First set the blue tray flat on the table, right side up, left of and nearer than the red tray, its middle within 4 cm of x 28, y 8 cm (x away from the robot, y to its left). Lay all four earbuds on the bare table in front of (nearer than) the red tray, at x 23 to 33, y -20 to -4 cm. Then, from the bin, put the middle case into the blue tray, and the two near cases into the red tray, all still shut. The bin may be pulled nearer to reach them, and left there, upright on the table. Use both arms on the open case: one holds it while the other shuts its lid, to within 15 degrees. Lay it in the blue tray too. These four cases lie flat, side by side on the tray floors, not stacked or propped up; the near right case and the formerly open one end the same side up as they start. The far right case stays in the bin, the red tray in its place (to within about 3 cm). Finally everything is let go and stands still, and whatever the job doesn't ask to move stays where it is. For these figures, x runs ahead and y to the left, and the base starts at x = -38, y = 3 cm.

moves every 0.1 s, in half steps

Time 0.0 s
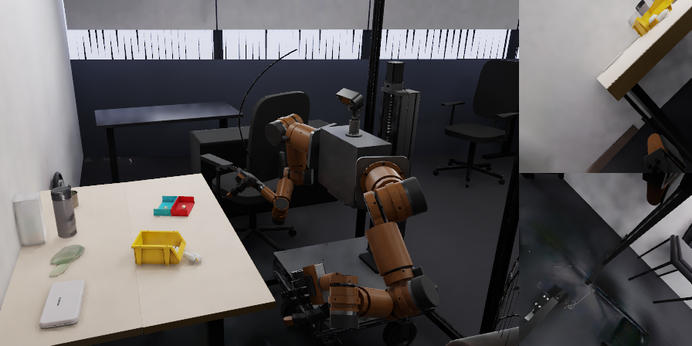C520 R458737827425561475533502406150e545730861 L518737566411533468467501594151e604722552 E500534

R500486500e500486500 L500486500e500486500 B500500499
R500472500e500472500 L500472500e500472500
R500464500e500464500 L500464500e500464500
R500464500e500464500 L500464500e500464500
R500466500e500464500 L500464500e500464500
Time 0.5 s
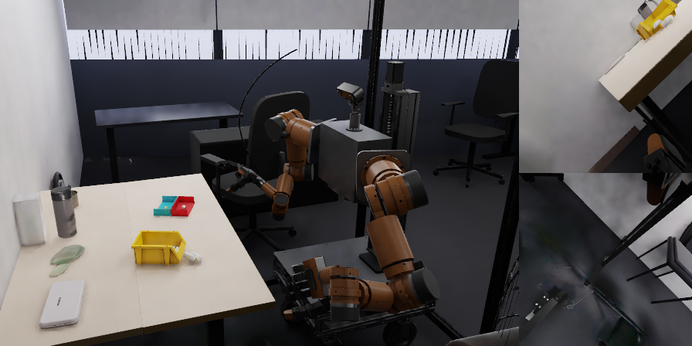C520 R458730827425561475533502406150e545723861 L518730566411533468467501594151e604715552 E500534

R500466500e500464500 L500464500e500466500
R500464500e500464500 L500464500e500466500
R500464500e500464500 L500466500e500466500
R500464500e500464500 L500466500e500466500
R500466500e500464500 L500464500e500464500
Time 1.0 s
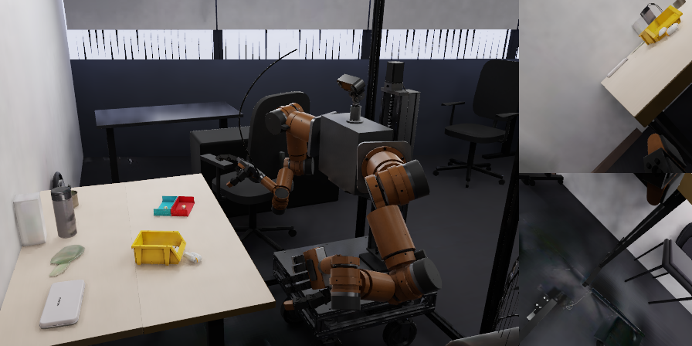C520 R458722827425561475533502406150e545715861 L518722566411533468467501594151e604707552 E500534

R500466500e500464500 L499464502e500464500
R500464500e500466500 L499464502e500464500
R500464500e500466500 L500464500e500466500
R500466500e500464500 L500466500e500466500
R500466500e500464500 L500466500e500464500
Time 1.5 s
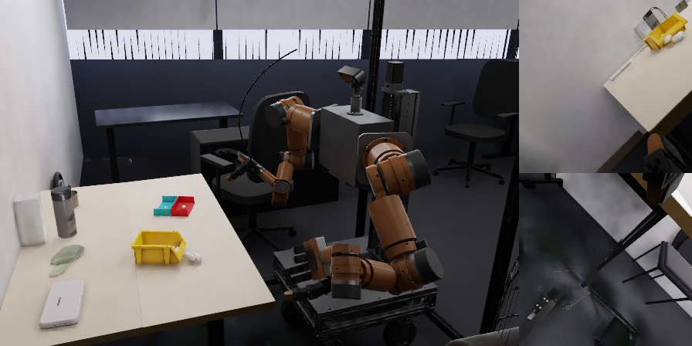C520 R458712827425561475533502406150e545706861 L518712566411533468467501594151e604697552 E500534

R500464500e500464500 L500464500e500464500
R500464500e500464500 L500464500e500464500
R500464500e500464500 L500464500e500464500
R500466500e500466500 L500464500e500466500
R500466500e500466500 L500464500e500466500
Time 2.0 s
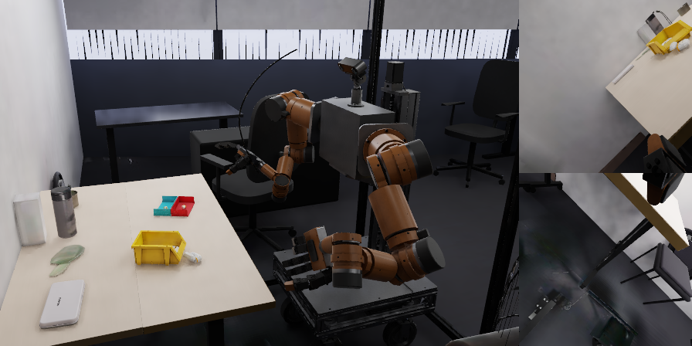C520 R458704827425561475533502406150e545697861 L518703566411533468467501594151e604689552 E500534

R500464500e500464500 L500466500e500464500
R500464500e500464500 L500466500e500464500
R500464500e500464500 L500464500e500464500
R500466500e500466500 L500464500e500464500
R500466500e500466500 L500464500e500466500
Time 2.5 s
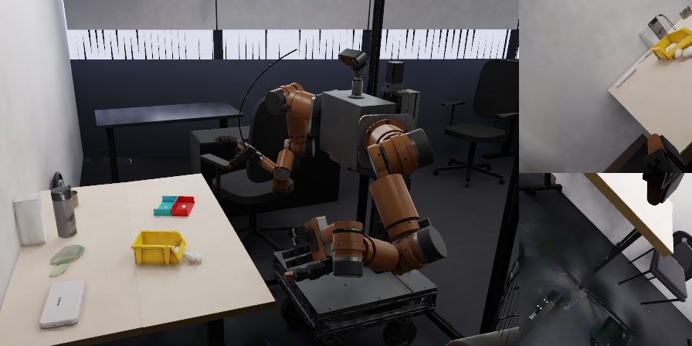C520 R458695827425561475533502406150e545689861 L518695566411533468467501594151e604680552 E500534

R500476500e500476500 L500476500e500476500
R500488500e500490500 L500490500e500490500
Re500496500 Le501496503
Re500496500 Le501496503
Re500496500 Le501496503
Re500496500 Le501496503
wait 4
R500486500e500484500 L500484500e500484500
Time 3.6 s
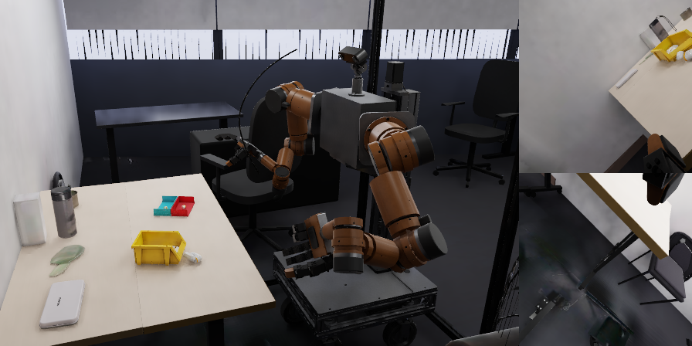C520 R458692827425561475533502406150e545686861 L518692566411533468467501594151e604677552 E500534

R500472500e500470500 L500470500e500470500
R500464500e500464500 L500464500e500464500
R500464500e500466500 L500466500e500466500
R500464500e500466500 L500466500e500466500
R500466500e500464500 L500464500e500464500
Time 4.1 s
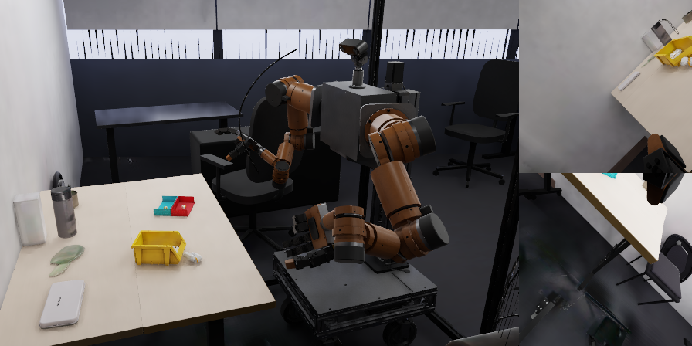C520 R458685827425561475533502406150e545679861 L518685566411533468467501594151e604670552 E500534

R500470500e500468500 L500468500e500468500
R500482500e500484500 L500482500e500484500
R500494500e500496500 L500494500e500496500
Re500500500 Le500500500
Re500500500 Le500500500
Re500500500 Le500500500
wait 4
B504497496
B508495492
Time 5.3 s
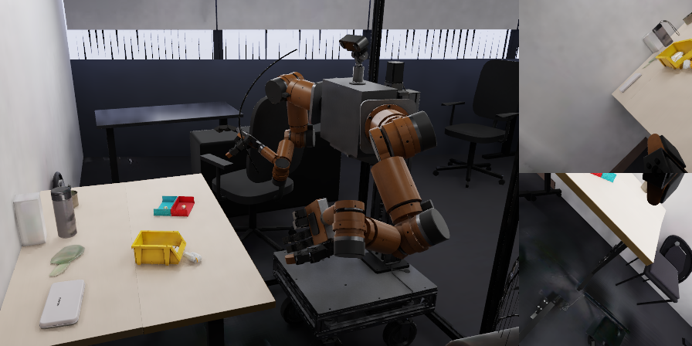C520 R458681827425561475533502406150e545675861 L518681566411533468467501594151e604666552 E500534

B512492489
B516490486
B518489484
B518488483
B518488482
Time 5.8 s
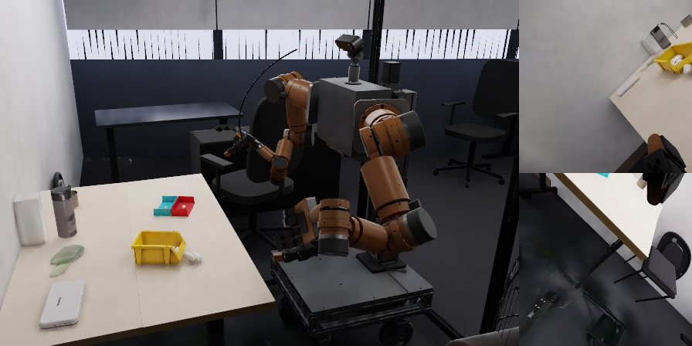C520 R456681833424561477531502405150e544675864 L509681570410533471469501595151e594666554 E500534

B518488482
B519488482
B519488482
B519488482
B519488482
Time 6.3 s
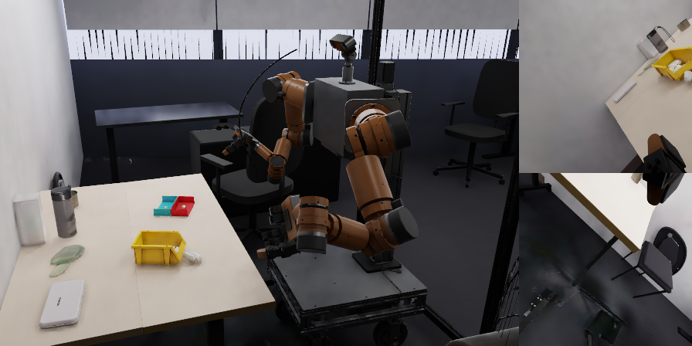C520 R453681840424561480527502404150e542675868 L497681575409533474473501596151e582666556 E500534

B518489482
B518489482
B518489482
B518489482
B519488482
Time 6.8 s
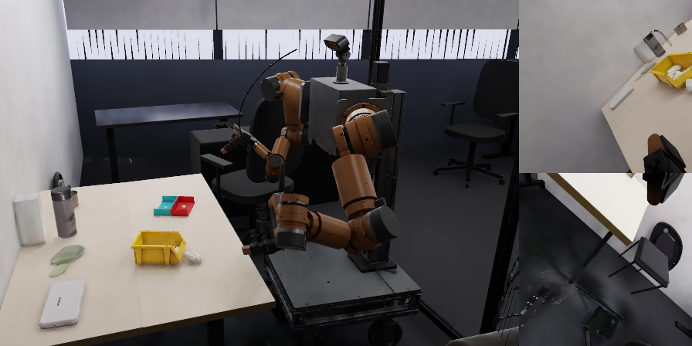C520 R451681847423561482524502403150e541675871 L486681580408533477476501597151e570666559 E500534

B519488483
B519488482
B519488482
B519489482
B518489482
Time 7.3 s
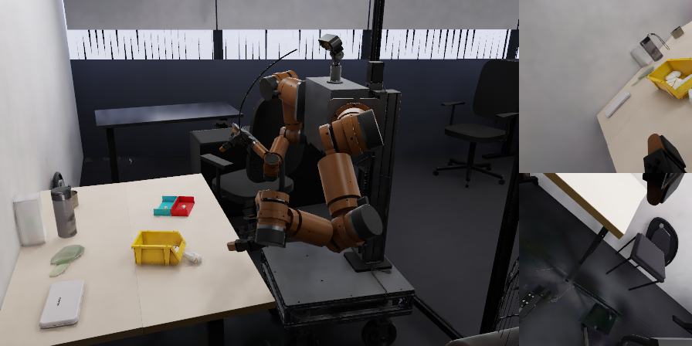C520 R449681854422561485520502402150e540675875 L475681586408533480480501598151e558666562 E500534

B518489482
B518489482
B519489482
B519489482
B519488482
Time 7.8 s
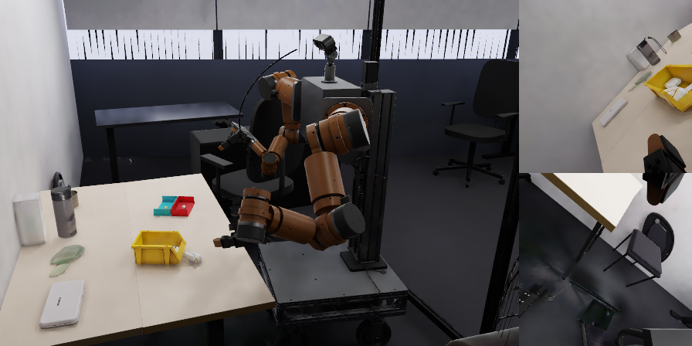C520 R448681861422561488517502401150e540675879 L464681593407533484483501599151e546666565 E500534

B519488482
B515491486
B510494490
B506497494
hold
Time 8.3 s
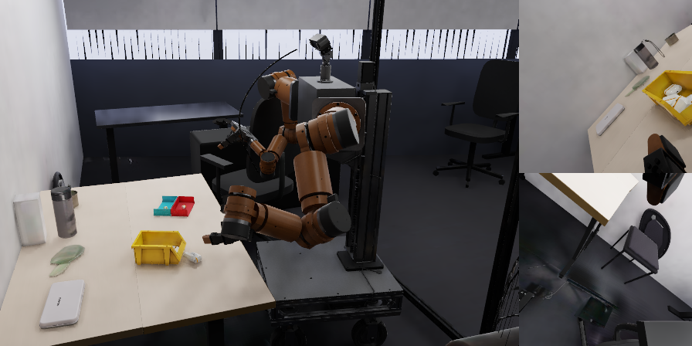C520 R447681866422561490514502401150e539675882 L456681598407533486486501599151e537666568 E500534

hold
hold
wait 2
L489500521505494495495
L479502542507486489495
L462500576514476482489e479504520
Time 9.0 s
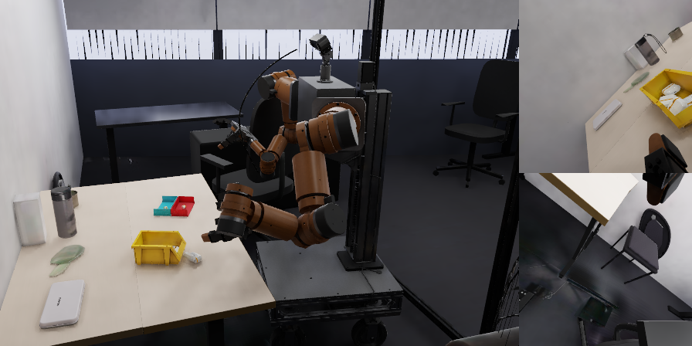C520 R447681866422561490514502401150e539675882 L452681604411541479476497597141e534668573 E500534

L451500603519468474491e465508536
L442504624522464469487
L430502640526458467487
L427502646529458465486
L427504644529456463486
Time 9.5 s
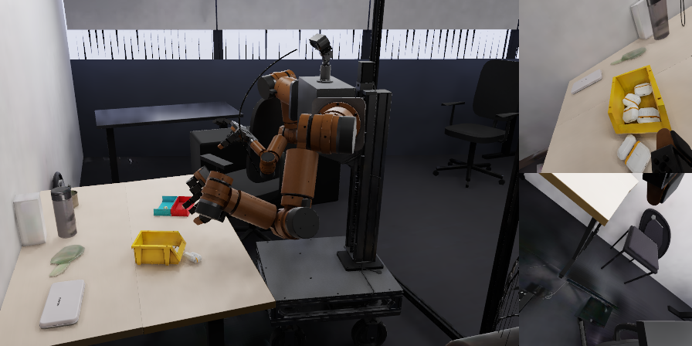C520 R447681866422561490514502401150e539675882 L435684639444574462437491577108e520671594 E500534

L429506648529456463487
L429508646529454463487
L431512644529454463486
L435514643529456463486
L440514640529456461487
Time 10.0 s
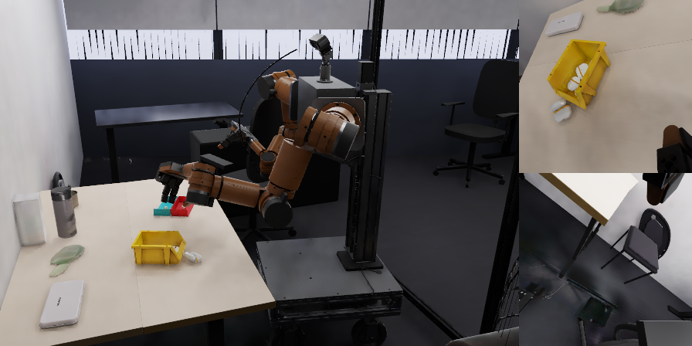C520 R447681866422561490514502401150e539675882 L415689678494596472408506538074e509666628 E500534

L444516636527456463487
L452516625524460467490
L457514614524464471490
L469510583517474478495e474456533
L481502558510484485500e475468507
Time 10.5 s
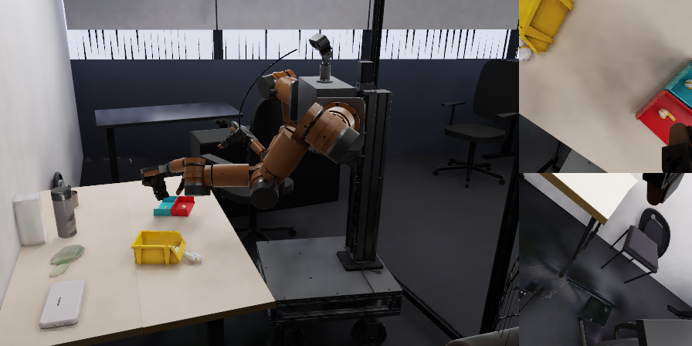C520 R448681867422561490514502401150e540675882 L404694707528596496404528509051e503653649 E500534

L489502523503494494500
L499498506
hold
hold
hold
L498520500500498500500
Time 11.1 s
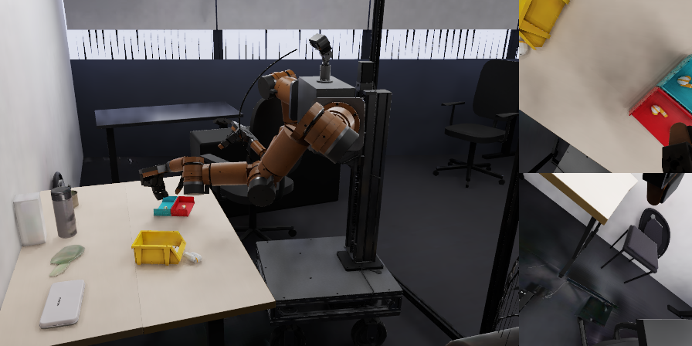C520 R448681867422561490514502401150e540675882 L403695709529596497405529508051e502651649 E500534

L498540500500496500500
L500546500500496498500
L500548500500496498500e498508482
L499532494e495508475
L497520488
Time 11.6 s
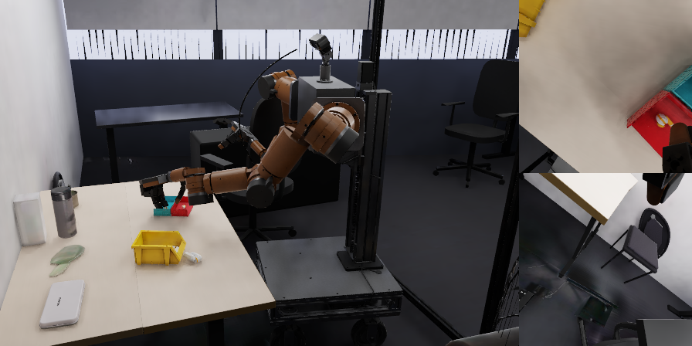C520 R448681867422561490514502401150e540675882 L402706708529596498405529505051e502653645 E500534

L493508473
L489500458
L485500444
L484500438e487508456
L482500435e487506456
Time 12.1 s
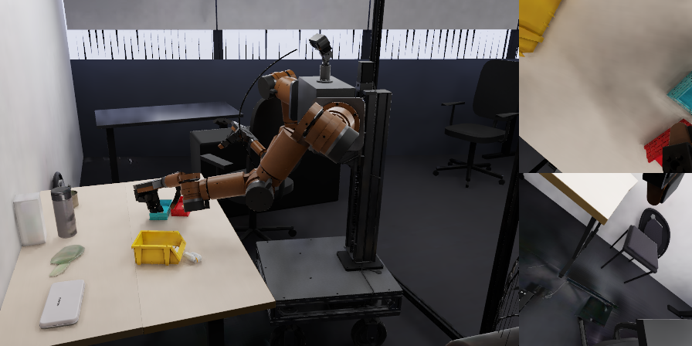C520 R448681867422561490514502401150e540675882 L399706695529596498405529506051e499655638 E500534

L482502435
L483500441
L486500448
L493482475
L500464500
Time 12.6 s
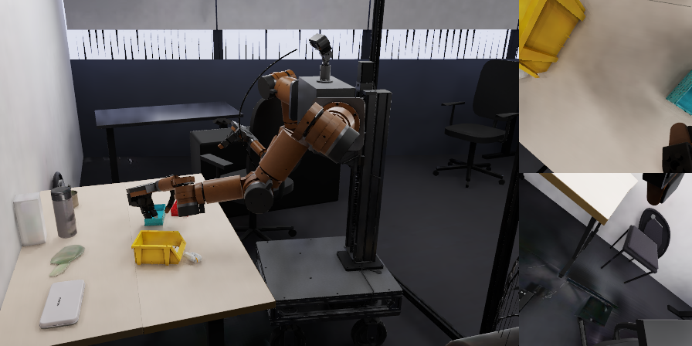C520 R448681867422561490514502401150e540675882 L396704684530595499405530505051e498655632 E500534

L498470516490506519492
L493478527479512538492
L496496534476514543495
L496508536474514547495
L500510532479512536500
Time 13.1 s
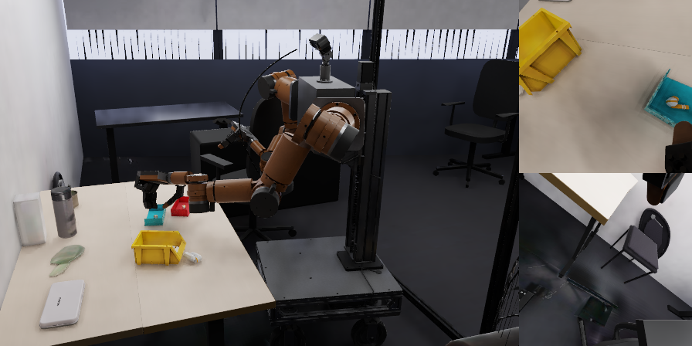C520 R448681867422561490514502401150e540675882 L393701690491597476401494514036e506661635 E500534

L503508527487510527500
L500504514494504513500
L505504507
hold
hold
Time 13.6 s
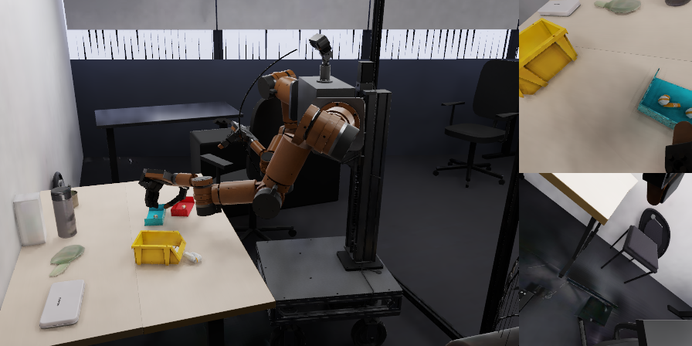C520 R448681867422561490514502401150e540675882 L393702693482594472402486517036e510663638 E500534

hold
L498514502500492500500
L496530503498486500500
L501532506500492500500
L501528504
L498520502502498498487
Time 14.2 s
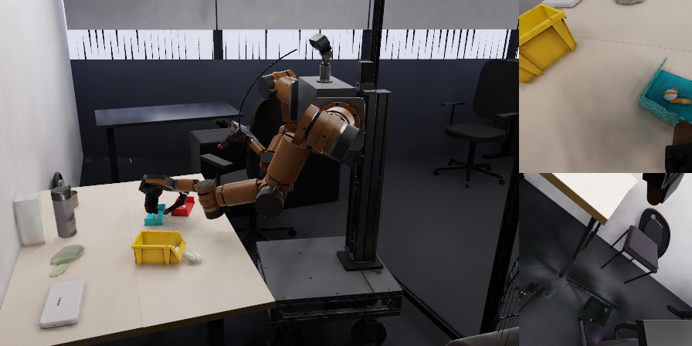C520 R448681867422561490514502401150e540675882 L392709693483594470402486511030e511662643 E500534

L494510501502498498487e491494495
L494506501500500500479e489494489
L494504499498500500479
hold
hold
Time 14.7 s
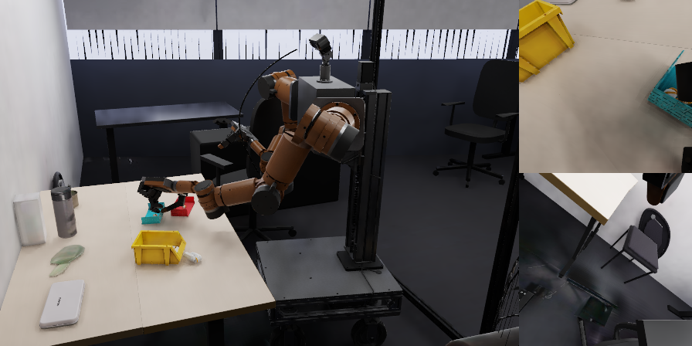C520 R448681867422561490514502401150e540675882 L391710693484594470401486510000e510661643 E500534

hold
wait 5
L500486500501500504500
L500472500501500508500
L502470500499500510500
L500470500499500510500
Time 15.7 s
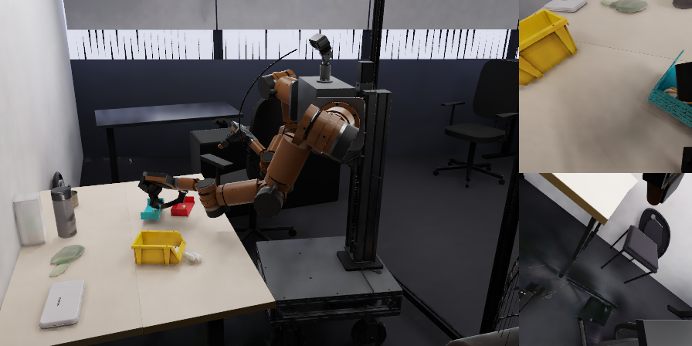C520 R448681867422561490514502401150e540675882 L391705693478593470403480510000e512663642 E500534

L500472502499500508500e504508482
L500470500499500508500e503508478
L500484500
hold
hold
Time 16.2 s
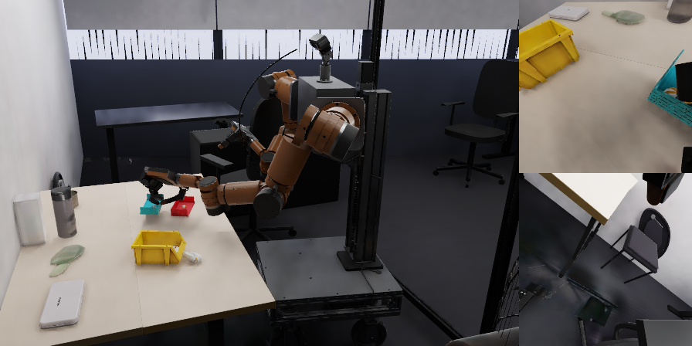C520 R448681867422561490514502401150e540675882 L391700693474592470403476510000e513665638 E500534

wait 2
L515498490500508500500
L529496479500514500500
L543498461498522502500
L556496453498530502500
L561496445498532502500
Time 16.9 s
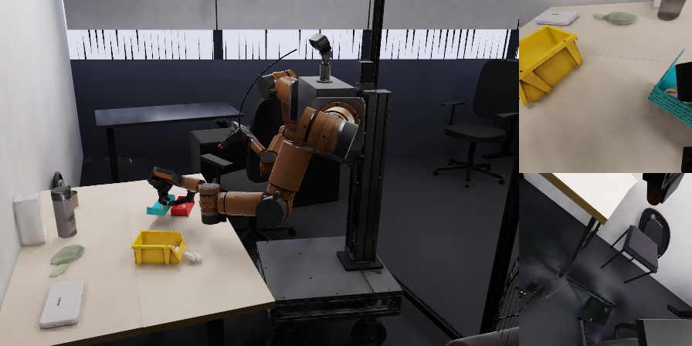C520 R448681867422561490514502401150e540675882 L402699686468592477408476530000e515670619 E500534

L563496443498532500500
L565498446498534500500
L567498448498536500500
L567498450498536498500
L567498450498538500500
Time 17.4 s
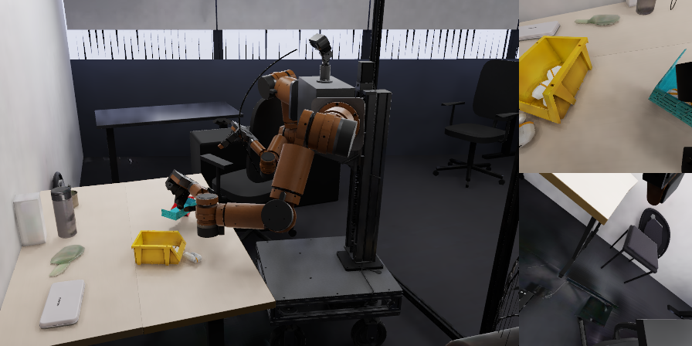C520 R448681867422561490514502401150e540675882 L422698673462592488424477561000e516669597 E500534

L566500458498540500500
L563504463496540498500
L560504467496540498500
L558504473496540500500
L555504477496540498500
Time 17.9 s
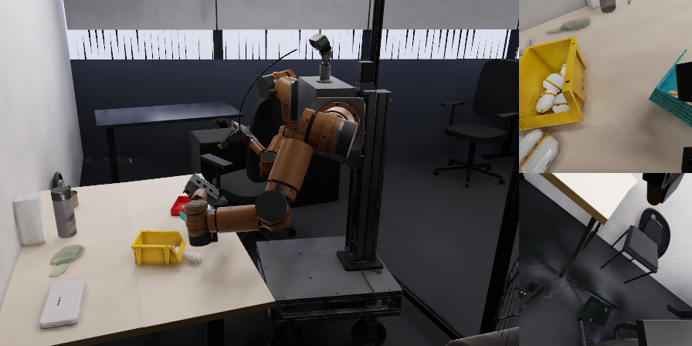C520 R448681867422561490514502401150e540675882 L440699664462592501454480586000e510661588 E500534

L553504478496540498500
L553506480496542498500
L555510481496542498500
L538518489496530498500
L523528493494518497500
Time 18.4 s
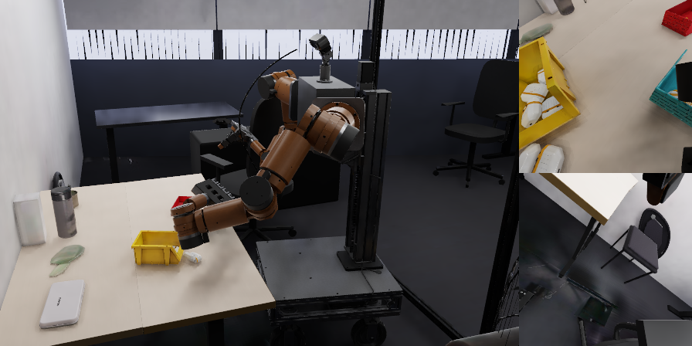C520 R448681867422561490514502401150e539675882 L453704659466594510486484598000e500653591 E500534

L512530498496508498500
L502530500496502498500
L500522500
L500512502
L500506500
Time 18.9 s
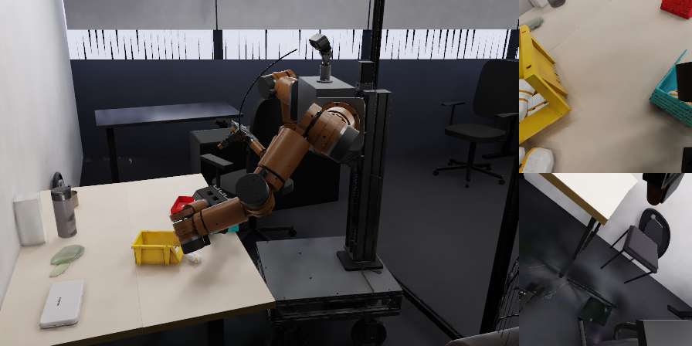C520 R448681867422561490514502401150e539675882 L454710658468594509488487598000e498652594 E500534

hold
hold
hold
L500496502500500502514
L500494502500500500514
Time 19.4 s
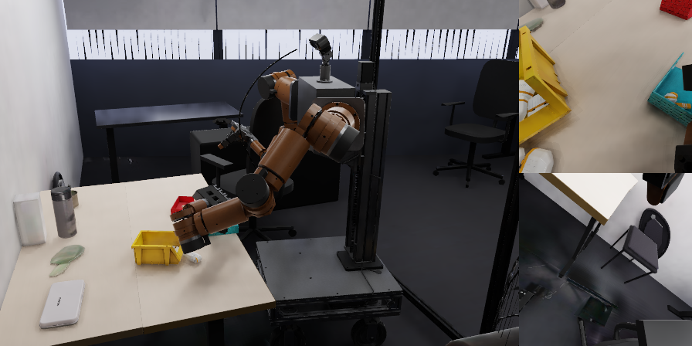C520 R448681867422561490514502401150e539675882 L454710659467594509488487598006e498652594 E500534

L500484498500500500522
L500474500500500500512
L501460494498496498510
L501446490498494498506
L508464467489480491526
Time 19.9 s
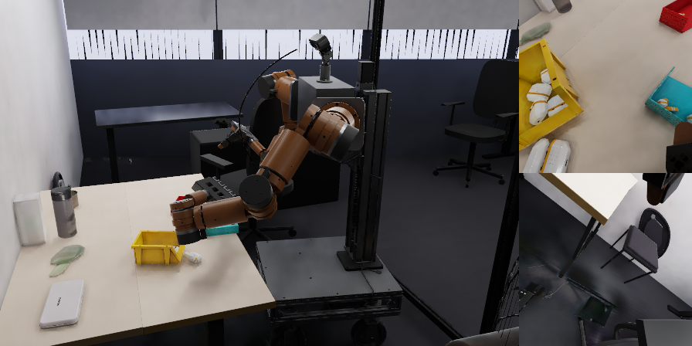C520 R448681867422561490514502401150e540675882 L455701658469595507486488598036e500652589 E500534

L513484447480464481525
L515492439478462481531
L515496439476462481523
L513496441476462481530
L513496439478462479523e539488446
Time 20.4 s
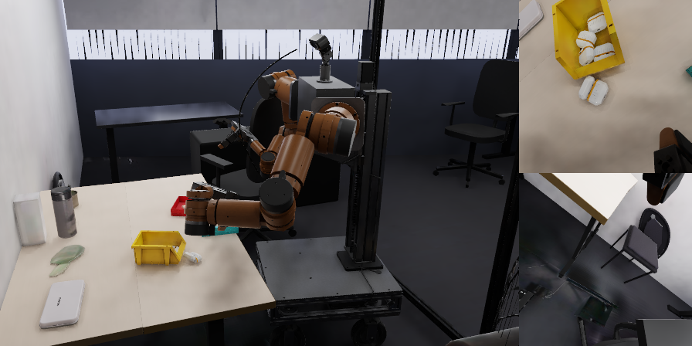C520 R448681867422561490514502401150e540675882 L459697641495597476448517583105e514651568 E500534

L513496439478462481531e534482450
L513496441478462481524
L513496445480466481526
L510496451482470486519
L505498472489486493506
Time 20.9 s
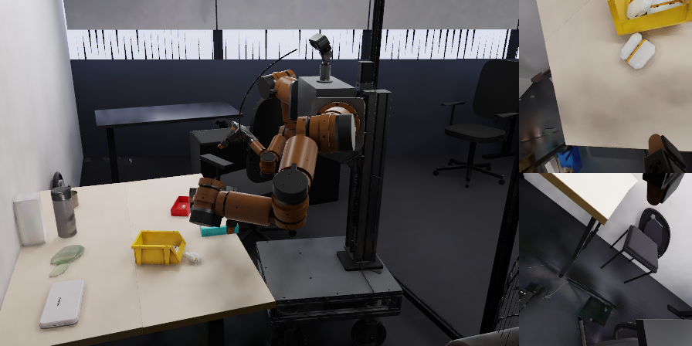C520 R448681867422561490514502401150e540675882 L462696627521590462430541558151e521644556 E500534

L501500492
hold
hold
hold
L511506509504488502491
L522510519508476503491
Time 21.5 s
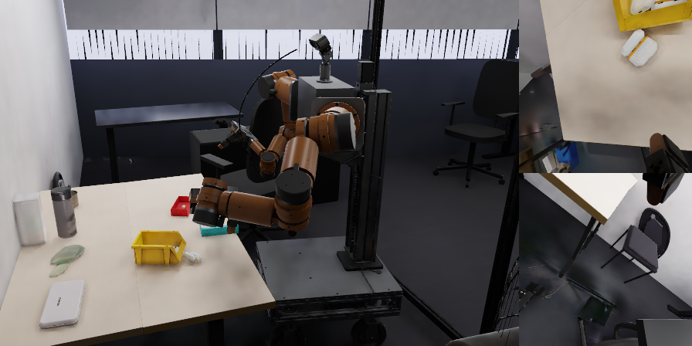C520 R448681867422561490514502401150e540675882 L462696628522591463427540555142e523644555 E500534

L532514520510472501492
L532516522510470503492
L523524511506482501500
L514528502
L504522499
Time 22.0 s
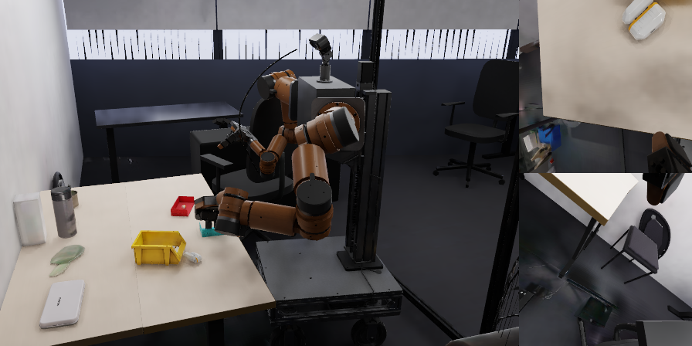C520 R447681866422561490514502401150e539675882 L469701632527593474417536543133e539651554 E500534

L502518496e514520514
L500516498e512518514
L498512502
L500512500
L500514500
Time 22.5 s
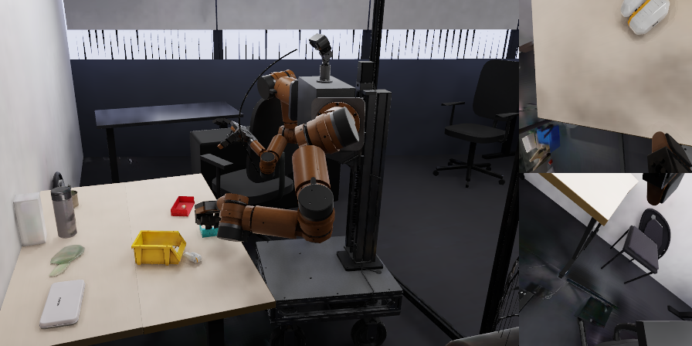C520 R447681866422561490514502401150e539675882 L469706631527593474417536543134e540655556 E500534

L500514500
L502514500
L502508500
hold
hold
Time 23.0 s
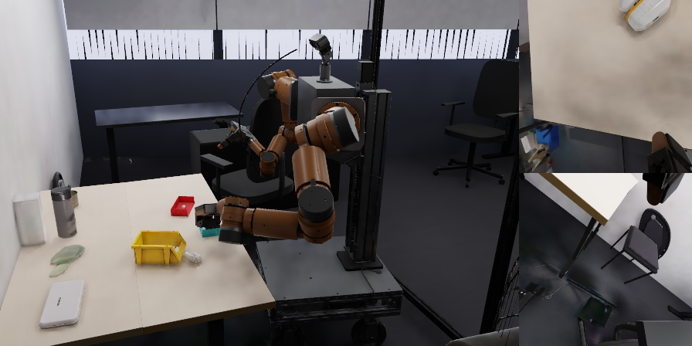C520 R447681866422561490514502401150e539675882 L469708631527593474417536543134e541656557 E500534

hold
hold
hold
L500496500
L500494500
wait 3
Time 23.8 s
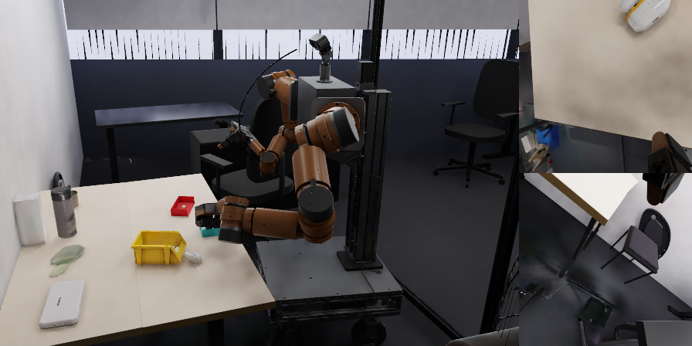C520 R447681866422561490514502401150e539675882 L469707631527593474417536543134e541656557 E500534

hold
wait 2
L500496502
L498494504
L495496511
L496498518
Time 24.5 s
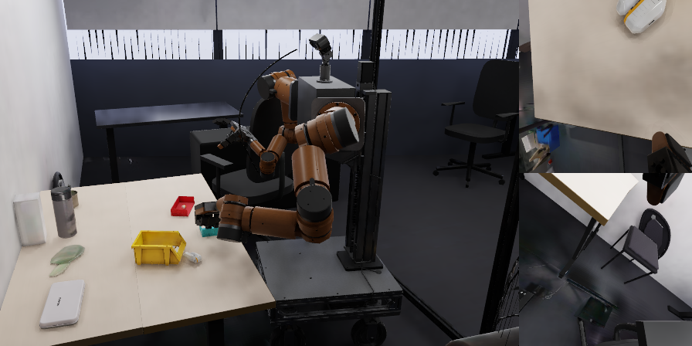C520 R447681866422561490514502401150e539675882 L468707633527593474417536542134e540655557 E500534

L499500504
L501500490
L501504492
L500508498
L502504500
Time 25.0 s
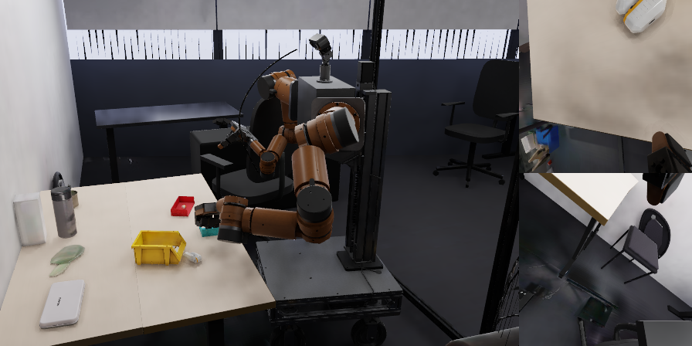C520 R447681866422561490514502401150e539675882 L468708632527593474417536543134e540656557 E500534

Le505508505
Le505506505
hold
hold
hold
L500486500
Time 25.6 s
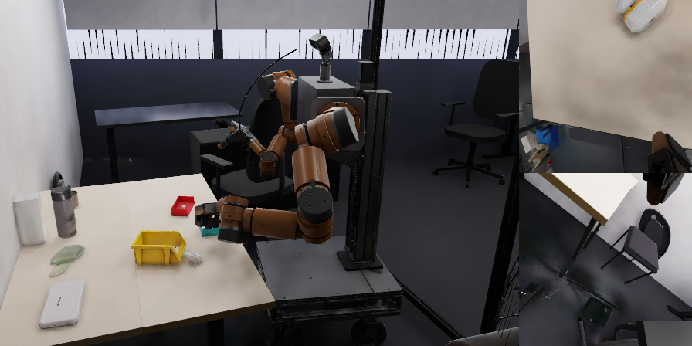C520 R447681866422561490514502401150e539675882 L469707632527593474417536543134e541656558 E500534

L500474500
L510476487500498502508
L521480474500498502508
L524484473500500500510
L524486473500500500508
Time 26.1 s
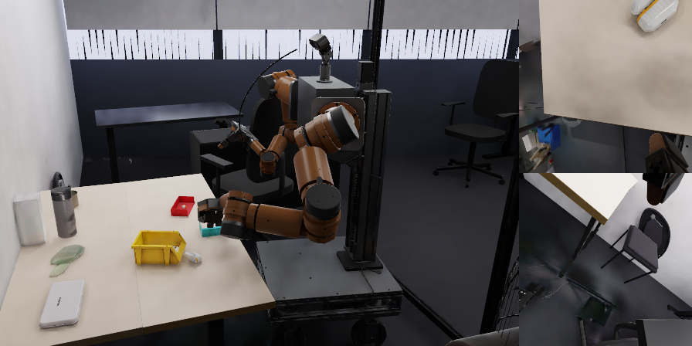C520 R448681867422561490514502401150e540675882 L472701628526593475416535542148e544654554 E500534

L514492484
L502498496
hold
hold
hold
L500502518504500500490
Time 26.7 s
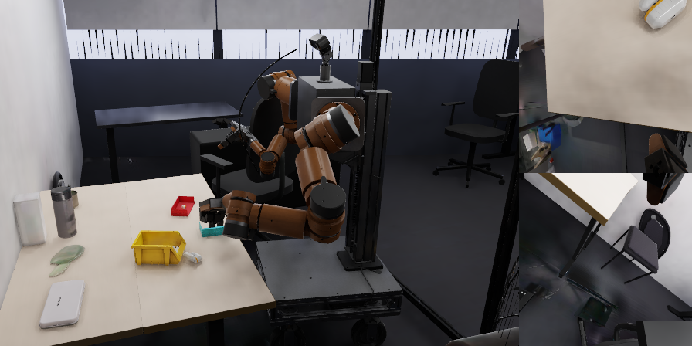C520 R447681866422561490514502401150e539675882 L474701626526593475416535542149e546654553 E500534

L500506534508502503490
L499506540510502503487
L498506544512500503489
L514512536512502503495
L529516528510502501500
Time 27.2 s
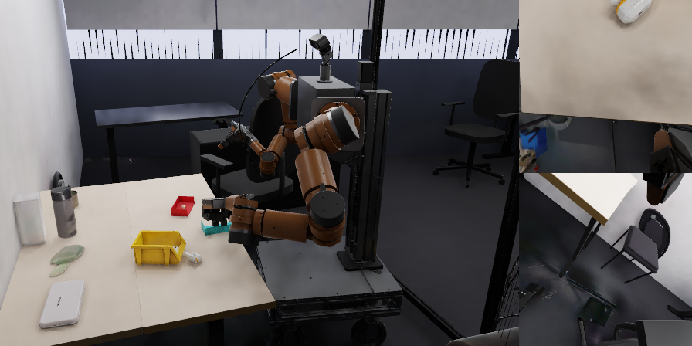C520 R447681867422561490514502401150e539675882 L475704637522596484416527547121e549660559 E500534

L534520520508500501500e544530532
L534522516508500503500e548528534
L519522508
L506524503
L500518500
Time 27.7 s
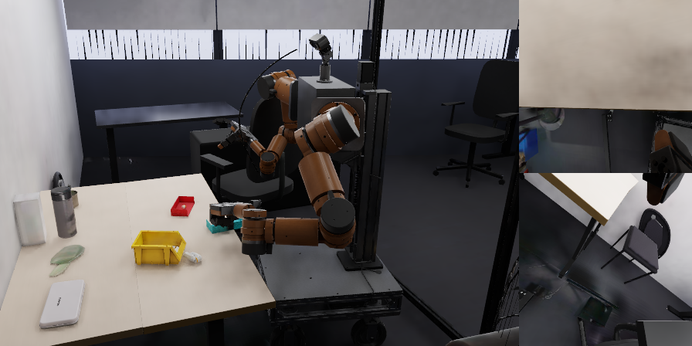C520 R447681866422561490514502401150e539675882 L480710640521597488416524548121e558665565 E500534

L500512500
L500506500
L500502500e501506508
hold
hold
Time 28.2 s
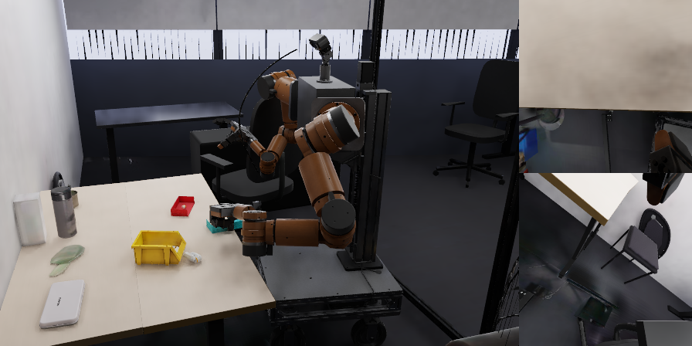C520 R447681866422561490514502401150e539675882 L480711640521597488416524548121e558666566 E500534

hold
hold
L500494500
L500490500
L493492495500502500500
L485494490500504500500
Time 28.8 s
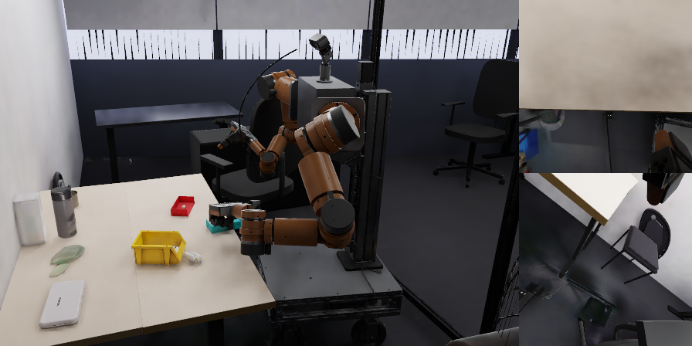C520 R447681866422561490514502401150e539675882 L480709639521597488416525549121e556665566 E500534

L479496489500506500500
L477498489500506500500
L477498489500506500500
L477500489500506500500
L477500489498506500500e473502509
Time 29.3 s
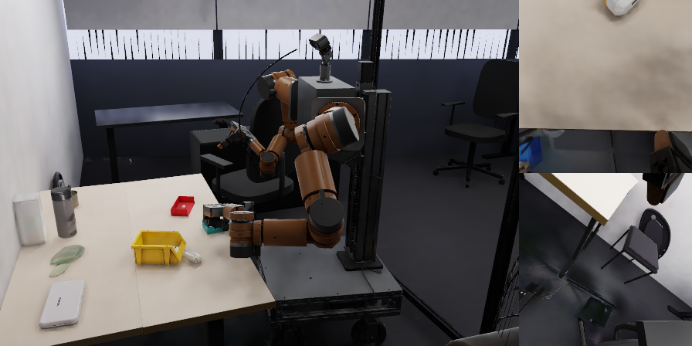C520 R447681866422561490514502401150e539675882 L474709636521597486419525554121e548664565 E500534

L479498489500506500500e473502509
L475496489500504502500
L477498487500504500500
L479498489500506500500
L477498489500506500500
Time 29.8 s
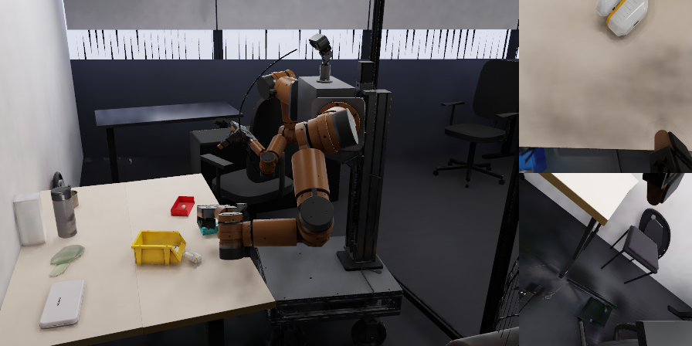C520 R447681866422561490514502401150e539675882 L468709633520597485422525558121e541664566 E500534

L487500494
L496498499
hold
hold
R500486500e500486500 L500486500e500486500
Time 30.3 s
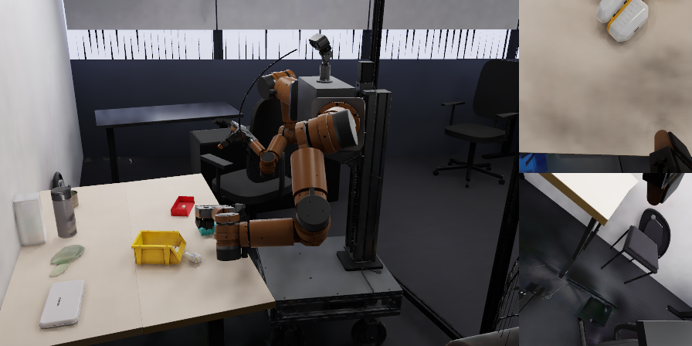C520 R447681866422561490514502401150e539674882 L467709632520597485423525558121e538663566 E500534

R500472500e500472500 L500472500e500472500
R500464500e500464500 L500464500e500464500
R500464500e500464500 L500464500e500464500
R500466500e500464500 L500464500e500464500
R500466500e500464500 L500464500e500464500
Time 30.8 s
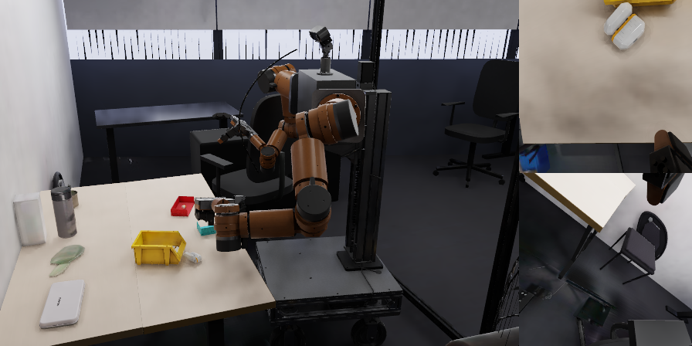C520 R447672866422561490514502401150e539666882 L467700632520597485423525558121e538655566 E500534

R500464500e500464500 L500464500e500464500
R500464500e500466500 L500466500e500466500
R500464500e500466500 L500466500e500466500
R500476500e500474500 L500474500e500474500
R500488500e500488500 L500488500e500488500
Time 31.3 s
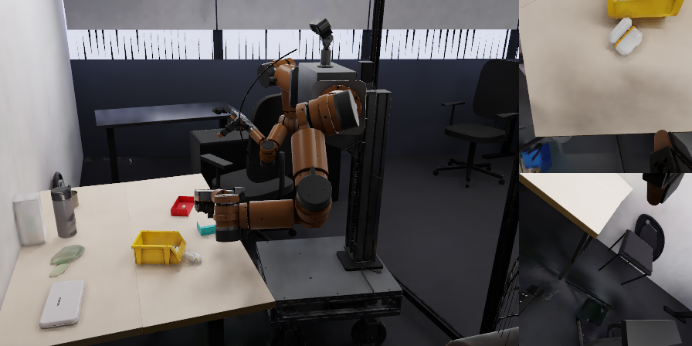C520 R447665866422561490514502401150e539659882 L467693632520597485423525558121e539648566 E500534

Re500494500 Le500496502
Re500494500 Le500496502
Re500494500 Le500496502
Re500494500 Le500496502
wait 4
L518512518500492500500
L534524535498486500500
L547530542498482500500
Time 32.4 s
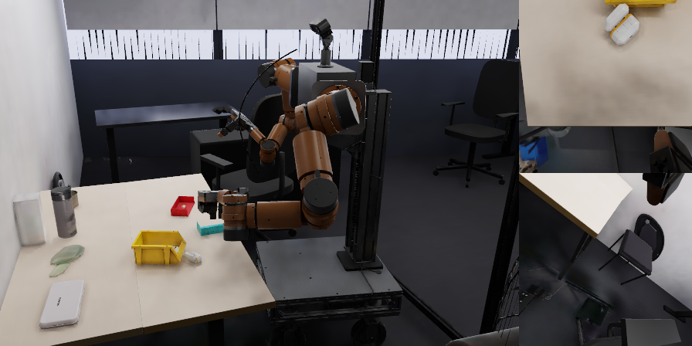C520 R448665867422561490514502401150e540659882 L471696638521597486419525552121e546650568 E500534

L550532549500480500500
L547530544500482500500
L544526540498484500500
L525514523500492500500
L507504505e512506514
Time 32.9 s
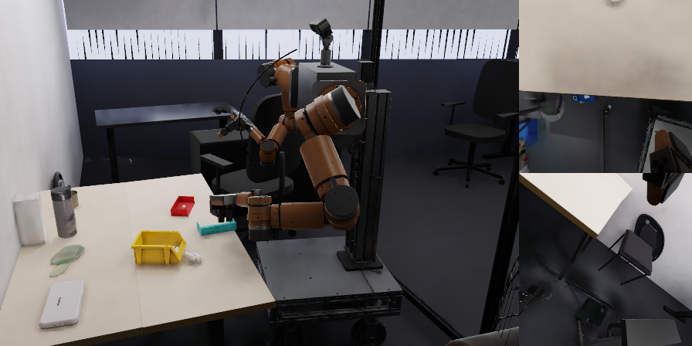C520 R447665867422561490514502401150e539659882 L481703647522597488412525541121e562655574 E500534

hold
hold
hold
hold
L502510498500498498500
L506520499
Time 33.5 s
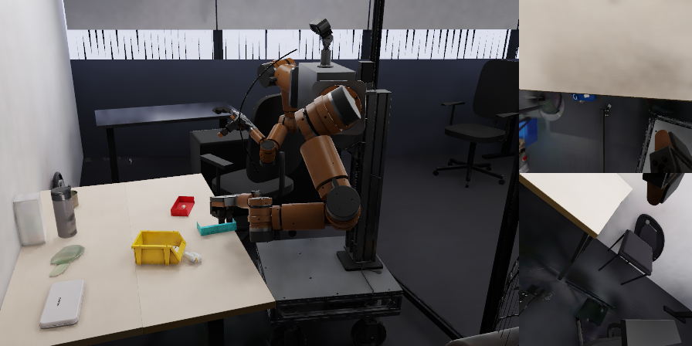C520 R447665866422561490514502401150e539659882 L481704646523597488412525540121e563655575 E500534

L506522499
L502520498
L502518498
L502516500
L500512500
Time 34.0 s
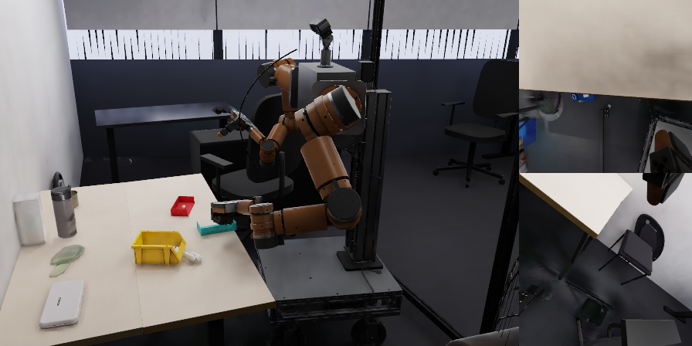C520 R447665866422561490514502401150e539659882 L482710646523597488412526540121e565656578 E500534

L500508500
hold
hold
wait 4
L496496500
L490494497
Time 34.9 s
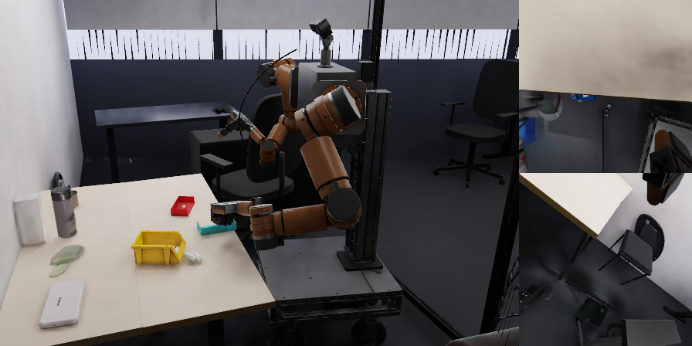C520 R447665866422561490514502401150e539659882 L482710646523597489412526540121e565657578 E500534

L477496491
L465498488
L463498487
L463498487
L467498492
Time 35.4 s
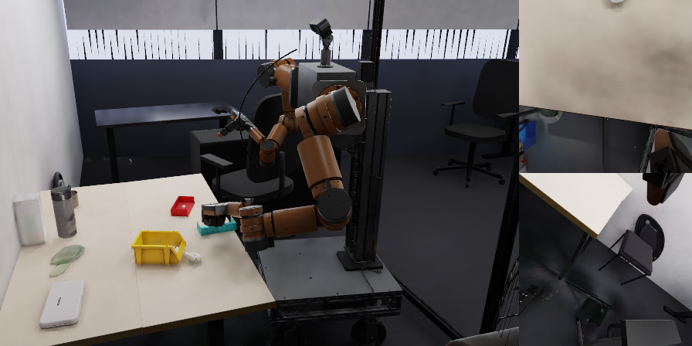C520 R447665866422561490514502401150e539659882 L473710643523597489412526540121e556657578 E500534

L472498498
L475498509
L474498515
L470498530498504500500
L466496544496506499500
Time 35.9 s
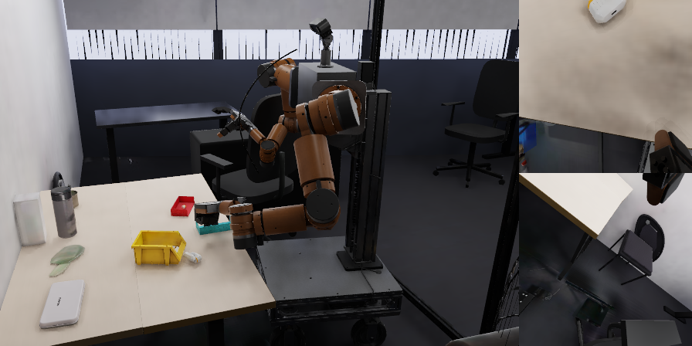C520 R447665866422561490514502401150e539659882 L466710646523596487413527541121e549658580 E500534

L468486564485522494517
L472480581471538488517e353472534
L476474563471530492518e376470540
L484470546476520495513
L491484521488512499500
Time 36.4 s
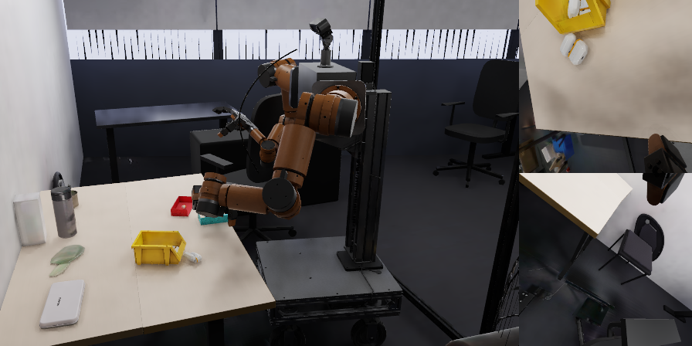C520 R448665867422561490514502401150e540659882 L460706663525588461427544553151e519652588 E500534

L493492507
hold
hold
hold
L509498489502498498500
L517496478504496498500
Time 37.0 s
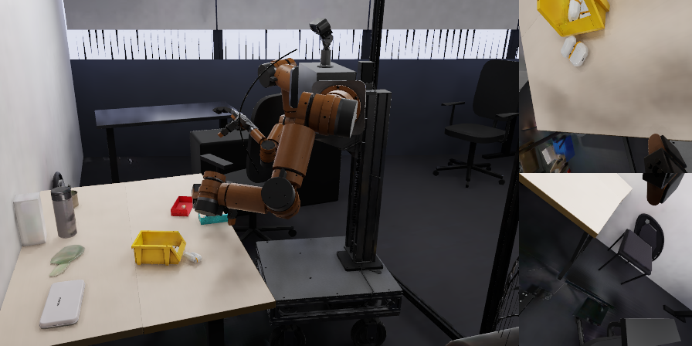C520 R448665867422561490514502401150e540659882 L461705662526589462428544553151e520652587 E500534

L529504489509492495500
L542512503513488492500
L547516508515486490500
L547516508515486490500
L508508551509492495500
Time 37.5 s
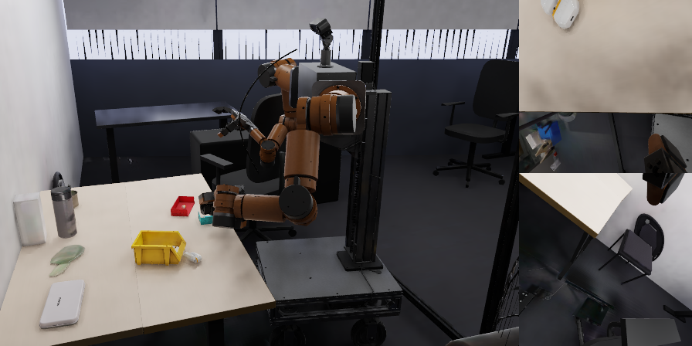C520 R447665866422561490514502401150e540659882 L470708665536590476425543550151e531656584 E500534

L470502597
L477462555
L498430502
L494444455498502502500e488486470
L487462428496506501500e488482466
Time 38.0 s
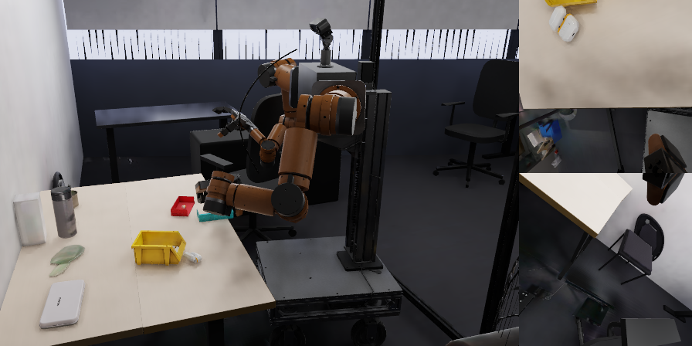C520 R448665867422561490514502401150e540659882 L467698668536590475426543551151e525654587 E500534

L482474417496506500500
L479484411496504500500
L481486411496504500500
L481484411498506500500
L490490450
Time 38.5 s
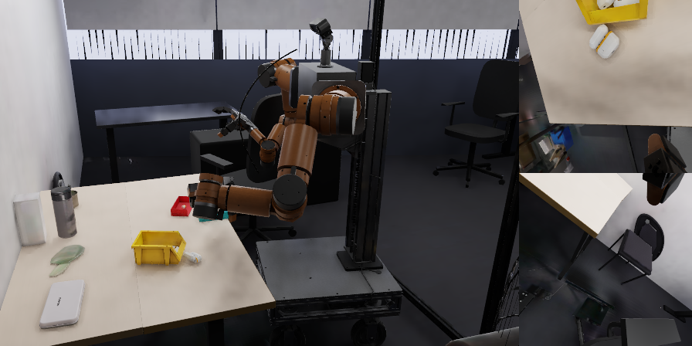C520 R448665867422561490514502401150e540659882 L462693646534589471428545554151e521648577 E500534

L497498490
hold
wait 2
L495494522501512506484
L493492543504522515484
L488488565509532521473
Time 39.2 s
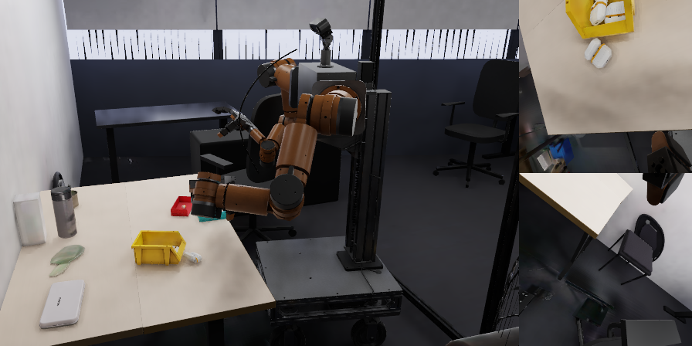C520 R447665866422561490514502401150e539659882 L461692651523592470432538563121e518648581 E500534

L486488581511542526473
L484498591511544528475
L484508595511542528474
L486516591511538526482
L487522585509536521483
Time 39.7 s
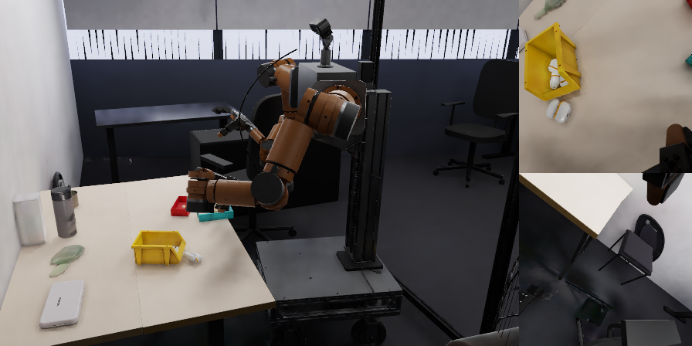C520 R447665866422561490514502401150e539659882 L456695675486596477457515589063e508648598 E500534

L488526581508534519485
L486528579507532521484
L491522567506526517491
L493516554506522513491
L496508528503512506500
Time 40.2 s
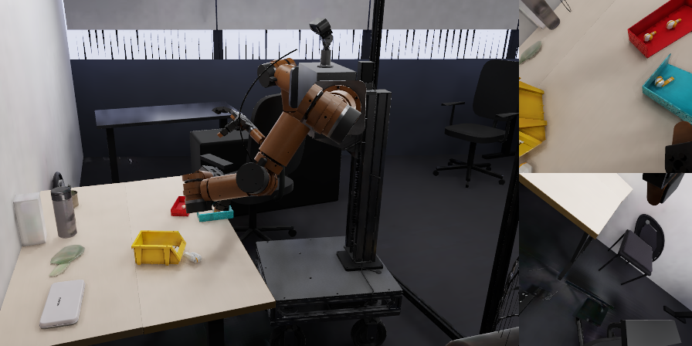C520 R447665866422561490514502401150e539659882 L453702692466593489480504598037e501643614 E500534

L499498506
hold
hold
hold
L500510500
L500520500
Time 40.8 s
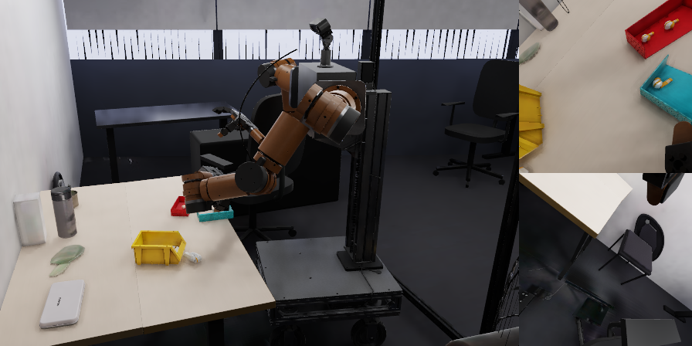C520 R448665867422561490514502401150e540659882 L453703693465593489480504598037e500643615 E500534

L502522502
L502524502
L500522500500498498500
L500520500
L500514502502500500492
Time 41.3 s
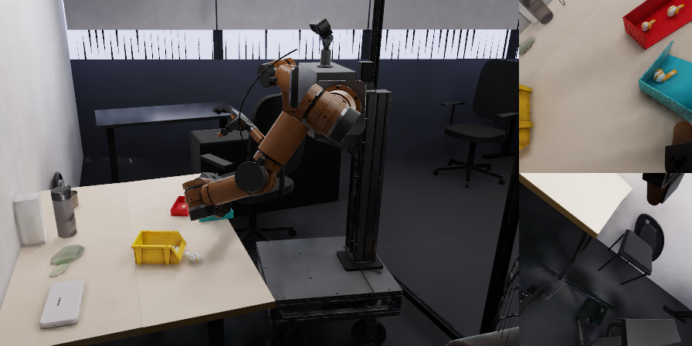C520 R448665867422561490514502401150e540659882 L453710693466593489480504598033e500643618 E500534

L498508502502500500492
L498508502500500500492
L498508502500500500493
L498506498500500500491
L499504496500500500491
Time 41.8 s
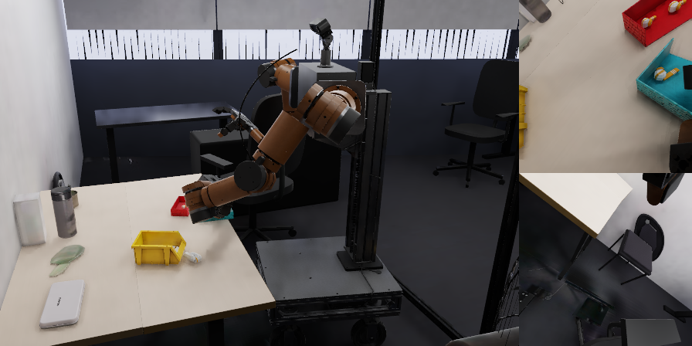C520 R448665867422561490514502401150e540659882 L453712693466593490480503598012e499642619 E500534

L499504496500500500491
L499504496500500500491
L499502496
hold
hold
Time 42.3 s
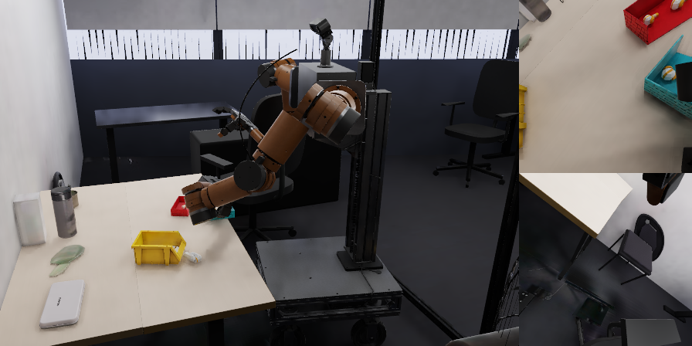C520 R448665867422561490514502401150e540659882 L453713692466593490480503598000e500642618 E500534

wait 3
L508496499496494500500
L516492498494488497500
L525494495492484497500
L529492493490482497500
L527492495486482496500
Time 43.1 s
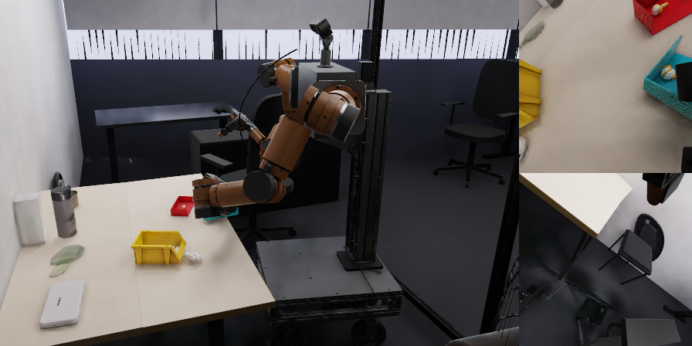C520 R448665867422561490514502401150e540659882 L458711691471593478466512593000e507649612 E500534

L525490497483484494500
L518488500483488494500
L514488502481490494500
L506490503481496494500
L497490506483500494500
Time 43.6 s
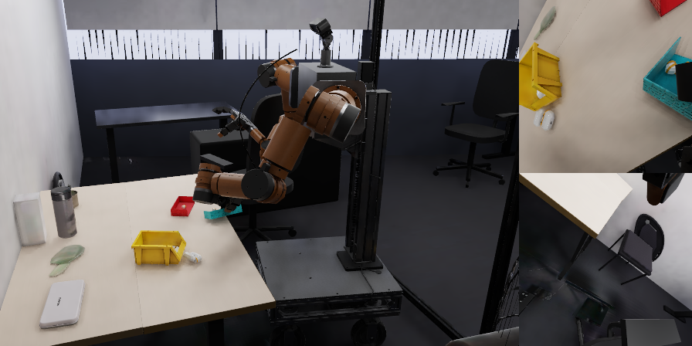C520 R447665867422561490514502401150e539659882 L462708691481589458459531585000e506648612 E500534

L497488508485500492500
L495488509485500492500
L495490509483500492500
L495488507483500494500
L495488507485500492500
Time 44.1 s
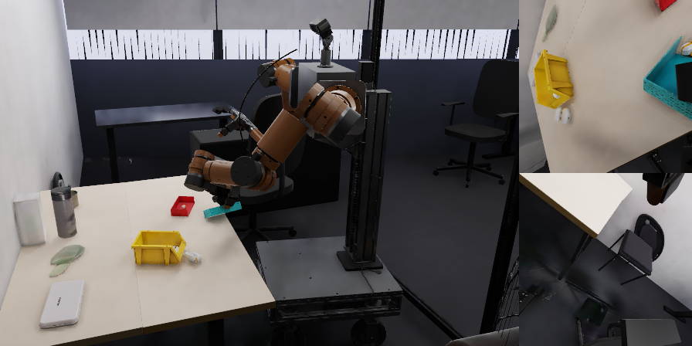C520 R447665867422561490514502401150e539659882 L461706692489582444461548579000e498640621 E500534

L495488509485502492500
L497488510485502494500
L497490508487500492500
L498494504493500495500
L500496504
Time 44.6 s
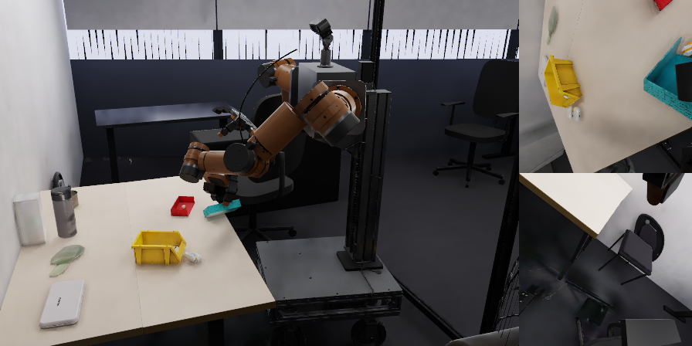C520 R448665867422561490514502401150e540659882 L460704694493576435465559573000e493633629 E500534

hold
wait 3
L502500486504502502500
L505500474507504505500
L507504457513506506500
L509506445517508508500
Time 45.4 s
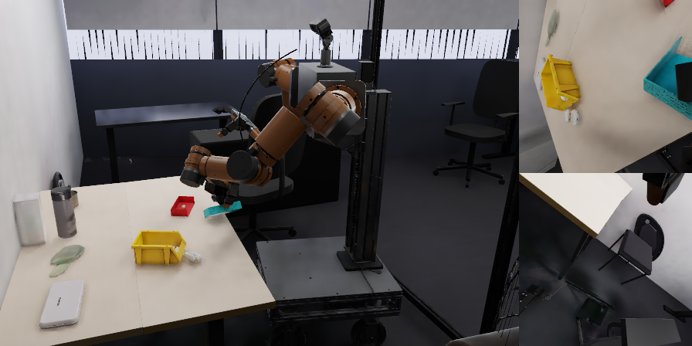C520 R448665867422561490514502401150e540659882 L461704688487581443466551579000e496638620 E500534

L504512436523512509500
L500512434529516510500
L498512431529516508500
L498512433527516507500
L498514433527514507500
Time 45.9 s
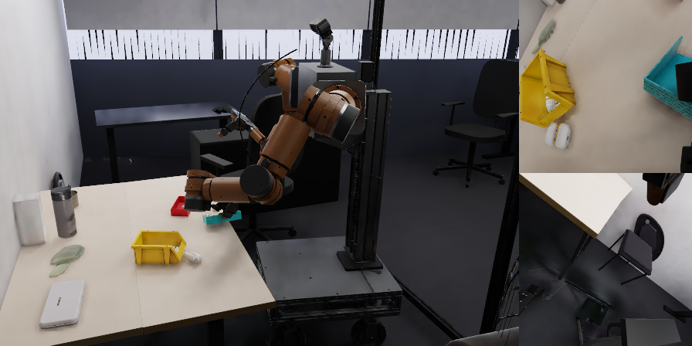C520 R448665867422561490514502401150e540659882 L460707670471591471477523595000e504645600 E500534

L498514437527514507500
L499516441520512502500
L498516449516512502500
L497514457514510502500
L499516462510508499500
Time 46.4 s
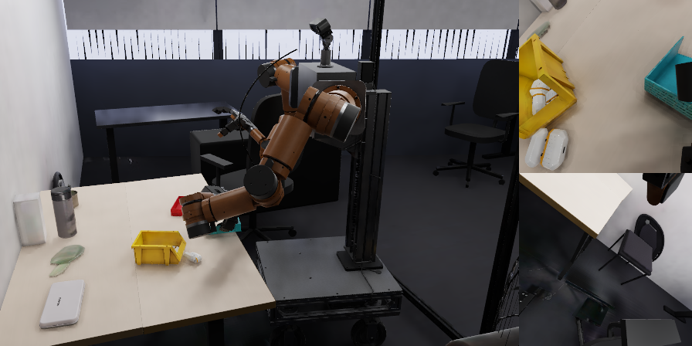C520 R447665867422561490514502401150e539659882 L460712656465593492489504599000e505644594 E500534

L499512480506504501500
L499508496
L500504500
hold
hold
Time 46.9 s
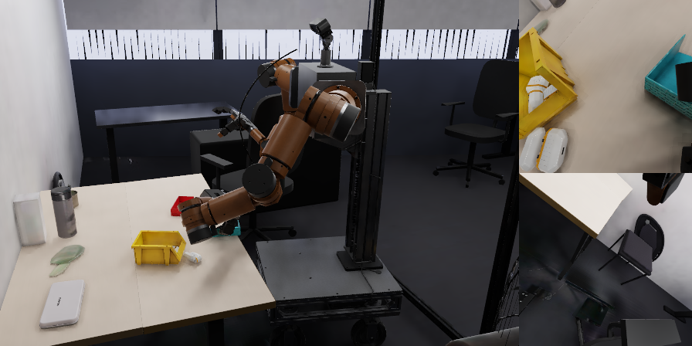C520 R447665867422561490514502401150e539659882 L460713655464593494490503599000e504643595 E500534

hold
L500496500500502500514
L502494502498502500510
L501492504498500500515
L503492504500502500508
L504488502500502500511
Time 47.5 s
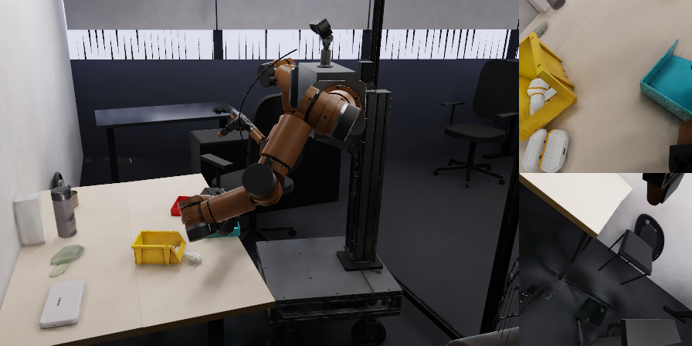C520 R447665867422561490514502401150e539659882 L460711656465593493491503599025e504643594 E500534

L502486500500500500508
L500472498500500500507
L500458498500500500505
L500438498
L500422498
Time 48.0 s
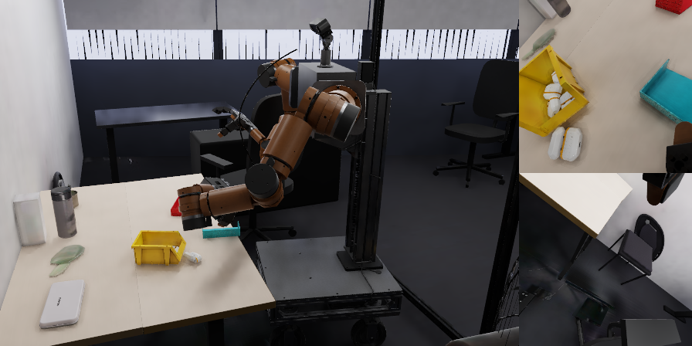C520 R447665867422561490514502401150e539659882 L461699656465594493490504599035e505642590 E500534

L498432500
L498444500
L498470500
L498494500
hold
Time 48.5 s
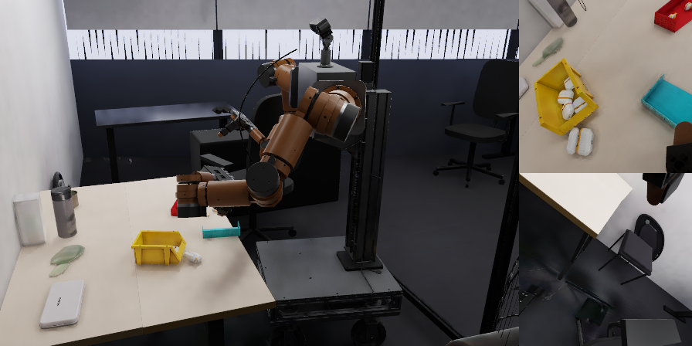C520 R447665867422561490514502401150e539659882 L460690656465593493490503599035e504641588 E500534

hold
L500500500e500498500
L497500506500498500500e500500502
L492500515502494500500e500500504
L487500525502492500500e499502506
L484500532502492500500e499502510
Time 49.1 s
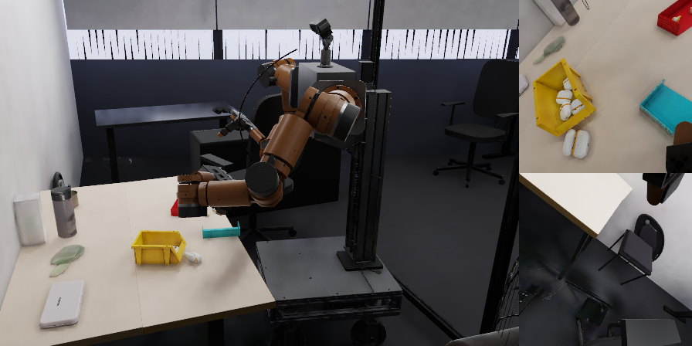C520 R447665867422561490514502401150e539659882 L458691660465593492485502599035e504641589 E500534

L481500538504488500500e499502512
L476500543506484501500e503504510
L474498549506484501500e500504514
L473496553506482499500e500504518
L470496559506480499500e500504518
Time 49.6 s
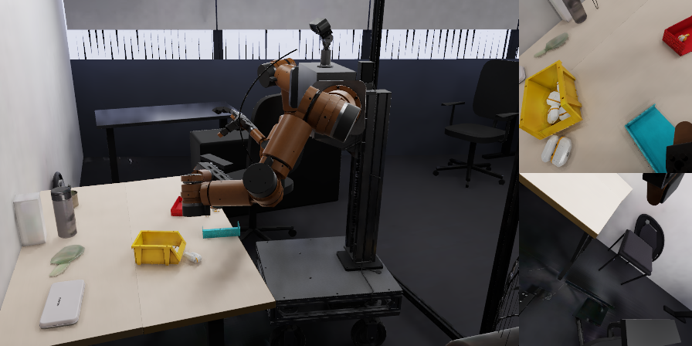C520 R447665867422561490514502401150e539659882 L451690673466594492469497595035e505643593 E500534

L468494561506478499500e500504520
L468492563508478497500e501506520
L468490565509476495500e499504522
L466488566509474495500e501506522
L468488566511474495500e503506523
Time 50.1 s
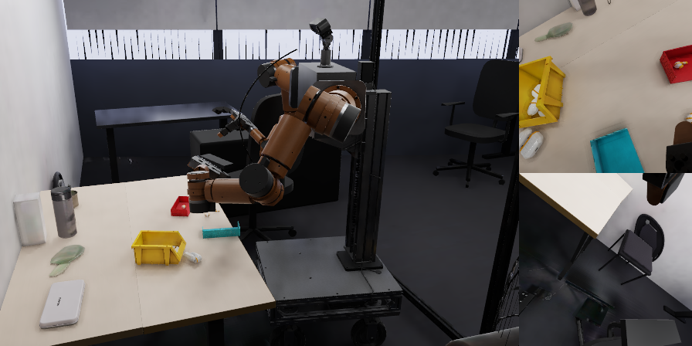C520 R447665867422561490514502401150e539659882 L441688691472596492446491584035e505644599 E500534

L470486565511472491500e503506523
L470486563511470491500e503506525
L470486561511470491500e503506525
L475486557510472487500e501504526
L477486556510470487500e500502528
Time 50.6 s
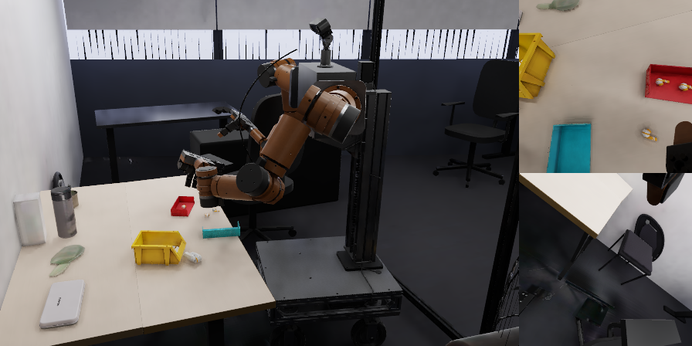C520 R447665867422561490514502401150e539659882 L433685706483598495425491565035e505646605 E500534

L479488552512468487500e505504527
L484490548512470485500e503504527
L486490545510470483500e502500529
L489492541510470483500e502500529
L492496535510470485500e503500527
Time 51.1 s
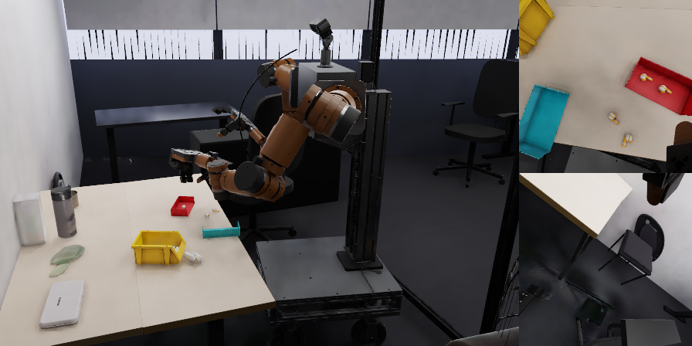C520 R447665867422561490514502401150e539659882 L427682719500600503406499534035e506647613 E500534

L498498532508472483500e503500527
L504500529508472481500e502500529
L503504523506472485500e505500527
L509506521506472483500e505498527
L512506516504472482500e503498527
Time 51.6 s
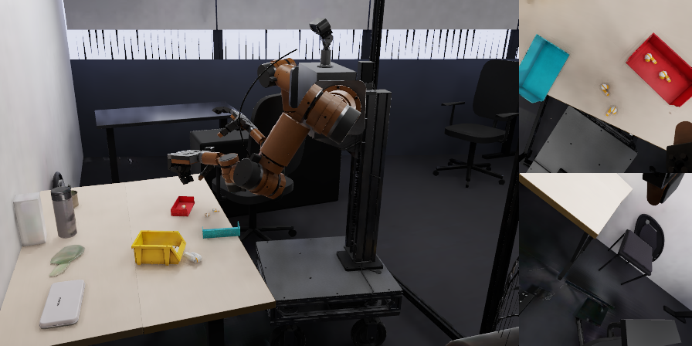C520 R447665867422561490514502401150e539659882 L427683725515598513401515506035e507647620 E500534

L519508512504474484500e503498525
L521508511504476484500e503498523
L520510504502476484500e503496523
L524510505502478486500e503496523
L526510501500480488500e503496521
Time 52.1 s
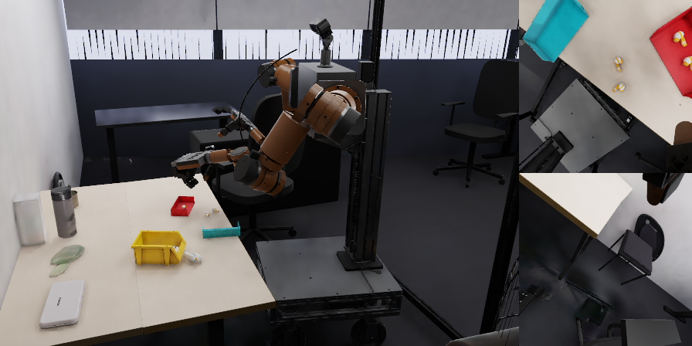C520 R447665867422561490514502401150e539659882 L433686726526595520406529483035e508646627 E500534

L526510499500480488500e504496519
L527510497500482488500e504496519
L527510495499482490500e502496516
L525508495499484492500e502496514
L523506495499486492500e502496514
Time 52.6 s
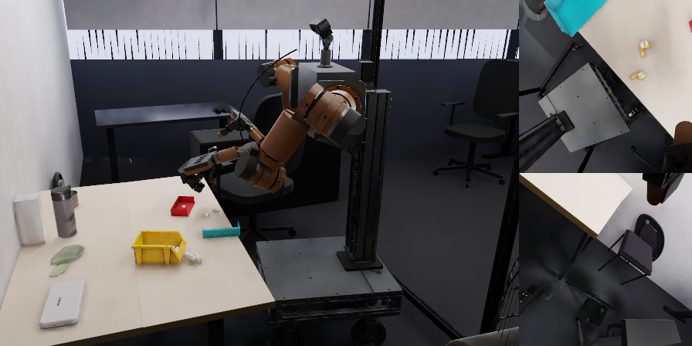C520 R447665867422561490514502401150e539659882 L440689724531592525414539466035e509646631 E500534

L521506493499488494500e502496512
L519504494497490496500e501496510
L517504496499492496500e501496510
L512502498499494496500e501498506
L509502495498494498500e501498506
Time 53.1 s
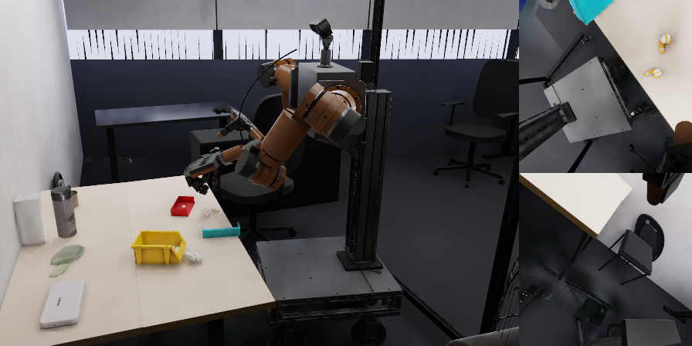C520 R447665867422561490514502401150e539659882 L444691723533591527420542458035e510645634 E500534

L506500499e500500502
Le500500500
hold
hold
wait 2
L498502500500500498527
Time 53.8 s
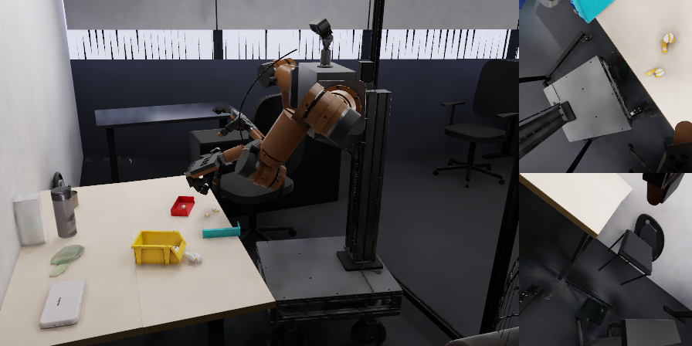C520 R447665867422561490514502401150e539659882 L445691723533590527420542457045e510645634 E500534

L498506500500500498527
L496506500500500500534
L496506500500500500526
L498508500500500500534
L498510500500500500527
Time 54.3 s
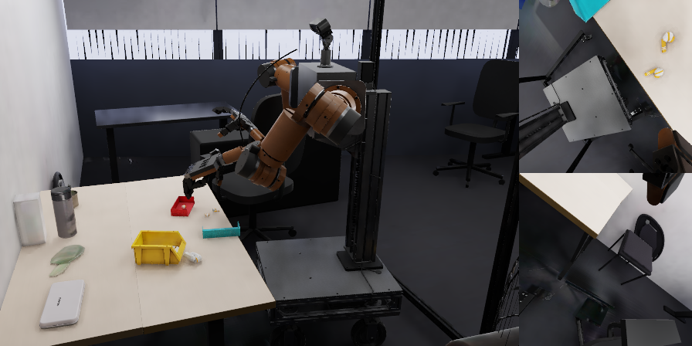C520 R447665867422561490514502401150e539659882 L444693723534590527420543458112e510645634 E500534

L496514500500500500532
L496520500500502500524
L494526499498502500508
L494528499
L498514500
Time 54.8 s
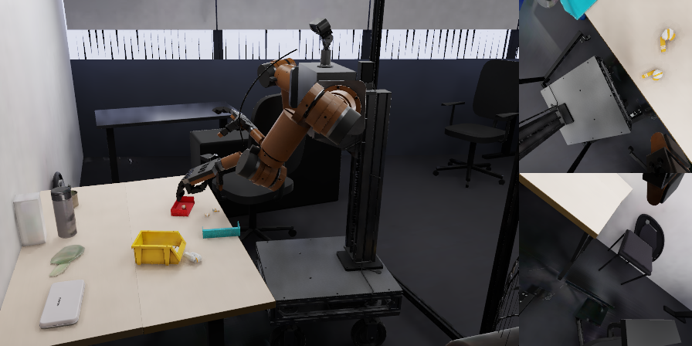C520 R447665867422561490514502401150e539659882 L443699723534590526420542458141e510645634 E500534

hold
hold
hold
L498514502
L498528504502498500500
L500530504
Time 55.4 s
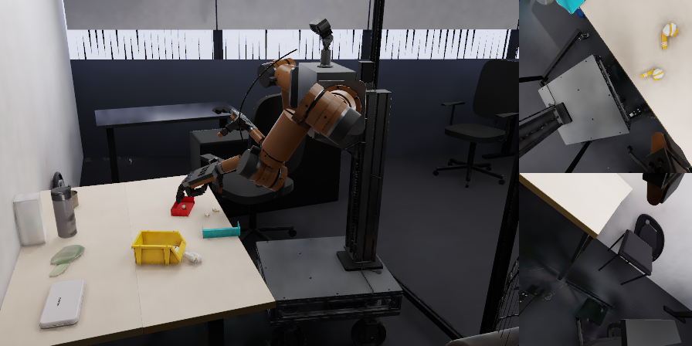C520 R447665867422561490514502401150e539659882 L442703723534590527420543458141e511646635 E500534

L500528502
L500520502
L500514500
L498512500
L498512500
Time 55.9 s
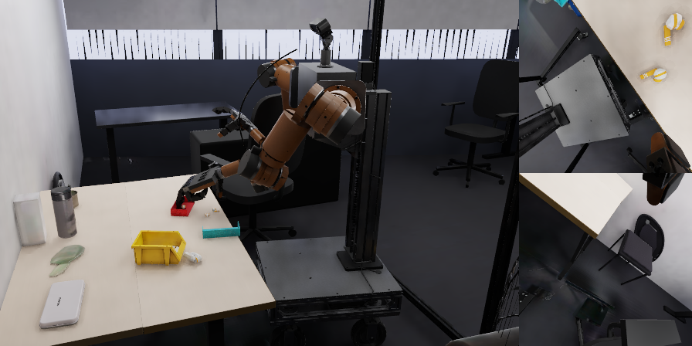C520 R447665867422561490514502401150e539659882 L442708724534590527420543458141e512646636 E500534

L500508500
hold
hold
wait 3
L500496498
L500492498498500502500
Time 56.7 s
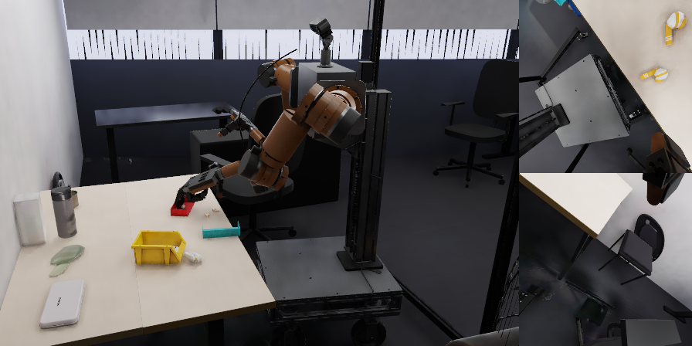C520 R447665867422561490514502401150e539659882 L442708723533590527420542457141e512646636 E500534

L500496500
hold
hold
hold
L516496498
L534496498502500498500
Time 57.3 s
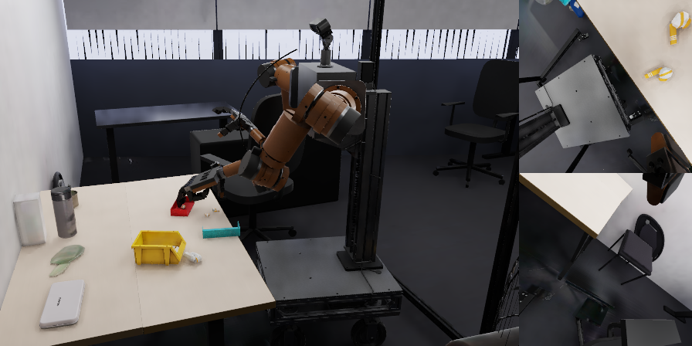C520 R447665867422561490514502401150e539659882 L445707723533591527420542457141e513647636 E500534

L557500499
L571500499
L572502501
L570504501
L558502501
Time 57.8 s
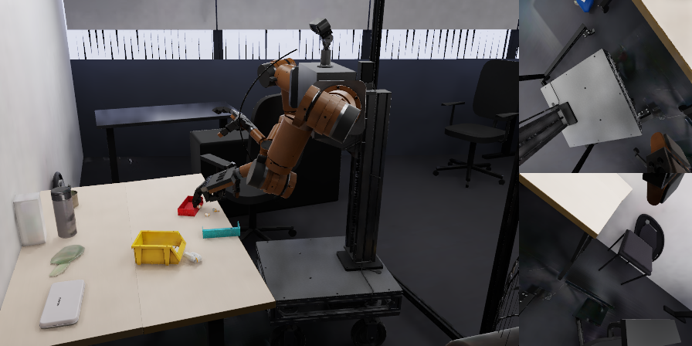C520 R447665867422561490514502401150e539659882 L462708723533590527420542457141e520652632 E500534

L546502502
L518478498
L495456495e476488497
L452452478e454480480
L420454460
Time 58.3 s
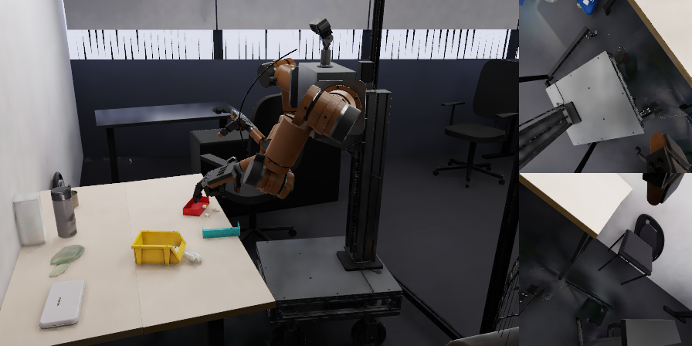C520 R447665867422561490514502401150e539659882 L460700720534590527420543458140e517651629 E500534

L407470450
L404482450
L428500465
L456516482
L479512491
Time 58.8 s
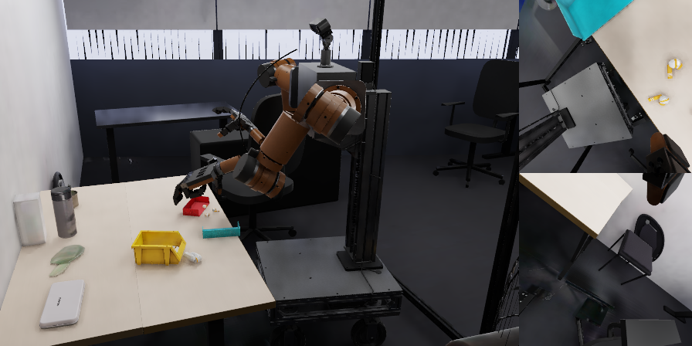C520 R447665867422561490514502401150e539659882 L442699711534590527420543458140e508647622 E500534

L494502497
hold
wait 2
L496494501e500500502
L487484508503502506500e500498502
L473468519506504513500e498498502
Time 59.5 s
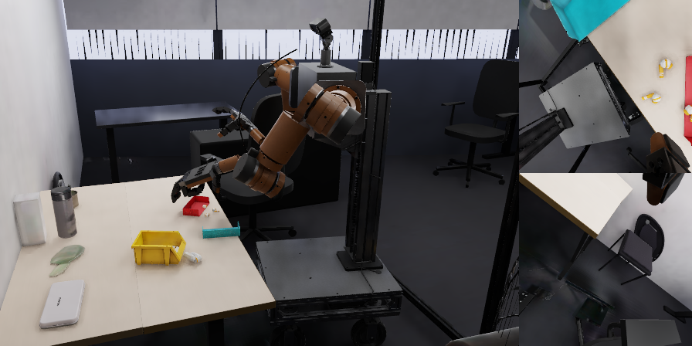C520 R447665867422561490514502401150e539659882 L439696712531591528418540459140e508646622 E500534

L463456524506506519500e498498504
L456442531507510523500e498496504
L453434534507512525500e496496503
L451428536507514527500e496496503
L457426539504518529500e496496503
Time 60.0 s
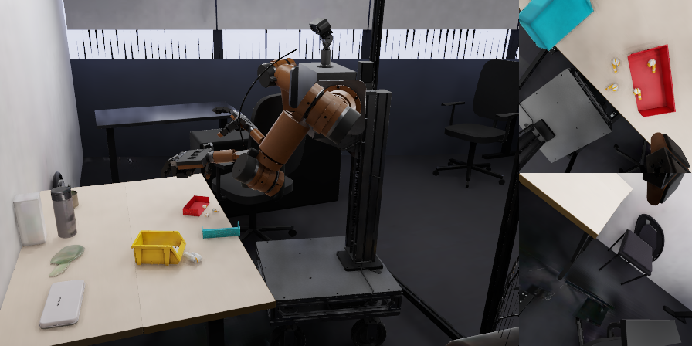C520 R447665867422561490514502401150e539659882 L427679722512594532406521473140e507645623 E500534

L463432538500520530500e494496503
L469442536496522530500e493494505
L477452535493524525500e493494505
L482468530487522523500e493494507
L485488524481522520500e493492507
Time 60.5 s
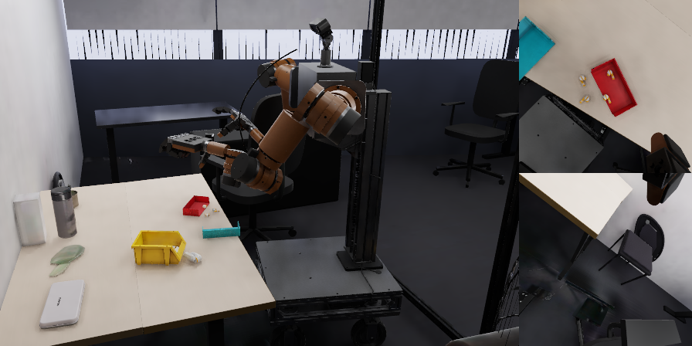C520 R447665866422561490514502401150e539659882 L421666732494597524400495495140e505644625 E500534

L490508517478522515500e491492505
L491524505474520511500e492494503
L491540495471518508500e493494505
L490552485469514504500e493494505
L487560472468512500500e491492505
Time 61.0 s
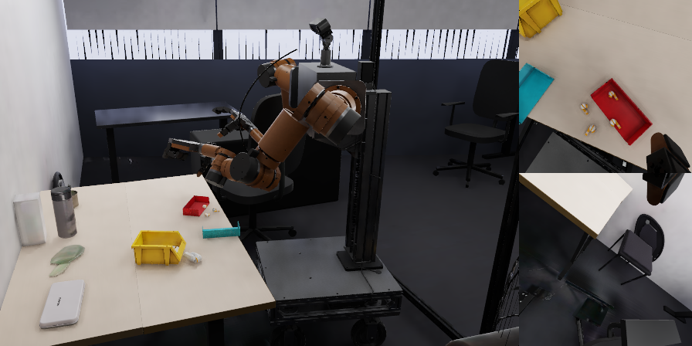C520 R447665866422561490514502401150e539659882 L419677732489599499402490516140e503643626 E500534

L492562467470510494500e491494505
L487562456468506496500e497496508
L493558459475504493500e495496505
L493548459479502493500e496496503
L495540463481500494500e496496501
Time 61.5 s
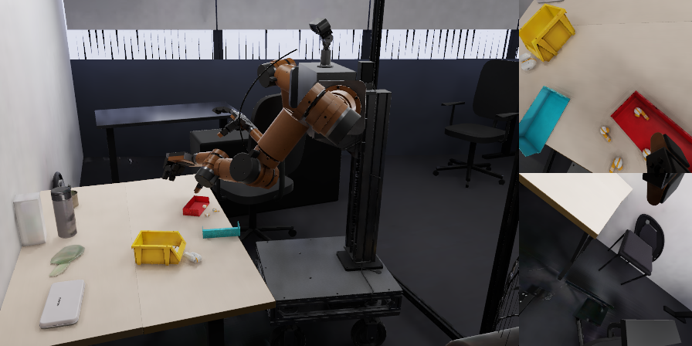C520 R447665866422561490514502401150e539659882 L417693721495596474402501522140e501641627 E500534

L496528469486500496500e496496501
L496514483492500497500e498498500
L499506494e500498502
hold
hold
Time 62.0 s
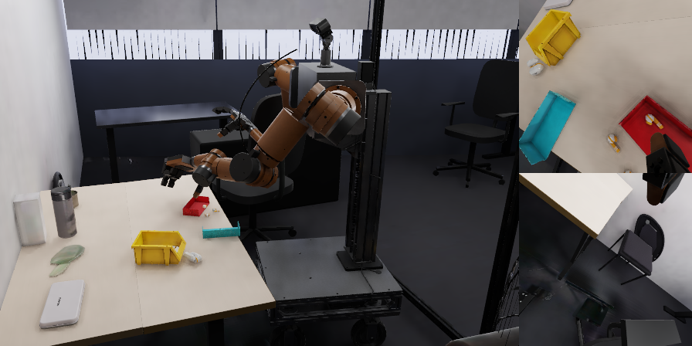C520 R447665866422561490514502401150e539659882 L416696718497595469402504522140e501641628 E500534

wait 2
R500506500e500506500 Le504510500
R500512500e500512500 Le506518501
R500512500e500516500 Le502520498
R500518500e500518500 Le504522500
R500516500e500518500 Le504522500
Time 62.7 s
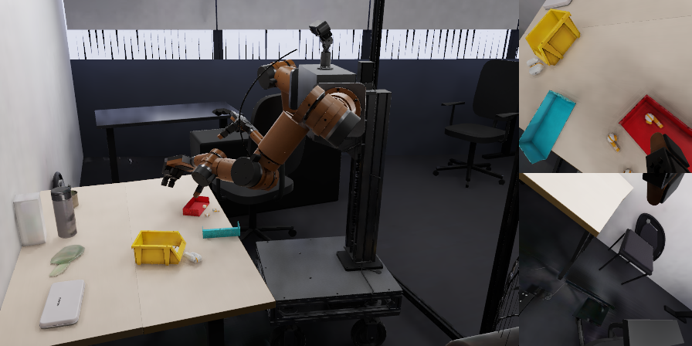C520 R447668867422561490514502401150e539662882 L416696718497595469402504522140e502644628 E500534

R500516500e500518500 Le504522500
R500514500e500518500 L500494500e502522500
R500518500e500518500 L498496498e502520500
R500514500e500518500 L502494500e500520498
R500516498e500518500 L498498498e502520500
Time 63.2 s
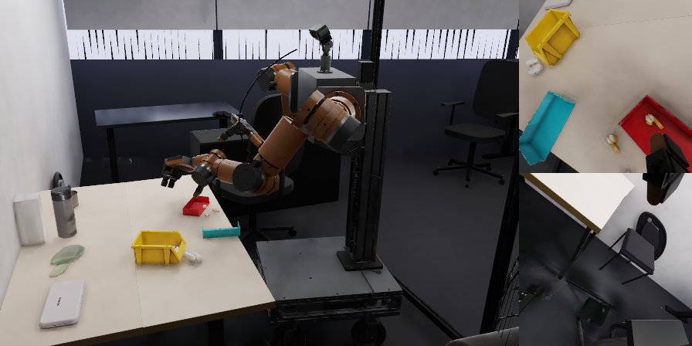C520 R447671867422561490514502401150e539665882 L416696718497595469402504522140e502648629 E500534

R500516500e500518500 L500494500e500520500
R500518500e500518500 L498496498e502520500
R500514500e500518500 L502494500e500520500
R500516500e500518500 Le500518500
R500514500e500518500 L500494500e498518500
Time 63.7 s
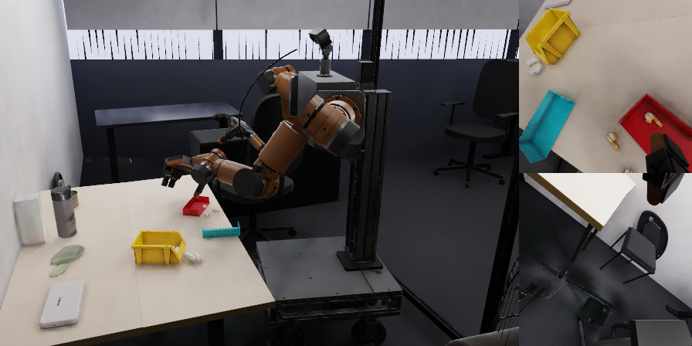C520 R447675867422561490514502401150e539669882 L417696718497595469402504522140e502652629 E500534

R500518500e500518500 L498496498e500518500
R500516500e500518500 L500494500e498518500
R500516500e500518500 L498496498e498518500
R500514500e500518500 L502494500e498518500
R500518500e500518500 L498496498e498516500
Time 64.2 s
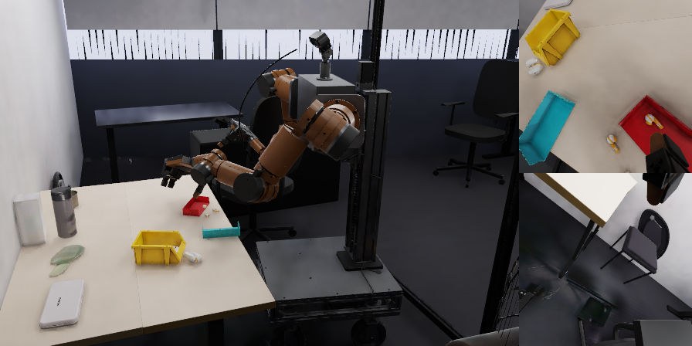C520 R447679867422561490514502401150e539673882 L417696718497595469402504522140e502655629 E500534

R500514498e500518500 L500494500e496516500
R500516498e500518500 L498496500e498516502
R500516500e502518500 L502494500e496516500
R500514500e500514500 L500496498e498514500
R500506500e500510500 L500494500e498508500
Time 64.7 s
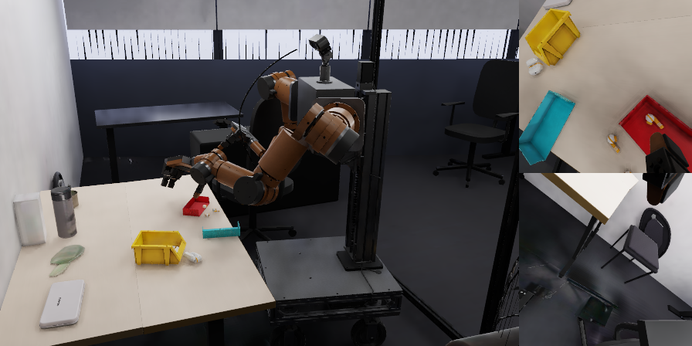C520 R447682866422561490514502401150e539676882 L417696718497595469402504522140e502658630 E500534

R500506500e502512500 L500494500e496510500
R500508500e500510500 Le498508500
R500506500e500508500 Le498506500
R500506500e500510500 Le498508500
R500506500e500512502 Le498510500
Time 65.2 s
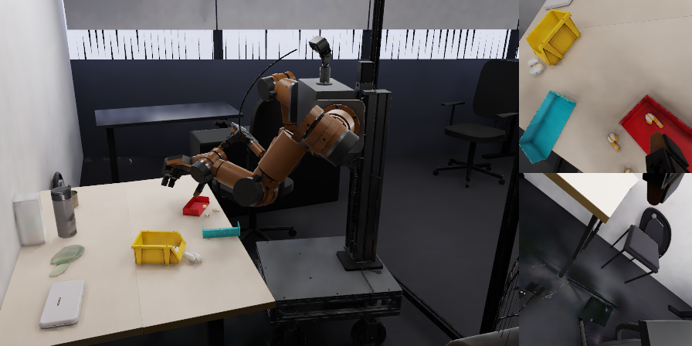C520 R447683867422561490514502401150e539677882 L417696718497595469402504522140e501659630 E500534

R500508500e500508500 Le498508500
R500506500e500506500 Le498506498
R500506500e500508500 Le498506500
R500504500e500510500 Le498508500
R500504500e500512500 Le496510500
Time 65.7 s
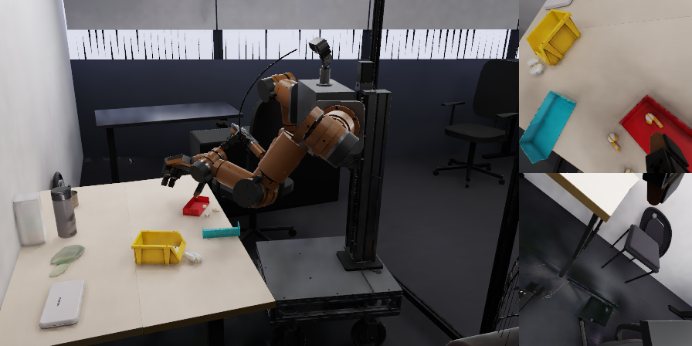C520 R447684867422561490514502401150e539679882 L417696718497595469402504522140e501660630 E500534

R500508500e500510500 Le498508498
R500506500e500508500 Le498506500
R500506500e500510500 Le498508500
R498506500e500512500 Le498508500
R500508500e500508500 Le498508500
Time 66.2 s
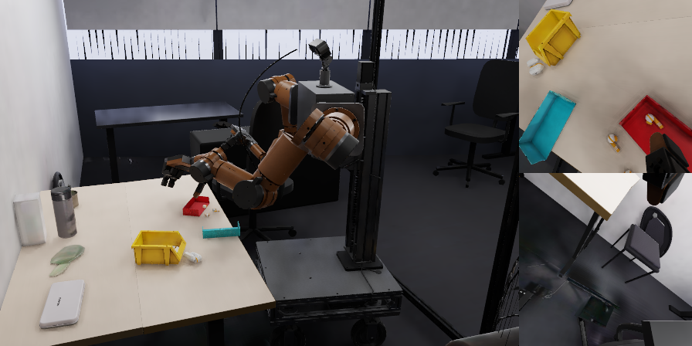C520 R447686867422561490514502401150e539680882 L416696718497595469402504522140e501661630 E500534

R500506500e500506500 Le498506500
Re500506500 Le498504500
Re500506500 Le498504498
Re500506500 Le498504498
Re500506500 Le498506498
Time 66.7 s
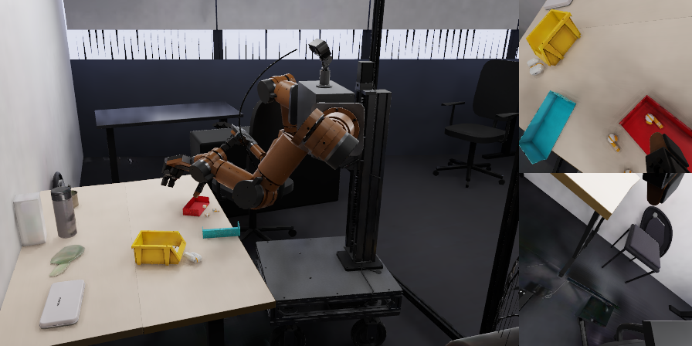C520 R447686867422561490514502401150e539680882 L416696718497595469402504522140e501661630 E500534

Re502506500 Le500506498
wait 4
L500504500500500500472
L498508502500500502472
L498510502502500502471
L500512500502500500471
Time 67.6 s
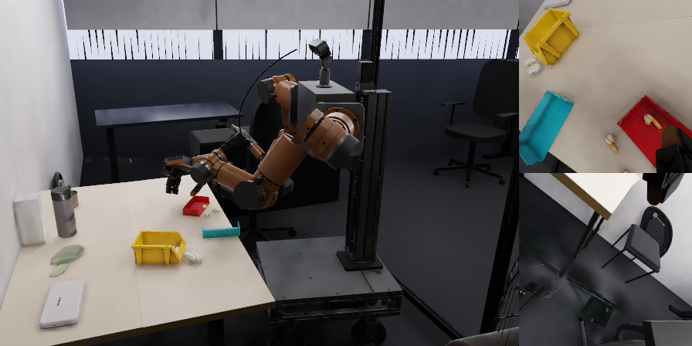C520 R447686867422561490514502401150e539680882 L416697718496595470402503522083e501662630 E500534

L500514498500498500471
L500514500500498500471
L500520500500500500485
L500528500500500500484
L500518500
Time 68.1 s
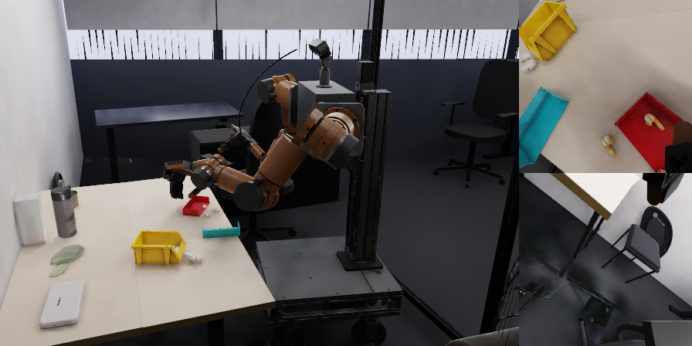C520 R447686867422561490514502401150e539680882 L416701718496595470402503521037e502663630 E500534

L500506500
hold
hold
L502512502498502500500
L503522504498504498500
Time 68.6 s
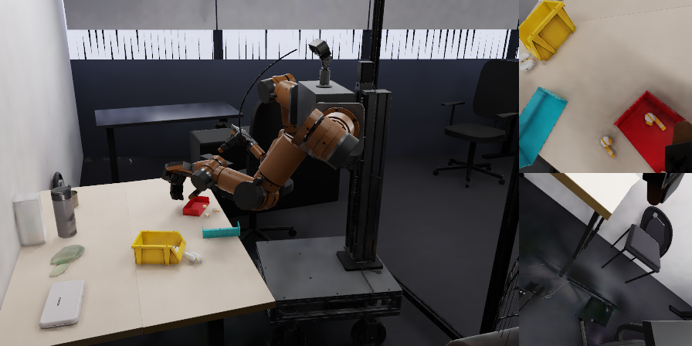C520 R447686867422561490514502401150e539680882 L416703718496595469402503522037e502663629 E500534

L505524505500506498500
L503524504
L502522502500502500500
L502520502500504500500
L500516500498502500487
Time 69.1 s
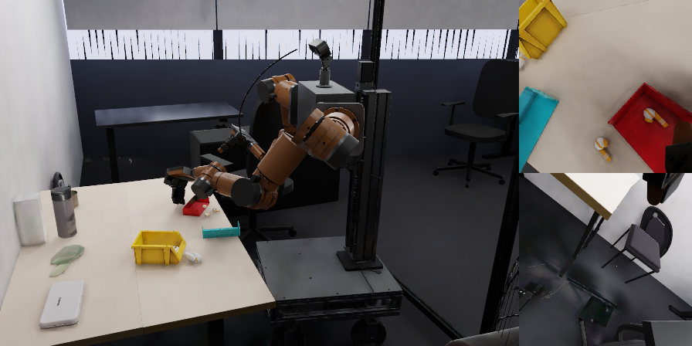C520 R447686867422561490514502401150e539680882 L417709719495595469403504525030e501662628 E500534

L498512498498500500487
L500510498500500500493
L502508496500500500493
L502508496500500500494
L502510496500500500495
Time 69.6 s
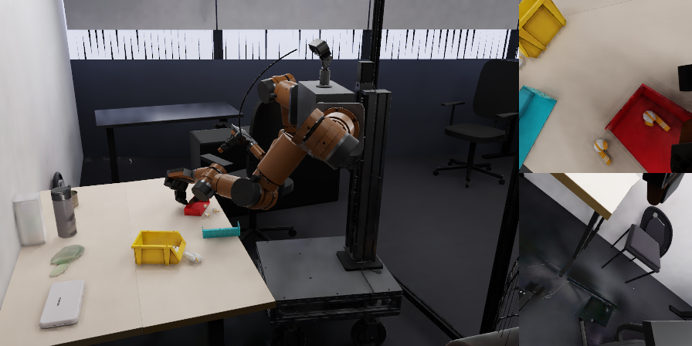C520 R447686867422561490514502401150e539680882 L417711719495595469403504526008e501662627 E500534

L502510496500500500495
L502508496500500500493
L502504498
hold
hold
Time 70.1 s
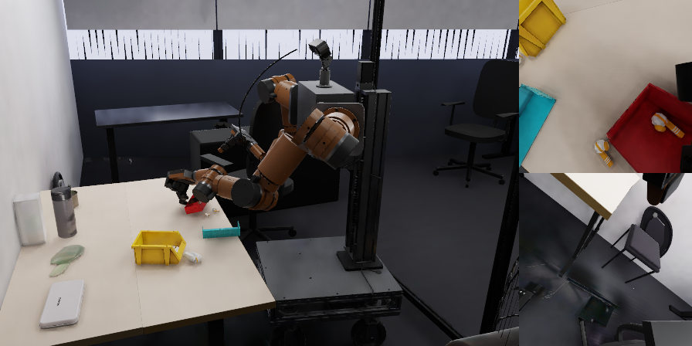C520 R447686867422561490514502401150e539680882 L418712718495595469403503526000e501662627 E500534

hold
hold
hold
hold
hold
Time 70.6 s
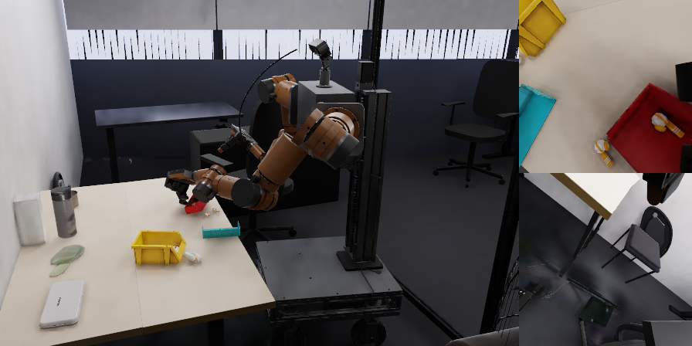C520 R447686867422561490514502401150e539680882 L418712718495595469403504526000e502663627 E500534

L498498498499498506500
L499492494498498514500
L501488492499496522500
L499486492498494528500
L501486492497496528500
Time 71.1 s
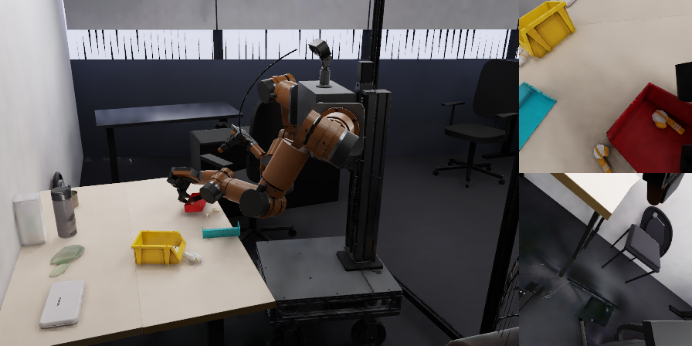C520 R447686867422561490514502401150e539680882 L417708716478592467404485522000e509669626 E500534

L503486492499496528500
L503488492499498528500
L503490494499500528500
L502490496499500526500
L504492497499500524500
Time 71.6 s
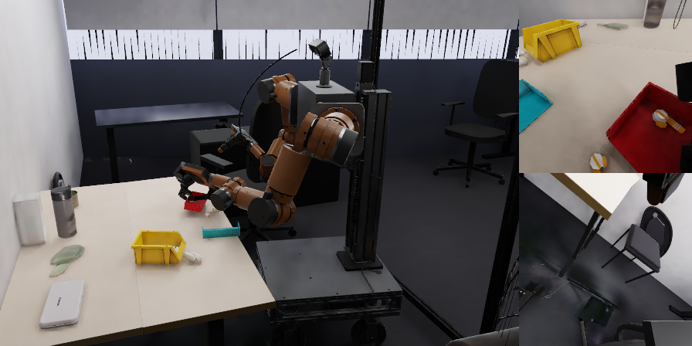C520 R447686867422561490514502401150e539680882 L417704715454582465411459521000e517675623 E500534

L504494499500500520500
L506496499500500514500
L506496501500500512500
L506496501501500510500
L506496499501500510500
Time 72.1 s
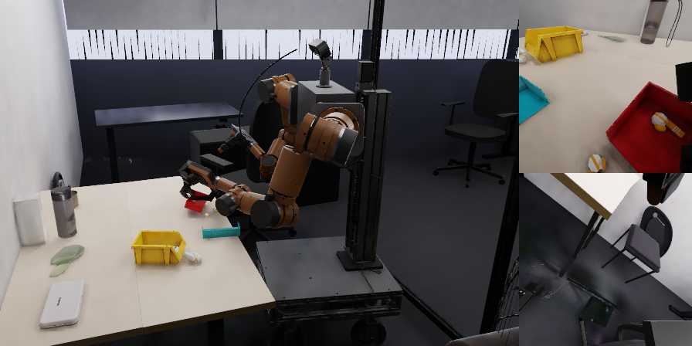C520 R447686867422561490514502401150e539680882 L418702715443575466418447521000e520676622 E500534

L506496499500500512500
L506496501500500512500
L506496501501500510500
L504500500
hold
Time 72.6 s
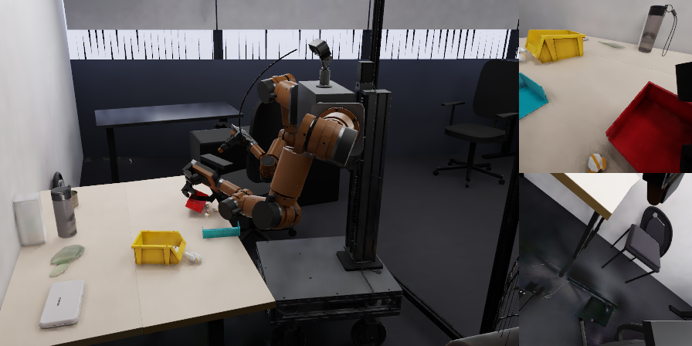C520 R447686867422561490514502401150e539680882 L419700714437570466422440520000e522677622 E500534

hold
hold
hold
hold
hold
L486502500500500496500
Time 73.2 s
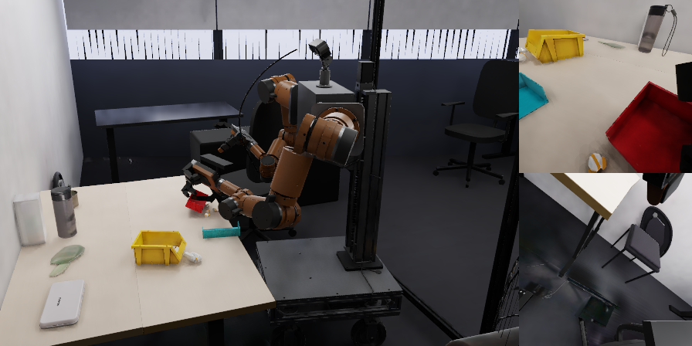C520 R447686867422561490514502401150e539680882 L419701715438571466422441520000e521676622 E500534

L472504500501500492500
L462506501502502486500
L455510502502502482500
L458514501501500476500
L464518501500500470500
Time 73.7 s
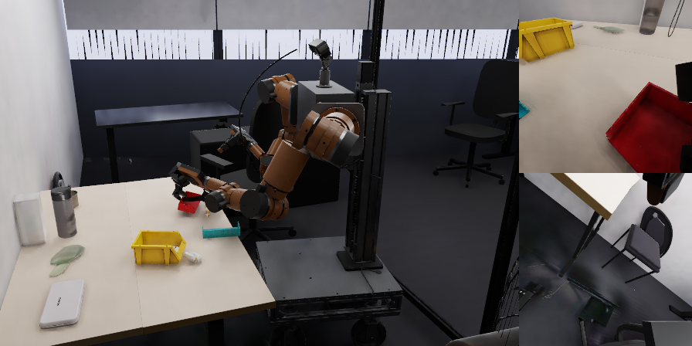C520 R447686867422561490514502401150e539680882 L409705715453582468412458520000e509669623 E500534

L466516502500500472500
L466516502501500474500
L476514501500500484500
L486506500499500492500
L494510499499500494500
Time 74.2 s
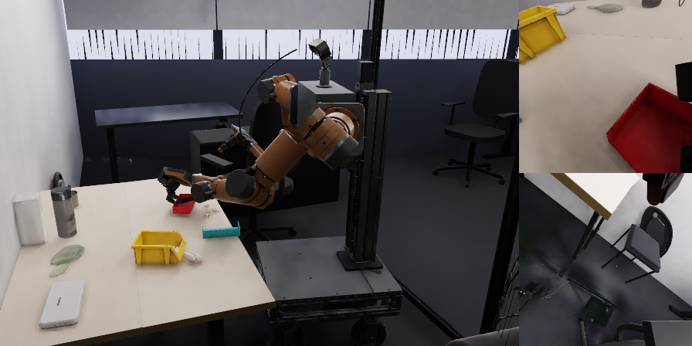C520 R447686867422561490514502401150e539680882 L403709715469590468405474520000e497658624 E500534

L494510499499500496500
L498506500
hold
hold
hold
hold
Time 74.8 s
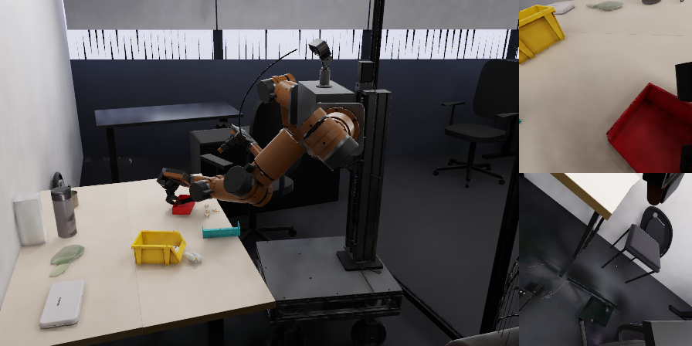C520 R447686867422561490514502401150e539680882 L403710715471590468405476520000e496657624 E500534

L498498502500500500514
L498494504500500500509
L500492504500500500511
L500492504500500500505
L500492504500500500513
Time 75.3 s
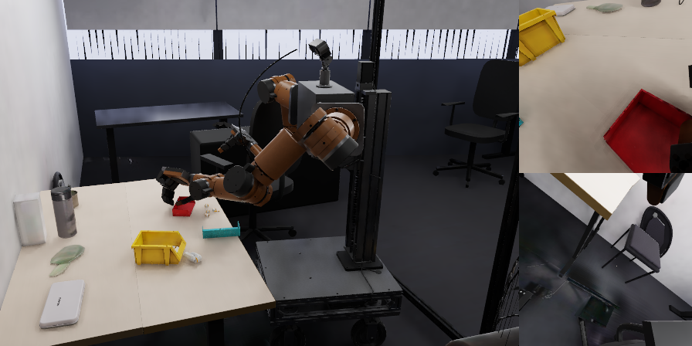C520 R447686867422561490514502401150e539680882 L403708716471590468405476520022e496656625 E500534

L501490504500500500512
L502476502500500500512
L502464502500500500509
L501446490498500498500
L503432478496498498500
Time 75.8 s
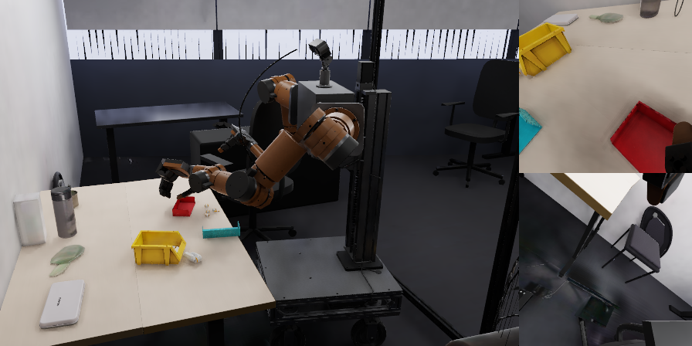C520 R447686867422561490514502401150e539680882 L403700716471590467405477520038e497658624 E500534

L502438434489494495500
L507452394481492492500
L507458380477492491500
L507462378477492491500
L505470378479492491500
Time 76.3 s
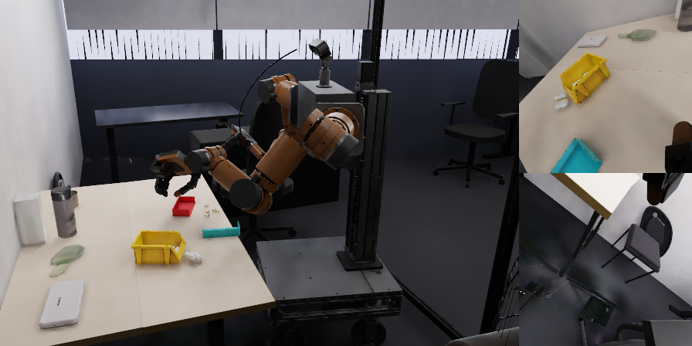C520 R447686867422561490514502401150e540680882 L406686686482583448402490517038e496658611 E500534

L506482374477492491500
L505490376479492493500
L507494382481494494500
L505500410485494494500
L501500440491496495500
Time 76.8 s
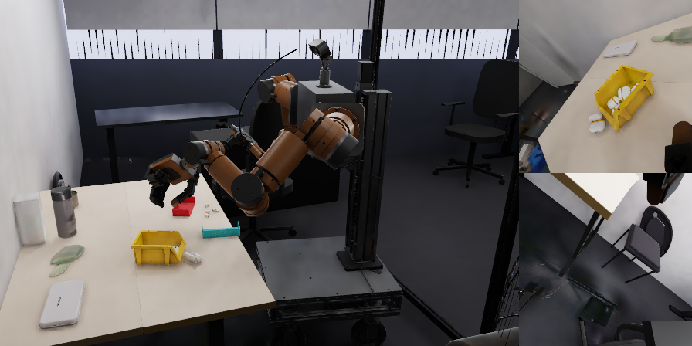C520 R447686867422561490514502401150e539680882 L408684657492574433401500512038e493652595 E500534

L502500470
L499500494
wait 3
B505503501
B509506501
B513509502
B516511502
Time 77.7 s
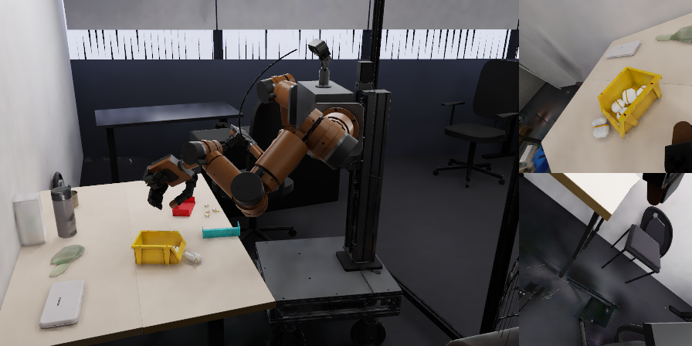C520 R446686866422561490514502401150e538680881 L407684654493573432401501511038e492651592 E500534

B517512502
B518513503
B518513503
B518513503
B518513504
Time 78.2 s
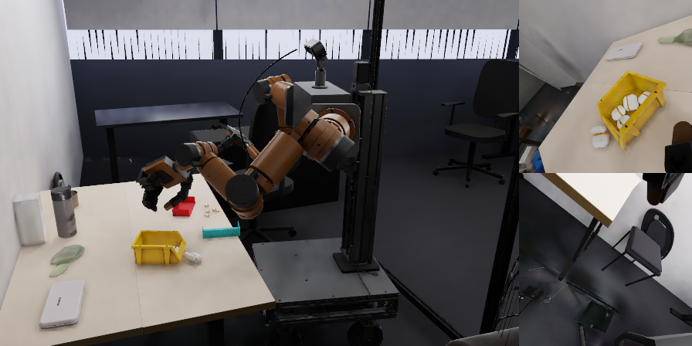C520 R441686861422561490515502401150e533680877 L402684649493573432401501511038e488651588 E500534

B518513504
B518513504
B518513504
B518513503
B518513503
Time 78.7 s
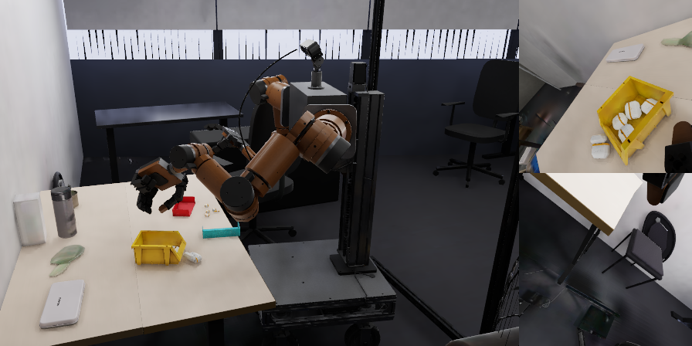C520 R436686856422561489515502401150e527680872 L398684643493573432401501510038e485651583 E500534

B518513503
B518513504
B518513504
B518513504
B518513504
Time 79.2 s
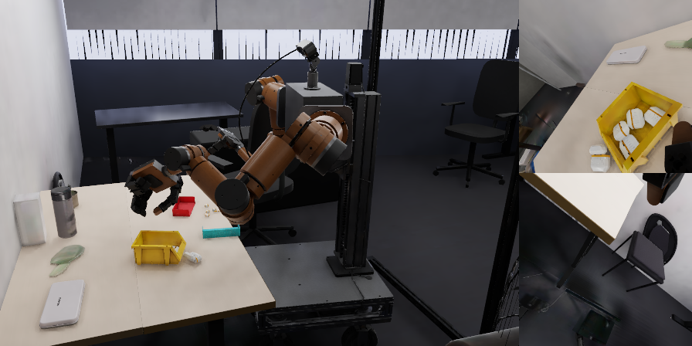C520 R430686851422561489516502401150e522680868 L395684638494573432400501510038e481651578 E500534

B518513503
B518513503
B518513503
B518513503
B518513504
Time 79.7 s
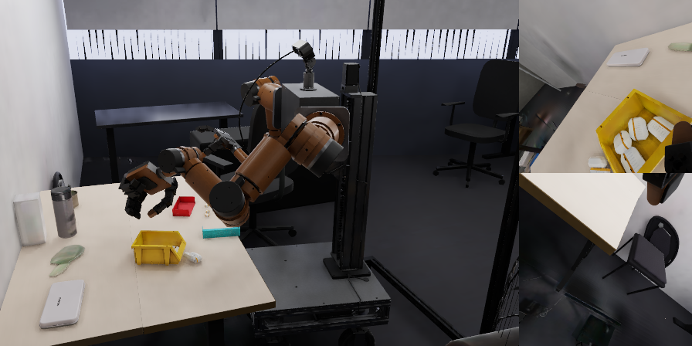C520 R425686846422561488516502401150e517680863 L391684633494573432400501509038e477651573 E500534

B518513504
B518513504
B517513504
B517513503
B517513503
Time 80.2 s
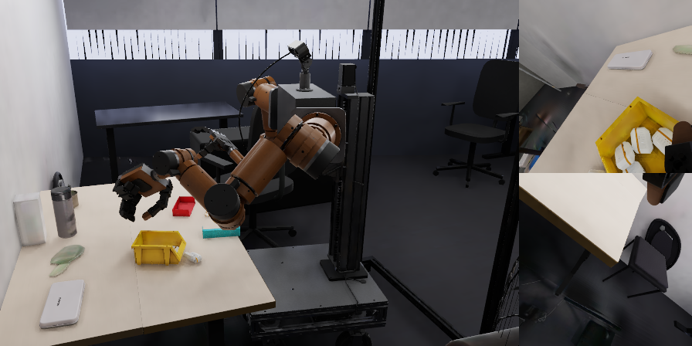C520 R420686840422561488517502401150e511680859 L387684627495573432400501508038e474651568 E500534

B518513503
B518513503
B518513504
B518513504
B514510503
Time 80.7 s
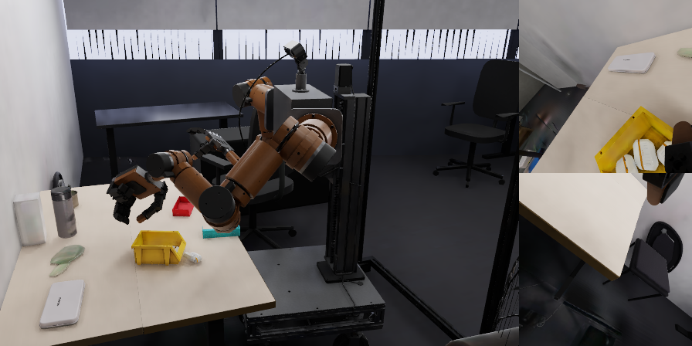C520 R415686835422561487518502402150e506680854 L383684622495573432400501508038e471651564 E500534

B510507502
B506504502
hold
hold
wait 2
R485504483501494494500 L510504487500498502500
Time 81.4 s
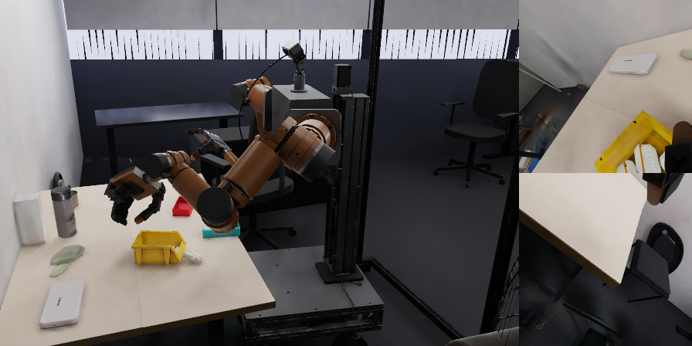C520 R412687833423562486519502402150e504680853 L382684620495573432400500507038e470651561 E500534

R469510466500488490500 L518508477500496502500
R450514445498480486500 L521512469500494500500
R435518426500474478500 L524512467500494500500
R435512416502470478500 L518520475
R440508411501468480500 L511526484498498500500
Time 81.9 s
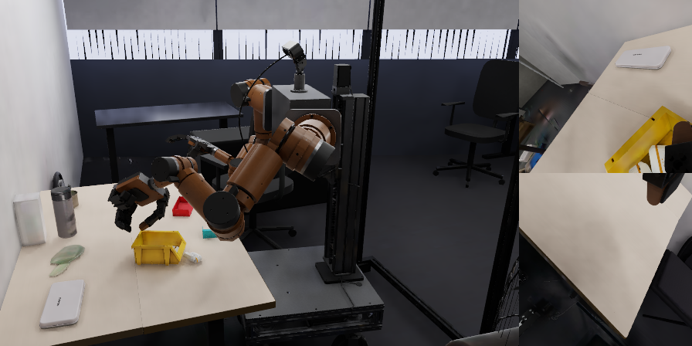C520 R397691814441575471541497409150e496681853 L388687613498573432400500503038e475653555 E500534

R449502404503466482500 L506526491
R456498399505464485500 L502524498
R466492397506462487500 L502514500
R475486394508460487500 L502504500
R487482394510458491500
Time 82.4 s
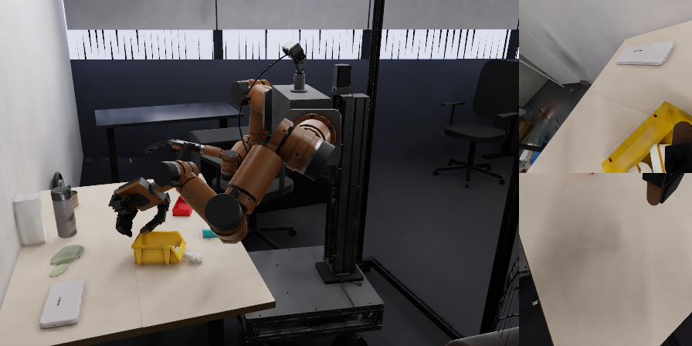C520 R388690785467585459572494430150e485681853 L388691612498573431400500502038e476655555 E500534

R495476394511458496500
R505472395513458496500
R515466397512456498500
R519466398510454502500
R521466398508454503500
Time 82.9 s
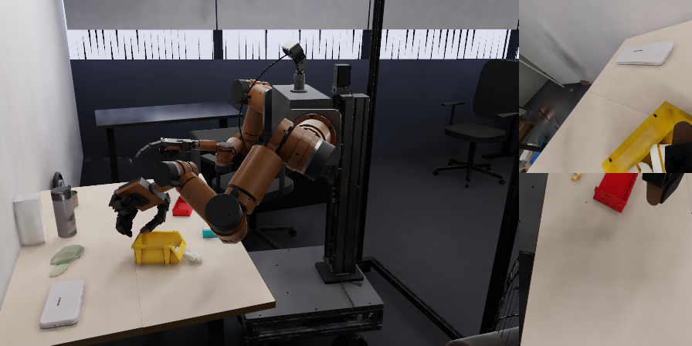C520 R391682755487591460594499467150e472678854 L388691612498573431400500502038e476655555 E500534

R506474402496450497500
R492482403485446493500
R487492433486450488500
R488500453488454478500
R491500482491458468500
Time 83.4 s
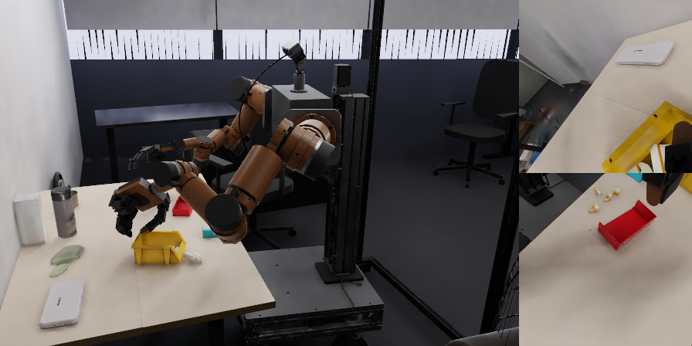C520 R392679734525583450597481518150e453669860 L388691612498573431400500502038e476655554 E500534

R493498507494462463500
R513490518503462470500
R524486528512460478500
R532488517513466494500
R527490507512474510500e476480498
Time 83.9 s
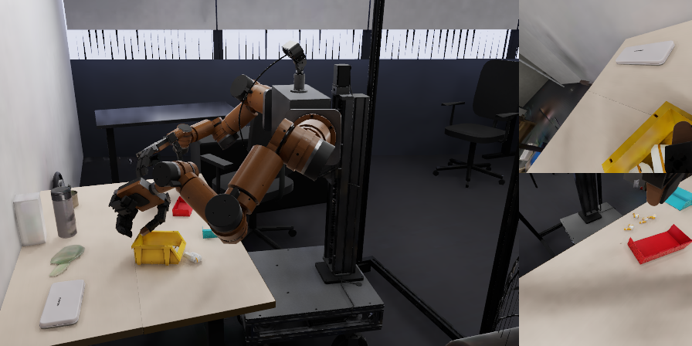C520 R399677737556577471579461548150e442659864 L388691612498573431400500502038e477655554 E500534

R518496501505486505500
hold
hold
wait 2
R516502511507488505500 L496514501
R531504521514478511500 L491526503500502500500
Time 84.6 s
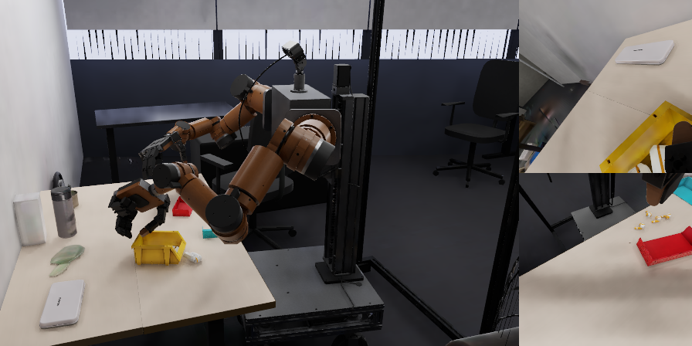C520 R402677738556580478576461552150e440658864 L388692612498573431400500502038e477655555 E500534

R542502542522466516500 L493530503
R553504556529454519500 L495530503502502500500
R545502570531456519500 L498526502
R537502581531456519500 L500524498
R522502564524468516500 L501518496500500500484
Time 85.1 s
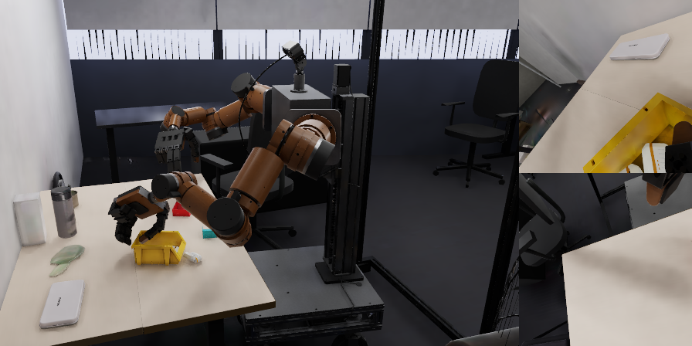C520 R415678755541588522557456569150e431645867 L386699612497573432400499504038e479658555 E500534

R510500546516480511500 L499514496500500500484
R506502525509490506500 L499510494498500498491e497492491
L503508494500500498491e496490489
L501504494
L503506494
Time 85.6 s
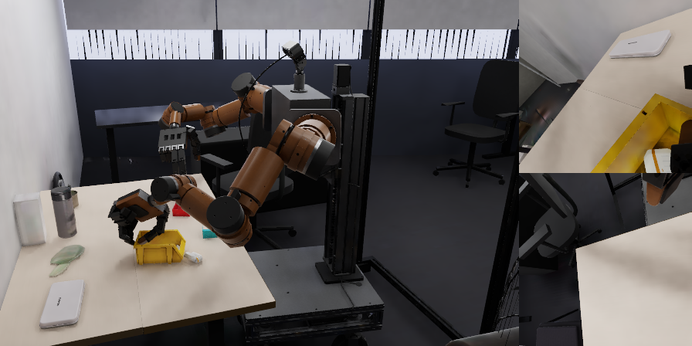C520 R417678761535588532554453570150e429642867 L387701611497574432400500504012e480657553 E500534

L503504496
hold
hold
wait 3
L491502503500504500500
L485502506500506500500
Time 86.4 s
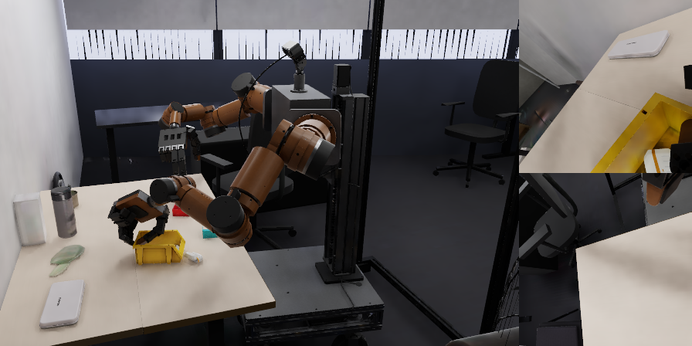C520 R417678761535588532554453570150e429642867 L386702611496573432400500506012e479656552 E500534

L472500511498512500500
L460500518500518500500
L458500529502522500500
L457500539500528500500
L468500547500530498500
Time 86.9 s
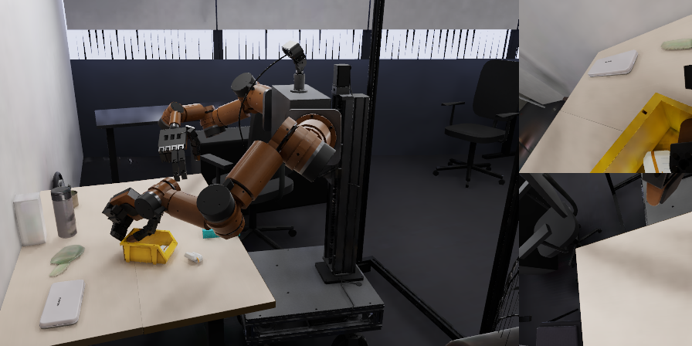C520 R416678761534588532554453570150e429642867 L375702618480572434404500528013e473650555 E500534

L479500551502530498500
L493502556502530498500
L502502559502530498500
L510500561502530498500
L518500562502528498500
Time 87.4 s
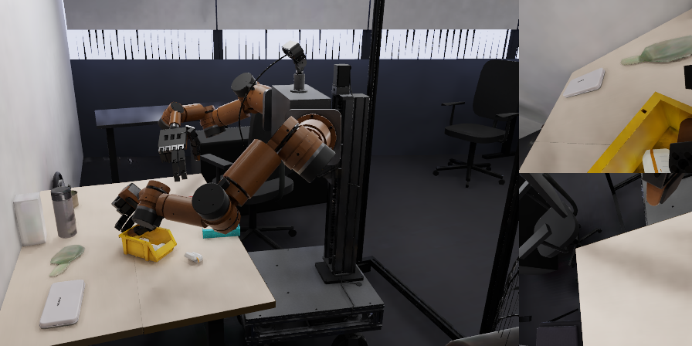C520 R416678761534588532554453570150e429642867 L375702633462573443417500556013e470651564 E500534

L522500561500528500500
L524502559500528500500
L529502558500526498500
L531500556500524498500
L531500556502524500500
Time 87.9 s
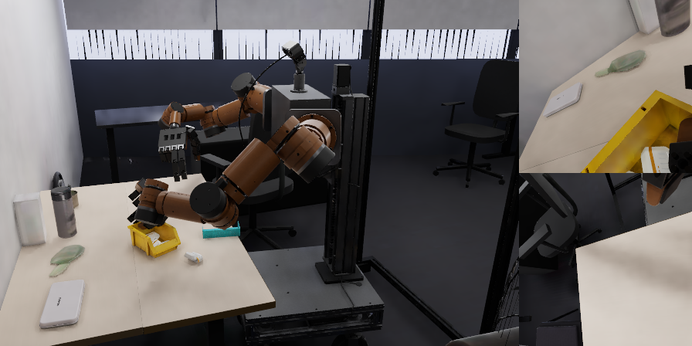C520 R416678761534588532554453570150e429642867 L382702649449573455434500575013e468652572 E500534

L533500554502524500500
L536502553500524500500
L538502553500524500500
L533500546500520498500
L528500539500516498500
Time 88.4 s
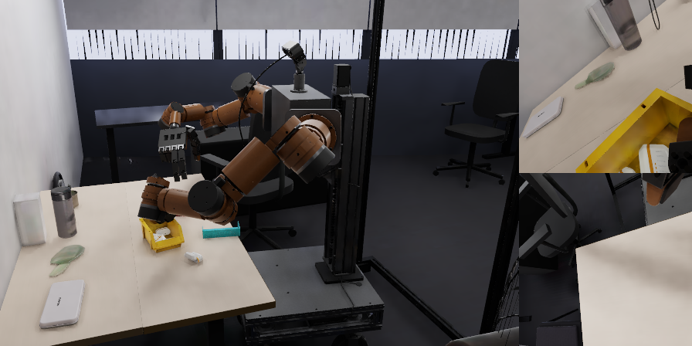C520 R416678761534588532554453570150e429642867 L392702663440573467452500588013e467652579 E500534

L521500530500512500500
L515500519500508500500
L507500509
hold
hold
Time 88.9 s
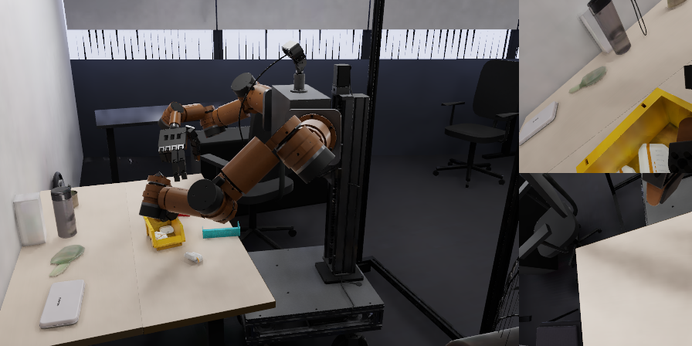C520 R416678761534588532554453570150e429642867 L394702666439573470457500590013e467651581 E500534

hold
L507502505500504500500
L516502513500508500500
L529500523500512500500
L539500533500516500500
L542500538500520500500
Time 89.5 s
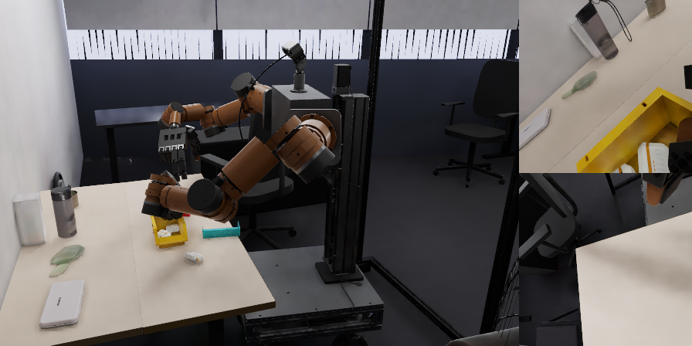C520 R416678761534588532554453570150e429642867 L402702672436573477467500595013e467652583 E500534

L542500540500520500500
L541502544500520500500
L541502546500520500500
L539500547500520500500
L537500547500520500500
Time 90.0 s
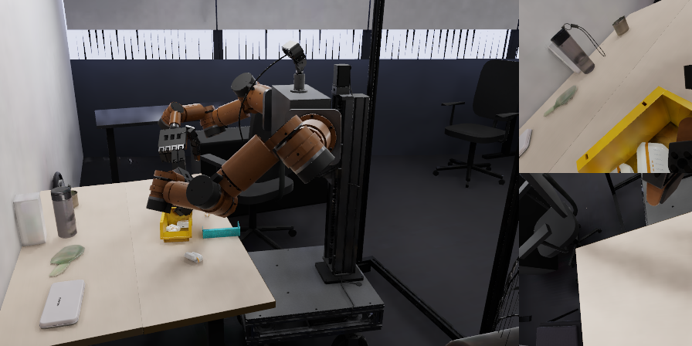C520 R416678761534588532554453570150e429642867 L413702684432573491487500599013e467650591 E500534

L534500548500520500500
L532500550500520500500
L527498541500514498500
L521498534500508500500
L514500525
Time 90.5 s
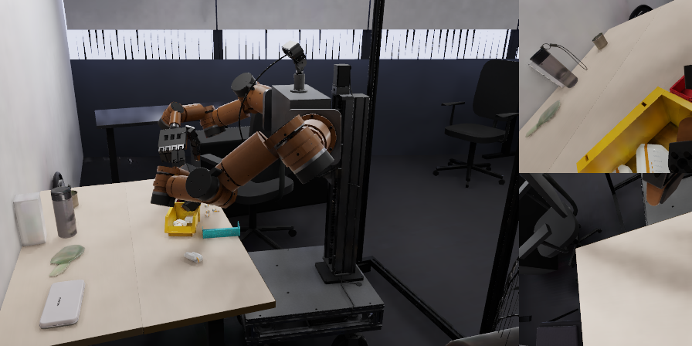C520 R416678761534588532554453570150e429642867 L420702695432573500500501600013e466647601 E500534

L509500518
L505502509
hold
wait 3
L502498500500500500508
L504494501500500500508
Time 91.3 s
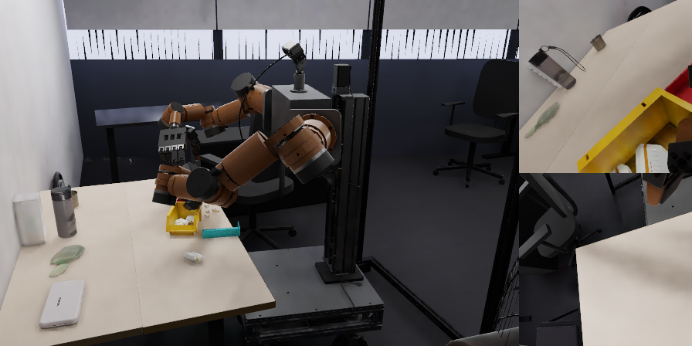C520 R416678761534588532554453570150e429642867 L421702697432573500500501600020e466647602 E500534

L504490499500500500518
L504486499500500500516
L502468498500500500505
L500450500
L497450491494488487500
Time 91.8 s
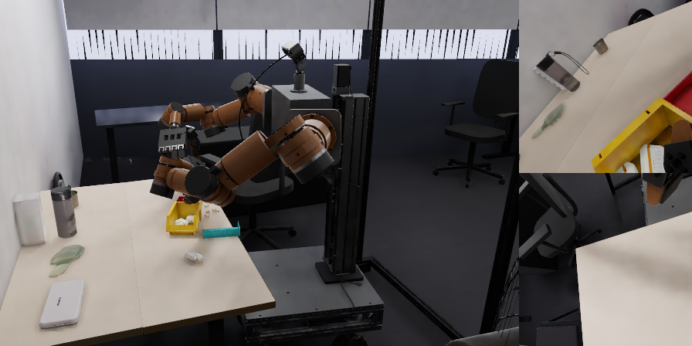C520 R416678761534588532554453570150e429642867 L422693696434575497498502600037e465645601 E500534

L497454479488478474500
L494466475485472467508
L495482471482464460508
L497486471480464460506
L497486471480464460500
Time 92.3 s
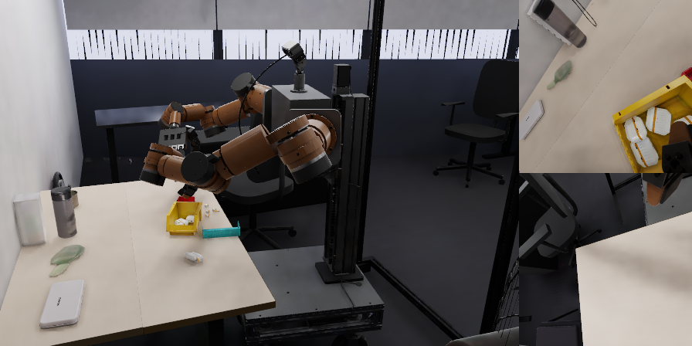C520 R416678761534588532554453570150e429642867 L422687688472590467471525593049e461635604 E500534

L496486477485472467500
L497490483490478474500
L499494494494488487500
hold
Le502510502
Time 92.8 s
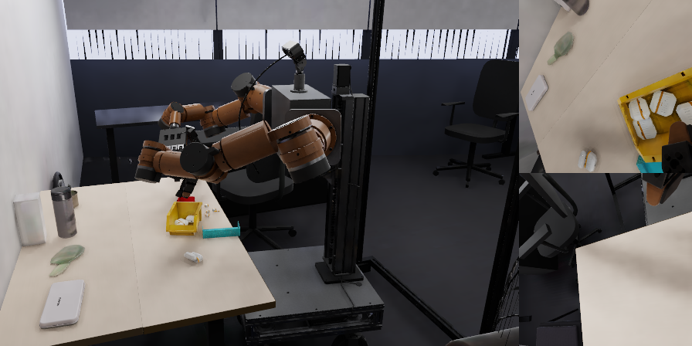C520 R416678761534588532554453570150e429642867 L422685685491590458464536586050e459628608 E500534

Le502512500
hold
hold
hold
hold
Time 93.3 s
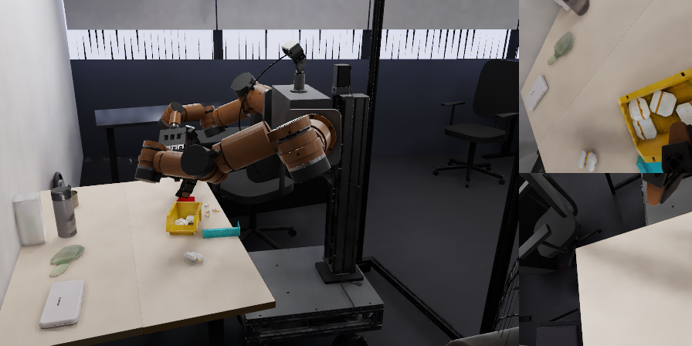C520 R416678761534588532554453570150e429641867 L422685685491590458464536586050e459629608 E500534

hold
hold
hold
R507500471500502498500 L499496469499496496514
R516502442500504498500 L498492441495492491514
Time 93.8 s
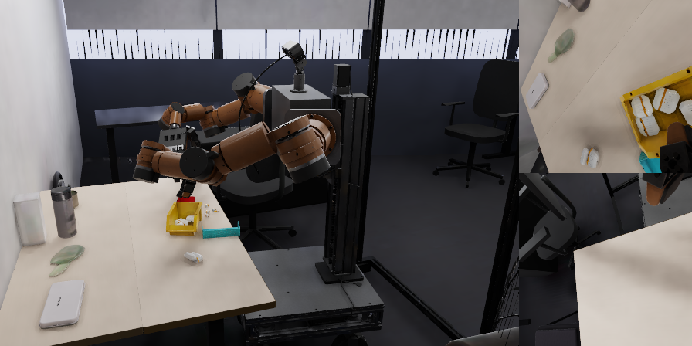C520 R418678757536588532555453569150e428641864 L422684682494590457464538585062e458630605 E500534

R521502422500506498500 L494492416494488487522
R525502411501508496500 L494490400492486485519
R523502409502506498500 L495490396492486485524
R523502409502506498500 L495488398492484485518
R525500409500506500500 L493488397492484485523e498508449
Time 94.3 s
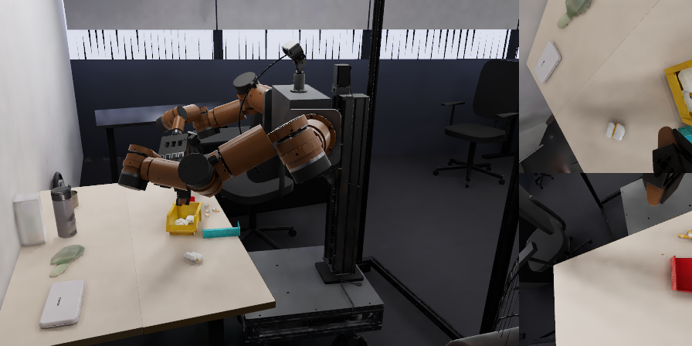C520 R424679732542586530558450564150e421639847 L421681655514586452459550577107e456632588 E500534

R525502409500506500500 L493488395493486483518e498504453
R523502409500506498500e492506414 L494488400493484483524
R526502407502506498500e499510407 L495488398490484484518
R528500407501508496500 L495500408492486487519
R525502411500506498500 L497508422494488487513
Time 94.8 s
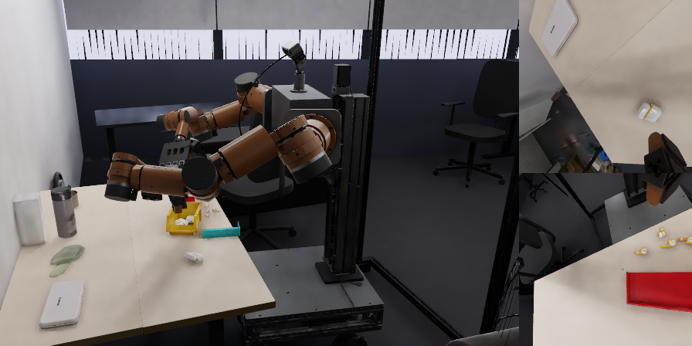C520 R431679707547584527561447559150e419638825 L420679628534579449458561567149e456631576 E500534

R519520434502504500500 L499522457497494491500
R514536456500502500500e526538454 L498532489
R506540479e528552476 L500520500
R507538495 L502504500
R502522500 Le502512502
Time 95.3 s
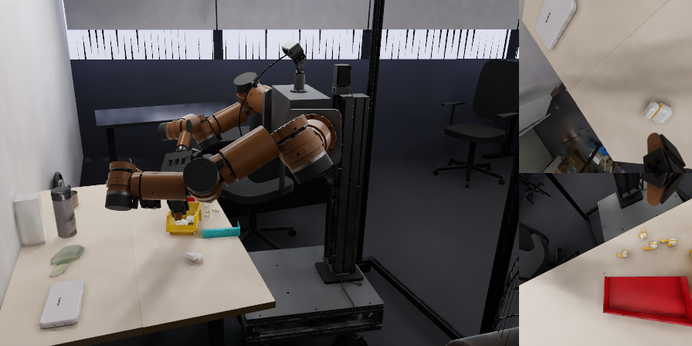C520 R433687698547584526562447558150e423644816 L421683624537578449458563566150e457631574 E500534

R502506500 Le501510504
hold
hold
hold
hold
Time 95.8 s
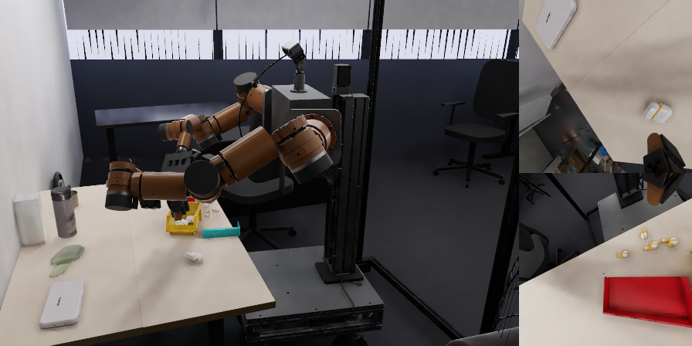C520 R433688699547584526562447558150e423644816 L421683624537578449458563566150e457632574 E500534

hold
hold
R498502500
R496504499
R498504500500498500500
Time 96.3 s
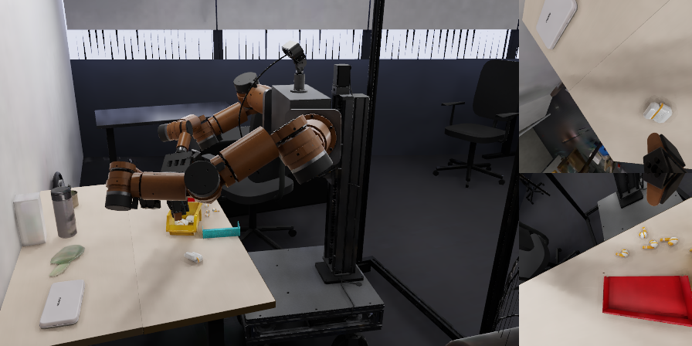C520 R433688698547584527562447558150e423644816 L421683624537578449458563566150e457632575 E500534

R498504500e514520492
R496504499e514524490
R498504498500498498500
R498504500
R496504499
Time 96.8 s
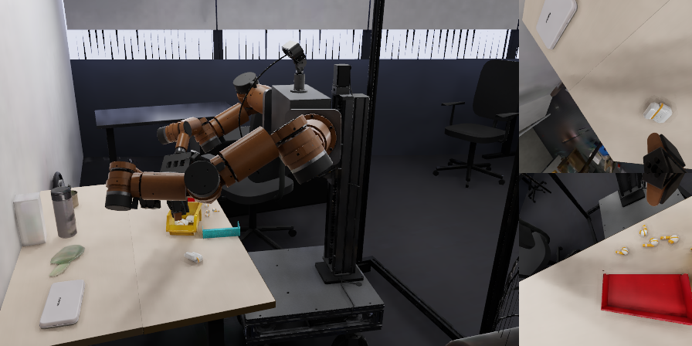C520 R432689698547584528561447559150e426648814 L421683624537578449458563566150e457632575 E500534

R498502500
R498502500500498500500e512516492
R496504501e514520490
R498502498498498498500
R498504500
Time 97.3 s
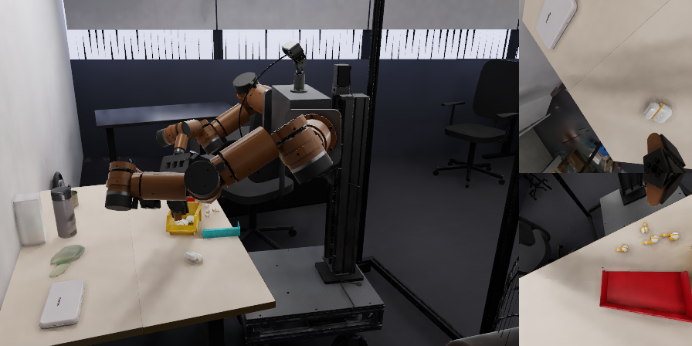C520 R431690698546584528560447560150e427650813 L421683624537578449458563566150e457632575 E500534

R498504500500498500500
R496504499
R496504499
R496506499500498500500
Re510512491
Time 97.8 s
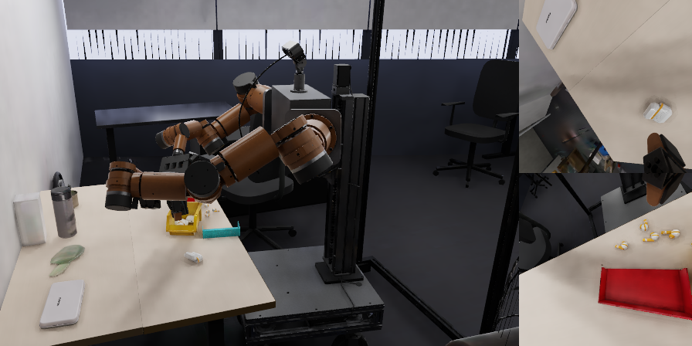C520 R430691698545584529559447561150e428651812 L421683624537578449458563566150e457632575 E500534

R500502500e510512491
R498502500500498500500
R496504501
R498504500500498500500
R496504499
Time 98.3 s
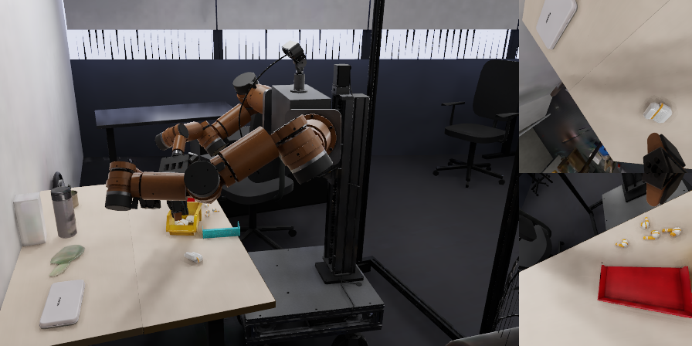C520 R429691698544584530558447562150e429652811 L421683624537578449458563566150e457632575 E500534

R496504499
R498504500500498498500
R498504500e508508489
hold
R498502500500498500500
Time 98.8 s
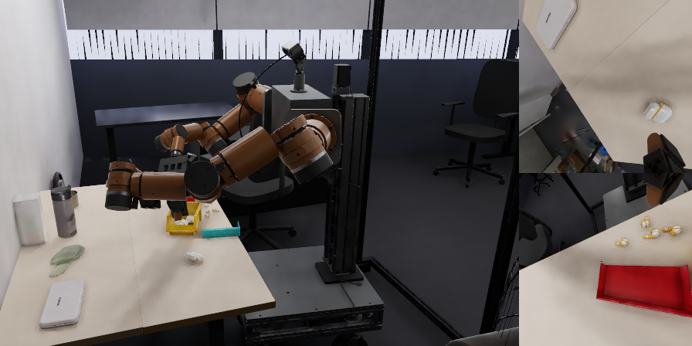C520 R429692698545584531557447563150e431653810 L421683624537578449458563566150e457632575 E500534

R496504499
R496504499500498500500
R496504499
R498504500500498500500
R498504500
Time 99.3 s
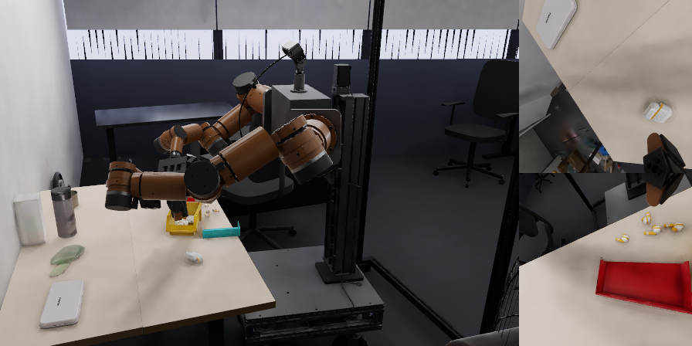C520 R428693698544584532556447564150e431653809 L421683624537578449458563566150e457632575 E500534

R496504499
R496504499500498500500
hold
R498502500
R498504500500498500500
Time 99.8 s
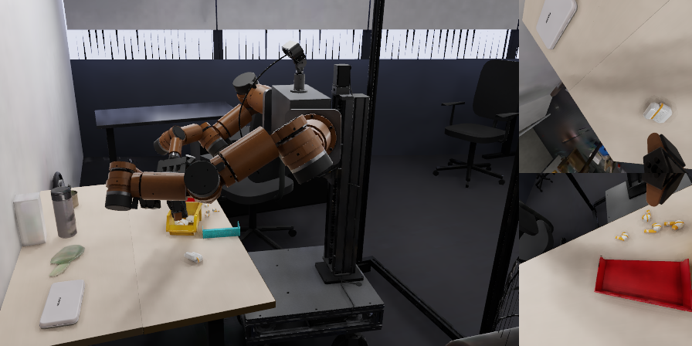C520 R427694698543584533555447564150e431653808 L421683624537578449458563566150e457632575 E500534

R498506500
R498504500
R498504500
R498506500
R500506500
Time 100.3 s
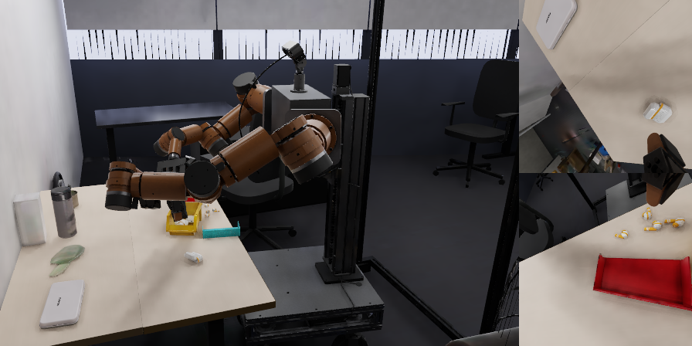C520 R427695698543584533555447565150e432654808 L421683624537578449458563566150e457632575 E500534

hold
R500504500
R500504500
hold
R498504500
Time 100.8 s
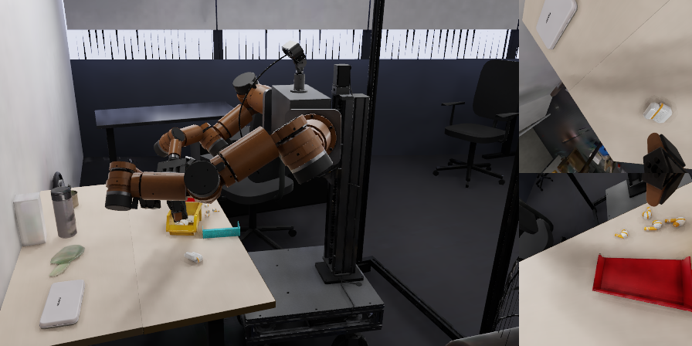C520 R427696698543584533555447565150e432654808 L421683624537578449458563566150e457632575 E500534

R498506500
R500504500
R500504500
R500506500
hold
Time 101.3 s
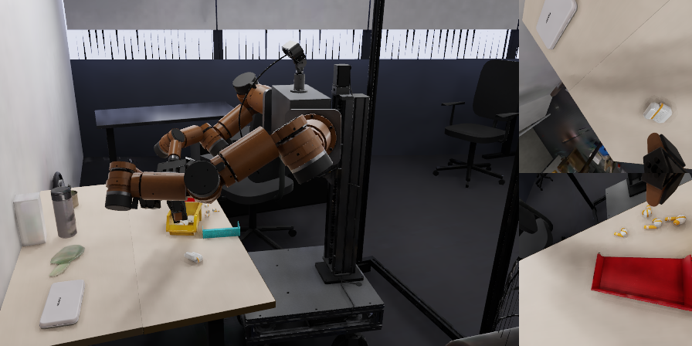C520 R427697698543584533555447565150e432654808 L421683624537578449458563566150e457632575 E500534

R500504500
R500506500
R500500500
R500500500
hold
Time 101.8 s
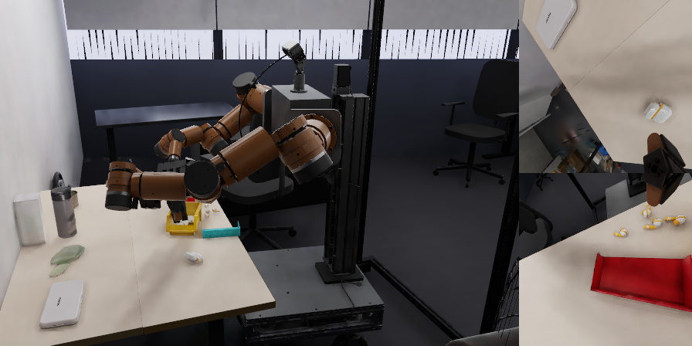C520 R427697698543584533555447565150e432655808 L421683624537578449458563566150e457632575 E500534

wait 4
R500502502
R499502504
R501502506
R501502508
R500502510
R500502510
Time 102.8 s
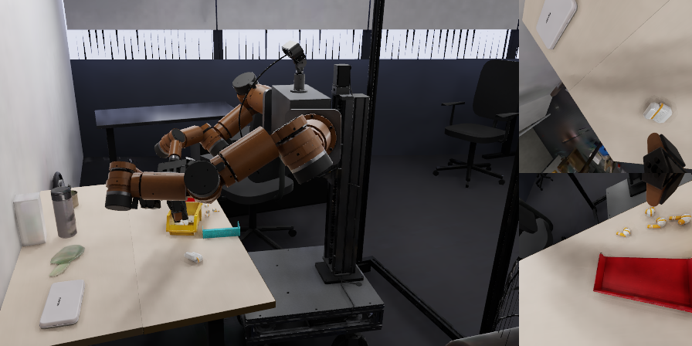C520 R427697700543584533555447565150e432655809 L421683624537578449458563566150e457632575 E500534

R499502508
R499502508
R499502506
hold
hold
hold
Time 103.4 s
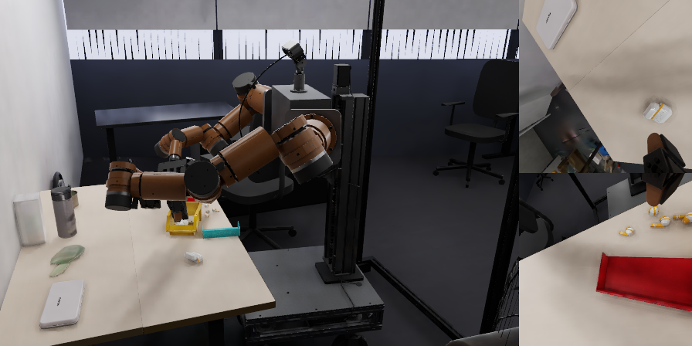C520 R427697701543584533555447565150e432656811 L421683624537578449458563566150e457633574 E500534

R501496506 L503514505498496500500
R500492512 L509526510498492498500
R498498522500496500500 L511530508499490496500
R499502530500492500500 L511530508499490496500
R499502530498494500500 L508524503
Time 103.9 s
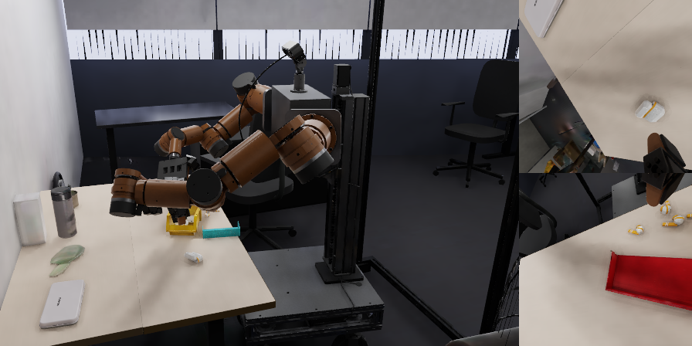C520 R427697707542584534552447567150e432657814 L423689626543576451455565562150e460638573 E500534

R499504528498496500500 L502520498
R501510518 L500518500
R501514508 L500518500
R499514504 L499510504
R499514504 L500502510
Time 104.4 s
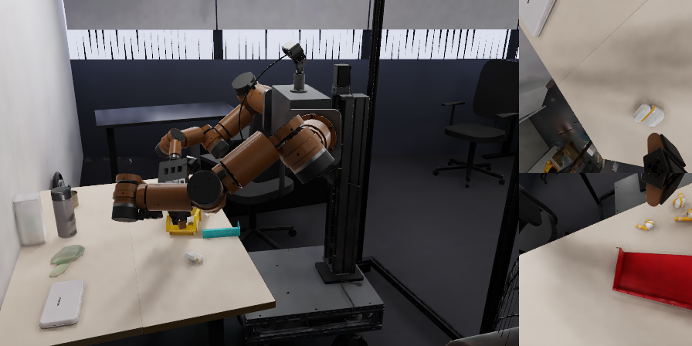C520 R427699710541584534551447568150e433659817 L423693627543576451455565562150e460640573 E500534

R502508502 L500502510
L501502508
L500502510
L500502510
L501502504
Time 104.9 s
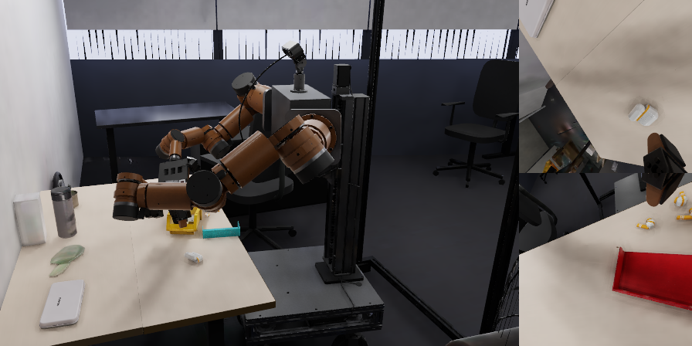C520 R427700711541584534551447568150e433659818 L423693629543576451455565562150e460640575 E500534

hold
L501500494
L500500490
L498500487
L498500486
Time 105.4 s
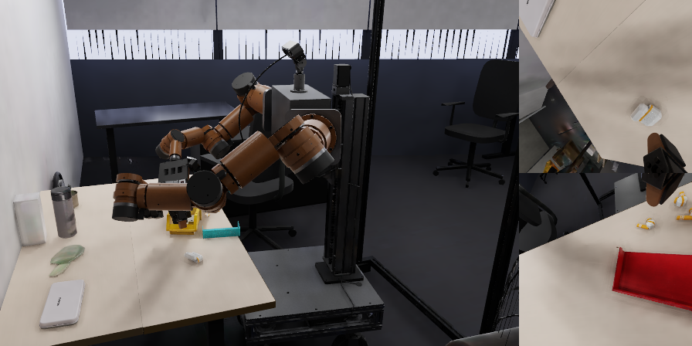C520 R427700711541584534551447568150e433659818 L423693628543576451455565562150e460640574 E500534

L499500492
hold
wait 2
R498502498500498500500 L502500500498498498500
R497504495502496500500 L506500499
R495502495 L506500499498496498500
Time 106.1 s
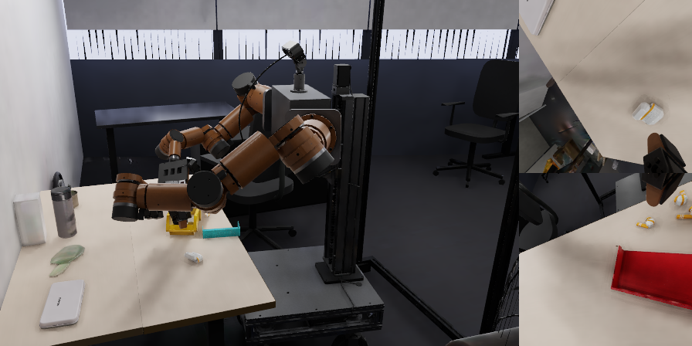C520 R426700710541584535550447568150e433659816 L424692627544575451455566561150e461640573 E500534

R495502495500496500500 L506500499496494497500
R498502498 L504502501
L502506500
L502506500
L502508500
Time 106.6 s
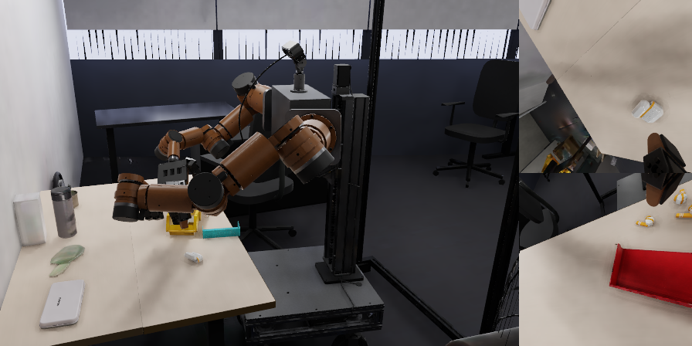C520 R426701710541584536549447569150e433658815 L424693627546574451454567559150e461641572 E500534

L500508500
L500506498
hold
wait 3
R500480500 L500498500
R500458502 L500492502
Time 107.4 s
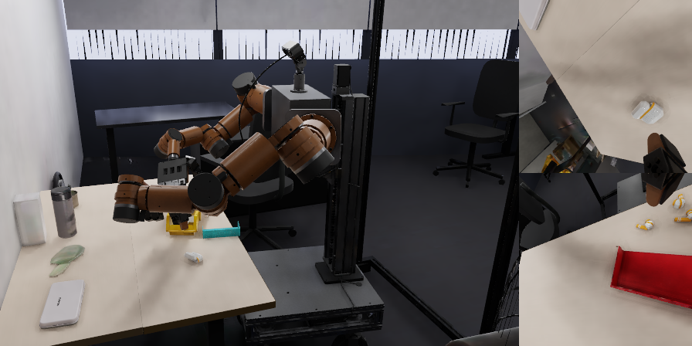C520 R426697710541584536549446569150e432657816 L424694627546574451455567559150e461641572 E500534

R498436524 L500490502498498498500
R499420544500502502500 L500492500
R495448576 L500496500
R495474601
R497504589
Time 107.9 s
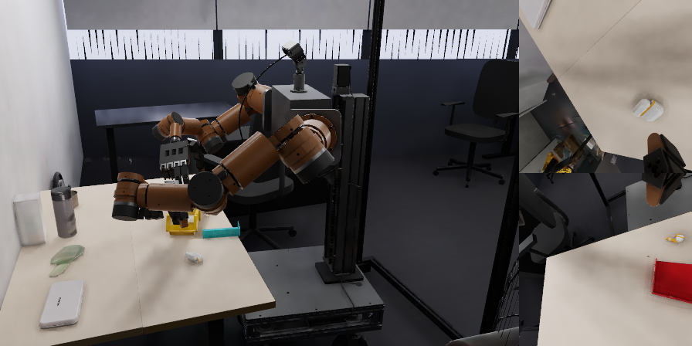C520 R426684728540584536550447569150e428655830 L424692626547574451455567558150e461640572 E500534

R498528569
R501538533
R500542498
R502526488
R500510486
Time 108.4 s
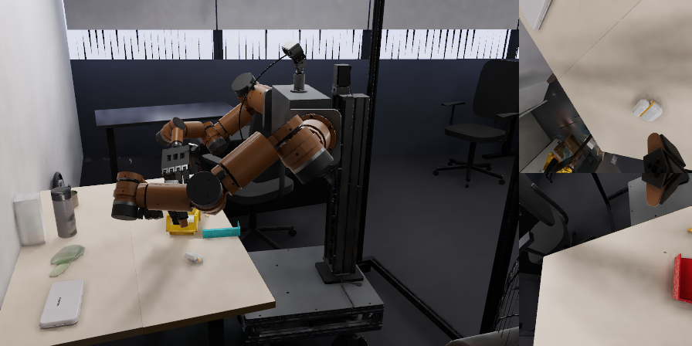C520 R426692733541584535550447568150e432659837 L424692627547574451455567558150e460640572 E500534

R499504492
hold
hold
hold
L501500504
L501500506
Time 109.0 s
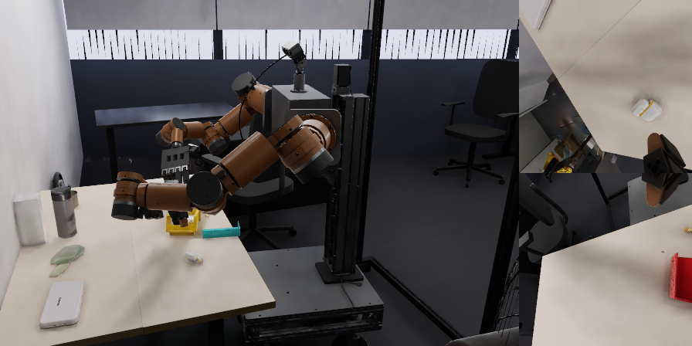C520 R426692732541584535550447568150e432659836 L424692627547574451455568558150e460640573 E500534

L501502508
L501502508
L501500508
L501500508
L499502506
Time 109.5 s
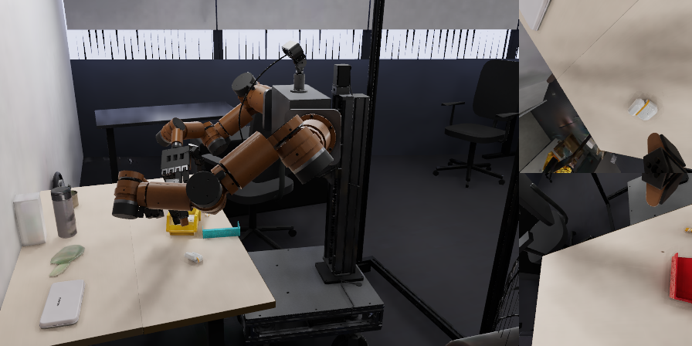C520 R426692732541584535550447568150e432659836 L424692630547574451455568558150e460641574 E500534

L499502506
L501500504
L502500502
L499500494
L498500488
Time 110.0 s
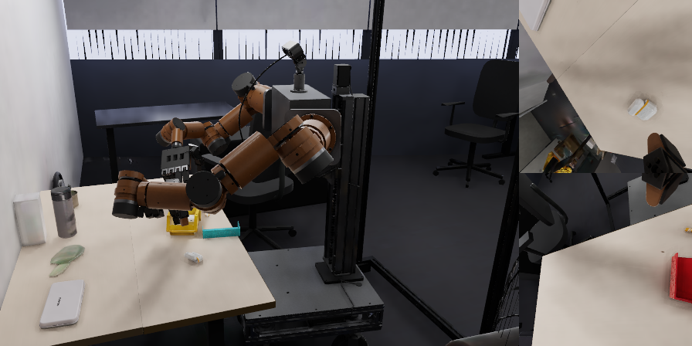C520 R426692732541584535550447568150e432659836 L424692630547574451455568558150e460641574 E500534

L498500486
L500500486
L499500492
hold
hold
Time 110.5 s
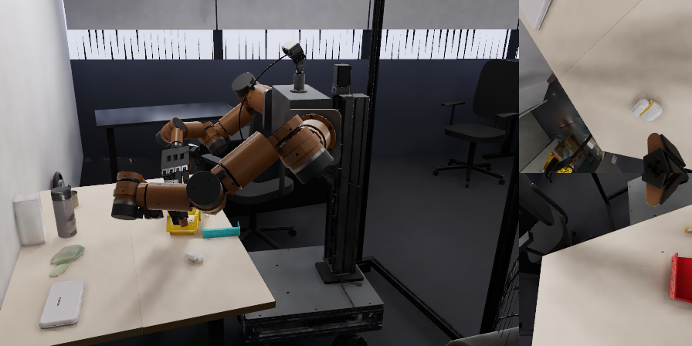C520 R426692732541584535550447568150e431659835 L424692627547574451455568558150e460640572 E500534

hold
R495486505500498500500 L502502498
R488472510502494498500 L505504497504500501500
R491458480 L503506496
R496448449 L503506496502500498500
R500478425 L505504497504500501500
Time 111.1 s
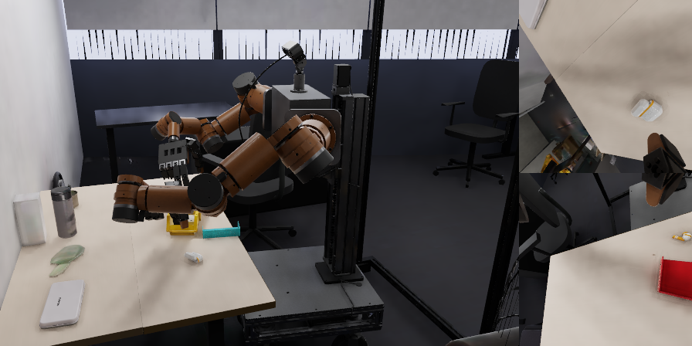C520 R425683726541583537548446569150e427654828 L425693627546575453455566560150e461642571 E500534

R501506407 L505504497
R506536430 L503506496
R505556458 L500506498502500498500
R504556476 L500508498
R505550485 L500506500
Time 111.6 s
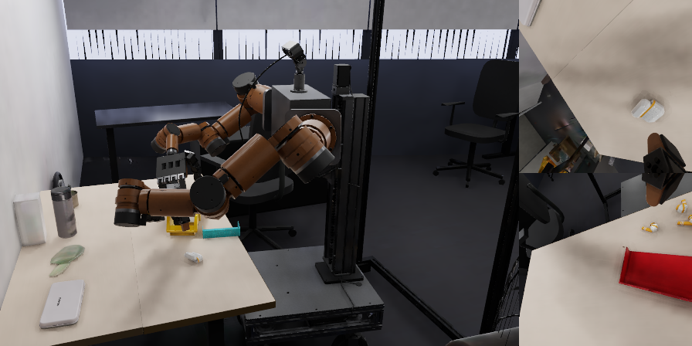C520 R425695711540584538548446569150e430655815 L426694625547576454455565561150e463643570 E500534

R503532492 L500506500
R503518496 L502508500
R500516498 L502508500
R500516498 L500506500
R500508498
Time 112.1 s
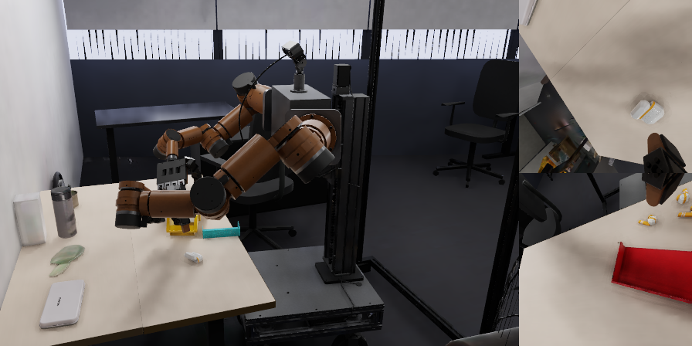C520 R425700710540584538548446569150e432657814 L426696625547576454455565561150e463644570 E500534

hold
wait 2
R501500496 L499502504
R502502490 L499500508
R502502490 L498500510500500502500
R500500490502502502500 L498500510
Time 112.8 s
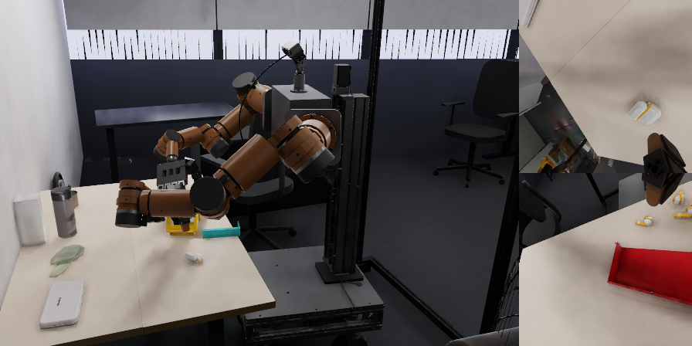C520 R425700709540584538548446569150e432657813 L425696627546576454454565561150e463644571 E500534

R500500490 L499500508
R500502490 L499500508
R501502494 L499500504
hold
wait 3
R500496500 L502496500
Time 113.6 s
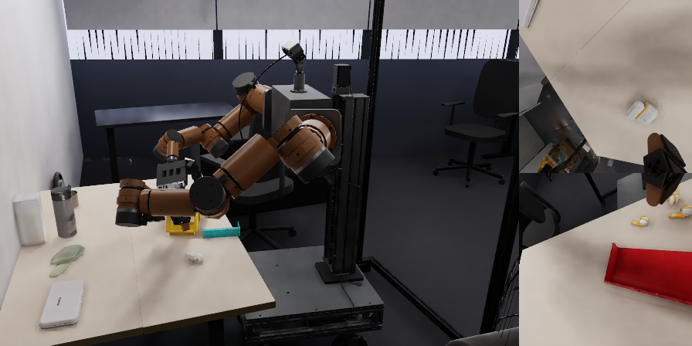C520 R425700707540584538549446568150e432656811 L425695628546576454454565561150e463644571 E500534

R500492500 L502492500
R502488500 L502490500
R502486498 L502486500
R502482498 L502482498
R502478500 L502480498
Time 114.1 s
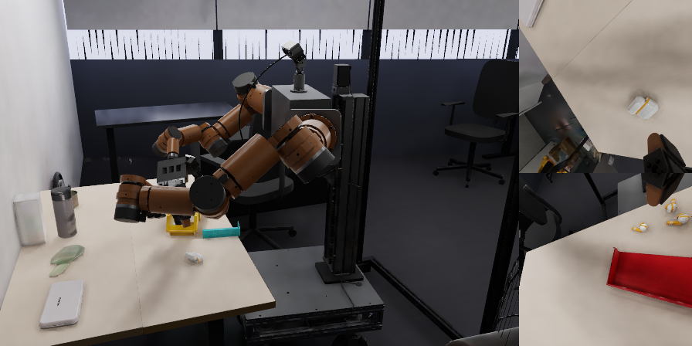C520 R426696707540584538549446568150e431655811 L426692628546576454454565561150e462643570 E500534

R502480500 L502480500
R502480500 L502480500
R500490500 L502490500
hold
hold
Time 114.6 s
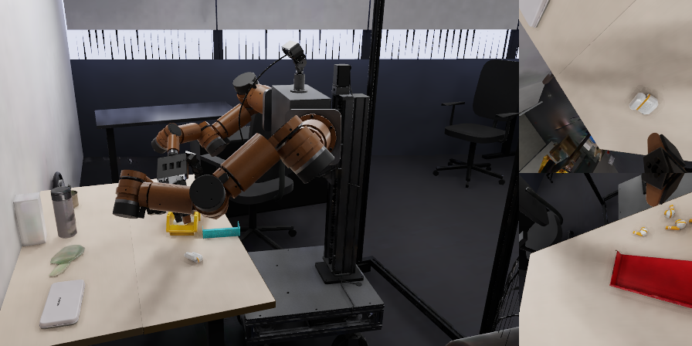C520 R427693707540584538549446568150e429653812 L427688628546576454454565561150e462642570 E500534

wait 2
R502488502 L501488504
R503476505 L500476510
R502462511 L502462514
R501452516 L503452517
R499454528 L504454527500498502500
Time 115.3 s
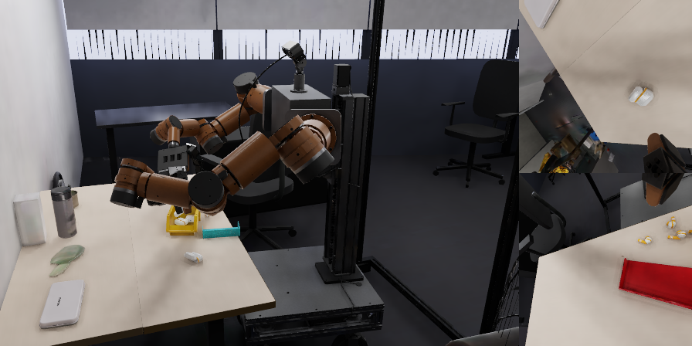C520 R427684709540583538549446568150e427650814 L427680631547576454454565561150e461640570 E500534

R500456536500498500500 L506456538
R497472552500496500500 L507472552500498500500
R495488566500496500500 L509486566500496500500
R494494572500496500500 L510494571500496502500
R494496572500496500500 L510496573500496502500
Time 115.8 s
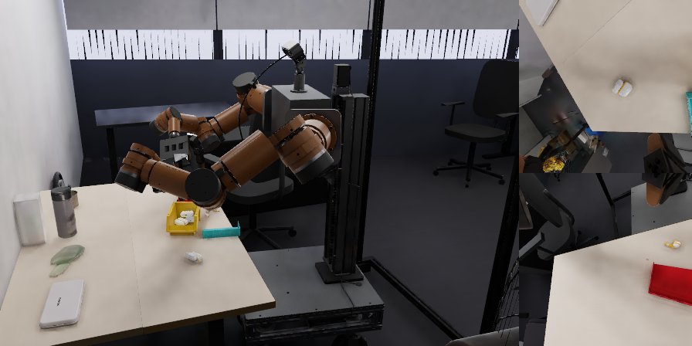C520 R427677726538583540546446570150e424650826 L429673648548576456451565558150e459639578 E500534

R492498572500496500500 L510496573
R492498572500494500500e508516548 L508498572500496500500
R488500573 L504498574
R484500570498496500500 L500500571500496500500
R480500570500494500500 L498500573500494500500
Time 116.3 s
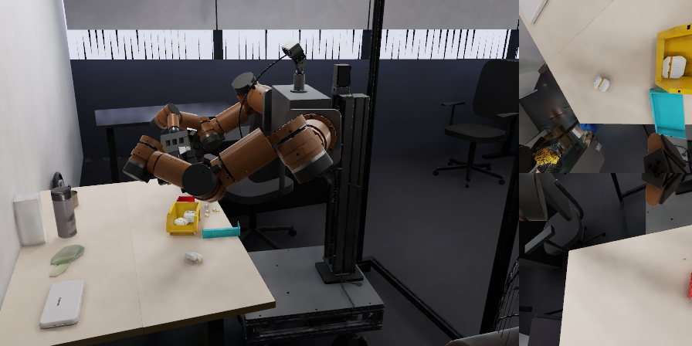C520 R424677746536584541542446573150e426653840 L430673668550576458448565556150e459637591 E500534

R478502569500496500500 L494500572500496500500
R478504567500496500500 L494502570500496500500
R479508565 L494506570502496500500
R483522552500498500500 L495522554500496500500
R487536540500496498500 L497534540
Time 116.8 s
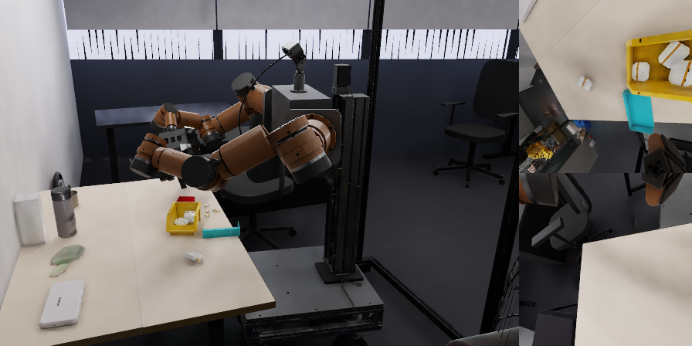C520 R418680763534584543539446575150e429654850 L428676686552576460446565554150e459634603 E500534

R494542523 L500540524e513518529
R499544508 L502542511e513526516
R499544504 L501544504
R500544502 L502546500
R502538500 L502538500
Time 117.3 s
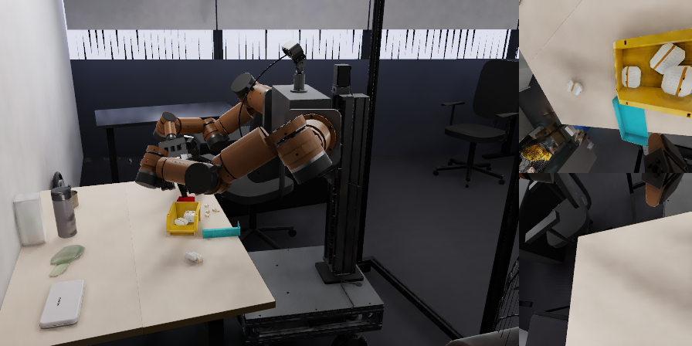C520 R418692765534584543539446575150e433658851 L428688688552576460446565554150e462638608 E500534

R502532500 L502532500
R502518500 L502516500
R502504500
hold
hold
R500480488 L499478492
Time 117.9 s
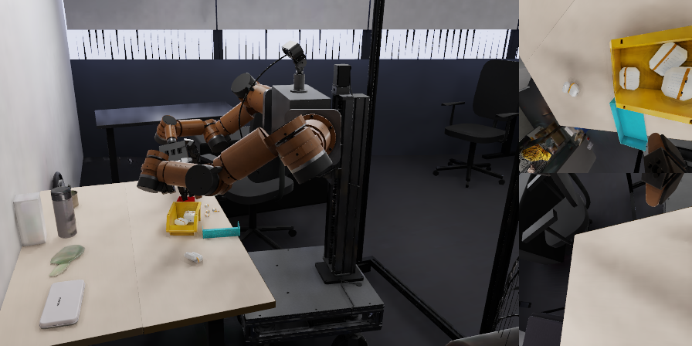C520 R418694765535583543539446574150e434659851 L428690688552576460446565554150e462640606 E500534

R500460478 L499456482
R504446454499502504500 L496442449503502505500
R509436435499502506500 L497432422507504507500
R518458416500504512500 L493474393512510512500
R527482399501508516500 L492514375516514515500
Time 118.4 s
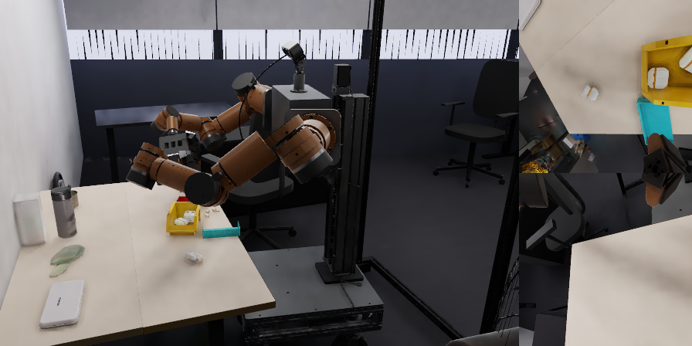C520 R421682748532585542545448572150e428654842 L427678668544582463446556562150e461644590 E500534

R535494396499506516500 L497528372514510512500
R535500396499506516500 L498528380514508511500
R532508408502506512500 L500528391507506505500
R524514417500504512500 L501528399504502503500
R516522440499502506500 L501522421
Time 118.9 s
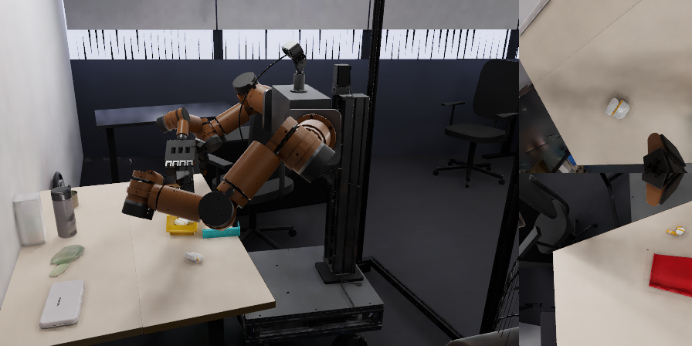C520 R428684722524589540556454569150e426652826 L427684638535588469446546571150e468653569 E500534

R506528464 L504518440
R503516484 L503510470
R503504496 L501502494
hold
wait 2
R500516500
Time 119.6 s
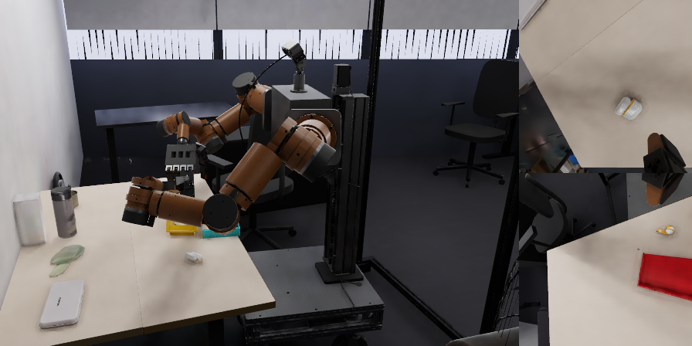C520 R429687718523589540555454569150e427653823 L428686632535588469446546570150e470653564 E500534

R502532498
R504536501
R504536501
R502524502
R501512504
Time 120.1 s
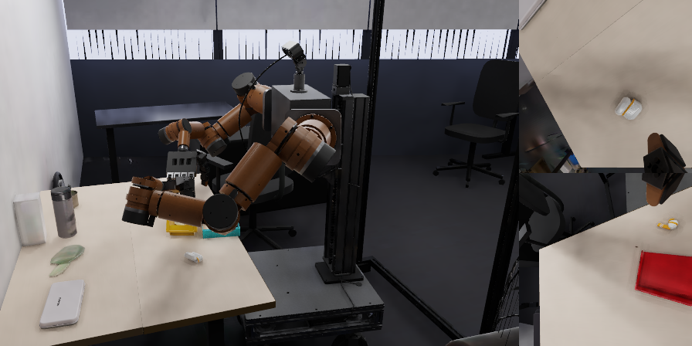C520 R429695719523589540555454569150e430657824 L428686632535588469446546570150e470653564 E500534

R501508504
R499508506
R499508506
R501508506
R502506502
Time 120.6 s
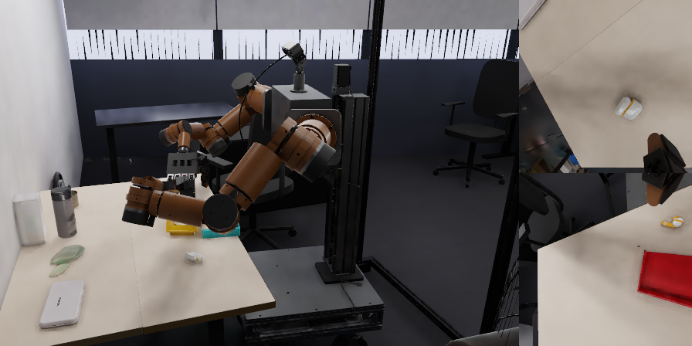C520 R429696720523589540555454569150e431658825 L428686632535588469446546570150e470653564 E500534

R500502500
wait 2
R496500501
R494500501
R490500500
R488500500
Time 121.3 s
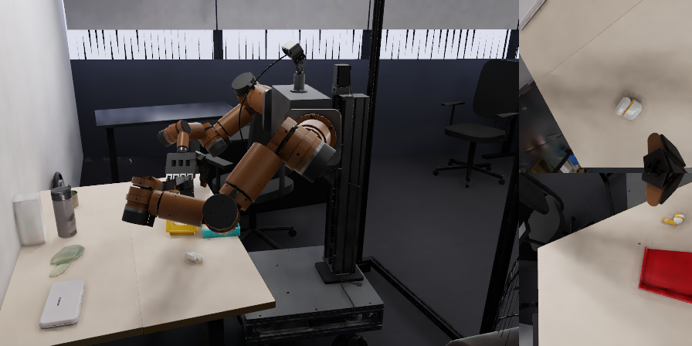C520 R428696720523589540555454569150e430658825 L428686632535588469446546570150e470653564 E500534

R488502498
R488502498
R488500500
R486500500
R492502499
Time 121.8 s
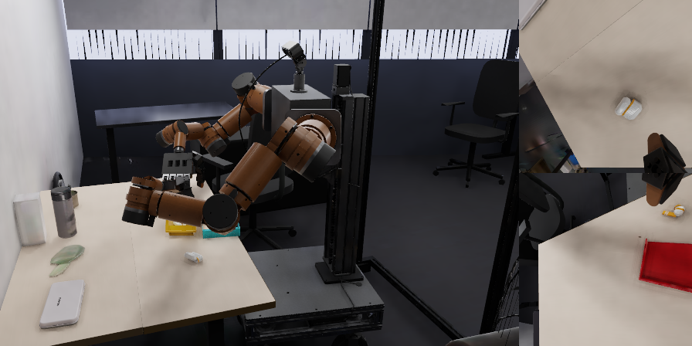C520 R424697720523589540555454569150e430657824 L428686632535588469446546570150e470653564 E500534

hold
hold
hold
R502494502502500500500 L499514504499500504500
R501488504 L501526506501500508500
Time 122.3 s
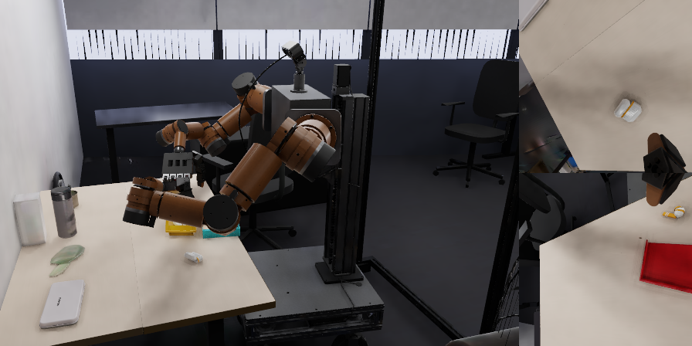C520 R425696720524588541555453569150e429656824 L428688633533589469445545570150e471654564 E500534

R505488505506504503500 L503530507503500509500
R513490504509508506500 L503530509503500507500
R516492503509508510500 L503528509503500507500
R518492503509508510500 L503528507503500509500
R515492505509506510500 L503530507503500507500
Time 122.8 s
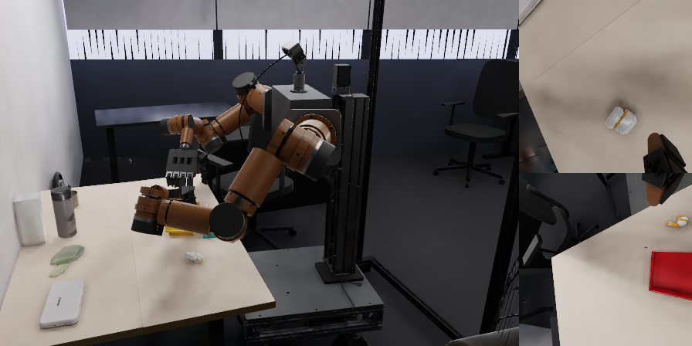C520 R429693721523586545562451561150e427653823 L428695634526592471442539571150e476660564 E500534

R516494503509506508500 L503530509503500507500
R508502499505504505500e509510481 L503524507
R501508496e516522489 L501520504502500502500
R505508495 L501516504
R501508494 L502514502
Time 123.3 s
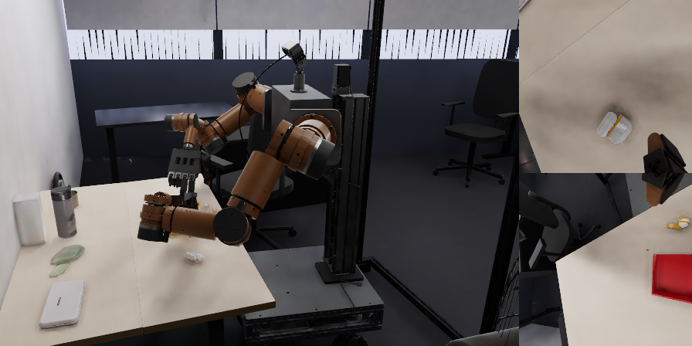C520 R430694721521585548566451557150e428653820 L428701636522594473440535572150e479663564 E500534

R499504492 L500514502
R501502492 L502514502
R499500492 L502514502
R499500492e511510486 L502514502
R501500494e510512490 L502508500
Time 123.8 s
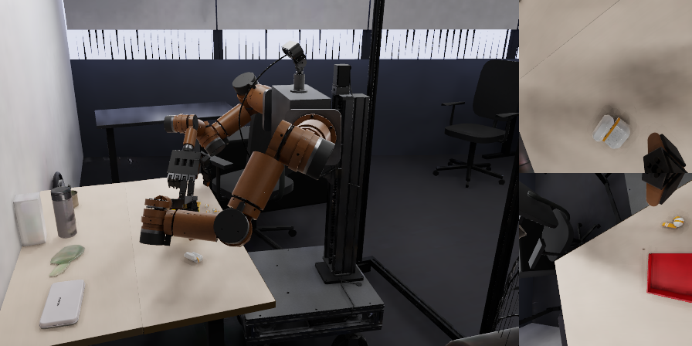C520 R430694719520585548566451557150e429654818 L428704637522594473440535572150e480664565 E500534

R503500496
R499500508
R500498514
R500500510
hold
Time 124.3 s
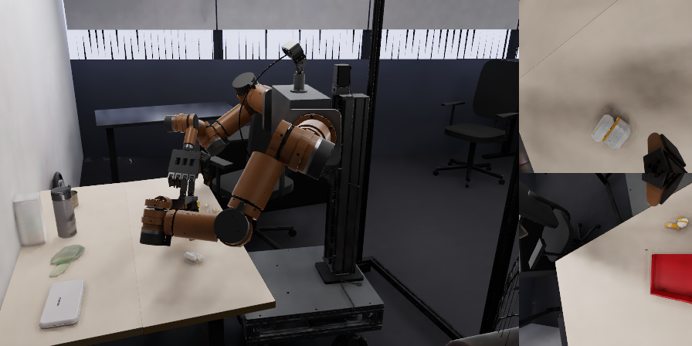C520 R430694720521585548566451557150e429655819 L428705637522594473440535572150e480664565 E500534

hold
hold
R498506498494498497500 L501500496
R499514496489496492500 L501498492
R500518498490496490500 L506498491
R498518500489496492500 L508498491
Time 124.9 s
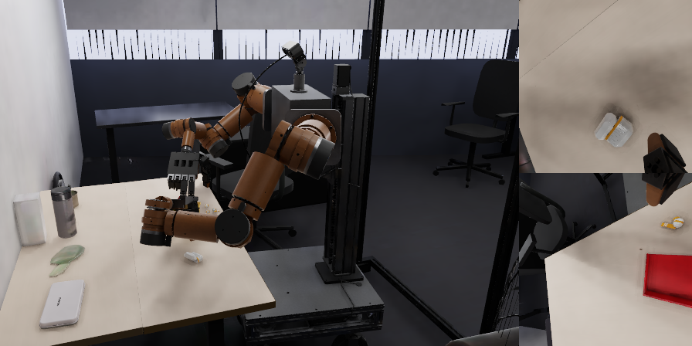C520 R430697720523588542562453563150e432659822 L429704635522594473440535572150e481664564 E500534

R498516500491498492500 L507498493496500497500
R500516500493498495500 L509498495
R500514500494498497500 L504498499
R502512500497498495500
R500510500495498495500
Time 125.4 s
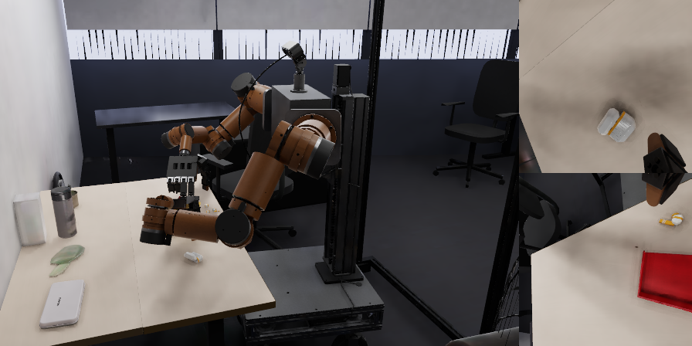C520 R430700720526589538558455568150e435663825 L431704634524593472441537572150e481664563 E500534

R500512500495500495500
R502508500
hold
hold
hold
R500502500 L500506500
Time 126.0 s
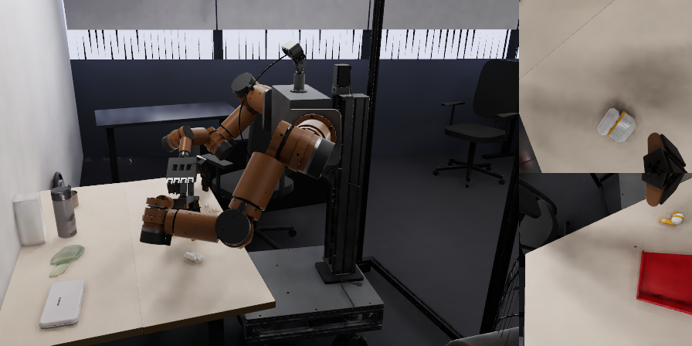C520 R430702720527589536557455568150e436664826 L431704634523593472441537572150e481664563 E500534

R500504500502500502500 L500510500
L500510500
L502510500498498498500
L502506498
hold
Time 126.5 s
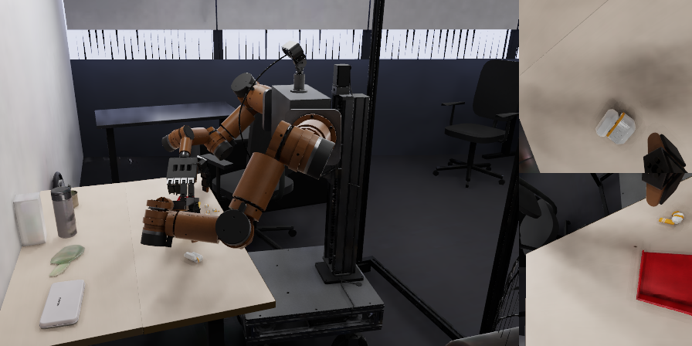C520 R430702720527589537558455568150e436664826 L431706634525593471440538571150e481665563 E500534

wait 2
R500502498 L502500502
R501502496498500500500 L501498506502502500500
R501500494 L501498506
R501500494 L501496506
R499500494 L501498508
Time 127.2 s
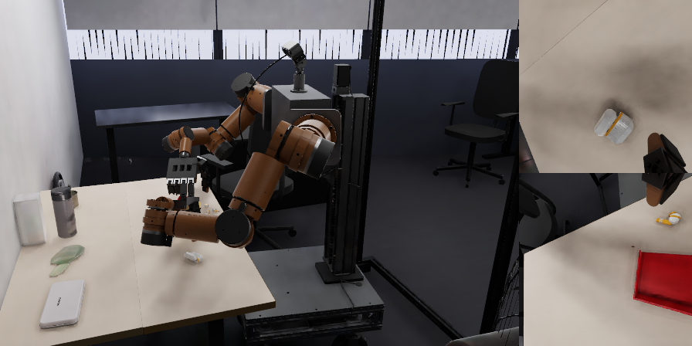C520 R430702718527589536558455568150e437664825 L431705635524593472441537571150e481665564 E500534

R499498492 L501498508
R501498492 L501498508
R501498492 L501498508
R501498492 L501498508
R499500494 L498498510
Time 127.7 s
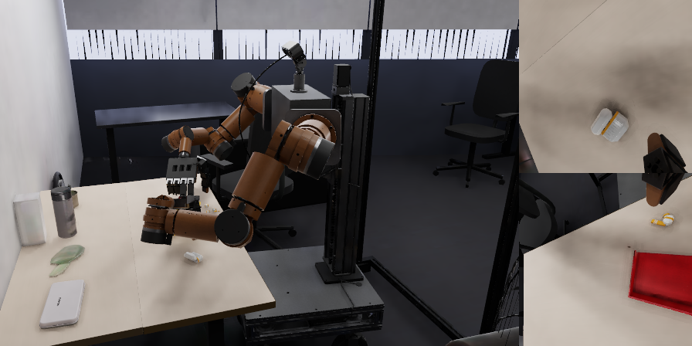C520 R430701717527589536558455568150e436664824 L431705637524593472441537572149e481665565 E500534

R499500496 L499500506
hold
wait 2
R500496500 L500494500
R500492500 L500490500
R500490500 L498490502
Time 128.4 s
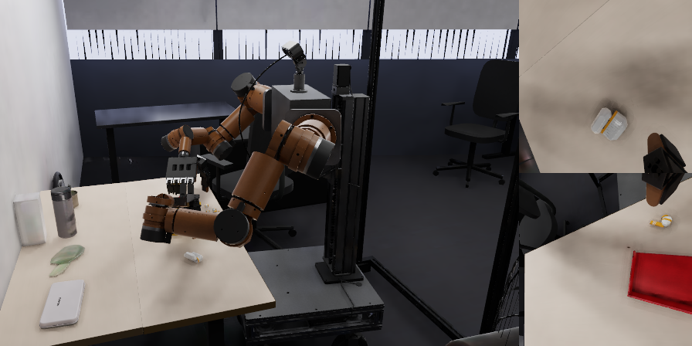C520 R430700716527589536558455568150e436663823 L431703638524593472441537572149e480664565 E500534

R498488500 L498488502
R498486500 L498486500
R498484500 L498484500
R496484499 L498482502
R494484499 L496482501
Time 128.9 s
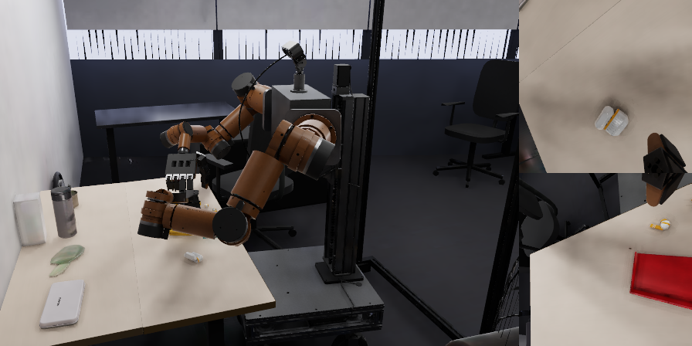C520 R429696716527589536558455568150e434661823 L430699638524593472441537572150e479663565 E500534

R496484499 L496484501
R496484499 L496484501
R496492499 L498490500
hold
hold
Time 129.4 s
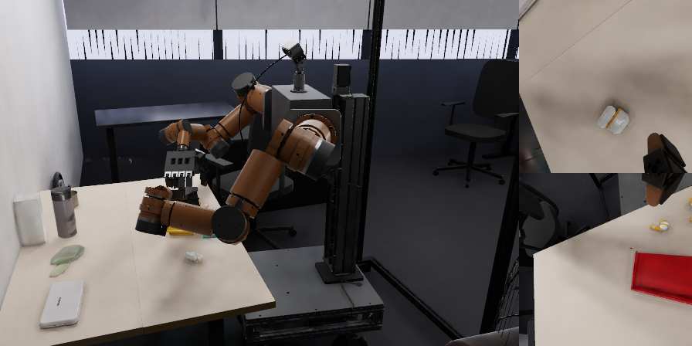C520 R429693716527589536558455568150e433660822 L430697638524593472441537572150e478662565 E500534

hold
R501500496 L501500504
R499502494 L501498506
R499502494 L501498506
R499502494 L501498506
L501500504
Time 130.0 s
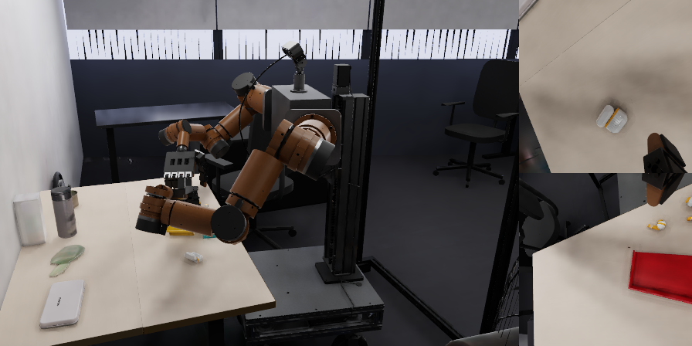C520 R428694715527589536558455568149e433660821 L430696639524593472441537571148e477662565 E500534

hold
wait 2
R502492500 L500490500
R502486500 L498480500500502502500
R500478500496502501500 L494470501498504502500
R500472500 L494464501496502501500
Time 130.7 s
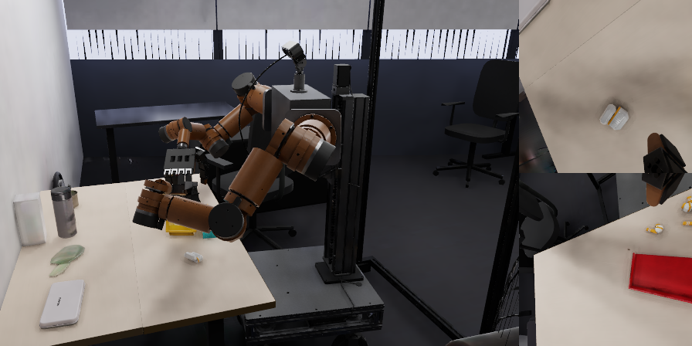C520 R429690715527590534558456568149e432659822 L429691639523593470442538572149e475659565 E500534

R500472502498502502500 L494462501496502501500
R500472500496502501500 L494462501498504502500
R500472500496502501500 L492460501497504504500
R502470502498504502500 L494460501
R501472508495504503500 L492462509496502501500
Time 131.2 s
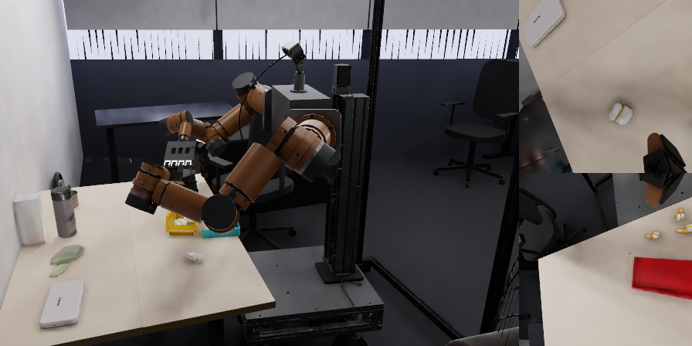C520 R429681716527591531561459568149e430657824 L428681640521592467443539572149e469653567 E500534

R500476514495502503500 L491464515495504503500
R498488524496502501500 L490474525497504504500
R497496530496504501500 L490482533496502501500
R498502534 L492490535496502501500
R498504536498502502500 L492494535498504502500
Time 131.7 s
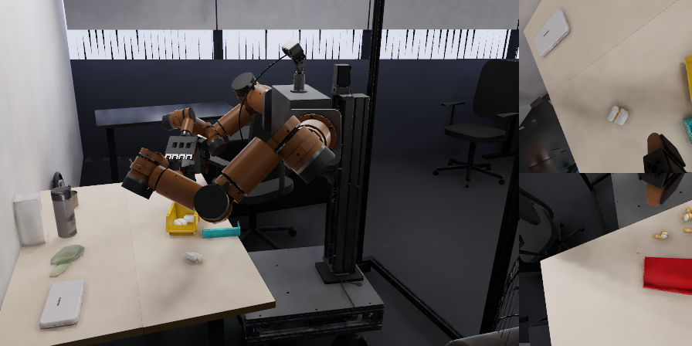C520 R429679723526593527563463568150e431659831 L425675647519591463444541572150e464648574 E500534

R498506534496504501500 L494496537
R498508534 L494496537498502502500
R498506536498502502500 L492496535496504501500
R498506536 L492494535
R498508534498502502500 L494494537498502502500
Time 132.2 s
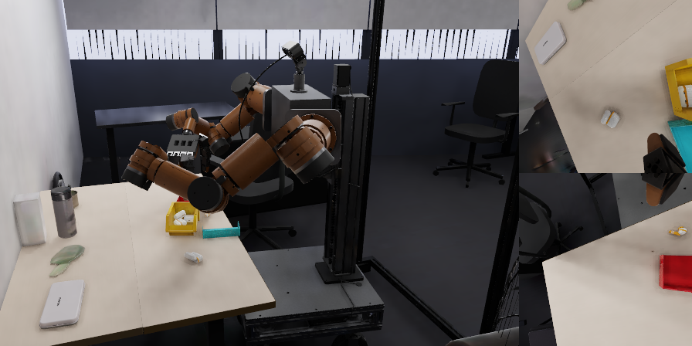C520 R428680732525594523565466568150e435662842 L423674657517590460446543572150e461643583 E500534

R498506534496504501500 L494496537496502501500
R500506536 L494496537498504502500
R500508536498502500500 L492494537498504502500
R499508532498504502500 L494498535
R499512532 L494500535498502502500
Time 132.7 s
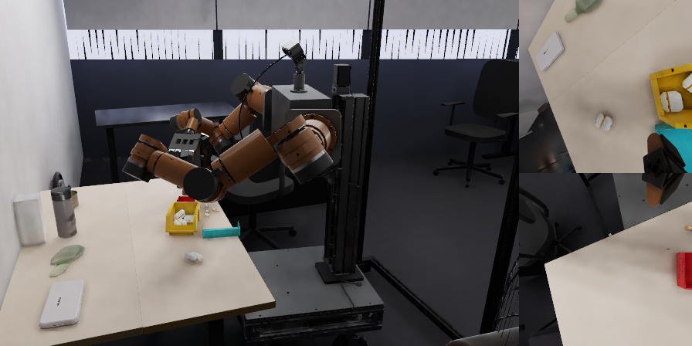C520 R428682742525595520567468567150e440664852 L421674667515589457447544572150e459639591 E500534

R500520526498502500500 L495512528
R501528520 L496520522498502502500
R504532513 L500526512
R503532505 L503528505
R504532501 L502532500
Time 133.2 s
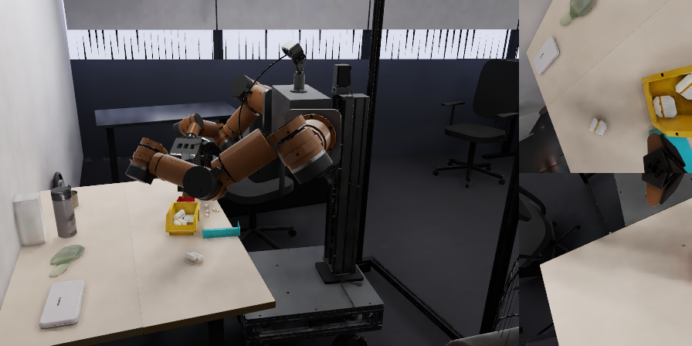C520 R428689746525595519568469566150e447667858 L420680671513589456447544573150e460639595 E500534

R504532501 L502532500
R504532501 L504532501
R502532500 L502532500
R502532500 L502532500
R504530499 L504532501
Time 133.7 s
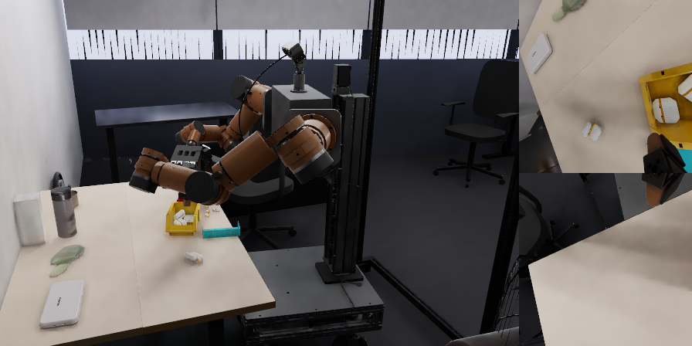C520 R428698746525595519568469566150e451670858 L421688671513589456447544573150e461643595 E500534

R504526499 L502526500
R504522501 L502522500
R502512500 L502512500
hold
hold
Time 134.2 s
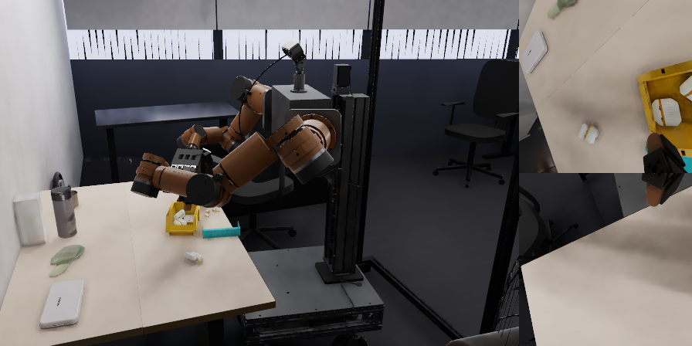C520 R429701746525595519568469566150e453671858 L421692671514589456448545573150e462645595 E500534

hold
R500498500 L502480498499496496500
R500496500502498500500 L507460497499494492500
R498494500 L508446479500490488500
R496492501502498498500 L511438459498486486500
R498494502504498499500 L509464433500486488500
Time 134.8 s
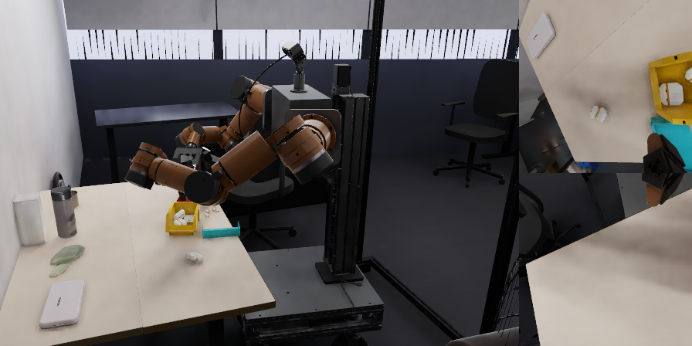C520 R429700746526594521567467567150e451670857 L424680665528586457446551567150e461642590 E500534

R498494500504498499500 L509492412502488490500
R497492493504496499500 L510502406500488490500
R498490488504496499500 L510502406500488490500
R500490476504494499500 L508512416502488490500
R502492464505492497500 L509522424502488490500
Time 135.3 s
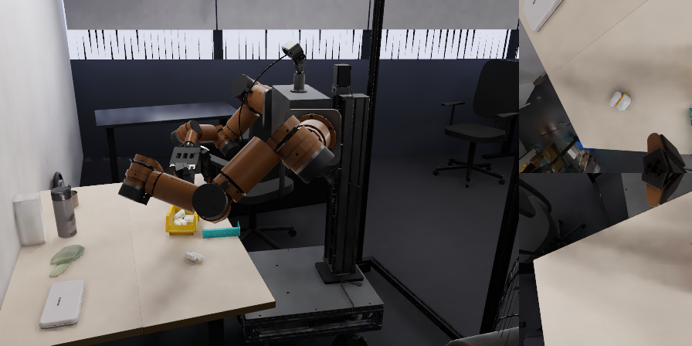C520 R428698742526593527563463568150e445668851 L427680641541583462444556562150e464648572 E500534

R503492460505494497500 L508538451499492492500
R503490460504494499500 L504550474501496496500
R503490460504492499500 L504552487501496496500
R504492462505494497500 L503552494501496496500
R504494478 L505546497
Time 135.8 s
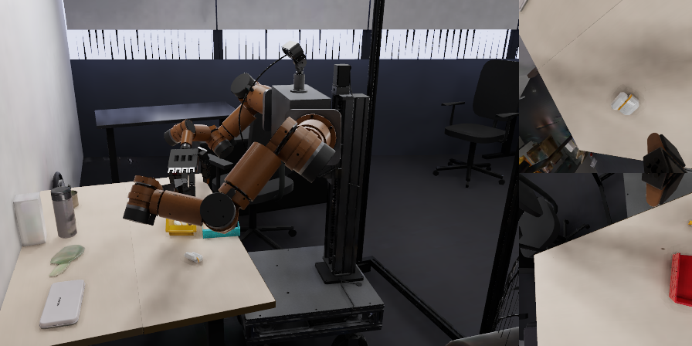C520 R429696732527591532558458570150e438665839 L428693635545582464444557560150e470654567 E500534

R501498494 L505542497500498498500
L502524498
L502506498
hold
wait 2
R498502498 L500508500
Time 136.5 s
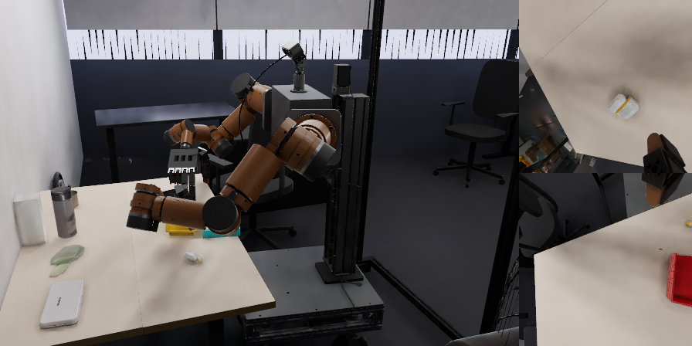C520 R429696731527591532558458570150e437665838 L428698634546581465444558559150e472656567 E500534

R497502495502498500500 L500516500502498500500
L500518502
L500520502
L501512506
L502502513
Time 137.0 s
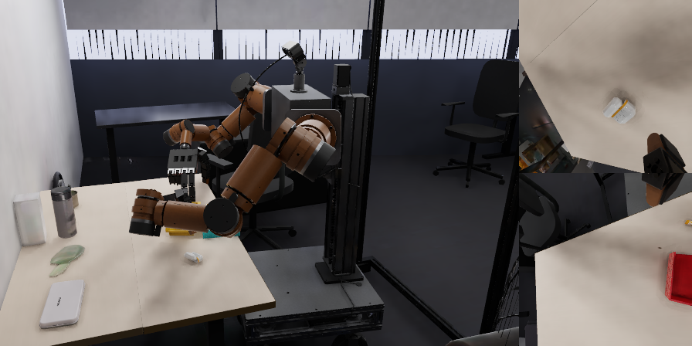C520 R429696731527590533557457570150e437665837 L428701635547582466443557559150e473657567 E500534

L502500513
L500500512
L500500512
L502500513
L508500501498496500500
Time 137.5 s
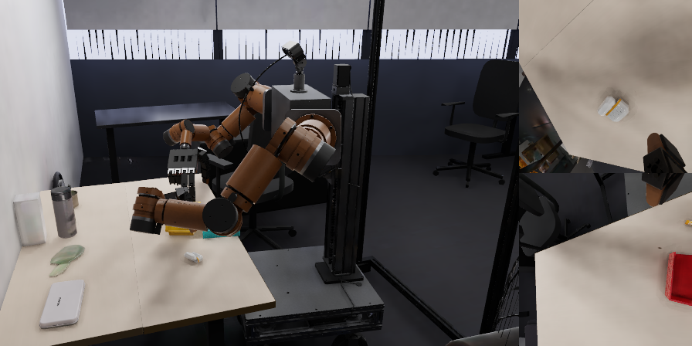C520 R429696731527590533557457570150e437665837 L429701638547582466443557559150e473658569 E500534

L514500490496492501500
L508502491
L503502496
hold
hold
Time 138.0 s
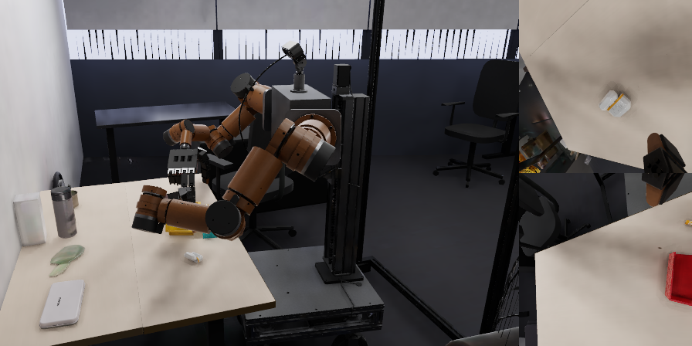C520 R429696731527590533557457570150e437665837 L430701637547581466441558556150e475659566 E500534

hold
L506502501497502506500
L514504500494502511500
L516504499494504511500
L514504498494508513500
L506506499494512513500
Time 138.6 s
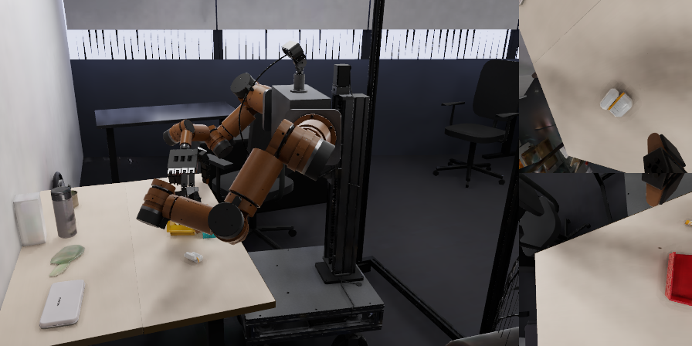C520 R429696731527590533557457570150e437665837 L433702637537584460438554556150e477661563 E500534

L499508496494516511500
L496502497497510506500
hold
hold
hold
L504496503503498496500
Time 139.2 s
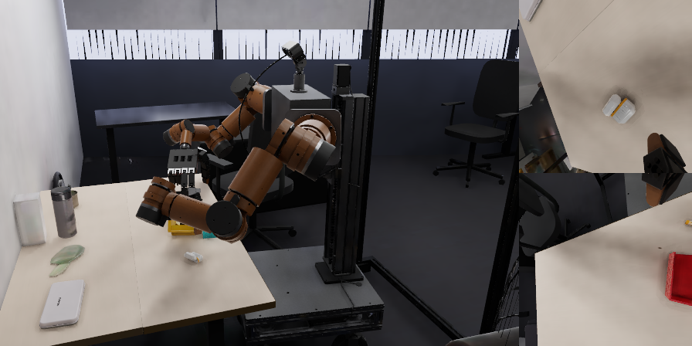C520 R429696731527590533557457570150e437665837 L433702637532584457439553559150e476660564 E500534

L507492505507496495500
L510496502
L513500498500500502500
L510504500
L506506499
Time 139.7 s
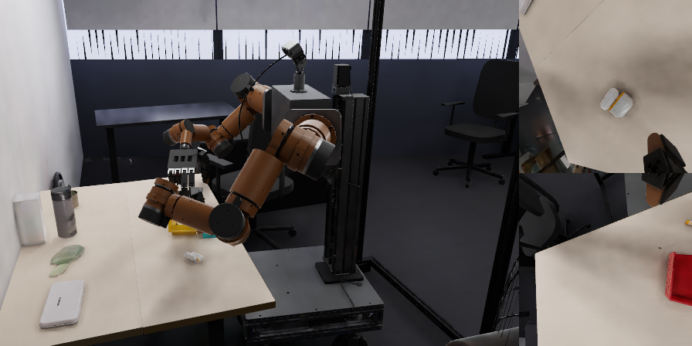C520 R429696731527590533557457570150e437665837 L436702637532585459439552559150e478661562 E500534

L504508499
L502510498
L500506498
hold
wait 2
R502488502 L500498500498500502500
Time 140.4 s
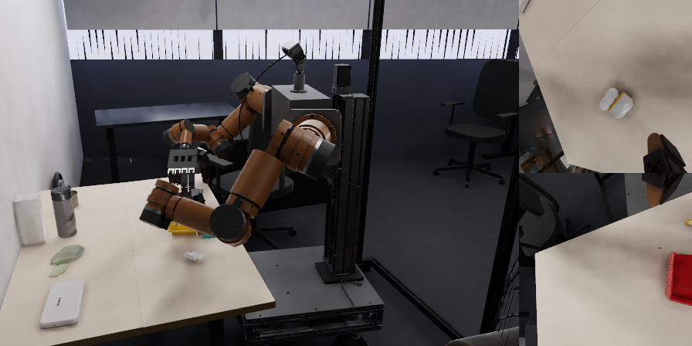C520 R429695731527590533557457570150e436664837 L436703637532585459439552559150e479662562 E500534

R501478504 L500496500496500501500
R499476504 L500494500494500499500
R501476504500498500500 L500492500494500499500
R502476502 L498494500494500501500
R500474500 L500494500494500501500
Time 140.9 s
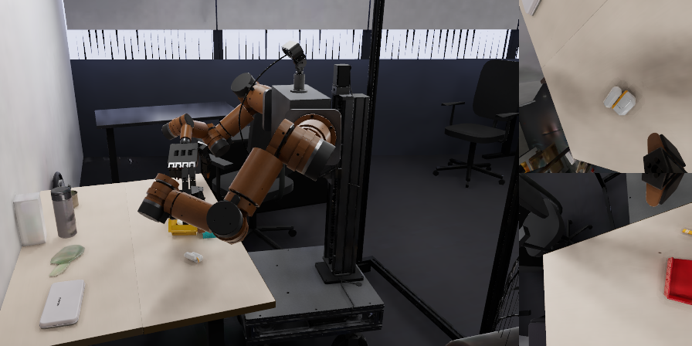C520 R430689732527590534556457570150e434662837 L436701637533583454439555556150e477660563 E500534

R502480490 L500492502494500499500
R504486478 L500492502494500499500
R504494474 L498492500496502501500
R505500472 L496490499496502501500
R505502470 L496490499494502499500
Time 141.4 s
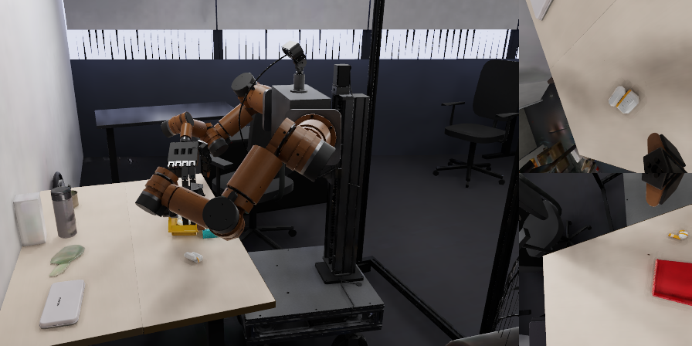C520 R431686726527590534557457570150e432660831 L436699637533580450440559554150e474657564 E500534

R505502468500502500500 L496490499
R505502470 L498488500496502501500
R505502470 L498488500494504501500
R505500470 L496488499
R505500470500502500500 L496490499496502501500
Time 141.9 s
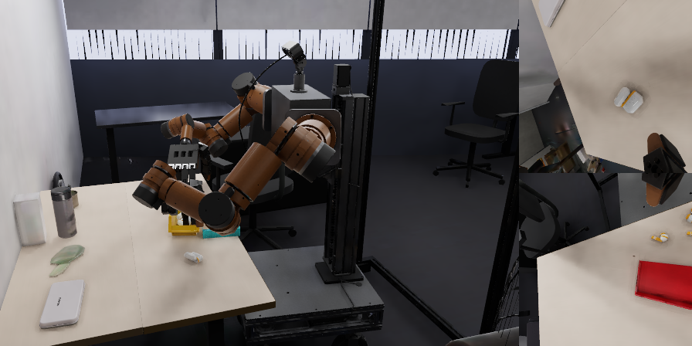C520 R432686717527590533558457570150e431659825 L435696636531578446441561553150e471654566 E500534

R505502470 L496490499
R505502470 L496488499496502499500
R503500484 L498488500494502499500
R501500496 L498488502494502501500
L498490502494502501500
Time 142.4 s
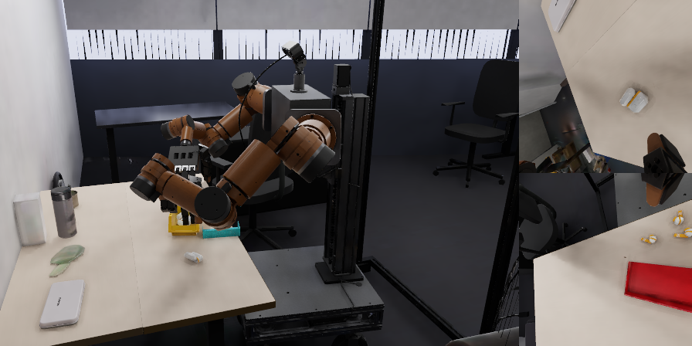C520 R433687713527590533558457569150e431658821 L434693636530575441442564552150e468651569 E500534

L498488502494500501500
L498488502494500501500
L498488500494500501500
L500488500494498501500
L500490500494498501500
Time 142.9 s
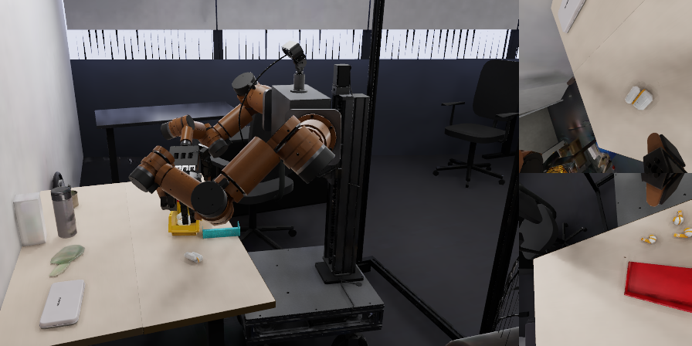C520 R433687713527590533558457569150e431658821 L434690636531572437442566547150e466648570 E500534

L503492496498496502500
L507494495500494502500
L506498491502496502500
Re509510495 L504498487504498501500
Re509510495 L505498485504498501500
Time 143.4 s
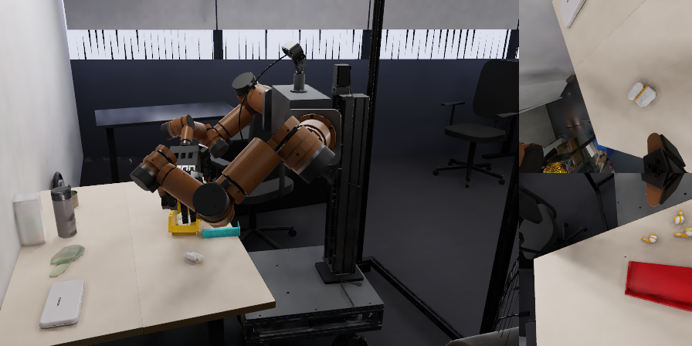C520 R433687713527590533558457569150e432659820 L436689634532573440440565547150e467649567 E500534

L502500486506498501500
L502500486506498501500
L502500486506498501500
L500504486508498501500
L500508486508498501500
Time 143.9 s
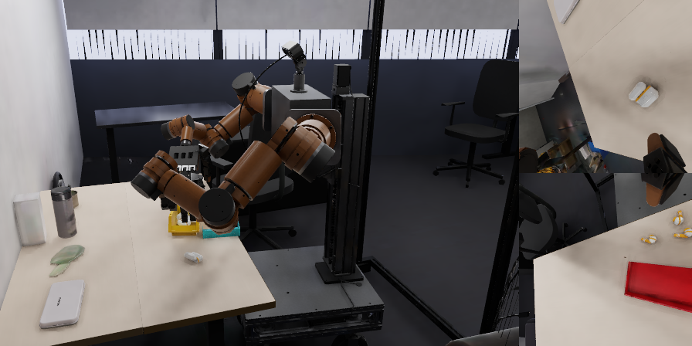C520 R433686713527590533558457569150e432659820 L436689631532577445439561551150e470651561 E500534

L502510488508498501500
L502510488508500501500
L502508488510500502500
L502508488510498502500
L502510486508498501500
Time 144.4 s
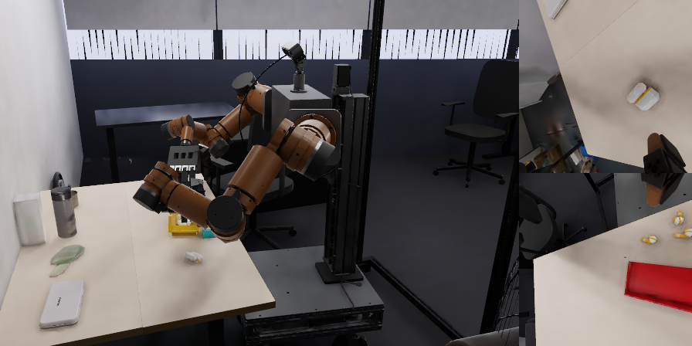C520 R433686713527590533558457569150e432659820 L436691628531583453438555556151e475655555 E500534

L502510488508500501500
Re507508497 L501506492
Re507508497
hold
hold
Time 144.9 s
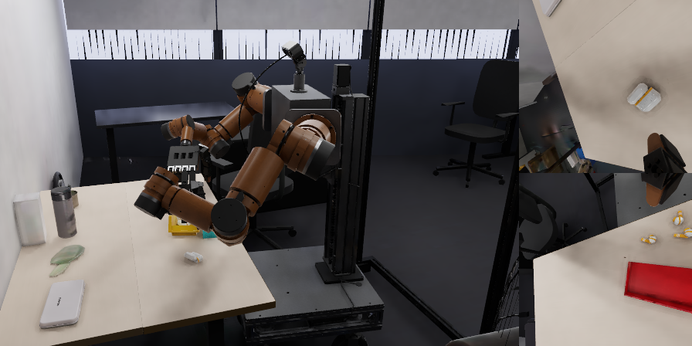C520 R433687713527590533558457569150e433660819 L437692626531584456437553557151e477656554 E500534

hold
hold
hold
hold
hold
R501498516504502501500 L499500520
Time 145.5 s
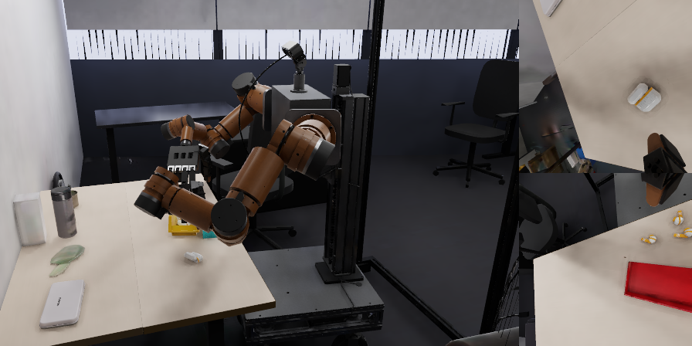C520 R433686713528590534558456569150e433660820 L436692627531584455437553557150e477656554 E500534

R503494533508502499500 L498498538498500498500
R499496540510500500500 L500506547496500497500
R499498542512498502500 L502516549494498497500
R499508528508498501500 L503520531
R498520512 L502520514
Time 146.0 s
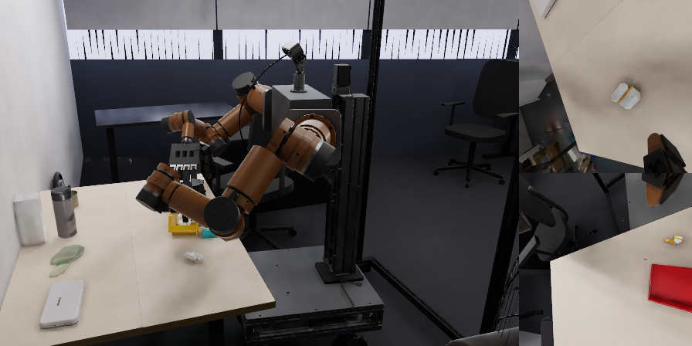C520 R433687722527587541558451565150e431658823 L436695637533582453438556555150e474657562 E500534

R501524508502500500500 L503520507498500500500
R501522506 L502518502
R499512504 L500516500
R500504502 L502516500498500500500
L502510500
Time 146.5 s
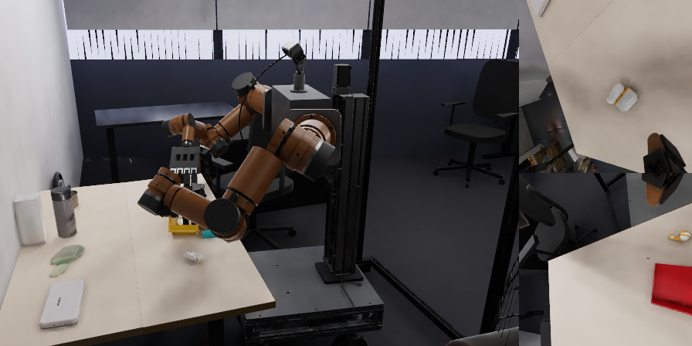C520 R433691723527587542558451565150e432660824 L437699637533581452438557554150e475658563 E500534

hold
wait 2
R500500500502500498500 L498498500498502500500
R500500502 L496494497494502499500
L496492497494502499500
L494494497494504499500
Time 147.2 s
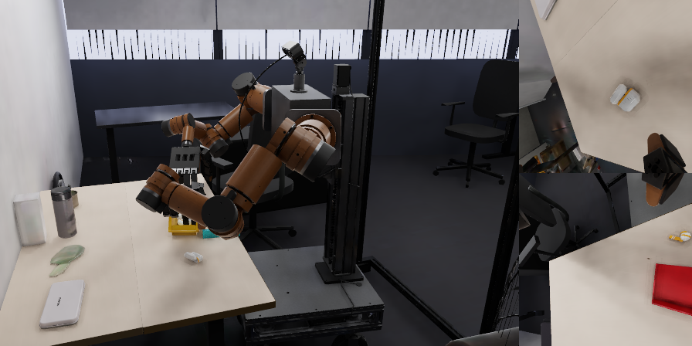C520 R433691724527586542558450565150e432659824 L436698637533579448439560552151e473657564 E500534

L494494497494504501500
L496492497494504501500
L498496498
hold
hold
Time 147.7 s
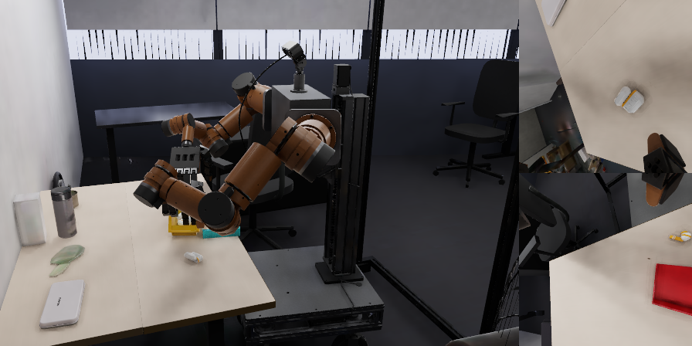C520 R433691724528586542558450564150e432659824 L435697636531577445440561552151e471655566 E500534

hold
L500502500504500501500
L500506500506500499500
L500508500506498499500
L500506500506498501500
L500506498506500501500
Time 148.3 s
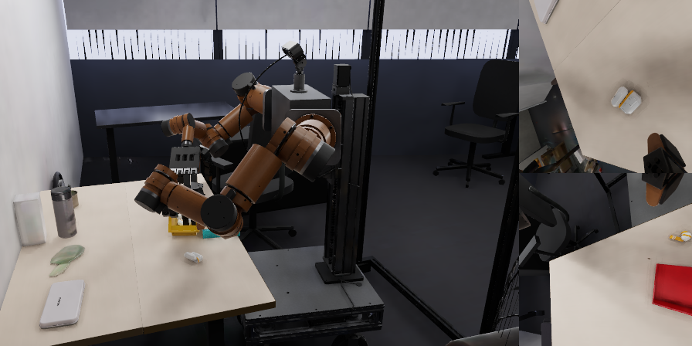C520 R433691724528586543558450564150e432659824 L436699636532580448440559554150e473656565 E500534

L500508500508500499500
L500508500506500499500
L500506500504500501500
L500506500504500501500
L500508500504500501500
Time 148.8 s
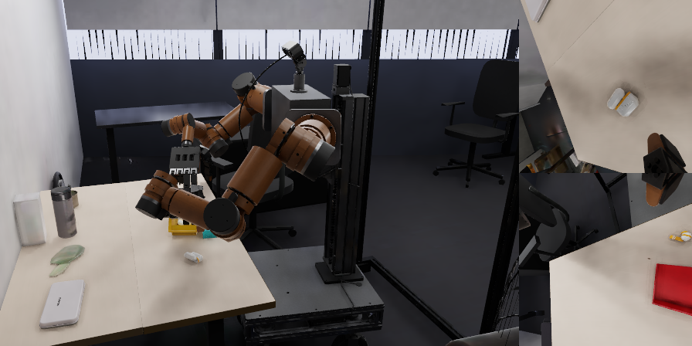C520 R433691724528586543558450564150e432659824 L436700636531582452440556557150e475658564 E500534

L500506500
L500506498504500501500
L500504500
hold
hold
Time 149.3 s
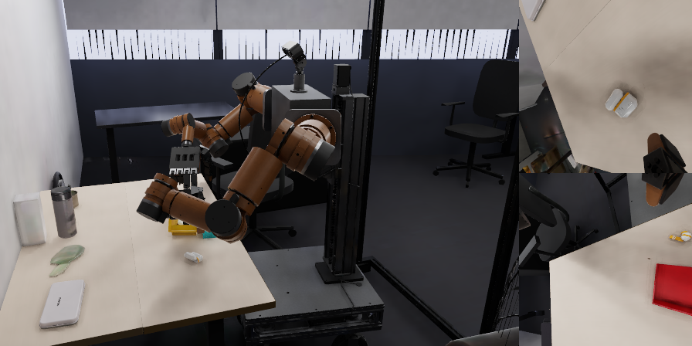C520 R433691724528586543558450564150e432659824 L436701636531583453440555558150e476659563 E500534

hold
L502498502500498502500
L504494503497496506500
L504492503497498508500
L503492505497498508500
L501494506494498511500
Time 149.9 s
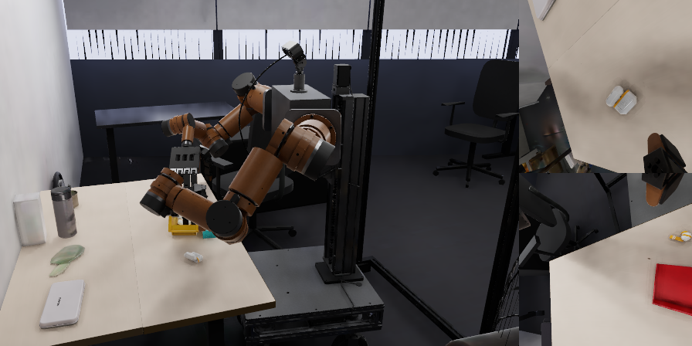C520 R433691724528586543558450564150e432659824 L436700637528583452435553554150e477659561 E500534

L499496506491498515500
L497498504492498513500
L497500504492498513500
L499506504496498510500
L500510502
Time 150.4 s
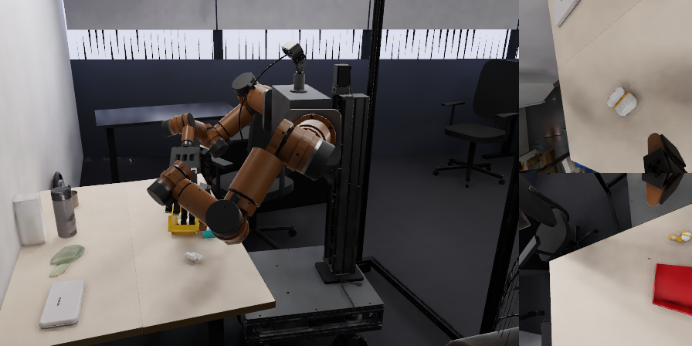C520 R433691724528586543558450564150e432659824 L436700639520583447429549550150e477659561 E500534

L500506500
hold
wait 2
L500500498498500500500
L501498496
L501496496496502499500
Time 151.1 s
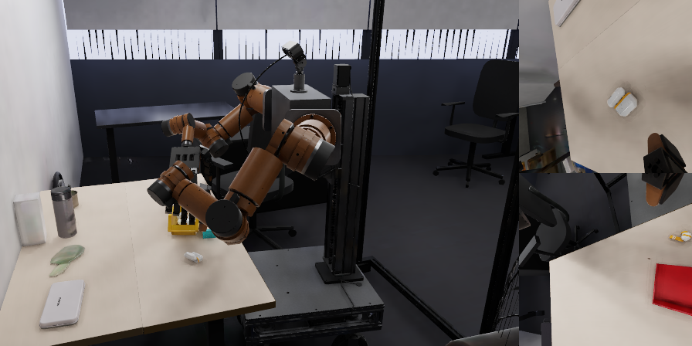C520 R433691724528586543558450564150e432659824 L436700638520582446429550550150e477659561 E500534

L501498496
hold
hold
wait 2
L502498498498500502500
hold
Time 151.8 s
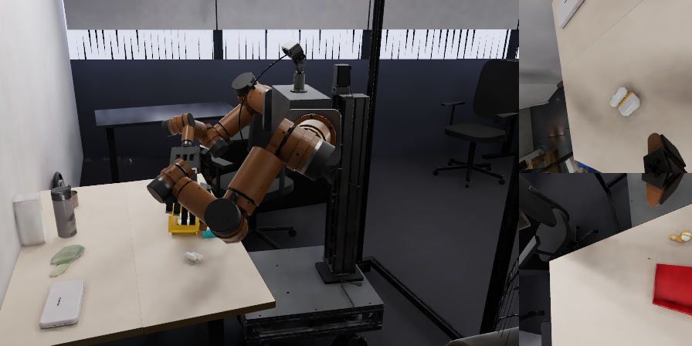C520 R433691724528586543558450564150e432659824 L436699638519581444429551549150e476658561 E500534

L500498498498498502500
L501498496
hold
hold
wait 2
L500498502498500500500
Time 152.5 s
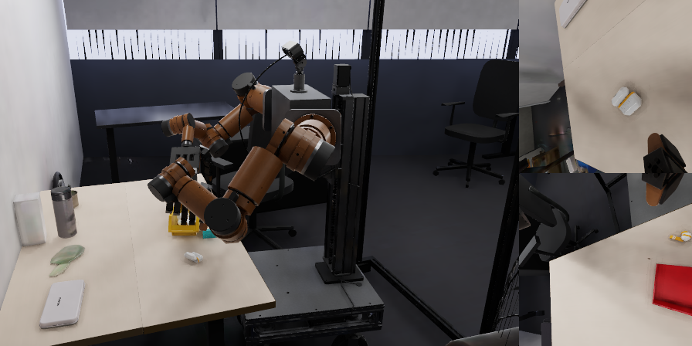C520 R433691724528586543558450564150e432659824 L436699637520580444428551548151e476658561 E500534

L500494502
L500492502496500499500
L500494502
L499494504498500500500
L500494502496500499500
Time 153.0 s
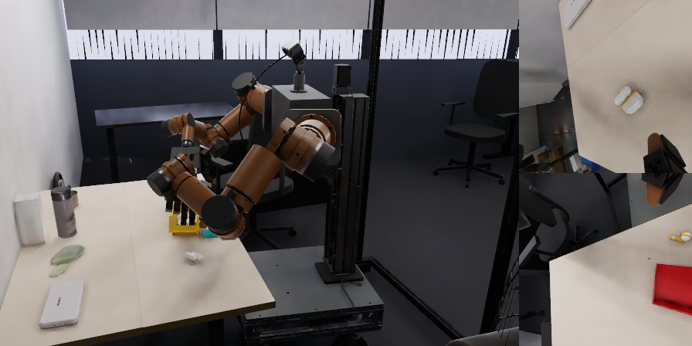C520 R433691724528586543558450564150e432659824 L436697638520578441429553546150e474656563 E500534

L500492502
L499492504496500499500
L499494504e488484502
L499494504498500500500e488484498
L500494500496498499500
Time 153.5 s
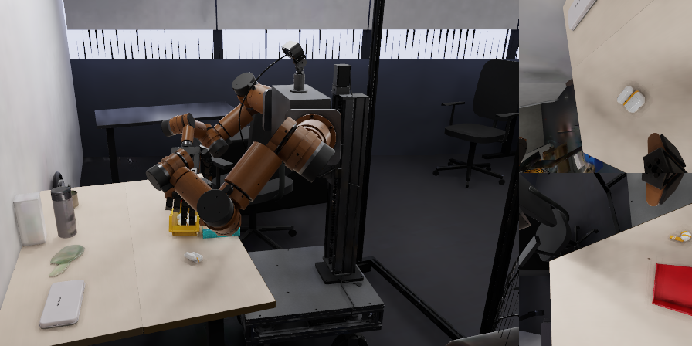C520 R433691724528586543558450564150e432659824 L436695638521576439429555544150e471653564 E500534

L500494502
L500496502
hold
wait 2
L500500498498502500500
L501500494
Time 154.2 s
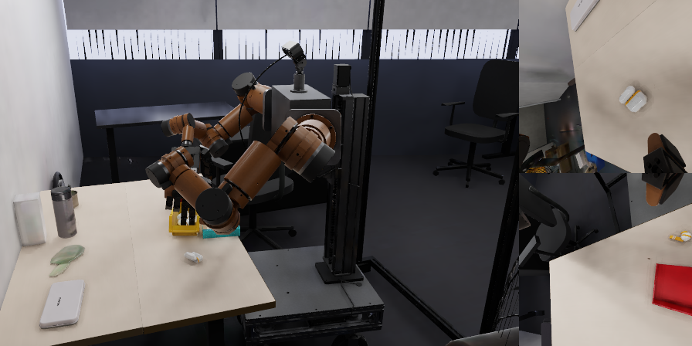C520 R433691724528586543558450564150e432659824 L436695638521575438429556543150e470653564 E500534

hold
hold
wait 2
L500504500502500500500
L500508502506500501500
L500510502506500501500
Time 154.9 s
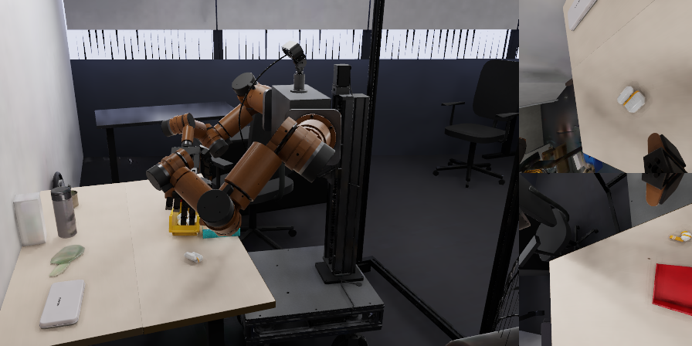C520 R433691724528586543558450564150e432659824 L436695638521577440429554545150e472654563 E500534

L500510500506500501500
L500508500
L500508498504500501500
L500508500
L500510498
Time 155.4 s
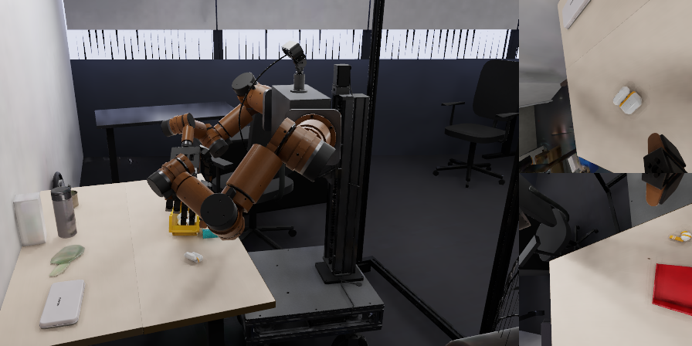C520 R433691724528586543558450564150e432659824 L436697638520579443428552547150e474656561 E500534

L500510498e502496490
L500510500502502498500e502496488
L500508498
L502508498
L500506498
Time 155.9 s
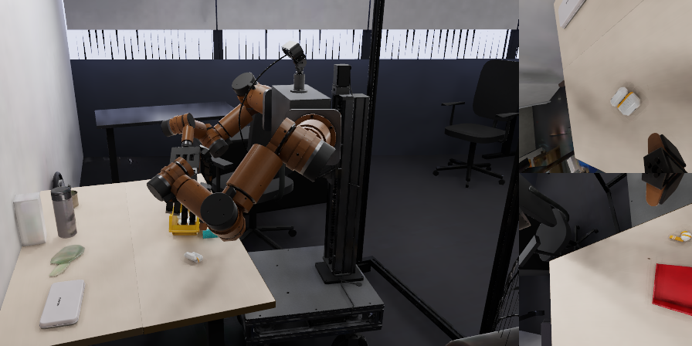C520 R433691724528586543558450564150e432659824 L436699638520580443429551548150e475655559 E500534

hold
hold
hold
R497492491500498500500
R494484485500496500500
R497490469
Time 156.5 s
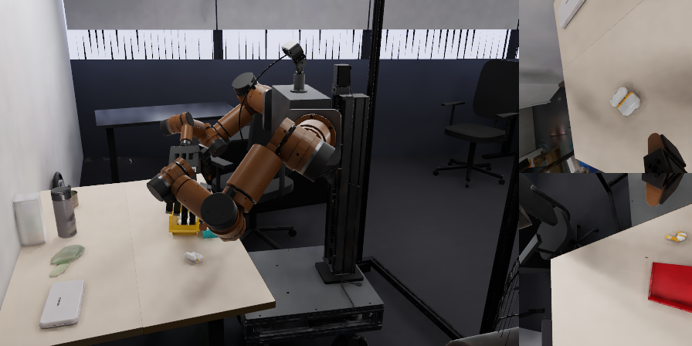C520 R433689721527586543557450565150e431658821 L436700638520580443429551548150e475655559 E500534

R501498456
R501506456
R501510458
R503522472
R503534484
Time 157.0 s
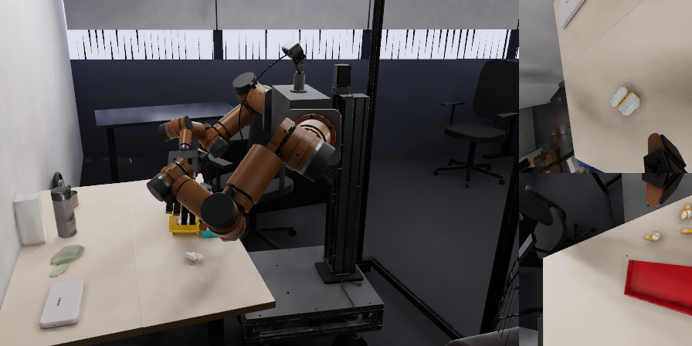C520 R433692711527586543557450565150e432656813 L436700638520580443429551548150e475655559 E500534

R501534492
R500528498
R502524500
R502520500
R500514500
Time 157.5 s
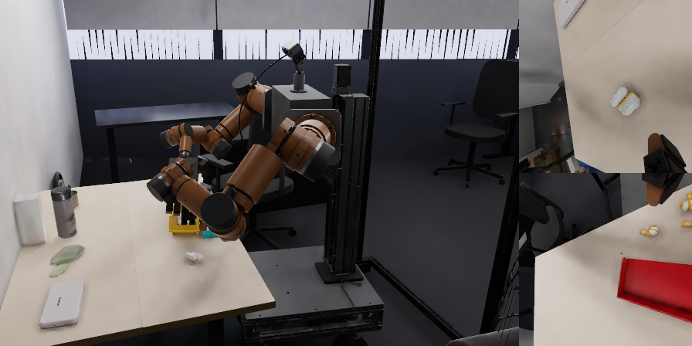C520 R433699710527586543557450565150e434659813 L436700638520580443429552548150e475655559 E500534

R500508500
R502508500
R502508500
R500504500
hold
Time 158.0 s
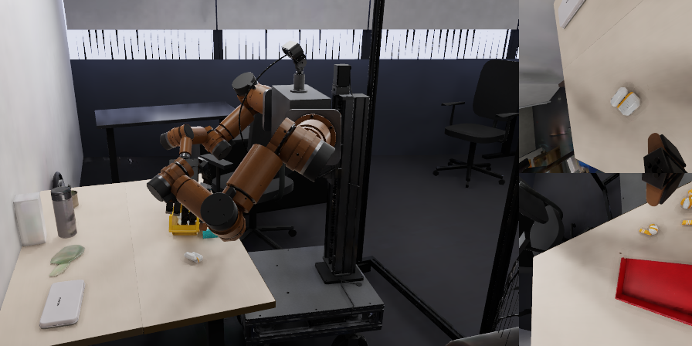C520 R433700710527586543557450565150e435660814 L436700638520580443429552548150e475655559 E500534

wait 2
L500498500
L502496498
L502496498498498502500
L500496498
L500496498498500500500
L500496498496500499500
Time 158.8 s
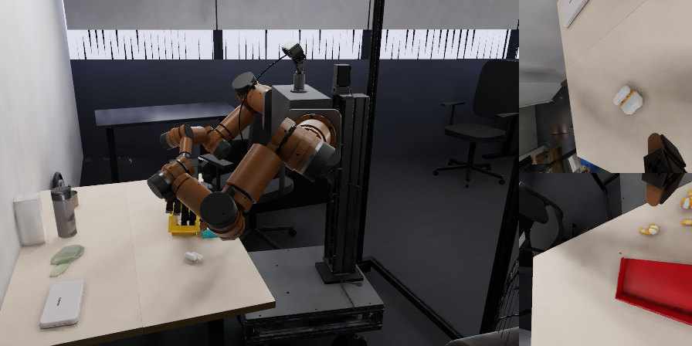C520 R433700710527586543557450565150e435660814 L437699637520579442428552546150e474655559 E500534

L500494500
L500494500496500499500
Le490488498
Le495492495
hold
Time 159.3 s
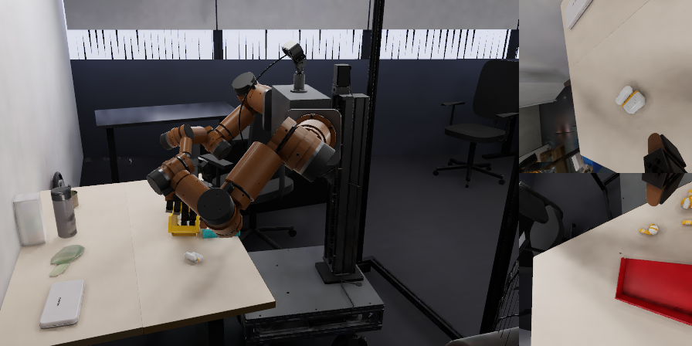C520 R433700710527586543557450565150e435660814 L437698637520577440429554545150e472653559 E500534

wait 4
R500502500
R500504502
R501504504500500502500
R501502504
R499502504
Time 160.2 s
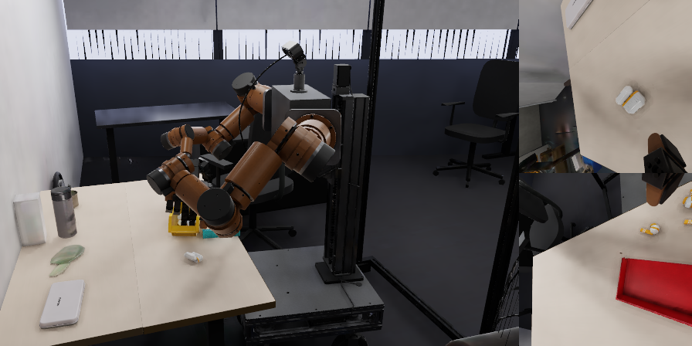C520 R433701711526587543557450566150e435660814 L437698637520577440429554545150e472653559 E500534

R499502504
hold
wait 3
L498500498
L497500495500502500500
L497500493498504500500
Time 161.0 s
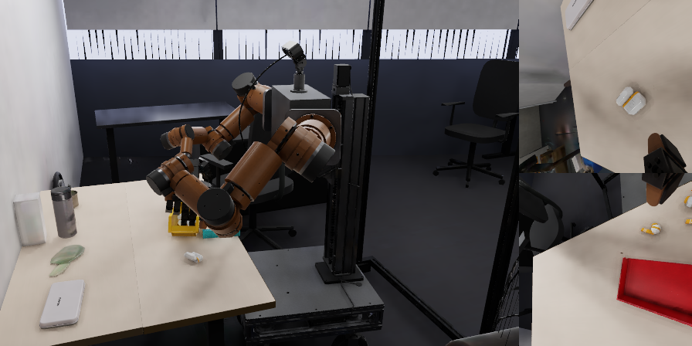C520 R433701711526587543557450565150e435660815 L436698636520577440429554546150e472652559 E500534

L497498493
L498494498
L498494500498502500500
L498494500496502499500
L500492500
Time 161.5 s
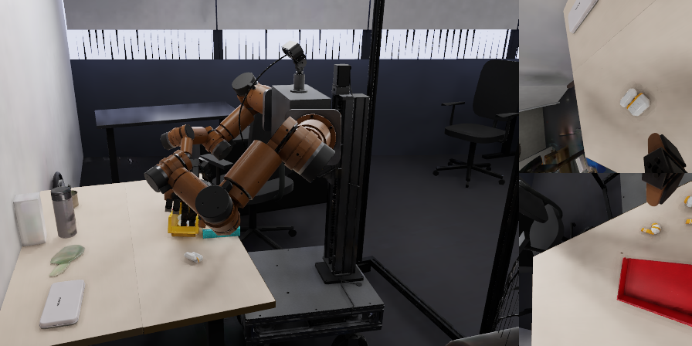C520 R433701711526587543557450565150e435660815 L436696636519576438430555545150e471651560 E500534

L500492500498500502500
L500494500496500501500
L498494500
L498492500498500500500e490484500
L500492500e490484500
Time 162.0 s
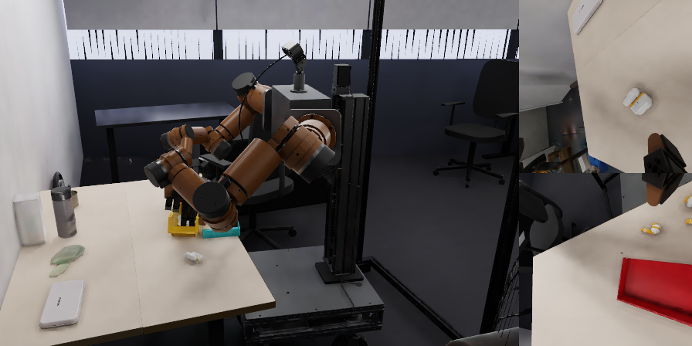C520 R433701711526587543557450565150e435660815 L436694636519574436430556544150e469648561 E500534

L500494500496500499500
L500494500
L500492500498500500500
L500494500496500499500
L500494500
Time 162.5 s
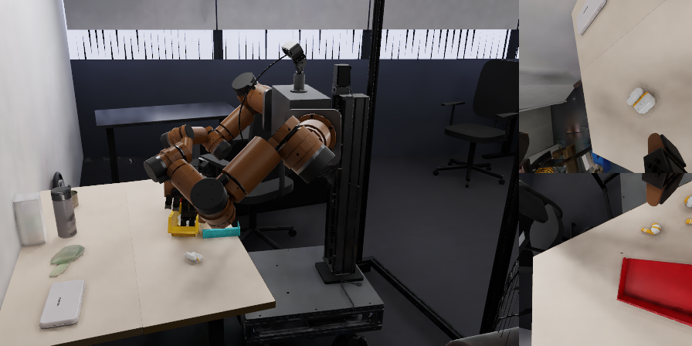C520 R433701711526586543557450565150e435660815 L436692636520572434430558542150e467646563 E500534

L500492500498500502500
L498492500
L498494500496500499500
L500494500
L500496502
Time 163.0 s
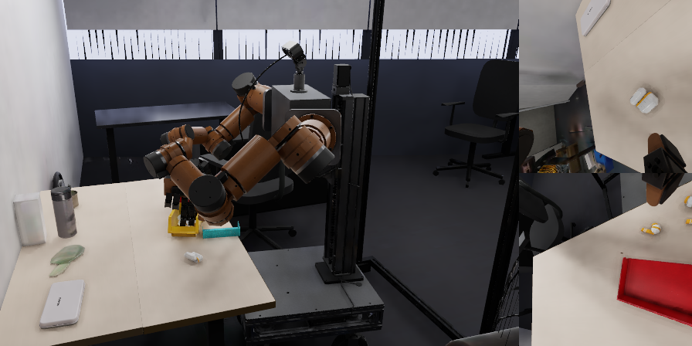C520 R433701711526586543557450565150e435660815 L436690636520570432430559540150e466645564 E500534

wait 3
L500502502
L500506502504500501500
L500508502
L500508502504502501500
L499506504
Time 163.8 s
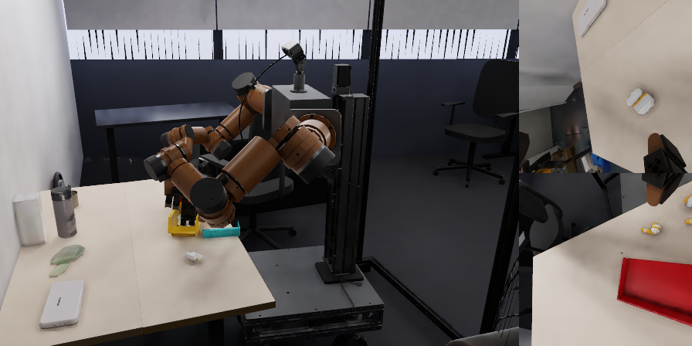C520 R433701711526586543557450565150e435660815 L436692637519572434430557543150e467646563 E500534

L500508502504500499500
L500508502
L500508502
L500508502
L502508500
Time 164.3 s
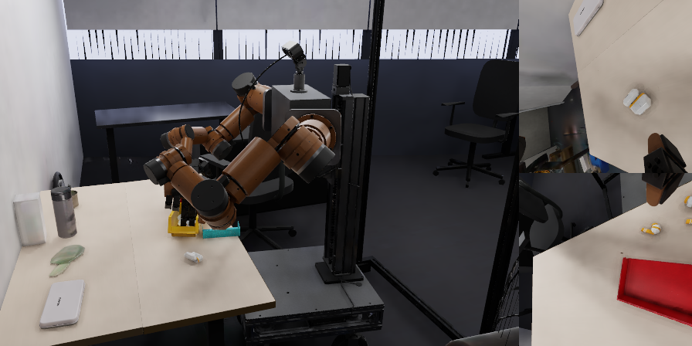C520 R433701711526587543557450565150e435660815 L436693637519574435430557544150e468648563 E500534

L500508500
L500508500
L500508500
L500510500
L500506498
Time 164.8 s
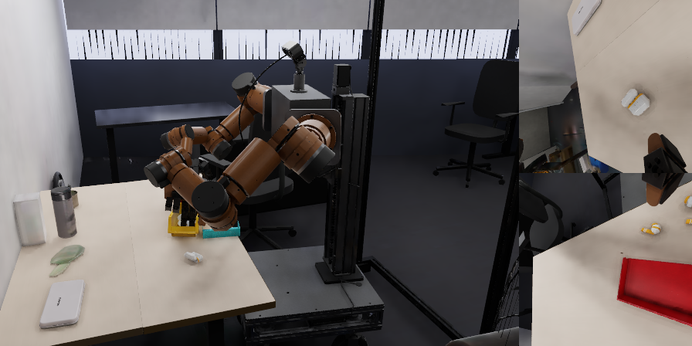C520 R433701711526587543557450565150e435660815 L436695637519574435430557544150e468648562 E500534

L501502496496500499500e494490497
L501500494494500501500e492486499
L499496494
hold
hold
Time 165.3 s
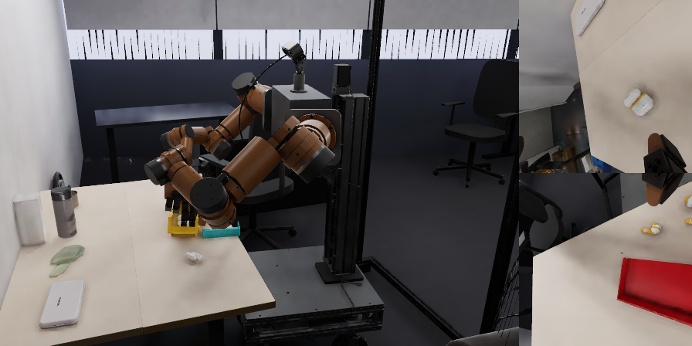C520 R433701711526587543557450565150e435660815 L436695636519572433430558542151e467647562 E500534

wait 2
R500502500498498498500 L500500500498500498500
R500504502 L500500498
L500498498
hold
L498498498
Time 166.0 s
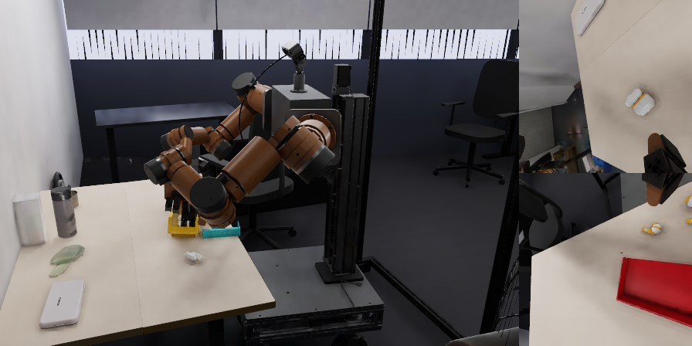C520 R433701712527587542556450566150e436661815 L436695636519571433430558542150e467646562 E500534

L498496498
hold
L500498498
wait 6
L500498500
hold
L500496498
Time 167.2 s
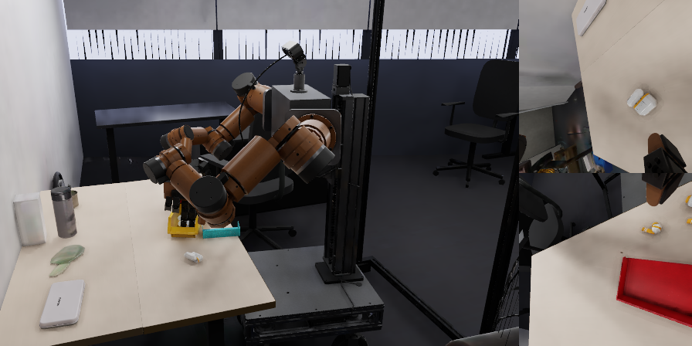C520 R433701712527587542556450566150e436661815 L436694635519571433431559542151e467646562 E500534

L500496498
L500496500
L500496500
L498496498
L500496498498500502500
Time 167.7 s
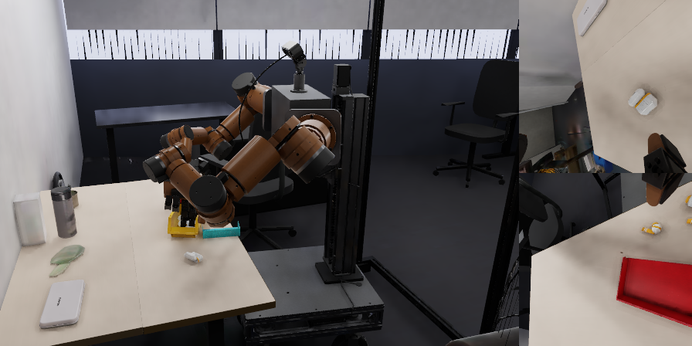C520 R433701712527587542556450566150e436661815 L436693635519571432430559542151e466645562 E500534

hold
hold
hold
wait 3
L498498498502502498500
L497498493
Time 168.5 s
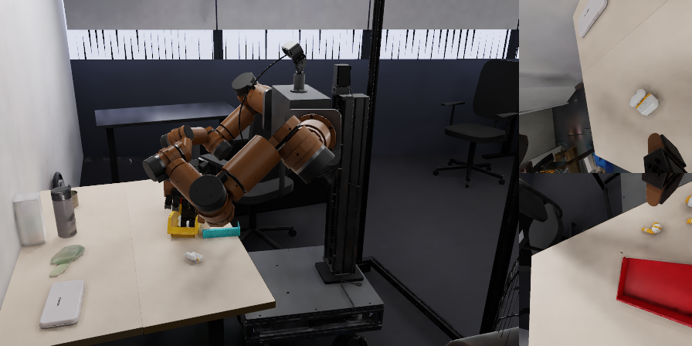C520 R433701712527587542556450566150e436661815 L436692634519571432431559543151e466645562 E500534

L497498491
L499498494
L499496496
L499494496
L497496495
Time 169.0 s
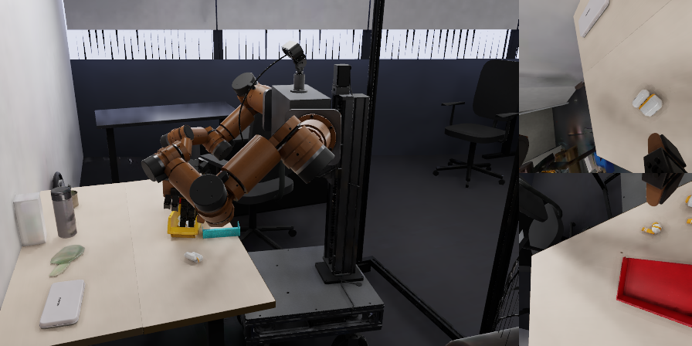C520 R433701712527587542556450566150e436661815 L435691633519571432431559543150e466644561 E500534

L497496493
L499496494500502500500
L499496496
L499494496
L497494493
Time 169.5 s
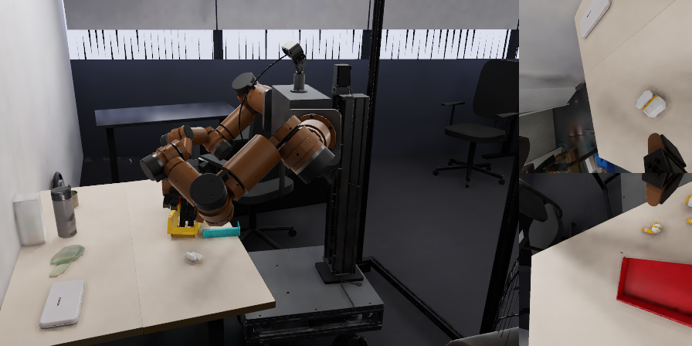C520 R433701712527587542556450566150e436661815 L435690631518571432432559543150e466643560 E500534

L499498496
hold
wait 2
L498502498500502502500
L496502497
L499500496500502500500
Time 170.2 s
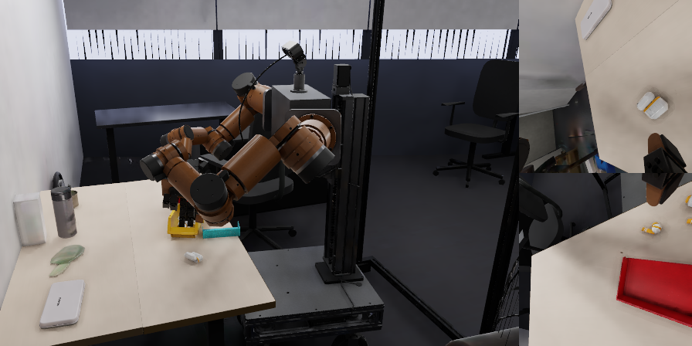C520 R433701712527587542556450566150e436661815 L434689631517571432432558544150e466643559 E500534

L499500496500504502500
L497502495
L497502495500502502500
L499502496
L499502496500504502500
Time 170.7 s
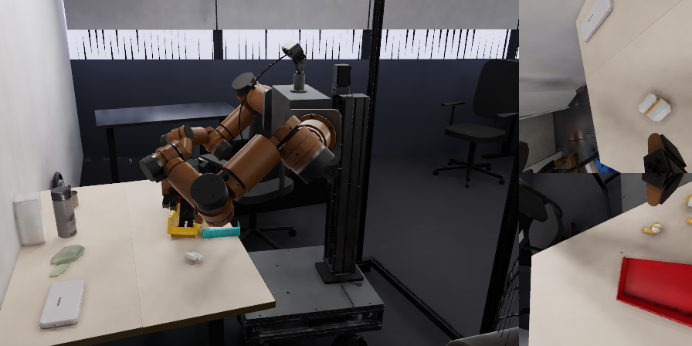C520 R433701712527587542556450566150e436661815 L434690630515571431432557545150e466643558 E500534

L497502495
L497502495
L497502495500502502500
L498502498500504502500
L498502498
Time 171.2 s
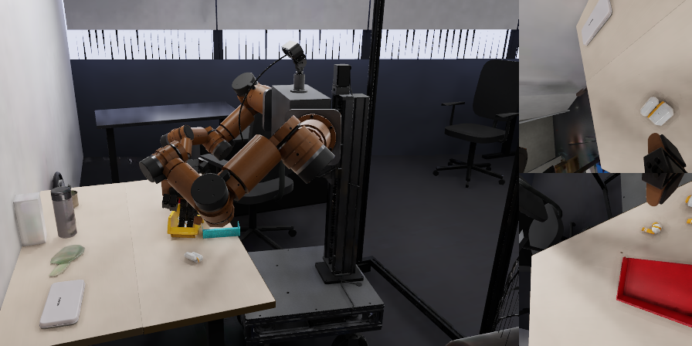C520 R433701712527587542556450566150e436661815 L433690629512571431432557547150e467643558 E500534

L497502495500502502500
L498504498
L500504500
L500504500
L500500500
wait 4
R502496498502502502500 L499506504508500499500
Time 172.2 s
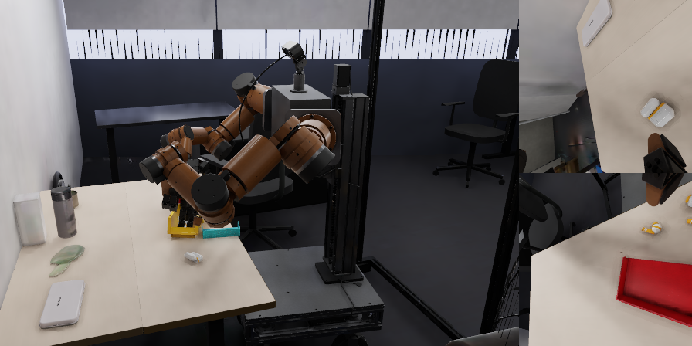C520 R433701712527586543556450566150e436661815 L433690629511572432432556548150e467644557 E500534

R505492497501502506500 L498510510514500498500
R503492494499500506500 L501512508514500498492
R503494492499502504500 L501512508516502501492
R504496490 L500514510516500499496
R502500488501500504500 L500514514517500497500
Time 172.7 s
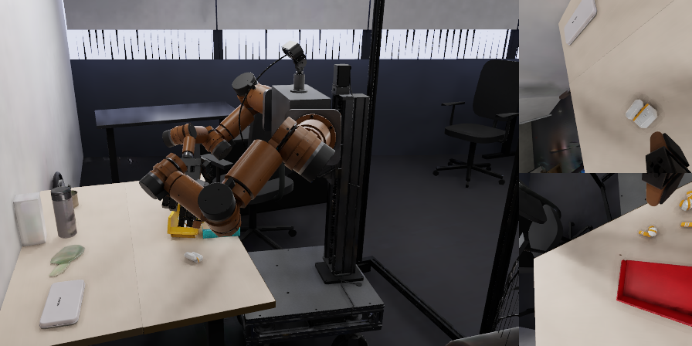C520 R434700710524587542559452565150e435660814 L433693632511582444433548557137e472649553 E500534

R502502486 L500514514517502497496
R502500486500502502500 L502514514517500497500
R501502492 L501514516516500499495
R500506498 L501516516514500498500
R500506500 L503516517514500498500
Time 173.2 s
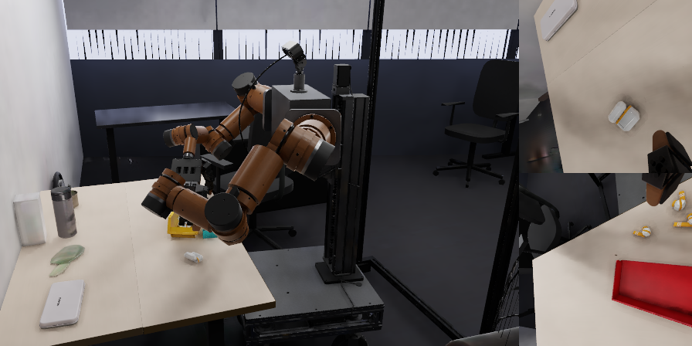C520 R434700708523588542561453564150e435660812 L432697636511590457434539564127e478655552 E500534

R500506500 L503514517514500498500
R500504500 L504516515512500498493
L502516514512500500494
L503508509508500499500
L502502502
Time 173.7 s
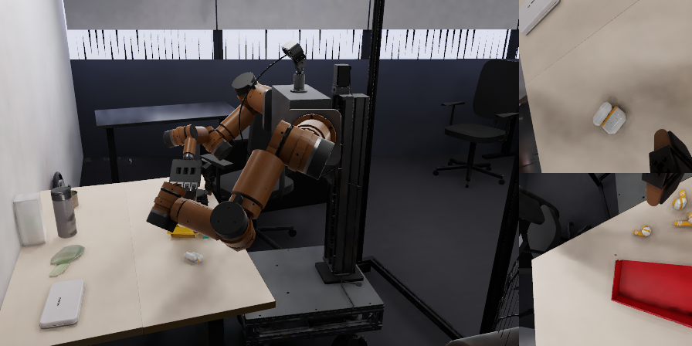C520 R434701708523588542561453564150e436660812 L433700640512593466435533568121e482660553 E500534

hold
hold
hold
L500508500
L500516500502502500500
L502518500
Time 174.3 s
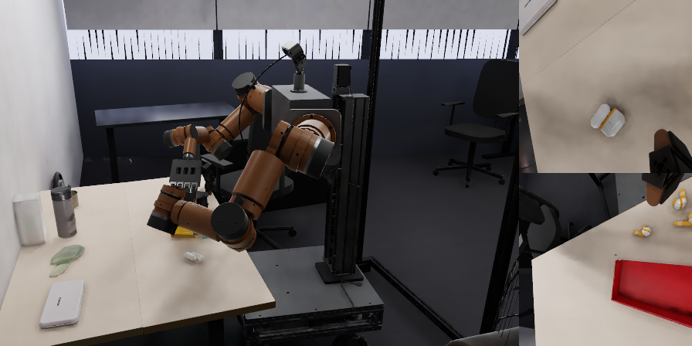C520 R434701708523588542561453564150e436660812 L433702640511594467435532569121e482661554 E500534

L502516500
L500512500
L500510500
L500510500
L502512500
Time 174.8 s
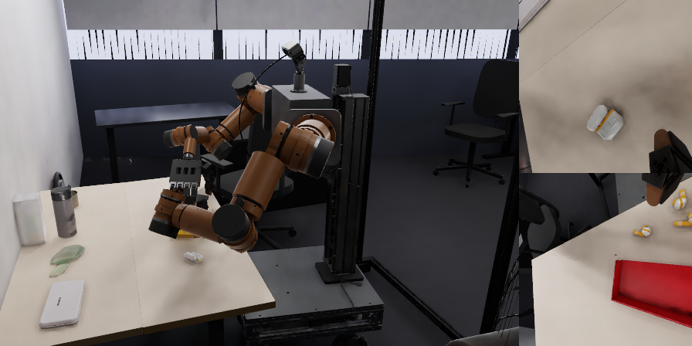C520 R434701708523588542561453564150e436660812 L433705640511594467435532569121e484662554 E500534

L502512500
L500510500
L499506496
L499504494
R502502500 L499502494
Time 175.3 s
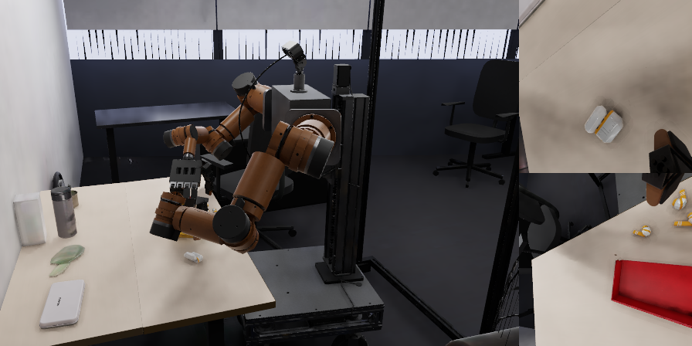C520 R434701708523588542561453564150e436660812 L433707639511594467435532569121e484663554 E500534

R502502502 L499502494502502500500
L499500494
R500502502 L499500494
R500502502 L497502493
R499502504 L499502494
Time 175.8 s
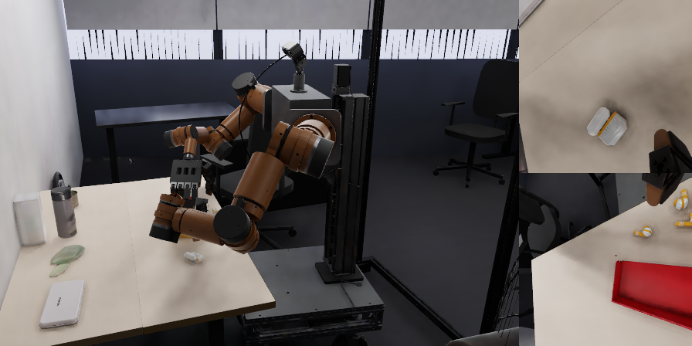C520 R434701708523588542561453564150e436660813 L432707638511594468436531570122e484663554 E500534

L499500496
hold
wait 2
L498500498498502500500
L499498496
L499496496498502500500
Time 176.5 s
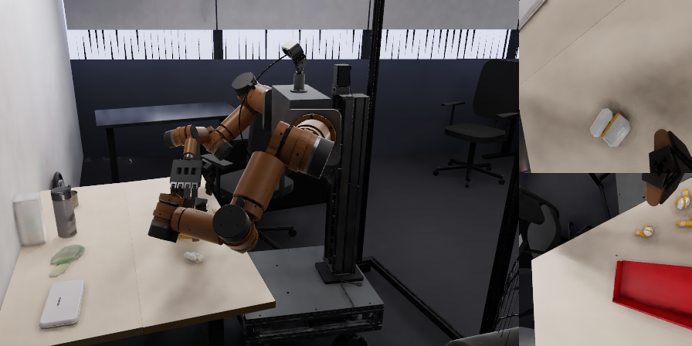C520 R434701709523588542561453564150e436660813 L432707637511594467437532570122e484662554 E500534

L499494496
L498492498496502499500
L500492498
L498492498498500502500
L498492498496500501500
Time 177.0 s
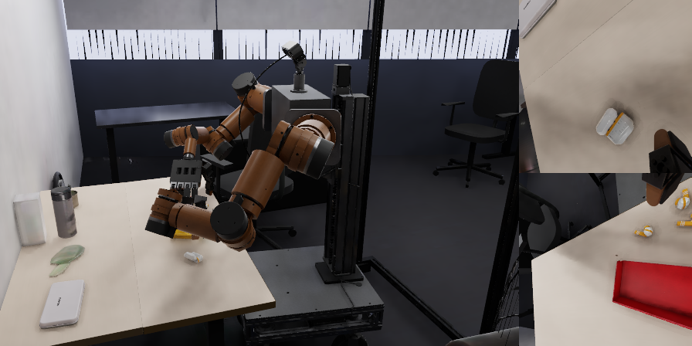C520 R434701709523588542561453564150e436660813 L432704636510593464437534570122e482660553 E500534

L500492498
L498492498498500500500
L498494498496500499500
L498494498
L499492496496500501500
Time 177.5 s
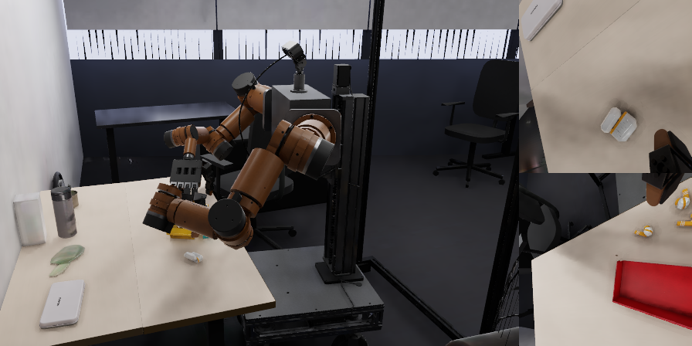C520 R434701709523588542561453564150e436660813 L432702635511592461437536569122e480658553 E500534

L499492496
L498492498
L500494498496500499500
hold
hold
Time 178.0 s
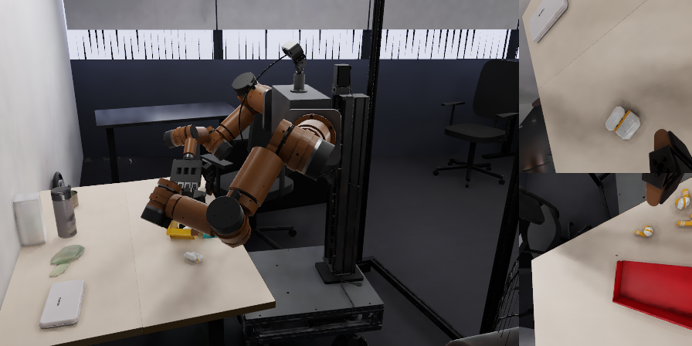C520 R434701709523588542561453564150e436660813 L432701635511591459437538568122e479657553 E500534

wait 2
L500498498
R500500498 L501494496
L499494494498500502500
L499494496
L501494496
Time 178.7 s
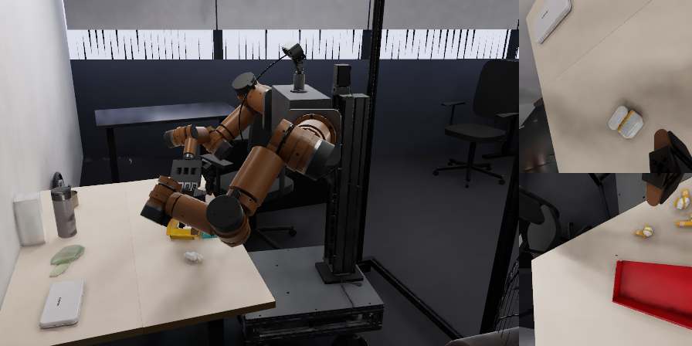C520 R434701709523588542561453564150e436660813 L432699634510590458437538568122e478656552 E500534

L501494494498500500500
L501494496
L499494496498500502500
R500502498 L499494494
L499494494498500500500
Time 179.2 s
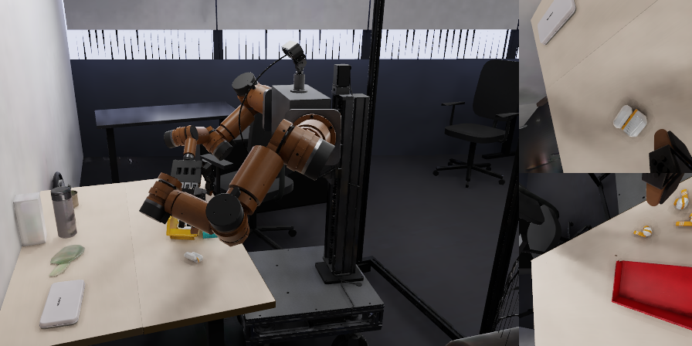C520 R434701708523588542561453564150e436660813 L432697632510590457437539567122e478654551 E500534

L499496496
L499496496498498500500
L501496494
R500500498 L499496494
L499496494
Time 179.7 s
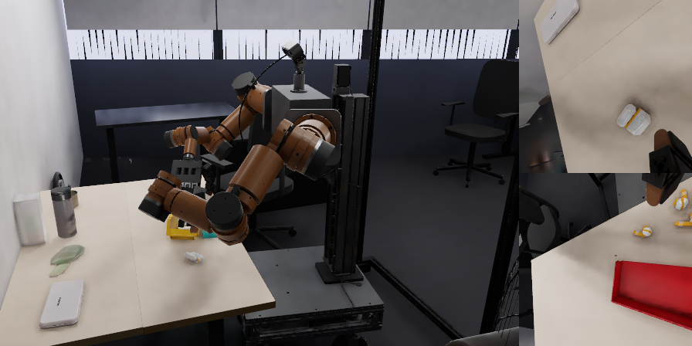C520 R434701708523588542561453564150e436660813 L432696631510589456437540566122e477653550 E500534

L499496494498500502500
L499496494
L499498494
hold
hold
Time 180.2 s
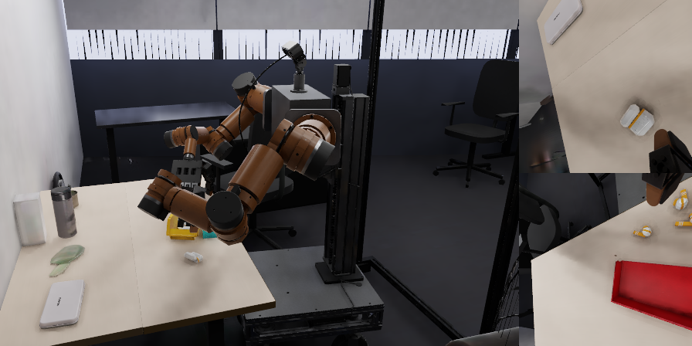C520 R434701708523588542561453564150e436660813 L431695630510589455436540566122e477652549 E500534

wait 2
L502498500
L502496500500498498500
L502496498
L502496498
L501498496
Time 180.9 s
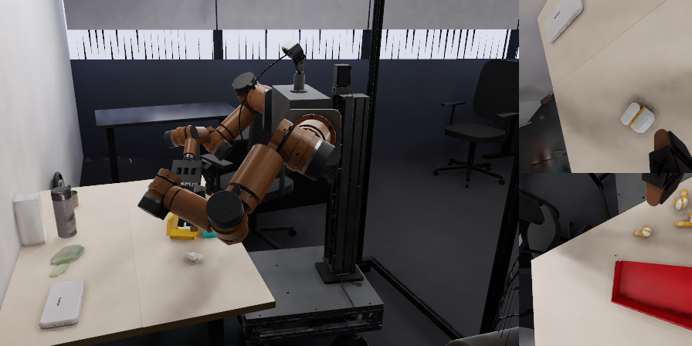C520 R434701708523588542561453564150e436660813 L432694629511589455436541565122e477652549 E500534

L499498494
L499498494
L499498494
L499498492
L499500492
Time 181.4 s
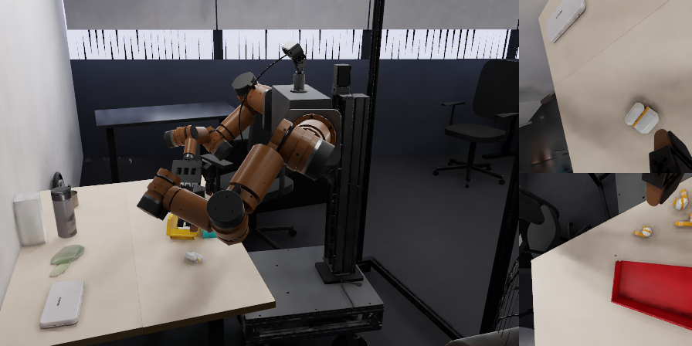C520 R434701708523588542561453564150e436660813 L432694628511589455436541565122e478651548 E500534

L499500494
L499500494
L499500494
L499500494
L501502496
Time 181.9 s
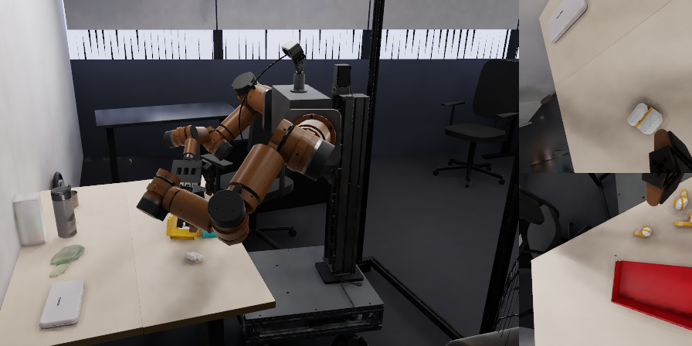C520 R434701708523588542561453564150e436660813 L432694626511589455436541565122e478651547 E500534

hold
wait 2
L500500502
L499498504
L499498504498498500500
L501498504
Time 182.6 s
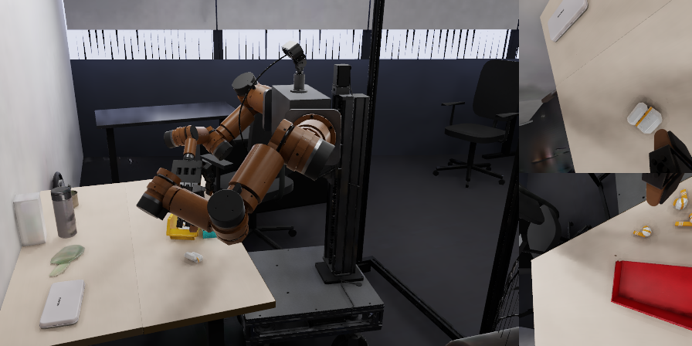C520 R434701708523588542561453564150e436660813 L432693627512588455436541564121e477651547 E500534

L501498504
L499498506
L499496506
L501494504
L501494504
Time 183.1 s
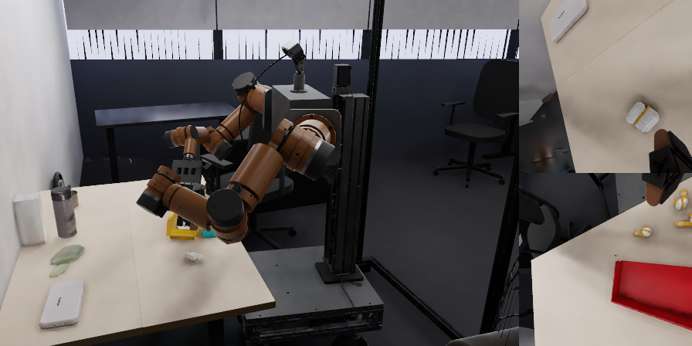C520 R434701708523588542561453564150e436660813 L432692628511588455435541564121e477651548 E500534

L499492504
L500496502
hold
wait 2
R503494496500502498500 L501500496500500498500
R505488495500506498500 L500498490503500496500
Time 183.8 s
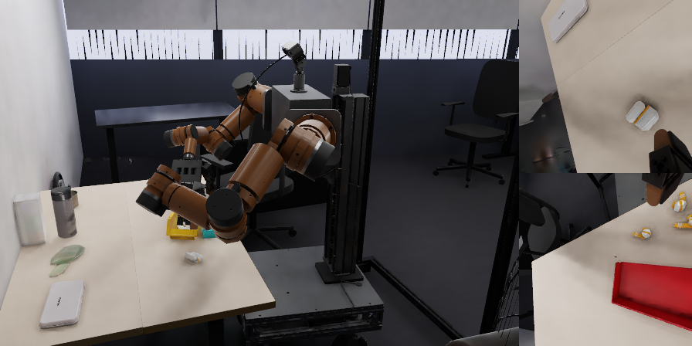C520 R435701708524587542561452563150e436660812 L432691628512588455436542564121e476650548 E500534

R508486489500508498500 L500498488503500496505
R509486485502508498500 L500500488501498496505
R508490475500508498500 L500500490501498496500
R508496467498506498500 L500498490501500494500
R508498465500508498500 L500498488501500494506
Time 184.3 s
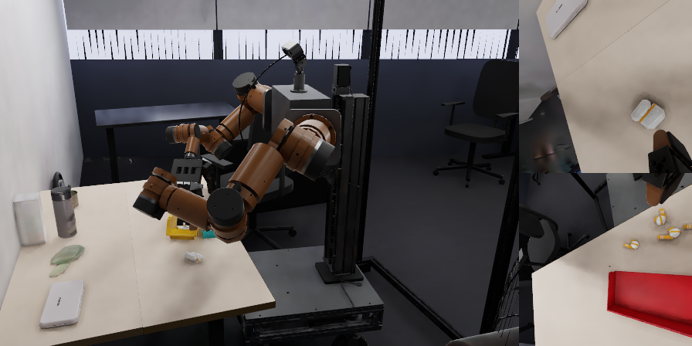C520 R437698701530586540565450557150e436658807 L432691624517588456438544565128e477650547 E500534

R508498465500510498500 L500500488501500496506
R508498465498508498500 L500502490501500496505
R510498465500506498500 L500502490
R508502475500506500500 L502502488501500496500
R505506481500506500500e497490491 L502502488501500494500
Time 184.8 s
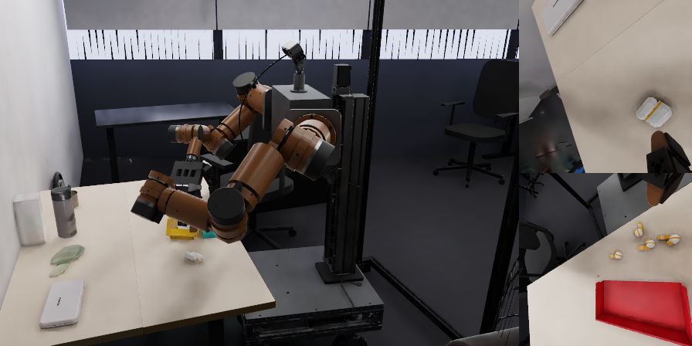C520 R439698693535586538568449552150e437655800 L432691621520588457439546565135e477649546 E500534

R504510488e495492495 L500502490501500496507
R498512498 L500502490501500496507
R500512498 L500502488501498496505
R502512498 L500502488501498496500
R500506500 L502502488501500494500
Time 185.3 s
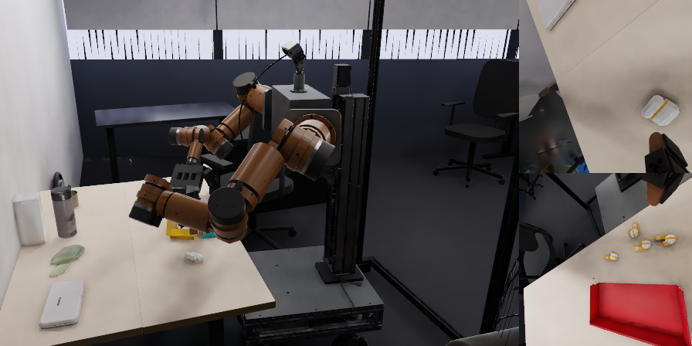C520 R439701692535586538569449552150e437655800 L432692618523587457441547565145e477649545 E500534

L502502490
L500502490501500496507
L500502488499500496507
L501500494
hold
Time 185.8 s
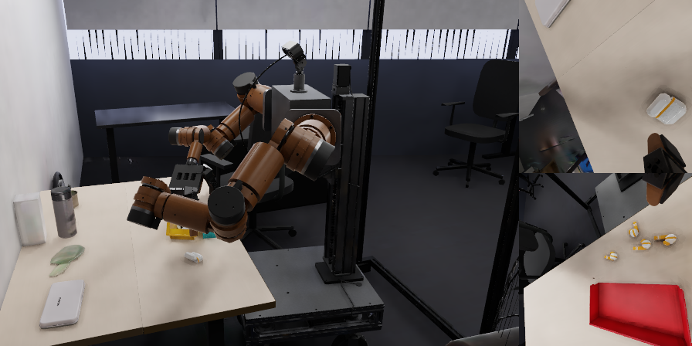C520 R439701692535586538569449552150e437655800 L433692616526587457442550565151e477648545 E500534

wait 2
L500506502
L501512506500500498500
L501510504
L500506502
L501504504
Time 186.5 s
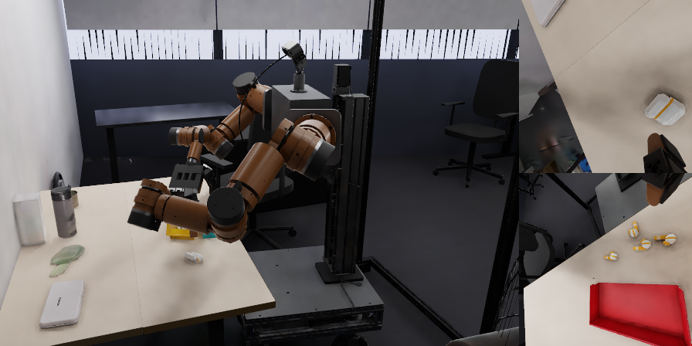C520 R439701692535586538569449552150e437655800 L433694617527586457443550565151e476649546 E500534

L503504509
L502502511
L500502510
L500502512
L502500512
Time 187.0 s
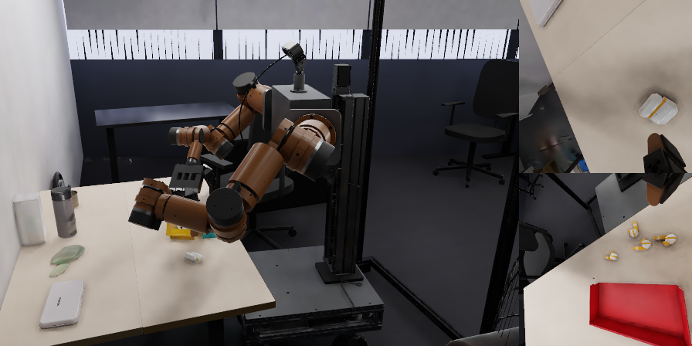C520 R439701692535586538569449552150e437655800 L433694620527586457443550565151e476650548 E500534

L501496508
L501494504498500500500
L500492502496500499500
L498488500496500499500
L498486498494500501500
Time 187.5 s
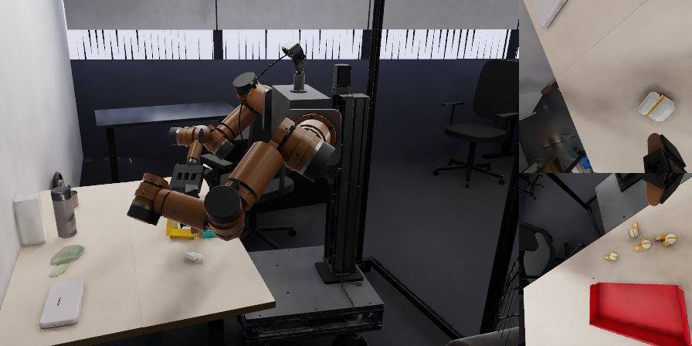C520 R439701692535586538569449552150e437655800 L433692620528585455443552563151e474648549 E500534

L499488496489502502500
L499488496488502500500
L497484495488500500500
L497484493488500502500
L497484493488500502500
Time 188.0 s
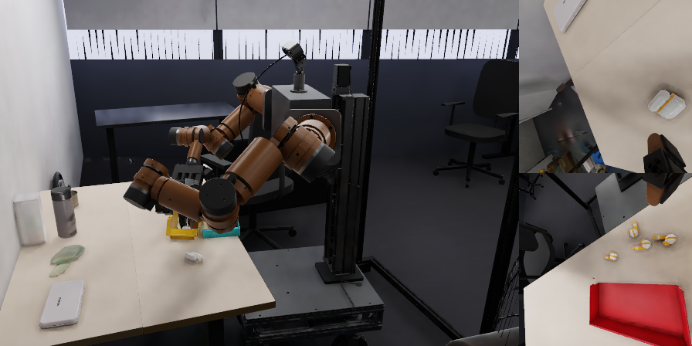C520 R439701692535586538569449552150e437655800 L433688619527579445443559557151e471643550 E500534

L496492497492500501500
hold
hold
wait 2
R502502502 L500504498
R501502504 L501506494
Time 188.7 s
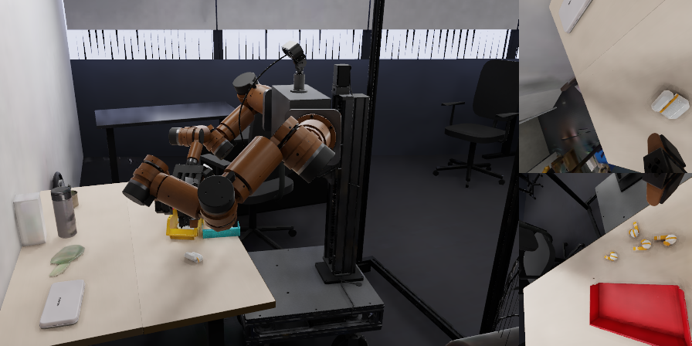C520 R439701692535586538569449552150e437655800 L433688618527578443443561556151e469642551 E500534

L501506496
L500506502
L501506504502500500500
L501508506
L501508506502500500500
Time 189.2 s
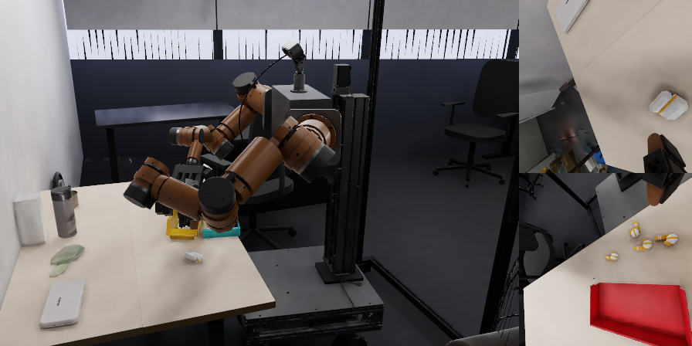C520 R439701692535586538569449552150e437655800 L433689619527578444443560556151e470643551 E500534

L501506506504500501500
L501504508
Re491494505 L501504508502500498500
Re491492505 L500502498500500500500
L500498490496500499500
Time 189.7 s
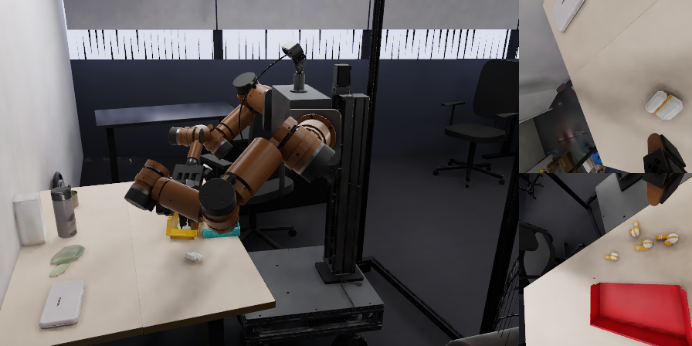C520 R439701692535586538569449552150e436654800 L433690620527579445443559557151e471644551 E500534

L498498488
L498500489496500501500
L499504494
L500508498
L500506500
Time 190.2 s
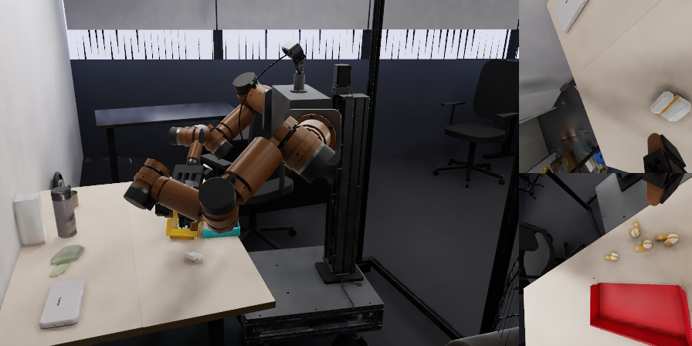C520 R439701692535586538569449552150e436654800 L433690618527578443443560556151e471644550 E500534

hold
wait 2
R502502502498500500500 L502502502504500499500
R501502504496500501500 L501504506510502500500
R499502506496500501500 L501506506510500500500
R499502506496500501500 L501508506506500499500
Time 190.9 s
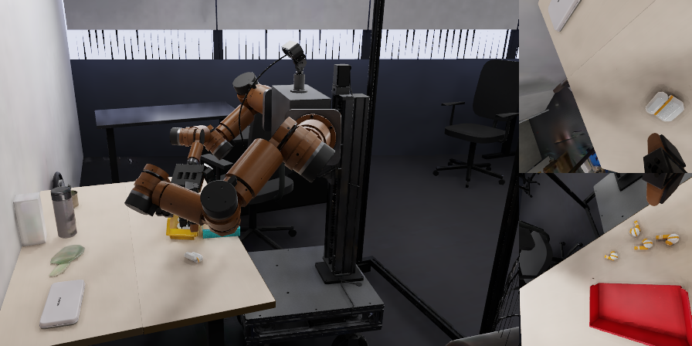C520 R440701693534587535569451553150e436656803 L433691619527581448443557559151e472646550 E500534

L501508506506500501500
L501508506508500499500
L501506504506500499500
L503504507506500499500
L502498502
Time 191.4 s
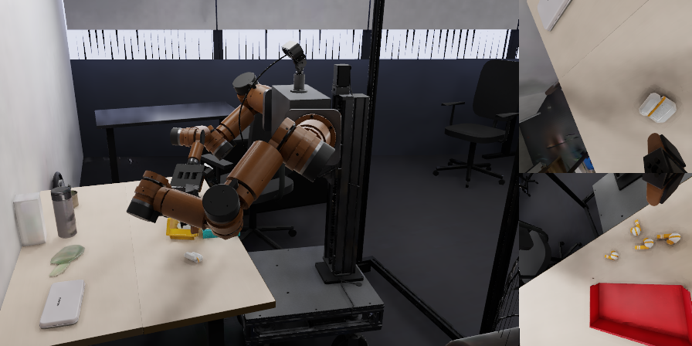C520 R440701693534587535569452553150e437656804 L433693621527584453444553563151e474648549 E500534

L500490498
L497490493498500502500
L498490489494500501500
L498490488492500501500
L496492487494500501500
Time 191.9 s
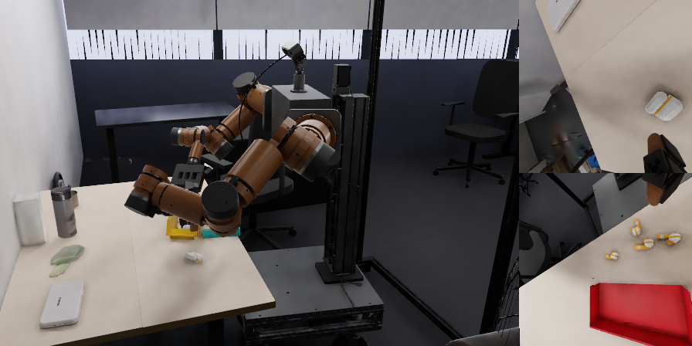C520 R440701693534587535569452553150e437656804 L433690619526582449443556561151e472646549 E500534

L497496491
hold
hold
hold
L500508500
L500514500
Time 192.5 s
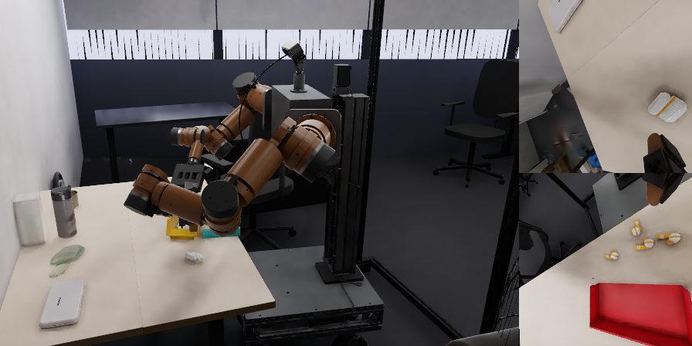C520 R440701693534587535569452553150e437656804 L433690618526582449443556560151e472645549 E500534

L502514500
L502514500
L500514500
L500514500
L500516500
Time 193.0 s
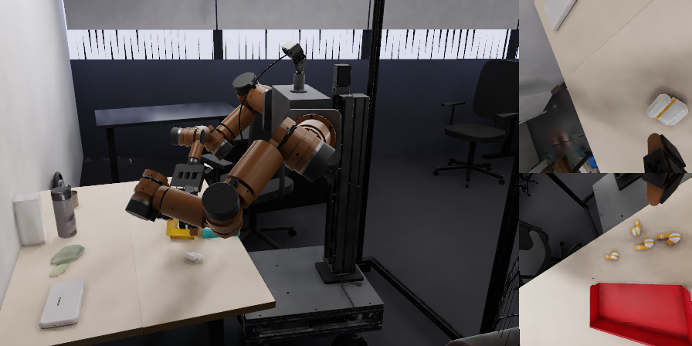C520 R440701693534587535569452553150e437656804 L433694618526582449443556560151e473647549 E500534

L502516500
R501500496498500500500 L502510502502498500500
R499500492 L500504502504498501500
R499500492498500500500 L500504500506500499500
R501498492496500499500
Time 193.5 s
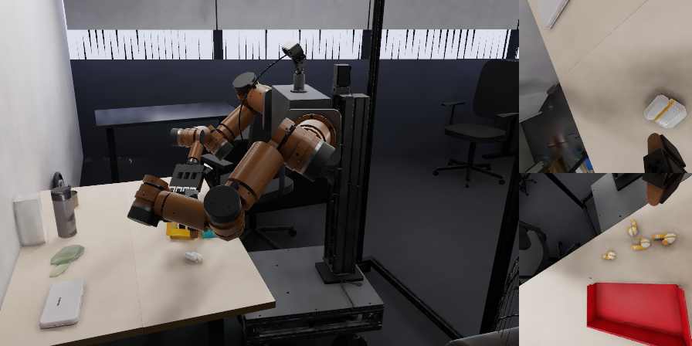C520 R439701692534588533569452554150e437656803 L433696618527583451443554562151e475648548 E500534

R501498492 L502504500504500501500
R499500492498500500500 L500504500506500501500
R498498498 L499504504506500499500
R497496506 L497504506506500499500
R497494508 L497504508506500499500
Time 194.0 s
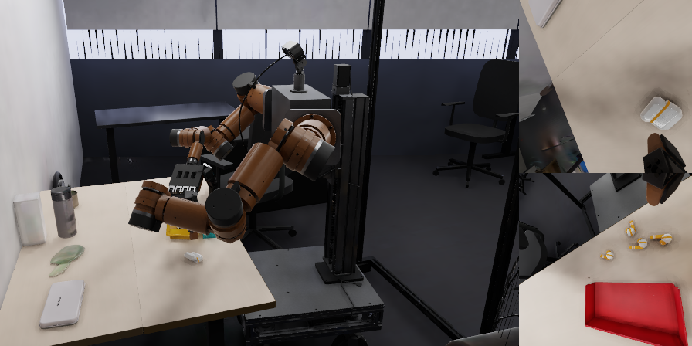C520 R439700692534588532569453555149e437657804 L432697619527586456443551565150e476650548 E500534

R496494510498500500500 L497506508506500499500
R496496510e491498515 L497506508506500501500
R496496510 L497504508506500501500
R497500504 L500504502
R500504498 L500506498
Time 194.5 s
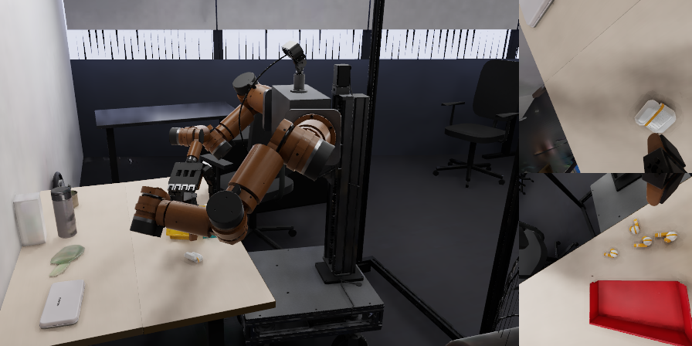C520 R438700693535589531569454555149e436656806 L432698620526588460443547567151e477652549 E500534

R500506498 L500508500
R500506498 L500506500
R500504502 L499504496
R501502504 L499504492
R501502504 L499502492
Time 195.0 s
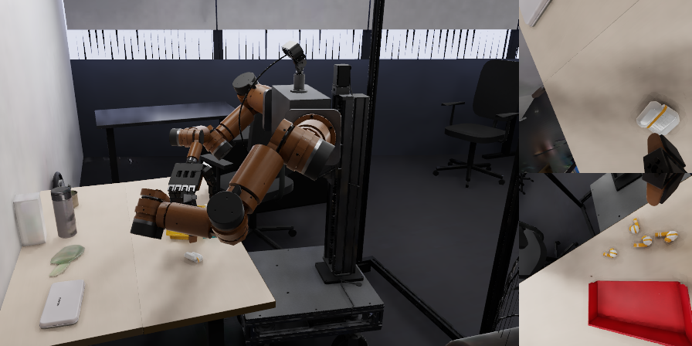C520 R438700694535589531569454555150e436657807 L431700619526588460443547567151e477652549 E500534

R499500504 L499502492
R499500504 L499502492
R501502504 L499502492
hold
hold
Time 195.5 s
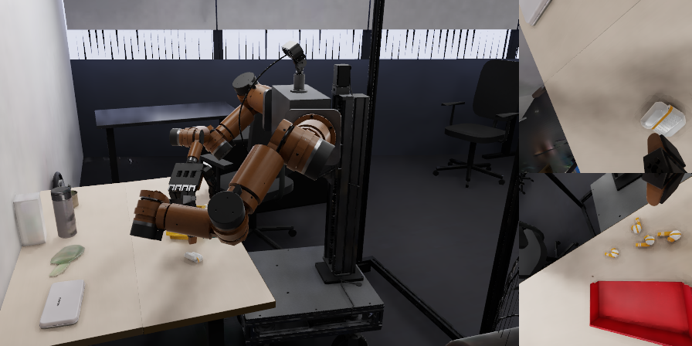C520 R438701695535589531569454555150e436657807 L431700617526588460443547567151e478652548 E500534

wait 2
R502502500501502506500 L503502505500498502500
R504502499500502510500 L507504509499496506500
R505502497501502508500 L507504509501496508500
R504504499503502509500 L507504509500498510500
R506504499502502511500 L509506510499498508500
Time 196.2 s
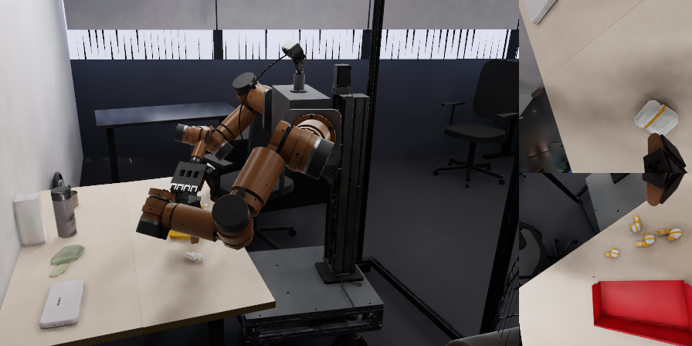C520 R439701694528591532574459553150e437657806 L432700620521590461438543565151e481654545 E500534

R506502499502502511500 L509506510499496508500
R503502496 L505502507
R501500492e488486496 L501500504
R501498492e487484496 L501498508
R497498493 L501498508
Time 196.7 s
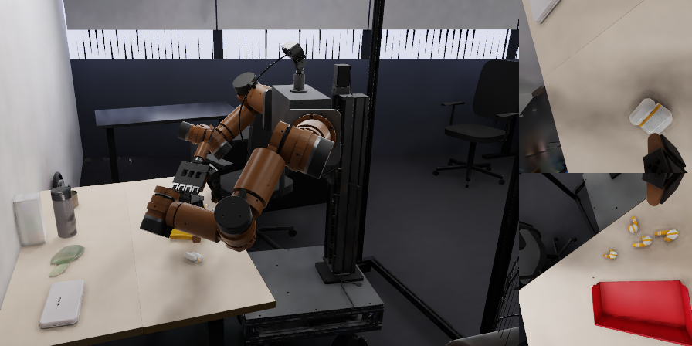C520 R439701693525591532576461552148e436656804 L433701622519590461436542564149e483655544 E500534

R499498492 L500498500
R499498492 L501498494
R499498492 L499498492
R500498490 L499498492
R501498494 L501500496
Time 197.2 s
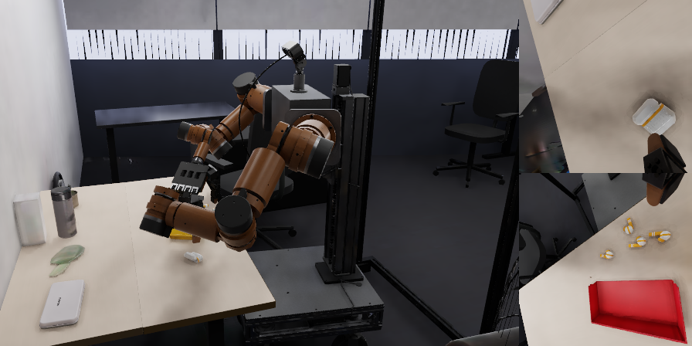C520 R439701691525591532576461552148e436655802 L433700620519590461436542564149e483654543 E500534

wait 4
R500502500 L500502500
R498502502500498498500 L498502498
R498502502 L498502498500502500500
R500504502 L498502500
R501504504 L498502498
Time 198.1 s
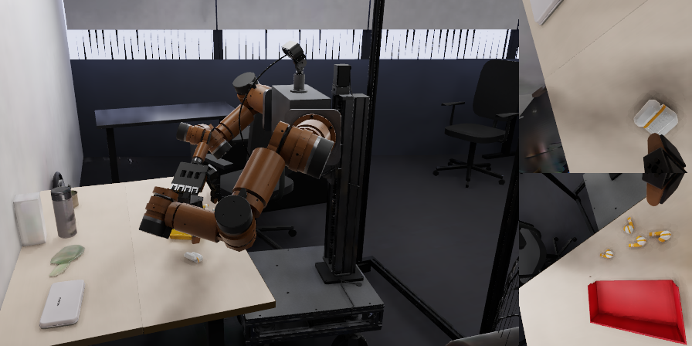C520 R439701691525591533575460553149e436655803 L433700620519590460436542565150e483654544 E500534

R499504506 L499504494
R499504506 L501504494
R501502506 L501502494
R501504504 L501504496
R500508502 L500506498
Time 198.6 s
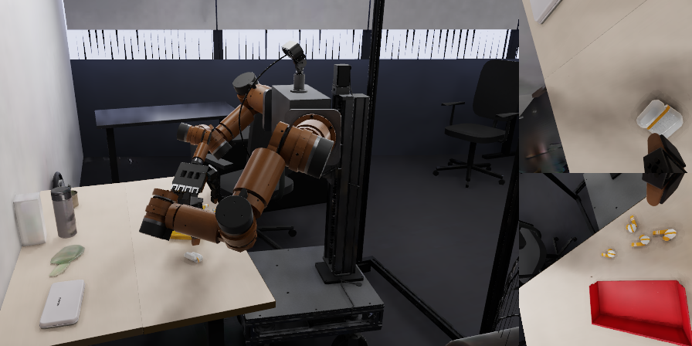C520 R439702692525591533575460553150e436655804 L433701618519590460436542565151e484654543 E500534

R500510500 L500508500
R500510500 L500508500
R500504498 L500504502
R501500496e492492499 L501500504
R501500496e492492499 L501500504
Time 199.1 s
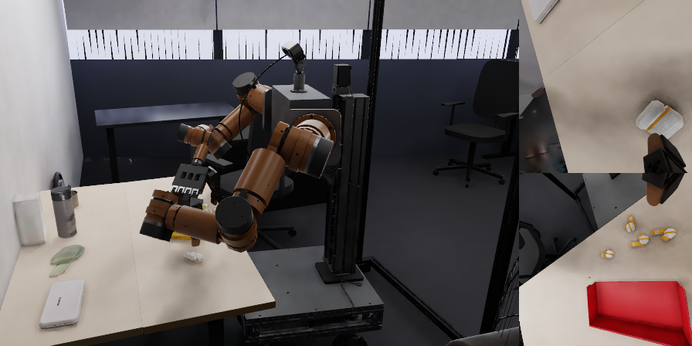C520 R439703692526591533575460553150e436655804 L433702619519590460436542565151e484655543 E500534

R499500496 L501500504
R499500496 L501498506
R499498496 L501498506
R501498494 L501500504
R501500494 L501500504
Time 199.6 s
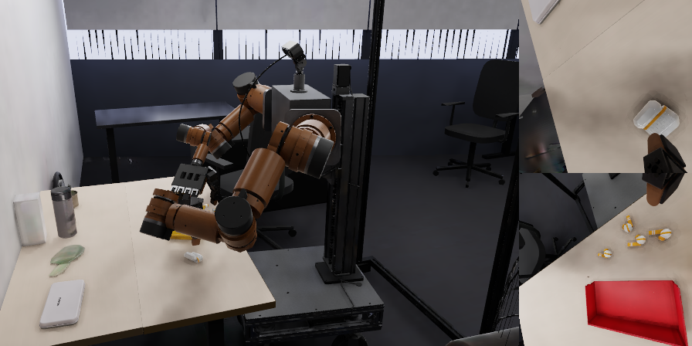C520 R439703691526591533575460552149e435654803 L433702620519590460436542565149e483655544 E500534

hold
hold
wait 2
R500486500e500486502 L500486500e500488502
R500472500e500472502 L500472500e500474502
R498468500e503466505 L500468502e503464505
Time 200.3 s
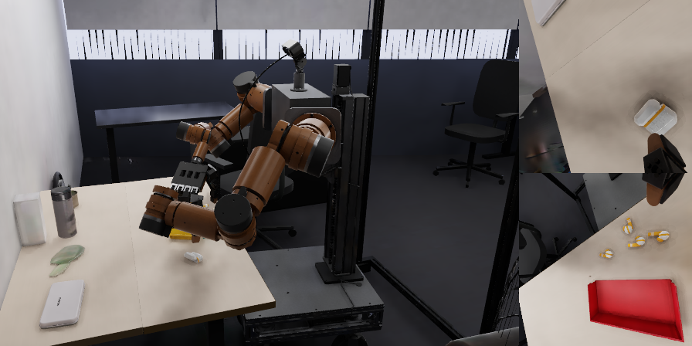C520 R439700691525591533575460553149e435652802 L433699620519590460436542565149e483653544 E500534

R500470500e504466503 L500470502e504466503
R502484500e502484502 L500484500e502482502
R500496500e504494503 Le504494503
Re504496503 Le503496505
Re504496503 Le503496505
Re504496503 Le504494503
hold
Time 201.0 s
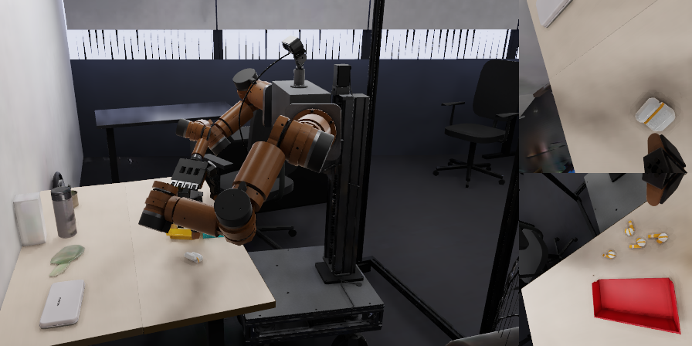C520 R439697691525591533575460553149e435648802 L433696620519590460436542565150e483649544 E500534

hold
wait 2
R500494498 L500492502
R500488498 L500488502
R500482500 L500484502
R498480500 L500480502
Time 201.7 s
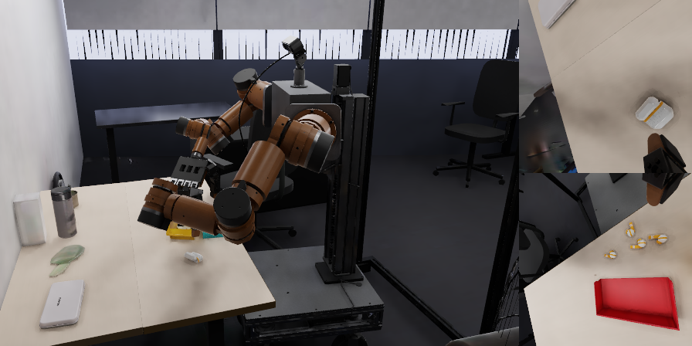C520 R439695691525591533575460552148e434647802 L433693620519590460436542565149e482648543 E500534

R498480498 L498480502
R498480498 L498480502
R498480500 L498480502
R498480500 L498482502
R498480500 L498482502
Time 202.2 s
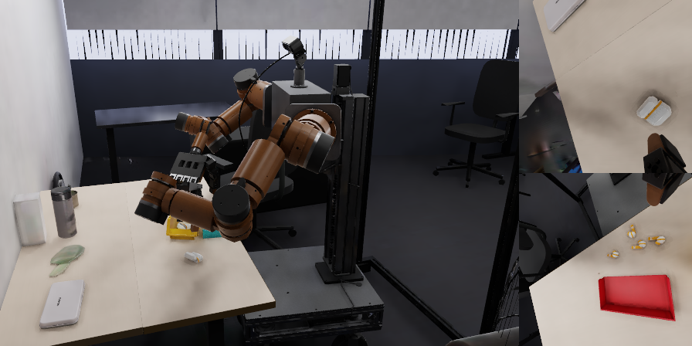C520 R438690690525591533575460552148e433645801 L432688621519590460436542565149e480646543 E500534

R498480500 L498480502
R498480502e502502498 L498480502
R498480502e504504501 L497480504
R499482504 L497482506502502500500
R499482508 L497482508
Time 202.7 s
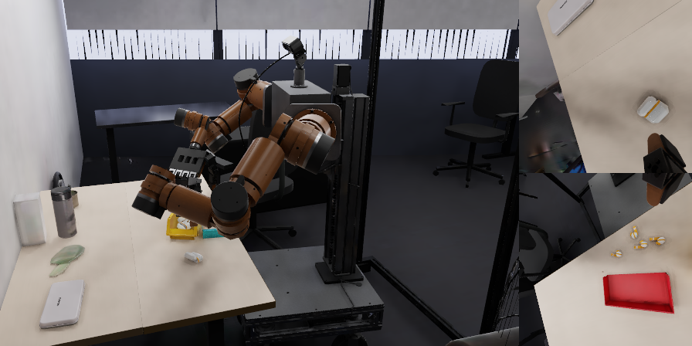C520 R438685691525591533575460552148e433645801 L432684621519590461437542565149e479644543 E500534

R498484510 L496484512
R498488512 L496486513
R498490514 L497490516
R500492514 L497492518
R499494516e504514511 L497494518
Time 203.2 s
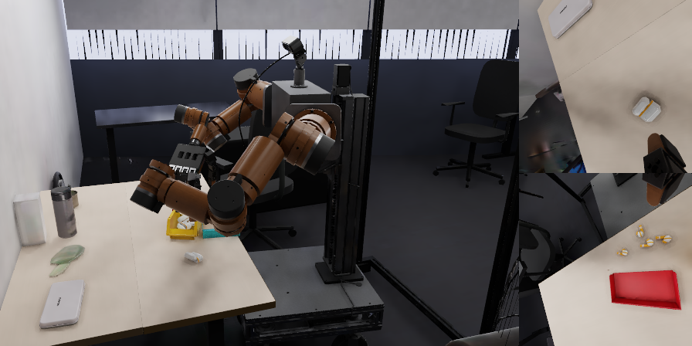C520 R437682695525591533575460552148e431645804 L431681625519590461437541565149e476644546 E500534

R499494518e506516513 L497494518
R501496516 L497496520500502500500
R499498516 L497496520
R497498516498502500500 L497496518
R497496518 L497496518
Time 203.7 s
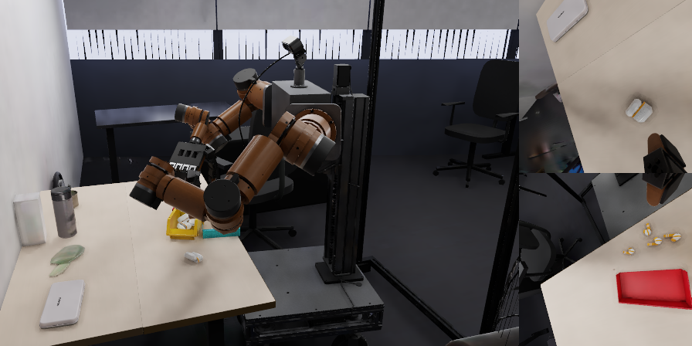C520 R437681700526591532576460552148e431647807 L430680630518590461437541566149e474644550 E500534

R499496516 L497496516
R500498512 L498496514
R499498506 L499498508
R500498500
Re507506495
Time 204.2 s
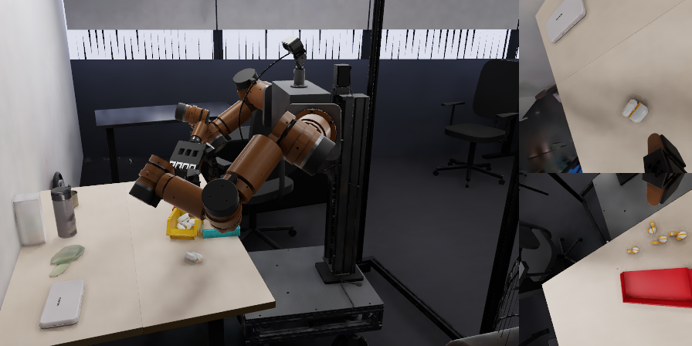C520 R436681702526591532576461552148e431648809 L430680632518590461437541566149e473644552 E500534

Re507506495
hold
hold
hold
R501500508 L500498510500502500500
R499500516 L499498518
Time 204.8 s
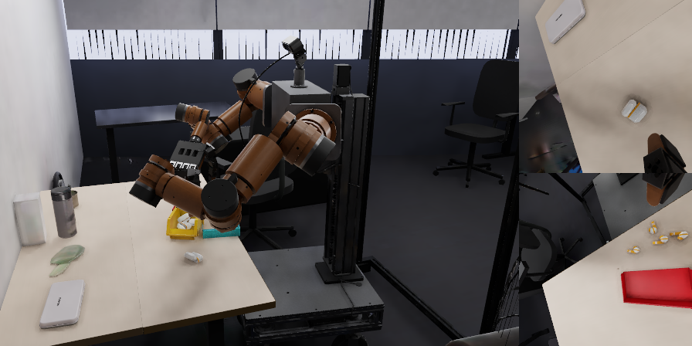C520 R437681703526591532576460552148e432649810 L430680633518590460438542566149e472644553 E500534

R497500520 L496498522
R497502520 L496498522
R499502520500502500500 L496498522
R498500522 L496498524498502500500
R498500522 L498498524
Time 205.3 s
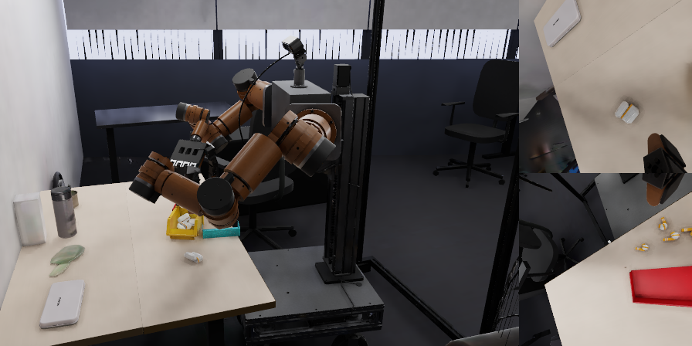C520 R436682709526591532576460552148e431651815 L428680639518590459438542566149e470644558 E500534

R499500520e509516518 L498498524
R497500520498502500500e509516518 L496498524
R499500520 L496498524
R498502522 L496498522
R498500522 L498498522500502500500
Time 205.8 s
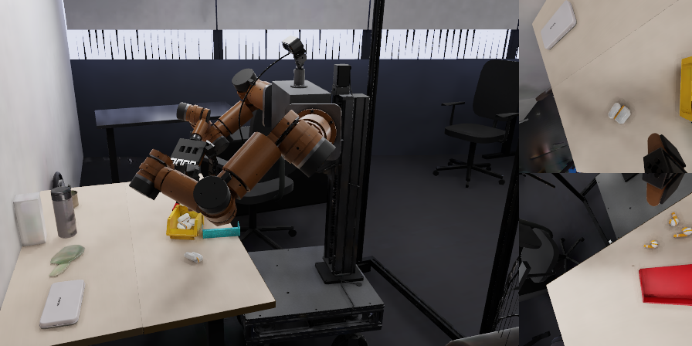C520 R435682715526591531576461551148e433654820 L427680645518590459438542566149e468644563 E500534

R498500522 L498498524
R499500520 L496498524
R499500520498502500500 L496498522
R498502522 L496498522500502502500
R496502522 L496500524
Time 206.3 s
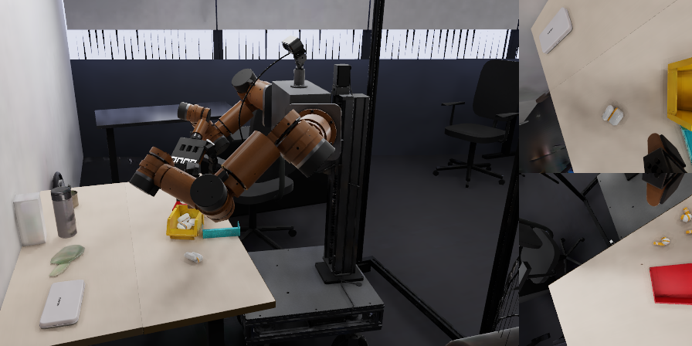C520 R435683720527592530577461551148e433656826 L426680651516590459439542567149e466643568 E500534

R496500522 L498498524
R498500522 L498498524
R498500522500502502500 L496498524498502500500
R499500520 L496498522
R499500520 L498498522
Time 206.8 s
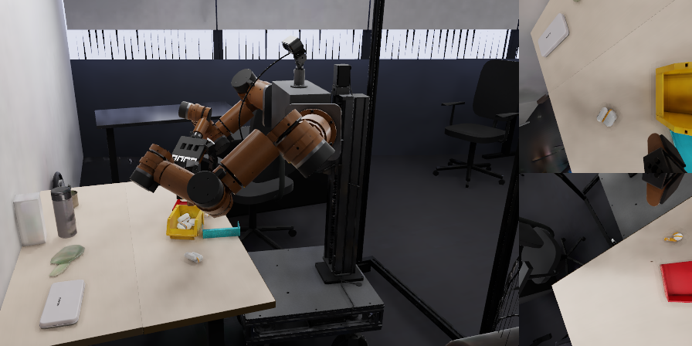C520 R434683726526592529577462550148e434657831 L425680657516589458439543567149e464642574 E500534

R499500520 L498498522
R497500520 L496498522
R498500510 L498498512
L501498504
hold
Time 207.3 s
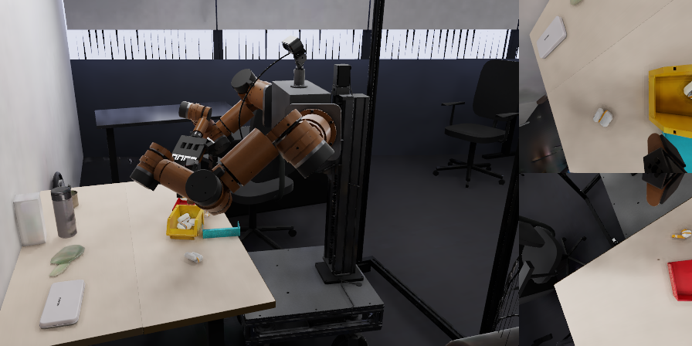C520 R434683730526592529578462550148e434657835 L425680660516589458440543567149e463642577 E500534

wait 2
R499502506 L499500506
R498504512498502500500 L498502512
R499504516 L497502518
R499506520 L497504520498502500500
R499506520 L497504520
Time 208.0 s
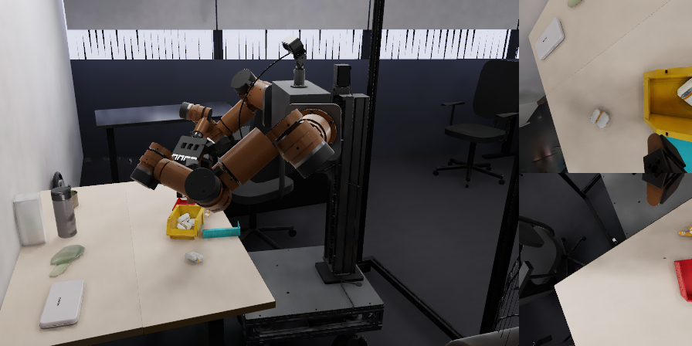C520 R434685733527592528578462550148e436658840 L424682664516589457440543567149e463641580 E500534

R499506520 L496502522
R498506522498502500500 L496504522
R498506522 L496504522
R497508520 L496504522500502500500
R497508520 L496502522
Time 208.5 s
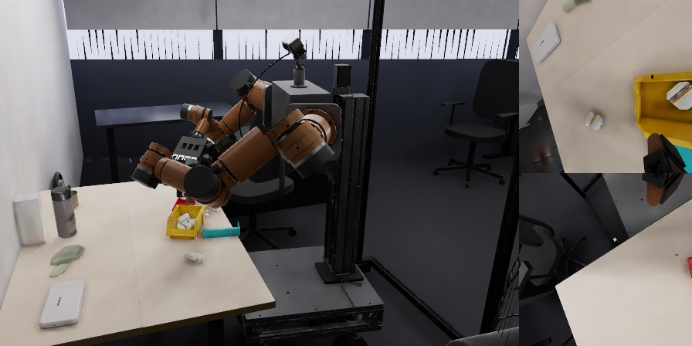C520 R433687739527592527578463550148e438659847 L423683670515589457440543568150e462640586 E500534

R499506520 L496502522
R499506520500502500500 L496504522498502500500
R499508520e519510521 L496504522
R499508520e521510522 L496504522
R499506518498502500500 L499504520
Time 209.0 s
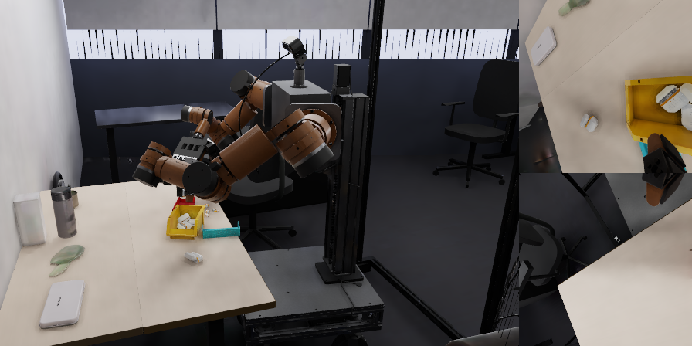C520 R432689744527593527579463549148e442660853 L421685675515588456441544568150e462639592 E500534

R499506518 L497504520
R499510518 L497506518
R499510516 L499506518500502500500
R500510514 L497508516
R498512514 L498508514
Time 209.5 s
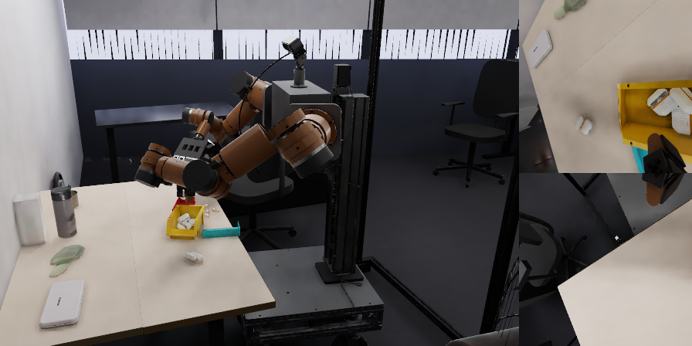C520 R432692749527593526579463549148e445661858 L421687679515588455442544568150e462638597 E500534

R498512512 L500510514
R500512510498502500500 L500510512
R501514508e520508512 L500512510
R501514508 L499512508
R501512506 L501512506
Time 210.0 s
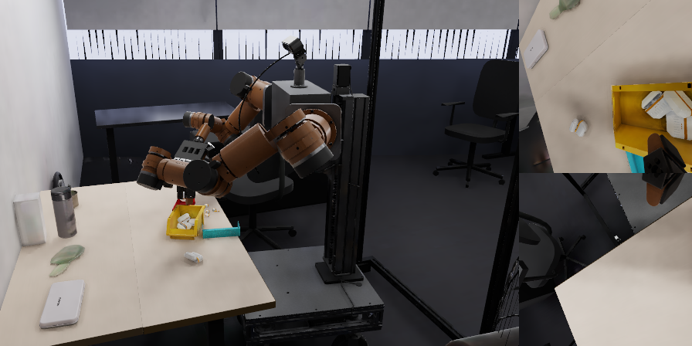C520 R432695751527593525580464549148e449661862 L420691682515588455442544568150e463638600 E500534

R499514506 L501512506
R499514504 L501512506
R501514504 L501512506
R501514504 L501514504
R499514504 L501514504
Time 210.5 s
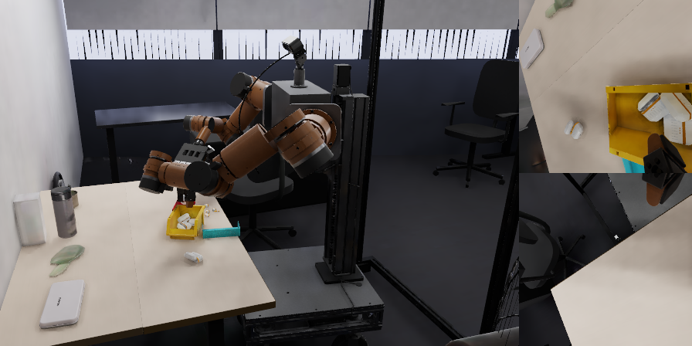C520 R432699752527593525580464549148e451662864 L420695683514588455442544568150e463639601 E500534

R499512504 L499510504
R501510504e512508498 L501508504
R502504502e511508496 L501504504
hold
hold
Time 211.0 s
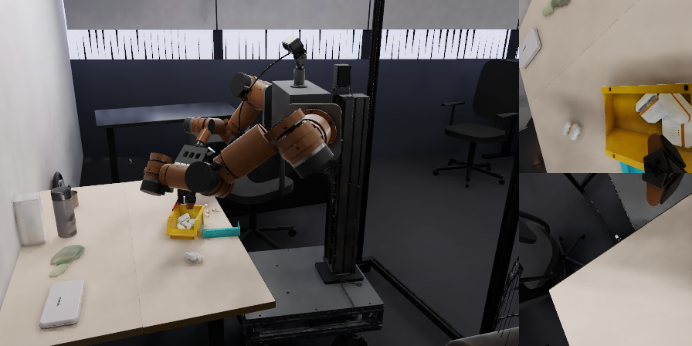C520 R432701753527593525580464548148e453663865 L420696684515588455442544568150e464639602 E500534

hold
R498502498 L500502500
R498504498 L498504498
R498504498 L498504498
R498506498 L498506500
R498506498 L498506500
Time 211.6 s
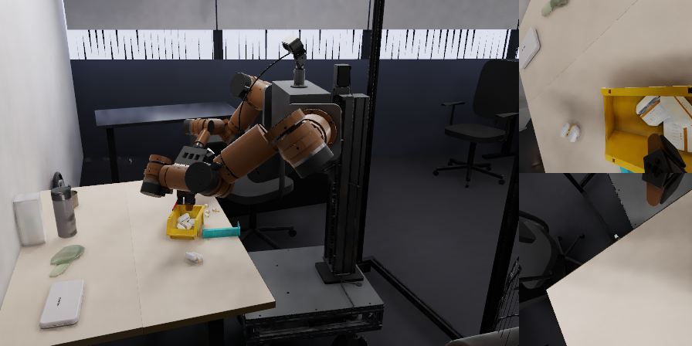C520 R431703753527593525580464548148e453663865 L419698683515588455442544568150e464639603 E500534

R498504498 L500504500
R498504498 L500504500
R500506498 L498506498
R502502502
R501500504
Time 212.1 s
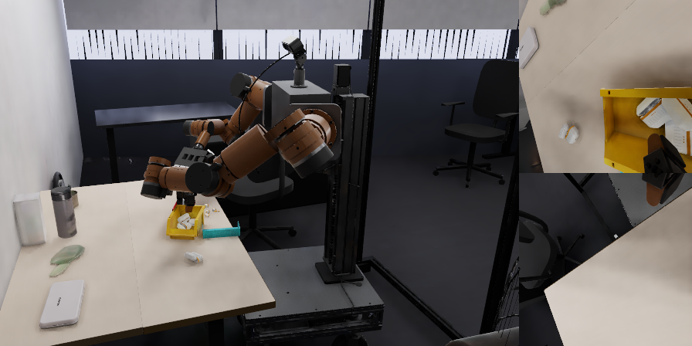C520 R431704753527593525580464548148e453663865 L419699683515588455442544568150e464640603 E500534

R501500506e508504499
R501498506e510504502 L500498500
R503498505
R501498506 L500498498
R501498508
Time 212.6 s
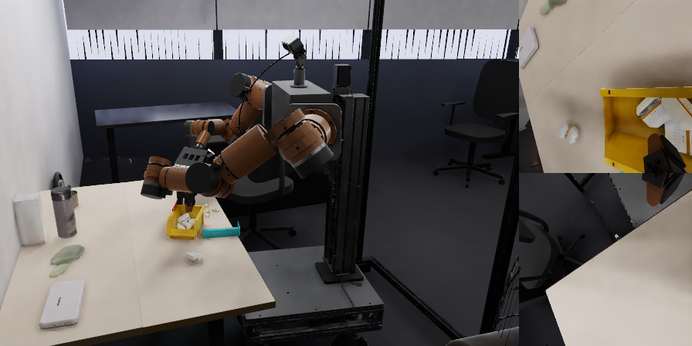C520 R431704754527593525580464549150e455663866 L419699683515588456442544568151e464640603 E500534

R501500506
R501500506
R503498509 L500500502
R503498509 L499500504
R501498508 L501498504
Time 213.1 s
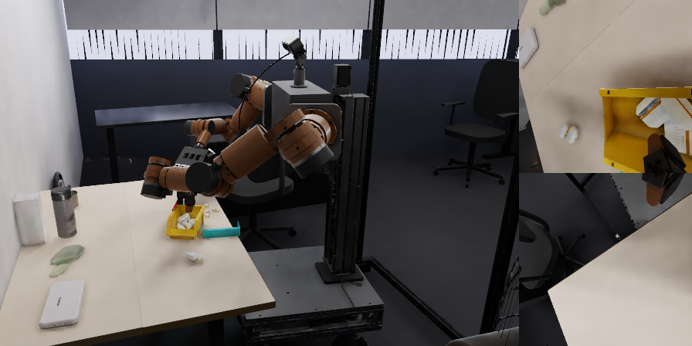C520 R432704756527593525580464549150e456662869 L419699683515588455442544568151e464639603 E500534

R501498508 L501498504
R501498508 L501498504
R501498508e510504502 L501500504
R503498509e510504502 L499500504
R505492509
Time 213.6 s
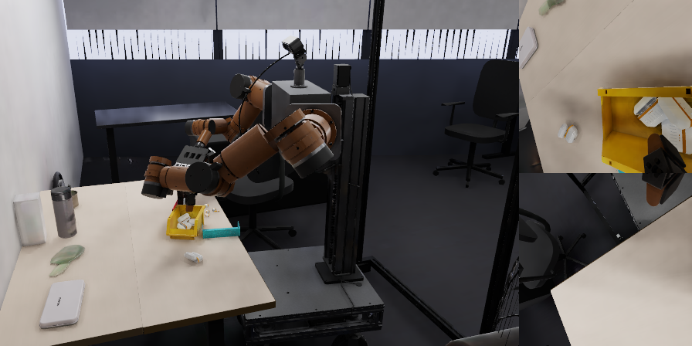C520 R432704758527593525580464549150e457662870 L419699684515588455442544568151e464639604 E500534

R502488511 L500498502
R502488511 L500498502
R502488512 L500500502
R502488512 L502500502
R502490512 L502498502
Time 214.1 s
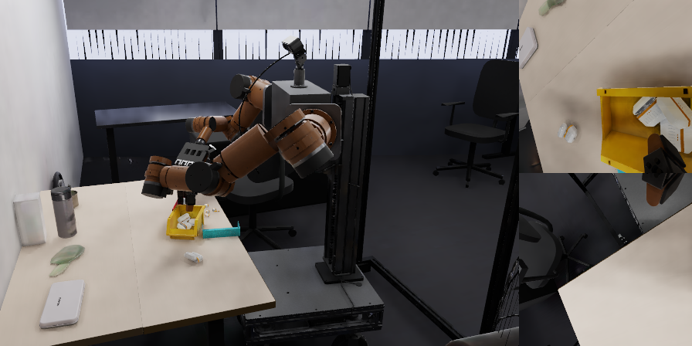C520 R432700762527593525580464549150e457661873 L420699685515588456442544568151e464639604 E500534

R501494506
hold
hold
hold
hold
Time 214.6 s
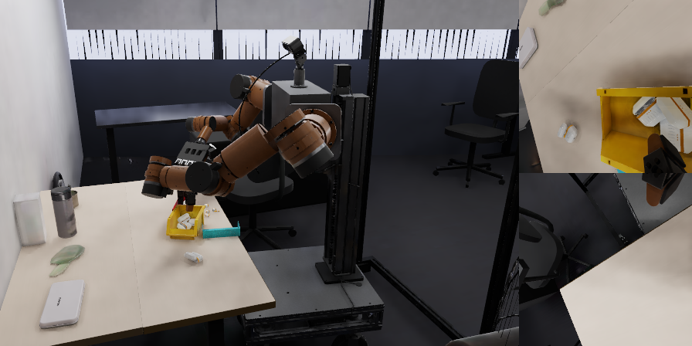C520 R433700762527593525580464549150e457660874 L420699685515588455442544568151e464639604 E500534

hold
hold
R501482496502498500500 L501480496498502500500
R503464492 L499462492
R501450482502496500500 L499450480
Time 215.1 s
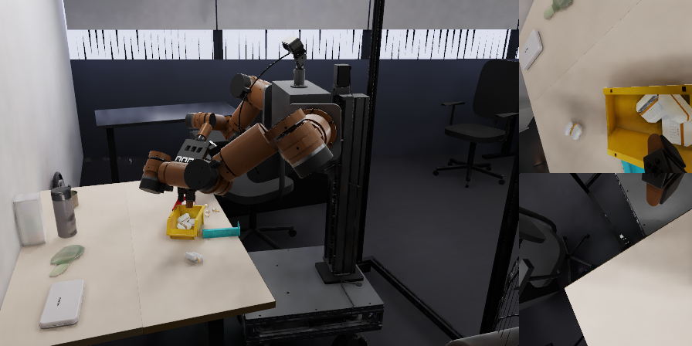C520 R433695762527592527579462549150e454660870 L420694684515588455443545568151e463638602 E500534

R502442474502494498500 L501444468
R498442449501492496500 L503448446
R494448428501488494500 L506450428
R497462418501488494500 L508466416502498502500
R502474413501492494500 L508478412
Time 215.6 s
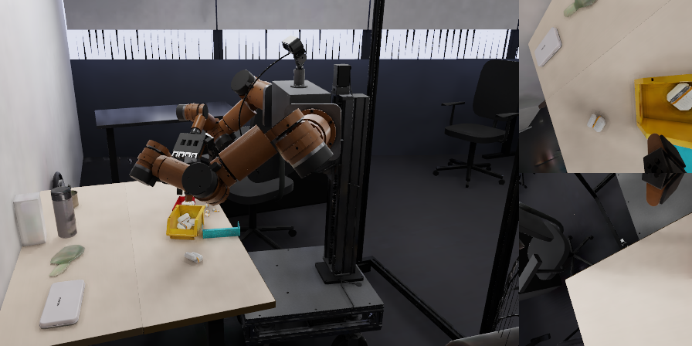C520 R433683745530590531572457554150e438658850 L422681666514588456442544569151e461639585 E500534

R506486412501494494500 L509492408
R507492410501494496500 L507498406500496500500
R508494412501492494500 L509502408
R509494410501492494500 L509504406502498502500
R508494412501494496500 L511502409
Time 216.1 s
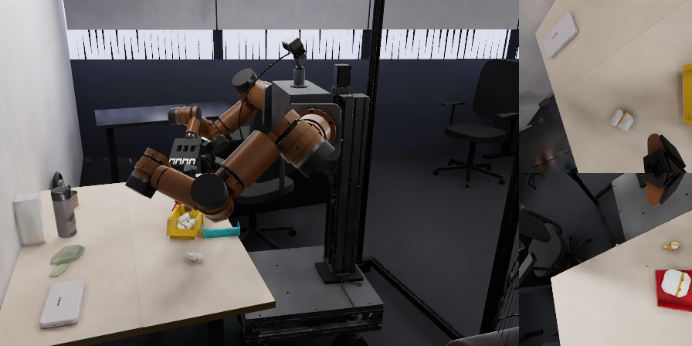C520 R435682721533588534566453558150e432655826 L425680641514589457440542568151e467642563 E500534

R510494415501494496500 L511504407
R508510426501496496500 L509518422500496500500
R506526440501496496500 L506534438
R506536464 L504544462
R505542485 L503550482
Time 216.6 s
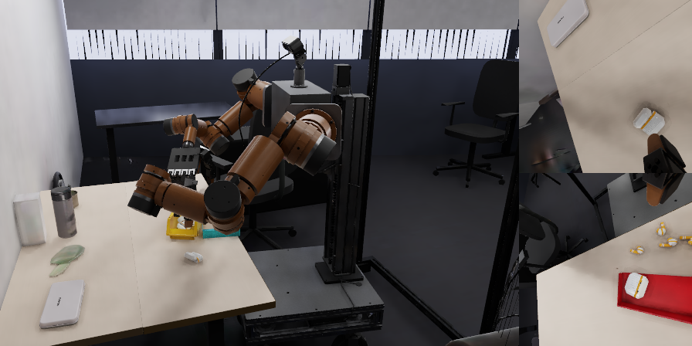C520 R436686705534587536563451561150e433653812 L427687625514589457439542567151e474645550 E500534

R505544497 L503550492
R504544501 L503548496
R502542500 L500546498
R502540500 L500544498
R502522500 L502524500
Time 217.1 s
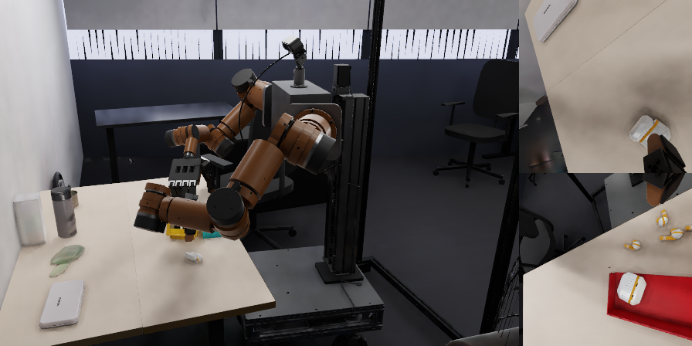C520 R437698704534587536563451561150e437658813 L427700624515589458439542567151e478650552 E500534

R502504502 L502504500
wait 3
L500500502
L500502502
R500500500502500498500 L500504502
R498500498 L502504502
R500500500 L500500500
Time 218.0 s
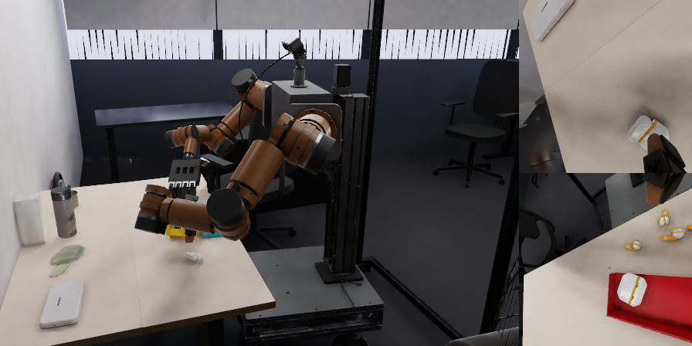C520 R437699704534587537562450560150e438657813 L427701624515589458439542567151e478650552 E500534

R500500500 L500500500
hold
hold
hold
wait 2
R500500500 L500502502
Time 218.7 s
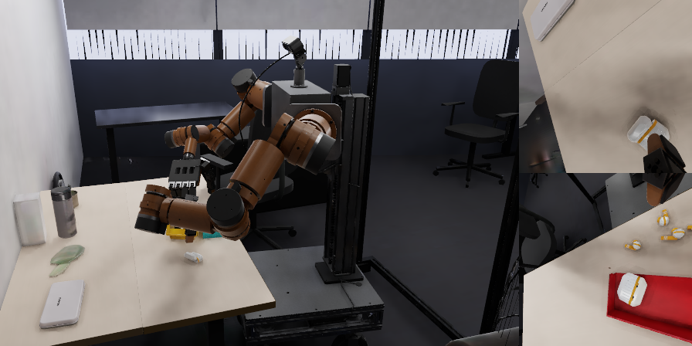C520 R437699704535586537562450560150e438657813 L427702624515589458439542567151e478651552 E500534

R500502500 L499504504
R498504498 L501506506
R498504498 L501506506
R500502500502500500500 L499506504
R500502500 L499506504
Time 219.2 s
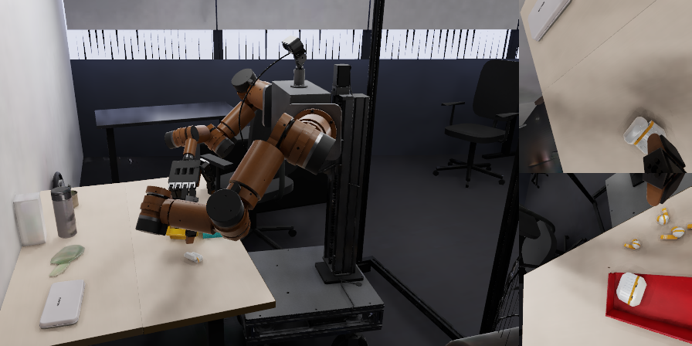C520 R437700704534586537562449560150e438657812 L427703625515589458439542567151e479651553 E500534

L499502504
hold
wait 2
R498500498 L502500502502498500500
R499498496502500500500 L501500504
R499498496504500501500 L501502504
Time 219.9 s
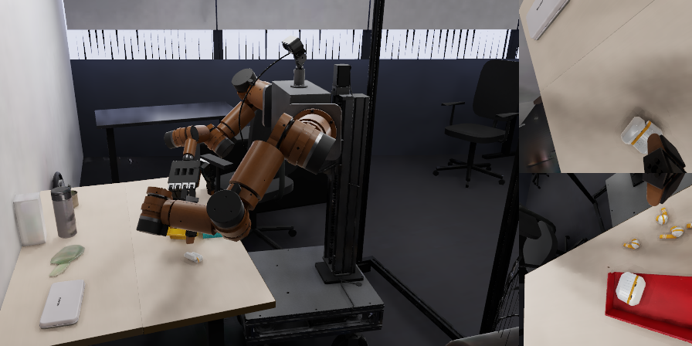C520 R436700704534586538562449559150e437657811 L427704626515590458438542567151e479652553 E500534

R499498494 L501500506
R499498492 L504500501
R501498492 L507500495
R501498492502500498500 L507498493
R499500492 L507498493
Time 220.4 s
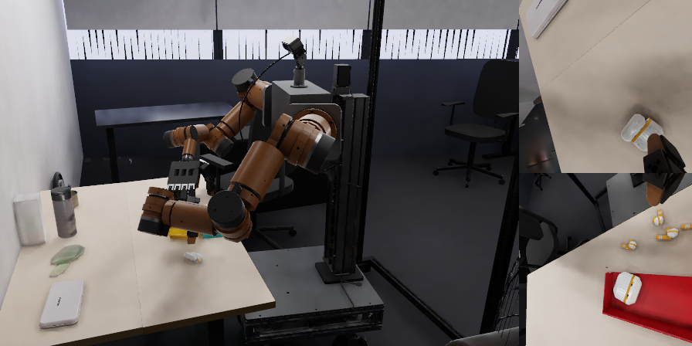C520 R436700702535585540562448558150e437655809 L428704626515590458439542567151e480652552 E500534

R499498492 L508500491
R501498492 L508500491
R501500492e493488495 L507500493
R501500492e491486494 L507500493
R499500496 L503498496
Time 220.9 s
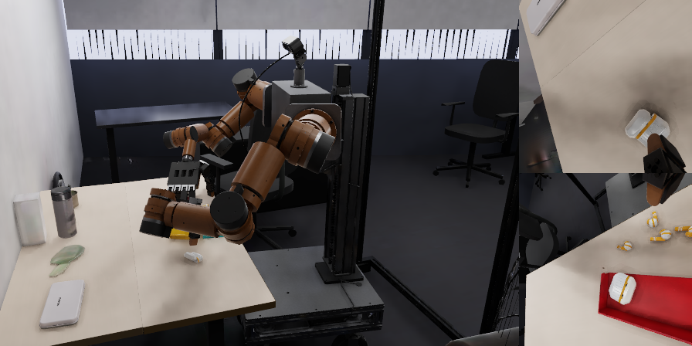C520 R437700699535585540562447558150e436653807 L431704624515590458439542567151e481652550 E500534

L500498500
hold
hold
R498500498 L495500495
R499498496 L490500490502502500500
R499498494 L488498488
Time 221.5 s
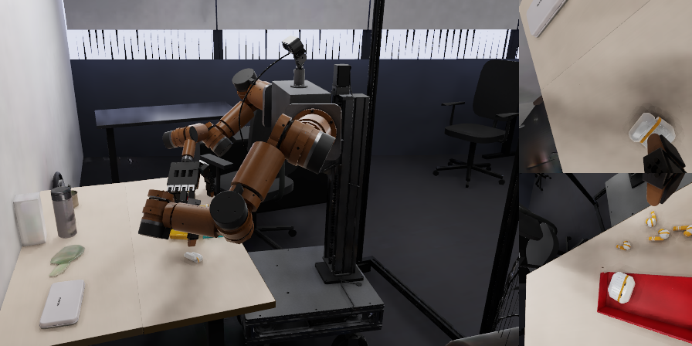C520 R436700699535585540562447558150e436653806 L429704622515590459439541568151e481652550 E500534

R499500492 L486496489500502500500
R500498490 L489494492496502499500
R498498489 L495492495494500499500
R498500489 L497492493494498501500
R498500488 L497490493494498501500
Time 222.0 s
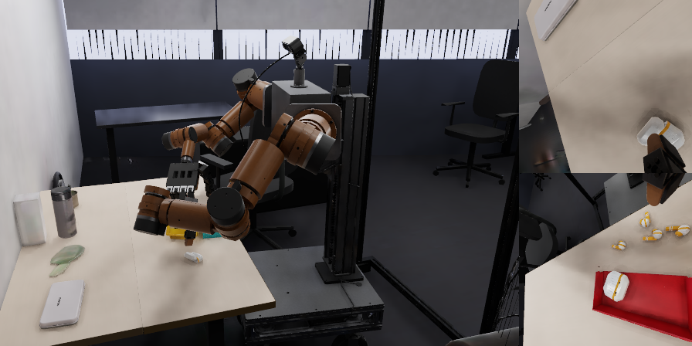C520 R436700696535585540562447558150e436652804 L427702620515588455439544566151e478649550 E500534

R498498488 L495490495494500501500
R498498488 L495492495494500501500
R499490496 L496494497
R501480506e485484506
R499478508e482484509
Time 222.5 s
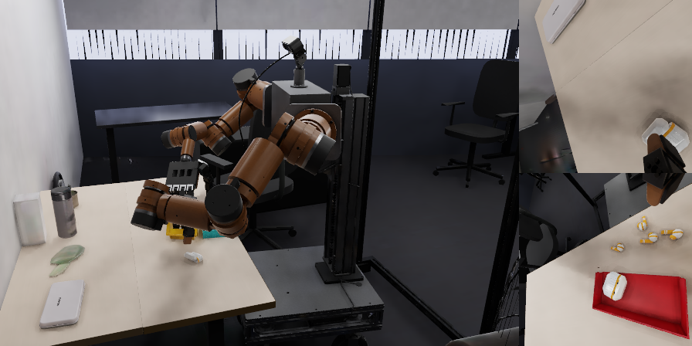C520 R436697695535585540562447558150e435650803 L426701619515586452439546564151e477648551 E500534

R497480508
R499488504
hold
hold
hold
R497500506501498504500 L500506502504500501500
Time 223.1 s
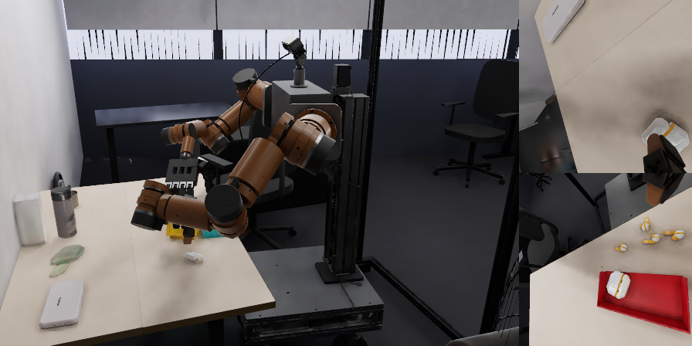C520 R436695696534585540562448558150e433648804 L426701619514587452439546565151e477648551 E500534

R496502510501498508500 L499510506508502499500
R496502511501500508500 L501512508511502498500
R494502513501500506500 L499512508510500500500
R495502507 L505506505
R495502505499500504500 L511500504
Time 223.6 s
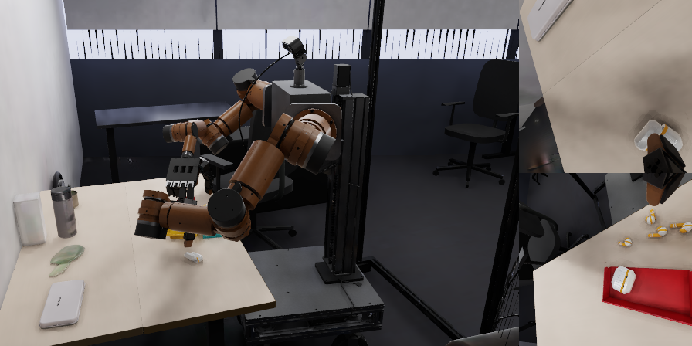C520 R434696698529587541565451558150e433649806 L427704621514590458440541568151e479651551 E500534

R495502503 L510500504
R495502503502500502500 L510500504
R495500503 L511498504
R495500503499500504500 L511498504
R497500504 L510500504
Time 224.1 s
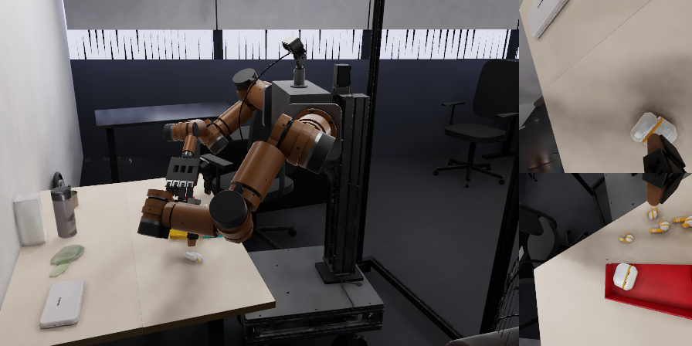C520 R433696699526587541566453558150e433649807 L430704622514590458440541568151e481652550 E500534

L510500504
R498500502 L509500506
L509500506
R500498502e507508497 L511500504
Re509508497 L511500504
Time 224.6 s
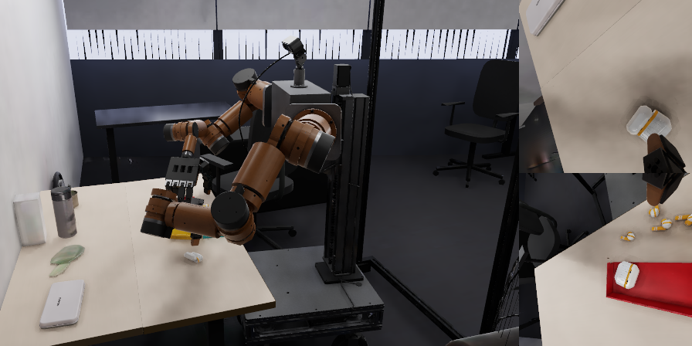C520 R433696700526587541567453558150e433650807 L433704623514590458440541568151e482652549 E500534

L506500503
hold
hold
hold
hold
R498506502 L499498496
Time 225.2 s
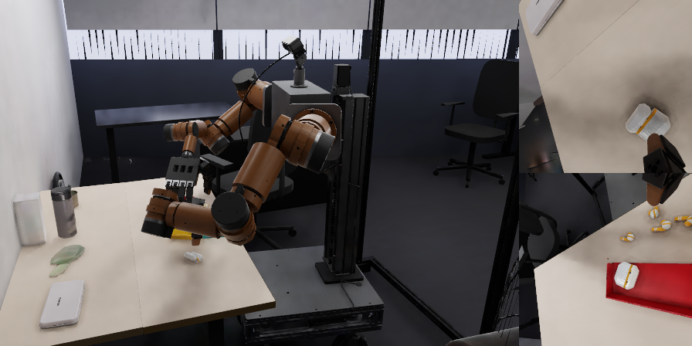C520 R433696700526587541567453558150e433650807 L433704623514590458440541568151e483652549 E500534

R496510501 L497498493
R498512502 L497498493
R498512500 L499498494
R496510499 L499498494
R496510501 L499498492
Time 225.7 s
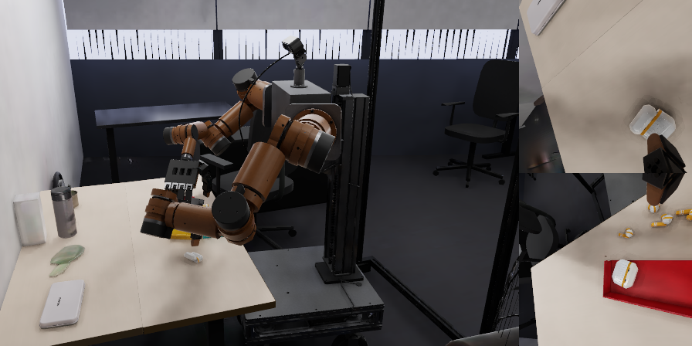C520 R431699700526588541567453558150e434651807 L432703622514590458440541568151e482652548 E500534

R501506496 L497498491498500500500
R505502493 L497496491
R506502491 L497494491496500499500
R506502491 L497496491
R506500489 L497496495498500502500
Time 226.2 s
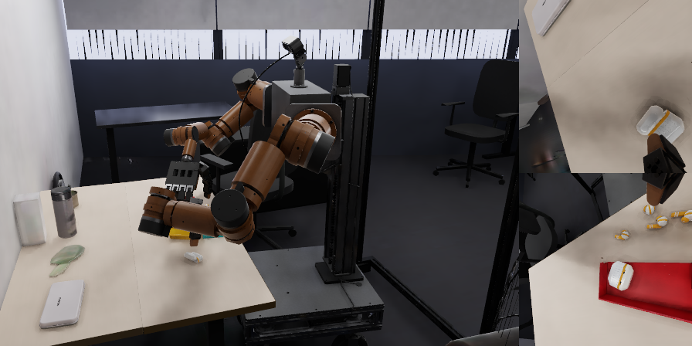C520 R433700698526588541567453558150e435651806 L432703619515589456440543567151e482650547 E500534

R506500487 L496496497496500501500
R509500485 L496496497
R509498485 L498494498498500500500
R506498487 L498496498
R506500487 L496496499496500501500
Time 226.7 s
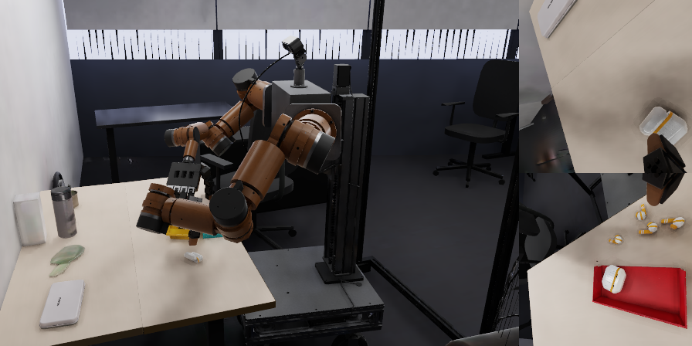C520 R435700694526588541567453558150e436650802 L431702619514587453440545566151e480649547 E500534

R509500485 L498496500
R509498485 L498494500498500500500
R504496499
R502492511496500501500
R500490512494502501500
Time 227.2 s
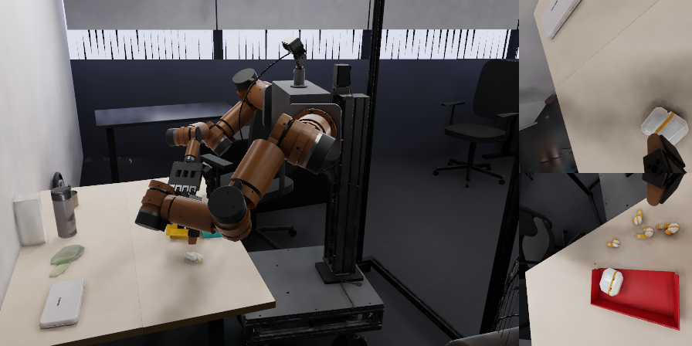C520 R436699693526588539567455559150e436651803 L431701619514586452440546565151e480649548 E500534

R500492512494500499500
R503502517493502505500
R508512524492506509500
R510516526494506509500
R512516524494506509500e510522538
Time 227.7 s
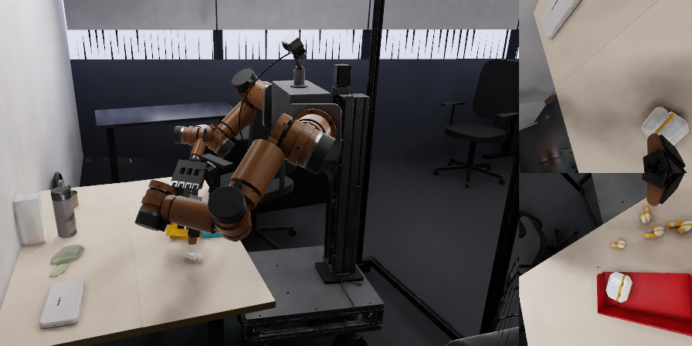C520 R438701699522592532572463559150e438657811 L431701619514586452440546565151e480649547 E500534

R506508513495502505500e502510525
R501504506
hold
hold
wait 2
R498504502 L496500499
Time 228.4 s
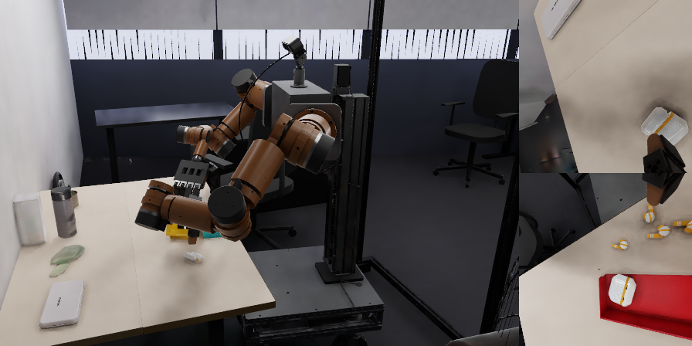C520 R438702700521593530573465559150e439658814 L430701619514586452440546565151e479648548 E500534

R498510502 L490500498500502500500
R497514504 L488500498500504500500
R499514504 L490500500500504502500
R500514502 L496500501
R500514500
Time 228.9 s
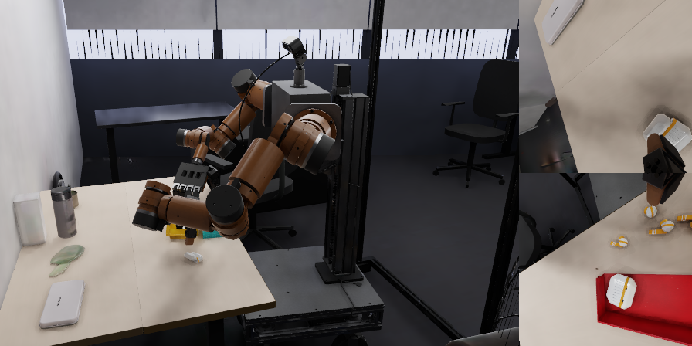C520 R438705701521593530573465559150e439659815 L428701618513586451441546566151e478648549 E500534

R500514500
R500514500e496496501
R500508498e494494499 L500502502502502498500
R499502496 L501504504506502499500
R501500494500502498500 L501504504506502499500
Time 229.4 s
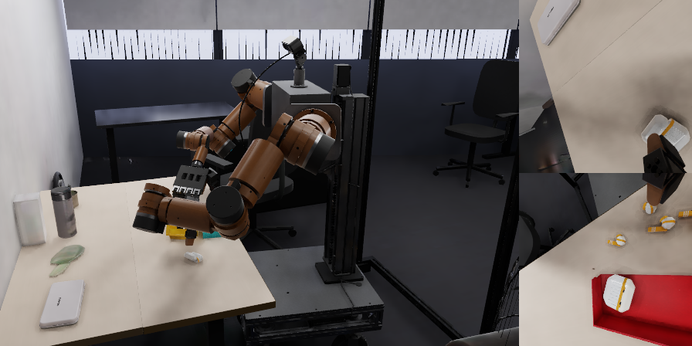C520 R438708700521593530573464558150e439659815 L428702619512588453442544568151e478649550 E500534

R501500494 L502506502506502499500
R501500494 L501506504506502499500
R501500494500502500500 L504506503506502499500
hold
hold
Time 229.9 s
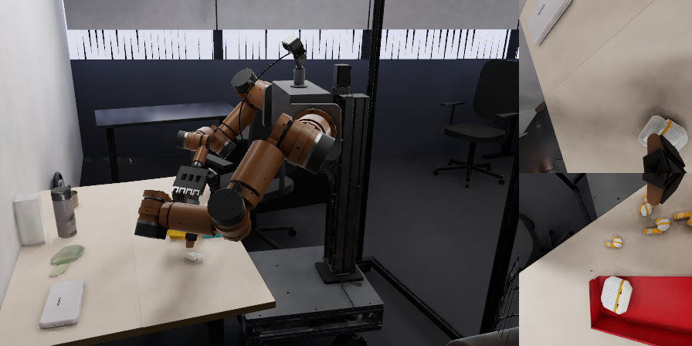C520 R438708699522593530573464557150e440659814 L429703619512590457443541571150e479650550 E500534

hold
hold
R500498500498500502500 L500500502
R500496498493500503500 L499500504
R500498498492498501500 L499500504
R500500500492498501500 L501500504
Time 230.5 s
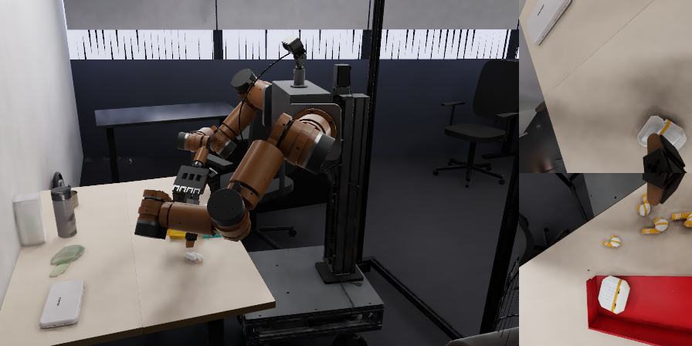C520 R438708698521594526573468560148e440660816 L429703620512590457443542571150e479650551 E500534

R498498500493500503500 L501498504
R498498498494500501500 L501500504
R499492494
R499486492
R500482490 L500500500
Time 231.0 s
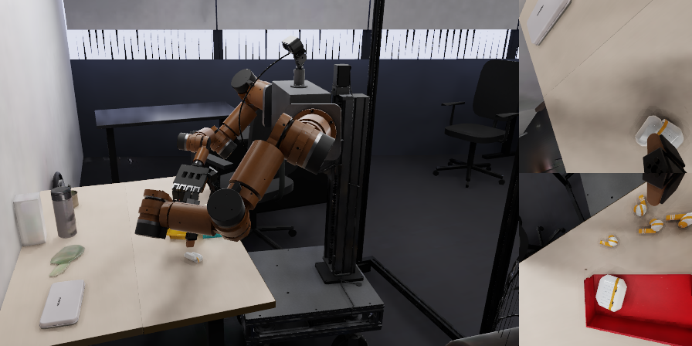C520 R437706697520595523573470561148e440660817 L429704621512590457443542571149e479651551 E500534

R500482490 L500502500
R500482490
R500482488
R500486490
R499492492
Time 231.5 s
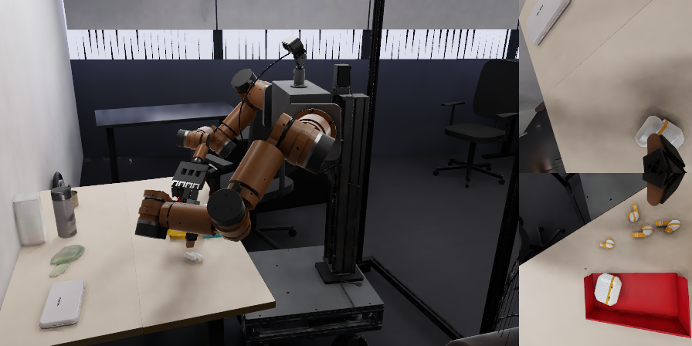C520 R437702695520595523573470561148e439659815 L429704621512590457443542571149e479651551 E500534

R499494494 L500498502
R499494494
R499494494
R501494494 L502498502
R501498496 L500496500
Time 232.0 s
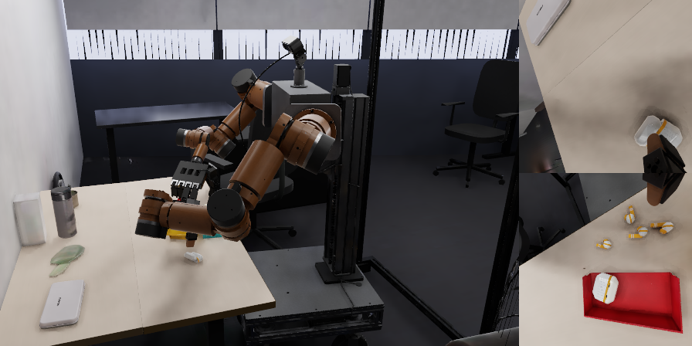C520 R437701693520595522573470561150e439658813 L429704621512590457443541571151e479651551 E500534

R500500500e491492503 L498496498
Re491492505
R497500504 L500496498
L501496496
R500502502 L499496496
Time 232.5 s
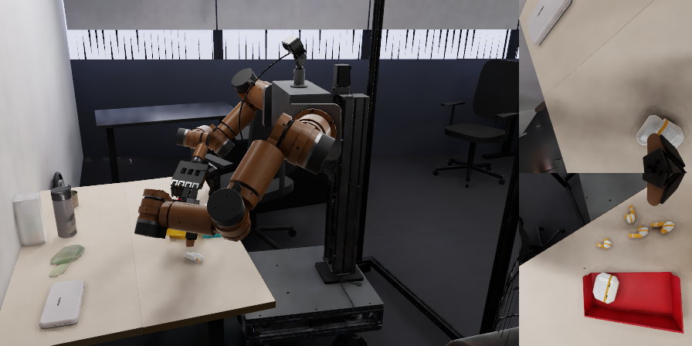C520 R437701694520595522573470561150e438657813 L429703620512590457443541571151e479650551 E500534

hold
hold
hold
hold
hold
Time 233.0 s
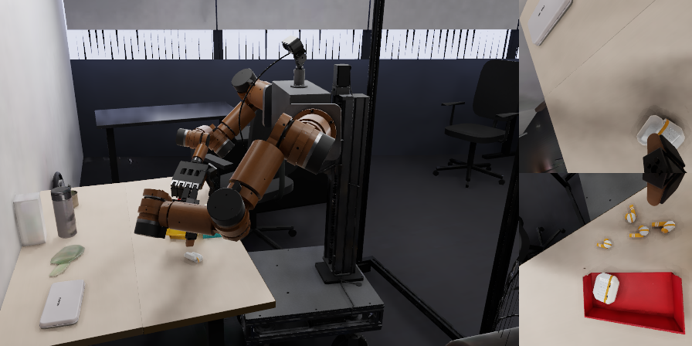C520 R437701694520595522573470561150e438657814 L429703620512590457443541571151e479650551 E500534

hold
R501496508504498499500 L502498498498498500500
R501492516509496495500 L505496497496496499500
R499492518510494491500 L505496497494496501500
R497494518510494491500 L505496497494496501500
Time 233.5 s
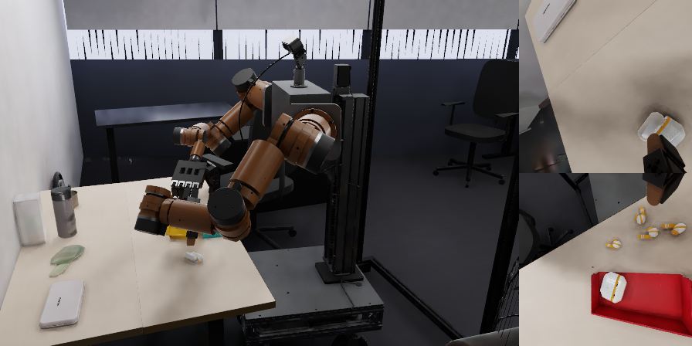C520 R437700697523593529569463562150e435654813 L430702620513588455442544568151e479650549 E500534

R497494518511496494500 L505496497496496501500
R499492516511496494500 L505496497496494499500
R499496508509498495500 L503498496
R498502500508500499500e507502481 L500498498496500501500
R500502498508500499500e512504480
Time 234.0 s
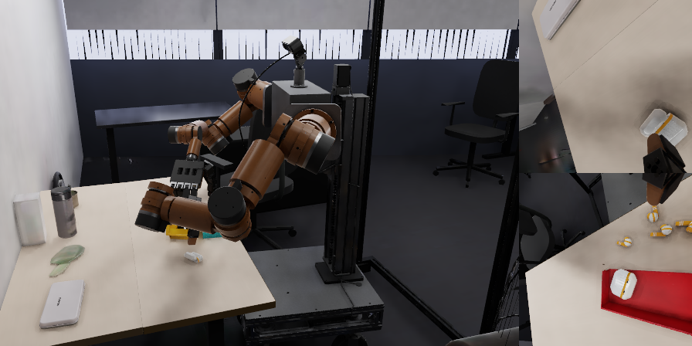C520 R437700700525589538567455559150e433650810 L430701619514587452440546565151e479649548 E500534

R505502497507502497500
R501502492
R500500490
R498500486
R499500484
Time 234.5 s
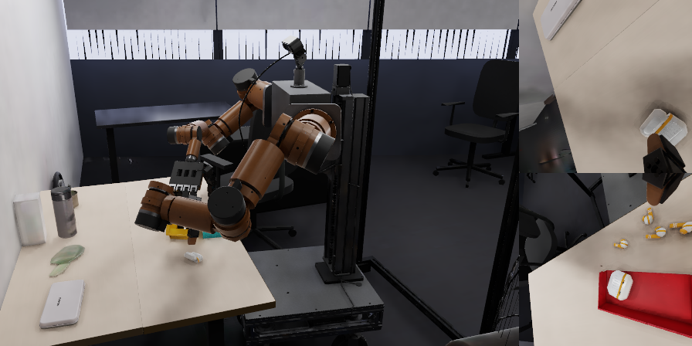C520 R437700697527588540567453558150e434649806 L430701619514587452440546565151e479649548 E500534

R499500484
R499500484
R499498484
R499498482
R501496494498500502500
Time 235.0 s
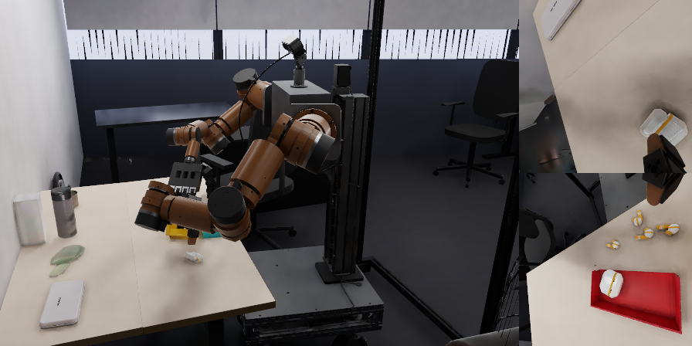C520 R436700693527587540567453558150e434648802 L430701619514587452440546565151e479649548 E500534

R501494508495498503500
R498494514495498503500
R500492512496500501500
R503504517493504505500
R506516523492506509500e516536539
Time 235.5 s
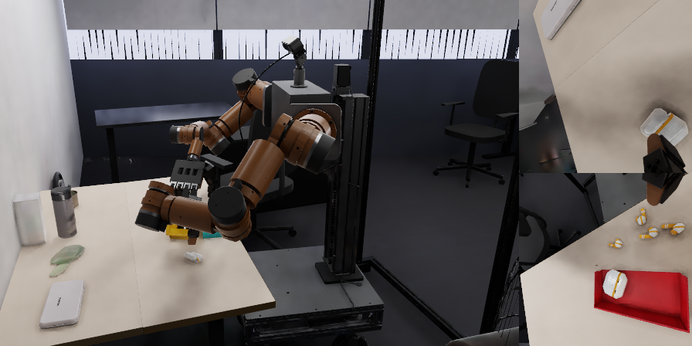C520 R437699696523591535569460560150e434651808 L430701619514587452440546565151e480649548 E500534

R508518526492504509500e522538538
R508516522493506507500
R506510513
R503504505
hold
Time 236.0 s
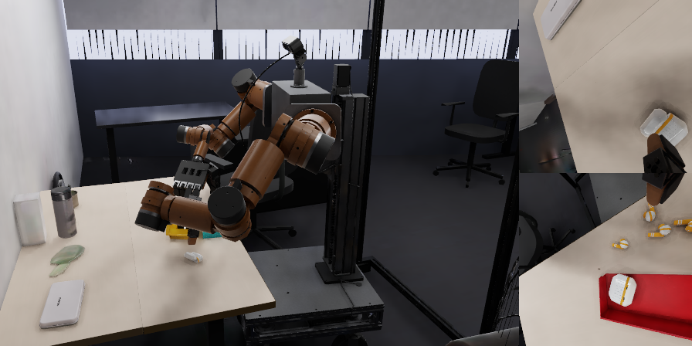C520 R438702700520593531573465559150e438658815 L430701619514587452440546565151e479649548 E500534

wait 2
R498508502498498498500 L494498497498504500500
R494518501 L488498496500510500500
R495520503 L492498499
R500518502
R498518500
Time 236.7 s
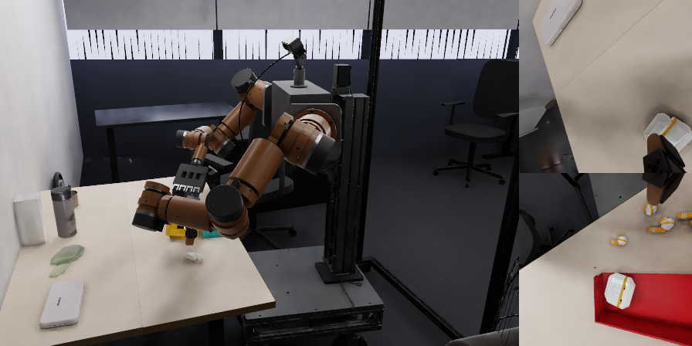C520 R437707700521593530572465560150e438658816 L429701618512587451442546568151e478648550 E500534

R500516500 L500500500
R500508498 L500504502502500498500
R499502494 L499508504506500499500
R499500492 L499508506508500499500
R501500492 L499508504506500499500
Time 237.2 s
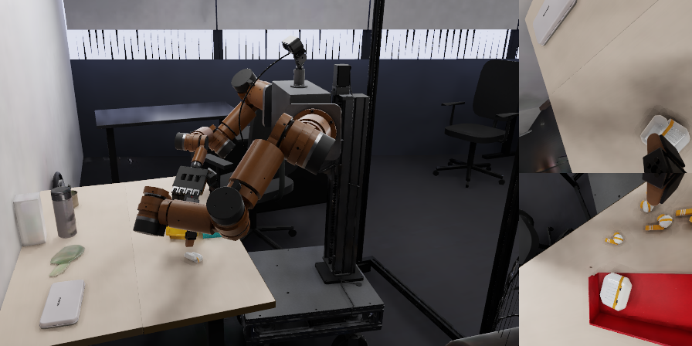C520 R437708699521593530572465560150e439658815 L429703619512589455443543570151e478649550 E500534

R501494494 L499504504
R499488496 L501502504
R499488496
R501488494 L500500502
R501486494 L499500504502500500500
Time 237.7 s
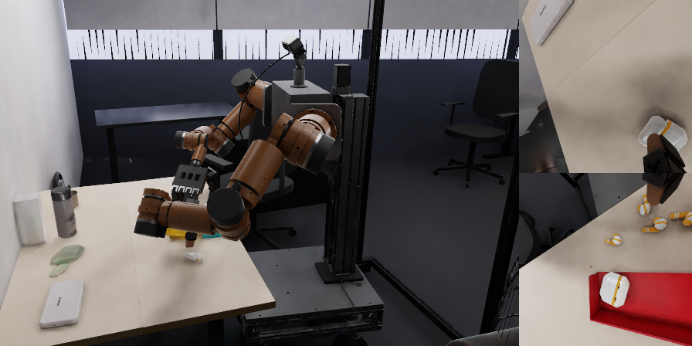C520 R437706698521593530572464559148e438657814 L429703620512589456443543570150e479650551 E500534

R501486496 L501500504
R499492496496498499500
R499498494492498501500
R499500496494500501500 L500500500
R500500498494498501500
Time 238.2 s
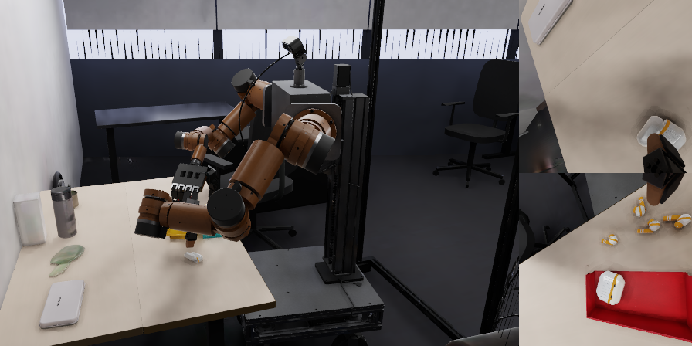C520 R437705697520594527572467562148e438658814 L429704620512589457443542570150e479650551 E500534

R499500496494498501500
R498502498494500501500
hold
hold
hold
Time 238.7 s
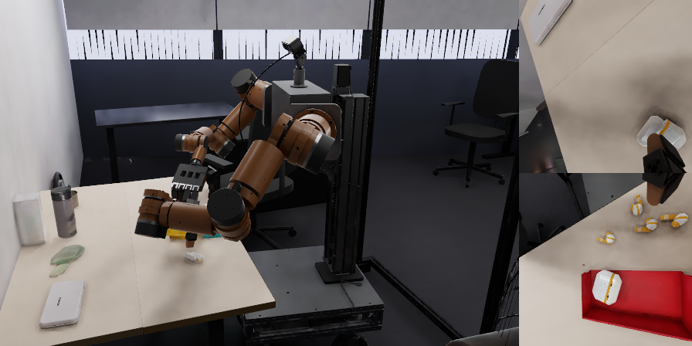C520 R436705696519596523571471564148e439659816 L429704620512589457443542570149e479650551 E500534

hold
R500496498 L498500500
R501492496 L498500500502502498500
R501490494
R499492494
R499492494 L500500500
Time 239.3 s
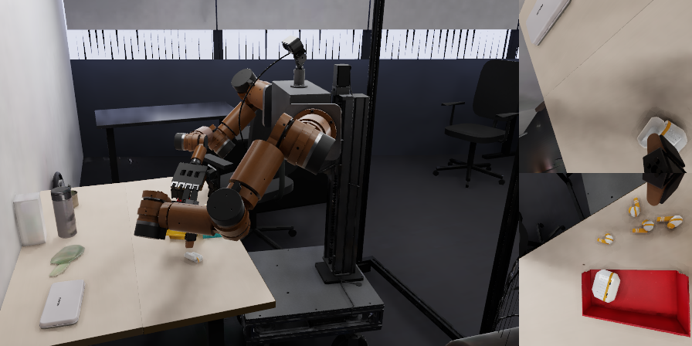C520 R436703695519596523571471563148e438658816 L429704620513589457444542571149e479650551 E500534

R501492496
R500494498
hold
hold
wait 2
R502500502 L499500504
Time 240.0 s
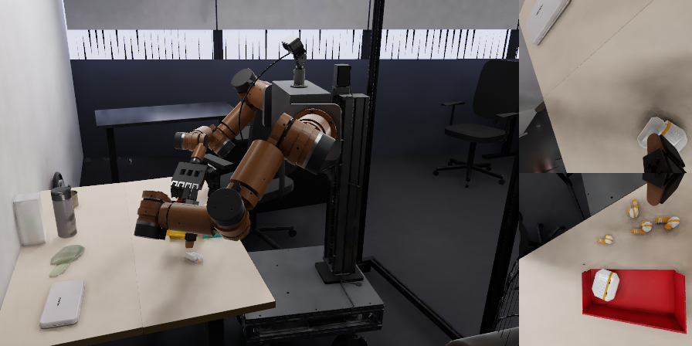C520 R436702695519596523572471563149e438658815 L428704620513590457444542571149e479650551 E500534

R503500507502502500500 L501498506
R501500506 L501498506
R501498504 L501498506
R502498502
R501498496 L500500500
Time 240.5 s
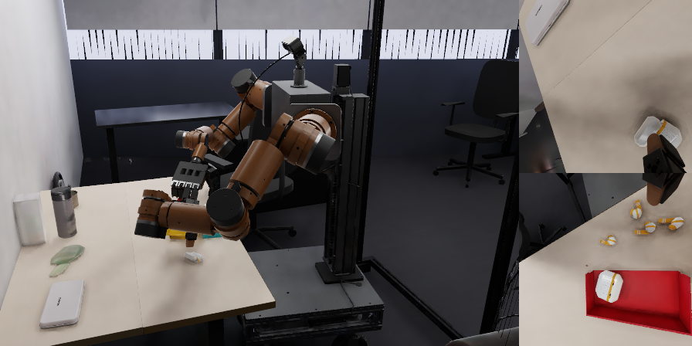C520 R437702696519595523572470563150e439658815 L429704621513590457444542571151e478651552 E500534

R499496494
R499496494
R501498496
hold
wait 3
R500500500 L501498496500500502500
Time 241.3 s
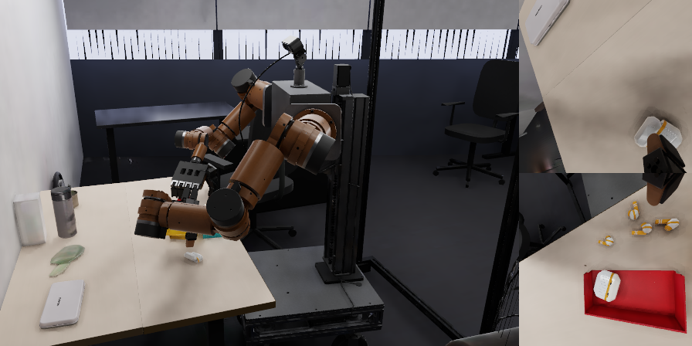C520 R436702695519595523572470563150e438658814 L429704621512590457444542571151e478651552 E500534

R498502498 L499496494
R498502498498498498500 L499494492498500502500
L500494490
R498502500 L497496491
R500502498 L499496494
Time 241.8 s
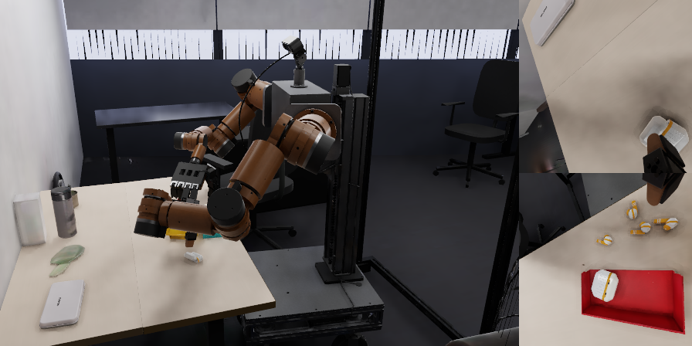C520 R436702694520595523571470563150e438658815 L429703619511589457443542571151e479650550 E500534

R500502500 L499496492
R500502498 L499496492502502500500
L499498496
hold
hold
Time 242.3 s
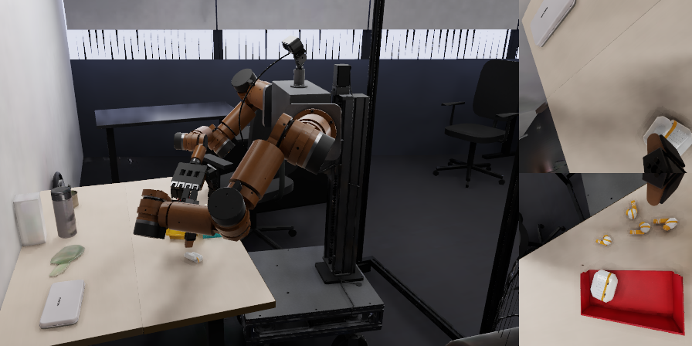C520 R436702694520595523571470563150e438658814 L428702618511590457444541572151e479650549 E500534

hold
R498500498 L502498500500496498500
R499498496502500502500 L504498499501494496500
R499498496 L502500498500496498500
R501498496 L504498501500494498500
R500496498
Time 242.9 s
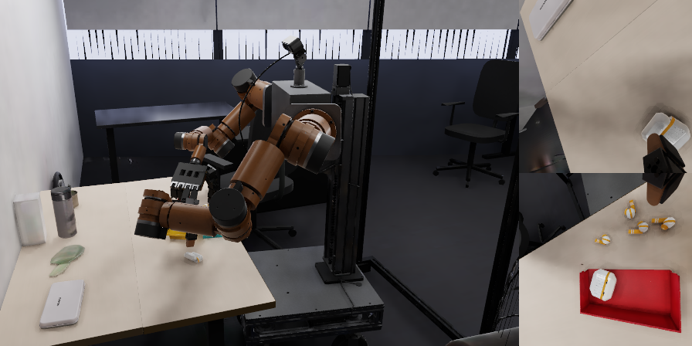C520 R436702693519595523572470563150e438657813 L429702618514590458442542570151e480650549 E500534

R500492498
R500490500
R498490500
R501488506504504499500
R506486513509506497500
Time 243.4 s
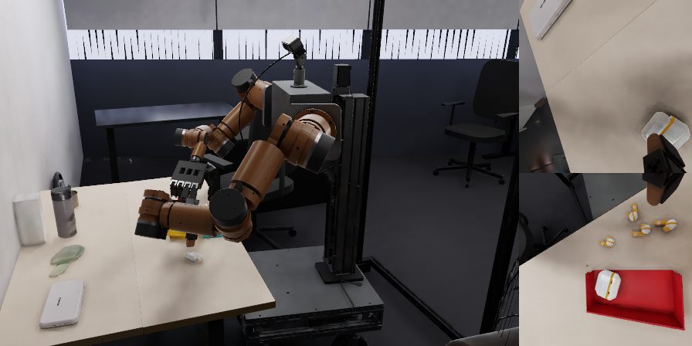C520 R436700695520594526573468561150e438657812 L429702618515590458442542569151e480650548 E500534

R508484512509506497500
R508484512509506495500
R505490507504504499500
hold
Re492492499
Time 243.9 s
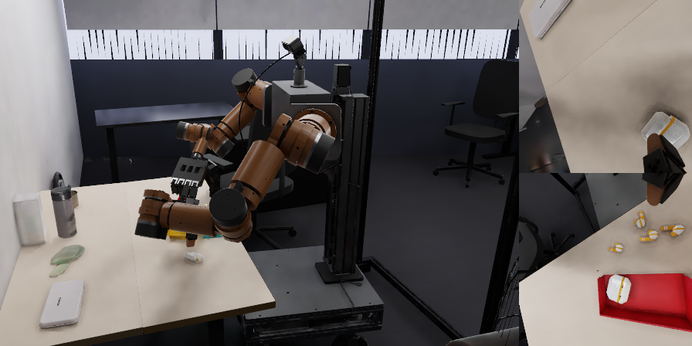C520 R438698697523593529574464556150e438656810 L429702618515590458441542569151e480650548 E500534

Re492490499
hold
hold
hold
hold
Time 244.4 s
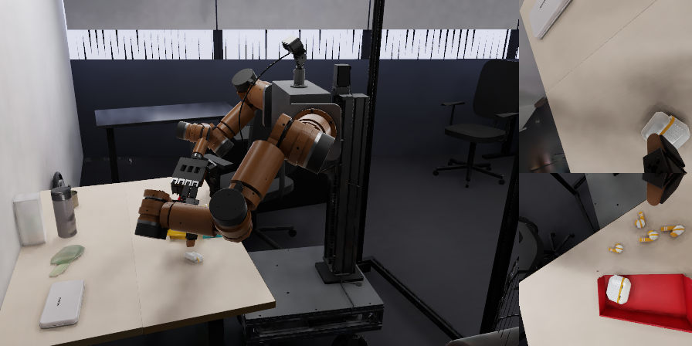C520 R438698697523593529574464556150e437655811 L429702618515590458441542569151e480650548 E500534

hold
hold
hold
R498508510500494500500 L498498500496502501500
R496516522502490500500 L496496501492504501500
R494520525502492500500 L495494503491504503500
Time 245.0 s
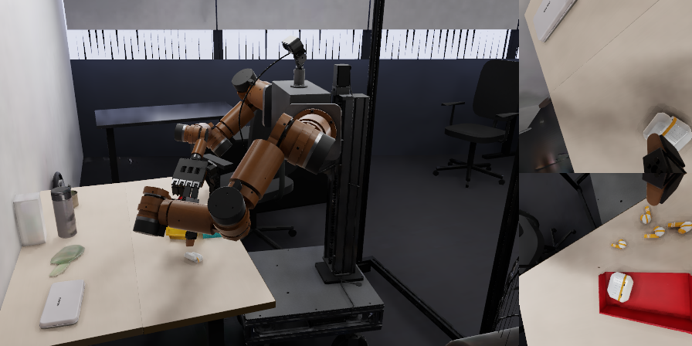C520 R437700699521593531571464560150e436655813 L429701618514588455442544569151e479649549 E500534

R496520526500490500500 L495494503491504505500
R497520516
R497520504 L500500500
R500520500 L500502500
R502520500 L500502502500500498500
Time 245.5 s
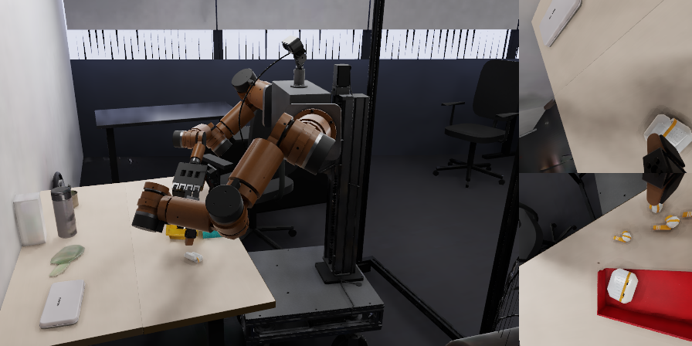C520 R437705702520593531569464562150e436656817 L428701618512587452443545568151e478648550 E500534

R502520500 L500502502
R500520500 L500502500502500500500
R501510496500502500500 L500504500
R501502492 L500506502502502500500
R502498490500502500500 L501504504504502499500
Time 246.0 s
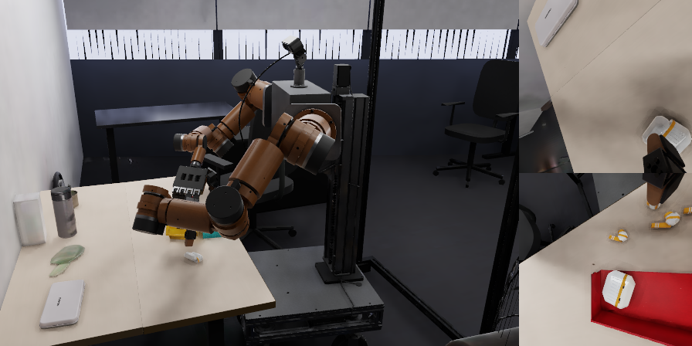C520 R437708701521593531570464561150e437657816 L428702619512588454443544570151e478649550 E500534

R502498490500504500500 L502504502
R502498490 L500504502504500501500
R502498490498502502500 L499504504
R499492492 L500504502
R499486492 L501502504502500498500
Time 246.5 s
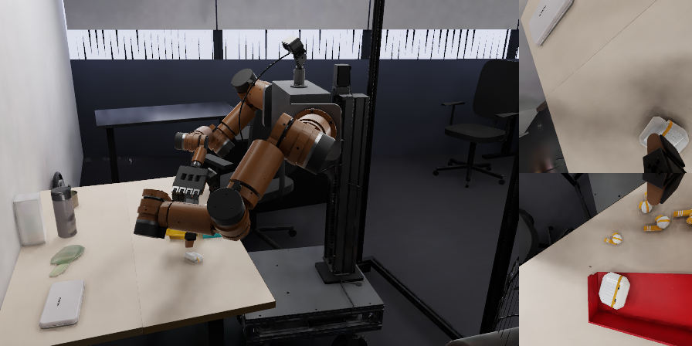C520 R437707698520593530572465560149e438658814 L428703619512589457443542571150e479650551 E500534

R499482492 L501502504
R499480494 L501502504
R499488494496500499500
R499496494492500501500
R498502498491498503500
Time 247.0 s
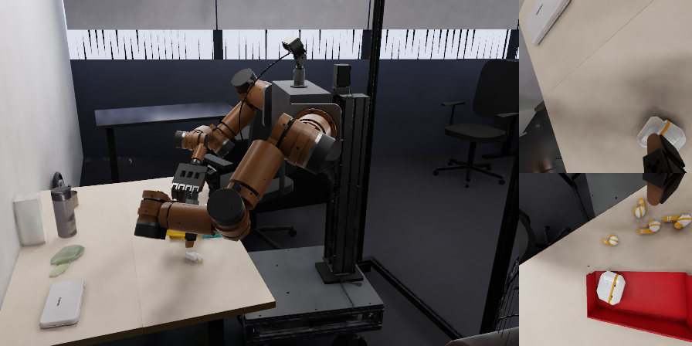C520 R437704697520594526572468562147e438657814 L429704620513590458443542571149e479650551 E500534

R498502498489498502500 L500500502
R498496498 L500500502
R500492500 L499500504
R500488498 L501502504
R499488496
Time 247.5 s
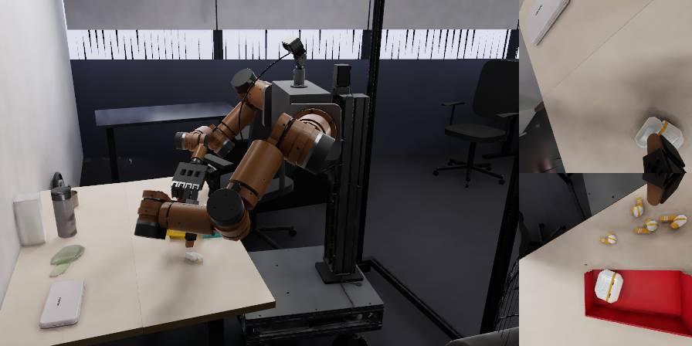C520 R436703696519595523572470563148e438658816 L428704621513590458443542571149e478651552 E500534

R498492498
hold
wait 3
R500500498 L500498502
R501498496
R501498494 L500500502500502502500
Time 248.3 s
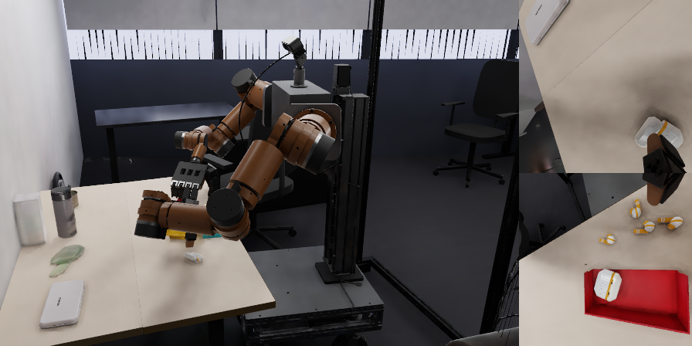C520 R436702696519595523571470563149e438658816 L428704621512590458444542571149e478651552 E500534

R501498494 L499500504
R501498494 L502500502
R501500494
R499502494
R499502496 L500498500
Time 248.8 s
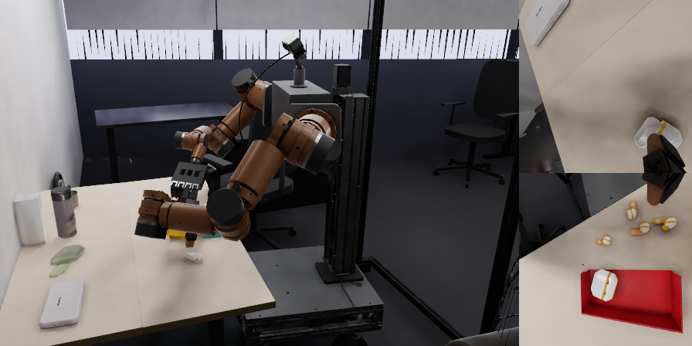C520 R436702694519595523572471563149e438657814 L429704621512590457444541572150e479651552 E500534

hold
hold
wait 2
R500500498 L498500498
R500500498502502500500 L499498494
L499498494
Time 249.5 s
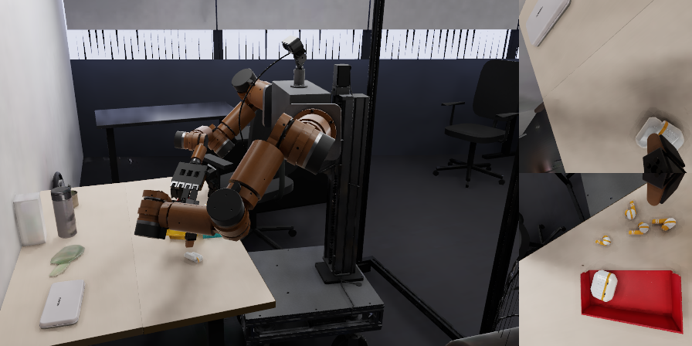C520 R436702694519595523572470563150e438657813 L429704620512590458444541572150e478650551 E500534

R500498498 L499498494
L501496494496500499500
L501494496494498501500
R498500498 L499492496
L501494496496500501500
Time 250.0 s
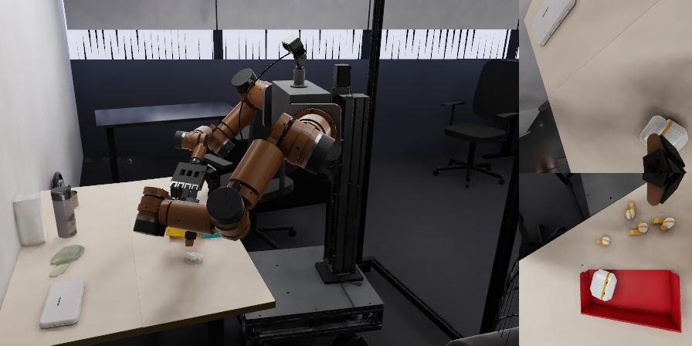C520 R436702693519595523572470563150e438657813 L429702619512589455443543570151e478649550 E500534

L500496498
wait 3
L500502498
L501502496502500498500
R500500500498500500500 L499500494505498497500
L499502494
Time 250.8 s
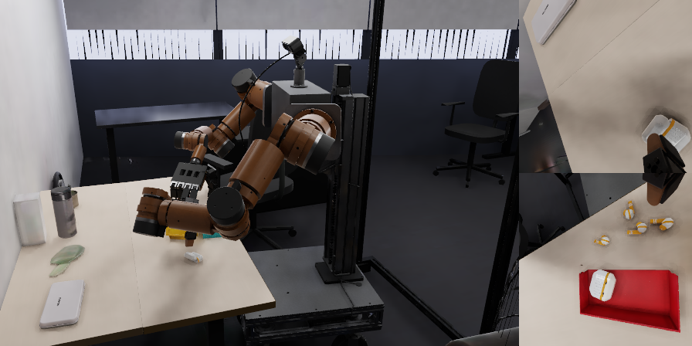C520 R436702693519595523572471563150e438657813 L429702618513589456443543570151e478649550 E500534

R500494500
R498488498
R498486498
R500486498
R503486507502502498500 L502498500502498500500
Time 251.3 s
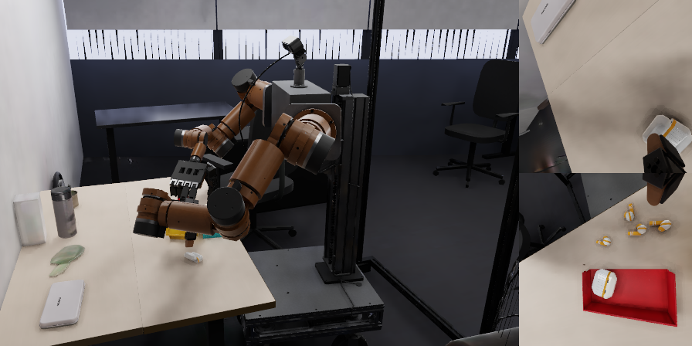C520 R436700693519595523572470563150e438656813 L429702618513589456443543570151e479649550 E500534

R506484515509506495500 L504498501502496500500
R508484515509506495500 L504500499502496498500
R508484513509506497500 L504498499502496498500
R503490507
R500494498
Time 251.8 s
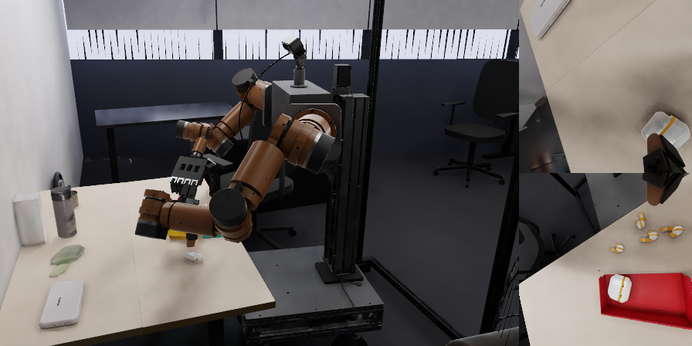C520 R437697697524593530574463556150e437655810 L429702618515589458441542569151e480650548 E500534

hold
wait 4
R502506500
R502510502 L500500500
R502510502502502498500 L502502500
R502512500 L502502500502498500500
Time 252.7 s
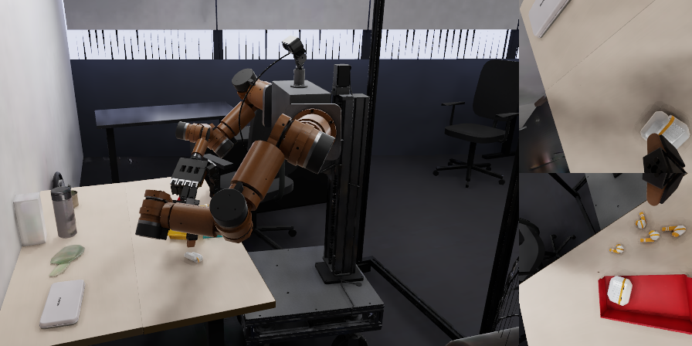C520 R438698697525592530574462555150e438656810 L430702618515590458441542569151e481650548 E500534

R502512498502502500500 L502500500
R502514500 L502498498500498500500
R504512499502502500500e492490499 L502498500500496500500
R502514498e490488496 L504500501
R498514500502500500500 L504500501500498498500
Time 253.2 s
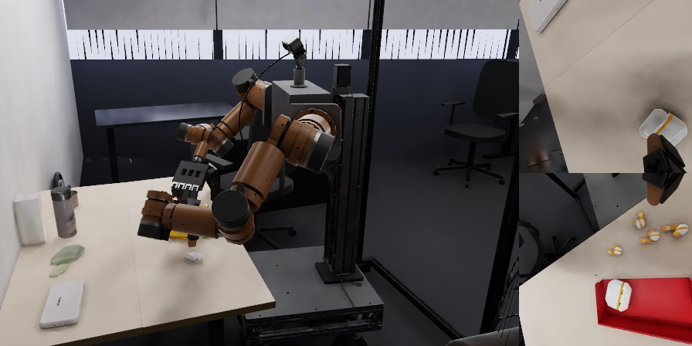C520 R438702697525592531575461553150e437655810 L430702618517590459439542567151e482651547 E500534

R502514498502502498500 L502500500502496498500
R503506496 L502498500
R501500494
R499498494 L502498502500498500500
R499498494e489486494
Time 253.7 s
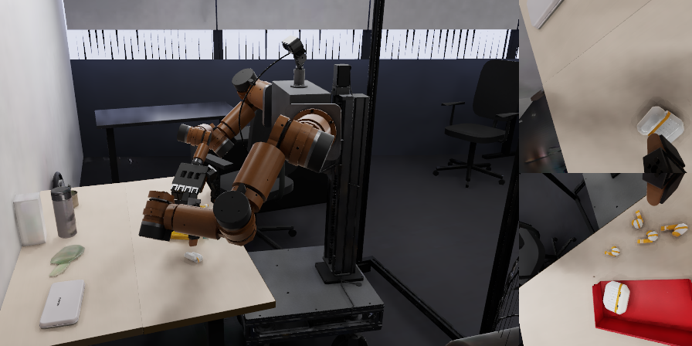C520 R439703696526591531576461552150e438655808 L431702619518590461438541567151e483651546 E500534

R499498494e489484492 L500500502
R497498495 L499500504
R499498494 L501500506
R499500492 L501500506
R499500492 L501498506
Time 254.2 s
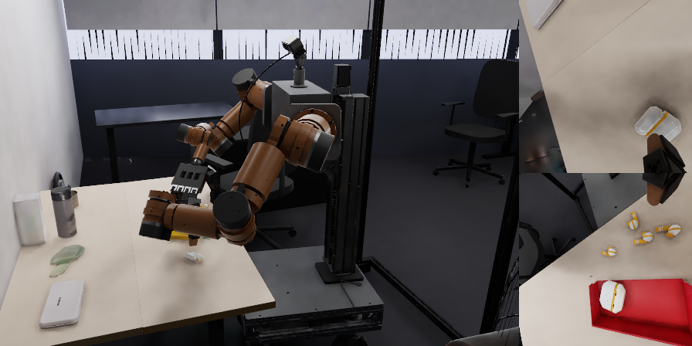C520 R438703694526591531576461552150e436653807 L431702620518590461438541566150e483651546 E500534

R501498494 L501498506
R501498494 L501500506
R499500494 L501500506
R499500494 L501500506
R499500492 L501500506
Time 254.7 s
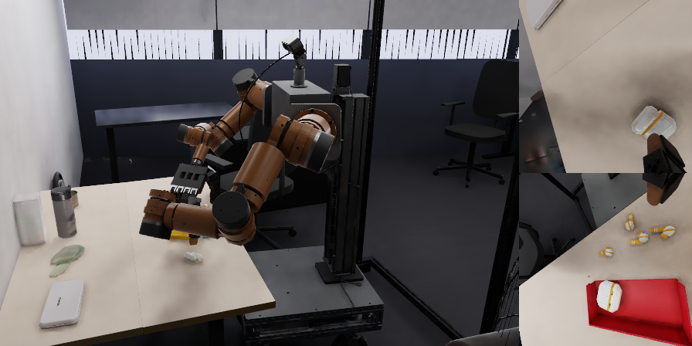C520 R438703692526591531576461552149e437652805 L431702621518590461438541566149e483652547 E500534

R501498496e495490493
R500498500e494490497
hold
hold
hold
R500496500 L500496500
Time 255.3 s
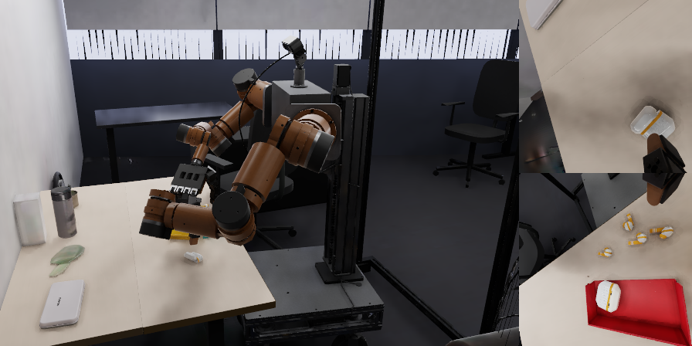C520 R438703692526591532575461552149e436651805 L431702621518590461438541566149e482652547 E500534

R500494500 L502492500
R500490500 L502490500
R500488500 L500490500
R500484498 L500484502
R500482498 L500480502
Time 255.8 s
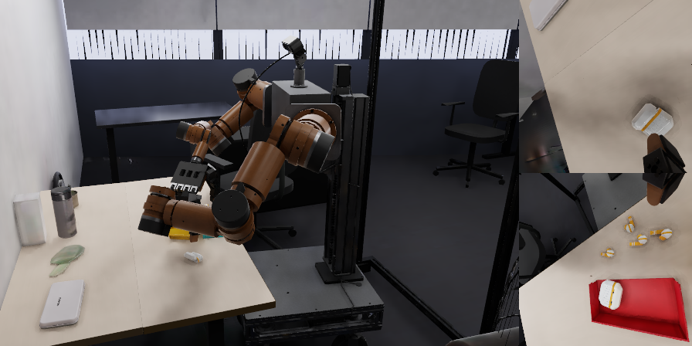C520 R438700692526591532576460552149e435650804 L431699621518590460438542566149e482650546 E500534

R498480500 L498480500
R498478500 L500480500
R500478500 L500478500
R500478498 L500478500
R500478498 L500478502
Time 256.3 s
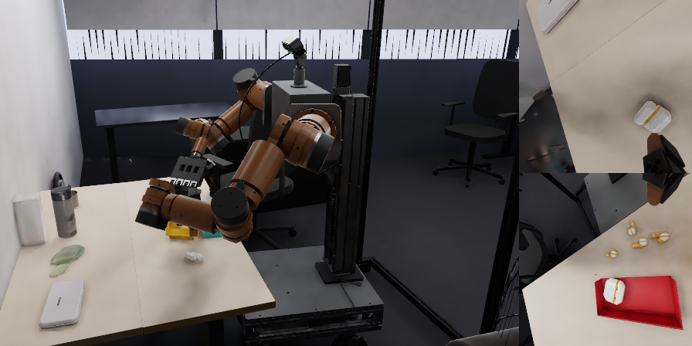C520 R438695692526591532576460552149e434648804 L431693621518590461438541566149e480648545 E500534

R500478500 L500478502
R498478500 L498480500
R498478498 L498480500
R500478498 L500478500
R500478500 L500478500
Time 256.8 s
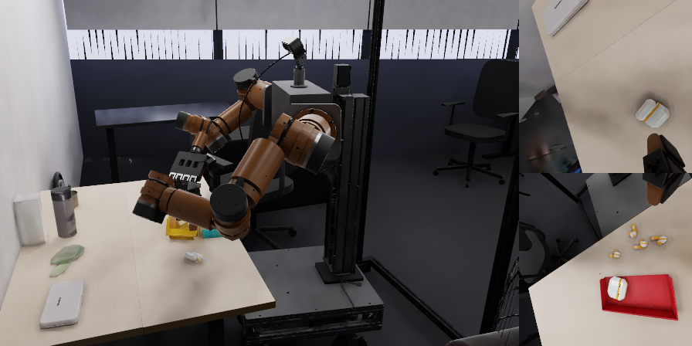C520 R438689692526591532575460552148e432645803 L431688621518590461438541566149e479646545 E500534

R500480500 L500478502
R500480498e506500491 L500478502
R500478498e506502491 L500480500
R502478498 L500480500
R500480500 L498480500
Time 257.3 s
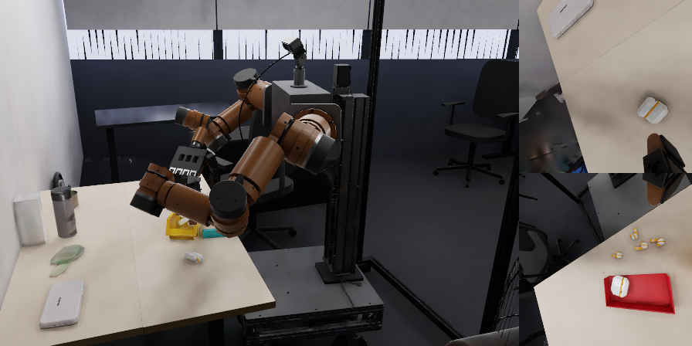C520 R438684692526591532576460552148e432644801 L431682621518590461438541566149e477644544 E500534

R500482500 L498482500
R500490498 L500490502
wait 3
B497498502
B493495504
B488493506
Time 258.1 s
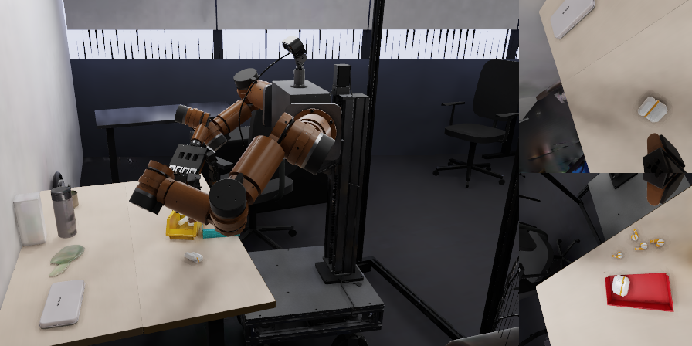C520 R438682692526591532575461552148e432644801 L432680622518590461438541566149e478643544 E500534

B485491507
B482490508
B481489509
B481489509
B481488509
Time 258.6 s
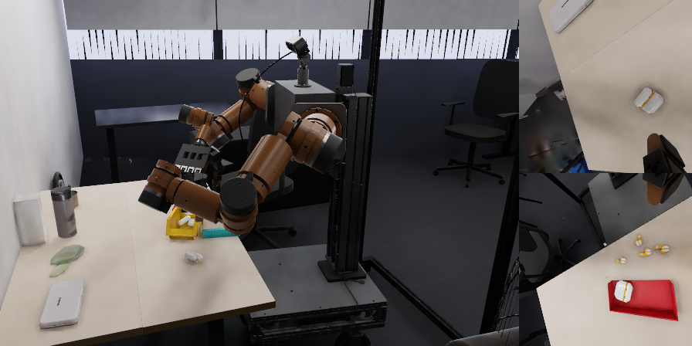C520 R443682693525591532575461554148e435644803 L437680623519590461437541565149e484643547 E500534

B481488509
B481488510
B481489510
B481489510
B481489510
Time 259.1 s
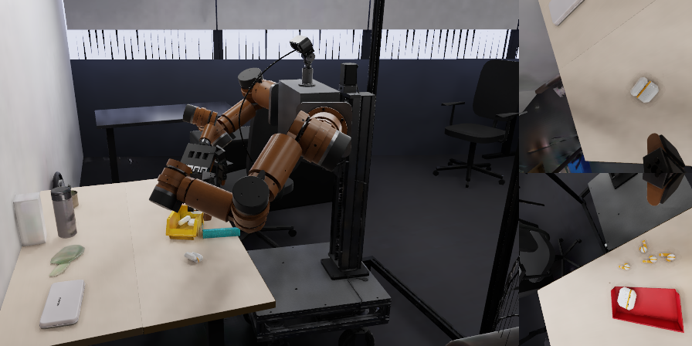C520 R448682695525591532574461555148e438644805 L444680625519590461435541564149e492643550 E500534

B481489510
B481488509
B481488509
B481488510
B481489509
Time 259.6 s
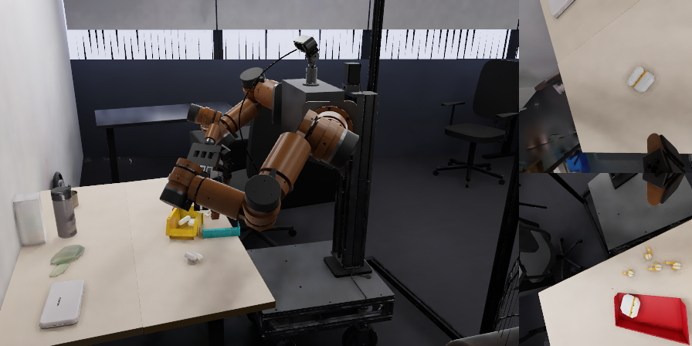C520 R453682698524591533573461556148e441644807 L450680627520590462434541563149e500643553 E500534

B481489510
B481489510
B481489510
B481489510
B481488510
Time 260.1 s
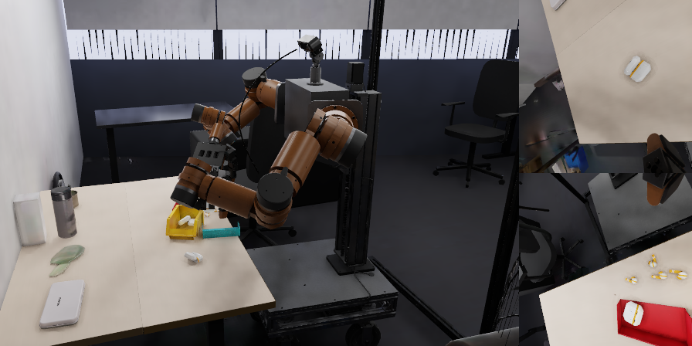C520 R459682700523591533572461558148e444644808 L457680629521590462433541562149e508643556 E500534

B486491507
B490494505
B494496503
hold
hold
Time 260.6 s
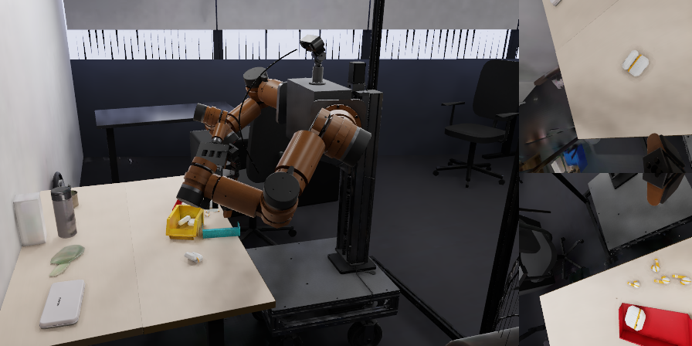C520 R461682701523591534571461558148e445644810 L460680631521590462432541561149e512643557 E500534

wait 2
R500504500 L502504500500498500500
R500510502500498500500 L504510501
R500516502 L506516501500496500500
R500520502500496500500 L508520502
R499522504 L510524502500496500500
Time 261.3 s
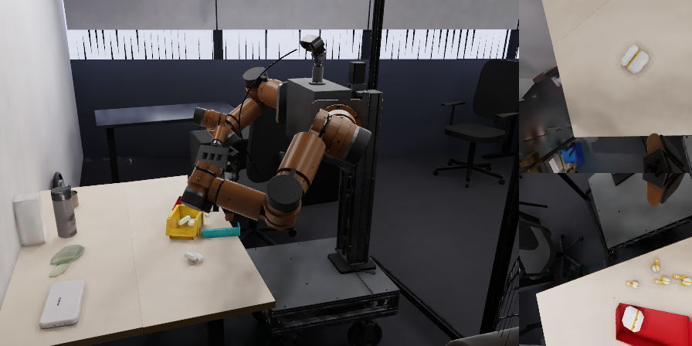C520 R461686701522591534570461560148e446645811 L461684631522590463430541559149e514645556 E500534

R499522504500498498500 L507522504
R500522502500496500500 L508522502500498500500
R497522503500496500500e513518505 L508522502500496500500
R499522504e514520503 L508522502
R502522500500498498500 L510522502500496500500
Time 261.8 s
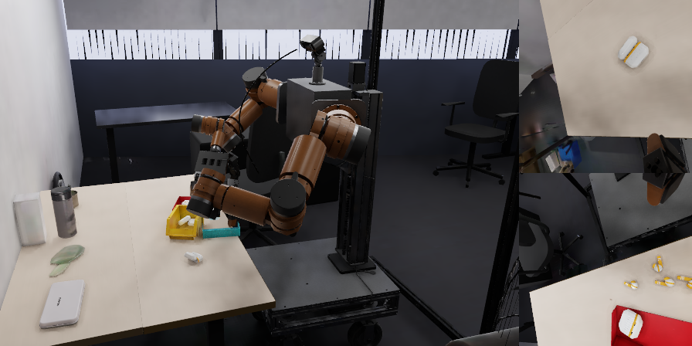C520 R460692702521591535568461562148e448649813 L463691632523590464428541556149e518648555 E500534

R500520502 L507520504
R500516502500498500500 L504518501
R500514500 L502514500
R500514500 L502514500
R500514500 L501514502
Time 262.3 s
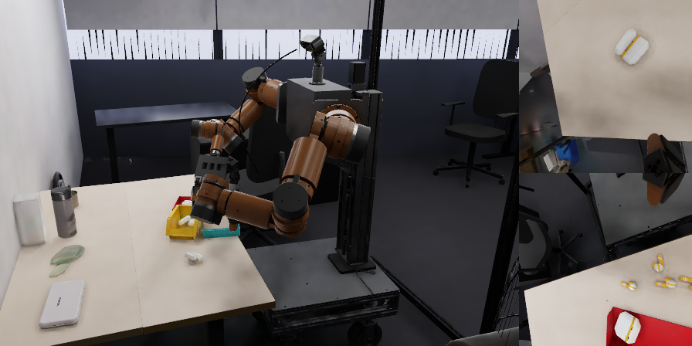C520 R460696702521591535567461563148e449651814 L464695632523590464428541556149e521650555 E500534

R500514500 L501512502
R500514500 L500512500
R500512500 L500514500
R502512500 L502514500
R502514500 L502512500
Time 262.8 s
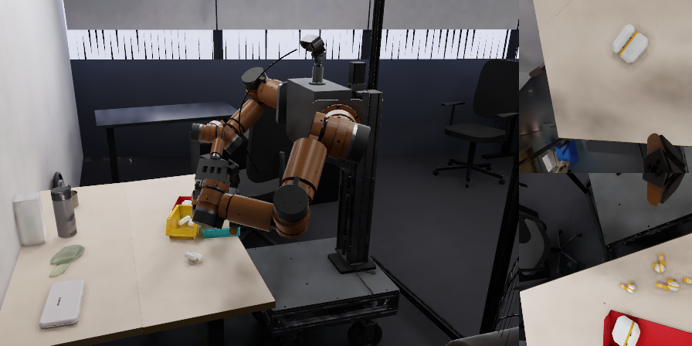C520 R460700702521591535567461563148e450652815 L464699632523590464428541556149e522652556 E500534

R500512500 L500512502
R500510500 L500510502
R500506500 L502504500
hold
hold
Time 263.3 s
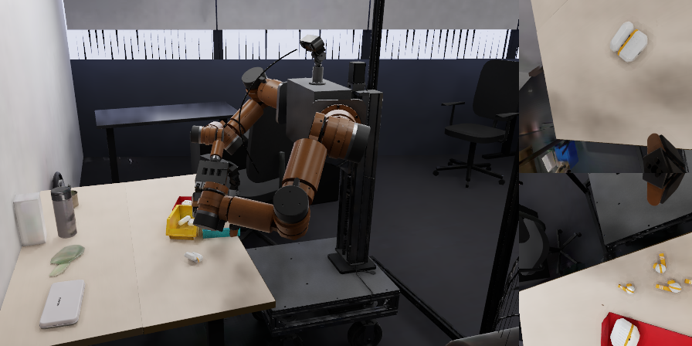C520 R460702702521591535567460563148e450653815 L464701632523590464428541556150e522652557 E500534

hold
L500500498
L500500494
L500500494
R500500502 L501500494
L501500494
L500500494
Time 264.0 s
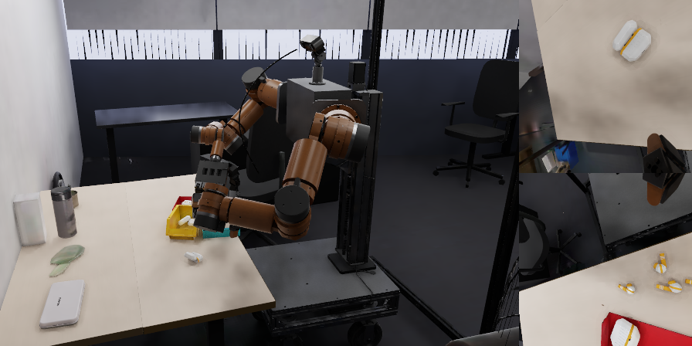C520 R460702702521591535567460563149e450653815 L464701630523590464428541556150e523652556 E500534

R502500500 L500500492
R501500502 L500500492
R500500500 L502498492
R499498496 L502498492
R501496496 L500498492
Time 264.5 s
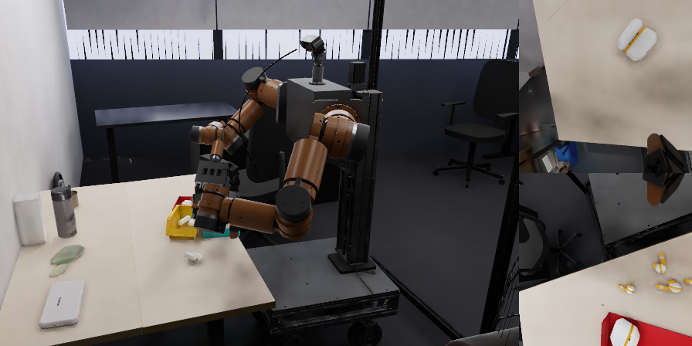C520 R460702702521591535567460563150e450653815 L464700628523590464428541556151e524652555 E500534

R501496496 L500496492
R501498496 L500496492
R501498496 L500498492
R501496494 L500498492
R501496494 L501496490
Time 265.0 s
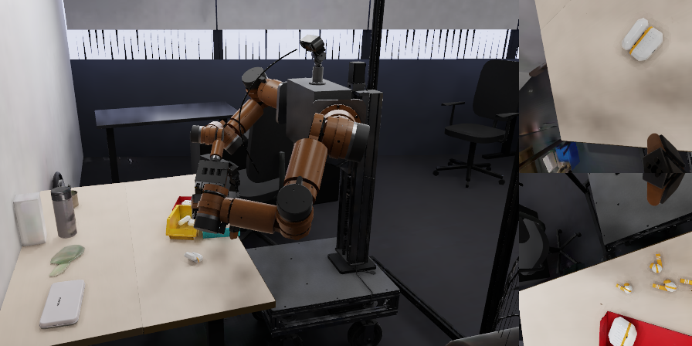C520 R460701701521591535567461563150e450652814 L464700626523590464428541556151e524651553 E500534

R501498496 L500492492
R500498498 L500488494
R500496498 L500486494
R500496498 L500484492
L500484492
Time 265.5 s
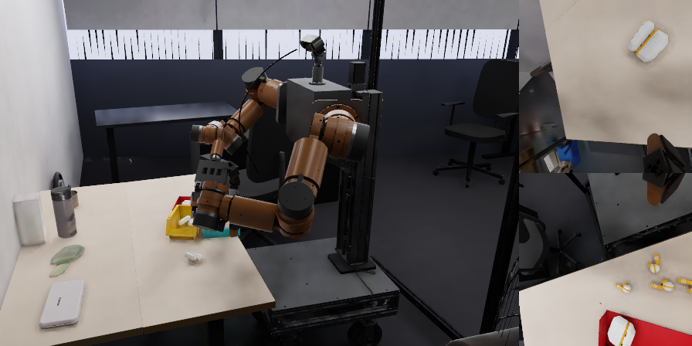C520 R460701700521591535567461563150e450652813 L464697624523590464428541556151e524649552 E500534

R500498498 L500486494
L501492496
hold
hold
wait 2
R501498496
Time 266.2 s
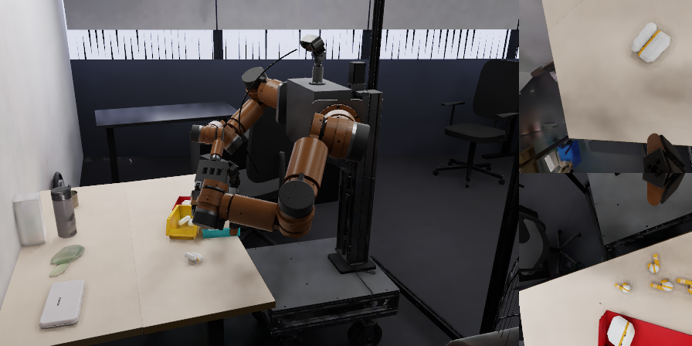C520 R460700700521591535567460563150e450651813 L465695623523590464428541556151e524648551 E500534

R500498494
R500498494
R502498492
R502498492
R500498494
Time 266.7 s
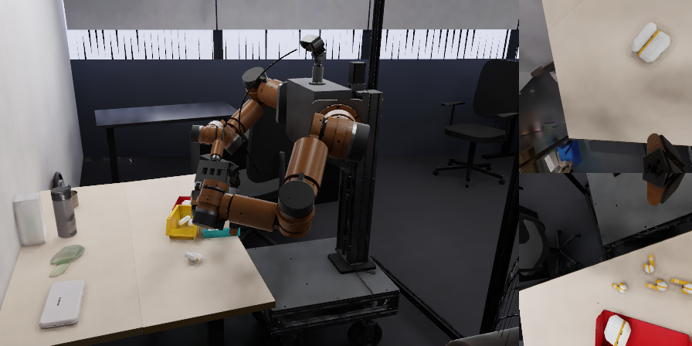C520 R461700698521591535567460563150e451651811 L465695623523590464428541556151e524648551 E500534

R499498496
hold
hold
hold
R499480504 L500476500
R500462506 L500452500
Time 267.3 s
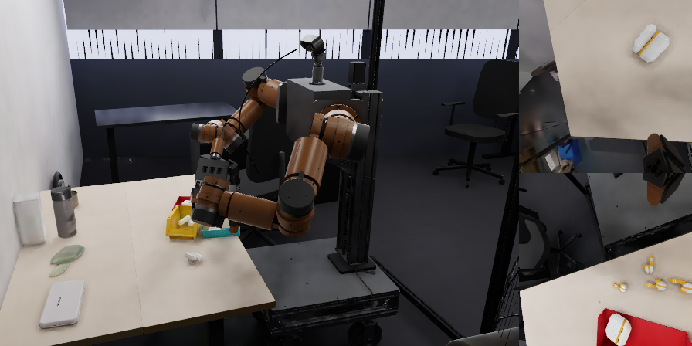C520 R461698698521591535567460563150e450650811 L465693623524590464428541556151e523647550 E500534

R497448512 L496446499
R496438517 L496444501
R494444515 L498468500
R495452513 L498494500
R498474508
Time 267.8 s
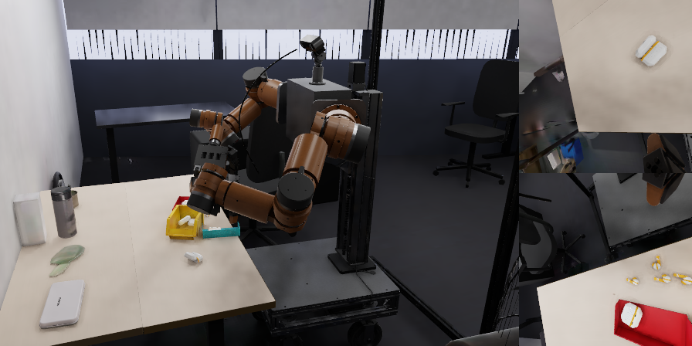C520 R460684702521591535567460563150e445645811 L464683623523590464428541556151e520642549 E500534

R498494501
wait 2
B502502498
B506504496
B511507494
B515509493
B517510492
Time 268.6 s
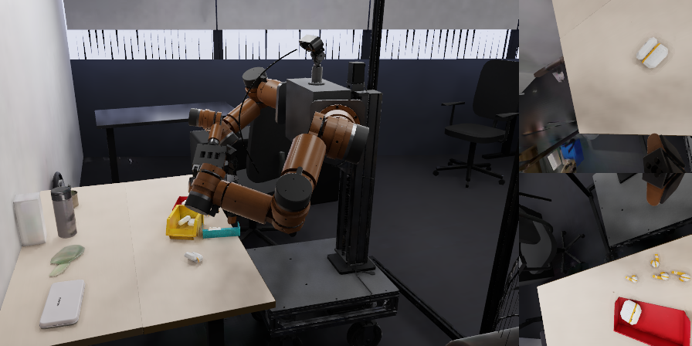C520 R458683701521591535567461563150e444645811 L463683622523590464428541556151e518642548 E500534

B519511491
B519511491
B519511490
B519511490
B519511490
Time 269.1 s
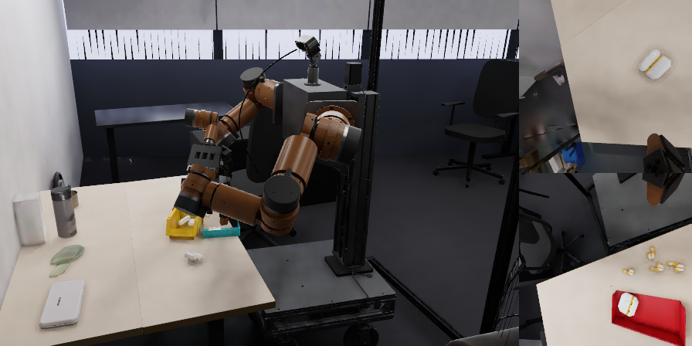C520 R453683699521591535568461562150e441645809 L456683620523590463429541557151e510642544 E500534

B519511490
B519511490
B520511490
B520511490
B520511490
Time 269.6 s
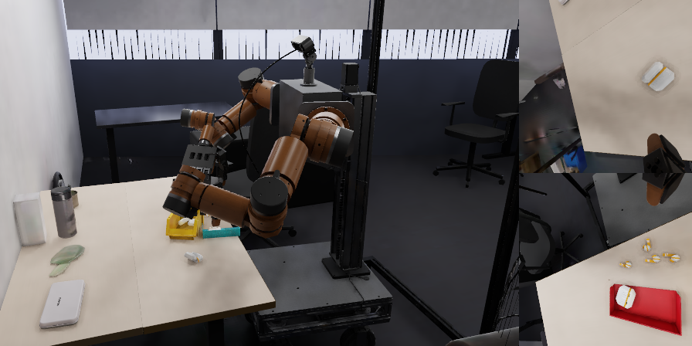C520 R448683697522591534569461560150e438645807 L449683618522590463430541559151e502642541 E500534

B519511490
B519511490
B519511490
B519511490
B519511490
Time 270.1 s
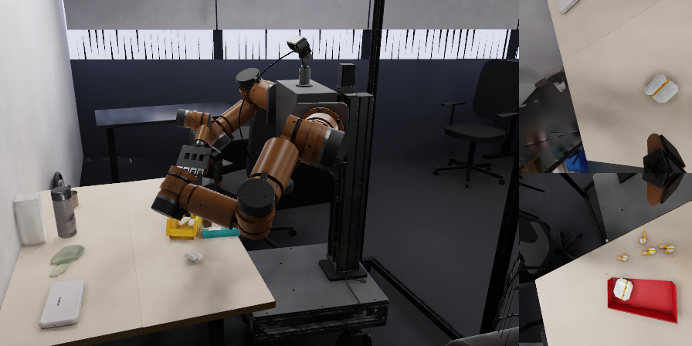C520 R443683695523591534570461559150e435645805 L443683616521590462431541560151e494642538 E500534

B519511490
B519511490
B519511490
B515509492
B511506494
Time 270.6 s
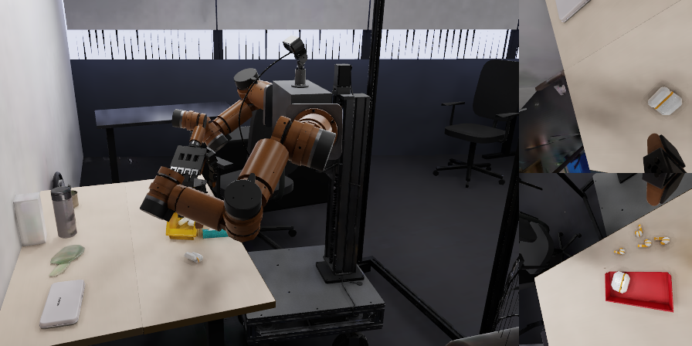C520 R438683693523591533571461558150e432645804 L436683614520590462433541561151e486642536 E500534

B507504496
hold
hold
hold
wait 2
R496498526505500495500
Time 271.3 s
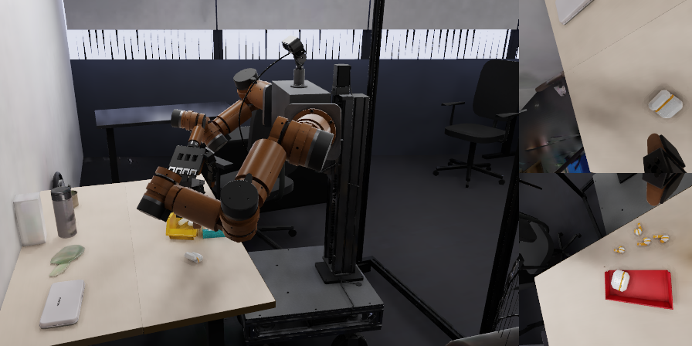C520 R437683695524591534571459557150e431645804 L435683614520590462433541562151e484642535 E500534

R492498549510498488500
R485496566513498484500
R480496582515500482500
R482516558513500486500e500514524
R487534532510500491500e513522506
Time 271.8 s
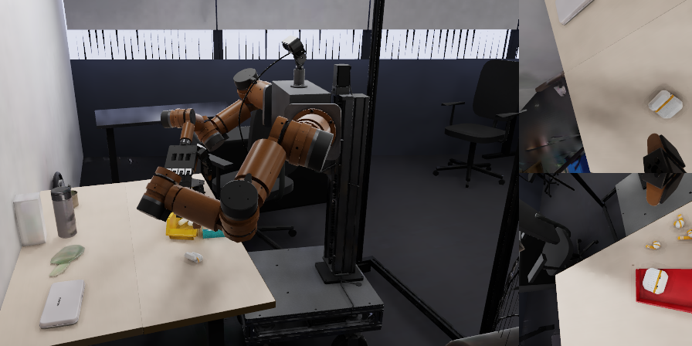C520 R433686711535582545564444552150e429646811 L435683614520590462433541562151e484642535 E500534

R498532514507500495500
R502524502
R502518500
R500516502
R500510500
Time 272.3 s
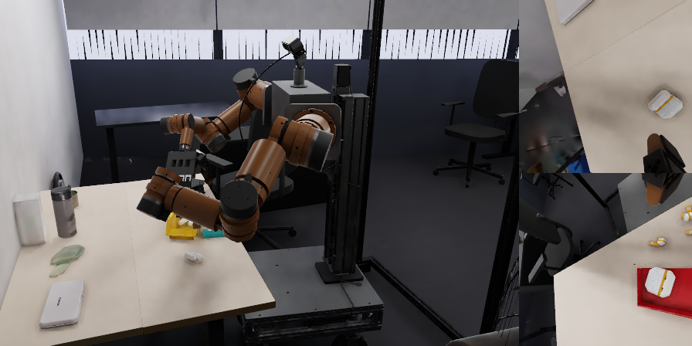C520 R433692712536580547563442551150e431649812 L435683614520590462433541562151e484642535 E500534

hold
hold
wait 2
R500502500
R500504500
hold
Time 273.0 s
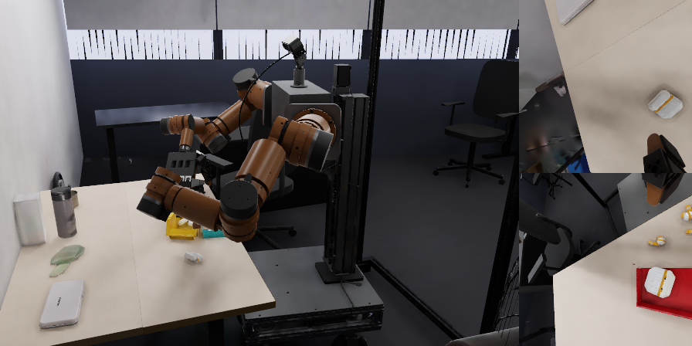C520 R433692712536580547563442551150e431649812 L435683614520590462433541562151e484642535 E500534

R500504500
hold
Re509510497
Re509510497
hold
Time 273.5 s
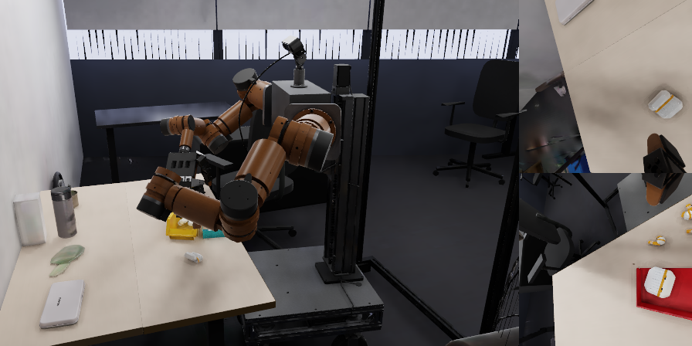C520 R433693712536580547563442551150e432650811 L435683614520590462433541562151e484642535 E500534

hold
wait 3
R499500496
R499500492
R500500490498502500500
R500500490
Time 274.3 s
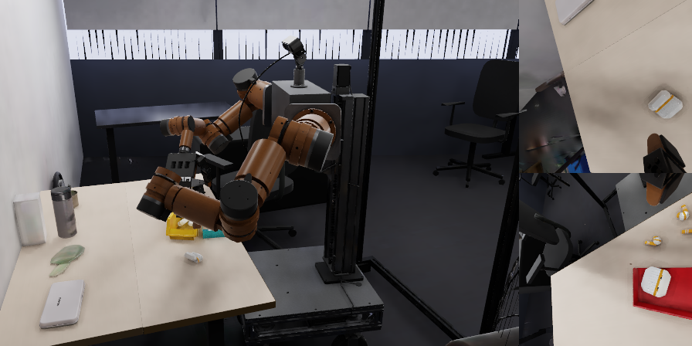C520 R432693711537581546564442551150e432650810 L435683614520590462433541562151e484642535 E500534

R500500490
R500498488
R500498490
R500500490
R499500494
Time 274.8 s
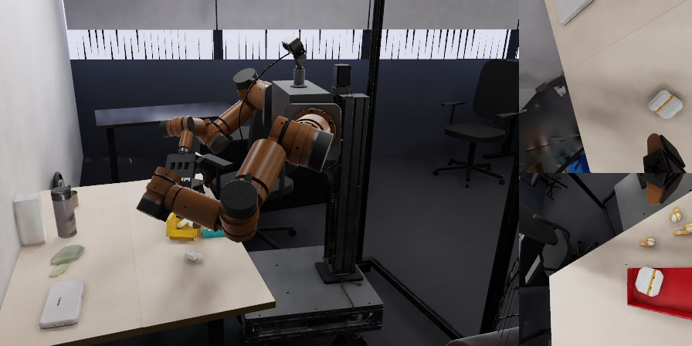C520 R432693708537581546564442551150e433649808 L435683614520590462433541562151e484642535 E500534

hold
hold
hold
R501498496
R501498492
R502498490
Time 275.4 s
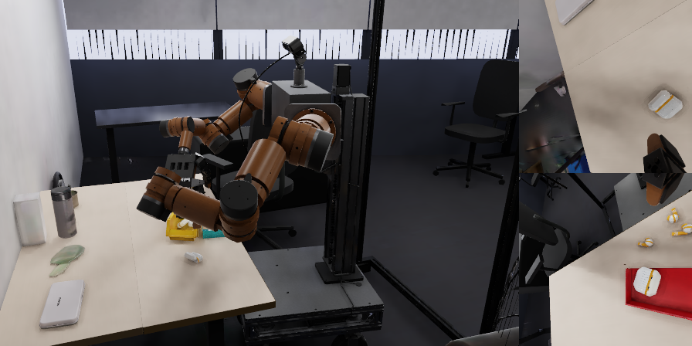C520 R432693707537581546564442551150e433649807 L435683614520590462433541562151e484642535 E500534

R500498490
R500498490
R501498492
R501498492
R500498490502498500500
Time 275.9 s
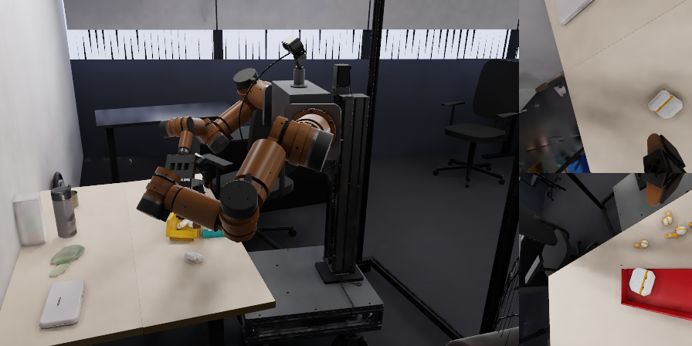C520 R433693705537581546564442551150e433648805 L435683614520590462433541562151e484642535 E500534

R499498494
hold
hold
hold
hold
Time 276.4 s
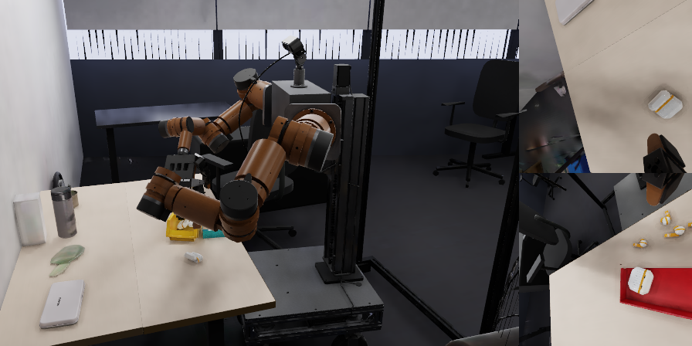C520 R432692704536580547563442551150e433647804 L435683614520590462433541562151e484642535 E500534

hold
R506498511499502504500
R511500522501502508500
R508502526502502511500
R508500526503502509500
R506504515
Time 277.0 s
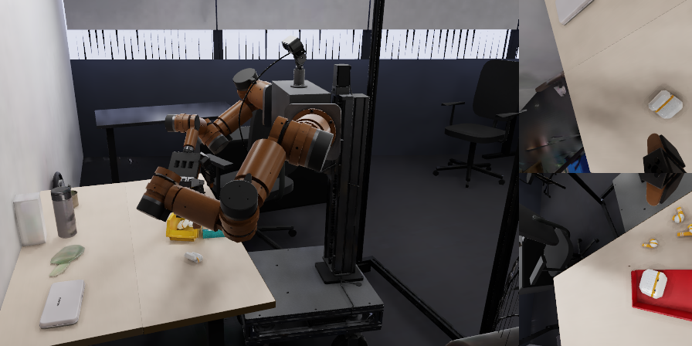C520 R435693709532582547568445549150e432649808 L435683614520590462433541562151e484642535 E500534

R501510506
R499510504
R500512502
R500512502
R502510502
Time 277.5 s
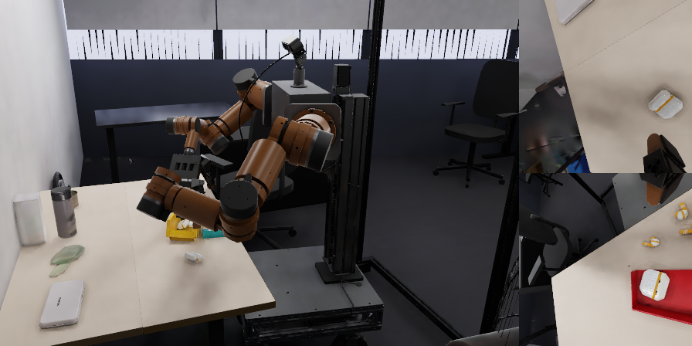C520 R435695710532582547568445549150e433650809 L435683614520590462433541562151e484642535 E500534

R499506496
R498500489
R498498488
R498498488
R500498488
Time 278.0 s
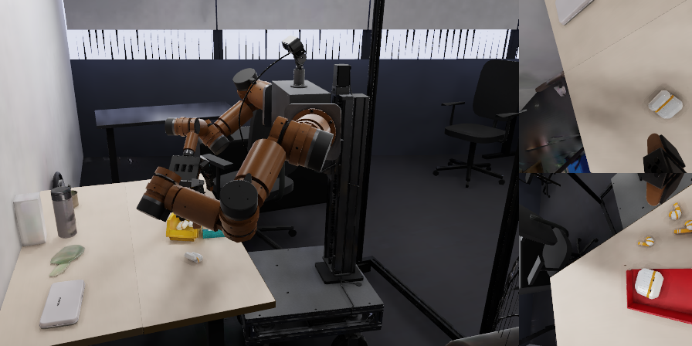C520 R434696707532582547568445549150e433650807 L435683614520590462433541562151e484642535 E500534

R498498488
R498498486
R498496486
R498496488
R498498488
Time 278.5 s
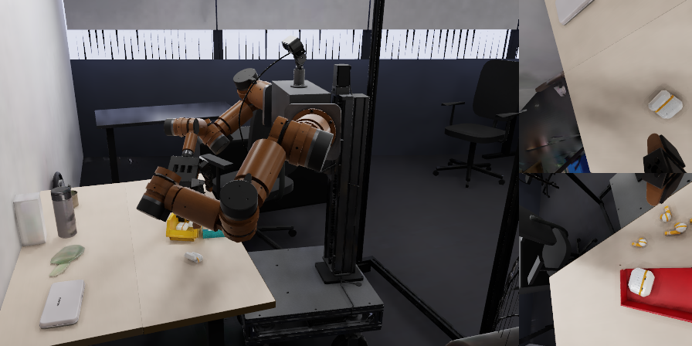C520 R434695703532582547568445549150e434648804 L435683614520590462433541562151e484642535 E500534

R499498492
R500500498
hold
hold
R496504497495498503500 L488508502496506499500
R495510493489496504500 L477516504494512501500
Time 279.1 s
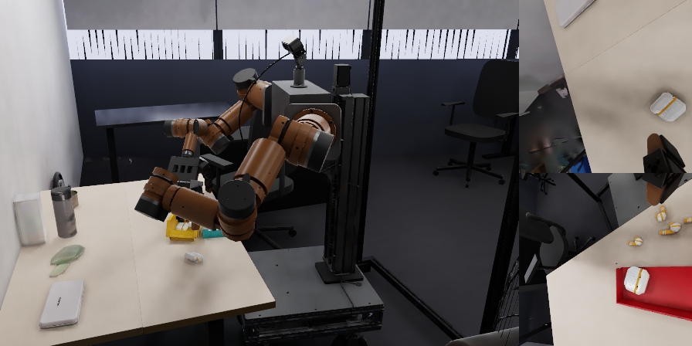C520 R433696702530584545568448552150e434649804 L433685614519589459435542563151e482643538 E500534

R495514493489496504500 L470518509494516501500
R493514493489496504500 L468522509492516501500
R495512493493496503500 L474528510494514501500
R498510498 L481536507496510501500
R500504498 L489538504496504499500
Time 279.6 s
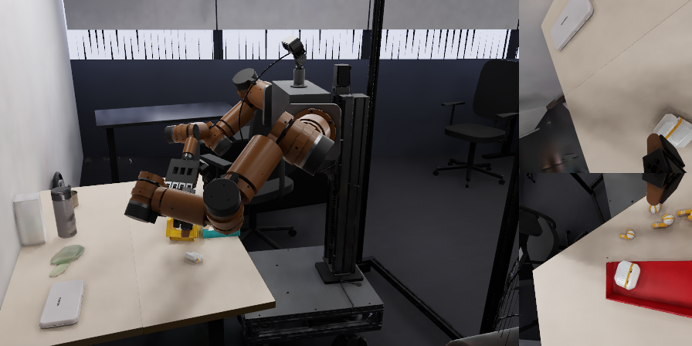C520 R432699701526587541568453556150e436652807 L426693616512587452443546568151e474644548 E500534

R500502498 L496536501
R500504498 L498530500
R500504498 L500524500500502500500
L502520500
L502518500
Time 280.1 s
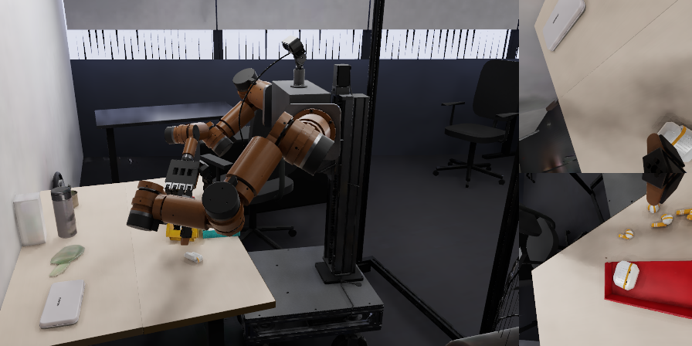C520 R432700700526588541568453556150e436653807 L425700616512586451444546568151e475646551 E500534

L500510500
hold
hold
hold
R499500494
R498500488498500500500
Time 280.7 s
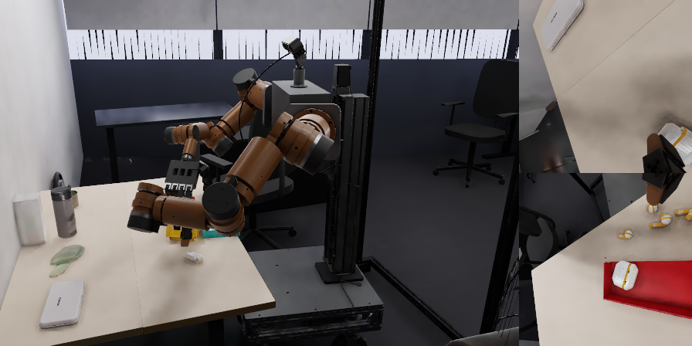C520 R432700699526588541568453556150e437652806 L425701616512586451444546568151e475647551 E500534

R498498488
R500498488500498498500
R500500486
R498500486
R498498488498498500500
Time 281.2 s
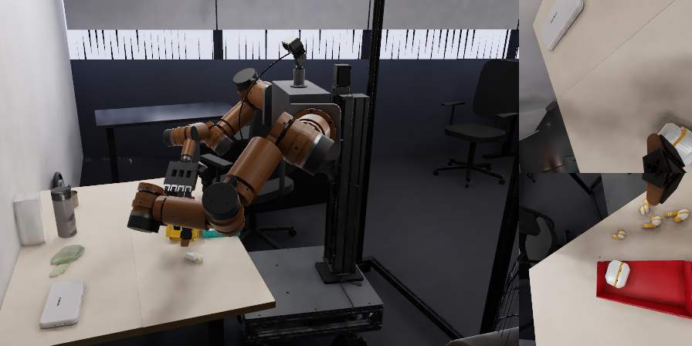C520 R431700696526588540567453558150e437651803 L425701616512586451444546568151e475647551 E500534

R498498488
R502500490
R504498490500498500500e493488493
R504498490e493486493
R501500494500498500500
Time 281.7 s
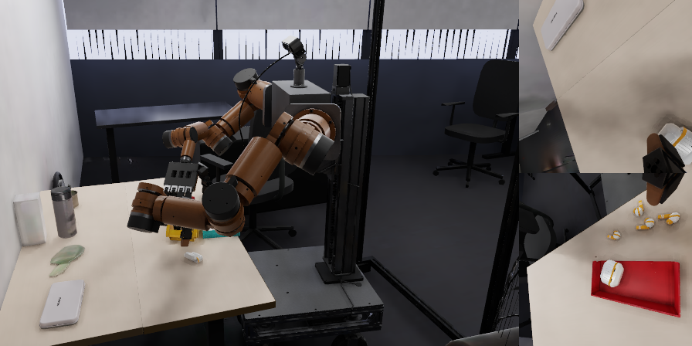C520 R432700693526588540566453559150e437649801 L425701616512586451444546568151e475647551 E500534

R501500492
R503500492500498500500
R503498492
R503498492500498500500
R503498494
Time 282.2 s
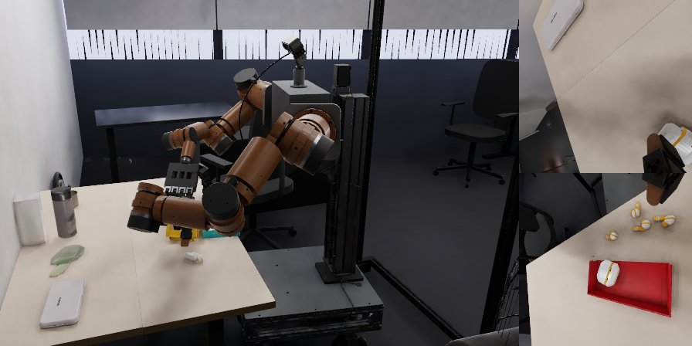C520 R433700692525588541565453560150e437649799 L425701616512586451444546568151e475647551 E500534

R500498498
hold
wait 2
R497496504
R497492508502500500500
R497494516502504500500
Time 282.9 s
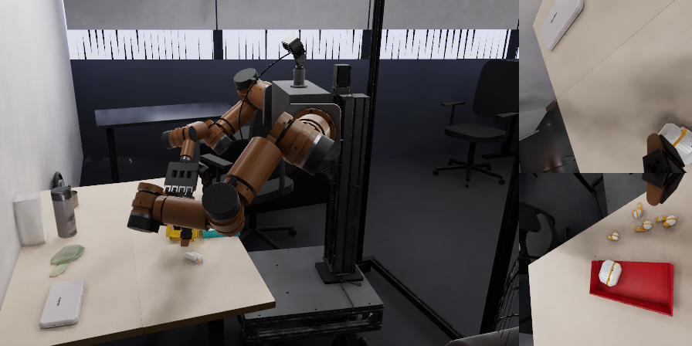C520 R432699692525587541565453560150e437648800 L425701616512586451444546568151e475647551 E500534

R496498522
R494500523500504500500
R496500524500508500500
R498504514
R497504504
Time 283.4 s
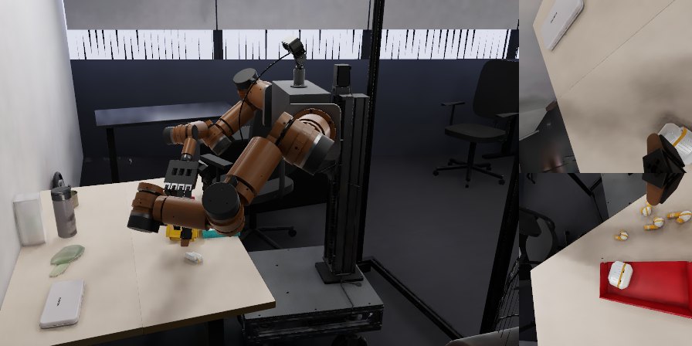C520 R432699697527587540568453557150e435650805 L425701616512586451444546568151e475647551 E500534

R500504502
R500504502
R500504502
R500504502
R499502496
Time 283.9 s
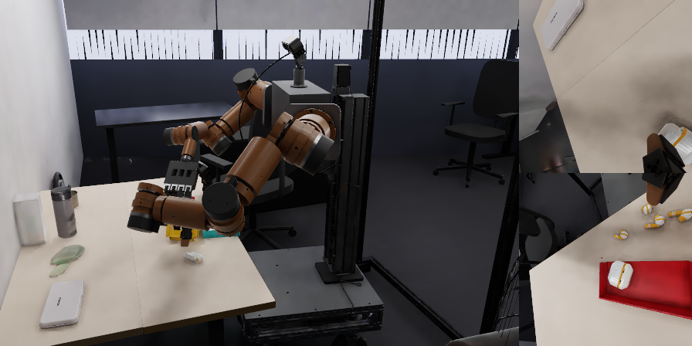C520 R431700697527587540568453557150e436650805 L425701616512586451444546568151e475647551 E500534

R500502490500498500500
R502500490
R502500490
R500500490500498500500
R500498490
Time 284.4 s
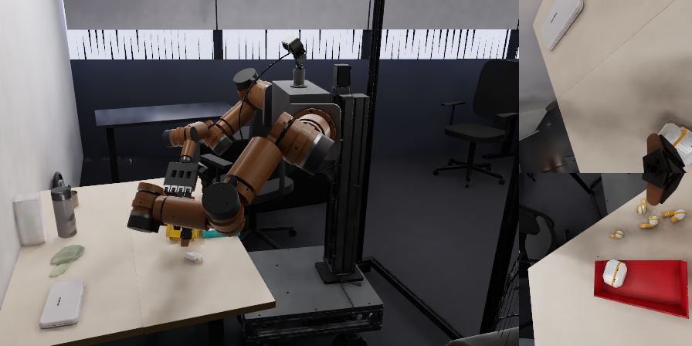C520 R431700695526588541567453558150e436650803 L425701616512586451444546568151e475647551 E500534

R501498492
R503500492500496500500
R503500492
R503500492e495488495
R503500492500498500500e495488495
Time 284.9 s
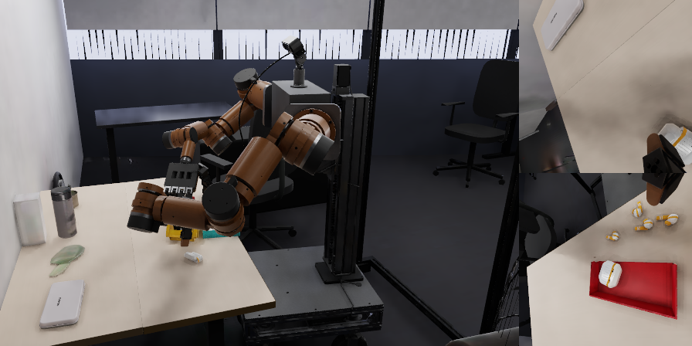C520 R432700693526587541566453559150e436648800 L425701616512586451444546568151e475647551 E500534

R501500494
R503500492500498500500
R503500492
R503498496
hold
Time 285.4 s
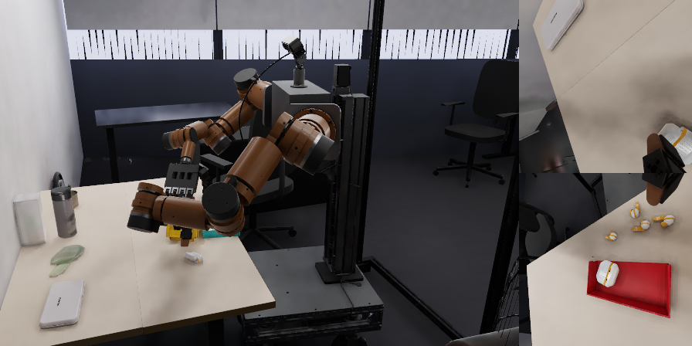C520 R433700691525587542565453560150e436647799 L425701616512586451444546568151e475647551 E500534

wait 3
R500500498
R500502498
R500502498
R500502498500498500500
R501500496
R501498496
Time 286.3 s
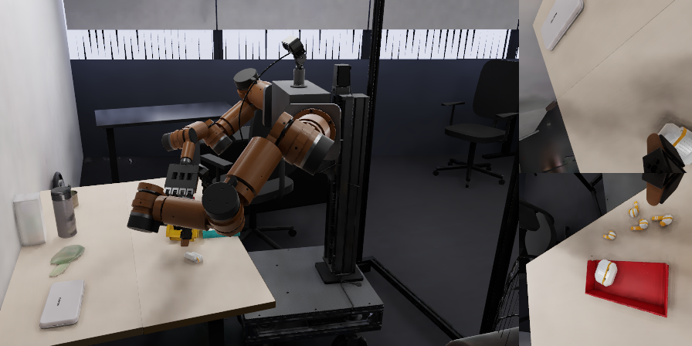C520 R433701691524588542564453560150e437647798 L425701616512586451444546568151e475647551 E500534

R501500496
R503500494
R503500494
R503500496
R500492500
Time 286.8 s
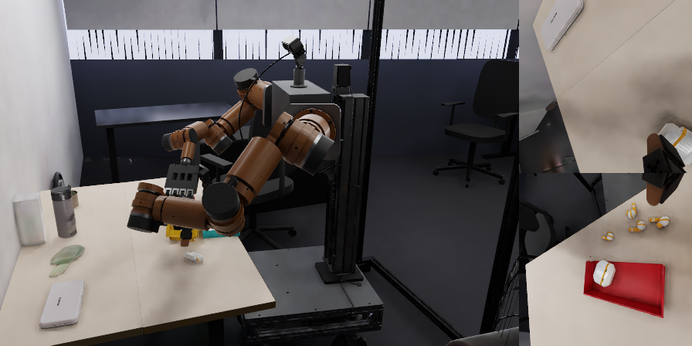C520 R433701689524588542564453560150e437647797 L425701616512586451444546568151e475647551 E500534

R500484502e487486504
R502496514495504503500e485502530
R499510530493506507500
R500514536493506507500
R502514535491506507500
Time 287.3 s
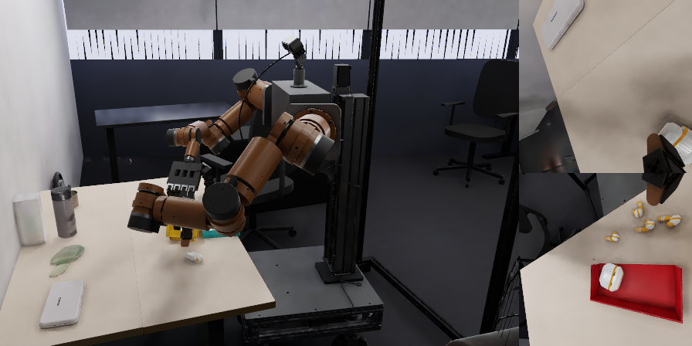C520 R434701695523591536569459560150e434650807 L425701616512586451443546568151e475647551 E500534

R503514533491506507500
R505514533493508505500
R503508521495504503500
R499502506
hold
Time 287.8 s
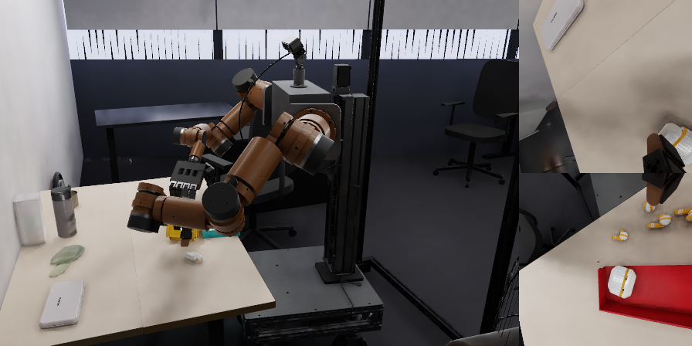C520 R434703700521593530572465559150e436656816 L425701616512586451444546568151e475647551 E500534

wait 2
R500506498
R502514498
R502518500
R500518500
R502516500
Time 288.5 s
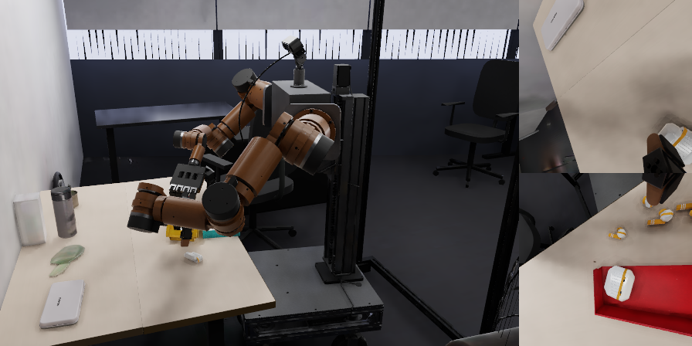C520 R434707700521593530572465559150e437656816 L425701616512586451444546568151e475647551 E500534

R502516500
R500508498 L500500502
R501500496 L499504504504500501500
R499500494 L497504504
R499500494 L499504504504500499500
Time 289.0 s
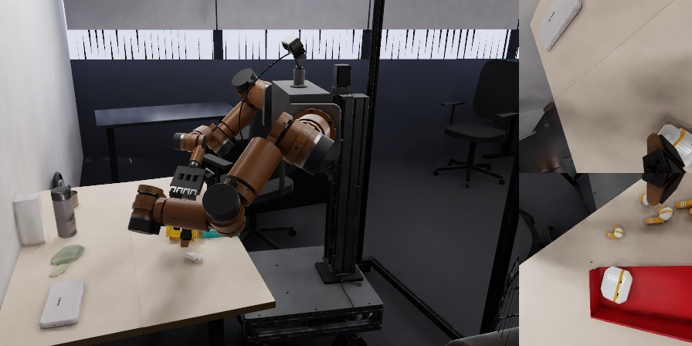C520 R434708700521593530572465559150e438657815 L425702617512588453444545569151e475647551 E500534

R501498494 L499504506
R501498494 L499504506504502499500
L499502504
hold
hold
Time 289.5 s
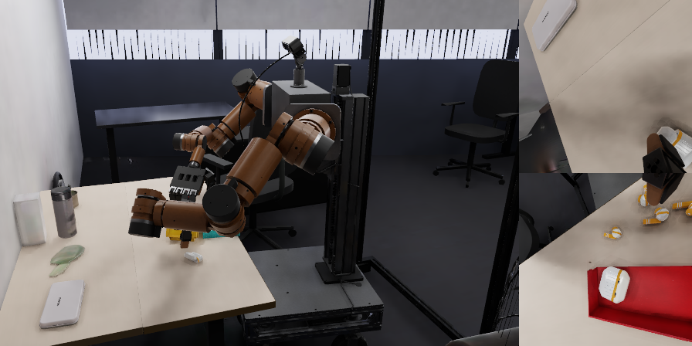C520 R434708699521593530572465559150e438656814 L425703617512589455445543571150e475648552 E500534

hold
R500494498502502500500 L500500502
R499488496 L499500504
R499484494 L499500504
R499484494 L499500504502498502500
R499486494 L499500504
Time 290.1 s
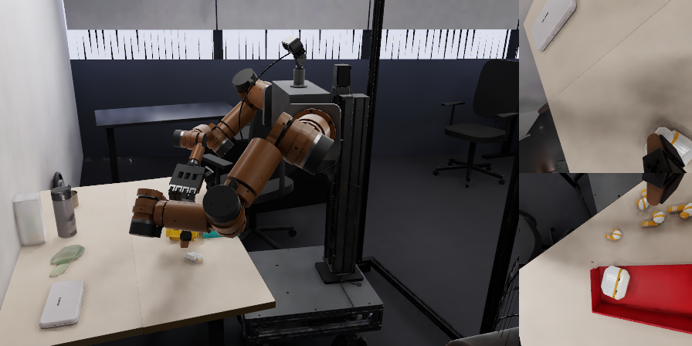C520 R434705698521593531573464558148e437655813 L425703618511589456444542571150e475649552 E500534

R499486494 L502500502
R499486494
R501488494 L500500502
R501488494
R499488494
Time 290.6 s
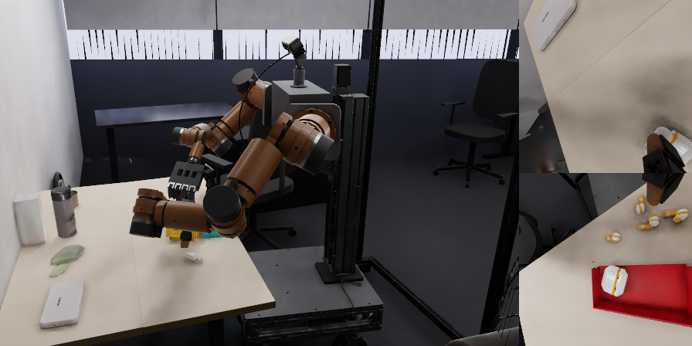C520 R434702697521593531573464558148e436654811 L425703618511589456444542571150e476649552 E500534

R499488494
R501488494
R501490496
R501490496 L499500504
R501490496 L499500504
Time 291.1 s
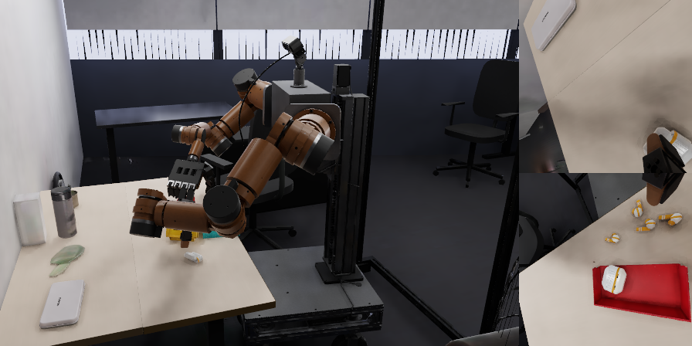C520 R434700695521593531573464558148e436653810 L425703619511589456444542571149e476649552 E500534

R499490496
R499490496 L502500502
R501490496 L501500504
R500494498
hold
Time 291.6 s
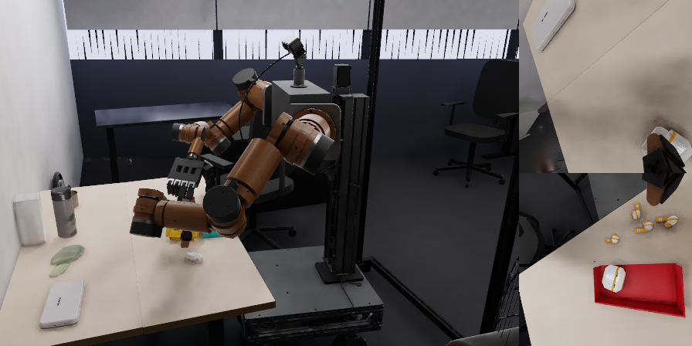C520 R434698695521593531573464558148e435652809 L425703619511589456444542571149e476649553 E500534

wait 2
R501498496
R501498496
R501498496
R501498494498500498500 L500498500500502498500
R501496494
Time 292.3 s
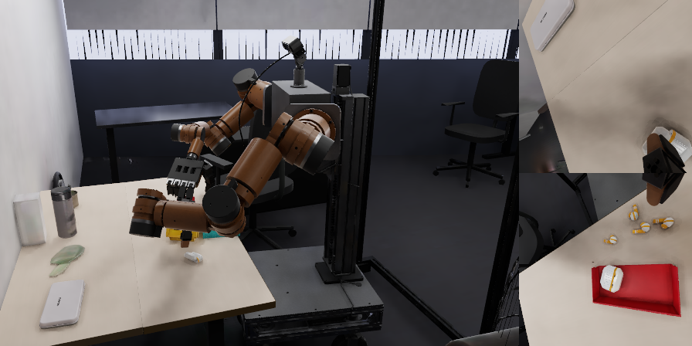C520 R434697694522593530573464558150e435651808 L425703619511589456444543571151e475649553 E500534

R501498496
R501498494
R501498494
R499500494
R499500494
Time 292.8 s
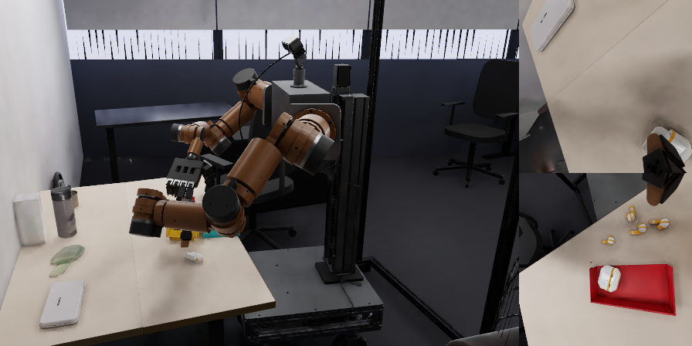C520 R433697692522593530573464558150e435651807 L425703619511589456444543571150e475649553 E500534

R501500496
R501500496
hold
hold
hold
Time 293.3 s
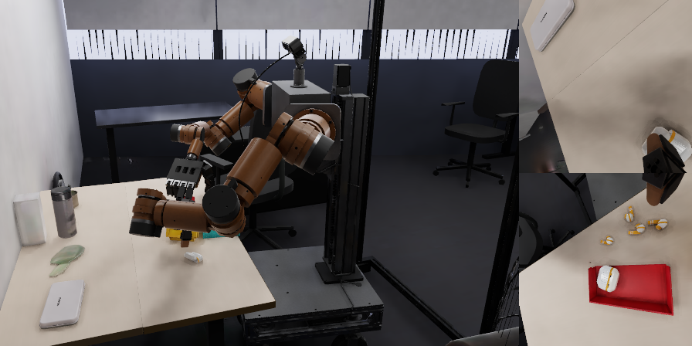C520 R433697692522593530573464558150e435651806 L425703619511589456444543571151e475649553 E500534

hold
L500500498
R500500498 L499500496
L499500494
L501498494
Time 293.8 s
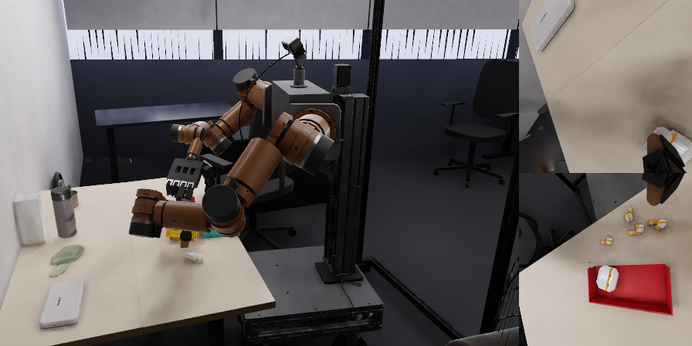C520 R433697691522593530573464558150e435651806 L425703619512589456445543571151e475648553 E500534

R498500500 L501498496
R498500500500498502500 L499500496
L499498494498500500500
L499494494496498499500
L499494496496500501500
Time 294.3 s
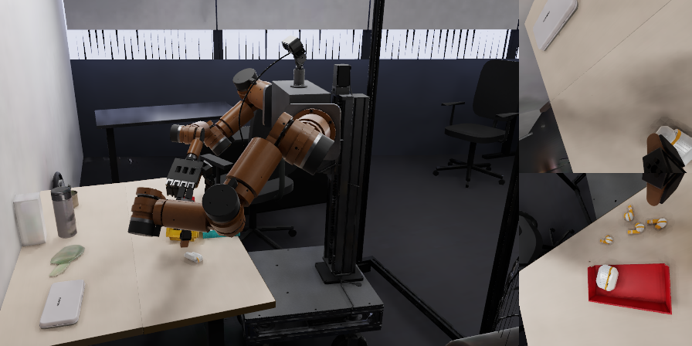C520 R433697691521593530573464559150e435651806 L425702618512588455444544570151e475648552 E500534

R500500498 L501494496496500501500
L501494496
L499496494496500501500
L501498496
hold
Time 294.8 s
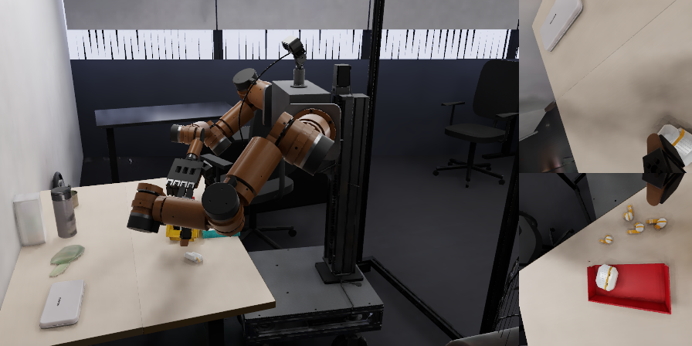C520 R433697691521593530572465559150e435651806 L425701617511587452444546569151e475647551 E500534

hold
hold
R500498498 L498500498502500498500
R499498496
R499498496502502500500 L500500498504500501500
L498502498
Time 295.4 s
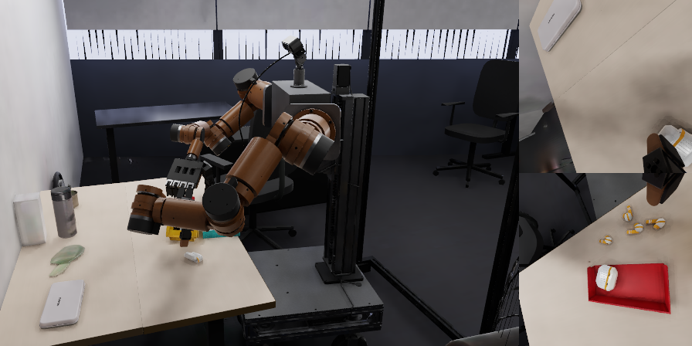C520 R433697691521593531573464558150e435650805 L425701616511588453444544570151e475647551 E500534

R500496498 L498500498
R500494498
R500494498 L500496498
R500494498 L500496498
R500490500
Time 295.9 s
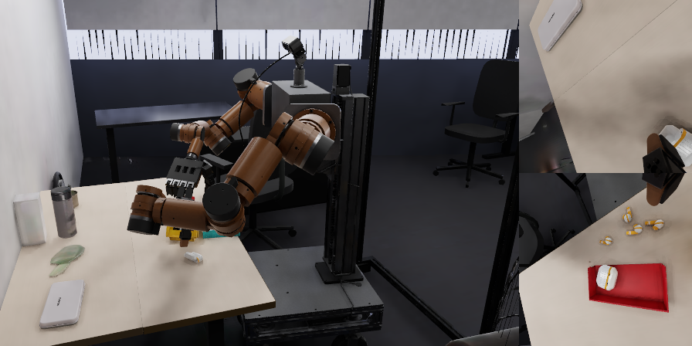C520 R433696690521593531573464558150e435649804 L425701616511588454444544570151e475647551 E500534

R500488502
R500492510
R501496518
R501498520
R501498520
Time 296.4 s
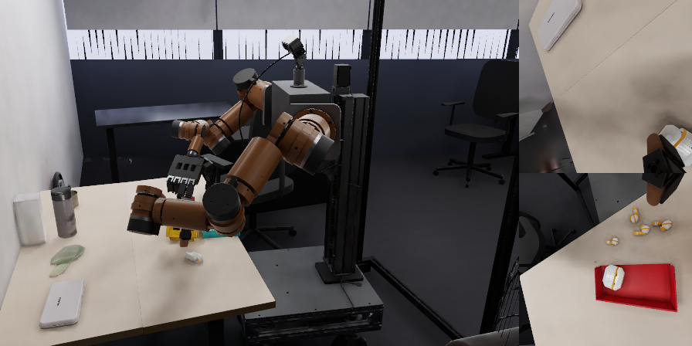C520 R434694694521593531573464558150e434650807 L425701616512588454444544570151e475647551 E500534

R500500512
Re508508501
Re506508499
hold
hold
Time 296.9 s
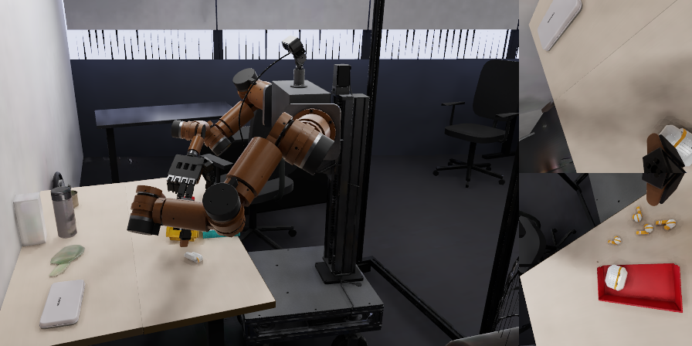C520 R434694695521593531573464558150e435652808 L425701616512588454444544570151e475647551 E500534

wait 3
R504506499500502498500
R508512499501506496500
R508516499501506496500
R509516497500506498500
R506514499 L502500500502498498500
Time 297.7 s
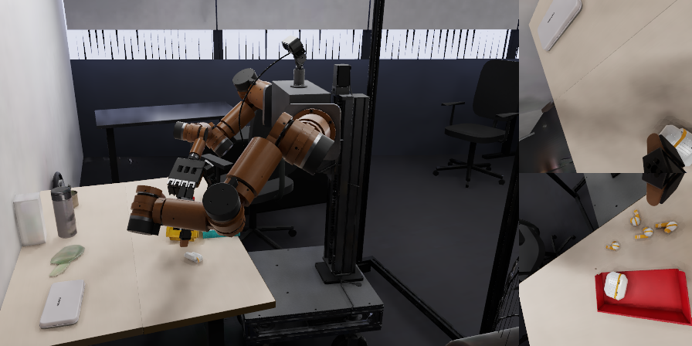C520 R435698695525592530575462554150e437654808 L425701616512588454444544570151e475647551 E500534

R504512499502502500500 L504498501504496499500
R502514498 L506498499504496499500
R505512497502502498500 L506500499503496496500
R504514499e495490495 L506500499503494496500
R502512498502502500500e492488497 L506498501504494499500
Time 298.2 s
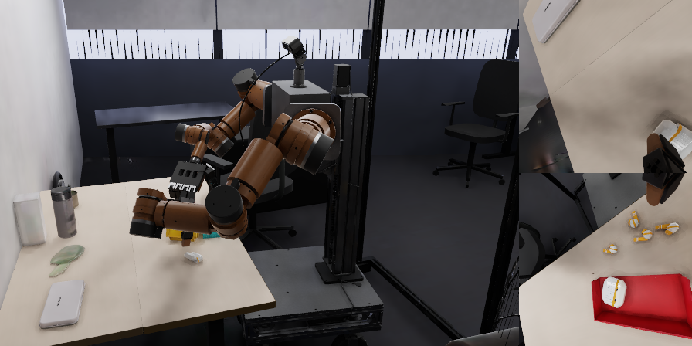C520 R437701694526591531575460552150e438654807 L426701616515589457442543569151e477648549 E500534

R498508498 L506500501504496499500
R499500494 L506502501502494500500
R501498494 L508502501502494500500
R501498494 L508502499502496498500
R499498494 L504500503
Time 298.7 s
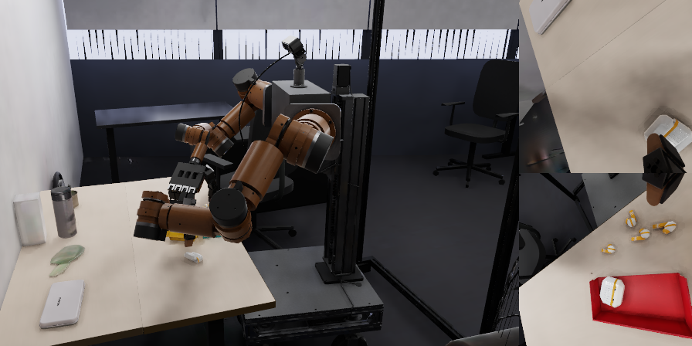C520 R436702693526591532576460551150e437652805 L427701616518590460439542567151e480650547 E500534

R499498494e491486494 L501498504
R499498494e491486494 L501498506
R497500493 L501500506
R501500494 L501500504
R501500494 L501500506
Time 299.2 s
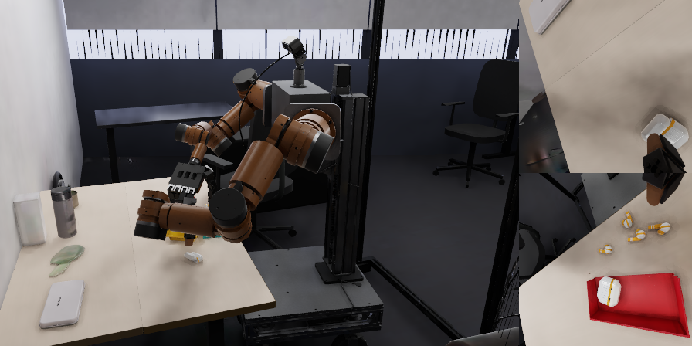C520 R436702691526591532576460551150e437651804 L428701618518590460439542567151e480650547 E500534

R499500494 L501500506
R499498494 L503500507
R499498494 L503500507
R501500494 L501500506
R501500496
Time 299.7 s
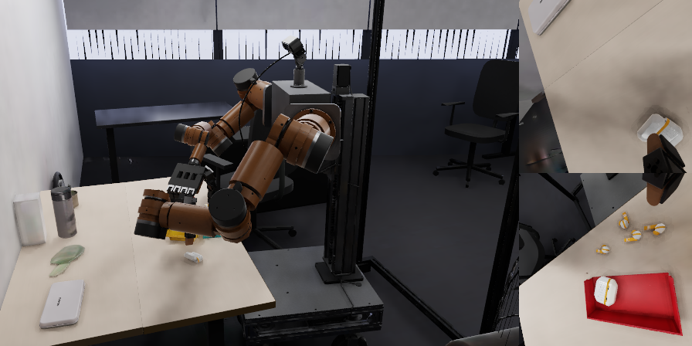C520 R436702690526591532576460551150e437650803 L428701619517590460439542567150e480650548 E500534

hold
hold
hold
R500496500 L502496500
R500492500 L502492500
R500490500 L500490500
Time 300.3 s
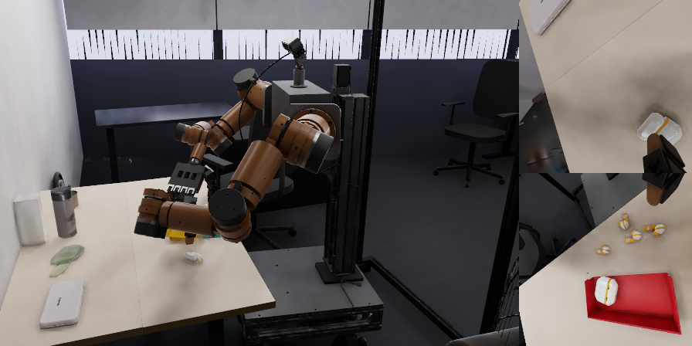C520 R436701690526591532576460551150e437649802 L428700619518590460439542567150e479650548 E500534

R500488500 L500488500
R500484500 L500484500
R500480500 L500480502
R500478500 L500478502
R500478500 L500478502
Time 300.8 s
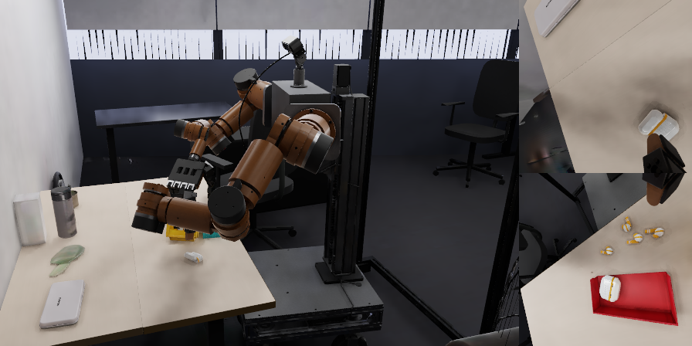C520 R436697690526591532576460551150e435648802 L428695619518590460439542567150e478648547 E500534

R500478500 L500478502
R500478500 L500478500
R500478500 L500478502
R500478500 L500480502
R500478500 L500478502
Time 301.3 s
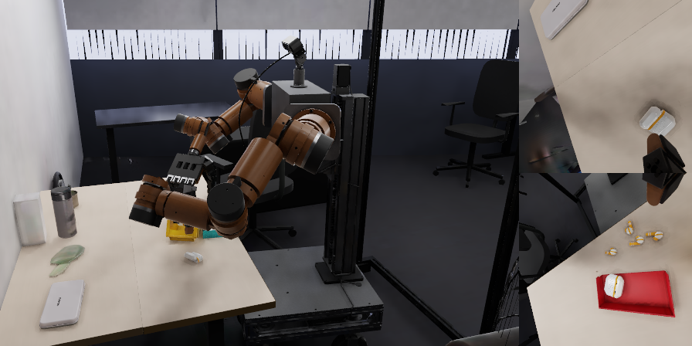C520 R436691690526591532576460551149e434646801 L428690620518590460439542567150e477646546 E500534

R500478500 L500478502
R500478500 L500478500
R498478500 L500478500
R498478500 L500478502
R500478502 L500478502
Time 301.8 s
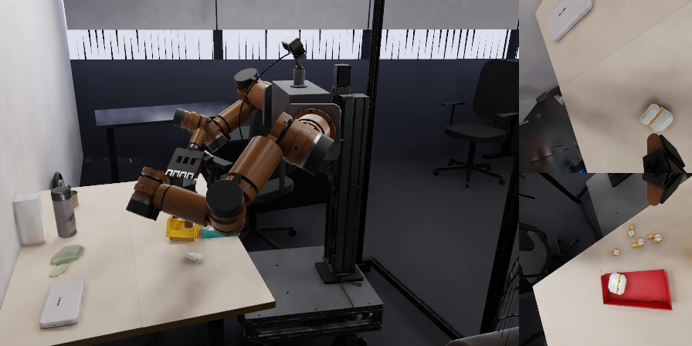C520 R436685690526591532576460551149e432643801 L428684620518590460439542567150e475643546 E500534

R500478502 L500478502
R500478500 L500480502
R500480500e505502493 L500480502
R500482500e507504493 L500480502
R502490498 L500490500
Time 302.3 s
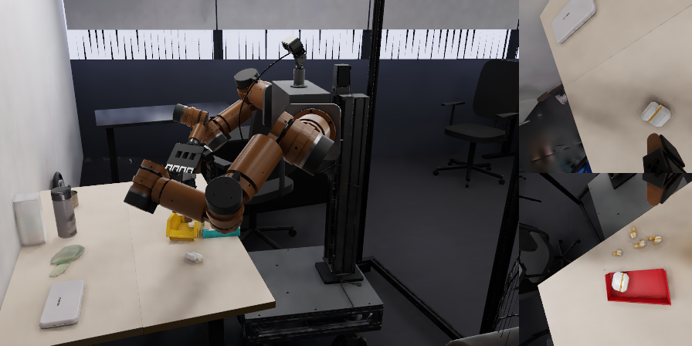C520 R436680691526591532576460551149e432642800 L428679620518590460439542567150e474641546 E500534

R500496498
hold
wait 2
R500498510 L498498512
R498498522 L498498522
R496500524 L498498526
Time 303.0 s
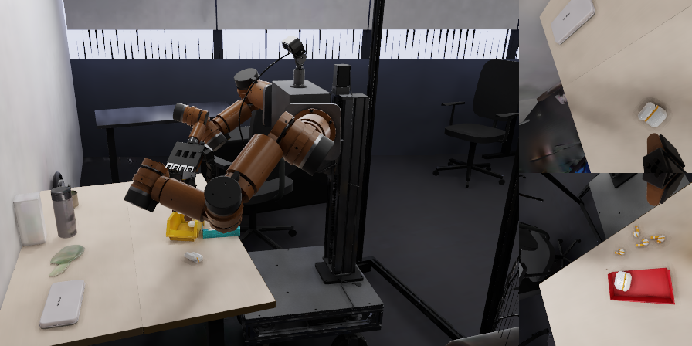C520 R435680693526591532576460551149e431643802 L428679623518590460439542567150e473641547 E500534

R496500524 L498500526
R498500524 L498498526
R498500524 L498498526
R496500524e506518515 L498498526
R496498524e508520515 L498498526
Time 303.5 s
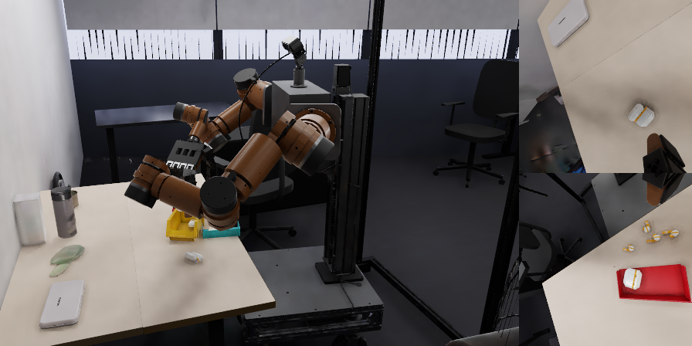C520 R434680700526591532576460551149e431646807 L427679630518590460439542567150e471642552 E500534

R500498522 L498500526
R498500522 L498498524
R498500524 L498498524
R496500524 L498498526
R496500524 L498498526
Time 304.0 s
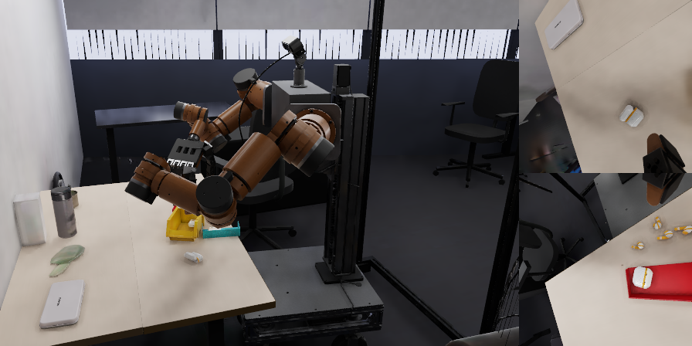C520 R434680706526591532576460551149e431649812 L426679636518590460439542567150e469642557 E500534

R498498524 L498498526
R498498524e510518514 L498498526
R496500524e512520514 L498500524
R498500522 L500500524
R498500524 L498498526
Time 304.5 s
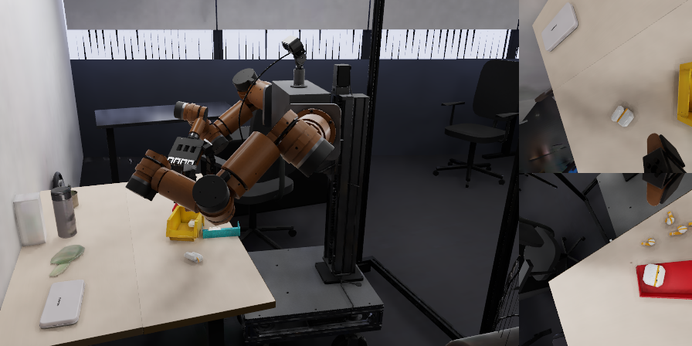C520 R433680713526591532576460551149e432652817 L425679643518590460439542567150e467643562 E500534

R498500524 L498498526
R498498524 L498498526
R498498524 L498498526
R496500524 L498498526
R496500524 L498498524
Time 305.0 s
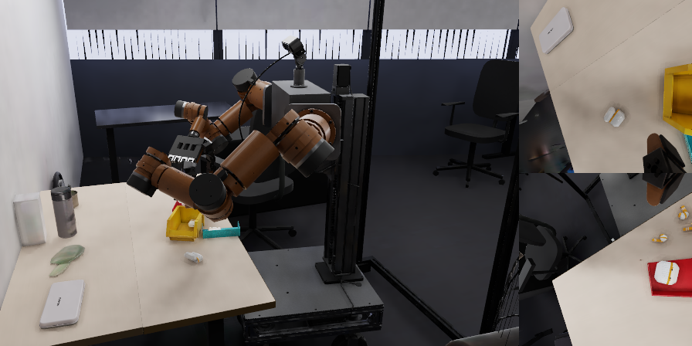C520 R432680720526591532576460551149e432654823 L424679650518590460439542567150e465642567 E500534

R498500524e507512517 L500498524
R498500524e510512516 L500500526
R498500524 L498500526
R498498524 L498498526
R498498524 L498498526
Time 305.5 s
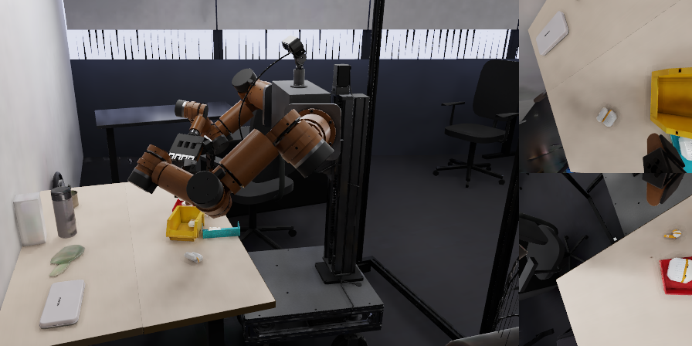C520 R432680726526591532576460551148e433656829 L424679656518590460439542567150e464642572 E500534

R496500524 L498498524
R496500524 L498498524
R498500524 L498498526
R498500524 L500498526
R498500524 L500498526
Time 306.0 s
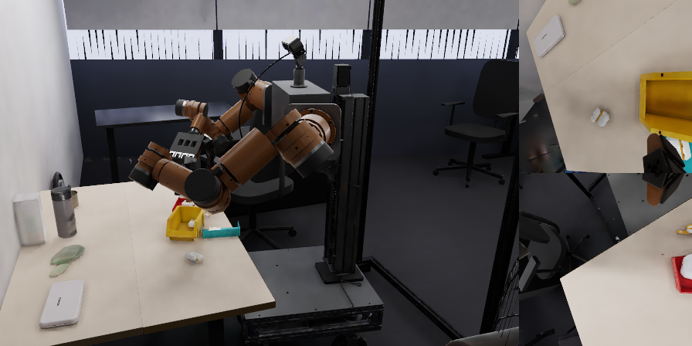C520 R431680733526591532576460551149e433656835 L423679663518590460439542567150e462641578 E500534

R496500526 L498498526
R496498526 L498498526
R498500524 L498498524
R498500524 L498500524
R496500524 L500500526
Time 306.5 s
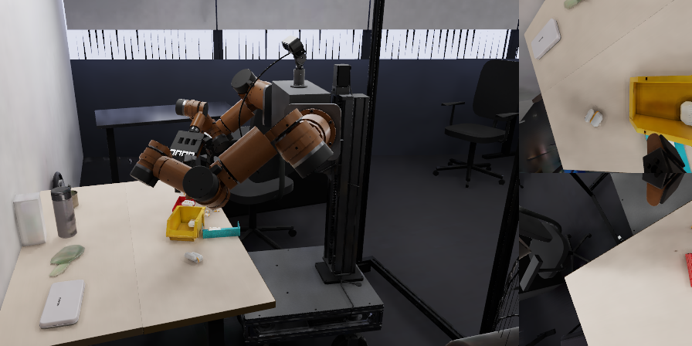C520 R430680740526591532576460551149e434657842 L422679670518590460439542567150e461640584 E500534

R496500524 L500498526
R498498524 L498498526
R498500524 L498498526
R496502524 L500500524
R496504524 L500504524
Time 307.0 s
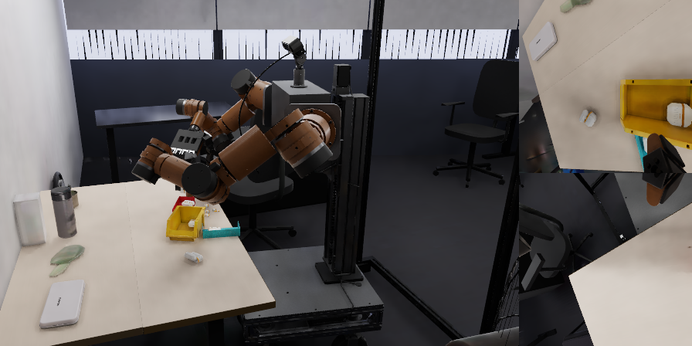C520 R430680746526591532576460552148e436657848 L421679676518590460439542567150e461639589 E500534

R498508522 L498506524
R499512518 L499510518
R497516516 L499514516
R498520512 L500518512
R501520508 L503520509
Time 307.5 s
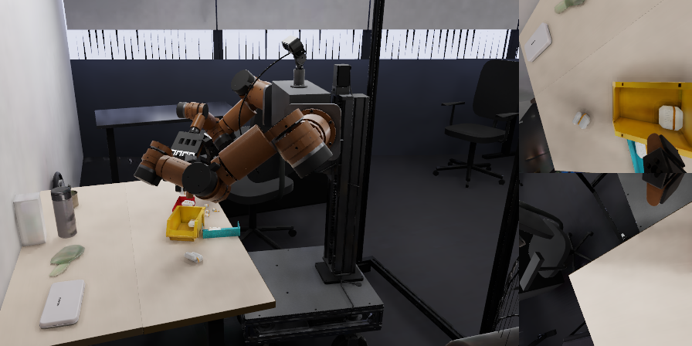C520 R429684750526591532576461552149e440658854 L421683680517590460439542567150e462640593 E500534

R501520504 L503522505
R500522502 L501522504
R500522502 L501522504
R502522502 L502520502
R501522504 L502520502
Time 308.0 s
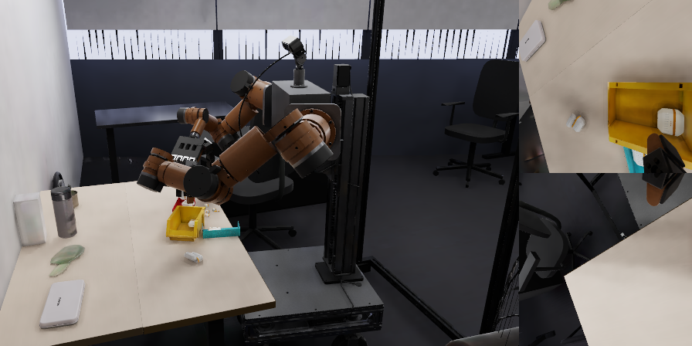C520 R429690751526591532576461551148e443660856 L421689681517590460439542567150e463642595 E500534

R501522504 L501522504
R502520502 L501520504
R502518500 L502518502
R500518500 L502518500
R500518500 L502516500
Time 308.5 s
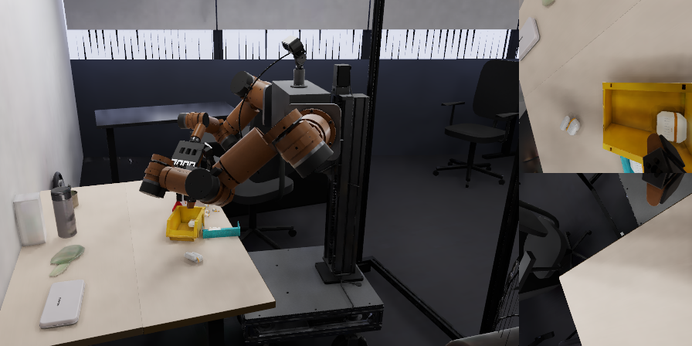C520 R429696751526591532576461551149e446661858 L421695681517590460439542567150e464644595 E500534

R502514500 L502514502
R502510500 L502510502
R500504500 L502504502
hold
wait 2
R500504498 L500502500
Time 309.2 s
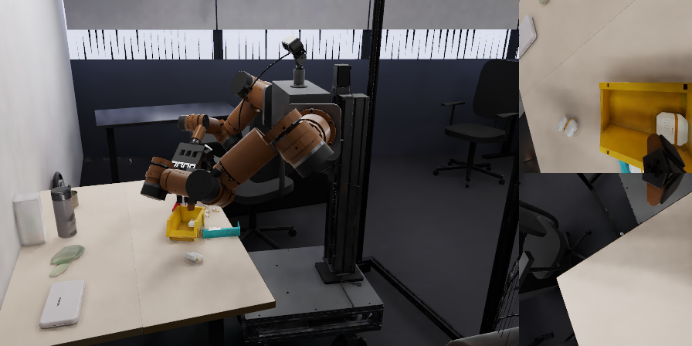C520 R429698751526591532576460551148e447662859 L421697682517590460439542567150e465645596 E500534

R500506498 L500506500
R500508498 L502508500
R500508498 L502508500
R502506500 L500508500
R500508500 L500508500
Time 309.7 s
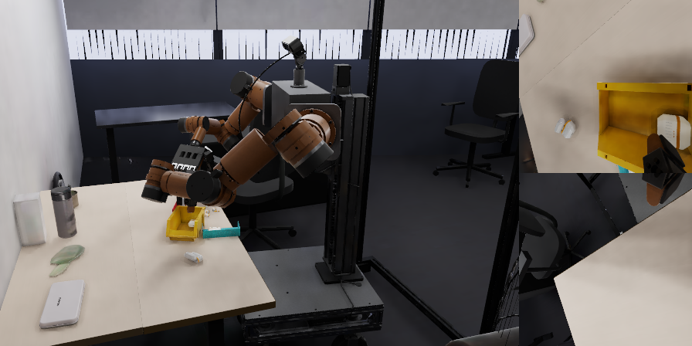C520 R429700751526591532576460551148e448662859 L421699681517590460439542567150e465645596 E500534

R500508498 L502508498
R500508498 L502506498
R500504500 L500504498
R502500502 L501502496
R501500504 L501502496
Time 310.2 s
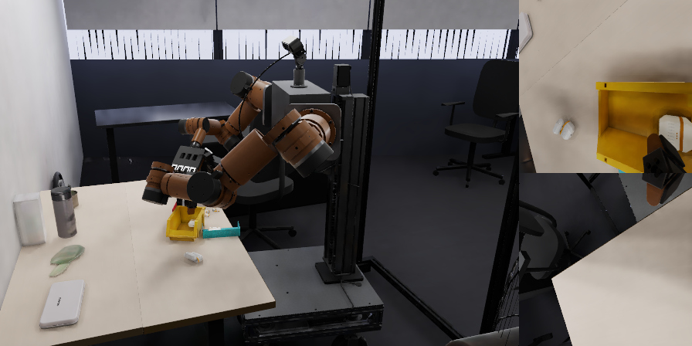C520 R429701751526591532576460551149e448663859 L421700681518590460439542567150e466646596 E500534

L499502496
R500500502 L499500494
R499500504 L501500494
R499500504 L501502496
R502500502 L499502496
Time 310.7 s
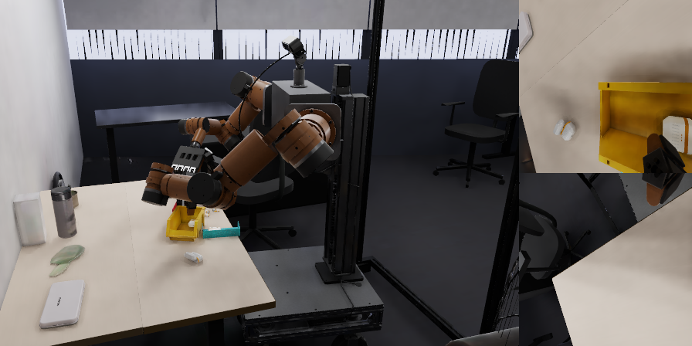C520 R429702752526591532576460551150e449663860 L421701679517590460439542567151e466646595 E500534

R502494502 L499498494
R499490504 L501494494
R499488504 L501494496
R500488502 L499494496
R500488502 L499494496
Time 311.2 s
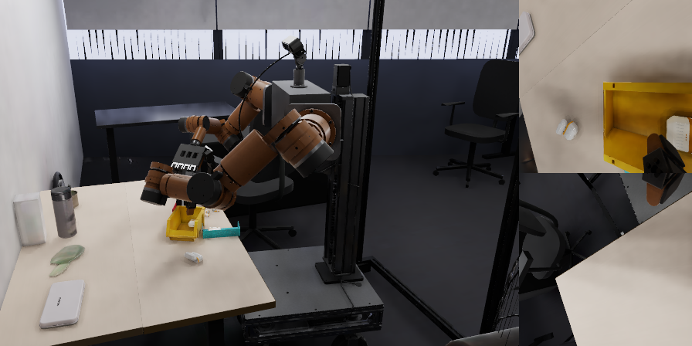C520 R429699753526591532576460551150e448662860 L420700678518590460439542567151e466646593 E500534

R500488502 L501494496
R500494502 L501496496
hold
hold
hold
R499498494 L500500498
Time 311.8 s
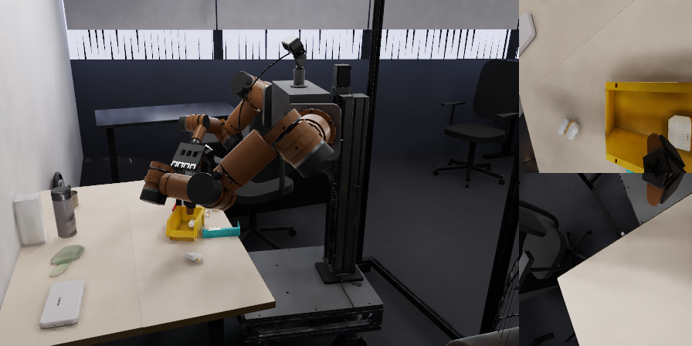C520 R429698753526591532576460551150e448662860 L420699677518590460439542567151e466646593 E500534

R500498490 L501500496
R500498488 L501498494
R498498488 L499498494
R498498488 L499498494
R500498488 L499498494
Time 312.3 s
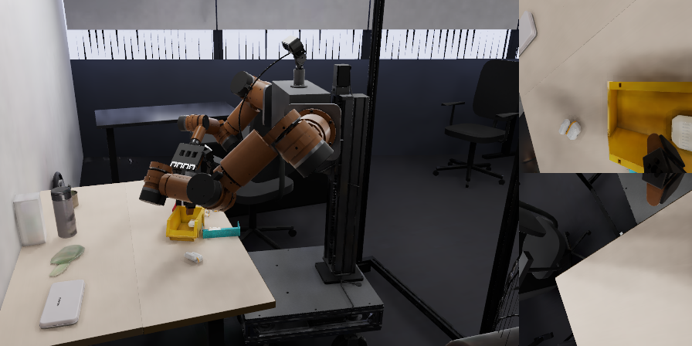C520 R429698750526591532576460551150e446662857 L420699676518590460439542567151e466646591 E500534

R500498486 L499498494
R500498486 L501498494
R499498492 L500498490
R499496494 L498496488
R499496494 L498494488
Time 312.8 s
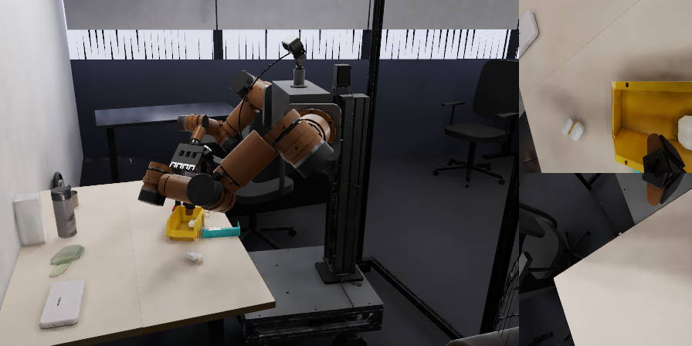C520 R429697747526591532576460551150e445662854 L420698673518590460439542567151e465647589 E500534

R499496496 L498494488
R501498496 L498490488
R501498496 L500488488
R498496498 L500488488
R498496498 L498488489
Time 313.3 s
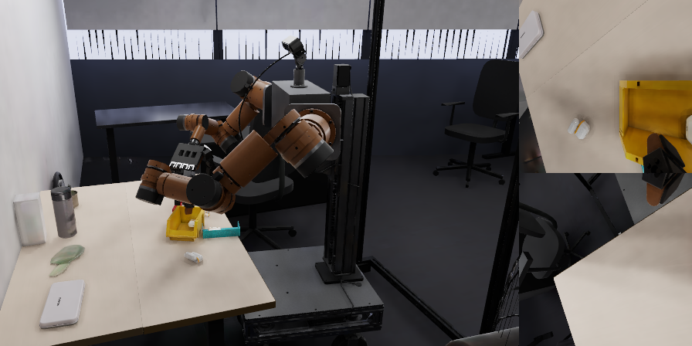C520 R429697746526591532576460551150e445662853 L420695670518590460439542567151e465646587 E500534

R501498496 L498486489
R501498496 L498486489
L499492494
hold
hold
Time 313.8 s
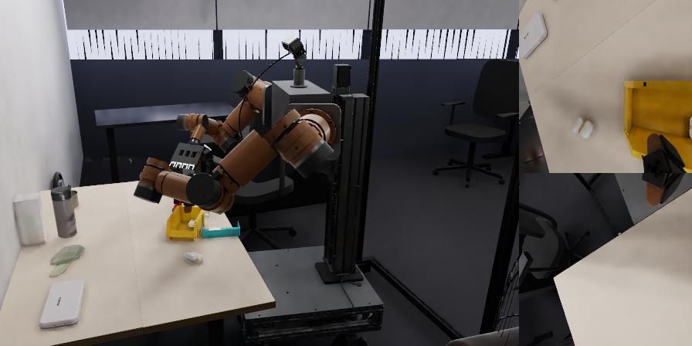C520 R429696746526591532576460551150e444662852 L420693669518590460439542567151e464645585 E500534

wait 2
R500480500 L500480500
R500460500 L500460500
R498448500 L497442495501500504500
R498442500 L495430491
R496444497 L478450460508496515484
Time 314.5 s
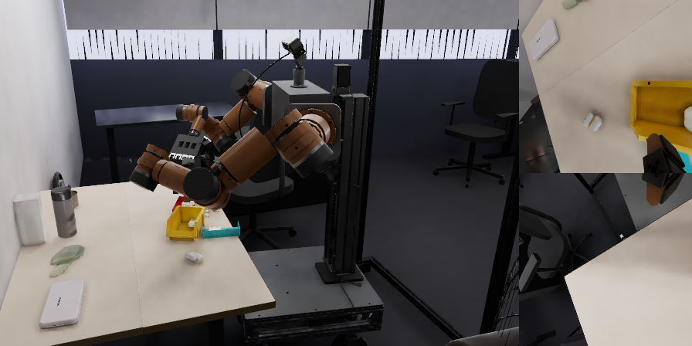C520 R429685746527591532576460551150e439659850 L419680667515591462437538568143e463642581 E500534

R498452498 L463472431514492527484
R498474500 L463500413516490527485
R498494500 L464514409518492529485
L469526406516492527486
L472532408514490525486
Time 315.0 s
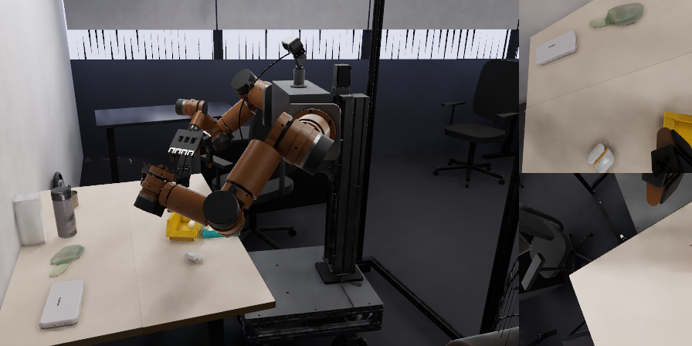C520 R429680746526591532576460551150e436657848 L408681644490597478425507566105e476653558 E500534

L480540412515490523487
L482542414515492523488
L489536433510494514495
L493526454507496507495
L496512477503498505500
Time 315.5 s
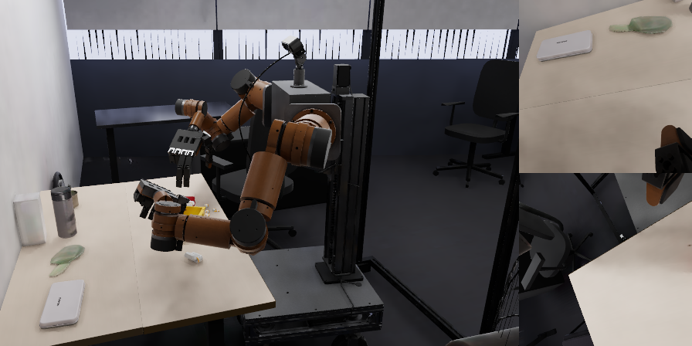C520 R429680746526591532576460552150e436657847 L404689625474596486422488562086e492662550 E500534

L501504496
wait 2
B497500505
B492500511
B488500516
B483500518
B481500521
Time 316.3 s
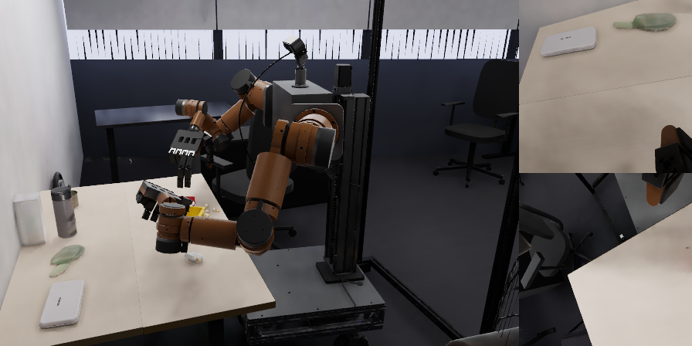C520 R430680744525591532575460553150e435657846 L407689623475596486421488560086e497662550 E500534

B480500523
B480500523
B480499524
B479499524
B479499524
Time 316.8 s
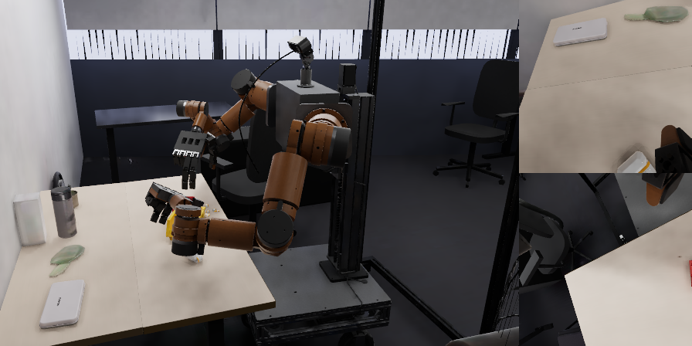C520 R435680740524591533573460556150e435657842 L417689618475596485418488556086e510662549 E500534

B479500524
B479500524
B480500524
B480500524
B480500524
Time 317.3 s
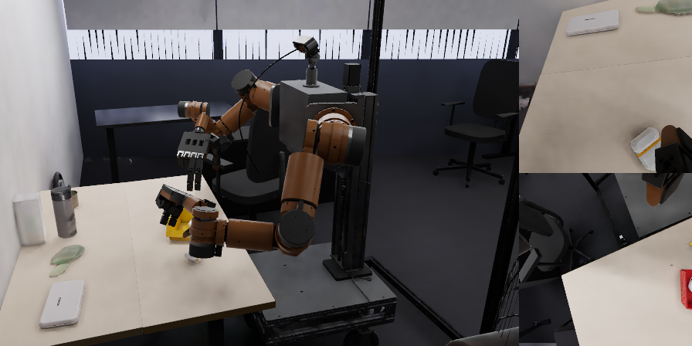C520 R439680736522591534570460560150e435657838 L428689614476596484416488553086e523662549 E500534

B480500524
B480500524
B480500524
B484500519
B489500514
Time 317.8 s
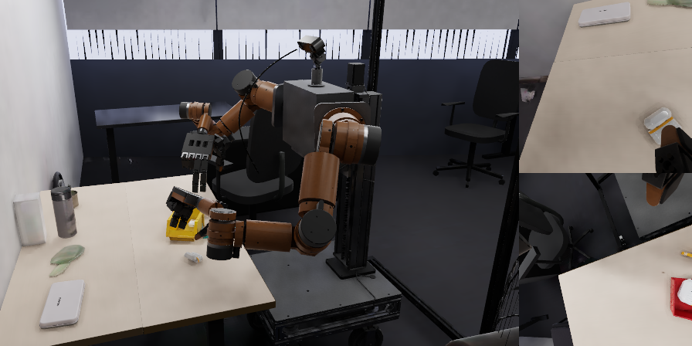C520 R444680732521591535567460563150e435657834 L438689609477596483414488549086e536662549 E500534

B493500509
B496501505
hold
hold
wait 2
L501514498
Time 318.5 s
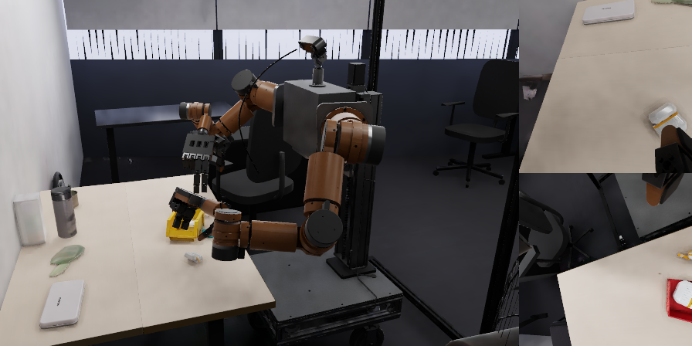C520 R444680731520591536566460564150e434657833 L440689608477596482413488548086e539663549 E500534

L501528496
L503534497503498499500
L503538497
L503536499
L503532499
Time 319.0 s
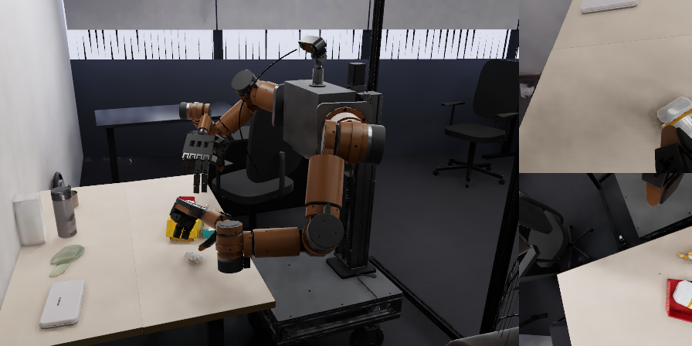C520 R444680731520591536566460564150e434657833 L440699607477596483412487547086e541666552 E500534

L501518498
hold
hold
hold
L502514501500500500496
L502528501
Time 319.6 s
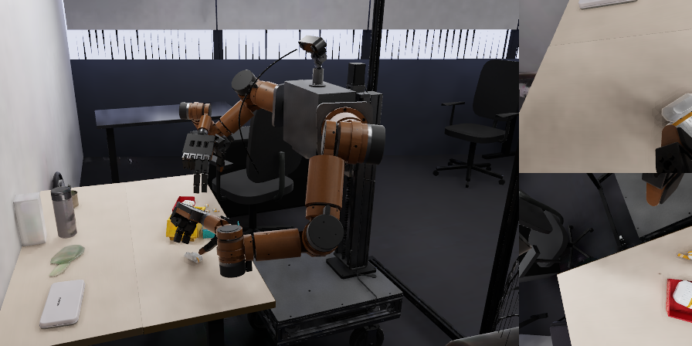C520 R444680731520591536566460564150e434657833 L440703607477596483412487547082e542667554 E500534

L500532500500498500495
L500534500
L502528501
L502522501
L499514502500500500488
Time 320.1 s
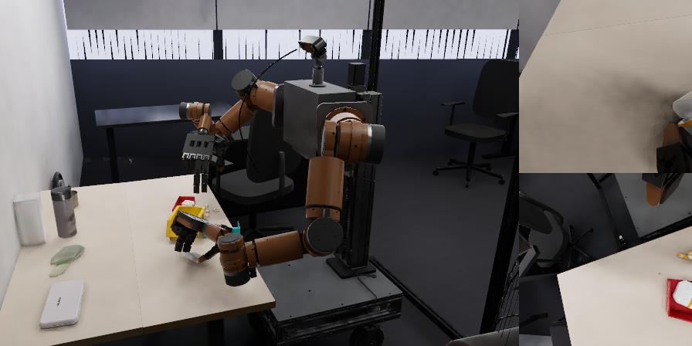C520 R444680731520591536566460564150e434657833 L440710607477596483412487546070e543668557 E500534

L497508503500500500488
L497506501500500500489
L497506501500500500489
L497506501500500500488
L500504500500500500491
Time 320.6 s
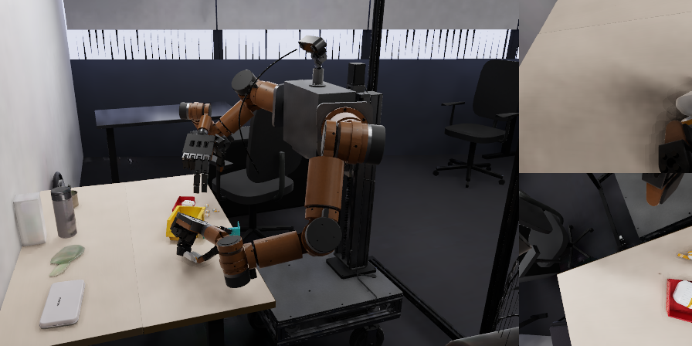C520 R444680731520591536566460564150e434657833 L440712607477596483412487546044e542669558 E500534

hold
hold
hold
hold
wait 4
L500494500
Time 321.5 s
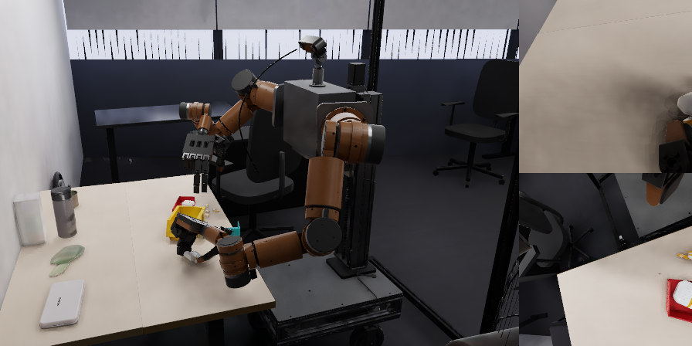C520 R444680731520591536566460564150e434657833 L440712607477596483412487546042e542669558 E500534

L500488500
L498486499
L498486499
L500484500
L500486500
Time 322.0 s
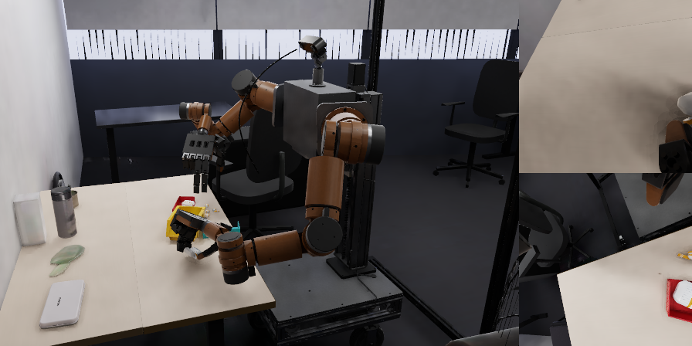C520 R444680731520591536566460564150e434657833 L440709607477596483412487546042e542668557 E500534

L498492499
hold
hold
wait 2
R505486498499502491500 L501484498
R510474495496504482500 L503468499
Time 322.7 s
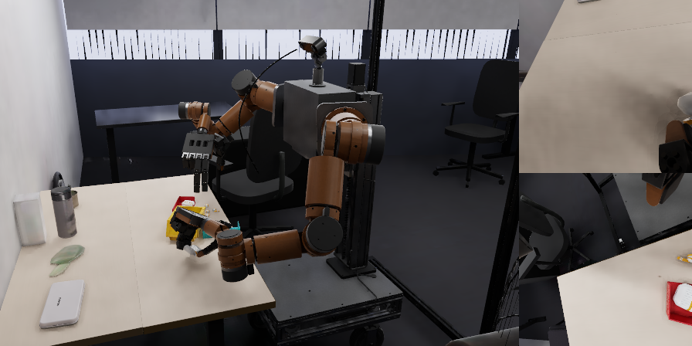C520 R445678731525590535565458563150e434657832 L440705607477596483412487546042e542667556 E500534

R511464493494506475500 L499452508495504507500
R511460493495506471500 L498442518492508512500
R510458491495506473500 L496444541485516524500
R510456491493506472500 L492448559477522535500
R509456493493504472500 L494452566477524535500
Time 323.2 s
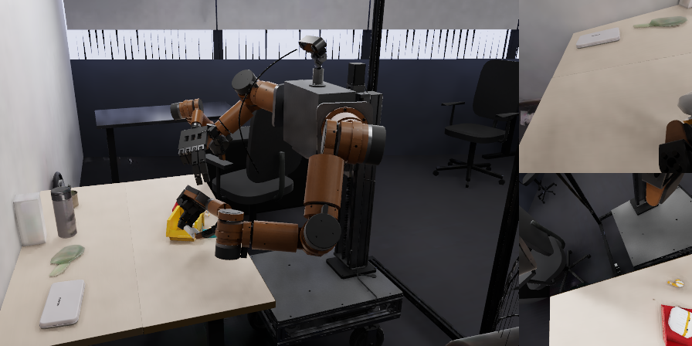C520 R448667729551582528555445563150e433657831 L439691617454585474423477560042e540666554 E500534

R507456492495506473500 L494456566477524536500
R505456491495506473500 L495458568475522536500
R503456491493504472500 L495460568476524534500
R503454492495506473500 L495464568477524536500
R501454492494506475500e493492502 L497466569477524536500
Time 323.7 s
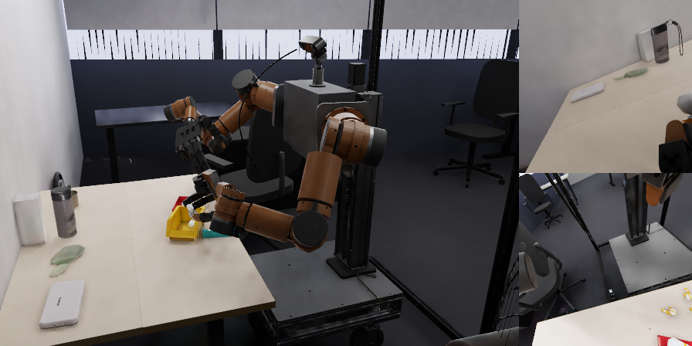C520 R450654726572566520542435564150e433657829 L437681636422556471450471582042e534664558 E500534

R499456491493504477500 L500472568476524534500
R496458494496504475500 L498474567477524535500
R494454494494504475500 L499478570477524535500
R494454492494506475500 L499482570475522536500
R498460482496506475500 L500484568477524536500
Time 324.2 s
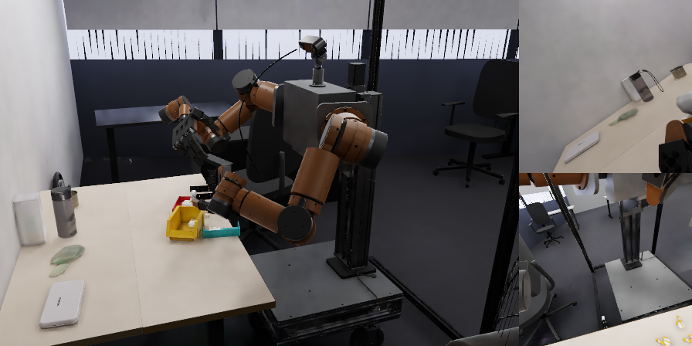C520 R449642724587547513528430565150e433657827 L437675654403519483479481596042e528662565 E500534

R499466472495504477500 L502486568477524535500
R508490458496502486500 L502492568476522534500
R515512450498500493500 L502494568477524536500
R517520451 L501496553482518528500
R516524453 L501498539487512519500
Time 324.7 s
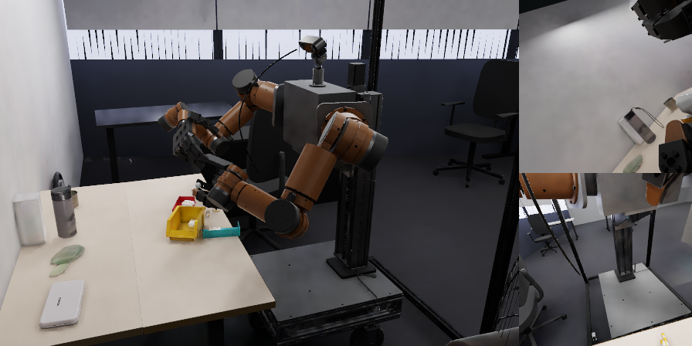C520 R451643712592538511522429567150e435658820 L437673671401486502503498600042e523661572 E500534

R512524466e505502487 L502496520492508510500
R506522477e504502495 L501498504e493492495
R500522487
R500520494
R501510498
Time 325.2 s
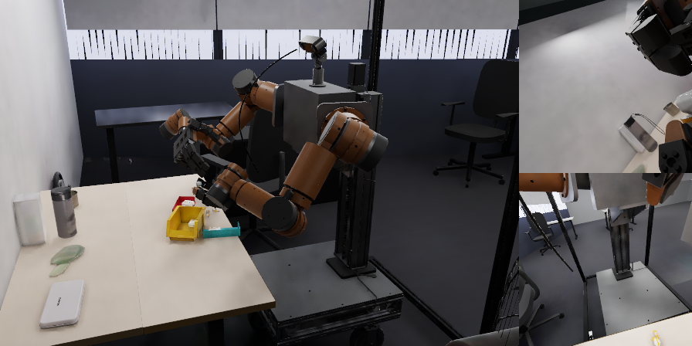C520 R452649707592538511522429567150e437660818 L437673673401484505505501600042e521660572 E500534

hold
hold
hold
R505506498
R512514496499502502500
R514520496
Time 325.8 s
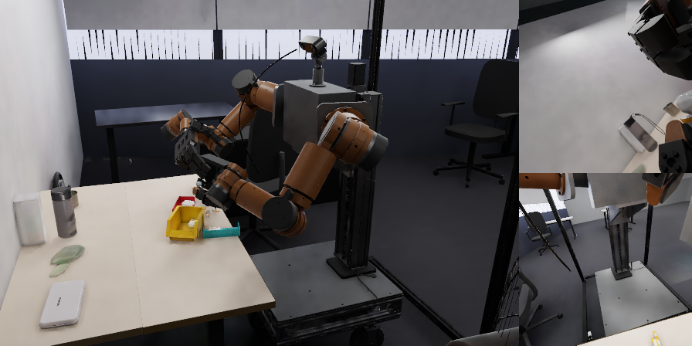C520 R454651706592539510523429567150e438661819 L437673673401484505505501600042e521660572 E500534

R514522496
R508520494
R504520495
R499516496
R494510498
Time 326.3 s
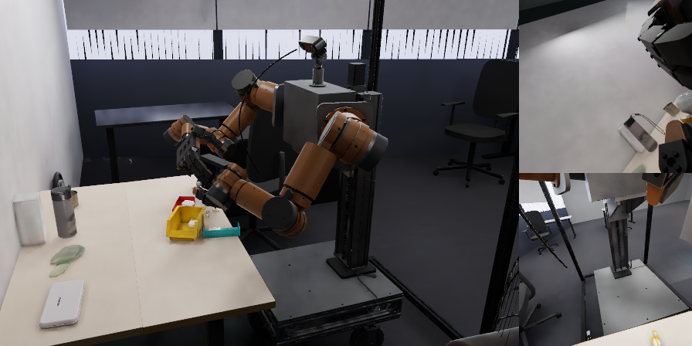C520 R455656705591539510523429567150e441663819 L437673673401484505505501600042e521660572 E500534

R490504499
R490502499
R490500499
R490500499
R494500500
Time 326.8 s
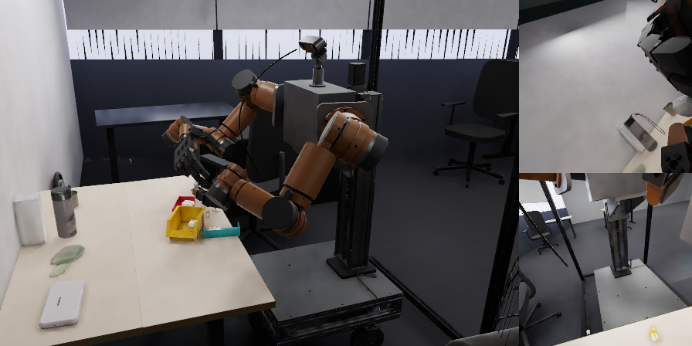C520 R453656705592539510523429567150e440663818 L437673673401484505505501600042e521660572 E500534

hold
hold
hold
R502498501
R502496501
R502496501
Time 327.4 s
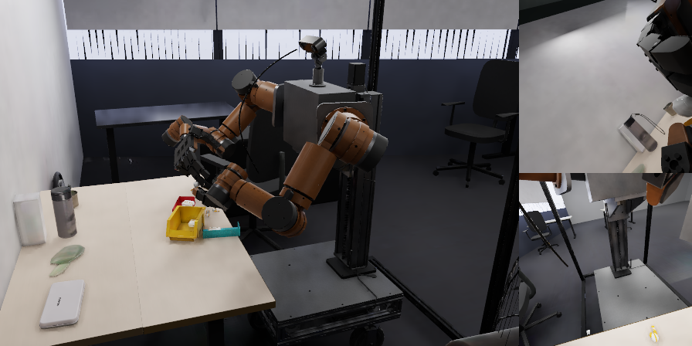C520 R453656705592539510523429567150e440663818 L437673673401484505505501600042e521660572 E500534

R504496501
R504496501
R502496501
hold
hold
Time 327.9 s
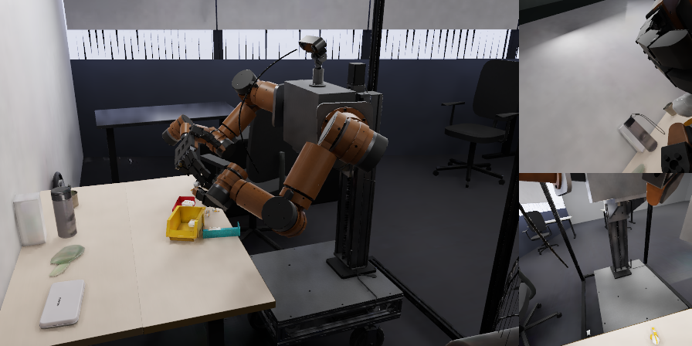C520 R454655705592539510523429567150e440663818 L437673673401484505505501600042e521660572 E500534

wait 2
R502502501
R503502499
R503504499
R503504499
R503504499
hold
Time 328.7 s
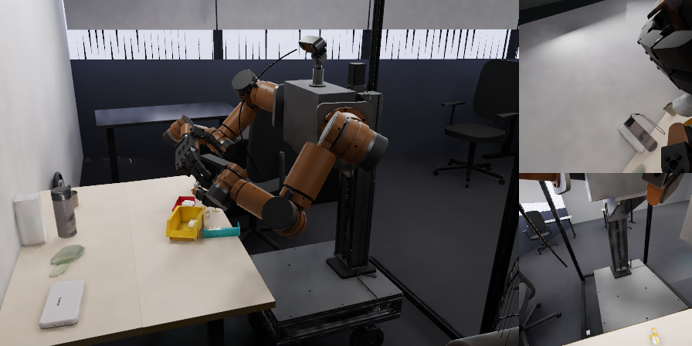C520 R454656705592539510523429567150e441663819 L437673673401484505505501600042e521660572 E500534

R500502500
R498502499
R496500499
R496498501
R496498501
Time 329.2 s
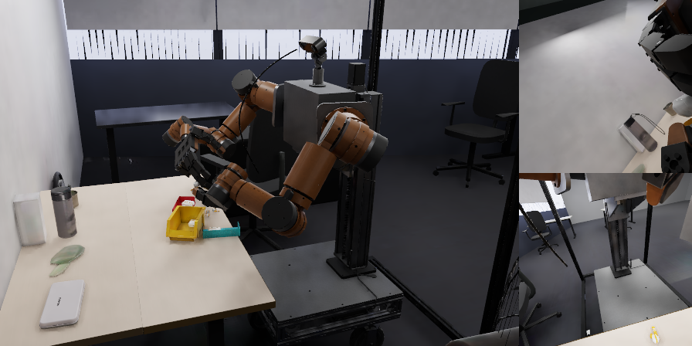C520 R453657705592539510523429567150e441663818 L437673673401484505505501600042e521660572 E500534

hold
R498498499
R497496501
R496496501
hold
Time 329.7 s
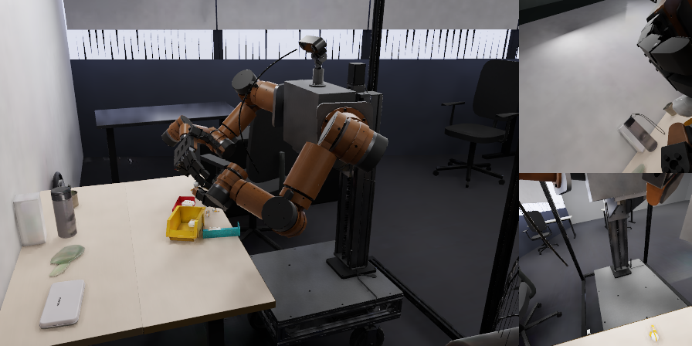C520 R453656705592539510523429567150e440663818 L437673673401484505505501600042e521660572 E500534

R498498499
R496498501
R496498501
R500500500
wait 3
L500500500500500500505
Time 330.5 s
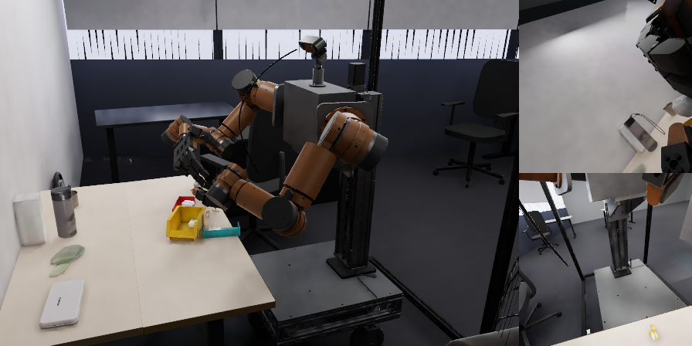C520 R452656705592539510523429567150e440663818 L437673673401484505505501600044e521660572 E500534

L500500500500500500505
hold
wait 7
R498498499
R496496501
R496496501
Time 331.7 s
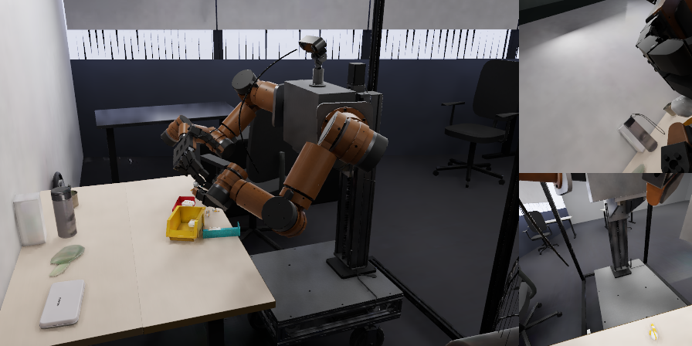C520 R452656705592539510523429567150e440662818 L437673673401484505505501600047e521660572 E500534

R500500500
R500500500
hold
R500498500
R502496501
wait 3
R498498499
R496498499
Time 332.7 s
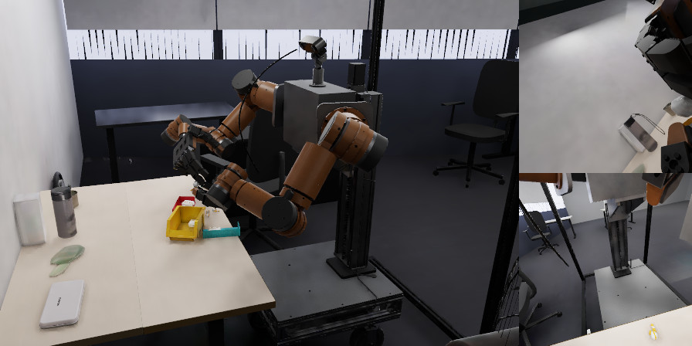C520 R452655705592539510523429567150e439662818 L437673673401484505505501600047e521660572 E500534

hold
R496498501
R496498501
R496498499
R496498499
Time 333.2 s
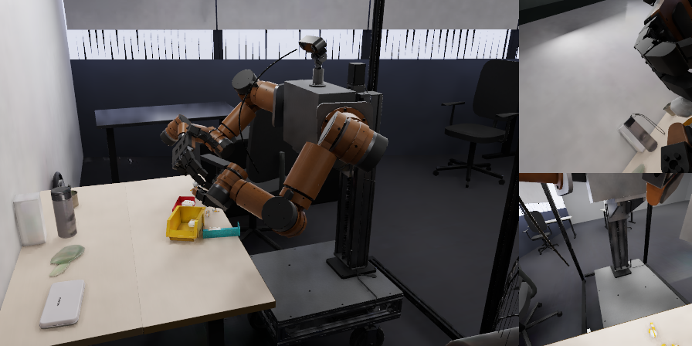C520 R451655705592539510523429567150e439662818 L437673673401484505505501600047e521660572 E500534

R500500500
R500500500
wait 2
R498498499
R496498501
R496498501
R496496501
R496496501
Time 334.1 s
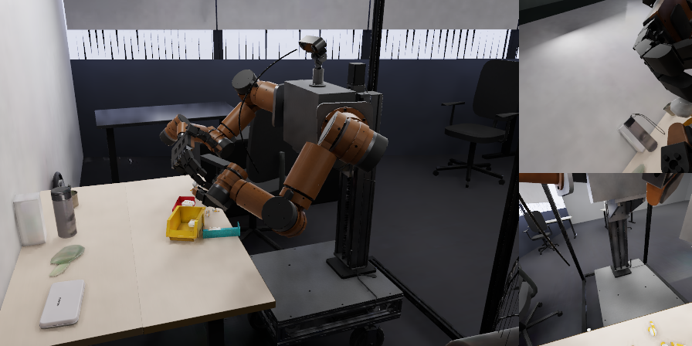C520 R450655705592539510523429567150e439661817 L437673673401484505505501600047e521660572 E500534

R496498501
R496498501
R496498501
R496498501
R496498501
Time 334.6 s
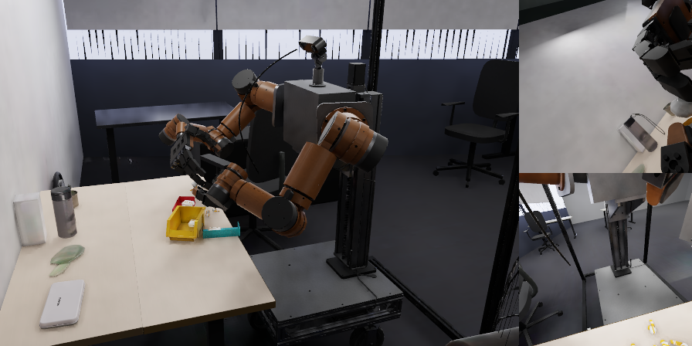C520 R449654705592539510523429567150e438661817 L437673673401484505505501600047e521660572 E500534

R494498500
R494498500
hold
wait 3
R498498499
R496498499
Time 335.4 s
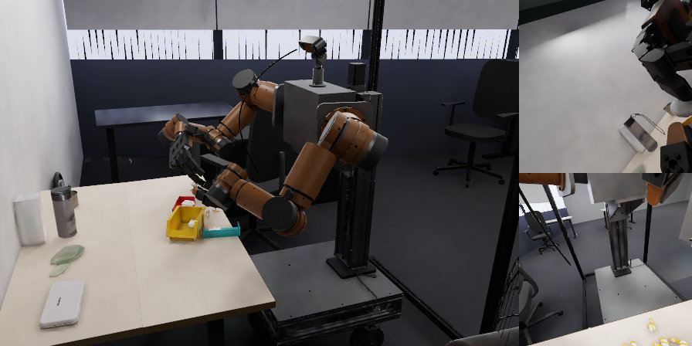C520 R448654705592539510523429567150e438661817 L437673673401484505505501600047e521660572 E500534

R496498499
R496498501
R496500501
R496500499
R500500500
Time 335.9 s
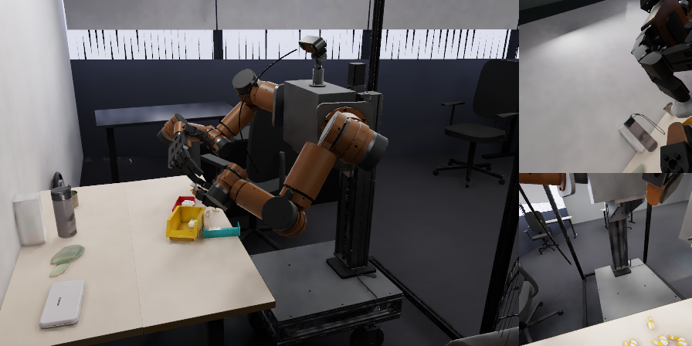C520 R447654705592539510523429567150e437660817 L437673673401484505505501600047e521660572 E500534

R500500500
hold
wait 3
R498500499
R496500499
R496500501
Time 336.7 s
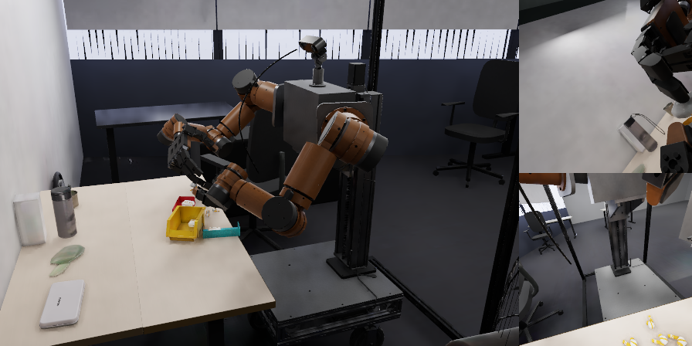C520 R446654705592539510523429567150e437660817 L437673673401484505505501600047e521660572 E500534

R496500501
R496498499
R496498499
R496500501
R494500500
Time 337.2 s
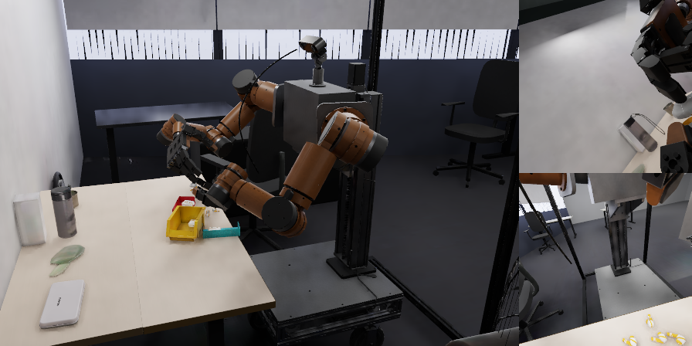C520 R445654705592539510523429567150e437660816 L437673673401484505505501600047e521660572 E500534

R494500500
hold
R496500499
R496500499
R496500501
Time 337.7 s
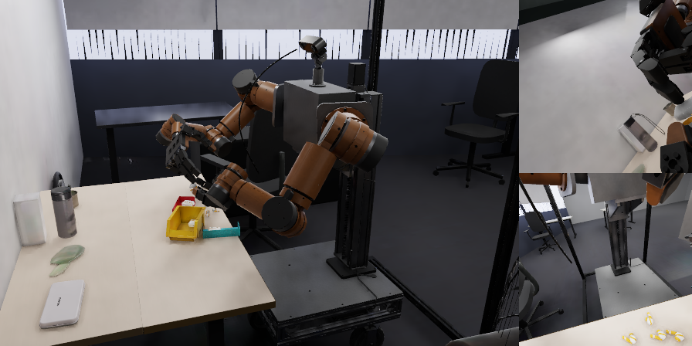C520 R444654705592539510523429567150e437660816 L437673673401484505505501600047e521660572 E500534

R494502500
hold
hold
R496500499
R494502498
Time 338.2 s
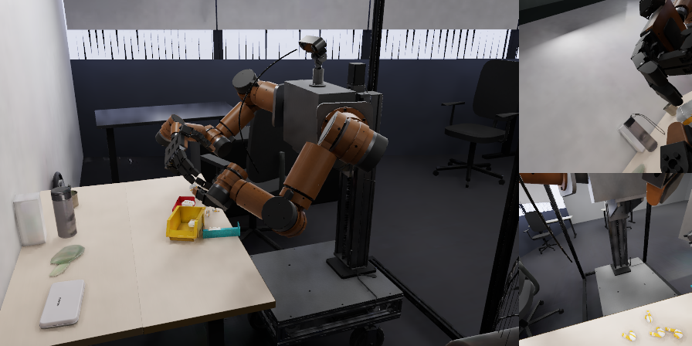C520 R443655705592539510523429567150e437659816 L437673673401484505505501600047e521660572 E500534

R496502499
hold
R498500499
R496502499
R496502501
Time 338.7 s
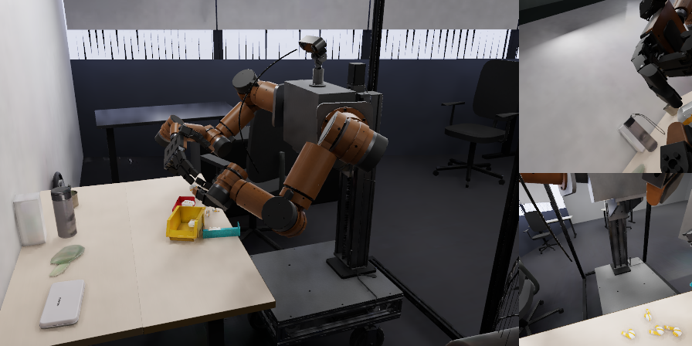C520 R442655705592539510523429567150e437659815 L437673673401484505505501600047e521660572 E500534

R498502499
R498504499
hold
hold
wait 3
R492490506
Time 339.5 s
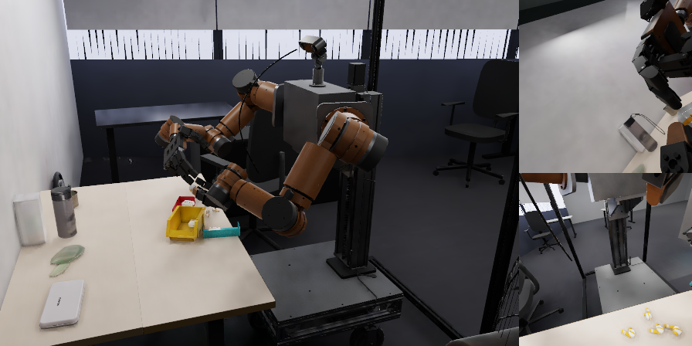C520 R442655705592539510523429567150e436659816 L437673673401484505505501600047e521660572 E500534

R483480511
R477476543
R471476572
R468478586 L504506495501496490500
R467480594 L508514490503490478500
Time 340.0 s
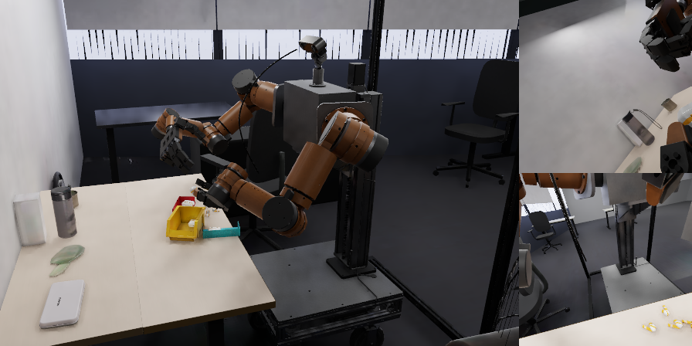C520 R435649721592539511522429567150e433658825 L438674671400490502502500600047e521659573 E500534

R472484581 L511520487503486467500
R477486566 L516524484502484458500
R488492534 L520524484502482456500
R496498505 L524524485502482456500
L530522487502482456500
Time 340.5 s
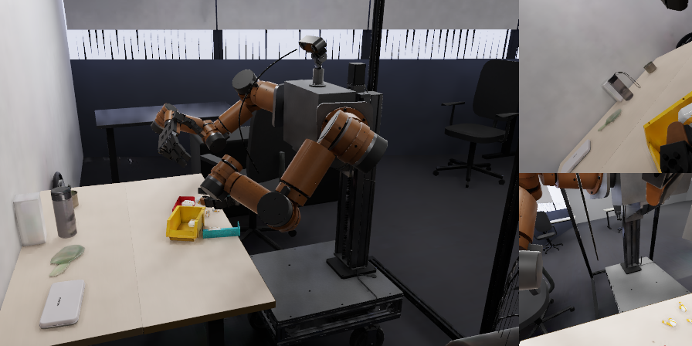C520 R431647733592539510523429567150e433657833 L444682667407532485484500599047e517656576 E500534

L532520488505482455500
L537518492505482455500
L541516493503482454500
L542514495502482456500
L544512496502482456500
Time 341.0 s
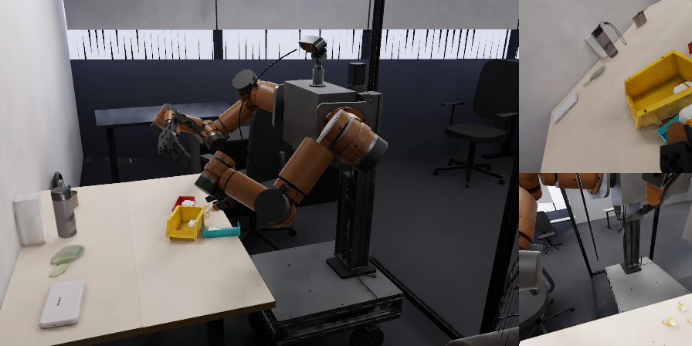C520 R431647733592539510523429567150e433657833 L455688665435570471468508594047e514655580 E500534

L549508500503482454500
L550506502503482454500
L540520501504486463500
L529536502503488473500
L516538501501494485500
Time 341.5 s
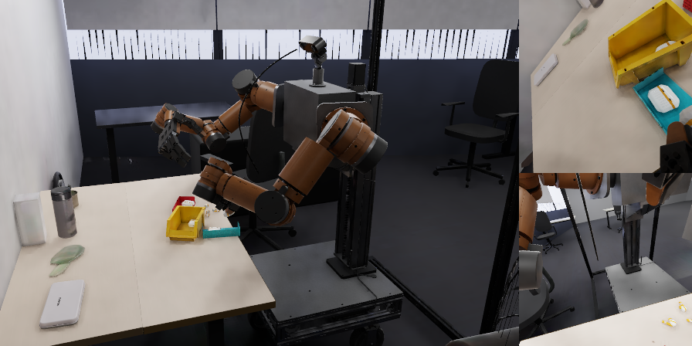C520 R431647733592539510523429567150e433657833 L466693665466588467459518590047e514655583 E500534

L504534499e508506494
L503518499e503500492
L501504498
hold
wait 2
L500512500
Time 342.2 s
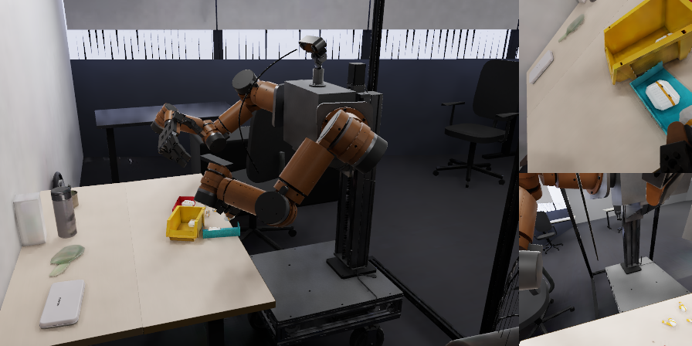C520 R431647733592539510523429567150e433657833 L466698665467588467459519589047e515656582 E500534

L500526500
L500536500
L501540498
L503530499
L502518501
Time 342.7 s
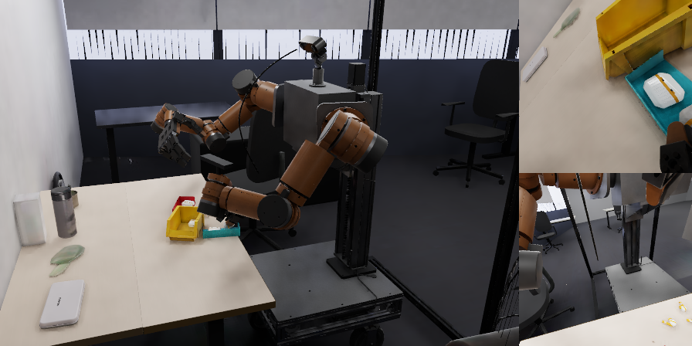C520 R431647733592539510523429567150e433657833 L466706664467588467459519589047e518659583 E500534

L500512500
L500510500
L500506500
hold
hold
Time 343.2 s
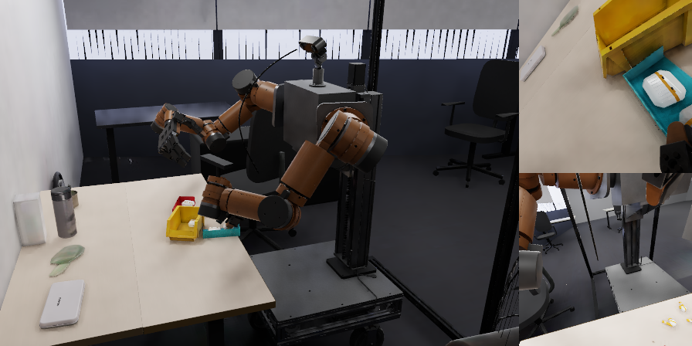C520 R431647733592539510523429567150e433657833 L466708664467588467459519589047e518659583 E500534

hold
L501496503499500502512
L501494503499500502512
L501492504500500500517
L500490506498500499514
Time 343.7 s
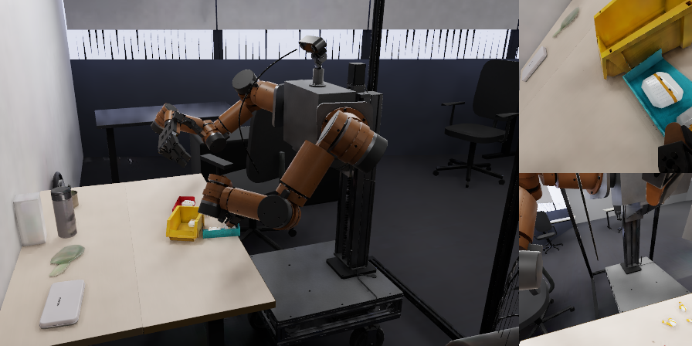C520 R431647733592539510523429567150e433657833 L466707665467588466459519589070e518659583 E500534

L499494502
hold
L500484500
L500470500
L498460499
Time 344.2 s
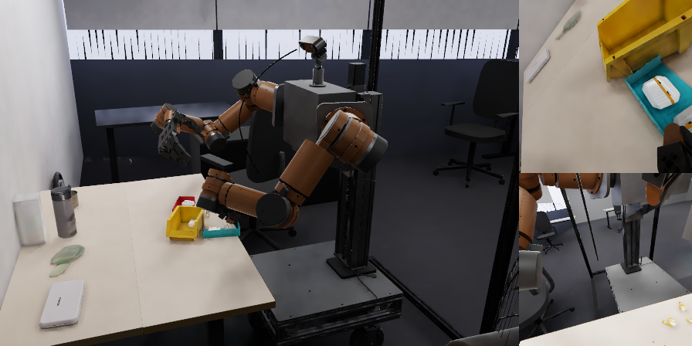C520 R431647733592539510523429567150e433657833 L467702665467588466459520589072e516657583 E500534

L500452500
L507442498
L512436496
L520434490501500503508
L530434487502500501508
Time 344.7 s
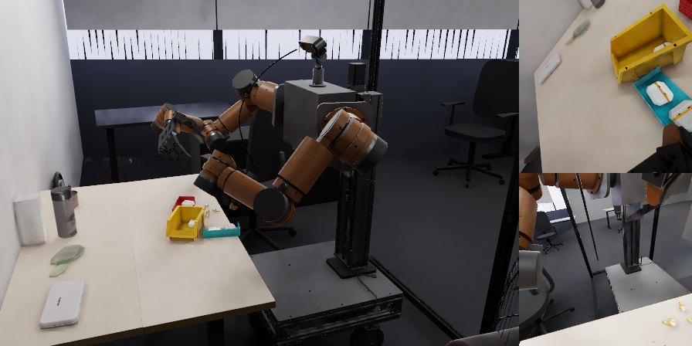C520 R431647733592539510523429567150e433657833 L471685664468588466459519589079e513654580 E500534

L524448491
L515462494
L508482496
L499496497
hold
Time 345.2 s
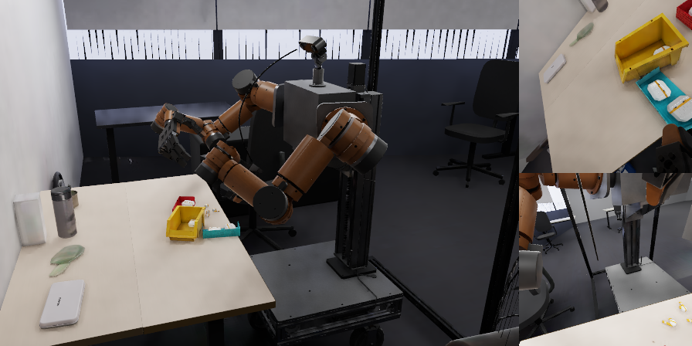C520 R431647733592539510523429567150e433657833 L474679663467588466459519589079e512652578 E500534

hold
hold
hold
hold
hold
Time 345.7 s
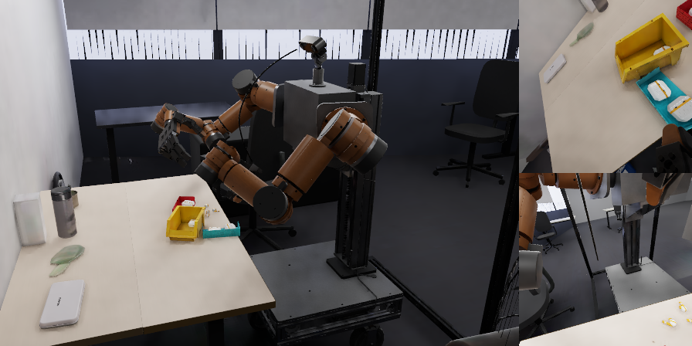C520 R431647733592539510523429567150e433657833 L474679663467588466459519589079e512652578 E500534

hold
hold
hold
hold
hold
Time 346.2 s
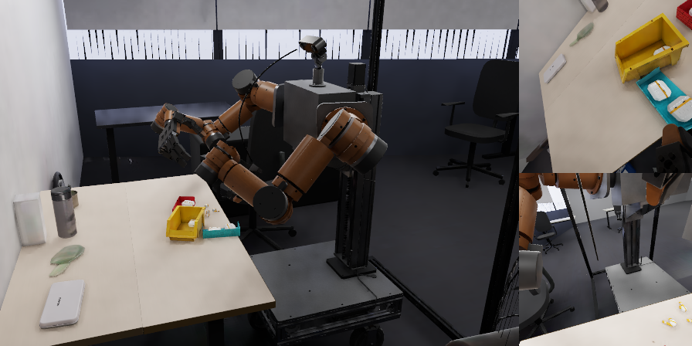C520 R431647733592539510523429567150e433657833 L474679663467588466459519589079e512652578 E500534

done
